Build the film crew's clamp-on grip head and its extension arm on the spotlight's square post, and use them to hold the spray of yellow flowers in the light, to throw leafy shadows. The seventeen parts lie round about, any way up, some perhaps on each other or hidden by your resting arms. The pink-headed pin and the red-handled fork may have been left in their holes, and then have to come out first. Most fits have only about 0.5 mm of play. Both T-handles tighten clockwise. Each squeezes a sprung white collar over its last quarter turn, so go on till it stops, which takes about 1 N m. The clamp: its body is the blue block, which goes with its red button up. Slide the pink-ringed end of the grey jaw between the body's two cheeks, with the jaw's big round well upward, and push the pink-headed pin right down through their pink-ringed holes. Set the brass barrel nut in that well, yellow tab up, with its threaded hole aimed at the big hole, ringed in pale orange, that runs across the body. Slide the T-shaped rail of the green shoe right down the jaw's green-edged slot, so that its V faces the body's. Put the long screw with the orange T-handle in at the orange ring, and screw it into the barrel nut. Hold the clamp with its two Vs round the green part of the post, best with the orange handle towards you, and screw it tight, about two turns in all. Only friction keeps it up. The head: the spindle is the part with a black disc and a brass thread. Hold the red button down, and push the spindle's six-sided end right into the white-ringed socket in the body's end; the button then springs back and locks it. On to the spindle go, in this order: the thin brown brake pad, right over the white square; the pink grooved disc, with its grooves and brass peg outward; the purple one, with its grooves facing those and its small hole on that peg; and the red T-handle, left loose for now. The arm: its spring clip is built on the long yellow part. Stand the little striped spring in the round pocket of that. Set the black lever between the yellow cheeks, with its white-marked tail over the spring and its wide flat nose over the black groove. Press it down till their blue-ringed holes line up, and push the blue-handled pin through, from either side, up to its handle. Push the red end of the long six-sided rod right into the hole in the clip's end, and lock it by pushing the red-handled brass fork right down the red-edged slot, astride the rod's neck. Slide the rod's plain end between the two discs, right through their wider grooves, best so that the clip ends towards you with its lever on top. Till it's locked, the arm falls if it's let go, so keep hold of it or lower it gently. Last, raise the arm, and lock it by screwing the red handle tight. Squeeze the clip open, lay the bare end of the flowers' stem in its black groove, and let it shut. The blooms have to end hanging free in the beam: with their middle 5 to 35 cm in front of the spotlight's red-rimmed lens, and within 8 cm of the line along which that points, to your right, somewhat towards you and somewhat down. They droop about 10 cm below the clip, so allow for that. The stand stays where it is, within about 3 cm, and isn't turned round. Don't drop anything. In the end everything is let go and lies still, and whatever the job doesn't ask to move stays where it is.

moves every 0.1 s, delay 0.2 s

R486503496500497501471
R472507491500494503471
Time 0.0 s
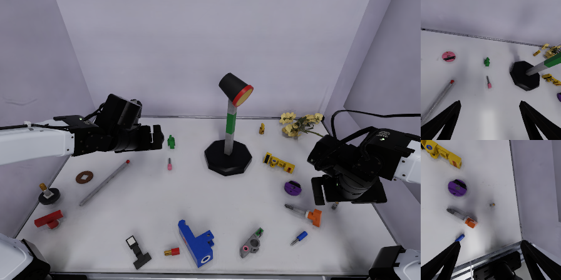C540 R593625343533586538594470486095 L458615387520564575597479492096

R460510487499491504480
R467508490499494504500
R468508490500496504500
R465507490501496505500
R456508488501493506500
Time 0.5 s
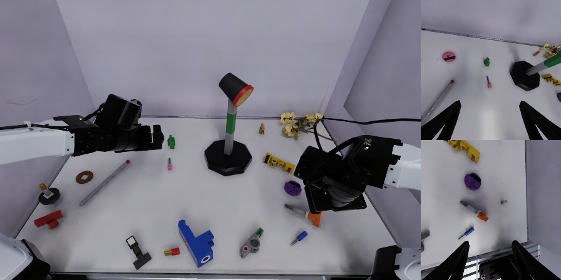C540 R584627340528587540596471496067 L458615387520564575597479492096

R464505492501495506500
R463504493501496507500
R459502493501495508500
R451503490501493508500
R459502493501495508500
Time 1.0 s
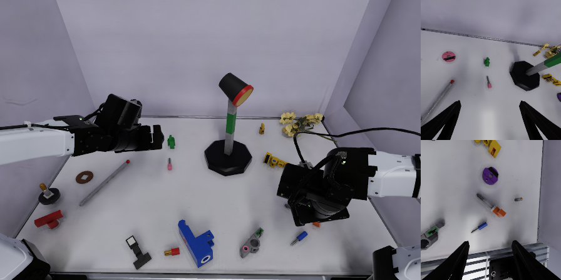C540 R572632335522589541596473505067 L458615387520564575597479492096

R459502492501495508500
R457502492501494508500
R449503489500491509500
R458501491500493508500
R458501491500494508500
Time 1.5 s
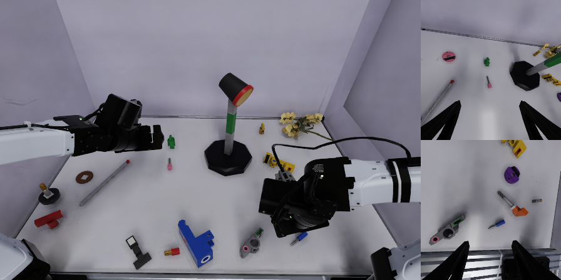C540 R558635331514590542596478516067 L458615387520564575597479492096

R456501490500493508500
R448503488500491508500
R457502490500493507500
R457501490500493508500
R455501490499492508500
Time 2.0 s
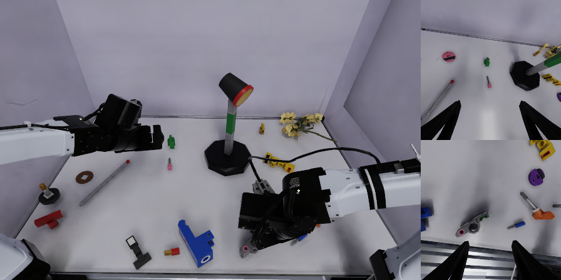C540 R544639327505591542595482526067 L458615387520564575597479492096

R448503487499490508500
R456502489499491507500
R456502488500490507500
R454501488500490507500
R448501487499489508500
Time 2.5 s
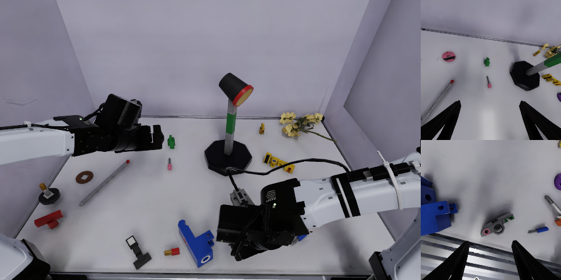C540 R531642323497591541593488534067 L458615387520564575597479492096

R455501488499490507500
R461500489499491506500
R465498490500491506500
R466497490500492506500
R469497491500492505500
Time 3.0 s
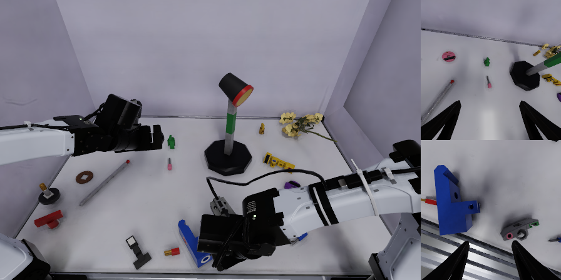C540 R518645319489591539590492543067 L458615387520564575597479492096

R473497492500494505500
R475496494500494505500
R478496494500495504500
R479495494500495504500
R479495493500495504500
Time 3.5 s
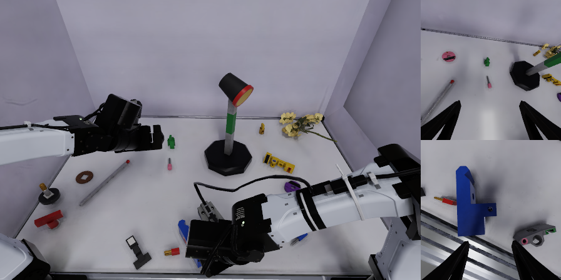C540 R511647317485591538588495548067 L458615387520564575597479492096

R479495493500495504500
R482495494500495504500
R484494495500496504500
R487494496500497503500
R488494496500497503500
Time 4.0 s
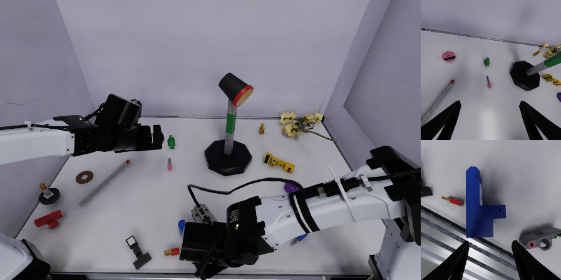C540 R508648316483591538586496550067 L458615387520564575597479492096

R489494496500497503500
R489494496500497503500
R489494496500498503500
R490494496500498503500
R490494497500498503500
R490494497500498503500
R490494496500498503500
R490494497500498503500
R490494497500498503500
R490494497500498503500
R485503501500498503495
R482510504500498503495
R483512505500499503500
R485513507
R487510508501499503500
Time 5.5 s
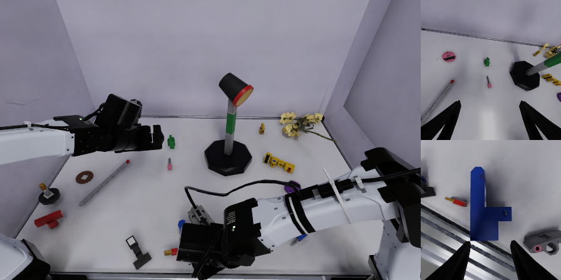C540 R506650316482591537586497551062 L458615387520564575597479492096

R489511510
R494510510
R497509510
R500511510
R501513510
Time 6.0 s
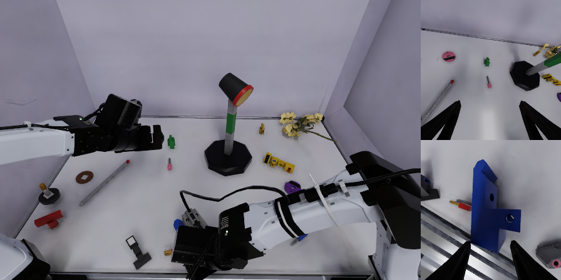C540 R501653316477591536585500553062 L458615387520564575597479492096

R502513510501501497500
R504514510501501497500
R504514510501501497500
R504514510501501497500
R505514509501501497500
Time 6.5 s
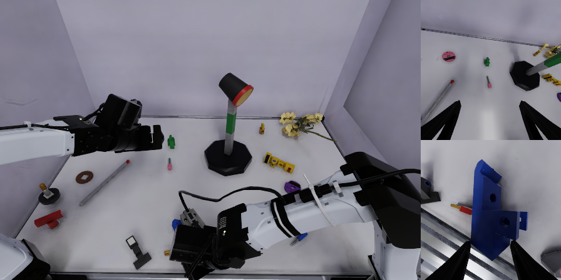C540 R500654317476590536585502553062 L458615387520564575597479492096

R505514508501501496500
R506514508501501496500
R506514508501501496500
R506514508501501496500
R506514508501501496500
R506514508501501496500
R506514507501501496500
R507514506501501495500
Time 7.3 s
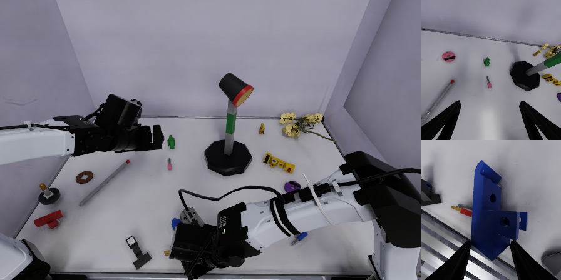C540 R499654318475590536585503553062 L458615387520564575597479492096

R507514506501501495500
R507514506501501495500
R507514506501501495500
R507514506501501495500
R507514506501501495500
R507514506501501495500
R507514505501501495500
R508514505501501495500
R508514505501501495500
R508514505501501495500
R508514505501501495500
R508514505501501495500
R508514505501501495500
R507509503501501496504
R507504501500500497500
R507499499
R506489497500500499500
R504483495500500501500
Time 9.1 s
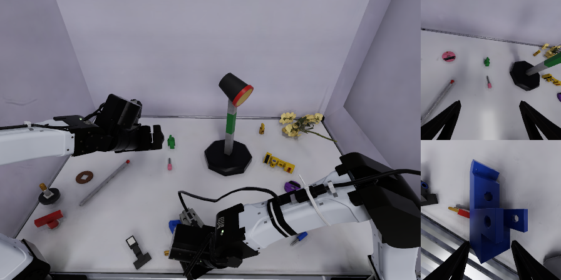C540 R499656318476590536585501553065 L458615387520564575597479492096

R503478494
R505468491
R506458488501500503500
R506447484501501505500
R505440483501501506500
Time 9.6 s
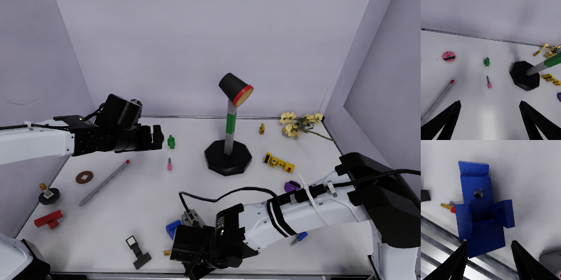C540 R502656318480591536585498553065 L458615387520564575597479492096

R503450488501501506500
R503463494501502504500
R503476498502502503500
R501481499502502503500
R498481499502501504500
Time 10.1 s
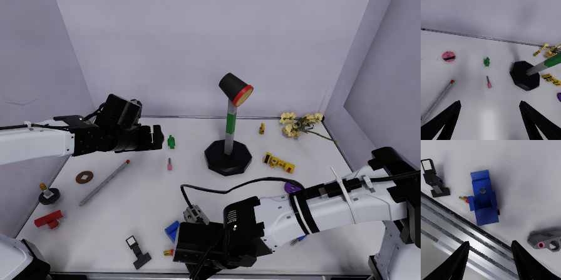C540 R503645313478591535585500553065 L458615387520564575597479492096

R498480499502501504500
R498480499502501504500
R497480499502501504500
R497480499502501504500
R496480499502501505500
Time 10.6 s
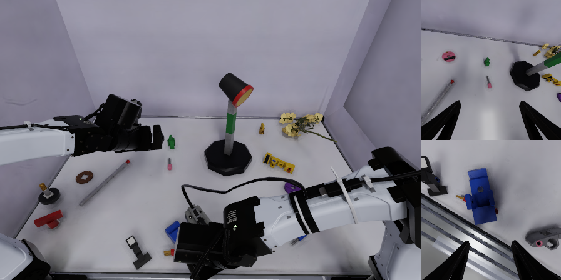C540 R504645313479591535585500553065 L458615387520564575597479492096

R496480499502501505500
R496480499502501505500
R496480499502501505500
R496480499502501505500
R496480499502501505500
R496481500502501505500
R497483500502501504500
R498490501
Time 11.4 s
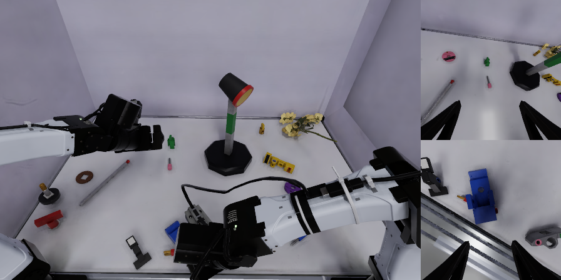C540 R504644313478591535585500553065 L458615387520564575597479492096

R500497501
hold
hold
hold
hold
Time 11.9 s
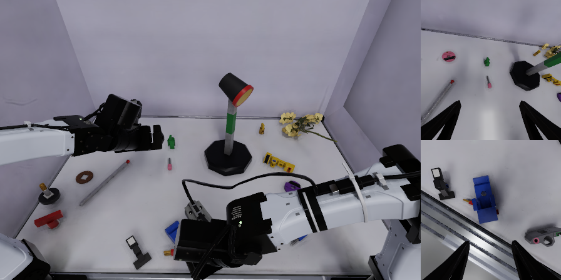C540 R503640313476590537585502552065 L458615387520564575597479492096

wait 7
R512497507501498501500 L506504489495497499468
R524494515502496501500 L512509478491493499468
R534492521502494501500 L516511470488491499480
R538490526503492502500 L517509469487487498500
R537491527503491503500 L512507471486484498500
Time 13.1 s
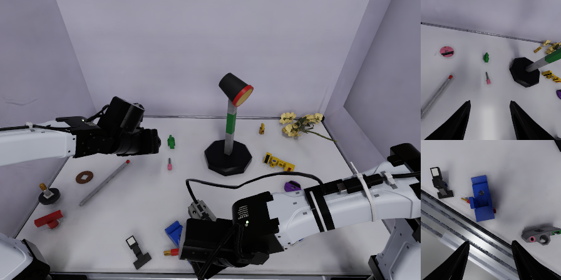C540 R507639314475589537585502553065 L461617382520568571598479493065

R535496522503489502500 L509507472486483498500
R534497519502488502500 L508509470486482499500
R533497519502487502500 L508510468486482499500
R532499518501487501500 L508510469486483500500
R533498518501487501500 L508509469486483500500
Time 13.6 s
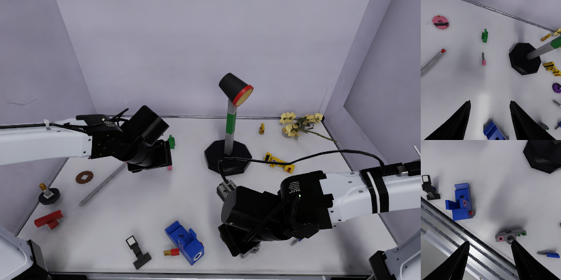C540 R522633324469586540581502558065 L469622370514580559597477508065

R533499517501486501500 L508509468486482500500
R532501515501486501500 L509509468486483500500
R533500515501485501500 L510510465485483499500
R531500514501484501500 L511510464484484499500
R530501514501484501500 L511510464484484499500
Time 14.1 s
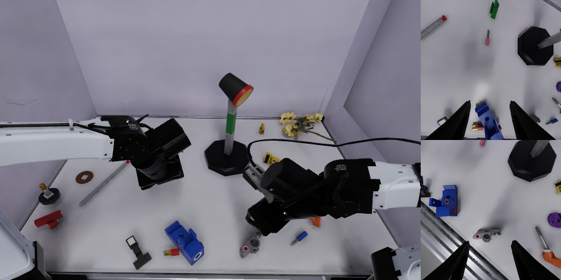C540 R538628334464584541577502564065 L475627358506589546594480526065

R531502513500483500500 L512510463483485499500
R531503511500482500500 L512511462483484500500
R531504510499482500500 L512510462483485500500
R531504508499481500500 L513510461483485500500
R528504506499481500500 L512509462484485500500
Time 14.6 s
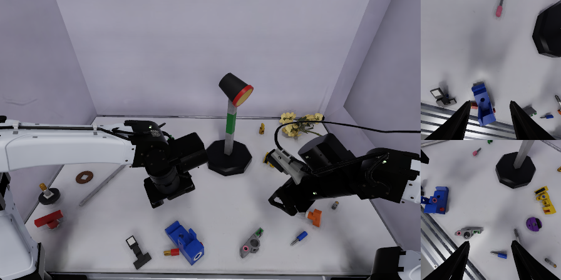C540 R552623344459580543572500569065 L482632345502595530589485543065

R523505504499481501500 L510508465485486500500
R513505500498482502500 L507505472487488501500
R502505495498484502500 L505504476489490501500
R493504493498486503500 L505503479490491501500
R489503493498488503500 L505503479491492501500
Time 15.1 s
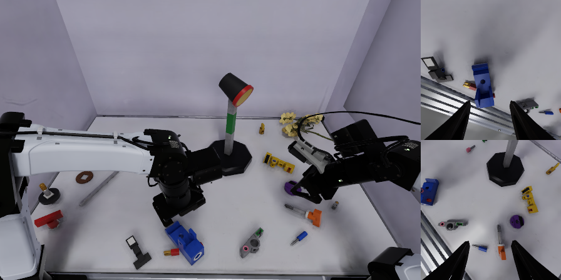C540 R567622351457580541567498574065 L488636334501599514582491556065

R491502495498492504500 L504502481492493502500
R492502497498493503500 L503501484493494502500
R492502497498495503500 L502500486493494502500
R492502498498495503500 L501500487494495502500
R492502498499495504500 L501500487494495502500
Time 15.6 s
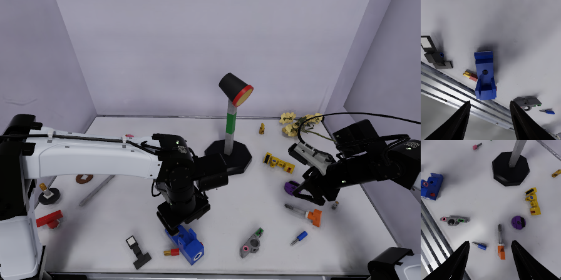C540 R566622349454581538561498579065 L491638329502600506578495563065

R493502499499495504500 L501500487494496502500
R493502499499495504500 L500499489496496502500
R493502499498495504500 L499499492497497502500
R492502498498495504500 L498498494498498502500
R492502498498496504500 L497498496498498503500
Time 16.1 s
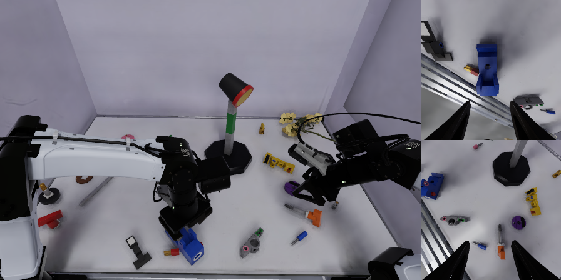C540 R566622349454581537561498579065 L492639326502600501575497566065

R492502498498496503500 L497498496498499503500
R492502499499496503500 L497498497498499503500
R493502499498496503500 L497498497498499503500
R494502499498497503500 L497497497498499503500
R494502499498497503500 L496497497499499503500
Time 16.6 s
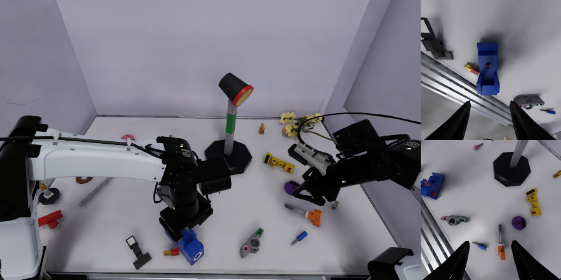C540 R566622349454580537561498580065 L493639325502600501575498566065

R494502499498496503500 L496497497499499503500
R494502499499497503500 L496498497499499503500
R493502499499496503500 L496498497499499503500
R493502499499496503500 L496498497499499503500
R494502500499497504500 L496498497499499503500
R493502500499497504500 L496498497499499503500
R493502500499497503500 L496498497
R493502499499496503500 L497498498
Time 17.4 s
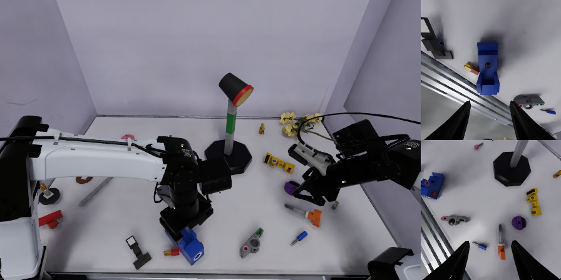C540 R566622349454581537561498580065 L493639325502600500575498566065

R494502500499497503500 L498499498
R494502500499497503500
R493502500499497503500
R493502500499496504500
R494502500499497504500
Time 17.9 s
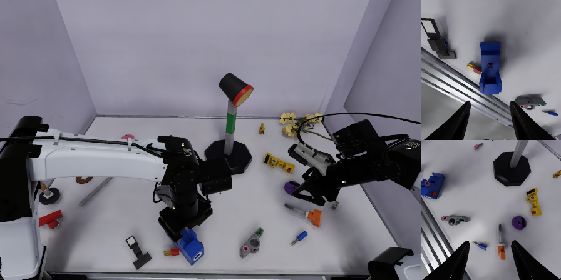C540 R566622349454581537561498580065 L492638324500600500575500567065

R493502500499497503500
R493502499499496503500 L498513503500499500495
R493502499499496503500 L497525505500499500495
R493502500499497504500 L496526505
R493502500499497504500 L496530505
R493502500499497503500 L500527506
R493502500499496503500 L500526507
R493502500499496503500 L500521507
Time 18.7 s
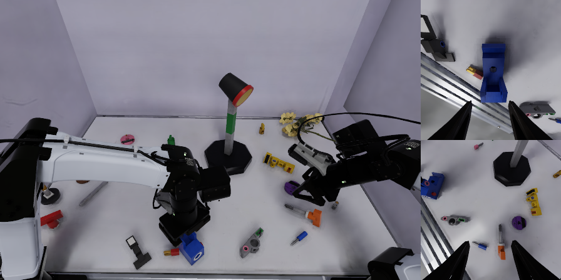C540 R566622349454581537561498580065 L491645324499600499575502567060

R494502500499497503500 L500518506
R493502500499497504500 L500516505
R493502499499496503500 L499516504
R493502500499496503500 L498517503
R493502500499497504500 L497515503
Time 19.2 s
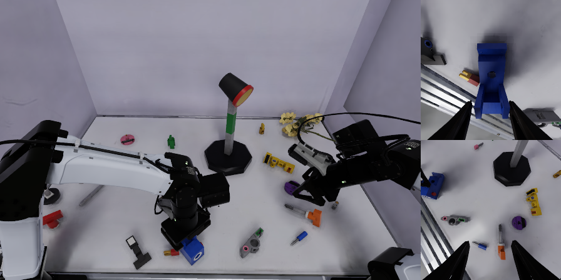C540 R566622349454581537561498580065 L491650324500600500574501567060

R493502500499497504500 L497514503
R493502500499497503500 L497514503
R493502500499496503500 L497513503
R494502500499496503500 L497511503
R494502500499497504500 L497508503
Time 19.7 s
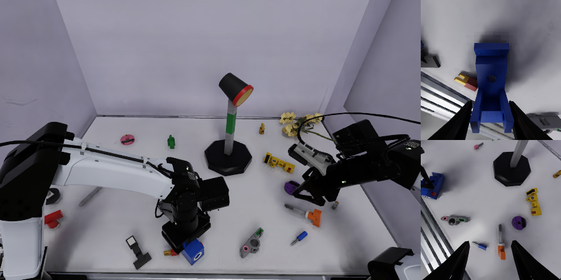C540 R566622349454581537561498580065 L492654324500600500574500567060

R493502500499497504500 L496506503
R493502499499496503500 L496506503
R493502499499496503500 L496506503
R493502500499497503500 L495506503
R493502500499497504500 L495506503
R494502500499497504500 L495506503
R493502500499496503500 L495506503
R493502500499496503500 L495506503
R493502499499496504500 L496505503
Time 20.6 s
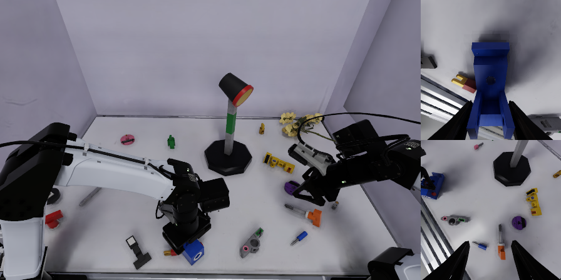C540 R566622349454581537561498580065 L492655324500600500574500567060

R493502500499497503500 L498502503
R494502500499497503500 L500501501
R494502500499497503500
R494502500499497503500
R493502500499497504500
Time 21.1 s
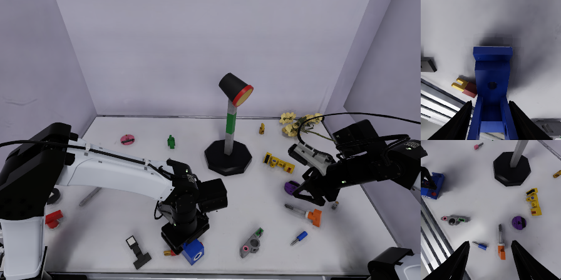C540 R566622349454581537561498580065 L491656325500600500574500568060

R493502500499496504500 L500500500500501501494
R494502500499497503500 L500500500500501501494
R494502500499497503500 L500500500500501501488
R494502500499497503500 L500499500500501500488
R494502500499497503500 L500499500500501500488
R494502500499497503500 L500499500500500500488
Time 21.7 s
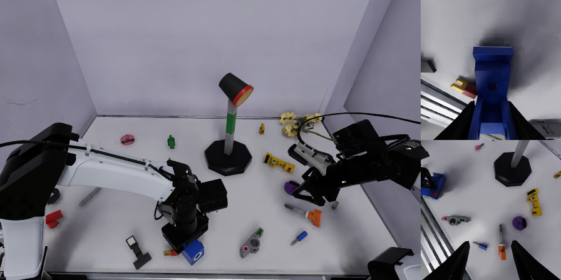C540 R566622349453580537560499580065 L491656325500600500574501567049

R494502500499497503500 L500499500500500500488
R494502500499497503500 L500499500500500500494
R494502500499497503500 L499499500500500500494
R495502500499497502500 L499499500500500500494
R495502501499497502500 L499499500500500500504
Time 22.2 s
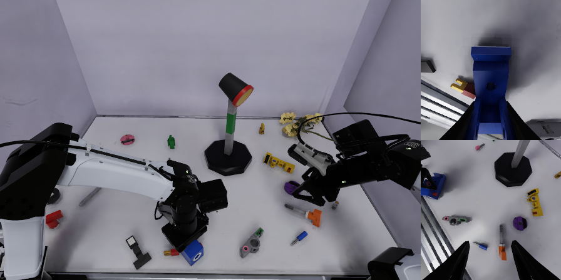C540 R566622349453580536560499580065 L491656325500600500574500567044

R496502501500497502500
R495502501500497502500
R496501501
R496501501
R496501501
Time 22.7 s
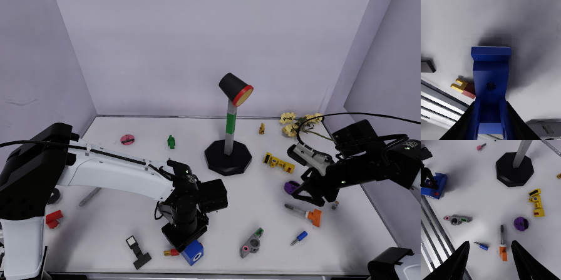C540 R565622348452580535559500581065 L491656325500600500574500567044

R496501501
R496501501
R496501501
R497502501
R498502501
R499503500
R500503499
R500503499
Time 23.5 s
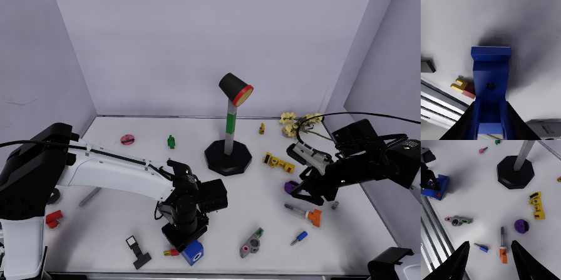C540 R564622349450579535558500582065 L491656325500600500574500567044

R500504499
R492500498503494498474 L500492500
R484497496507487497474 L500485500
R477496496510481495482 L500471500
R474494496512478494500 L501457501500501499500
R473492499514478493500 L506453504501508492500
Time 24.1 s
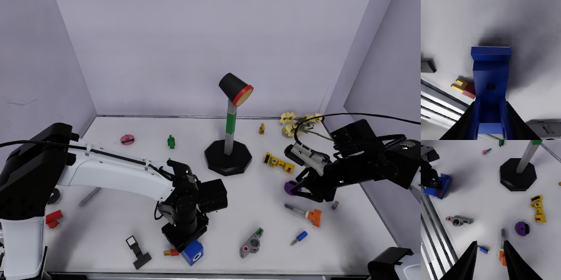C540 R563622348449579534554499584041 L491656325500600500574501567044

R473488501516478494500 L511455507501514485500
R473487503517478494500 L511463508501518481500
R474487503518478494500 L511472507501521481500
R473488503518478494500 L514480506500523480500
R473488502517478494500 L519481506501524479500
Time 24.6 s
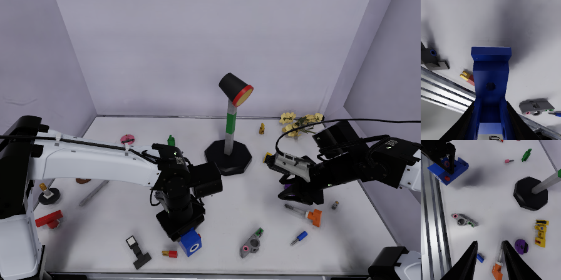C540 R551621345444578527524484596040 L489645326506600499580496559044

R473488502517478494500 L523478507501525477500
R473488502517478494500 L524475507502525475500
R473488501517477494500 L524473507502525474500
R473488500517477494500 L524473507502525474500
R472488500517477495500 L525472507502526474500
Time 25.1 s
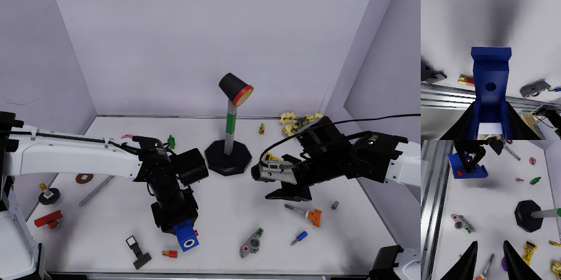C540 R541619343442578523494468595040 L489642329521597493591483538044

R472489500517477495500 L526472506502526473500
R473489500517477494500 L525471505502526473500
R473489500517477494500 L525470504502526473500
R473489499517477494500 L525468504502527472500
R474491498516477494500 L525467504502527471500
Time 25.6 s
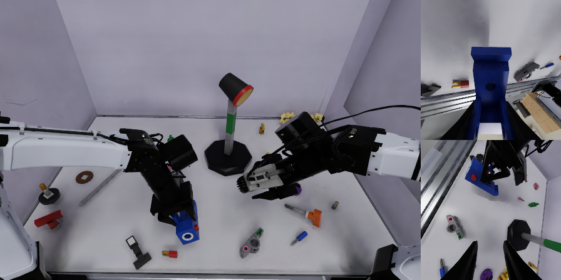C540 R530616342440578518465455582040 L491638331537591484592465515044

R475493497516477493500 L525466505502527471500
R477494496515478493500 L526466505503526471500
R485496496511483493500 L526469504503521475500
R494498497507490494500 L526470504502522476500
R501500499504495495500 L525472504501523476500
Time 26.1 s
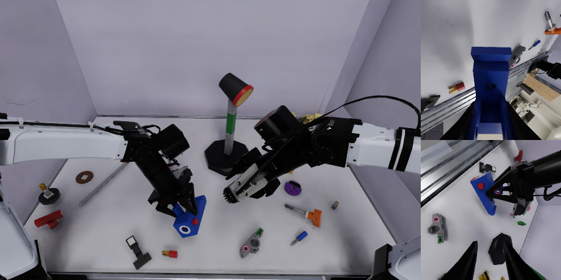C540 R519613341439578514443444560040 L493633333550582472584446493044

R503501499502498496500 L523475504500518479500
R503501499502500497500 L520476503500518479500
R502500499501500497500 L518475500499518480500
R502500499 L519474501499518480500
R502500499 L519474503499518479500
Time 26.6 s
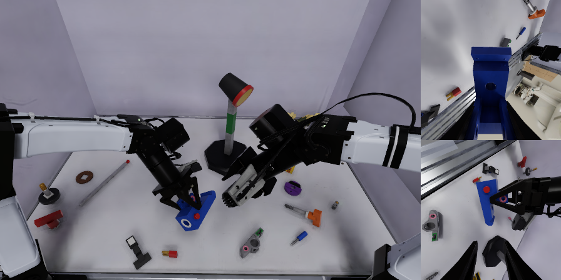C540 R518613340439578513437443553040 L496629335556574463572435477044

R502500499 L517474501499518479500
R502500499 L517474501498518479500
R502500499 L515476500498514482500
L514479498498510485500
L512481497497507488500
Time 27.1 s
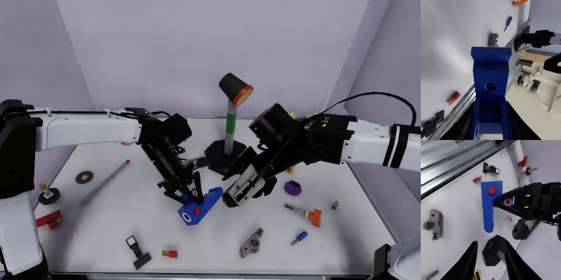C540 R518613340440579513437443553040 L498626336557567453558426466044

L513481498497505489500
L514482499497503489500
L514483500497502489500
L514484500497502490500
L513484500497502490500
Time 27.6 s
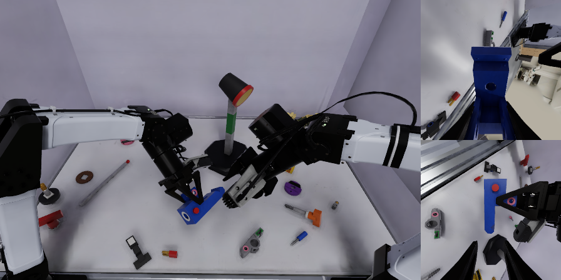C540 R518613340441580514436444553040 L498625336557565450554424463044

L513484500498502490500
L513484500498502490500
L513484500498502490500
L513484500498502490500
L513484500498502490500
L513485501498502491500
L512487501498502492500
L509491501499501494500
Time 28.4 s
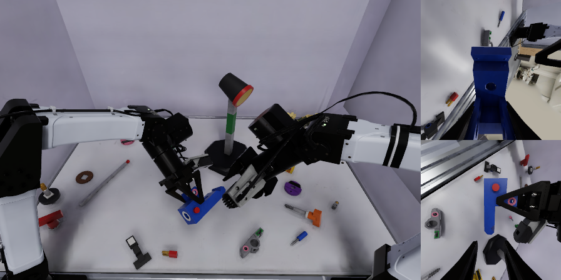C540 R518613340441580514436444553040 L498624336558563449551423463044

L505496499498501496500
L504498499499501497500
L503498499
L503499499
L503499499
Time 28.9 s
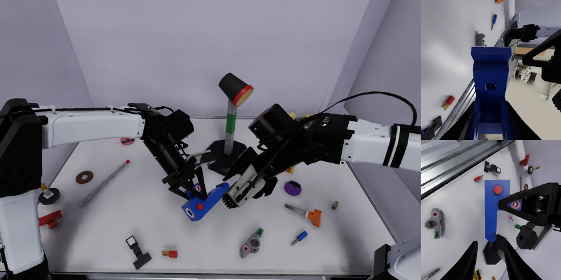C540 R518613340441580514436444553040 L500622336561560448548420463044

L503499499
L503499499
L503499499
L503499499
L503499499
L502499499
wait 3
R493508501501501501500
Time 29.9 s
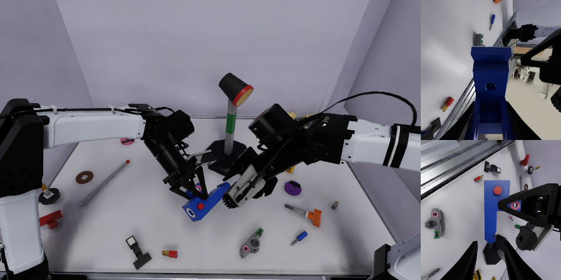C540 R518613340441580514436444553040 L501621336561559447546419463044

R488516502
R488517502
R489521503
R491521504
R491519503
R492519503
R495518502
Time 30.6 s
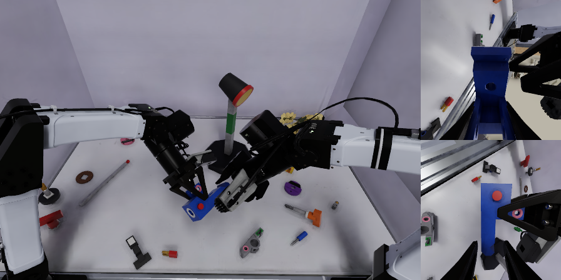C540 R514617341441579514436443551040 L501621336561559447546419463044

R496517503
R497516502
R496516502
R496516501
R498515501
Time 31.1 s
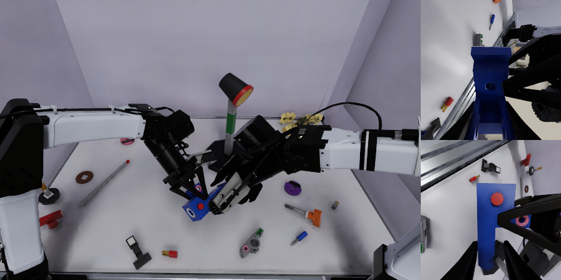C540 R511620342440579515436442551040 L501621336561559447546419463044

R500513500
R502511500
R503510500
R503510499
R504510499
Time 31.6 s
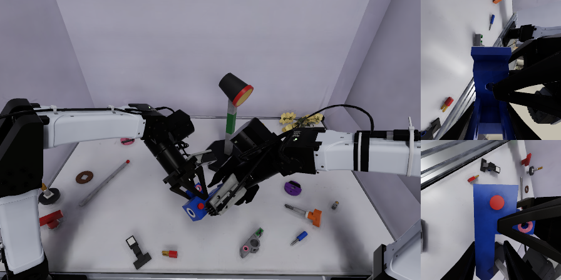C540 R509622342440579515436442551040 L501621336562559447546419463044

R504510499
R503510499
R503510499
R503510499
R504510499
R504510499
R503508500
R502505500
R501504500
R501504500
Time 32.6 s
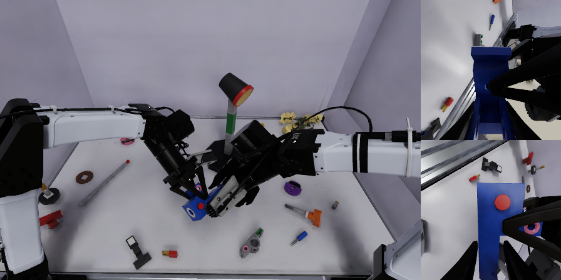C540 R510623342441579515436443552040 L501621336562559447546419463044

R502505500
R502505500
R502505500
R502505500
R502505500
R502504500
R501503500
R502503500
R502503500
R502503500
R502503500
R502503500
R501503500
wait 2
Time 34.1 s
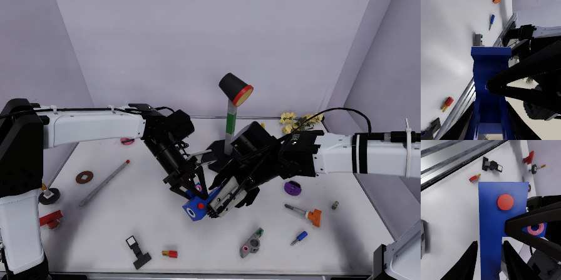C540 R510624342441579515436443552040 L501621336562559447546419463044

hold
R500500500500500500461
R500500500500500500461
R501500500500500500477
R501501500500500500477
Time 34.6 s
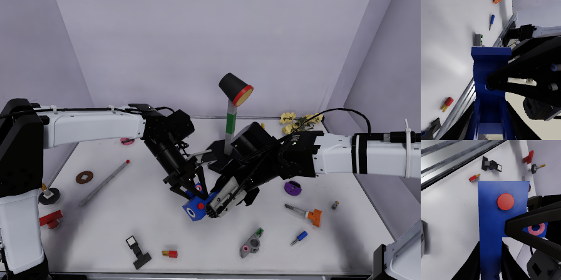C540 R510624342441579515437443553024 L501621336562559447546419463044

R501500500500500500477
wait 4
L500500500500499501514
L500500500500499500510
L500500500500499501507
R499497500 L498502501
R498496501 L498502501
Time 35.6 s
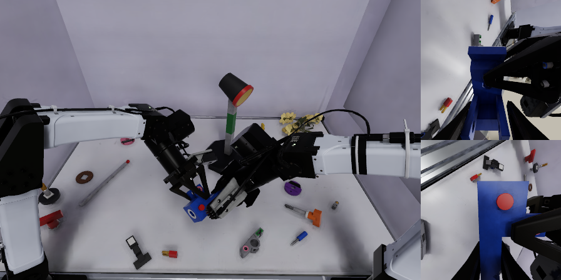C540 R510625342442580515437444553024 L501621336562558447545418463055

R498496501 L498502501
R498496501 L498502501
R498496501 L498502501
R498496501 L498502501
R498496501 L498502500
R498496501 L498502500
R498496501 L498502500
R498496501 L498502501
R498496501 L498502501
R498496500 L498502501
R498496500 L498502501
R498496500 L498502501
R498496501 L498502500
R498496501 L498502500
R498496501 L499502500
R499496501 L495499503
R498496501 L492496506
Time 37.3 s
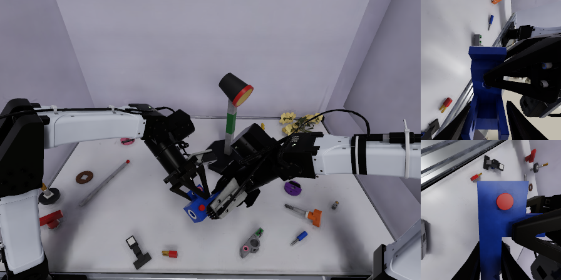C540 R510625341442580515436444553024 L501621336562558447545418464054

R498496501 L487492509501501501500
R499497500 L483488513
R499498500 L479485515
L476484515
L481490508498502501500
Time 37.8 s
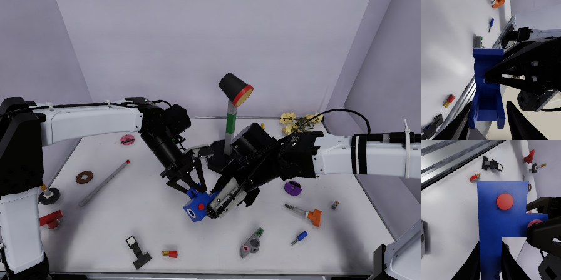C540 R510624342441579515437443553024 L499617340563559449546419463054

L487497501497503501500
L493504494496503501500
L496506494497503501500
L498506495497502501500
L498506496497502501500
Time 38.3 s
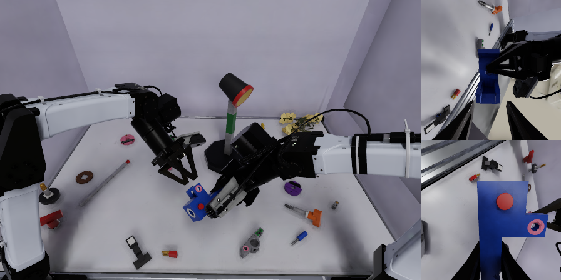C540 R510624342441579515437443553024 L494612344563559450545419462054

L498506496497502501500
L498506497497502501500
L499506497498502501500
L499507497498501501500
L499506497
L499506497498501501500
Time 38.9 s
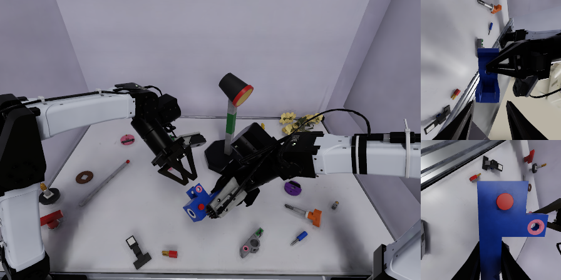C540 R510625342441579515437443553024 L494612344563559449545419462054

L498506497497501502500
L498506497497501502500
R500506499496507499490 L490506499504500502500
R500514499492514497490 L482505502512499502500
R500520499488521496490 L472507502518499503500
R499526498486525495490 L465506504525499503500
R500528499485527494490 L462506507528499503500
R500526500486528494490 L461511509529499505500
R500524501486529494490 L461516510529499506500
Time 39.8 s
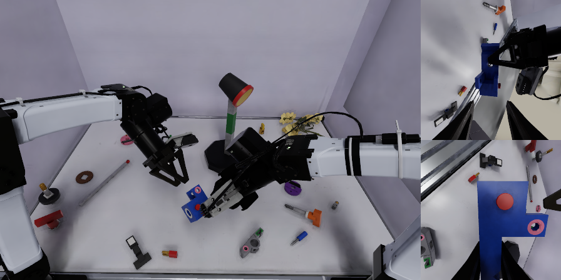C540 R510629341445582516444450567024 L487613343563565458547425453054

R500523500486529495490 L461518511529499507500
R501524500486529495490 L461518511529499507500
R502525499486530494490 L462516512530499507500
R502526499486530494490 L472513511523499506500
R501525499486529494490 L483511511515500505500
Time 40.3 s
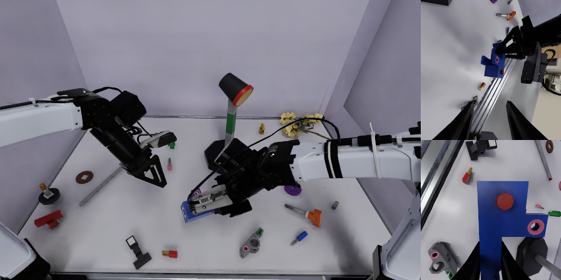C540 R509637340455588516466466588024 L474615343561577481550444434054

R502526498486529494490 L492510511509500504500
R502525498486529493490 L494513509505500505500
R503519498490522494490 L495513506504500505500
R504518498491520494490 L495513505503500504500
R505517499492519495490 L495512504502500504500
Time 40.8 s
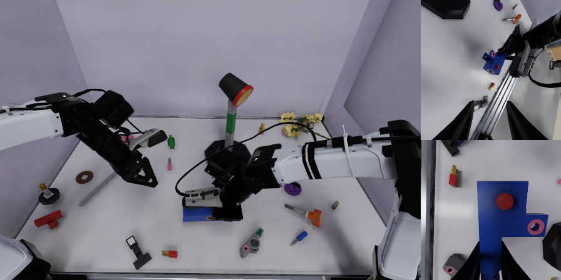C540 R508645340464593513493484598024 L469615345560580492551454427054

R504517499492518495490 L495512504502500504500
R504515499494514495490 L495512503502500504500
R505514499495513495490 L495512503502500504500
R505513499495512495490 L495512503502500504500
R504514499494513495490 L495512503502500504500
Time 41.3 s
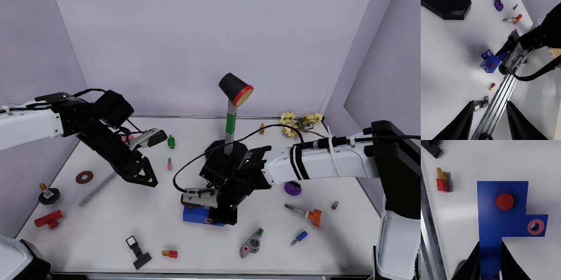C540 R509649340469595510511493599024 L469615345560580493552455427054

R504516499493514495490 L495512503502500504500
R505515498494512495490 L496511503501500503500
R506512498496508496490 L497507503
R506508498497505496490 L499504502
R505506499498503497490 L499503502
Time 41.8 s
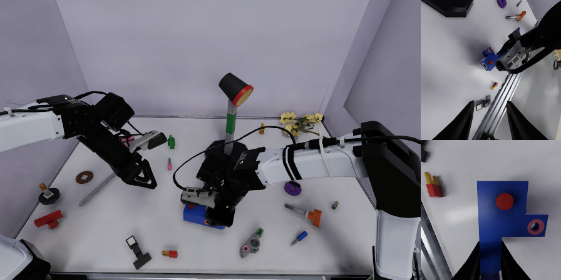C540 R508651340472596509523498597024 L468617345558582494553457427054

R505506499498503497490 L500503501
R504507499498502497490 L499503501
R504507498499502497490 L499503501
R504507499499502497490 L499503501
R505507499499502496490 L499503501
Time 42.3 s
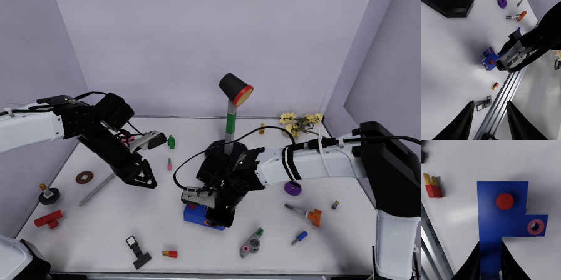C540 R508652340473596508525499597024 L468617346558582494553458426054

R505507500499502496490 L499503501
R505507499499502497490 L500503501
R505507499499502497490 L500502500
R505507499499502497490
R506508499499502496490
R506508499499502496490
R506512499499502497490
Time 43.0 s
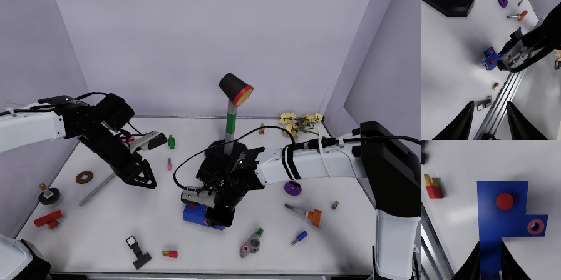C540 R508651340473596508526499597024 L468618346557582494553458427054

R506515499499502497490
R506518499499502497490
R506520499499502496490
R507522499498502496490
R508524498498502496490
R508523498498502496490
R508522496499501497490
R509520496499501496490
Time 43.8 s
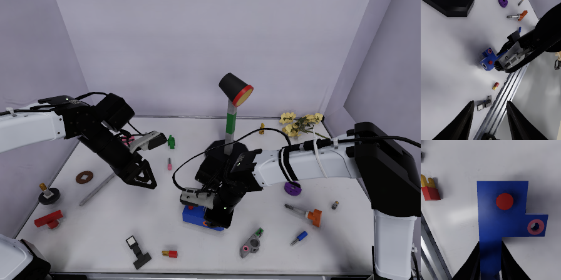C540 R507654340473596508526499597024 L468618346557582494553458427054

R509518496499502496490
R509515497499502496490
R509515498499502496490
R509515498499502496490
R509515498499502496490
R509515498499502496490
R509515498498502496490
R509515497498501496490
R509514497499501496490
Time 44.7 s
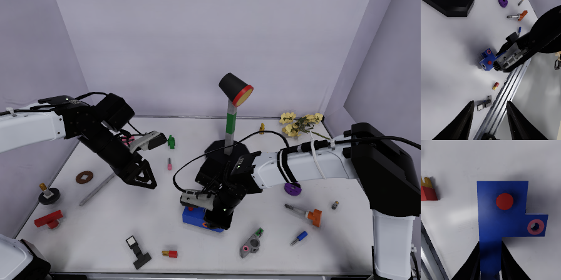C540 R507655340472596508526499597024 L468618346557582494553458427054

R508511497499501497490
R507510498499501497490
R507509498
R507509498
R507509498
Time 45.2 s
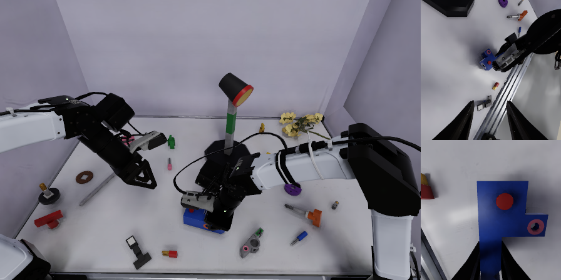C540 R508657340473596508526500596024 L468618346557582494553458427054

R507509498
R506509498
R506508498
R506508498
R506507498
R506507498
R506507499
R506507499
R506507499
R506507498
R506507498
R505507498
R505506499
R505506499
R505506499
R505506499
R505506499
R505506499
R504505499
R503504500
R502502500
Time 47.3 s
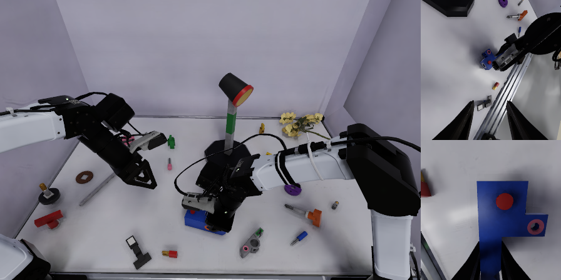C540 R509658340475596507527500596024 L468618346557582494553458427054

R502502500
R502502500
R502502500
R502502500
R502502500500500499522
R502502500500500499522
R502502500500500499521
R503502499
R504502499
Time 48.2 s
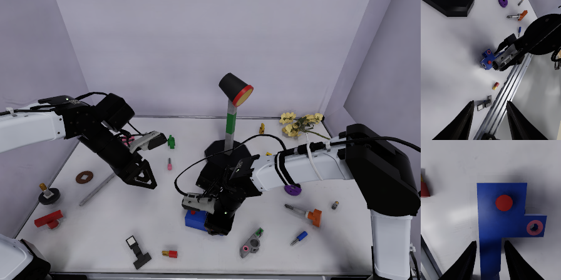C540 R509658340474596507527500596044 L468618346557582494553458427054

R504502499
R504502499
R504502499
R504502499
R504502499
R503502498
R503502498
R503502498
R503502499
R503502499
R503502499
R502502498
R502502498
R502502499
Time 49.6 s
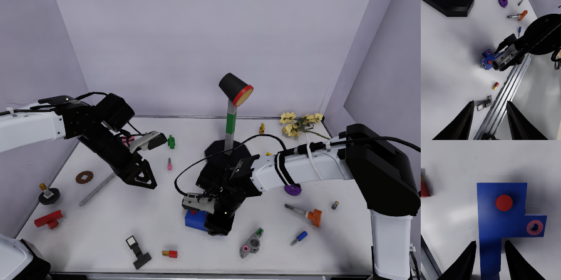C540 R509658340474596507527500596045 L468618346557582494553458427054

R501501500
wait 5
R501493498
R501487497501499501500
R502476497
R503465498502499503500
R508454498501496506500
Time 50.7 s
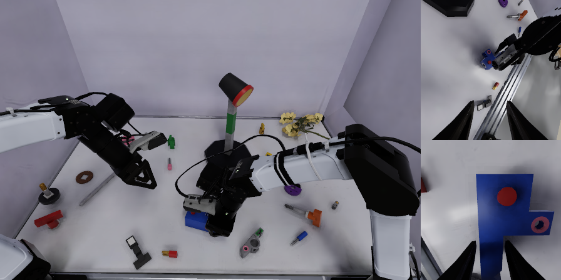C540 R510659339477597506527501596045 L468618346557582494553458427054

R511446499501493509500
R516455499500486512500
R522472497499481513500
R525488494497476512500
R520492493497473515500
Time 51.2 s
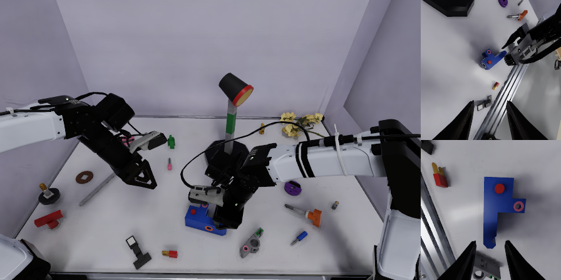C540 R515648339472596505522501598045 L468618346557582494553458427054

R512487494498471518500
R510484495499470521500
R509482494499470522500
R510483493499469522500
R511484492499469522500
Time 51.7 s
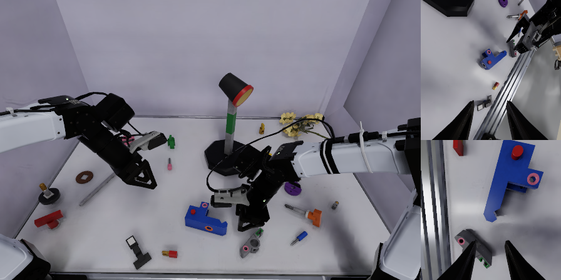C540 R528649338465593490497510599045 L468618346557582494553458427054

R513485491499469521500
R516485489498469520500
R517485487497469520500
R517486486497470519500
R515489485496473517500
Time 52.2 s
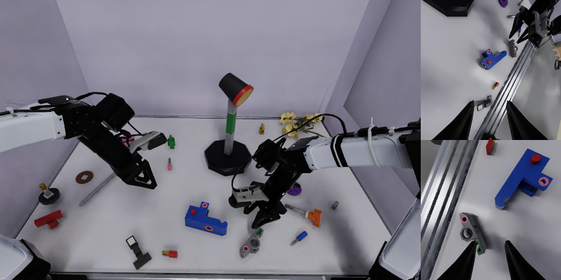C540 R535648338454585475466509594045 L468618346557582494553458427054

R511491486496477515500
R505490488496483512500
R502487492497486512500
R500486495498488511500
R502486496498488511500
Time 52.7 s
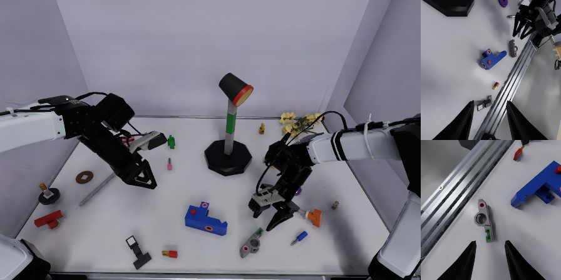C540 R543648336453579460443507582045 L468618346557582494553458427054

R503488496497489511500
R504488495496489511500
R502488495496491509500
R498488496497494508500
R495487496498496507500
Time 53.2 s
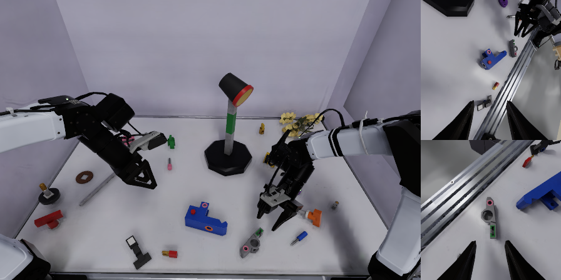C540 R546648335453575454433504574045 L468618346557582494553458427054

R494488497498498506500
R494488498498499505500
R494488498497500505500
R494488498497500505500
R494488498497500505500
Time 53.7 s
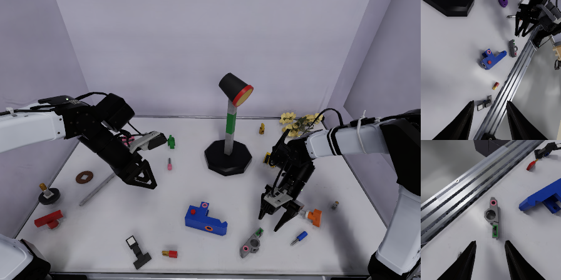C540 R547648335454574451430502571045 L468618346557582494553458427054

R494489499498500505500
R494489499498500505500
R494489499498500505500
R494489499498500505500
R494489499498500505500
R494489499498500505500
R494490499498500504500
R496492499498500503500
R498495499
R499497499
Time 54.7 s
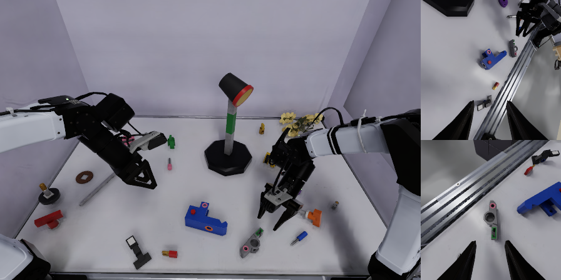C540 R546646335452572450429501571045 L468618346557582494553458427054

R499498499
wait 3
R495507494
R489515488
R485522483
R485527480
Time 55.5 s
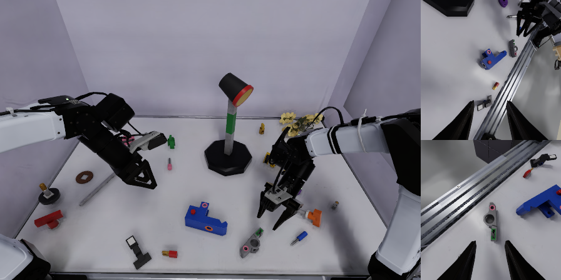C540 R545645334451571450429500571045 L468618346557582494553458427054

R488522486
R488519492501503500500
R489518493501503500500
R490518491
R493514493
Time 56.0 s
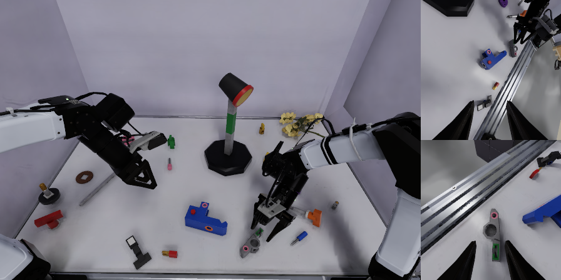C540 R540651329451571450428500570045 L468618346557582494553458427054

R495513495
R495512495
R496513492
R496513491
R496512491
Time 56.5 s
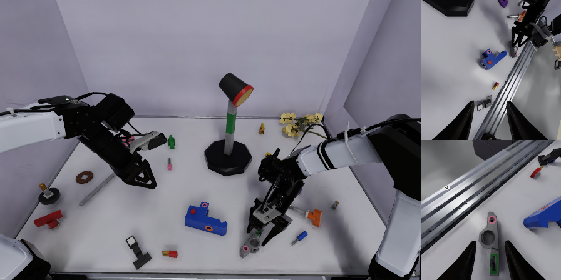C540 R538654328450571451429499570045 L468618346557582494553458427054

R496512492
R497511493
R499509494
R500507495
R501507495
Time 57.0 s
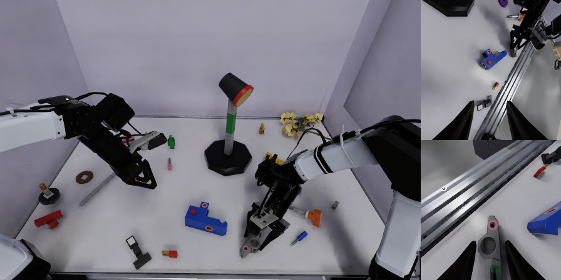C540 R536657326450571451429499570045 L468618346557582494553458427054

R501506495
R501506494
R501506494
R501506494
R501506494
R501506494
R501506495
R501504498
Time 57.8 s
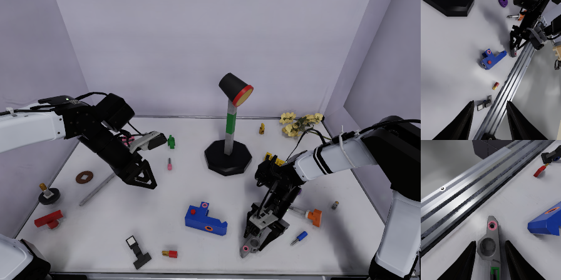C540 R536657325450571451429500571045 L468618346557582494553458427054

hold
hold
hold
R500500500500501500460
R500500500500501500460
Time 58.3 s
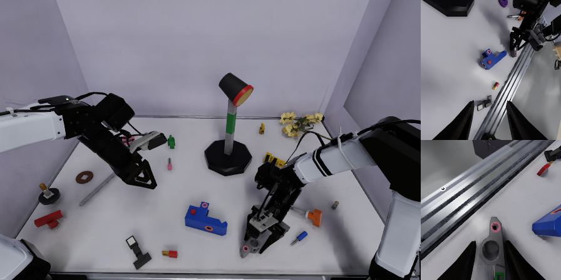C540 R536658325451571450429501571045 L468618346557582494553458427054

R500500500500501500469
R501500500500500500468
R501500500500500500468
hold
hold
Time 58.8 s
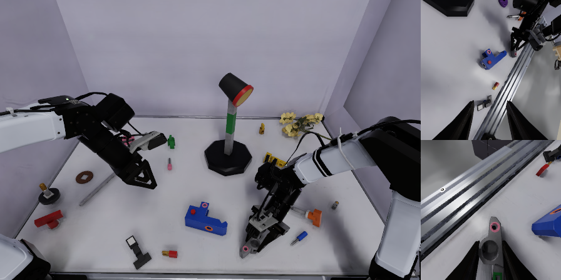C540 R536658324450571450430501571033 L468618346557582494553458427054

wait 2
R501494500
R500488501
R499476501
R499464502
R494451511502506502490
R490445520503511503490
R492455519502512502490
R491461522500517500490
R490466527499521500490
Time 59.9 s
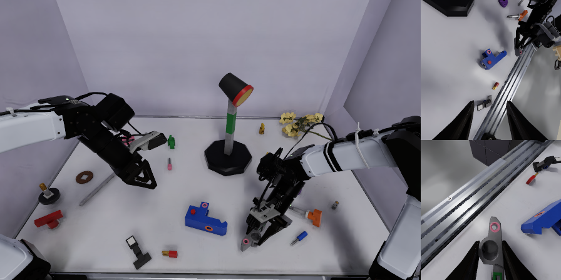C540 R535648326448571453433500574033 L468618346557582494553458427054

R486471533500525500490
R483474538502527501490
R481487542504528502490
R480499545505530502490
R482515545506529501490
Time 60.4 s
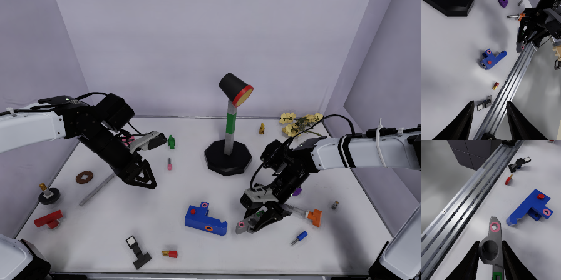C540 R532641332440570462452506588033 L468618346557582494553458427054

R484525543506529501490
R485522540507524501490
R485522538507521501490
R485518537508518502490
R486518532507515502490
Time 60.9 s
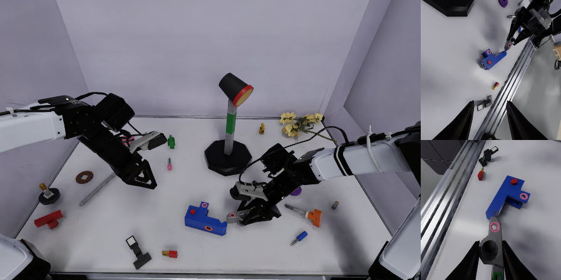C540 R528649341432571480480508598033 L468618346557582494553458427054

R486514528507513502490
R487509525508511502490
R488502522508509502490
R488498519508506502490
R487496517507505502490
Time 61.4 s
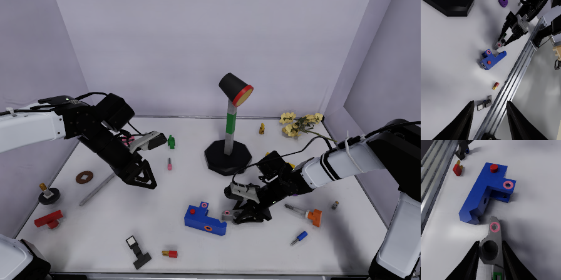C540 R526657347431571490494508600033 L468618346557582494553458427054

R485496515507504501490
R484495515507504501490
R484495515507504501490
R485496516507504501490
R488496517507503500490
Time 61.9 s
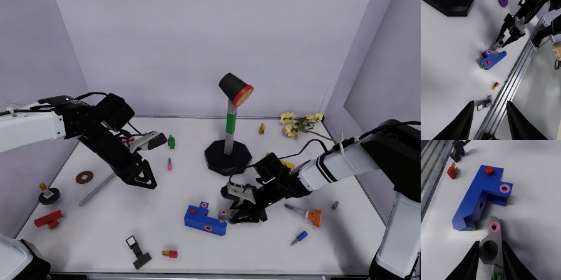C540 R523658348430571493496506600033 L468618346557582494553458427054

R490496516506503500490
R492496516506503500490
R494496515506503500490
R494496515506503500490
R494496515506503500490
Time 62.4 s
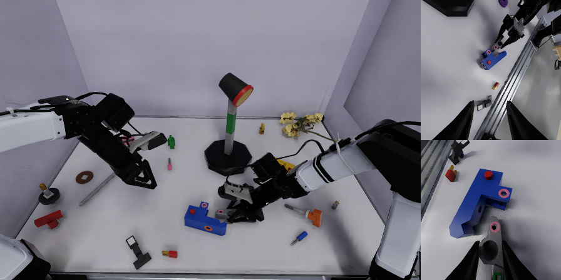C540 R521658348429570493496506600033 L468618346557582494553458427054

R494496515506503500490
R494496515506503500490
R494496515506503500490
R494496514506503500490
R495496511505502500490
R496496507503501500490
R497495504
R497495503
R498495502
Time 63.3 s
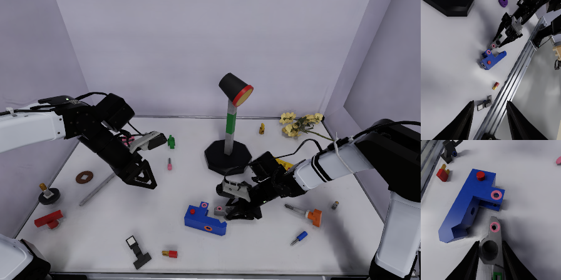C540 R520658351430571498499502600033 L468618346557582494553458427054

R498495502
R498495502
R498495502
R498495502
R498496501
R499497500
R499497500
R499497500
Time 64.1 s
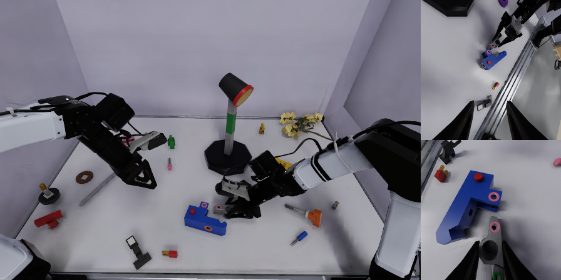C540 R520658352430571499499501600033 L468618346557582494553458427054

R499498499
R499498499
R500498499
R500498499
R500498499
R500498499
R500498499
R500498499
R497498499
R494499498500499500490
R493499498
R492499499
R493501500500500499490
R493502501
R493503501
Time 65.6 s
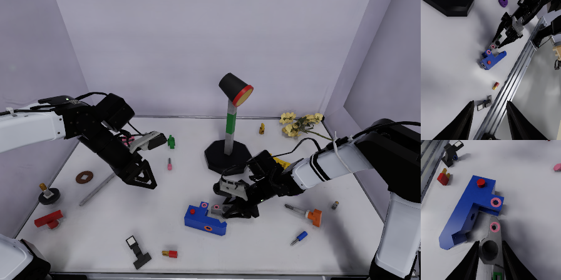C540 R518657351429571498498500600033 L468618346557582494553458427054

R495504501
R498505500
R500504500
R500504500
R500504500
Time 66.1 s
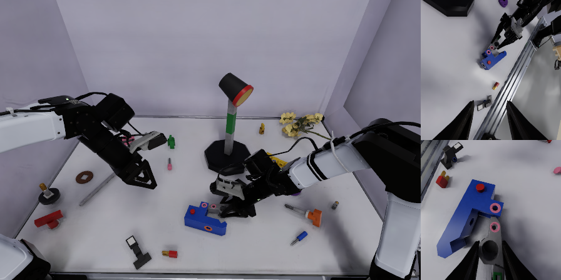C540 R516656352430571498498500600033 L468618346557582494553458427054

R500504500
R500504500
R500504500
R500503500
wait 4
R498499500
R497500500
R496501500
R496501500
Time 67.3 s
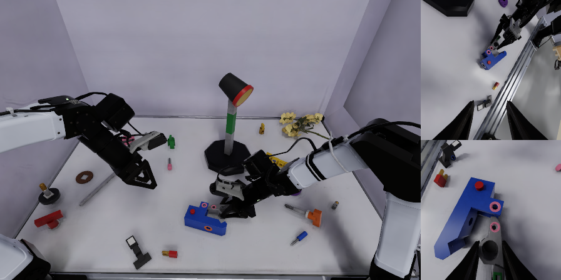C540 R515657352430572498498501600033 L468618346557582494553458427054

R496501500
R496502500
R497502500
R499502500
hold
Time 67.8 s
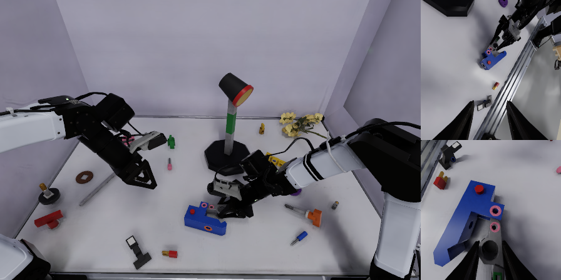C540 R514657352430571498498501600033 L468618346557582494553458427054

hold
hold
hold
hold
hold
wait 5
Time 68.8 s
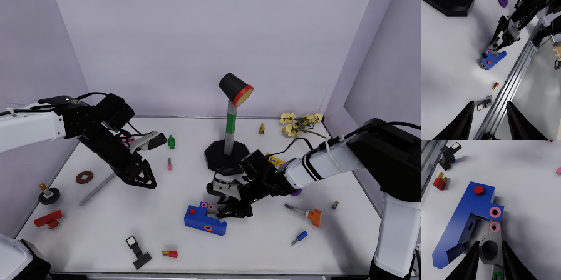C540 R513657352430571498498501600033 L468618346557582494553458427054

R499501499499500500490
R496501499499499501490
R494500499
R493500499499499502490
R492500499
R492500499
R494500498
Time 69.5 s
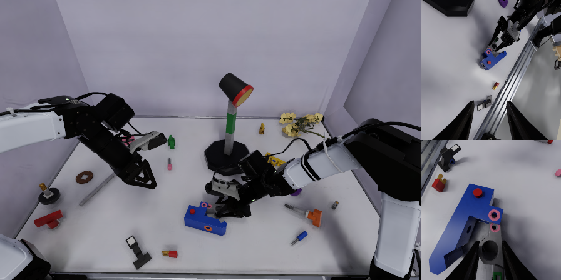C540 R512657352429570498498500600033 L468618346557582494553458427054

R496500498
R498500497
R499500497
R499500498
R499500497
R499500497
R499500498
R499500498
R499500497
R499500497
R499500497
R499500497
R497500497
R496500497
R494500497
R494500498
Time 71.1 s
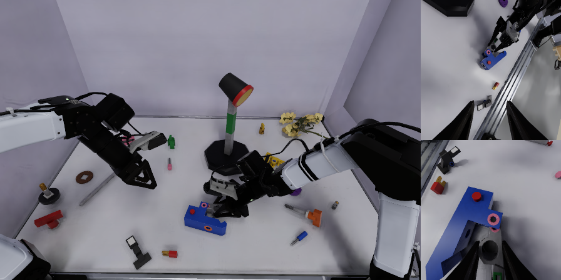C540 R510657352428570498498500600033 L468618346557582494553458427054

R494500498
R495500498
R496500498
R498500498
R499500498
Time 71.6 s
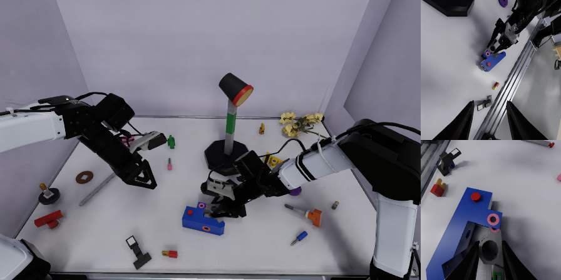C540 R509657352428570498497500600033 L468618346557582494553458427054

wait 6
R501500499499498501490
R502501499
R503501499499497502490
R504502499499496502490
R504502499499496502490
R504502499499496502490
R504502499500497501490
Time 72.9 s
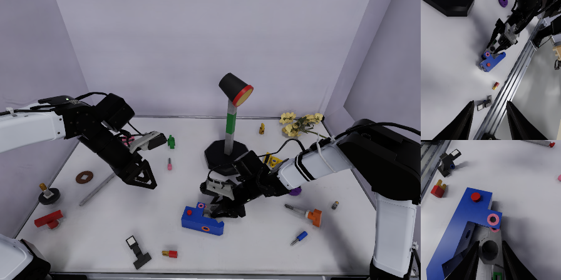C540 R508657352428569497497501600033 L468618346557582494553458427054

R504502499500497501490
R504502499
R504502499
R504502499
R504502499
R503502499
R503502498
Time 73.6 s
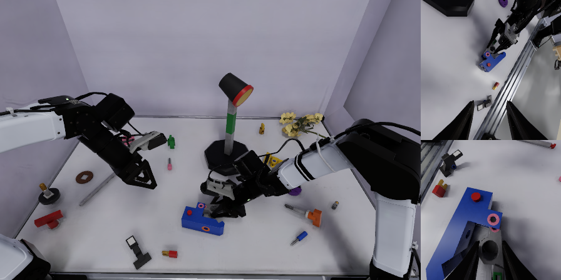C540 R508657352427569496496501600033 L468618346557582494553458427054

R502502498
R502501498
R502501499
R502501499
R503502499
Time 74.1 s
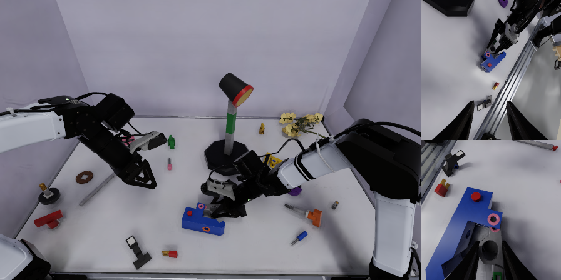C540 R508657352427568495494501600033 L468618346557582494553458427054

R502501499
R503502499
R502502499
R502501499
R502501499
R502501499
R503502499
R502502499
R502501499
R502501498
R502501499
R502501499
R502501499
R501501498
R500501498
R498501498499499500490
R498501499
R497501499499499500490
R496501499500498500490
R495500499
R494500498
R494500498500498500490
R493500498
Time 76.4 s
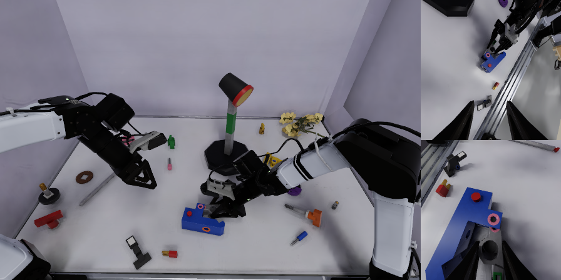C540 R508657351427567493492501600033 L468618346557582494553458427054

R493500498
R495500498
R495500498
R496500498
R496500498
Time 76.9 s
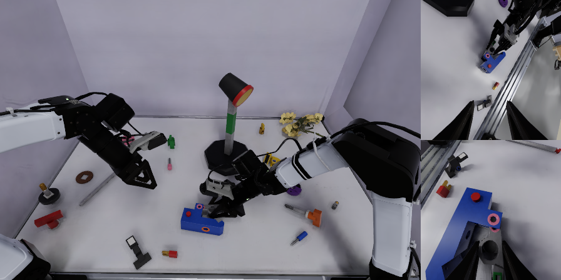C540 R507657351426567492491502600033 L468618346557582494553458427054

R496500498
R496500498
R496500498
R496500499
R498500500
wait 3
R501500502500500499490
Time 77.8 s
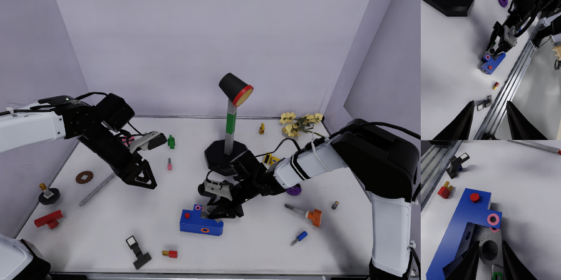C540 R506657351426567491489502599033 L468618346557582494553458427054

R501500502500498499490
R502500502499497500490
R502500502499496500490
R503500501499496500490
R504500501499496500490
R504501502499496501490
R505501502498495501490
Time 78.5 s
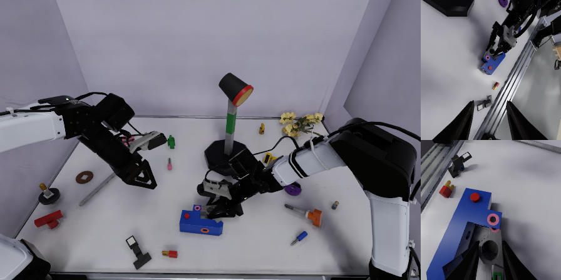C540 R505657351427568488486502599033 L468618346557582494553458427054

R505501501498496501490
R504500500498497500490
R504500500
R505500500
R505500501
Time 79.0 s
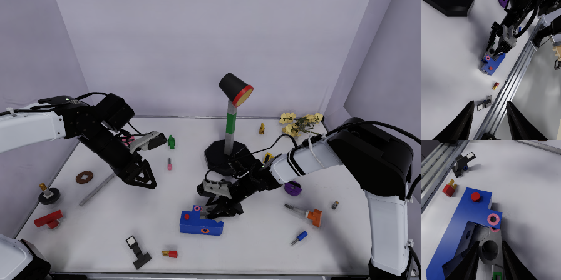C540 R505657351428567485481502598033 L468618346557582494553458427054

R505500501
R505501501
R505500500
R505500500
R504500500
R505500501
R505500501
R505500501
R504500500
R504501500
R504501500
R504501500
R504500500
R504500500
R504500500
R504500500
R504500500
R503500500
R502500500
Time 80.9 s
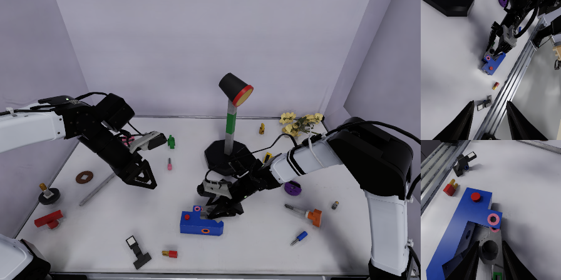C540 R506657350428567484480502598033 L468618346557582494553458427054

R502501501
R501501501
hold
R500500500
R499500499500499500490
R497500499
R496500498
R495500498500498500490
R495500499
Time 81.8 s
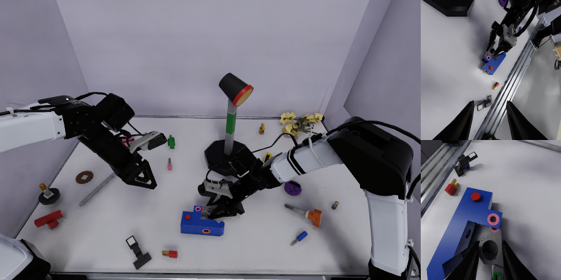C540 R506657350428567483480504598033 L468618346557582494553458427054

R494500499500498501490
R493500498500497501490
R493500497500497501490
R492500497500497501490
R493500497
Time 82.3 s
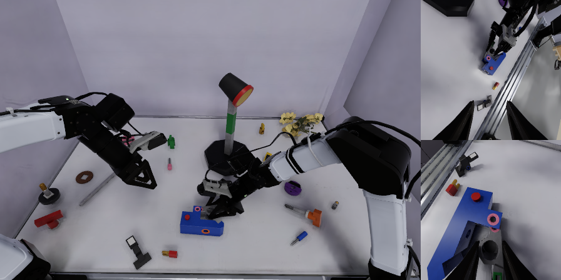C540 R505657350429567481479505598033 L468618346557582494553458427054

R494500497
R495500497
R495500498
R495500497
R495500497
R495500497
R495500497
R495500497
R495500498
R495500498
R496500499
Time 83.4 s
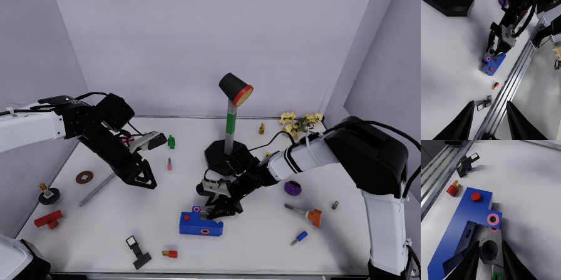C540 R505657350429567480477505597033 L468618346557582494553458427054

R498500500
R498500500
hold
hold
R498500500
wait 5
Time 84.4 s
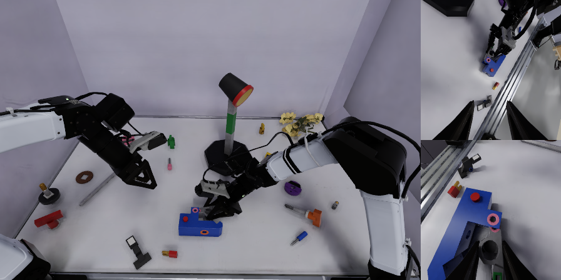C540 R504657349429567479476505597033 L468618346557582494553458427054

hold
R501500502500499500490
R501500502500498500490
R502500502500497500490
R503500502499496500490
R505500502499496499490
R506500502498495499490
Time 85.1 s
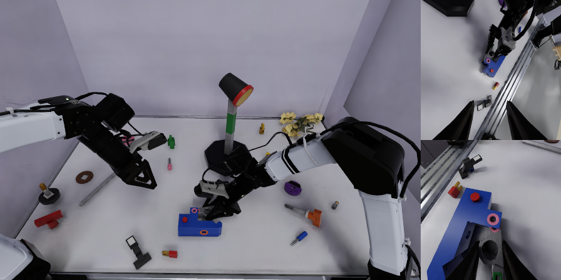C540 R503657349429566478474504596033 L468618346557582494553458427054

R507500502498497499490
R507500501
R507500501
R507500501
R507500501
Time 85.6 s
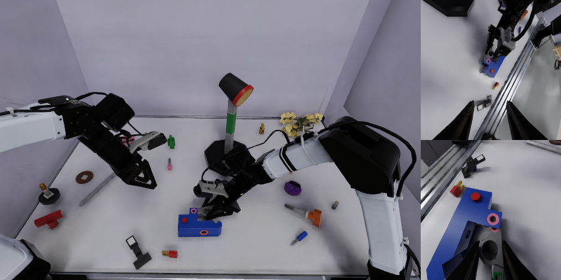C540 R503657349430566475470504595033 L468618346557582494553458427054

R507500501
R507500501
R507500501
R506500501
R507500501
R506500500
R505500499
R505500499
R505500500
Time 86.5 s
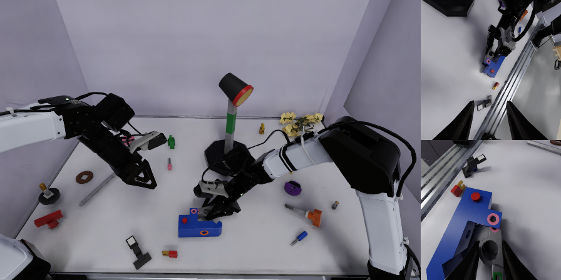C540 R503657349430566474469504595033 L468618346557582494553458427054

R505500500
R505500500
R505500500
R505500500
R505500500
R504500500
R502500500
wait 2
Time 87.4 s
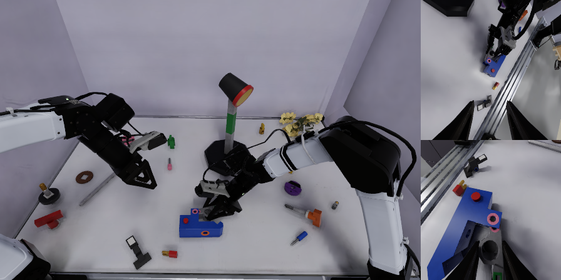C540 R504657349430566473469506595033 L468618346557582494553458427054

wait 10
R499500500501499500490
R498500498501498500490
R496500497500497500490
R495500496500496500490
R494500496500496500490
R493500496500496500490
R492501496500497501490
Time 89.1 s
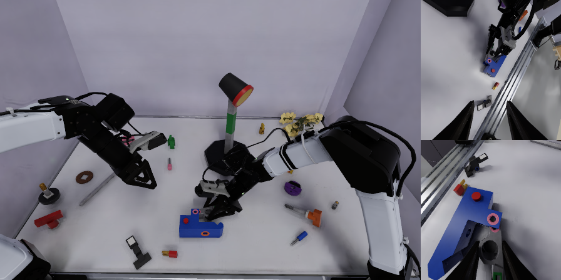C540 R504657349431567472468507595033 L468618346557582494553458427054

R490501496
R490501496501498502490
R491501496501498502490
R491501496501498502490
R491501496502498502490
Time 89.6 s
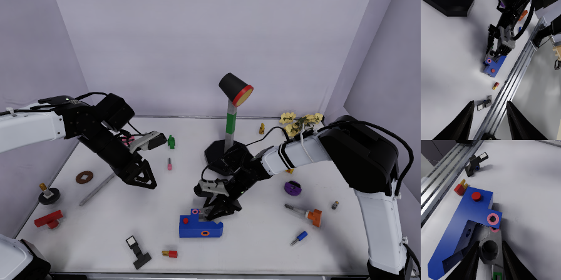C540 R504657349432568471468508594033 L468618346557582494553458427054

R491501496501498502490
R491501496501498502490
R491501496501498502490
R491501496502498502490
R491501496501498502490
R491501497501498502490
R493501498
R493501498
R494501499
R494501498
R494501498
R494501498
R494501498
R494501498
R494501498
R496500499
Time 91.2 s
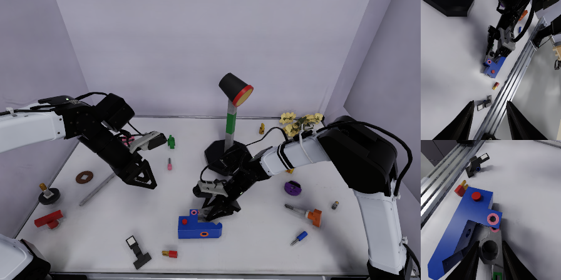C540 R503657348432567470467508594033 L468618346557582494553458427054

R498500500
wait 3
R501501501
R502501501500500501490
R503501501499499501490
R504502500499499502490
R504502500
R504502500
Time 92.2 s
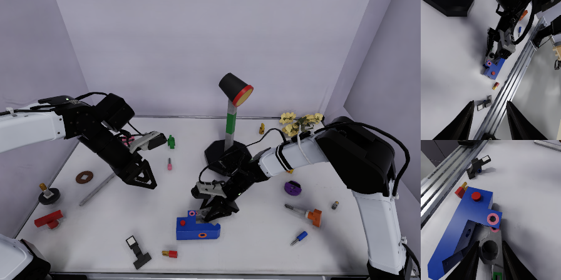C540 R502657347432566470465507594033 L468618346557582494553458427054

R505502501
R505502501
R505502500
R505502500
R505501500
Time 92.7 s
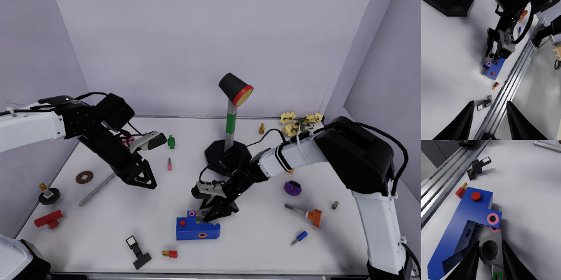C540 R501657347431565469465507593033 L468618346557582494553458427054

R505502500
R505502500
R505502500
R505501500
R505502501
R505502500
R504501499
R504501499
R504501499
R504502500
R504501499
R504501499
R504501499
R505502500
R504501500
R504501499
R502501497
R500501497
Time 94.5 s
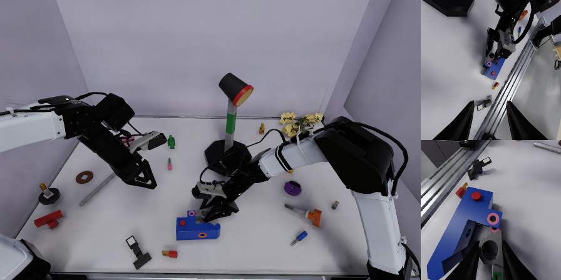C540 R501657347431565469464507593033 L468618346557582494553458427054

R498501496500499499490
R497500497
R496500497
R494500496500499499490
R493500496
R491500495
R492500496
R493500497
R495500498
R496500499
R496500499
R496500499
R496500499
R496500499
R496500499
R498500500
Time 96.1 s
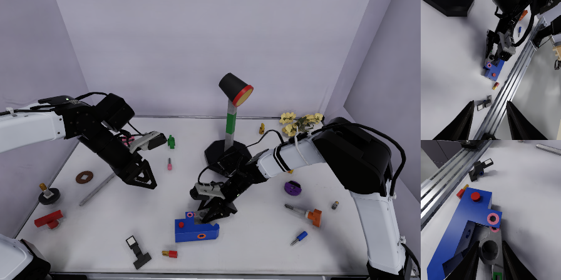C540 R500657346431565468463506593033 L468618346557582494553458427054

hold
hold
hold
hold
hold
hold
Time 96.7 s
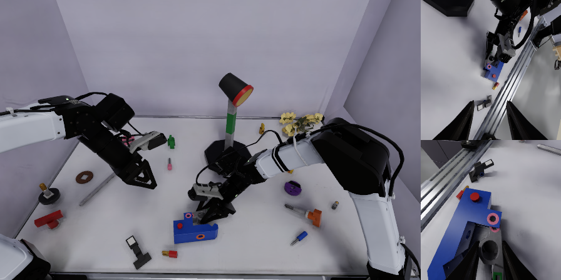C540 R499657346431565468463507593033 L468618346557582494553458427054

hold
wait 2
R501500501500499499490
R502500502500498499490
R502500502500496499490
R503501502501495499490
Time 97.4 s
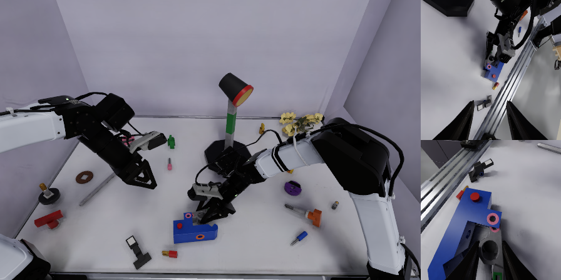C540 R499657346432565467463508593033 L468618346557582494553458427054

R503501502501494499490
R504501502501494500490
R504501501500495500490
R504502501500497501490
R504502500
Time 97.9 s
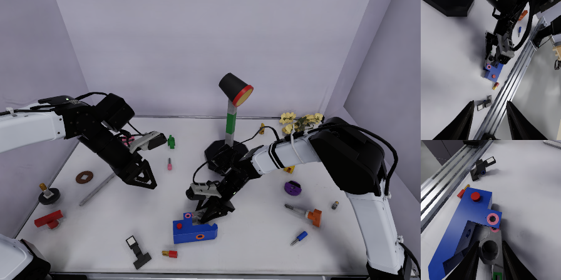C540 R499657346435567465459509591033 L468618346557582494553458427054

R504502500
R504502500
R504502500
R504502500
R503502499
R503501498
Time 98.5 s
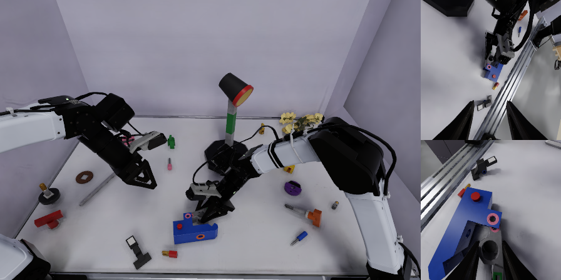C540 R499657346436568464458508590033 L468618346557582494553458427054

R503501498
R503501498
R503501498
R503501498
R503501498
R503501498
R502501498
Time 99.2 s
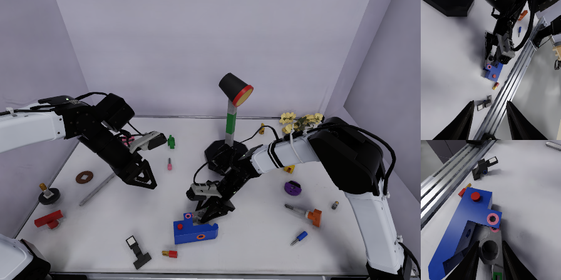C540 R499657346435567464457507590033 L468618346557582494553458427054

R501501498
R501501498
R501501498
R501501498
R501501498
R501501498
R501501498
R501501498
R499501497500499499490
R497501496500498499490
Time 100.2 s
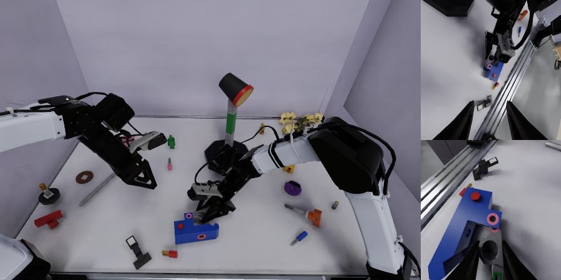C540 R499657346435566463457508590033 L468618346557582494553458427054

R495500496501497500490
R494500496501497500490
R492500496501497500490
R490500495
R490500495
R491500495
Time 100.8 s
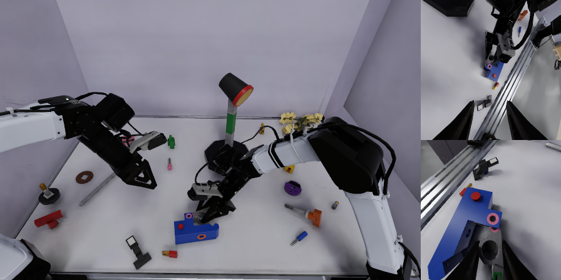C540 R499657346435566463456507590033 L468618346557582494553458427054

R491500496
R491500496
R491500496
R491500496
R491500496
R492500496
R495501498
hold
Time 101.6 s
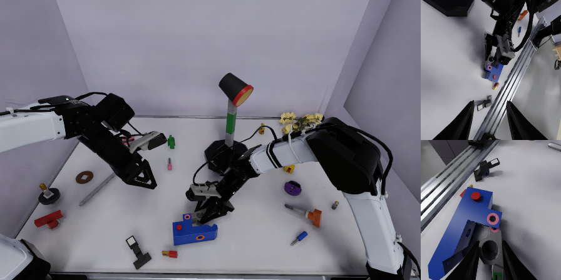C540 R498657345436566461455508589033 L468618346557582494553458427054

R500500502
R501501502
R501501502
R501501502
R501501502
R501501502
R501501502
R501501502
R501501502
R501501502501500500490
R502501502500499501490
R503502502500498502490
R504502501500497503490
R504502501500497503490
R504502501
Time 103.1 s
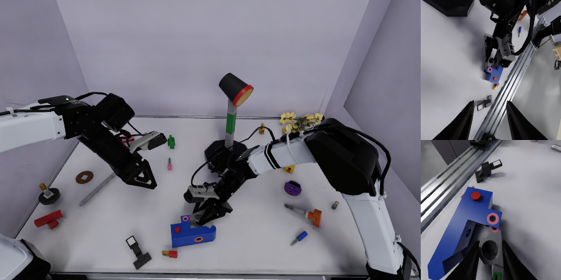C540 R497657344436566461453507588033 L468618346557582494553458427054

R504502501
R504502501
R504502501
R504502501
R503501500
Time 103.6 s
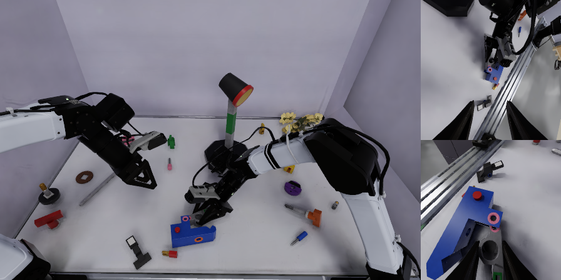C540 R497657344435565460451505587033 L468618346557582494553458427054

R502501500
R502501500
R502501500
R502501500
R502501500
R502501500
R502501500
R502501500
R502501499
R502501499
R501501499
R502501499
R502501499
R502501499
R501501499
R501501499
R501501499
R502501499
R502501499
R501501499
R501501498501500499490
R501501498502500498490
R501501498503501497490
R501501499505501496490
R501501499506501496490
R501501498507501495490
R501500498507501495490
R501500498506501495490
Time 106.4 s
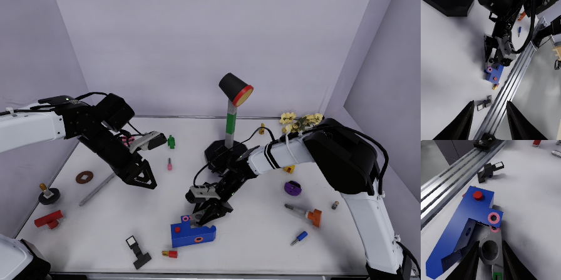C540 R497658344435564459450505587033 L468618346557582494553458427054

R501500498505501496490
R501500498505501496490
R501501498505501496490
R501500498505501496490
R501501498504501496490
R501501498504501496490
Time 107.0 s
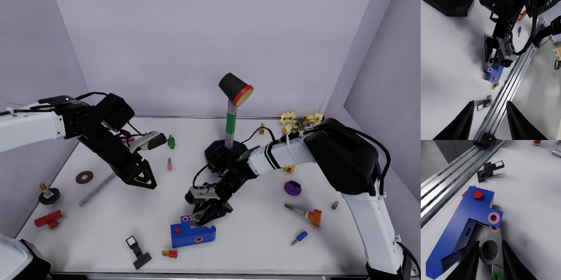C540 R497657344435565461450503587033 L468618346557582494553458427054

R501501498504501496490
R501501498504501496490
R501501498504501496490
R501500498504501496490
R501501498504501497490
R501501499503501497490
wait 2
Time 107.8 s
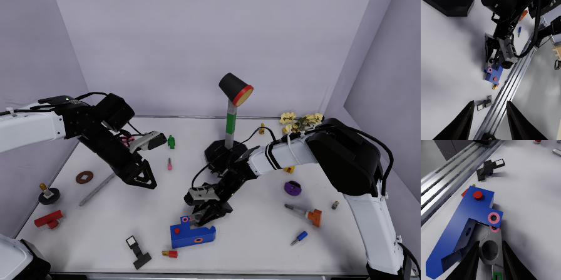C540 R497657344436568463450501587033 L468618346557582494553458427054

hold
L508501488504500502460
L516501475508500503460
L522501465512500505462
L517498474511498503486
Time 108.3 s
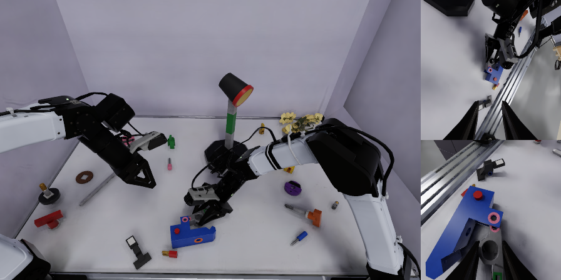C540 R497657344436568463450501587033 L469618345556582494553459426027

R501501499 L516499482513494502495
L517504484514492503500
L521507475516492503500
R501501499 L517502483514493501500
L516503488518490499500
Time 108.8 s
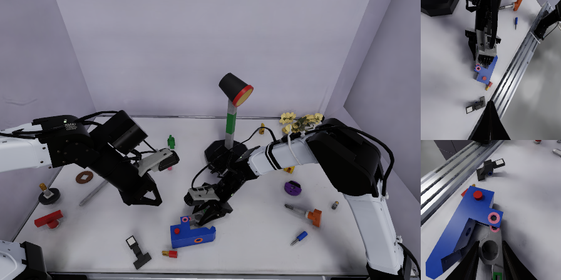C540 R497657344436568463450501587033 L477619330552586502551471419000

L517506491521487497500
L516507490520489497500
L514510495521488493500
L511512509524484489500
L504521520526483485500
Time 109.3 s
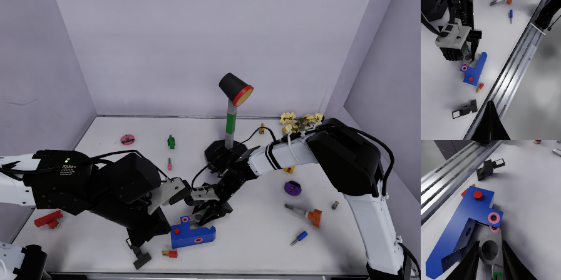C540 R497657344436568463450501587033 L483624316550585516551487415000

L500522526527484481500
L497518538524484477500
L498509542521485475500
L502501540518487475500
L506491532515490479500
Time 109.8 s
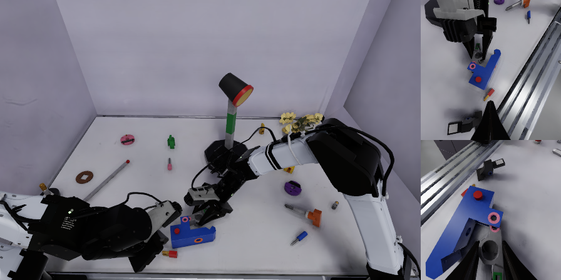C540 R497657344436568463451501587033 L479640320552574542560503420000

L509490526513493482500
L509492523511495485500
L504500522509495488500
L501502520508495491500
L504497516507496491500
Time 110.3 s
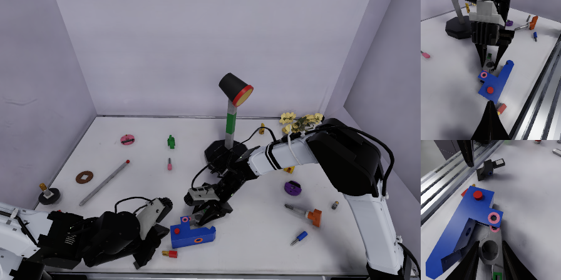C540 R497657344436568463451501587033 L479644328560559554566501425000

L506495513506497492500
L506496511505497493500
L505499510504498495500
L505501510503498496500
L504500509503498497500
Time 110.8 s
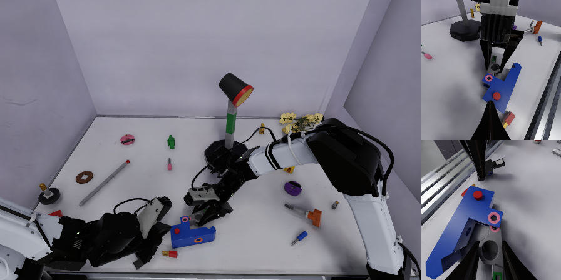C540 R497657344436568463451501587033 L479647332562554557568500427000

L503498506503499497500
L502496504503499497500
L501495504503499497500
L499497504502499498500
L499498504
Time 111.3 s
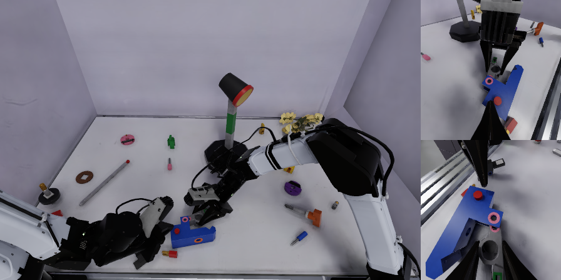C540 R497657344436568463451501587033 L481648333562553558568499427000

L498499504
L498499504
L498499504502498499500
L498499504502498499500
L498499504502498499500
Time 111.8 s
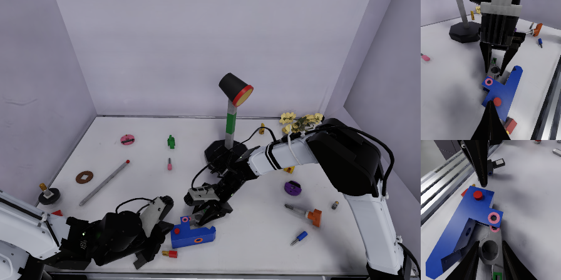C540 R497657344436568463451501587033 L481648333563552557568499427000

L498499504502498499500
L498499504502498499500
L498499504502498499500
L498502504502498499500
L498505505502498500500
L498507505502498500500
L499506505502498500500
L500504504502498499500
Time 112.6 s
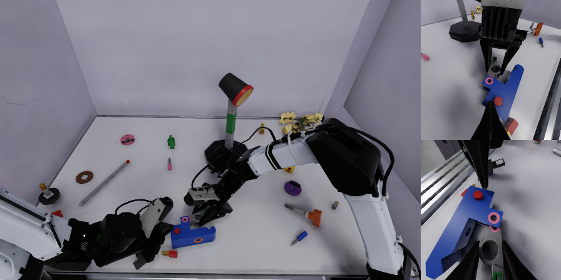C540 R497657344436568463451501587033 L480649333563552558568499427000

L499505503
R501501499 L498508502
L497510502
R501501499 L496510501
L494510500500499503500
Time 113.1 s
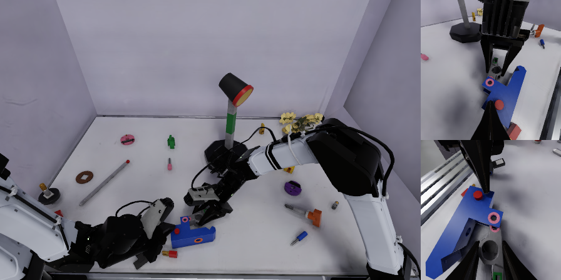C540 R497657344437568463451501587033 L482650334564549559569498428000

L493510499499500504500
L493510499499500505500
L493510499499500505500
L493511499499500505500
L493511499499500505500
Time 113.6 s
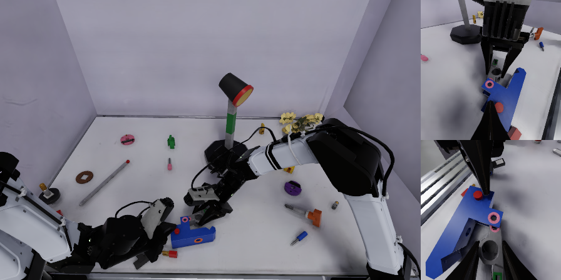C540 R497657344437568463451501587033 L482650335564547560569497428000

L493510499499500505500
L493510499499500505500
L493511499499500505500
L493511499499500506500
L493510499499500505500
R501501499 L493511499499500506500
R500501498499501500490 L493511499499500506500
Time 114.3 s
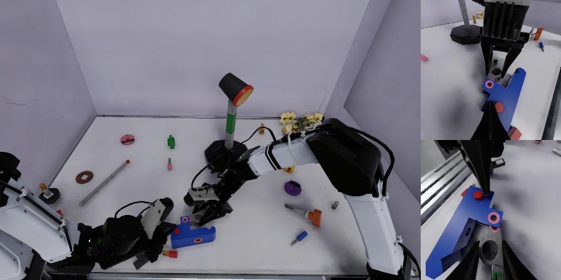C540 R497657344437568463451501587033 L482650335565547560569497428000

R499500497499501501490 L493511499499500506500
R498500497 L493511499499500506500
R497500496 L493511499499500506500
R496501496 L493510499499500505500
R495501495 L493510499499500505500
R494501495 L493510499499500505500
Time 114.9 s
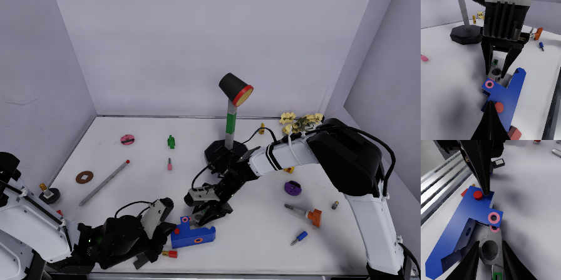C540 R497657344436568464451500587033 L482650335565547560569498428000

R493501494 L493510499499499505500
R492501494 L493510499499499505500
R490501493 L493510499499499505500
R490501493 L494510499498500505500
R491501493 L494510499498500505500
R491501493 L494510498498500505500
R491501493 L494510498498500505500
R491501493 L494510498498500505500
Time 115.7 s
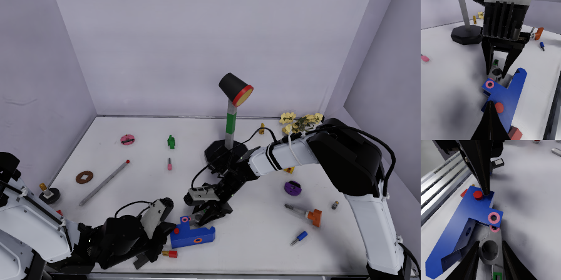C540 R497657344436568464452501588033 L482650335564547560569498428000

R491501493 L494510498498500505500
R491501493 L494510498498500505500
R491501493 L495509499499500504500
R491501493 L495508499499500504500
R491501493 L495508499499500504500
R491501493 L495508499499500504500
R491501493 L495508499499500504500
R491501493 L495508499499500504500
R491501493 L495508499499500504500
R491501493 L495508499499500504500
R491501493 L495508499499500504500
R491501493 L495508499499500504500
R493501494 L495508499499500504500
R495501494499500499490 L495508499499500504500
R496500495 L495508499499500504500
R498500495500500498490 L495508499499500504500
R499500496 L495508499499500504500
R501499497501501497490 L495508499499500504500
R502499497500501497490 L496508499499500503500
R502499498501501496490 L496508499499500503500
R501499497500501496490 L496508499499500503500
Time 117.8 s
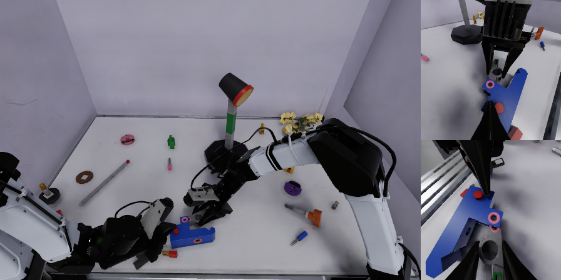C540 R497657344437569465452500588033 L482650335564547560569498428000

R500499497500501496490 L496508499499500503500
R499499496500501497490 L496507499499500503500
R498499496499501497490 L496507499499500503500
R496499495499501497490 L496507499499500503500
R495499495499501497490 L496507499499500503500
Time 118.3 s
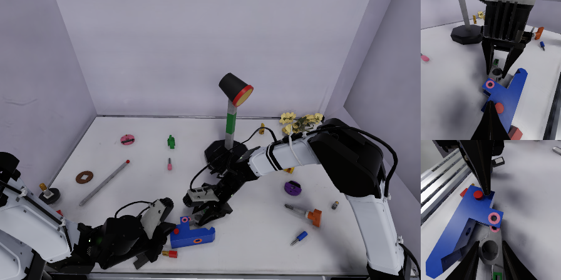C540 R497657344437570466452500588033 L482650335564547560569498428000

R494499495 L496507499499500503500
R493499495 L496507499499500503500
R493499495 L496507499499500503500
R493500495498501499490 L496507499499500503500
R493500495 L496507499499500503500
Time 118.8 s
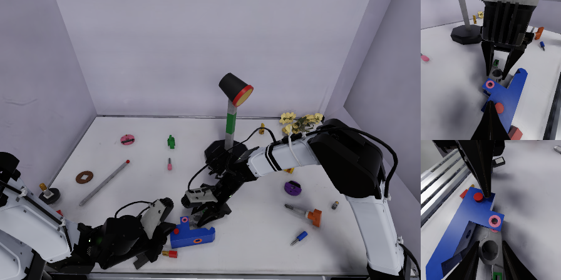C540 R496657343438571466452500588033 L482650335564547560569498428000

R493500495 L496507499499500503500
R493500495 L496507499499500503500
R493500496 L496507499499500503500
R494500496 L496507499499500503500
R495500497 L496507499499500503500
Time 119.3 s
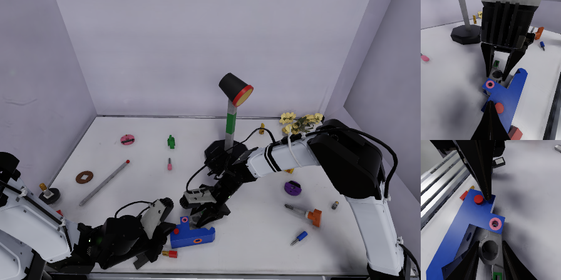C540 R495657342438571466453501588033 L482650335564547560569498428000

R495500497 L496507499499500503500
R495500497 L496507499499500503500
R495500497 L496507499499500503500
R495500497 L496507499499500503500
R495500497 L496507499499500503500
R495500497 L496507499499500503500
R496501498 L496507499499500503500
R496501498 L496507499499500503500
R496501498 L496507499499500503500
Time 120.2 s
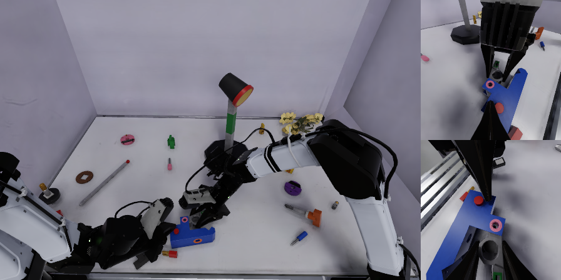C540 R495657342438571466453501588033 L482650335564547560569498428000

R496501498 L496507499499500503500
R496501498 L496507499499500503500
R496501498 L496507499499500503500
R496500498 L496507499499500503500
R496501498 L496507499499500503500
R496501498 L496507499499500503500
R496501498 L496507499499500503500
R496501498499499501516 L496507499499500503500
R496501498499499501516 L496507499499500503500
R496501498499499500516 L496507499499500503500
R493495502500500503500 L496507499499500503500
R492488504500500505500 L496507499499500503500
R491487504500500506500 L496507499499500503500
R491486504500499507500 L496507499499500503500
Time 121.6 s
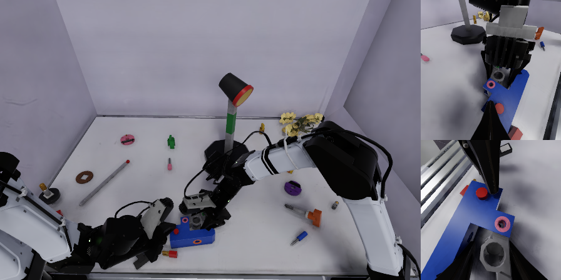C540 R496661340442574465453505588048 L482650335564547560569498428000

R490486504500499507500 L496507499499500503500
R490486504500499507500 L496507499499500503500
R490486504500499507500 L496507499499500503500
R490486504500499507500 L496507499499500503500
R490486504500499507500 L496507499499500503500
R490486504500499507500 L496507499499500503500
R490486504500499507500 L496507499499500503500
R491487504500499506500 L496507499499500503500
R492488504500500506500 L496507499499500503500
R494490505501500504500 L496507499499500503500
R496493505501500503500 L496507499499500503500
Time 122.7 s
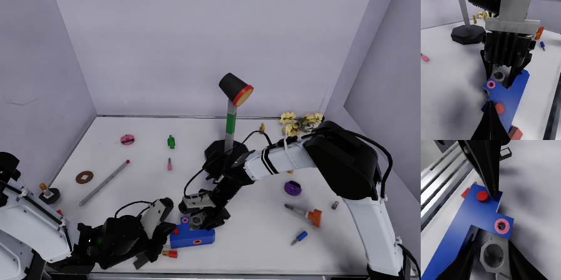C540 R496660340441573464452505588048 L482650335564547560569498428000

R496494505 L496507499499500503500
R497494506 L496507499499500503500
R497495506 L496507499499500503500
R498495506 L496507499499500503500
R498496505 L496507499499500503500
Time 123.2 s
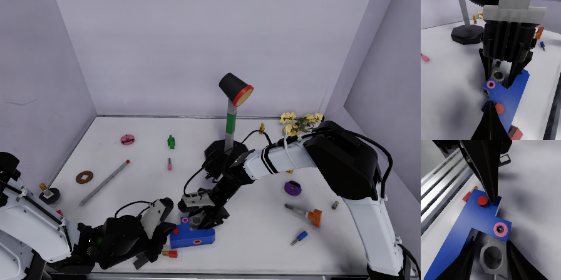C540 R495659340440571463452504587048 L482650335564547560569498428000

R498496505 L496507499499500503500
R498496506 L496507499499500503500
R498496506 L496507499499500503500
R498496506 L496507499499500503500
R498496506 L496507499499500503500
R498496506 L496507499499500503500
R498496505 L496507499499500503500
R499498503 L496507499499500503500
R499499502 L496507499499500503500
L496507499499500503500
L496507499499500503500
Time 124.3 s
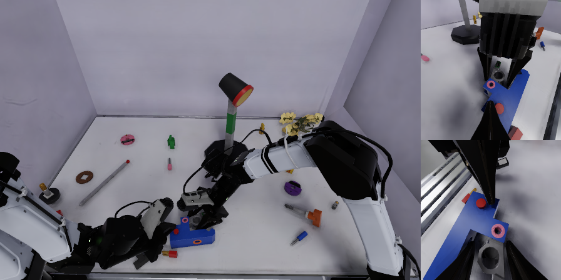C540 R494658340439571464452504587048 L482650335564547560569498428000

R504495504502501500500 L497502498
R509491507 L497496497499500501500
R516484511 L498491497
R522477514 L499486496500500499500
R530468513502503500500 L499479494
R534460510502504501500 L498471492501500495500
R531465504502504501500 L500470492501500494500
R537473498500509498500 L502462501501496490500
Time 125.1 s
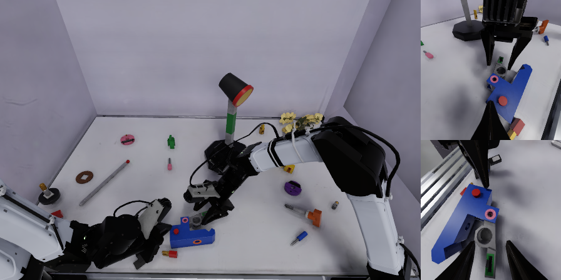C540 R499654346438571467455503589048 L478651334560553559569502428000

R543483494499514496500 L504457511501491488500
R539491492498514495500 L508457514502491487500
R539487499500519496500 L514458528502486485500
R538484505502522497500 L518462542502481484500
R535489505502520496500 L520464542502482484500
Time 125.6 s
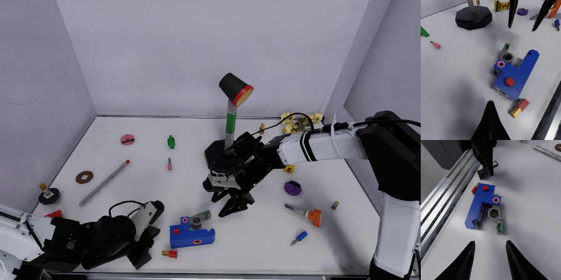C540 R512644346435571473465504594048 L471651332552562559571506430000

R524493506502515497500 L522465545503481483500
R510498507503509498500 L523464547503481483500
R507506503501506497500 L524462544505483482500
R508508501501504496500 L523463549505481483500
R507507501501504497500 L523465550506480484500
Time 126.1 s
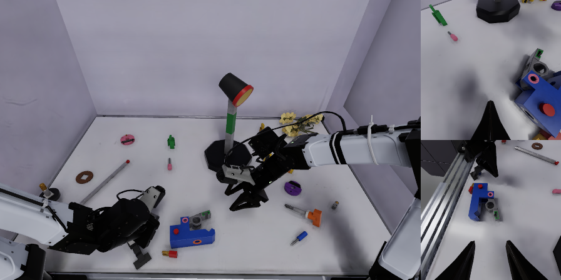C540 R520638347432571484481503598048 L468653344535568565585507447000

R507506501501503497500 L523465547506482484500
R507506501502503497500 L522466551507481484500
R507506501502503497500 L520468553507480485500
R507506500502503497500 L521467549508482485500
R507506500501503497500 L521468553508481486500
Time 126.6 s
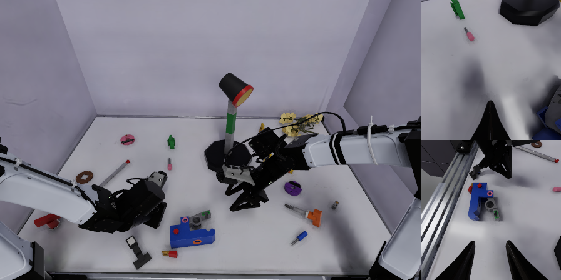C540 R520639347432572485482503598048 L467655357519572567594507466000

R507506501501503497500 L519469554508480487500
R507506501502503497500 L519468551509482488500
R506506500502502497500 L518470553509481488500
R506506500502502497500 L516471549509482489500
R507506501502502497500 L517471550509482489500
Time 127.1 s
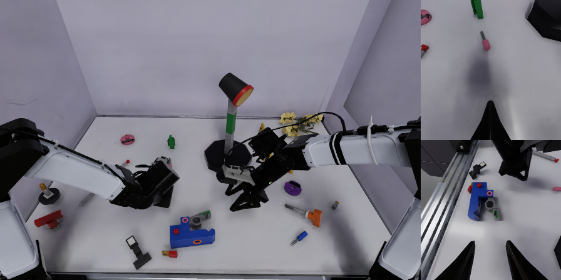C540 R520639347432572485482504598048 L466656370503575566599508487000

R507506501502503497500 L517470542511486489500
R507506501502503497500 L516471537511488490500
R507506501502502497500 L517470535512490490500
R507506501501502497500 L519470538512490489500
R507506501501502497500 L518469538513491489500
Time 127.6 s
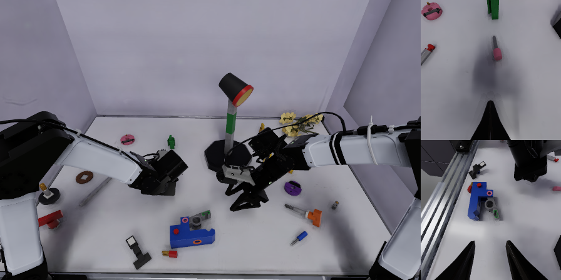C540 R520639347432572485482503598048 L465658379490578562599511502000

R506506500501502497500 L518469535513492489500
R506505500502502497500 L519469534513492490500
R506505500501502497500 L520469534514493490500
R506505500502502497500 L520470534514493490500
R507506501501502497500 L519470532514494489500
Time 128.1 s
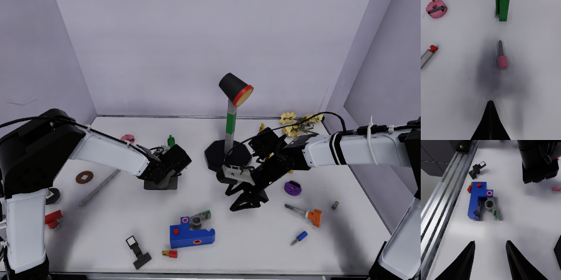C540 R520639347432572485482503598048 L464659383484579560599512510000

R506505500501502497500 L519469530514495489500
R507506501501502497500 L520468528515496489500
R506506500502502497500 L522467527515497489500
R506505500501502497500 L523468527515497489500
R506505500501502497500 L523468527516498489500
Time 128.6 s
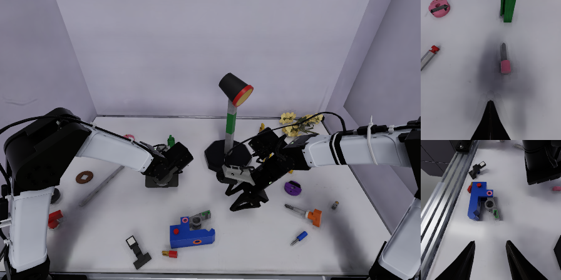C540 R520639347432572485482503598048 L464659385481579558598513514000

R507505501502502497500 L523468527516498489500
R506505500502502497500 L522468526516498489500
R506506500501502497500 L522468526516498489500
R506506500501502497500 L522468526516498488500
R507505501502503497500 L522468526516498488500
R506505500502502497500 L523468526516498488500
R507506501501502497500 L523468526516498488500
R507505501501503497500 L523468526515498488500
R500500500500500500500 L500500500500500500500
R500500500
L502499502
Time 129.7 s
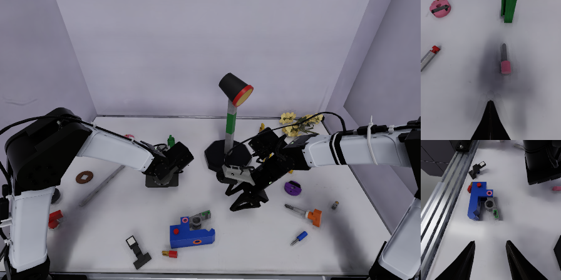C540 R520639347432572485482503598048 L463659385480579558598514515000

L510491510505500495500
L515488514507500492500
L516487514507500492500
L512491511506500494500
L504497504502500498500
L501500501500500500500
hold
L503500502
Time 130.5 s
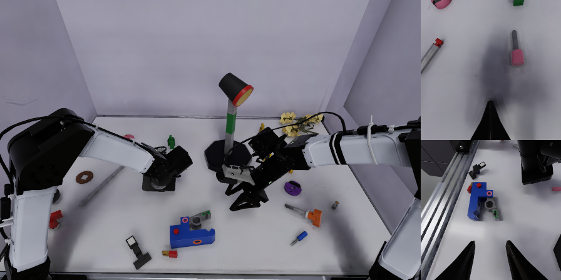C540 R520639347432572485482503598048 L460662382475581553597521514000

L506500503501500497500
L508500504501500496500
L508499504502500496500
L508500504502500496500
L508500504502500495500
L509500504502501495500
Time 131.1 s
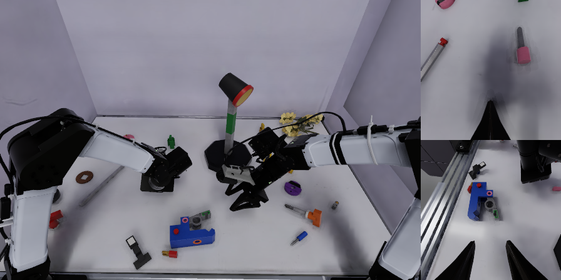C540 R520639347432572485482503598048 L458662381472581552596524514000

L509500504502500495500
L509500504502500495500
L509500504502500495500
L509500505502500495500
L509500504502500495500
L509500504502500495500
L509500504502500495500
L509499504502501495500
L509500504502500495500
L509500504502500495500
L509499504502500495500
L509500504502501495500
L509500504502501495500
L509499504502501495500
L509500504502501495500
L509500504502501495500
L509500504502501495500
L509500504502501495500
L509499504502501495500
L509499504502501495500
L509500504502501495500
L509500504502501495500
L509500504502501495500
L505494502501500497500
L501488501500500499500
L502477501
L504465503502500498500
L516464513508500492500
L529463525515500486500
L539462535521500481500
L539462536521500480500
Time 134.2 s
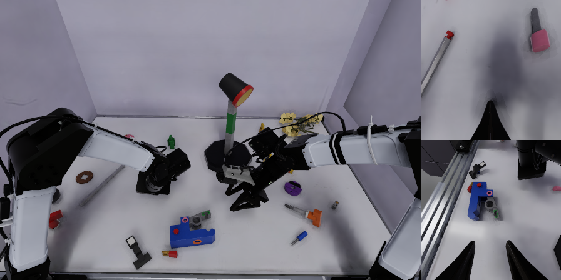C540 R520639347432572485482504598048 L454662377466582546594532512000

L539461537522500480500
L538461537521500480500
L538462536521500481500
L536462535521500482500
L535462533520500482500
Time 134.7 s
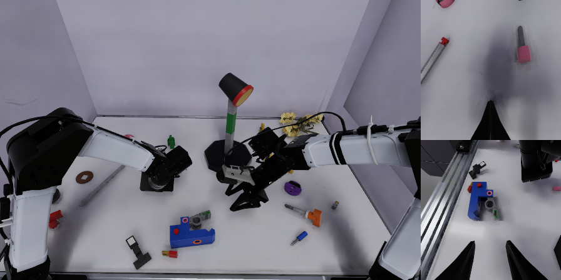C540 R520639347432572485482504598048 L459661381472581551596524514000

L533463532520499483500
L532464532519499484500
L531465531519499484500
L528466529518499486500
L526466527516499487500
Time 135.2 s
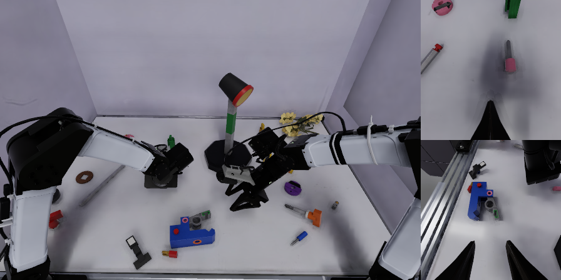C540 R520639347432572485482504598048 L462660385478579557598516515000

L523468524515499488500
L522468523514499489500
L523468523514499489500
L522468523514499489500
L522468523514499489500
L522468523514499489500
L522468522514499489500
L522468522514499489500
L521469522514499490500
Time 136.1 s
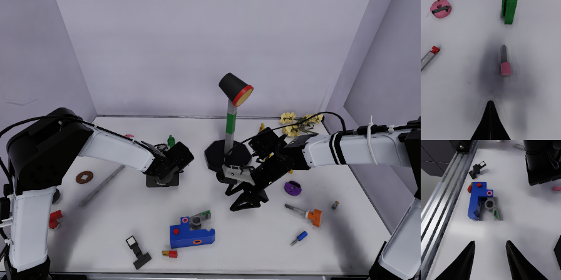C540 R520639347432572485482504598048 L464659386480579559598513516000

L519470520513499490500
L519471520513499491500
L519471520513499491500
L518471519512500491500
L518471519512500491500
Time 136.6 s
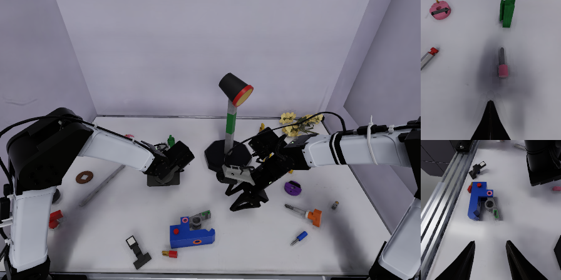C540 R520639347432572485482504598048 L465659387481578560598511516000

L518471519512500491500
L517471519512499492500
L517471518512499492500
L517471518512500492500
L517472518512500492500
L517472518512500492500
L517472518512500492500
L517472518512499492500
L516472518512500492500
L515473517511499493500
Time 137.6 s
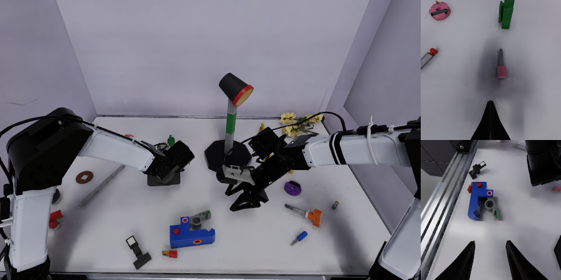C540 R520639347432572485482504598048 L465658387482578560598510516000

L514474515510500493500
L513475514510500494500
L513475514510500494500
L513476514510500494500
L513476514510500494500
L512476514509500494500
L512476513509500494500
L512476513509500494500
L512476513509499494500
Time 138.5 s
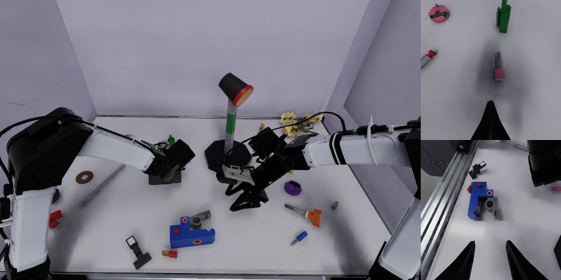C540 R520639347432572485482504598048 L466657389483577562598508516000

L512476513509500494500
L512476513509500494500
L512476513509500494500
L500500500500500500500
hold
hold
hold
L501499501
L502499501
L501499501
L500500501
L500500500
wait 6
L501499501
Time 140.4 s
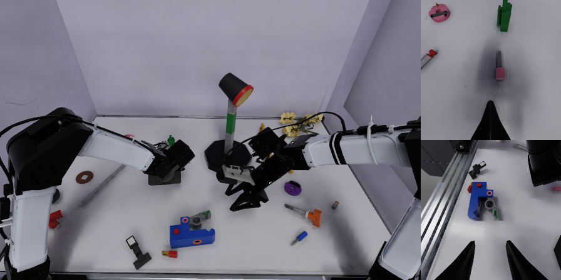C540 R520639347432572485482504598048 L466658388483577561598509516000

L501498501
L501498501
L501498501
L501498501
L501498501
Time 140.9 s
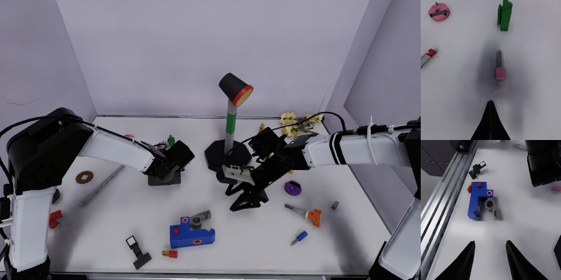C540 R520639347432572485482504598048 L466658388483577561598509516000

L501498501
L501498501
L503495505501500499536
L505492510503500497536
L507490514504500496528
L509487517506501495500
L510485520506501494500
L511484522507501494500
L509485519506500495500
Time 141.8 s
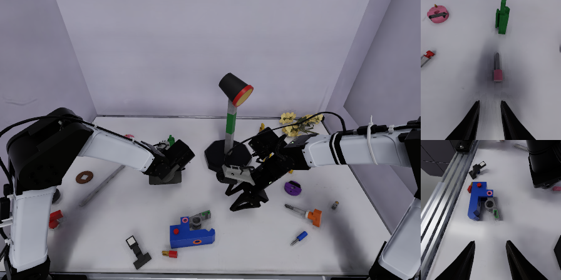C540 R520639347432572485482504598048 L467657389485576563598506516036

L509488514504501496500
L507491510503501497500
L505493508
L504493507
L504494507
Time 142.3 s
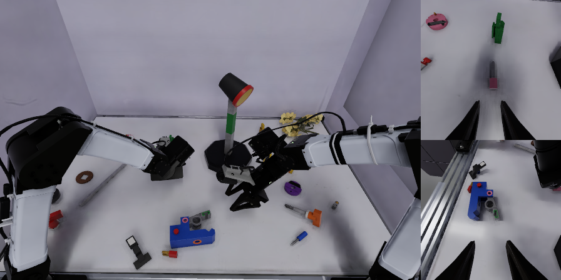C540 R520639347432572485482504598048 L468655393487574566599502517036

L503494506
L503494506
L503494506
L503494506
L503494506
L503494506
L504495505
L503497503
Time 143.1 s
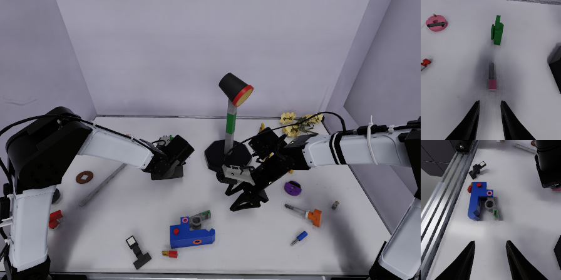C540 R520639347432572485482504598048 L468655394488573567599501516036

L502499500
hold
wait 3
L500507505499500500495
L499511509499500500495
L498515512
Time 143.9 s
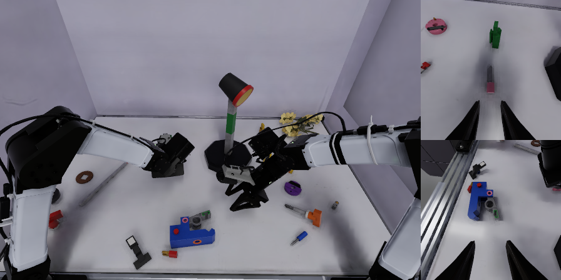C540 R520639347432572485482504598048 L469653395489573568599500516036

L498518510
L499521507
L500520505
L500517506
L500517507
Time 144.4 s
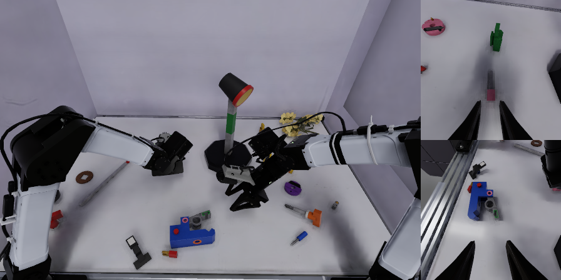C540 R520639347432572485482504598048 L468655398489572568599499517032

L499517507
L499518507
L499516504
L500514502
L500512500
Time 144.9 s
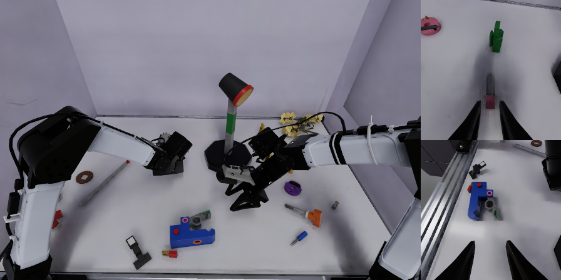C540 R520639347432572485482504598048 L468658401489572568599499517032

L501511500
L500512499
L500512499
L500512499
L500512499
L500512499
L499512499
L499513498
L499512498
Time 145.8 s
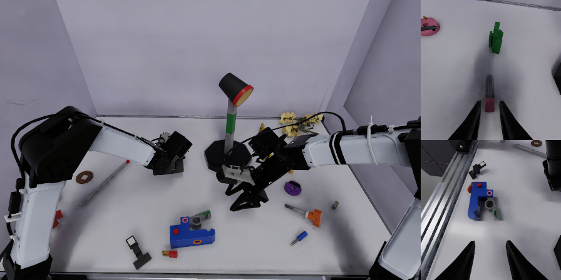C540 R520639347432572485482504598048 L468658402490572569599499516032

L499509498
L499508499
L500508499
L499508499
L499508499
L499508498
L499508498
L499508499
L499508499
L499508499
L499508499
L499508499
L499507498
L500504499
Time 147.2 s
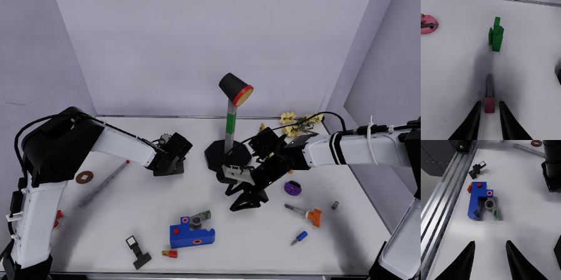C540 R520639347432572485482504598048 L468659402489573568599500516032

hold
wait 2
L500500500500500500494
L500500500500500500494
L500500500500500500488
L500500500500500500488
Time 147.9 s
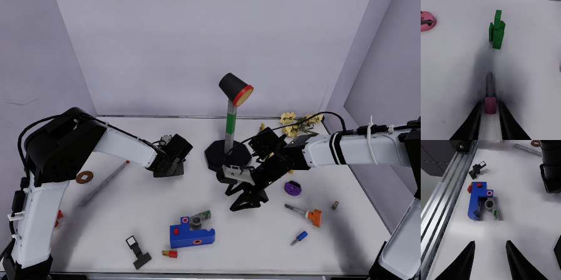C540 R520639347432572485482504598048 L468661401489573567599500516028

L500500500500500500488
L500500500500500500491
L500500500500500500492
L500500500500500500495
L500500500500500500495
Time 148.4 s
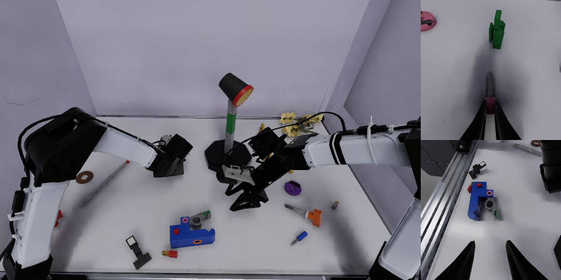C540 R520639347432572485482504598048 L468661401489573567599500516015

L500500500500500500504
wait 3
L500493500
L500486500
L500472500
L499460499
L501451490495498497500
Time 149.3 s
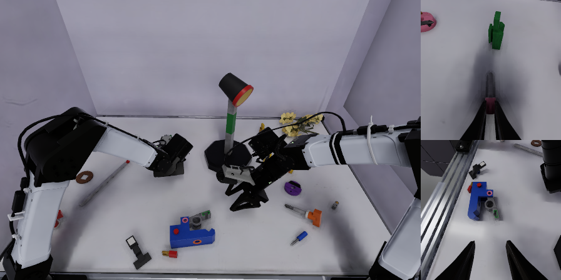C540 R520639347432572485482504598048 L468660402489573567599500516015

L504444481491496493500
L506448471486493489500
L505458462481490487500
L503471455477489487500
L502478451474489487500
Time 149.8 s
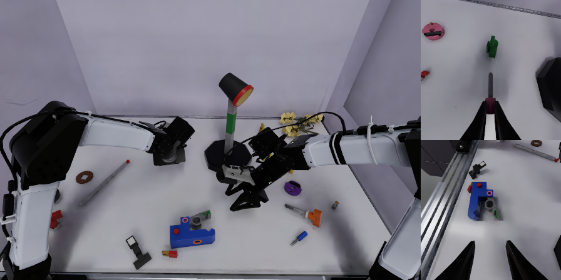C540 R520639347432572485482504598048 L471646401491578562598495520015

L502479449473488486500
L503476449473488486500
L504474449474488485500
L504474449474488485500
L503475449474488485500
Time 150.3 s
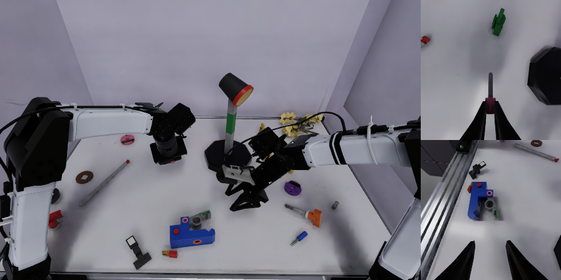C540 R520639347432572485482504598048 L474640389499593537593487534015

L504476449474487485500
L505477450474487485500
L505478450474487485500
L505478452474487484500
L505478452474487484500
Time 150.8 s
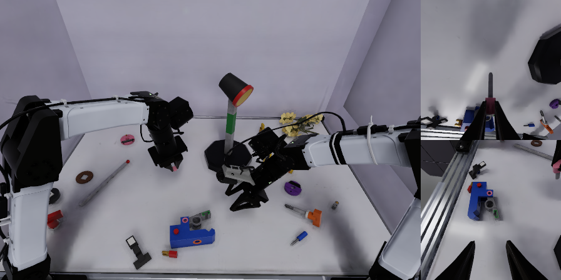C540 R520639347432572485482504598048 L478636375512599511586484549015

L506480452474487484500
L505484450473487485500
L505489449472488485500
L506490449472488485500
L507490451472487484500
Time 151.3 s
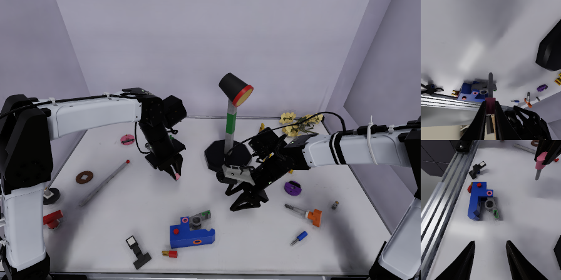C540 R520639347432572485482504598048 L481633363529595488575485564015

L510488454473487483500
L511488458475488484500
L512489463478490485500
L511489468481492487500
L508489473485493489500
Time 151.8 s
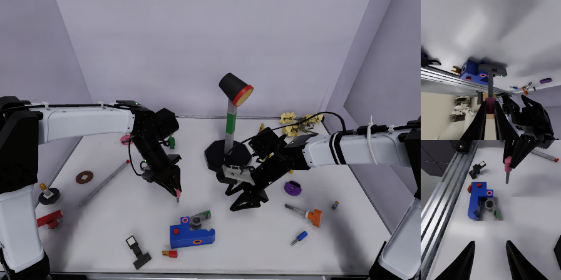C540 R520639347432572485482504598048 L484634349546583468564494577015

L506491478489495491500
L504493483492497494500
L503495485493498495500
L502497486494499496500
L501501484494499497500
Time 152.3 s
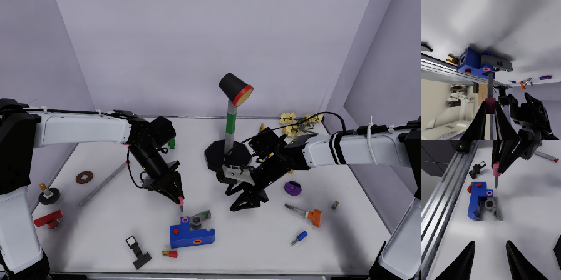C540 R520639347432572485482504598048 L486635345555575463558498581015

L500502484494500498500
L500499484494500498500
L500496485494500498500
L500496484493500499500
L499496484493500499500
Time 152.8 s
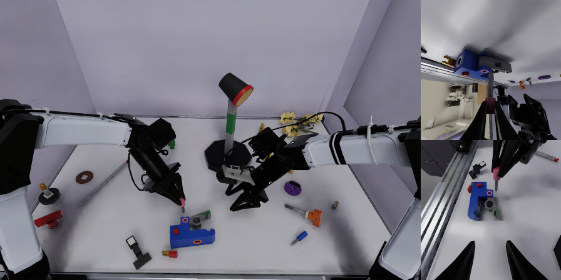C540 R520639347432572485482504598048 L487637345557574464557496582015

L498496483493500499500
L498496483493501499500
L498496483493501499500
L498495483493501499500
L498495483494501499500
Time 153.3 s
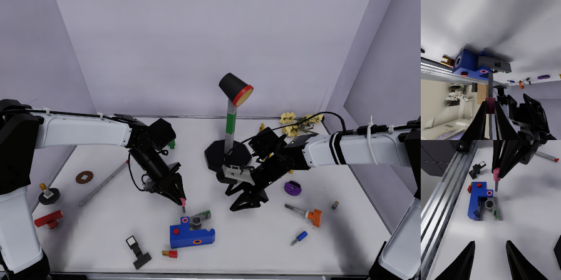C540 R520639347432572485482504598048 L487637345557574464557496582015

L498496484494501499500
L498496484494501499500
L498496484494501500500
L498496483494501500500
L498496483493501500500
L498496483493501500500
L498496484494501500500
L498496484494501500500
L498496484494501500500
L498496484494501500500
L498496484493501500500
L497496485494500500500
L497496488495500500500
L497496491496500500500
L498495492497500499500
L498495492
L498495493
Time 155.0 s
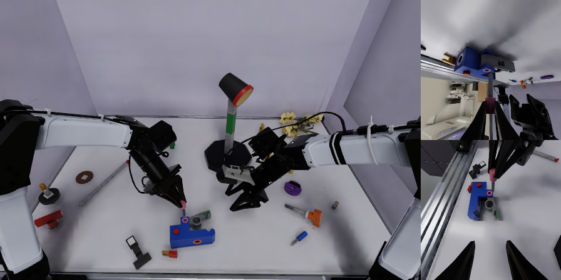C540 R520639347432572485482504598048 L487637343557572462557498582015

L497495493
L498494493
L498494493
L498494493
L497495493
L498494493
L498495494
L498495495
L498496495
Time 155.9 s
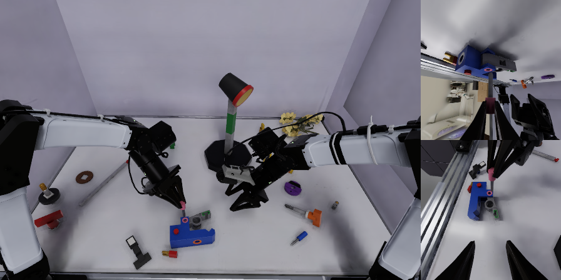C540 R520639347432572485482504598048 L487637343558572461557499582015

L498496495
L500497495500500502500
L502498494501499503500
L504498494502499505500
L504499496504499506500
L501499499504498505500
L500498503504498504500
L499496505503498502500
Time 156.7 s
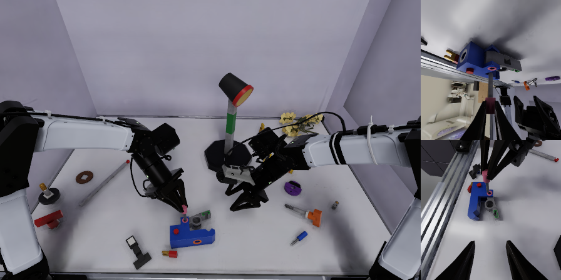C540 R520639347432572485482504598048 L489638340555573460558501581015

L499496505503499502500
L499495504503499501500
L499495504503499501500
L500495504503499501500
L500495504
L500495504
L500495504
L500495504
L500495504
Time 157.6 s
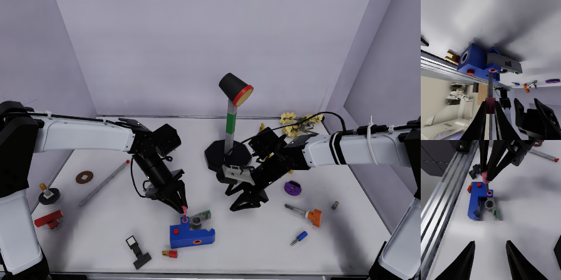C540 R520639347432572485482504598048 L488638340553575461557502582015

L500495503
L500496501
hold
hold
hold
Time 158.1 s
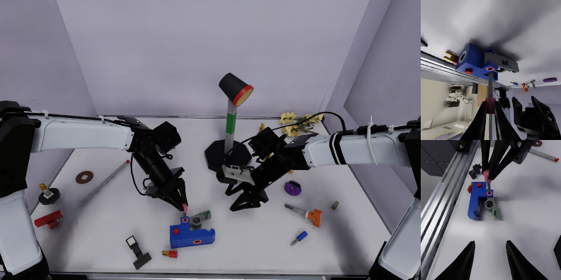C540 R520639347432572485482504598048 L489637341553576463557500582015

L500501501
L499503501499500500500
L499505501
L499507501
L499509500
L499511500
L498513499
L499514499
L498517498
L498520498
L498523498
L498525498
L498527498
L498530498497500502500
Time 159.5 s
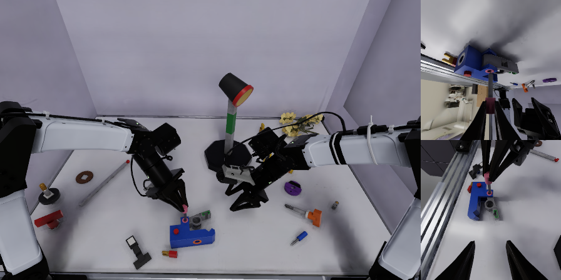C540 R520639347432572485482504598048 L489639341554576464557499582015

L498527498497500502500
L499528499498500502500
L498526499
L498525499
L498527499498500502500
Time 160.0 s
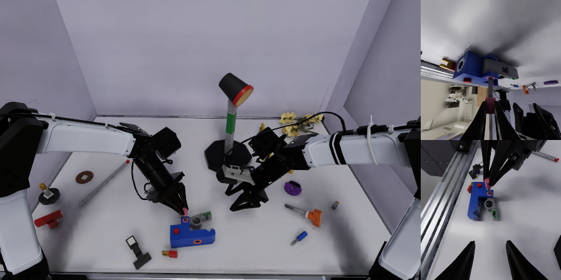C540 R520639347432572485482504598048 L489642341554576464557499582015

L498527499497500502500
L498527499497500502500
L497524498497500502500
L497521498498500502500
L497518498498500502500
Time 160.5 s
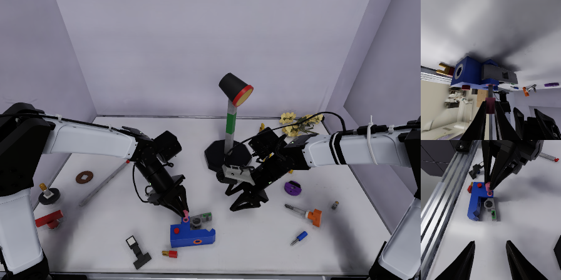C540 R520639347432572485482504598048 L489645341554576464557499582015

L497518498498500502500
L497517498497500502500
L497517498498500502500
L497517498498500502500
L497517498497500502500
L497517498497500502500
L497517498497500502500
L497517498498500502500
L497517498498500502500
L497516498498500502500
L497513497
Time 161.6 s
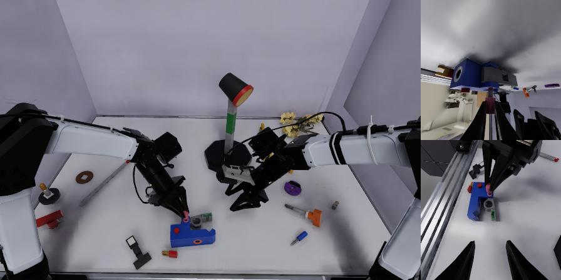C540 R520639347432572485482504598048 L489647341554576464557499582015

L496512497
L496512498
L496512497
L496512497498500502500
L496512498498500502500
L497512498498500502500
L496512497498500502500
L496512498498500502500
L496512497498500502500
L497512498498500502500
L497511500
L497511502
L497511502
L497510502
L498508501
L498508501
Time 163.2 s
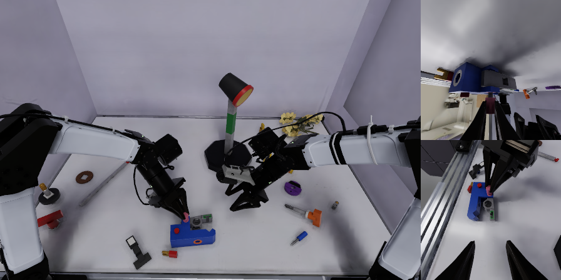C540 R520639347432572485482504598048 L489648341554576463557500582015

L498507501
L498505501
L498504501
L498504501
L498504501
L498504501
L498503501
L498503501
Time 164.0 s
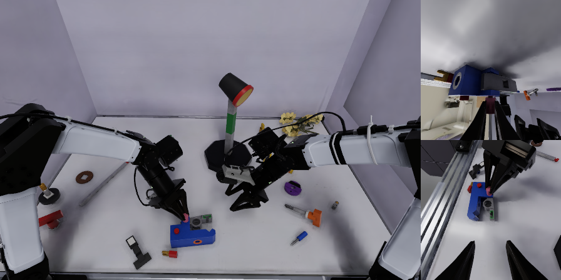C540 R520639347432572485482504598048 L489649341553576463557501582015

L498503501
L498503501
L498503501
L498503501
L499503501
L499502501
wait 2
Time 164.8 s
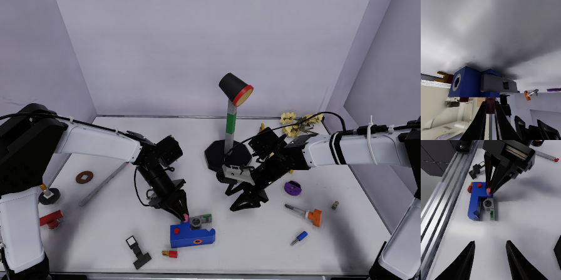C540 R520639347432572485482504598048 L489650341553576462557501582015

L499501501500499500522
L499501501500499500522
L499501501500500500517
hold
hold
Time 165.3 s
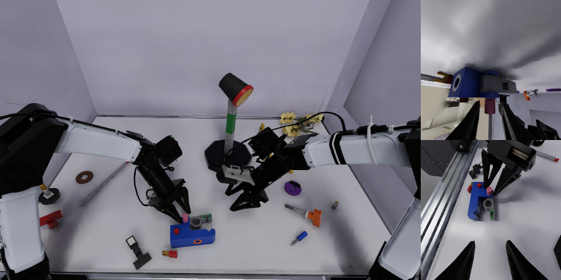C540 R520639347432572485482504598048 L488650341553576462557501582036

hold
L501498499
L501498499
L501498499
L501498499
L501498499
L501498499
L501498499
L501498499
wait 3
R510494509500506498480 L498494502
R521488518500513497480 L495489503
R524486521501515497487 L494487504
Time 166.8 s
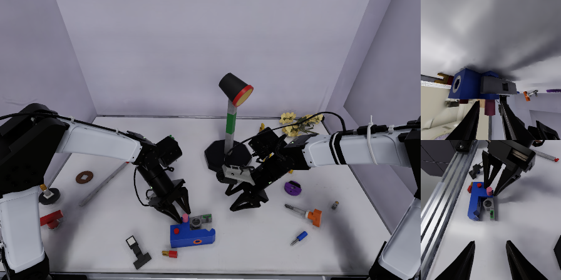C540 R520639347432572485482504598045 L488650341553576462557501582036

R529480525501518496500 L490479508
R531479525501519496500 L485471512
R529485520500517495500 L486470512
R530485524500519495500 L484469519505504500500
R530483527500520496500 L483471523508507503500
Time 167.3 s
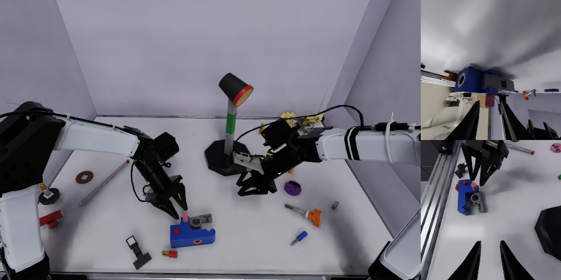C540 R527635355433574496498503600029 L486648343552576461557503582036

R525484524500518497500 L485476521509508504500
R526482530501520497500 L483485525511510507500
R525480533503521498500 L482495526512512511500
R522481531503518498500 L485500523510511511500
R523482534503520498500 L484501528511511511500
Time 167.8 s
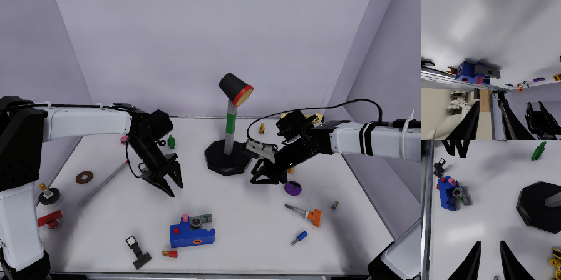C540 R539632365438578511522504597029 L482635354550581469562492578036

R523482538503521499500 L482501528512512512500
R520485534503519499500 L484501526511511511500
R521488538503520499500 L485501529513511511500
R520493542503520499500 L484502530513512512500
R517494541503519499500 L485503529512511511500
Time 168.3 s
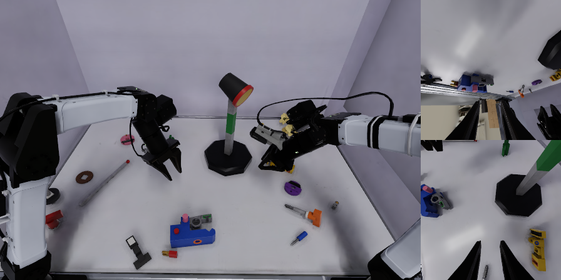C540 R547629376444579525543502590029 L480632366539589478572486568036

R517497546504520500500 L485503532513511511500
R517498548504520500500 L483504532513511512500
R515497548505519500500 L485504531513510511500
R515498552506520500500 L486504533514511511500
R514498553506521501500 L485506533514511511500
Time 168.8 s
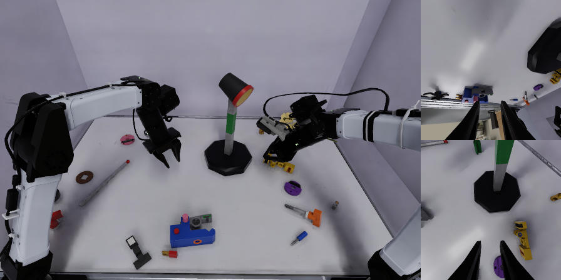C540 R553630389452580536561502579029 L477630377529595489581482556036

R513498553506520501500 L486505534514511511500
R514500555507521501500 L486507535514511511500
R514501556507521501500 L486507536514511511500
R514501556507521502500 L487508537515511511500
R513501558507521502500 L487508538515511511500
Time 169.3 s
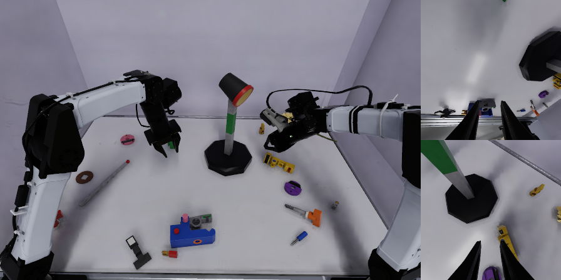C540 R558634405461579547577500564029 L474630388519598501589482543036

R514502558508521502500 L488508540516511511500
R513502558508521502500 L489507542517511510500
R510499544507516501500 L492506534514508508500
R511499544507516502500 L492506535515508507500
R511499546508517502500 L493506538516508508500
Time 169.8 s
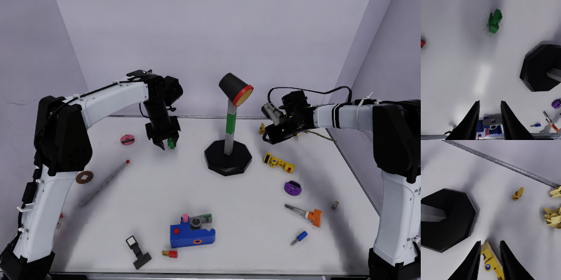C540 R561639422471578555588500547029 L471632398510599513595486528036

R512501554508519502500 L492508543517509508500
R510501543507515501500 L492509535514507507500
R511502542507516501500 L492510536514507508500
R512501540507516501500 L493509536515507508500
R511498545508516501500 L493511535514508508500
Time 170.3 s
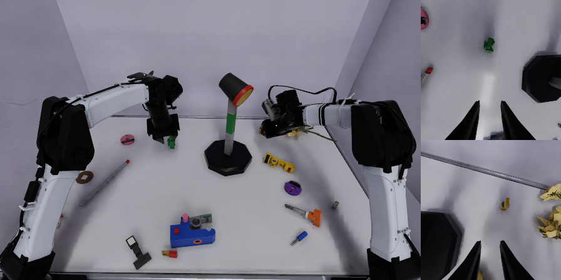C540 R563644435479576561595500532029 L469633408507596526598489517036

R512501541507515501500 L492513533513507508500
R511499528506512501500 L492513526510504507500
R510496518504509500500 L492512525510504506500
R507492511504506500500 L493511525510504506500
R506490511505505500500 L493511525509504506500
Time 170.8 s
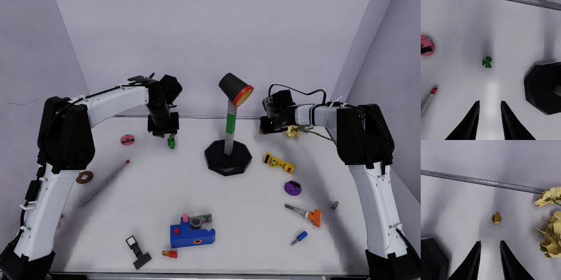C540 R565647446486574566598501520029 L468635416504593537599492507036

R506492509504504499500 L493509524509503506500
R506493508504504499500 L494510522508503505500
R505493508504504499500 L494509521508502505500
R505493508504504499500 L494509520508502505500
R505493508504504499500 L493511520508502505500
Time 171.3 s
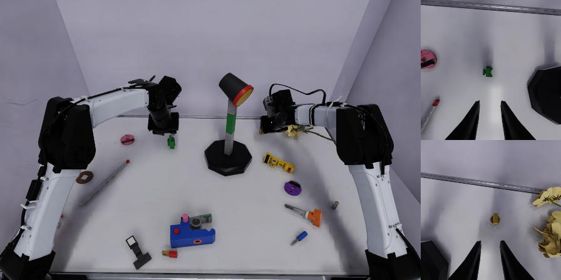C540 R565647447486573567598501519029 L467636421503590543600496501036

R505493508504503499500 L494511517507501505500
R505493508503503499500 L494510514505500504500
R505493508503503500500 L495508512504499503500
R504493508504503500500 L495507510504499503500
R504493508503503499500 L495507510504499502500
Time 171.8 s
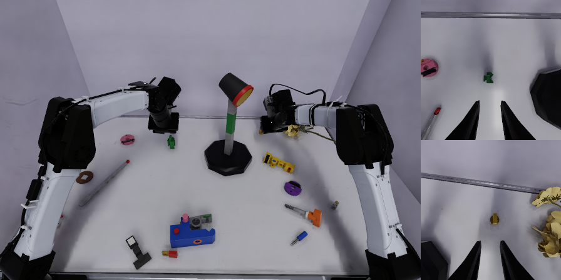C540 R566647447487573567598501518029 L467637424503588547600498498036

R505493508503503499500 L495507510504499502500
R504493508503503499500 L495507509503498502500
R505494507503503499500 L495505509503498502500
R505495507503503499500 L495505509503498502500
R505495507503503499500 L495505509503498502500
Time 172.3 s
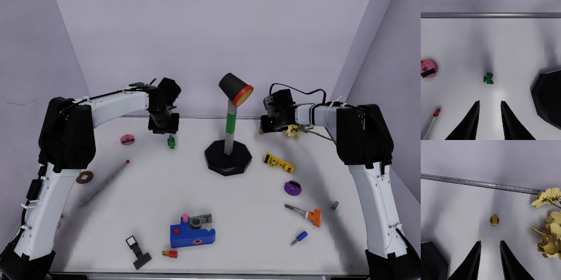C540 R566646447487573567598501518029 L466637424503588547600498497036

R504495507503503499500 L495505509503498502500
R505495507503503499500 L495505509503498502500
R505495507503503499500 L495505509503498502500
R505495507503503499500 L496505508503498502500
R504495507503503499500 L497503506502499501500
R505495507503503499500 L499501503
R504495507503503500500
R504495507503503500500
R504495507503503500500
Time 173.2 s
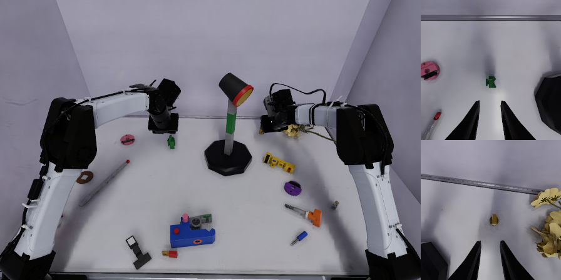C540 R566646447487573567598501518029 L465638426501587549600500499036

R504495507503503500500
R503495506503502500500
R504495507503502499500
R503495507503502499500
R503495507503502499500
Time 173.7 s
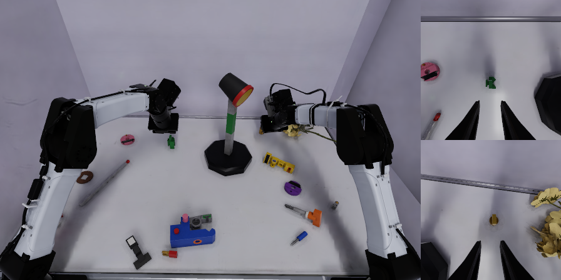C540 R566646447487573567598501517029 L465638426501587550600500498036

R503495506503502499500
R503495507503502500500
R503495507503502500500 L501509506500500500487
R503495506503502500500 L501516510500501500487
R503495506503502500500 L501517511500501500491
R503495506503502500500 L501518512
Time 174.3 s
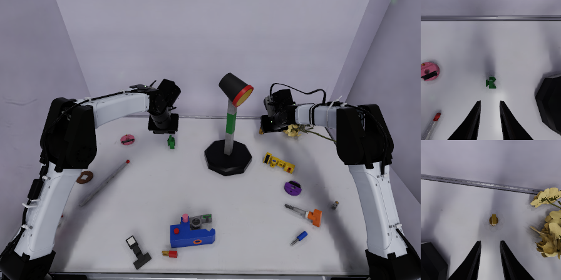C540 R566646447488573568598501517029 L465639426501587549600500498028

R503495506503502500500 L503512512
R503495506503502500500 L505506513502501498500
R503495506503502500500 L506501511503501498500
R502496505 L506499511503501498500
R501497504 L506498510503501497500
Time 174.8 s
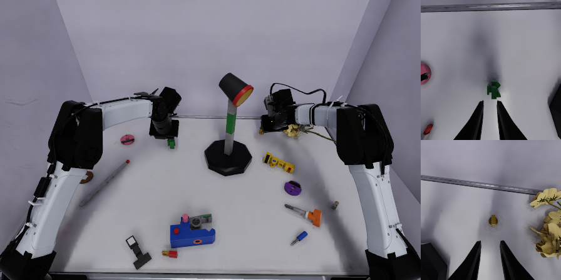C540 R566646448488572568599501517029 L464648429499588547600502498024

R500498503 L505500510502501498500
R500499502 L505501510
L505502510
L505501510502500498500
L505498508502500497500
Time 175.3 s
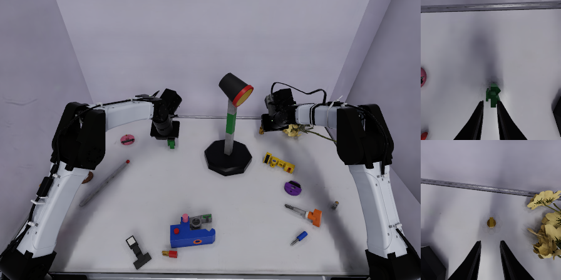C540 R567645449489571569599500516029 L465650431499588548600502498024

L504495507502500497500
L504493506502500497500
L504493506502501497500
L505493505502501498500
L505494504
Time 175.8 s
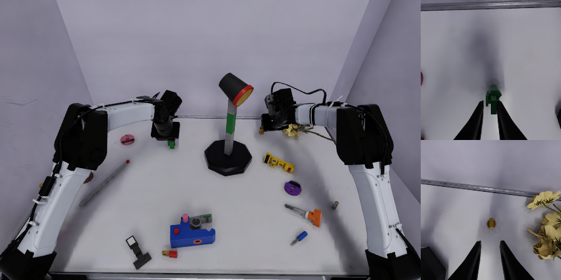C540 R567645449489571570599500516029 L464652432499588548600502498024

L505494504
L505494504
L505494503
L505494503
L505494503
L505494503
L505494503
L505494503
L505495503
L504497502
L503499500
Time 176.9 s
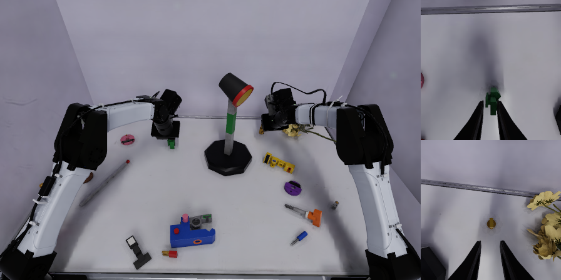C540 R567645449489571570599500516029 L465651433500587550600502498024

L502502499
L502503498
L502503498
L502503498
L502503498
L502503498
L502503499
L501503499
L501502499
L500502499
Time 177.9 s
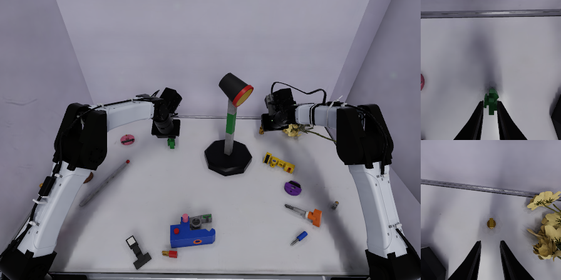C540 R567645449489571570599500516029 L465650433501586550600501497024

L501502499
L500502499
L500502499
L500502499
L500502499
L500502499
L500502499
L500502499
L500502499
L500502500
L499502500499500500494
L499502500499500500494
L500501500499500500488
L500499500500500500490
L500498500500500500492
L500498500500500500495
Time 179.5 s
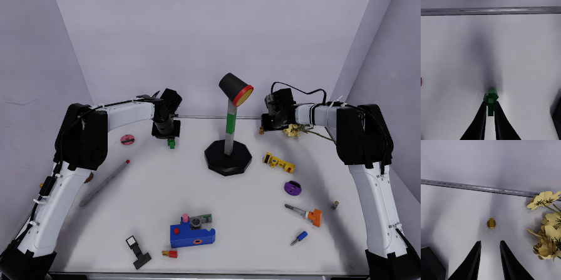C540 R567645449489571570599500516029 L466651433501587550600500497012

L500498499500500500495
L500498499500500500495
L500498500500500500495
L500498500500500500504
hold
hold
hold
L500498500
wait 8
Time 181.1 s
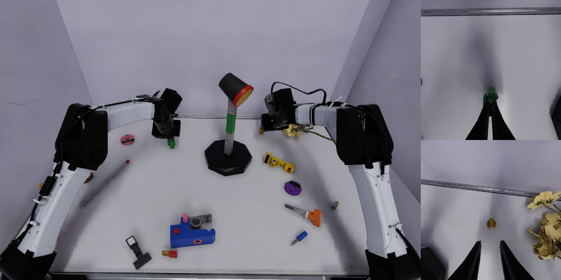C540 R567645449489571570599500516029 L466650433501587550600500497007

hold
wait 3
R500507508500498499494
R500514514500497499495
R500515514500497499500
R501518511498497499500
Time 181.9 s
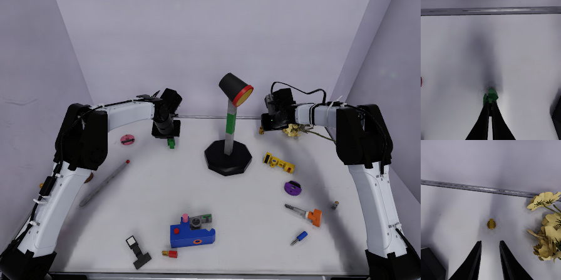C540 R567645449489571570599500515027 L466650433501587550600500497007

R500514509499497499500
R497508511500497500500
R497506506499497500500
R498507504499497500500
R499508502498497500500
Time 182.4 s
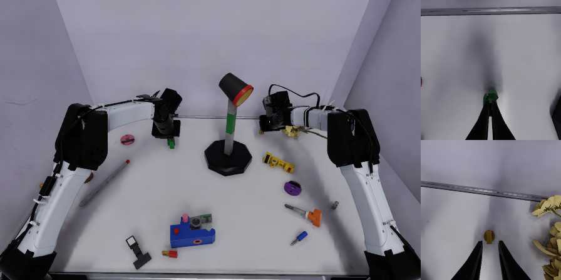C540 R567651456489570571599499516024 L466650433501587550600500497007

R499509503498497500500
R499509503498497500500
R498510502498497500500
R498510502498497500500
R498507501498497500500
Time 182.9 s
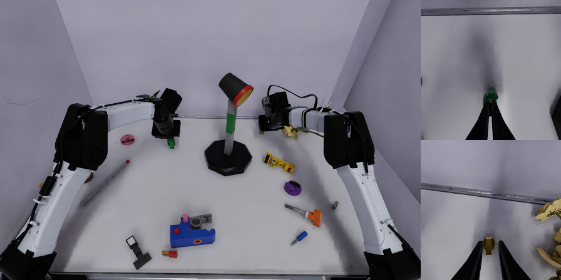C540 R567653459489569571599499516024 L466650433501587550600500497007

R498505499498497500500
R499504497498497500500
R499503497498497500500
R499503497498497500500
R499503497498498500500
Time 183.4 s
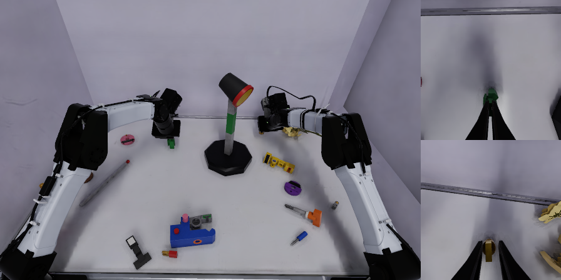C540 R566654460489569571599499516024 L466650433501587550600500497007

R499503497498498500500
R499503497498498500500
R499503497498497500500
R499503497498497500500
R499503497498498500500
R499503497498498500500
R499503497498498500500
R499503497498498500500
R499503497
R499503497
R499503497
R499503497
R499503497
R499503497
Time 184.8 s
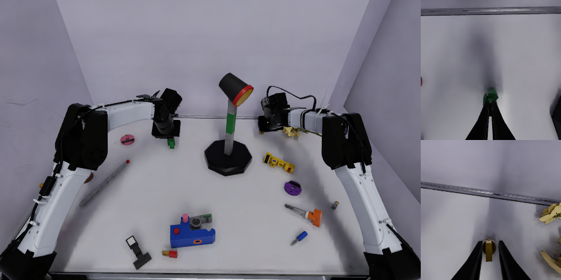C540 R566654460488570571599499517024 L466650433501587550600500497007

R499503497
R499503497
R500503498
R500502498
R500503498
R500502498
R501502498
R501502498
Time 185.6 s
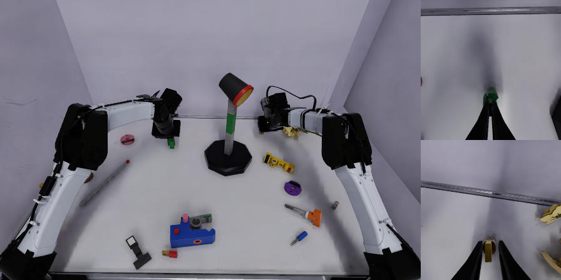C540 R566654459488570570598500518024 L466650433501587550600500497007

R501502498499500499494
R501502498499500499494
R501503498499500499488
R501502498499500499490
R502502498499501499491
R502502499499501499494
R502502499499501499495
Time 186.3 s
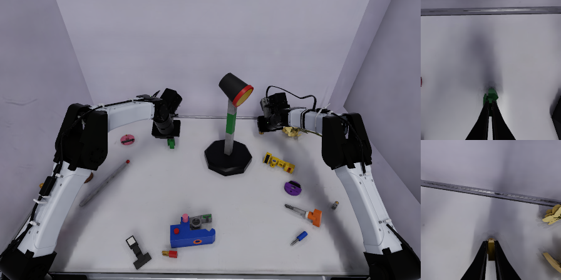C540 R565654459486570570598500519009 L466650433501587550600500497007

R502502499499501499495
R502502499499501499495
R502502499499501499504
R502502499
R502502499
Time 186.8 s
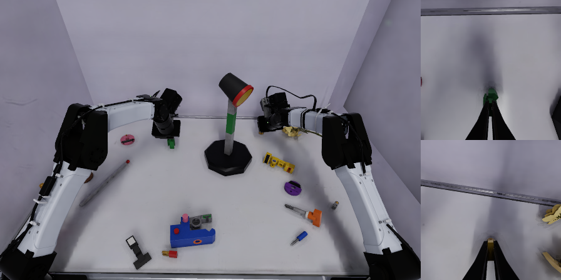C540 R566654459486571570598500519008 L466650433501587550600500497007

R502502500
R501502500
R501502500
R501502500
R501502500
R501502500
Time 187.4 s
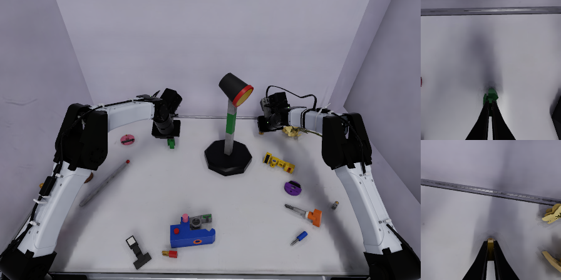C540 R566654459487571569598500519008 L466650433501587550600500497007

R501502500
R501502500
R501502500
R501502500
R501496500 L500493500
R501489500500500500500 L501487501
R501477500 L500475500
R501465500 L499467498
R498452498 L497466489498502499500
R496440497 L496466480496504498500
R493444483502501502500 L496477469495508495500
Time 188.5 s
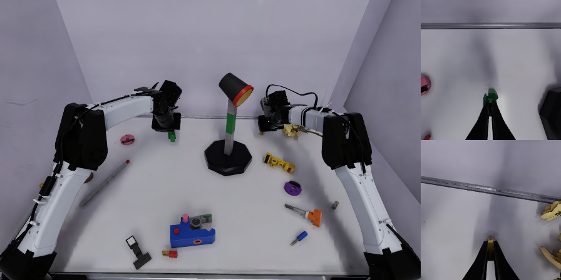C540 R566653458487574566598500519008 L467641435503585553600499497007

R491444471502501503500 L496479463496511492500
R488444461503502504500 L497482461498513490500
R486449470505502504500 L501483477501510490500
R484455471505502504500 L504486481502510489500
R487463471505503504500 L506490480502511488500
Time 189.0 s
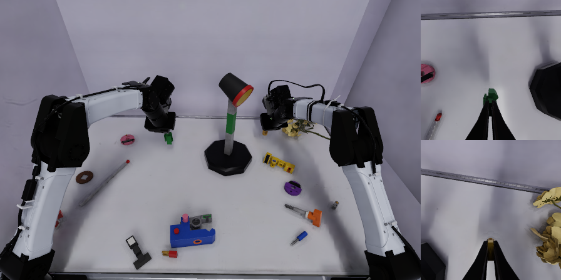C540 R566646448488579561598500519008 L465636423512588546599493488007

R490469462503504503500 L503496470500513488500
R492466472505504503500 L503491477501511490500
R489459475508504504500 L504486479503511488500
R489459473508504504500 L506486478503512487500
R490464463506504504500 L504492469501513487500
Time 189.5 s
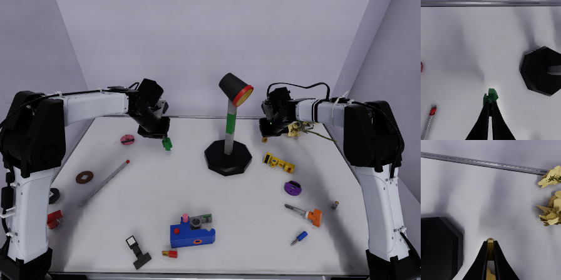C540 R562644433488582556598501518008 L465634414526587542596482477007

R491466472507504504500 L504493476501511489500
R489466473507504504500 L505492476501511488500
R489468472507504503500 L505493475501512488500
R489472463506504502500 L504497468500514487500
R490473471506504503500 L503496474500512489500
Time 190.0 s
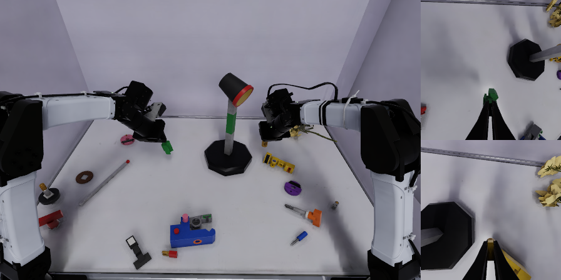C540 R559639421489582556598502517008 L466632406540583539590472467007

R489472470507504503500 L505495474501512488500
R489474470506505503500 L506496472501513487500
R489478461505505502500 L505499465500514486500
R489478470505504502500 L504498472500512489500
R489479469505505502500 L505497472501512488500
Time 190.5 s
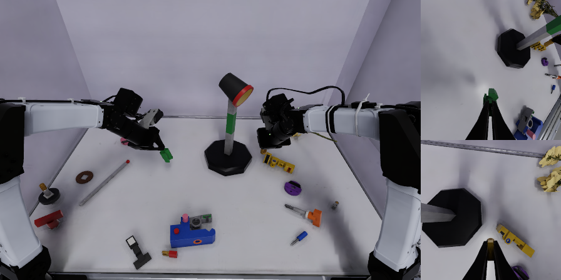C540 R555636406490583556599501516008 L466633395555578531581461456007

R490482468505506502500 L505498471501513487500
R488485459504506501500 L504502464499515486500
R490485466503505501500 L504500471499512488500
R489484469504505501500 L505499471500513487500
R489485470505506501500 L505501468500513487500
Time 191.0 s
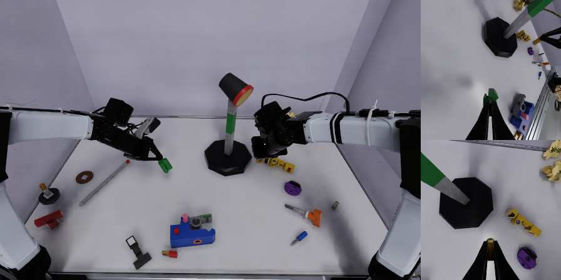C540 R548634392490582556599501516008 L466634384566571523570451448007

R486488463504506500500 L504504461499515486500
R488488468504505501500 L503502469499512488500
R488487470505506502500 L504501468500513487500
R489488471505507501500 L504502467500514486500
R484489467505507501500 L503505461499515485500
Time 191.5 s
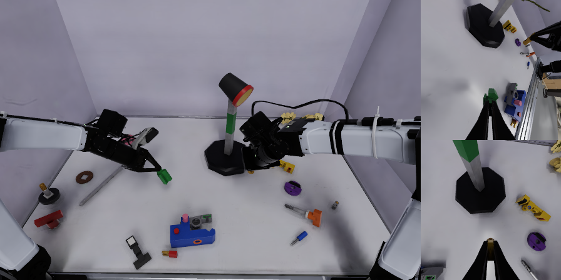C540 R539632380490582557599500517008 L466636375576564513558443441007

R487489472505505501500 L503503467499513487500
R485488475506506502500 L503503467499513487500
R484488478507507502500 L503503465499514486500
R477487475507506501500 L502506460498515484500
R479488480506505502500 L501504466498512486500
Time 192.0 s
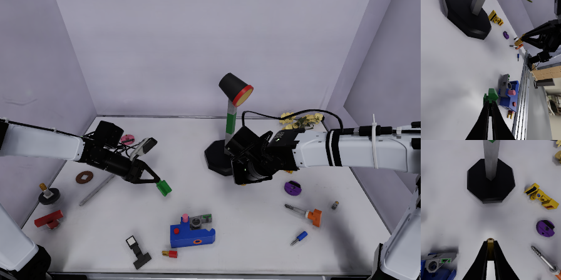C540 R532632368492581558599499516008 L467639365583555502543437435007

R477491482506505501500 L502504465498513486500
R479493483507506501500 L502505464498513486500
R472493479507506501500 L502508458497515485500
R477492482507505501500 L501508463496513487500
R477492483507505502500 L501506473496510490500
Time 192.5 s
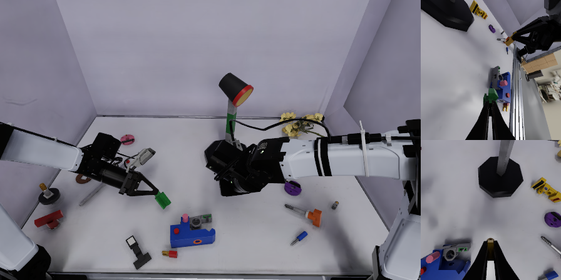C540 R521631358492579560599499516008 L467641355589545492527434430007

R478491485508505501500 L501503482496506493500
R471491482509505501500 L501502485495504494500
R476492484508504501500 L500502485494503495500
R477495484508504502500 L499503485494503496500
R481496487508504502500 L499503485493503496500
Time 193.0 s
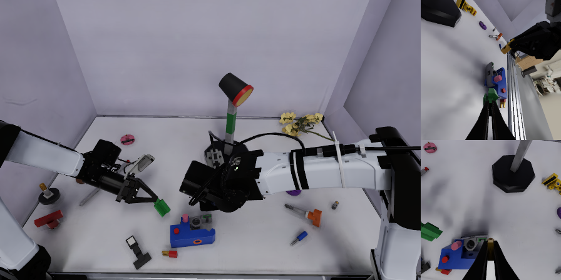C540 R508632349490577563599499516008 L467642351591540486518434427007

R477495488509504502500 L499503485493503497500
R480495489508503502500 L499503486493503497500
R489500494507503501500 L499504486493503497500
R498504501506503501500 L499503486493503497500
R501506504506504501500 L499503486492503497500
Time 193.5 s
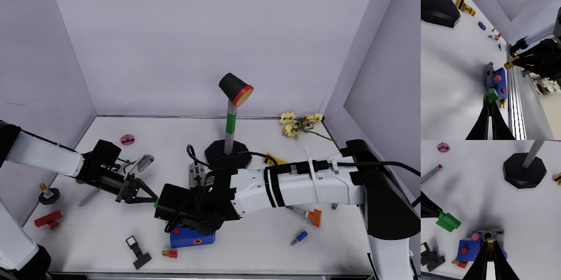C540 R498634341489574566599500516008 L468642351591539486517434427007

R501505504505503501500 L499503486492502497500
R502507503505503501500 L499503486492502497500
R503507503505502501500 L500503486492502497500
R503508503505502501500 L500503486492502497500
R502508503505502501500 L500503486492502497500
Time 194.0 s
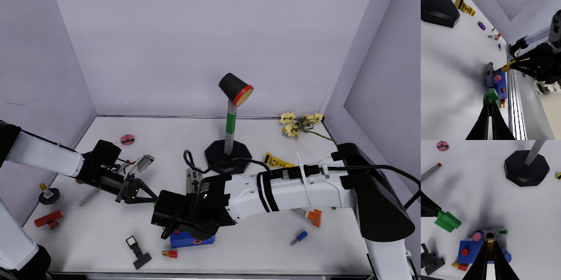C540 R497637341490574567599500515008 L467642351591539486517435426007

R501508503505502501500 L499503486492502497500
R502507503505502500500 L499503486492502497500
R503505503505502500500 L499503488493502497500
R504502503505502500500 L499503489493502498500
R504500503505502500500 L499503490493502498500
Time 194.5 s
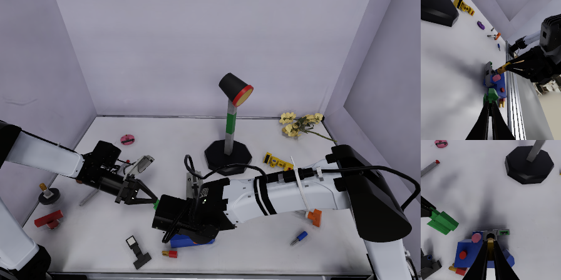C540 R497641341489574567599500515008 L467642350591538485516434427007

R504499503505502500500 L499504490494501498500
R504498503505502500500 L499504490494501498500
R504498503505502500500 L499503490494501498500
R504498502505502500500 L500503491494502498500
R504498503505502500500 L500502491494502498500
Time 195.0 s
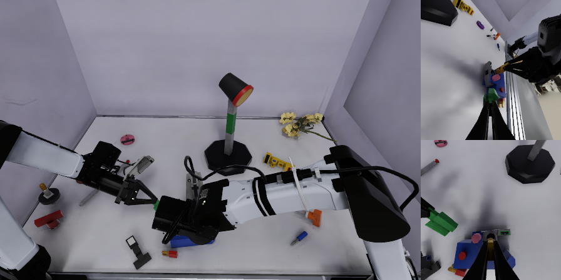C540 R496641341489574567599501515008 L467642350591538485516433427007

R504498503505502500500 L500502491494501498500
R504498503505502500500 L499502492494501498500
R504498503505502500500 L499502492495501498500
R504498502505502500500 L499502491495501498500
R504499502504502500500 L500502491495502498500
R503499501503502500500 L500502491495502498500
R502498501 L500502491495501498500
R502499500 L499502492495501498500
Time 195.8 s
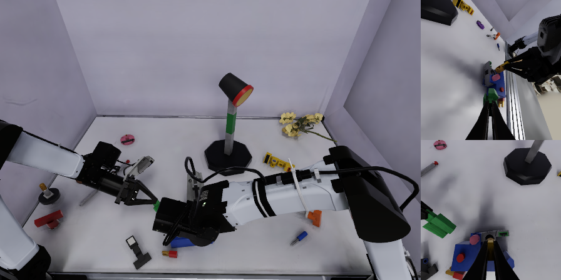C540 R497641342490572569599500514008 L467642349591538485516433428007

R501499500 L499502492495501498500
L499502491494501498500
R500501500 L500502491494502498500
R500503501 L500502491494502498500
R499505501 L499502491495501498500
R497505501503501500500 L499502492495501499500
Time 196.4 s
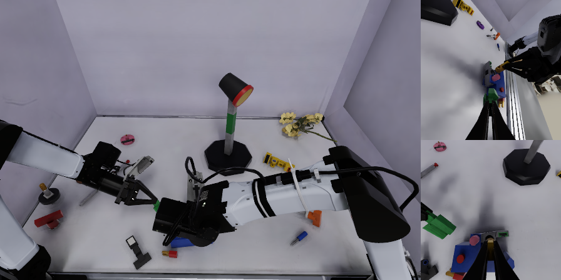C540 R497641342491572569599500514008 L468642349591538485515433428007

R497505502503501501500 L499502491495501499500
R497505502503501501500 L499502491495501499500
R497502501503501501500 L499502492494501499500
L499502492495501499500
L499502492495501499500
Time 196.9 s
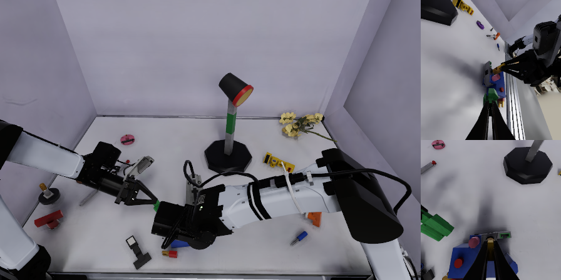C540 R497644342491571570599499513008 L468642349591537485515433428007

L499502492495501499500
R499498500 L499502492495501499500
R499498500 L499502492495501499500
L499502492495501499500
L499502492495501499500
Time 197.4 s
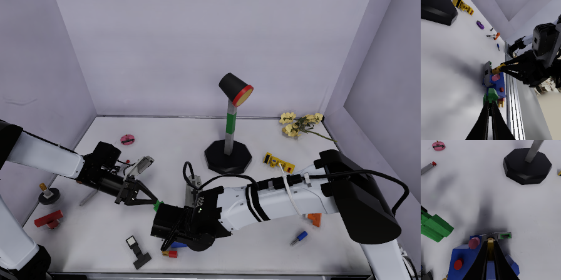C540 R496644342491570571599499513008 L468642349591537485515433428007

L499502494496501499500
L500502496497501499500
L500501498
hold
hold
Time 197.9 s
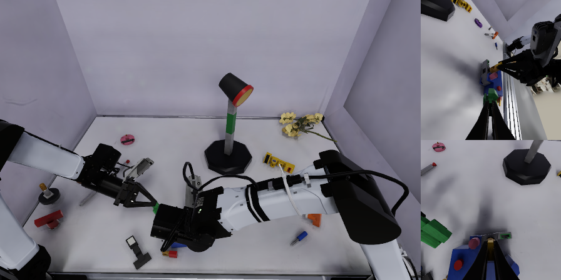C540 R496644342492569572599499512008 L467642347592536482514430430007

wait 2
R500501502
R501502503499501501500
R501504503
R502506502
R502507502
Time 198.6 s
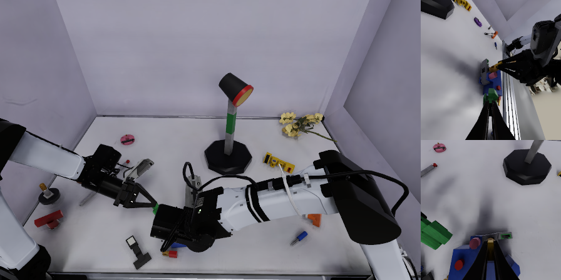C540 R496644342491569572599500512008 L467642347592535481513429431007

R503509502
R504510501
R504510501
R505511501
R505511500500500498500
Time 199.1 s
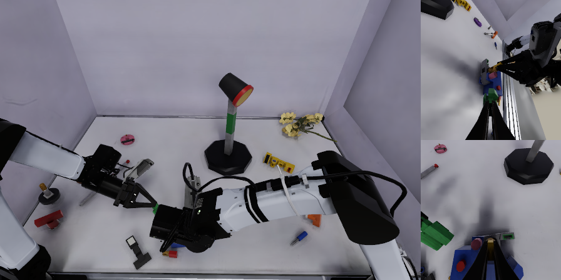C540 R495645342490569572599501512008 L467642347592535481513429431007

R505510500
R505509500
R506509500
R506509500499500497500
R506509499499500497500
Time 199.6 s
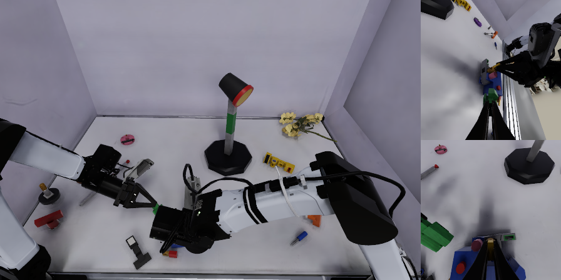C540 R495645343490568572599502512008 L467642347592535481513429431007

R506509499498500497500
R506509499498500497500
R506509499498500497500
R506509499498500497500
R506509499498500497500
R506509499498500497500
R506509499498500497500
R506509499498500497500
R505504499
R504499499499500498500
R503494498
R502490498
R501485499499500500500
R500481500
R499478500
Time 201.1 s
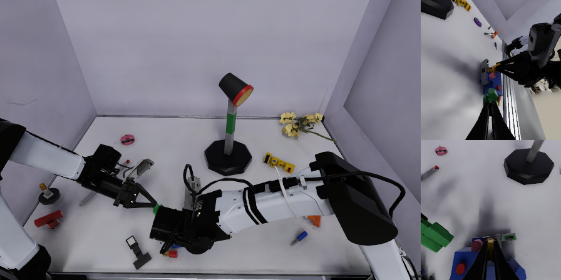C540 R495645343490568573599502511008 L467642347592535481513429431007

R497475500500499501500
R494478501500499504500
R491481501501500505500
R491482501501500506500
R491482501501500506500
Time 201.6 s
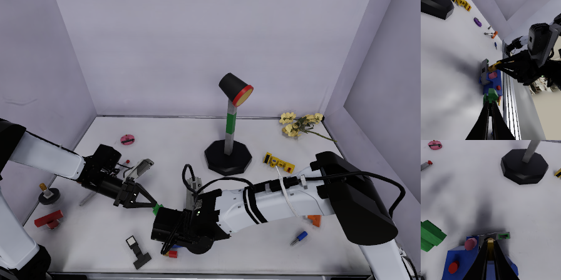C540 R498645342494569572599497511008 L467642347592535481513429431007

R490482501501500506500
R491482501501499506500
R491482501501500506500
R491482501501500506500
R491482501501500506500
R490482501501499506500
R491482501501500506500
R491483501501500506500
R491483501501499506500
R491483501501499506500
R491483501501500506500
R491483501501500506500
R492484501500500505500
R492486502500500505500
R493487502500500505500
R494489502500500504500
R494490501500499504500
R495491501500499504500
R495493501500499504500
R496494502500500503500
R497496501
R498497501
R498497501
R498497501
R498497500
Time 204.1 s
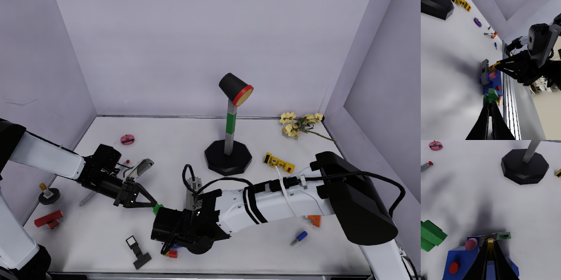C540 R497646342493569573599498511008 L467642347592535481513429431007

R498497500
R498497500
R498497500
R498497500
R498497500
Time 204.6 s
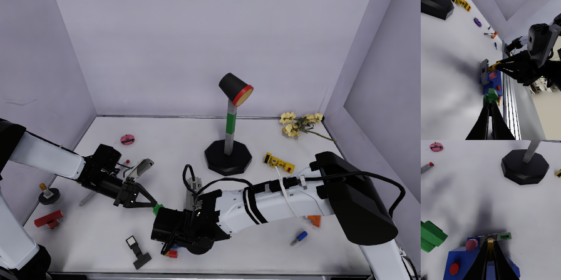C540 R497646343493568573599498511008 L467642347592535481513429431007

R498497500
R498497499
R498497499
R498497499
R498497500
R498497500
R499497499
R498497499
R498497499
R498497499
R499497499
R498497499
R499497499
R498497499
R498497499
R498498499498499501500
R498499499498498502500
R498499499497498502500
R497500498497498502500
R497501498497499501500
R498500499
R498498501
R499498501
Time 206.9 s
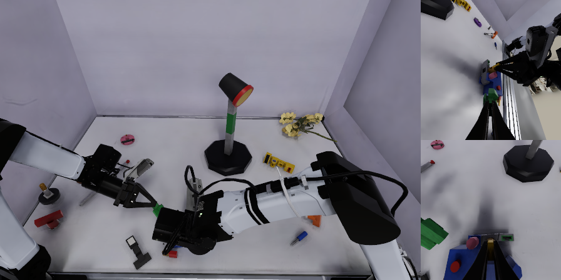C540 R497647342491570571599500512008 L467642347592535481513429431007

R499498502
R499498502
R499499503
R500500503
R500500504
R500501504
R500499504
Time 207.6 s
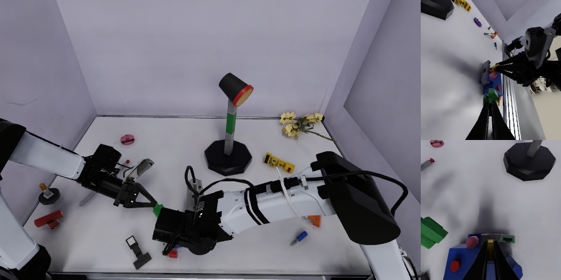C540 R497647342491570570599500513008 L467642347592535481513429431007

R500498504
R500498503
R500498503
R500498503
R500497503
R500497503
R500497503
R500497503
R500497503
R500498503
R500497503
R499498502
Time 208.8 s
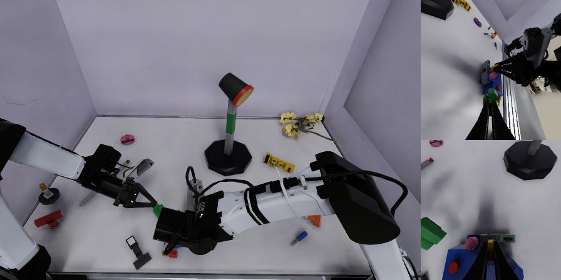C540 R497648342491570570599501512008 L467642347592535481513429431007

R499498502
R499498502
R499497502
R499498502
R499498501
R499498501
R499498501
R499498501
R499498501
R499500501
R499502501
R499505501500501499500
R499507501
R499509502
R499508503
R499506503
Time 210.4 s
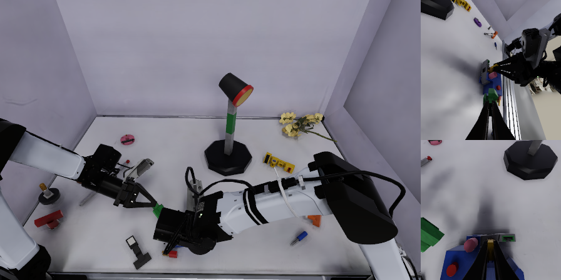C540 R497649342491571570599500513008 L467642347592535481513429431007

R499507503
R498508503
R498509503
R498508502
R499506501
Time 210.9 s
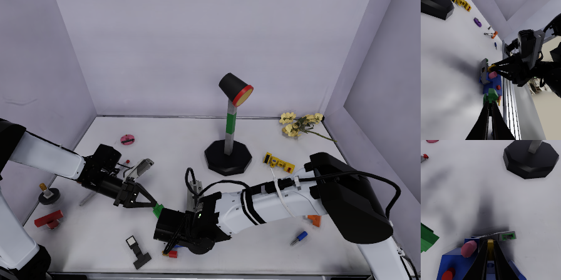C540 R497651343492571570599499512008 L467642347592535481513429431007

R499505500
R499505499
R499505500
R499505500
R499505499
R499505499
R499505499
R499505499
R499505499
R499505499
R500504499
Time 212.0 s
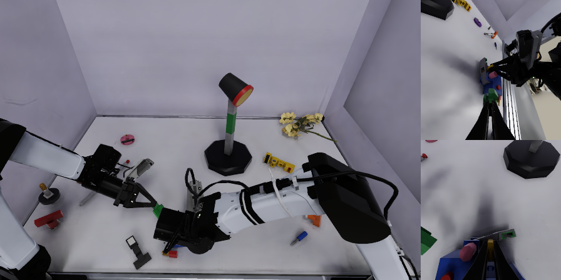C540 R497651344492571570599499512008 L467642347592535481513429431007

R500502500
hold
hold
hold
R500501499500500500514
R500501499500500499511
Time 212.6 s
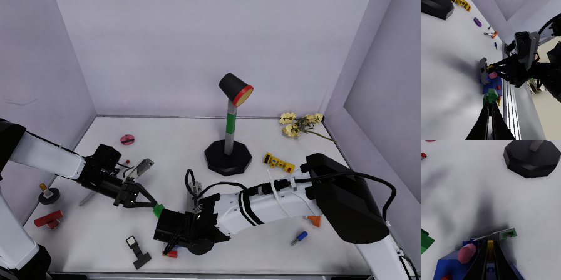C540 R497652344492570571599499512008 L467642347592535481513429431007

R500501499500500499509
hold
hold
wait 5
R501496496
R501492491499500500500
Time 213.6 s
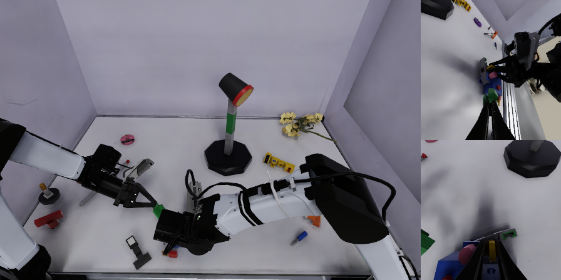C540 R497652344492570571599500512019 L467642347592535481513429431007

R502487487 L506487499503500503500
R502483484 L512474498505500506500
R501479481 L518461498508501509500
R500479485 L515465500509500508500
R498468479502500504500 L519471499510499512500
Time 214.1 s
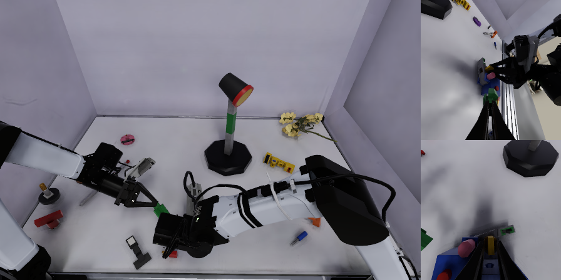C540 R498652342494571571599497512019 L469639346591537481513430430007

R497458472503499505500 L523482496511497518500
R492451463509495505500 L530485494513498522500
R489447458513492506500 L531483498517497522500
R490452469513494506500 L520490504515495518500
R490458471516493506500 L519498505515493519500
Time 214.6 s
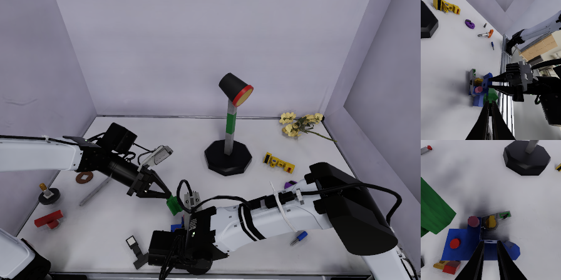C540 R497648332494569572599493516019 L481626344584551482516444419007

R489462471519493506500 L521501505517493521500
R488473465521491506500 L529501504520495522500
R486484459522489505500 L533504505522496523500
R489491471517492504500 L518511510516494519500
R490503476517493503500 L514517511516493519500
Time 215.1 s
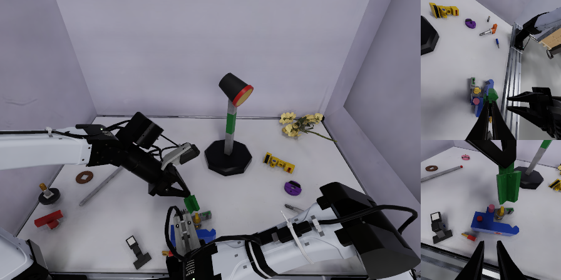C540 R493640317482554582596491527019 L494622341572569492523465409007

R489508477517494504500 L514519511517493518500
R489507479515494505500 L516514511517494516500
R492504483511495505500 L516519508515496513500
R494494490506497506500 L509522512513495510500
R496488499504500506500 L506523514512495508500
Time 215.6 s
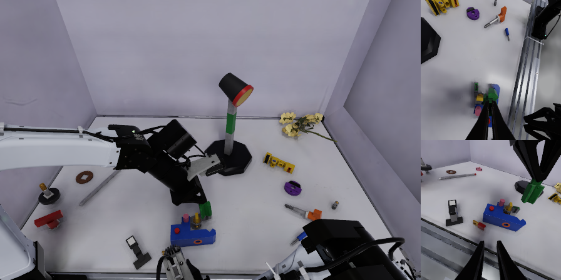C540 R490645307474538589592482535019 L503628340557582504528485405007

R498490501503500504500 L508520513511496506500
R499491501502500503500 L510514511511497504500
R499492501502500503500 L509507510509497501500
R499492501501500503500 L507504512508497500500
R499492501501500503500 L506502513507497498500
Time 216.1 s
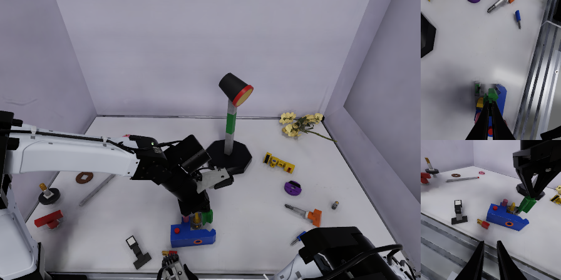C540 R489645305471535589592484536019 L505637340547588509530494405007

R499492501501500503500 L504505513507497499500
R499492500501500503500 L503507513506497499500
R500492500501500503500 L500510513506497500500
R500492500501500503500 L499512512506497501500
R500493500 L498511510505497501500
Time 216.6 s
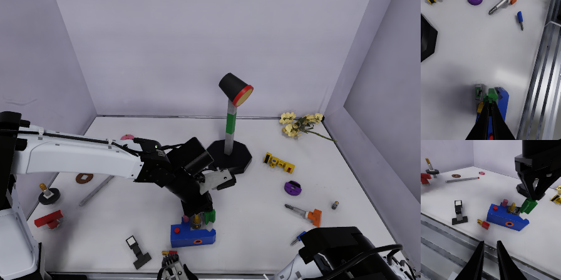C540 R489645305471535589592484536019 L507638341548587511530496405007

R500493500 L498508510505497501500
R500493500 L498505509505498501500
R500493501 L498504509505498501500
R500493500 L497505509505498501500
R501494500 L497505509505498501500
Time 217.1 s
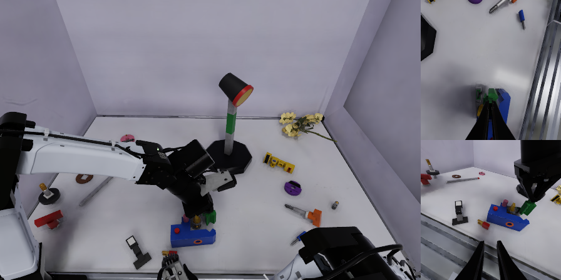C540 R489645305471534589592485536019 L507640341548587512530496405007

R501494501 L497505509505497501500
R501494501 L497505509505497501500
R501494500 L497505509505497501500
R501494500 L497505508505498501500
R501494501 L497505508505498501500
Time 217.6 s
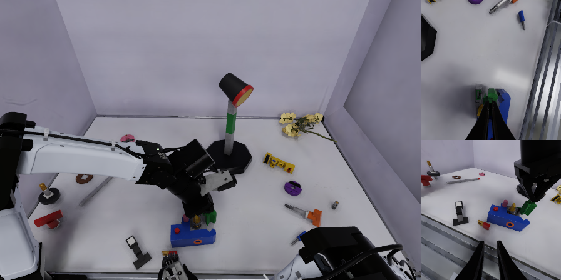C540 R488644305471534589592485536019 L507640342548587512530496405007

R501494501 L497504507504498501500
R501494500 L498502507504498500500
R501494501 L498502506503498500500
R501494501 L498502506503498501500
R501494501 L498501506503499501500
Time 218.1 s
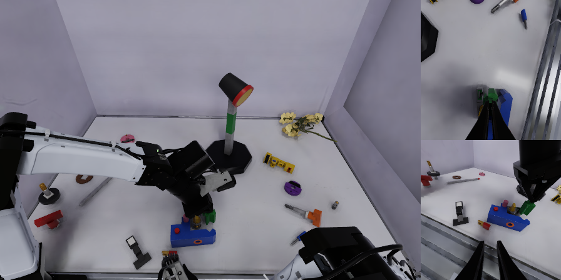C540 R488644305471534589592485536019 L507641342548587514531498405007

R502494501 L499501506503499501500
R502494501 L499501506503499501500
R501494500 L499501506503498501500
R500493500 L499501506503498500500
R500492500 L499501506503498500500
R500492500 L499501506503499500500
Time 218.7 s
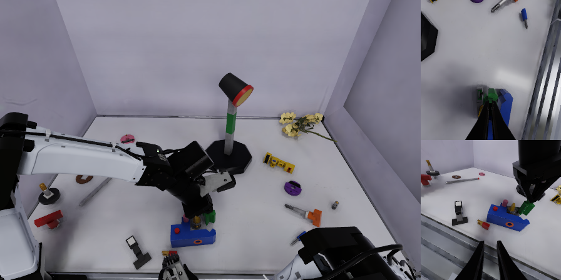C540 R489645305471534590592485536019 L507641342548587514531498405007

R500493500 L499501506503499501500
R500493500 L498502508503498501500
R500493500 L497504510503497501500
R500493500 L497505511503497501500
R500493500 L496506513504496501500
R500493500 L497506512504497501500
R500493500 L497506510504497501500
R500493500 L497507508503498501500
R500494500 L497507508503498501500
R500496500 L497507508503498501500
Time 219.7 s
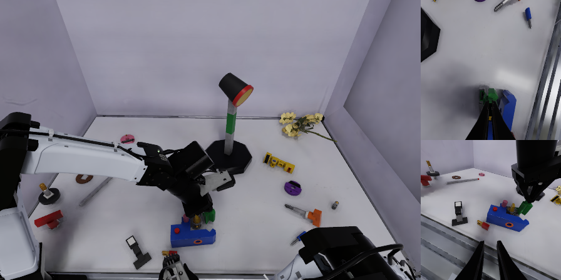C540 R489644306471533590592485536019 L506642344547587515532499405007

R500500500 L497506508503498500500
L497505507503498500500
L497504507503498500500
L498502507503498500500
L499502507503498500500
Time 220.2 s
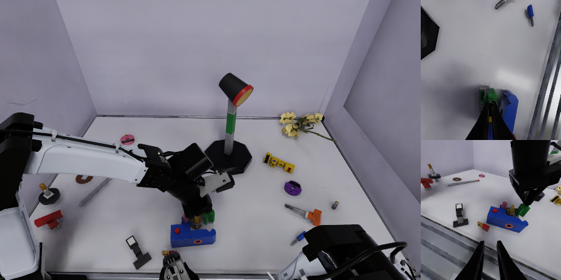C540 R489643306470533590592486536019 L506644344547587515533499406007

L498502507503498501500
L498502507503498501500
L498502506503498501500
L498502506503498501500
L498502506503498501500
L498502506
L498502506
L498502506
L499502504
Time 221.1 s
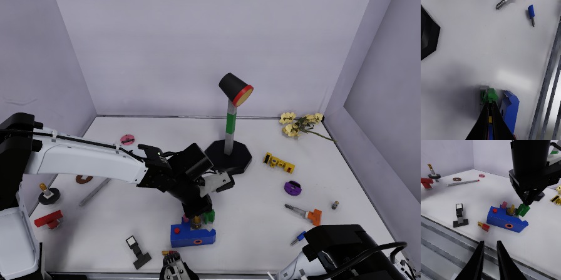C540 R489643306470533590592486536019 L506644344547587516533500406007

L499501503
L499501502
L499501501
hold
L499501501
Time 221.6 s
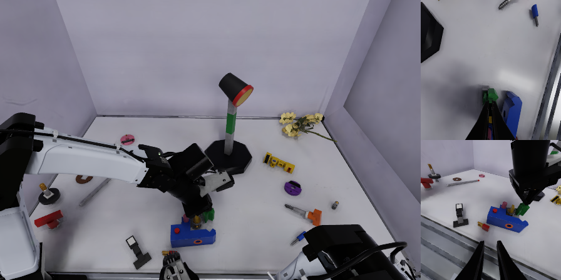C540 R489643306470533590592486536019 L506644345546587518534501406007

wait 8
L500501500
L500503500
L500504500
L500505500
L500504500
L500503500
L500504500
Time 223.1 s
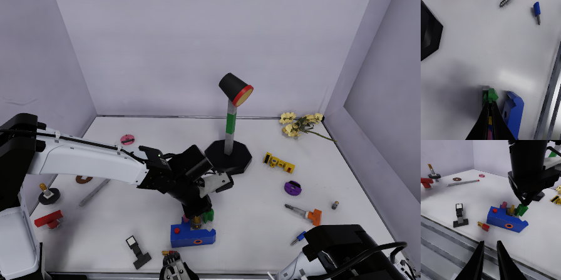C540 R489643306470533590592486536019 L505645346546587518534501406007

L500504500
L500504500
L500502500
hold
hold
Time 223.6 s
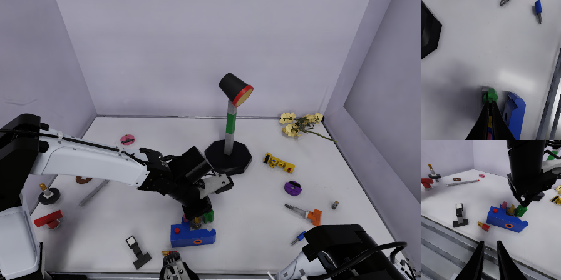C540 R489643306470533590592486536019 L505646346546587518535501406007

hold
L500502500
L500504500
L500507500
L500508500
L500508500
L500507500
L500507500
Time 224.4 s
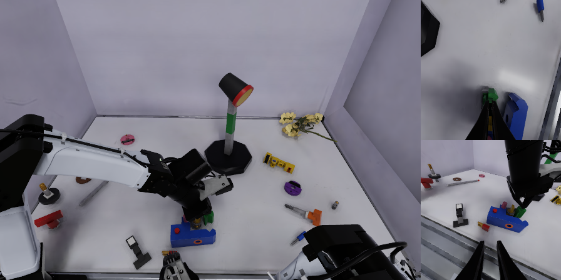C540 R489643306470533590592486536019 L505648346546587518535502406007

L500507500
L500505500
L500503500
hold
hold
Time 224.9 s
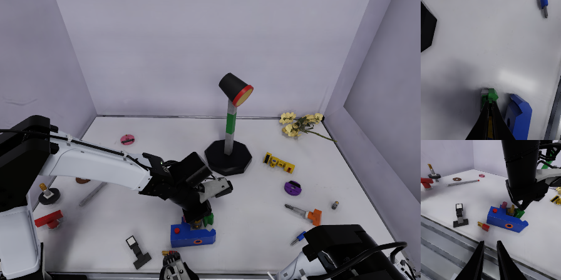C540 R489643306470533590592486536019 L505651346546587518535502406007

L500501499499501500522
L500501499499501500522
L500501499499501500517
hold
L501499498
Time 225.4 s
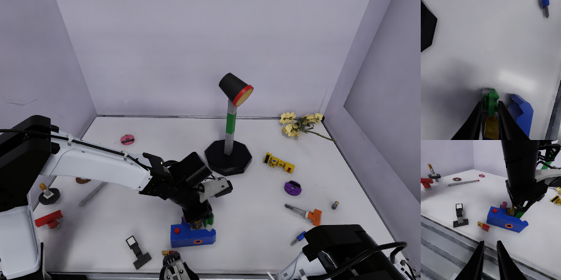C540 R489643306470533590592486536019 L505651346546587519535502406028

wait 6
R510496504496503493515 L497494498
R521492509493507486515 L495488498500499500500
R530488512488509481510 L489479496
R535485512485510479500 L485469495
R541486514483510477500 L478458492502500496500
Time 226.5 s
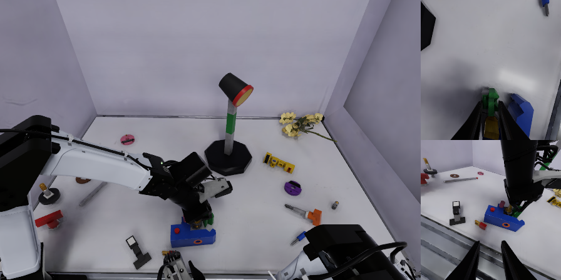C540 R491642306474537589592481535033 L505651346545587518534501406028

R543481513481510478500 L472452489503502493500
R532477507484507486500 L475464490502502494500
R532474506482506488500 L472474488502505490500
R534475506480505487500 L469484485503508486500
R541477508476505485500 L462494481503510482500
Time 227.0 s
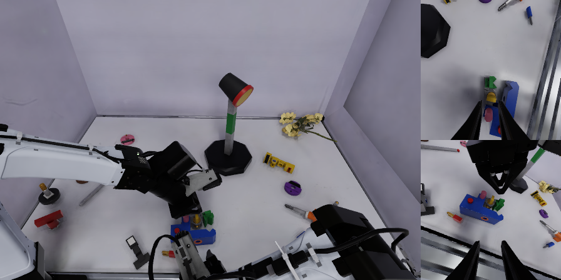C540 R503641311495554584588463529033 L498639343550584519533502406028

R548478510474504483500 L467489482506512476500
R551482510473502484500 L477491485508513472500
R550485507472500486500 L481499485508513471500
R539489502476499489500 L490498489507512476500
R536491500477498493500 L493501490508512477500
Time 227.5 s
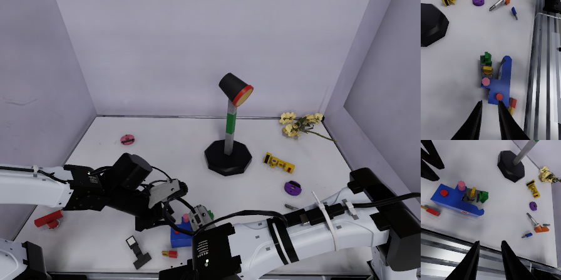C540 R515634317508572568584458534033 L480643336565574515526497403028

R535493500478497495500 L495500491509512477500
R537494501478497496500 L490506490509511477500
R537491503476496501500 L496499493508509482500
R538491505475495505500 L506488498508508485500
R532494502478494505500 L512479502508506488500
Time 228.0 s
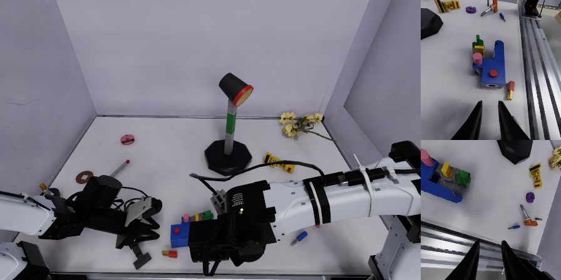C540 R529631321516585550580460544033 L470653331579561511517495402028

R530495502479492509500 L510482502506505491500
R529499502479490511500 L506489499503503495500
R528502501481491511500 L504492499502502497500
R528500504484490515500 L503494499502502497500
R525501504486488519500 L503494499501502497500
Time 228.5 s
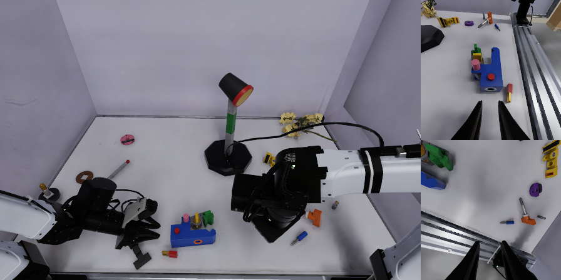C540 R546630326510595529580475554033 L472650331584553510512499401028

R523503503488488519500 L503494499501502497500
R523503506492487521500 L503494499501501498500
R521504508496485523500 L503494500
R518506506497485522500 L502495500
R519505509502485523500 L502495500
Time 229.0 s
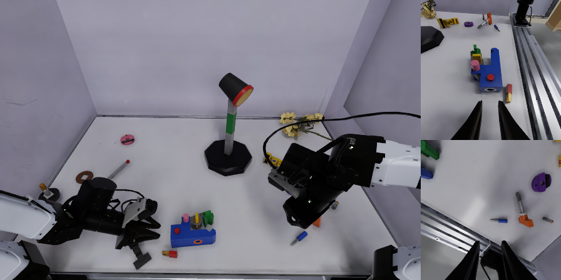C540 R562631330493598517580495560033 L472650331585552509512499401028

R516505511506483524500 L502494500
R512505509507484522500 L503494500
R513504512511484521500 L502495500
R513504514515482522500 L502495500
R508503511514483520500 L502495500
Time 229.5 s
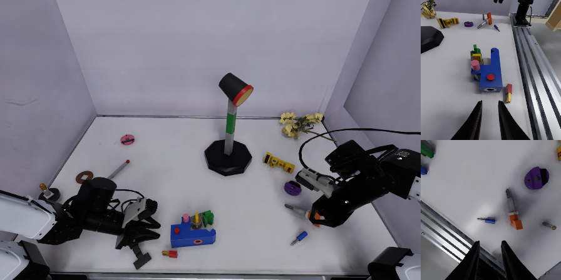C540 R577637335474595519576508564033 L472650331585552509512499401028

R509502513518484518500 L502495500
R503498513520482517500 L502495500
R505499513520485516500 L502495501
R501495512518487513500 L502495501
R496494511518487512500 L502495501
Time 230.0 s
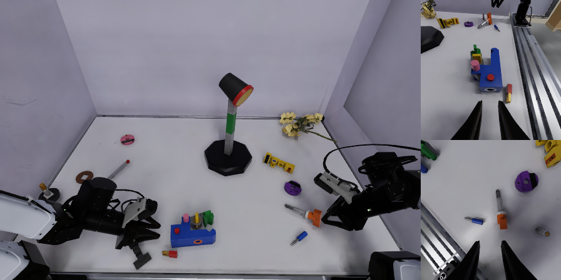C540 R588642338459587528571511570033 L472650331585552509512499401028

R495494511516488511500 L502495500
R497495510515491510500 L502495500
R498494510514493509500 L502495500
R496493509513493509500 L502495501
R496493509512494509500 L502495501
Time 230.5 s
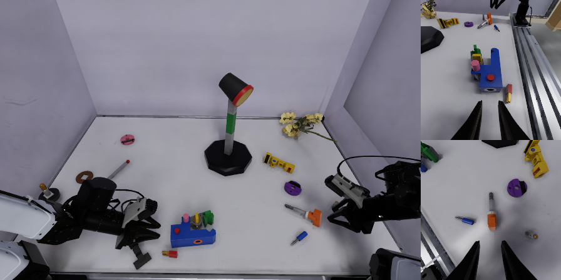C540 R592644341452580537566505575033 L472650331585552509512499401028

R497493509512494509500 L502495501
R497493509512495509500 L502495501
R495492508510495508500 L502495501
R492491507509496508500 L502495501
R490490506507496507500 L502496501
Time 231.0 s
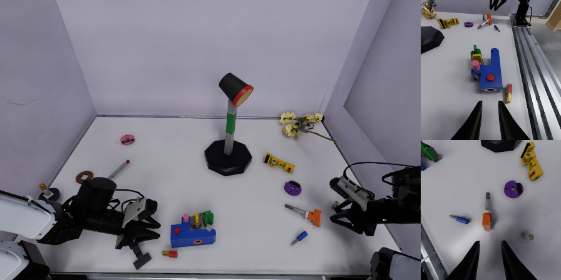C540 R595645342449576540564502577033 L472650331585552510512499401028

R491490505506497508500 L502497500
R491490504506497507500 L501498500
R491490504505498508500 L501498500
R491490504505498507500 L501498500
R491490504505498508500 L501498500
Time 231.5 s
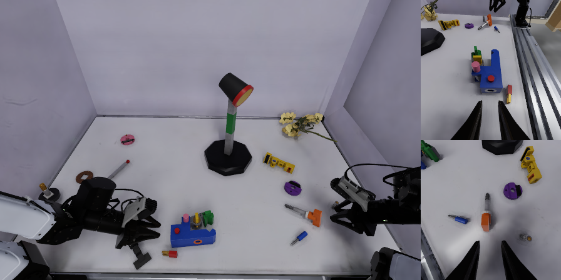C540 R595645342448575541562500578033 L472649331585552510512500401028

R491491504505498508500
R491491504505498508500
R491491504504498507500
R491491504504499507500
R491491504504499507500
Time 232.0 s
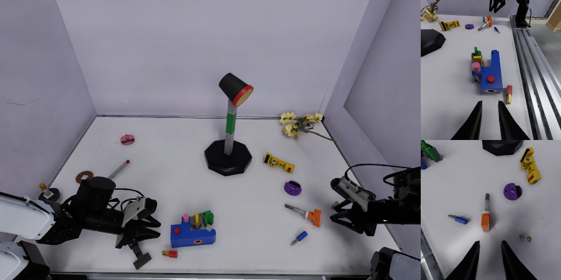C540 R595645343448575542562499579033 L472649331585551510512500401028

R492491504504499507500
R492491504504499507500
R492491504504499507500
R492491504504499507500
R492491504504499507500
R492491504504499507500
R492491504504499507500
R487496504504500507496
R482502503504501507500
R479508504504502506500
R481508507503503505500
R487505511503503504500
R492503514502504503500
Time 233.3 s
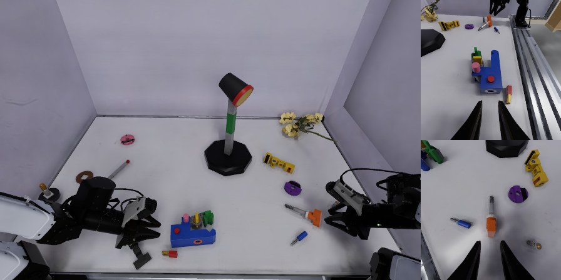C540 R590648342445572542561500579030 L472649331585551510512500401028

R495503514502504501500
R495504512502503501500
R496505511502503501500
R497504509
R497503509
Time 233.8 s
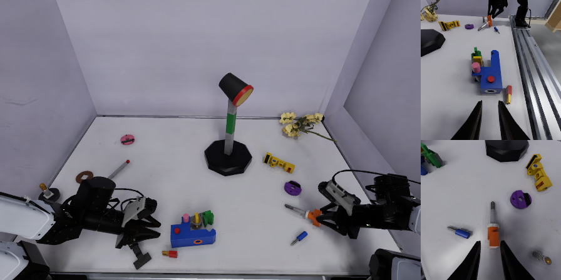C540 R587650344444570545562499579030 L472649331585551510512500401028

R496503510
R496502509
R498500507
R500498506
R500498505
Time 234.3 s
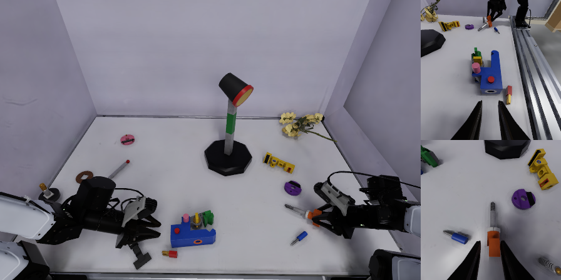C540 R585653346444570544563500578030 L472649331585551510511500401028

R500498504
R500498503
R499499503
R499499503
R499499503
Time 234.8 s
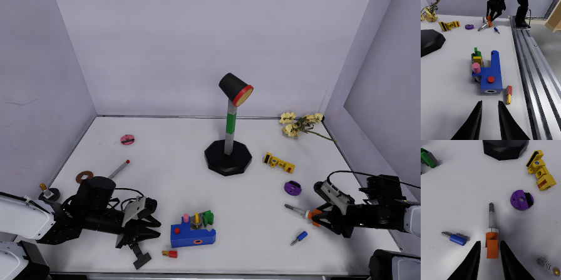C540 R585652346445570545563500578030 L472649331585551510511500401028

R499499502
R499499502
hold
hold
R499499501500500500470
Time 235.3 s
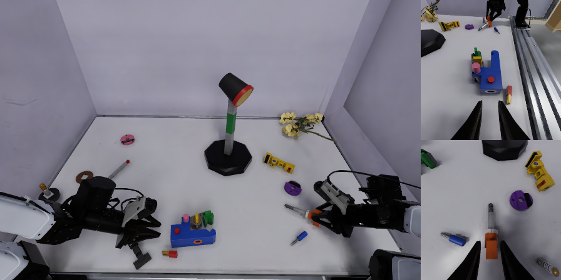C540 R585652347445570546564499577030 L472649331585551510511500401028

R499499501500500500470
R499499501500500500484
R500501500499500500488
R500501499499500500488
R500501499499500500488
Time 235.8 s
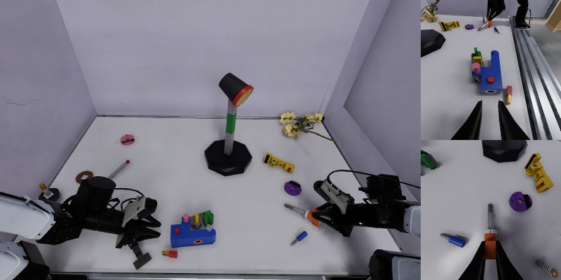C540 R585652347445569546563499577014 L472649331585551510511500401028

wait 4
L505503500500500500533
L510506500500501499533
L515509501500500500521
L517510504
L518507507502498499500
L518505510503497498500
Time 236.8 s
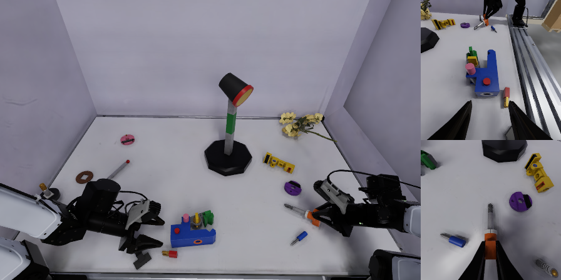C540 R585652347445569546563499577014 L475651329585552506508498400061

L514505511503496499500
L512504509503496499500
L509505508502496499500
L508506508502496500500
L507506508501496500500
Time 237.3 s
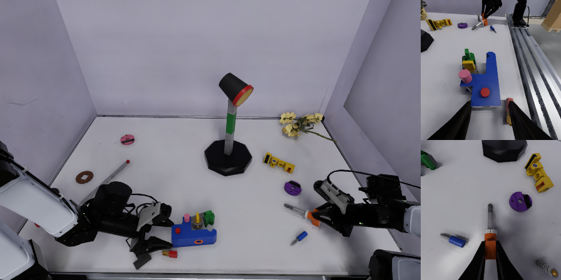C540 R585652347445569546563499577014 L481653330586551506507499400061

L507504507502497500500
L507504506502497500500
L504505505501497500500
L502505505501497501500
L500504505501497501500
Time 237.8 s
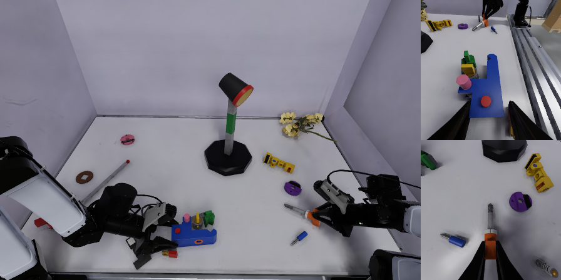C540 R585652347445569546563499577014 L484654330586550507508499400061

L499503505501497501500
L499503505501497501500
L499504504501497501500
L499503504
L499503504
L498504504
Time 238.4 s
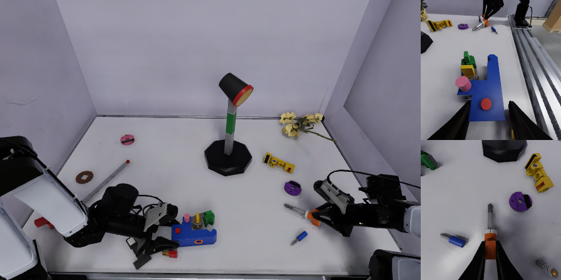C540 R585652347445569546563499577014 L485654331586550507508500400061

L498504504
L498504504
L498504504
L498504504
L498504503
L498504502
L498503501
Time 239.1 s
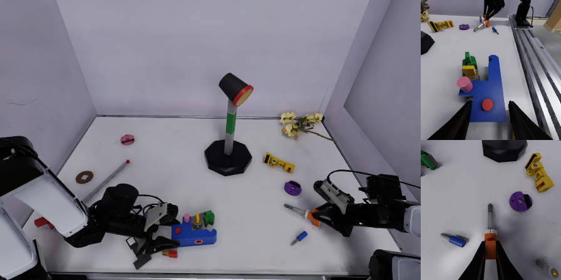C540 R585652347444569546563499577014 L485655331586550508510500400061

L498502501
L498502500
L498502500
L498502500
L498502500
L498502500
L498502500
L498502500
L498502500
L499502500
L499502499499500501460
L499501499499500500460
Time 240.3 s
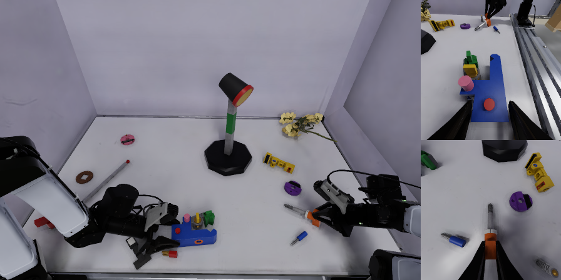C540 R585652347444569546563499577014 L485655332586550509510501401061

L499501500500500500460
L499501500500500500460
L499501499500500500460
L499501499500500500460
hold
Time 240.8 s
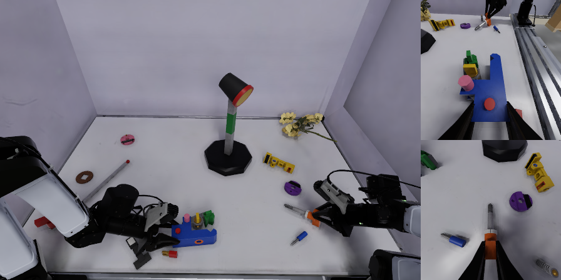C540 R585652347444569546563499577014 L485655332586550509511500401046

hold
hold
hold
hold
hold
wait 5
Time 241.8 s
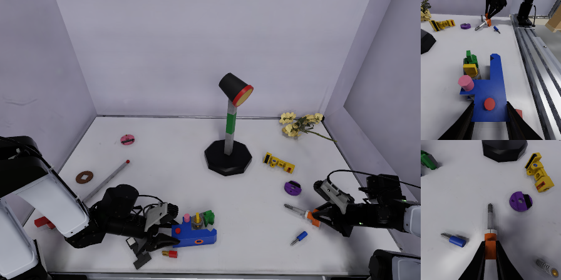C540 R585652347444569546563499577014 L485655332586550510511501401046

hold
R500493500 L500494500
R499487500 L500487500
R499474500 L501474501
R498461502503500501490 L502462502
R488455508502503507490 L504458518502500498490
R478457511499505513490 L507455534503500495490
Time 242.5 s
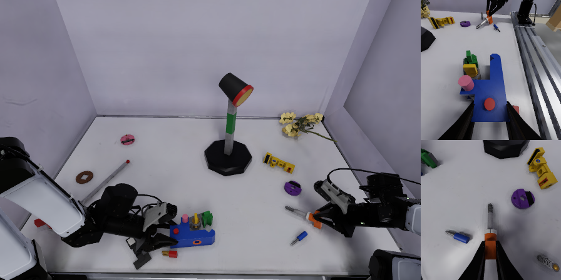C540 R585650345446572544564502577014 L483654331584553509511499401046

R478470508497505514490 L510462535504501494490
R477473511496508517490 L508467537504503494490
R475471515496510519490 L509469534505506494490
R475469517499508518490 L511469530505507493490
R473464521501509519490 L511467537506506493490
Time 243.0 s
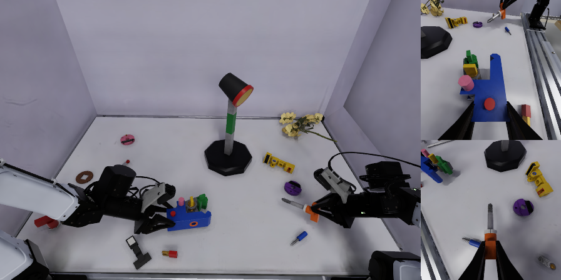C540 R580641345441569541567513573014 L481648341582556513518497402046

R472461524502510521490 L511465539506507492490
R473462524503509519490 L512466534506507492490
R472461525503510520490 L511465538506507492490
R471461526502511521490 L510465538506507493490
R474462524503510519490 L511466533505508492490
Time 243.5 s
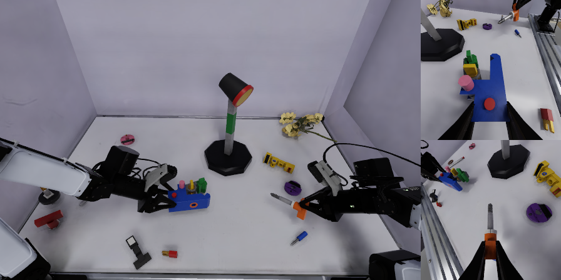C540 R570637346434563540570533564014 L480645355581557515520497402046

R472462525503510521490 L509464537506506492490
R471461525503511522490 L508464537506507492490
R473463523504510520490 L509465532505507493490
R472463522503510522490 L509463536506507492490
R472464522502511523490 L508462537505506493490
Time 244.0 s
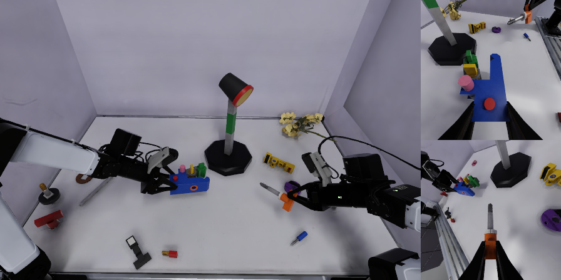C540 R561632350428555542569550553014 L479642369581557516521498402046

R475467519502510521490 L509463531505507492490
R473468518502510522490 L509461535505506492490
R472466518502511523490 L508460535505506492490
R475468517503510522490 L509461531504507492490
R474467518502510523490 L508457533505506492490
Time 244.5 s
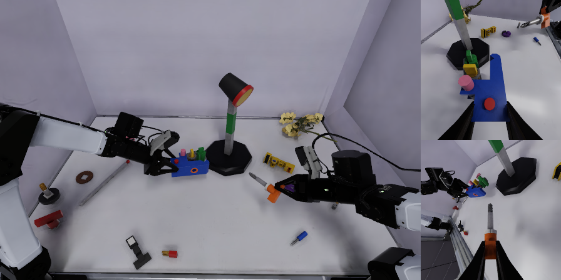C540 R552627353424546546564565540014 L479637383580557517522498402046

R474464519502511525490 L508455533504505493490
R475465517504510523490 L509456527504506493490
R473463516503510525490 L512448525505505492490
R472460517503512527490 L514443520504504492490
R477462516504510525490 L514446514503504492490
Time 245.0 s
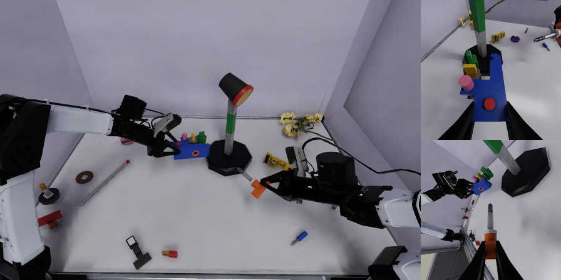C540 R542627356422539549556578527014 L479631397580557519524499403046

R475461517503511527490 L519440505504503491490
R473456519503513530490 L522439494503501491490
R477456516505510526490 L519447491502502492490
R474453517504511528490 L524453494504502492490
R471446521505513532490 L526455500507503492490
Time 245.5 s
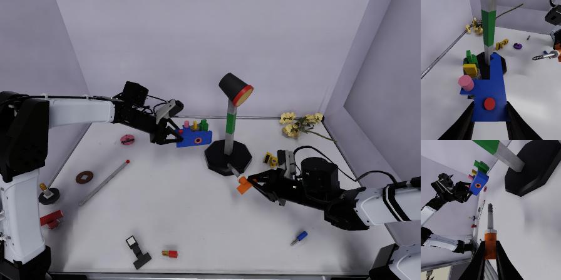C540 R534628358423533555546588512014 L482624402580556520526497403046

R463446522504514535490 L521456504509502492490
R463450520502514536490 L517457506510502492490
R476449518504512532490 L513460506510502492490
R481445519505512531490 L510461506510503492490
R484446519505511529490 L510461506510503492490
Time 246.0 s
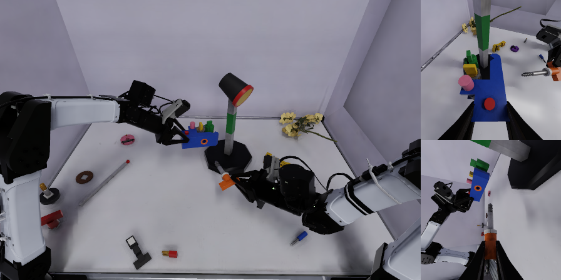C540 R522629362426524562530595500014 L486622400580557518526494404046

R482451517505509527490 L511461506510503492490
R484457513504507524490 L511461506510503492490
R491460513505505520490 L511461506510503492490
R494460513507504517490 L511461506510504492490
R496460514508503516490 L511461505510504492490
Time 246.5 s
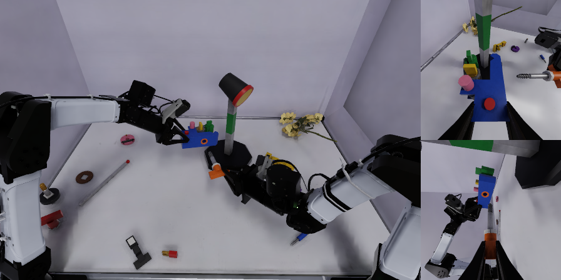C540 R516625366430515570514599494014 L486622400580557519527494404046

R497462515508502514490 L510463505510504492490
R497463515508502513490 L509468502508504493490
R497463514508501513490 L508470501507504493490
R497464511508501512490 L508470500507504493490
R498466507507500512490 L508470500507504494490
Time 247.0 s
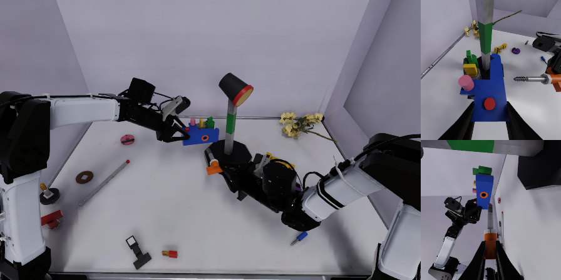C540 R514624369431512571510599493014 L487620401581555520527496404046

R498466505508500512490 L508470500507504494490
R497466505508499512490 L508471500507504494490
R497466505508499511490 L508470500507504494490
R498465505508499511490 L508470500507504494490
R498464505508500512490 L508470500507504494490
R498464504508500512490 L508470500507504494490
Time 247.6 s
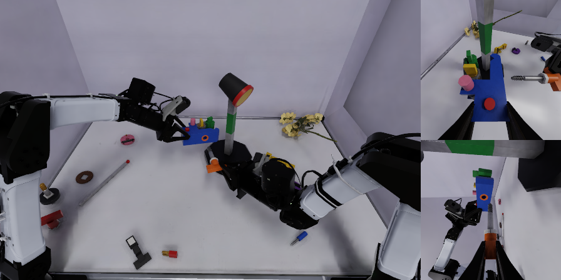C540 R514624370432512572510599493014 L487620401581555520527496404046

R497464504508500512490 L508470500507504493490
R497464504508499511490 L508472500506503494490
R497464504508499511490 L507477498505503495490
R497464504508499511490 L505480497504503496490
R497464504508499511490 L504481497504503496490
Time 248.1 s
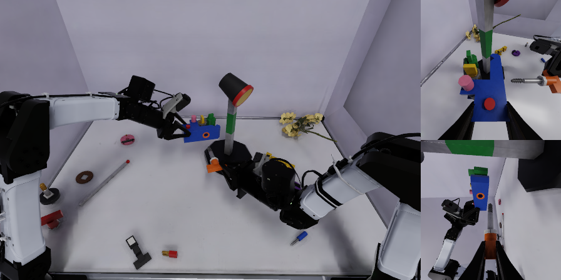C540 R515624370432512572510599493014 L488618402582553521526498403046

R497464504508499511490 L503481498504502496490
R497464504508500511490 L503482498503502496490
R497464504508500511490 L503482498504502496490
R497464504508500511490 L503482498504502496490
R497465504508499511490 L503482498504502496490
R498465504508499511490 L503482498503502496490
R498466503508499511490 L503482497503502496490
R499468503507500510490 L503482497503502496490
R499469503507500510490 L503482497503502496490
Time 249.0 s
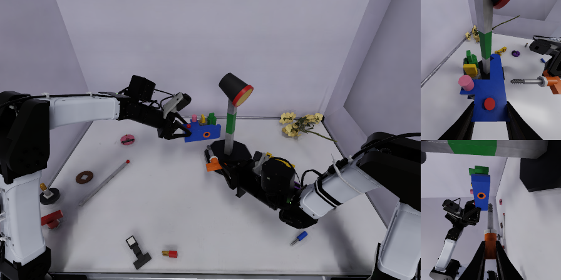C540 R514623371432511572509599493014 L488617402582553521526499403046

R499469503507500510490 L503482497503502496490
R498469502507499510490 L503482497503502496490
R498469502507499510490 L503483497503502496490
R498469502507499510490 L502484498503502497490
R499469502507500510490 L501486498503501498490
R499469503507500510490 L501489499
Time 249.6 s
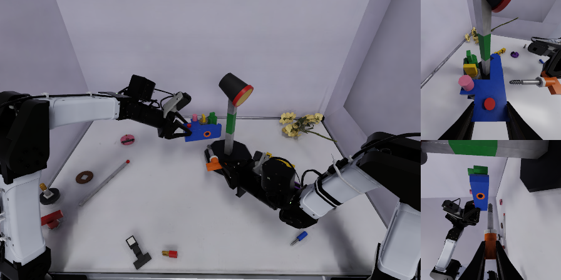C540 R514623371432511572508599493014 L489616402583552520525498403046

R499471502507500509490 L500492499
R499474502506499509490 L500492499
R500475502506500508490 L500492500
R500476502506500508490 L500492500
R499477501505499507490 L500492499
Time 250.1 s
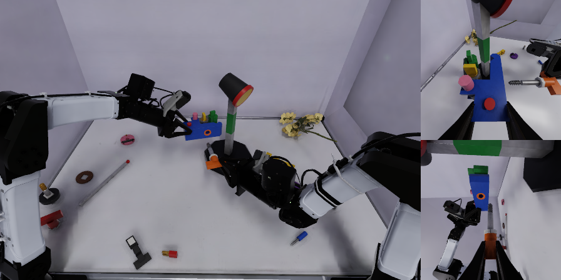C540 R514621371432508572506600495014 L489615402584551520524499403046

R499477501505499507490 L500493499
R499477501505499507490 L500493499
R499477501505500507490 L500493499
R499477501505499507490 L500493499
R499477501505499507490 L500493499
R499477501505499507490 L500493499
R499478501505500507490 L500495500
R500500500500500500490 L500500500
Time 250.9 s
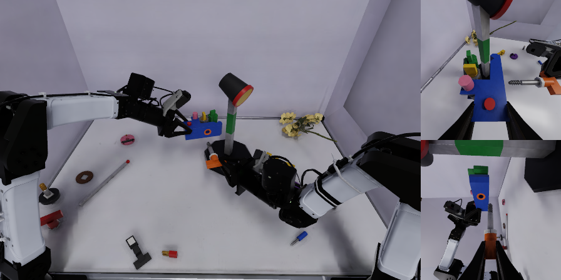C540 R514621371432508572506600495014 L489614402584550521524499403046

R500500500 L500500500
hold
hold
R500497500
R500496500
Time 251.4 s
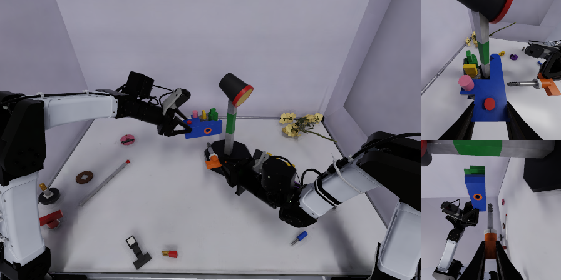C540 R514621371432509572507600495014 L489613401584550521524500403046

R500496500
R500496500
R500496500 L500500500
R500496500
R500496500
R500496500
R500496500
R500496500
R500496500
R500496500
R500496500
R500496500
R500496500
R500497500
R500497500
R500497500
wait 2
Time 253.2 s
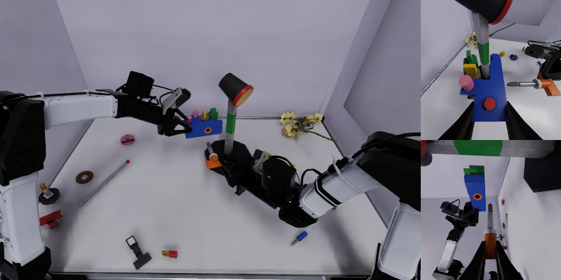C540 R514621371432508572506600495014 L489612401584549521524501403046

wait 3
R500499500
hold
R500501500
hold
hold
R500502500
R500502500
R500503500
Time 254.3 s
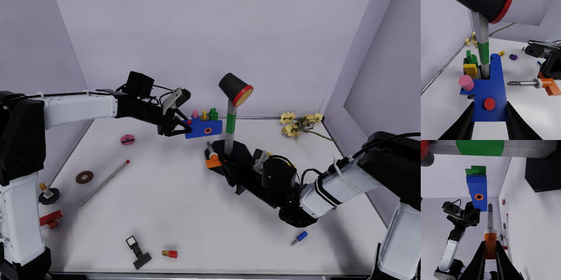C540 R514620371431507572505600495014 L489612401584550521524500403046

R500503500
R500503500
R500503500
R500503500
R500503500
R500504500
R500504500
R500503500
R500504500
R501496494501500501490 L495498500
R502490489502499503490 L492497500
R503486486503499505490 L490496500
R504486485503499505490 L489496499
R504493487502500503490 L490497500
R503501495 L494501501
R503505502 L498504501
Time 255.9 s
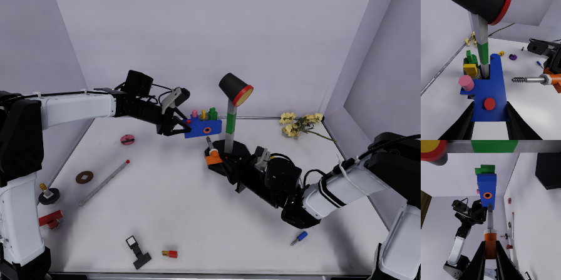C540 R514615369430500572500600499014 L488611401584550521524500403046

R503507505 L502506500
R502508508 L504507500
R500508508 L505508502
R499507511 L506509502
R498508508 L506509502
R497511505 L505509503
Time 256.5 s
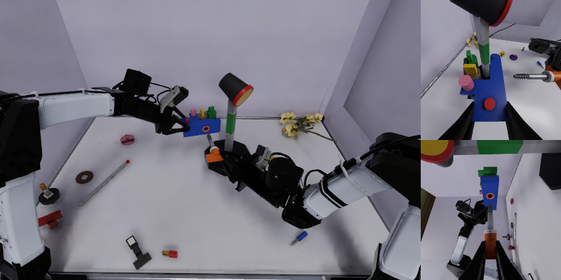C540 R514613370431498572498600501014 L488610401584550521524501403046

R497514501498499497490 L503509504
R497515501497499497490 L502509505
R497515501497499497490 L502509505
R497514501498499497490 L502509505
R497514501498499497490 L502509505
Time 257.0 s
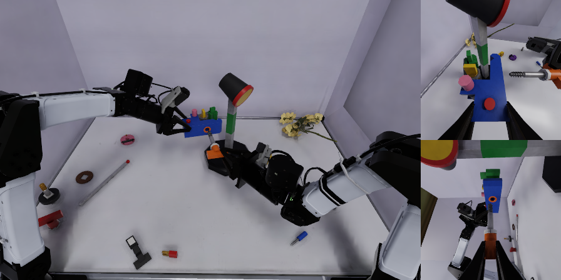C540 R515612371432497573497600501014 L489610400584550521524501403046

R497514501498499497490 L502509505
R497513501498499497490 L502510504
R497512501498499497490 L501511503
R498510501498499498490 L501511502
R498508501 L501511502
R498507501 L501511502
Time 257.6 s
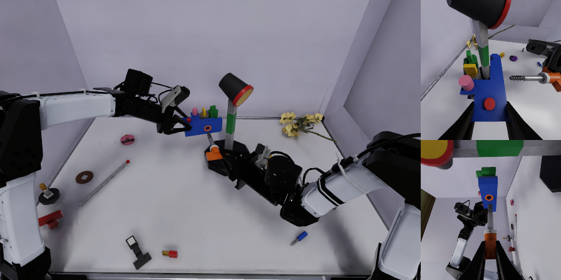C540 R514613371431498573498600501014 L489610401585549522524502403046

R499508501 L500510502
R499508501 L500508501
R499507501 L500506501
R499507501 L500506501
R499508501 L500506501
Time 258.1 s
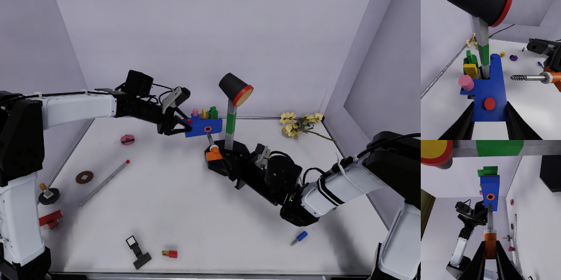C540 R514613371431498572498600501014 L489611401585549521524501403046

R499507501 L500506501
R499508501 L500506501
R499508501 L500506501
R498508501 L500504501
R498507501 L500502500
R499507501
R499507501
R498507501
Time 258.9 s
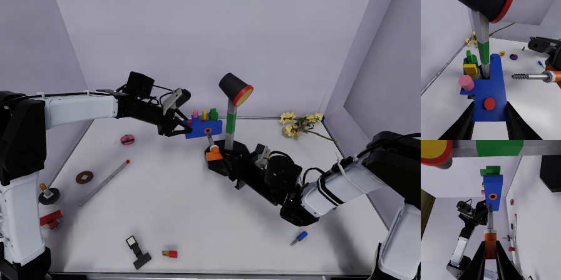C540 R514613371431498572498600501014 L489613401584550521524500403046

R499507503
R500507506
R500507508
R500507509498500499490
R499508507
R498508506
R498509505
R497509504
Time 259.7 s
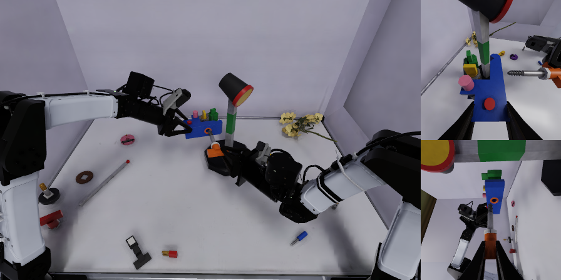C540 R515613374432497573497600501014 L489613402584550521524500403046

R497510504
R497511504
R498511504498500498490
R498511502498500498490
R498510501
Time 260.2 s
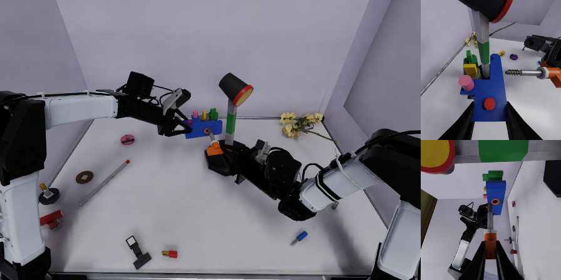C540 R515612375432497573496600501014 L489613402584550521524500403046

R498508501
R498508501
R498508501
R498508501
R499507501
R498507501
R499506501
R499505501
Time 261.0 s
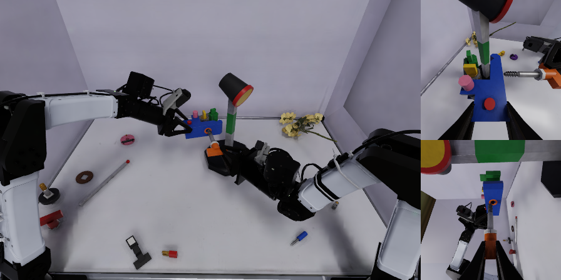C540 R515614376432498573497600500014 L489613402584550521524500403046

R499504501
R499504501
R499504501
R499504501
R499504501
R499504501
R499504500
R500504500
R500503500
R500502500
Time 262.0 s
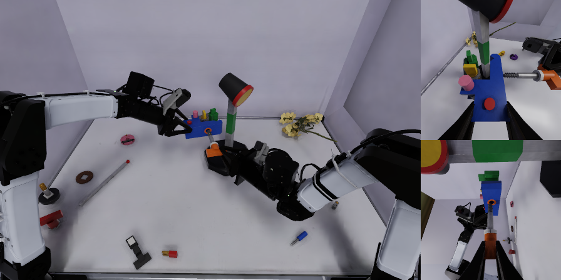C540 R514614376432498573498600500014 L489613402584550521524500403046

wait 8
R500503500
R500504501
R500504501
hold
hold
R500497500
R500497500
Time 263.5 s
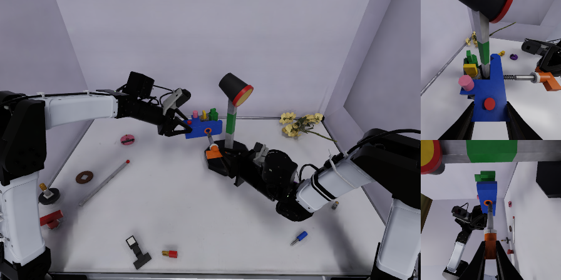C540 R514616376432500573499600499014 L489613402584550521524500403046

R500497500
R500497500
R500497500
R500497500
R500497500
R500498500
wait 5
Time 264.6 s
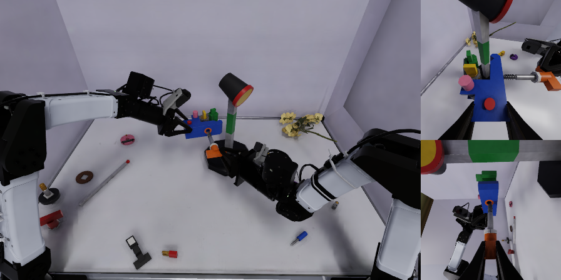C540 R514616376432499573498600500014 L489613402584550521524500403046

R500500501
R500499503
R499500504
R499500504
R499502504
R499504503
R498504504
R498503504
R498503504
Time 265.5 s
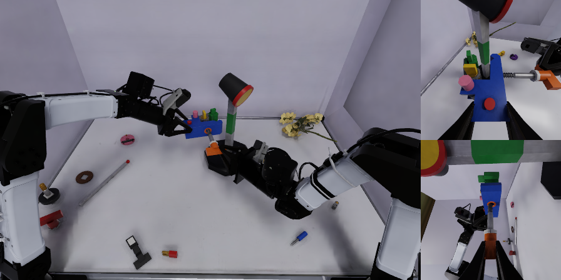C540 R514615378432498573497600500014 L489613402584550521524500403046

R499502504
R499502504
R499502503
R499502503
R500501502
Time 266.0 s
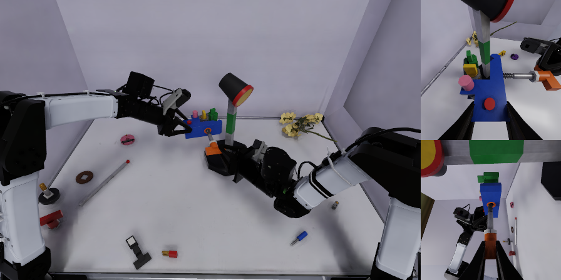C540 R513615379431498573497600500014 L489613402584550522525501403046

R500502502
R500501502
R500501502
R500501502
R500501502
R500502502
R499501502
R500501502
R500501502
R500502500 L501499498
R501503499 L501499498
R501504499 L501499498
R501505499 L501499498
R501504500
R500505501
R500505502 L501499498
R500505503
R500505505
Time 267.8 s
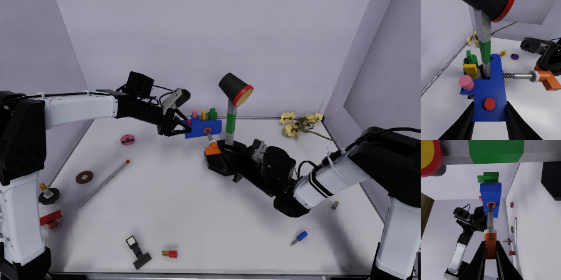C540 R513615379431498573497600500014 L489613402584550522525501403046

R500503505
R500503506
R500504507 L502500498
R500503508 L502500498
R500503508 L502500498
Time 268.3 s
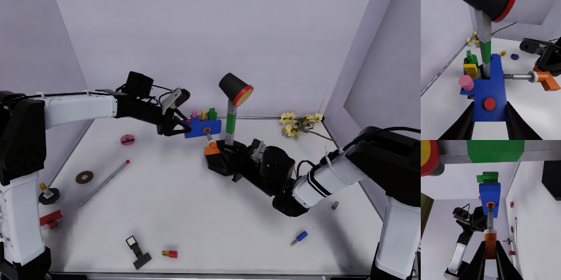C540 R513615379431498572497600500014 L488613402584550522525501403046

R500503507 L503500497
R501504506 L504500496
R501503505 L505500496
R501504504 L505500495
R502503504 L505500495
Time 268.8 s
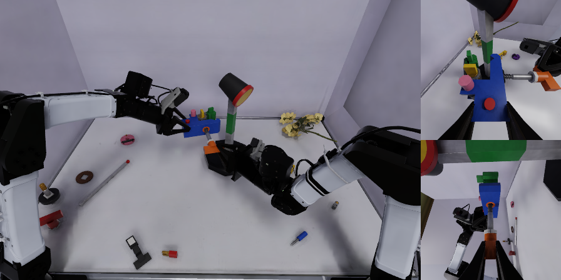C540 R512615380430498571497600500014 L488613403584550523526501403046

R502503504 L505500495
R501504504 L505500495
R501504504 L505500495
R502504504 L505500495
R501504504 L504500495
R501504504 L504500496
R501503504 L505500495
R501503504 L505500495
R502503503 L505500495
R503503501499500499490 L504500495
R504503499 L504500495
R505502498 L504500496
R506502497499500500490 L504500496
R507502496 L504500496
R507502497 L504500496
R508503498 L504500496
R506503497 L504500496
R504504497500500500490 L504500496
R503504497 L504500496
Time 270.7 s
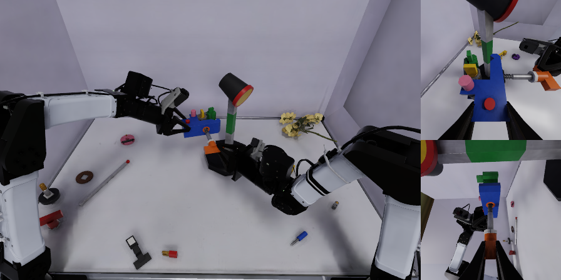C540 R512615380430498571497600500014 L488613403584550523526501403046

R501503497 L503500496
R502502498 L503500496
R502501500 L503500497
R503501501 L503500497
R504500501 L503500497
R504500502 L503500497
R505501503 L503500496
R504502503 L503500496
R503503503 L503500496
R500503501 L501500497
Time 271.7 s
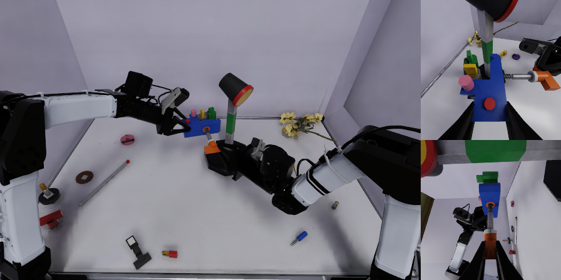C540 R513615381429498571497600500014 L488613403584550523526501403046

R495503496 L490500510501497500490
R494502496 L486500513501496500490
R494501497 L486500513501496500490
R494501498 L486500513501496500490
R495500499 L487500513501496500490
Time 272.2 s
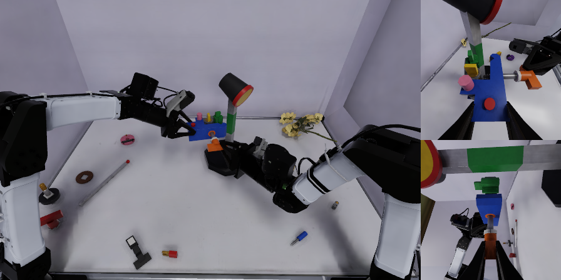C540 R515615383431497573496600500014 L492613399585550518521500402046

R495500500 L487500513501496500490
R496501500 L488500512501496500490
R497502499 L488501512501496500490
R497502499 L489500511501496500490
R497502498 L489501511501496500490
R497502498 L489501511501496500490
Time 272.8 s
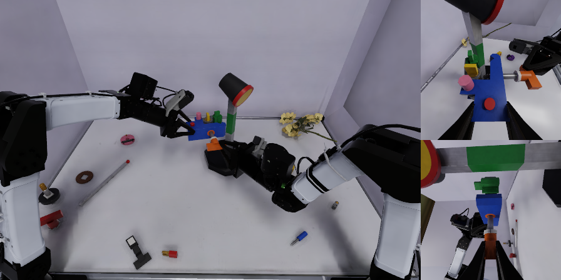C540 R514615383431497572496600500014 L492613399585549518521499402046

R496502497 L489501511501496500490
R496502497 L489500511501496500490
R496502497 L489500511501496500490
R497502497 L490501511501496501490
R497502497 L490501511501496501490
R497502498 L490501511501496501490
R498502498 L490501511501496501490
R498502498 L490501511501496501490
R498502498 L490501510501496501490
R498502498 L491501509501497501490
R498502498 L492501509501497501490
R499502498 L493501508501497501490
R499502498 L493501508501497501490
R499502498 L493501508501497501490
R499502498 L493501508501497501490
R499502498 L493501508501497501490
R499502498 L493501508501497501490
R499503498 L494501508501497501490
R500503498 L494501508500497501490
R500503498 L494501508500496501490
R500503498 L494501508500496501490
R500503498 L494501508500496501490
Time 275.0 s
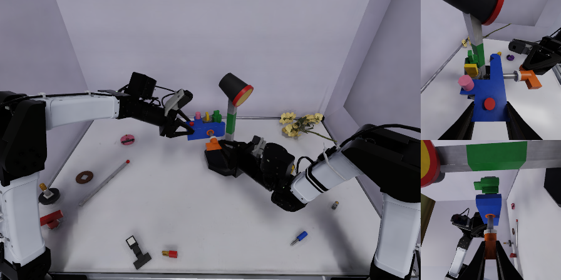C540 R514615383431497572496600500014 L491612399585549517520500402046

R500503498 L494501508500497501490
R500503498 L494501508501497501490
R500503498 L495501507501497501490
R500503498 L495501507500496501490
R500503499 L495501507500496501490
R500503499 L495501507500497501490
R500503499 L495501507501497501490
R500502499 L495501507501497501490
R500502499 L495501507501497501490
R500502499 L495501507500496501490
R500502499 L495501507500496501490
R500502499 L495501507500497501490
R500502499 L495501507501497501490
R500502499 L495501507501497501490
R500502499 L495501507500497501490
R500502499 L495501507500497501490
R499502500 L495501507500497501490
R498502502 L495501507501497501490
R497501504499500499490 L495501507501497501490
R497501505 L495501507501497501490
R496501507 L495501507501497501490
R495500508498501500490 L496501507501497501490
R495500509 L497500506501497501490
R496500509 L498500505
R497500510 L500500504
R497499511 L501500504
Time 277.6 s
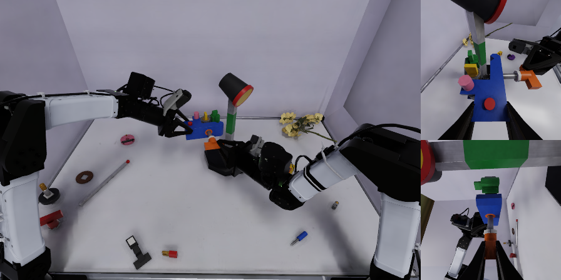C540 R512615384430498572496600500014 L490613400585549518521499402046

R498499512 L502500503
R498499512 L503500502
R499499512 L504500501
R499499512498502501490 L505500500
R499499512498502501490 L506499500
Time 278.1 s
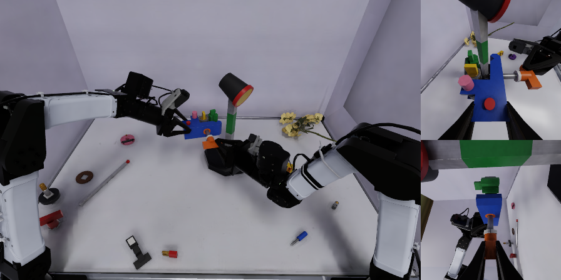C540 R511615386429498571496600500014 L488613401585549519523499403046

R499498513498502501490 L507499499
R499498513498502501490 L507499499
R499497514498503501490 L507499498
R499497512498503501490 L508498497
R500497510498503501490 L508498497
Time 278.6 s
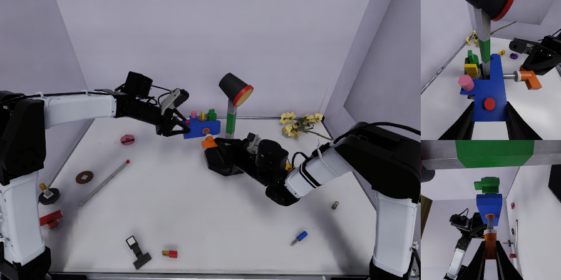C540 R510616387429498570497600499014 L488613402584550521524500403046

R500497509498503501490 L508498496
R501497509498503501490 L508498496
R501497509498503501490 L508498497
R501497509498503501490 L508498496
R501497509498503501490 L508498496
R500497509498503501490 L508498496
R501497508499503502490 L508498496
R501497505499502502490 L508498496
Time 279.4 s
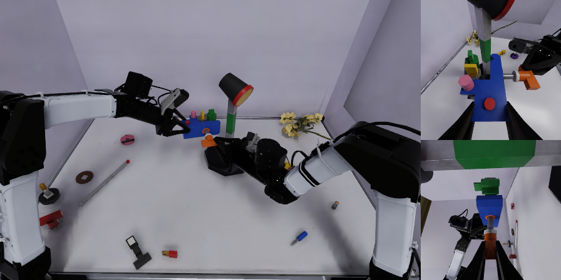C540 R510616388429499570497600499014 L488613402584550521525500403046

R502497504499502502490 L507498497
R502497504499502502490 L506498498
R502497504499502502490 L506498498
R502497504499502502490 L506498498
R502497504499502502490 L506498498
R502497504500502502490 L506498498
R502498503 L506498498
R502498502 L506498498
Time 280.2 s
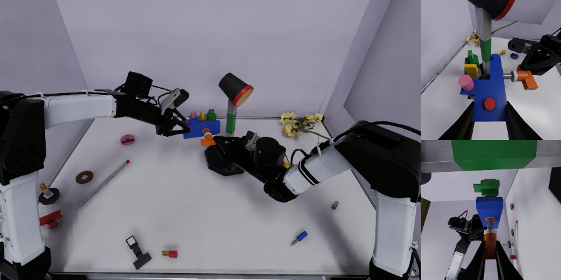C540 R510616389429500571497600498014 L488613402584550521525500403046

R501498501 L504498498
R500498501 L503498499
L501499500
hold
hold
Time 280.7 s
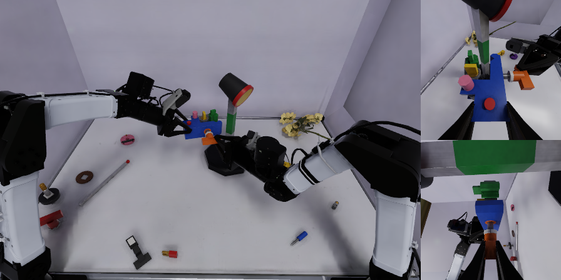C540 R511616390430500572497600498014 L489613401584550521524500403046

hold
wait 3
R500499501
R500499503
R499499504
R499499504
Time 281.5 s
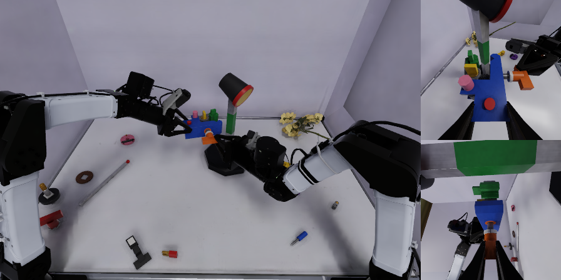C540 R511615390431499572496600498014 L489613401584550521524501403046

R499500504
R499500504
R498500504
R498500503
R498500502
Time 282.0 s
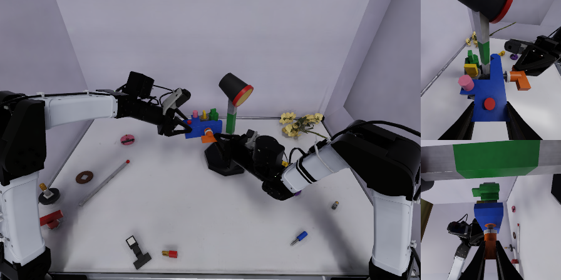C540 R510615392431498573496600498014 L489613402584550521524501403046

hold
hold
hold
hold
hold
hold
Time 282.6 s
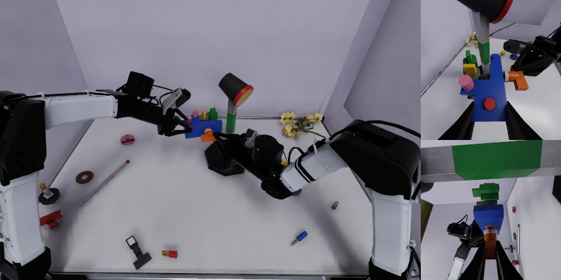C540 R510615393431498573495600499014 L489613402584550521524501403046

hold
hold
hold
R499500500
R499500502
R499500503
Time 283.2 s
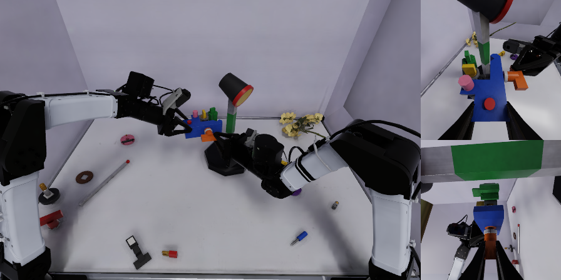C540 R510615393431498572496600498014 L489613402584550521524501403046

R499500503
R499500502
hold
L501501498
L501501498
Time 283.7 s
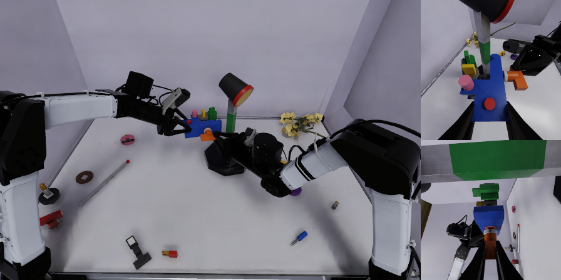C540 R510615394431499572496600498014 L489613402584550522524501403046

L501500499
L502500499
hold
hold
hold
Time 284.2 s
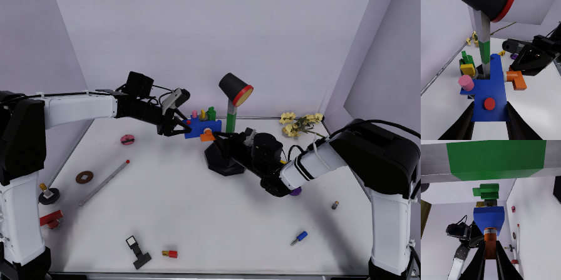C540 R509615394430499572496600498014 L489613402584550521524500403046

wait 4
R500499500500500500522
R500500500500500500522
R500499500500500500520
L499499502
L495499506
L494499507
L494499507
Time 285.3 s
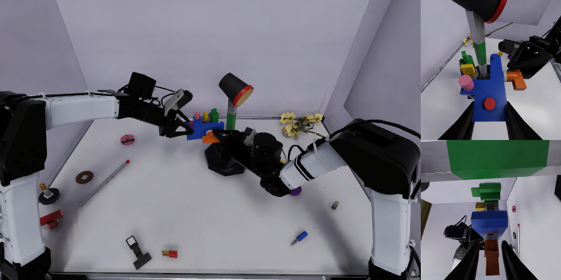C540 R509615394430499571496600498034 L491613400585550519522500402046

L494499506
L495499506
L496500505
L496500505
L496499505
L496500505
L496499505
L496500505
L496500505
L496499505
L496499505
L496499505
L496500505
R505501495500500500540 L496500505
R510502490500500500540 L496499505
R519502479500500500540 L496500505
R527499470501500500521 L496500505
R526489471506501497515 L496499505
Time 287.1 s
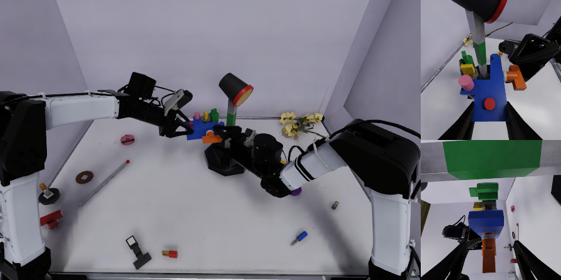C540 R510617393430501571498600496075 L491613400585550519522500402046

R522482476511503493500 L496499505
R514483486514505486500 L501500508
R510491492515507481500 L506501510
R506498495515508476500 L512501512
R506505497514509473500 L515505512
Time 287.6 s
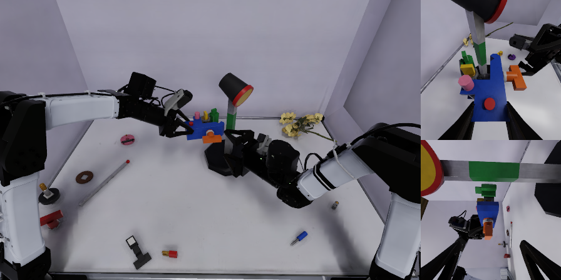C540 R518615385432502573505600502093 L491612400585550519522500402046

R507507499514510472500 L518509510
R507504499515510472500 L520510508
R507501500515510472500 L520508509
R507498501515510472500 L518506511500497502490
R506495501516510473500 L515506513500496502490
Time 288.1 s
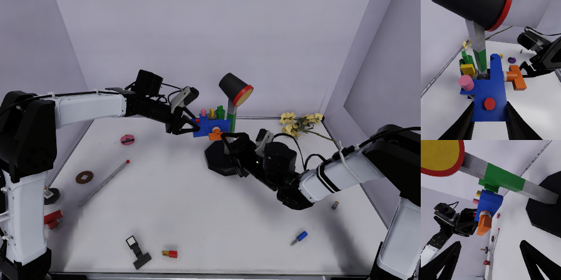C540 R519617384439509579534593516093 L497611402586548518520500402046

R506493502516510474500 L513507515500496502490
R506492502516510474500 L509509515500496502490
R506493502516510473500 L507509515499496503490
R506493502516510473500 L503510514499496503490
R505494502516510473500 L501509515500496503490
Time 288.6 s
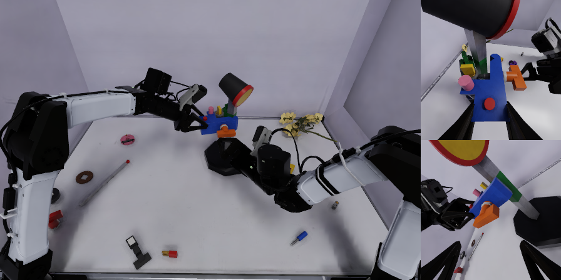C540 R520618384450512586562574526093 L502611405586547517520500402046

R506496502516510473500 L499509514500496503490
R505498502515510473500 L498509514500496503490
R505500502515510472500 L497509513500496503490
R504500502515510473500 L496509511500496503490
R504499502515510473500 L496509510500496502490
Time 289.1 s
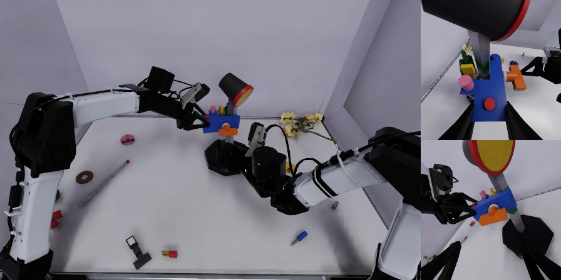C540 R522616384461509592583547530093 L504611407586548517520500402046

R504498502516510474500 L497509509500496502490
R503497507515510476500 L497509509501496502490
R502496510513509480500 L498509509501496502490
R502495510510507485500 L497509509501496502490
R501495510507505491500 L497509510501496502490
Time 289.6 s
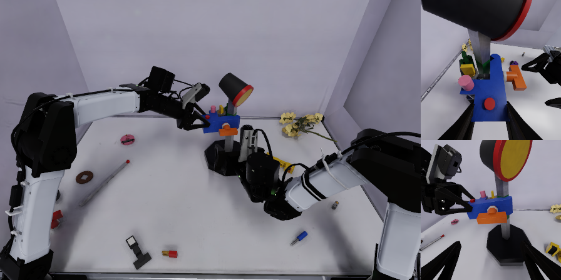C540 R522617385472505596595514527093 L504611407586548517520499402046

R502496510504504495500 L497509510501496502490
R500498511503503498500 L497509510501496502490
R500501511 L497509510501496502490
R501503512 L497509510501496502490
R500503510 L497508509501497502490
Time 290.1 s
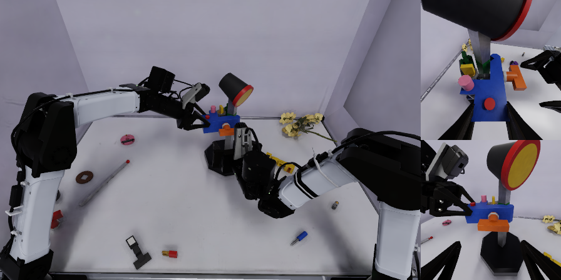C540 R521615387475500597597503525093 L504611407586548517520499402046

R499502506 L498506507501497502490
R499502504 L498502506
R499503502 L499498504
R499504502 L499497504
R499504502 L499497504
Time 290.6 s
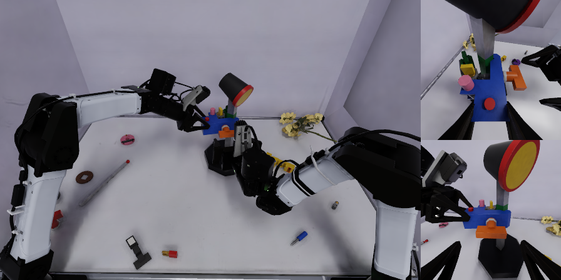C540 R522615390477500597597503523093 L504614408585550518522499402046

R499504502 L499497504
R499504502 L499497504
R499504502 L499497504
R499503502 L499497504
L499497504
R500498501 L499497504
R500497501 L499497503
R501498501 L499498503
L499498503
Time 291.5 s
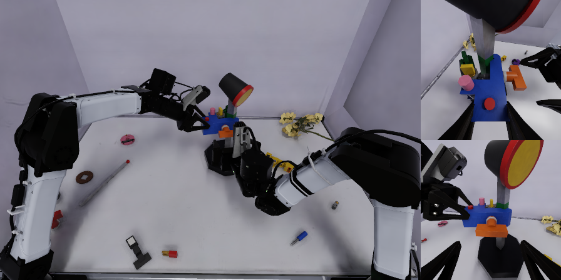C540 R522616390477500597597502523093 L503614408585550518522499402046

L499498503
L499498503
L499498503
R498499506500500501483 L498498504
R497499512499500502483 L498498504
R495499517499500503488 L498498504
R494503516498499502500 L498498504
R494507513497499501500 L498498504
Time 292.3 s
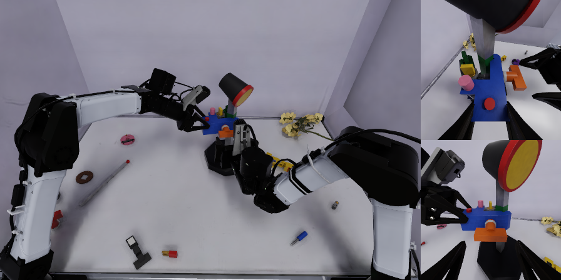C540 R522614392478498598598504522077 L503614408585550518522499402046

R494509510496498500500 L498498504
R494509508496498500500 L498498504
R495508507497498500500 L498498504
R495508507497498500500 L498498503
R495509508497498500500 L498498503
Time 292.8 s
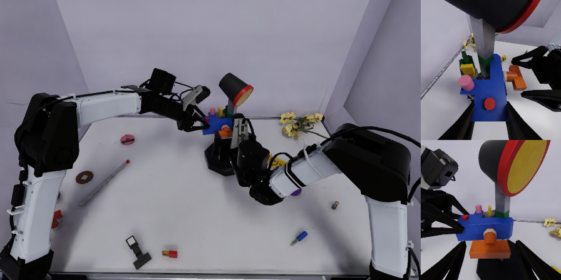C540 R521614398479498598598505521077 L503614408585550518522499402046

R496507506497499500500 L498498503
R496507503497499500500 L498498503
R497507500497499500500 L499498503
R497507500497498499500 L499498502
R497507500497498499500 L499498502
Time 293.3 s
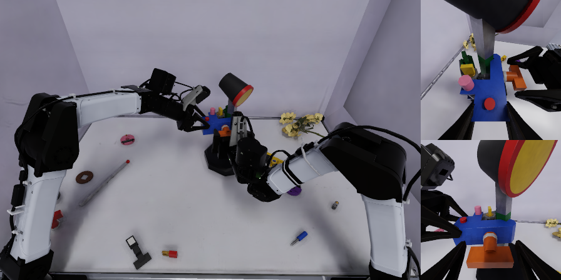C540 R520614400479498598598506521077 L503614408584550518522499402046

R497507500497498500500 L499498502
R497507500 L499498502
R498506499 L499498502
R498506499 L499498502
R498506499 L499498502
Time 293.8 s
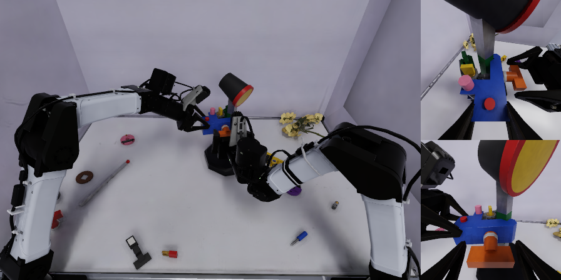C540 R520614400478498598597506522077 L503614408584550518522499402046

R498506499 L499498502
R498506499 L499498502
R498506499 L499498502
R499504500 L499498502
R499503500 L499498502
L499498502
L499498502
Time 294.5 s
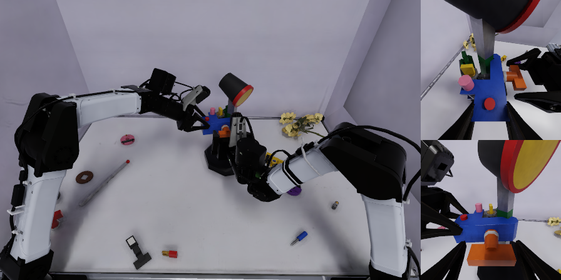C540 R519615400477500597597506523077 L503614408584550518522499402046

L499498502
R500501500500500499470 L499498502
R500501500500500499470 L499498502
R500500500500500499480 L500498501
R500500500500500499489
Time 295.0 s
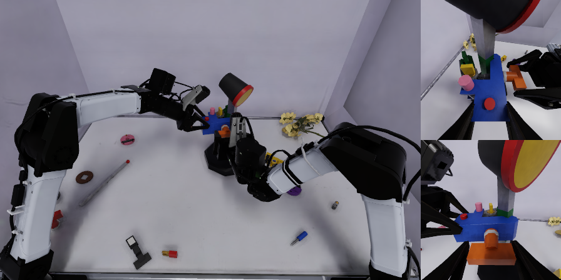C540 R519616400477500597597506523062 L503614408585550518521499402046

R500500500500500499489
R500500500500500499489
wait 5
R500500500495500522490
R500500500490500543490
R500500500486500563490
R500501500484500573490
R500501499483500578490
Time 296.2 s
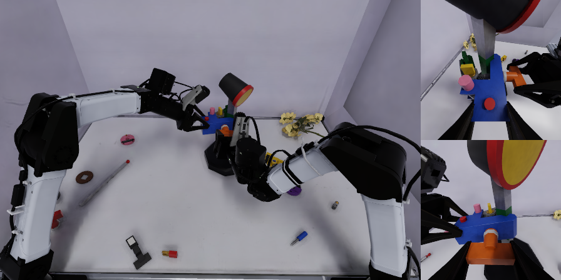C540 R519616400477500597594526522058 L503614408585550518521499402046

R500501499482500581490
R500501499482500583490
R501501500481500583490
R500501500481500583490
R500501500481500583490
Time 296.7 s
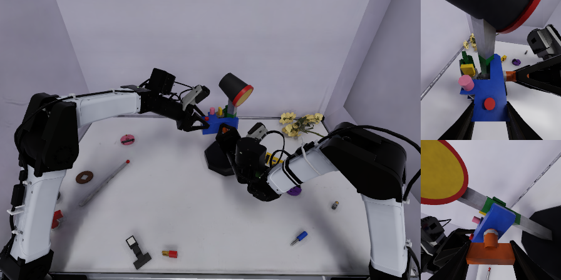C540 R520616400478500598538592508058 L503614408585550518522499402046

R500501499486500561490
R500501499491500540490
R500501499495500521490
R500501499498500511490
R500501499499500506490
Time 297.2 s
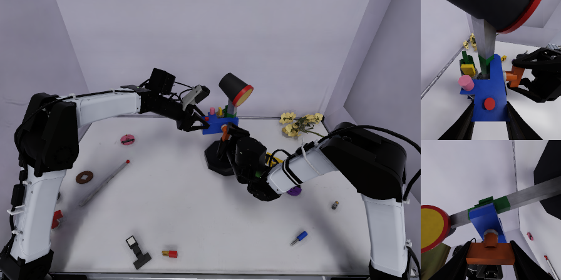C540 R520616400478500598465593492058 L503614408585550518522499402046

R500501499499500504490
hold
hold
R500501499500500501519
R500501499500500501519
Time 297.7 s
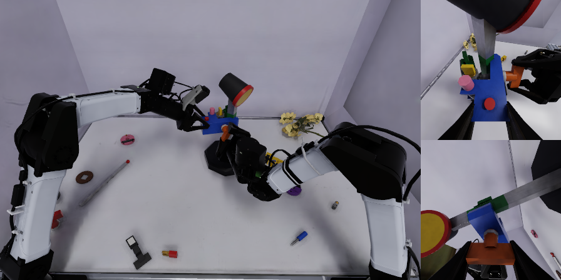C540 R520616400478501598459591491058 L503614408585550518522499402046

R500501499500500501517
hold
hold
hold
hold
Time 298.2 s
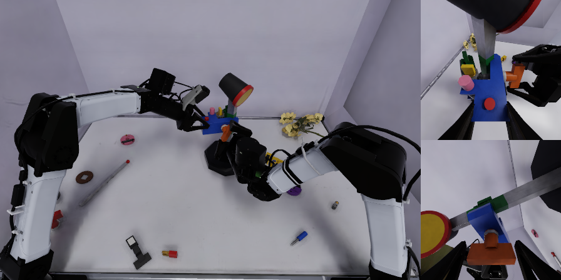C540 R520616400478501598458590490076 L503614408585550518522499402046

hold
hold
hold
hold
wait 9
R501502500501500491500
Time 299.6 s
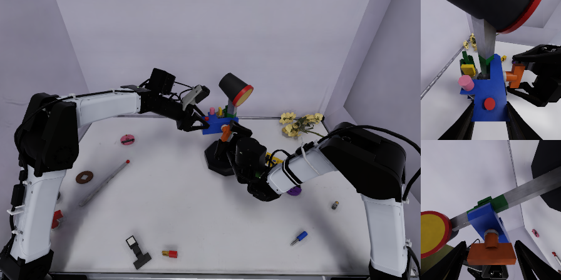C540 R520616400478500598458590491076 L503614408585550518522499402046

R501502501503500484500
R500501501508500463500
R500501500512500445500
R499501500515500432500
R499501500516500425500
R499501500517500421500
R499501500517500419500
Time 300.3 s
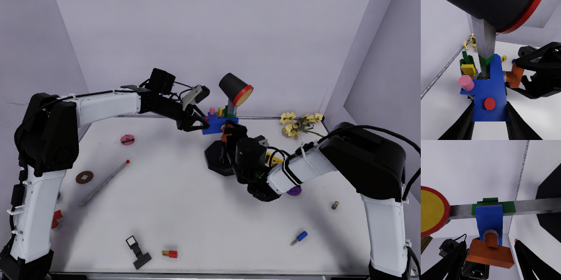C540 R520616400478500598502600500076 L503614408585550518522499402046

R499500500518500418500
R499500500518500418500
R499500500518500418500
R499500500518500418500
R499500500518500418500
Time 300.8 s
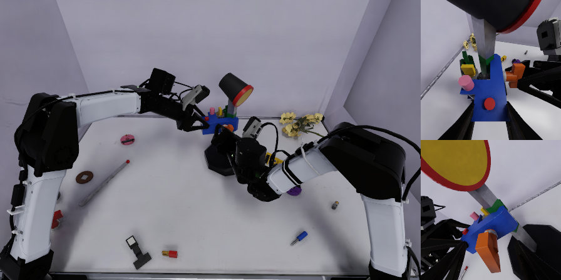C540 R520616400478500598579559518076 L503614408585550518522499402046

R499500500518500418500
R499501499518500418500
R499500499518500418500
R498500499518500418500
R499501500518500418500
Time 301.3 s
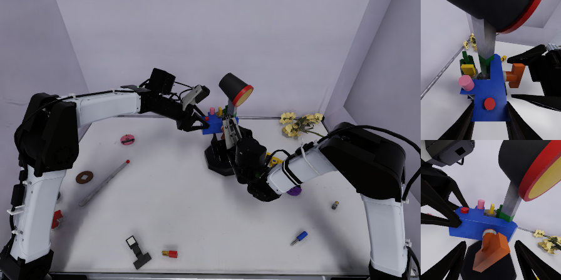C540 R520616400478500598593469521076 L503614408585550518522499402046

R499500500513500440500
R499500500508500461500
R499500500504500479500
R499500500502500489500
R499500500501500494500
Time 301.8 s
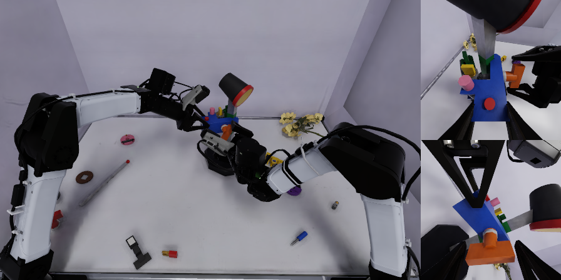C540 R519616400478501598547413511076 L503614408585550518522499402046

R499500500501500496500
hold
hold
R500499501500500499470
R500498501500500499470
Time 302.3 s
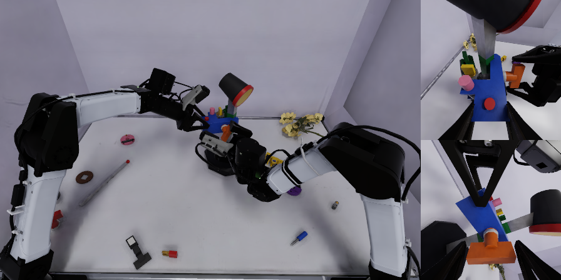C540 R519616400478501598542410510076 L503614408585550518522499402046

R500498500500500499480
R499499500500500499489
R499499500500500499489
R499499500500500499489
hold
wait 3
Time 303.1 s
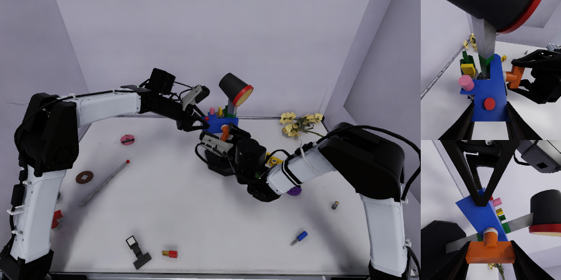C540 R520616400478501598541409510058 L503614408585550518522499402046

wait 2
R500499501495500522490
R500499501490499544490
R500499501486499564490
R500498500483499575490
R499498500482499581490
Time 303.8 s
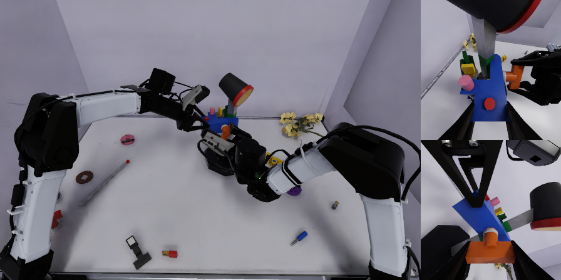C540 R520616400478501598557419513058 L503614408585550518522499402046

R499498500482500583490
R500498500481500585490
R500498500481500585490
R500498501481500585490
R501498501481500585490
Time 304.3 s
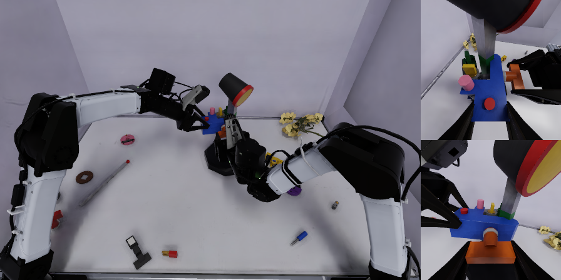C540 R519616400477501597597497523058 L503614408585550518522499402046

R501498501481500585490
R501498501481500585490
R501498500481500585490
R502499500481500585490
R502499500481500585490
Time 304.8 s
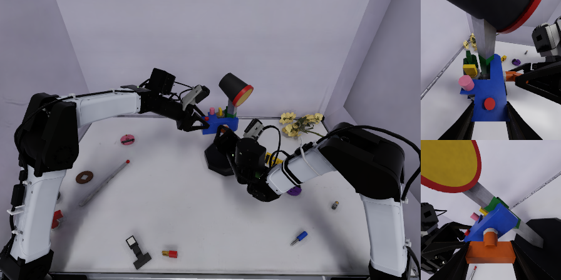C540 R519616400477500597556581513058 L503614408585550518522499402046

R502500500481500585490
R502500500485500563490
R502500500490500541490
R502501500494501522490
R502501500497500511490
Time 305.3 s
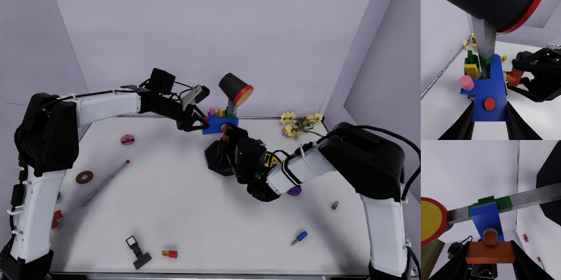C540 R519616400477500597472596494058 L503614408585550518522499402046

R502501500498501506490
R502501501498501503490
hold
R502501500
R502501500
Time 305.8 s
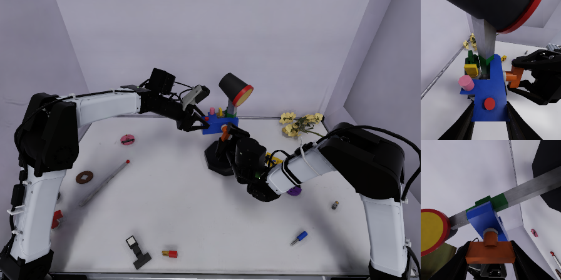C540 R519616400477500597459591491058 L503614408585550518522499402046

R502501500
R502501501
R502501501
R502501501
R502501500499501500519
R502501500499501500519
R501501500499501500517
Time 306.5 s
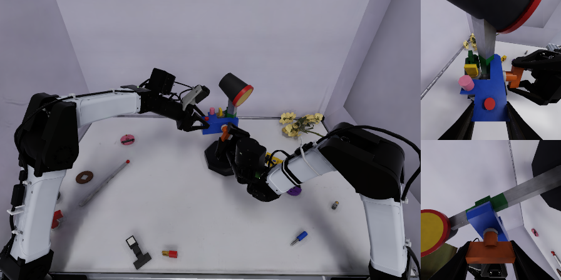C540 R519616400477500597458590491058 L503614408585550518522499402046

R502498500
R502497500
R502496501
R502495500
R502495500
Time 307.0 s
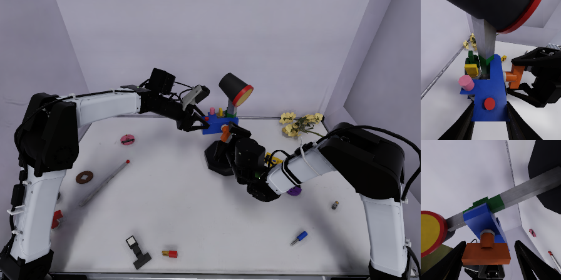C540 R519617400477502597459591489076 L503614408585550518522499402046

R502495500
R502495500
R502495500
R502495500
R501495500
R501495500
R501495500
R500495500
R500495500
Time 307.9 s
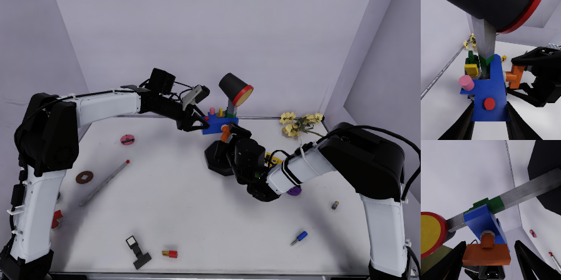C540 R520617401478502598459591489076 L503614408585550518522499402046

R500495500
R500495500
R500495500
R500495500503499493500
R500495501505499485500
R499496501509499465500
R498496500513499447500
R498496500516499434500
R498496499517499426500
R498497500518499423500
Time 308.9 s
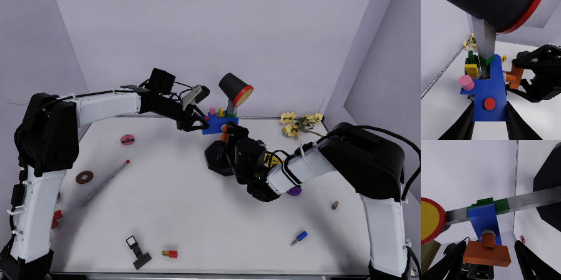C540 R520617401478501598487599496076 L503614408585550518522499402046

R498497500518499421500
R498497500518499420500
R498497500518499419500
R498497500518499419500
R498497500518499418500
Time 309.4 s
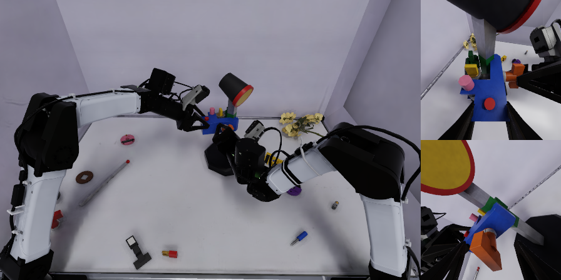C540 R520617401478501598567573514076 L503614408585550518522499402046

R498497500518499419500
R498497499518499419500
R498497500518499419500
R498497500518499419500
R498497500518499419500
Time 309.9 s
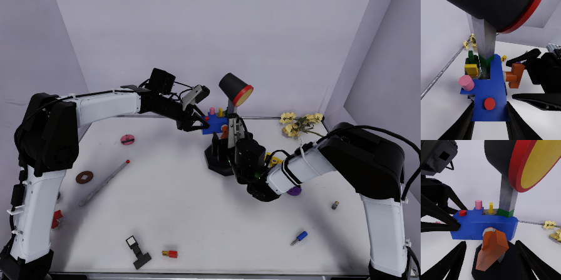C540 R519616400478501597597488522076 L503614408585550518522499402046

R498497500518499419500
R497497499514499440500
R498498500509499461500
R498498500505499480500
R498498500503499490500
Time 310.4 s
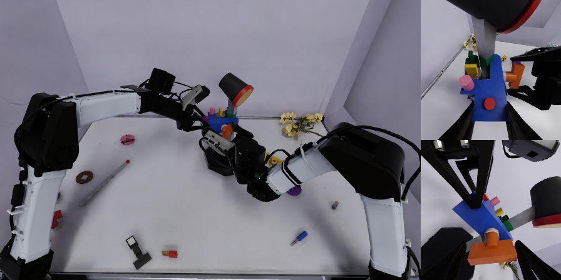C540 R519617400478501597553416513076 L503614408585550518522499402046

R498498500502499495500
R498498500501499497500
R498498500
R498498500
R498498500
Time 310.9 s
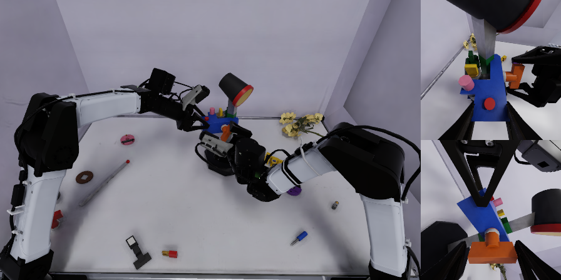C540 R519617400478501597542410511076 L503614408585550518522499402046

R498498500
R498498500
R498498500
R498498500
R498498500501499500470
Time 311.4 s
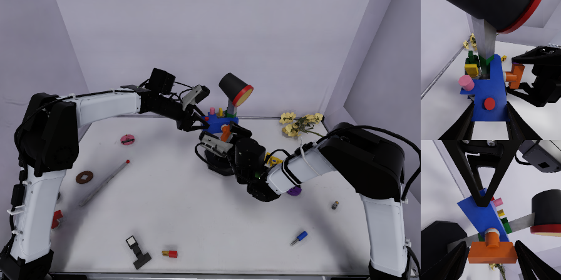C540 R519617400478501597541410511076 L503613408585550518522499402046

R499498500501500500470
R499498500501500500480
R499499500500500500489
R499499500500500501489
R499499500500500501489
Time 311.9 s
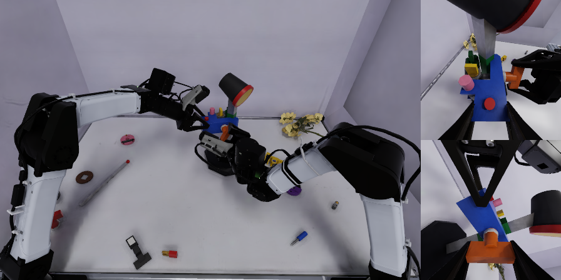C540 R519616400478501598541409510058 L503614408585550518522499402046

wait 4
R500499501495500523490
R500499501490499544490
R500499501486499564490
R499499500484499574490
R498499500483499580490
R499499500482499583490
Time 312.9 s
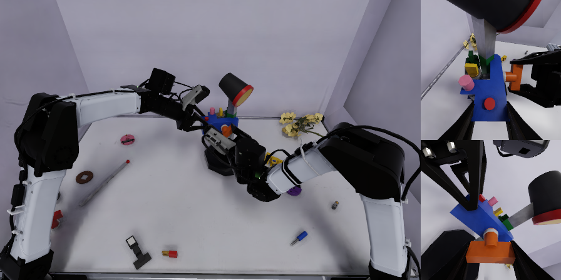C540 R519616400478501597569430517058 L503614408585550518522499402046

R500499500482500584490
R500499500481500585490
R499499500481500585490
R500499500481499585490
R500499500481499584490
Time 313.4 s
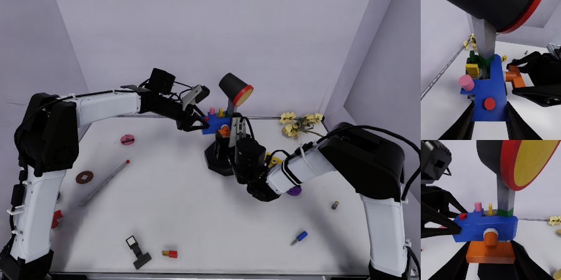C540 R519616400477501597596517522058 L503614408585550518522499402046

R500500500481500584490
R500500500481500584490
R500500500481500584490
R501500500481500584490
R501501500481499584490
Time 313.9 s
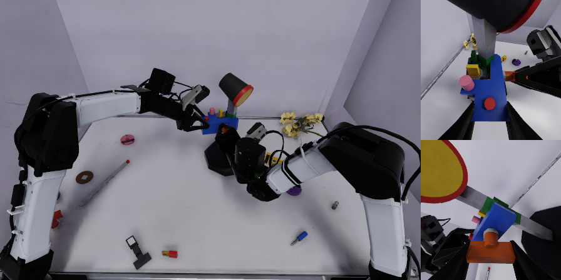C540 R519616401477500597539592509058 L503614408585550518522499402046

R501501500486499562490
R500501499491500539490
R501502499495500521490
R501502499497500511490
R501502500498500506490
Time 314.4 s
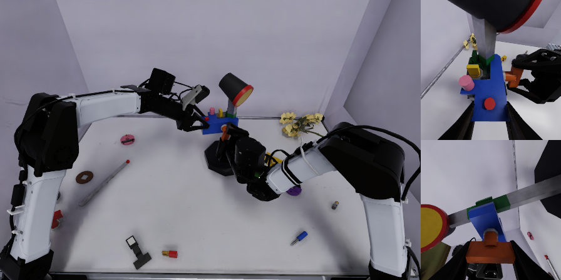C540 R519616401478500598465593492058 L503614408585550518522498402046

R501502500499500503490
hold
R500502499
R500502499
hold
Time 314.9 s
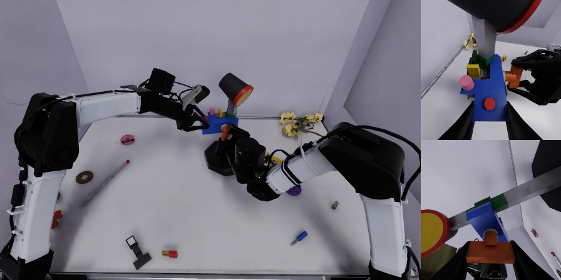C540 R519616401478500598459591491058 L503614408585550518522499402046

R501502500
R501502500
hold
R500502499499500500519
R500502499499500500519
R500502499499500500516
R501502500
hold
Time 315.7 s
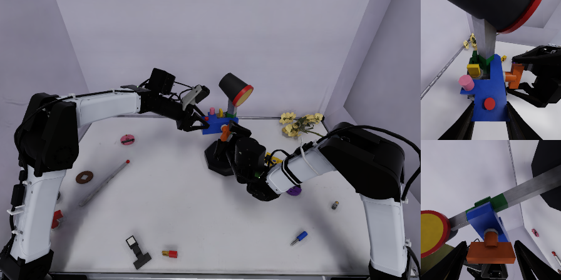C540 R519616401478500598458590490075 L503614408585550518522499402046

hold
hold
hold
hold
hold
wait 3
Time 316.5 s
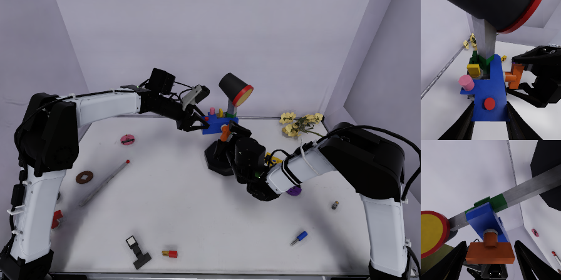C540 R519616401478500598458590490075 L503614408585550518522499402046

hold
hold
R500499500502500492500
R500499500504500484500
R500499500509500463500
R500499500512500446500
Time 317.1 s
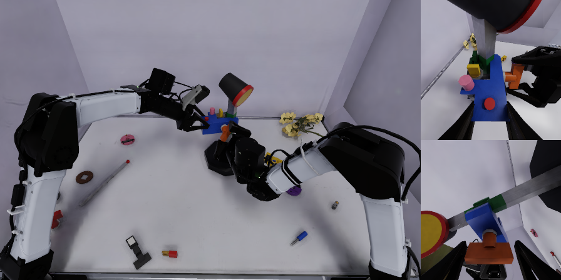C540 R519617401478501598460591490075 L503614408585550518522499402046

R500499500515500433500
R500499500517500426500
R500499500518500422500
R500499500518500420500
R500499500518500420500
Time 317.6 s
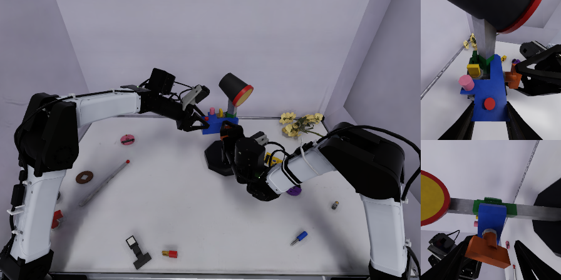C540 R519616401478501597520598504075 L503614408585550518522499402046

R500499500518500420500
R500499500518500419500
R500499500519500419500
R500499500519500419500
R500498500519500419500
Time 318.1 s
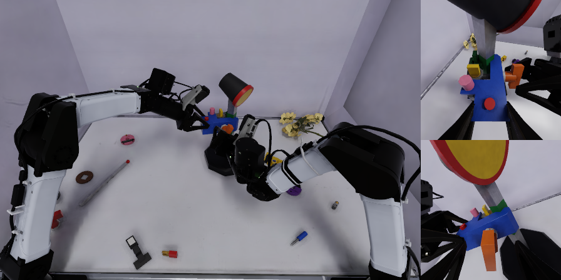C540 R519616401477501597588543520075 L503614408585550518522499402046

R500498500519500419500
R500498500519500420500
R500498500518500420500
R500498500518500420500
R500498500514500441500
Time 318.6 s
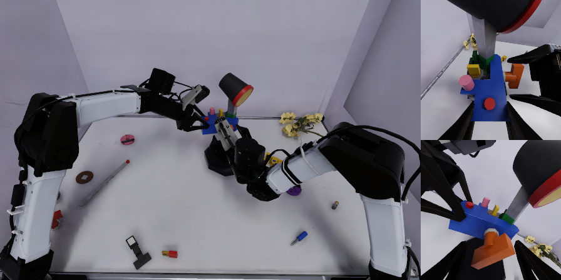C540 R519616401477501597585451520075 L503613408585550518522499402046

R500498500509500462500
R500497500506500481500
R500497500503500490500
R500497500502500495500
R500497500
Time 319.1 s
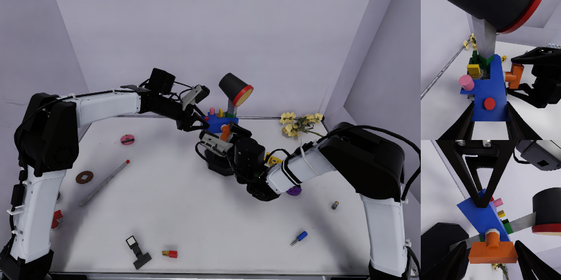C540 R519617401477502597544411512075 L503613408585550518522499402046

R500497500
R500497500
R500497500
R500497500
R500497500
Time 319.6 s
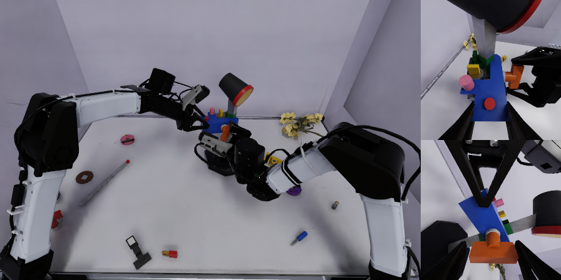C540 R519617401477502597541409512075 L503613408585550518522499402046

R500497500
R500497500
R500497500501500501471
R500497500501500501471
R500497500501500501480
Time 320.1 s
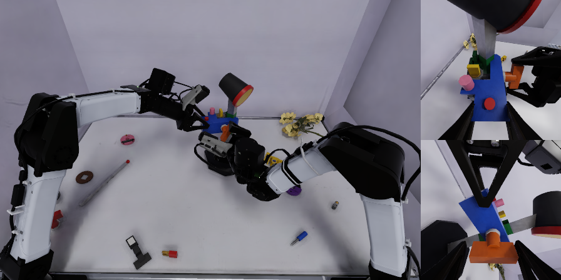C540 R519617401477502597540409511071 L503613408585550518522499402046

R499500500500500501489
R499500500500500501489
R499500500500500501489
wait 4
R500500501496500522490
R500500501491500543490
R500500501487500562490
R499500500485500572490
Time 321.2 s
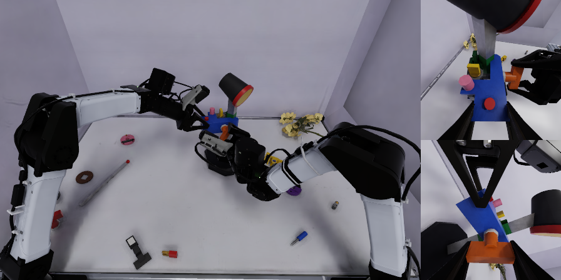C540 R519616401478501597547412512058 L503613408585550518522499402046

R499500500484500578490
R499500500483499580490
R500500501483499581490
R500500501482500582490
R500500500487500561490
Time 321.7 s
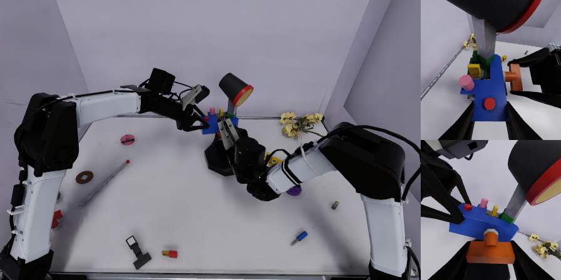C540 R519616401477501597594476522058 L503613408585550518522499402046

R499500500491500539490
R500500500495500521490
R500500501497500512490
R500500501498500508490
R500501500499500505490
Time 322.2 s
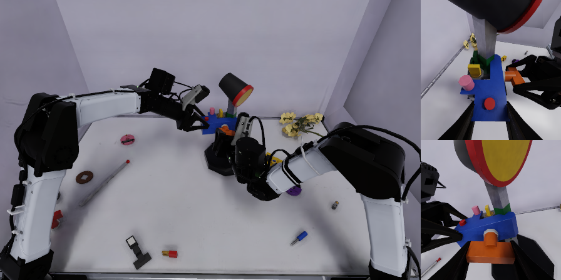C540 R519616401477501597592533521058 L503613408585550518522498402046

R500501500499500504490
R500501500499500503490
R500501500496500518490
R500501500493500532490
R500500500490500545490
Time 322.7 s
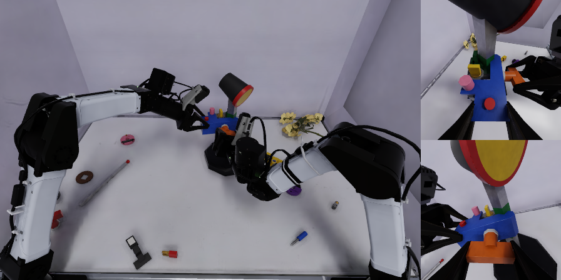C540 R519616401477501597591537521058 L503613408585550518522498402046

R500500500489500552490
R500500500491500541490
R501501500494500529490
R501501500496500518490
R501501500498501511490
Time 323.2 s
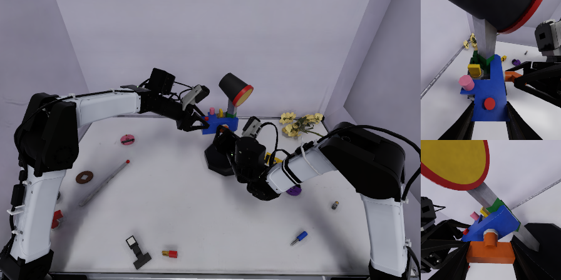C540 R519616401477501597569571516058 L503613408585550518522498403046

R501501500498500508490
R501501500499501506490
R501501501499501505490
R500501500496500519490
R501501501493500534490
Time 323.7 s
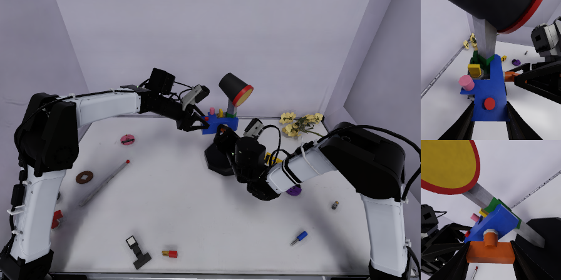C540 R519616401477501597563577514058 L503613408585550518522498403046

R501501500490500547490
R501501500488500554490
R501501500491500543490
R501501500493501531490
R502501500496501520490
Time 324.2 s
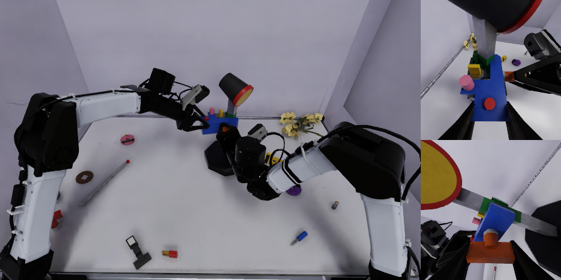C540 R519616401477501597534594508058 L503613408585550518522498402046

R502501500497501512490
R503501500498502509490
R502501500499501507490
R502501500499501506490
R503501500499502505490
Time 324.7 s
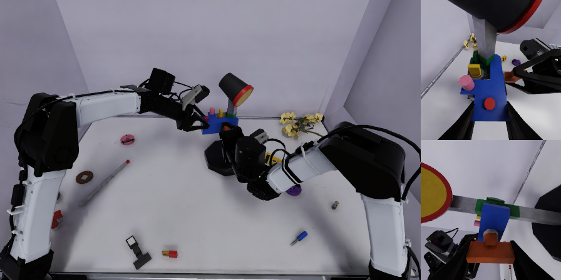C540 R519616401477501597517598504058 L503613408585550518522498402046

R502501500499502505490
R503501500499502505490
R503501501499502505490
R503501501499502505490
R503501500499502505490
R502501500495501520490
R503501500492501536490
R503501500489501550490
R503501500487501558490
R503502500489502546490
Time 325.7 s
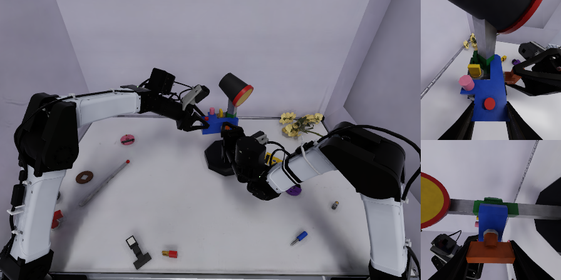C540 R519616401476500597503600500058 L503613408585550518522498402046

R503502500492502534490
R503502500495502522490
R503502500497502514490
R503502500497502510490
R503502500498502508490
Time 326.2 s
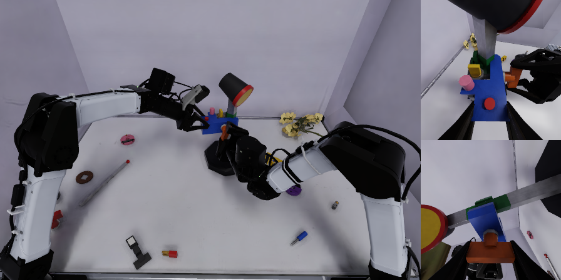C540 R519616401476500597466594491058 L503613408585550518522498403046

R503502500498502507490
R503502500498502506490
R503502500498502506490
R503502500498502506490
R503502500498502506490
R503502500498502506490
R503502500498502506490
R503502500498502505490
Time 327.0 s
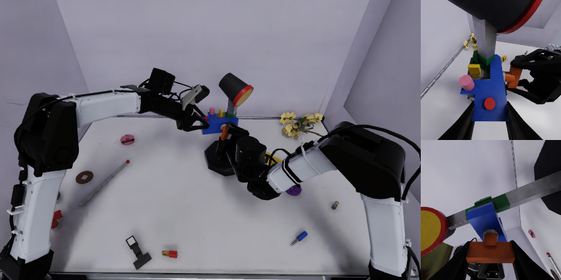C540 R519616401476500597463593491058 L503613408585550518522498403046

R503502500499502504490
R503502500499502502490
R503502500
R503502500500502501519
R503502500500502500519
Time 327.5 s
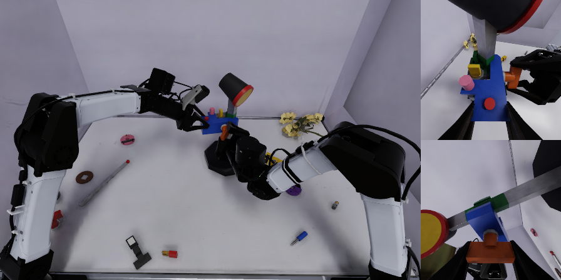C540 R519616401476500597459591490058 L503613408585550518522498403046

R502502500500502499516
R500503499500500496500
R499503499500500495500
R498503499501499494500
R498503499501499493500
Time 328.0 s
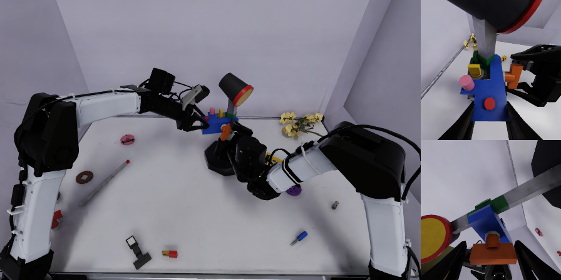C540 R520616402479500598453588490075 L503613408585550518522498402046

R498503499501499493500
R498503499501499493500
R498504499501499493500
R498504499501499493500
R498504499501499493500
R498504499500499493500
R498504499500499493500
R498504499500499493500
R498504499500499493500
R498504499500499493500
R498504499500499493500
R498504499500499494500
R498504499500499496500
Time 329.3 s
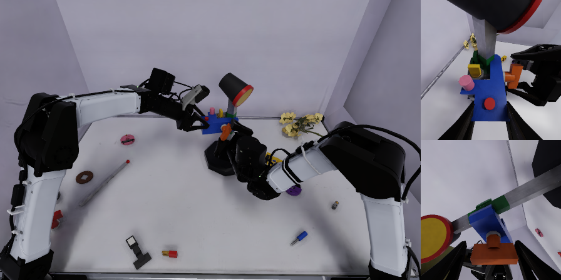C540 R520615402479500598454588491075 L503613408585550518522498402046

R498504499500499497500
R498504499
R498504499501499490500
R498504500503499482500
R498504500507499462500
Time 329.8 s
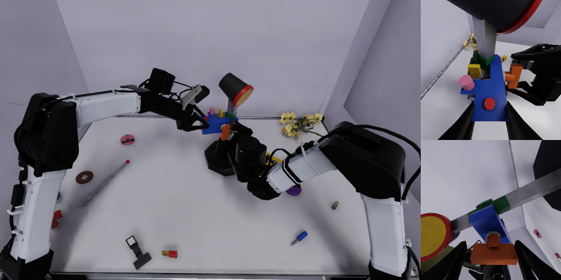C540 R520615402479500598457590491075 L503613408585550518522498402046

R498504500511499445500
R498504500514500432500
R498504500515500425500
R498504500516500421500
R497504500516500419500
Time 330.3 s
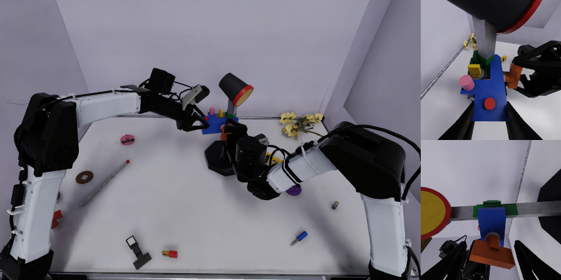C540 R520615402479499598503600501075 L503613408585550518522498402046

R497504500516500418500
R497504500517500418500
R497504500517500418500
R497503500517500418500
R497503500517500418500
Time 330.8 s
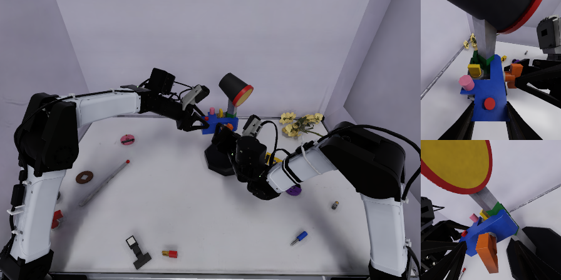C540 R520615402479499598580557518075 L503613408585550518522498402046

R497503500517500418500
R497503500517500418500
R497503500517500419500
R497504500516500419500
R497504500516500419500
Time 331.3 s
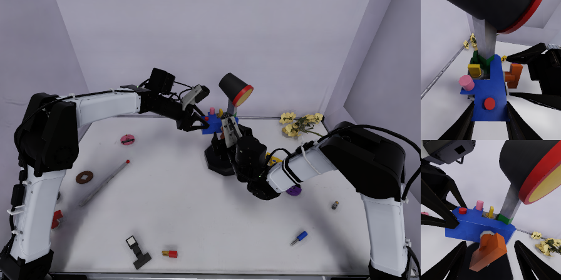C540 R520615402479500598592465520075 L503613408585550518522499402046

R497504500512499440500
R497503500507499461500
R497503500504499480500
R497503500502499490500
R497502500501499495500
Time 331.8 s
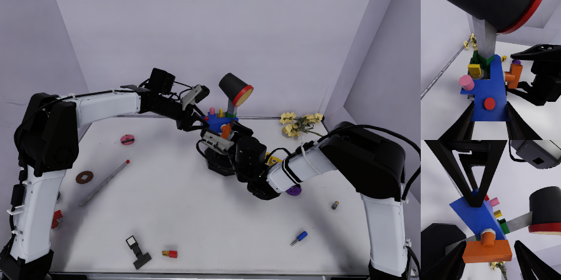C540 R520615401479500598543410510075 L503613408585550518522499402046

R497502500
R497502500
R497502500
R497502500
R497502500
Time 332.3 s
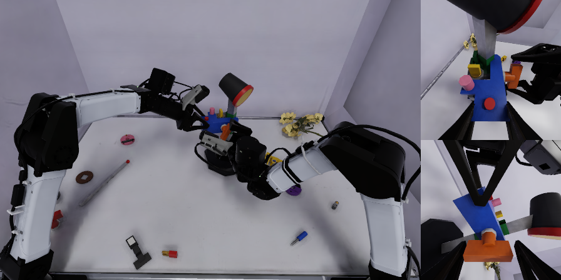C540 R520615401479501598537407509075 L503613408585550518522499402046

R497502500
R497502500
R498502500
R498502500
R498502500
R498502500
R498502500
R499502500
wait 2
R500498501
hold
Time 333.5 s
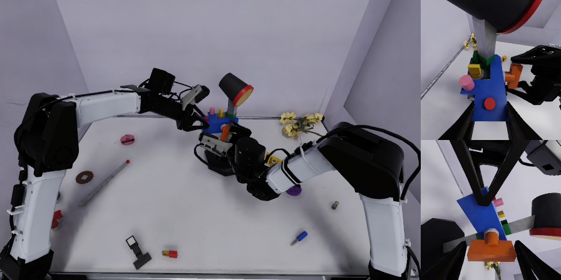C540 R519616401478501598536407509075 L503613408585550518522499402046

R500498501500500501471
R500498501500500501471
R500498501500500501480
R500499500500500501489
R500499500500500501489
R500499501500500501489
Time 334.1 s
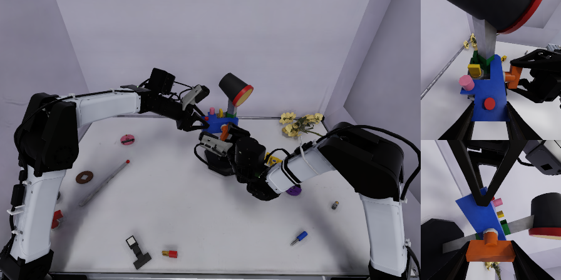C540 R520616401479501598537407509058 L503613408585550518522499402046

R500499501
R500499501
R499499500
R500499500
R500499501496499518490
R500499501492499535490
R500500500489499551490
R500499500486499562490
R500499500485499569490
R500498500484499575490
R500498500483499579490
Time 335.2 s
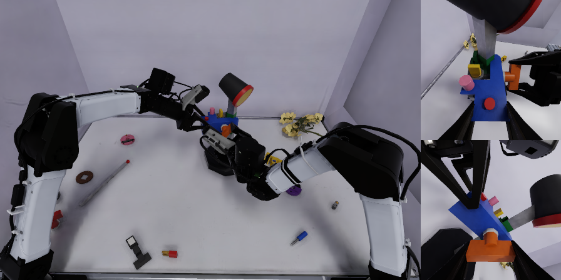C540 R520616401478501598562423515058 L503613408585550518522499402046

R500497500482499583490
R500497500485500570490
R501497500488500558490
R501496500490500550490
R501496500492500543490
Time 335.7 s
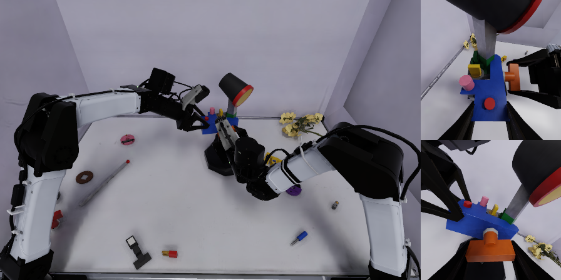C540 R519617401478502598591463521058 L503613408585550518522499402046

R501495500494500537490
R501494500495500533490
R501493500496500531490
R501493500496500529490
R501493500497500527490
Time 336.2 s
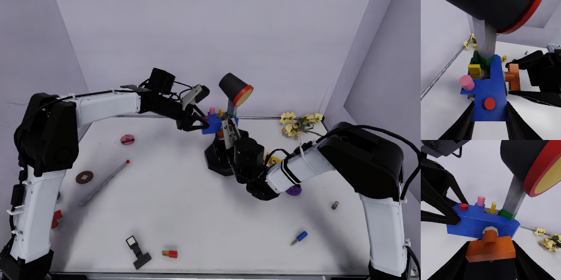C540 R519618401478503598595479522059 L503613408585550518522499402046

R501493500497500526490
R501493500497500525490
R501492500498500524490
R501492500498500523490
R501492501498500522490
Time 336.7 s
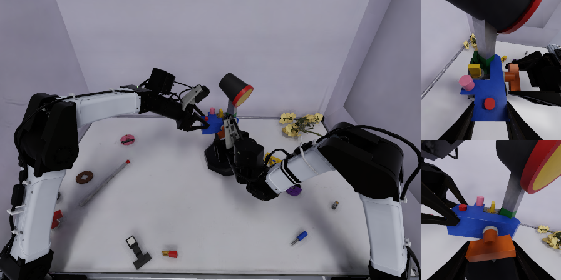C540 R519618401478503598596485522059 L503613408585550518522499402046

R502492501499500521490
R501492501499500521490
R501491500499500520490
R502491501499500520490
R502491501499500520490
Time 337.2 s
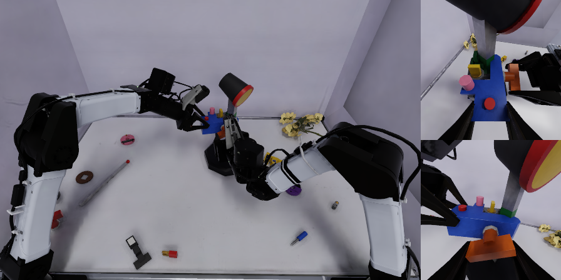C540 R519618401478503598597487522059 L503613408585550518522499402046

R502492500499500520490
R501491500499500520490
R502491501497500527490
R502491501496500534490
R501491500496500533490
R501491500497500532490
R502490501497500528490
R502489501499501523490
R505487502501502516495
R507487502502503510500
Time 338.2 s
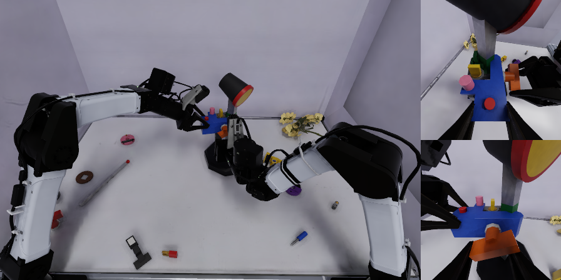C540 R518619401475504597597506524049 L503613408585550519522499402046

R508488503503503507500
R507488503503503506500
R508489503503503505500
R507489503503503504500
R508489503503503504500
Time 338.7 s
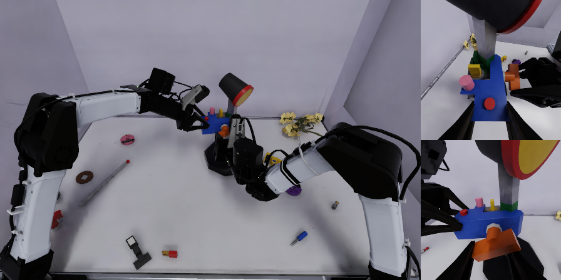C540 R517619401475504597596514524047 L503613408585550519522499402046

R507489503503503504500
R508489503503503504500
R507489502503503504540
R508489503503503504540
R507490503502503503533
R508493503502503502508
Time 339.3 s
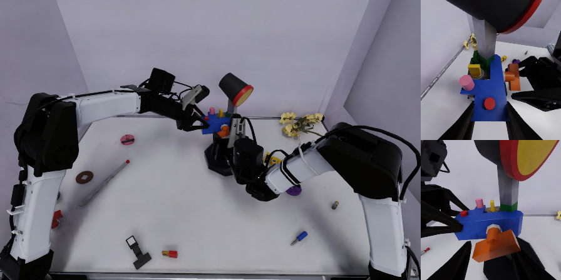C540 R518618401475503597596515525072 L503613408585550519522499402046

R507494502501503502505
R507494503501503502500
R507495503501503502500
R508495503501503502500
R508494503501503502500
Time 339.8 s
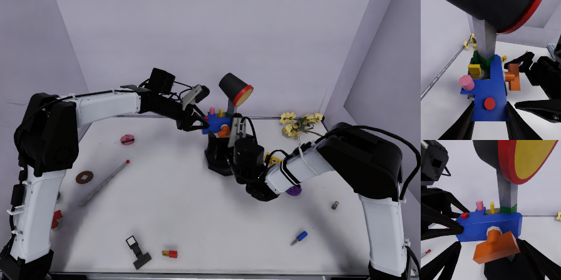C540 R518617401475502597596516524093 L503613408585550519522499402046

R508495503501503501500
R507495503501503501500
R507495502501503501500
R508495498501503501500
R510495493501503501500
R511495488501503501500
R511496484
R512494478
R513488477502502502500
R514484478502503503500
R513483485503503504500
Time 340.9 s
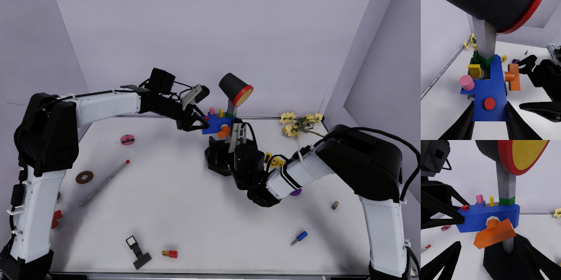C540 R518620397475503597596514524093 L503613408585550519522499402046

R512486487502503503500
R513489488502503503500
R512491487501503502500
R512489487501502502500
R511488487501502502500
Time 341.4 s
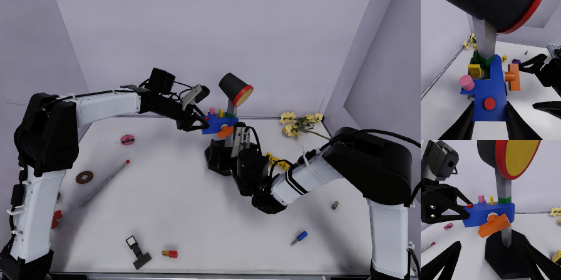C540 R520619391476502597596515524093 L503613408585550519522499402046

R512489488501502502500
R511490490501503502500
R511492493501503502500
R510492495501503502500
R510492496501502502500
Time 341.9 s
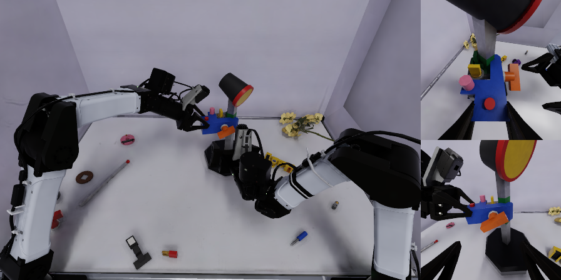C540 R520618388475502597596515524093 L503613408585550519522499402046

R510492496501502502500
R509492496501502502500
R509492496501502502500
R509491497501502502500
R509492497501502502500
R509492497
R509492496
R509492496
R509492497
R509492497
R509492497
R509492497
R509492496
R508493497
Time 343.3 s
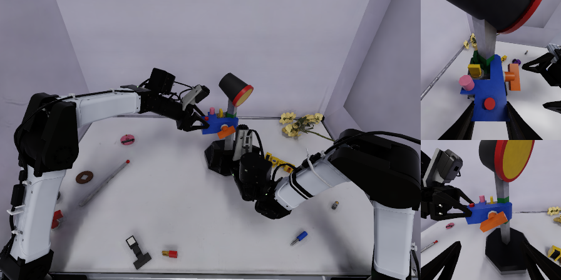C540 R521618388476502597596515523093 L503613408585550519522499402046

R505494498
R503498499
R503500499
R503500499
R503500499 L500499501501500500531
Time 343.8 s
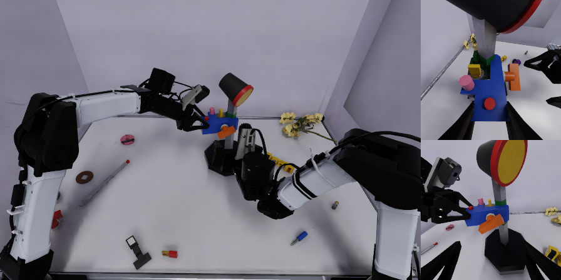C540 R522616387477500597596516522093 L503613408585550519522499402046

R502500499 L500499501501500500530
R502500499 L500499501501500500529
R502500499 L499510490494502502500
R502500499 L499512488492502502500
R502500499 L499512488492502503500
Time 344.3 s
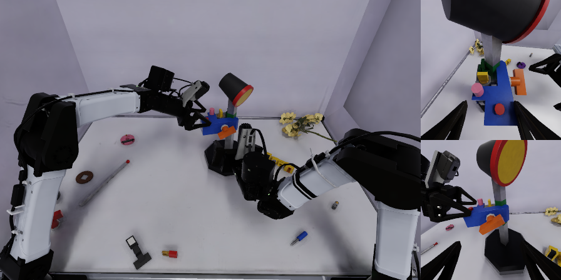C540 R522616387477500597596516522093 L504610412585546524524506403075

R502500499 L498512488492502503500
R502499499 L498512488493502503500
R501498499 L498512488493502503500
R501498500 L498512488492502503500
L498512488492502503500
L498512488492502503500
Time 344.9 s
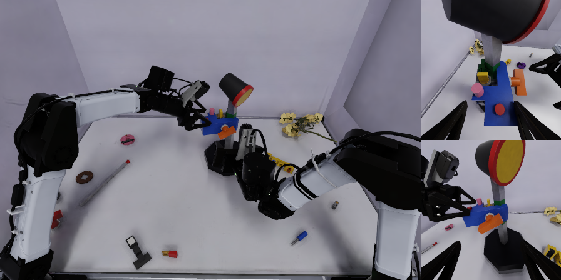C540 R523616387478501597596516522093 L504610412585546524524506403076

L498513488492502503500
L498513488492502503500
L498512488493502503500
L498512488493502503500
L498512488493502503500
L498512488492502503500
L498512488493502503500
L498512489493502503500
L494507488493502502500
L489502488493501502500
L485497488494501502500
L481494488494501502500
L473497483491502503500
L471506474488504505500
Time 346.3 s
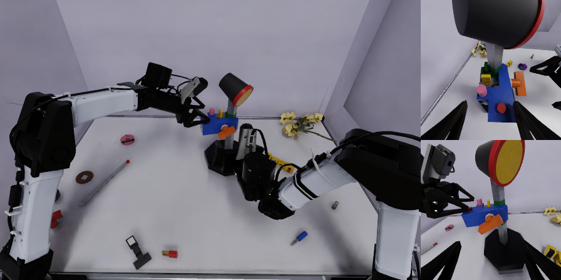C540 R523616387478500597596517522093 L501605413586544528526509404076

L466518466485506508500
L461528460482507511500
L468536460480508511500
L468547457478508515500
L469556454476508518500
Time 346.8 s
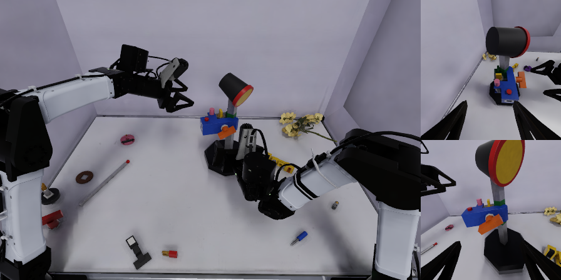C540 R523616387478500597596517522093 L487592414584541536532517407076

L478559455475508516500
L473559454475507517500
L479554458476507514500
L471554455476506517500
L465554453476505518500
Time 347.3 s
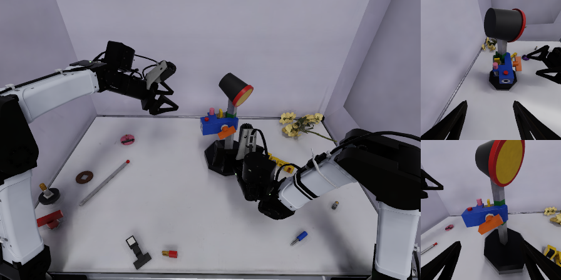C540 R523616387478500597596517522093 L477594410579551534530517406076

L473550455477505516500
L470550452476505517500
L479547455477506514500
L472550452475505516500
L465550450475505517500
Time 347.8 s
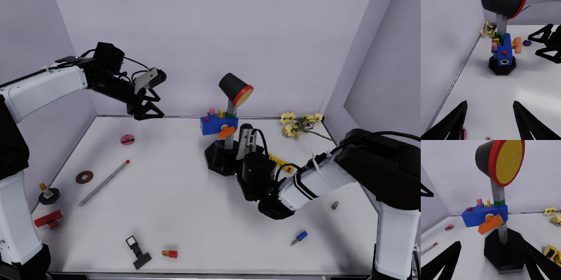C540 R523616387478500597596517522093 L466599406570563534529518406076

L472546452475505514500
L469546449475505515500
L479543451476505512500
L473545447475505514500
L467545445474504515500
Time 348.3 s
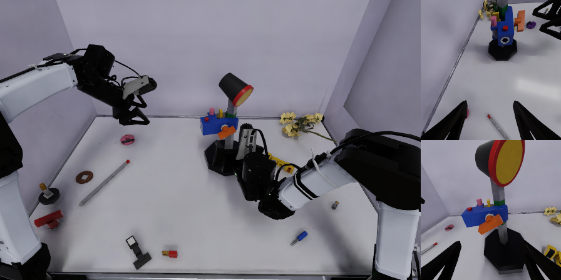C540 R523616387478500597596517522093 L454604403559574533528519406076

L460546443473504517500
L471542446474504513500
L482539449475505510500
L481539447474505510500
L473541444474505513500
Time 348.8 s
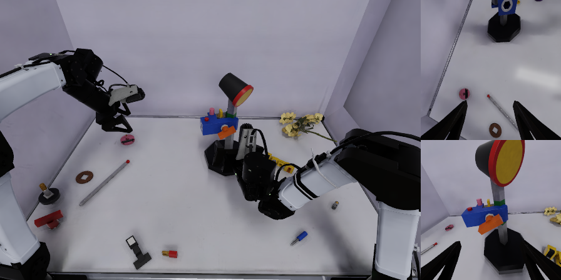C540 R523616387478500597596517522093 L441608399546583531529520406076

L463543440473504515500
L472539443474504512500
L483534447475505508500
L483534446474505509500
L475538443473504511500
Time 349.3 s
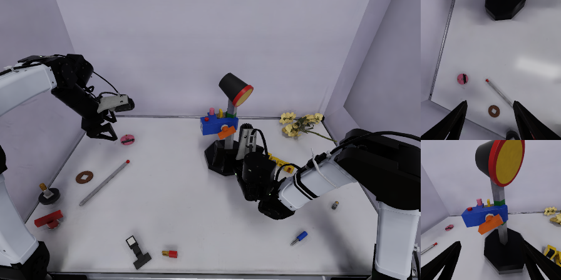C540 R523616387478500597596517522093 L430612394533590529528520406076

L465541438472503514500
L474536442473503511500
L485531446474504507500
L485531446474505507500
L476535441473504510500
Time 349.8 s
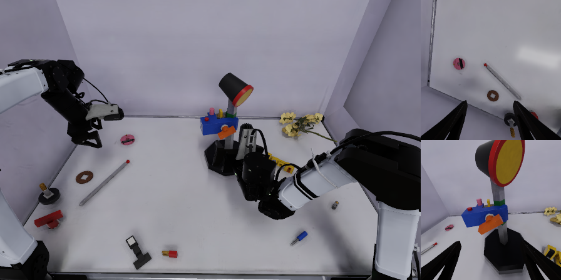C540 R523616387478500597596517522093 L419616390519595526527520406076

L467538436471503513500
L474534440472503510500
L474532440473503510500
L473533440472504511500
L467536437472503512500
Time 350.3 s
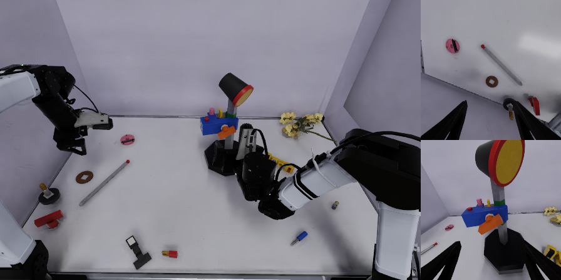C540 R523616387478500597596517522093 L407620385505597523527520406076

L476531443473504509500
L478531444474504509500
L482529447475504508500
L482530446475504507500
L484528448475503506500
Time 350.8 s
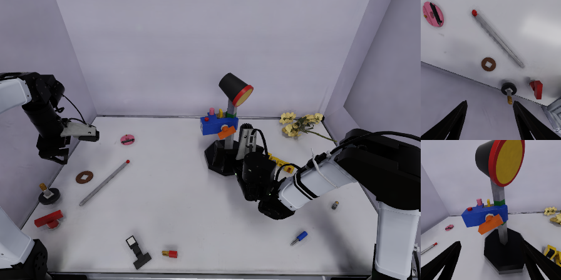C540 R523616387478500597596517522093 L394625379489598517526519405076

L493525453476504502500
L498524454476504501500
L501525455476504500500
L501525454476504499500
L502525454476504499500
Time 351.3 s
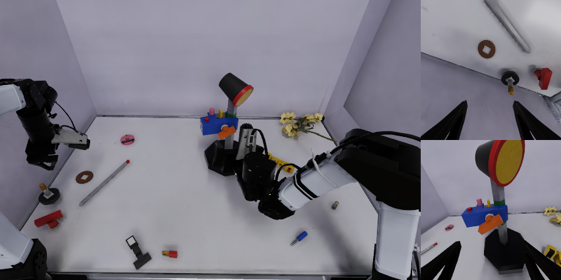C540 R523616387478500597596517522093 L385627375477596514526520405076

L502524454476504498500
L504524454476504498500
L504524454476503498500
L506524455476503497500
L509523457477503496500
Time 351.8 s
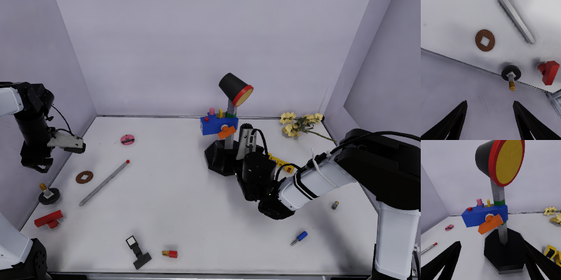C540 R523616387478500597596517522093 L381628374472595512525520405076

L511522458477504495500
L513523458477504494500
L514523458477504494500
L514523457477503494500
L514522457477503494500
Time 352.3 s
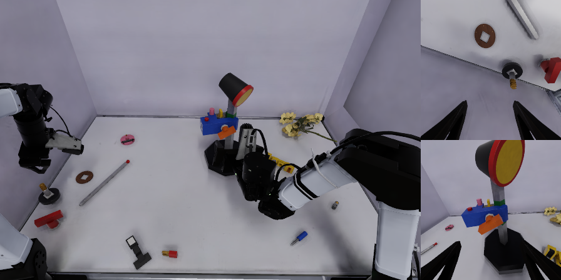C540 R523616387478500597596517522093 L379628374470595512525520405076

L514522457476503494500
L514522458476503494500
L514523458476503494500
L514523458476503494500
L514523458476503494500
L514523458476503494500
L515523458476503493500
L514522458477503494500
L513519462479503494500
L512516466481502494500
L511514468482502494500
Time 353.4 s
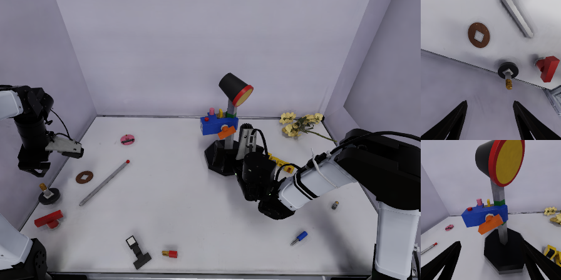C540 R523616387478500597596517522093 L380630371471595509525516404076

L511514468482502494500
L512514468482502494500
L512514468482502494500
L512514468482502494500
L512514468482502494500
L512514468482502494500
L512514468482502494500
L512514468482501494500
L512514468482501494500
L500500500500500500500
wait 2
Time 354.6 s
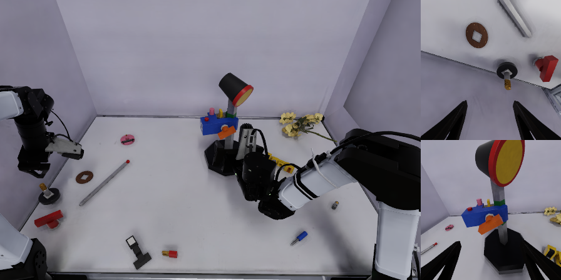C540 R523616387478500597596517522093 L380630371471595508524516404076

L503503488494500499500
L505504482491500498500
L505505480490500498500
L505505480491500498500
L504504485493500498500
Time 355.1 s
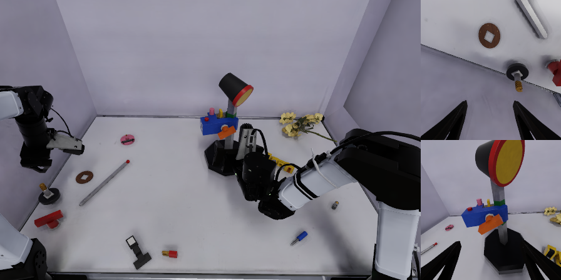C540 R523616387478500597596517522093 L379629376469594516523524406076

L502502494497500499500
L501500498499500500500
L501501496
L502502491496500499500
L503504487494500498500
L504504485493500498500
L504505484492500498500
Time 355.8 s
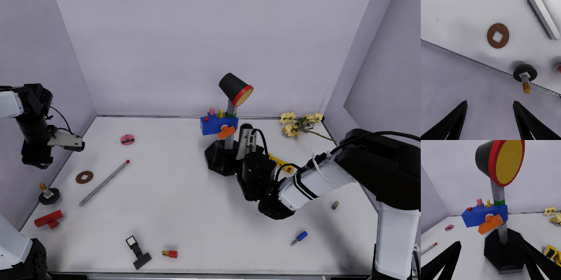C540 R523616387478500597596517522093 L378628379467592521523529407076

L504505483492500498500
L504505483492500498500
L504505483492500498500
L504505483492500498500
L504505483492500498500
L504505483492500498500
L504505484493500498500
L503504487494500498500
L503503491496500499500
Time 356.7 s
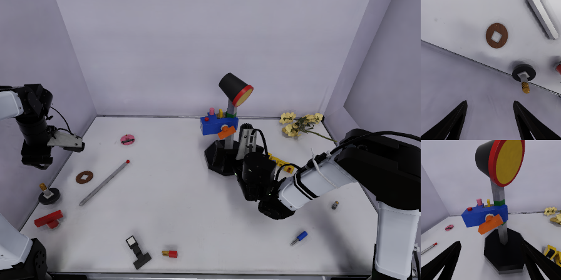C540 R523616387478500597596517522093 L378628378468593519523528407076

L502503493497500499500
L502503494497500499500
L502503495
L502503495497500499500
L502502495
L502502495
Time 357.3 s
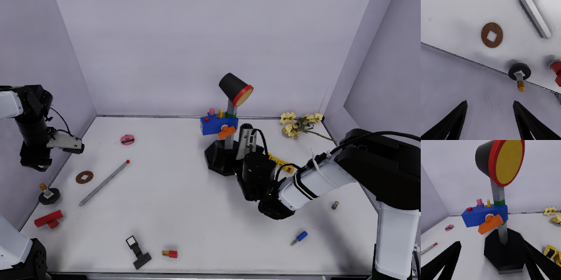C540 R523616387478500597596517522093 L378629376468593517523525406076

L502502496
L502502496
L502502496
L502502497
L502502496
L501502497
L502502497
L502502497
L502502496
L502502497
L505506487493501498500
L508508479489501496500
L508509479488501496500
L509510477487501496500
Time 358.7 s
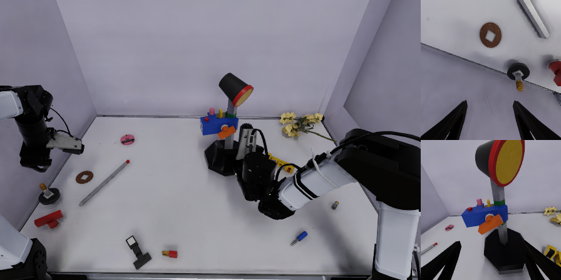C540 R523616387478500597596517522093 L378629375468594516523524406076

L510510478487502496500
L510511479487502495500
L510511480488502495500
L509511482489501495500
L510511483489502495500
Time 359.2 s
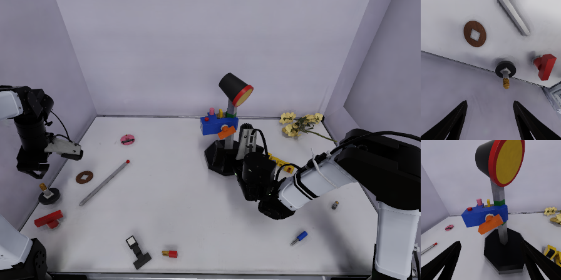C540 R523616387478500597596517522093 L380630370470595507524515404076

L510512483489502495500
L510513483489502495500
L509513483489502495500
L509513486490502496500
L508512487491502496500
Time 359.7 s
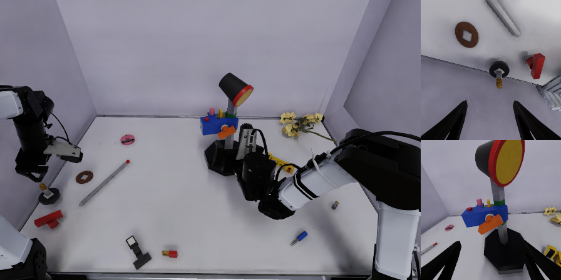C540 R523616387478500597596517522093 L381630367472596502524509403076

L507512489491501496500
L507512490492501497500
L507511491492502497500
L507511492493501497500
L507511492493501497500
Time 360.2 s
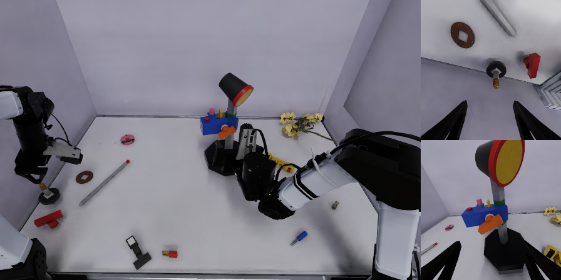C540 R523616387478500597596517522093 L381631365473596500524507403076

L507511492493501497500
L507511492492502497500
L507511492493502497500
L507511492493502497500
L506509494495501497500
L506508494495501497500
L506508494495501497500
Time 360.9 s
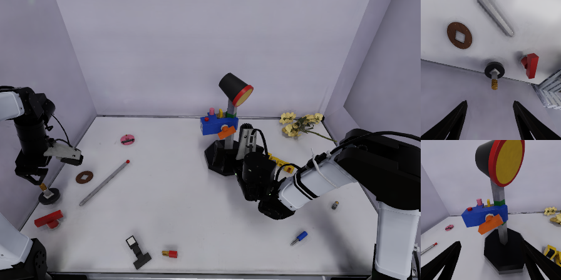C540 R523616387478500597596517522093 L381632365473596498524505403076

L506508494495501497500
L505508494495501498500
L505508494495501498500
L505508494495501498500
L505508494495501498500
L505508494495501498500
L505507495495501498500
L504505497497501498500
L502502498
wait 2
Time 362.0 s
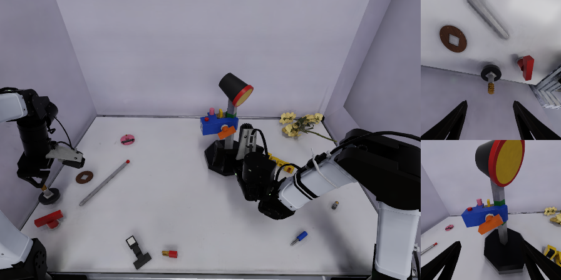C540 R523616387478500597596517522093 L382633363475597494523500403076

hold
hold
L497512499500500500460
L494524499500499501460
L493524500501499501469
L491523506503499502493
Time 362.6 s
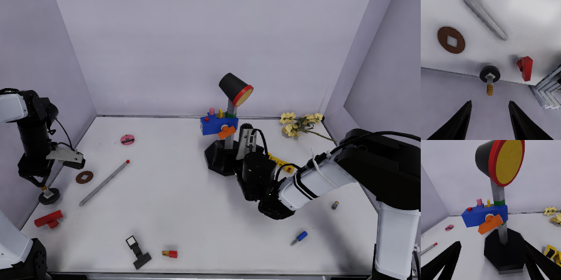C540 R523616387478500597596517522093 L383635362476597493523499403049

L488520509504499502500
L488520509504498502500
L489515508503499502500
L490513508504499502500
L491511508504499502500
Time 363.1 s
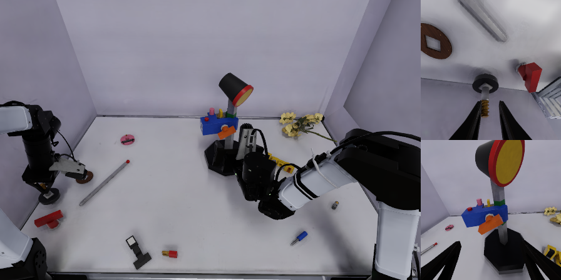C540 R523616387478500597596517522093 L382644361476597491523497403031

L491511506503499502500
L491510506502499502500
L492508506
L492508505
L492509504
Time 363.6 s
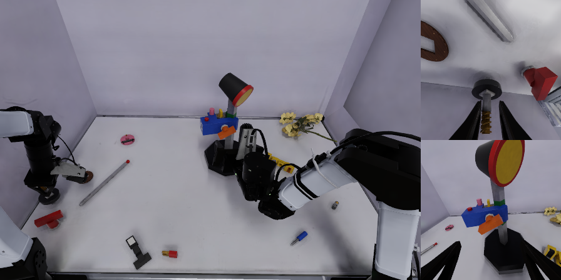C540 R523616387478500597596517522093 L381648361476597492524498403031

L492508504
L492506504
L493503505502499502500
L493501505502499502500
L493501504
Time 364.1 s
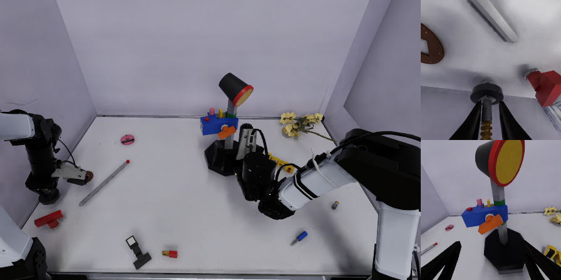C540 R523616387478500597596517522093 L380651361476597492524498403031

L494501503
L494501503
L494501503
L494500503
L494500503
L494500503
L495500503
L495500503
L495500503
L495500503
L495500503
L496500502
L497499502
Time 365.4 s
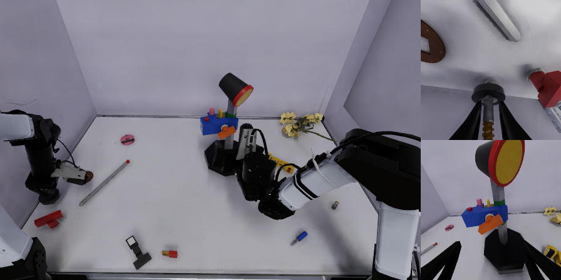C540 R523616387478500597596517522093 L380651362476597493524499403031

L498499501
L499499501
hold
hold
L499499501501500500470
L499499501501500500470
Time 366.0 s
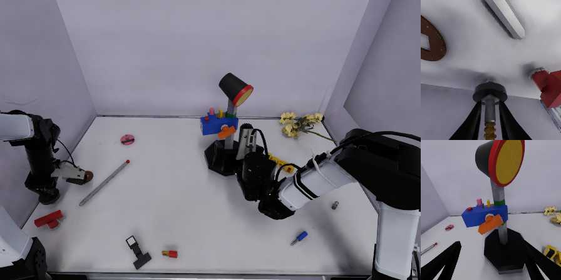C540 R523616387478500597596517522093 L379651362475597493524500403031

L499499500501500500485
L499499500500500500487
L499499499500500500487
L500499499500500500487
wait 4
R492488501495497496460 L500492499
R484475502490495491460 L500486499
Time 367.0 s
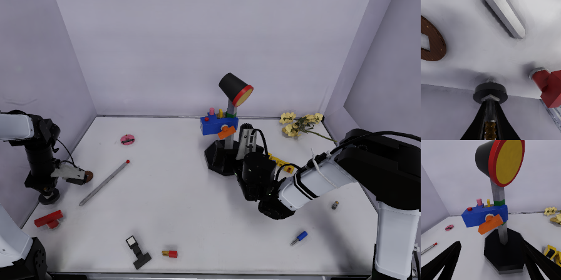C540 R523616387478500597596517522093 L379651362475597494524500403015

R484474502490495492460 L500485499
R482467504487494491460 L501472500
R484478504483493487460 L502459503501500499490
R482490507478492482469 L515456509503499494490
R483490507477492483487 L529461512504498488490
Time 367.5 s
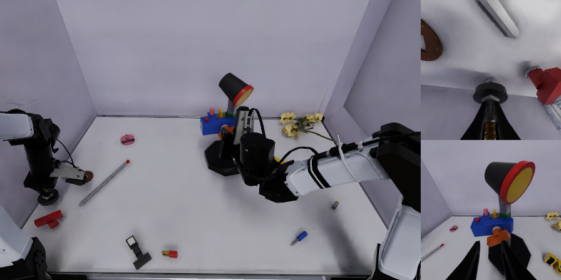C540 R519604388474508596596514524023 L379650361475597491524497403015

R488497505480494485500 L536473508503498485490
R491505506479495485500 L545479509502497481490
R490510508478495485500 L549482511502497478490
R490512510479496486500 L546483513502496479490
R490518511478496486500 L550486514502496478490
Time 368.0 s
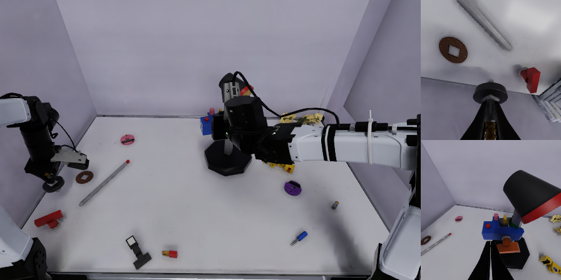C540 R511593391468528591595507531000 L386640366486599495525499403015

R491525510476496484500 L552488514501496477490
R492525508478497486500 L549488513501496478490
R495526508481498488500 L551485515502496476490
R499530505483498489500 L553484516502496475490
R499528505486499490500 L550484515502496477490
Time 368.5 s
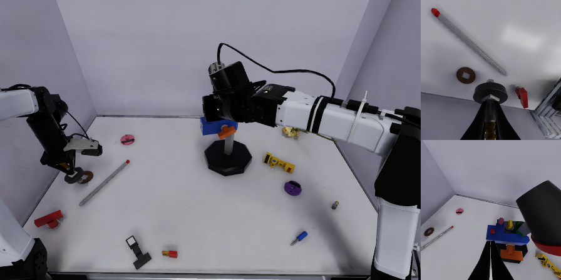C540 R506590398469548582594504534000 L400636372507600498527496404015

R498526507490499493500 L553483517502496476490
R498524507493500495500 L555482517502496475490
R499521506495500496500 L551482517502496476490
R497517509496500497500 L554481519503497475490
R496515511497500498500 L555480521503496474490
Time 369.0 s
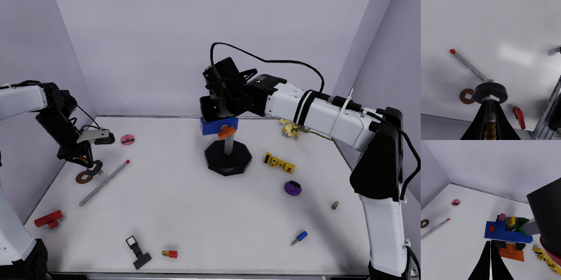C540 R505596400472559576594501535000 L414633377528596500528492404015

R495514511 L552480521504497475490
R497513508 L554478523504496474490
R498511505 L555476523505496472490
R498508503 L552476523505497474490
R498507503 L555474523505497473490
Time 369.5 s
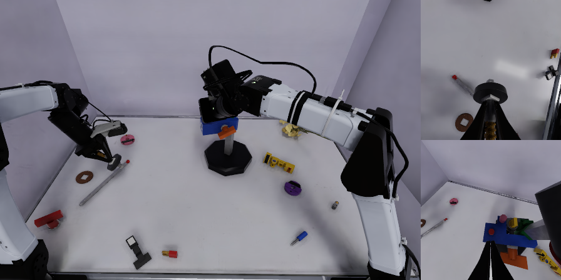C540 R505599403472561574594501534000 L428631381548588502529487405015

R498507503 L556474523504497472490
R498507503 L552475521504498473490
R499506503 L554475521504498472490
R499507503 L555475520503498471490
R499507503 L551477517502499473490
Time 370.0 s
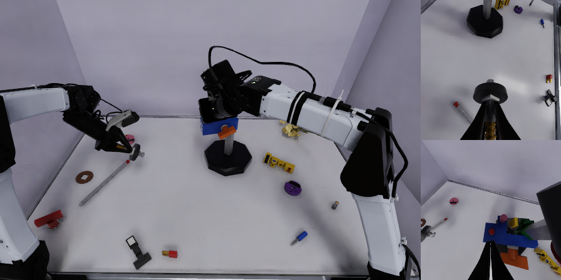C540 R505599403472561574594501535000 L443627388566575509530485406015

R499506502 L553475517503500472490
R499506502 L554474519503500471490
R500506502 L550474517504500472490
R500506502 L552472517504501472490
R500506502 L549470516505501472490
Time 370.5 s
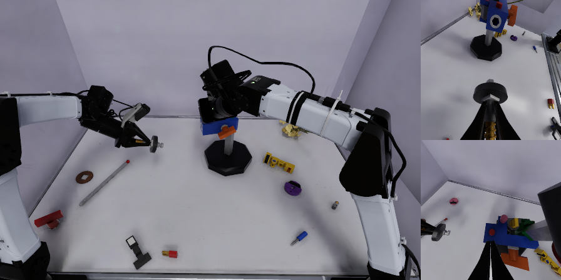C540 R504599403472561574594501535000 L458625395580558515531480407015

R500506502 L545468515505502474490
R500506502 L541469512506503477490
R500506502 L536469510506504480490
R499506502 L531472507506504483490
R499504502 L526475503505505486490
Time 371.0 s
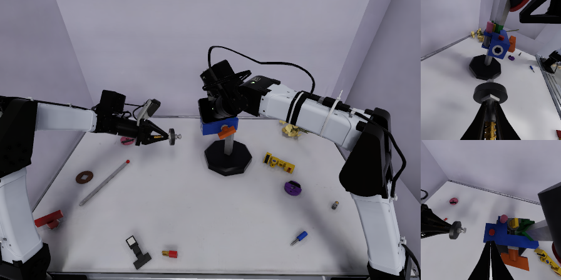C540 R504599403472561574594501535000 L471622401590539520531475408015

R499503502 L522478500504505489490
R500503501 L520481498504505491490
R500503501 L519482497504506493490
R500504501 L520484497504506494490
R500504501 L519484497504505494490
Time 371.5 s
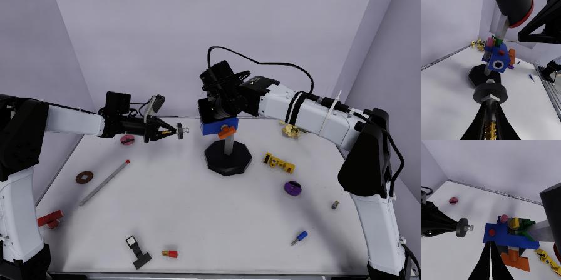C540 R504599403472561574594501534000 L477620404593530522530474408015

R500504501 L519482499504505494490
R500504501 L516480500505504494490
R500504501 L513480501506504495490
R500504501 L511479501506504495490
R500503501 L510479501507504496490
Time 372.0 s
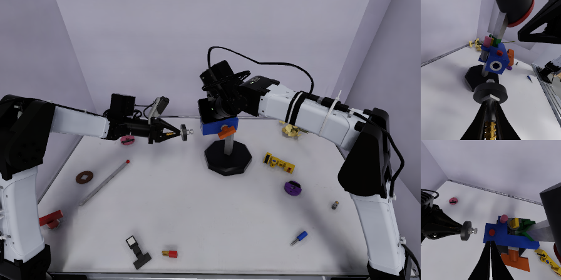C540 R504599403472561574594501534000 L480621403594529520528471409015

R500502501 L510479501507504496490
L510479501507504496490
L510479501506504496490
L510480501506504496490
L509481500506504496490
L507486498505503496490
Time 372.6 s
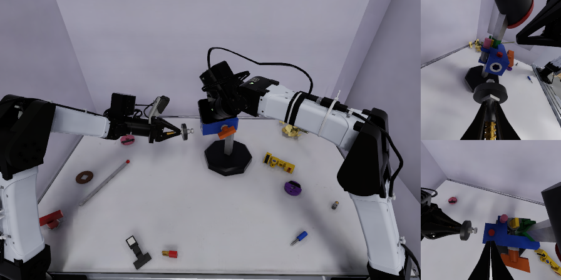C540 R504600403473562574594500534000 L480620404594529520528472408015

L507487498504503496490
L507487498504503496490
L506489497503503497490
L506489497503504497490
L506490497503504497490
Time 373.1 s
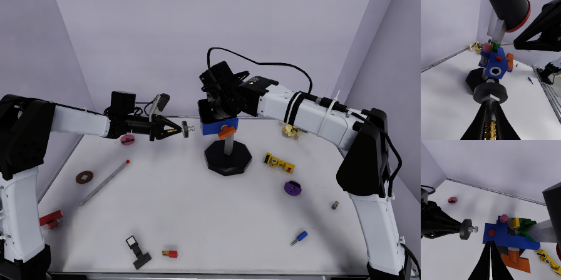C540 R504600403473562574594500534000 L481618404594527520528474408015

L506490497503504497490
L506490497503504497490
L506490497503504497490
L506490497503503497490
L506489497503503497490
L505490498503503498490
L504492498502502498490
L503492499
L503493499
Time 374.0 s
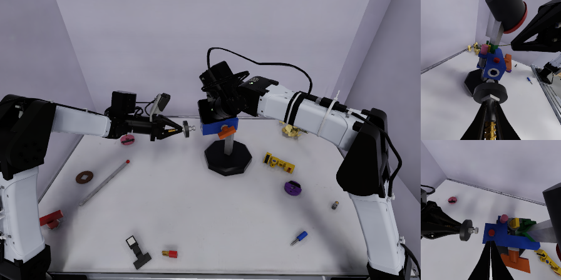C540 R504600403473562574594500535000 L482617404595526519526475407015

L503493498
L503493499
L503493499
L502493499
L502493499
L503493498
L503493498
L502494499
L502494499
L505494499
L508493499
L510493499501502499490
L511494500
L509494502
L506496502
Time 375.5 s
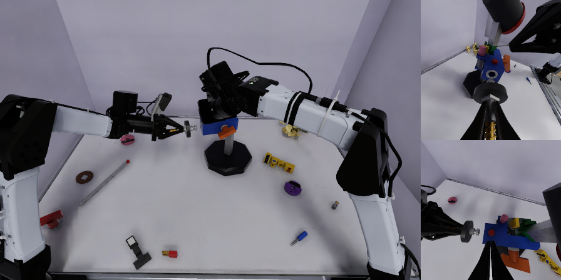C540 R504600403473562574594500535000 L484617404595526518525475406015

L505497502
L505497502
L505497502
L504497502
L502497502
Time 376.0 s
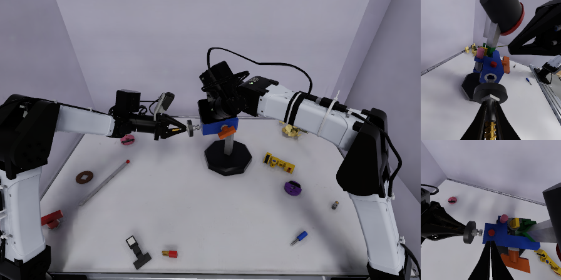C540 R504600403473562574594500535000 L485616404595525517523475406015

L501496502
L501496502
L501496502
L501496502
L501496502
L501496502
L501497502
L501497501
L501498501
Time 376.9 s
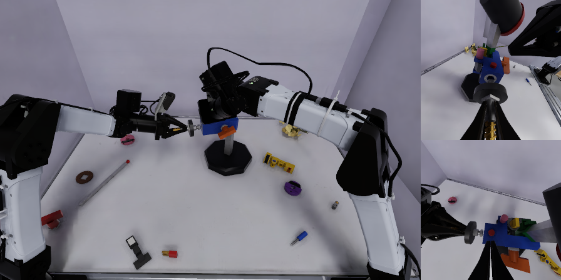C540 R504600403473562574594500535000 L486616404595525517524475406015

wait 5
R499504503 L501499500
R498506506 L502499500
R497509509 L504499500
R496511511 L504499501
R495507509 L503500501
R495504508 L502501501
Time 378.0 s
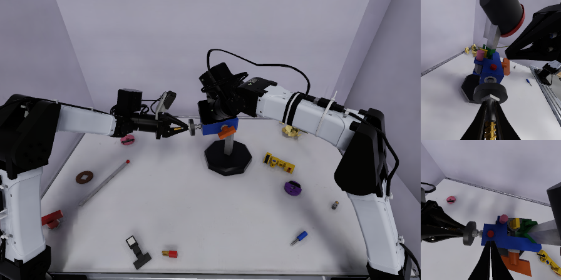C540 R505602405474563573594499534000 L487616404595525518524475406015

R494501508503500502500 L503501502
R494499507503500502500 L503501502
R495501507503500502500 L505501502
R496502507 L506501502
R497503507 L506501502
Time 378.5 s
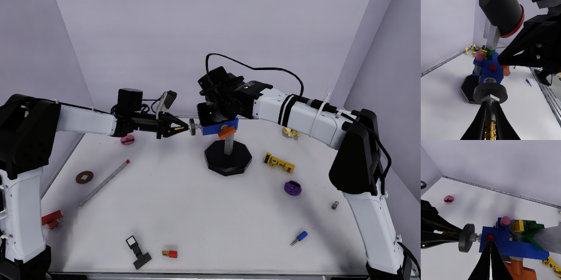C540 R504606407474563573594499534000 L487615404595525518524475406015

R497506507 L505501502
R498507505 L506501502
R498508503 L506501502
R498507502 L505501502
R499507501 L505501502
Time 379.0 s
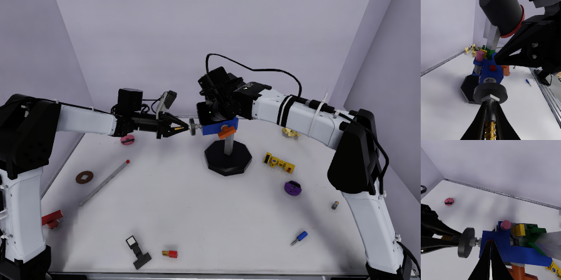C540 R503605408473561574594500534000 L487615404595525517524475406015

R499508501 L506501502
R499508501 L506501502
R499507501 L505501502
R499508501 L505501502
R499508501 L506501502
R499508501 L506501502
R499508501 L506501502
R499508501 L505501502
R499508501 L506501502
R499508501 L505501502
R500507500 L505501502
R500506500 L506501502
R500505500 L506501502
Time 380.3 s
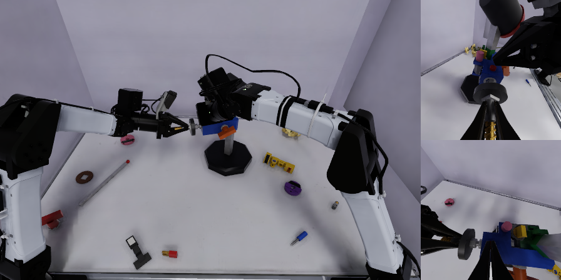C540 R503606409473561575594500534000 L487615404595525517524475406015

R500504500 L505501502
R501505499 L504501502
R501505500 L503501502
R501505500 L502501502
R501503500 L501502502
R501503500 L501502502
R500503499 L500502502
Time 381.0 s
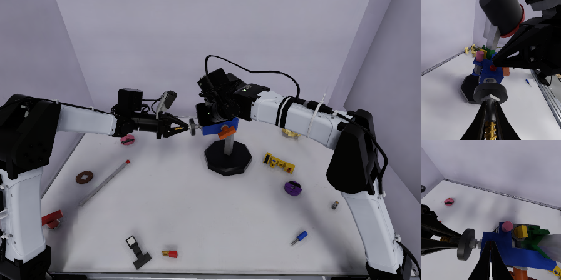C540 R503606409473561575594500534000 L487615404595525517524475406015

R500503499 L501502502
R500503499 L501502502
R500503499 L502502502
R500503499 L504502502
R500503500 L505502503
R500503500 L506502503
R500502500 L507502503
R500502500 L507501502
R500502500 L503501502
R500502500 L502501501
R500502500
R500502500
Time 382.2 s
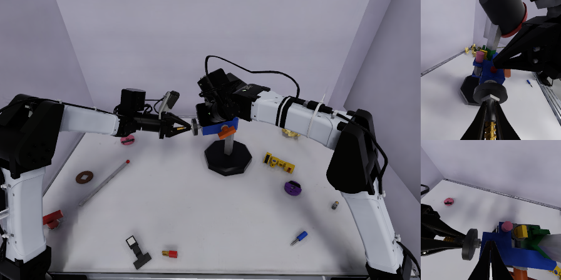C540 R503606409473561575594500534000 L489616405595525518524475406015

R500502500
hold
hold
hold
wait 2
R500502499
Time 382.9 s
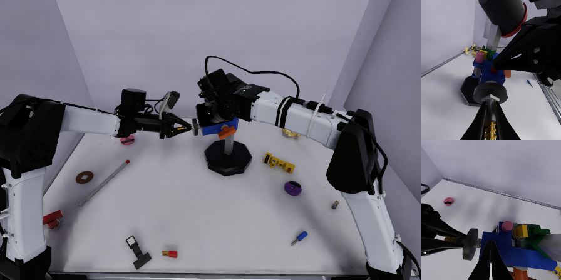C540 R503607409473561574594500534000 L489616405595525518524476406015

R500504499
R499505499
R500505498
R501507497
R502508496
R503508496
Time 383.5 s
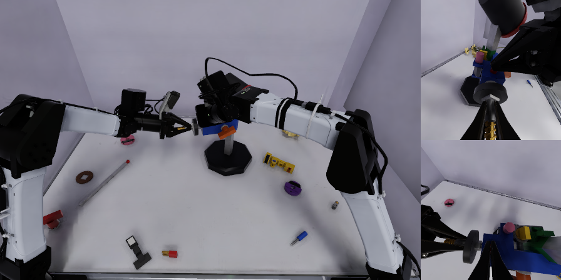C540 R502608409472560575594501534000 L489616405595525518524476406015

R503509495498500498500
R504508495497500498500
R505508494497500497500
R506508494496500497500
R506509493496500496500
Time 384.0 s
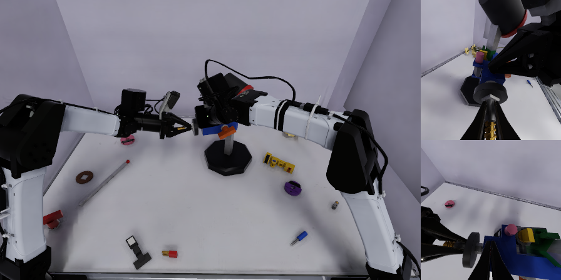C540 R501608410472558576594502534000 L489616405595525518524476406015

R507508493496500496500
R506509493496500496500
R507509493496500496500
R507509493496500496500
R507509493496500496500
R507508493496500496500
R507508493496500496500
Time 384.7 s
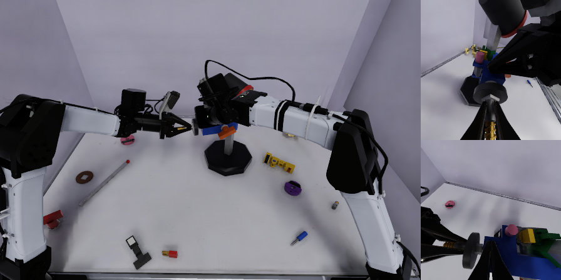C540 R501608410471558576594502534000 L489616405595525518524476406015

R507508493496500496500
R507508493496500496500
R507508493496500496500 L500500501
R507508493496500496500 L501500501
R507507494496500496500 L502500501
R506506495496500496500 L503500501
R506506495496500496500 L505500502
R505506494496500497500 L505500502
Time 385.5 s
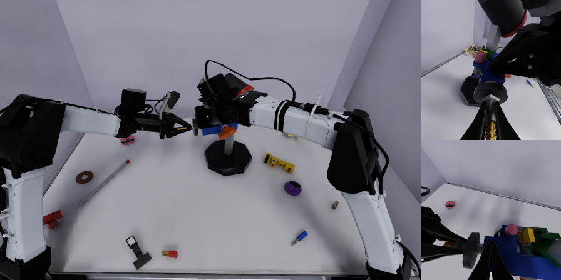C540 R501608410471558576594502534000 L489616405595525518524476406015

R505506494496500497500 L506501502
R505506494496500496500 L506501502
R506506494496500496500 L505500501
R506506495496500497500 L504500501
R506506495496501497500 L503500501
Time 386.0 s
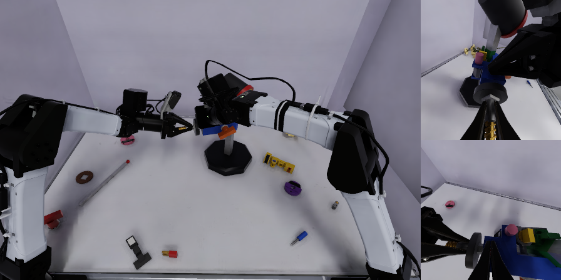C540 R501608410471558576594502534000 L491616405595524517523475406015

R506506495496500497500 L502501501
R505506494496500497500 L502500501
R505506494496500496500 L502500501
R505506494496500496500 L502501501
R505506494496500497500 L502500501
R506506495496501497500 L502501501
R506506495496500497500 L502501501
R506506495496500496500 L502500501
R506506495496500496500 L502500501
R505506494496500497500 L502500501
R505506494496500497500 L504501501
R505506494496500497500 L505500501
R505506494496500497500 L506500502
R505506494496500496500 L506500502
R505506494497500497500 L506500502
R505506495497500497500 L505501502
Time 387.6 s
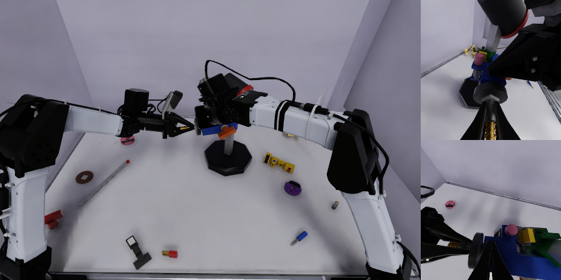C540 R501608410471558576594502534000 L492616405595524517523476406015

R505506496497501497500 L505501502
R505507497497501497500 L505500502
R504507498498501497500 L504501501
R503506499498501498500 L503501501
R503506499498501498500 L503501501
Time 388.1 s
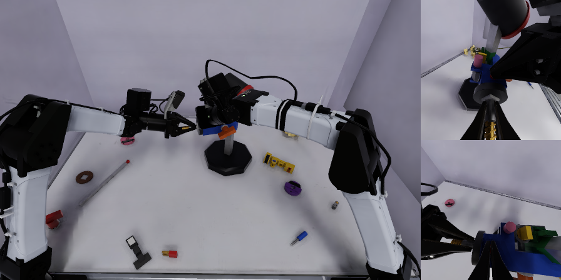C540 R502608409472559576594502534000 L493616406595524517523476406015

R502506499 L503500501
R502506499 L503501501
R502506499 L503500501
R502506499 L503500501
R502506499 L503500501
R502506499 L503501501
R502506499 L503501501
R501506500 L503500501
R501506500 L503500500
R501506500 L503500500
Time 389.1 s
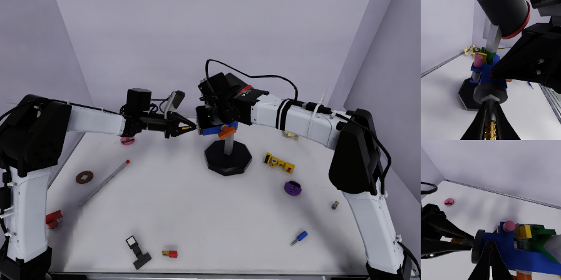C540 R502608409472560575594501534000 L493616406595524517523475406015

R501502499 L503500500
R502499498 L503500500
R502496496499500498500 L503500500
R501492496 L503500500
R500489496 L503500500
R499486496501499499500 L502500500
R498482495 L502500500
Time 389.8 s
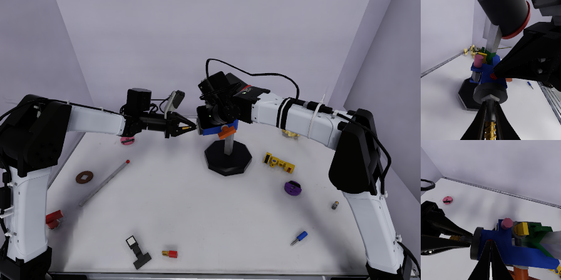C540 R504608408474562574594500534000 L493616406595525517523475406015

R497476495504500503500 L502500500
R496472493505500504500 L502500500
R497468491506500505500 L502500500
R497464489506499506500 L502500500
R496461490507500508500 L502500500
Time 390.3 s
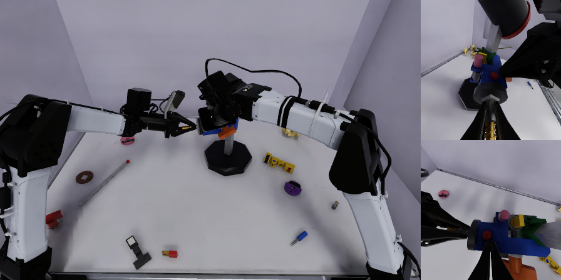C540 R506609405478567571594495534000 L493616406595525517523475406015

R494459496508500509500 L502500500
R490454502511500512500 L502500500
R489452506512501513500 L502500500
R487451508513501514500 L502500500
R487451509513501515500 L502500500
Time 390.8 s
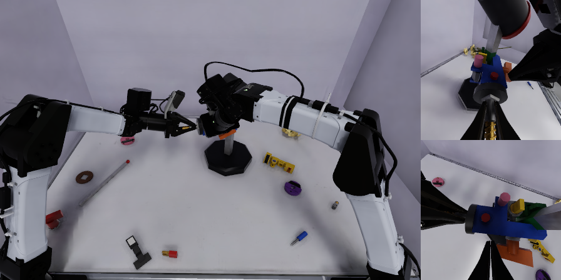C540 R509612400482573566593491535000 L493616406595525517523475406015

R486450509514500515500
R486450510514500515500 L502500500
R486450510514500515500 L502500500
R485450510514500515500 L502500500
R485450510514500515500
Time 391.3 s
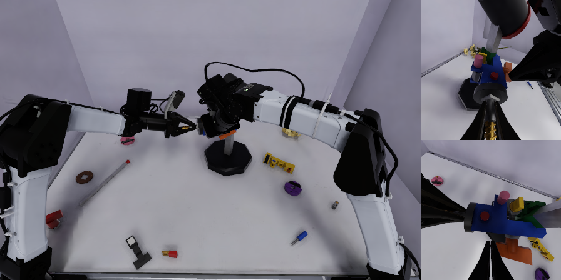C540 R509612399483573566593491535000 L493616406595525517523475406015

R485450510514500515500 L502500500
R485450510514500515500 L502500500
R485450510514500515500 L502500500
R485453510513500515500 L502500500
R485461511512501513500 L502500500
R487474512509501510500 L502500500
R487484512507501508500
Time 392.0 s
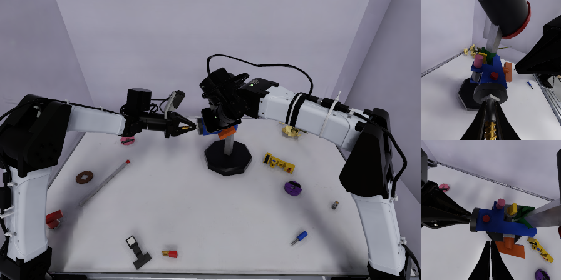C540 R509605399479569569594494535000 L493616406595525517523475406015

R487486512507501507500 L502500500
R487486512507501507500
R487486512507501507500 L502500500
R487487512507500508500 L502500500
R487487512506500508500 L502500500
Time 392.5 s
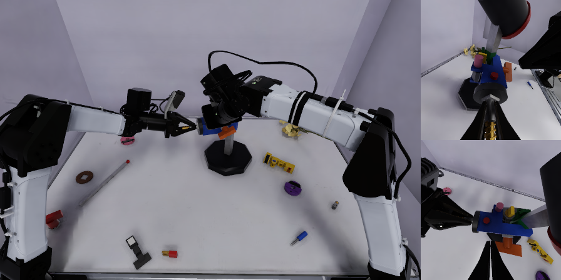C540 R509603399478568570594494534000 L493616406595525517523475406015

R488488511506500507500 L502500500
R490490510505500506500 L502500500
R490490510505500506500
R490490510505500506500 L502500500
R490490510505500506500 L502500500
R490490510505500506500 L502501500
R491491509504500505500 L502500500
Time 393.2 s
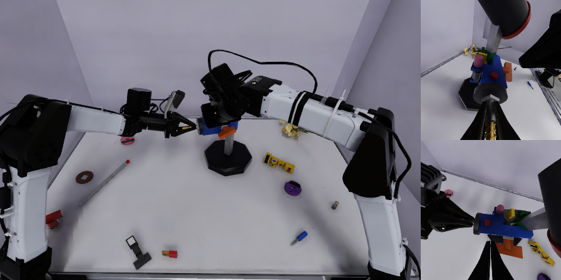C540 R508602399477566571594496534000 L493616406595525517523475406015

R493494507503500504500 L502500500
R494497505502500503500 L502500500
R496503504 L502500500
R497504503 L502500500
R498505503 L502501500
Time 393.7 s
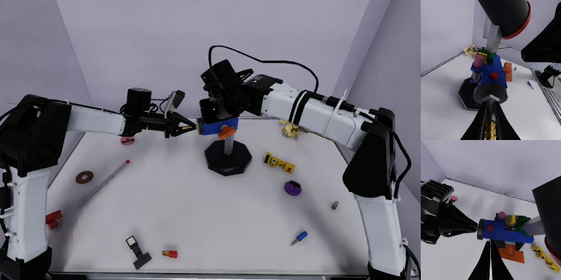C540 R506598401474562574594499534000 L493616406595525517523475406015

R498506503 L502500500
R498506502 L502500500
R498506502
R498506502 L502501500
R498506502 L502501500
R498506502 L502500500
R498506502 L502500500501500500522
R499506502 L502500500501500500522
R499506502 L502500500501500500520
R498506502 L497501500
R499506502 L496501499
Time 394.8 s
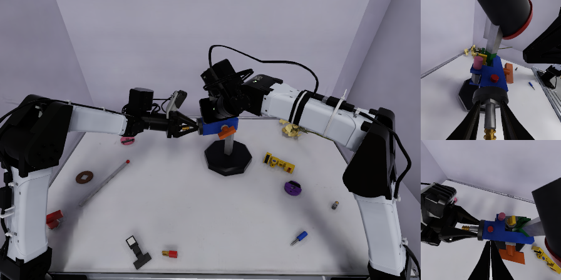C540 R506598401473561574594499534000 L495616406595525518524476406035

R499507502 L496501499
R499507502 L496501500
R499507502 L496501500
R499507502 L496501500
R499507502 L496501500
R499507502 L496501500
R499507502 L496501500
R499507502 L496501500
R499507502 L496501500
R499507502 L497501499
R499507501 L498501498
R499506500 L499501498
R499504500 L499502498
R500502500 L499502498
R500502500 L499502498
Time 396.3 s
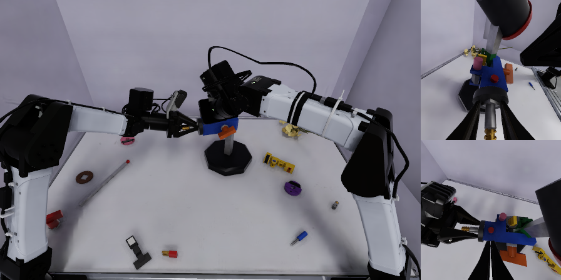C540 R505599402473561574594499534000 L495616406595525518524476406035

R500502500 L498502498
R500502500 L499502498
R500502500 L499502498
R500502499 L499502498
L498502498
L499502498
L499502498
L494500497
L489498497
L483496496
L479494495500500500500
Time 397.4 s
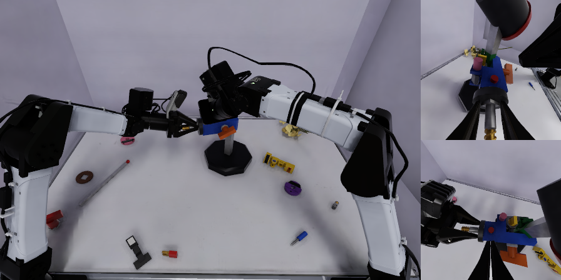C540 R505599402474562574594499534000 L495615406595525518524476406035

L474491492
L473486489
L474479488
L481478489503502499500
L484482489
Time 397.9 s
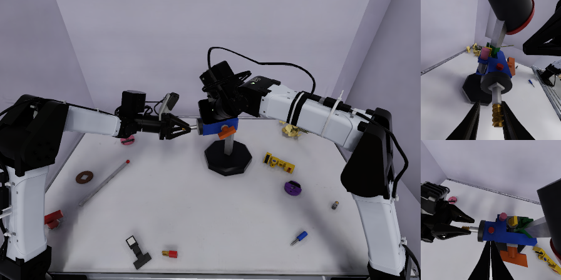C540 R505599402473562574594499534000 L487618407595525519525475407035

L487487488
L487490488
L486489489
L486487489
L486487488
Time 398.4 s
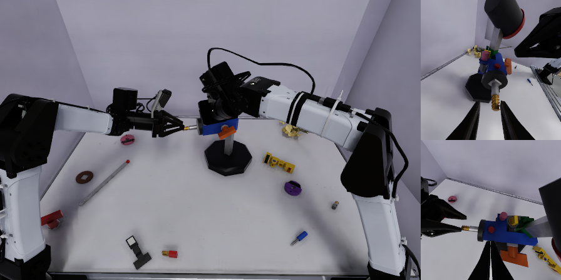C540 R505600401474562574594499534000 L483615406595524519524477406035

L487487488
L490489489
L493490489
L495491490
L495491490
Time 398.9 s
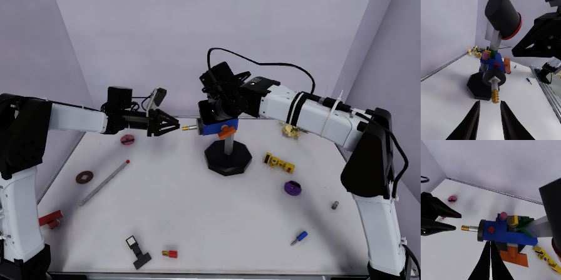C540 R505600401474562574594499534000 L480614406595524519524477406035

L495490490
L495490491
L495490491
L496490491
L495490491
L495490491
L495490491
L495490491
L495490491
L496490492
L498493495
L499500497
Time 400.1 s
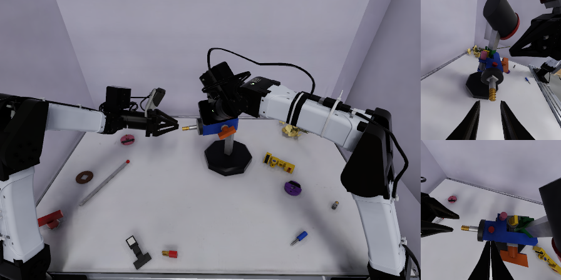C540 R505600401474562574594499534000 L479612404595524518524477406035

L500505499
L500506500
L500505501
L500504501
L501504501
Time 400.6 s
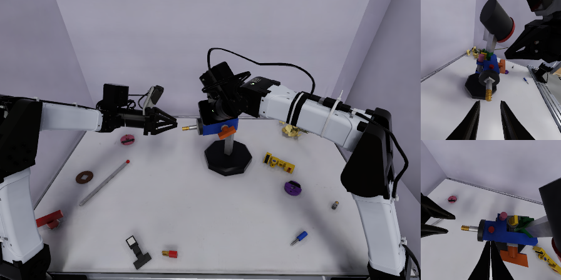C540 R505600401474562574594499534000 L478610403596524518523477405035

L501504501
L500504501
L500504501
L500504501
L486509499499501507540
L472515496500503513540
L467515495500503516528
L462512494502504518500
L463514489501506520500
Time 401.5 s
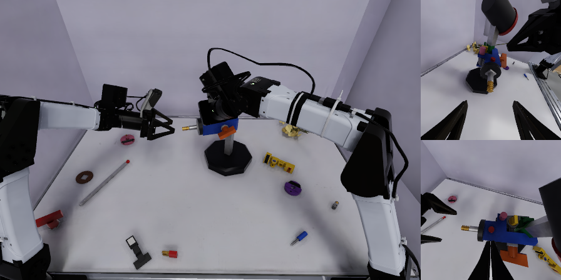C540 R505600401474562574594499534000 L474614402594530517524477406075

L466517489500506519500
L462522489499505521500
L460528488498505522500
L463530489497505521500
L461533490497505522500
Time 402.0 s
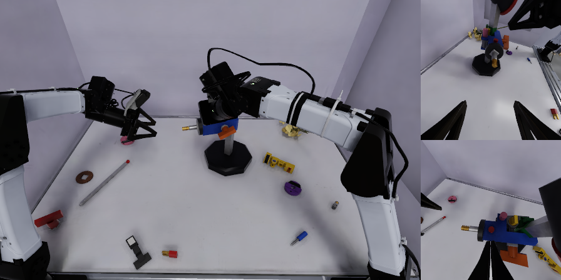C540 R505600401474562574594499534000 L460616400587547514524485404078

L459536490496506524500
L462536491495505522500
L460536491495505523500
L458536491494505523500
L461533492495505522500
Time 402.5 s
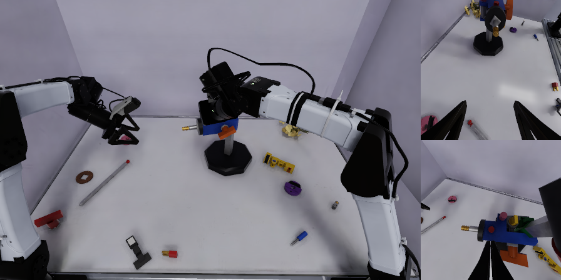C540 R505600401474562574594499534000 L445621397574566512522492403078

L458534493495505523500
L456534492495505523500
L459532493495505522500
L456532493495505522500
L455532493495505523500
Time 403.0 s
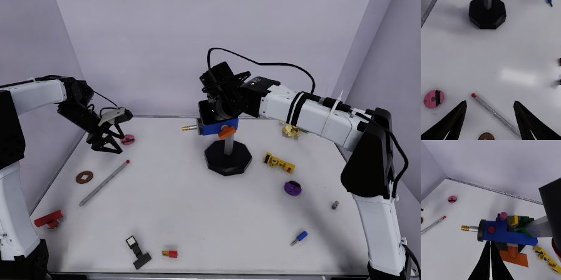C540 R505600401474562574594499534000 L431629395557582509519497402078

L458530493495505522500
L456532492495505523500
L454534490494505523500
L457534489493504522500
L457533489493504521500
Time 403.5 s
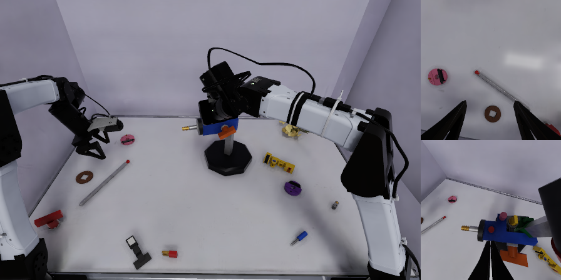C540 R505600401474562574594499534000 L418634394539592509515503401078

L460530491494504520500
L463529492495503518500
L467526494495503516500
L477521496496502512500
L481518497496502511500
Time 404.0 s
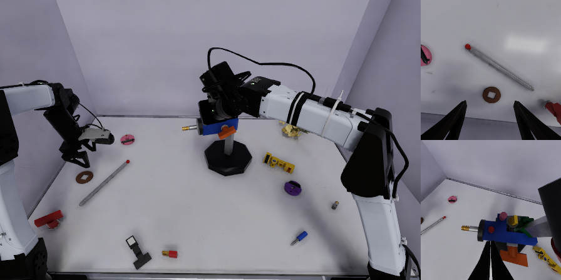C540 R505600401473562574594499534000 L404641390518598504511502401078

L483518496496502510500
L483517495495501509500
L483516495496501509500
L484515496496501508500
L485516495496501508500
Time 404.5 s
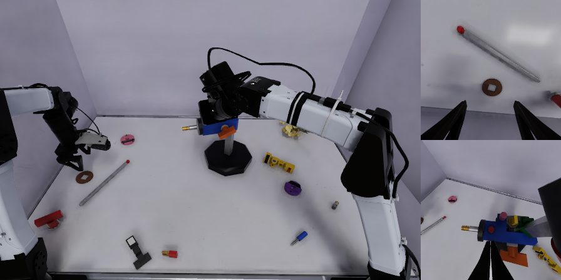C540 R505600401473562574594499534000 L399644390509600504508503400078

L485514496496501508500
L487514496496500507500
L489512496496500505500
L492511496496500504500
L494510496496500504500
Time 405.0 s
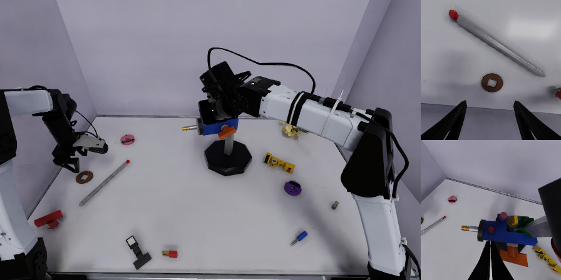C540 R505600401473562574594499534000 L395646389503600504507504400078

L495510496496500503500
L495510496496500503500
L496510496496500503500
L496510496496500503500
L496510496495500503500
L496510496495499503500
L496510496495499503500
L496509496496499503500
L496509497496500503500
L496509497496499503500
L496509496496499503500
L496521497495500503496
L497529498495500503500
L497531497495500503500
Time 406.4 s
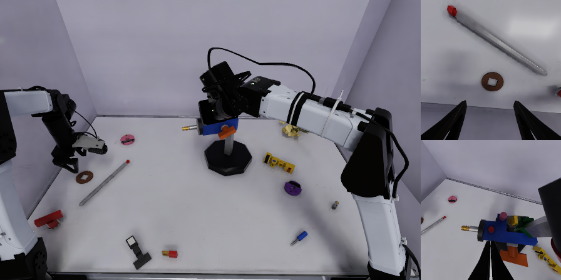C540 R505600401473562574594499534000 L394646389502600504506504400077

L497534498495500503500
L497533498495500503500
L497532499496500503500
L497530498496500502500
L497528498495500502500
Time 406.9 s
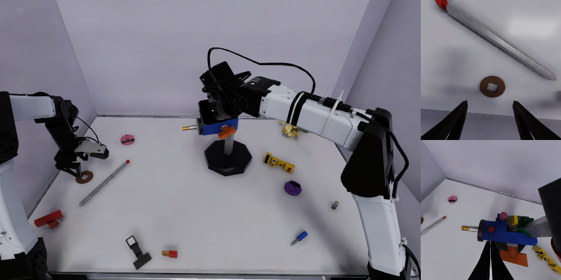C540 R505600401473562574594499534000 L394652389502600504506504400075

L497526497495500502500
L497524497495500502500
L497524495495500502500
L497524495495500502500
L497523495495499502500
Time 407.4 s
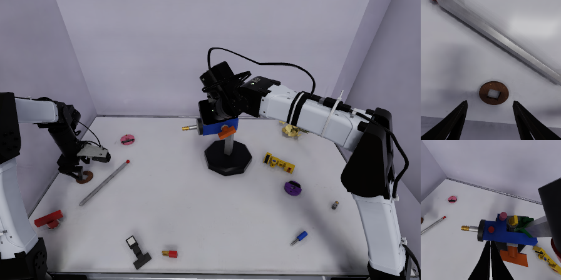C540 R505600401473562574594499534000 L394656390502600505506505400075

L497521495494499502500
L497518494494499502500
L497517494494499502500
L497516494494499502500
L497516494495499502500
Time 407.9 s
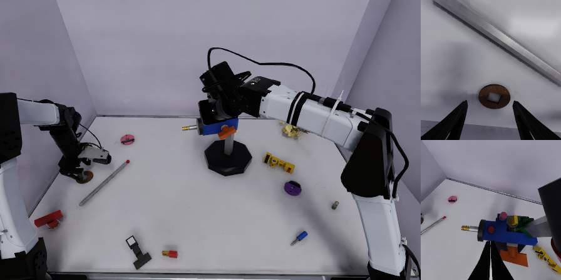C540 R505600401473562574594499534000 L394658390502600505506505400075

L497516494494499502500
L497516494494499502500
L497515494494499502500
L498515494494499502500
L498515494494499502500
L497515494494499502500
L497515494494499502500
L498515494494499502500
L497515494494499502500
L497515494494499502500
L497515494494499502500
L498515494494499502500
L497515494494499502500
L498513495495500502500
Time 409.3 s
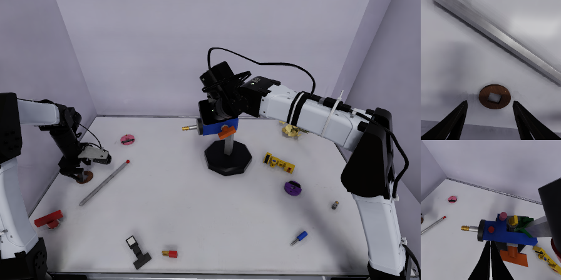C540 R505600401473562574594499534000 L394658390502600505506505400075

L498509496496500502500
L498508497497500502500
L497508497497499502500
L498508497497499502500
L498508496497499502500
L498508496497500502500
L498508496497500502500
L498508496497500502500
L498508496497499502500
L498508496496499502500
L499507496496499502500
L499507496497500502500
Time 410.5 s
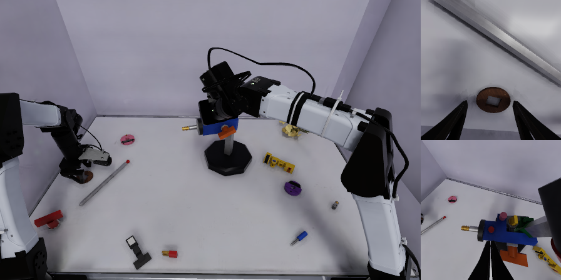C540 R505600401473562574594499534000 L394660390502600503506503400075

L500506497497500502500
L499506498
L499505497
L499505498
L500505498
L500505498
L500505498
L499505498
L499506498
L499505498
L500505499
L500505498
L500505498
L499505498
L499505498
L499506498
L500505499
L500505499
L500505498
L499505498
L499505498
L499505498498499501494
L500505499498499501494
L500505499498499501488
L500505498498500501488
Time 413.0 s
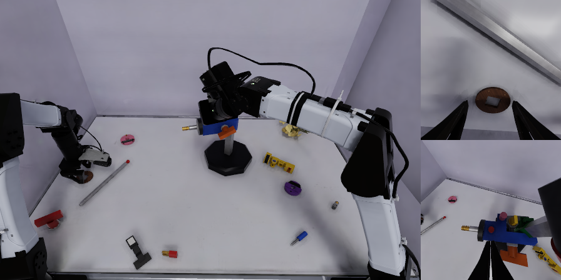C540 R505600401473562574594499534000 L393661389501600503506502400071

L499505498498499501488
L500506498498499501488
L500505498498499501488
L500505498498500501488
L500505497498499501488
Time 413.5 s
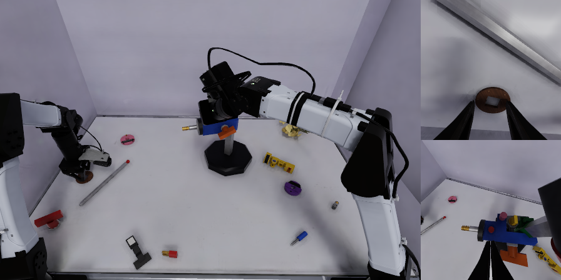C540 R505600401473562574594499534000 L393661389501600503506502400050

L500505497497499501488
L500506497497500501488
L500506497497499501488
L499506498498499501488
L499505498498499501488
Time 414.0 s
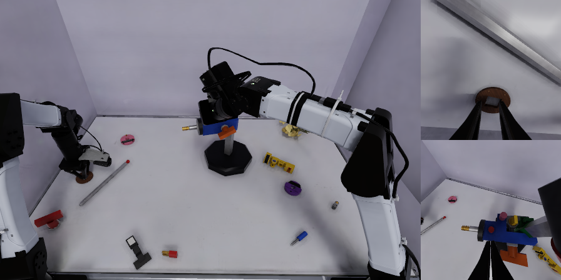C540 R505600401473562574594499534000 L393661389501600503506502400028

L500505498498500501489
L500506497498500501491
L500505497497500501493
L500505497497499501495
L500505497497500501500
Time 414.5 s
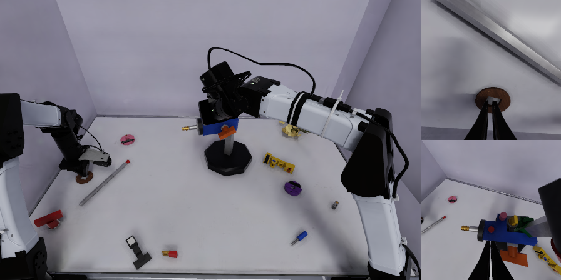C540 R505600401473562574594499534000 L393661389501600503506502400007

L500505498
L499505499
L500505499
L500505499
L500505499
L499505499
L499505499
L499505499
L500503500
L500502500
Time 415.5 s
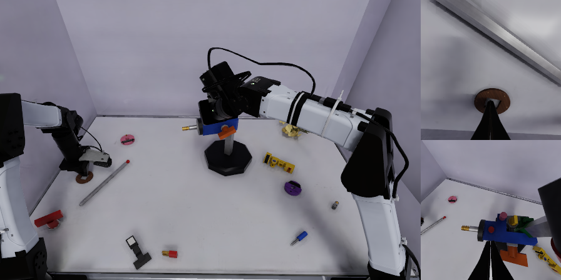C540 R505600401473562574594499534000 L393661389501600502506502400000

L500502500
L499502500
L499502500
L499502500
L500502500
L500502500
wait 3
L499501500500499501540
L499500500500499501540
L500499501500499500540
L500499501500499500540
L500499501500499500540
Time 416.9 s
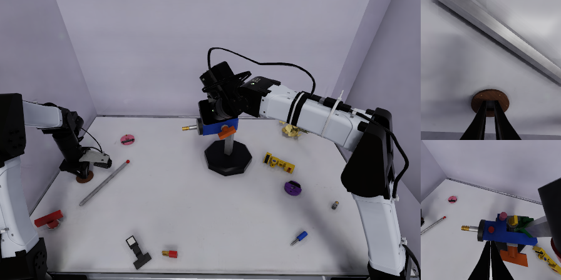C540 R505600401473562574594499534000 L393662389500600501506501400016

L500499501500499500540
L500499501500499500540
L501499501500499500540
L500499501500499500540
L501499500500500500540
L501494500500500500540
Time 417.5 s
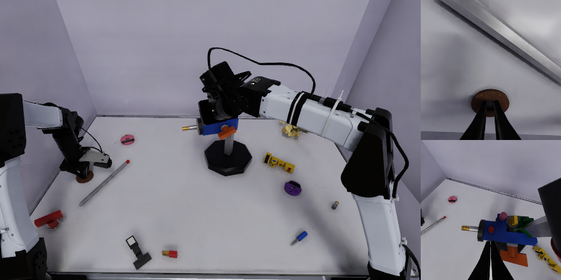C540 R505600401473562574594499534000 L393662389500600501507501400016

L501489500501500500540
L501484500501501499540
L501480500501501499540
L501470500501501499540
L500461500502501500540
L500453499502501500540
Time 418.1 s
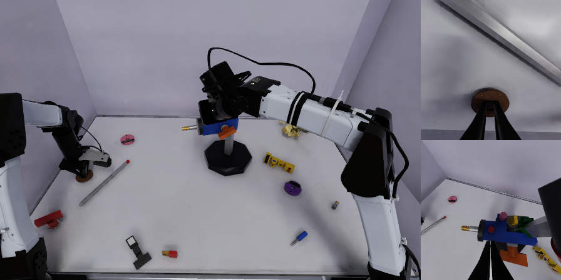C540 R505600401473562574594499534000 L393661389500600499507499400016

L501448497503501500540
L501457496502501500540
L501470494502501500540
L502483494501501500540
L501488495501501500540
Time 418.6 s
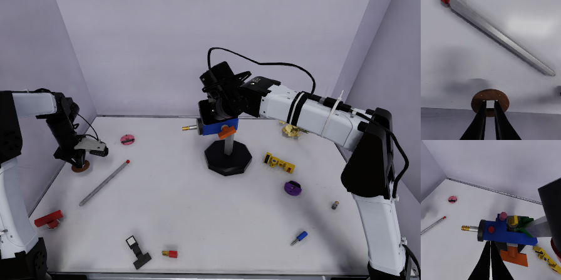C540 R505600401473562574594499534000 L393649390500600501507501400016

L501488497502501500540
L500488497502501500540
L501488498502501500540
L501488498502501500540
L501488499503501500540
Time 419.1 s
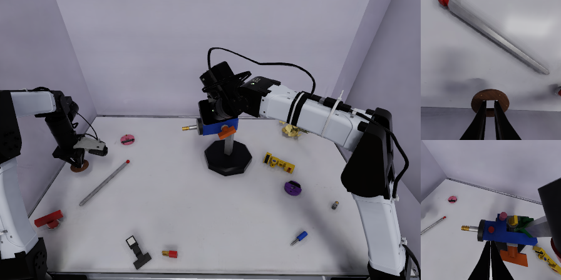C540 R505600401473562574594499534000 L393648389500600499507499400016

L500488499503501500540
L500488500503501500540
L501488500503501500540
L501488500503501500540
L501488500503501500540
L499491500504493499540
L497494500505485498540
L497491499507478497540
L496489498508473496540
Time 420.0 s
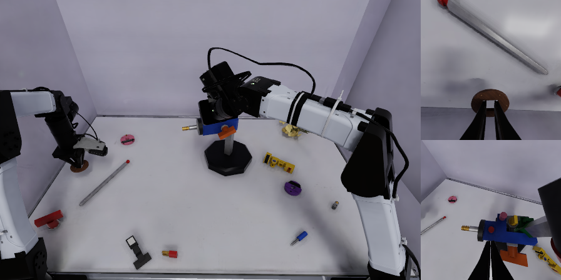C540 R505600401473562574594499534000 L393648389500600499509499400016

L496486499510471496540
L497484501511470496540
L498484501512470495540
L498485501512470495540
L497486501512470495540
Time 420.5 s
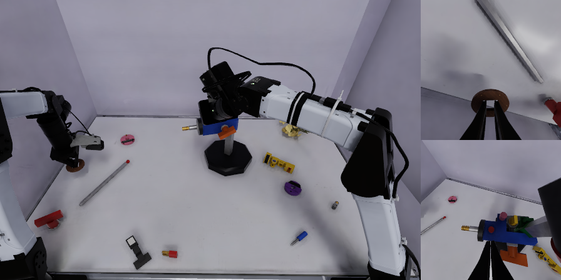C540 R505600401473562574594499534000 L391645387501600505538504407016

L497486503512470495540
L497486503512470495540
L496486503512470495540
L497489503510477496540
L498492505508485497540
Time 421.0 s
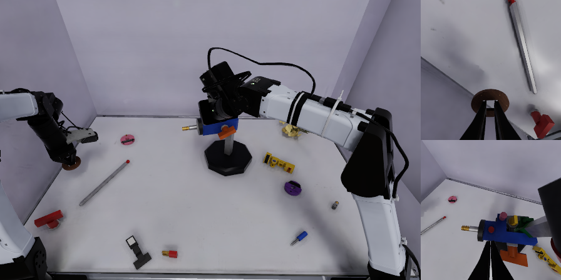C540 R505600401473562574594499534000 L390641386500599515566511426016

L499495505506492498540
L500497504504496498540
L500498503504497498540
L500498503504498498540
L500498503504498499540
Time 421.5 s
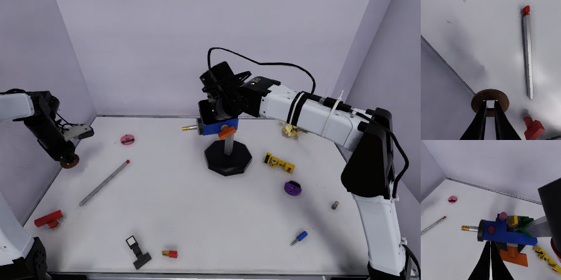C540 R505600401473562574594499534000 L389640387499598519577513437016

L500498503504499499540
L501498503504499499540
L501498502504499499540
L501498502504499499540
L501498502503499499540
L500497503504499499540
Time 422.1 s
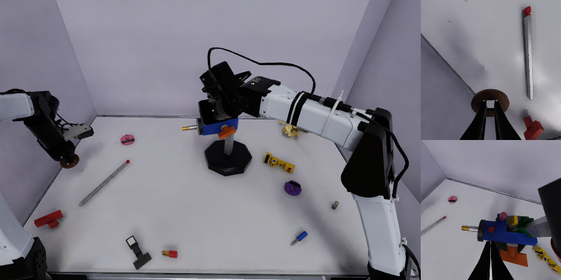C540 R505600401473562574594499534000 L389640387499598520577513438016

L500497503504500499540
L514492499501502499540
L528488494499504500540
L533485492497505500540
L540480491498506501540
L539476492499506501540
L535477492500504501540
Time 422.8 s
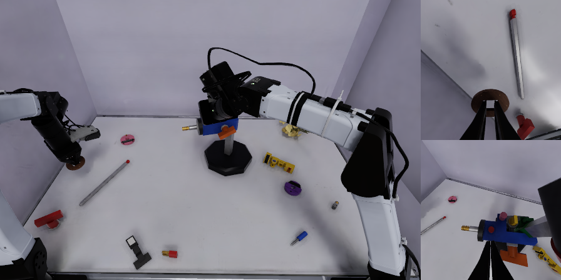C540 R505600401473562574594499534000 L396639385501599515575510434016

L537480491500505501540
L538483490499504501540
L535486490499504501540
L537490491499504501540
L538494491499504501540
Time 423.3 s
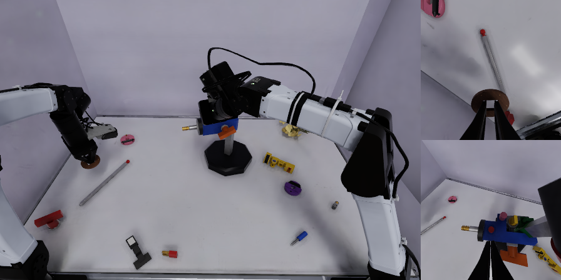C540 R505600401473562574594499534000 L411635381501599511568507427016

L535496492500504501540
L537501493499504500540
L537507493499504500540
L534510495499503500540
L536517495498504501540
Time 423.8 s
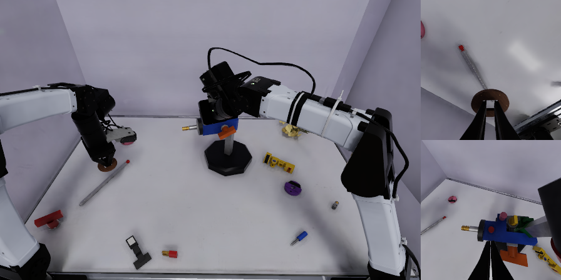C540 R505600401473562574594499534000 L426634377501600508561505421016

L536523496498503501540
L532523498498503501540
L534526498499503500540
L534528497499503500540
L532527498500503500540
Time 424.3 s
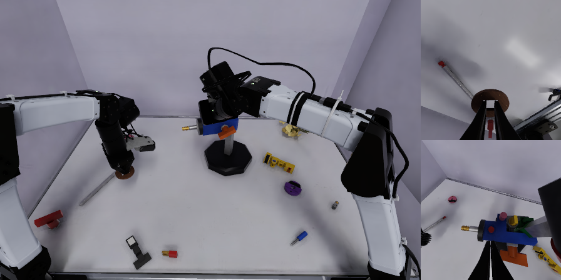C540 R505600401473562574594499534000 L440639374500600503555502416016

L533531496499504500540
L530531496499503500540
L526529496499503500540
L523528496499502499540
L518525497499501499540
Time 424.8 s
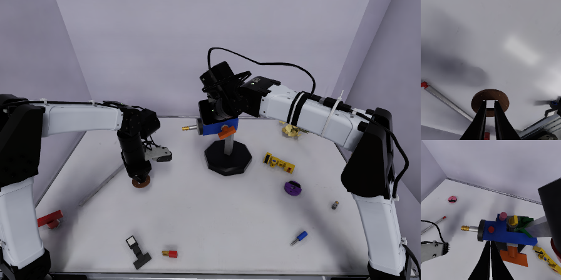C540 R505600401473562574594499534000 L451647372500600501550501413016

L515523498499501499540
L510518498499501500540
L507517497499500500540
L505516498500500499540
L504517498500500499540
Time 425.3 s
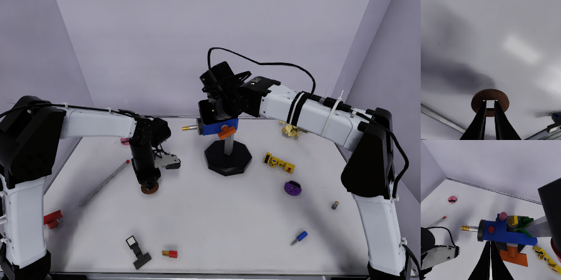C540 R505600401473562574594499534000 L457654372499600500547501412016

L503516497500500500540
L503517497499500500540
L503517497499500500540
L502518497499500500540
L501516496499500500540
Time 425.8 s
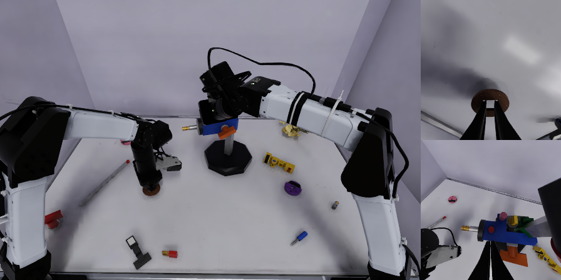C540 R505600401473562574594499534000 L458657372500600501548501412016

L501513496499500500540
L501510497500500500540
L501509497500500500540
L501509496499500500540
L501509496499500500540
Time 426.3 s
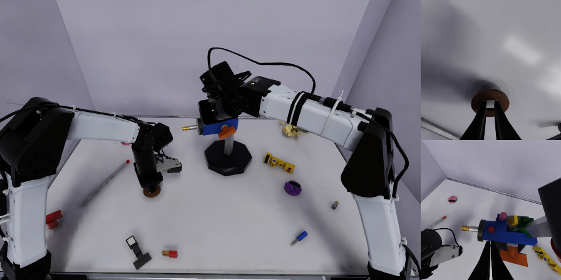C540 R505600401473562574594499534000 L458659372500600501548501412016

L501509496499500500540
L501509496499500500540
L501509497499500500540
L501509496499501500540
L501509496499501500540
L501509496499500500540
L501509496499500500540
L501509496499501500540
L501509496499501500540
L501508496499501500540
L501509496499501500540
L500509496499500500540
L500509496499500500540
L500509496499501500540
L501508496499501500540
L501508496499501500540
L501508496499500500540
L501508496499501500540
L501508496499501500540
L501508496499501500540
L501508496499500500540
L500508496499500500540
L501507496499501500540
L501507497499501500540
L501506497499500500540
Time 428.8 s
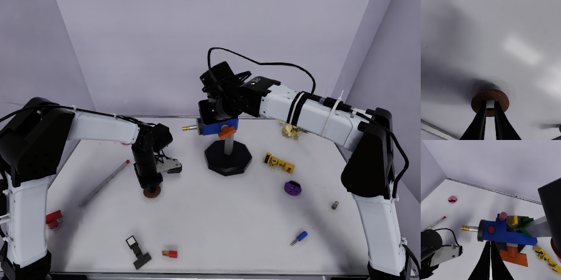C540 R505600401473562574594499534000 L458659372500600501548501412016

L501506497499500500540
L501508497499501500540
L501509497499501500540
L502511497499501500540
L502511496499501500540
L501510496499501500540
L501508496499501500540
L501507497499501500540
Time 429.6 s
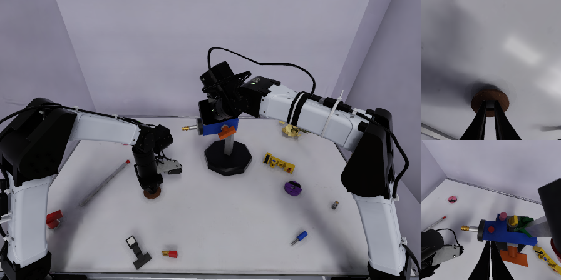C540 R505600401473562574594499534000 L458661372500600501548501412016

L502506497499500500540
L501506497499500500540
L501506497499500500540
L502505497499500500540
L502505497499501500540
L501505497499500500540
L501505497499500500540
L502505497499500500540
L502505497499500500540
L501505498500500500540
L501505498500500500540
L501505498499500500540
L501505497499500500540
L501505497499500500540
L501505497499500500540
L501505497499500500540
L501505497499500500540
L501505497499500500540
L501504498500500500540
L501502498500500500540
L501500500500500499540
L501500500500500499540
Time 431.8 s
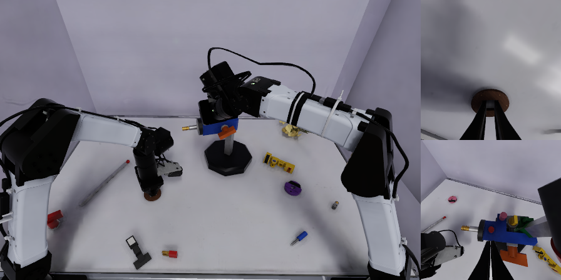C540 R505600401473562574594499534000 L458662371499600500548500412016

L501500500500500499540
L501500500500500499540
L501500500500500499540
L501500500500500499540
L501500500500500499540
L501501500500500499540
L501502500500500499540
L501502500500500499540
L501503499500500499540
L501503500500500499540
L501503500500500499540
L501503499500500500540
L501503500500500500540
L501503500500500500540
L501503500500500500540
L501503500500500499540
L501503500500500499540
L501503500500500500540
L501503499500500500540
L501503500500500500540
L501503500500500499540
L501503500500500499540
L501503500500500500540
L501503500500500500540
L501503500500500499540
L501503500500500499540
L501503500500500500540
L501503500500500500540
L501503500500500500540
L501503500500500499540
L501503500500500499540
L501503500500500500540
L501503500500500500492
L501503500500500500492
L501503500500500499493
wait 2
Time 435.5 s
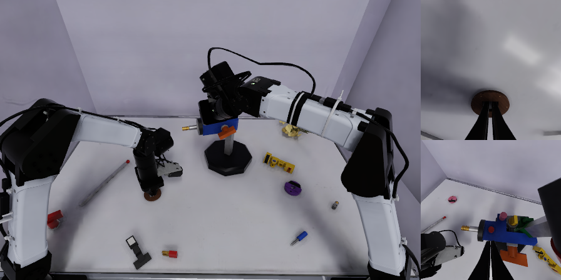C540 R505600401473562574594499534000 L458663371499600500548501412008

hold
L500500500
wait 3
L500496500
L500491500
L500487500
L500483500
L500484500
L501483501
L500484502
L500484503
L500484504
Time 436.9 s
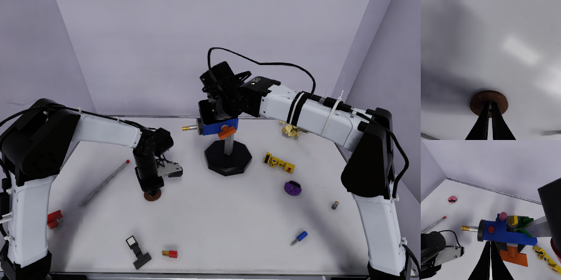C540 R505600401473562574594499534000 L458663371500600500548499412008

L500484504
L500484504
L500484504
L499484504
L500485504
L499488503
L499489503
L500489504
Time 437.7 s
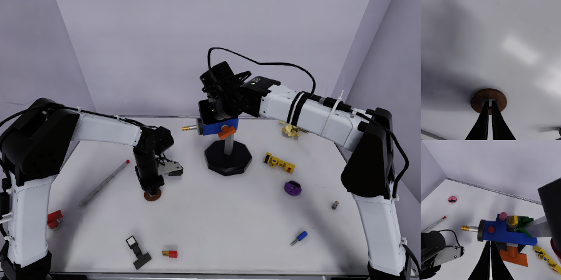C540 R505600401473562574594499534000 L458662371500600499548499412008

L500489504503500500500
L500489504503500500500
L500489505503500500500
L500489505503500500500
L500489505503500500500
L500489505503500500500
L500490505503500500500
L500490505503500500500
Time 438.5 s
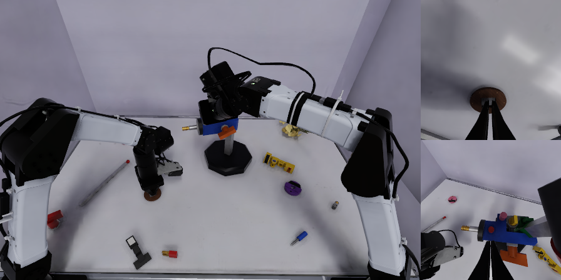C540 R505600401473562574594499534000 L458661371500600498548498412008

L500490505503500500500
L500490505503500500500
L500490505503500500500
L500490505503500500500
L500490504503500500500
L500491504503500500500
L500492503
L500494502
L500495502
L500495502502500500540
L500495502502500500540
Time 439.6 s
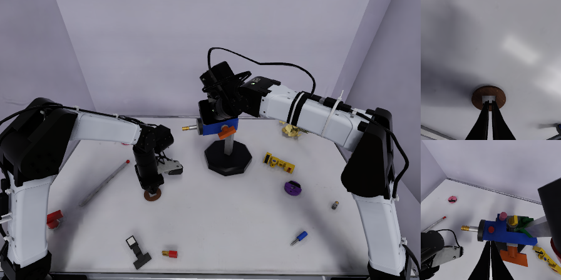C540 R505600401473562574594499534000 L458660371500600499548499412008

L500495502502500500540
L500495502502500500528
L500495503502500500521
L500495502502500500508
L500497502
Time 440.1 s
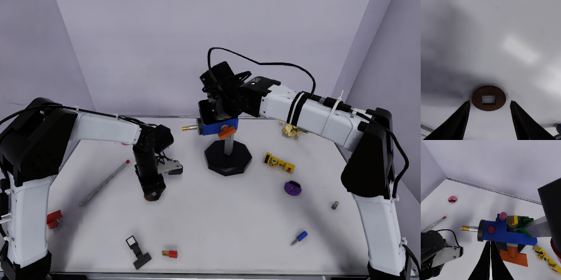C540 R505600401473562574594499534000 L458660371500600499548499412070

L499498501
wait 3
L499502501
L499505501
L500508501
L499511500
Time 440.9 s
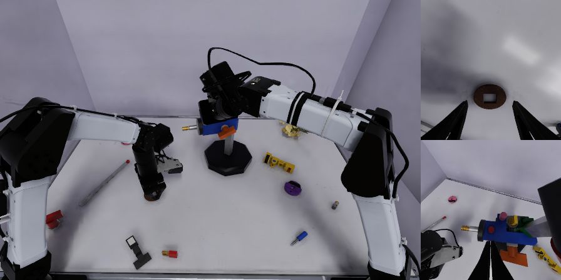C540 R505600401473562574594499534000 L458659371500600500548500412074

L499512499
L499513499
L498515497
L497516496
L497516496
L497515496
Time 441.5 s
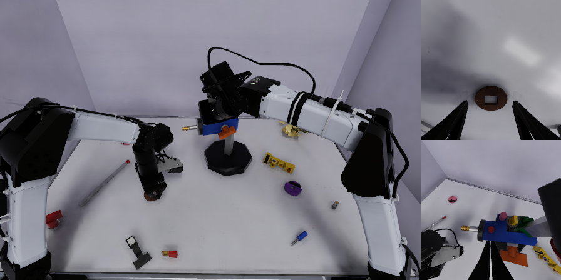C540 R505600401473562574594499534000 L459659372501600502548501412074

L497514496
L497514496
L497514496
L497514495
L497514495
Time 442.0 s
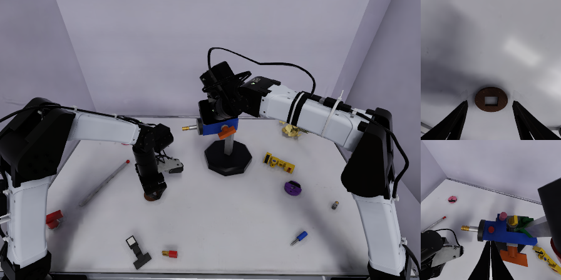C540 R505600401473562574594499534000 L459659372501600502548501412074

L497514495
L497514495
L496514495
L497513496
L497511497
L498509498
L498509498
L498509498
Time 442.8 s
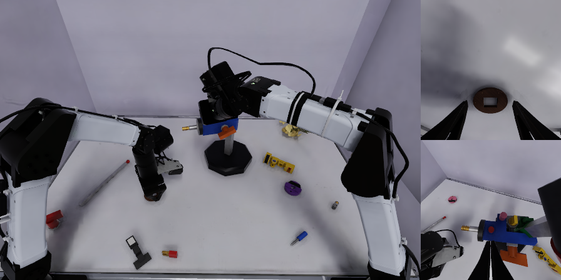C540 R505600401473562574594499534000 L459660372501600502548501412074

L498509498
L498509498
L498509498
L498509498
L498508498
L499505499
L499502499
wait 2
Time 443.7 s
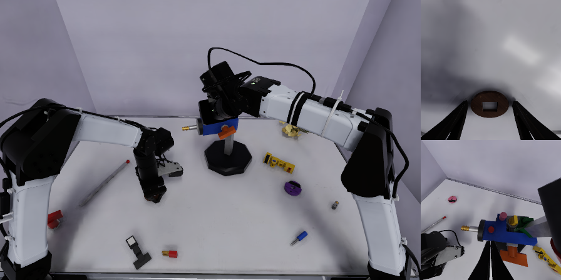C540 R505600401473562574594499534000 L458663371500600500548500412074

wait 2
L499500499500500500494
L499500499500500500494
L499500499500500500488
L500500499500500500488
L500500499499500500488
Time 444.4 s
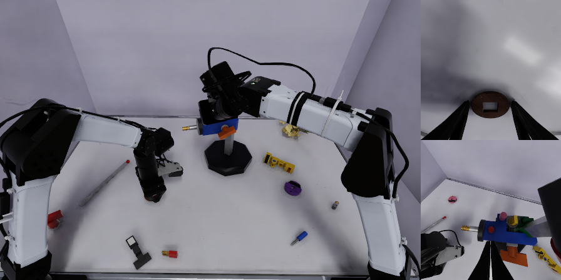C540 R505600401473562574594499534000 L458663371500600501548501412068

L499500499499500500490
L499500499500500500492
L499500499499500500493
L499500499499500500494
L499500499499500500504
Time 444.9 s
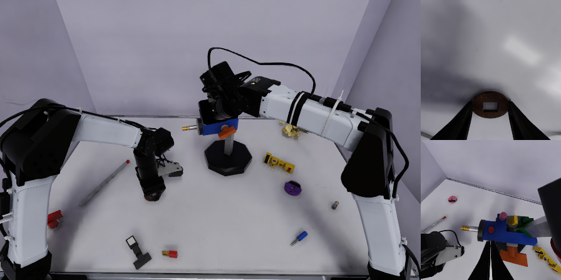C540 R505600401473562574594499534000 L458663371500600501548501412057

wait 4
L500493499
L500486500
L501472501501500499500
L501459503
L505449510507503492500
L509442516513506485500
L511443519517509480500
L512447520518511477500
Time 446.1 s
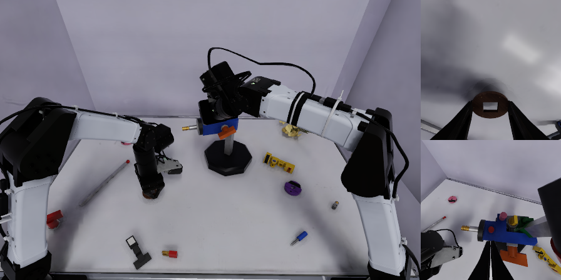C540 R505600401473562574594499534000 L458657371500600500547500412057

L512456520518512476500
L515461521518513476500
L518461523519513475500
L520457524521514474500
L521456525522514473500
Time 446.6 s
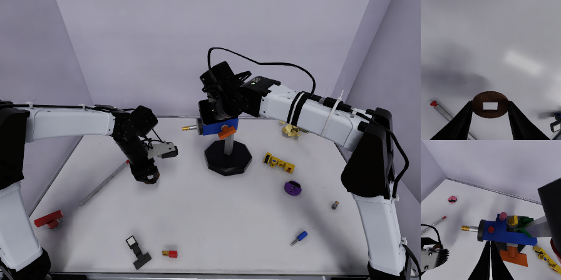C540 R505600401473562574594499534000 L459644376522597514540505408057

L521455525523514472500
L521455525523515472500
L522455525524515472500
L522454524524515472500
L522454523525515472500
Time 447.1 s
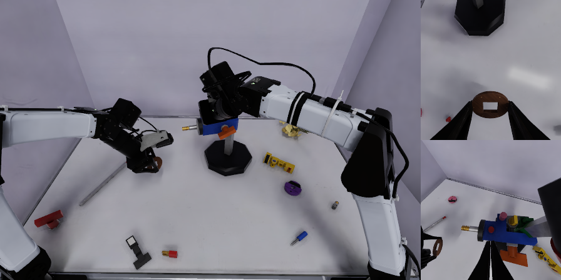C540 R505600401473562574594499534000 L462636382547584526531511406057

L521453523526515471500
L520453522527515471500
L519453522527515471500
L519455521527515472500
L519459521526516472500
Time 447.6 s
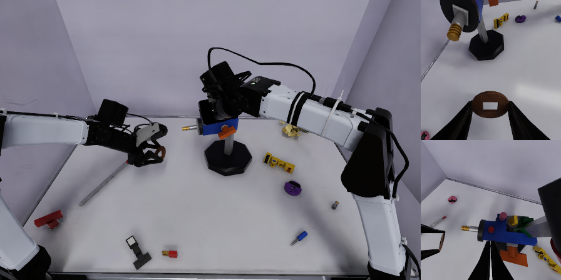C540 R505600401473562574594499534000 L466630389571562533525521406057

L517466519525516473500
L515468517524515473500
L514466516525515473500
L514463514525514473500
L514463512525513475500
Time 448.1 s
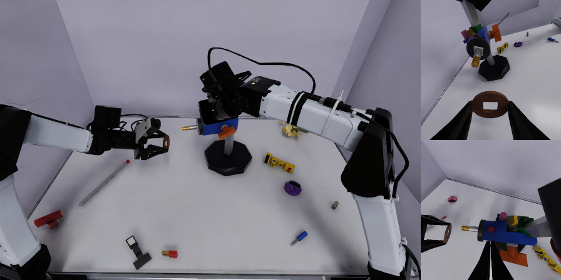C540 R505600401473562574594499534000 L470626396589533533521534408057

L511464507521511480500
L510464504518508486500
L509462503516506490500
L510464504514504493500
L511473504510503495500
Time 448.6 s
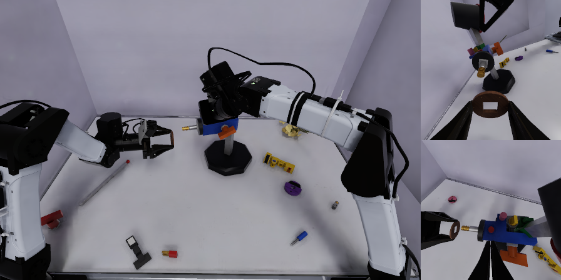C540 R505600401473562574594499534000 L474624400596509527521542412057

L512481504508502497500
L513484503506502497500
L510485503506501497500
L507485503506501497500
L504485503506501498500
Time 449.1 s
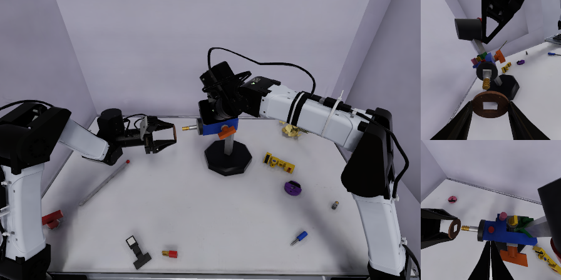C540 R505600401473562574594499534000 L477620401597504525520546413057

L504484503506500498500
L504484503506500498500
L504484503506500498500
L504484503506500498500
L504484503506500498500
L503485503506500498500
L502488502505500498500
L500492501503500499500
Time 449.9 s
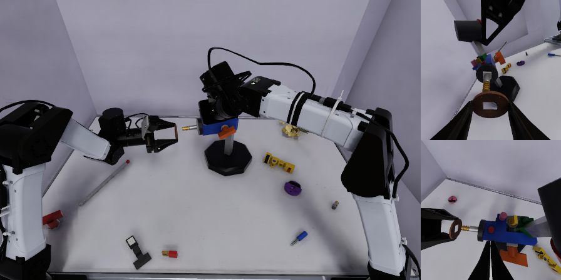C540 R505600401473562574594499534000 L478618401597503524520547414057

L500494501
L500495501
L500495501
L500496501
L500496500
L500497500
L500497500
L499497500
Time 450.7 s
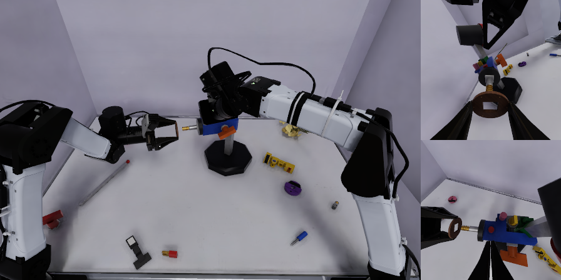C540 R505600401473562574594499534000 L478617402597502524520549415057

L499497500
L499497500
L500497500
L500497500
L499497500
L500497500
L503497501
L506497502
L509497502
L510499503500499499500
L510502504
L510504505
L510505506
L510506505
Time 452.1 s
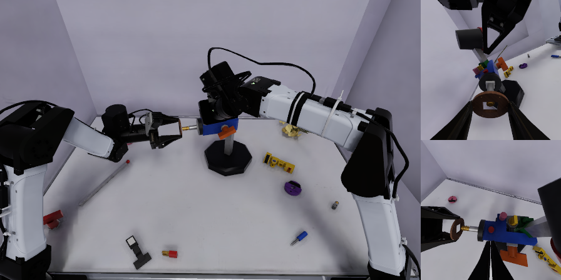C540 R505600401473562574594499534000 L482614402597500523520551416057

L510506505
L511506505
L514506506498499499500
L517505506
L520505507
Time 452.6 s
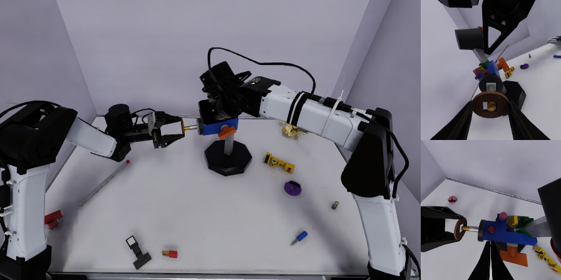C540 R505600401473562574594499534000 L483614403597500524520551416057

L523505506
L526505505
L528505503
L528505500
L530505497
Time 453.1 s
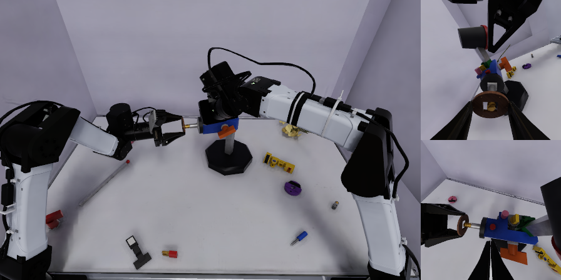C540 R505600401473562574594499534000 L484614405597499525522551417057

L532505495
L533505493
L533505492499503500500
L534505489499504500500
L535505487499505500500
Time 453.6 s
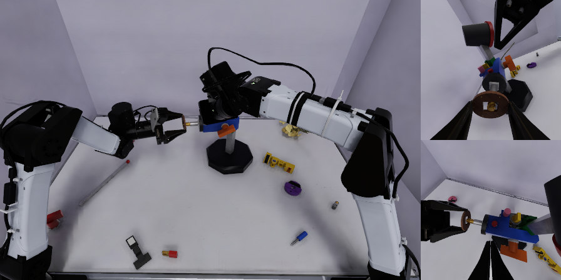C540 R505600401473562574594499534000 L484614409596499529526551418057

L535505485498506500500
L534505484498507500500
L534505482498507500500
L534505481498508500500
L534505481499508500500
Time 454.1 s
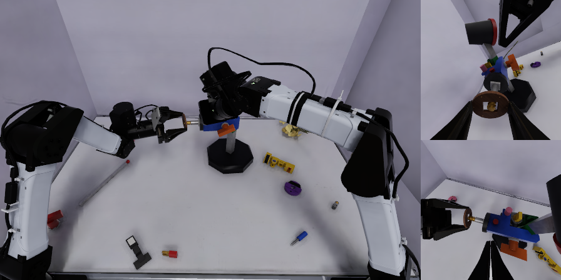C540 R505600401473562574594499534000 L484614411595499532528551419057

L534505481499508500500
L523504485499507500500
L513502486500507500500
L512502486500507500500
L512502486500507500500
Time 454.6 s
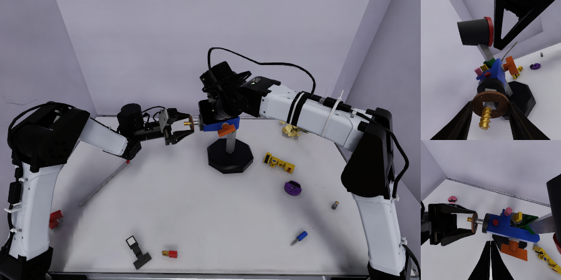C540 R505600401473562574594499534000 L490615410595499531528550418057

L512502486500507500500
L512503486500507500500
L512502486500507500500
L512502486500507500500
L512502486500507500500
L511502487500507500500
L511502486500507500500
L511502487500507500500
L511502487500507500500
L511502487499507500500
L510502487499507500500
L510502487500507501500
L510502487500507501500
L510502486500507501500
L510503486500507501500
L510502486500507501500
L510502486500507501500
L510503486500507501500
L510502487500507501500
L510503486500507501500
L510502486500507501500
L510502487500507501500
L510503487500507501500
L510503487500507501500
L508502489500508501500
L507502491500510500500
L506502493500511500500
L503502495500512500500
L499502497500511501500
L496502499500511501500
L493502501500510501500
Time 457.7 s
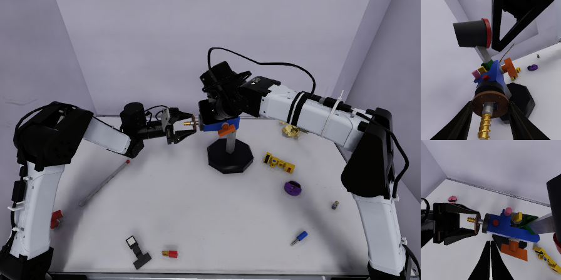C540 R505600401473562574594499534000 L492615410597498526523550417057

L492502504500509500500
L492502504500507500500
L492501505499505500500
L493502505
L494502505
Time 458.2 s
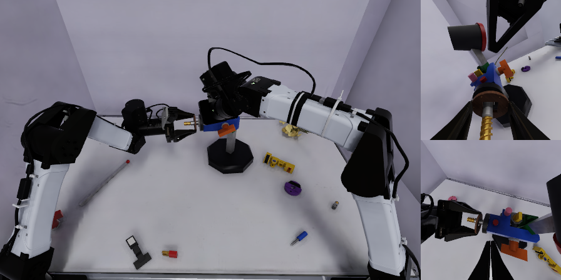C540 R505600401473562574594499534000 L493615410599498515514551415057

L495501506
L496501506
L498501506
L498501506
L499501506
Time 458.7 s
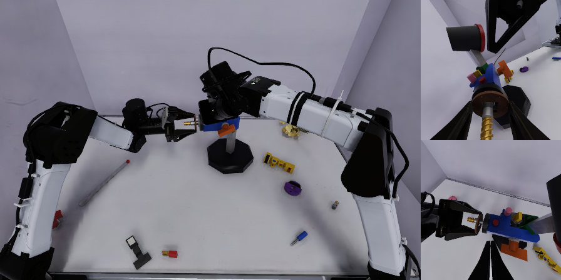C540 R505600401473562574594499534000 L493615410599498512512551415057

L500501505
L499501505
L499501505
L499501505
L498501505
L498501505
L498501505
L498501505
L498502505
L498501505
L498501504
L498501504
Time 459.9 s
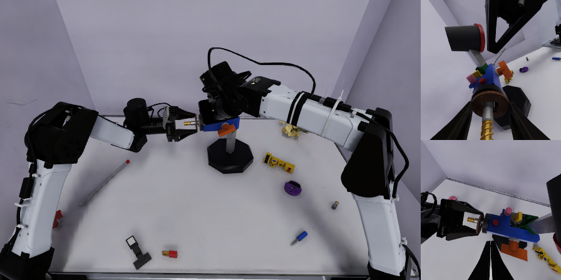C540 R505600401473562574594499534000 L494615410599498512511551415057

L497501504
L497501504
L497502504
L497501504
L497502504
L497501504
L497501504
L497502504
L497501504
L497502504
L497501504
L497502504
L497502504
L497502504
L497501504
L497501504
L497501504
L497502505
L497502506
L498502507
L497503507
L497503506
L497504504
L496504504
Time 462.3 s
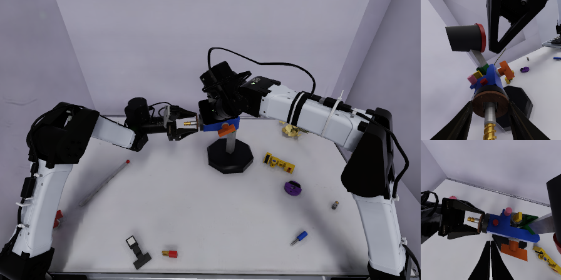C540 R505600401473562574594499534000 L495615411599498511511551415057

L496504504
L496504504
L496504504
L496504504
L496504504
L496504503
L497503503
L498502502
L498502502
L498502502
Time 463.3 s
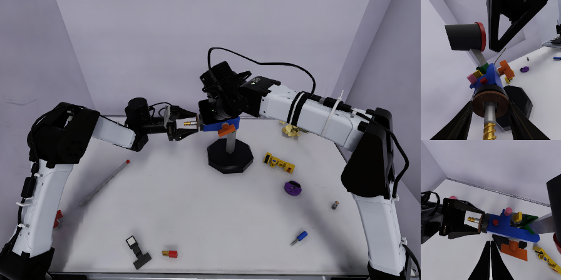C540 R505600401473562574594499534000 L495616411599498511511551415057

L498502502
L498501502
L498500502
L498500501
L498500501
L498500501
L498500501
L498500501
L499500501
L500500502
L501500502
L502500502
L503500502
L503499502
L504499503
L504500503
L504500503
L504500502
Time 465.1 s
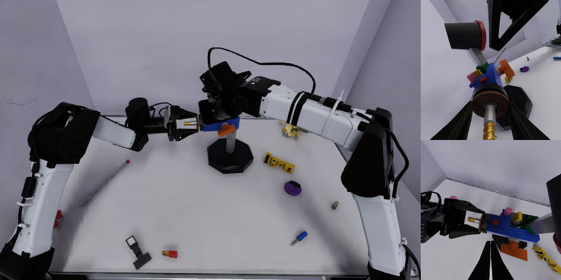C540 R505600401473562574594499534000 L495616411599498512511550414057

L504500502
L504500501
L504499501
L503500501
L503500501
L503500501
L504500501
L504500501
L504500501
L503500501
L503500501
L503500501
L503500501
L503500500
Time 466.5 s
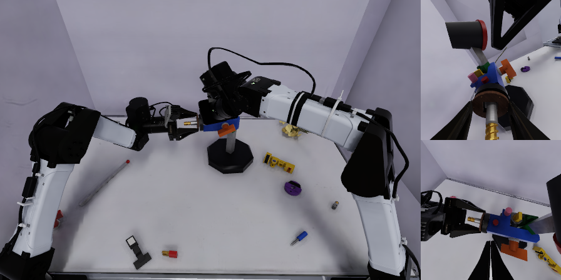C540 R505600401473562574594499534000 L495616412599498512511550414057

L503500499
L503500499
L503500499
L502500498
L502500498
L503500497
L503500497
L504500497
L504500498
L505500498
L506500498
L506500498
L506500498
L505500498
L505500498
L505500498
L505500498
L505500498
L505500498
L505500498
L505500498
L505500498
L505500498
L505500498
L503500498
L502500498
L500500498
L499500497
L499500498
L500500497
L501500498
L501500498
L502500498
L503500498
L504500498
L505500498
L505500498
L506500498
L506500498
L506500498
L506500498
L506500498
L506500498
L506500498
L506500498
L506500498
L506500498
L506500498
L506500498
L506500498
L506500498
L503500498
L501500498
L498500497
L496500497
L496500497
L496500497
L497500497
L497500497
L498500497
L499500497
L499500497
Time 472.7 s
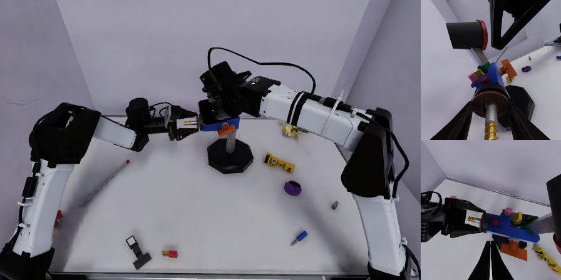C540 R505600401473562574594499534000 L495616412599498513512551415057

L498500497
L499500497
L499500497
L498500497
L498500497
L498500497
L499500497
L499500497
L499500497
L499500497
L499500497
L499500497
L499500497
L499500497
L499500498
L499500498
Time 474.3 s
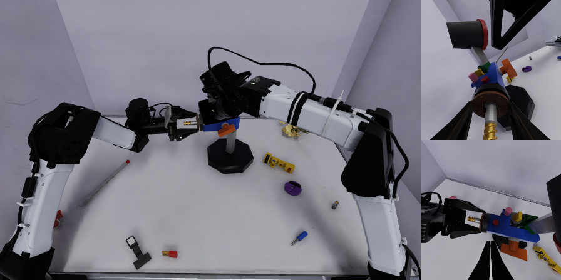C540 R505600401473562574594499534000 L495616412599498514513551415057

L499499498
L499499498
L499499498
L499499498
L499499498
L499499498
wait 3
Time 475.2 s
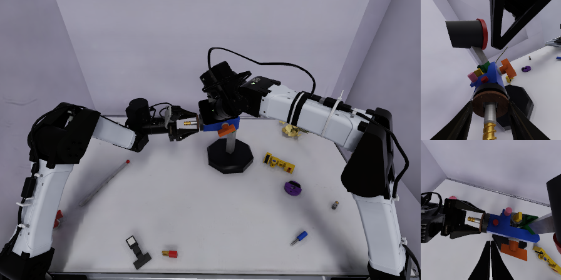C540 R505600401473562574594499534000 L495616412599498514513550414057

L499498501
L499498501
L499498501
L499498501
L499498501
L499498501
L499498501
L499498501
L499498501
L499498501
L499498501
L499498501
L499498501
L499497501
L499496502
L499496502
L499496502
L499496502
L499496502
L499496502
L500496501
L500496501
L500496501
L500497501
L500497501
L500497501
L500497501
L500497501
L501497500
L501497500
L501497500
L500497501
L500497501
L500497501
L500497500
L500497501
L500497501
L500497500
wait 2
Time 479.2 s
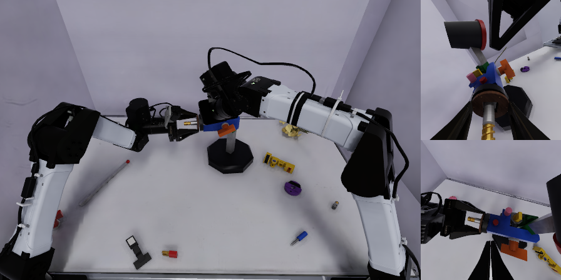C540 R505600401473562574594499534000 L495616411599499513512550414057

hold
L501499500
hold
L502499500
hold
L502499501
L502499501
L503499501
L503500501
L504501501
L504501501
L504501501
L504501500
L504501501
L504501500
L504501500
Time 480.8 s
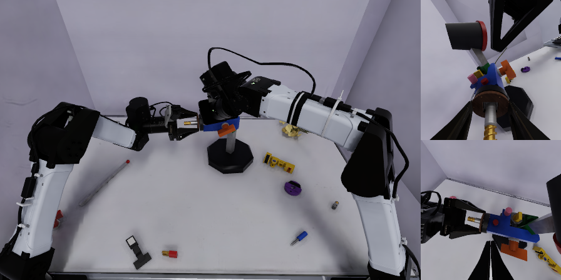C540 R505600401473562574594499534000 L495615412599498513512550414057

L504502500
L504502500
L504501500
L504502500
L504502500
L504502500
L504501500
L504501500
L503502500
L503503500
L503504499
L502504499
L502505499
L502506499
L502506499
L502506499
L502506499
L502506499
L502506499
L502506499
L502506499
L501505499
L501505499
L501505499
L501505499
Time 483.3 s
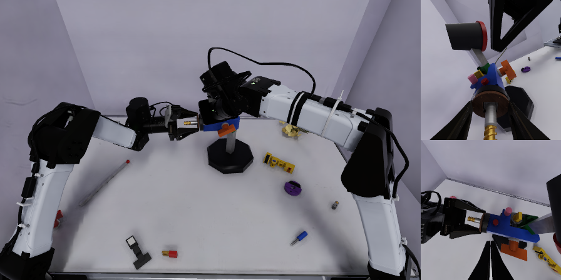C540 R505600401473562574594499534000 L495615412599498512512551415057

L501505499
L501505499
L501505499
L501505499
L500504499
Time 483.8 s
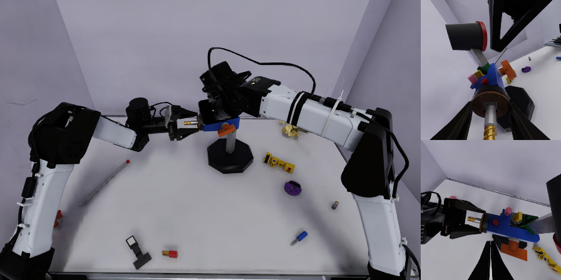C540 R505600401473562574594499534000 L496615412599498513512551415057

L499504500
L499504500
L500503500
L501501500
L502500500
L502499500
L502499500
L502499500
L502499500
L502499500
L502499500
L502499500
L502499500
L502499500
L502499500
L502499500
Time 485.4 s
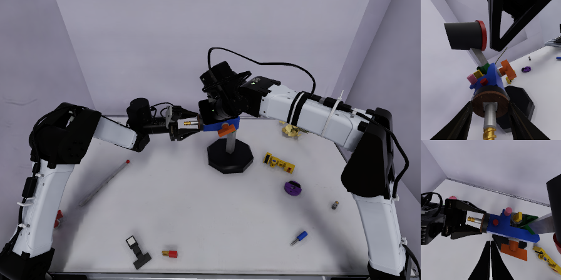C540 R505600401473562574594499534000 L496616412599498513512551415057

L502499500
L502499500
L502499500
L502499500500501501522
L502499500500501501522
L501499500500500500516
L495498504
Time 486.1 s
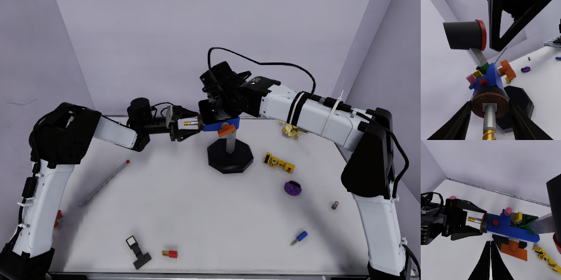C540 R505600401473562574594499534000 L497616411599498512511550414069

L490498507
L490498508
L490497508
L490497508
L490497508
L490497508
L490497508
L491498507
L492498506
L493498505
L495498503
L496498502
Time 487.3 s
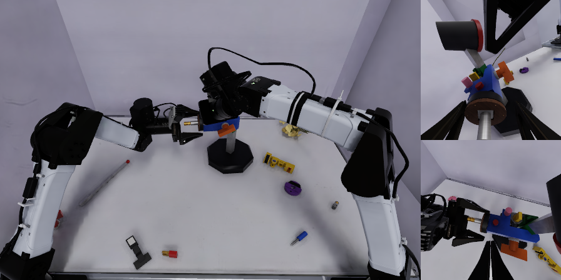C540 R505600401473562574594499534000 L498616410599499511510550414078

L497498502
L497499502
L497499502
L497499502
L497499502
L497499502
L498500501
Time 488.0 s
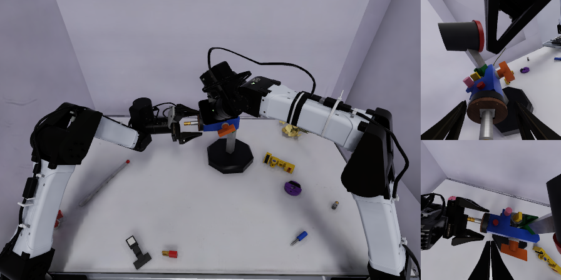C540 R505600401473562574594499534000 L498616411599498511511551414078

hold
hold
hold
hold
L494501499
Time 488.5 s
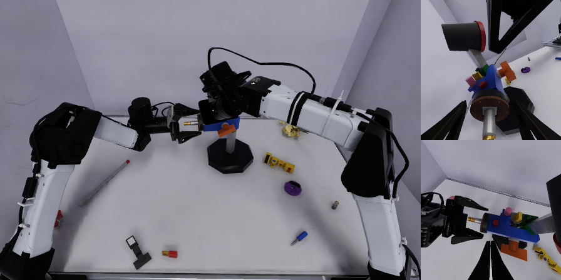C540 R505600401473562574594499534000 L497615411599498512511551415078

L487502498
L476502497
L467503495
L460498491
L457491488502502500500
L469484487504503499500
L474483491500499501500
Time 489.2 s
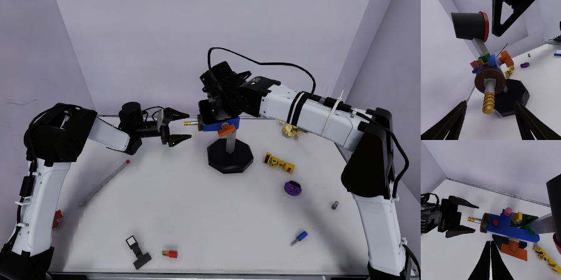C540 R505600401473562574594499534000 L486621413599500516514547413078

L477488495495494503500
L476498499488489506500
L475502505485486508500
L473507511483483509500
L473512512482482510500
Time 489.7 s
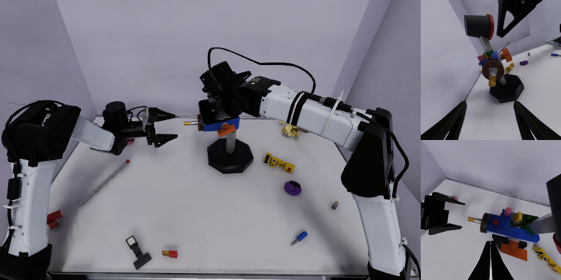C540 R505600401473562574594499534000 L475620412597503523519542411078

L473517510480481510500
L473517509480481510500
L472517509480481510500
L472515508480481510500
L472515508480482510500
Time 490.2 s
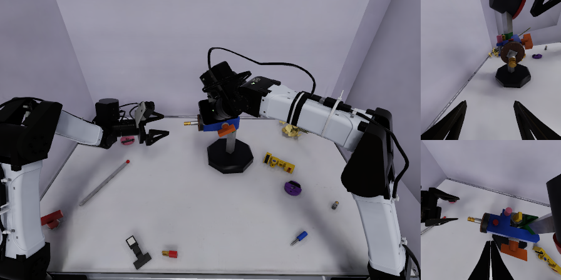C540 R505600401473562574594499534000 L465624418588520542537525411078

L472512508480482510500
L472509510481482509500
L472504511482481509500
L471502511482481509500
L471502510482481508500
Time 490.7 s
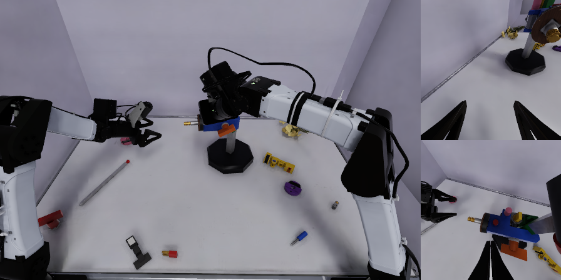C540 R505600401473562574594499534000 L455633423573542554556509417078

L471502509482481508500
L471504508482481508500
L471508507481481508500
L471512507479481508500
L470519506478481509500
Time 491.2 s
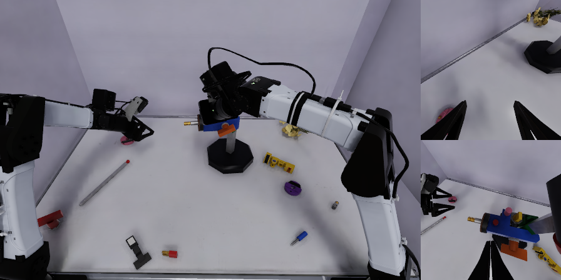C540 R505600401473562574594499534000 L444635428554560559573501432078

L470526505476481509500
L470530502475481509500
L470529501475480508500
L470526500475480508500
L469524499475480508500
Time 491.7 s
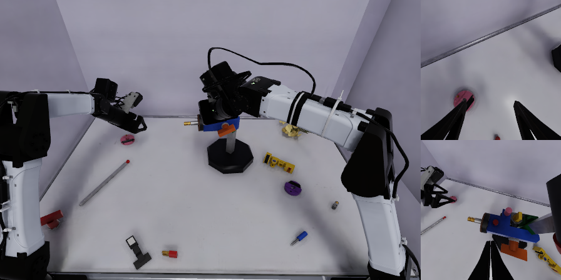C540 R505600401473562574594499534000 L434637434533576556587497451078

L478520494481486506500
L479520491481487506500
L482519489482488505500
L483515495484488505500
L487514493487491504500
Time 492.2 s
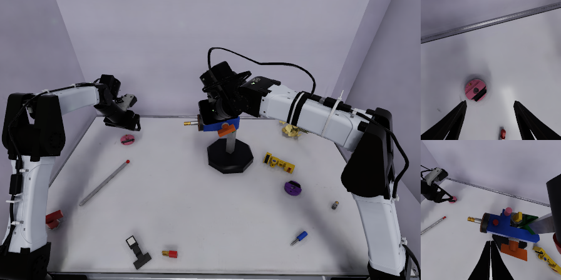C540 R505600401473562574594499534000 L425643438517588544596496471078

L487514489486493504500
L489512490488494503500
L490509493489494503500
L490511492489494503500
L490512491488494503500
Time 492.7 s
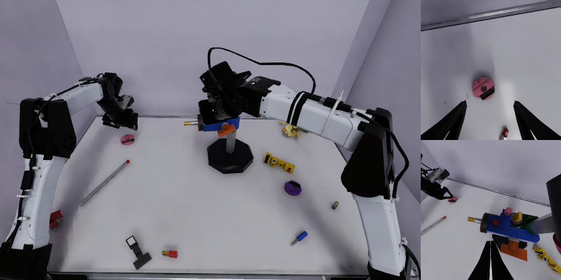C540 R505600401473562574594499534000 L421645440508593537598498481078

L490512491488494502500
L492512489489495502500
L494511486490497501500
L497509484491499501500
L499505487494500501500
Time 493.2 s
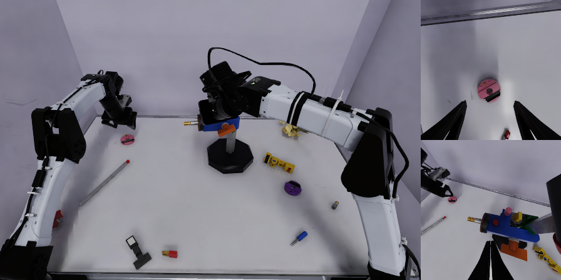C540 R505600401473562574594499534000 L418646442504595532599500489078

L500504491496500500500
L500505492496500500500
L500503493497500500500
L501501494
L501501494
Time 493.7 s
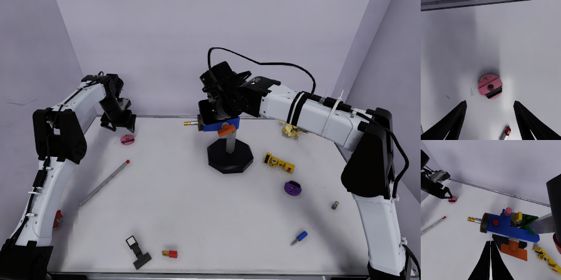C540 R505600401473562574594499534000 L417648439503596528599500490078

L501500495
L501497497
L501496497
L501496497
L501496497
L501496497
L501496497
L501496497
L501502499499494500500
L502508501499487500500
L502514502499481499500
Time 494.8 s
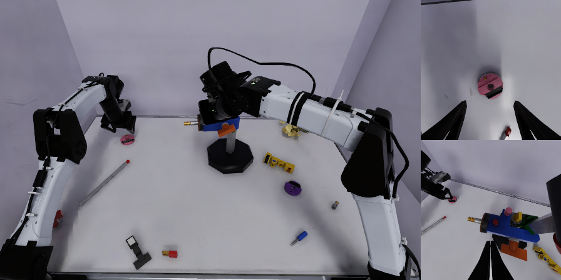C540 R505600401473562574594499534000 L417649439502596526600500491078

L503520503499478499500
L504525503498481499500
L505527503498484500500
L506521503499490500500
L505517502499494500500
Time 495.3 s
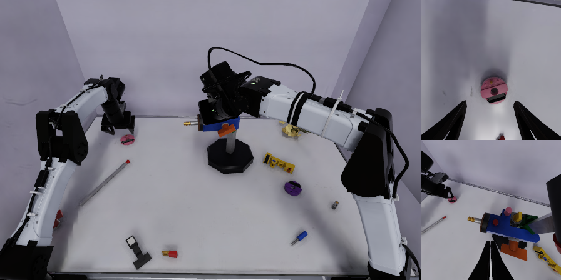C540 R505600401473562574594499534000 L415653440497596526599499512078

L505511503
L504513503
L504513501
L504513501
L504511501
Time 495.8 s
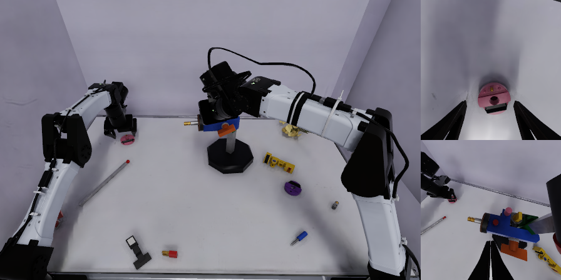C540 R505600401473562574594499534000 L416657441496597526598499520078

L504513500
L504515500
L504513500
L504509500
L504506500
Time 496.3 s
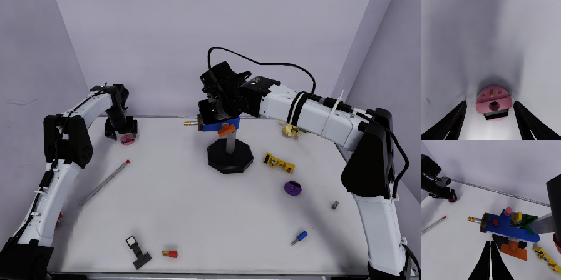C540 R505600401473562574594499534000 L416660442496597526598499520078

L503506500
L503506499
L503506499
L504506499
L504506499
L503506498
L504506498
L503506498
L503507497
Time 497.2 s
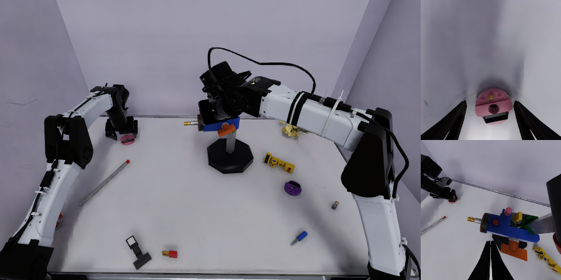C540 R505600401473562574594499534000 L416660442496596527598499520078

L503506497
L503507497
L503506497
L503506497
L503507497
L504506497
L503507497
L503507497
L503506497
L503506497
L503506497
L504507497
L503506497
L503507497
L504506497
L503506497
L505508496
L506509496
L506509496
L506505496
L506502497
L506502497
L506502496
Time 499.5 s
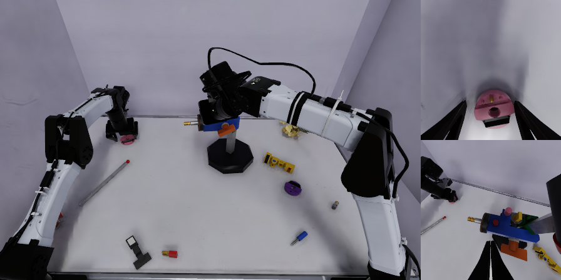C540 R505600401473562574594499534000 L416662442496596526598499521078

L506502496
L506502496
L506502496
L506502496
L506502496
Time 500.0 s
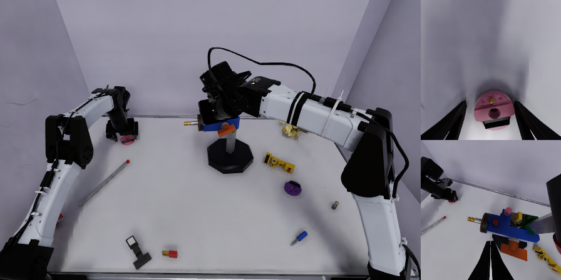C540 R505600401473562574594499534000 L416662442495596526598500521078

L506502496
L506502496
L506501496
L506502496499502500494
L506502496499502500494
L507502496499502500488
L508501496498502499488
L508501495498502499488
L508501495498502499488
L508501495498502499488
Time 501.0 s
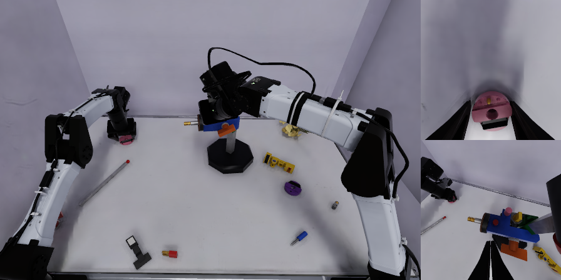C540 R505600401473562574594499534000 L415662443494596527598501521062

L508501495498502499488
L508501495498502499494
L508501495498502499494
L508502495498502499494
L508502495498502499504
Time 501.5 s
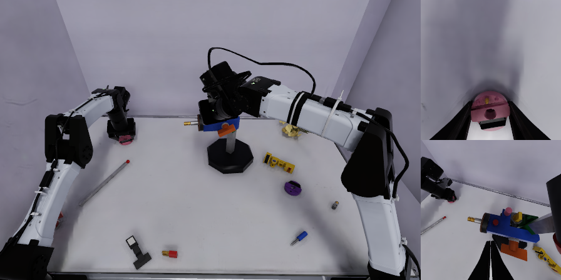C540 R505600401473562574594499534000 L415662443494596527598501521058

L507501495498502499500
L507501495498502499500
L507501495498502499500
L506502495498502499500
L506501495
L506501495
L505502495
L505502495
L505501495
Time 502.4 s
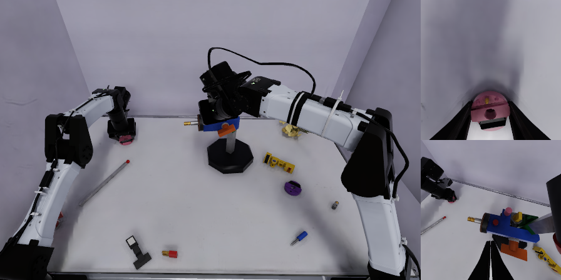C540 R505600401473562574594499534000 L415662443494596527598501521058

L505501495
L505501495
L505501495
L505502495
L504501496
L503501496
L503501496
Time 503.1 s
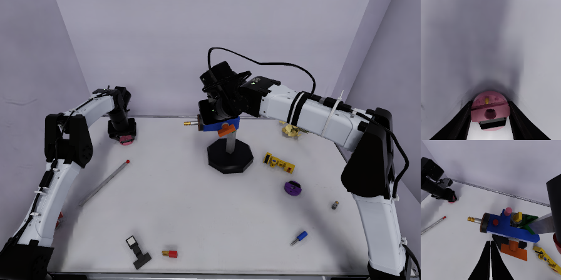C540 R505600401473562574594499534000 L416662442494596527598501520058

L502501496
L502501496
L502501496
L502501496
L502501496
L501501496
L501501496
L501501496
L501501496
L501494496
L501487496500500500500
L502475492
L501462490
L504451488502500497500
L506441490505499494500
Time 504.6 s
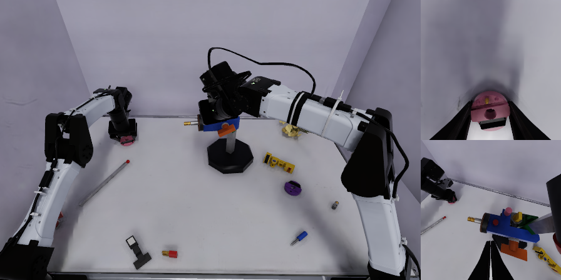C540 R505600401473562574594499534000 L418662440495597525598501519058

L514444490507498486500
L521450491508498480500
L528459493509498475500
L531464499511498472500
L533466502512498470500
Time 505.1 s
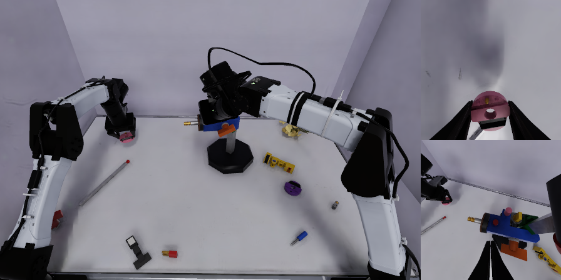C540 R505600401473562574594499534000 L423649431506597522598490519058

L533464504512498469500
L534460506513498469500
L535457507514498469500
L535457506514498468500
L534456505514498468500
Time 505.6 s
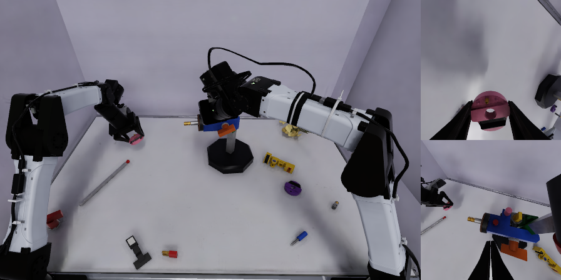C540 R505600401473562574594499534000 L435645424536590524589459520058

L534455506514498467500
L534453505514498467500
L536452505514498467500
L537451504514499467500
L538449504515500467500
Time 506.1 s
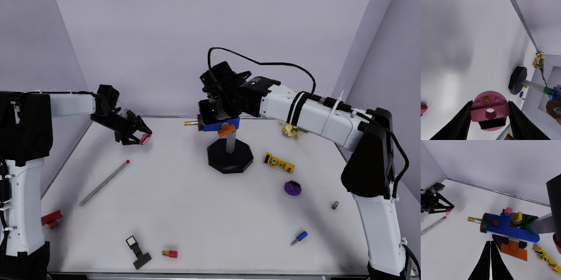C540 R505600401473562574594499534000 L447640419563572529569431522058

L537448503515500467500
L536446503515500466500
L535444502516500466500
L535442501516500466500
L532441501517500467500
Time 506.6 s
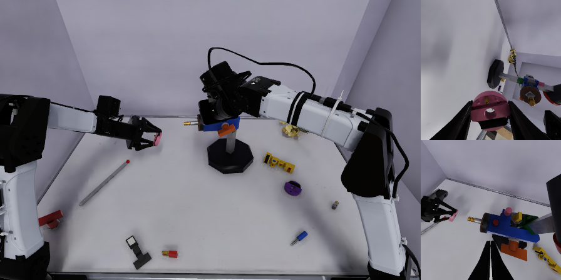C540 R505600401473562574594499534000 L460635414582547534541412522058

L523444504516500474500
L519449505516499477500
L515460505513499481500
L514471502510499483500
L511480503508499486500
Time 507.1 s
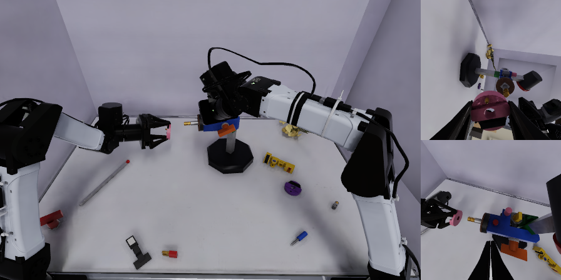C540 R505600401473562574594499534000 L471623411591517537513402514058

L508485506507498490500
L505487508507497493500
L505489509506497495500
L506490510506496496500
L506493511506496497500
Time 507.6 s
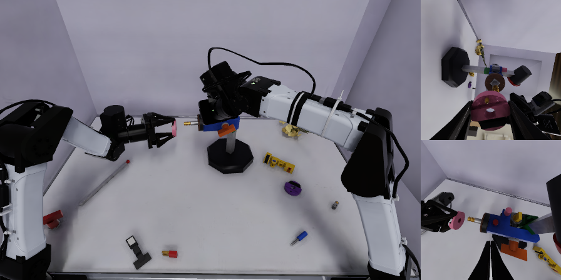C540 R505600401473562574594499534000 L476619409593505535501401511058

L505493513506496497500
L502492514506495498500
L499490514506495497500
L498488515507495497500
L498488514507496497500
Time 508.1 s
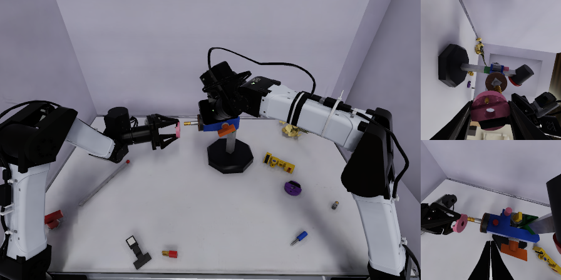C540 R505600401473562574594499534000 L479620408594505535501401512058

L498488514507496498500
L498488513507496498500
L498488514507496498500
L498488513507496498500
L498488513507496498500
L498488513507496498500
L498488513507497498500
L498488513507497498500
L498489512507497498500
L497492510506497498500
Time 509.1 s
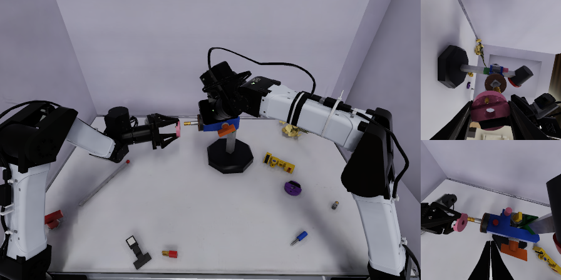C540 R505600401473562574594499534000 L479619409593504536500401512058

L497493510506497498500
L497493510506497498500
L497493510505497498500
L497493509505497498500
L497492509505497498500
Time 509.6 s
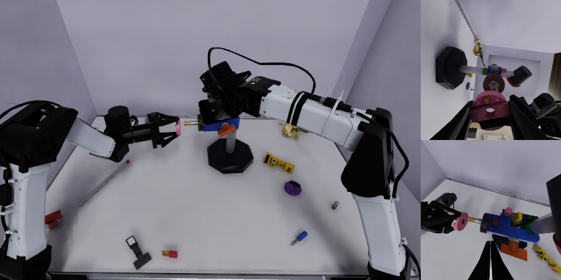C540 R505600401473562574594499534000 L479619410593504536500401511058

L497492509505497498500
L497493509505497498500
L497493509505498498500
L497493509505498498500
L498493509505498499500
L498493509505498499500
L498493509505498498500
L498493509505498498500
L499493509504498498500
L500492509503498498500
L501492509502499498500
L502492509501499498500
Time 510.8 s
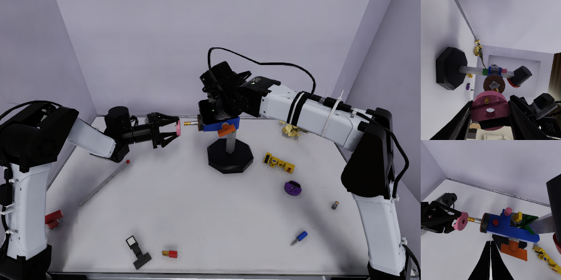C540 R505600401473562574594499534000 L479619410593503537499401510058

L503494509
L503496509
L503497508
L503497508
L503498509
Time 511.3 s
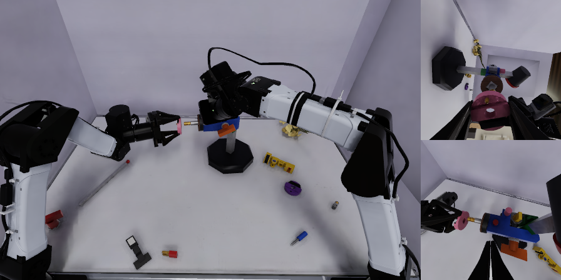C540 R505600401473562574594499534000 L480618410593503536499401511058

L503497509
L502497510
L500497509
L499497510
L499498509
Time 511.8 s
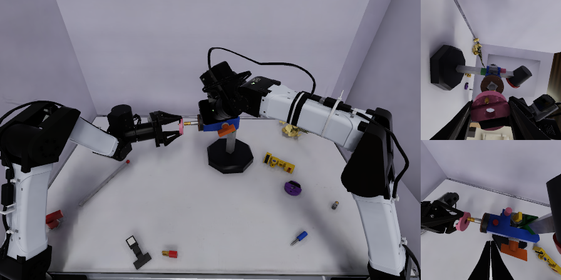C540 R505600401473562574594499534000 L482618410593503535499401511058

L499498509
L499497509
L499497509
L499497509
L499497509
L499497509
L499498508
L498498506
L498497503
L498496502
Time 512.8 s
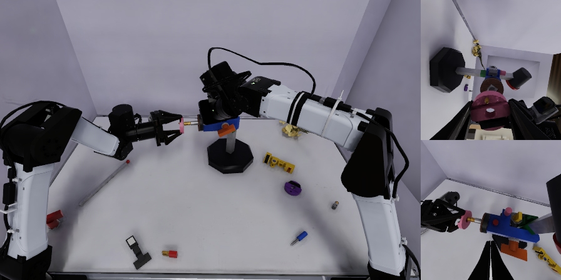C540 R505600401473562574594499534000 L482618412593503537498401511058

L498496502
L498496502
L498496502
L498496502
L498496502
L498496502
L498496502
L499497501
L499497501
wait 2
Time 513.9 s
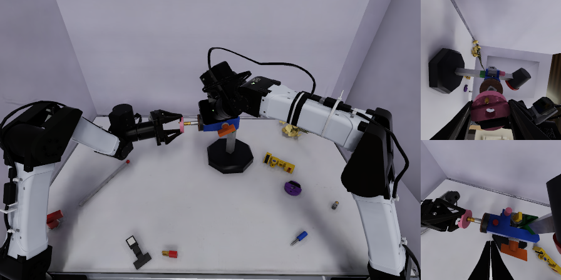C540 R505600401473562574594499534000 L482617412593502537498401510058

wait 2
L500500500
L502500500
L503500500
L503500500
L504501501
L505501500
L506501500
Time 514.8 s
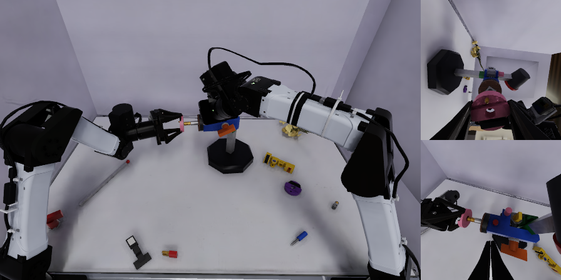C540 R505600401473562574594499534000 L482617413593501538497400509058

L506502498
L507502498
L507502498
L507502498
L507502498
L507503497
L507503497
L507503497
L507503497
L507503497
L507503498
L506503498
L506503498
L506503498
L506503498
L506503498
L506503498
L506503497
L505504496
L505504496
L504505495
L504505494
L504506493
L504506493
L504506493
L503506494
L504506493
L504506493
L504506494
L504506493
L504506493
L504506493
L504506493
L503506494
L504506493
L503506493
L504506493
L504506493
L504506493
L504506493
L503506493
L504506493
L504506493
L504506493
L504506493
L504506493
L504506493
L503506494
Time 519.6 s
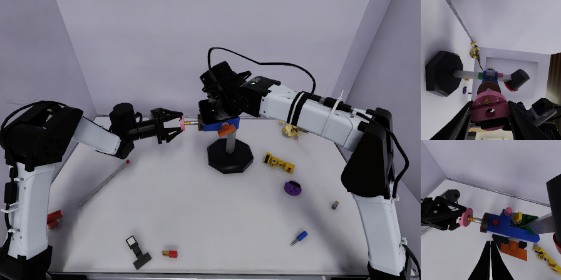C540 R505600401473562574594499534000 L482616414592501539497400509058

L504505493
L504506493
L504506493
L502505494
L501504495498502500500
L499504495498502500500
L498503496
L498503496
L498503496
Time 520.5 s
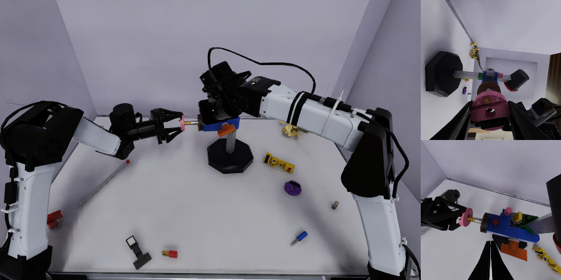C540 R505600401473562574594499534000 L482616414592500539497400509058

L498503496
L498503496
L499503496
L498503496
L498503497
L498503497
L498503497
L498503497
L498503497
L499502497
L499501498
L497499501
L497499501
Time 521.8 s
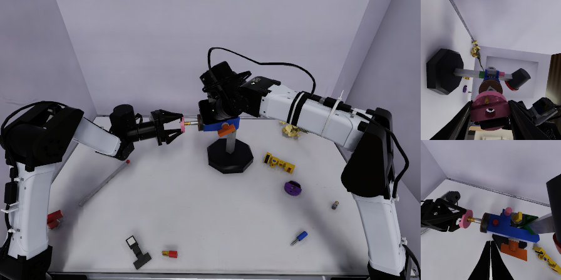C540 R505600401473562574594499534000 L483617412593501538497401510058

L498499501
L498499501
L497499501
L497499501
L497499501
L497499501
L498499501
L499499501
L500499501
L501499501
L502499502
L503499502
L504498502
L505498502
L505498502
L506498503
L507498503
L507498503
L507498503
L507498502
L507498502
L507498502
L506498502
L506498502
L506498502
L505499502
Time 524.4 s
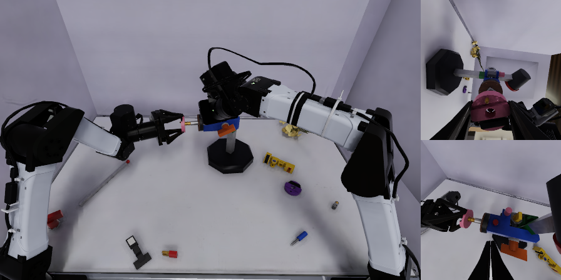C540 R505600401473562574594499534000 L483617413592501538497401510058

L503499503
L502499502
L502499502
L502499502
L502500502
L502499502
L502499502
L502499502
L501499502
L501499502
L501499502
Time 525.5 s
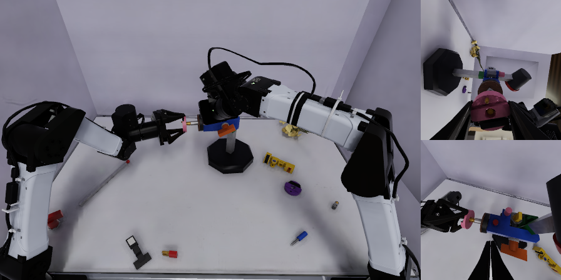C540 R505600401473562574594499534000 L484617413593501538497401510058

L500499502
L500500502
L501500502
L503499502
L504499502
L505500502
L505500502
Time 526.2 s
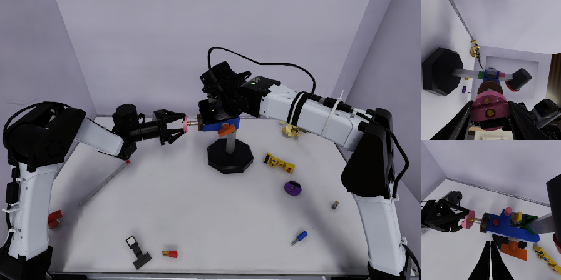C540 R505600401473562574594499534000 L485617413593501538497401510058

L505500502
L505500502
L505500502
L505500502
L505500502
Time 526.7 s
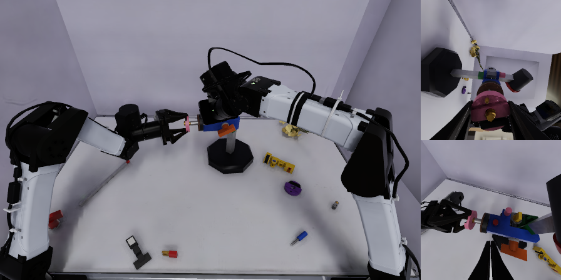C540 R505600401473562574594499534000 L487617413593501538497401510058

L505500502
L505500501
L505500501
L505500501
L505500501
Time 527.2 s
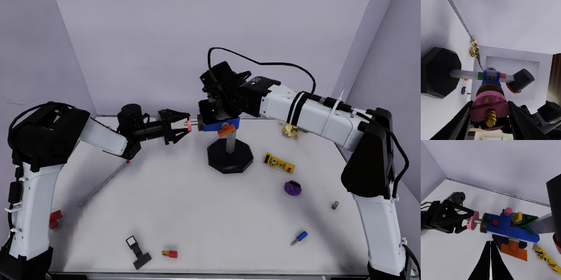C540 R505600401473562574594499534000 L488617413593501538497401510058

L503500501
hold
hold
hold
L503500501
L504500501
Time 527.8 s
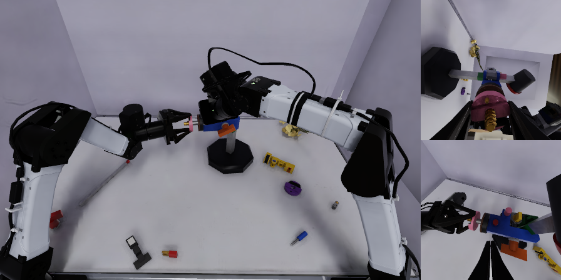C540 R505600401473562574594499534000 L490617413592501538497401510058

L504500501
L504500501
L504500501
L505500501
L505500501
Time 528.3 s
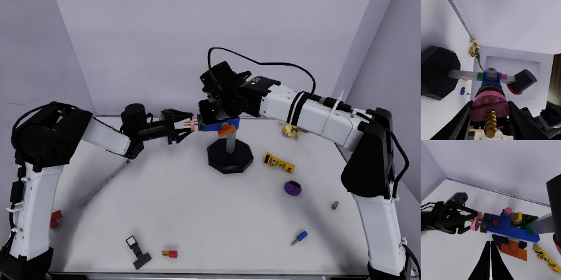C540 R505600401473562574594499534000 L491617413593501538497401510058

L505500501
L505500501
L505500501
L505500501
L505501501
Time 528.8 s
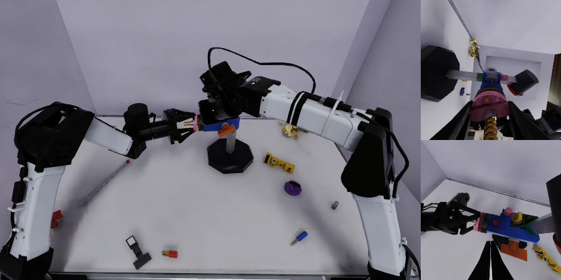C540 R505600401473562574594499534000 L493617414593501538497401510058

L503500501
hold
hold
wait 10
L502500499500500500522
L502500499500500500522
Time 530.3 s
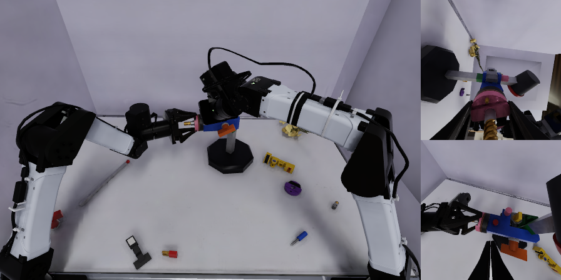C540 R505600401473562574594499534000 L494617414593501538497401510058

L501501500500500500517
L495499504
L491498507
L490498507
L490498507
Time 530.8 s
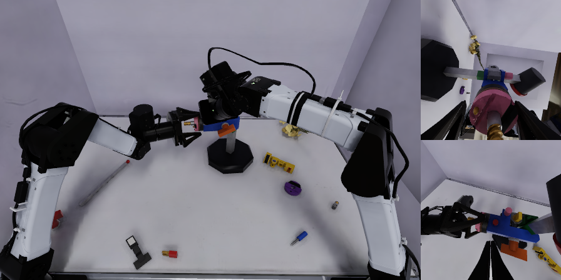C540 R505600401473562574594499534000 L497617412594502535498401511078

L490497507
L490497507
L490497507
L490498506
L490497506
L492497505
L492498505
L492497505
L492497505
L492497505
L492497505
L492498505
L493498504
L494498504
L495498502
L496498502
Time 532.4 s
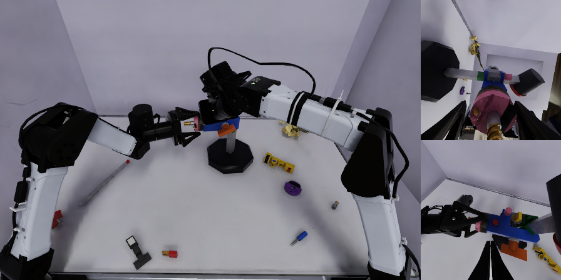C540 R505600401473562574594499534000 L497618413593502536498401511078

L496497502
L496498502
L496498502
L496498502
L496498502
L496498502
L496498502
L497498501
L499498500
L500498499
L500498499
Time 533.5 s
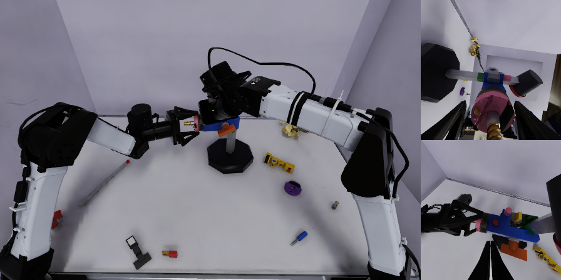C540 R505600401473562574594499534000 L495618414593502537497401511078

L500498499
L500498498
L500498498
L500499498
L500499499
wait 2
R509504488497498493540 L494499497
R518508477494495487540 L488499496
R520509475494495486540 L487499495
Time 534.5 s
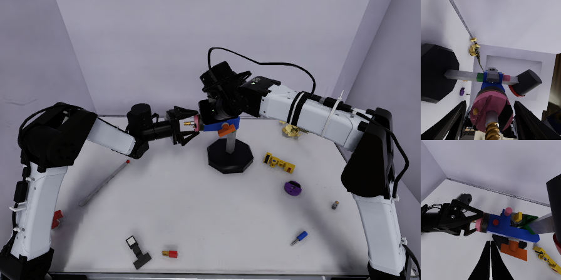C540 R505600401474562574594499534004 L495617414593501537497401510078

R526509467492493483540 L480497492
R529505463491492483535 L477492488
R528504463491492484519 L477490485
R532508463490492483500 L473489483503501500500
R535513464488491483500 L472484481505502499500
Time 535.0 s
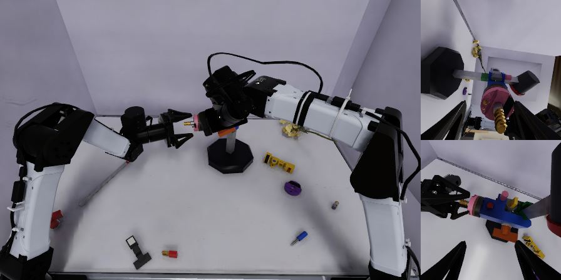C540 R512604394481571567591488539077 L489621413592503539498401513079

R536517465487491483500 L472482479507502499500
R538519466486490484500 L478481478512503500500
R541520468486490486500 L486483477517504502500
R542521469486490487500 L493485476520505503500
R544522475486491488500 L495487475522505504500
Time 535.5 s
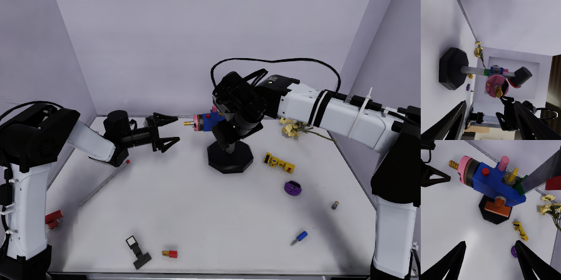C540 R523609384489582557584477549077 L478621408592503539499401510079

R543523479486490489500 L495486475523504504500
R541525480485490490500 L494486476524504504500
R541527482485490491500 L495484477524504504500
R540527484485489493500 L495485477524504504500
R539526486485489494500 L495486477524504505500
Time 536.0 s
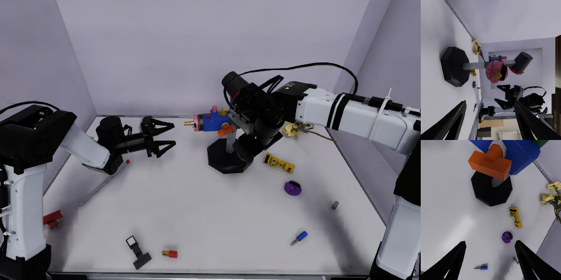C540 R539617378497590543577475559077 L476621401594500535504401489079

R539527489486489495500 L494487476524504505500
R536527491486489496500 L494488477524504505500
R535528492486489497500 L494489477523503504500
R533527495487489499500 L495490477523503504500
R532528497488489500500 L495491476523504504500
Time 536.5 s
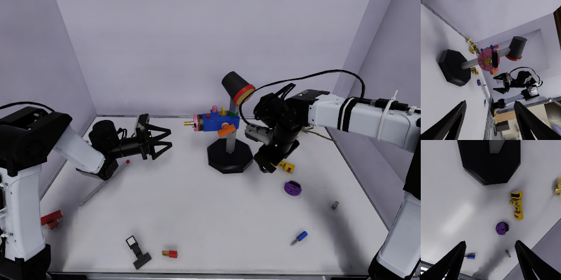C540 R555628376502596527570479568077 L474620394595498531509407465079

R531529497488489500500 L495490477523504505500
R530530498487489501500 L494490477523504505500
R530533499486489501500 L494490476524503505500
R528535498486490501500 L494491477522503505500
R528539496485490501500 L494494474524504505500
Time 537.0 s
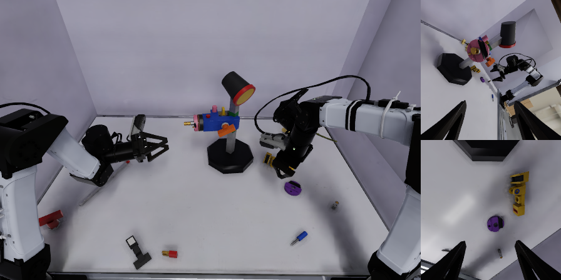C540 R570637378502599517565486574077 L472619386597497526512418444079

R526538494485489502500 L493494473526504506500
R516528494488491502500 L495495478521504505500
R507520492491493502500 L495495477523504505500
R499512490493494502500 L494495475525504506500
R495509489494495502500 L495497478519503505500
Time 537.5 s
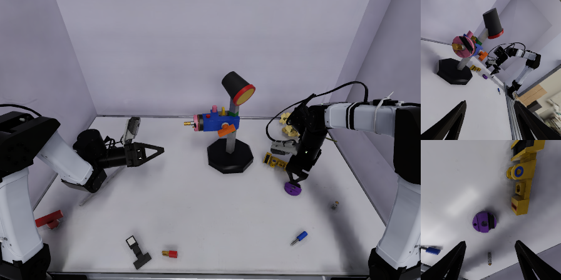C540 R582647381502600506561494579077 L470618379598497521514436424079

R496509488494497502500 L495497478519503505500
R496509488494497502500 L496498480517503504500
R496509488494498502500 L495502479516503505500
R497509488494498501500 L496502484511503504500
R497509488493498501500 L496500486510502504500
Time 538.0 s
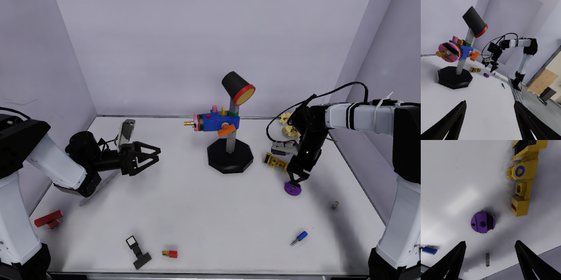C540 R582647381501600505559495581077 L468617372599497517514458411079

R497509488493498501500 L497502487508502503500
R497509488494498501500 L497504486507502504500
R497509488494498501500 L497505486506502504500
R497509488493498501500 L496504487506502504500
R497509488493498501500 L497504487505502503500
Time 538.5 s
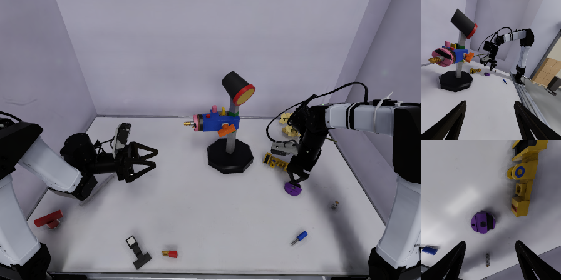C540 R582647381501600506559495581077 L467617368599498514513473405079

R497509488493498501500 L498505490502501503500
R497509488493498501500 L499506493
R497509488493498501500 L499505495497501502500
R498508488494498501500 L499505495497501501500
R499505490495499501500 L499505495496501501500
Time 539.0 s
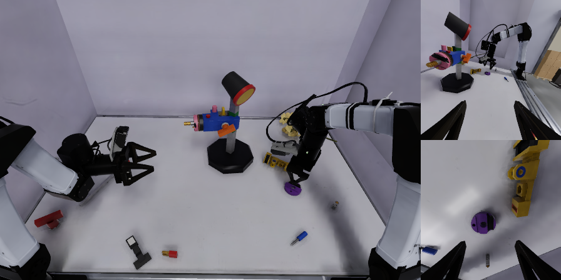C540 R581648381501600505559496581077 L467616366599499513513482402079

R499502492497499500500 L499504496496500501500
R499502493 L499504496496500501500
R500502494 L499505496496500501500
R500502494 L499505496496500501500
R500501494 L499504496496500501500
R500501495 L499504496495500501500
R500501495 L499505496495500501500
R500501495 L499504496495500501500
R500501495 L499505496495500501500
R500501495 L499504496495500501500
R500501495 L499504496495500501500
R501501496 L499504496495500501500
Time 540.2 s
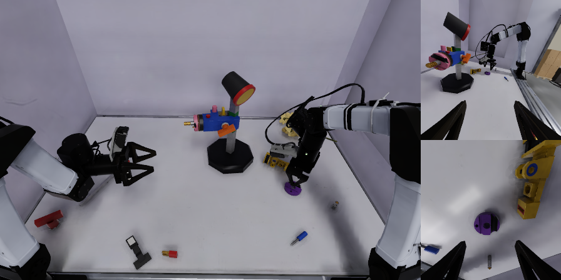C540 R581649380500600502558499582077 L467616365599499513512483402079

R501500498 L499504496495500501500
L499505496495500501500
L499504497496500501500
L500503498497500500500
L500502499
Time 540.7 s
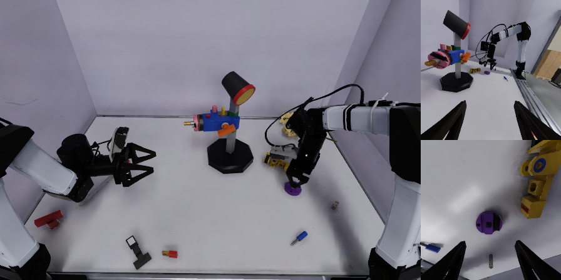C540 R581650378500600500558500582077 L467617365599500513512481403079

L500502499
hold
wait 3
R499510500
R497519499
R497521499
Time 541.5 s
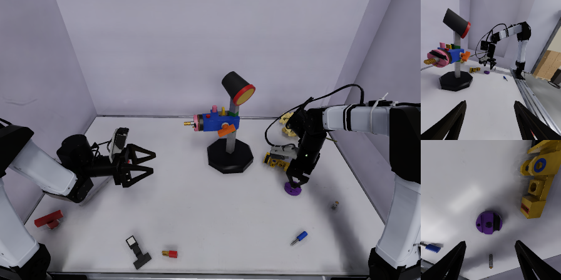C540 R581650378500600500557500582077 L466617364599500513512480403079

R496522502
R496521506502501501500
R497520505
R497516505
R497513505
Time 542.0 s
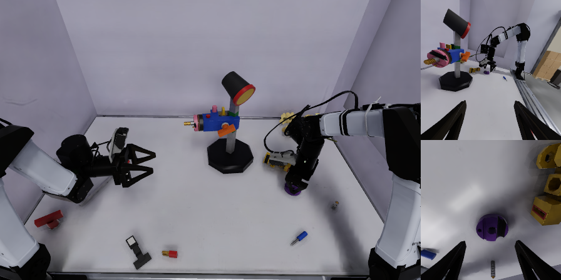C540 R581656376501600498557501582077 L466617364599500513512480403079

R497512506
R498514504
R498514503
R498514503
R498513504
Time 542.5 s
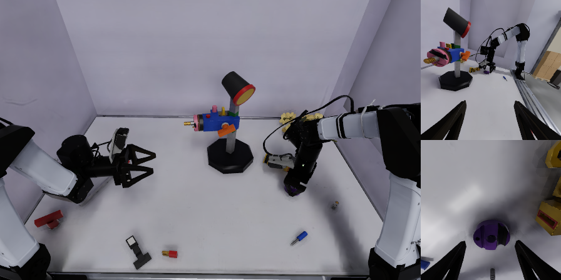C540 R581660377501600499557501582077 L466617364599500513512479403079

R498510504
R498508503
R498506503
R498505502
R498505502
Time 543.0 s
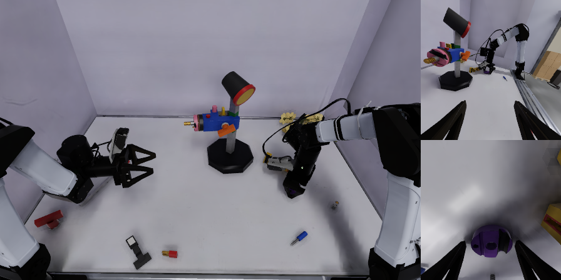C540 R581662377500600499557500582077 L466617364599500513512479403079

R499505501
R499504501
R499503501
R499503501
R499503501
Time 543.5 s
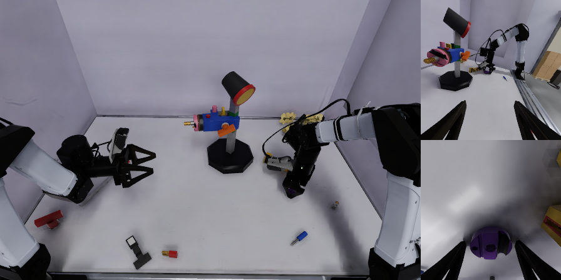C540 R581662377500600500557500582077 L466617364599500513512479403079

R499503501
R499503501
R499503501
R499502501
R499502501
R499502500
R499502500
R499502501
R499502501
R499502501
R499502500
R499502501
R499502501
R499502500
R499502501
R499502500
R499502500
R499502501
R499502501
R499502501500501500494
R499502501500501500494
R499502501500501500488
R500502501500501499488
R500502500500501499488
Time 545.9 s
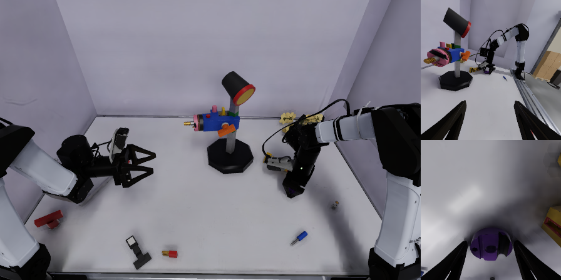C540 R580663377500600500557500582071 L466617364599500513512479403079

R500502500500501499488
R501502500500501499488
R501502500500501499488
R501502500500501499494
R501502500500500499494
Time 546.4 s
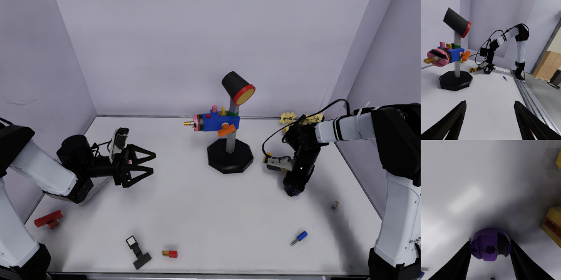C540 R580663378499600500558500582057 L466617364599500513512479403079

R501502500500500499494
R501502500500500499504
R501502500
R501502500
R501502500
R501502500
R501502500
R501502500
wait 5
R500495500
R500488500
R499475500
R499462500
R485456500504496503500
R472454500509493506500
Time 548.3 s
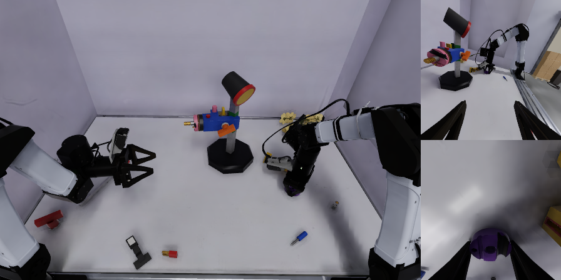C540 R580662377500600499558501582057 L466618364599500513512479403079

R465456497511491507500
R460459497513490509500
R458465496512491510500
R458469496512491511500
R454470497513490512500
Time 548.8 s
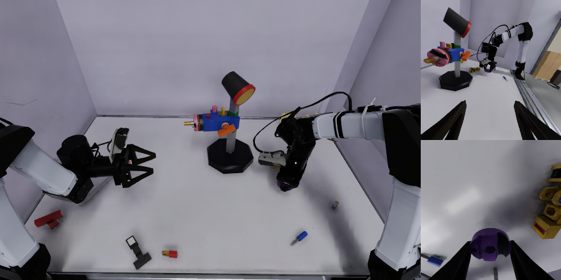C540 R570653376496600505549497587057 L466618364599500513512479403079

R452468499514490513500
R453467501515490514500
R452466502516489515500
R451466501516489515500
R453466502516489514500
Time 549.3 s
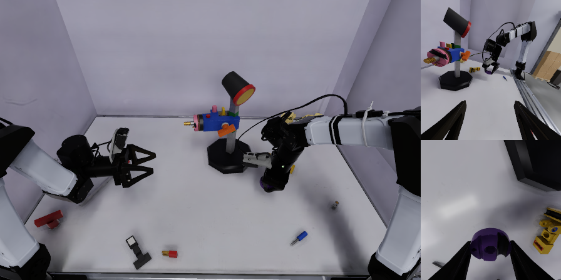C540 R554649372486598515536491593057 L466618364599500513512479403079

R451464502516488515500
R451463503517488516500
R455463503516489516500
R453461503517487516500
R451460503518486517500
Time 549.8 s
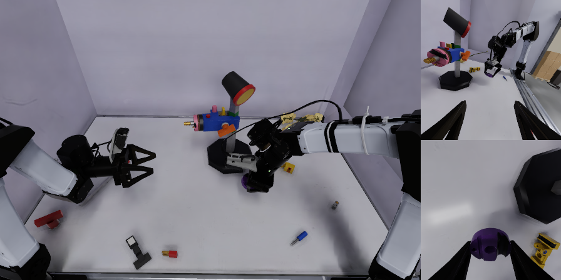C540 R537645370473593524524482596057 L466618364599500513512479403079

R456461503517486516500
R454460503518485517500
R452458503519484518500
R459460504517486516500
R456459502518484517500
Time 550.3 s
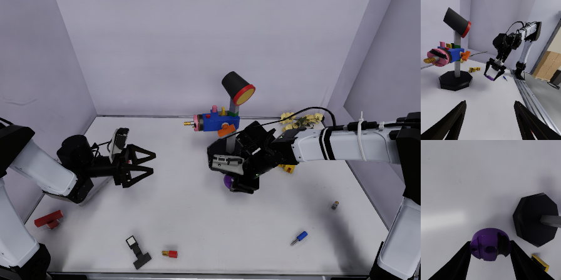C540 R523641368459586530513472595057 L466618364599500513512479403079

R454460502519483517500
R451460501521481519500
R448462500522479519500
R451465501523478519500
R454465502523478520500
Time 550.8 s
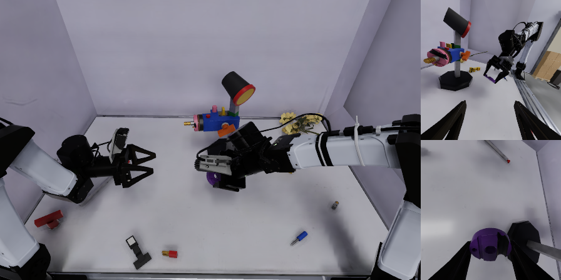C540 R508634367442573535501458591057 L466618364599500513512479403079

R458463502523478520500
R460461502524478521500
R462459502525477521500
R465460501525477522500
R469460500525477522500
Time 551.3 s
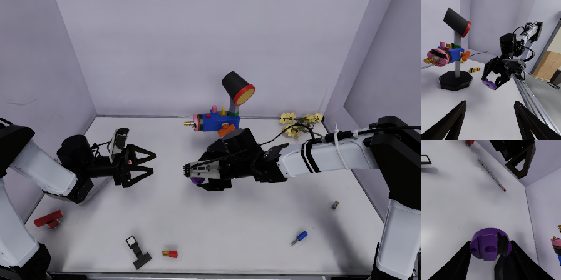C540 R495632367424557532489441580057 L466618364599500513512479403079

R473460500525477522500
R477460500525477522500
R480459501525477521500
R486460503521483518500
R487458503522483518500
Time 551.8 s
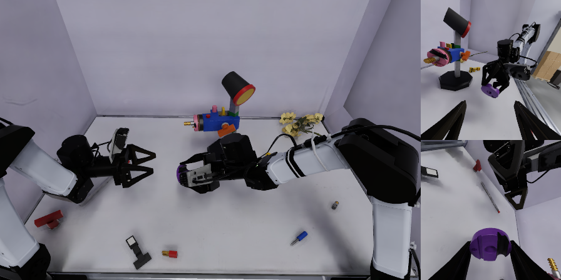C540 R485630365409537520483425563057 L466618364599500513512479403079

R486454503523482520500
R488455504520485518500
R489456505521484519500
R490456503523483520500
R489455504525480522500
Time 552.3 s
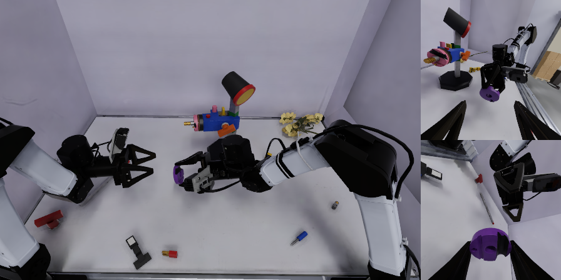C540 R482630365403524507482415549057 L466618364599500513512479403079

R491458503526479522500
R495460502522484518500
R498461500517489515500
R500462499513493511500
R500464502511496510500
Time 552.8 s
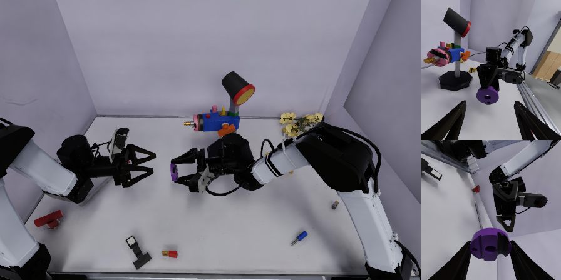C540 R479628366401509492488406532057 L466618364599500513512479403079

R500468504510497508500
R499469505509498508500
R499470505509498507500
R499470506508499507500
R499471506508499507500
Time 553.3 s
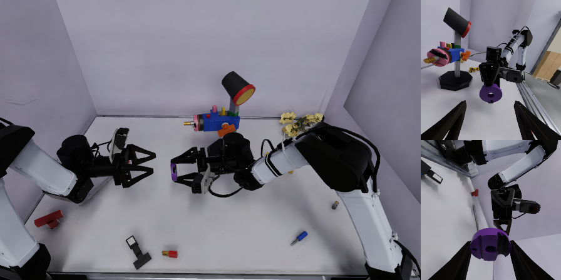C540 R479626364401506488490405529057 L466618364599500513512479403079

R499472506508499507500
R499472506508499507500
R500472506507499506500
R500472506507499506500
R500473506507499506500
R499473506507499506500
R499473506507499506500
R499473506507500506500
R500473507507500506500
R500473507507500506500
R500500500500500500500
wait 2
R502494503
R501489504
R501488504
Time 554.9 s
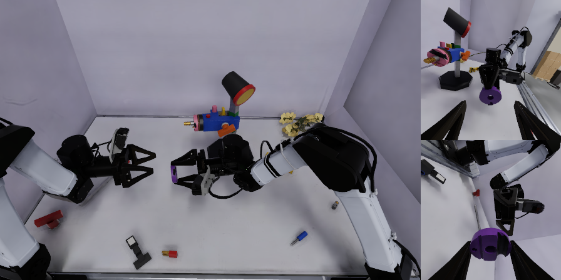C540 R479628364401507487489405529057 L466618364599500513512479403079

R501488504
R501491503
R500496501501500501500
R500499500500500500500
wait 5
R501488504503500502500
R501477508505501505500
R501469509507500506500
R500461509509500508500
R499461507509500508500
R500462507509500508500
R500465505508499507500
R500465505508499507500
R500465505508499507500
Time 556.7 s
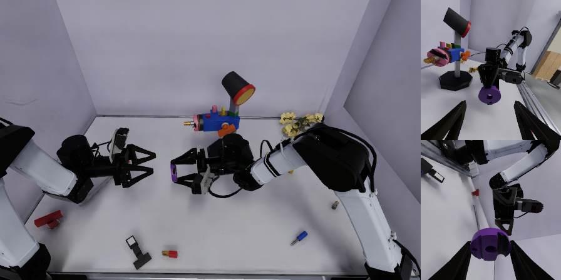C540 R479627365401507487490405529057 L466618364599500513512479403079

R500465504508499507500
R500466504508499507500
R500468503507499507500
R500472502507499506500
R500473501506499506500
R500473502506500506500
R500473502506500506500
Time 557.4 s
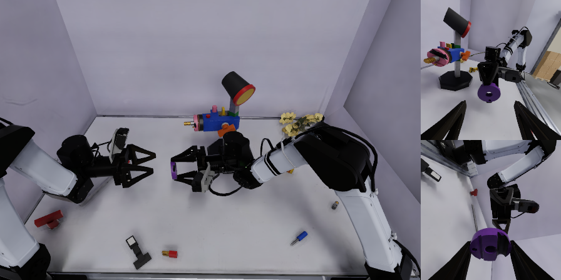C540 R479625365401505487491404527057 L466618364599500513512479403079

R500473502506500505500
R500473502506500505500
R500474502506500505500
R500474502506500505500
R500474502506500505500
R500474502506500505500
R500474502506500505500
R500476502505500505500
R500483502504500504500
R500493501
hold
R500503500
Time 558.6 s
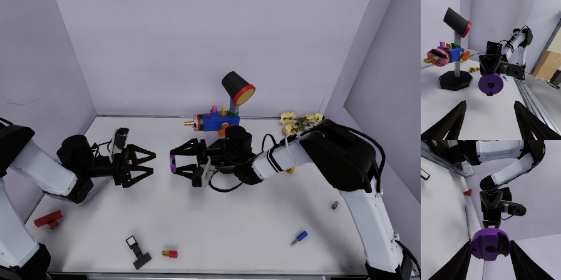C540 R479618366401501488496403522057 L466618364599500513512479403079

R500503500
R500503500
R500503500
R500503500
R500503500
R500503500
R500504500
R500504500
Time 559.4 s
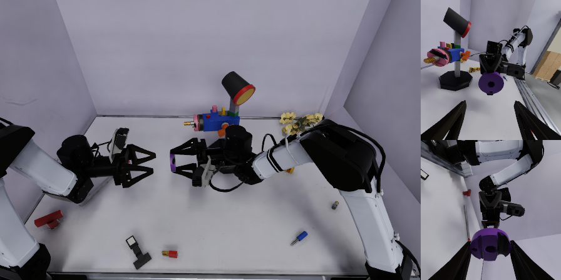C540 R479617366401501487497402521057 L466618364599500513512479403079

R500504500
R500505500
R500505500
R500505500
R500505500
R500505500
R500505500
R500505500
R500505500
R500505500
R500505500
R500504500
R500504500 L508498500
R500504500 L516497500
R500504500 L522496502
R500504500 L524495503
R500504500 L517494507
R500504500 L514495509501497499500
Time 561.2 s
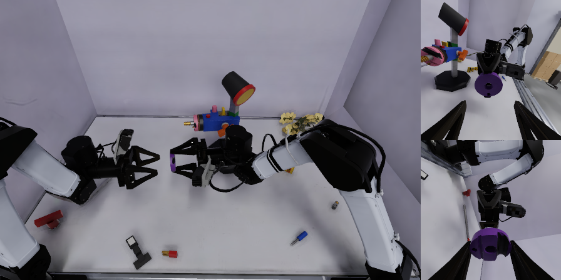C540 R479617366401500487497402521057 L470618363599500511511477403079

R500504500 L513497508
R500504500 L514497507
R500503500 L513496506
L512495507
L511495507
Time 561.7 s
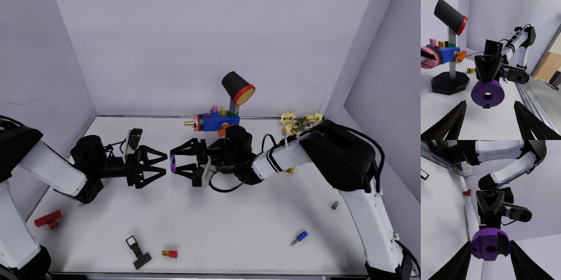C540 R479618366401501487497402521057 L475618364599500513512477403079

L511496506
L510496506
L508496505
L506496505
L504496504
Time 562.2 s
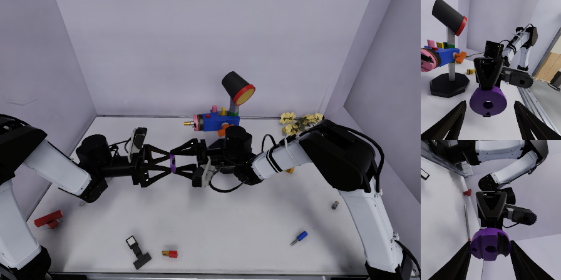C540 R479618366401501487496402521057 L478617365599500513513477403079

L504496503
L504496503
L504496503
L504496503
L504496503
L504496503
L503496502
L502498501
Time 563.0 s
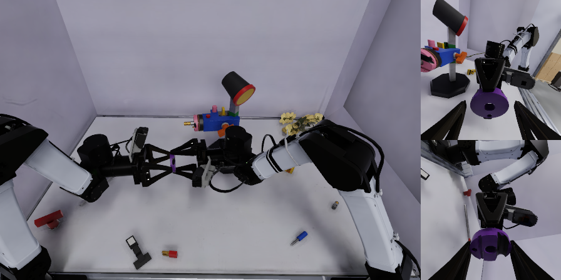C540 R479618366401501487496402521057 L479617366599500514513477403079

hold
hold
L500499501501500500494
L500499501501500500494
L500499500501500500488
L500500500500500500488
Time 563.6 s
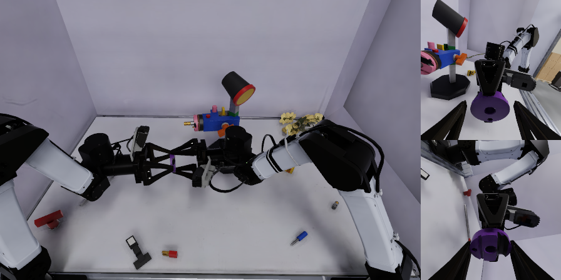C540 R479618366401501487496402521057 L480617366599500514513478403076

L500500500500500500488
L500500500500500500488
L500500500500500500488
L500500500500500500488
L500500500500500500494
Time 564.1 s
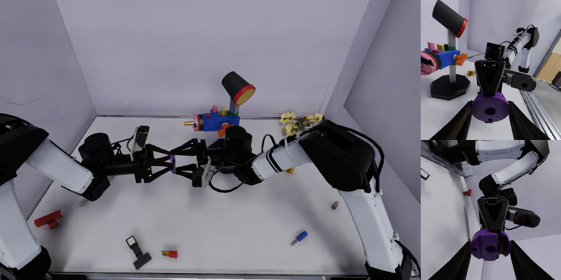C540 R479618366401501487496402521057 L480617366599500514513478403058

L500500500500500500494
L500500500500500500494
L500500500500500500504
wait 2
R500500500499500500519
R500500500499500500519
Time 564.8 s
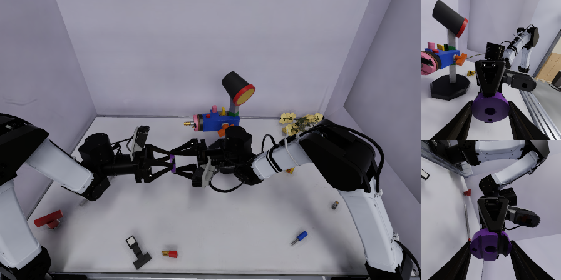C540 R479618366401501487496402521057 L480617366599500514513478403057

R500500500499500500515
hold
hold
hold
hold
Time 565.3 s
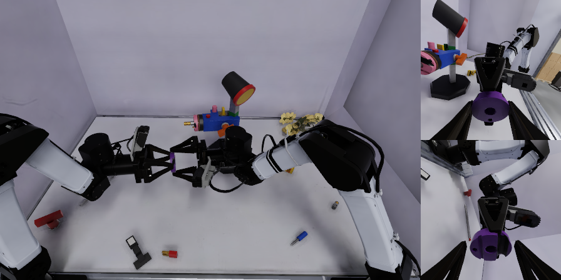C540 R479618366401501487496402522075 L480617366599500514513478403057

hold
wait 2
R506499501 L498499515505500500500
R512499501501500500500 L496499530510500501500
R512499501 L495499529510500501500
R520494502 L492500533512500501500
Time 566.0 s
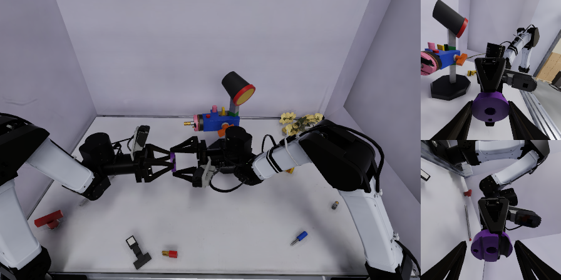C540 R479619366401501488496403523075 L480617368599500513513479403057

R526492498503498501500 L489495536515500500500
R523489497503497501500 L492493529514501500500
R525481501504502502500 L491494531515501501500
R525471505507506503500 L491497530515502501500
R521471502507506503500 L493499525513503501500
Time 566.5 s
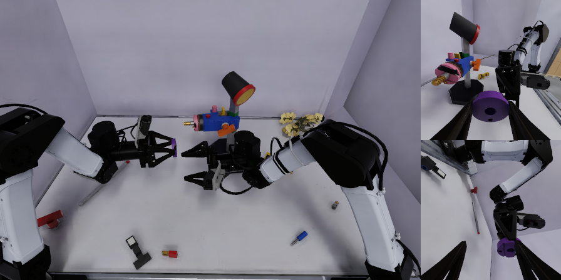C540 R487625368401505490492404527076 L479617382599499516515492402057

R514470509508511502500 L491502530512502502500
R509473516508517500500 L490502531513502502500
R506479514507515499500 L493499525511502502500
R507480517506519498500 L491501530512501502500
R507481520505521497500 L490504531512502502500
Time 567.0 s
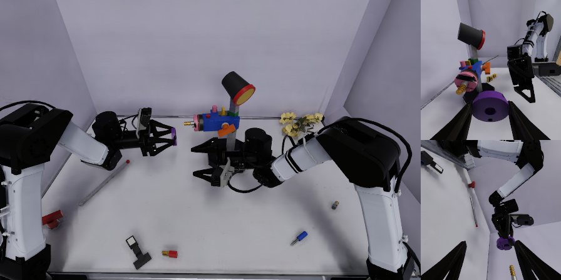C540 R493621370400506500494404526076 L477615395599497514514509401057

R506484515504518497500 L492503526510502502500
R505482516504519496500 L493504525508501502500
R506482517505521496500 L496504520507501502500
R508482519504525495500 L506501516506502502500
R509481521504527495500 L513503512503501501500
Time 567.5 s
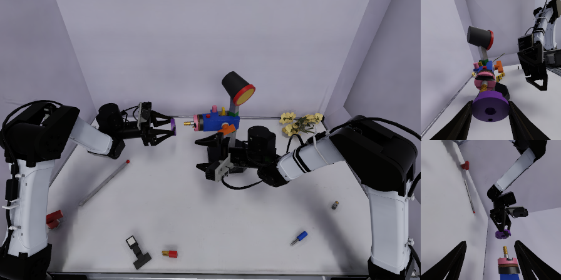C540 R496620376403511521495404526076 L476615406599496513514523404057

R510481522504528494500 L510505504
R512481523504528494500 L507505501
R513481524503528494500 L503504500
R514478525504529494500 L500503502
R510476519504522497500 L499503503
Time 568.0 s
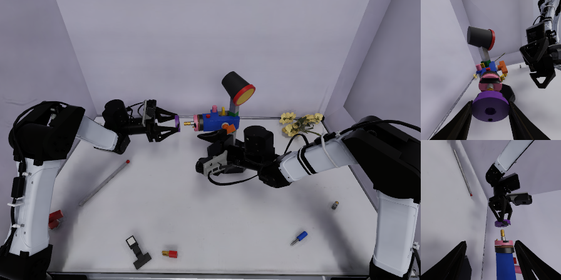C540 R498619383414519548494404528076 L478615409599496511512528405057

R508470519505520498500 L499503503
R507466518506518500500 L499503502
R506464517506518500500 L499503502
R503464512506514502500 L499503502
R503466510505512502500 L499503502
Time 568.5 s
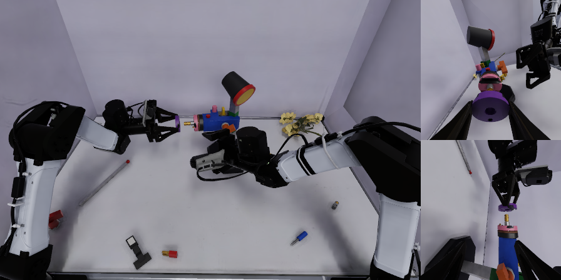C540 R502622389431527567492405530076 L479615409599496511512528405057

R504467510505512502500 L499503502
R504466511505513502500 L499503502
R503466511505514502500 L499502502
R501468509505511502500 L499502501
R500471507504508503500
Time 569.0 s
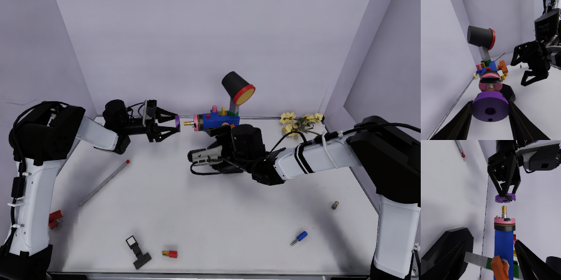C540 R504620393442528577492405530076 L479615409599496512512528405057

R500475504504505503500
R499477503504503503500
R497476502504502503500
R496476501504501504500
R496476501504501504500
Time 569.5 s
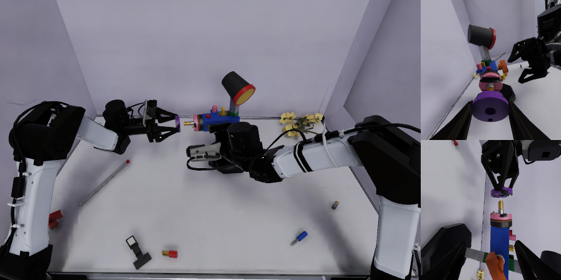C540 R505618394448528581493405529076 L479615410599496512513527405057

R495475501504501504500
R495475501504501504500
R495475501504501504500
R495475501504500504500
R495475501504500504500
R496477500504500504500
R497480500503500503500
R497480499503500503500
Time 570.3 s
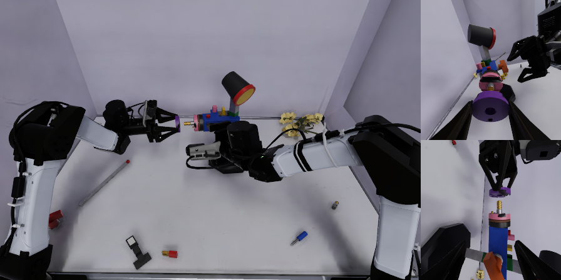C540 R505617395449528581494404529076 L479615410599496512513527405057

R497480500503500503500
R497480500503500503500
R497480500503500503500
R497479500503500504500
R497479500504500504500
R497479500504500504500
R497479500504500504500
R497479500504500504500
R500500500500500500500
hold
hold
hold
hold
L500500500
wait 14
R499495500501500501500 L493500499
R499491500 L487500499
R498488500502500502500 L484500498
R498489500 L486500498
R498487500502500502500 L494498497
R497485500503500502500 L503496496
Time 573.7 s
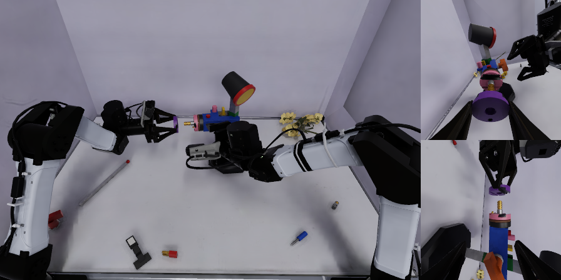C540 R505617395449528581493405529076 L476616410599497513513527405057

R497483500503500503500 L508496496
R497482500503500503500 L509496497
R497482499503500503500 L512496498
R497482499503500503500 L512496499
R498483499503500502500 L509496501
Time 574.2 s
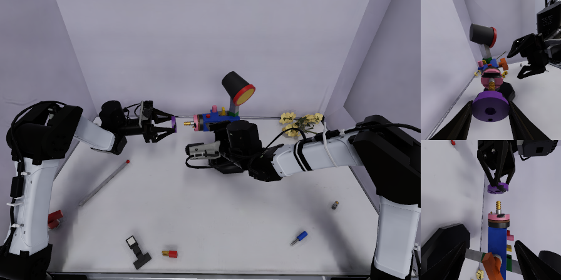C540 R504617395449528581494404529076 L476616410599497512513527405057

R498483499503500502500 L506496502
R499484499503500502500 L503496504
R499484499503500502500 L503495503
R499485499503500502500 L503495503
R499485499503500502500 L503495503
R499485499503500502500 L503495503
R499485499503500502500 L503495503
R499485499503500502500 L503495503
R499486499503500502500 L503496502
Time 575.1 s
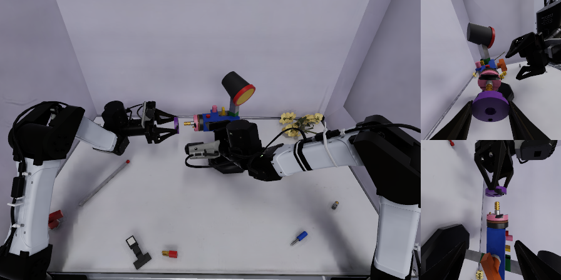C540 R504616395449527581494404528076 L478616409599497512512526404057

R499489500 L502498501
R499494501
R499498501
hold
hold
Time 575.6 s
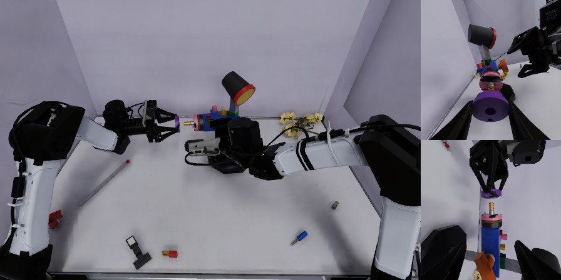C540 R504612394448525582496404527076 L478615410599496512513527405057

hold
hold
hold
hold
hold
R500502500
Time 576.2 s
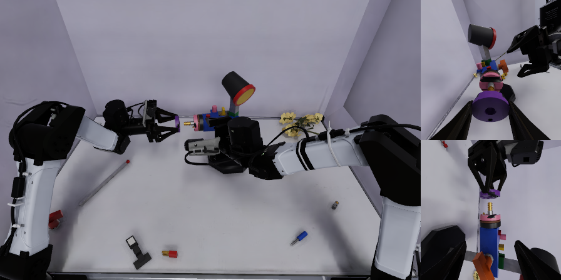C540 R504612395448524582497403526076 L478615410599496512513527405057

R500502500
R500502500 L501500500
R500502500 L502500500
R500502500 L503501499
R500502500 L503501499
L503502499
R500502500 L503502500
R500502500 L502502500
R500502500 L502502501
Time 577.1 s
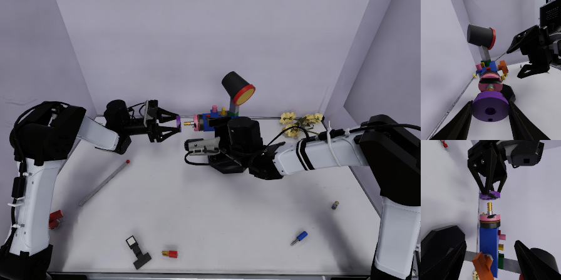C540 R504612394448523582496403525076 L479615410599496512513527405057

R500502500 L503501501
L503501501
R500502500 L503501501
R500502500 L503501500
R500502500 L502501501
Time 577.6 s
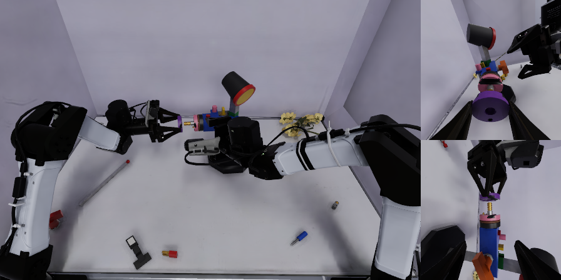C540 R504612394448523582496403525076 L481615410599496512513527405057

L502501501
L502501501
L503501501
L503502500
L503501500
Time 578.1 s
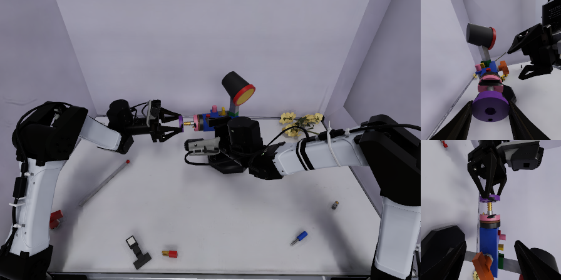C540 R504612394448523582496403525076 L482615410599496512513527405057

L502501500
L502501501
L502501501
L503501501
L503502500
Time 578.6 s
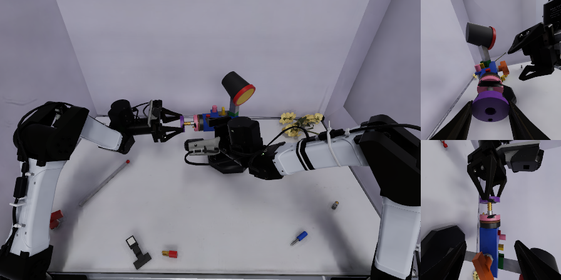C540 R504612394448523582496403525076 L483615410599496512513527405057

L503501500
L503501500
L503501500
L502501500
hold
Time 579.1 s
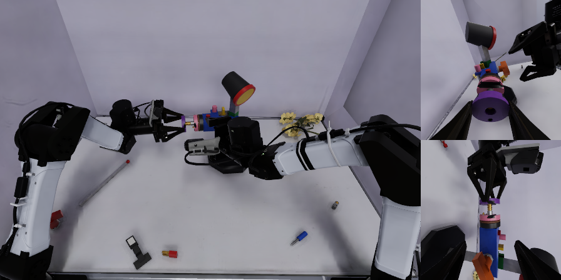C540 R504612394448523582496403525076 L484615410599496512513527405057

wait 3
L501501500
L503501500
L504501500501500501500
L505501500
L505501500
L505501500
L504501500
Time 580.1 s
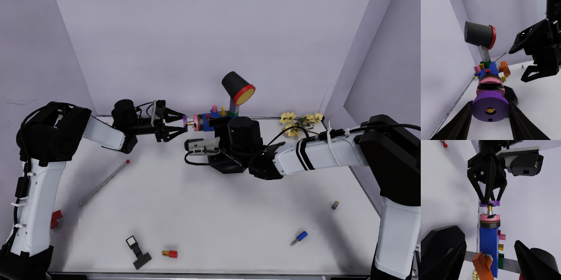C540 R504612394448523582496403525076 L485615410599496512513528405057

L504501500500500500500
L504501500
L505501500
L505501500501501500500
L505501500
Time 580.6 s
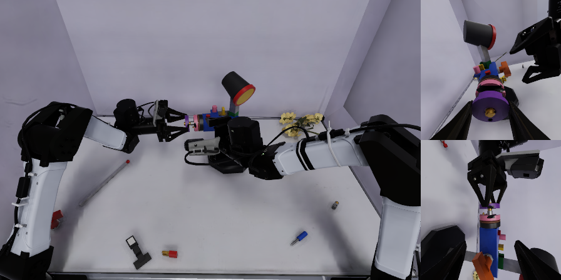C540 R504612394448523582496403525076 L487615411599497512513529405057

L505501501
L504501500
L503501500
hold
hold
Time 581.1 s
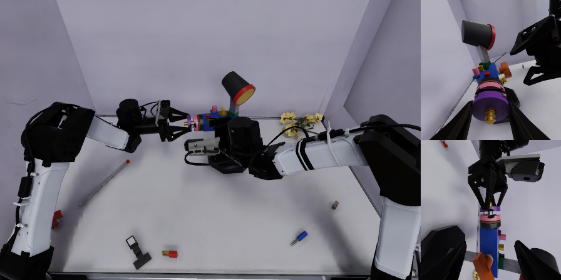C540 R504612395448524582496403525076 L488615411599496511512530405057

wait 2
L501501500
L503501500
L504501500
L504501500
L504501500
L504501500
L504501500
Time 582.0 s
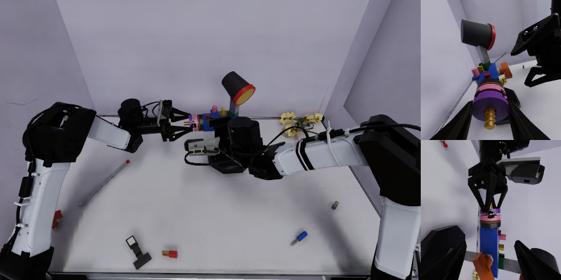C540 R504612395448524582496403525076 L490615411599496512512530405057

L504501500
L503501500
L503501500
L503501500
L503501500
L503501500
L503501500
L502501500
L503501500
L503501500
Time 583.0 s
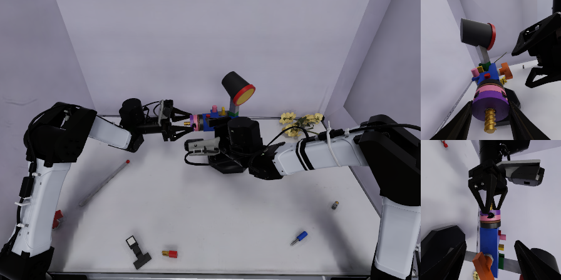C540 R504612395448524582496403525076 L491615411599496511512530405057

L503501500
L503501500
L503501500
L503501500
L502501500496499500500
L502501500492500499500
L502501500488500499500
L502501500485500499500
L501501500483500499500
L501501500481500498500
L502501500480500498500
L502501500480500498500
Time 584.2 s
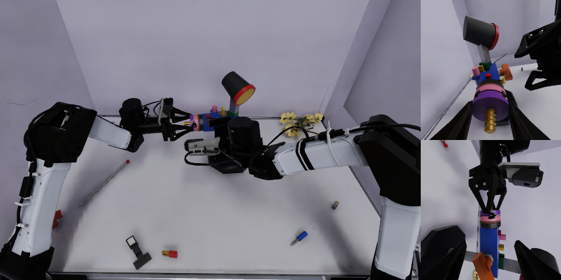C540 R504612395448524582496403525076 L491615411599497512512521403057

L501501500484500499500
L501501499488500499500
L502501499492500500500
L502501499494500500500
L501501499495500500500
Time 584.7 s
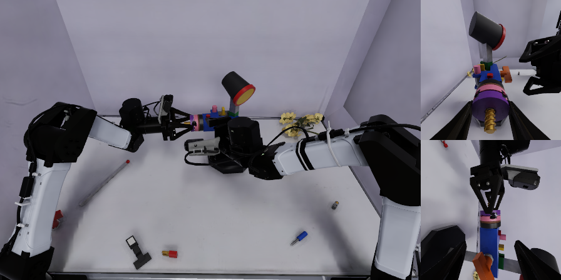C540 R504612395448524582496403525076 L491615411599497512512506401057

L501501499495500500500
L502501499495500500500
L502501499496500500500
L501501499496500500500
L502501499496500500500
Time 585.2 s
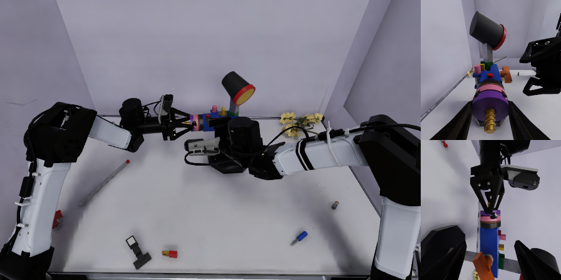C540 R504612395448524582496403525076 L491615411599497512512505401057

L502501499496500500500
L502501499496500500500
L502501499496500500500
L501501499496500500522
L501501499496500500522
L501501499498500500517
L497499501
L495498502
L494497502
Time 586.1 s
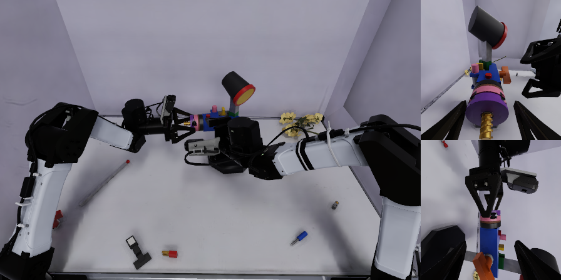C540 R504612395448524582496403525076 L492616411599498511511500401078

L494497502
L494497502
L494497502
L494497502
L494497502
L494496502
L494496501
L495496501
L496496500
L496496500
L496497500
L496497500
L496496500
L496496500
L496496500
L496496500
L496496500
L490496500503500499500
L483496500505500499500
L472498498505500500500
L464500495504501500500
L458502488502501502500
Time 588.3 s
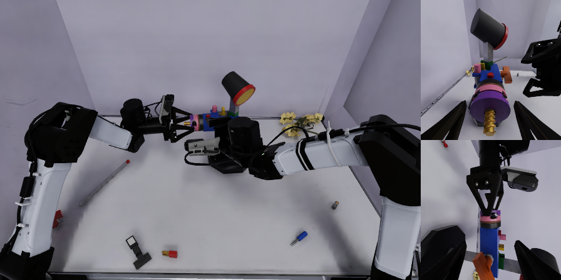C540 R504612394448524582496403525076 L490616412599497513513502401078

L456497483502501504500
L466490482503502503500
L469486476503501508500
L471490471501501513500
L473498468498500515500
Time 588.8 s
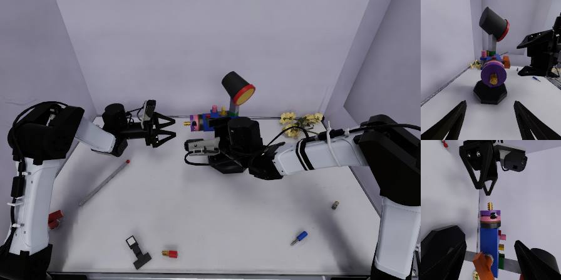C540 R504612394448524582496403525076 L475620411599501516516499401078

L470503467496499517500
L467513465494499518500
L469522465491498517500
L467524463490498519500
L466523460489497520500
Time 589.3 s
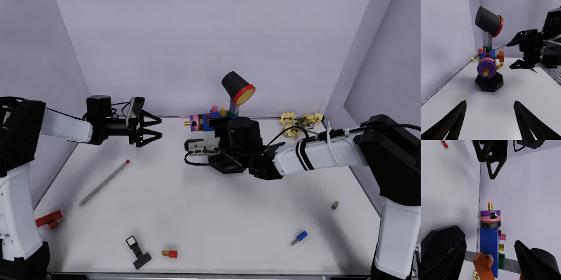C540 R504612394448524582496403525076 L464617403597517519519502402078

L469519462490498518500
L467516460491498518500
L466516458491498519500
L470515460491499517500
L468514458491499518500
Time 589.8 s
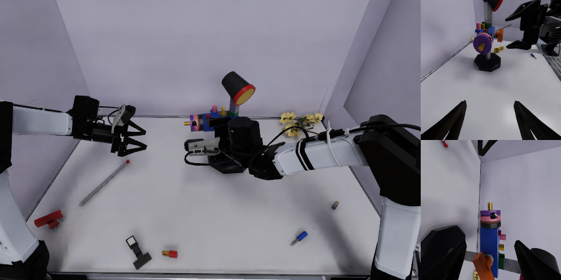C540 R504612394448524582496403525076 L452623394589539523526497403078

L467515457490498518500
L470514459490498516500
L468514458490498517500
L467514457490498517500
L470513459490499516500
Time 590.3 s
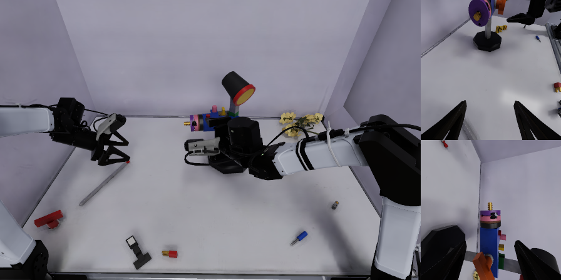C540 R504612394448524582496403525076 L440627385577559524532496405078

L469513457490498516500
L468513457490498517500
L471513459490498516500
L469513458490498516500
L468514457489498517500
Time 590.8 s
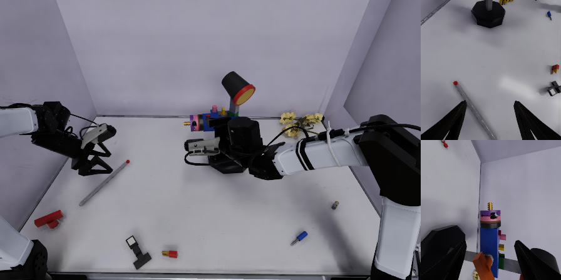C540 R504612394448524582496403525076 L427631375561576522539495408078

L471513459489498515500
L470513458489498516500
L469513457489498517500
L471513459489499515500
L469512458489498516500
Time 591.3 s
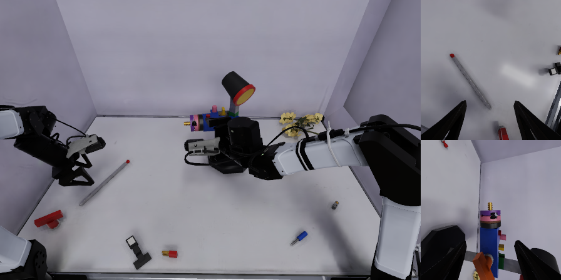C540 R504612394448524582496403525076 L415634366543588519545497411078

L468513457489498517500
L472513459489498515500
L473511460489499515500
L476510463490499514500
L478511464490499512500
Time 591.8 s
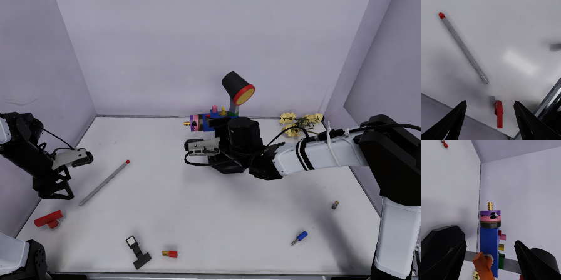C540 R504612394448524582496403525076 L402638356523596513551500414078

L482509466491499510500
L489506474493501506500
L492506476493501505500
L494506478493501504500
L494506477493501504500
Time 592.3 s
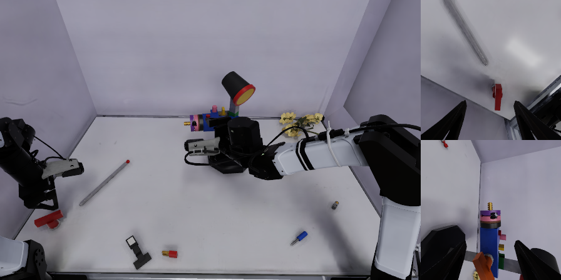C540 R504612394448524582496403525076 L394640350508599508554503416078

L495505478494501503500
L496505478494501503500
L497505478494501503500
L497505479494501502500
L498504481494501501500
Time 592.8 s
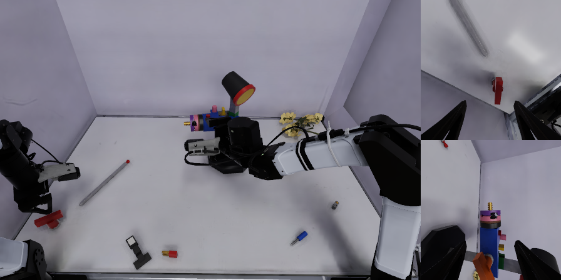C540 R504612394448524582496403525076 L390641347502600506555504417078

L500504483495501500500
L503504484495502499500
L505503485496502499500
L505503485496502498500
L505503485496502498500
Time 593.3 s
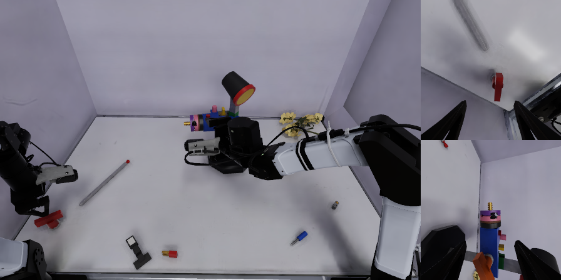C540 R504612394448524582496403525076 L389642345499600504556504417078

L505503486496502498500
L505504486496502498500
L506503486496502498500
L506503486496502498500
L506503486496502498500
L505503486496502498500
L506503486496502498500
L505503487496501498500
L504502489496501498500
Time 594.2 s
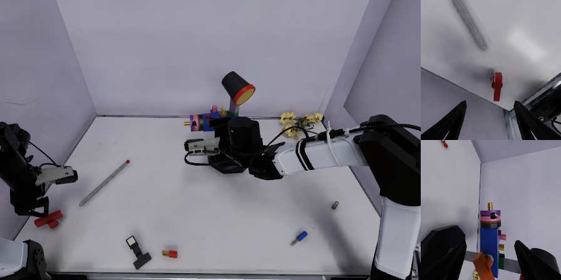C540 R504612394448524582496403525076 L389642345499600504555504417078

L504502490496501499500
L504502490496501499500
L504502490497501499500
L504502490497501498500
L504502490497501498500
L504502490497501498500
L504502490496501498500
L504503490496501499500
L504503490496501499500
L504502490497501499500
L504509491497501498476
L504516491497501498476
L504522491497501498484
L503524494
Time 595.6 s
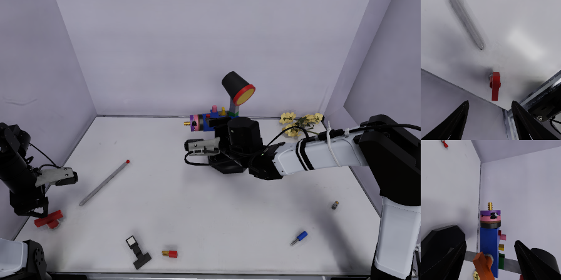C540 R504612394448524582496403525076 L389643343499600503555503417063

L502524497
L501525498
L501525499
L501523499
L501518499
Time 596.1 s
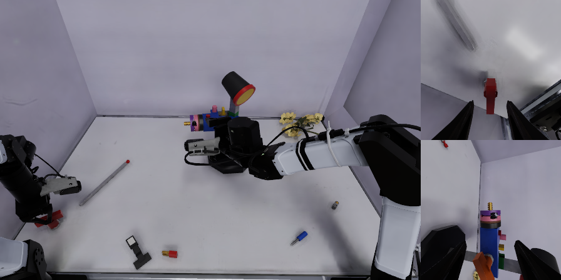C540 R504612394448524582496403525076 L390651342500600501555501416055

L501515498
L501514498
L502514496
L502513495
L502512495
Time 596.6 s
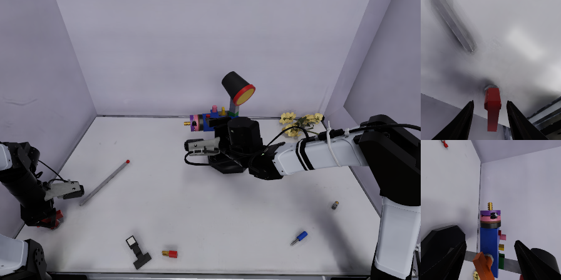C540 R504612394448524582496403525076 L390656343500600502555502416055

L502512495
L502511494
L502509494497501499500
L502506494497501499500
L502505494497501499500
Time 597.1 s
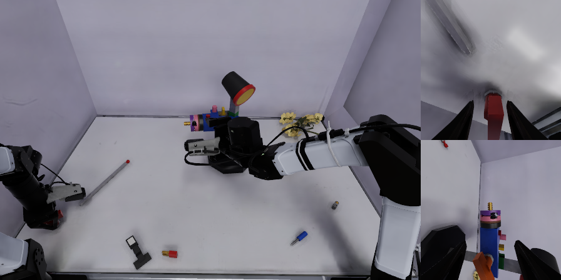C540 R504612394448524582496403525076 L390659343500600502555502416055

L503504493497501499500
L503504493497501499500
L503504493497501498500
L503504493497501498500
L503504493497501498500
L503504493497501499500
L503504493497501499500
L503504493497501499500
L503504493
L503504494
L502503494
L502502497
L501501498
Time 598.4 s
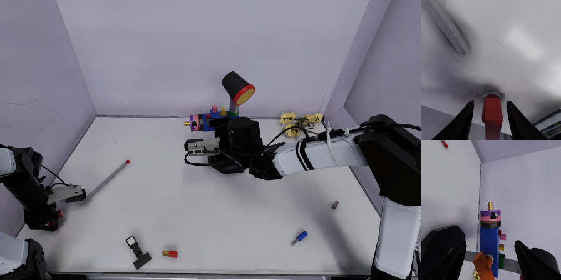C540 R504612394448524582496403525076 L390660342500600501554501416055

L501501498
L501501498500500499460
L501501498500500499460
L501500498500500500461
L501500498499500500476
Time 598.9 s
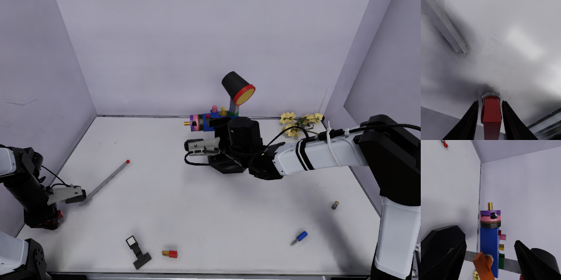C540 R504612394448524582496403526076 L390660342500600501554500416033

L501500498499500500476
L501500498500500500476
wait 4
L501500498
hold
hold
hold
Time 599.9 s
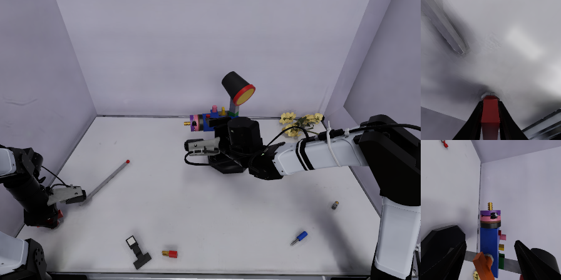C540 R504612394448524582496403526076 L390660342500600501554501416026

hold
L500493500
L500485499
L501471501
L502458504500499499490
L509456518498497496490
L519463525495494492490
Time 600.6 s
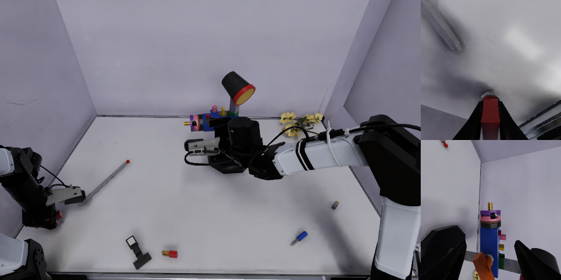C540 R504612394448524582496403526076 L390657341500600500554500416026

L526475524493493489490
L531481524490490485490
L533481525490488484490
L532480527492488485490
L534480529492488484490
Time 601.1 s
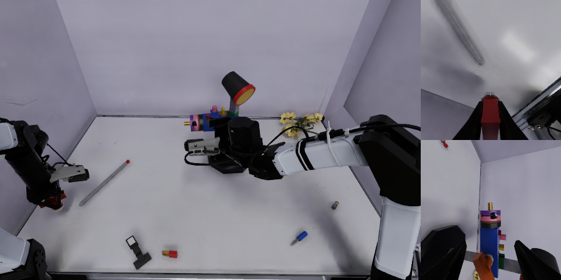C540 R504612394448524582496403526076 L395646350507600496557492418026

L536479528491487484490
L534479528491488484490
L536479529490488483490
L538478527489487482490
L536479526490488483490
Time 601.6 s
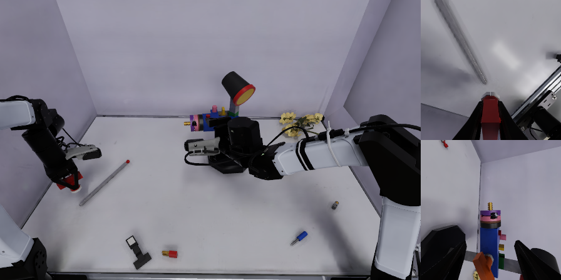C540 R504612394448524582496403526076 L405641362522597489563477426026

L539478526489487482490
L540477526488487481490
L538478525489488482490
L540478526488487481490
L542477525487487480490
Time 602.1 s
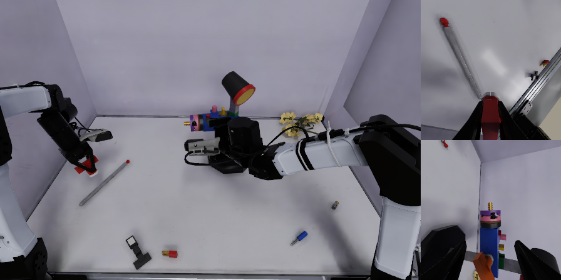C540 R504612394448524582496403526076 L415636374539591484567460437026

L539477523488488481490
L540477524488487479490
L542476523486486478490
L537477520488487480490
L540477522487487479490
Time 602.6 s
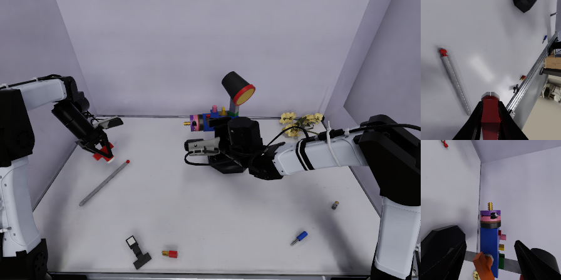C540 R504612394448524582496403526076 L426631385556580481565443450026

L542476521486486477490
L535478519489488481490
L538479519488487479490
L539478520486486477490
L544475525486484474490
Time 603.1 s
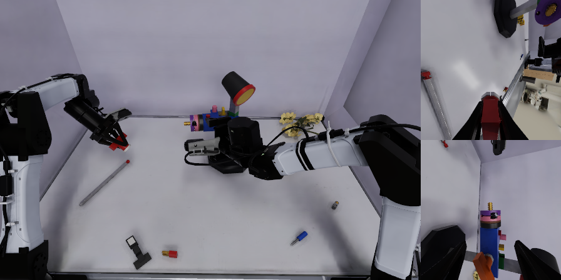C540 R504612394448524582496403526076 L437627393572566481558427465026

L546476527485484472490
L546477526485483472490
L545476527486483471490
L543478526486483471490
L541474526488483470490
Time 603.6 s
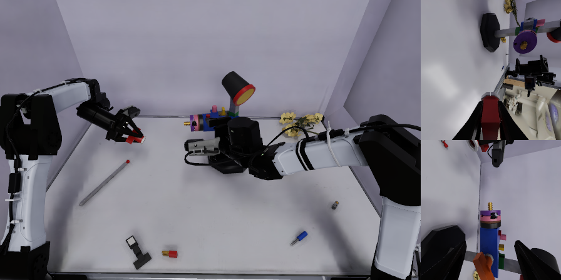C540 R504612394448524582496403526076 L450625399588546486544411488026

L540462527493483470490
L539450530498484469490
L533448526502488472490
L536452520499489472490
L538454513498490472490
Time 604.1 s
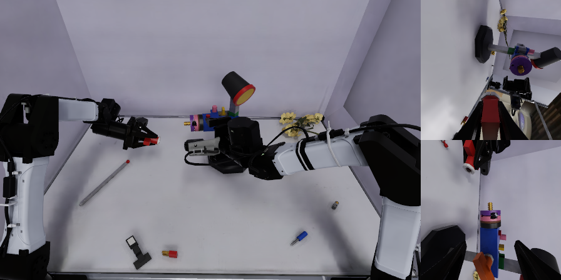C540 R504612394448524582496403526076 L460629405596527498527405515026

L539450508498491472490
L535448503500493473490
L533450499502495476490
L529456497502496480490
L526464496502497483490
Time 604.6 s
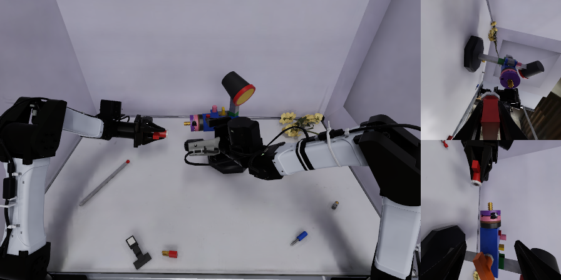C540 R504612394448524582496403526076 L466627411599515507513403521026

L522473497503498487490
L518478500504499491490
L512482504505498494490
L507486505505498496490
L505490505505498497490
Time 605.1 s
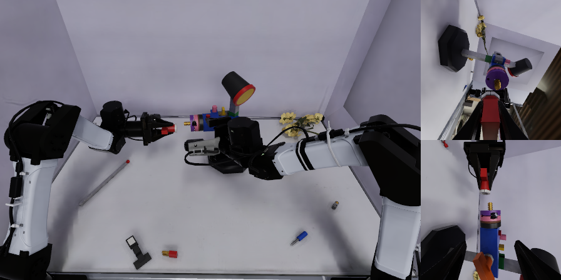C540 R504612394448524582496403526076 L474620409600501509499403524026

L504492504505499498490
L504493504505499498490
L504494504505499498490
L504494504505499498490
L504494504505499498490
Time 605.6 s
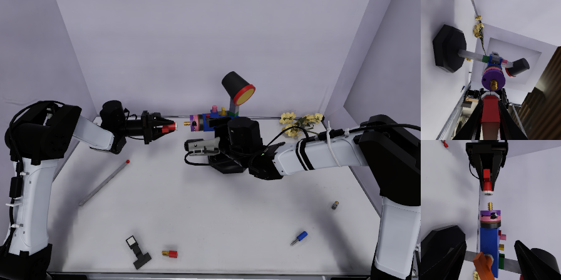C540 R504612394448524582496403526076 L475618409600500510498403523026

L504495504505500499490
L504495504504500499490
L504495504504500499490
L504495504504500499490
L504495504504500499490
L504495503504500499490
L504495504505500499490
L503494503504499499490
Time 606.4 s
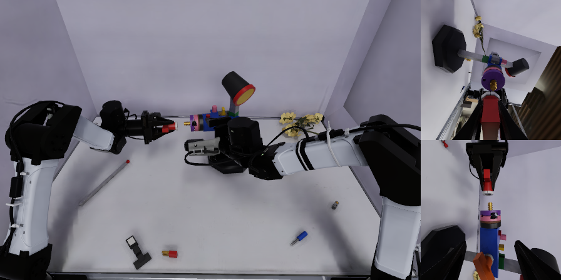C540 R504612394448524582496403526076 L475618410599500510497403523026

L502493503504499499490
L502493503504499499490
L502493502504499499490
L502493503504499499490
L502493502504499499490
L504493502504500499490
L504493502504500499490
L505493502504500499490
L505493502504499499490
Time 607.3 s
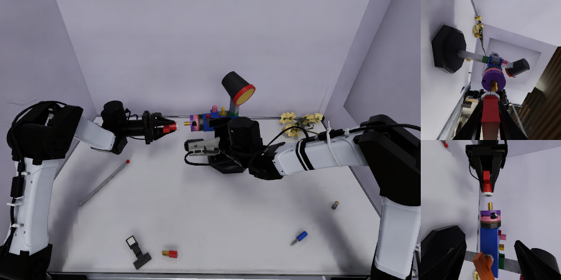C540 R504612394448524582496403526076 L476619410600500510497403523026

L505494503504499499490
L505494503504499499490
L504494503504499499490
L504494504504499499490
L504494504504499499490
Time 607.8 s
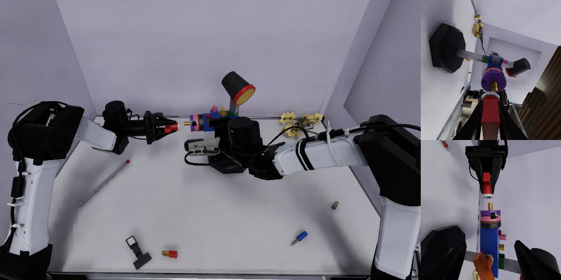C540 R504612394448524582496403526076 L477618409600499510497403523026

L505494504504499499490
L505494504504499499490
L505495504504499499490
L504495504504499499490
L504495504504499499490
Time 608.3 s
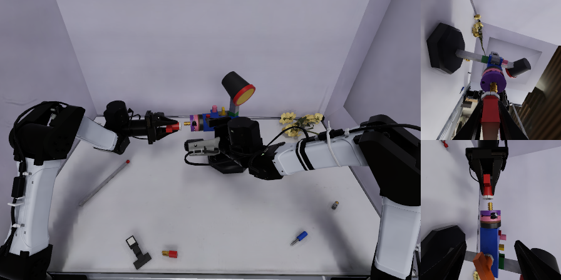C540 R504612394448524582496403526076 L478618409600499510497403523026

L504495504504499499490
L504494504504499499490
L503494503504499499490
L502494503504499499490
L502494503504499499490
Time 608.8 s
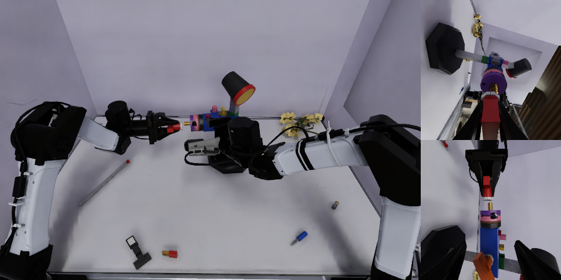C540 R504612394448524582496403526076 L479618410600499510497403523026

L502494503504499499490
L502494503504499499490
L502494503504500499490
L502494503504500499490
L501495503503500499490
L501496502503500500490
L501496501
L501496501503500500490
L501496501
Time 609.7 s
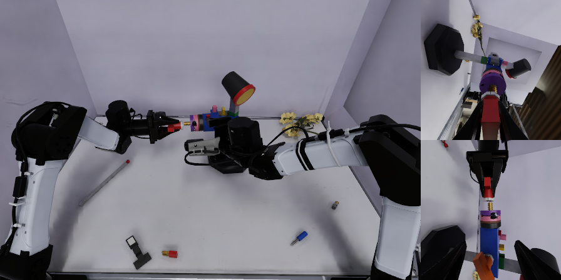C540 R504612394448524582496403526076 L479618410599499510497402522026

L501496501
L501495501
L501496501
L501496501
L500497501
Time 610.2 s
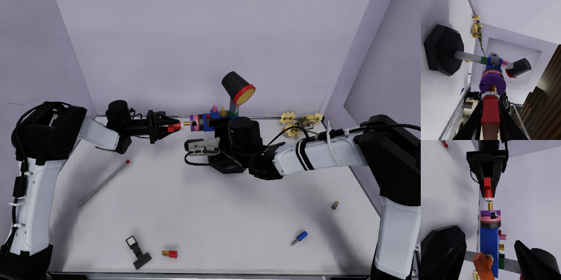C540 R504612394448524582496403526076 L479618410599499510497402521026

L500497501
L500497501
L500497501
L500497501
L500497500
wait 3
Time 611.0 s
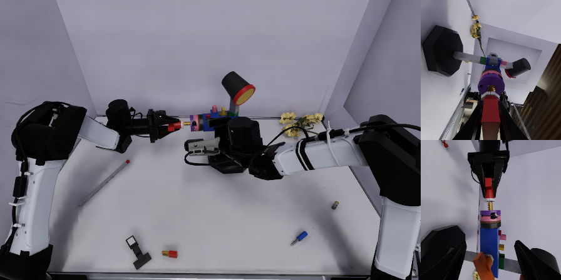C540 R504612394448524582496403526076 L480617410599499510497402520026

L501498500
L502498500
L503498500
L504498500
L503498501
L503498501
L502499502
L503499501
L503499501
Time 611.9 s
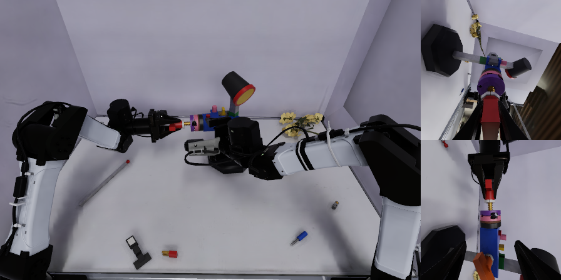C540 R504612394448524582496403526076 L481617410600499510497402520026

L503500501
L503500501
L503500501
L503501501
L504501501
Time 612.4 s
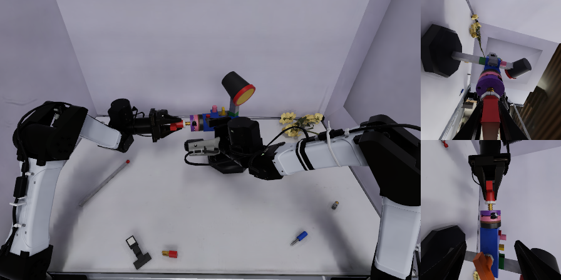C540 R504612394448524582496403526076 L481617411600499510497402519026

L504501501
L504501501
L504501501
L503501501
L503501501
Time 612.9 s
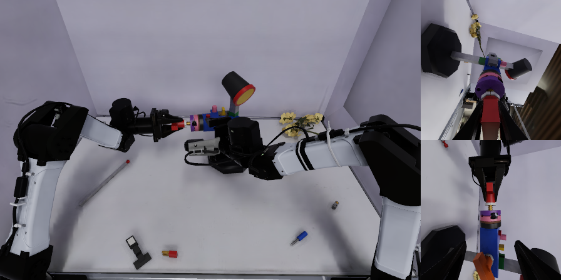C540 R504612394448524582496403526076 L482617411600499510497402520026

L502502501
L502501501
L502501501
L502501501
L502501501
L502501501
L502502500
L501502500
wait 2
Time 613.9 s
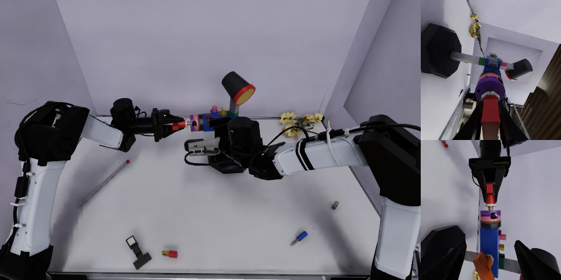C540 R504612394448524582496403526076 L483617411599499510497402520026

hold
L500500500
L501500500
L502500501
L502501501
L503501501
L503501500
L503502500
L503502500
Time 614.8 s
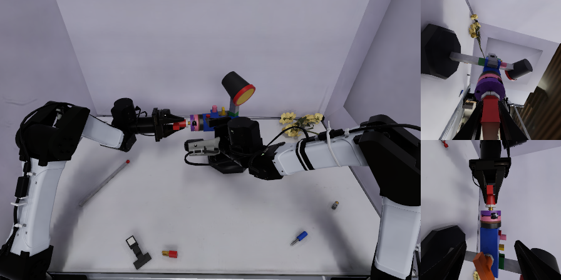C540 R504612394448524582496403526076 L484616411599499510497402519026

L503501500
L503501500
L503502500
L503501500
L503502500
L503501500
L503502500
L503501500
L503501500
L503501500
L503501500
L504501500
L505502500
L505502500522499502490
L505501500545498504490
L505501500564498506490
L505501499575498507490
L505501499580497508490
L504502499583497508490
L504501500584497508490
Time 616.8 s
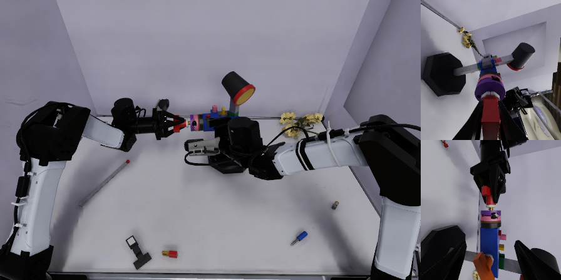C540 R504612394448524582496403526076 L484616411599498510502406465026

L504502500585497508490
L504502500585497508490
L503502499585497508490
L503502500584497508490
L503502500584497509490
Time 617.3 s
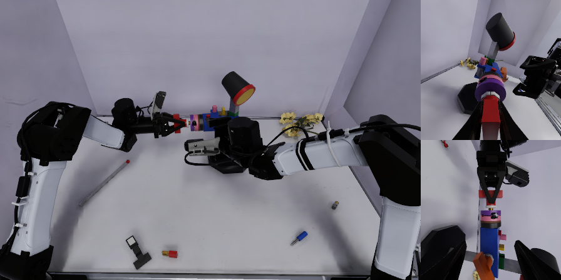C540 R504612394448524582496403526076 L484616411599498510509478403026

L502502500584497509490
L502502500584497509490
L502502500583497508490
L501502500582497508490
L501502501582497508490
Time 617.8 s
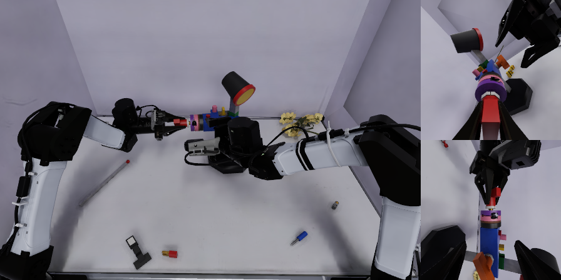C540 R504612394448524582496403526076 L485616411599497510509571430026

L501502501583497508490
L500502501560497506490
L500502501538498504490
L500502501518498502490
L500501501508499501490
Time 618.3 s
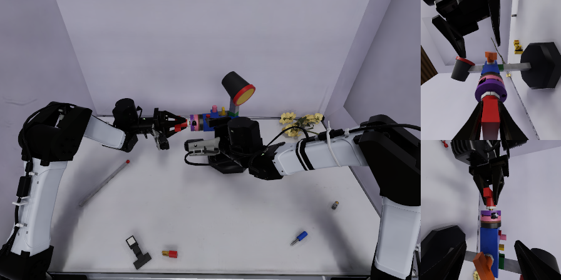C540 R504612394448524582496403526076 L485616411600497509501599513026

L500501501503499501490
hold
hold
hold
L500501501497499500490
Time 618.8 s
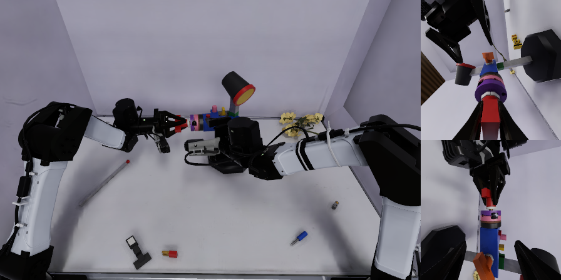C540 R504612394448524582496403526076 L485616411600497509500596526026

L500501501497499500522
L500501501497499500522
L500501501497499500521
L498502500497500500500
L497502500497500500500
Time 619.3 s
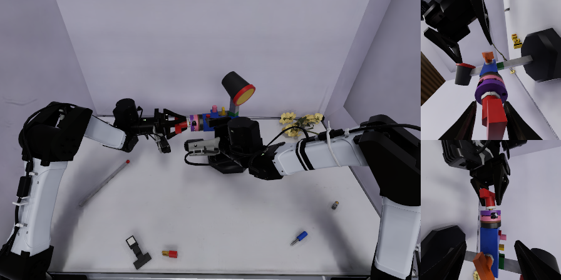C540 R504612394448524582496403526076 L486616411599497510500596527046

L497502500497500500500
L497502500497500500500
L497502500497500500500
L497502500497500500500
L497502500497500500500
L497502500
L497502500
L497502500
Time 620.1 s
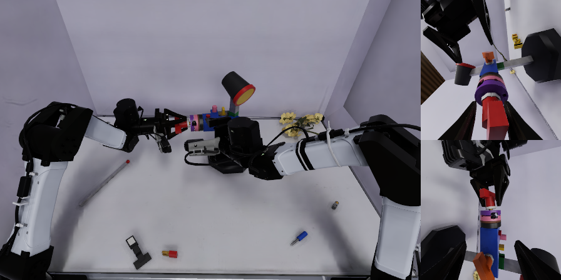C540 R504612394448524582496403526076 L486616411599497510500597526046

L498502499
L499502499
L499502498
L499502498
L499502499
L499502499
L499502498
L499502499
L499502498
R514505497495502498479 L494501498
R528511494490504497479 L489501497502501501500
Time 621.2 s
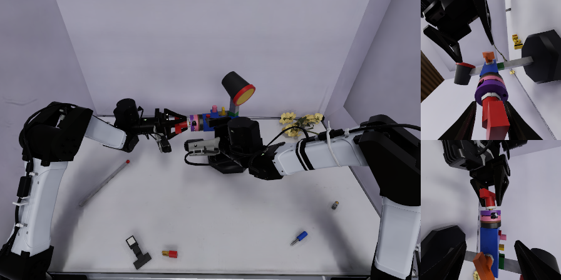C540 R504612394448524582496403526076 L486616411599497510500597524046

R540515492486505496485 L486501497
R546512489483506496500 L478501496503502501500
R549509490483507497500 L473499494503502500500
R547513488482507497500 L470497492504502500500
R547520486480507497500 L469495487502502500500
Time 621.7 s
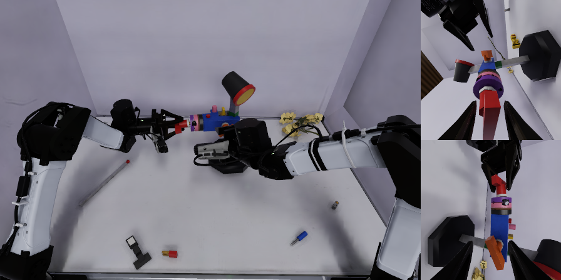C540 R513616392454535581493407536055 L482618412599498511499597523046

R548524486478507497500 L470492482499501500500
R546524486479507497500 L473488479498501500500
R547524486478508497500 L481482473495500500500
R546524486477509497500 L489479469491498499500
R541522487479508498500 L495482469490498499500
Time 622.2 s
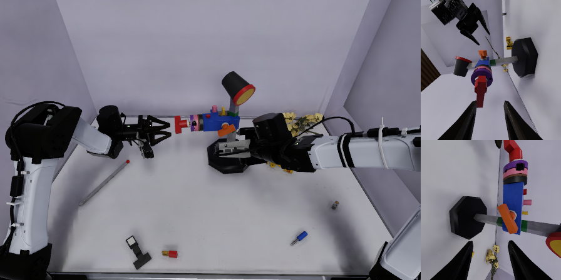C540 R530620390463552577494416554055 L470622409599500513498599516046

R542524489477509498500 L497485468486496500500
R542523491477510499500 L497488470482494500500
R533517492481508500500 L498492475484495501500
R531513497480509501500 L500491473482494500500
R529511500479510501500 L501494471480493501500
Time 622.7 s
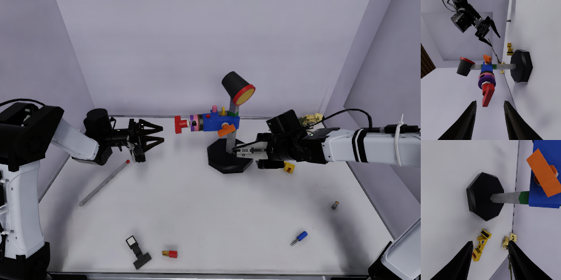C540 R547629388474571566499432573055 L467619397598502518498600500046

R531513506476513502500 L501499465474492501500
R534522508473515501500 L503496464474492501500
R531529506471515500500 L503496468473491501500
R526529505470515500500 L504500469471491501500
R521526506471516501500 L505503471470491501500
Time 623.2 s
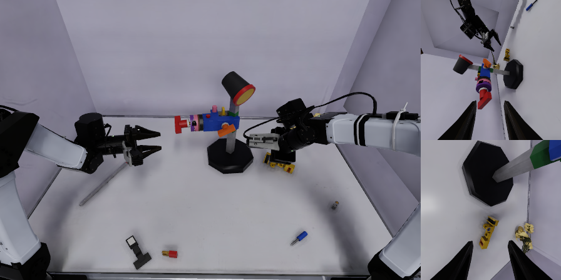C540 R559633393483584552512449585055 L467616386597508525499597475046

R519523508471517502500 L505505471469491501500
R517521508471518502500 L507506473469491501500
R516520507471518502500 L507506474469491502500
R513517505470518502500 L509507476469491502500
R512516502470519502500 L510508477468490502500
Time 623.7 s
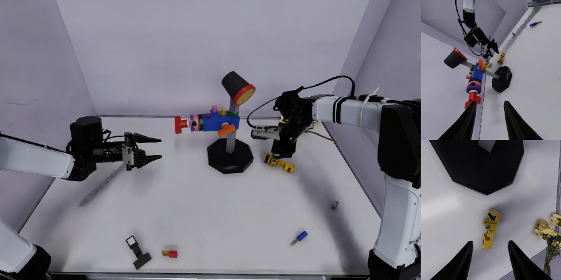C540 R566640403490595530531474592055 L470615376593517531503584446046

R509511493475514501500 L511510479468490502500
R507509482481509500500 L512510481468490502500
R505505474485504500500 L513507484469490502500
R504501480490503501500 L515502487470490501500
R502500486492502501500 L518495491472490500500
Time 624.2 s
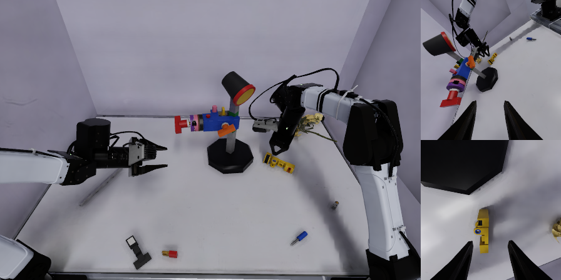C540 R569645410493599511546493588055 L475618368590531532508559420046

R502500488494502501500 L519493492473490500500
R501499489494501501500 L518493493474490500500
R501499490495501501500 L517495494476491500500
R501499490495501501500 L514498495479493500500
R501499490495501501500 L509501497485495501500
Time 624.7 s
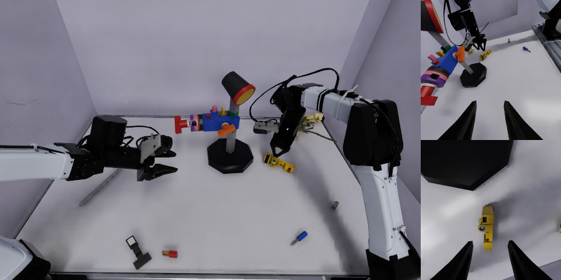C540 R570645408493599508547496588055 L482617365586542529517530406046

R502499490495501501500 L508502497488497501500
R502499491495501501500 L509499497490497500500
R501499492495501501500 L512496496490498499500
R500499493496501501500 L513495496490498499500
R500499494497501501500 L513494497490498499500
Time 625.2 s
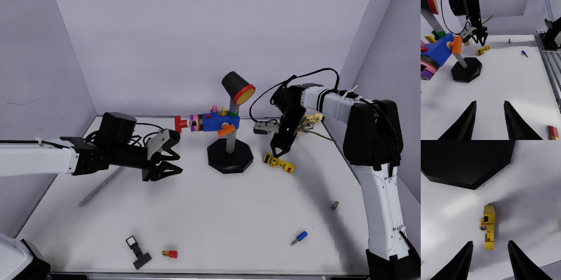C540 R570645407493600507547497588055 L485619364583549527524512404046

R500499495497501501500 L510495498493499499500
R501499495497501501500 L507495498496500499500
R501499495497501501500 L504496498
R500499495497501501500 L504495498
R500499495497500501500 L505494498
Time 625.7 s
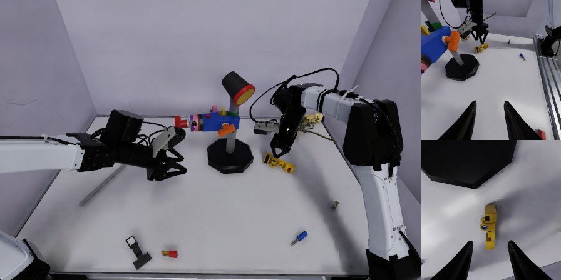C540 R570645407493600506547498588055 L488619364582552525528502404046

R500499495497500501500 L505493498
R500499495 L505493498502502499500
R500499495 L505493498502502499500
R500499495 L505493498502503499500
R500499496 L505492499502503499500
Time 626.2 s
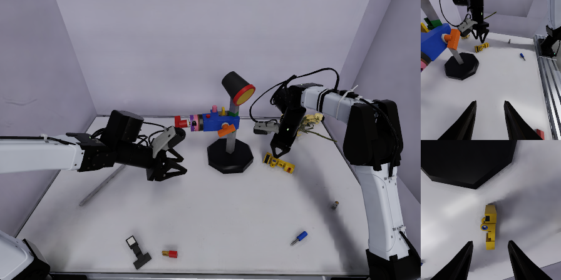C540 R570645406493600506547498588055 L488619364582552525529501404046

R500499497 L505492499502503498500
L505492499503503498500
L505493499503503498500
L505493499503503498500
L505493499503503498500
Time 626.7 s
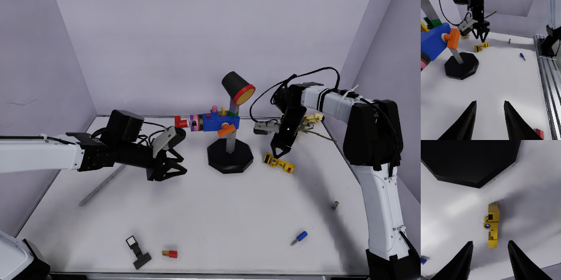C540 R569645405492600504547501588055 L488619363581553525529501404046

L505493499503503498500
L505493499503503498500
L505493499503503498500
L505493499502503498500
L504493499502502498500
L503495499
L502497499
L502497499
L501497499
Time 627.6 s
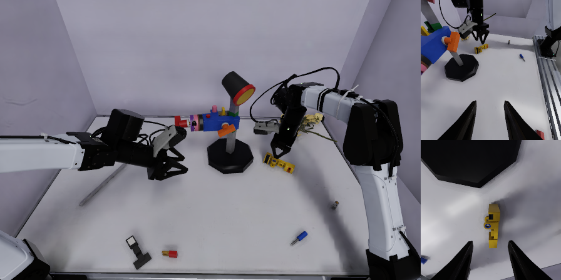C540 R569645405492600504547501588055 L488618364582551525528502404046

L501498499
L501498499
L501498499
L501498499
L501498499
L501498499
L501498499
L501499499
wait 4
R499510501
R497518501
R496526501
R496531500
R497523501
R497519503
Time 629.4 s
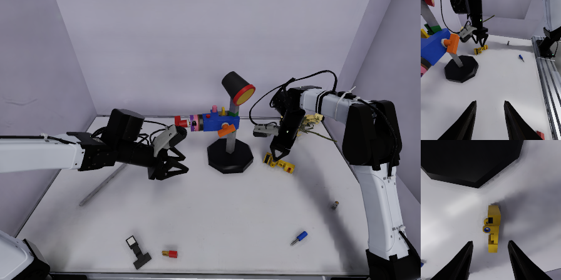C540 R569649405492600503547501588055 L489617363583551524527502404046

R496515504
R496515502
R497516501
R497515500
R497513500
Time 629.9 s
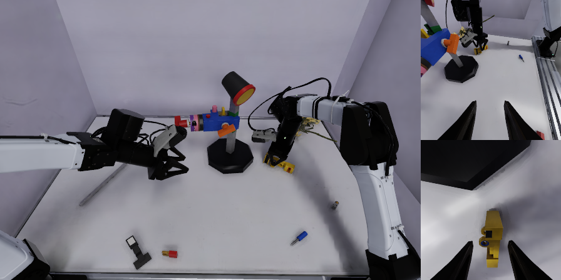C540 R569655406492600503547501588055 L489617363583551524527502404046

R497511499
R497512499
R497512499
R497510499
R498508497
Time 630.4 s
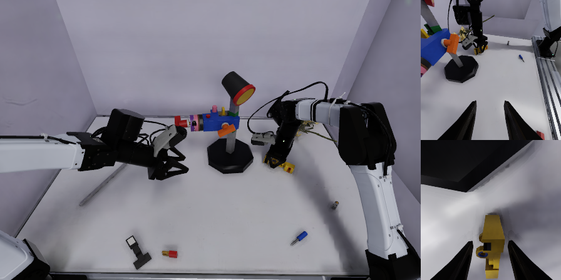C540 R569659407492600504548501588055 L489617363583551524527502404046

R498505497
R498504497
R498503498
R498502498
R498502498
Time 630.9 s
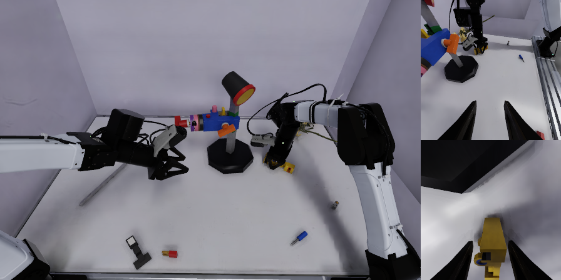C540 R569661407492600504548501588055 L489617363583551524527502404046

R497502498
R497502498
R498502498
R498502498
R498502498
R498502498
R498502498
R498502498
R498502498
R498501498
R498500499
R498500498
R498500499
R497499499
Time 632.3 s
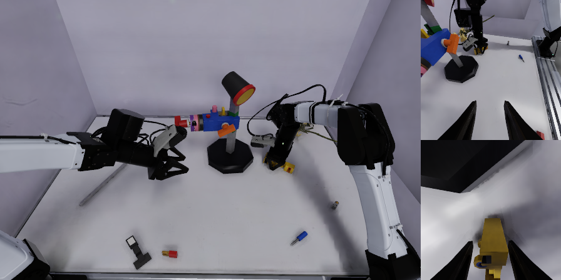C540 R569661406492600503548501588055 L489617363583551524527502404046

R498499499
R497499499
R498499499
R498499499
R498499499
R498499499500499500494
R498499499500499500494
R498500499500499500488
R498499499500499500488
R498499499500499500488
R498499499500499500488
R498499499500499500488
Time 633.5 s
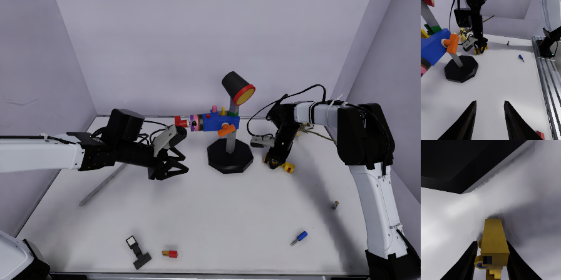C540 R569661406492600503548501588039 L489617363583551524527502404046

R499499499500499500488
R499500499500499500488
R499499499500499500494
R499499499500499500494
R499499499500500500494
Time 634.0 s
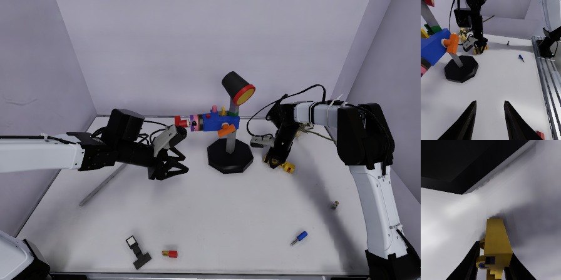C540 R569661406492600503548501588032 L489617363583551524527502404046

R499499499500500500504
R499499499
hold
R500492500
R500485500
R500471500
R500458500
R496452494503505506500
R493452486506509511500
R488457476508513517500
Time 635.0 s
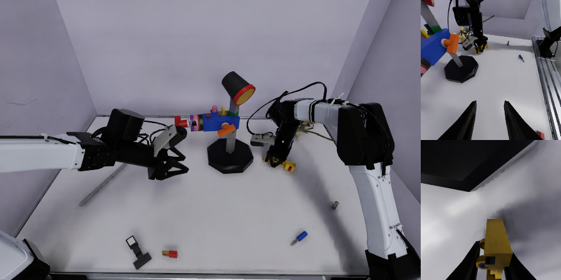C540 R569658406492600502548502588032 L489617363583551524527502404046

R483459476511516521500
R478463483514518524500
R474467487515519525500
R473469490515519526500
R472468492516519526500
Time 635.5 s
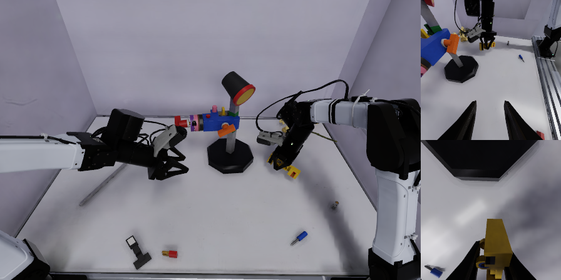C540 R567650393480598505559507580032 L489617363583551524527502404046

R472466495516519527500
R471464497517520527500
R470463499517520527500
R470463499516520527500
R469462501516520527500
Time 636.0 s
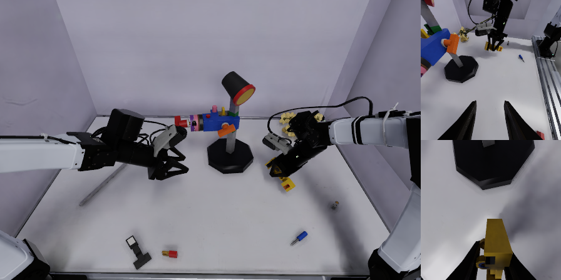C540 R560646381460589523575517564032 L489617363583551524527502404046

R470461503516520528500
R469461504517520528500
R471460506517521527500
R471458509518522527500
R471455512518523527500
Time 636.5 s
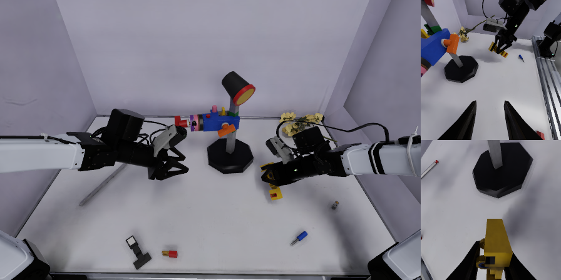C540 R551642373446574540581531550032 L489617363583551524527502404046

R472454514518524528500
R472453514518525528500
R473452516518526529500
R473451516518526530500
R473454518517527530500
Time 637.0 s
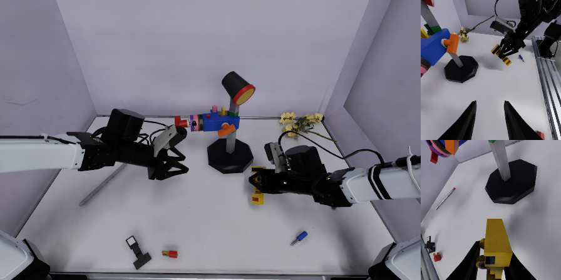C540 R539638368441556558581546538032 L489617363583551524527502404046

R475457517516527530500
R475457517515527530500
R476454517516528531500
R475449519516528532500
R473444520516527533500
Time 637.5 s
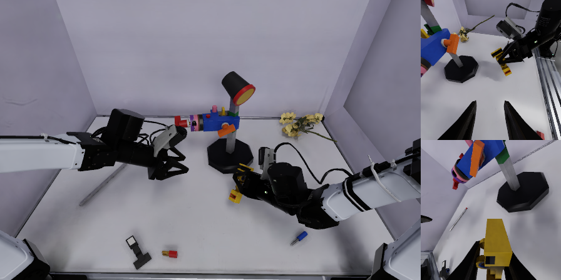C540 R527634367445537575576560526032 L489617363583551524527502404046

R483447519514523529500
R488452517513521526500
R492458515511519523500
R489463513510517521500
R490466510509515519500
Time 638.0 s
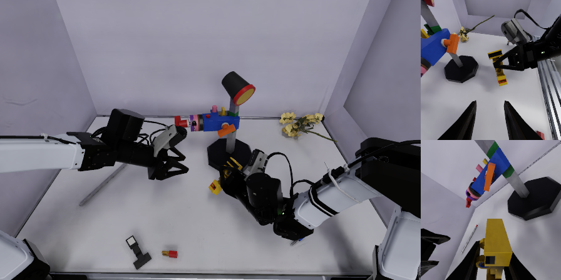C540 R517627369457516589565574518032 L489617363583551524527502404046

R493469509508513517500
R495471508507512516500
R495473508506511515500
R494474507506510514500
R494476506506509514500
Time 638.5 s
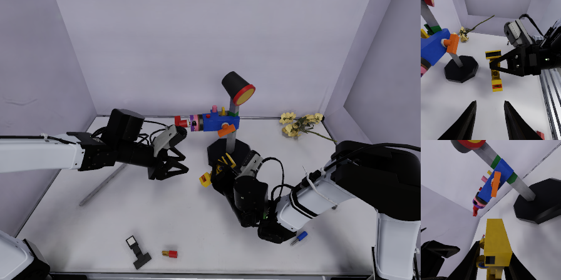C540 R512623370466506594558580516032 L489617363583551524527502404046

R496478505505508512500
R499480505504506510500
R501480505504505509500
R501480505503505508500
R501481505503504508500
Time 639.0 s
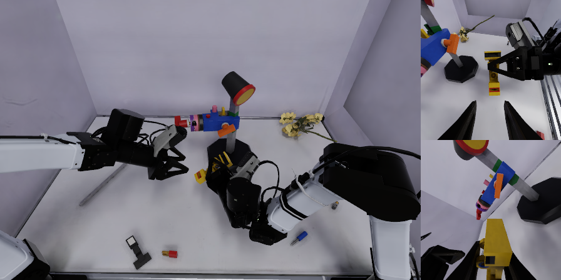C540 R510622371470502595553583515032 L489617363583551524527502404046

R500482505503504507500
R500483504503503507500
R500483505503503506500
R500483504503503506500
R500483504503503506500
R500483504503503506500
R500483504503503506500
R500483504503503506500
R500484504503503506500
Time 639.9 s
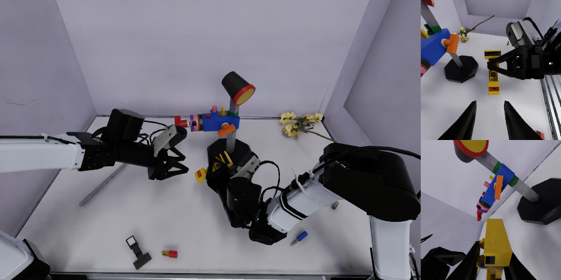C540 R510621371471501596552584515032 L489617363583551524527502404046

R500488503502502504500
R501494502
R501498501
R501498501
R501498501
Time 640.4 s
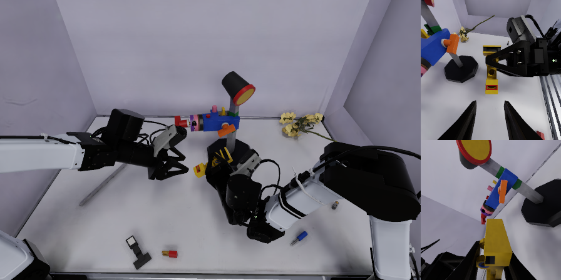C540 R510617372474498596548586515032 L489617363583551524527502404046

R501498501
R501498501
R501498501
R501498501
R501498501
R501498501
R501498501
hold
L507504501
L514509503
L520513505
L522517508
L516512510
L515505512500497500500
L514500513501497499500
L515500513501497499500
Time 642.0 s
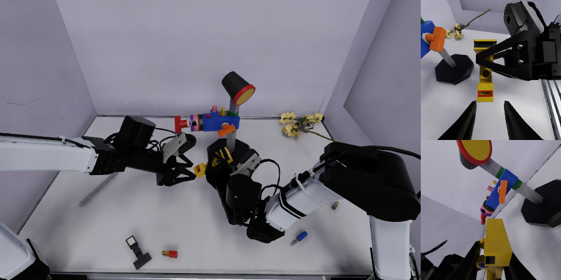C540 R510617372474498596549586515032 L494623362583552521524501403046

L514502512501497499500
L513502511
L512500511501497499500
L512500511
L512500511
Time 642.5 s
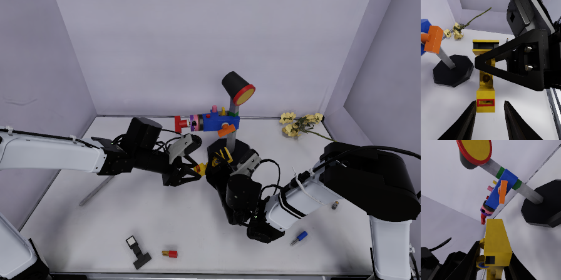C540 R510617372474498596549586515032 L498625363582552522525501403046

L510500510
L508499509
L506497509
L505497509
L505497508
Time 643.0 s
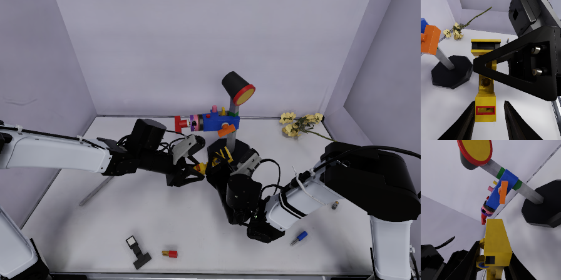C540 R510617372474497596548586516032 L500626364582552522525501403046

L505497508
L505498508
L505498508
L505498508
L505498508
L505498508
L504498507
L502499504
L501499502
hold
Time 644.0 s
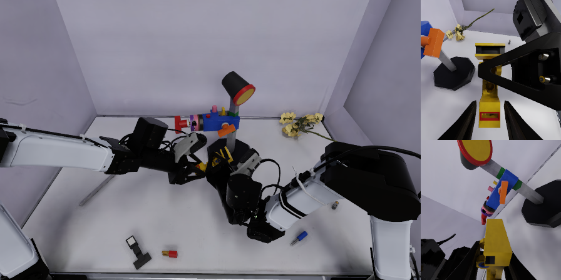C540 R510617372474497596548586516032 L501625366582551524527502404046

hold
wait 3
L500501499500501500460
L500501499500501500460
L500500500500501500470
L499500500500500500473
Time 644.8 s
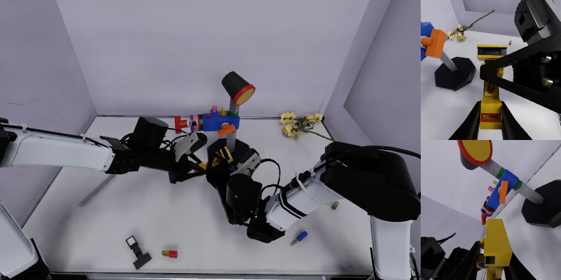C540 R510617372474497596548586516032 L501625366582551524527502404030

L499500500500500500473
L499500500500500500473
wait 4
R500501500500500500521
R500501500500500500521
R500501500500500500516
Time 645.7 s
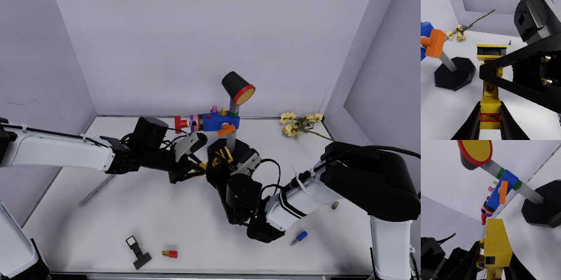C540 R510617372474497596548586516034 L501625366582551524527502404028

hold
R500502500
R500502500
R500502500
R500502500
R500502500
R500502500
R499502500
R500502500
R500502500
R500502500
R500502500
R500502500
R500502500
R500502500
R500502500
R501502494
R503502487
R507503476
R510503466
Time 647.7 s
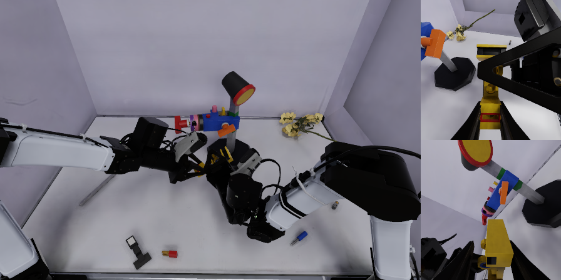C540 R510617372474497596548587516051 L501625366582551524527502404028

R513492463499498497500
R515483465498496495500
R515471479496492489500
R511469490495489483500
R507476497493485477500
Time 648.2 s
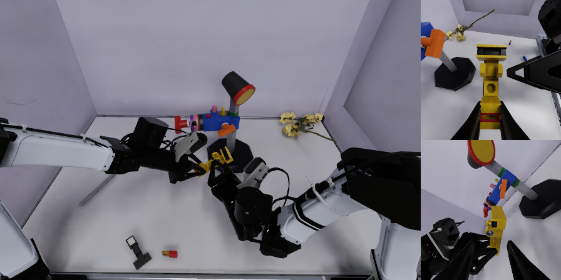C540 R513614360469499595549585517051 L501625366582551524527502404028

R502487498492482472500
R500494500491480468500
R498493498490479468500
R500494497490478469500 L509504491499505507490
R504496495490478469500 L517507483498509514490
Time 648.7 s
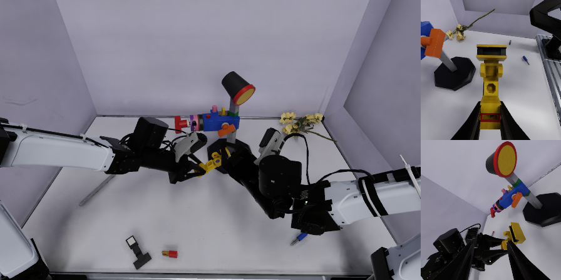C540 R518597359456509589560577522051 L501625366582551524527502404028

R507501494490478469500 L524514477498514519490
R510504493490477470500 L528521474499516522490
R513506493490478472500 L521539475498515525490
R515507492490479474500 L515551476497514526490
R511509491492482479500 L509545482498511522490
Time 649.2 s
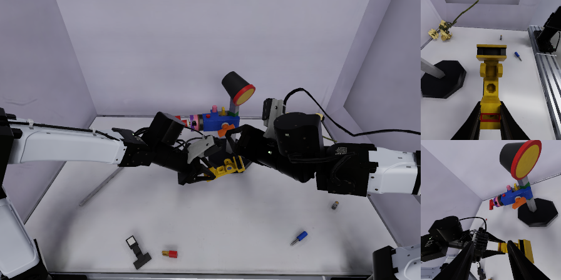C540 R522589360444531577575559531051 L509625360578561513514504401028

R513510491492482479500 L509543484499511519490
R517510492493481479500 L510541485500512517490
R515507494494484484500 L510531489501510513490
R519507494494483483500 L510533489501509513490
R522511492493481482500 L508533489501509513490
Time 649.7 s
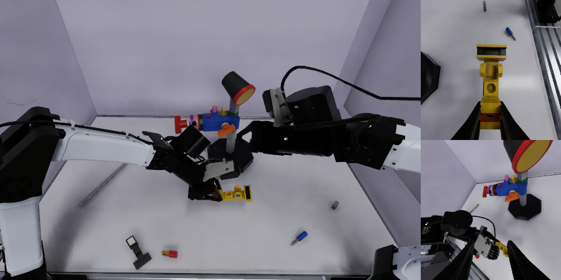C540 R529590361442552563581543540051 L515641352563578500498502400028

R530514493492479480500 L510531491501509511490
R536518495492479479500 L509532491501508511490
R537527493491478478500 L504529492500506509490
R536532491491477478500 L502523495500504507490
R525528491492480483500 L502516498501503505490
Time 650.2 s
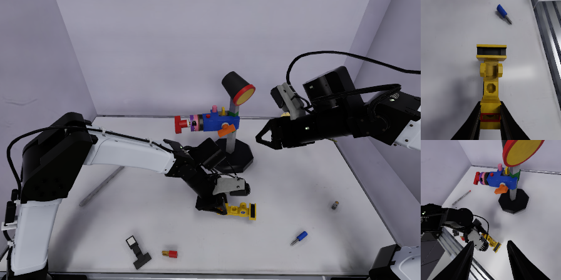C540 R542592362445567550581529551051 L518652348553584494487501401028

R525528492492481484500 L502513499501502504490
R526527493493482486500 L503513500501502503490
R527525496493483487500 L503513499501502503490
R531528497493484487500 L503511500
R531531496492483486500 L503509500
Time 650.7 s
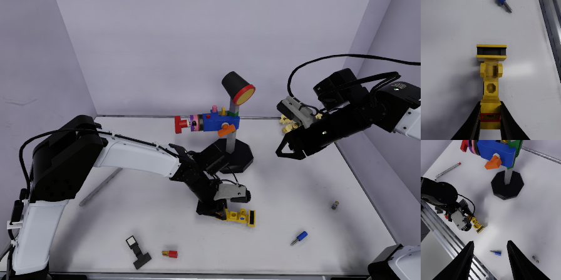C540 R555601361454582535576516563051 L518656348550586492485500401028

R531532496492483487500 L504507500
R532535495492483487500 L504506500
R533537494491484487500 L504506500
R532539493491484487500 L504506500
R533541493490485487500 L504506500
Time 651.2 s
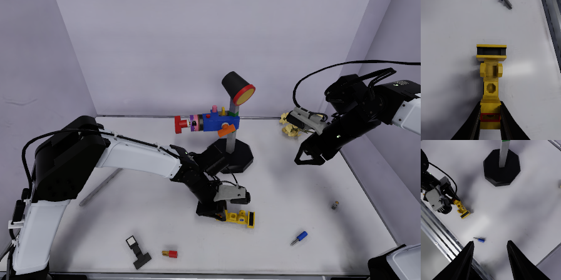C540 R569609362464590526569506572051 L518657347550587492485500401028

R535542494490485487500 L503505500
R536541494491486487500 L502503501
R537541495491487487500
R537541494491487487500
R536539495492487487500
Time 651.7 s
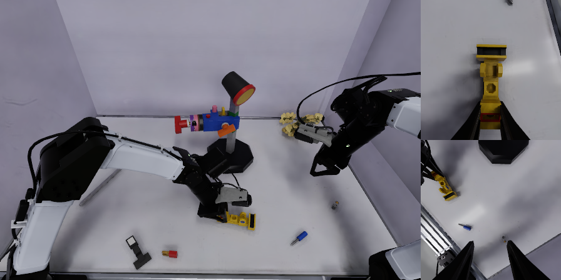C540 R582621362474595516559502581051 L519659347548587492484500401028

R537540496492487487500
R536538498493487488500
R531534499494489490500
R527531499494490491500
R523527498495491492500
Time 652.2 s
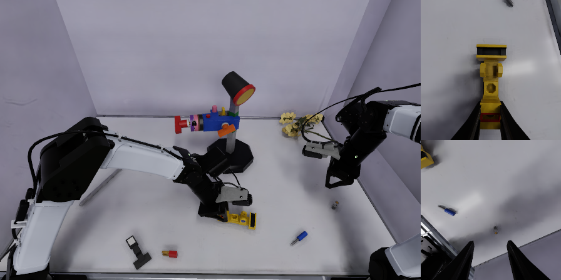C540 R596632362487599508549500587051 L519658348549587493483501401028

R520525498495493493500
R516522496495495495500
R513520496494495496500
R511518495494496496500
R510518495494496497500
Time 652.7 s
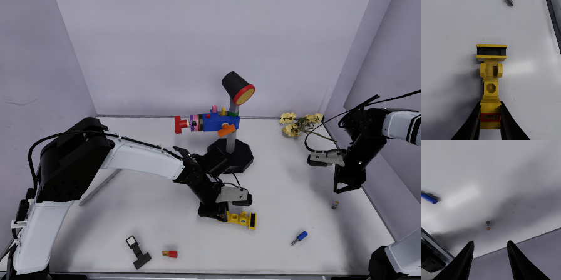C540 R603638363494600506542497591051 L519658348549587493483501401028

R510518494494497497500
R509518493494498497500
R509518493494498497500
R508517493494498497500
R506515493494498498500
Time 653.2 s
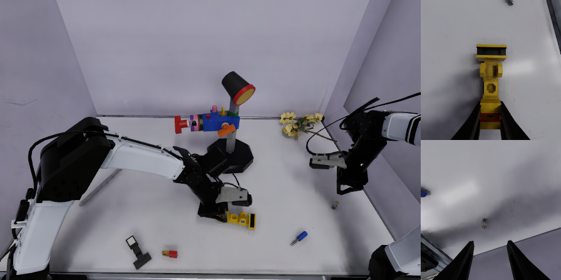C540 R607641363498600505539496592051 L519659347548587492483500401028

R504514493494499499500
R502513492494499500500
R502512491494500500500
R502512491494500500500
R501512491494500500500
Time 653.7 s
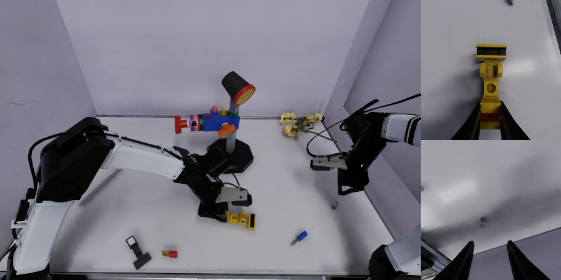C540 R608642364500600505537495593051 L519659347548587492483500401028

R501512491494500500500
R500511491494500500500
R501511491494500500500
R501511491494500500500
R501511491494500500500
R501511491494500500500
R501511491494501500500
R500510492494500500500
R500507494496500500500
R500503496
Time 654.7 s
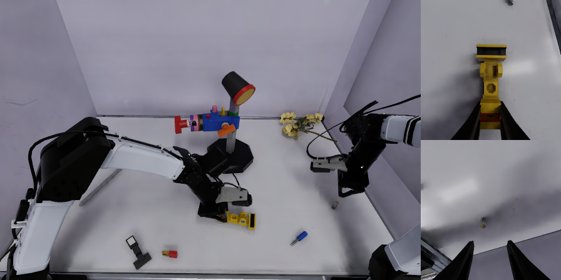C540 R609643363500600503537497593051 L519659347548587492483500401028

R500503496
R500503496
R500503496
R500503496
R500503496
R500502497
R500502497
R500501498
R500500498
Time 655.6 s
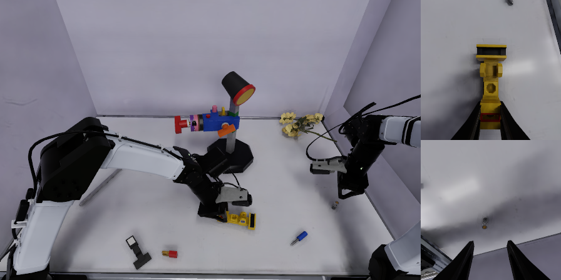C540 R609644362500600501537499593051 L519659347548587492483500401028

R500500498
R500500498
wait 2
R500505495499501500483 L500501500
R500510493499501500483 L500502500
R501515491499501500488 L500504500
R501515493 L500505500
R501515499 L500506500
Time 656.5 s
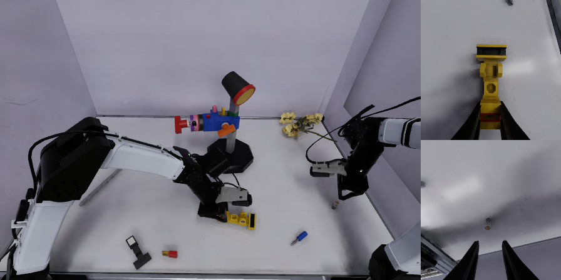C540 R609646361500600499537501593036 L519659347548587492483500401028

R501515503504501500500 L500507500500500501490
R500514506504501500500 L500507500
R500513508504500500500 L501506500
R500512508503500500500 L501505500
R500507507503500500500 L501503501
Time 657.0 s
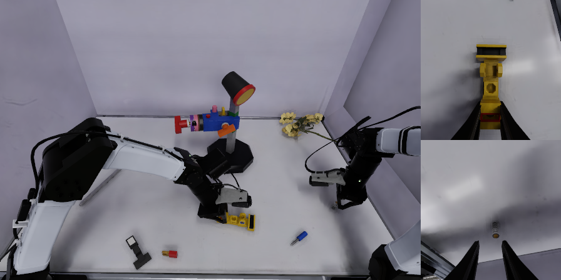C540 R609653357499600497537503593035 L518660347547588492484500401028

R500506506 L502502501
R500506506 L502501500
R500507505 L502502500
R500508504 L501502501
R500508504 L502501501
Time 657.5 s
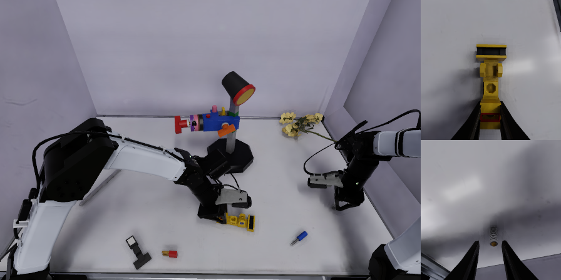C540 R609656357499600498537502593035 L518661347547588492484500401028

R500505504 L502501501
R500503504 L502501501
R500501505 L502502501
R500500504 L502502501
R500500504 L501502501
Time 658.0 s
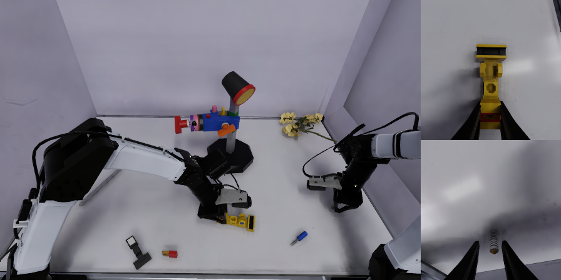C540 R609658358500600498537502593035 L518661347547588492484500401028

R500500503 L501501500
R500500503
R500500503
R500500503
R500500503
R500500503
R500500502
hold
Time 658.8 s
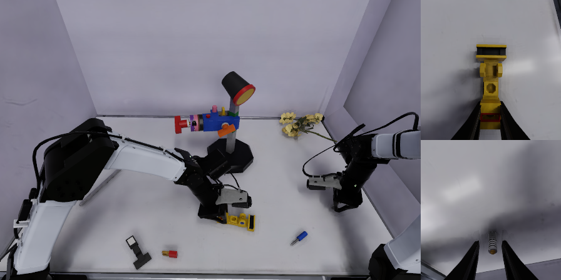C540 R609658358500600499537501593035 L518661348547588492484500401028

L499502499
L499502499
L499502499
R499500500500500500494 L499502499499500501522
R499500500500500500494 L498502499499500501522
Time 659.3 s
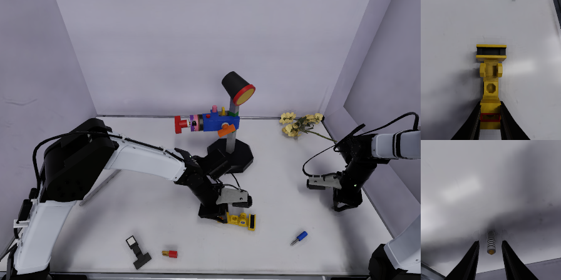C540 R609658358500600499537501593035 L519661348548587493484501401028

R499500500500500500488 L498501499499500501521
R499500500500500500488
R499500500500500500488
R500500500500500500489
R500500500500501500491 L499501499
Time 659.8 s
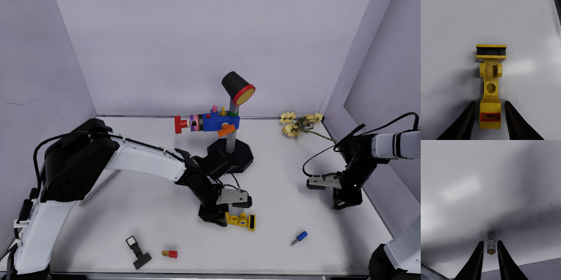C540 R609658359500600499537501593019 L519661348548588493484501401048

R500500500500501500494
hold
hold
hold
R500500500500500500504
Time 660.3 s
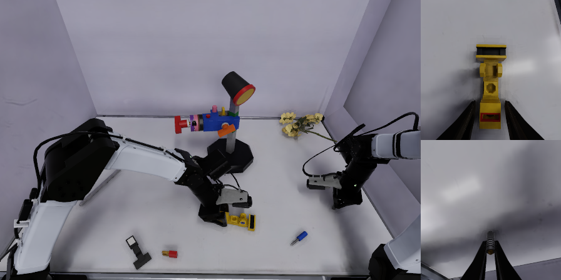C540 R609658359500600500537501593011 L519661348548588493484501401048

hold
L498500499
L498500499
hold
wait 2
R500493500 L497494501
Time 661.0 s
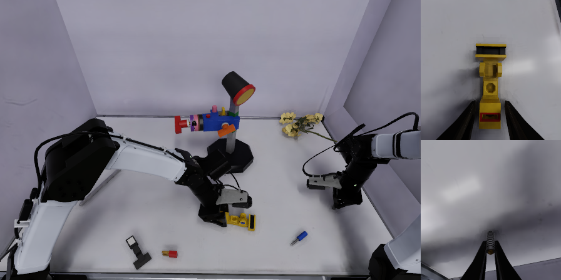C540 R609658359500600500537501593011 L519661348547588492484500401048

R500487500 L495488502501500499500
R499472500 L490477502
R498458501 L486467503
R481448501502498500500 L478454499503498497500
R465446498503496500500 L472444494506497495500
R454456491500495500500 L468448483508494495500
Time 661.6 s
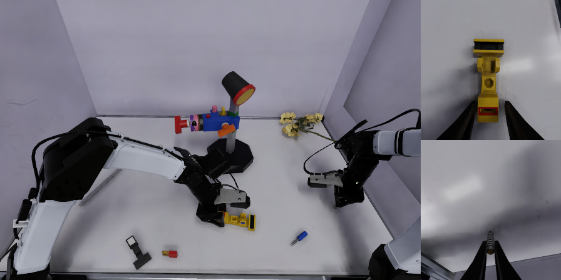C540 R609654359500600499537501593011 L516659348545589492484499401048

R454464488499497500500 L468457477511492495500
R461469489498500500500 L471469476511489496500
R461471491500500500500 L477474474513488495500
R460470493501500500500 L481473477514486494500
R460471493501500500500 L482472481515485493500
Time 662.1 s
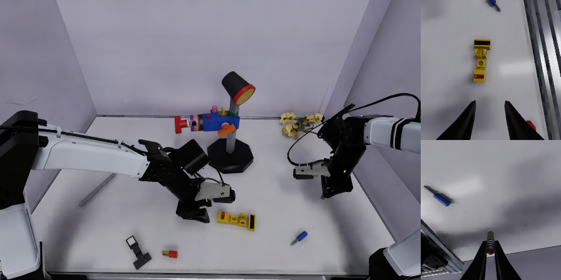C540 R592642357500600499528501596011 L504644340549587502489508401048

R459474493501500501500 L486472484516484492500
R458478493501500500500 L489474485516482491500
R458483493500499500500 L491479487516482492500
R457489493500499500500 L495482489516481492500
R456492494500499500500 L499483492516480491500
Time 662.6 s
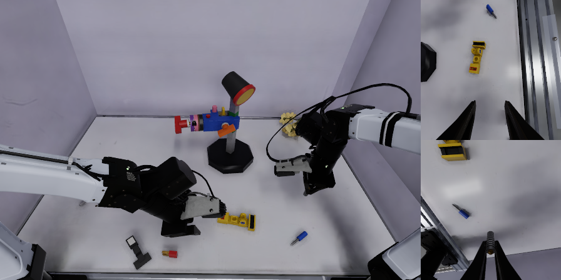C540 R576634354499600500522500598011 L499636328552583520500523403048

R457493495 L501484495516480491500
R455496496501499500500 L506486496516480490500
R455499497501499501500 L509488498516480490500
R456501497501499501500 L512490500516480490500
R455504498502499501500 L516493501516481491500
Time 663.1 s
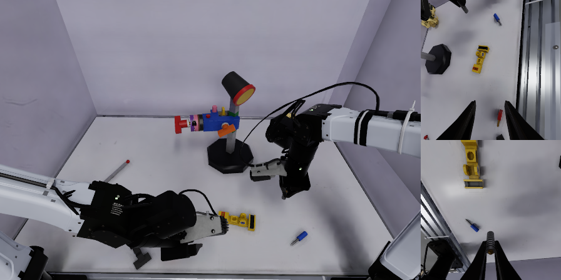C540 R559635350500600499515501599011 L500632319552576539514538409048

R454506499502499502500 L520489503515482490500
R456506500503499503500 L520485504514484488500
R456507501503499503500 L521485503514484488500
R455508502503498504500 L520487502514485489500
R464503503504499504500 L516487503511487490500
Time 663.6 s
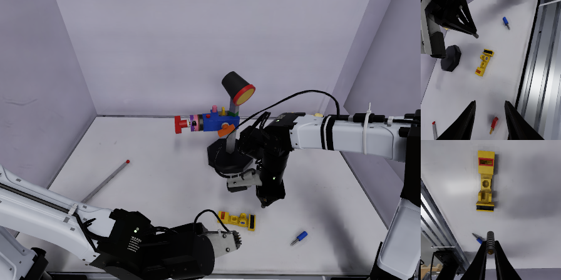C540 R546639347503600496511503599011 L505634316548569555525549417048

R466504503503499504500 L507488505509490492500
R469502502503499504500 L500487508506492493500
R472500504503500504500 L499487508505494494500
R473502502503499503500 L500488506505495494500
R477502502503500503500 L500489506505495495500
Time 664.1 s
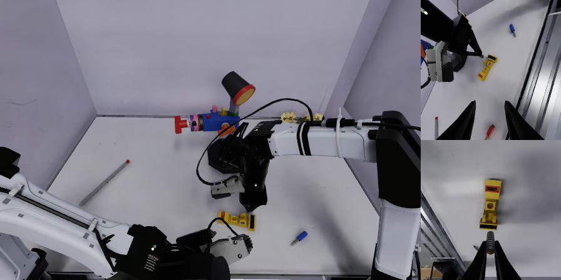C540 R534645346503600497507503600011 L510634315546561565535555424048

R477502503503500503500 L500489506505495495500
R481499504503500504500 L500489505504496495500
R485499505503500504500 L500489505504496495500
R487499505503500504500 L500489505504496495500
R489501505502500503500 L500490505504496495500
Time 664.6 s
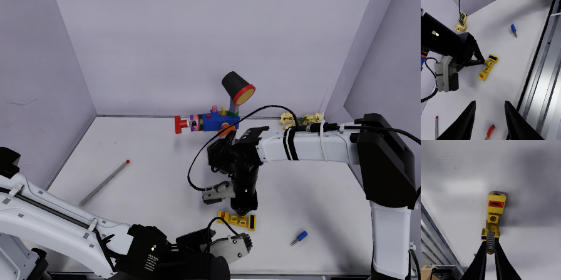C540 R529649345503600497506503600011 L510634315545561565536555424048

R490504504502500503500 L500489505504496495500
R492506503 L500489504504496495500
R493506502 L500489505504496495500
R495504501 L500490505504496495500
R496503500 L500490505504496495500
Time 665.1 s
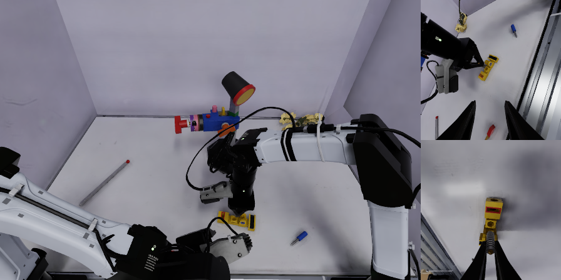C540 R527650346501600499506501600011 L510634315545561565536555424048

R496501500 L500490505504496495500
R496500500 L500489504504496495500
R497500500 L500489505504496495500
R497500499 L500490504504497496500
R497500500 L501491503503497496500
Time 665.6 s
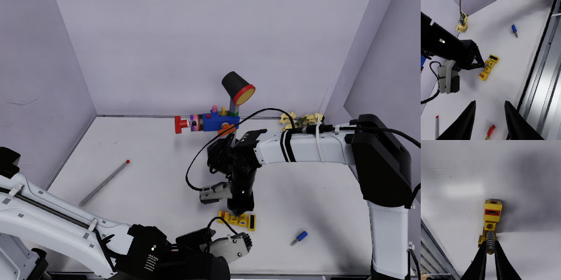C540 R527651346500600499506501600011 L510633316545560566537555425048

R497500499 L501491503503497496500
R497500500 L501491503503497496500
R497500500 L501491502503497496500
R497500499 L501491502503498496500
R497500499 L501492502503498496500
R497500500 L501492502503498497500
R497500500 L501492502503498497500
R497500499 L501492502503498497500
R497500499 L501492502503498497500
R497500500 L501492502503498497500
R497500499 L501493502502498497500
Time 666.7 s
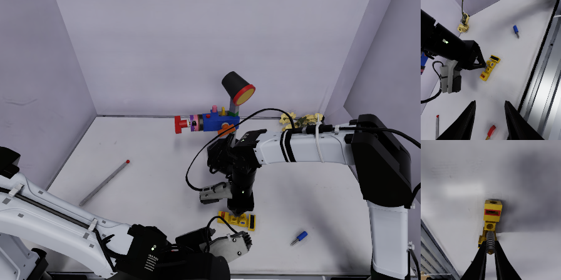C540 R527651346500600499506501600011 L510633316545559567538555426049

R497500499 L501494501502498497500
R497500499 L501496501
R497500499 L501497501
R497500499 L501498500
R497500499 L501498500
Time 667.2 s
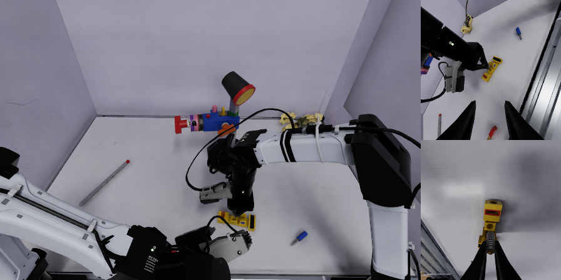C540 R527651346500600499506501600011 L510631316545557569540557428049

R498500500
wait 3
R499501501
R498502500
R498504500
R499504500
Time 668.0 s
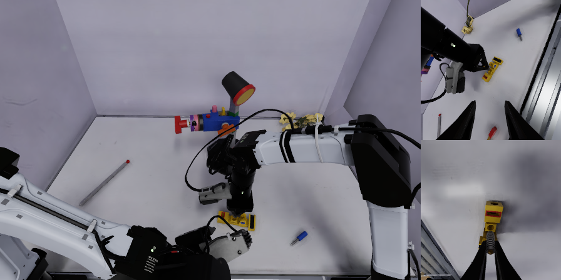C540 R526651346500600499505501600011 L510631316545556569541556428049

R499504500
R500504500
R500505499
R500505499
R500505499
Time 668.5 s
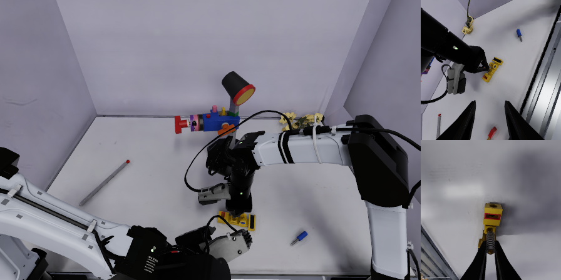C540 R526653347499600500506501600011 L510631316545556569541556428049

R500505499
R501504499
R501502499
hold
hold
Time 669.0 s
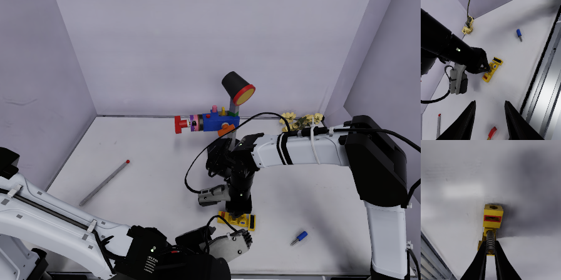C540 R526654346499600499506501600011 L510631316545556569541556428049

hold
R501502499
R501504499
R501504499
R500504499
R500504499
R500505499
R500505499
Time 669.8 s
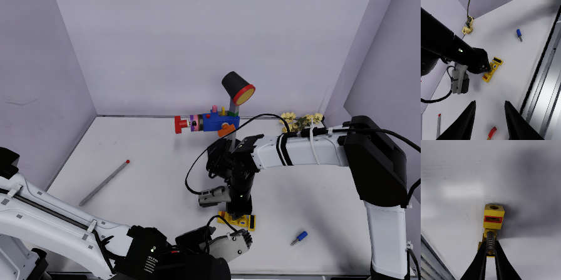C540 R526655346499600499506501600011 L510631316545556569541556428049

R500505500
R500504500
R500504499
R500503499
R500502499
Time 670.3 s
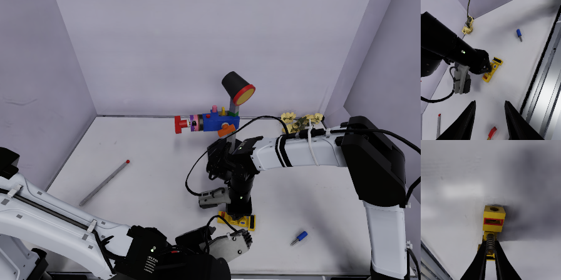C540 R526657346499600499506501600011 L510631316545556569541556428049

hold
hold
hold
R500501499499500499522
R500501499499500499522
R500501500500500499517
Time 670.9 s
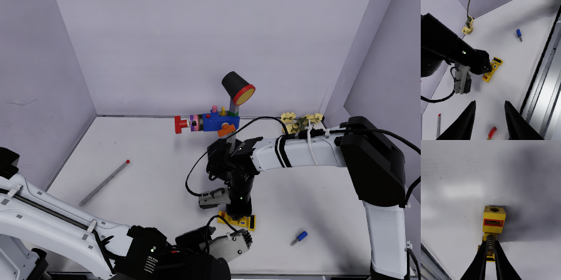C540 R526657346499600499506501600013 L510631316545556569541556428049

hold
R499497500
R499497501
R500497501
R500498501
R500497501
R500497501
R500498501
R500498501
R500498501
R500498501
R500498501
R500497501
R500498501
R500498501
R500498501
R500491502 L487499503496508502500
R501484502500500501500 L475498507493515504500
R500472502 L464498509490522506500
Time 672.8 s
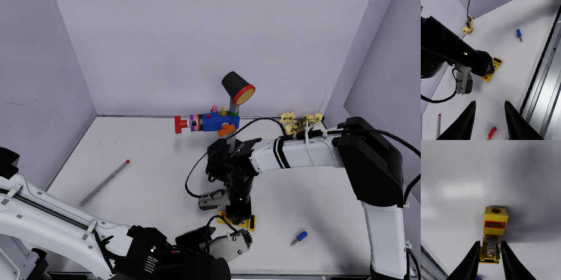C540 R526658346500600499506501600032 L510631316545556569541556428049

R499461503 L463499510489525506500
R505449502501498504500 L469505505488528507500
R513443500501496505500 L472514499488530510500
R516449498501495504500 L480517494490526510500
R524454497501491505500 L481519492491526509500
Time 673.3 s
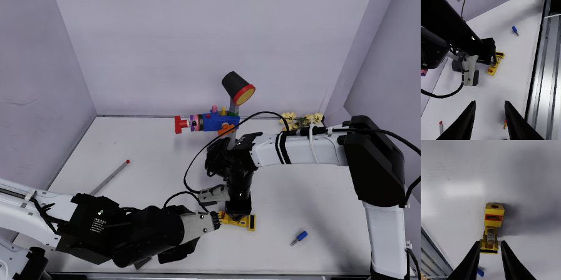C540 R526652346501600499505501600032 L496625322556563554526549417049

R532462495500488505500 L478521490490526510500
R537467494500486505500 L474523492490525510500
R543471489499484505500 L472521494490525510500
R543475487498482506500 L472522491489526509500
R541481486498481506500 L473524489489526510500
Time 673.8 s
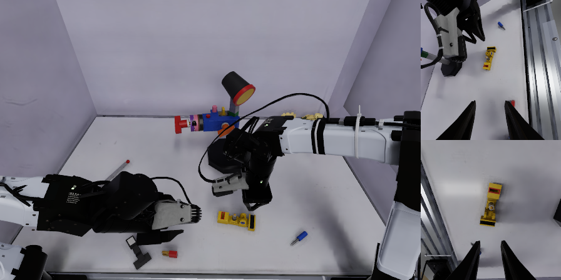C540 R536638345496600501497499600032 L488626326562569536505543410049

R542488486498480507500 L471526488488527510500
R542495486498479507500 L471526486487528509500
R540500486498479507500 L472526485487527508500
R536507488499479508500 L471525484486528507500
R533513488499479509500 L471525483485529506500
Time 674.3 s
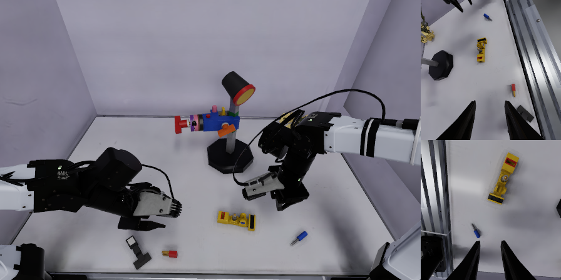C540 R554634342492600499480499598032 L478629330562576519484536408049

R527515490500481509500 L473523484485527506500
R525518492500481510500 L471524485484529505500
R522521494501481510500 L469521486483531504500
R521522494501482510500 L467520488483532503500
R516519495502483509500 L469519486482530502500
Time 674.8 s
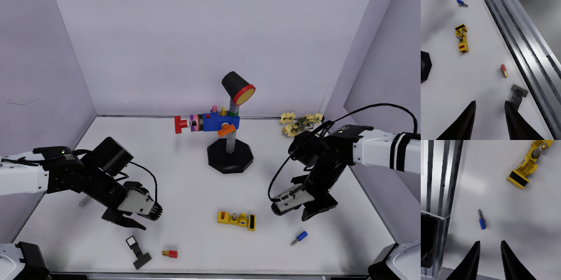C540 R569640338489599494463501593032 L466636332555583498461523411049

R508511498503486509500 L477514481484527499500
R505509499503488509500 L481509480485523497500
R505508499502490508500 L485506481486519496500
R505508498501491507500 L487505483486515497500
R503506498501492506500 L490504484486511497500
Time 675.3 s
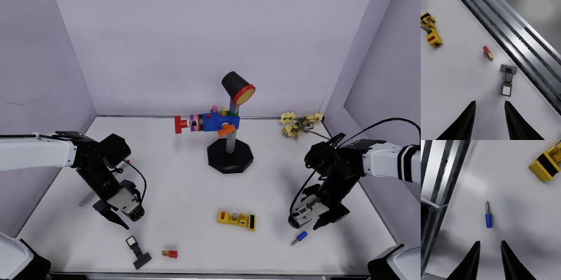C540 R577648336485599492452499588032 L455643334545586476437511423049

R499503498501493506500 L492503484487509497500
R497500498501495506500 L493502485487507497500
R496499498501497505500 L493502486487507497500
R496498498500498505500 L493503487487506498500
R496498497500498504500 L492503486487506498500
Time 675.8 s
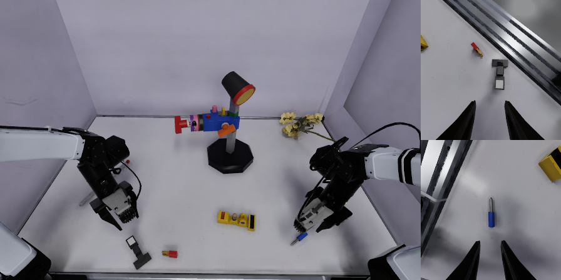C540 R579650336484598492447498585032 L451645334540586468429508430049

R496498497500498504500 L494501486488504498500
R496498497500498504500 L496500485489502498500
R497498497500499504500 L498499485489501499500
R497498497500499504500 L498499485489500499500
R497498497500499504500 L498499486489499499500
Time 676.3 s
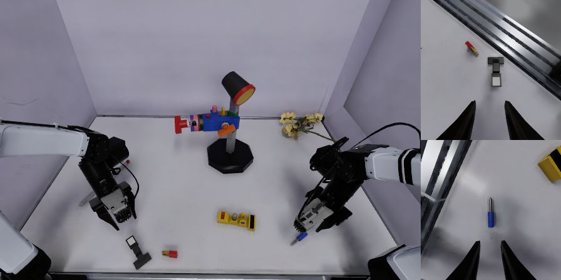C540 R579650336483598492446497584032 L449647334538585463424506435049

R497498497500499504500 L499499486489499499500
R497498497500499504500 L499499486489499499500
R497498497499498504500 L499499486489499499500
R497498498499499503500 L499499486489499499500
R498499498499499503500 L499499486489499499500
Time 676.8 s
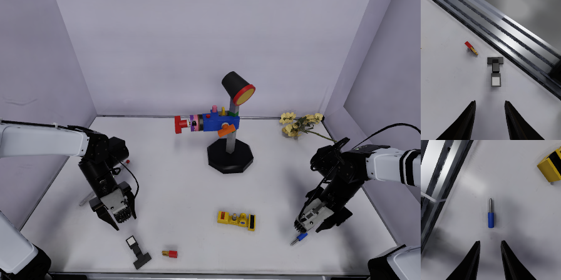C540 R579650336482598493446496584032 L449647334538585463424506435049

R498499498 L499499486489499499500
R498499498 L499498487490499499500
R498499498 L501497490493499498500
R498499498 L502496494496499497500
R498499498 L503497496497499497500
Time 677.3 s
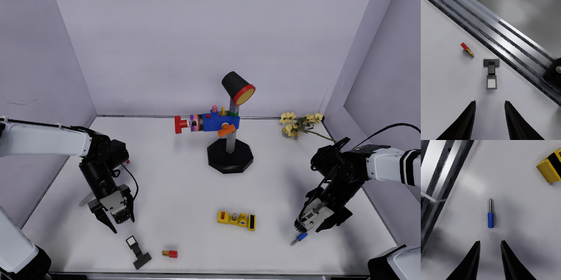C540 R579650336482598493446496584032 L448647332537583458424501435049

R498499498 L503497497498499498500
L503498497498499498500
L502498497
L502498497
L502498497
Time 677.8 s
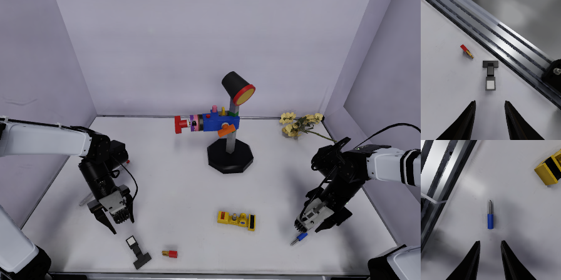C540 R578650336480598492446496584032 L448647332538582457424501435049

L502498497
L502498497
L502498497
L502499497
L501499498
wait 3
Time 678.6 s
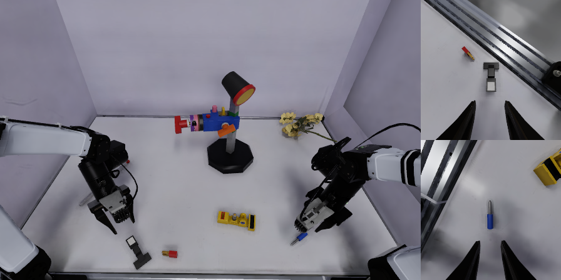C540 R578650336479598492446495584032 L449646331539581456424501435049

R499507499 L503506495499500500494
R497514499 L506513492499500500494
R496520498499500499500 L508518489499500500493
R494521501 L510522488
R494516502 L509517493
R495514503 L509516496
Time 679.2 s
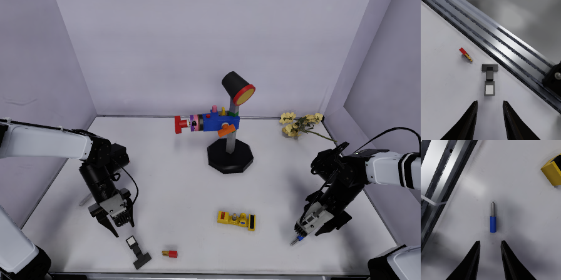C540 R578653334480598491445496583032 L450649329539580455424500435042

R495513503 L508515497
R496514502 L508515495
R496513501 L507515494
R496512502 L507513495
R496510501 L506512496
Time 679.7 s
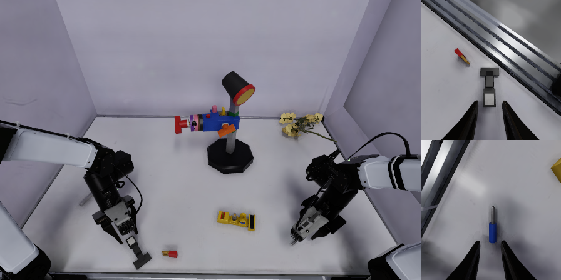C540 R577658334480598491444496583032 L452653327539580455424500435041

R497510501 L506512496
R498510500 L506512496
R498508501 L505510496
R498507500 L504508497
R499505500 L503506498
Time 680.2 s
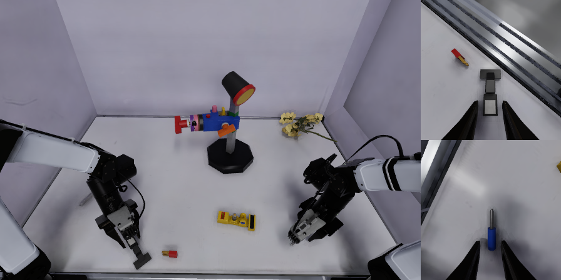C540 R576661334480598492445495583032 L453656326539580455424500435041

R499504500 L502505498
R500504499 L501505497
R500504499 L501505497
R500503499 L501505497
R500503499 L501505497
R500503499 L501505497
R500503499 L501505497
R500503499 L501504497
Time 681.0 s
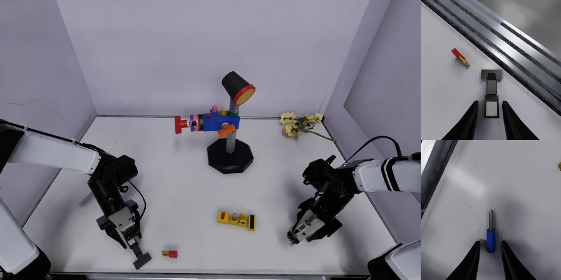C540 R576661334479598492445495583032 L454656326540580456425501434041

R500503500 L501503498
R500502500
hold
hold
hold
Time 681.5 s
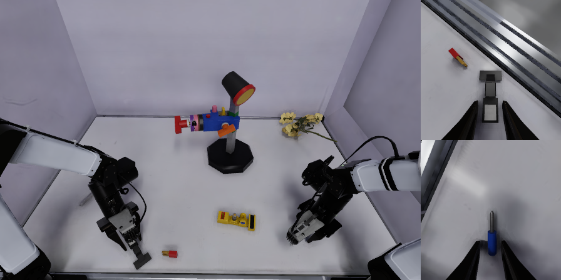C540 R576662334480598491446497584032 L454657325539580455425500434041

R500500501500499500468 L501500500500500500460
R500500501500499500468 L501500500500500500460
R500500501500500500482 L500500500500500499478
R500500501500499500489 L500500500500500499480
R500500501500499500489 L500500500500500500480
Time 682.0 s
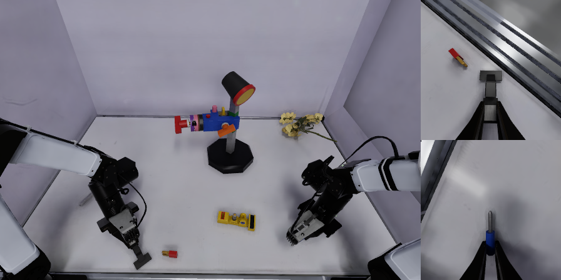C540 R576662334480598491446497584012 L454658325539580455425500434021

R500500501500499500489 L500499501500500500480
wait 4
R500493500 L500493501
R500486499 L500486500
R499471499500501500490 L502472502
R497457499 L504459505501499500490
R492448493502503500490 L505463506
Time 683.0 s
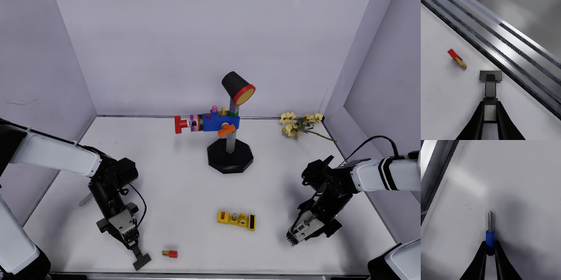C540 R576661334480598490446498584012 L454657324539580454425499434021

R489448484501505499490 L502474501
R491458476498507498490 L498488496
R492460475497510497490 L498493496
R493460476498513496490 L500494499
R492461479499514496490 L501494500
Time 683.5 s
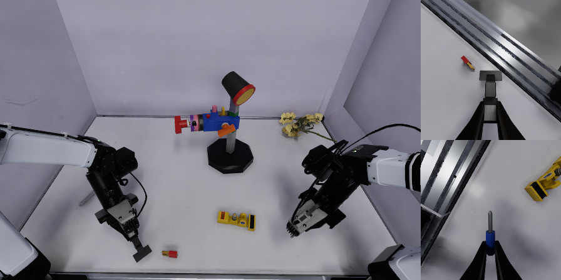C540 R571645331478597493445494583012 L455649326540580455425500433021

R490460481501518496490 L501494500
R489461481501523495490 L501494500
R489465483501523496490 L501494500
R487464485503528497490 L501494501
R486464486504532497490 L501494501
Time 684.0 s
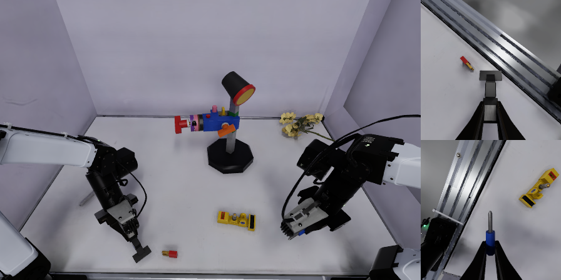C540 R564632323481598494454497589012 L455649325539580455425499433021

R483464486505535498490 L501494501
R481466488505537500490 L501494502
R483472492505539501490 L501494502
R484476495505540502490 L501494502
R484478497506540504490 L502494502
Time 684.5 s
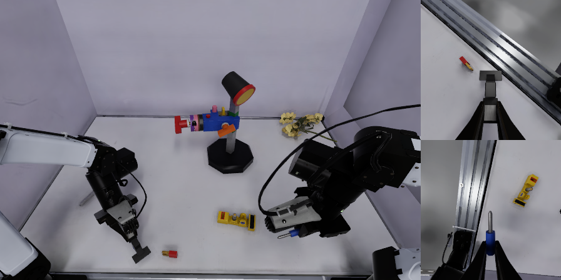C540 R555620315482598502480495598012 L455649325539580454425499433021

R483479499506539506490 L502494502
R483480501506538508490 L502494502
R482481502506538509490 L502494503
R482483503506537511490 L501494503
R482484504506537512490 L501495503
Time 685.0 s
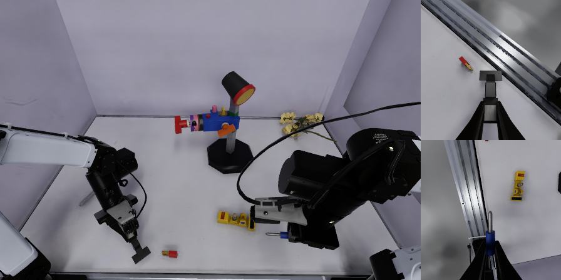C540 R548615310482598511517492598012 L455649325539580454425498433021

R482487505506536514490 L501495502
R479486507506535516490 L501496503
R478488508505534518490 L501496503
R476488508505534520490 L501496502
R476490509505533521490 L501496502
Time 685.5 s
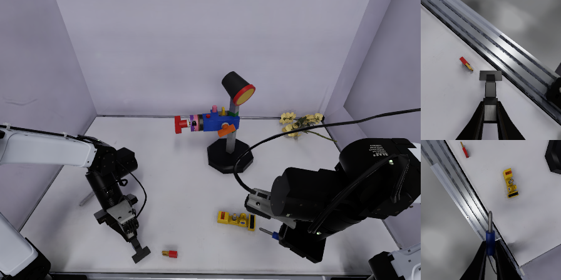C540 R543614307481596521551492586012 L455648325539580455425499433021

R476493509504533522490 L501496502
R479496511503531521490 L511488511503496500490
R482500511503529520490 L522481519505493501490
R485500511503524517490 L525478522505492501490
R485500510503523517490 L529479523505490501490
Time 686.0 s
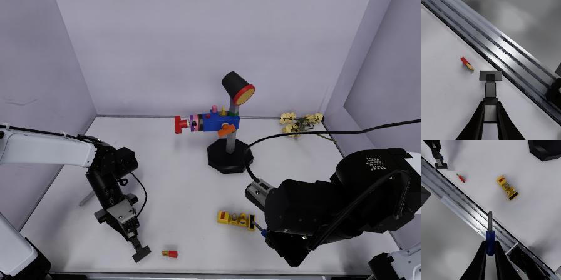C540 R536614307473592528577503564012 L456647326540580456426499433021

R485500511502523518490 L529481523503488502490
R487501511502520517490 L527485521502488503490
R487502512502520518490 L531486523503487502490
R487502513501521519490 L533491524502486503490
R487499513501520519490 L532494523502487502490
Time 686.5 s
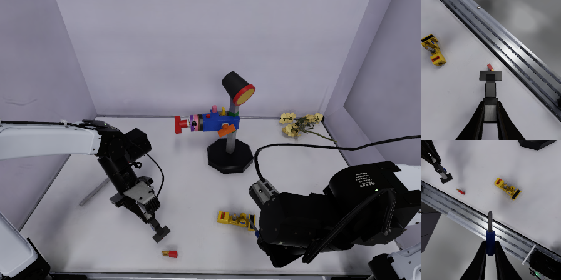C540 R533618308469589533588514545012 L467638333545582464433504426021

R487499514501520520490 L537495526503486501490
R487499515501521522490 L539496527503485500490
R489499515501519521490 L537498525504486500490
R489500516500520522490 L542499525504486498490
R488500518499520523490 L545501526503485497490
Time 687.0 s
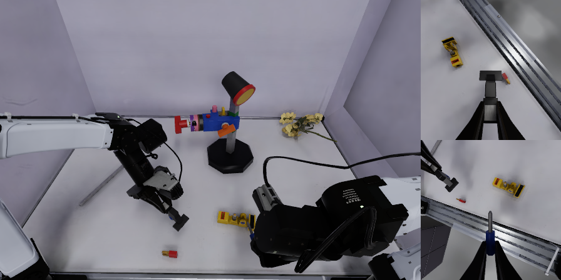C540 R531625309465586536593527527012 L479633338548582469444501417021

R488500517499519522490 L543502525503486497490
R489505520499519523490 L547504525503486495490
R489507521498520524490 L549506524503485494490
R490507521499518523490 L546505522504486494490
R491508523499516522490 L549506522503486492490
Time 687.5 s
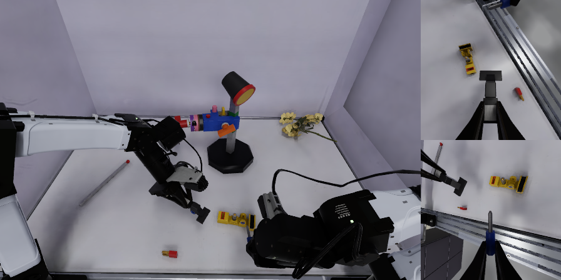C540 R530632312459583538591541509012 L493634342553581474456500410021

R491510524500514521490 L552506521503485491490
R492507523500512518490 L547505521503487491490
R493511522500510517490 L549506519503487491490
R491513521500509517490 L548505519503487490490
R493512518500507514490 L540502519504489491490
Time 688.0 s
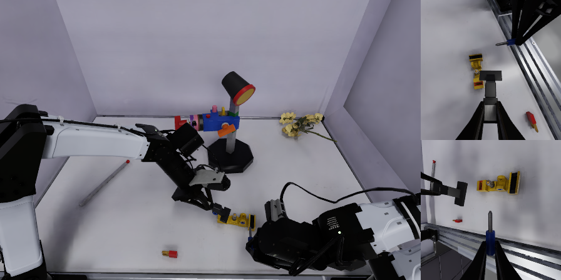C540 R531643318455579542585552494012 L507638343559578478467498405021

R492512516500505512490 L539502517503490490490
R487505514501504513490 L537501517503490490490
R487502512501504512490 L533499517504492491490
R489501510502503509490 L532501515504493491490
R488497509503502509490 L529501514505493492490
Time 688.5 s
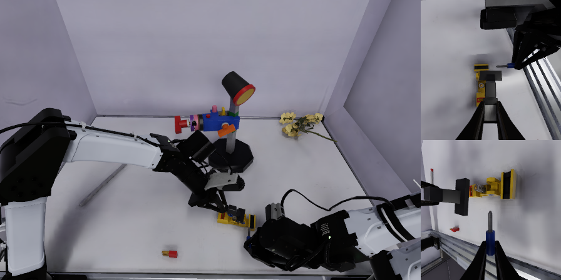C540 R532652322452577542581558487012 L517641343564574481477496403021

R489497509503502508490 L528502514505493492490
R493497509503502506490 L523500514505495493490
R494496509503502505490 L518501514506496493490
R494495508503502505490 L515502515506496494490
R494496508503502505490 L514504515506496494490
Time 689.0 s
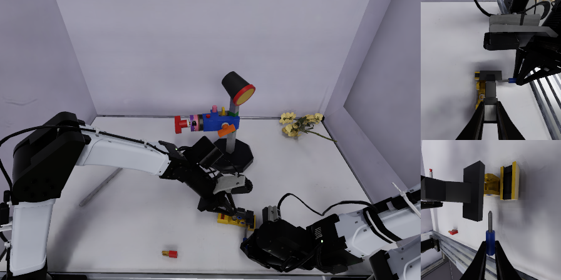C540 R530656323450575542579560487012 L523644343567572483481494402021

R495497508503502504490 L512508514506497495490
R495497508503502505490 L510511512505497496490
R496496508503502505490 L509511511505497497490
R496495507503501504490 L507509510505497497490
R497493507503501504490 L506508510505498497490
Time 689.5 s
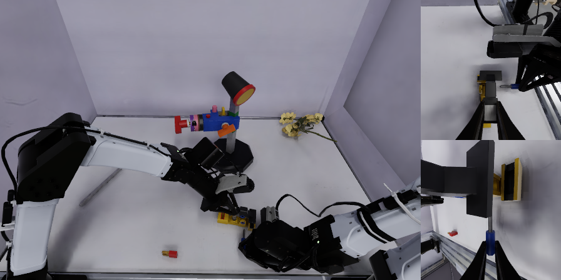C540 R529657324449575542578561486012 L525645344570570484482496402021

R496492507503501504490 L506507510505498497490
R497492507503502504490 L506506510505498498490
R497492507503502504490 L506507509505498498490
R497492507503502504490 L505506510505498498490
R497492507503502504490 L506506510505498498490
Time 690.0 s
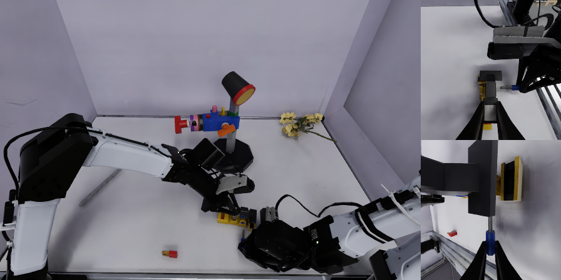C540 R529658324449575542578561486012 L525645344570570484482496402021

R497492507503502504490 L506506509505498498490
R497492507503502504490 L506506509505498498490
R498493506503502503490 L506505510505498498490
R499494505503501502490 L506505510505498497490
R500496504503501502490 L506505510505498497490
R500496504503501501490 L506505509505498498490
R501496504 L505505510505498498490
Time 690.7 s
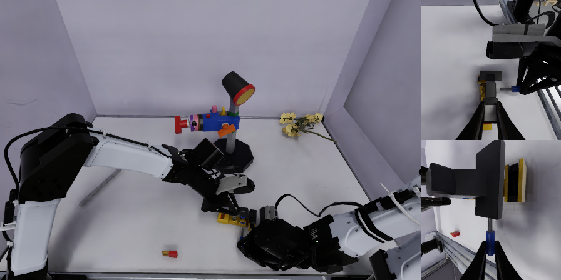C540 R528657325447574543577563486012 L525646344570570484482496402021

R500496504 L505505509505498498490
R500496504 L505505509505498498490
R500496504 L505505509505498498490
R500496504 L505505509505498498490
R500496504 L505505509505498498490
R500496503 L505505509505498498490
R500497502 L504504507504499498490
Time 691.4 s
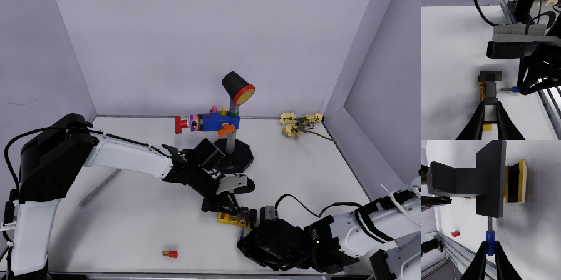C540 R528657325447573543576563487012 L526646345570570485482497402021

R500497501 L503502504503499498490
R499497501 L502500503
R499497500 L502499502
R499498500 L502498502
R499498500 L502498501
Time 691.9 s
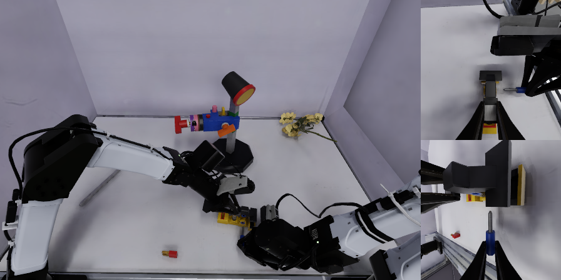C540 R528656326448573545576563487012 L526647346571569488484499401021

R499498500 L502498501
R499498500 L502498501
R499498500 L501498501
R499498500 L501498501
R499498500 L501498501
R499498500 L501498501
R499498500 L501500501
R500498500 L501501501
R500498500 L501502501
L501503500
L501504500
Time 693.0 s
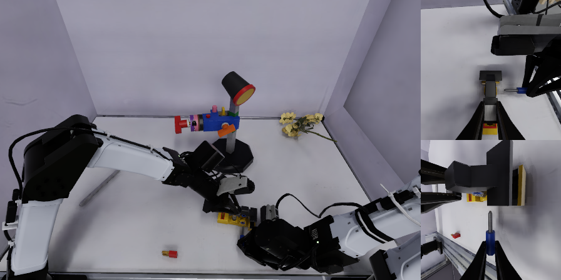C540 R528656326448572545576563487012 L526648346571569489484500401021

L500505500
L500505500
L500505500
L501505500
L501505501
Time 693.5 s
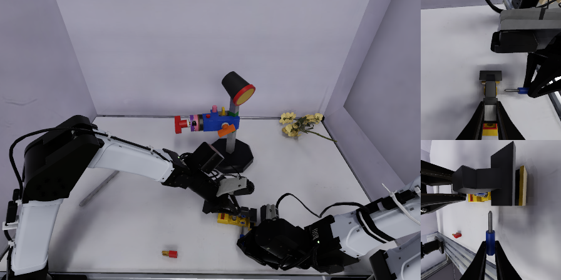C540 R528656326447572545576564487012 L526648346572569489484501401021

L501505501
L501505500
L500505500
L500505500
L500505500
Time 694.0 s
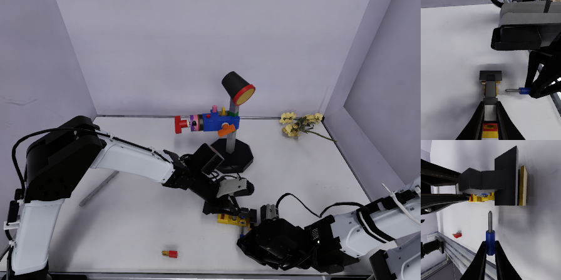C540 R528656326447572545576564487012 L526650346572569489484501401021

L501505500
L501506500
L500506500
L500506500
L500505500
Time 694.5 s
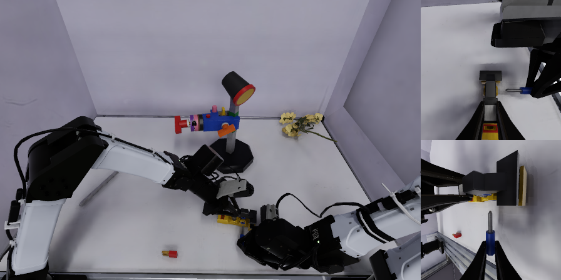C540 R528656326447572545576564487012 L526651346572569489484501401021

L501505501
L501505501
L501504500
L500503500
L500502500
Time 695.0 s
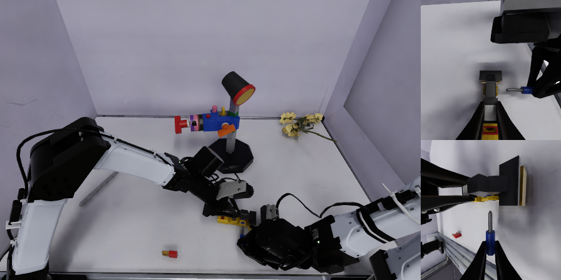C540 R528656326447572545576564487012 L526652346572569489484501401021

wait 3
R500501500 L500502501
R500501500 L500503500
R500502501 L500504500
R500503501 L500504500
R499503501 L500503500
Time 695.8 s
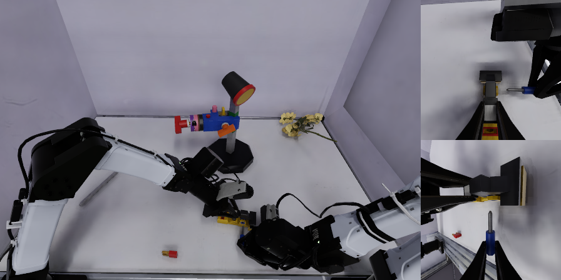C540 R528656326447572545576564487012 L526653346572569489484501401021

R499504501 L500504500
R498504502 L499504500
R498505502 L499505500
R498505502 L498506500
R498506501 L498507500
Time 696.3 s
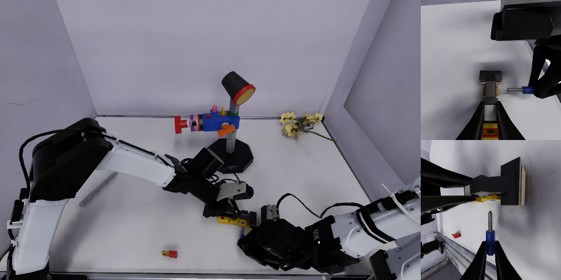C540 R528656326447572545576564487012 L527653347572568489484501401021

R499507501 L498507500
R499507502 L498508500
R499507502 L497509499
R498507501 L497510499
R498506500 L496510499
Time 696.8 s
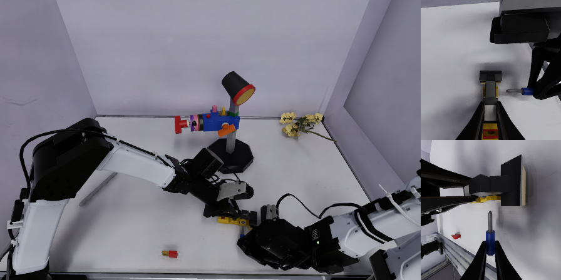C540 R528657326447572546576564487012 L527653347573567490484502401021

R498506500 L496510499498500503490
R498505500 L496510499498500503490
R498505500 L495510498498500503490
R499505499 L495510499498500503490
R499505499 L495510498498500503490
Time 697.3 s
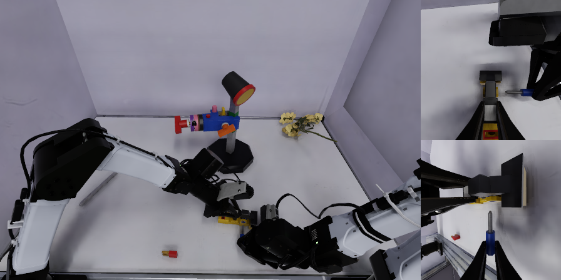C540 R528657327447571546576564487012 L527653347574567490484503401021

R499505499 L495510498498500503490
R498504499 L495510498498500503490
R498504499 L495510498498500503490
R498504499 L495510499498500503490
R498503499 L495510498498500503490
R498503499 L495509498498500503490
R498503499 L495508499498500503490
R498503499 L495508499498500503490
R498503499 L495508499498500503490
R498503499 L495508498498500503490
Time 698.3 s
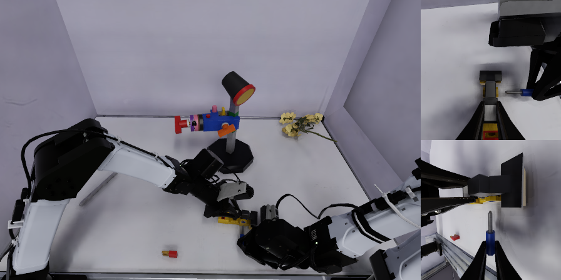C540 R528657327447572546576564487012 L527653347574567490484503401021

R498501499 L495508498498500503490
R498499499 L495508498498500503490
R498499499 L495508499498500503490
R498499499 L495508498498500503490
R498499499 L495508498498500503490
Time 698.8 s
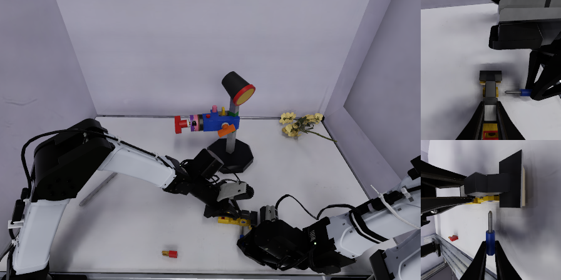C540 R528658327448572546576563487012 L527653347574567490484503401021

R498499499 L496507498498500503490
R498499499 L495507498498500503490
R498499499 L495507498498500503490
L495507498498500503490
L495507499498500503490
L495507498498500503490
L496507498498500503490
L496507498498500503490
L496507498498500503490
L496507498498500503490
L496506498498500503490
L496506498498500503490
L495507498498500503490
L495508499498500504490
L494508498498500504490
L494509498498500504490
L493509498499500504490
L493509498499500505490
L492510498499500505490
L492511498499500505490
L491511498499500506490
L491512498499500506490
L491512498498500506490
L491512499498500506490
L491512498498500506490
L491512498498500506490
L492512497498500506490
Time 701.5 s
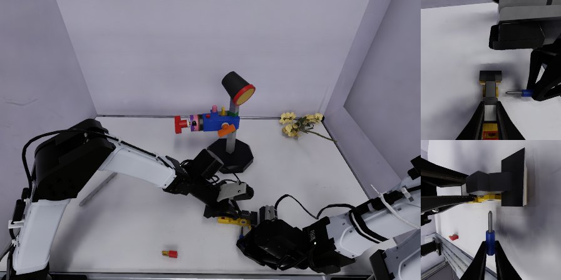C540 R528658326447572545576564487012 L527654347574567490483503401021

L491512498498500506490
L491512497498500506490
L491512498498500506490
L492512497498500506490
L491512498498500506490
L491512497498500506490
L491512498498500506490
L491512497498500506490
L491512498498500506490
L491513497498500505490
L491513498498500505490
L492514497498500505490
L492514497498500505490
L492515496498500504490
L492515497498500504490
L492515497498500505490
L491515498498499505490
L491515498498499505490
L491515498498499505490
L491515498498499506490
L491515498498499506490
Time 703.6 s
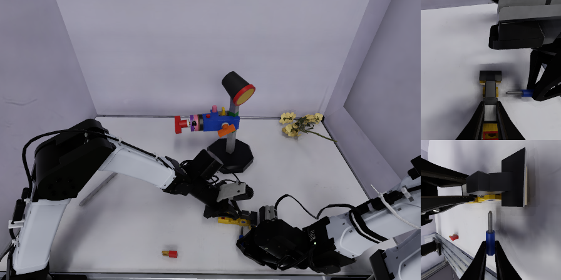C540 R528658326447572545576564487012 L527654347574566489483503401021

L491514498498499506490
L491515498498499506490
L491515498498499506490
L491515498498499506490
L491515498498499506490
L491515498498499506490
L491514498498499506490
L492514498498499505490
L493512498498500505490
L493512498498500505490
L493512498498500505490
L493512497498500505490
L493512497498500505490
L493512497498500505490
L493512498499500505490
L493512498498500505490
L493512498498500505490
L493512497498500505490
L493512497499500505490
L493512497499500505490
L493512498499500505490
L493513498498499505490
L493514498498499505490
L493514498498500505490
L492515498498499505490
L492516498498499506490
L492516497498499506490
L492516498498499506490
L492516498498499506490
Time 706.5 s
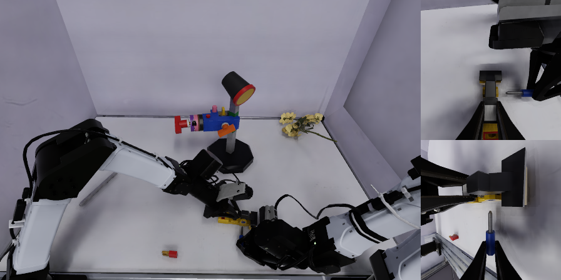C540 R528658327447572545576564487012 L527654347575566489483502402021

L492516498498499506490
L492516498499499506490
L492516498499499506490
L492516498499499506490
L492516498499499506490
L492516498499499506490
L492516498499499506490
L492516498499499506490
L492516498499499506490
L492516498499499506490
L492516498499499506490
L492516498499499506490
L492516498499499506490
L492516498499499506490
L492516498499499506490
L492516498499499506490
L492516498499499506490
L492516498499499506490
L492516498499499506490
L492516498499499506490
L492516498499499506490
L492516498499499506490
L492516498499499506490
L492516498499499506490
L492516498499499506490
L492516498499499506490
L492515498499499506490
L492515498499499506490
L492515498499499506490
L492515498499499506490
L492515498499499506490
L493513498499499505490
L494510499499499504490
L496507499499500503490
L497505499500500502490
L498502500500500501490
L500500500500500500490
L501497500500500499490
L501495501500500499490
L502493501501500498490
L504491502501500497490
L504491501501500497490
L503491502501500497490
L503491502501500497490
L503491502501500497490
L504491501501500497490
L504491501501500497490
L504491501501500497490
L503491502501500497490
L503491502501500497490
L503491502501500497490
L504491501501500497490
L504491501501500497490
L504491501501500497490
L504489502501500496490
L505486502502501495490
L505486502502501496490
L505486501502501496490
L505486501502501496490
L505486502501501496490
L505486502501500496490
L505486502502501496490
L506486501502501496490
L505487501502501496490
L505486501502501496490
L505487502501500496490
L505486502502500496490
L505486502502500496490
L505487502502501496490
L505487502502500496490
L505487502502500496490
L505486502502500496490
L505487503501500496490
L505487502501500496490
L505487502501500496490
L505487502501501496490
L505487502502500496490
L505487502502500496490
L505487501502501496490
L505487502502500496490
L505487502502500496490
L505487502501500496490
L505487503502500496490
L505487502501500496490
L505487502501500496490
L505487502501500496490
L505487502501500497490
L505487502502500497490
L504487502502500497490
L504487502502500497490
L504487503502500497490
L504488503502500497490
L504487503502500497490
L504487502502500497490
L503488502501500498490
L502489502500499500490
L501490502500498501490
L501491501499498502490
L500492501499497504490
L499493501499497505490
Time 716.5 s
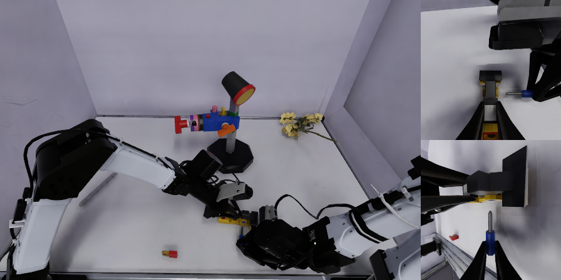C540 R528658327447572545576564487012 L528654347575565488483502402021

L498494501499496506490
L498495500499496506490
L499494500499497505490
L499493500500498504490
L500493499501498503490
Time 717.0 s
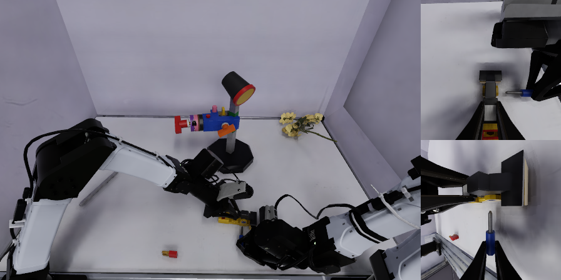C540 R528658327447572545576564487012 L527654347573567488485499401021

L500494499501499503490
L500494500501499502490
L500493500
L500493500
L500493500
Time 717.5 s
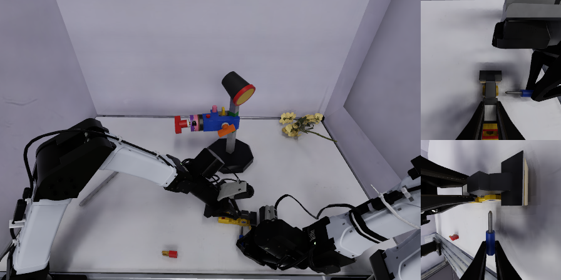C540 R528658327447572545576564487012 L527654347572568488486498401021

L500493499
L500493499
L500494500
L500494500
L500494500
L500495500
L500496500
L499497500
L499498500
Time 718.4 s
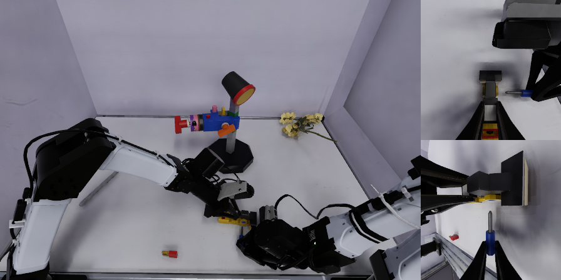C540 R528658327447572545576564487012 L527654347572569488486498401021

L499499500
L499500500
L499501500
L499502500
L499503500
L499504500
L499505500
L499507500
L499506500
L499506500
L499506500
L499506500
L499506500
L499506500
L499506500
L499505500
L499505500
L499504500
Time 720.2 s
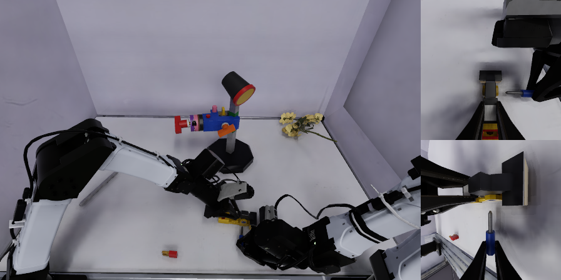C540 R528658327447572545576564487012 L527654347572569489486499401021

L499505500
L499504500
L499505500
L499505500
L499504500
L499504500
L499504500
L499506500
L499506500
L498507500
L498508500
L498508500
L498508500
L498508500
L498507500
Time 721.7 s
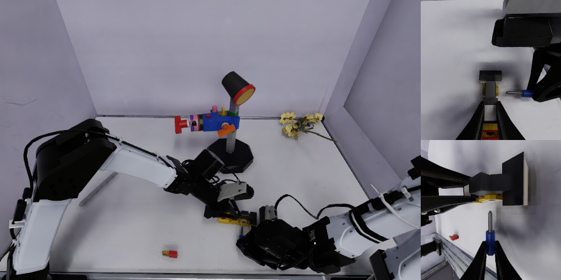C540 R528658327447572545576564487012 L527655347572568489486499401021

L498508500
L498508500
L498507500
L498508500
L498508500
L498508500
L498508500
L498508500
L498507500
L498506500
L498506500
L498506500
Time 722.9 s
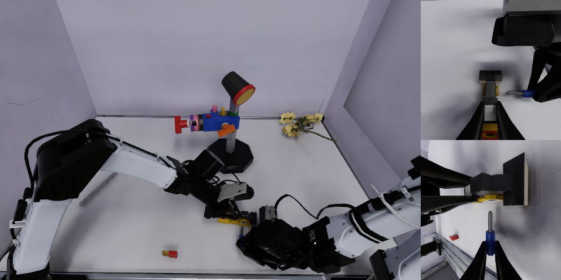C540 R528658327447572545576564487012 L527655347572568489486499401021

L498506500
L498506500
L498506500
L498506500
L498506500
L498506500
L498506500
R501500501 L498505500
R502500502 L498504500
R503500503 L498503500
R504500503 L498502500
R504501502 L498502500
R504502501 L499502500
R504503500 L498502500
R503503500 L498502500
R503503500 L498502500
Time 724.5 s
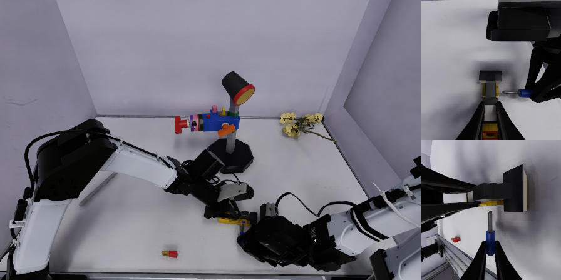C540 R528657329448571547575564486012 L527655347572568489486499401021

R503504499 L498502500
R502503499 L498502500
R502503499 L498502500
R502504498 L499502500
R501503497 L499502500
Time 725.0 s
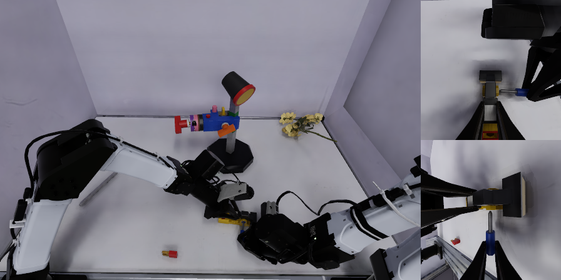C540 R529657330448571547575564486012 L527655347572568489486499401021

R501503497
R502503497
R502503497
R502503497
R502503497
R502503497
R501503497
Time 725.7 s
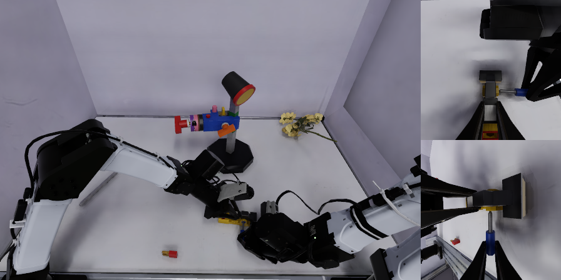C540 R529657330448571547576564486012 L527655347572568489486499401021

R501503497
R500502498
R500502499
R501502499
R501502499
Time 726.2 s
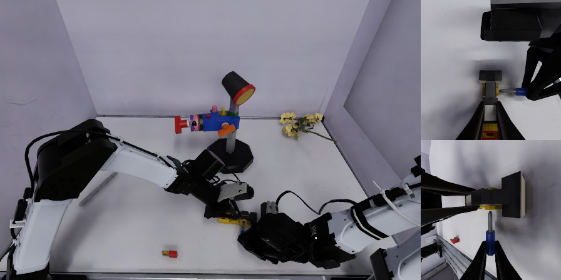C540 R529658330447572546576564487012 L527655347572569489486499401021

R501502499
R501502499
R501502499
R501502499
R501502499
R501502499
R501502499
R502503500
R502503500
R501502501
R500502501
R500501502
R500501503
R501502503
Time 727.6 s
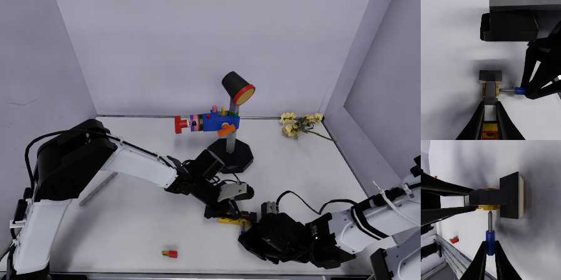C540 R529658330447572545576564487012 L527655347572569489486499401021

R500502503
R500502502
R501502503
R501502503
R501502503
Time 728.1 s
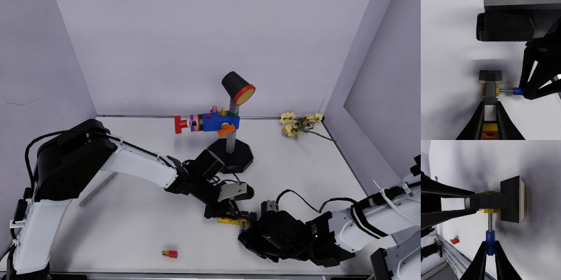C540 R529658331447572545575564487012 L527655347572569489486499401021

R501502504
R501502504
R501502505
R501501505
R501501506
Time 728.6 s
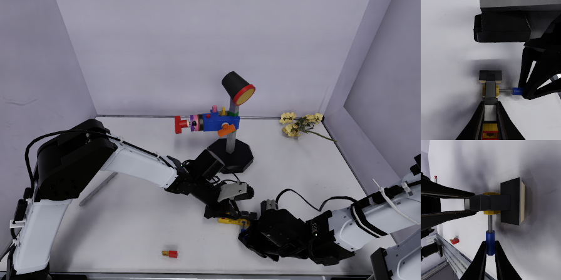C540 R529658331446572544576564487012 L527655347572569489486499401021

R501501506
R501501506
R501501505
R501501505
R501501504
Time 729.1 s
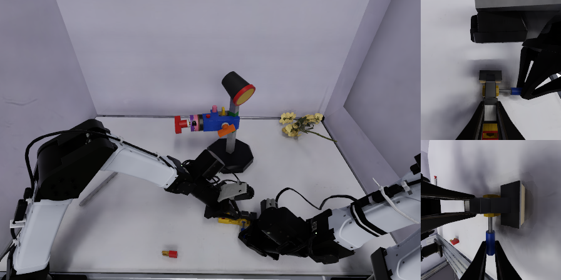C540 R530658332446572544576564487012 L527655347572569489486499401021

R501501504
R501501504
R501501504
R501501504
R501501504
R500501504
R500501503
R500501503
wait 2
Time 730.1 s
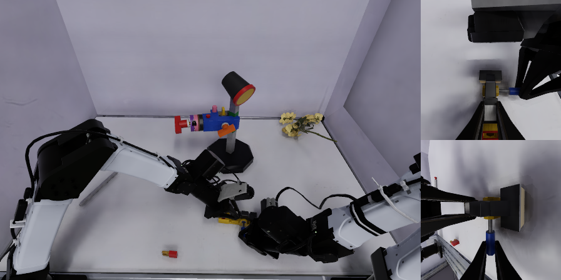C540 R530658332446572544576564487012 L527655347572569489486499401021

hold
R500501502
R500501503
R501501504
R501501505
R501501506
R501500507
R500500506
R500500504
R500500504
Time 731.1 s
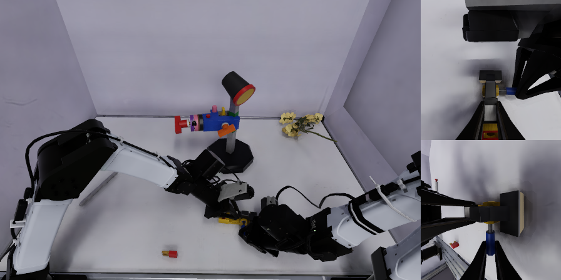C540 R530658334447572545576564487012 L527655347572569490486499401021

R500500504
R500500504
R500500505
R500500505
R500500505
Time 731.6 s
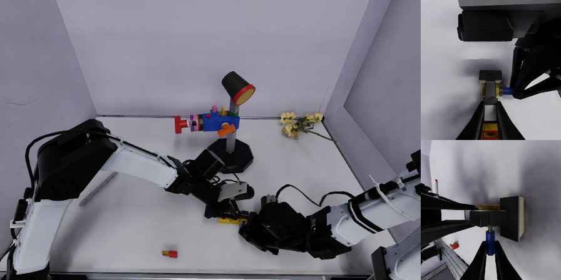C540 R530658335447571545576564488012 L527655347572569490486499401021

R500500505
R500500505
R500500506
R500500506
R500500505
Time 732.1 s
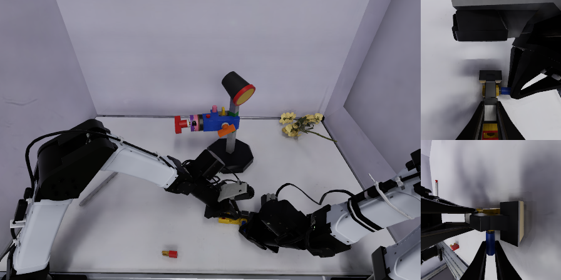C540 R530658337446571545575564488012 L527655347572569490486499401021

R500500505
R500500505
R500500505
R500500505
R500500505
R499500505
R500500505
R500500505
R500500505
R500500505
R500500505
R500500505
R500500505 L499500499
R500499505 L499499499
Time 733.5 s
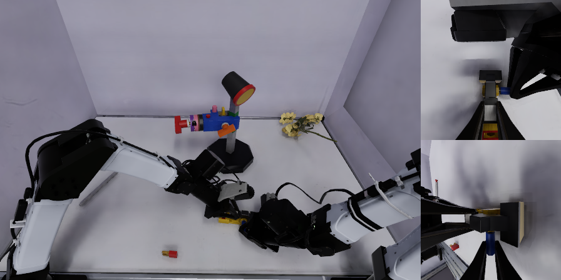C540 R530658337446572544576564488012 L527655347572569490487500401021

R500499505 L499498499
R500499506 L499497499
R500499507 L498497500
R500499507 L498496500
R500499507 L498496500
R500499507 L498496499
R500499506 L498496499
R500499506 L498496499
R500499506 L498496499
R500499506 L498496499
R500499506 L498496499
R500499506 L498496499
R500499505 L498496498
R500499504 L498496497
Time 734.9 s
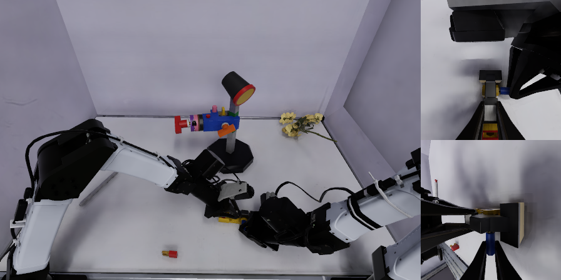C540 R530658338446572544576564488012 L527655348572569491487500401021

R500499504 L498496497
R500499503 L498496496
R500499502 L498496496
R500499502 L498496496
R500499502 L498496496
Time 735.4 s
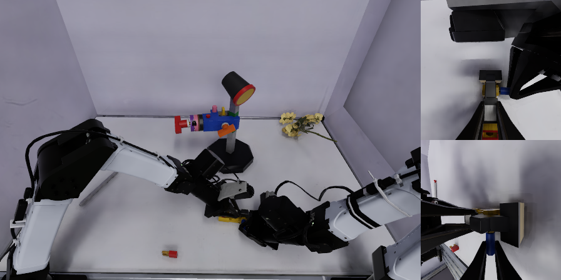C540 R530658338447572544576564488012 L527655348572569492488501401021

R500499502 L498496496
R500499502 L498496496
R500499502 L498496496
R500499502 L498496496
R500499502 L498496496
R500499502 L499496496
R500499502 L498495496
R500499502 L498495496
R500499502 L498494496
R500498502 L498493496
R500498503 L498492496
R500499503 L498492496
R500499504 L498492496
R500499504 L498492496
R501499503 L498492495
R501499503 L498492495
R501499503 L498492494497502500490
R501499503 L498492494497502500490
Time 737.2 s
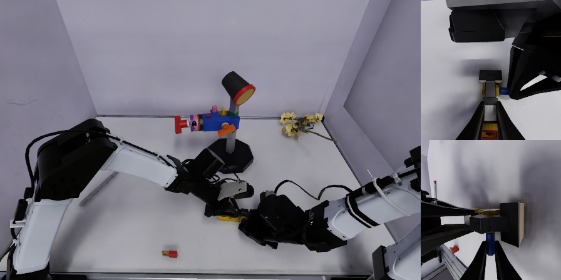C540 R530658339447573544576563487012 L527655349572569492488502401021

R501498503 L498492494497502500490
R501499502 L498492494497502500490
R501499502 L498492494497502500490
R501499502 L498492494
R501499502 L498493495
R501499502 L498493494
R501498502 L498493494
R501499502 L498493494
R501499502 L498493494
R501499501 L498492494
R501499502 L499493494
R501499501 L498493494
R501499501 L499493494
R501499502 L499493494
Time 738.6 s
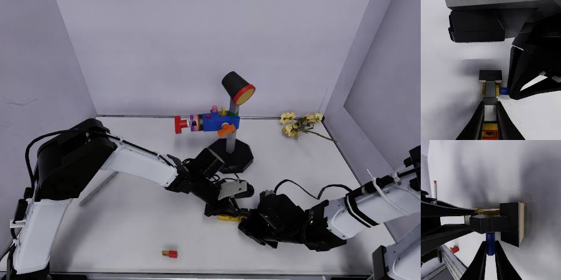C540 R530658339447572544576564487012 L527655349571570493488502401021

R501499503 L498493493
R501498503 L498493493
R502499504 L498493492
R502499505 L498494491
R502499505 L498494490
R502498505 L498494489498502499490
R502498506 L498494488497502499490
R502498506 L498494488497502499490
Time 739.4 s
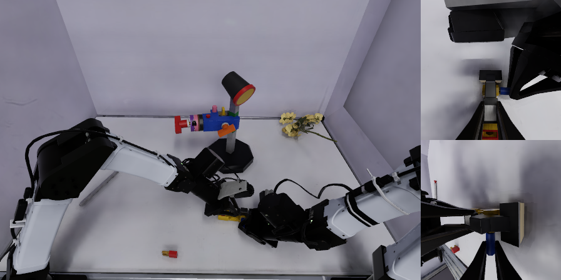C540 R530658339446572543576564488012 L527655350571570493489502401021

R502498505 L498494488497502499490
R502499505502503500490 L498494488497503499490
R502499505502503500490 L498494488497503499490
R502499505502503500490 L499494488498503499490
R502498505502503500490 L498494488497503499490
R502498505502503500490 L498494488497503499490
R502499505501503500490 L499494488497503499490
R502499505501503499490 L498494488497503499490
R502498505502503500490 L499494488497503499490
R502499505502503500490 L498494488497503499490
R502498505502503500490 L499494488497503499490
R502498505502503500490 L499494488497503499490
R502499504502503500490 L499494489497503499490
R502499503502503500490 L499495491497503499490
R502499502501503500490 L499495493497503499490
R502498501502503500490 L500495495497503499490
R502499500502503500490 L500495497497503499490
R501499499502503500490 L500496498497503499490
R502499498501503499490 L501496500498503499490
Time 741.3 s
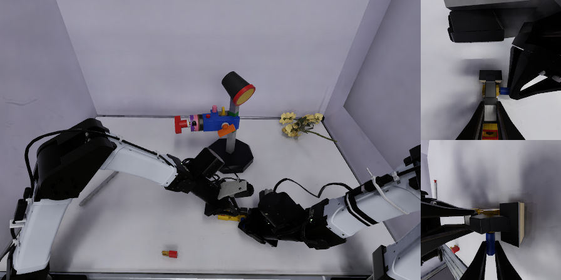C540 R530658340446573543576564488012 L527655350571570494490502401021

R502499497502503499490 L502497500498503498490
R502499497501503499490 L503497502498503498490
R502499498502502499490 L503497504498502497490
R503499498 L503497504498502497490
R502499498 L503497504499502497490
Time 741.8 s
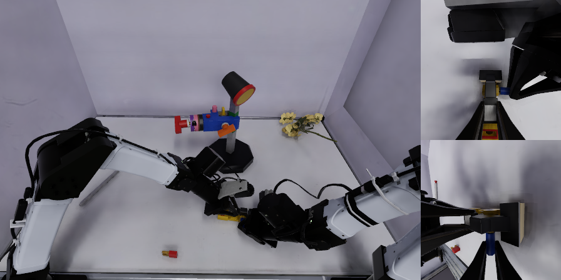C540 R530658339446572543576564487012 L527655350570571492488501401021

R502499498 L503497504499502497490
R502499498 L503497504
R502499498 L503497504
R502499498 L503497504
R502499498 L503497504
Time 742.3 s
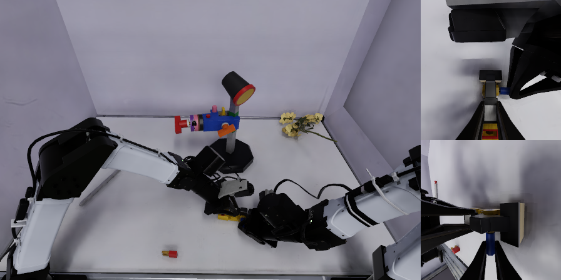C540 R530658339446572544576564487012 L527655350570571491487499401021

R502499498 L503498504
R502499498 L502498504
R502499498 L502498504
R501499499 L502497504
R502499499 L502498504
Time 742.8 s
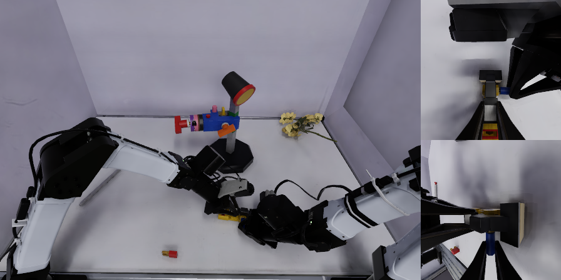C540 R530658339447572545576564487012 L527655350570570489486499401021

R501499498 L502497504
R501499498500500500523 L502497504501499499540
R501499498500500500523 L502497504501499499540
R501499498500499500521 L502497504501499498540
R497500492497496501500 L509487507504499494522
R495501490496495502500 L514477510506499490518
R495501489495494502500 L516475511506499489509
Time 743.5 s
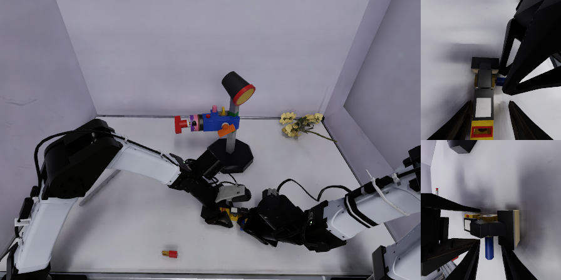C540 R532658342451571551576563486033 L523660348564575485486492401066

R495501488495494502500 L516475511506500489500
R494501488495494502500 L516475511506500489500
R494501488495494502500 L517474511506500489500
R494501488495494502500 L517474511506500489500
R494501488495494502500 L517474511506500489500
R494501487495493502500 L517474510506500489500
R494501488495494502500 L517474510506500489500
R494501488495494502500 L517474511506500489500
R494501488495494502500 L517474511506500489500
R494501488495494502500 L517474510506500489500
R494501488495494502500 L517474511506500489500
R494501488495494502500 L517474511506500489500
R494501488495494502500 L517474510506500489500
R495502488495494502500 L517474511506500489500
R495502489495494502500 L517474511506500489500
R496502491495495502500 L517474510506500489500
R497503491496496501500 L517474511507500489500
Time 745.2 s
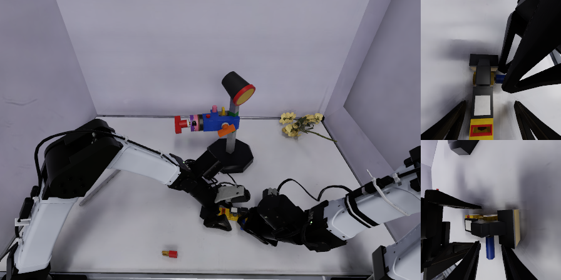C540 R532657342451571551576563486034 L523661348564576485487492401079

R497503491496496501500 L517474511506500489500
R498503491496496501500 L517474511506500489500
R498503493496496501500 L517474511506500489500
R498503493496496501500 L517474511506500489500
R498503492497496501500 L517474510506500489500
R498503492497496501500 L517474510506500489500
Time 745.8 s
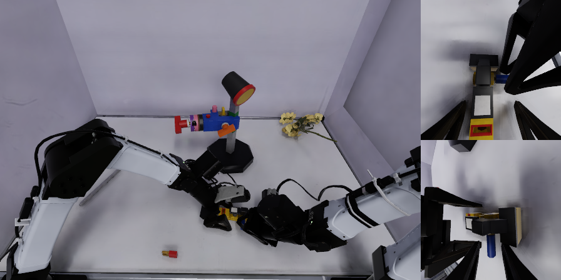C540 R531657341450571549576564486034 L523661348564576485487492401079

R498502492497496501500 L517475510506500489500
R498502493497496500500 L517475510506500489500
R498502492497496501500 L517475509506500489500
R498503492497496500500 L516476509506500490500
R498503492497496500500 L516476509506500490500
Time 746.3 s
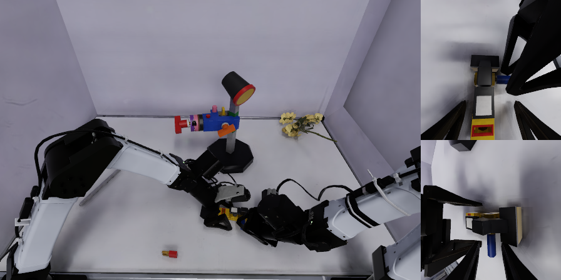C540 R531657341449571549576564486034 L523661348564575486487492401079

R498503493497497500500 L515476508506500490500
R499503493497497500500 L515476508506500490500
R499503493497497501500 L515476508506500490500
R499503494497497501500 L515476508506500490500
R499503494497497501500 L515477508505500490500
R498503493497497501500 L514478508505500491500
R498503493497496501500 L512480506504500492500
R498503493497496501500 L510481505504500493500
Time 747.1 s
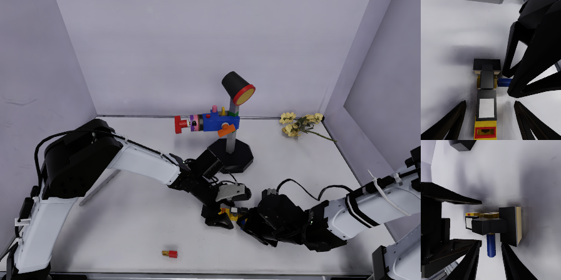C540 R531657341450571549576564486034 L524660349566574487487495401079

R498502493497497501500 L509481505503500494500
R498503492497496501500 L509482504503500494500
R498503492497496501500 L508482504503500494500
R498503493497497501500 L509482504503500494500
R498502493497496501500 L509482504503500494500
R498503493497496501500 L508482504503500494500
R498503493497497501500 L508482504503500494500
R502497492498498500500 L508482504503500494500
R506492491499499500500 L509482504503500494500
R513483486 L508482504503500494500
R519479481500500499500 L508483504503500495500
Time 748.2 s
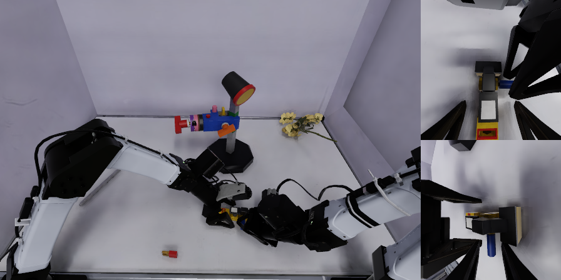C540 R531656341449571549576564486034 L525659349567573488487495401079

R526479473499499497500 L508483500503500497500
R529485471497499495500 L508483498503500499500
R528497476496499493500 L508483498503500499500
R527504479495499491500 L508482498504500500500
R525509481495499490500 L509482496504501500500
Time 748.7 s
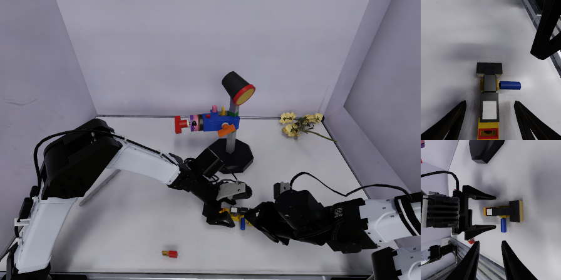C540 R535641336444564552570570489034 L525659350567573488487496401079

R522506481496499491500 L509482495504501500500
R517503483497499494500 L509483496504501500500
R514502486497499494500 L508484497504501499500
R510504489497499495500 L508484499503500499500
R507505492497499496500 L508483496504501500500
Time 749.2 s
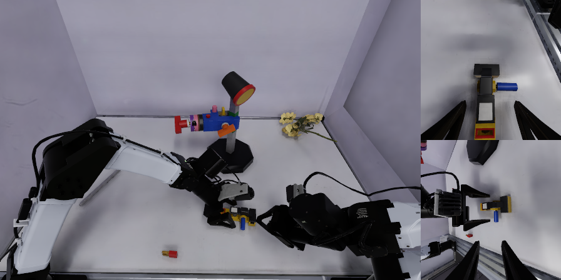C540 R541638331447567551573567487034 L525658348565575489487497401079

R503504494498498497500 L509482494504501501500
R500503495498498498500 L510482494504501501500
R499502496498498498500 L510482493504501502500
R499502496 L508482493504501502500
R498501496 L507484495504500502500
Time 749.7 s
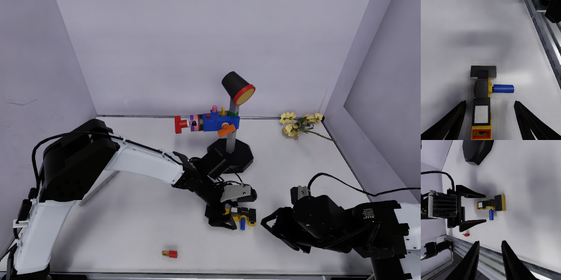C540 R544639330449570551575565486034 L526657347562578490487498401079

R498501496 L506485496503500501500
R497500496 L506486498503500499500
R497500496 L506485500503500498500
R497500496 L506486500503500498500
R497500497 L507485500503500498500
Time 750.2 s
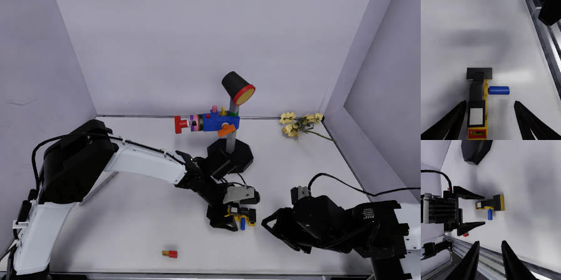C540 R545639330450570551575564486034 L527656345559580490486498401079

R496500497 L506485500503500498500
R496500497 L507485499502500497500
R496500496 L508484499502501497500
R496500496 L508484499502501497500
R496500497 L508484499503501497500
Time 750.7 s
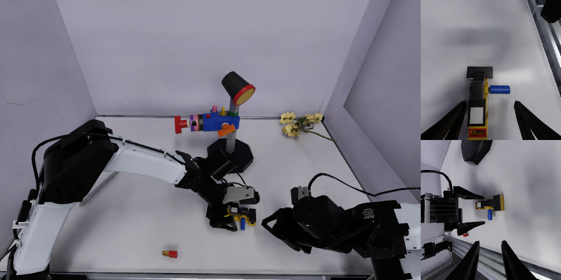C540 R545639330450570551576564486034 L526657346558581491487498401079

R496500497 L508484499503501497500
R496500497 L508485499503501497500
R496500497 L508485499503501497500
R496500497 L508485499503501497500
R497500497 L508485499503501497500
R498501496 L508485499503501497500
R499502496 L507485499502501497500
R499502496 L505488500502500497500
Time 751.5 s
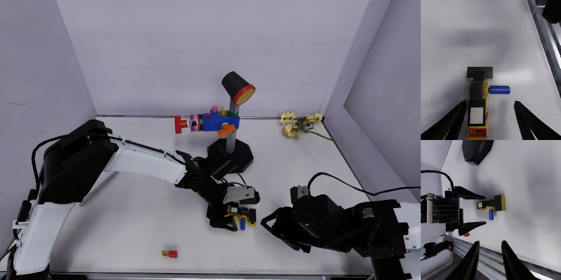C540 R544639330450570551575564486034 L527656345559581491487499401079

R499502496 L502494501
R499502496
R498502496 L500503501
R498502496 L500503500
R498502496 L500503500
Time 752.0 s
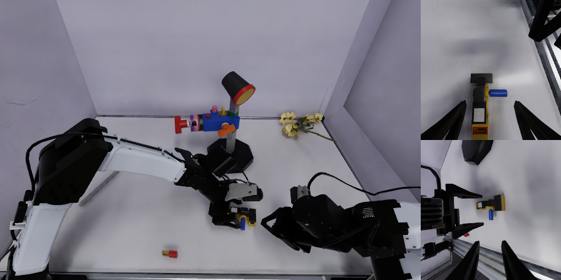C540 R544639330450570551576564486034 L528652345561579493486501401079

R498502496 L500503500
R498502496 L500503500
R499501497 L500503500
R499501497 L500503500
R499501497 L500503500
R499501497 L502505500
R499501497 L504508500
R499501497 L503508499
R499501497 L504511499
R499500498 L505513499
L505514500
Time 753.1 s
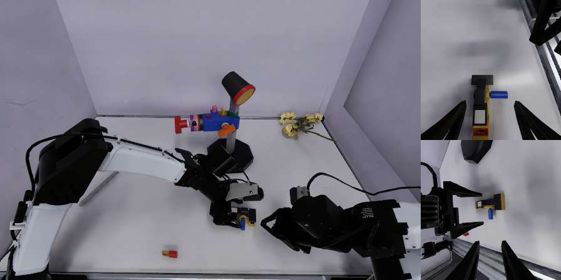C540 R544639329450571550576564486034 L529651345562578493486502401079

L505515500
L505517500
L505518501
L505518501
L504517501
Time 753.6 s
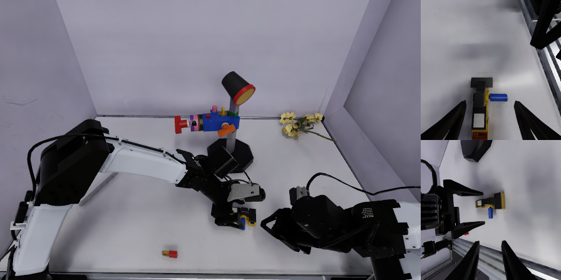C540 R544639329450571549576564486034 L530652345562578493486503401079

L503515501
L503514500
L502514501
L502514500
L502514501
L502514501
L502514501
L502514501
L502514501
L501513500
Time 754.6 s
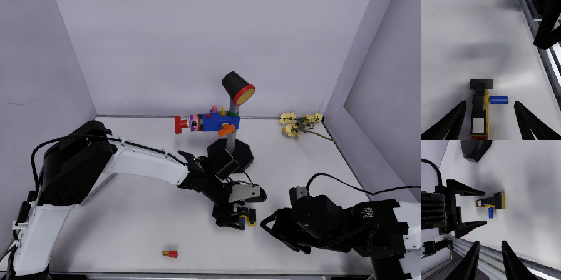C540 R544639329450571549576564486034 L531653345562578494486503401079

L499509499
L500502500
hold
hold
L500498500
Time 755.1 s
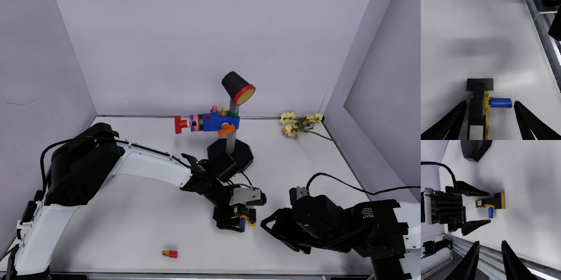C540 R544639329450571549576564486034 L531657345561579493486501401079

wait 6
L500498500500500500460
L500498500500500500460
L500499500500500500460
L500499499500500500460
L500499499500500500460
L500499499500500500460
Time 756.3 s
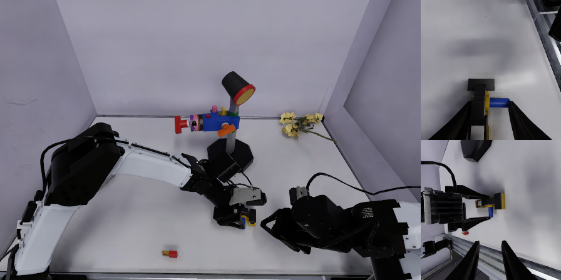C540 R544639329450571549576564486034 L531656345561579493487501401059

hold
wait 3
L500499500499500500515
L500499500499500500515
L500499500499500500515
hold
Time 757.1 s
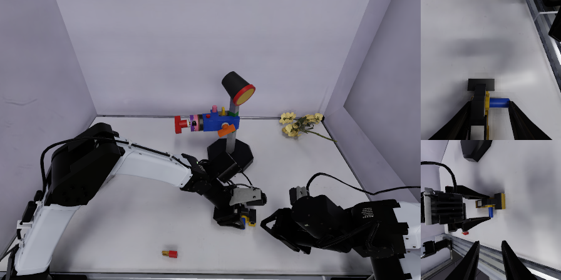C540 R544639329450571549576564486034 L531657345561579493487501401066

hold
hold
hold
hold
hold
L498501499
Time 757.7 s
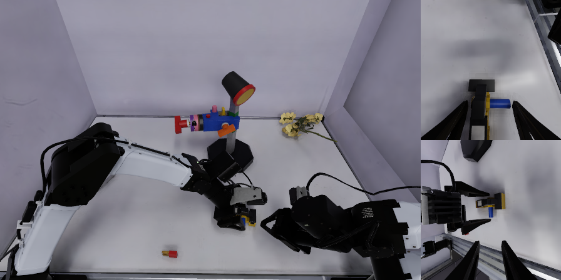C540 R544639329450571549576564486034 L532656345561579493487502401073

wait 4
L495495501
L490491503501500500500
L483481504
L476470504
L464457500502500500500
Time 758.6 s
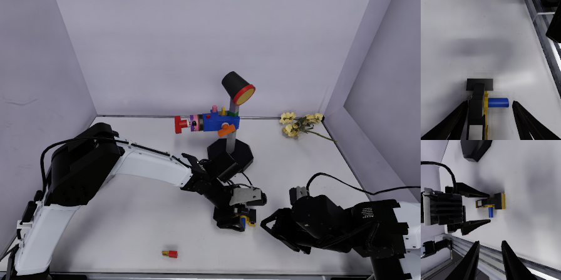C540 R544639329450571549576564486034 L531656345560579492487500401073

L457449495
L448451484502501502500
L442456476501501504500
L442471474500501506500
L444484476500500507500
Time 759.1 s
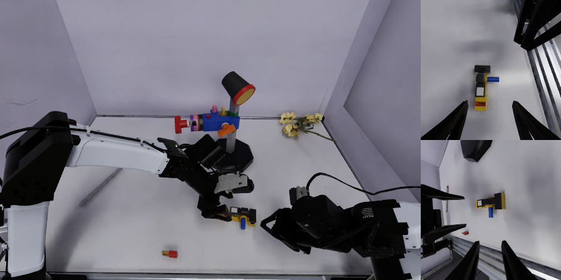C540 R544639329450571549576564486034 L519640343561579494488502401073

L447493479500499507500
L460502486501499506500
L461507488501499506500
L460510488502499506500
L452515485502499507500
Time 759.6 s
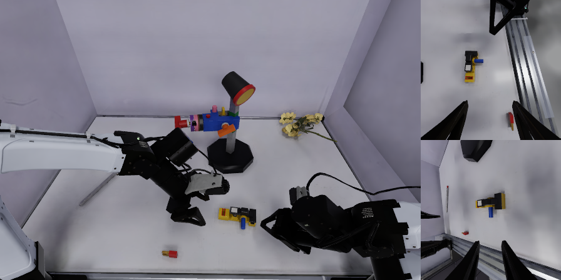C540 R544639329450571549576564486034 L502631334558581493488500401073

L462510490503499505500
L465513491504499504500
L465520491504499504500
L464526490503499505500
L466526492503499504500
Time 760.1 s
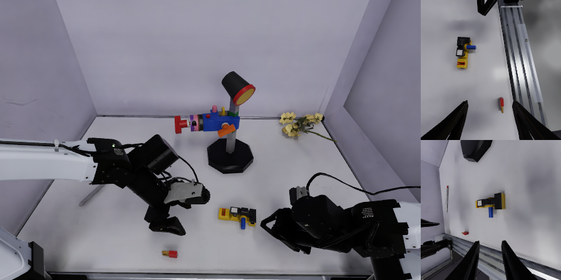C540 R544639329450571549576564486034 L490634328555583493489498401073

L472522495504499502500
L477520498505499501500
L480519498505500501500
L484516500505500501500
L485515500505500501500
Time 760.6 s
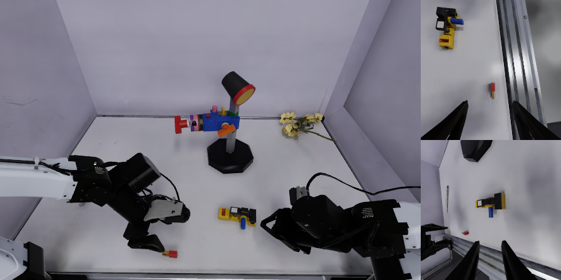C540 R544639329450571549576564486034 L478642323551586492490497401073

L487513501504500501500
L489512502504500501500
L490511502504500501500
L490512502504500501500
L489512501504500501500
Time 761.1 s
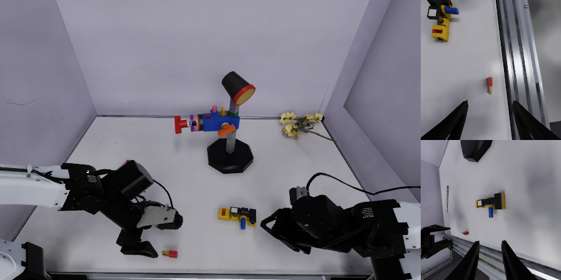C540 R544639329450571549576564486034 L474645321550586493490497401073

L489511502504499501500
L490510502504499501500
L492509503504499501500
L494507504504500501500
L495507504503500501500
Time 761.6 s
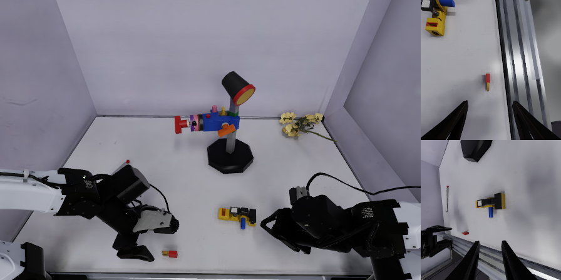C540 R544639329450571549576564486034 L472648320550586493490498401073

L495506504503500501500
L495506504503500501500
L495506503503500501500
L495506503503500501500
L495506503503500501500
L495506503503500501500
L495506503503500501500
L495505503503500501500
L497503503
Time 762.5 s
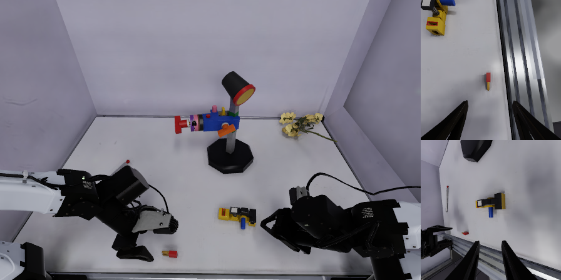C540 R544639329450571549576564486034 L471648320550586494490498400073

L499501502
hold
hold
hold
hold
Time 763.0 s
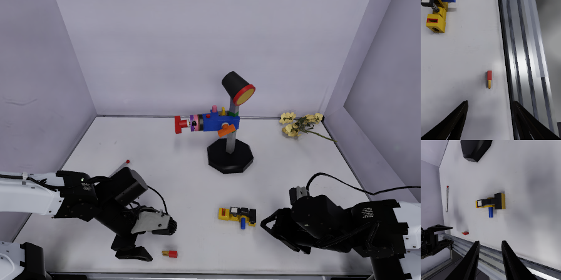C540 R544639329450571549576564486034 L471649321549587496490500400073

L505510500500500500460
L510518500500500500460
L511519500500500500462
L512520499499500501486
L513515498499499500491
L513514499
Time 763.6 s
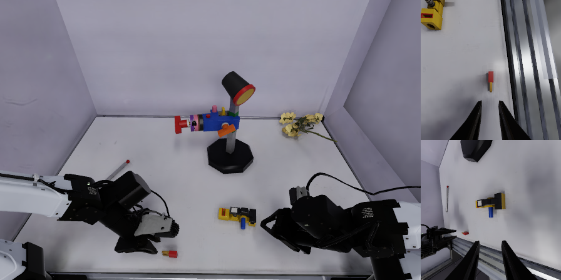C540 R544639329450571549576564486034 L472653321549587496490501401026

L509511498
L507510498
L507509498
L506511497
L505512497
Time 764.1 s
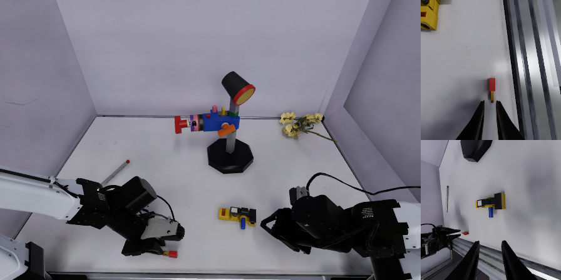C540 R544639329450571549576564486034 L475657322550587497490502401021

L505512497
L506511497
L505509497
L503507496
L501505496
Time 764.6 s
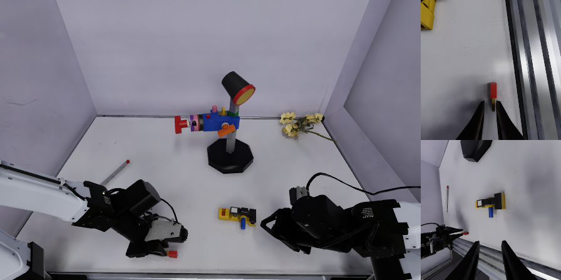C540 R544639329450571549576564486034 L477660322550587497490502400021

L500505496
L500505496
L500504496
L500504496
L500504496
L500504496
L500504496
L500504497
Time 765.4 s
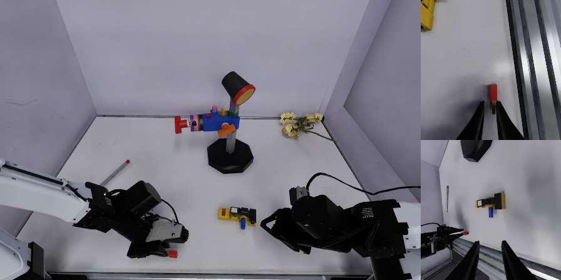C540 R544639329450571549576564486034 L477660322550586497490502400021

L500504498
L500502499
hold
hold
hold
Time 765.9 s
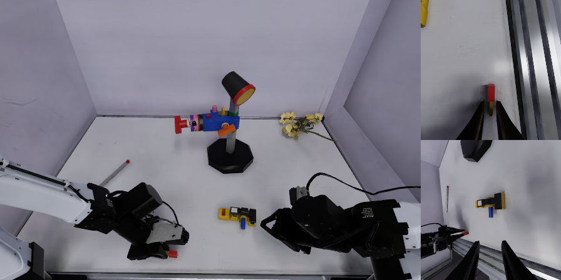C540 R544639329450571549576564486034 L477661321549587496491500400021

L501500500500500499480
L501500500501500499480
L501500500501500500491
hold
hold
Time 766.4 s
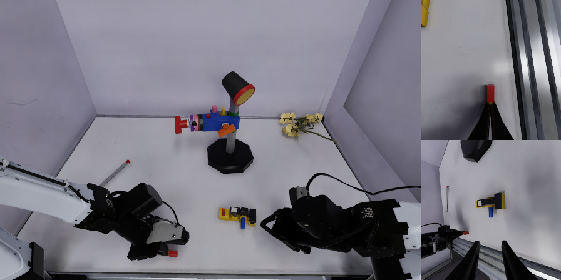C540 R544639329450571549576564486034 L477661321549587496491501400005

hold
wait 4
R492492505501493503500 L500494500
R485483510501486506500 L500487500
R476475513502480509500 L500475500
R470468513503476511500 L501463500
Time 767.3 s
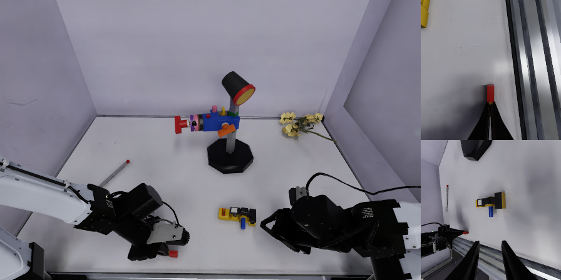C540 R543639329449571547576563487034 L477661321549587497491501400004

R466467508504473512500 L510453507503499495497
R467471505504473511500 L516451511505498492497
R472476503504475509500 L516459512505497492497
R474476503504476509500 L519462515507496491497
R474474503504477510500 L523460517508495489497
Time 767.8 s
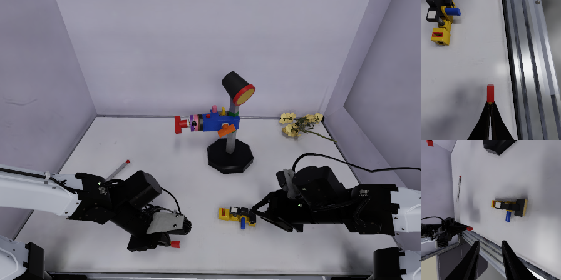C540 R537632335434566536571570501034 L480649323552585500492505400005

R475474505504478511500 L527457520509494487497
R474472505504477511500 L531453523511493484497
R473471505504476512500 L534451526512493481497
R477473504504479511500 L530456523511494482497
R478474503505479511500 L531457524511494480497
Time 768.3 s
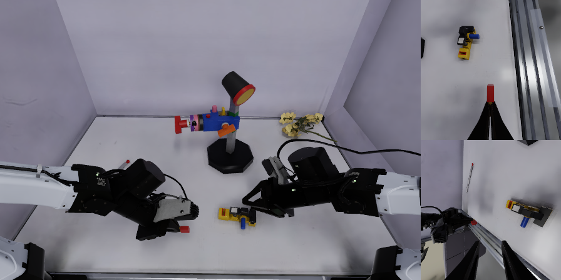C540 R529626338423561521564576515034 L487640328559580510498513401005

R480476501504480510500 L531459523511494480497
R482478502504482509500 L529462521510494481497
R484480502504483509500 L528465519509495482497
R488483500503485508500 L525470518508495484497
R489485500503486507500 L523474517507495485497
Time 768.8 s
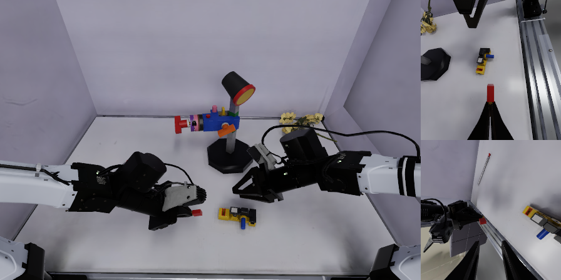C540 R522619341416553507553580527034 L494631334570569521507522403005

R491487500502488506500 L520477515507496486497
R494490499502491505500 L517478513506496487497
R497494498501493503500 L515480512506496488497
R499496497501495503500 L514483510505497489497
R499497498501496502500 L513486510505497489497
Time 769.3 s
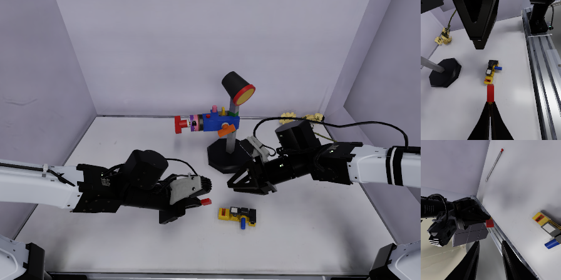C540 R519615342413549499545582534034 L500626338576559528514527405005

R499497499501496502500 L510489509504497490497
R500497499501497502500 L507490507504498492497
R500497499501497502500 L506490505503498494497
R500497499501497502500 L505490504503499495497
R500497499501497502500 L504492504502499496497
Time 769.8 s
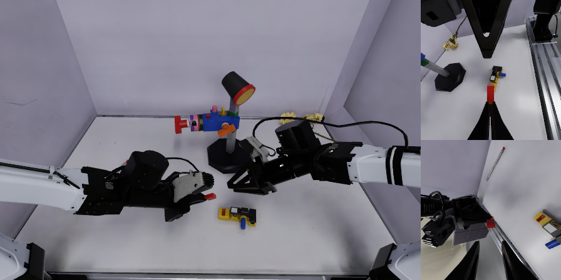C540 R519615342413548498545583535034 L503625340579553532519529406005

R499497499501497502500 L503492504502499496497
R500497499501497502500 L503493504502499496497
R500497499501497502500 L503493504502499496497
R500497499501497502500 L503492504502499496497
R499497499501497502500 L503493503502499496497
R499498499500497502500 L503493503502499496497
R499498499500497502500 L503493503501499496497
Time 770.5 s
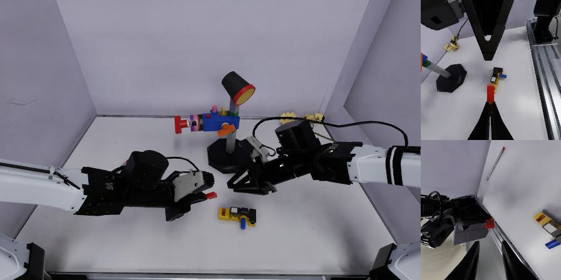C540 R519615341412548497545583535034 L503624340579552532519529406005

R500498500500498502500 L502494503501499497497
L502494503501499497497
L502494503502500497497
L502494503502500497497
L502494503502500497497
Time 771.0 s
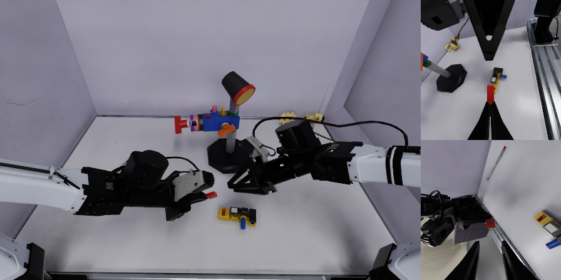C540 R519615341412548497544583535034 L503624340579551533520529406005

L502494503502500497497
L502494503502500497497
L502495503502500497497
L502496502
L501498502
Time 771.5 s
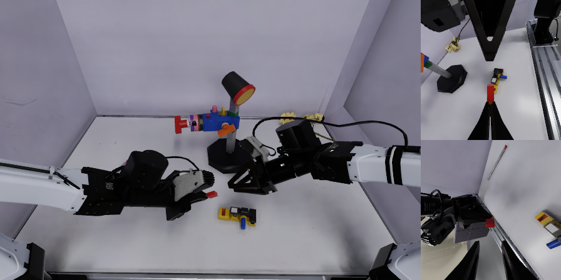C540 R519614341412547495543583535034 L503623340580550533520529406005

hold
hold
hold
hold
hold
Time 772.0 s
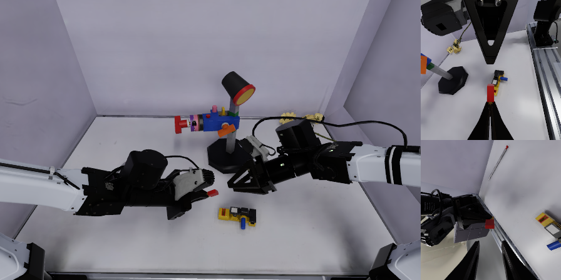C540 R519614341412546495542583536034 L504622341581548533521530407004

R491505498501500499500
R483508496
R484508497
R482507498
R484505501501504500500
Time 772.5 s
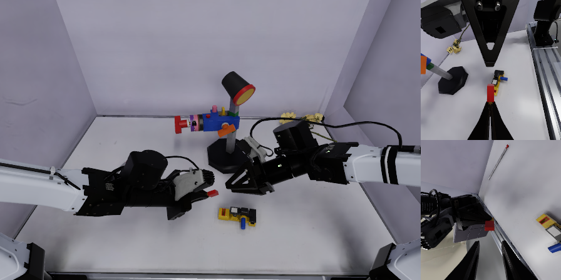C540 R517616341412547494542583537034 L504622341581548533520530407004

R486503502501504500500
R486504502501504500500
R488503503501504500500
R487503503501503500500
R491502502500503500500
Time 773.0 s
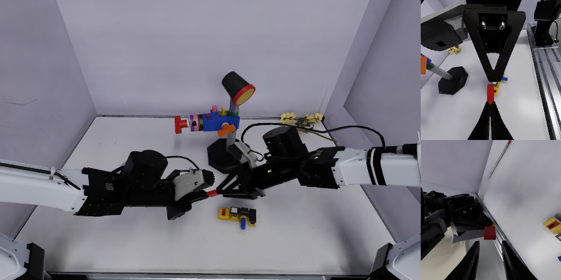C540 R512618340412547495542583537034 L504622341581548533520530407004

R491501502500503500500
R490499502500503500500
R490499502
R490500502
R490498503
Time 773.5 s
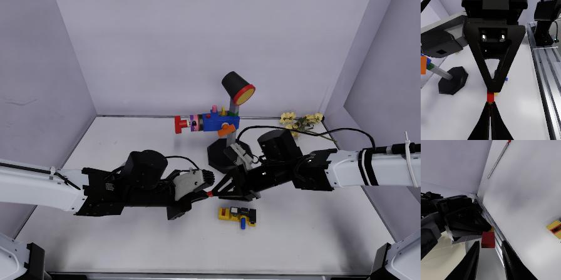C540 R510620340412547495542583537034 L504622341581548533520530407004

R492497502
R493496502
R495495502
R496495502
R496496502
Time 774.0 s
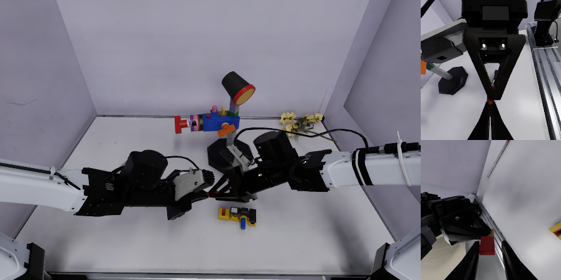C540 R508622340412548495543583537034 L504622341581548533520530407004

R496496502
R496496502
R496496502
R496496502
R496496501
R498498501
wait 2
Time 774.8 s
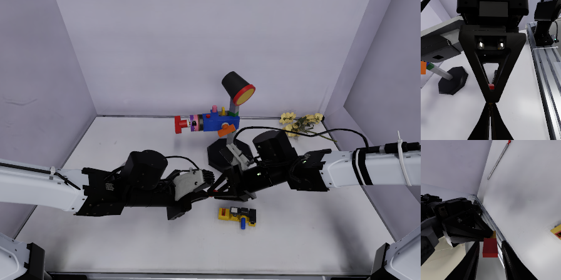C540 R507621340412547496543583537034 L504622341581548533520530407004

hold
R500500500500500500466
R500500500500500500466
R500500500500500500481
R500500500500500500482
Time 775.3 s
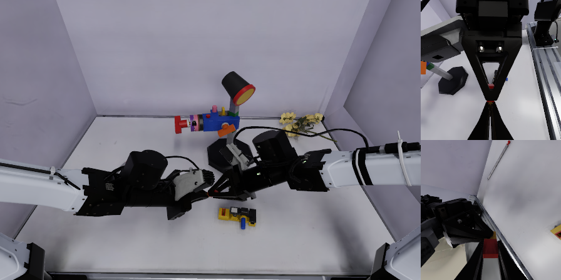C540 R507621340412547497543582536019 L504622341581548533520530407004

R500500500500500500482
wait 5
L500500500499500500529
L500500500499500500529
L500500500500500500523
hold
hold
hold
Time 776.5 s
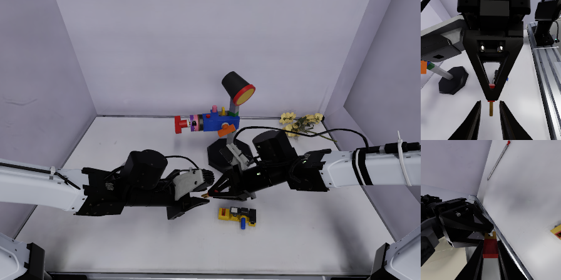C540 R507621340412548497543583536019 L504622341581548533521530407032

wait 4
R507504503506495496490 L495496497
R514508505511491492490 L489493495
R520513507516486488490 L477487490
R525518505517483485490 L466479487
R525521501516483485490 L459484496498496501500
R525522496514483485490 L456496508495492503500
R523520495512484486490 L455514516492489506500
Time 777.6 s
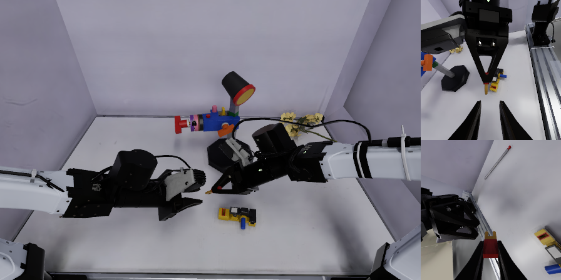C540 R510621344416555497545572553019 L498618339581547534522530407032

R522518497511485487490 L456526518489488509500
R522517500511486487490 L457526517489487508500
R522517500511487487490 L459521518489487506500
R519514499508490489490 L469516512491490504500
R519514499508490489490 L470516512491490504500
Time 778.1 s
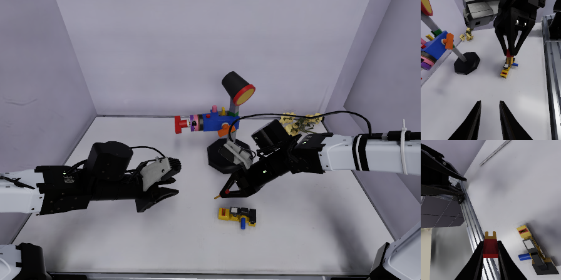C540 R515626344425566493543556571019 L482621347573553544535527410032

R520514500509490489490 L469516513490490504500
R521514501510489489490 L463518517490488504500
R519513500508491490490 L469514513491490503500
R519512500508491490490 L471515511491491503500
R519513500508490489490 L470515511491491503500
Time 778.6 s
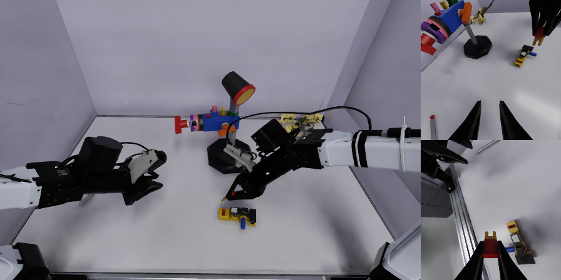C540 R519629345432573494539542582019 L469626356562560550548521415032

R521513501509489489490 L465517516490489503500
R519512501507491490490 L471516512491491503500
R520512500507491490490 L473518511491492504500
R519512499508490489490 L472519511490492504500
R520512500509489488490 L467519516490490504500
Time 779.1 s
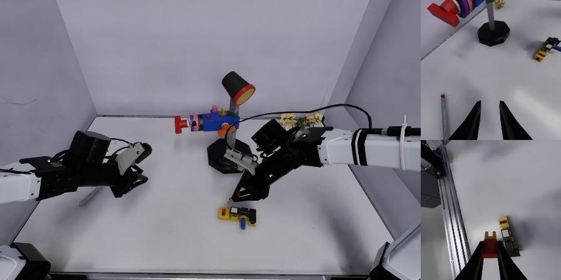C540 R523631346439579497533529590019 L457631363552566555561517422032

R518510499507491490490 L473514513492492504500
R519511499507491490490 L475511514493492503500
R520512499507490489490 L475508517493492503500
R521513499509489488490 L469508523493490503500
R519511498507491490490 L475505519494492502500
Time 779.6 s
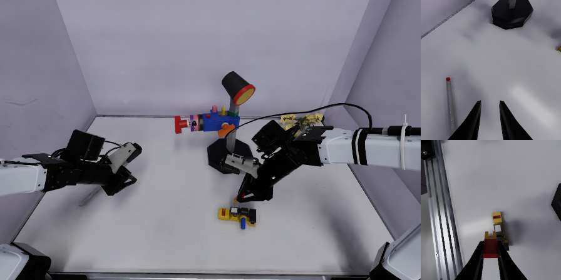C540 R527634347446584501525515595019 L445638369541574554570512430032

R519514498506492490490 L476506517494492502500
R520517498506492490490 L476506518494492502500
R521518497505492490490 L475506519494492503500
R519524495502494491490 L471508521493490503500
R517527494500496493490 L474507518494491503500
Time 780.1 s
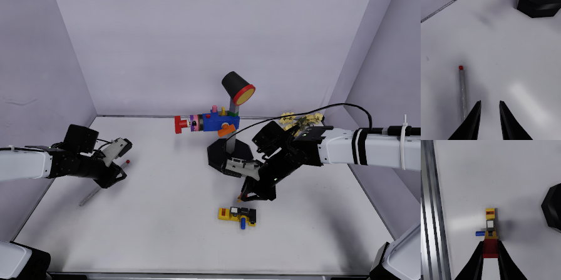C540 R530635350452588506517502598019 L433643377530579553579510440032

R514526493499498494490 L478504516495493503500
R512521494498499495490 L480503513495493503500
R510515495498499496490 L483502511496494503500
R509511495498499497490 L484502510496495503500
R510511494498499497490 L486502508496495502500
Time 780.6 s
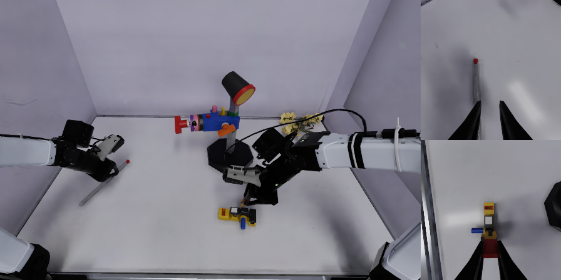C540 R532640350456590508514498599019 L425647383523583551585508449032

R510511493497500497490 L488501506497496502500
R511511493497500496490 L490500506497496502500
R511512492497500496490 L490499506497497502500
R511511492497500496490 L490499507497496502500
R511511492497500496490 L489500506497496502500
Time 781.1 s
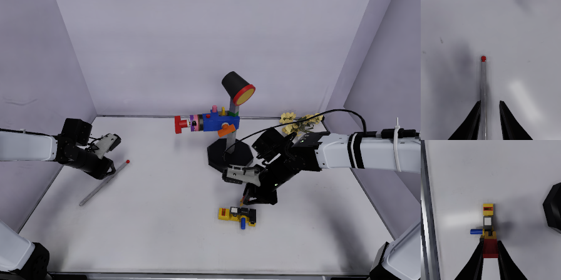C540 R532640350456589508513497599019 L421649386519585550588508452032

R511511492496500496490 L491499504497497501500
R511511492496500496490 L494499502498498501500
R510511492496500496490 L496497501
R511511492496500497490 L498497501
R511511492496500497490 L498497501
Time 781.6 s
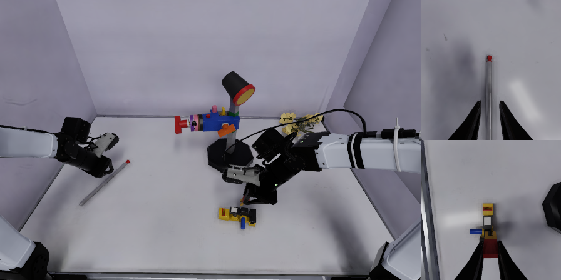C540 R532640350456589509514497599019 L418650387517586549589509455032

R510511492496500497490 L498497501
R510511491496499496490 L498497501
R510511491496499496490 L498497501
R510511492496500496490 L498497501
R511511492496500496490 L498498500
R511511492496500496490
R511511492496500496490 L499501498
R511511492496500496490
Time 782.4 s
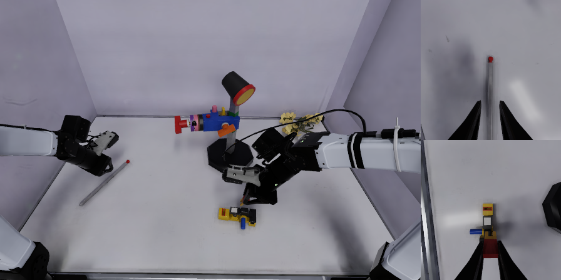C540 R532640350456589509514497599019 L418649388516586549589509455032

R511511492496500496490
R510511492496500497490
R508509492497499497490
R505505494498499498490
R503502496
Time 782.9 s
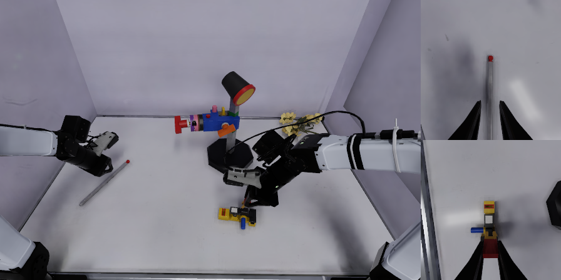C540 R533642349457590507513499599019 L418649388516586548589509455032

R503502497
R503502497
R503502497 L500509507498500496500
R503502497 L501516512496500492500
R503502497 L502518513495500491500
R502501497 L506517512497501492500
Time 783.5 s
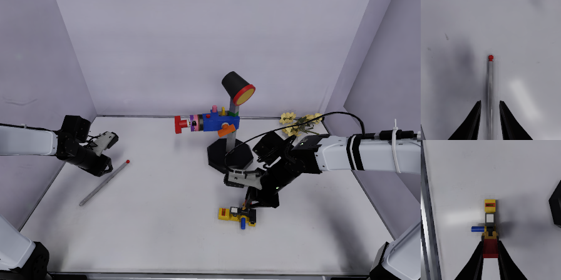C540 R533642349458590507513499599019 L417650388516587547589508456032

R502501498 L510510512501502493500
R501500498 L511507513503502494500
L510504510503502495500
L509503509503501495500
L509502509503501496500
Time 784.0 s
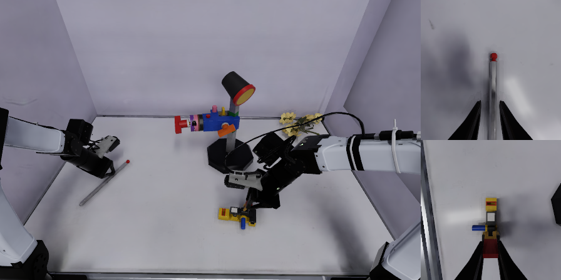C540 R534643348459591506513499599019 L417658391520589542590501456032

L509503510503501496500
L509504509502501497500
L508504508502501497500
L508504508502501497500
L508502507503501497500
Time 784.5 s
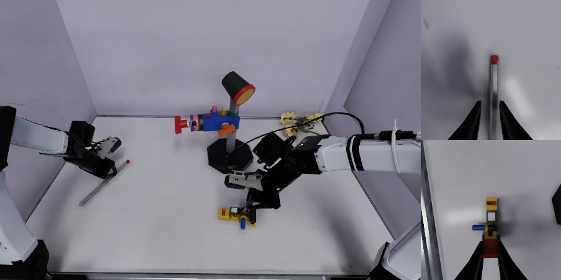C540 R534643348459591506513500599019 L417660393521588542590500456032

L508500506503501497500
L508498505503501497500
L508497503502501497500
L508498502502501497500
L507499501501501497500
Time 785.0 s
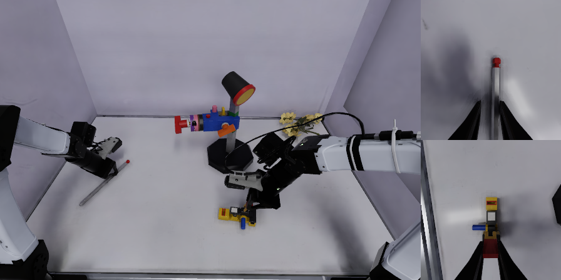C540 R534643348459591506513500599019 L417661394521588543590500456032

L507499501
L507499500
L507499500
L506499500
L506499500
L506500500
L506500500
L506499500
L506499500
L506500500
L506500500
L506499500
L506499500
L506500500
L506500500
L506500500
L506500500
L506500500
L506500500
L505500499
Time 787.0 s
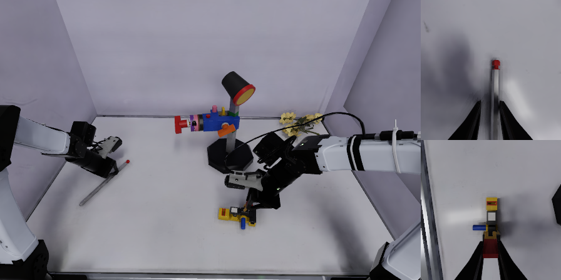C540 R534643348459591505513500599019 L418661395522587544590499457032

L503501499
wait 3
L501502498
L501502498
L502502498
L502503497
L502503497
L501503497
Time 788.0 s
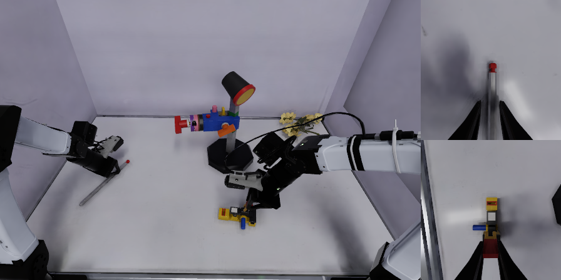C540 R534643348459591505513500599019 L419660395524586544590498456032

L500504496
L500504496
L500504496
L500504496
L500504496
L499504495
L499504496
L499504496
L499504496
L499503496
L499503496
L499503496
L499503496
L499503496
L500503496
L499503496
L499502497
L500501498
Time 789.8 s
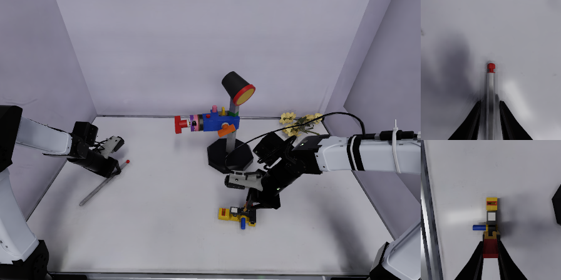C540 R534643348459591505513500599019 L420661395524586544590498456032

hold
hold
hold
L500500499500500501468
L499500499500500501468
L499500500500500501484
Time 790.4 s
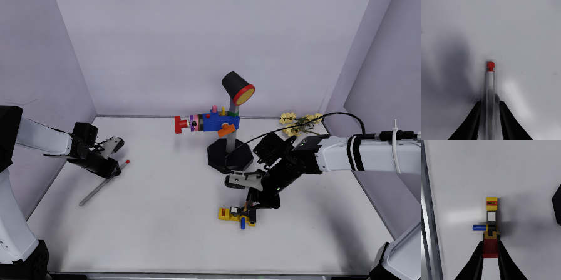C540 R534643348459591505513500599019 L420661394524587544590498456025

L500500500500500501489
L500500500500500501489
L499500500500500501489
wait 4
L499493500
L500486501500500500490
L501471500
L502457499501501500490
L514448492505508502490
L526444488509515503490
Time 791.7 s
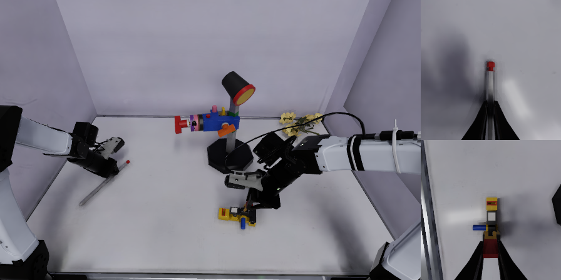C540 R534643348459591505513500599019 L420660393524588542590497456013

L536451482511520504490
L537462478510522505490
L528475480507518505490
L527481478507518506490
L528482477508519506490
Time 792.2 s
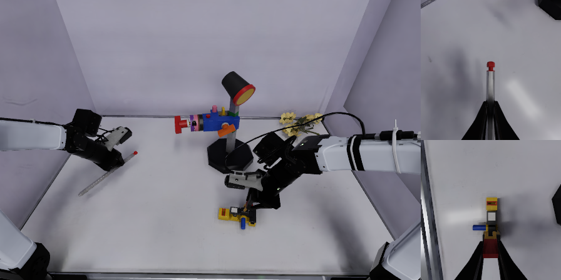C540 R534643348459591505513500599019 L431644389530584546580505440013

L524484480508517505490
L527482480509518505490
L528483482510519506490
L524487484509516505490
L527490482510518505490
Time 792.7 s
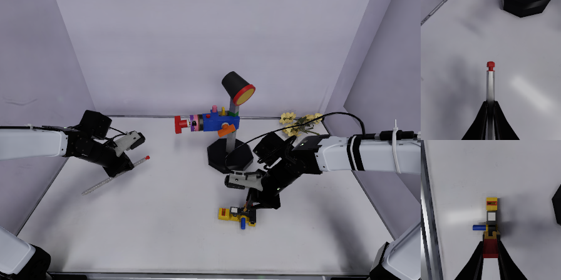C540 R534643348459591505513500599019 L442640381535582544564513424013

L527493482511518505490
L523493487510515504490
L529493487512517503490
L530494489514518503490
L525494492513515502490
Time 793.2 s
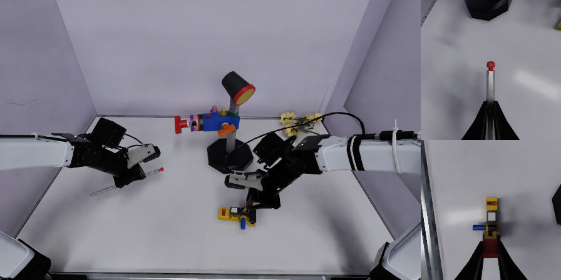C540 R534643348459591505513500599019 L454641372540582540544521413013

L530497489513517502490
L530499491514517502490
L528500493513516501490
L531506490512517502490
L531512491512517502490
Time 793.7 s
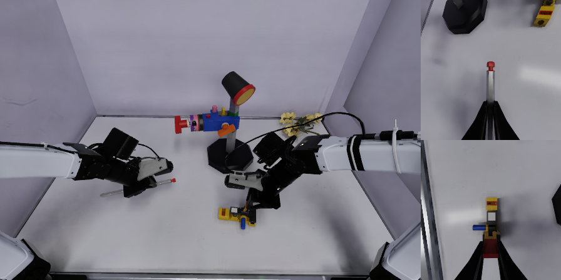C540 R534643348459591505513500599019 L464644365545581538523531408013

L527511493511515502490
L528512492511515502490
L528509495512514501490
L529509495512514500490
L527510494511513500490
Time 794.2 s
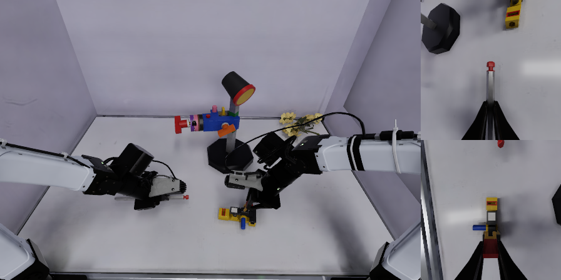C540 R534643348459591505513500599019 L474650358549580534502538408013

L525508497509510500490
L525505500509508499490
L519500503507505498490
L519498506506502497490
L520495508506500496490
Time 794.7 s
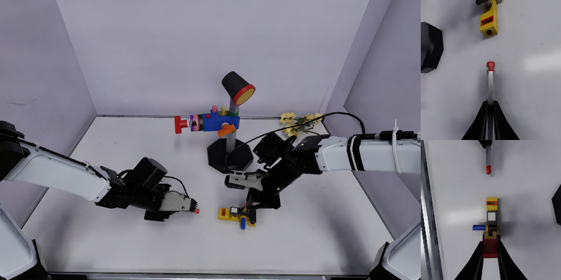C540 R534643348459591505513500599019 L482658353552580531487543411013

L520496508505500496490
L521495508505500496490
L521491510505499496490
L519492509504498496490
L516492508503498497490
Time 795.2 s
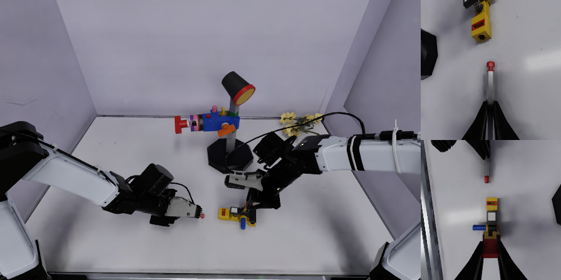C540 R534643348459591505513500599019 L486661352552579531484545412013

L514492508503498497490
L514493508503498498490
L515493507503498498490
L513493507502498498490
L510493507502498498490
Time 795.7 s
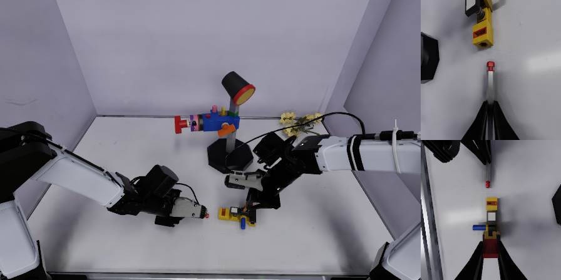C540 R534643348459591505513500599019 L490661353553578532485546413013

L507493507502498498490
L506493507502499498490
L506493507502499498490
L506493507502499498490
L506493507502499498490
L506493507502499498490
L506493507502499498490
L505494506
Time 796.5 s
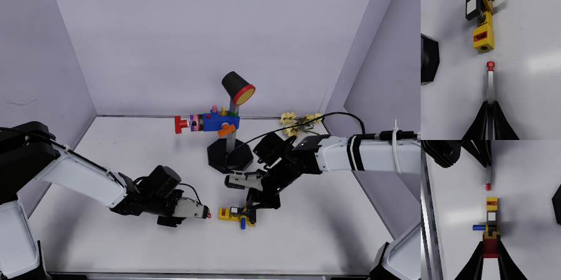C540 R534643348459591505513500599019 L491661353553578532485546413013

L503495505
L502497503
L501498502
L501498502
L501499502
L501499501
L501499501
L501498502
L501498502
L501498502
L501498502
L501498501
R501501501 L502498501
R502503502 L504498501
R502504502 L505499501500499500490
R502506502 L506499501
R501506501 L505500499500498501490
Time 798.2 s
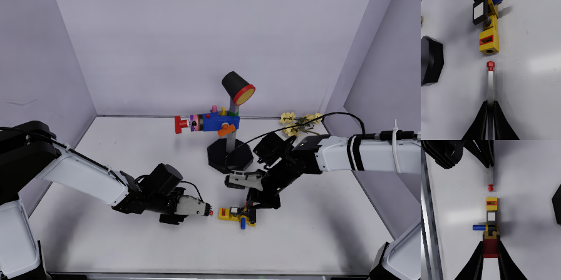C540 R534643348459591505513500599019 L492659354554577534486548413013

R500507501 L504501497
R499507502 L502502496
R498507502 L501503497
R498507502 L501503497
R498508502 L501503496
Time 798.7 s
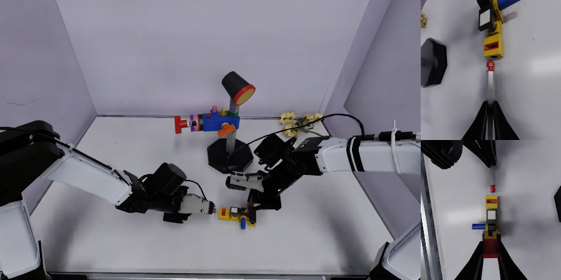C540 R535644348459591505513500599019 L495659355554576536488549414013

R499509501 L502503496
R499510501 L501503495
R499509501 L502503496
R499508501 L501503496
R499508501 L501502496
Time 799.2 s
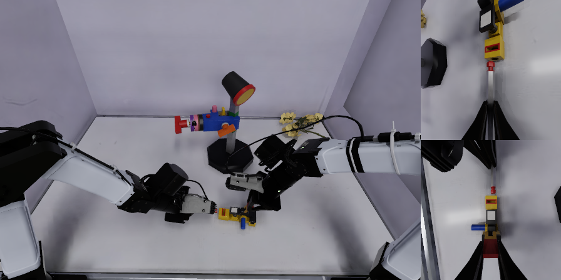C540 R535645348458591506513500599019 L496659355554576536488549414013

R499508501 L500502496
R499508501 L499502496
R499508501 L499503496
R499508501 L498503496
R500508500 L499503496
R500508500 L499503496
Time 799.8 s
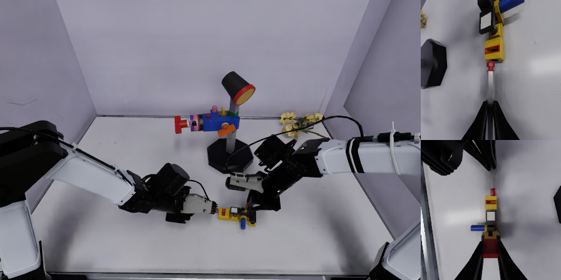C540 R535645348458590506513499599019 L496659355554576536488549414013

R501507500 L498503496
R502507499 L499502496
R503507499 L499502496
R503508499 L499502496
R503507499 L499502496
R503507499 L499502496
R503507499 L499502496
R503507499 L499501498
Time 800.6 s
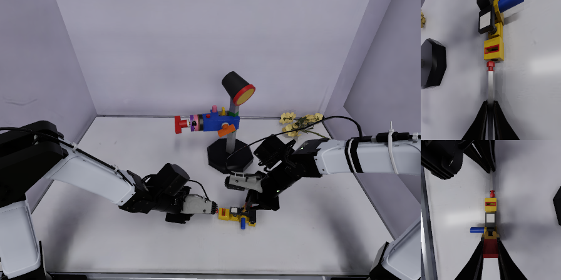C540 R534645348457590506513499599019 L496659355553577536488549413013

R503507499
R503507499
R503507499
R503506499
R504507499
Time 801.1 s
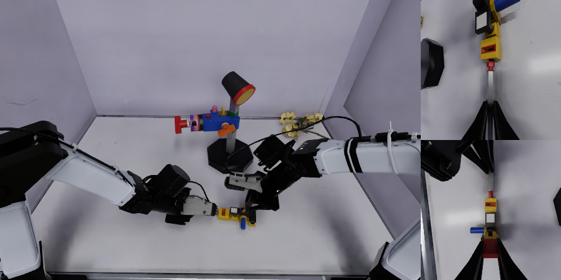C540 R534645348456590506512499599019 L496659354553577535487548413013

R503506499 L500500500
R503505499 L501500499
R503504499
R503503499499500497490 L502500499
R502502499 L503500498
R502502500 L503500499
R502502500499500497490 L503500499
R503502500499500497490 L503501499
R503502499499500497490 L503502499
R503502499499500497490 L503502498
R503502499499500497490 L504502498
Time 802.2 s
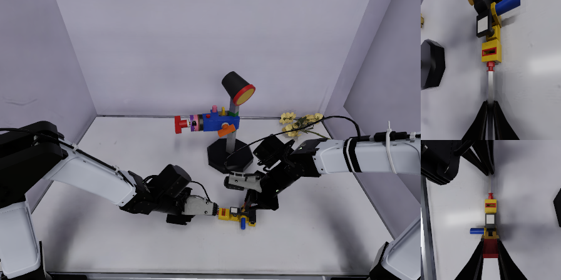C540 R533645349456590506512499599019 L497659354553577535488548413013

R503502499499501497490 L505501498
R503502499499501497490 L505501499
R503502499499501497490 L505500499
R504502499499501497490 L505500499
R504502500499501497490 L505500499
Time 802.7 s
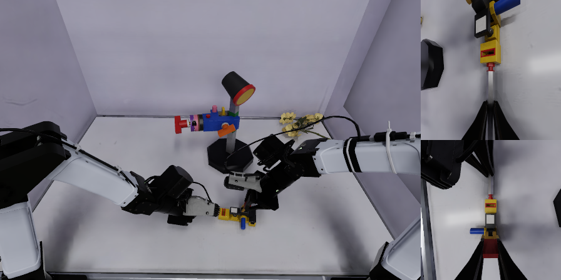C540 R533645349456590506512499599019 L498660354552578535488548413013

R504502500499501497490 L505499499
R503502499499501497490 L505499499
R503502499 L505499499
R503502499 L506500498
R504502500 L505499499
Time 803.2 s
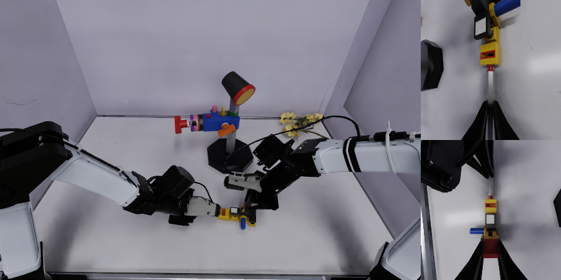C540 R533645349456590506512500599019 L498660354552578535487548413013

R504502500 L504499499
R504502500 L503499499
R504502500 L503499499
R503502499 L503499499
R503502499 L503499499
R503502499 L503499499
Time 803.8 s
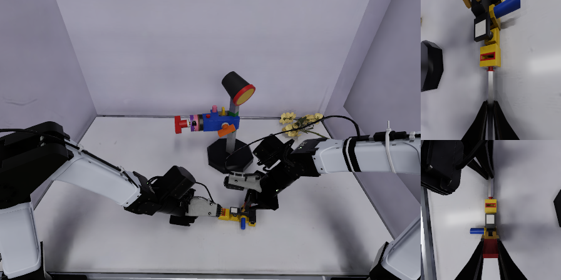C540 R533645349456590505512500599019 L499660353552578535488548413013

R504501500 L503499499
R504501499 L502499499
R503501499 L502499500
R503501499
R503501499
R503501499
R503501499
R503501499 L502499500
R503501499 L503499500
R503501499 L503499500
R503501499 L504499500
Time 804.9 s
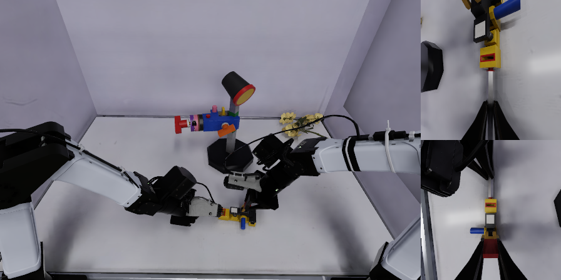C540 R533645349457590505512500599019 L500660353552578536488548413013

R503501499 L503499500
R502501499 L504499500
R502501499 L504499499
R502501500 L504499499
R502501500 L504498499
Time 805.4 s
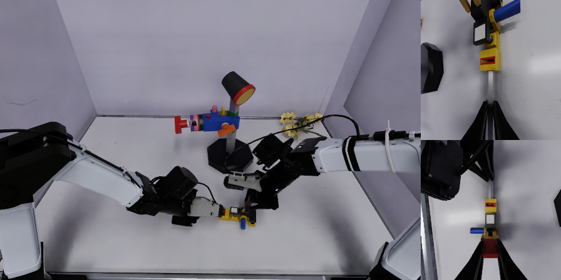C540 R533645349457590505512500599019 L501660353552578536487548413013

R502501500 L504498500
R502501500 L504498499
R502501500 L504498499
R502501500 L504498499
L505498499
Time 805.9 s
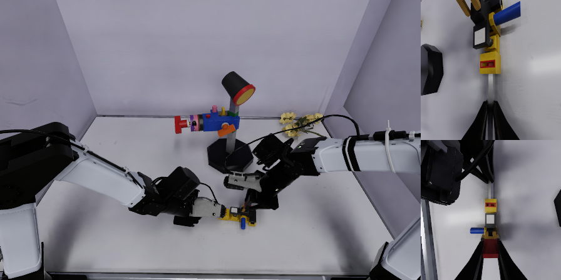C540 R533645349457590505512500599019 L502660353552578536487548413013

L506498499
L507498499
L507499499
L507499499
L508499499
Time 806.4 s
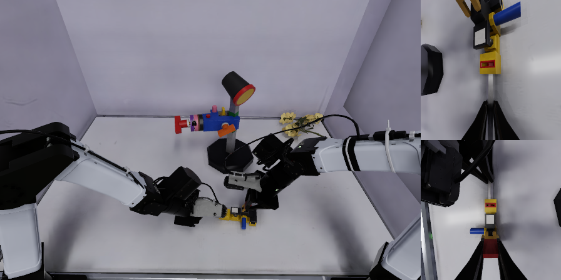C540 R534645349457590505512500599019 L502660353551578536487548413013

L507499499
L507499498
L506499498
L506499498
L506499498
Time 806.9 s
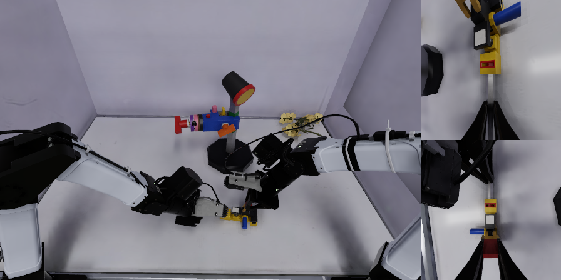C540 R534645349458591506512500599019 L503660353551578536488548413013

L506499498
L505499499
L504499499
R499500498 L503499499
R499500498 L503499499
R499500498 L503499499
R499500498 L503499499
R499500498 L503499498
R499500498 L503499499
R499501498 L503499499
R499501498 L503498499
R499500498 L503498498
R499500498 L503499499
R499501498 L502498499
R500502498 L501498498
R500503499 L501498498500501498490
R501504499 L500497498
R500504498 L500497498
R500504498 L499497498500501497490
R499504497 L500497498500501497490
R499504498 L501497498500501497490
R499504497 L502497498500501497490
R500504498 L503497498500501497490
R499504497 L503497498500501497490
R499504498 L504497497500501497490
R499504497 L505497497500501497490
R500504498 L506497497500502497490
R500504498 L507497497500502497490
R500504498 L507497497500502498490
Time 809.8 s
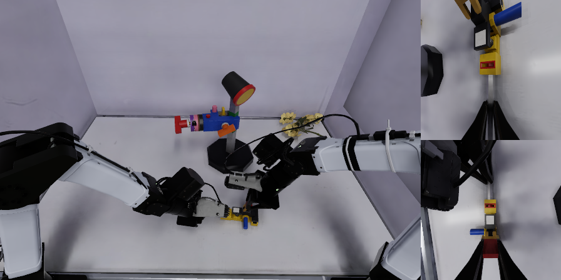C540 R534645349459591506513499599019 L504660353551578536489548413013

R499504497 L507497497500502498490
R499504497 L507497498500502498490
R499504497 L505497498
R499504498 L505497498
R499504498 L504497498
R499504497 L503497498
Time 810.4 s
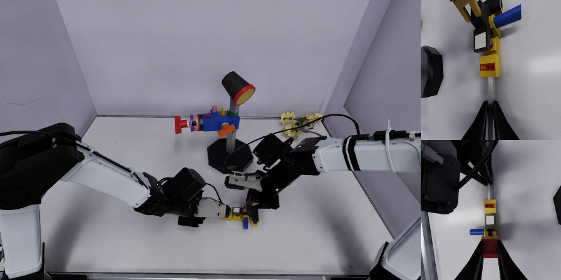C540 R534645349459591506513499599019 L505660353551578536488548413013

R499504497 L503497498
R499504498 L502497498
R500504498 L502497498
R500504498 L502497498
R499504497 L502497498
R499504497 L502497498
R499504497 L502497498
R500504498 L502497498
R500504498 L502497498
R500504498 L501497499500501498514
R499504497 L500497500500501498513
R499504497 L500498500500501498511
R499504497 L492502503
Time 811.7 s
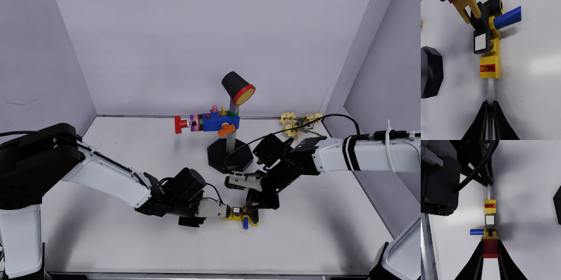C540 R534645349459591506513499599019 L506659353553577536488548413019

R499504498 L486505506500497504500
R499504498 L484507506500497506500
R499504497 L483508506500496506500
R499504498 L482508507501496507500
R499504498 L482508507501496507500
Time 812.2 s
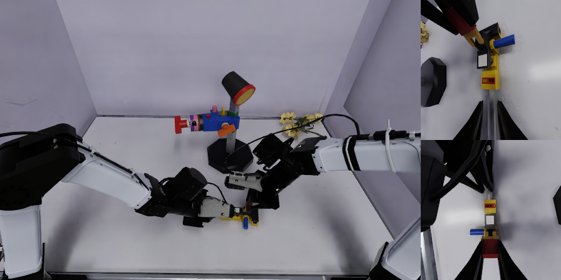C540 R534645349459591506513499599019 L510657351559574533488549413025

R500504498 L482508507501496507500
R499504498 L482508507501496507500
R499504497 L482508507501495507500
R499504497 L482508507501495507500
R499504498 L482509507501495507500
R500504498 L482509507501495507500
R500504498 L500500500500500500500
R499504497
R499504497
R499504497 L493504505500498503500
R500504498 L489506508500496505500
R500504498 L488507508500496505500
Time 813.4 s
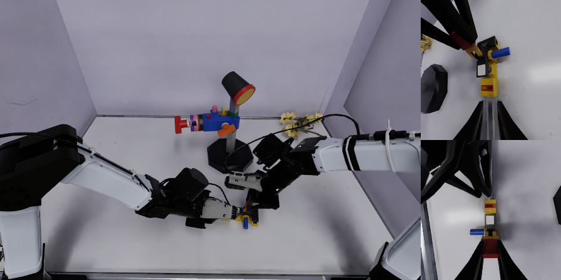C540 R534645349459591506513499599019 L513655349563571531487549414025

R499504498 L488507508500496505500
R499504497 L487508508500496505500
R499504497 L487508507500496505500
R499504497 L483505507500496505500
R499504498 L480502506500496505500
R499504498 L476498505500496505500
R500504498 L473495503500496505500
R499504498 L463490501500496505500
R499504497 L456489499500496506500
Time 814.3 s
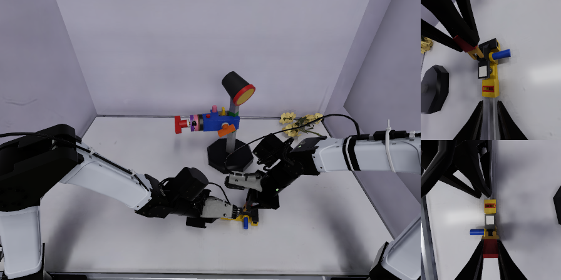C540 R534645349459591506513499599019 L513654349564570531487549414025

R499499498 L454491493501494509500
R499494498 L457493487503493511500
R500490499 L468501479506490514500
R499485499 L475510472509487518500
R496481500500500500490 L481516470510484520500
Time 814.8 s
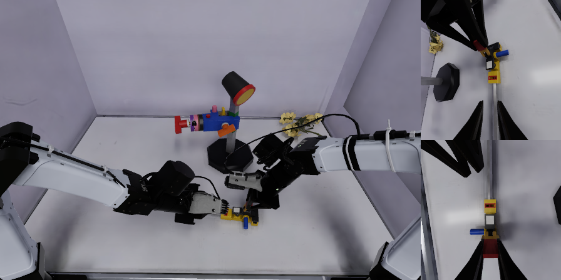C540 R535645349459591506513500599019 L506644346566568533489552416025

R491476502501500499490 L480516475512480521500
R481477505501500495490 L479511495511481516500
R470479507500500493490 L477511510509483513500
R464484506499499489490 L472514520506485512500
R465488503498500487490 L474514521505487511500
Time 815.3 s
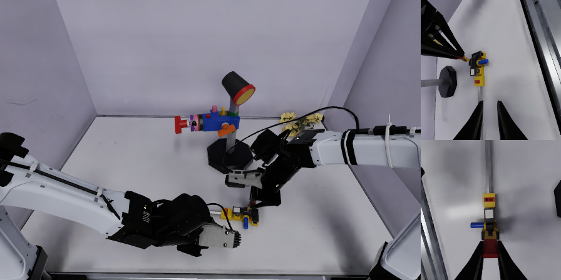C540 R536643349469595504514501599019 L509643329557571542487559420025

R469490503498501486490 L477513518504490510500
R472489502498502486490 L479512517503491509500
R477493501498502488490 L480510516503492508500
R481496500498502490490 L480510516503492508500
R488495499498502495490 L481510515503492508500
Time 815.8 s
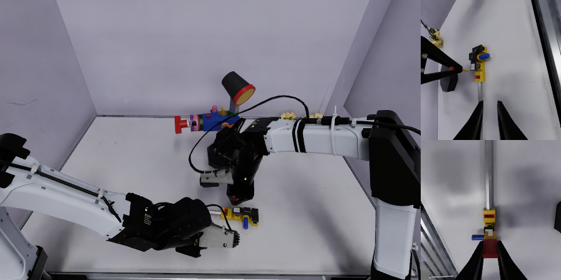C540 R523643351490600500513501599019 L507644330552571546489560421025

R492496499 L481510515503492508500
R493496500500501503490 L481510515503492508500
R490496501501501505490 L481510515503492508500
R489496502501500506490 L481510515503492508500
R489499501501500506490 L482509514503493507500
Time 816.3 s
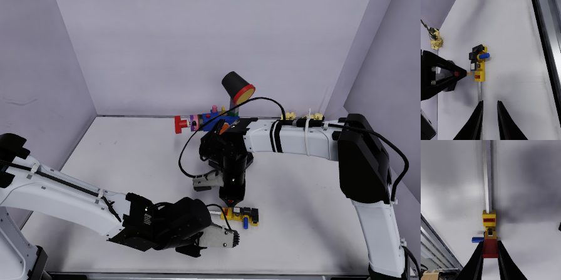C540 R522646351502600497515502599019 L507645330552572547489560420025

R489501501501500506490 L485508512503494507500
R490500501501500506490 L486508511503495506500
R489501501501500506490 L486508511503495506500
R487502502502500507490 L486507510503495506500
R487501502502500507490 L486507510502495506500
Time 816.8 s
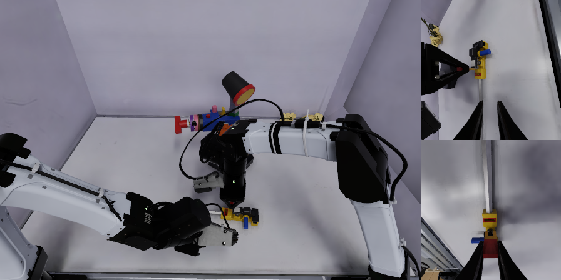C540 R523648351503600497515503599019 L506645331550572548490560421025

R487500502502500507490 L486508510502495506500
R486497503502500507490 L486508510502495506500
R486496503502500507490 L487507510502495506500
R487495502501500507490 L487507510502495506500
R487495502501500507490 L487507510502495506500
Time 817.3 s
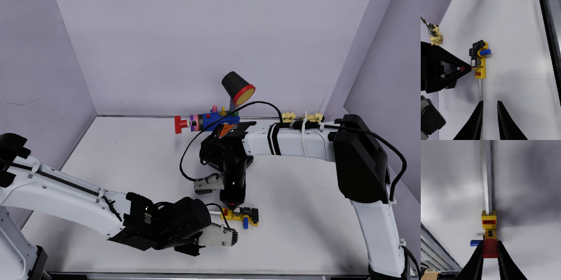C540 R523649351504600497516502599019 L506645331550572548490560421025

R486494502501500508490 L487507510502495506500
R486494502501500508490 L487508510502495506500
R486494502501500508490 L488507509502496505500
R487494502501500507490 L490505507502496504500
R487494502501500507490 L491504507502497504500
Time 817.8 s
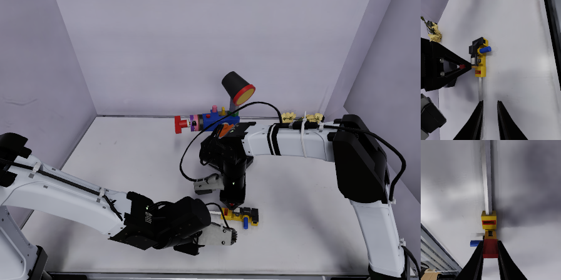C540 R523650351504600497516502599019 L505646332548573549490560421025

R488494502501500507490 L491505507502497504500
R489494501501500506490 L491505506502497504500
R489494501501500506490 L491504506502497503500
R490494501501500506490 L491505506502497504500
R490494501501500506490 L491505506502497504500
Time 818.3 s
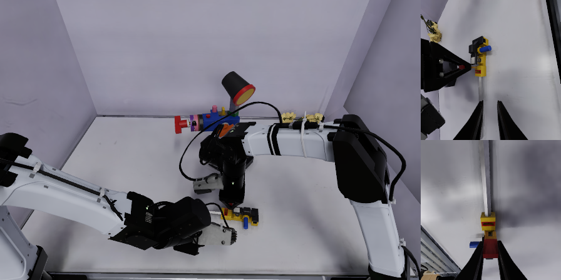C540 R522650352503600498516502599019 L505646332548573549490560421025

R490494501501500506490 L491505506502497504500
R491494500501500506490 L491505506502497503500
R491494500501500505490 L491505506502497503500
R492494500501500505490 L492505505501497503500
R492493500500500505490 L492505505501498503500
R492493500500500505490 L492505504501498503500
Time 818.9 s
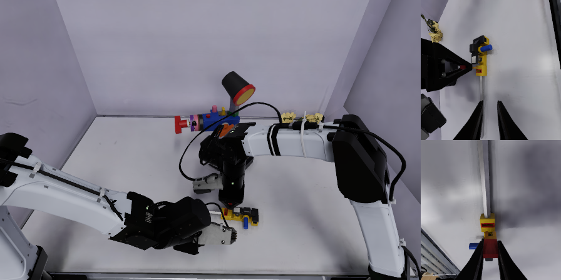C540 R522650352502600498516501599019 L504646333547572550490561421025

R492493499500500505490 L492505504501498503500
R492493499500500505490 L492505504501498503500
R492493499500500505490 L492505504501498503500
R493493499500500505490 L492505503501498503500
R493493499500500505490 L492505504501498503500
R493493499500500504490 L492505504501498503500
R494493499500500504490 L492505503501498503500
R495493499500500504490 L492505503501498503500
R495493499500500504490 L492505503501498503500
R495493499500499503490 L492505503501498503500
R495493499500499503490 L493505503501498503500
R495493499500500503490 L493505503500499503500
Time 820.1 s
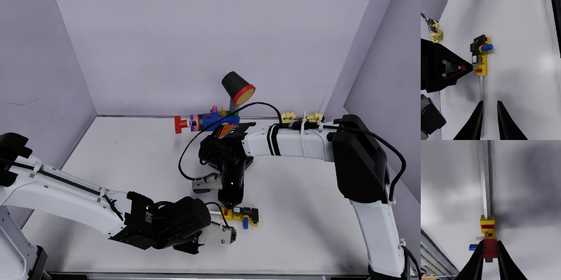C540 R521650352501600498516501599019 L504646333547572551491561421025

R495493499500499503490 L494505502
R495493499500499503490 L495504502
R495493499500499503490 L496504501
R495493499500500503490 L496504500
R495493499500500503490 L496504500
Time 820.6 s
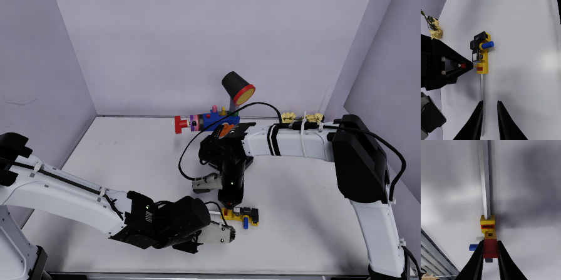C540 R521650352500600498516501599019 L503646334545573552491561422025

R495493499501500503490 L496504500
R495493499501500503490 L497503500
R495493499501500503490 L499501500500500500500
R495493499501499503490 L500500500
R495493499501499503490
R496493499501499503490
R496493500501500503490
R496493500501500503490
R496493499
R496493499
R496493499
R497493499
R497493499
R497493499
R497494499
R498494499
R498494499
R498494499
R498493499
R498493499
R498493499
R498493499
R498493499
R498493499
R498494499
R499496500
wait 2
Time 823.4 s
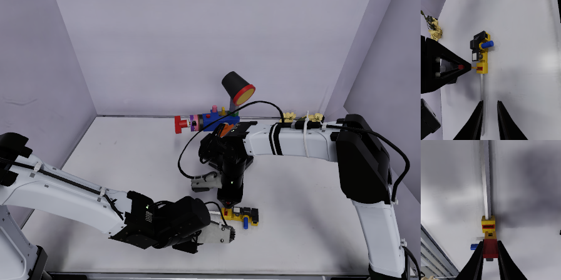C540 R520648352498600499516501599019 L503646334545573552491561422025

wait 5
R499502499499499499490
R499503498
R499503498499499498490
R498504497498498497490
R498505497498498497490
R498506497498498496490
R498507498498499497490
R498508499498499497490
R499510499498499497490
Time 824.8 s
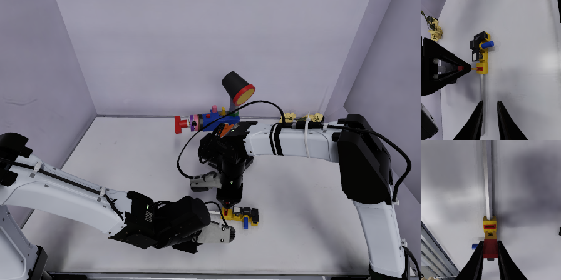C540 R519648351497600499515501599019 L503646334545573552491561422025

R500511499498499496490
R500511499498499496490
R500512499498500496490
R500511499498499497490
R500510499498499497490
R500510499498499497490
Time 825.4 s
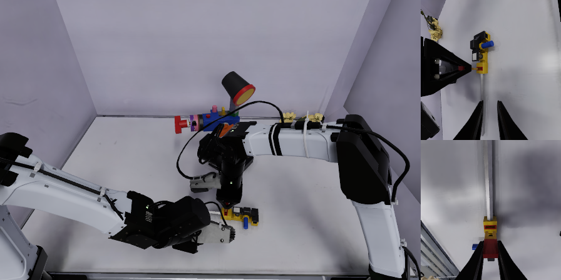C540 R519648351498600499515501599019 L503646334545573552491561422025

R500510499498499497490
R500510499498499497490
R500510499498499497490
R500509499499500497490
R499504500
R498499501
R498497501
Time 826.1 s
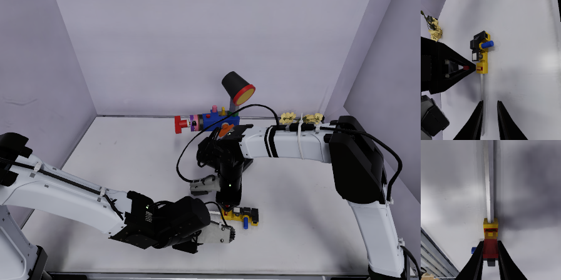C540 R520651351500600497515503599019 L503646334545573552491561422025

R499497502
R499498501
R499498501
R499498501
R500498501
R500498501
R500498502
R500498501
R500498502
R500498502
R501499502
R500499502
R500501502
R501501502
R501502501
R502504501
R502504501
R502505501
R502506501
R502507501
R502508501
R503509500
R503510500
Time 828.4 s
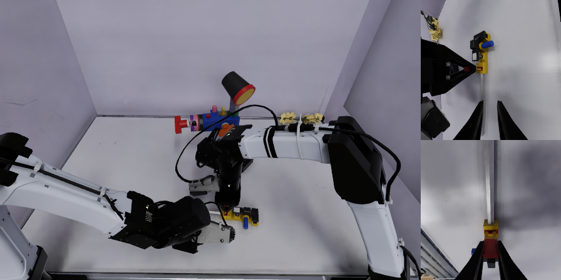C540 R519651351500600498515502599019 L503646334545573552491561422025

R503510500
R504510500
R504510500
R504510500
R504510500
R504510500
R503510500
R504510500
R504510500
R504510500
R504510500
R504510500
R504510500
R504510500
R504508500
R504507500
R504505500
R504504500
R504502500
R504501500
R504500500
R505498500
R504498500
R505498500
R505498500
R505498499
R504498500
R504498500
R504498500
R504498500
R504498500
R504498500
R503498500
R503498500
R503498500
R503498500
R503498500
R503498500
R503498500
R503499500
R502498500
R502498499
R502498499
R503497500
R503496499
R503495499
R502494500
R500493502
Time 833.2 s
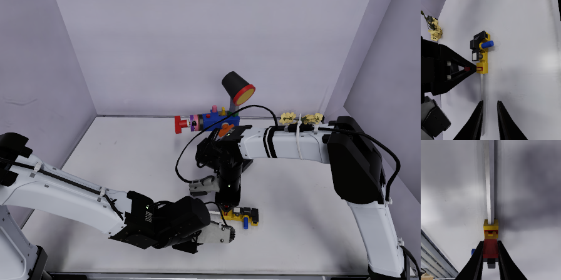C540 R519652351501600497515503599019 L503646334545573552491561422025

R500493502
R500493501
R500493501
R500493501
R500493501
R500493501
R500493501
R499493501
R499493501
R499493501
R500493501
R500493501
R499494501
R497494502501499503490
R496494503502499503490
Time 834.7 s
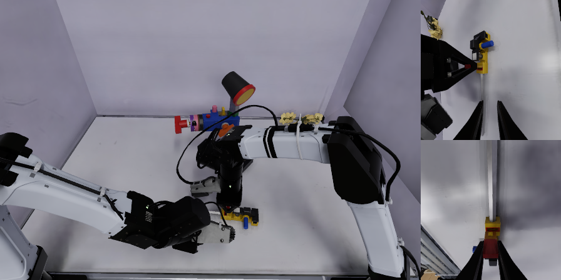C540 R521652350502600496515504599019 L503646334545573552491561422025

R496494503502500503490
R495493503501499503490
R495491504501499503490
R494490505500499503490
R492489506501499504490
R491490508501499504490
R492493506501499504490
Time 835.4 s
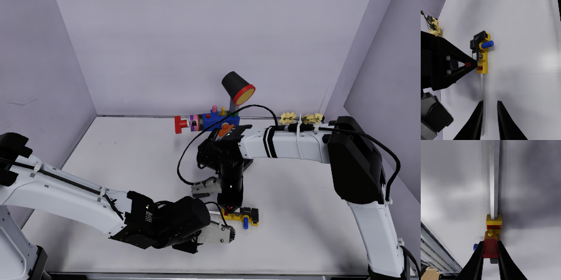C540 R521651349504600495515504599019 L503646334545573552491561422025

R493495505501499504490
R493496505501498504490
R492496505501498504490
R492496505501498504490
R492496504501499504490
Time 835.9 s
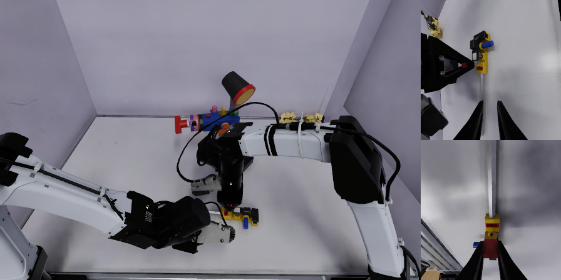C540 R521650350503600495515504599019 L503646334545573552491561422025

R492496504501499504490
R492496504501499504490
R492496505501499504490
R492496504501499504490
R492496504501499504490
R492496504501499504490
R492496504501499504490
R492496505501499504490
R492496504501499504490
R493497504501499503490
R494498503
R494498503
R495498503
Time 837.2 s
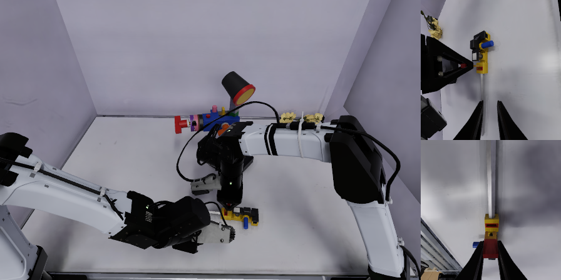C540 R521649350503600496514504599019 L503646334545573552491561422025

R495499502
R495499502
R495499502
R495499502
R495499502
R495499502
R495499502
R496499501
R498500501
hold
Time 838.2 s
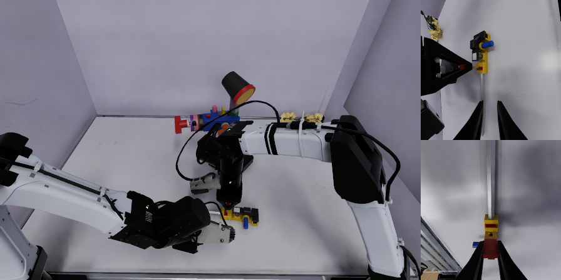C540 R520649351502600496514504599019 L503646334545573552491561422025

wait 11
R500502499
R500503500
R500504499
R501504499
R501505499
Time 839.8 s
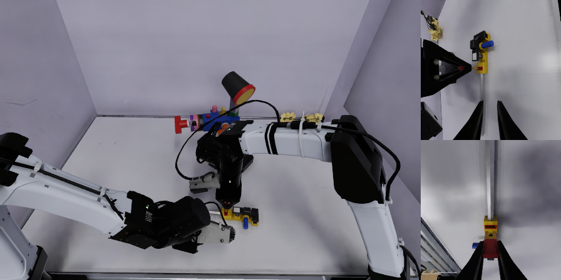C540 R519648351500600496513504599019 L503646334545573552491561422025

R502506498
R502507498
R503508498
R503509497
R504509497
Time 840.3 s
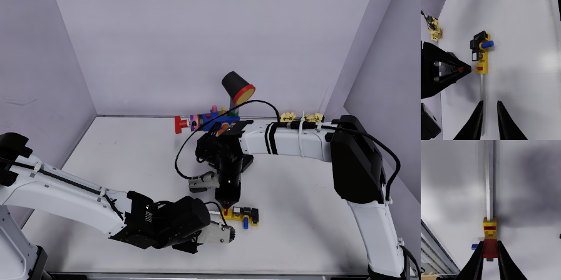C540 R519648352499600497513503599019 L503646334545573552491561422025

R505511496
R505511496498500498490
R506512496498500498490
R505511496
R505511497498500498490
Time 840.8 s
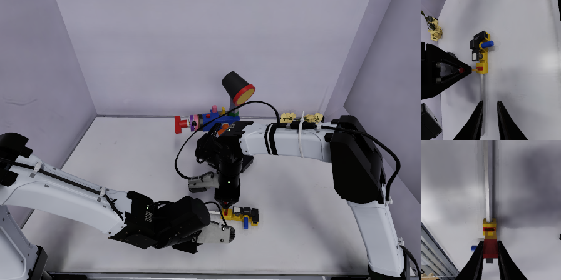C540 R518649352499600497513503599019 L503646334545573552491561422025

R504510497
R505510497498500497490
R505511496498500497490
R505512496498500497490
R505513496498500497490
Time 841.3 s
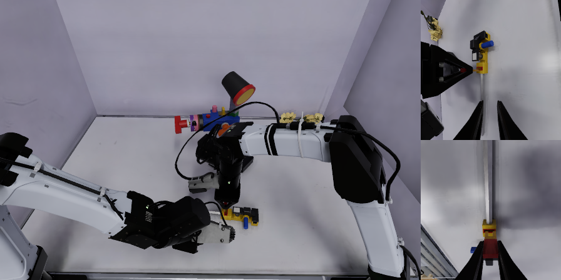C540 R518650352498600497513503599019 L503646334545573552491561422025

R506514496498500497490
R506514495498500497490
R506514495498500497490
R505512496498500497490
R505511496498500497490
R505510496498500497490
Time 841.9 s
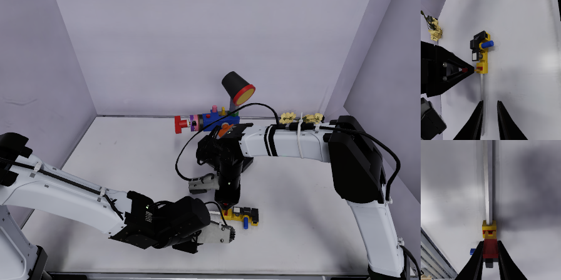C540 R518651352498600497513503599019 L503646334545573552491561422025

R505510496498500497490
R505510496498500497490
R505510496498500497490
R505510496498500497490
R505509496498500497490
R503507497
R503506498
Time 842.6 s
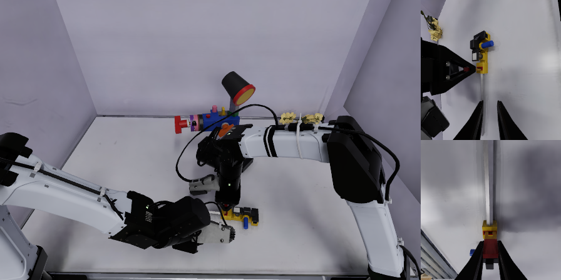C540 R519652352499600497513503599019 L503646334545573552491561422025

R503507497
R503507497
R503507497
R503507498
R503507497
R503507497
R503507497
R503507498
R504506497
R505505496498500497490
R506505496498500497490
R506505495498500497490
R507504495498500496490
R508504494497500496490
R508503494497500496490
R508503494497500496490
R508503494497500496490
R508503494497500496490
R508503494497500496490
R508503494497500496490
R508503494497500496490
R508503494497500496490
R508502494497500496490
R508502494497500496490
R507502495498500496490
R503501498
R502501499
hold
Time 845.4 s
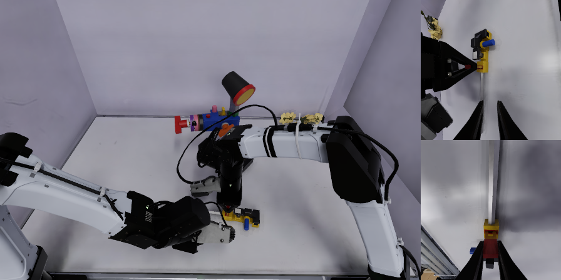C540 R520652350501600494513505599019 L503646334545573552491561422025

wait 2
R501502501
R501502501
R501503501
R501504500
R501505501500501500490
R501506501
R501507501
R501508500
R501508500
R497504502501502501490
R495500504502502502490
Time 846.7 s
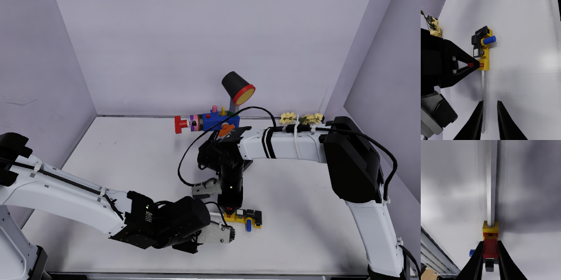C540 R522654349504600493514507599019 L503646334545573552491561422025

R495501504502502502490
R495502504502502502490
R495503504502502502490
R495503504502502502490
R495503504502502502490
R495503504502502502490
R495503504502502502490
R495503504502502502490
R495503504502502502490
R496503503
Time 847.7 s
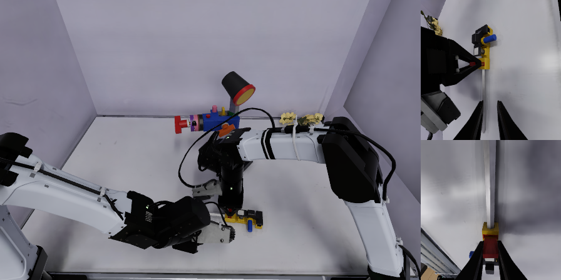C540 R522655349504600492514507599019 L503646334545573552491561422025

R496502503
R496502503
R496503504
R496503504
R496502503
R496503503
R496502503
R496503504
R497502503502500503490
R498502502503500503490
R498502501503501504490
R499501500503501504490
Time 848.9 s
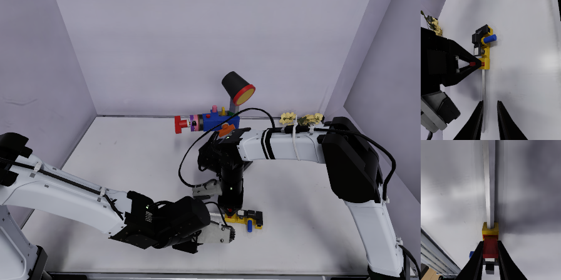C540 R522655349504600492516507599019 L503646334545573552491561422025

R500501500503501504490
R500500500502501504490
R499501501502501503490
R499501501
R498502500
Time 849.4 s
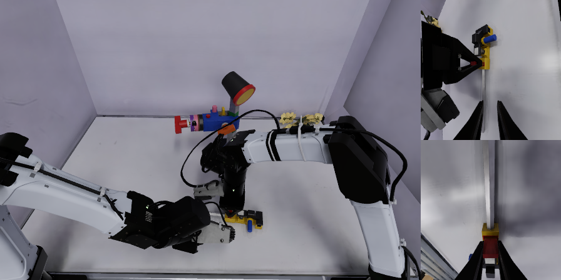C540 R522655349500600495516505599019 L503646334545573552491561422025

R499502500
R500503500
R500504500
R500505500
R500506500
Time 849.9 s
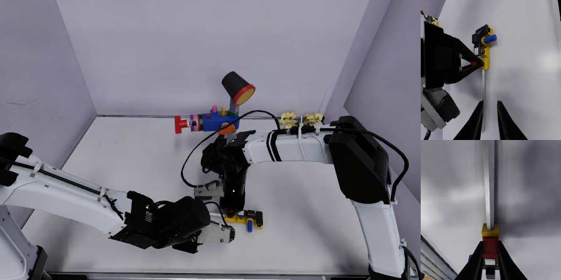C540 R522655349500600495516505599019 L503646334545573552491561422025

R500506500
R500507500
R500507500
R500506500
R500505500
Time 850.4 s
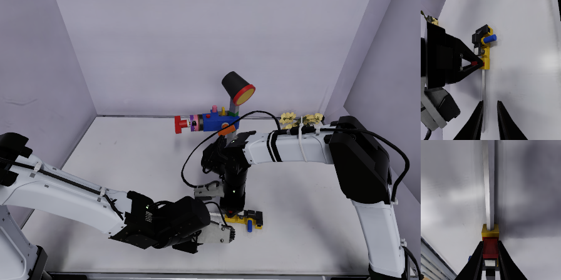C540 R522656349499600496516505599019 L503646334545573552491561422025

R499504500
R500504500
R500504500
R500504500
R500504500
R500504499
R500504500
R500504500
R500504500
R500504500
R500502500500500500528
R500500500500500500528
R500499500500500501526
R495490503501500503500
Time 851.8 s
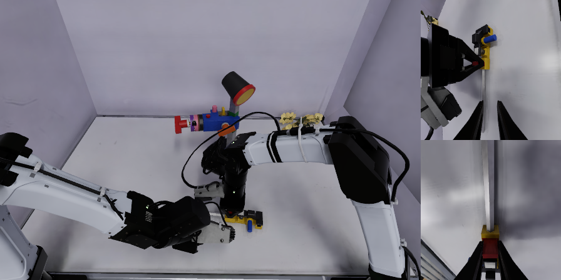C540 R523657349500600495516505599032 L503646334545573552491561422025

R492486505503500504500
R491485505503499505500
R491485505503500505500
R491485506503500505500
R491485506503500505500
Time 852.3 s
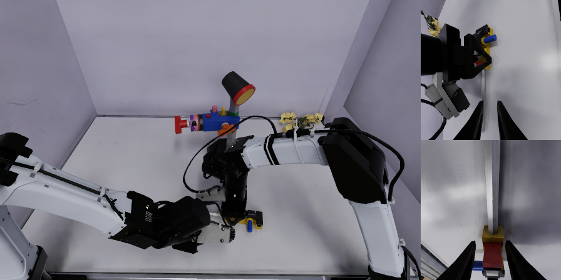C540 R524659348503600493517506598046 L503646334545573552491561422025

R491485506503499505500
R490485506503499505500
R490485506503499505500
R490485506503499505500
R490485506503499505500
R490485506503499505500
R490485506503499505500
R490486506503500505500
R492488505503500505500
R495490503502500504500
R496491503502500503500
R496491502502500503500
R496491502502500503500
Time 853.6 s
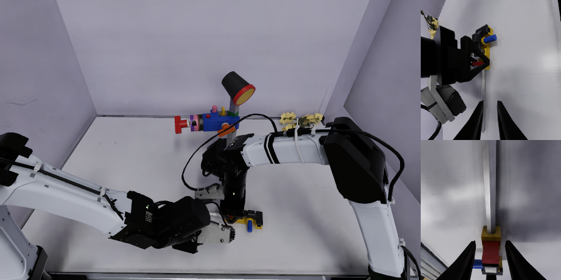C540 R523658348501600494517506598046 L503646334545573552491561422025

R496491503502500503500
R496491503502500503500
R496491503502500503500
R496491502502500503500
R496491503502500503500
R496491503502500503500
R496491503502500503500
R497485502501500502490 L486498499496501498510
R498478502501500501490 L471495499493502496510
R499474501500500500493 L460493499490503495507
R500468501500500502500 L458486499488505492500
R502464501499500503500 L461486498487506491500
R501462501498500504500 L460493495486508493500
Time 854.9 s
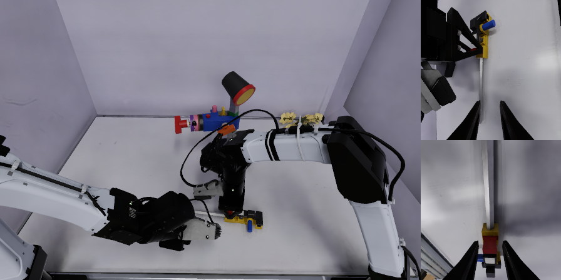C540 R522654349501600494517505598037 L494646335546575548493557418034

R498467502497501509500 L459499496484509494500
R495474502495502514500 L459502496482510493500
R496483500494501514500 L465504496483511494500
R494488500493502518500 L468507498481513493500
R490492499492501521500 L471510499480515492500
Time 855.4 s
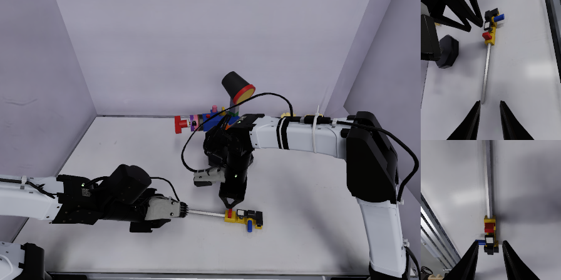C540 R521643351492599492519509598037 L477641340556574537500545411034

R490496498494500518500 L479511496483514493500
R485494501495501521500 L485515498482515492500
R482494502495501523500 L492519499480517490500
R481498503493502527500 L493522509478515489500
R480499505493503529500 L497514518481513487500
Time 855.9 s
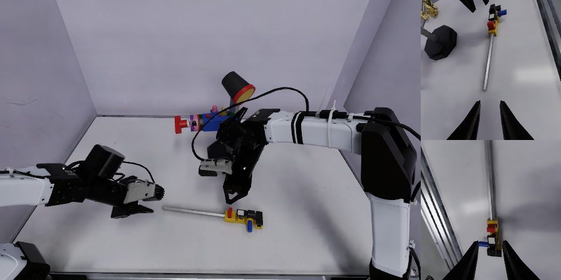C540 R520640351474595484521522595037 L465643346563575521498528404034

R478503507493503531500 L507505516485514485500
R476504506494503531500 L510501513488513485500
R477500505496501525500 L509498504491511488500
R478500505497502525500 L507498502491508489500
R479499506497502524500 L507498500492507490500
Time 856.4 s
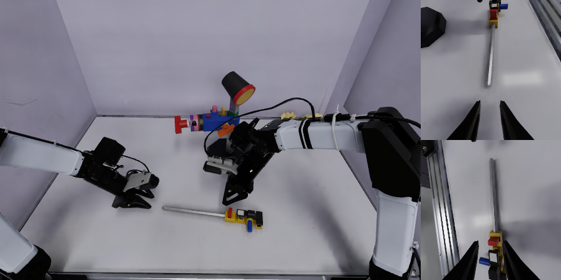C540 R517644352449583477519537591037 L461652356570571501493508401034

R483505504496502522500 L506500503491506491500
R487502504497501517500 L505500500492505493500
R486501504498501516500 L505497495494504494500
R488505502497500514500 L505494492495504494500
R491511500496501513500 L504493492495503495500
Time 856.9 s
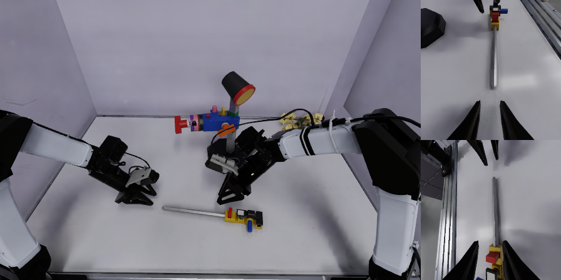C540 R513645354432570476514543589037 L462654359574567494489503401034

R492513501496501512500 L504494492495503495500
R493515500495501512500 L504494493495502495500
R494513500496500510500 L504494494496502495500
R495510499497500508500 L504494494496502495500
R496507499498499506500 L504494494496502495500
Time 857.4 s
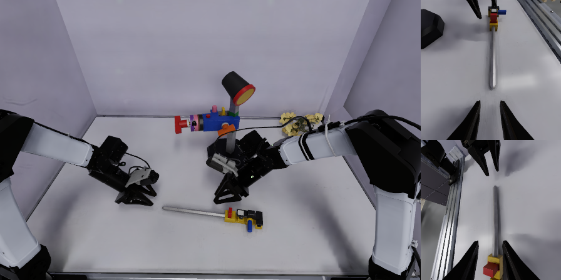C540 R510646355424561476510547588037 L462654359574567493488503401034

R497506498498499504500 L504494494496502495500
R499508497498499503500 L504494494496502495500
R500509496497499502500 L503495495496502496500
R500509496498499502500 L502496496497502497500
R500509496497499502500 L501498498
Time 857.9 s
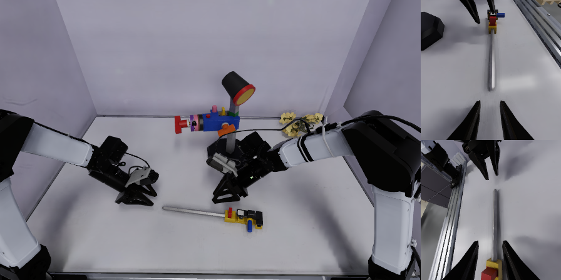C540 R509646356422558477509547588037 L463653358575565491487502401034

R500509496497499502500 L501500498
R500509496497499502500 L500501498
R500510496498499502500
R500510497
R501509497
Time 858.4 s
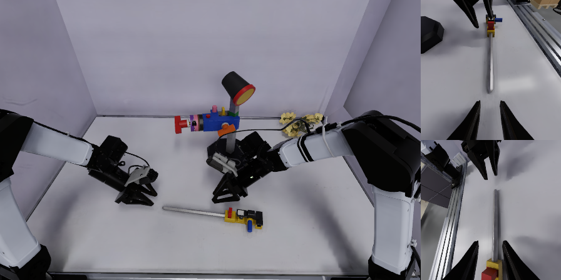C540 R509646356421557476508548588037 L463652358577563490486501401034

R501507497
R501506497
R501506497
R501506497
R501506497
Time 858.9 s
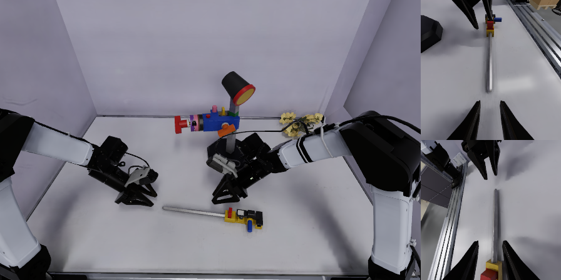C540 R509647355421557476508548587037 L463652357577563489486500401034

R501506498
R500504499
R500502500
hold
hold
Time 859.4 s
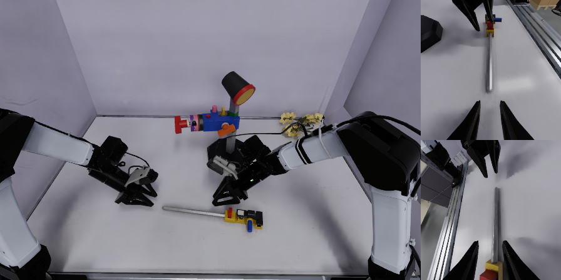C540 R509648355421556475507549587037 L463652357577563489486500401034

L507506500
L514511500
L513511500
L516512499500500500500
L515511499
L512510499
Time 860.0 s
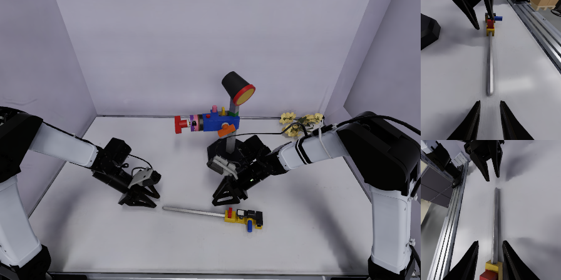C540 R509648355421555475507549587037 L465655358577563488485499401034

L511511497
L509510498
L509511497
L506511495
L505511495499498502500
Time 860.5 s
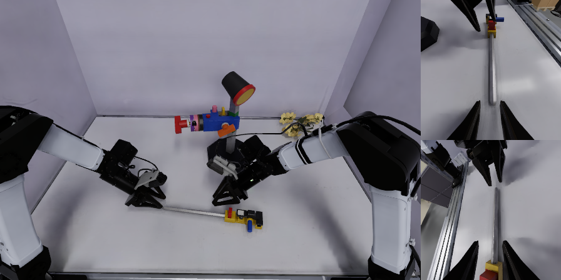C540 R509648355421556475507549587037 L470657358578562488485500401034

L504511496499498503500
L505512496500498503500
L505512495500499503500
L503510496500499503500
L501509497500498503500
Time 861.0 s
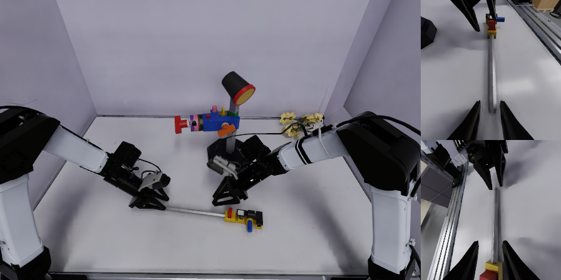C540 R509648355421556475507549587037 L472658358578561487485499401034

L500508497501498503500
L500507497501498503500
L499508497501499503500
L499508497501499504500
L499507497501499504500
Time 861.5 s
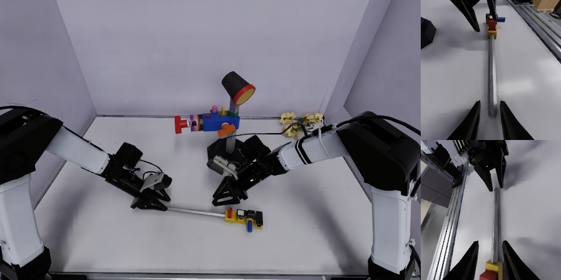C540 R509648355421556475507549587037 L473659358578561487485499401034

L499507497501499504500
L499507497501499503500
L499507497500499503500
L499507497500499503500
L499507497500499503500
L499507497501499503500
L499506497501499503500
L499506497501499503500
L499506497500499503500
L498506497
L499505497
L499505497
L499505497
L499505497
L499505497
L498505497
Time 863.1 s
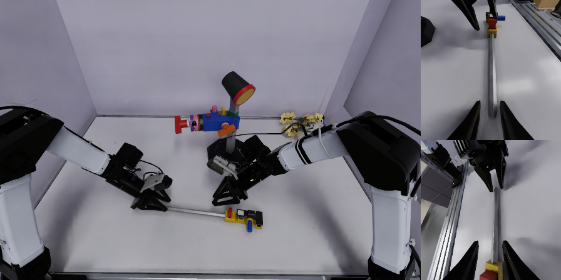C540 R509648355421556475507549587037 L473659358578562488485499401034

L498503498
hold
hold
hold
hold
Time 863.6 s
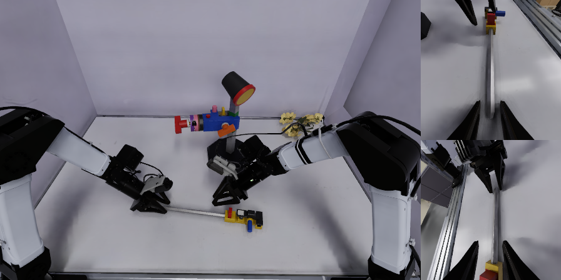C540 R509648355421556475507549587037 L473661356576563488486498401034

hold
hold
L501499501501500500466
L501499501501500500466
L501499501501500500482
L500499501501500500490
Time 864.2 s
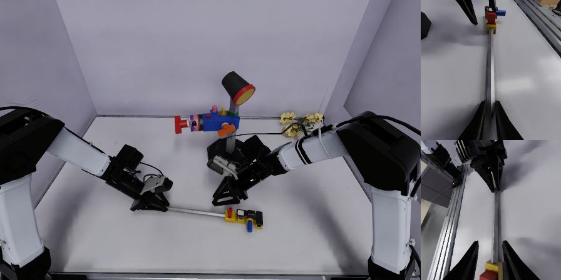C540 R509648355421556475507549587037 L472661357576564488486498401015

L500499501501500500490
L500499501501500500490
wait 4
L501495500501500501490
L501492500501500503490
L501488500501500504490
L501485500500500505490
L501482501500500506490
L502481501500500506490
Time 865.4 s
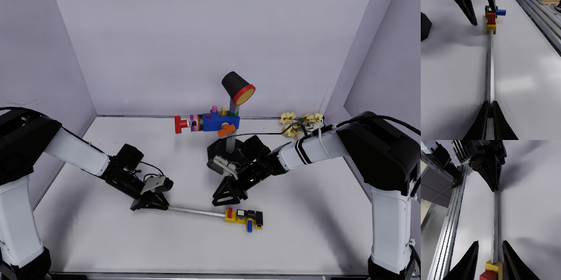C540 R509648355421556475507549587037 L473660357575565489486500401012

L502481501500500506490
L502481501500500505490
L502482501500500505490
L502482500500500505490
L502485501500500504490
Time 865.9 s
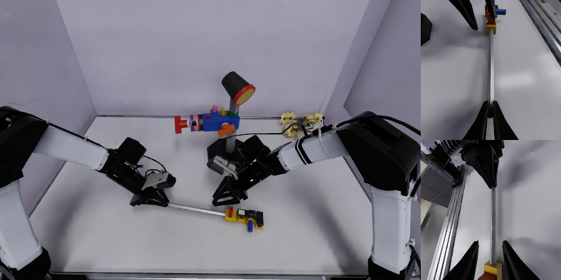C540 R509648355421556475507549587037 L473655356570570489486499401012

L502489501
L501492501
L501493501
L501493501
L501493501
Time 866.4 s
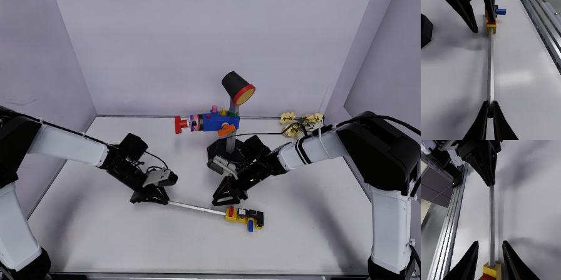C540 R509648355421556475507549587037 L473653356568573490486499401012

L501493501
L501493501
L501494501
L501495501
L501497500
L501497501
L501497501
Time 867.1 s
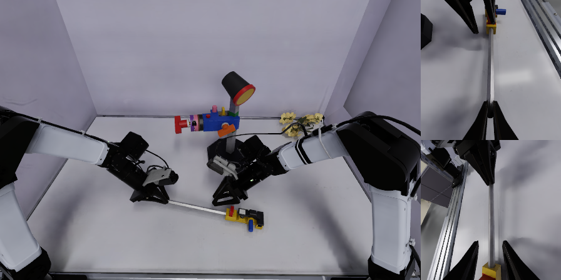C540 R509648355421556475507549587037 L473652357567574489486499401012

L501497501
L501497501
L501498501
L501498500
L501498500
L501498501
L501498501
L501498501
R493505498 L501498501
R486510496499500500500 L501498501
R480513495 L501498501
R477514494 L501498501
R480506497 L501498501
R481502501503501501500 L501498501
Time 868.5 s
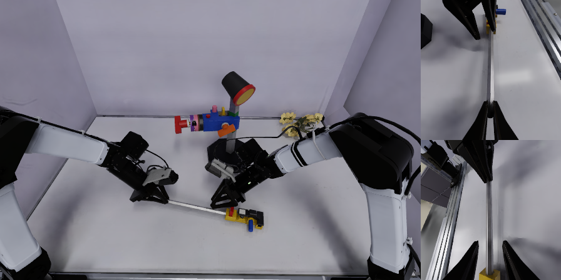C540 R507652354421555473508552585037 L473652356567574489486498401011

R482501504503502501500 L501498501
R484500506504502501500 L501498501
R483501505504501501500
R483502503504501500500 L501498501
R483504502504501500500 L501498501
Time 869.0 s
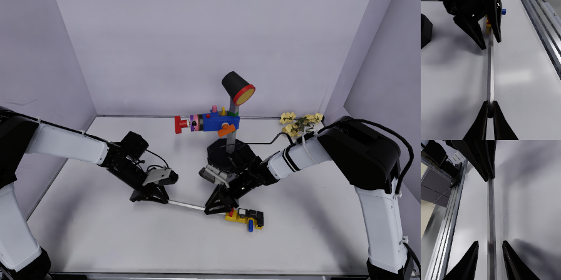C540 R503655352421554472507554584037 L473652356567574489486498401011

R486504501503501499500 L501498500
R488502503504501499500 L501499500
R489502504503501499500
R488502503504501499500
R487502502503501500500 L502499500
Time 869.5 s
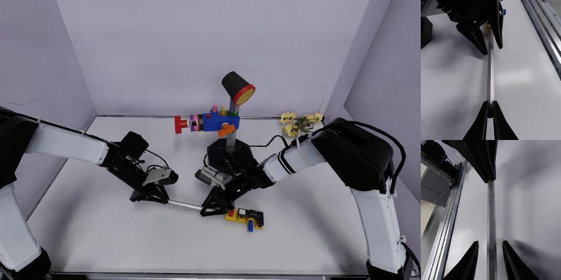C540 R500657351421554472506553584037 L473652356567574489486498401011

R489501503504501500500 L502499500
R491500504503501500500
R492499505504501499500
R493498505504501499500
R493497505504501500500
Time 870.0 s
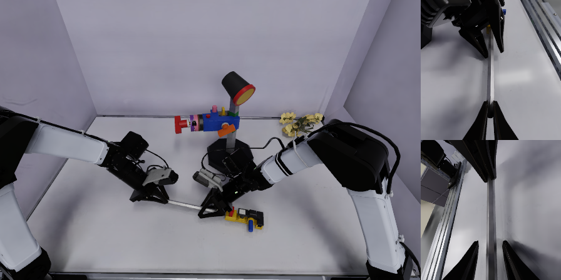C540 R499658350421554472506553584037 L473652356567574489486498401011

R493497505503501500500
R493497505503501500500
R493497505504501500500
R493497505504501500500
R493496505504501500500
R493496505504501500500
R493497505504501500500
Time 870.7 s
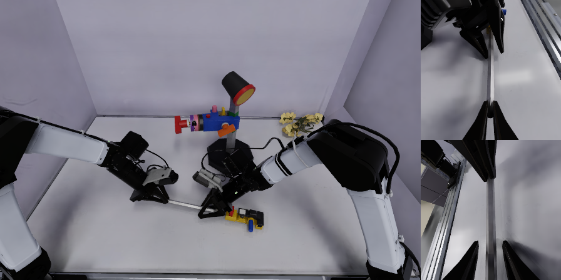C540 R499658350421554472507553584037 L473652357567574489486499401012

R493497505504501500500
R493496505504501500500
R493497505504501500500
R493496505504501500500
R493497505504501500500
R493497505504501500500
R493497505504501500500
R493496505504501500500
R493496505504501500500
R493496505503501500500
R493496505503501500500
R494496504
R494497504
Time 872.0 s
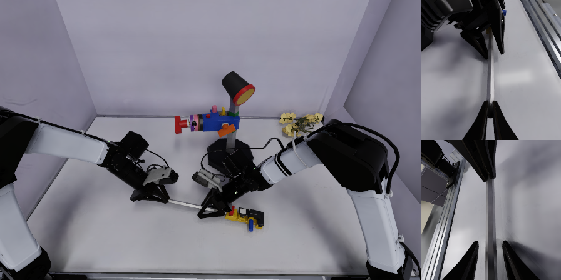C540 R499658350421555473507553585037 L474651357567573490486499401012

R494497503
R495497503
R495497503
R495496504
R495496504
R495497503
R495497503
R495497504
R495497504
R495496504
R495497503
R495497504
R495497504
R495497504
R495497504
R495496504
R495497503
R497498501
R498499501
hold
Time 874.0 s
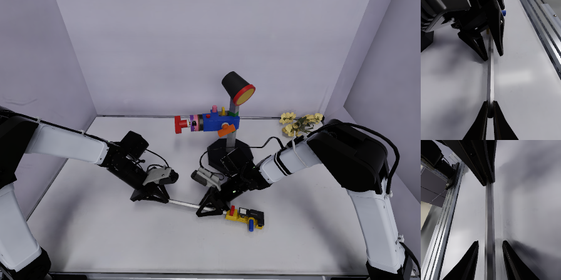C540 R497658351421555474507551586037 L474651357567573490486499401011

hold
R498499501501500500464
R499499501501500500464
R499499500500500500479
R499500501500500500488
R499500501500500500488
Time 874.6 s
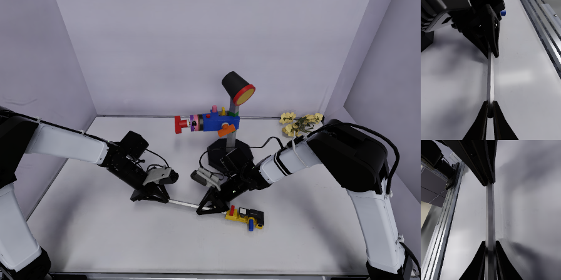C540 R497657351421555474507551586013 L474651357567573490486499401011

R499500501500500500488
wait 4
L500500499500500500526
L500500499500500500526
L500500499500500500523
R500497499 L498502501
R500497499 L497504501501499503500
R500497499 L496504502501499503500
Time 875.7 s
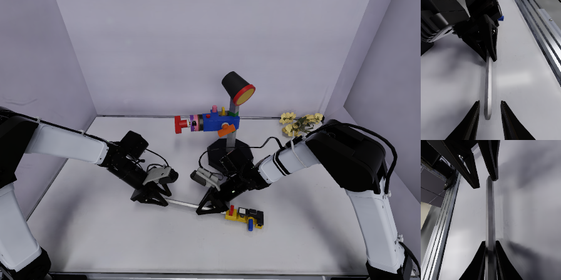C540 R497658352421556474508551585013 L474650356569571488485498401036

R500497499 L496504502501499503500
R500497499 L496504502501499503500
R500497499 L496504501501499503500
R500497499 L496504502501499503500
R500497499 L496504501501499503500
R500497499 L496504501501499503500
R500497499 L496504501501499503500
R500497499 L496504501501499503500
R500497499 L496504501501499503500
R500497499 L496504501501499503500
R500497499 L496504501501499503500
R500497499 L497504501
R500497499 L498503501
R500497499 L499502501
R500498499
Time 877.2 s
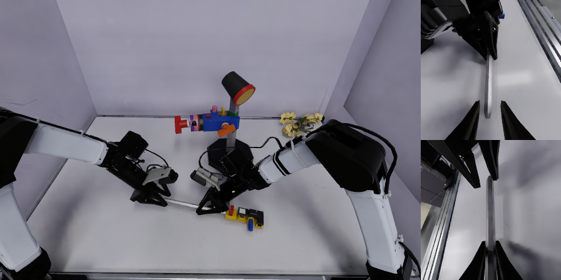C540 R497658352421556474508551585013 L474651357568572489486499401036

R500498499
R500498499 L495496501
R500498499 L490491502
R500498499 L484484502499499501500
R500498499 L481479504
R500498499 L475470504499497500500
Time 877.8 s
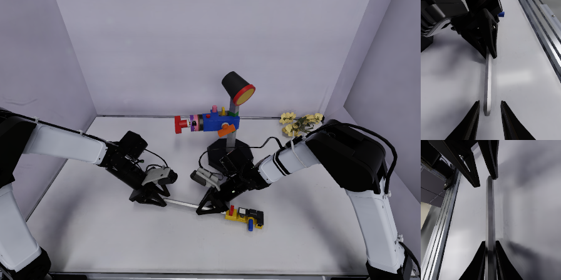C540 R497658352421556474508551585013 L472650356567573489486499401036

R500498499 L470463503499495500500
R500498499 L471463497499488501500
R500498499 L475465491498482501500
L479472486497477502500
L478481484494473504500
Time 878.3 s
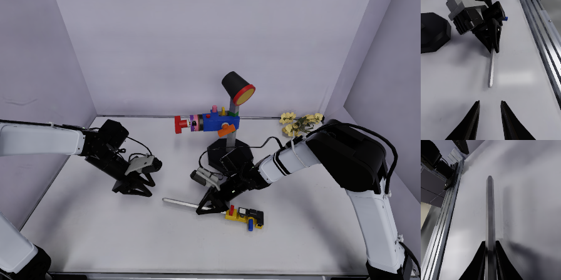C540 R497658352421556474508551586013 L462639358568574498495502400036

L477486486492470505500
L477486490492468505500
L477487489492467505500
L477487489492467505500
L477489489492469504500
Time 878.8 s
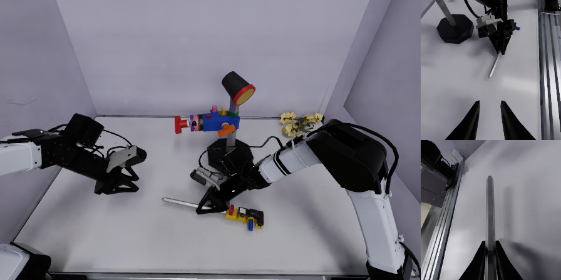C540 R497657352421555474508551586013 L454627353564574519525504403036

L477491491492470504500
L482499495492477504500
L489505498493485504500
L494507502494491503500
L497506503496494502500
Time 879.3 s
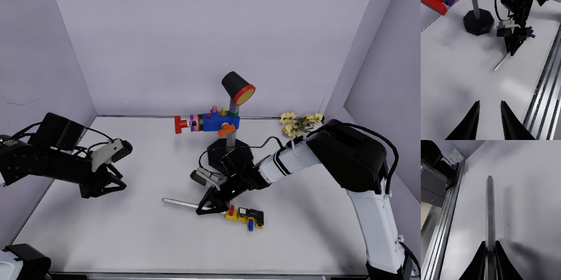C540 R497658351421555474508551585013 L448620349554576536553502415036

L499505503497496502500
L500504503497497502500
L501504503498498501500
L501503503
L501503503
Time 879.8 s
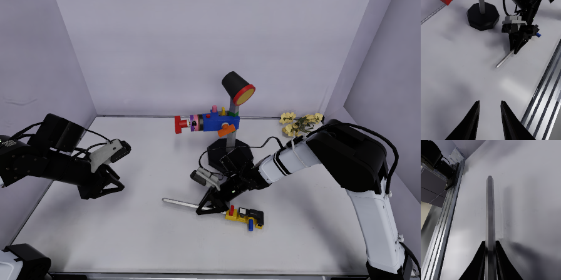C540 R497658351421555474508551585013 L447621348551578536557501418036

L501503503
L501503503
L501503503
L501503503
L501503503
L501502503
L501500502
L501498502
L501497502
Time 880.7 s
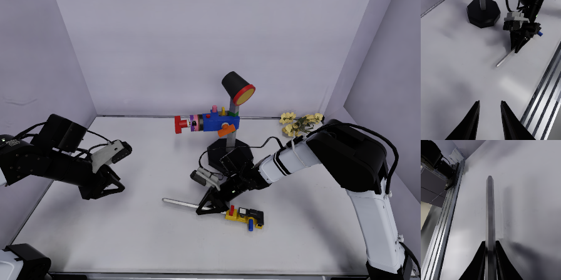C540 R497658351421555474508551585013 L446623349550579535558500419036

L501497502
R501500501 L505495515507505497500
R501500502 L510492529513509494500
R501500503 L514489540519514491500
R501500503500501499490 L517485546523517489500
R501497503 L520481545526519487500
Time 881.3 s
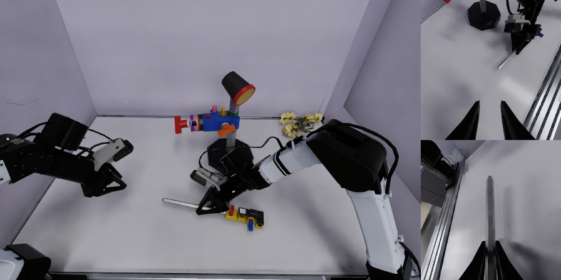C540 R497658351421555474507551586013 L447623352552577537556502417036

R501495502 L523477546528521487500
R501489502 L523475545529521486500
R500484501 L523474545529521487500
R500477501 L522472545530521486500
R500471501 L521469544531521486500
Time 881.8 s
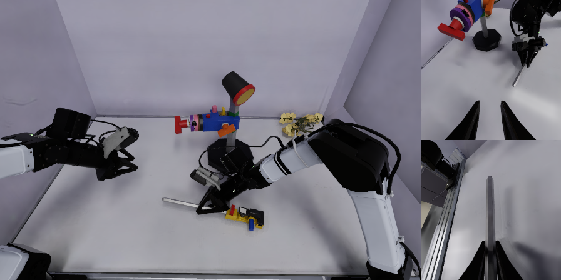C540 R497656351421555474507551586013 L452621369566562543543515411036

R500466503499504499490 L521465545532521486500
R498462505499506498490 L520460546533521486500
R496464509498515497490 L519458544533520486500
R495469513498522496490 L517460540531518487500
R494473515497529495490 L515464532528516489500
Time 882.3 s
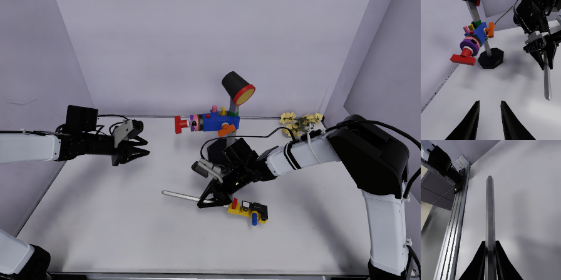C540 R498646350420555475508551586013 L458620385581542541529531410036

R496479516497532495490 L514467527525514490500
R497482519497535495490 L515471521520511492500
R497482523497536496490 L517477517516509494500
R497479525498537497490 L520482513512506496500
R497478526499538497490 L523486511509505497500
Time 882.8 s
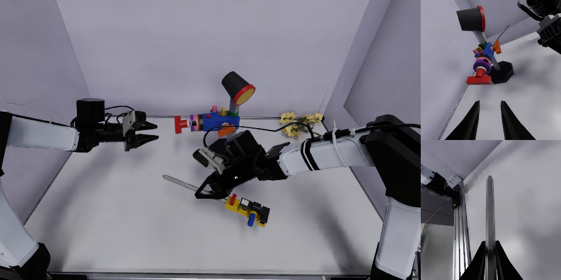C540 R497635351419558495532552579013 L464614397590524536521548415036

R498477526499538497490 L519488506507504498500
R499477525499538497490 L511488506505502498500
R500475527499539497490 L502489506504500498500
R499469528500539498490 L500488506504499498500
R499465529501540499490 L500489506504499499500
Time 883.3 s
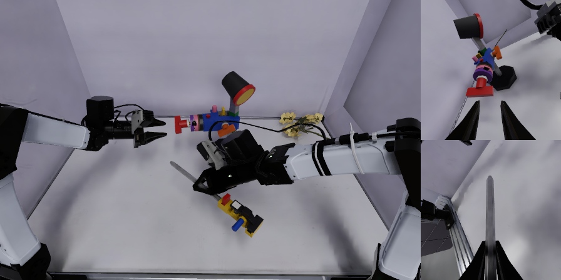C540 R496630354425564520560551561013 L470613398592520532518553417036

R501465528501540499490 L500490506504499499500
R504466527501540499490 L500491505503500499500
R506470526501540498490 L500491505503500499500
R507478528501537497490 L500491505503500499500
R507488530500534496490 L500491505503500499500
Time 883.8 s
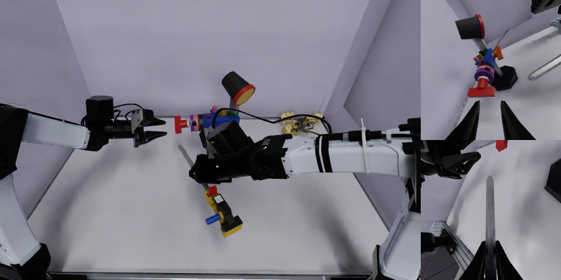C540 R494619358438566544579550536013 L470613399592520533518553417036

R507501527500526495490 L500491505503500499500
R508509526501520495490 L500491505503500499500
R507509524502514496490 L500492504503500499500
R504504525503511497490 L499495503
R501500524503510499490 L499498501
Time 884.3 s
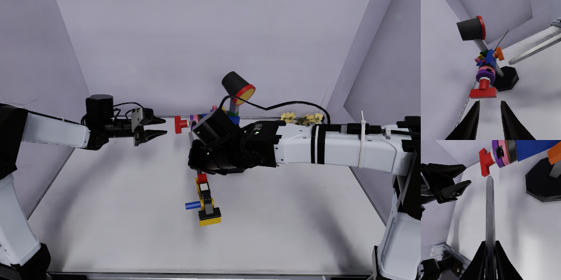C540 R495613362452568556586549514013 L470611400592519533519554418036

R500498524504509500490
R501499525504509500490
R500501526504508499490
R499501527504508499490
R498500524504507500490
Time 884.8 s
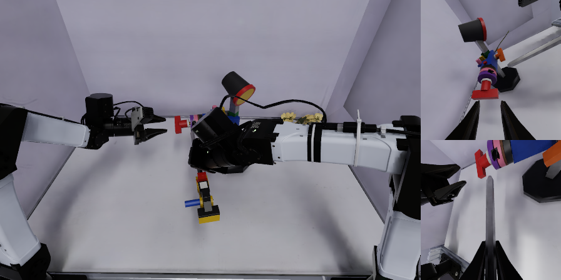C540 R495614365454569556587548512013 L470611400592518534519555419036

R499500519504507499490
R499500516504506499490
R498500515504506499490
R498500516504506499490
R498500515504506499490
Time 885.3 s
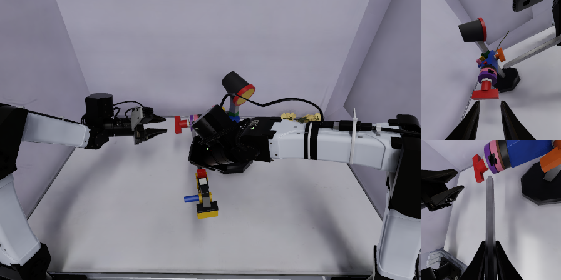C540 R495614367455569557587548511013 L470611400592518534519555419036

R498500515504506499490
R498500515504506499490
R498500515504506499490
R498500516504506499490
R498500516504506499490
R498500516504506499490
R498500515504506499490
R498500515503506499490
R500501514503505499490
R502500512503505499490
R502499512503505500490
R502499511503505500490
R502499511503505500490
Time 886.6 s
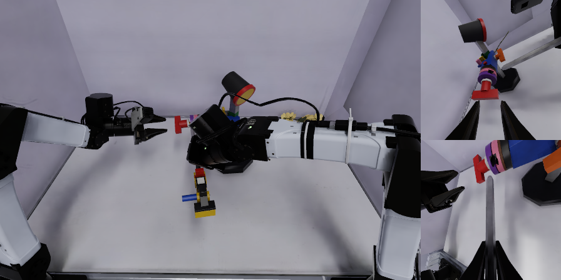C540 R494614368456569558587548510013 L470610400593518533519555419036

R502499511503505500490
R502499511503505500490
R502499511503505500490
R501499511503505500490
R500499509503504500490
R499498506502503500490
R498497503
R497496502
R498498502
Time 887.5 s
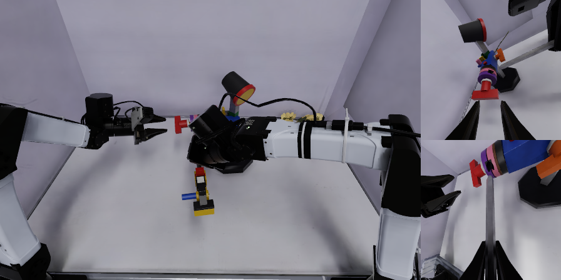C540 R495615370459568561588546508013 L470610400593518533519555419036

R498499501
R498499501
R498499501
R498499501
R498499501
R498499501
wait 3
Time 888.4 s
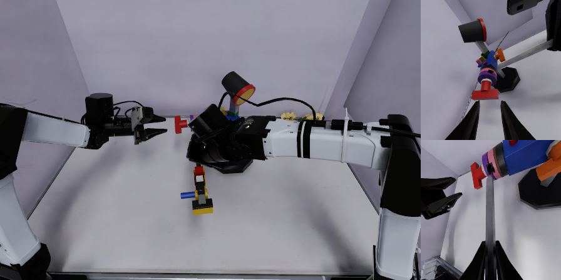C540 R495614371459567561588546508013 L470610400593518533519555419036

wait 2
R500501500
R500502501501499500490
R500503502
R500504503502499500490
R500506502
R501508503502499499490
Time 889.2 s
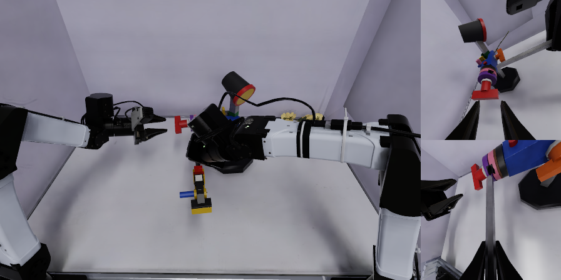C540 R495614371459567562588547508013 L470610400593518533519555419036

R502511503502499498490
R503513503502498497490
R504516502502498496490
R504518502502498495490
R504517502502498495490
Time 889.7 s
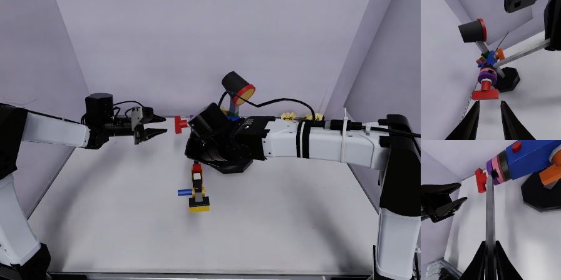C540 R494612373457564564587549509013 L470610400593518533519555419036

R504516502502498496490
R504514502502498496490
R504513503501499496490
R504511503501499496490
R504510503500499497490
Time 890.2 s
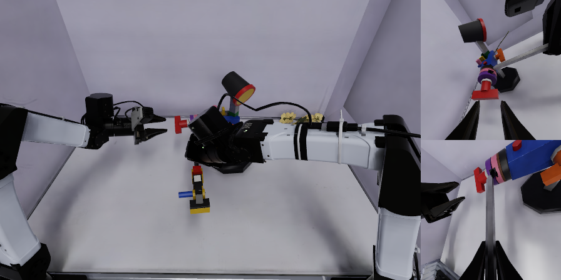C540 R494614373458563565587548510013 L470610400593518533519555419036

R503508503501498497490
R503507504501498497490
R502507503501498498490
R501507503
R501506502
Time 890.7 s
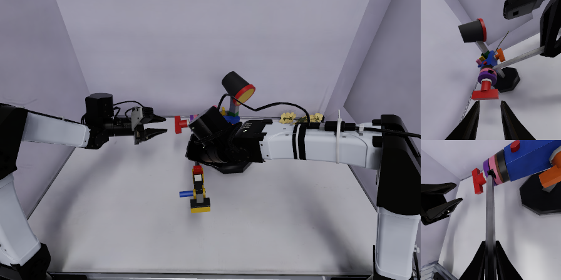C540 R494615375459564565588547510013 L470610400593518533519555419036

R501506501500498498490
R501506500500498498490
R500506500500498498490
R500506499500498498490
R500505500500498498490
R501504500
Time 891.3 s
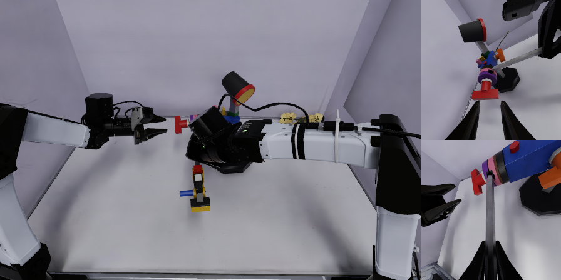C540 R494616375459564565588547510013 L470610400593518533519555419036

R501503499
R501503499
R501503500
R501503499
R501503499
R500503499
R501503499
R501503499
R501503500
R501503500500497498490
R501504501500497498490
R501504501500497498490
R501504501500497499490
R500505501500496499490
R500505501500496499490
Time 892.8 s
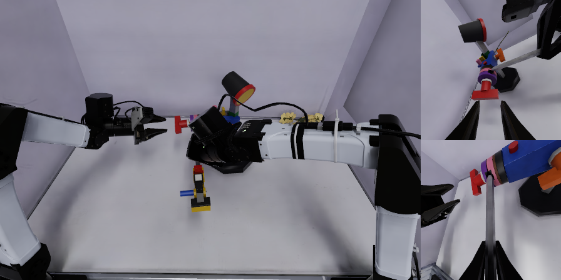C540 R495616376459564565588546510013 L470610400593518533519555419036

R499505501500496499490
R499506500499496499490
R498506499499496499490
R498506500499496499490
R497506500499496499490
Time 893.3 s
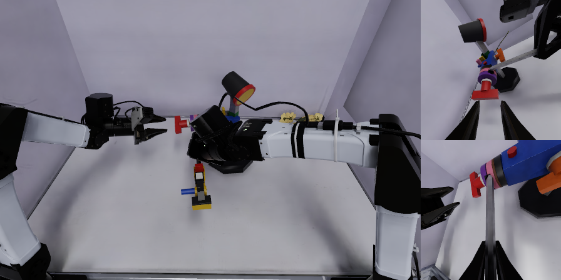C540 R495616377460563566588546510013 L470610400593518533519555419036

R497505501499496499490
R497505502499496499490
R497504502499497499490
R498504503499497500490
R498502503499497500490
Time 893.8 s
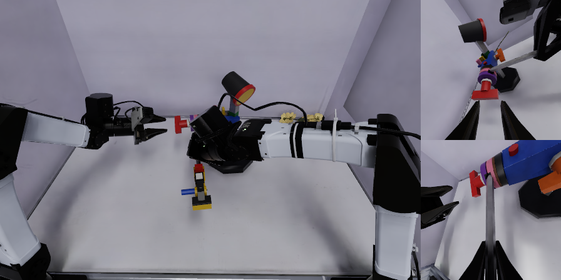C540 R495617378459564566588546510013 L470610400593518533519555419036

R499500503500497500490
R499500503
R499501503
R498501504
R498501505
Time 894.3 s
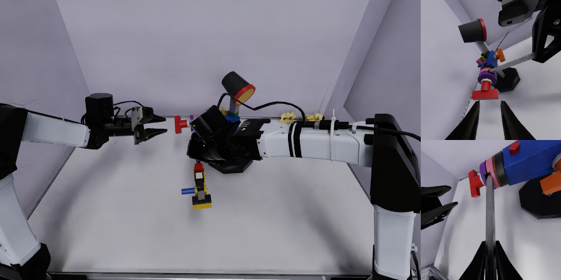C540 R495617378459564565588545511013 L470610400593518533519555419036

R499501505
R499501504
R499500504
R499500504
R500501503
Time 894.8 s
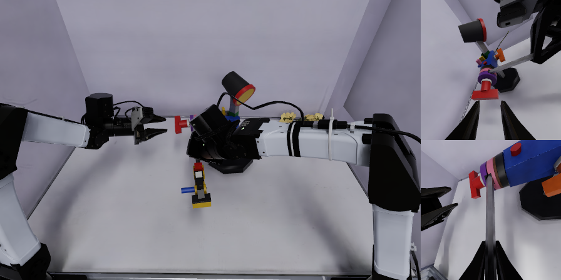C540 R494617379459564565588546511013 L470610400593518533519555419036

hold
hold
hold
hold
hold
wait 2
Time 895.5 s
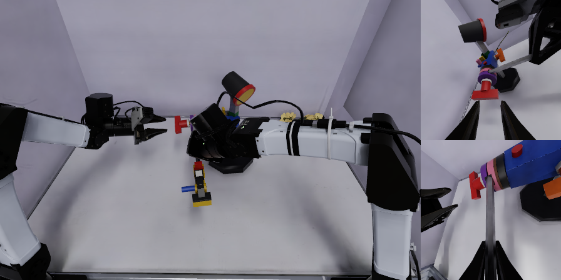C540 R494617380458564565588546512013 L470610400593518533519555419036

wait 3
R499501499
R499501500
R499500501
hold
R499500502
R499500503
R499500504
R498500505
R498499506
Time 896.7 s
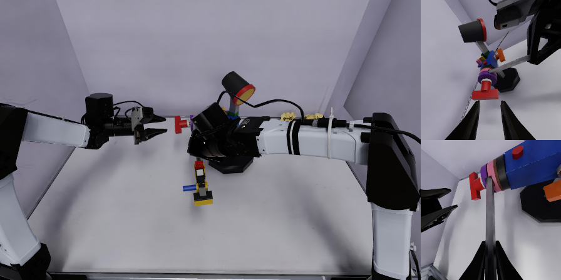C540 R495617381458564564588545513013 L470610400593518533519555419036

R498499507
R498498507
R498498507
R498498507
R498498507
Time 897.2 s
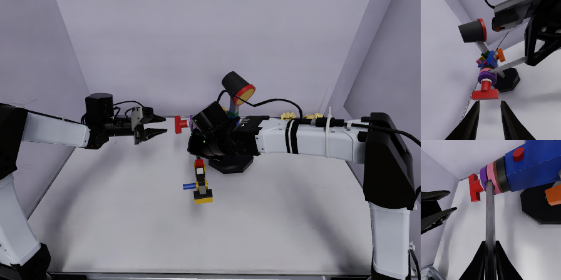C540 R494617383458564564588545513013 L470610400593518533519555419036

R498498506
R498498506
R499498506
R499498506
R499498505
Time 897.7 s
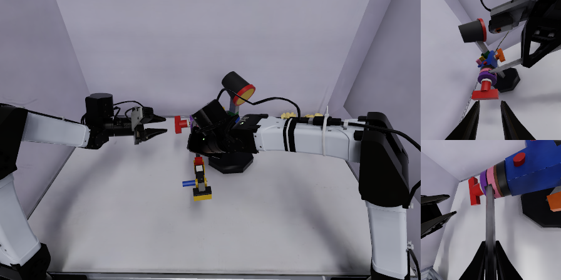C540 R494617385458564565588546513013 L470610400593518533519555419036

R499498505
R499499505
R499499505
R499499504
R499499502
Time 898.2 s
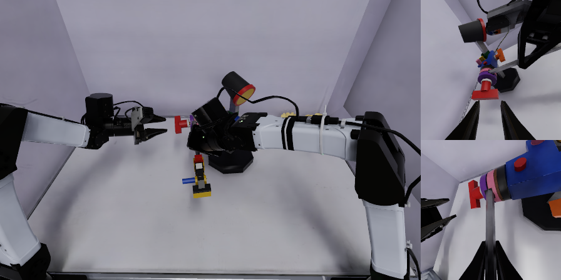C540 R494617387457563565588546513013 L470610400593518533519555419036

hold
hold
hold
hold
hold
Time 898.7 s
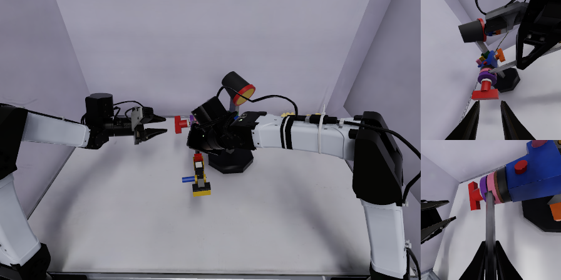C540 R493617388458563565588546513013 L470610400593518533519555419036

hold
hold
hold
hold
R500499501
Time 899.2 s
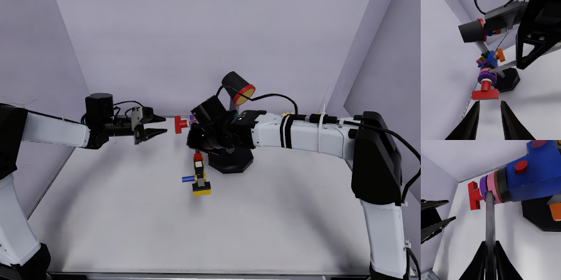C540 R494617388458564564588545512013 L470610400593518533519555419036

R500499502
R500499502
R500499503
R500499503
R500499503
R500499504
R500499505
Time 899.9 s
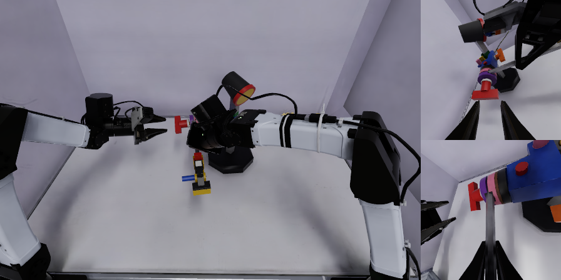C540 R493617388458564564588545512013 L470610400593518533519555419036

R499499506
R499499507
R500499507
R500499507
R500499506
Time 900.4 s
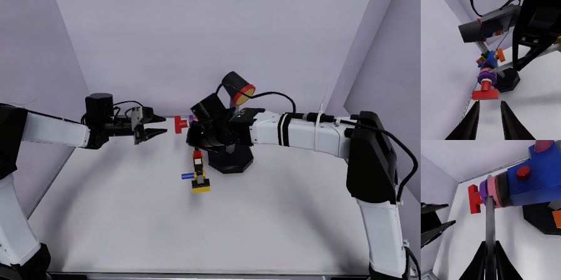C540 R493617390458564564588545512013 L470610400593518533519555419036

R500499506
R500499506
R500498506
R500498507
R500499507
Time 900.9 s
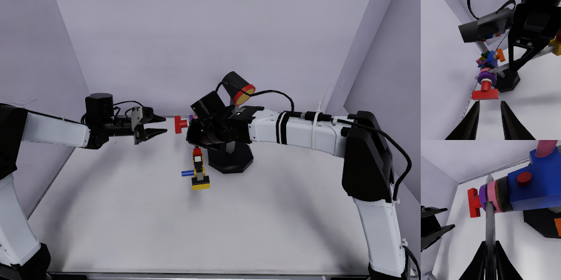C540 R493617392458564564588545512013 L470610400593518533519555419036

R500499507
R500499507
R500499505
R500498503
hold
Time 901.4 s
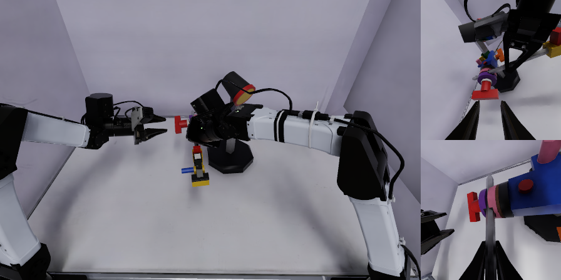C540 R493616395458564564588545512013 L470610400593518533519555419036

hold
hold
hold
R500498500497500500490 L498504505496503496540
R500497498494500500490 L496507510492506492540
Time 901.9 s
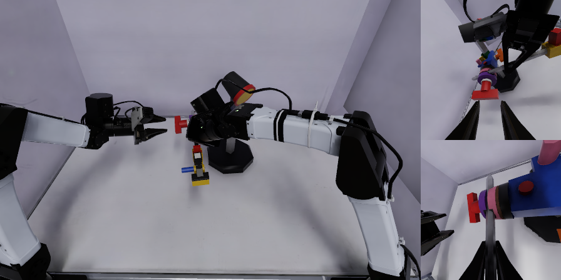C540 R493616395458564564588545512013 L470610400593518533519555419036

R500495497491501500490 L494509514489509489536
R501495496489501500490 L492509516487511487512
R501494495488501500490 L493503513488512485507
R501494495488501501490 L494499510489513485500
R501496495491501501490 L496496504493511488500
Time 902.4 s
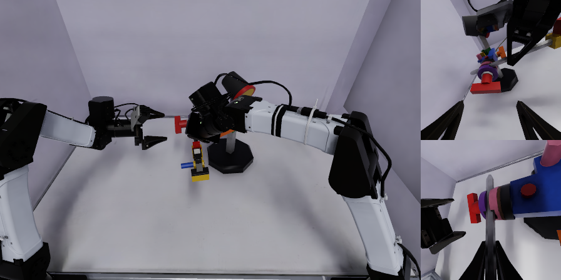C540 R492615396459569559589544510013 L468616405596513526519543412086

R501496495492501501490 L499494503494510490500
R501496495492501501490 L501493503495509491500
R501496496493502500490 L501493505495508492500
R501497497493502501490 L503497503496505494500
R501497496494501500490 L504497501497503496500
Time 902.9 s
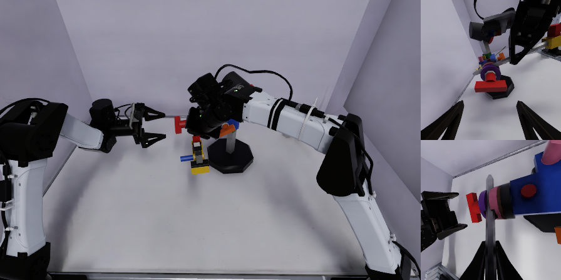C540 R492613395459575552589545505013 L468617409599501514513531406087

R501497497494501501490 L506495500
R501497497495501501490 L506494501
R501497497494501501490 L504498501
R501496497493502500490 L504501501
R501496497494502500490 L504502501
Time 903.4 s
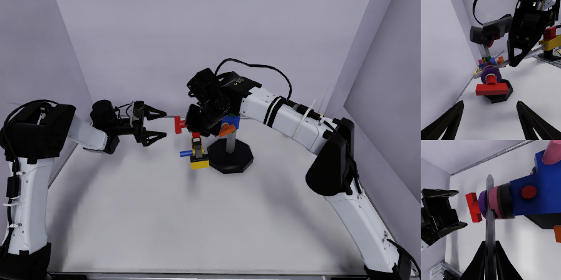C540 R492612395460578548590544503013 L468616409599497511511529405087

R501498496495501501490 L504502501
R502498494497500500490 L504502501
R502498494 L504502501
R502497495 L504502501
R501499497 L502501501
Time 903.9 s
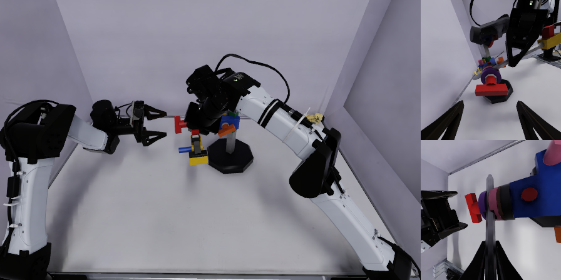C540 R492612396460580545590544500013 L469616409599497510511528405087

R501499498
R501499498 L499499502
R501500498 L499499502
R500500498 L499499502
R500499498 L499499502
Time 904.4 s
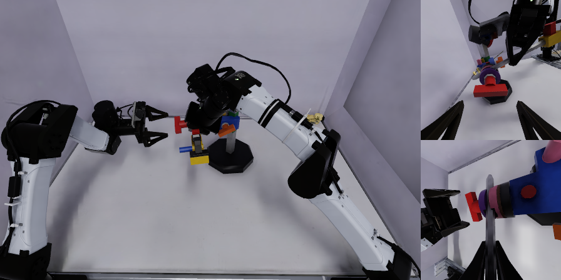C540 R492612395460580544590544500013 L470617409600497510510528404087

L499499502
hold
hold
hold
hold
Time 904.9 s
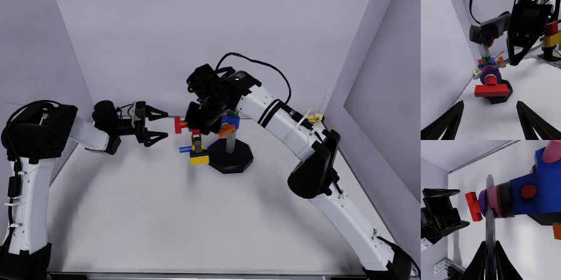C540 R492612395460581544590544500013 L470617409599497511511528405087

L506499501
L512499501499500500500
L517499501
L519502500
L516504501497499501500
L511505502497499501500
L508505503
L508504502
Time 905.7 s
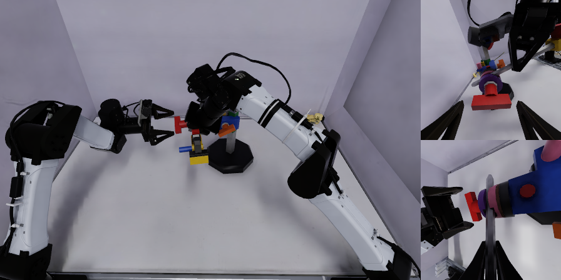C540 R492612395460581544590545499013 L475615409599497510511527404087

L509504502
L509505501
L509505501
L506505500
L504505500
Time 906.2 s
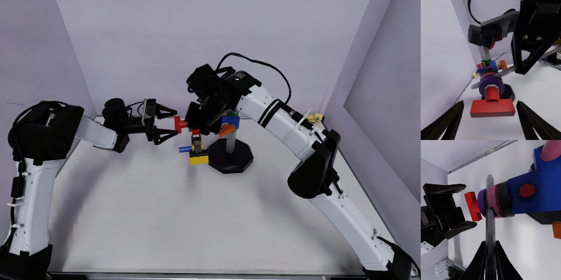C540 R492612395460581544590544499013 L478615410599497511511526404087

L503505500
L502505500
L502505500
L502505499
L502504499
L502504499
L502504499
L502504499
L502504499
L502504499
L501503500
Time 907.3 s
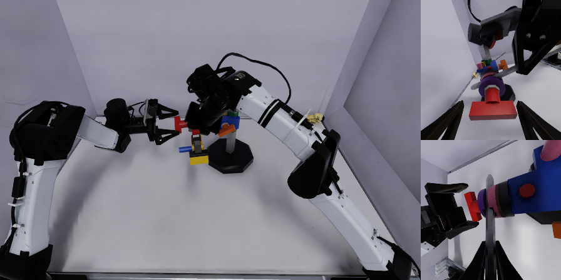C540 R492612395460581544590544499013 L479615410599497511512526404087

L500502500
hold
hold
hold
hold
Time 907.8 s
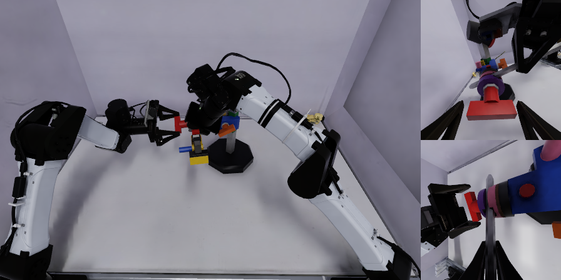C540 R492612395460581544590544499013 L479616410599498511511526404087

L500499500500500500470
L500499500500500500470
L500499500500500500481
L500499500500500500492
L500499500500500500492
L500499500500500500492
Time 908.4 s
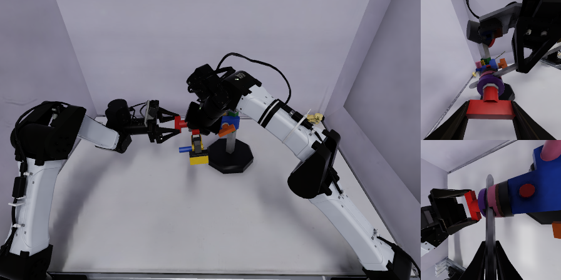C540 R492612395460581544590544499013 L479616410599498511511526404066

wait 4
L500499500521499502490
L500499500542499504490
L500499500560498506490
L500499500569498507490
L500499500574498507490
L499499500577498508490
L499499500578498508490
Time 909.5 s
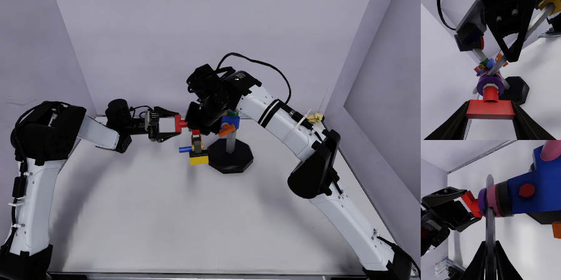C540 R492612395460581544590544499013 L480617410599498511509569428066

L499499500579497508490
L498499500579497508490
L498499500579498508490
L498499500558498505490
L498499500538499503490
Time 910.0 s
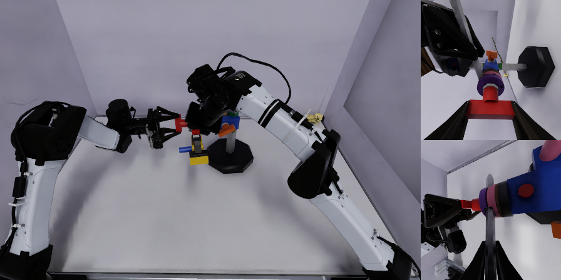C540 R493612395461581544590544499013 L480617410599498511501600509066

L497499500521499502490
L497499500512500501490
L497499500507500500490
L497499500504500500490
L497499500503500500490
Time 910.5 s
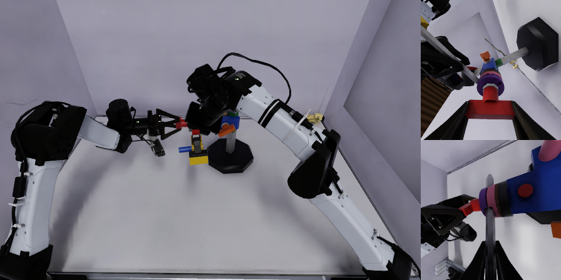C540 R493612395461581544590544498013 L480617410599498511497589546066

L497499500503500500490
L497499500
L497499500
L497499500
L497499500
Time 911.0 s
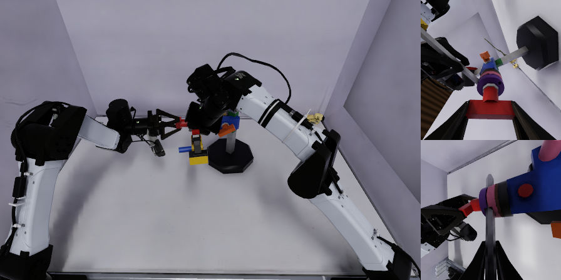C540 R493612395461581544590544498013 L480617410599498511497588547066

L498499500
hold
hold
hold
hold
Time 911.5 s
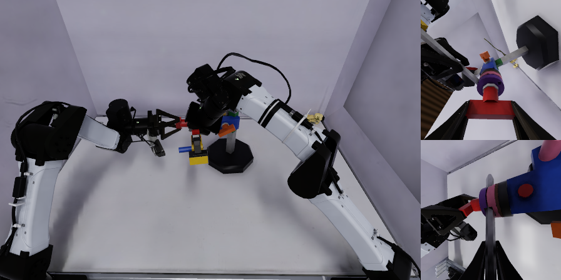C540 R493612395461581544590544498013 L480617410599498511497588548066

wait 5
L499499499501500500522
L499499499501500500522
L499499500500500500518
hold
hold
hold
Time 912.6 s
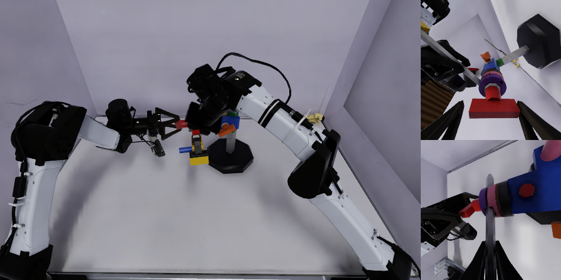C540 R492612395461581544590544500013 L480616410599497510497586550086

hold
hold
hold
hold
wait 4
L501499500492500499500
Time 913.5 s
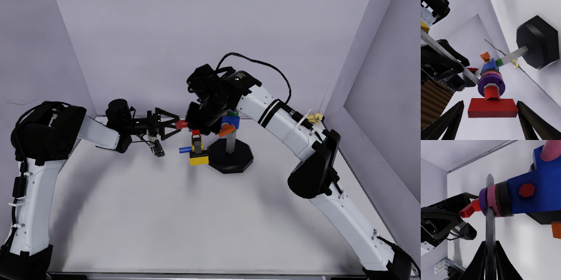C540 R492612395461581544590544500013 L480617410599498510497587549086

L502499500484500498500
L502499500464501496500
L502498500447501494500
L502499500434501493500
L502499500427502492500
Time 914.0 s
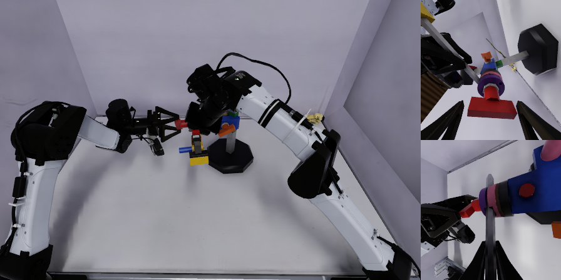C540 R492612395461581544590544499013 L480617410599498510499595532086

L502499500423502492500
L502499500421502491500
L502499500421502491500
L502499500421502491500
L502499500421502491500
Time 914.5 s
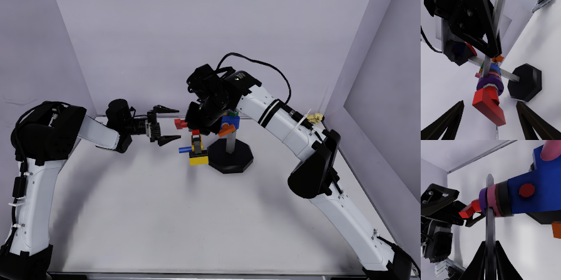C540 R492612395461581544590544499013 L480617410599498510507586450086

L502499500421502491500
L502499500421502491500
L502499500421502491500
L502499500421502491500
L502499500422502491500
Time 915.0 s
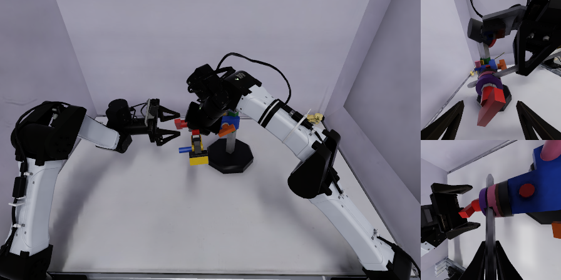C540 R492612395460581544590544499013 L480617410599498510510509401086

L502499500422502491500
L502499500422502491500
L502499500443501494500
L502499500465501496500
L502499500483500498500
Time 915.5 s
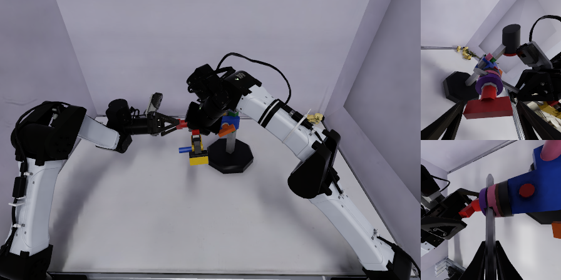C540 R492612395460581544590544499013 L480617410599498510505425434086

L502498500493500498500
L502498500
L502498500
L502498500503499499500
L502498500504499499500
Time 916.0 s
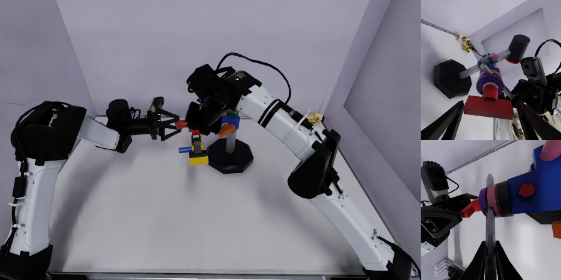C540 R492612395460581544590544499013 L480617410599499510503411455086

L502498500504499500500
L502499500504500500500
L502499500504500500500
L502499500504500500500
L502499500504500500500
L502499500504500500470
L501499500504499500470
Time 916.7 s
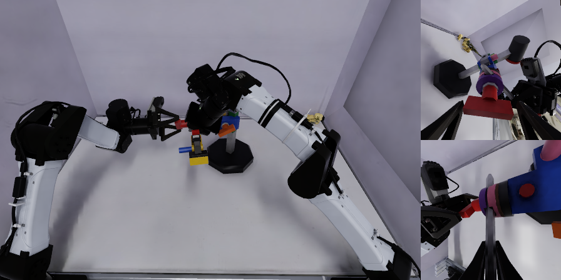C540 R492612395460581544590544499013 L480617410599498510503411455086

L501499500503499500481
L500499501502499500491
L500499501501499499491
L500499501501499499491
hold
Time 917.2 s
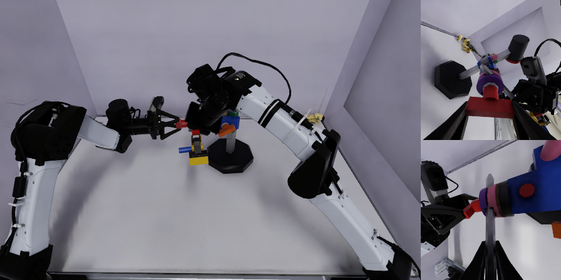C540 R492612395461581544590544499013 L480617410599498510503412453066

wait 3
L500499501524499502490
L500499500546498504490
L500499500567498507490
L500499501578497508490
L500499501584497508490
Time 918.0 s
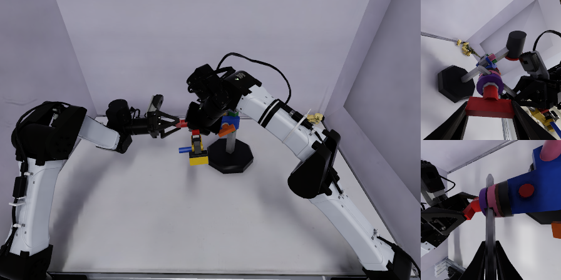C540 R493612395461581544590544499013 L480617410599498510505423437066

L500498501587497508490
L500498501567497506490
L500498500546498504490
L500497500528499502490
L499497500519500502490
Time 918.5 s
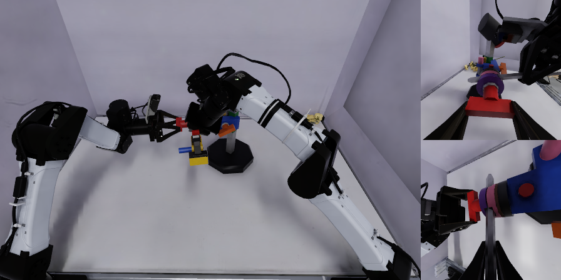C540 R493612395461581544590544499013 L480617410599498511511492401066

L500497500514500501490
L500497500511500501490
L500497499509500501490
L500497500509500501490
L500497500508500500490
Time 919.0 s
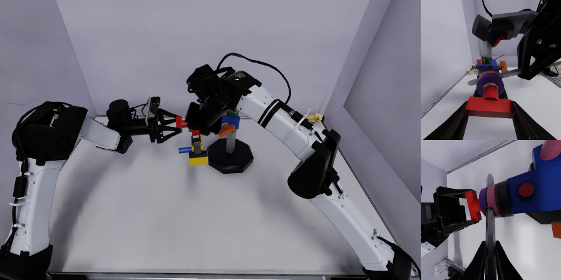C540 R493612395461581544590544499013 L480617410599498511511506401066

L500497500508500500490
L500497500507500500490
L500497500507500500490
L500498500507500500490
L500497500522499502490
L500497500537499504490
L500497500550499505490
L499498500557498506490
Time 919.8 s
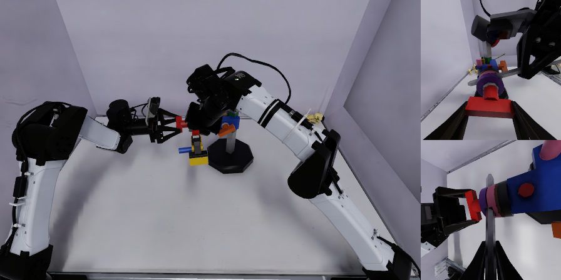C540 R493612395461581544590544499013 L480617410599498511511512401066

L499498500545499504490
L500498499532500503490
L500497499520500502490
L500497499515500501490
L500498499512500501490
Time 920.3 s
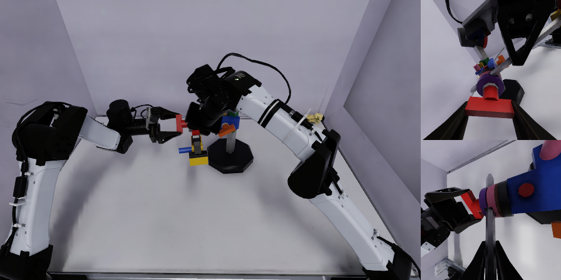C540 R493612395461581544590544499013 L480617410599498511511551415066

L500498499511500501490
L500498499510500501490
L500498499509500501490
L500497499509500501490
L500498499508500501490
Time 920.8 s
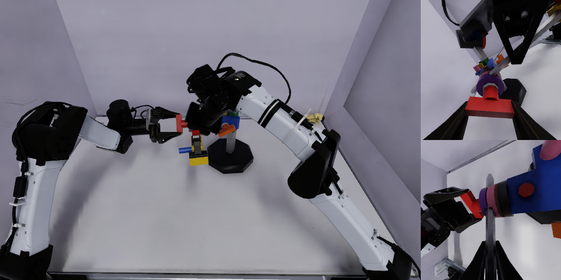C540 R493612395461581544590544499013 L480617410599498511511555417066

L499498499508500501490
L499498499508500501490
L499498499508500500490
L500498499523500502490
L500497499537499504490
L500498499551499505490
L500498499558499506490
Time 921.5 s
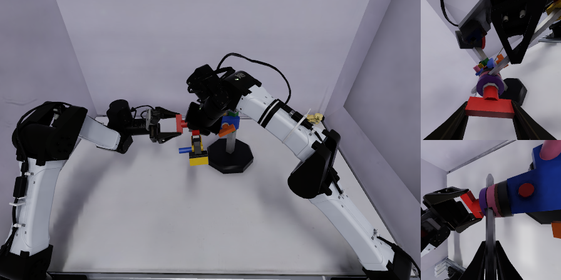C540 R493612395461581544590544499013 L480617410599498511510559420066

L500497499546499505490
L499498499533500503490
L499498499521500502490
L499498499516500501490
L499498499513500501490
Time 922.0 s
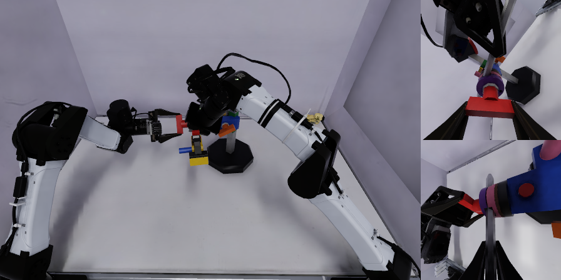C540 R493612395461581543590544499013 L481617410599498511508587451066

L499498499512500501490
L499498499511500501490
L499498499511500501490
L499498499511501501490
L499498499510500501490
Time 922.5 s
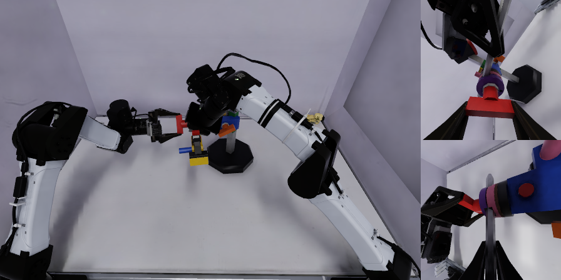C540 R493612395461581543590544499013 L481617410599498511507588454066

L499498499510500501490
L499498499510500501490
L499498499510501501490
L499498499525500502490
L499498499539500504490
L499498499553499505490
L499498499560499506490
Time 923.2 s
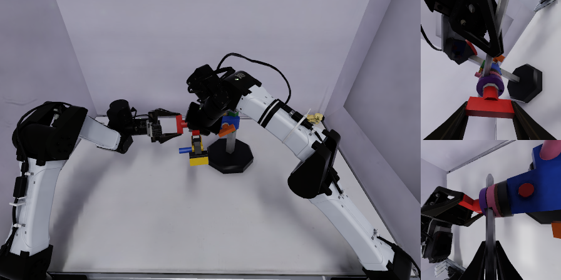C540 R493612395461581543590544499013 L481617410599498511507591459066

L499498499549499505490
L499498499536500504490
L499498499525500503490
L499498499521500502490
L499498499518500502490
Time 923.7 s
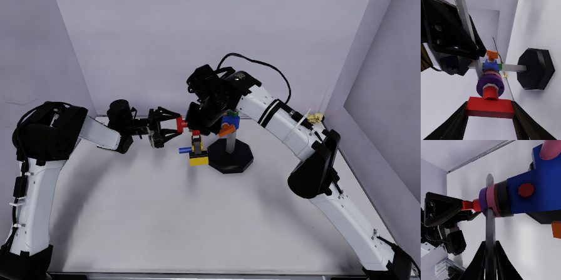C540 R493612395461581543590544499013 L481617410599498511503600496066

L499498499517500502490
L499498499516500501490
L499498499515500501490
L499498499515500501490
L499498499515500501490
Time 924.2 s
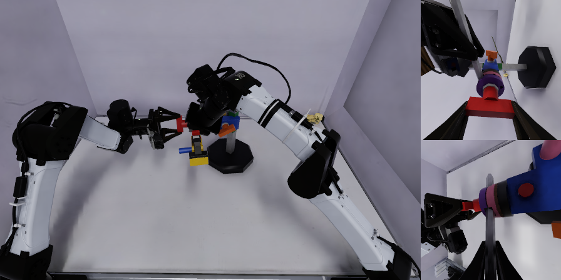C540 R493612395461581543590544499013 L481617410599498511502600500066

L499498499515500501490
L499498499515500501490
L499498499515500501490
L499498499529500503490
L499498499542499504490
L499498499539500504490
L499498499533500503490
R500498501 L499498499526500503490
R500498501 L499498498521500502490
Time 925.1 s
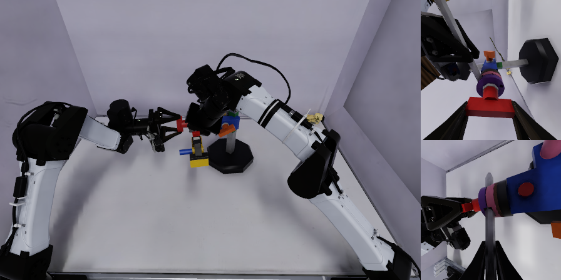C540 R493612395461581543590543499013 L481617410599498511500599516066

R500498501 L499498498517500502490
R499498501 L499498498517500502490
R499498501 L499498498517501502490
R499498501 L499498498517501502490
R500498501 L499498498516501502490
R500498501 L499498498516500501490
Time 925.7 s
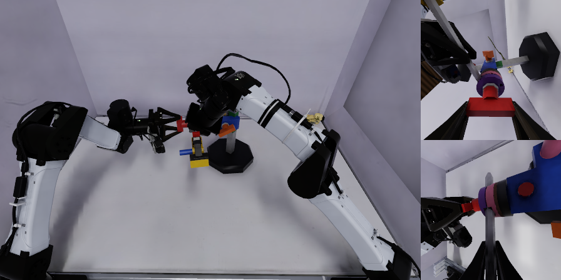C540 R493613395461582543590543499013 L481617411599498511500597522066

R500498501 L499498498516500501490
R499498501 L499498498516500501490
R499498501 L499498498516500501490
R499498501 L499498498526500503490
R500498501 L499498498536500504490
R500498501 L499498498535500504490
R499497502 L499498498532500503490
R499497501 L499498498528500502490
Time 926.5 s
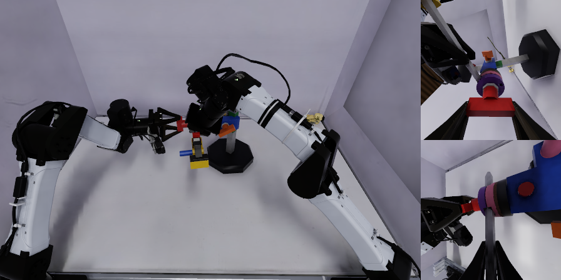C540 R493613395461582543590543499013 L481617411599498511499596528066

R499497501 L499498498524500502490
R499496501 L499498498521500502490
R499497502 L499498497520500501490
R499497502 L499498498518500501490
R499497502 L499499498517500501490
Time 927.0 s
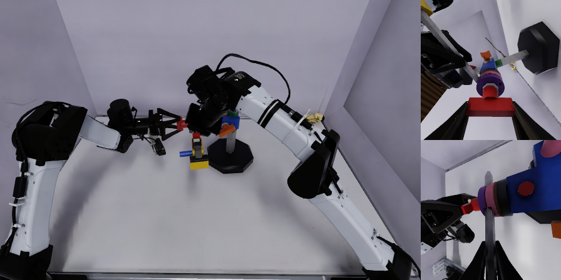C540 R493613395461582543590543499013 L481617411599498511497592538066

R499497501 L499498498517500501490
R499496501 L499498498517500501490
R499496501 L499498498517501501490
R499496502 L499498498517501501490
R499497502 L499498497517501501490
R499496502 L499498498517500501490
R499496501 L499498498517500501490
R499496501 L499498498517500501490
R499496501 L499498497516501501490
R499496502 L499498498516501501490
R499496502 L499498497511501501522
R499496502 L499498498506501500522
R499497501 L499500498499501500517
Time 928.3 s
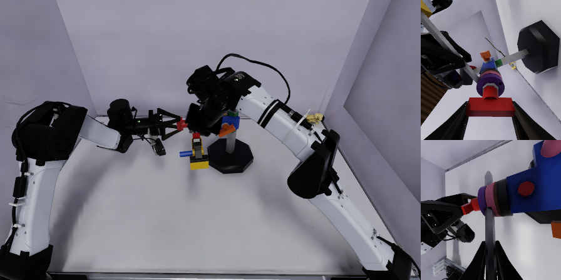C540 R493613395461582543590543499013 L481617411599498511497591542067

R500500502 L499504498485501499500
R500500502 L499506499482501500500
R500500502 L499508499482501500500
R500500502 L499509499482501501500
R500501502 L499509499482501501500
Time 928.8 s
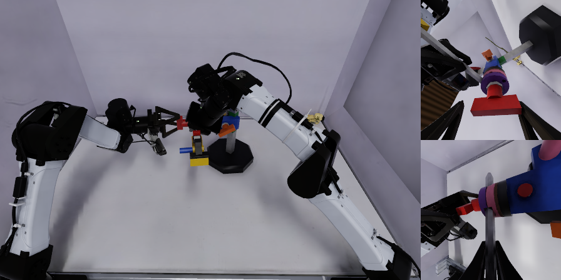C540 R493612395460581543590544499013 L481614410599495511498584554086

R500501502 L499510499482501501500
R500501502 L499510499482501501500
R500501502 L499510499482501501500
R500501502 L499510499482501501500
R500501502 L499510499482501501500
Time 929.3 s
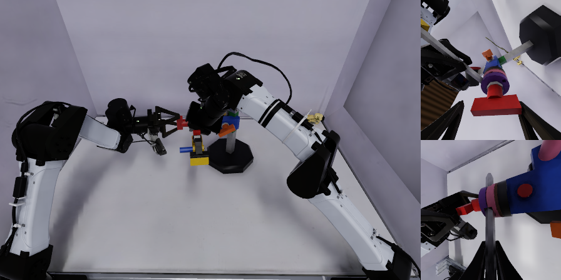C540 R493612395460581543589545499013 L481614410599495511498584554086

L499510499483501501500
L499509499485501501500
R500501502 L499507499488501501500
L500505499491501500500
L500504499492501500500
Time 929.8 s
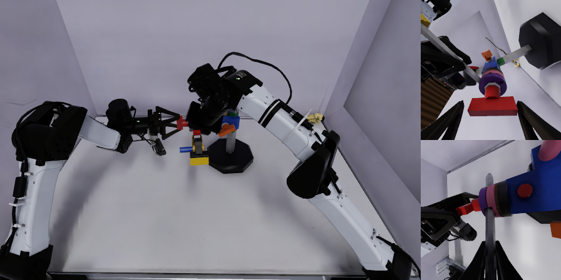C540 R493612395460581543589545498013 L481615410599496511498588547086

L500503499493501500500
L500503499494501500500
L500503499494501500500
L500503499494501500500
L500503499494501500500
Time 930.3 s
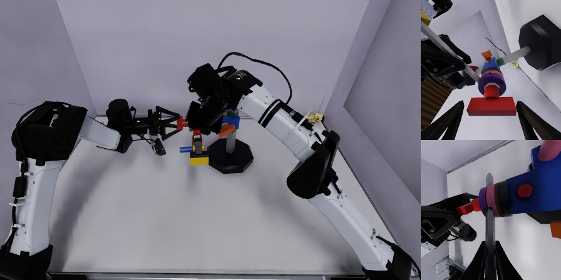C540 R493612395460581543590545498013 L481616410599496511498589545086

L500503499495501500500
L500503499495501500500
L500503499495501501500
L500503498495501501500
L501503499487501500500
L503502499480502499500
L503502499459502496500
L502502499441503494500
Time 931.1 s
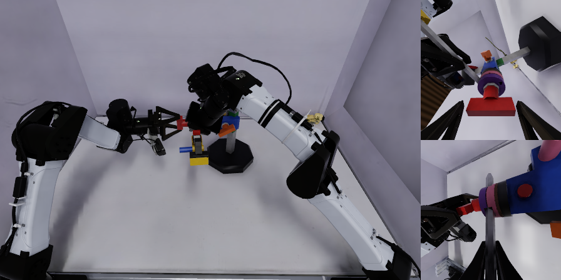C540 R493612395461581543590544499013 L481616410599497511498591542086

L502501499428503493500
L502501499421504492500
L502501499418504491500
L503501499415504491500
L502501499415504491500
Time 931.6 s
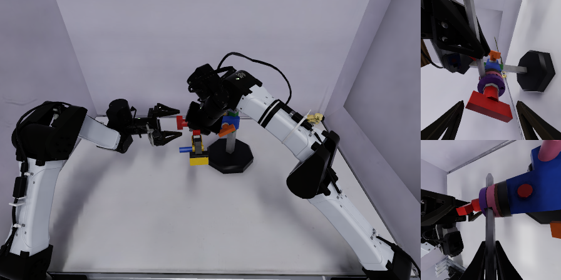C540 R493612395461581543590544499013 L481616410599497511505598481086

L502501499415504491500
L502501499415504491500
L502502499415504491500
L503502499415504491500
L503502499415504491500
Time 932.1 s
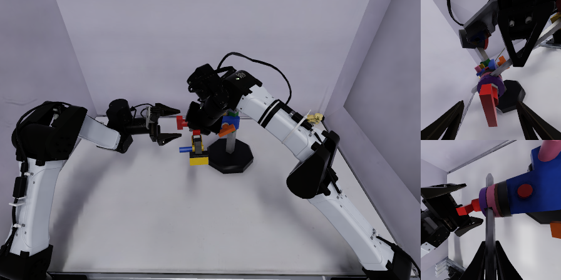C540 R493612395461581543590544499013 L481616410599497512512542410086

L502502499415504491500
L502502499415504491500
L502502499415504491500
L502502499416504491500
L503502499437503494500
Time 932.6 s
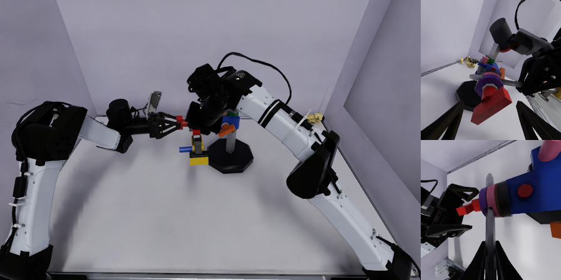C540 R493612395461581544590544499013 L481616411599497512509451413086

L503502499459502496500
L503502499477502498500
L502501499487501499500
L502501499492501499500
L502501498494501500500
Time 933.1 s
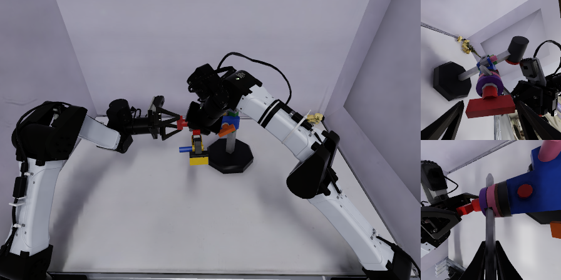C540 R493612395461581544590544499013 L481616411599498511503411454086

L503501498495501500500
L502501498496501500500
L502501498497501500500
L502501498497501500500
L503501498497501500500
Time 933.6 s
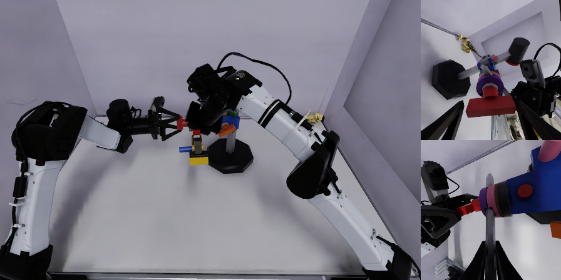C540 R493612395461581544590544499013 L481616411599498511503410457086

L502501498497501500500
L502500498497501500500
L502501499497501500471
L502501498497501500471
L503500498497501500481
L503501499497501500491
L502501499497501500491
L502501499497501500491
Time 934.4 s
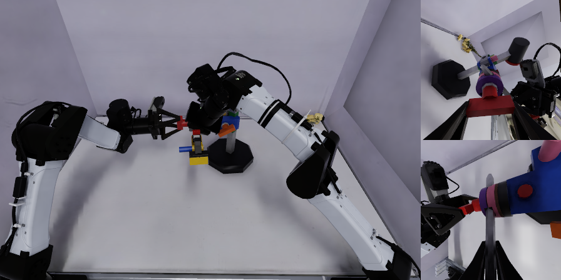C540 R493612395461581544590544499013 L481616411599498511503410457067

L502501499497501500490
L502501499497501500490
L503501499497501500490
L502501499497501500490
L502501499497501500490
L501501500497501500490
L501501499497501500490
L501501499515500502490
L501501499533499504490
L502501499532500504490
L501500499529500503490
R499497499499501503490 L501500500525500502490
R499497499499501503490 L501500500524499502490
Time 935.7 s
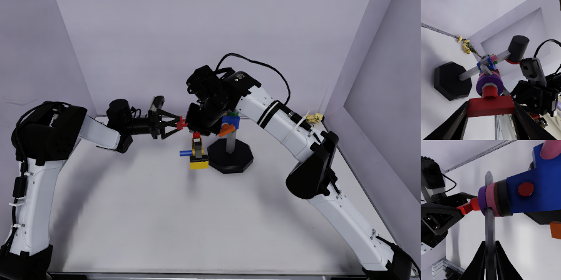C540 R493613395462582543591542500013 L480616411599498511504412452066

R498497499 L501500499524499502490
R498497499 L501500500524499502490
R498497499 L501500500524499502490
R498497499 L501500500524499502490
R498496499 L501500500524499502490
R498496499 L501500500524499502490
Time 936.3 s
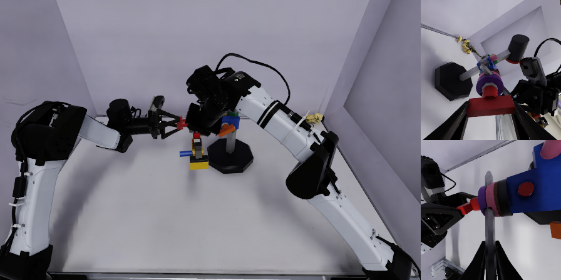C540 R493613395462582543591542500013 L480616411599498511504413451066

R498496499 L501499500524499502490
R498496499 L501499500523499502490
R498497499 L501500500523499502490
R498496499 L501499500523499502490
R498496499 L501499500523499502490
R498496499 L501499500523499502490
R498496499 L501499500523499502490
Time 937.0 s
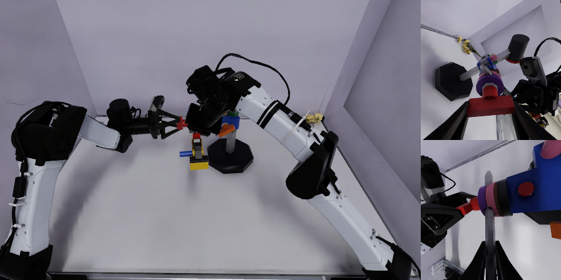C540 R493613395462582543591542500013 L480616411599498511504413450066

R499496499 L501499500523499502490
R498496499 L501499500516500501524
R499496499 L501499500509500500524
R499496499 L502499499499500499519
R499497498 L501499499489501498500
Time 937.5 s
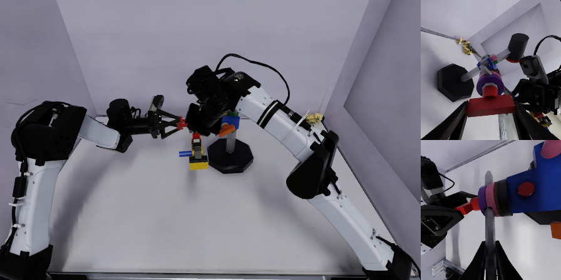C540 R493613395462581544590543499013 L480617411599499511505416446079

R500497497 L501499499490501498500
R500497497 L501499499493501498500
R500497497 L502499499497500499500
R500497497
R500497497
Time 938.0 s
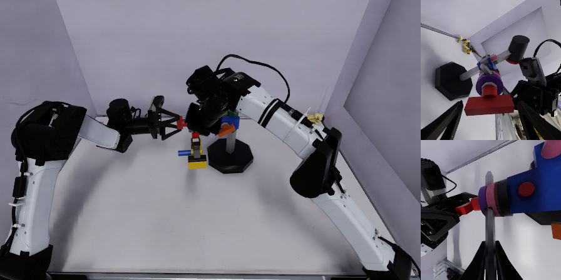C540 R492613395461581544590544499013 L480616411599498511504412452089

R500497497
R500497497
R500497497
R500497497
R500497497
R500497497
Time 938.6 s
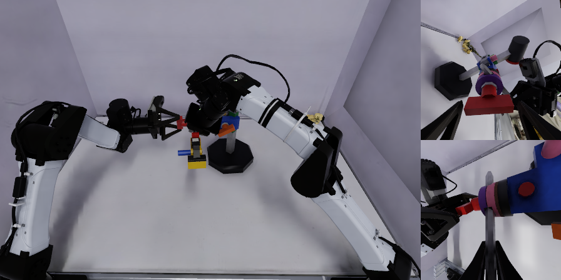C540 R492613395461581544590544499013 L480616411599498511504412453089

R500497497
R500497497
R500497497
R500497497
R500497497
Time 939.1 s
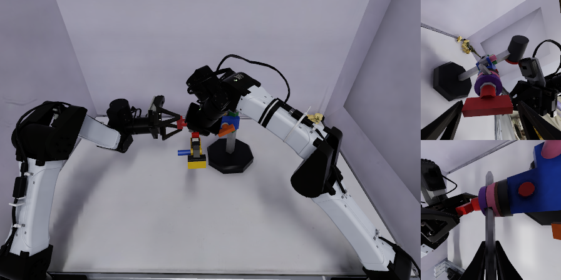C540 R492613396461581544590544499013 L481616411599498511503412452089

R500498498499500500534 L494501500
R500499499500500500534 L488501499
R500502500500500499530 L482500499
R505522495495500493500 L479499498
R506524495495500493500 L478495499
R507525495495500493500 L480494498
R507525495494500492500 L484492496503502500500
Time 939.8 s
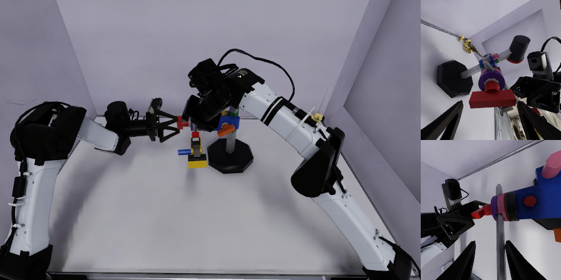C540 R491607398456576549587550500046 L478618410599498512504411454089

R506525494494499492500 L486491495503503500500
R507523492494499492500 L486490496503502500500
R507533489492499490500 L485489496503502500500
R511554485487499485500 L485489496503502500500
R513560483485499483500 L488488496503502500500
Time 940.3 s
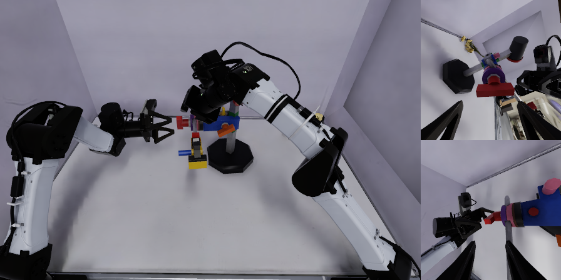C540 R490598401451568555582557503046 L473619410599498512504411455089

R515559482485499482500 L492487497503502500500
R516547481486498484500 L494487497503502500500
R516538481488498485500 L495487497503502500500
R516538480487499485500 L495487497503502500500
R517539480487499485500 L495487497503501500500
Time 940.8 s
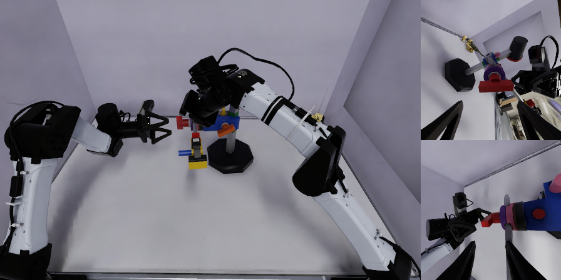C540 R488603402452569554583556502046 L471620410599499512504411455089

R517546480486499484500 L495487497503501499500
R517558480484498481500 L495487498503501499500
R517561479483498480500 L495486498503501499500
R517561479483498481500 L495487498503501500500
R518560480483499481500 L495488499503501500500
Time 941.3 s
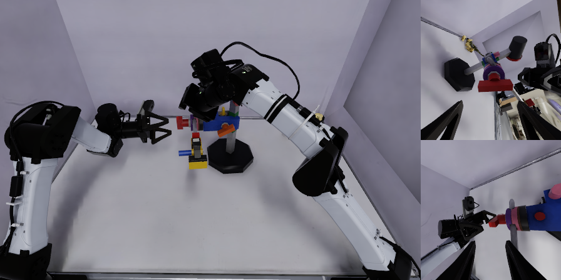C540 R488598402449565556581559504046 L471619409599498512504411455089

R517560480484499481500 L495489499
R517561480483499481500 L495489499
R517561480484499481500 L495489499503501500500
R517558480484498481500 L495489499
R517557480484498481500 L495489499
R517549480485499483500 L495489499503501500500
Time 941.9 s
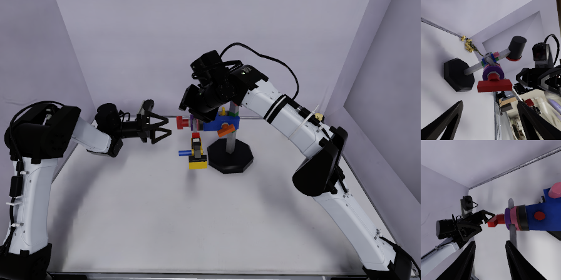C540 R488600402450567555582558504046 L471619409599498512504411455089

R517551480485499483500 L495489499
R517559480484499481500 L496489499
R517565480483498480500 L497489499
R517565480483498480500 L499489499
R517564480483499480500 L500489499
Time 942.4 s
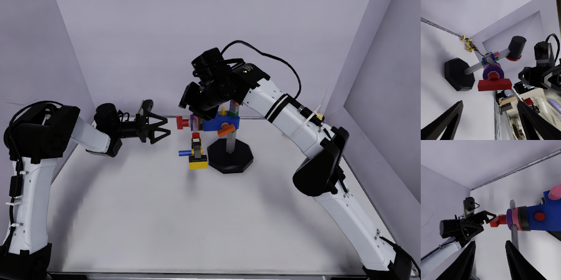C540 R488597402449565557580559505046 L470619409599498511504411455089

R517556480484499482500 L500489499
R517550480485499483500 L500490499
R517549480486499483500 L500493500
R517549480486498483500
R517550480485498483500
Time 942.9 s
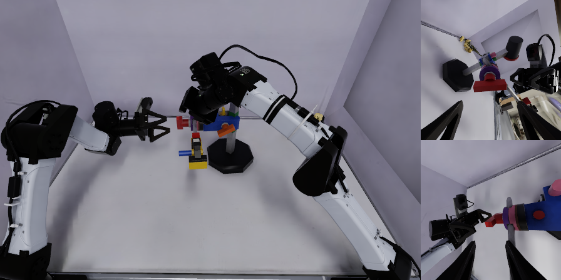C540 R488600402451567555582557503046 L470617409599498511503412452089

R517550480485499483500 L500502501
R517547480486499483500 L500502501
R517547480486499483500 L500502501
R517551480485498482500 L500502501
R518556479484499481500 L500502501
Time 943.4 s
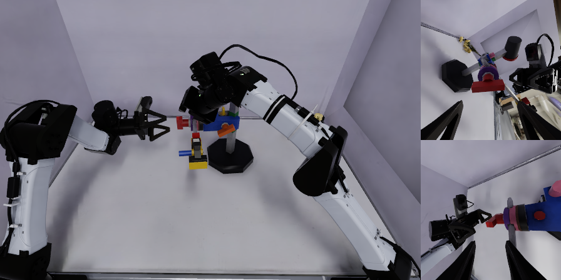C540 R488599402450566556581558504046 L470616409599497511503412452089

R518559479484499481500 L500502501
R517564480483499480500 L500502501
R517566480483499480500 L500502501
R517560480484498481500 L500502501
R517558480484498481500
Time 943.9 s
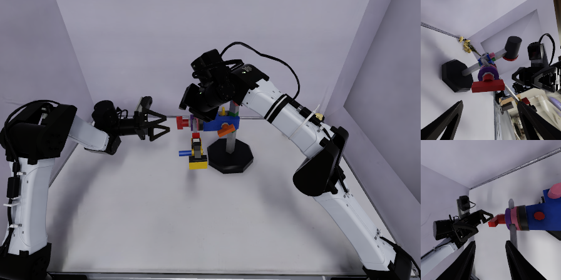C540 R488598402450566556581558504046 L470616409599497511503412452089

R517549480486498483500
R517545480486499484500
R517547480486499484500
R500500500500500500500 L500500500
hold
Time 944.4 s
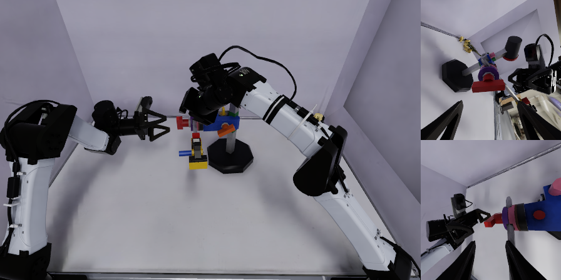C540 R488601402451568555582557503046 L470616409599498511503412452089

R502502498
R508515492495500494500
R511527489491500490500
R512536488489500487500
R513543487488500486500
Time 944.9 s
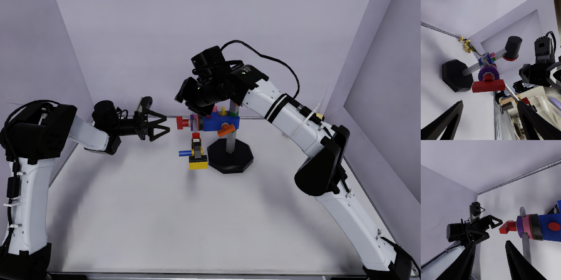C540 R485591405444556561575565509046 L470616409599498511503412452089

R512552487486499484500
R512566488484499481500
R512566488484499481500
R511566488484499481500
R511565487484499481500
R511565487484499481500
R511565487484499481500
R513562486484500481500
R516556480484500481500
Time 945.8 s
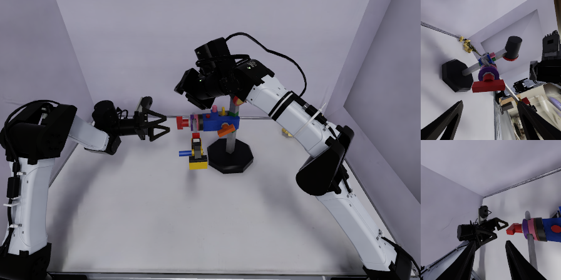C540 R485585405441551563572569512046 L470616409599498511503412452089

R521549472484500480500
R529538461484501479500
R538522448486501480500
R544502439489502483500
R551501434490502483500
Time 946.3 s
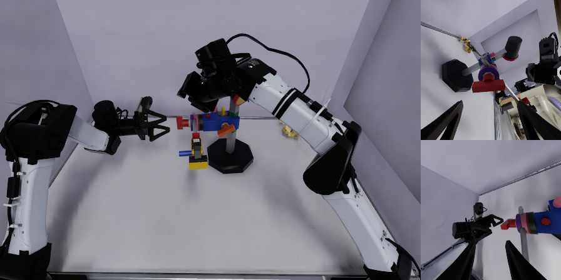C540 R488586401444556561575566508046 L470616409599498511503412452089

R556508435490503482500
R558526439489503480500
R557540444488503478500
R553550451488503478500
R545553460488503478500
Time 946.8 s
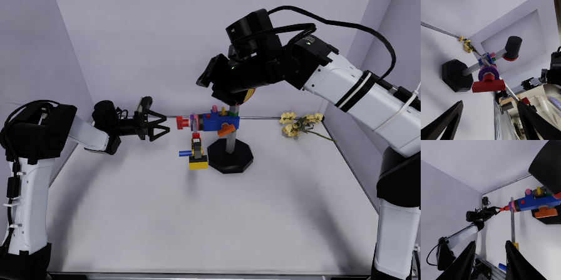C540 R504567379444553564574567509046 L470616409599498511503412452089

R534556471488502479500
R522556482488502479500
R515560489488501478500
R510561491487500478500
R510561491487500478500
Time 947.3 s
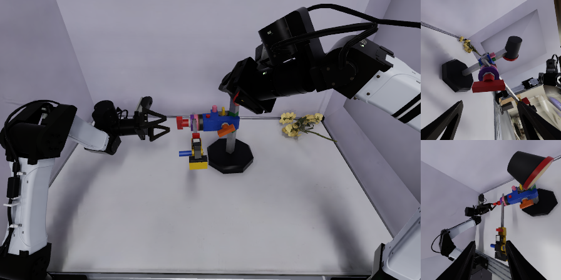C540 R516564369446553565575566508046 L470616409599498511503412452089

R510560491487500479500
R510561491487500479500
R510560491487500479500
R510560491487500478500
R510559490487500479500
R510559490487500479500
R510559491487500479500
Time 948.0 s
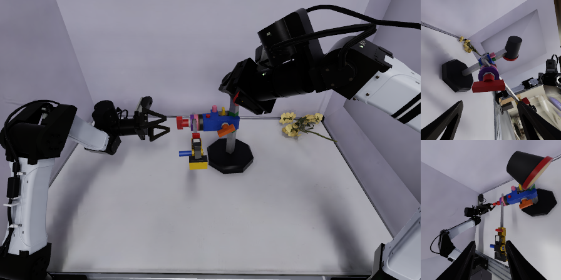C540 R516565369446554565575566507046 L470616409599498511503412452089

R510559491488500479500
R510559490488500479500
R510559490488500479500
R510558490487500479500
R510557490488500479500
R510556490488499479500
R511556490488499479500
R511556490488499479500
R510556490488500479500
R510556490487500479500
R511556490488500479500
R511556490488499479500
R511556490488499479500
R510556490487499479500
R500500500500500500500
hold
R501503499
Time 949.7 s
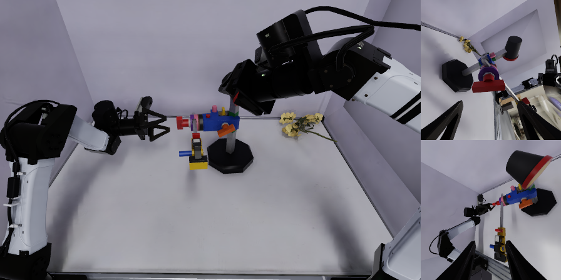C540 R516565369447553566575566507046 L470616409599498511503412452089

R504519496495500493500
R503536497492500487500
R503545498490500485500
R503545498490500485500
R506530500493500490500 L501499496507500501475
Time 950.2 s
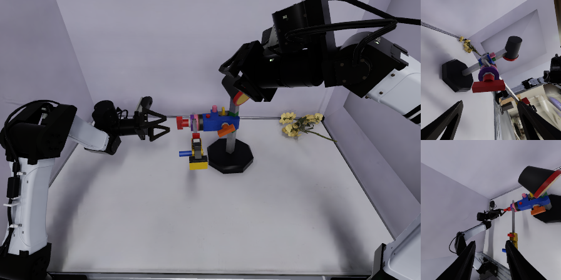C540 R515554370441540570565575513046 L470616409599498511503412452089

R510515502497500495500 L502497491513500502475
R511508502498500497500 L503497489516500502484
R514499501500500500500 L504494487519500502500
R512498502501499501500 L504493487522500502500
R508506503499499500500 L504496488520499502500
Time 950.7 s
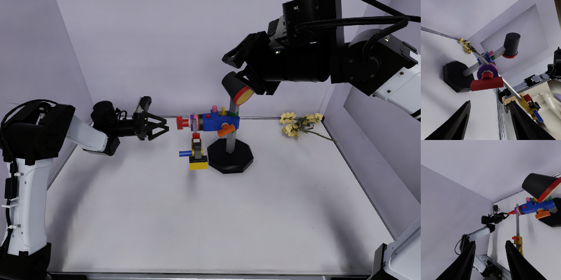C540 R517547371439532572560579516046 L470616407599498511504417444065

R514530509494499492500 L506495486522500503500
R519553514489499484500 L507495485523500503500
R519567515485499479500 L508496486521500503500
R520576513483498475500 L507497487520500502500
R510572505483496477500 L506500491513500502500
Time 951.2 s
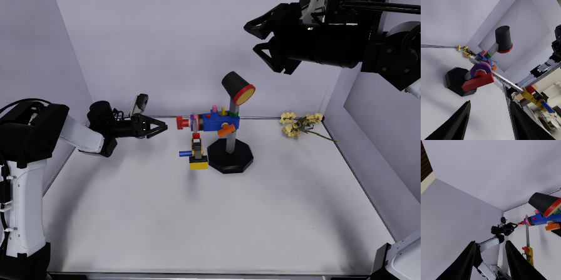C540 R527535374439516577549585521046 L470614403599498511507433426065

R515580505481496474500 L506501491513500502500
R509574502482496477500 L506500493510501501500
R517579505480497475500 L506499490512501502500
R510573502481496477500 L506499492509501501500
R507569500482496479500 L506500493507501501500
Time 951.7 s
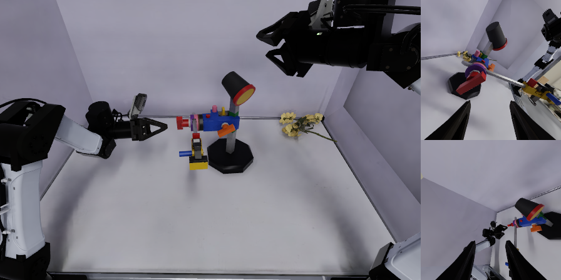C540 R534540378442523578556581518046 L470613400599499512509447416065

R513574501481496477500 L506499492509501501500
R521580504479497475500 L507499489513501502500
R520578503479497476500 L506499490511501502500
R524580503478498476500 L507497489513501502500
R514573497479496479500 L506499492509500501500
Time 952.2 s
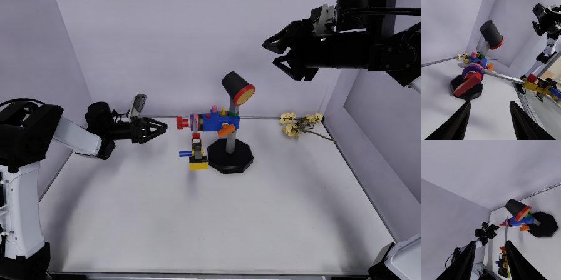C540 R540545382445531577563577514046 L471612398599499511510457410065

R509569494480495481500 L505503494505500501500
R516572497479496480500 L506503492508501501500
R524578500477497478500 L506501490512501502500
R522576499477498479500 L506501490510501502500
R525579499476497478500 L506498488513501502500
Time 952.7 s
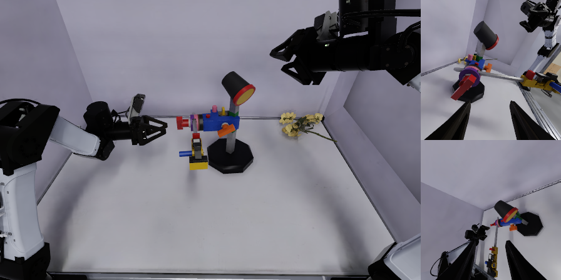C540 R546551385448538577569572511046 L471611396599499512511468406065

R515573494477496480500 L506499492509501501500
R510570493477495482500 L505502493506501501500
R516575496476496481500 L506503492508501502500
R513572495476496483500 L505503493506501502500
R522580499474498480500 L506501490510501502500
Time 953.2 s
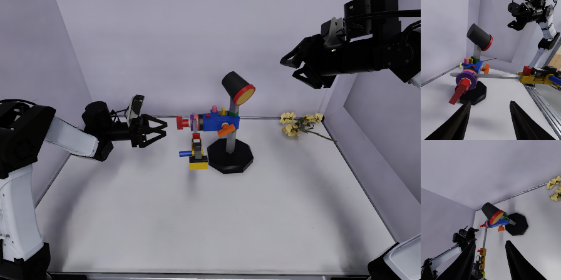C540 R553556388454545576575566507046 L472610393599499511511480403065

R515577496475497482500 L506501492507501501500
R509575494475496484500 L506503493504501501500
R515578496474497483500 L506503492507501502500
R512573494475496484500 L505503493506501501500
R511572494475497485500 L505503494504501501500
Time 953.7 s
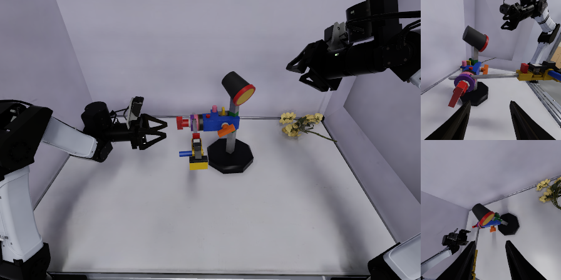C540 R559560390458550576580560504046 L472609392599499511511490401065

R505568490475496487500 L505503495
R514574492474497485500 L505503493506501501500
R513573492474497486500 L505503492505501501500
R522580496472498483500 L506501489510501502500
R516576493473497485500 L506500491508501502500
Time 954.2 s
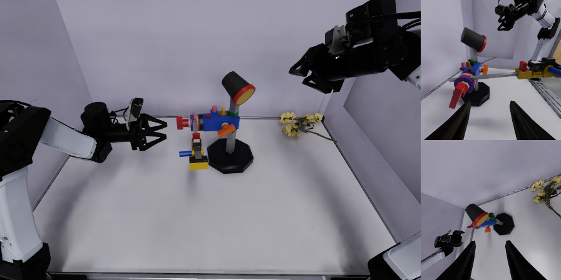C540 R563564392462554575583556502046 L472609391599500512512496401065

R511572490474496486500 L506501493505501501500
R516574490473497485500 L505503492507501502500
R525579493471497483500 L506504489511501502500
R523578492471498484500 L506504489510501502500
R516572489472497487500 L506502492507501502500
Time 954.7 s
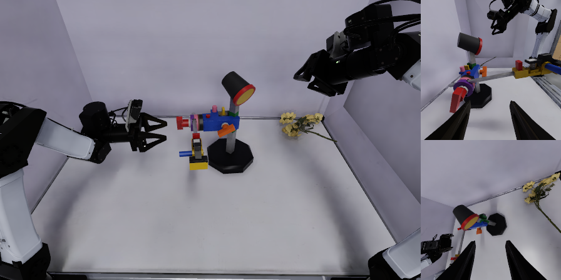C540 R568569396468559574587550498046 L472608388599500512512507401065

R517571486473497487500 L506501491510501502500
R518567486474497487500 L505503491509501502500
R526574489472498485500 L506503486515501503500
R520573487472498487500 L506503488512501503500
R523576487471498486500 L506502486516501503500
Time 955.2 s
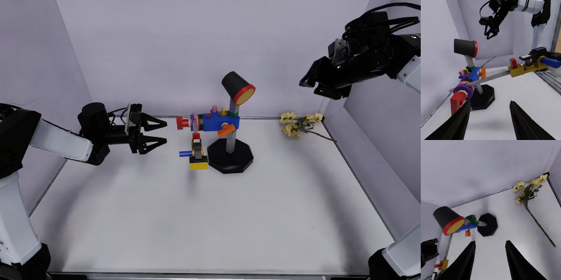C540 R575575399474565571590542494046 L473607386599500512511522403065

R516568483472497488500 L506503490511501503500
R521570484472498487500 L506504487515501503500
R524572485471499486500 L507504485518502504500
R526571486471499486500 L507503482523502505500
R526570485471499487500 L507502480526502505500
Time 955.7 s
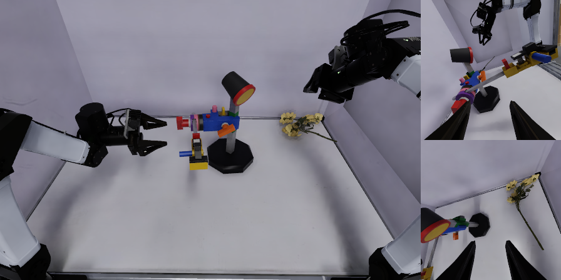C540 R581582403480571568593535491046 L474605382599501512510540409065

R519563481473498489500 L507502480527502505500
R512555478475498491500 L507504480527501505500
R507548475477498493500 L507505482526501506500
R505547475477498494500 L507505482526501506500
R505547475477498494500 L506504482527502506500
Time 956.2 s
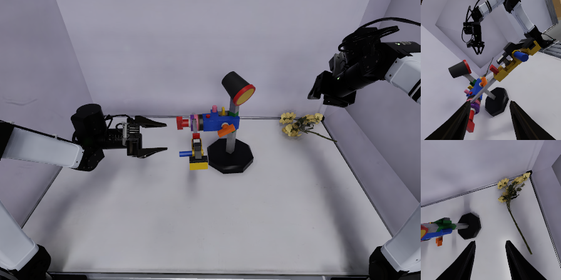C540 R587588406486576564595528488046 L475602375599502511507569428065

R504548475477498495500 L506505482526502506500
R504548475477498495500 L506507483524502506500
R504548475477498495500 L506508485521502505500
R504548475477498495500 L506509487518502505500
R504548475477498495500 L505510491511502504500
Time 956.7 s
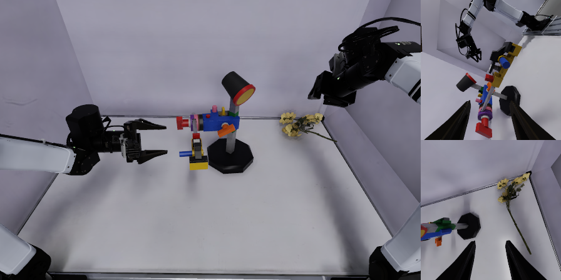C540 R588588406487576564595527488046 L476600368599503511502590456065

R504548475477498495500 L505510491509502504500
R504547475477498495500 L505509491509502504500
R504546475477499495500 L505509489510502504500
R504540475479499496500 L505508489510502504500
R504532475482499497500 L505509491506502503500
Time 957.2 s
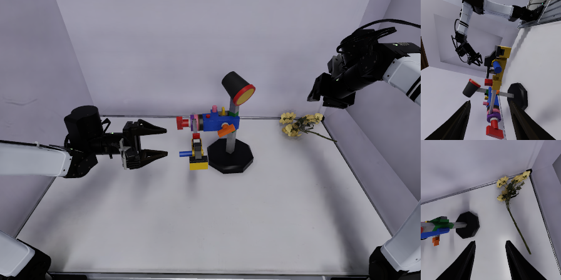C540 R588591405487578561596525488046 L477599365599504511499597475065

R504528476484499497500 L504510495502502502500
R503527477485500497500 L504511497
R503527477485500497500 L504511497497501502500
R503527477485500497500 L504511498496501502500
R504526478485500498500 L504511497496501502500
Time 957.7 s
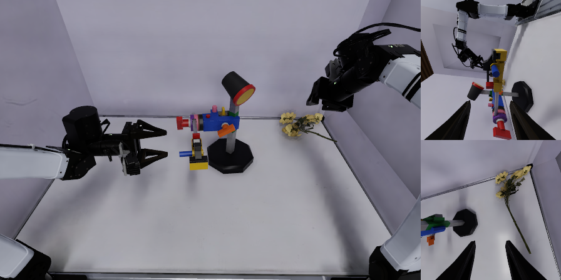C540 R588593405488580559596524488046 L477599363599505511497599485065

R504525478485500498500 L504510497496502502500
R504526478485500498500 L504510497496502501500
R503526477485500498500 L504509496496502501500
R503525477485500498500 L504509496496502501500
R503525477485500498500 L504508497496502501500
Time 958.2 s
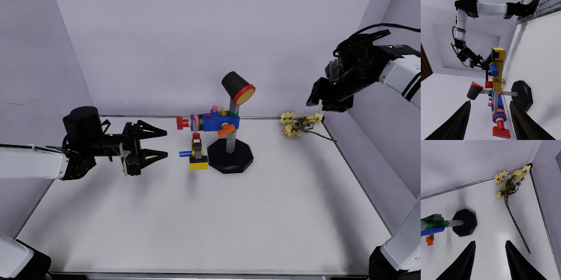C540 R588594405488580558596524487046 L477599364599505511496599485065

R503525477485500498500 L504508497496502501500
R503525477485500498500 L504508497496502501500
R502525477485500498500 L504508497496502501500
R502524479486500498500 L504508497496502501500
R502521481487500498500 L503508497496502501500
R502518484489500498500 L502508498497501501500
R502517485490500498500 L501508499497501501500
R502516485490500498500 L501507499497501501500
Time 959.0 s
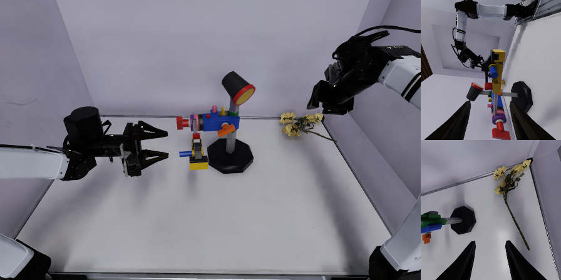C540 R588596403488583555596523486046 L478599363599505510496599485065

R503516486490500498500 L501506500497501501500
R503516486491500498500 L501506500497501501500
R503515486491500499500 L501506500497501501500
R502515486491500499500 L501506500
R502513486491500499500 L501505500
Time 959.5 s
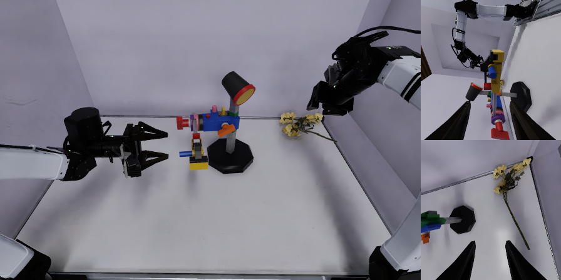C540 R588596403489583554597522486046 L478600363599506510496599484065

R501513486491500499500 L501505500
R501513486491500499500 L501505500
R501513486491500499500 L501505500
R502513486491500499500 L501505500
R502513486491500499500 L501505500
R501512487492500499500 L501505501
R501511489493500499500 L501505501
R501510489493500499500 L501504501
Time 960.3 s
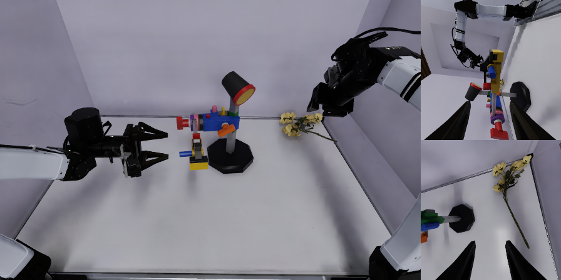C540 R588597402489584553597522486046 L478600363599506510496599484065

R502510490493500499500 L501503500
R501510489493500499500 L501502500
R501510490493500499500 L501502500
R501509490494500499500 L501502500
R502509490494500499500 L501502500
R502509490494500499500 L501502501
R501509490494500499500 L500502501
R501509490494500499500 L500502501
R501509490494500499500
R502509490494500499500
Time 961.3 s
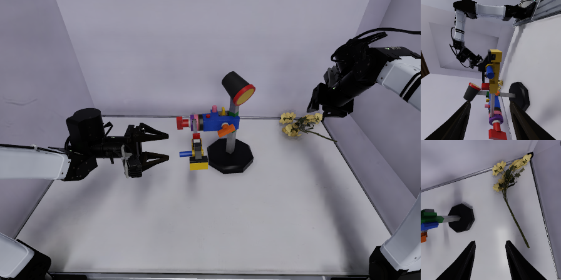C540 R588598402489585552597522486046 L478601363599507510495598483065

R502509490494500499500
R502509491494500499500
R501508492495500499500
R501507492495500499500
R501507492495500499500
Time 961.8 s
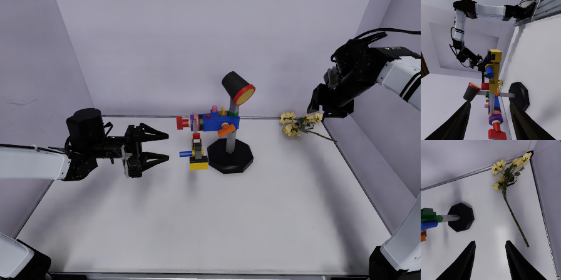C540 R588598401489585551597521485046 L478601363599507510495598482065

R501507493495500499500
R501507493496500499500
R501507494496500499500
R502506494496500499500
R502506494496500499500
R502506494496500499500
R510511490496495496500
R518516486496490494500
R525521483496486491500
R527514483499483491500
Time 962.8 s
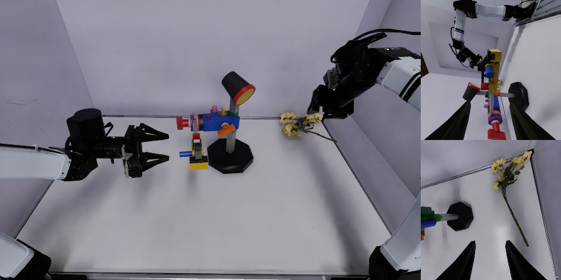C540 R589600400490587549597519487046 L478601363599507510495598482065

R524504485504480492500
R522499487506478492500
R520501488506479493500
R516502491505480494500
R509501494504484496500
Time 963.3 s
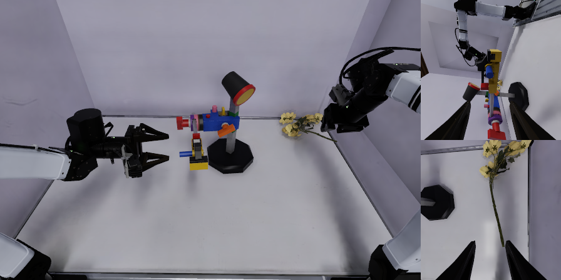C540 R602610394494591542600506501046 L478601363599507510495598482065

R503501498504487497500
R499501500504489498500
R498502501504491499500
R498499501504494501500
R497498502504496502500
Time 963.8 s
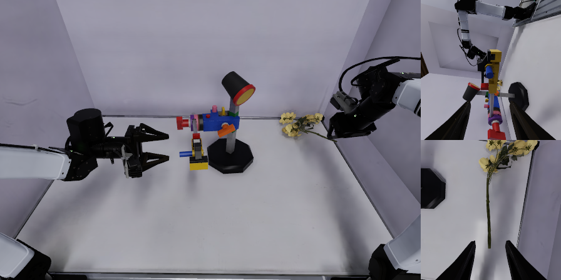C540 R607615393494591541599500516046 L478601363599507510495598482065

R496498503504497502500
R495500503503498502500
R494501504503498502500
R494500503503498502500
R495499502502498502500
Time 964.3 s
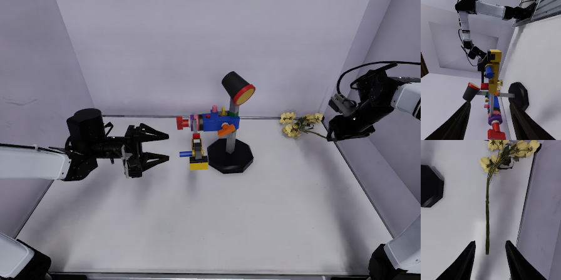C540 R607617394493590542598498519046 L478601363599507510495598482065

R496498501501499502500
R496497500501499502500
R496497500501499502500
R496497500
R496497500
R496497500
R497497500
R497497500
R497497500
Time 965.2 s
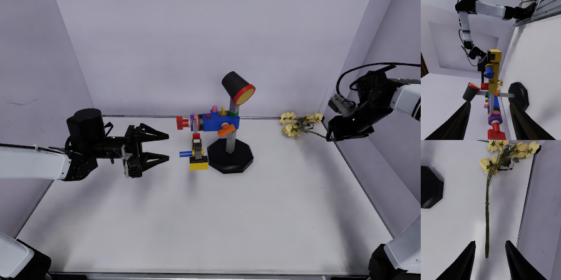C540 R607617394493590543598498519046 L478601363599507510495598482065

R498497500
R498498500
R498497500
R499498500
R499498500
R499498500
R499498499
R499498499
R499498499
R499498499
R499498499
R499498499
R499498499
R500498499
R498500503502500501500
R496504510503500501500
R495506513504499501500
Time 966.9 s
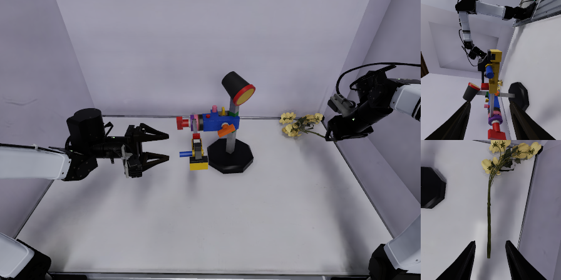C540 R606617394491590543598500520046 L478601363599507510495598482065

R496504512504499501500
R496504508
R497505505
R497505503
R497505502
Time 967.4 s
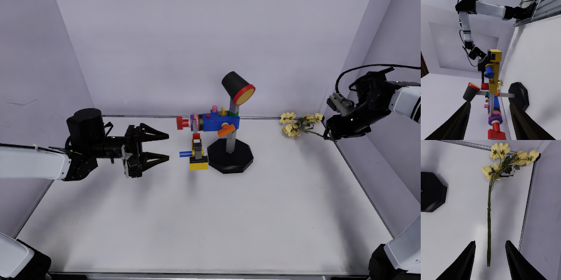C540 R606617397490587548598499521046 L478601363599507510495598482065

R498504502
R498504502
R498504502
R498505502
R498504502
R498504502
R498504502
R498504501
R498504502
R498508504
R498511505
R498512506
R498514505
R498515505
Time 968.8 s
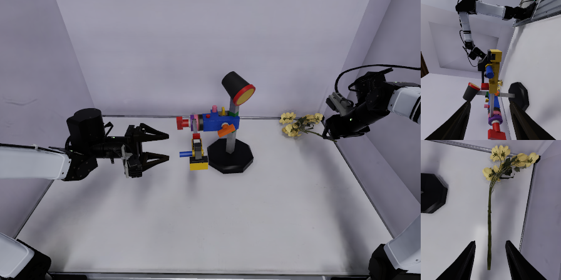C540 R606618398490587548598499521046 L478601363599507510495598482065

R498514505
R498514505
R498514505
R499512504
R499510503
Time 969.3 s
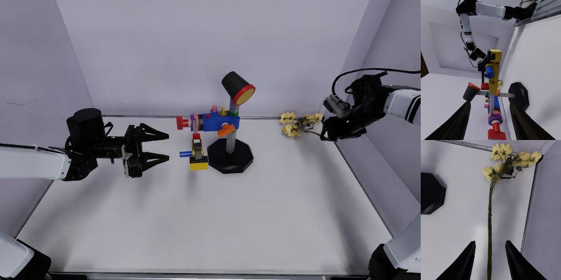C540 R605620400490587548598499522046 L478601363599507510495598482065

R499508502
R499507501
R499507500
R499508500
R500507500
R500506500
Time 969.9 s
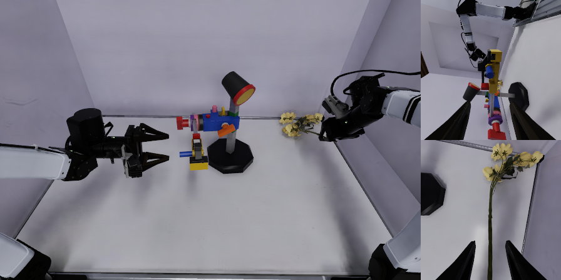C540 R605622400490587548598499522046 L478601363599507510495598482065

R500505500
R500505500
R500505500
R500505500
R500505500
R501503500
hold
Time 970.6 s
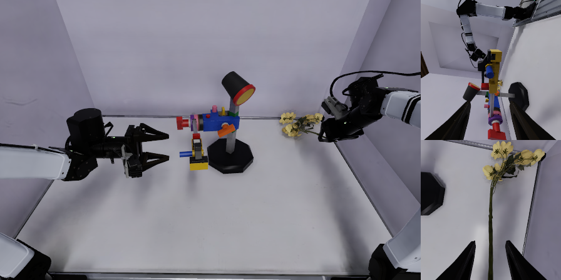C540 R605623400489587548598500522046 L478601363599507510495598482065

hold
hold
hold
R501500500500501499460
R501500500500501499460
R501500500500501499469
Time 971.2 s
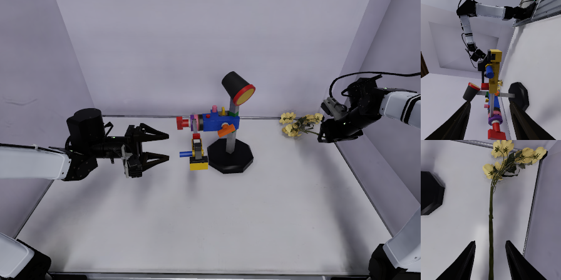C540 R604623400489588547598500521039 L478601363599507510495598482065

R501500500500501499494
R501500500500501499495
R501500500500500500495
hold
hold
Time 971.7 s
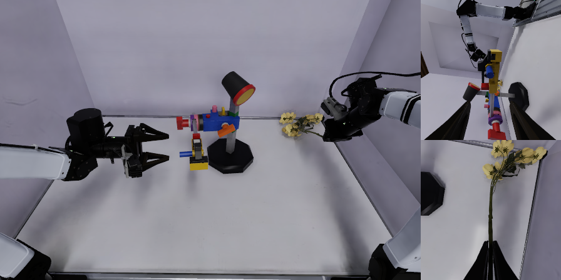C540 R604623400489588547598501521006 L478601363599507510495598482065

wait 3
R502495498
R502489497
R502483496
R501477494501500500495
R499467492505500501495
R496459491509500502495
R492450489513500502495
R489444489516501503495
R484449485516505503495
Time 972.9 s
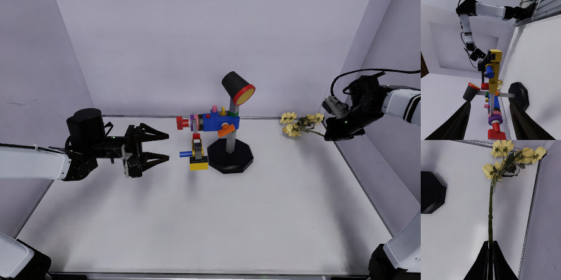C540 R604620398490587548598500521006 L478601363599507510495598482065

R478458481515508503495
R473469478513513502495
R473472479513518501495
R475475481513523500495
R477477481513526500495
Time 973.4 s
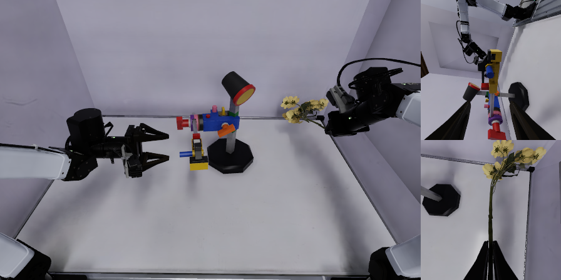C540 R597608392489581558598501517006 L478601363599507510495598482065

R483479483513528500495
R489480485512527500495
R496481487511526500495
R504484490509521500495
R506485491508518500495
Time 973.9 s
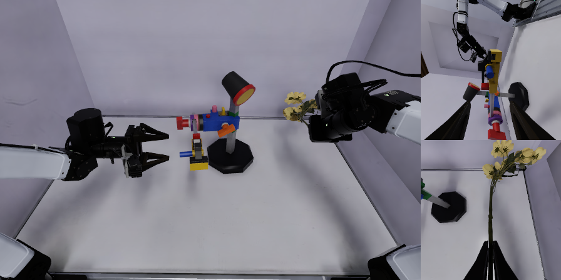C540 R582605383503575566600499496006 L478601363599507510495598482065

R506485492508515499495
R503485491507513499495
R502485491507512499495
R503485493506511499495
R504485494506511498495
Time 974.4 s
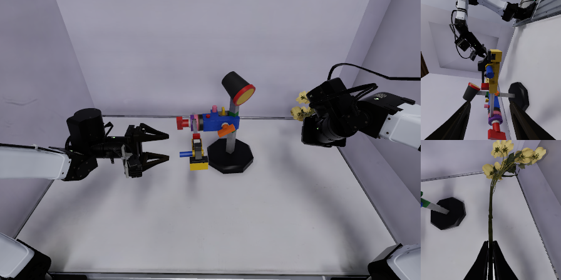C540 R579604379512573567598500482006 L478601363599507510495598482065

R502484495506510498495
R502484497506509498495
R505483499506508498495
R507483501506507498495
R509483502506506498495
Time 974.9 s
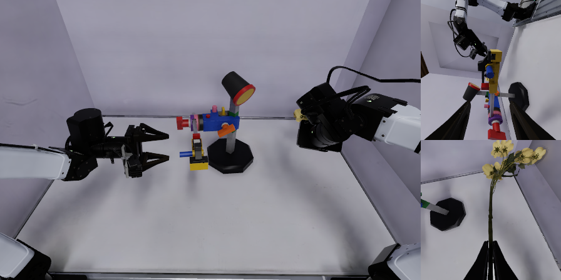C540 R577605376517572567597500475006 L478601363599507510495598482065

R509483502506505497495
R509483502505505497495
R509483502505505497495
R509483502505505497495
R509483503505505497495
R510484502505505497495
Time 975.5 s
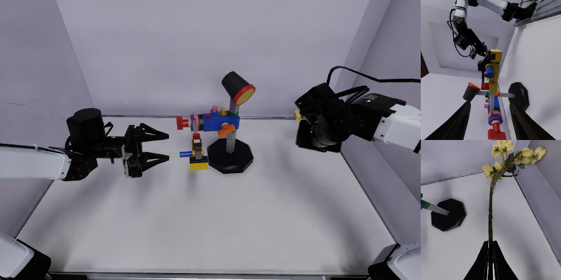C540 R577604376517572567597501474006 L478601363599507510495598482065

R510485503505504497495
R510488502505504496495
R510488502505504496495
R510488502505504496495
R510488502505504496495
R510488502505504496495
R510488502504504496495
R510489502504504497495
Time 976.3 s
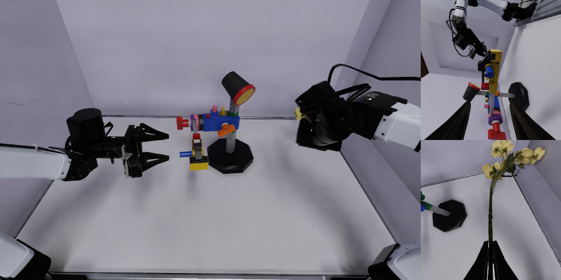C540 R577603376517572568596502473006 L478601363599507510495598482065

R509490502504504497495
R508493501503503497495
R507494501503503498495
R508494501503503498495
R508494501503503498495
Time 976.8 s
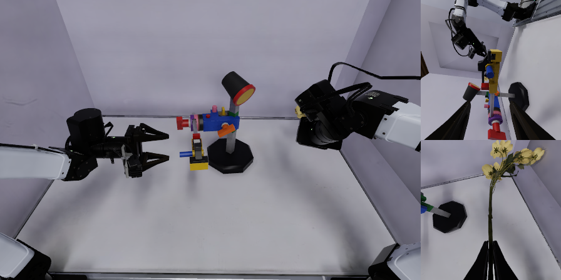C540 R577602376518570569596501473006 L478601363599507510495598482065

R507494501503503498495
R507494501502503498495
R507494500502503498495
R507494501502503498495
R507495500502503498495
R507495501503503498495
R507495501503503498495
R507495501502503498495
R507495501502503498495
R507495501502503498495
R506495501502502498495
R507495501502503498495
R495498499501505499495
R484501497500507499495
R476505496498510500495
R472512494495511500495
R469516491493511502495
R467517489493511504495
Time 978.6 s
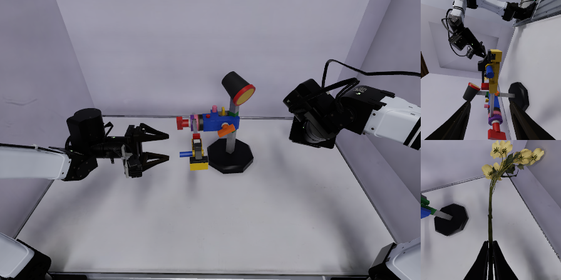C540 R572601376524569569594501467006 L478601363599507510495598482065

R468519486492514505495
R470521484491517505495
R473523482490521505495
R475526480488524505495
R480527478487525505495
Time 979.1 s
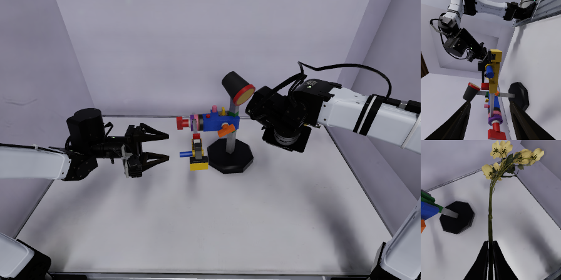C540 R558604375530573562588503453006 L478601363599507510495598482065

R483529475486526506495
R489531473484524507495
R493531472483523507495
R498525475485516505495
R499524477485514505495
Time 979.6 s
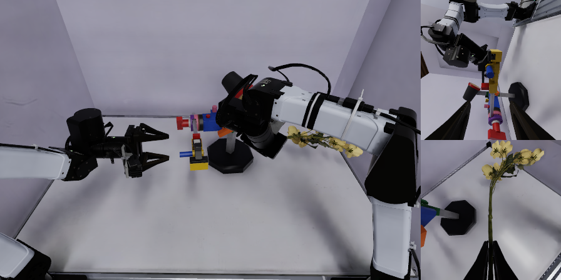C540 R548611374539578549572508431006 L478601363599507510495598482065

R499522480485512505495
R498522482485510504495
R499522483486508502495
R500521484487505501495
R501520484487504501495
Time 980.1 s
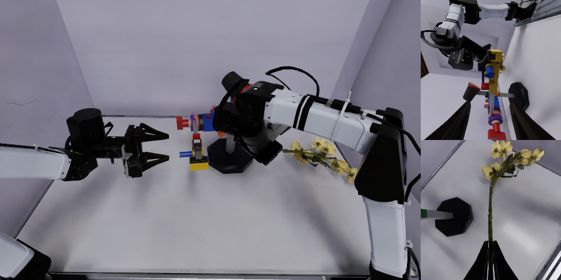C540 R547616371539583540561510421006 L478601363599507510495598482065

R502519484488502500495
R502520485488502500495
R503522485488501500495
R503521485488501500495
R503520485488501500495
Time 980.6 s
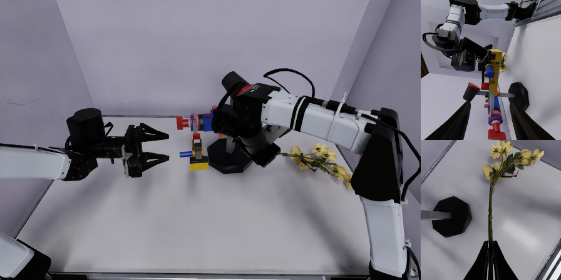C540 R546618371539584538559509419006 L478601363599507510495598482065

R502517485489501500495
R502516485489501500495
R503516485489501500495
R503516485489501499495
R503516485489500499495
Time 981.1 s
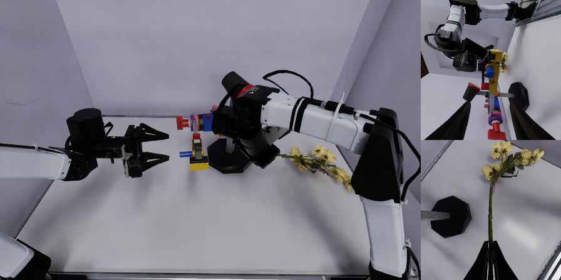C540 R546619371538584537558509419006 L478601363599507510495598482065

R503516485489500499495
R503516485488500499495
R503516485488500499495
R504516484488500499495
R504516484488500499495
R504516484488501499495
R500500500500500500495
hold
hold
R501502497
R501503495496500500495
R501503494496500500495
R501503494496500500495
R501502496497500500495
R501501499499500500495
R500500500500500500495
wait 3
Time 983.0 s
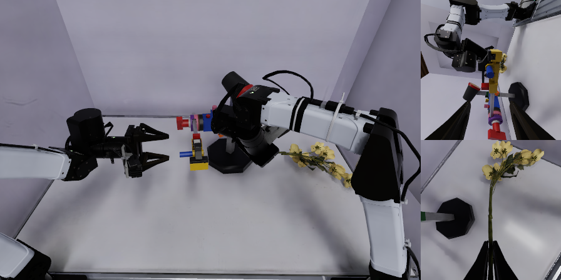C540 R546619373538583541558513419006 L478601363599507510495598482065

R500501498
R500501498
R500501498
R501501498
R501501498
R501502498
R500502497
R500501497
R500502498
R501501498
R501502498
R503503501496498500495
R505505505493496499495
R507507508491495499495
R506508509489494499495
R502510505489494500495
R499513503489493499495
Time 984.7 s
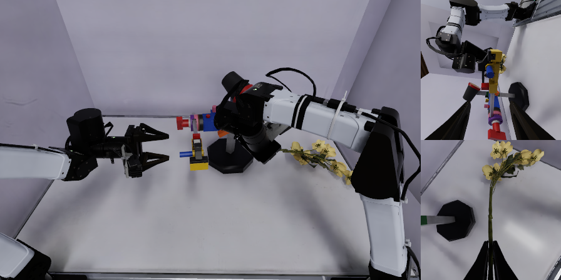C540 R548618375539583540558512420006 L478601363599507510495598482065

R499514501489493499495
R499513501490494500495
R499513500491495500495
R497513498493496500495
R495513497494497501495
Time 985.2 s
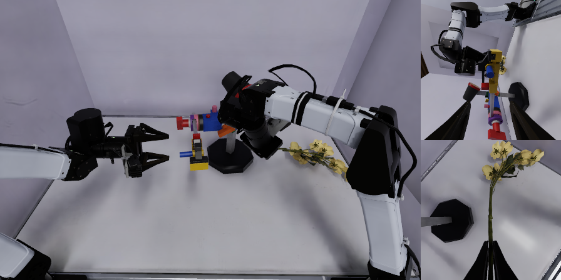C540 R549619378538585536562505422006 L478601363599507510495598482065

R494514497495497501495
R495513497495498501495
R496513496495498500495
R497513495495498500495
R497513495494498500495
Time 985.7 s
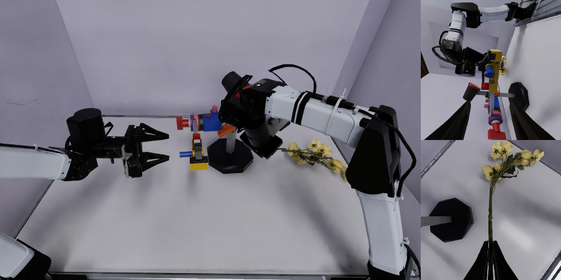C540 R549620379537586536563505423006 L478601363599507510495598482065

R498513495495498500495
R498513495494498500495
R498513495494498500495
R498513495494498500495
R498513494494498499495
R498512495495498499495
R498512495495498499495
R499512495495498499495
R499513495495498499495
R499509496497499500540
R500506498500500500540
R500506498500500500532
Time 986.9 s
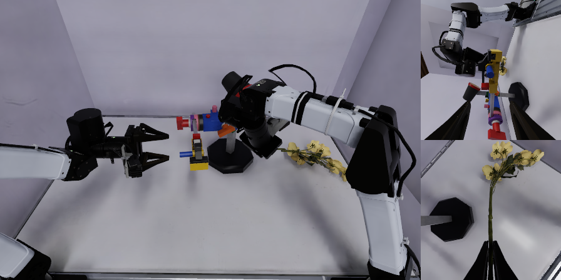C540 R549620379536586536563505423009 L478601363599507510495598482065

R501506498
R501506497
R501506497
R501505496
R501505496
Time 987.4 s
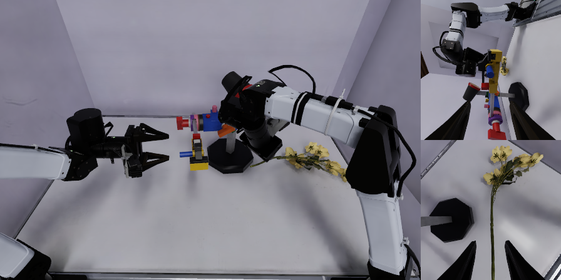C540 R549620379537586536564505423044 L478601363599507510495598482065

R501505496
R501505496
R500504496
R500504496
R500503497
R500502497
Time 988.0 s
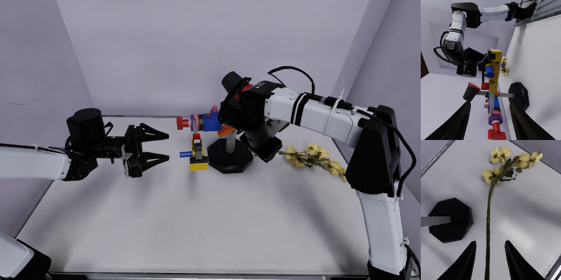C540 R549621379537586536564505423044 L478601363599507510495598482065

R500502497
R500502497
R500501497
R500502497
R500501497
R500501497
R500501497
R500501497
R503492502496501505500
R506482506493501508500
R509476506494502517500
R511474503496503523500
R511485495495497525500
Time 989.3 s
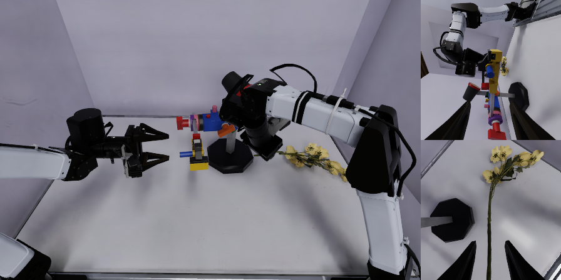C540 R550619381534587535562507422044 L478601363599507510495598482065

R504489492497492528500
R496495495499483526500
R490500499500477524500
R486502502502471520500
R484502504503468517500
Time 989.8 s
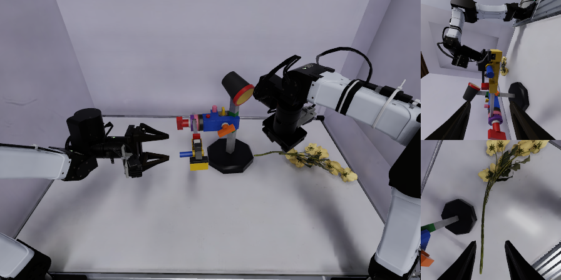C540 R559613379513594532559519422044 L478601363599507510495598482065

R485500504505466515500
R485498505507465513500
R486497504509465512500
R486496505510465511500
R486495505511465510500
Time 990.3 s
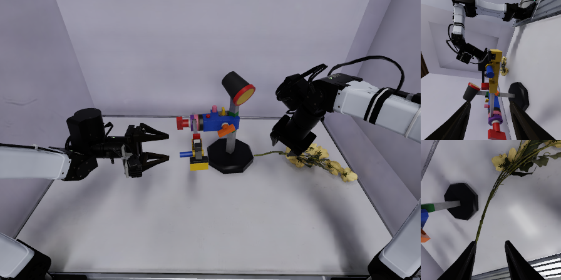C540 R560616378490594533577528442044 L478601363599507510495598482065

R487495505512465509500
R487495505513464508500
R487494504514465507500
R487493505515465507500
R487493505516465507500
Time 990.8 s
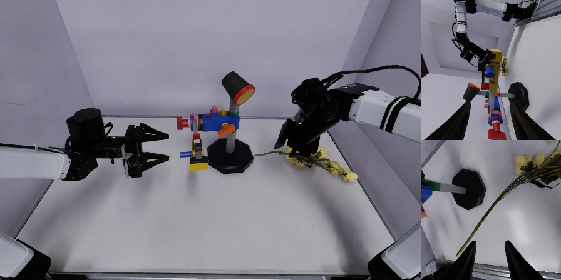C540 R561618378474590534589536473044 L478601363599507510495598482065

R487493505517465506500
R487492504518465506500
R486491504519465506500
R487491504519466506500
R487490505520466505500
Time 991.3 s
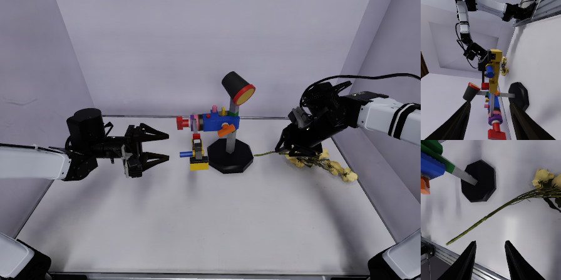C540 R562619378462586534592538509044 L478601363599507510495598482065

R487491504520466505500
R487491504520466505500
R488490503521467505500
R488490503521467505500
R488490503522467505500
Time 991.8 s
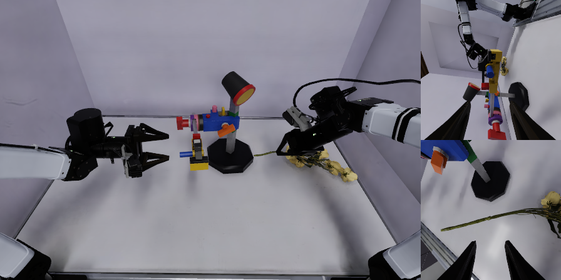C540 R562620379451581532584533543044 L478601363599507510495598482065

R488490503522467505500
R488491503522467505500
R488492503522467504500
R489493503522467504500
R489496503521468504500
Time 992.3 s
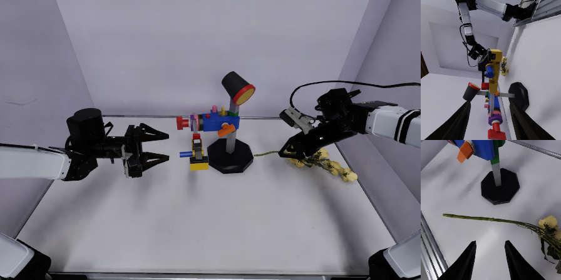C540 R562619380443576531566521572044 L478601363599507510495598482065

R489498503520468504500
R489499503520468504500
R489498503521468504500
R489496503522469505500
R490494503522469505500
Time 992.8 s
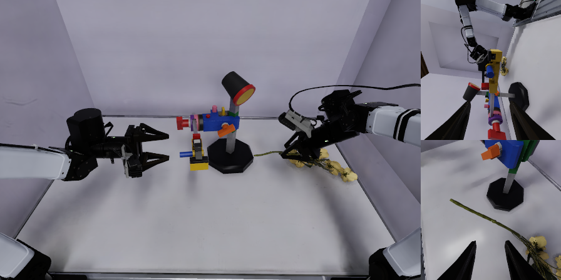C540 R563620380436572527541502591044 L478601363599507510495598482065

R490493504522469505500
R490493504522469506500
R490492504523470506500
R490491504523471507500
R490490503523472507500
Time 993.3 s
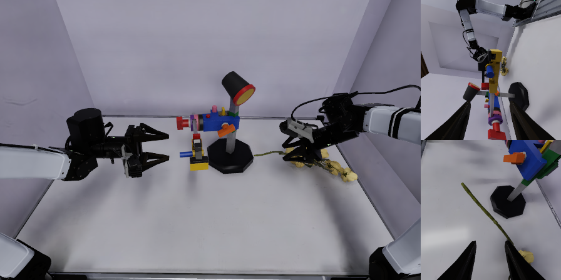C540 R563622381431569522512481597045 L478601363599507510495598482065

R490490504522473507500
R490490503522474507500
R491490503522475507500
R490490502521476506500
R489490502520477506500
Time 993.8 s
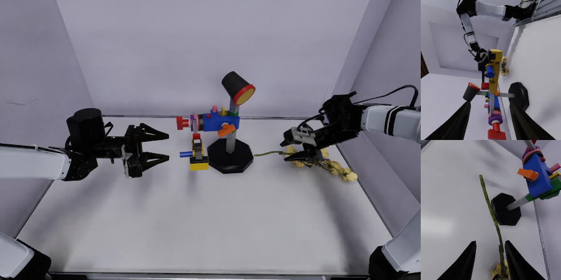C540 R563623382427565518486459590045 L478601363599507510495598482065

R489489501515482507500
R489489501510487508500
R490490500505491508500
R491490500502493508500
R491490500501494509500
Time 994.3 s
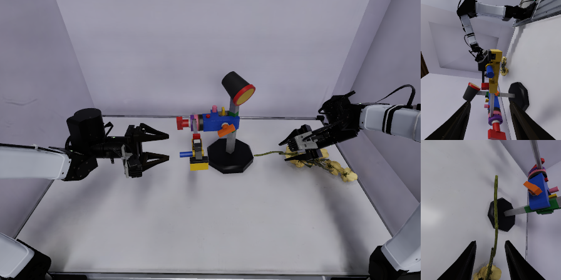C540 R563623382425564516469445577045 L478601363599507510495598482065

R491490501501495509500
R491490501500496509500
R491491501500496509500
R491491501500496509500
R491491501500496509500
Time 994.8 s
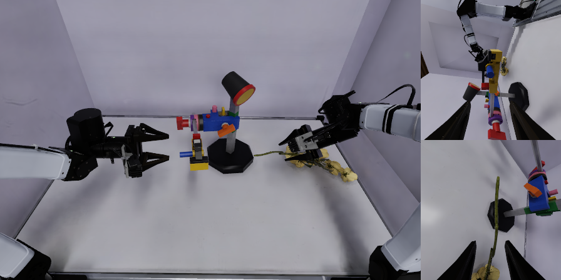C540 R563623382425564516468443576045 L478601363599507510495598482065

R491491501500496509500
R491491501500496509500
R492491501500496508500
R493491501501497507500
R495492500501498505500
R496493499501498504500
R497494500501498504500
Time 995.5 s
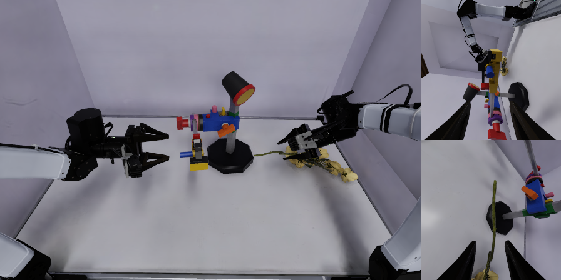C540 R562622383422561514469443576045 L478601363599507510495598482065

R497494500501498504500
R497494500500499503500
R497495499500499503500
R497495499500499503500
R497496499500499503500
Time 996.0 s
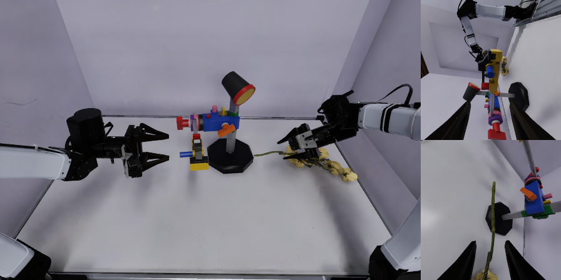C540 R562621383421560514469442575045 L478601363599507510495598482065

R497496499500499503500
R497496499500499503500
R497496499500499503500
R497496499500499503500
R497496499
R498497499
R498498500
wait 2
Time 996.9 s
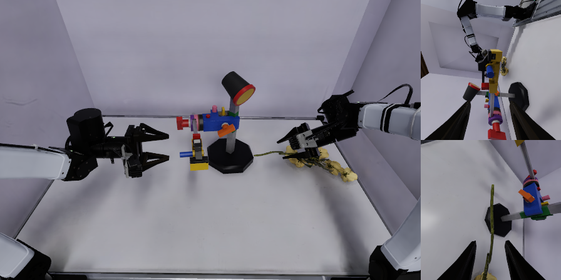C540 R561621382420558513470441575045 L478601363599507510495598482065

R499503504501501500486
R498508508501501499486
R498512511502502498490
R498516512501503497500
R500513510500503497500
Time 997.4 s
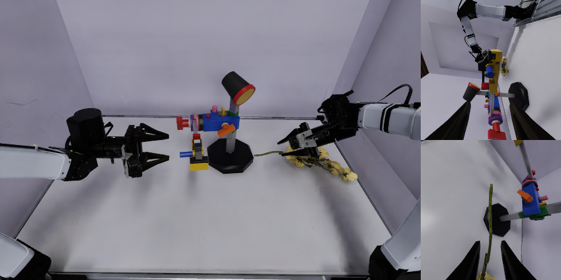C540 R561621384420558514470440574032 L478601363599507510495598482065

R499514508500503497500
R498516506499503496500
R498515504499503496500
R496516502499503496500
R495517501498502496500
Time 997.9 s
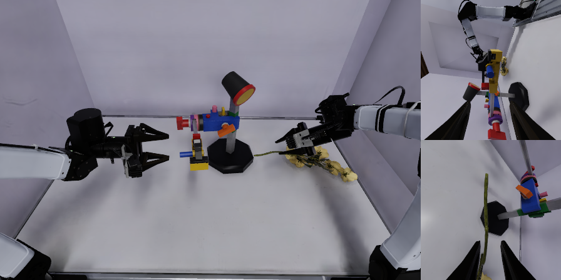C540 R560623387420557517471438573031 L478601363599507510495598482065

R494519500497502496500
R494519500497502496500
R497517499497503496500
R499515498497503496500
R501514498497503496500
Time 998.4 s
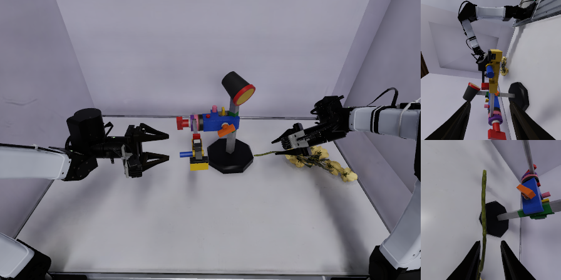C540 R558624389420557517471437573031 L478601363599507510495598482065

R501513498498502496500
R501513497498502496500
R501513497497502496500
R501513496497502496500
R501513496497502496500
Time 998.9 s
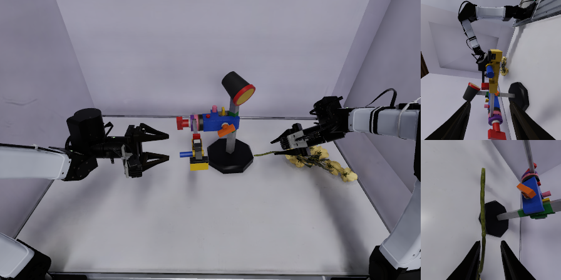C540 R558625389420557518472437573031 L478601363599507510495598482065

R501513496497502496500
R501513496497502496500
R501513496497502496500
R501513496497502497500
R500511497498501497500
R500506499
R500503501
R500503500
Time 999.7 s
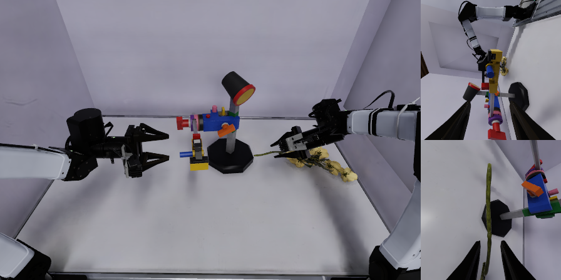C540 R558627388421559518471439574031 L478601363599507510495598482065

R500502500
R500502500
R500502500
R500502500
R500502500
R500502500
R500502500
R500502500
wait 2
R500501500499500500469
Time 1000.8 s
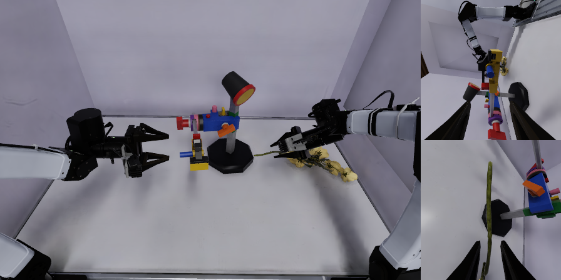C540 R558628388422560518471440574031 L478601363599507510495598482065

R500501500499500500469
R500501500499500500484
R500500500500500500495
R500500500500500500495
R500500500500500500495
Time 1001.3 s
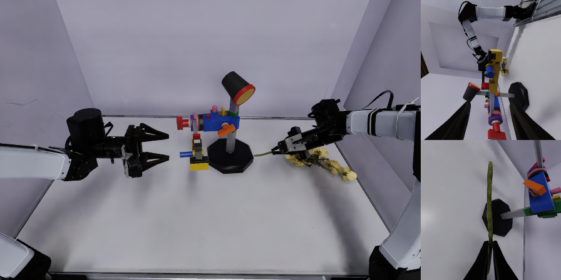C540 R558628388422560518471440574006 L478601363599507510495598482065

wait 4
R497493499503502500495 L506500500
R495487499506504500495 L512500501
R492481498509506501495 L517500502
R492472498511507502495 L520500503501500500500
R491464500515509502495 L520496506502498499500
R490459503519511502495 L520494506503498499500
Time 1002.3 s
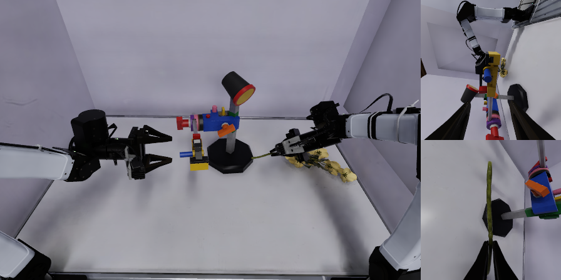C540 R556628387423560521472439574006 L481603362599508508494598481065

R489457503521512502495 L521494506503498498500
R489455503522513502495 L521494507503498498500
R489456503523514502495 L519494507503498498500
R490457502524515502495 L518493507503498499500
R490458499525516503495 L516492506503498498500
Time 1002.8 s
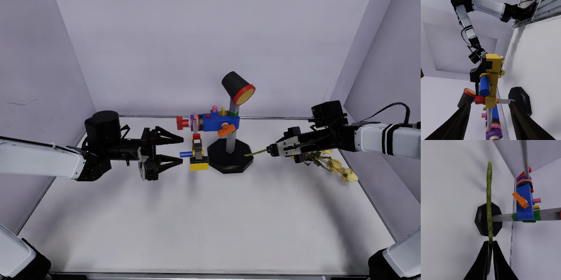C540 R551620383425556537479428566006 L488604362599508508493598482065

R491458498525517503495 L515492505502498498500
R492458497526517504495 L514495505
R493457497526518504495 L513495505
R495458495526518504495 L513493505
R496459494526518505495 L512493505
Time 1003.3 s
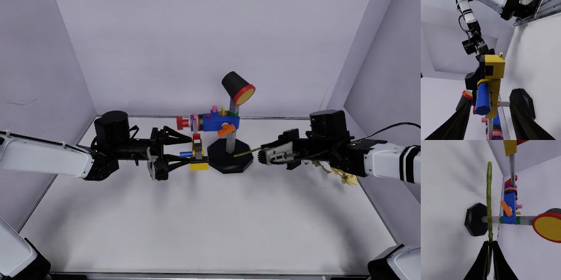C540 R544613376431546556485415551006 L493604363599508509493598482065

R498460492525518505495 L513492504
R499462492525519506495 L513493504
R501463494523518506495 L510493504
R504464496521517507495 L507493504
R507465498519516507495 L504493504
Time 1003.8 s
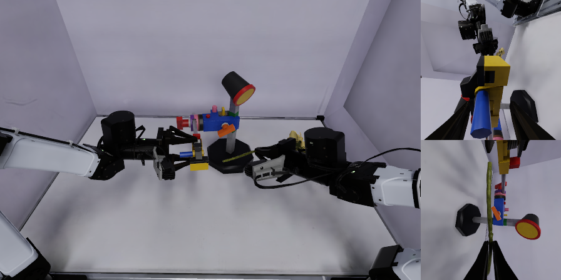C540 R538608367438532571489406533006 L497604364599508509493598483065

R507466496518515507495 L504492503
R505467494517513507495 L504492503
R505469493517513506495 L504492503
R505470493516512506495 L504492502
R506473494515512505495 L504492503
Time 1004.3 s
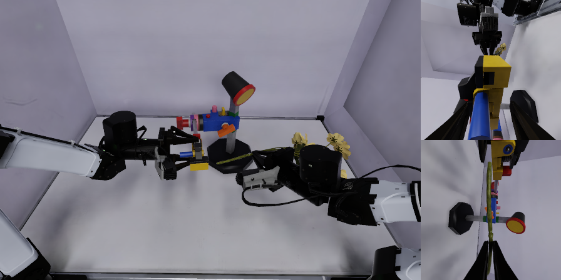C540 R535605362445521581494402520006 L497604364599509509493598482065

R507477497512511504495 L504492502
R507481499511510504495 L504492502
R507483499510509503495 L504492502
R507484499509508503495 L504492502
R506484497508507503495 L504492502
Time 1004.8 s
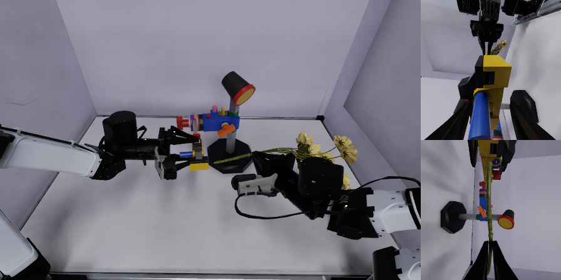C540 R534602358451510586497401510006 L497604364599509509493598483065

R505483497508507504495 L503493502
R505485497508507503495 L502496502
R505487499507506503495
R507487502505505502495
R507487503504505503495
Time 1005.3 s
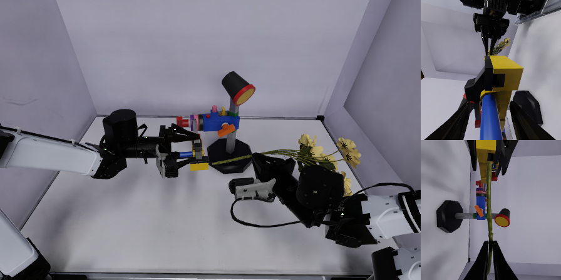C540 R533601356454505588498400504006 L498602364599507510495599484065

R506487503504504503495
R506487502504504503495
R505488502504503502495
R505489502503503502495
R505490502503503502495
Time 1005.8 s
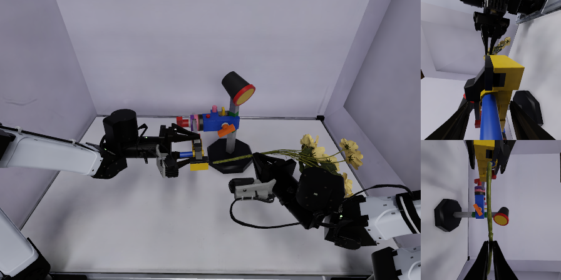C540 R534600356455503589499400503006 L498602365599507510495599484065

R504490502503503502495
R504490502503502502495
R504490502503502502495
R504490502503502502495
R504490502503502502495
R504490502503502502495
R504491502503502502495
R504492502502502501495
R504494502
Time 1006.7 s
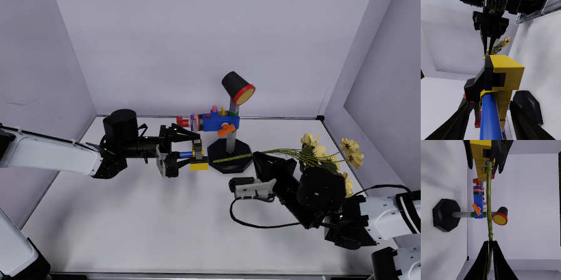C540 R534600356456502590499400502006 L498602365599507510495599484065

R503496501
R503496501
R503496501
R503496501
R503496501
R503496501
R503496501
R503496501
R502496501
R502497501
hold
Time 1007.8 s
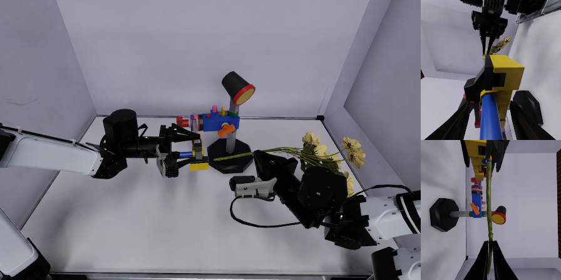C540 R534598356456500590500400500006 L498602365599507510495599484065

hold
hold
L500501500500500500460
L500502500500500500460
L500503500500500500460
L500501499502500499469
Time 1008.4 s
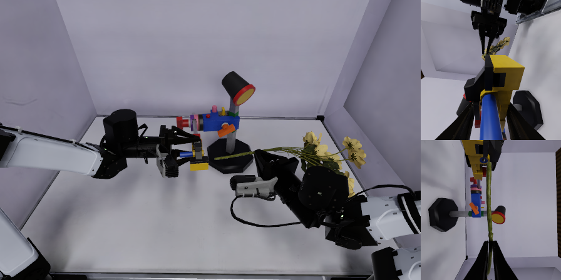C540 R535598356457500590500400500006 L498603365599507510495598483041

L500501499502500499469
L500501499502500499469
hold
hold
hold
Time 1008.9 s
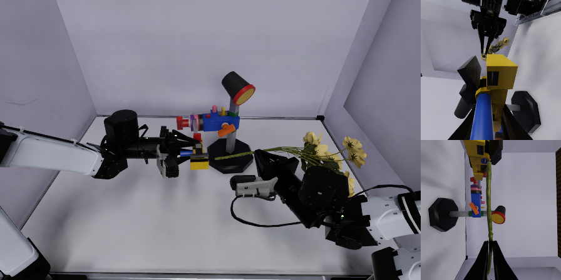C540 R535598356457500590500400500006 L498603365599507510495598482032

hold
hold
hold
hold
hold
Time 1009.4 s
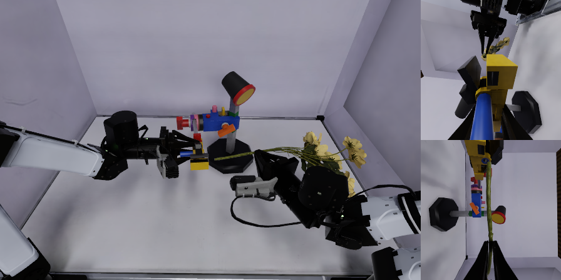C540 R535598356457500590500400500006 L498603365599506510496598483032

R497498499501501500495
R494497498501502500495
R492497498501503499495
R488496498501503499495
R488497498502503499495
R488498498502503499495
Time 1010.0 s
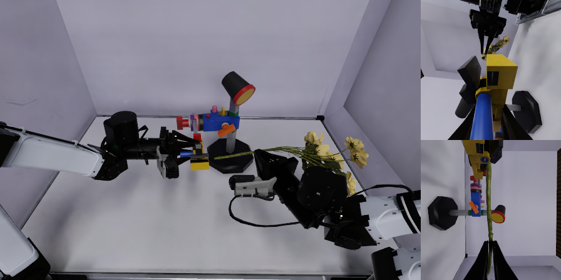C540 R534598356459500591499400500006 L498603365599506510496598483032

R489498498502503500495
R488497498502502501495
R488495498502502502495
R488496498502501502495
R488496498502501502495
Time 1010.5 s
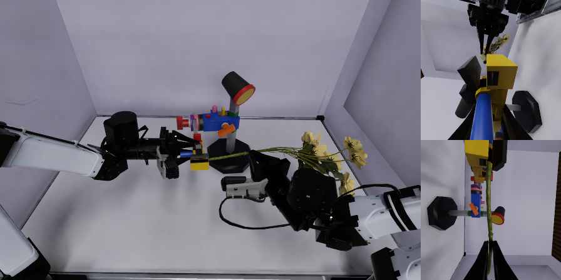C540 R531598355461500592496400498006 L498603365599506510496598483032

R488497497
R487498497
R487498497
R487498497502501502495
R487498497502501502495
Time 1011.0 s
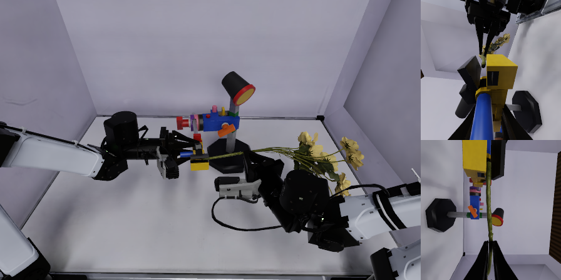C540 R527597355462499593496400497006 L498604365599506510496598483032

R486498497502501502495
R487498497
R487497497502500503495
R487498497
R488499497
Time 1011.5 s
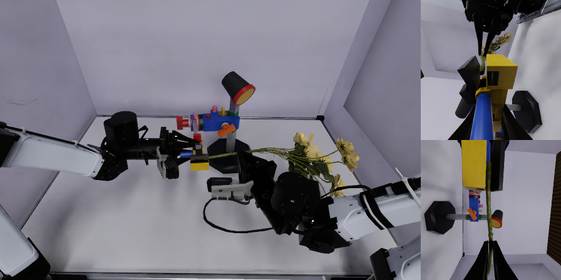C540 R524597354464497593496400496006 L498604365599506510495598483032

R489499497
R490498497
R490498497501500502495
R490498497
R490498497
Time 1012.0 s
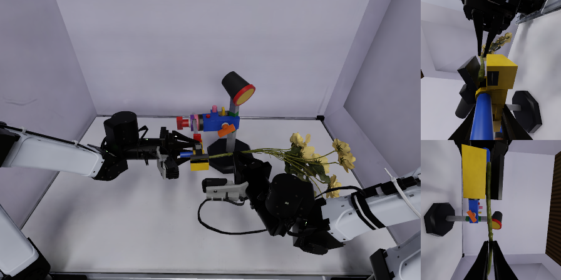C540 R521597354464496593496400495006 L498604365599506510495599483032

R490498497
R490498497502499503495
R491498497501499503495
R493498497501499503495
R494497497
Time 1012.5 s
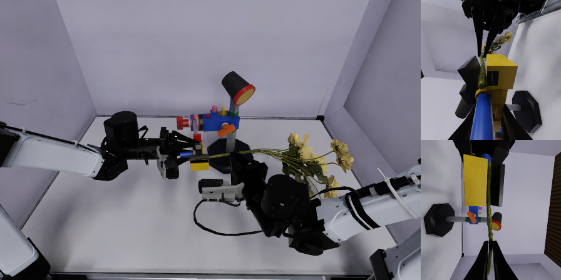C540 R519598353465496593496400494006 L498604365599506510495599483032

R494497497
R494498497
R494498498
R494498498
R494498498
R494498498
R494498498
R495498498
R497497498
R499497499
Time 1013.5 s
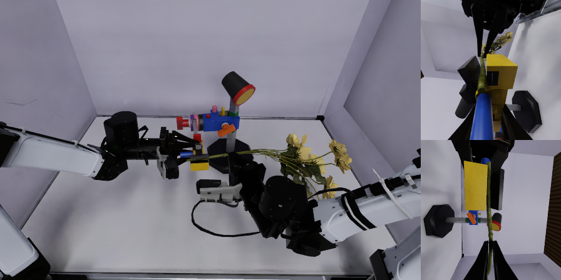C540 R518598353465495593496400494006 L498604365599506510495598483032

R499498499
R499498499
R499498499
R499498500
R499498500
R499498500
R500498500
R500498500
R500498500
R500499499
hold
R500500498
R501501498
R501501498
R501502498
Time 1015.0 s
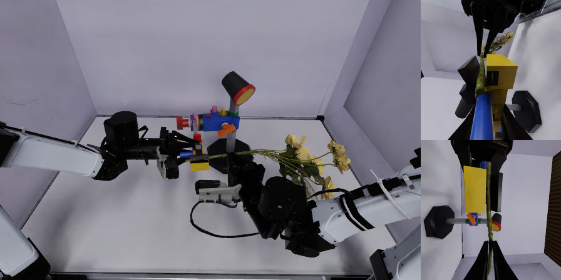C540 R518597353464495593497400493006 L498604365599506510495598483032

R502503498500501501495
R502504498
R502504499
R502505499
R502504499
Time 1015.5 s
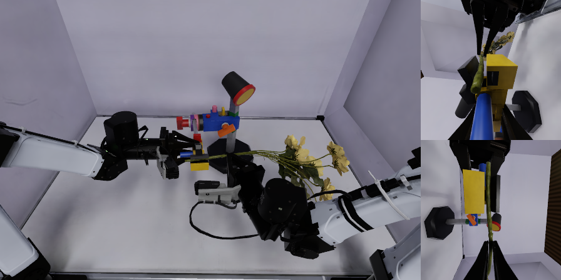C540 R517597352464494593499400493006 L498604365599506510495598483032

R502504499
R502504499
R502504500
R502505500
R502504500
R502504500
R502504500
R502504500
R502504500
R502504500
R502504500
R502504500
R502505500
R502505500
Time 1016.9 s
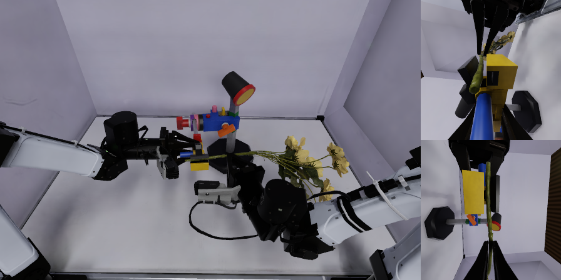C540 R517597352465494593500400493006 L498604365599506510495598483032

R501505500
R501506500
R501506500
R500506500
R500506500499500497495
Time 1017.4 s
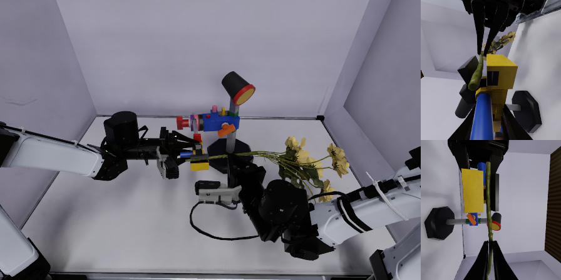C540 R518597352465493593501400493006 L498604365599506510495598483032

R500506500499500497495
R500506500499500497495
R500506500499500497495
R500506500499500497495
R500506500499500497495
R500506500499500497495
R500506500499500497495
R500506500499500497495
R500506500499500497495
R500505500
R500503500
hold
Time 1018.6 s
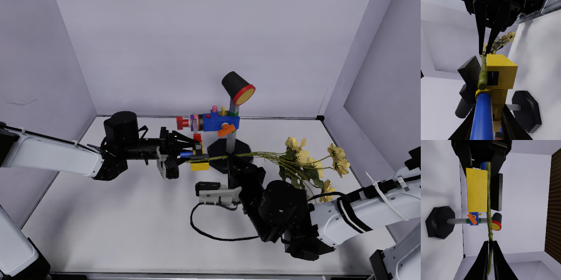C540 R518598352465494593499400493006 L498604365599506510495598483032

hold
hold
hold
hold
hold
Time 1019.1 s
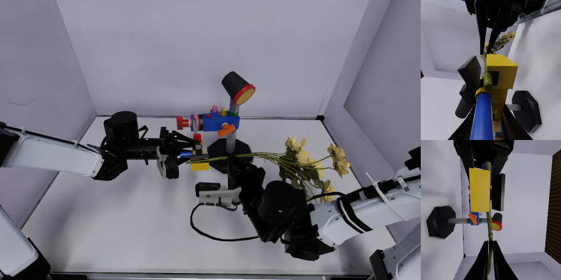C540 R518599352465495593498400494006 L498604365599506510495598483032

hold
L500499501500500500538
L500498501500500500538
L500498501500500500534
L499501501
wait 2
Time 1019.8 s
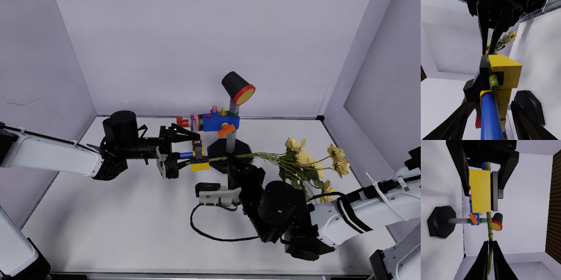C540 R518599352465495593498400494006 L498603365599505510496599486068

L500501502497499501500
L500501502497499501500
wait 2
R500500500500500500540
R500500500500500500540
R500499500500500500532
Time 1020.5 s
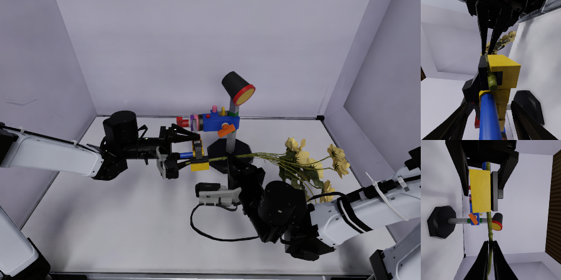C540 R518599352465495593498400494009 L498603364599506510496599485068

R500498500
R500497500
R501497500
R501496500
R501496500
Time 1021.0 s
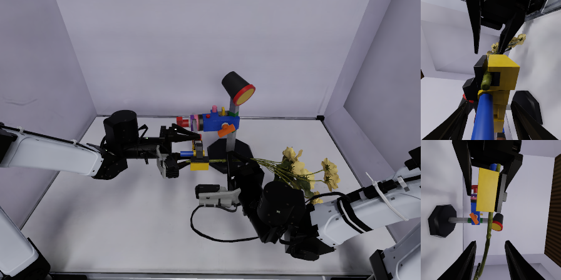C540 R518600352465496593495400494044 L498603365599507510495599483068

R501496500
R501496500501500503500
R501496500501500503500
R501496500501500503500
R500495500501500504500
R500495500500500504500
R500496500500500504500
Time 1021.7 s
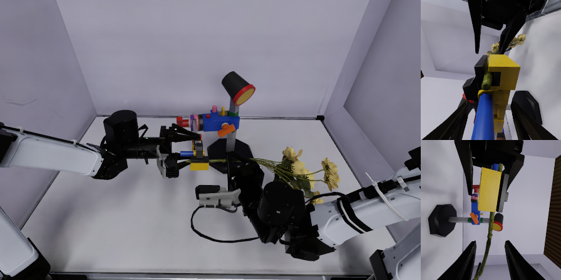C540 R518600352465496593494400494044 L498603365599507510495598483068

R500497500
R500497500
R500497500
R500497500
R500497500
R500497500
R500498500
hold
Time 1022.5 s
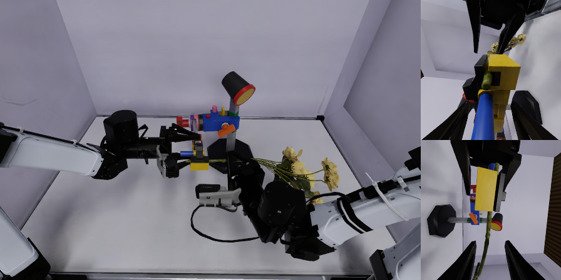C540 R518600352465495593496400493044 L498603365599507510495598483068

hold
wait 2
R502500495 L494500499
R504500489 L489500499
R507501482 L483500498
R510500479 L478503497
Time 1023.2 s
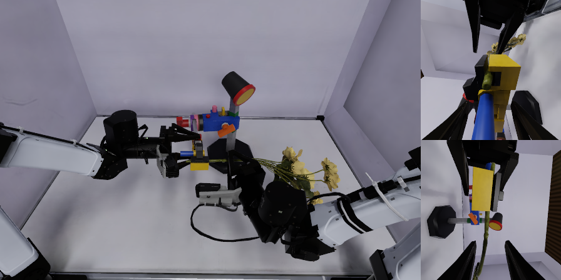C540 R518599351465495593498400494044 L498602365599506510496599483068

R514497475 L470509494
R516496472 L465512491497502503500
R517497471 L463512489497503503500
R516498474 L467512488497504503500
R515498480501503499500 L473514488497505503500
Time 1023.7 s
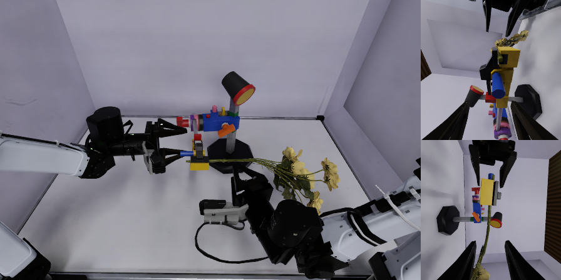C540 R520601341462495593499400494044 L489599366599504514498599486068

R512498489501503499500 L483519489495505503500
R509498496501503498500 L486520490494504504500
R507497500501503498500 L488520490494504503500
R505498501 L487517491495503503500
R503498500 L487517491495503503500
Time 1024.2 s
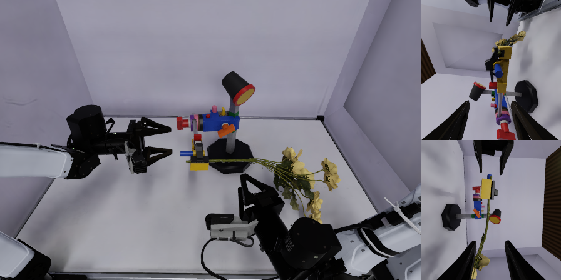C540 R524601334464494593500400494044 L480597365599504513498599487068

R502498500 L488517492495503503500
R502499500 L489517492495503503500
R501499499 L489518492495503503500
L491519492494503503500
L494519492494502503500
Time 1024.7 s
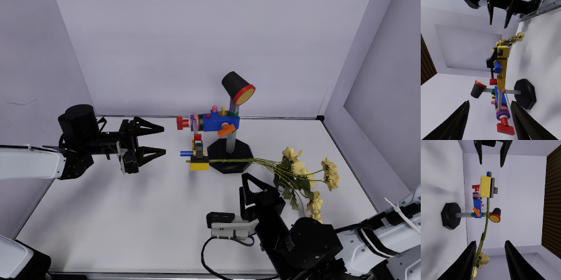C540 R524600334465494594500400494044 L476597364599504513498599488068

L496519493494502503500
L498518494494502503500
L498518495494502503500
L498518495494502503500
L498518495495502502500
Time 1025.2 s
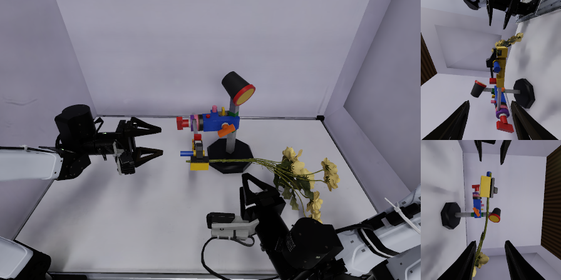C540 R524600334465494594499400494044 L474597364599504513498599488068

L498517495495502502500
L498517495495502502500
L498517495495502502500
L498517495495502502500
L498516495495502502500
L498514496496502502500
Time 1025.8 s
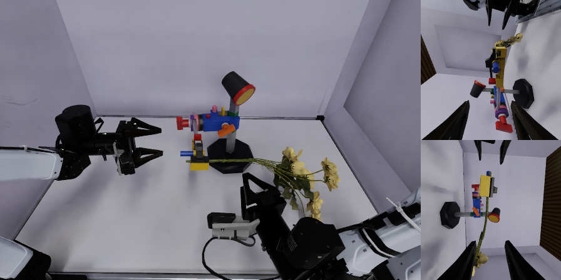C540 R525600334465494594499400493044 L474598363599504512497599487068

L499510498497501501500
L500508499
L500508500
L500507500
L500507500
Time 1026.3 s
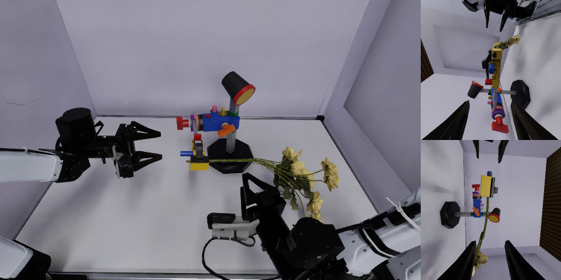C540 R525600334465494594498400493044 L474600362599505511496599485068

L500507500
L500507500
L500507500
L500507500
L500507500
L500506500
L500504501
L500502501
hold
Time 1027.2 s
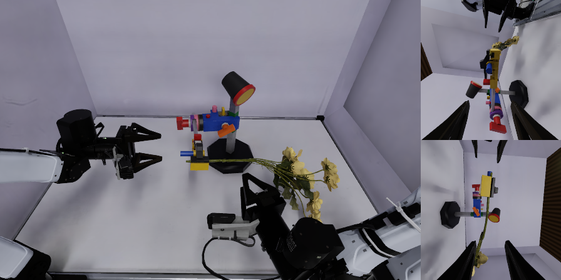C540 R525600334465494594498400493044 L474601362599506511496599484068

hold
hold
hold
hold
hold
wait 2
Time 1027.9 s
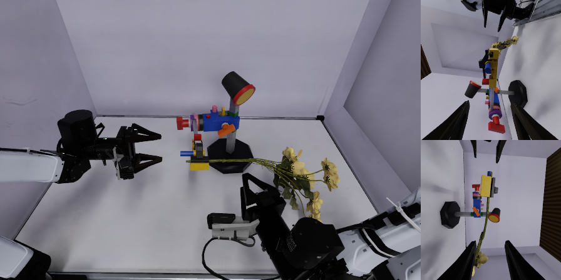C540 R525600334465494594498400493044 L474602362599506511496598483068

hold
hold
hold
hold
hold
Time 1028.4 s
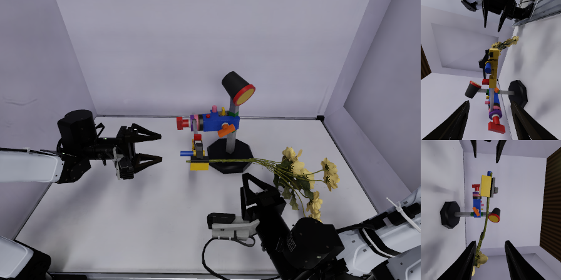C540 R525600334465494594498400493044 L474601362599506510496598483068

hold
hold
hold
hold
hold
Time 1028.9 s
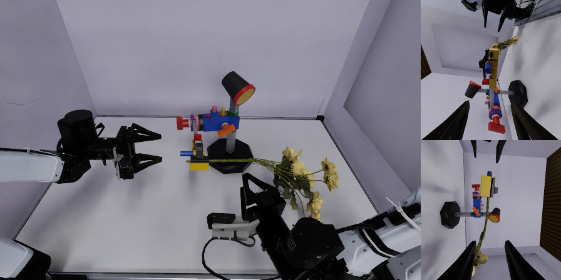C540 R525600334465494594498400493044 L474601362599506510496598483068

done
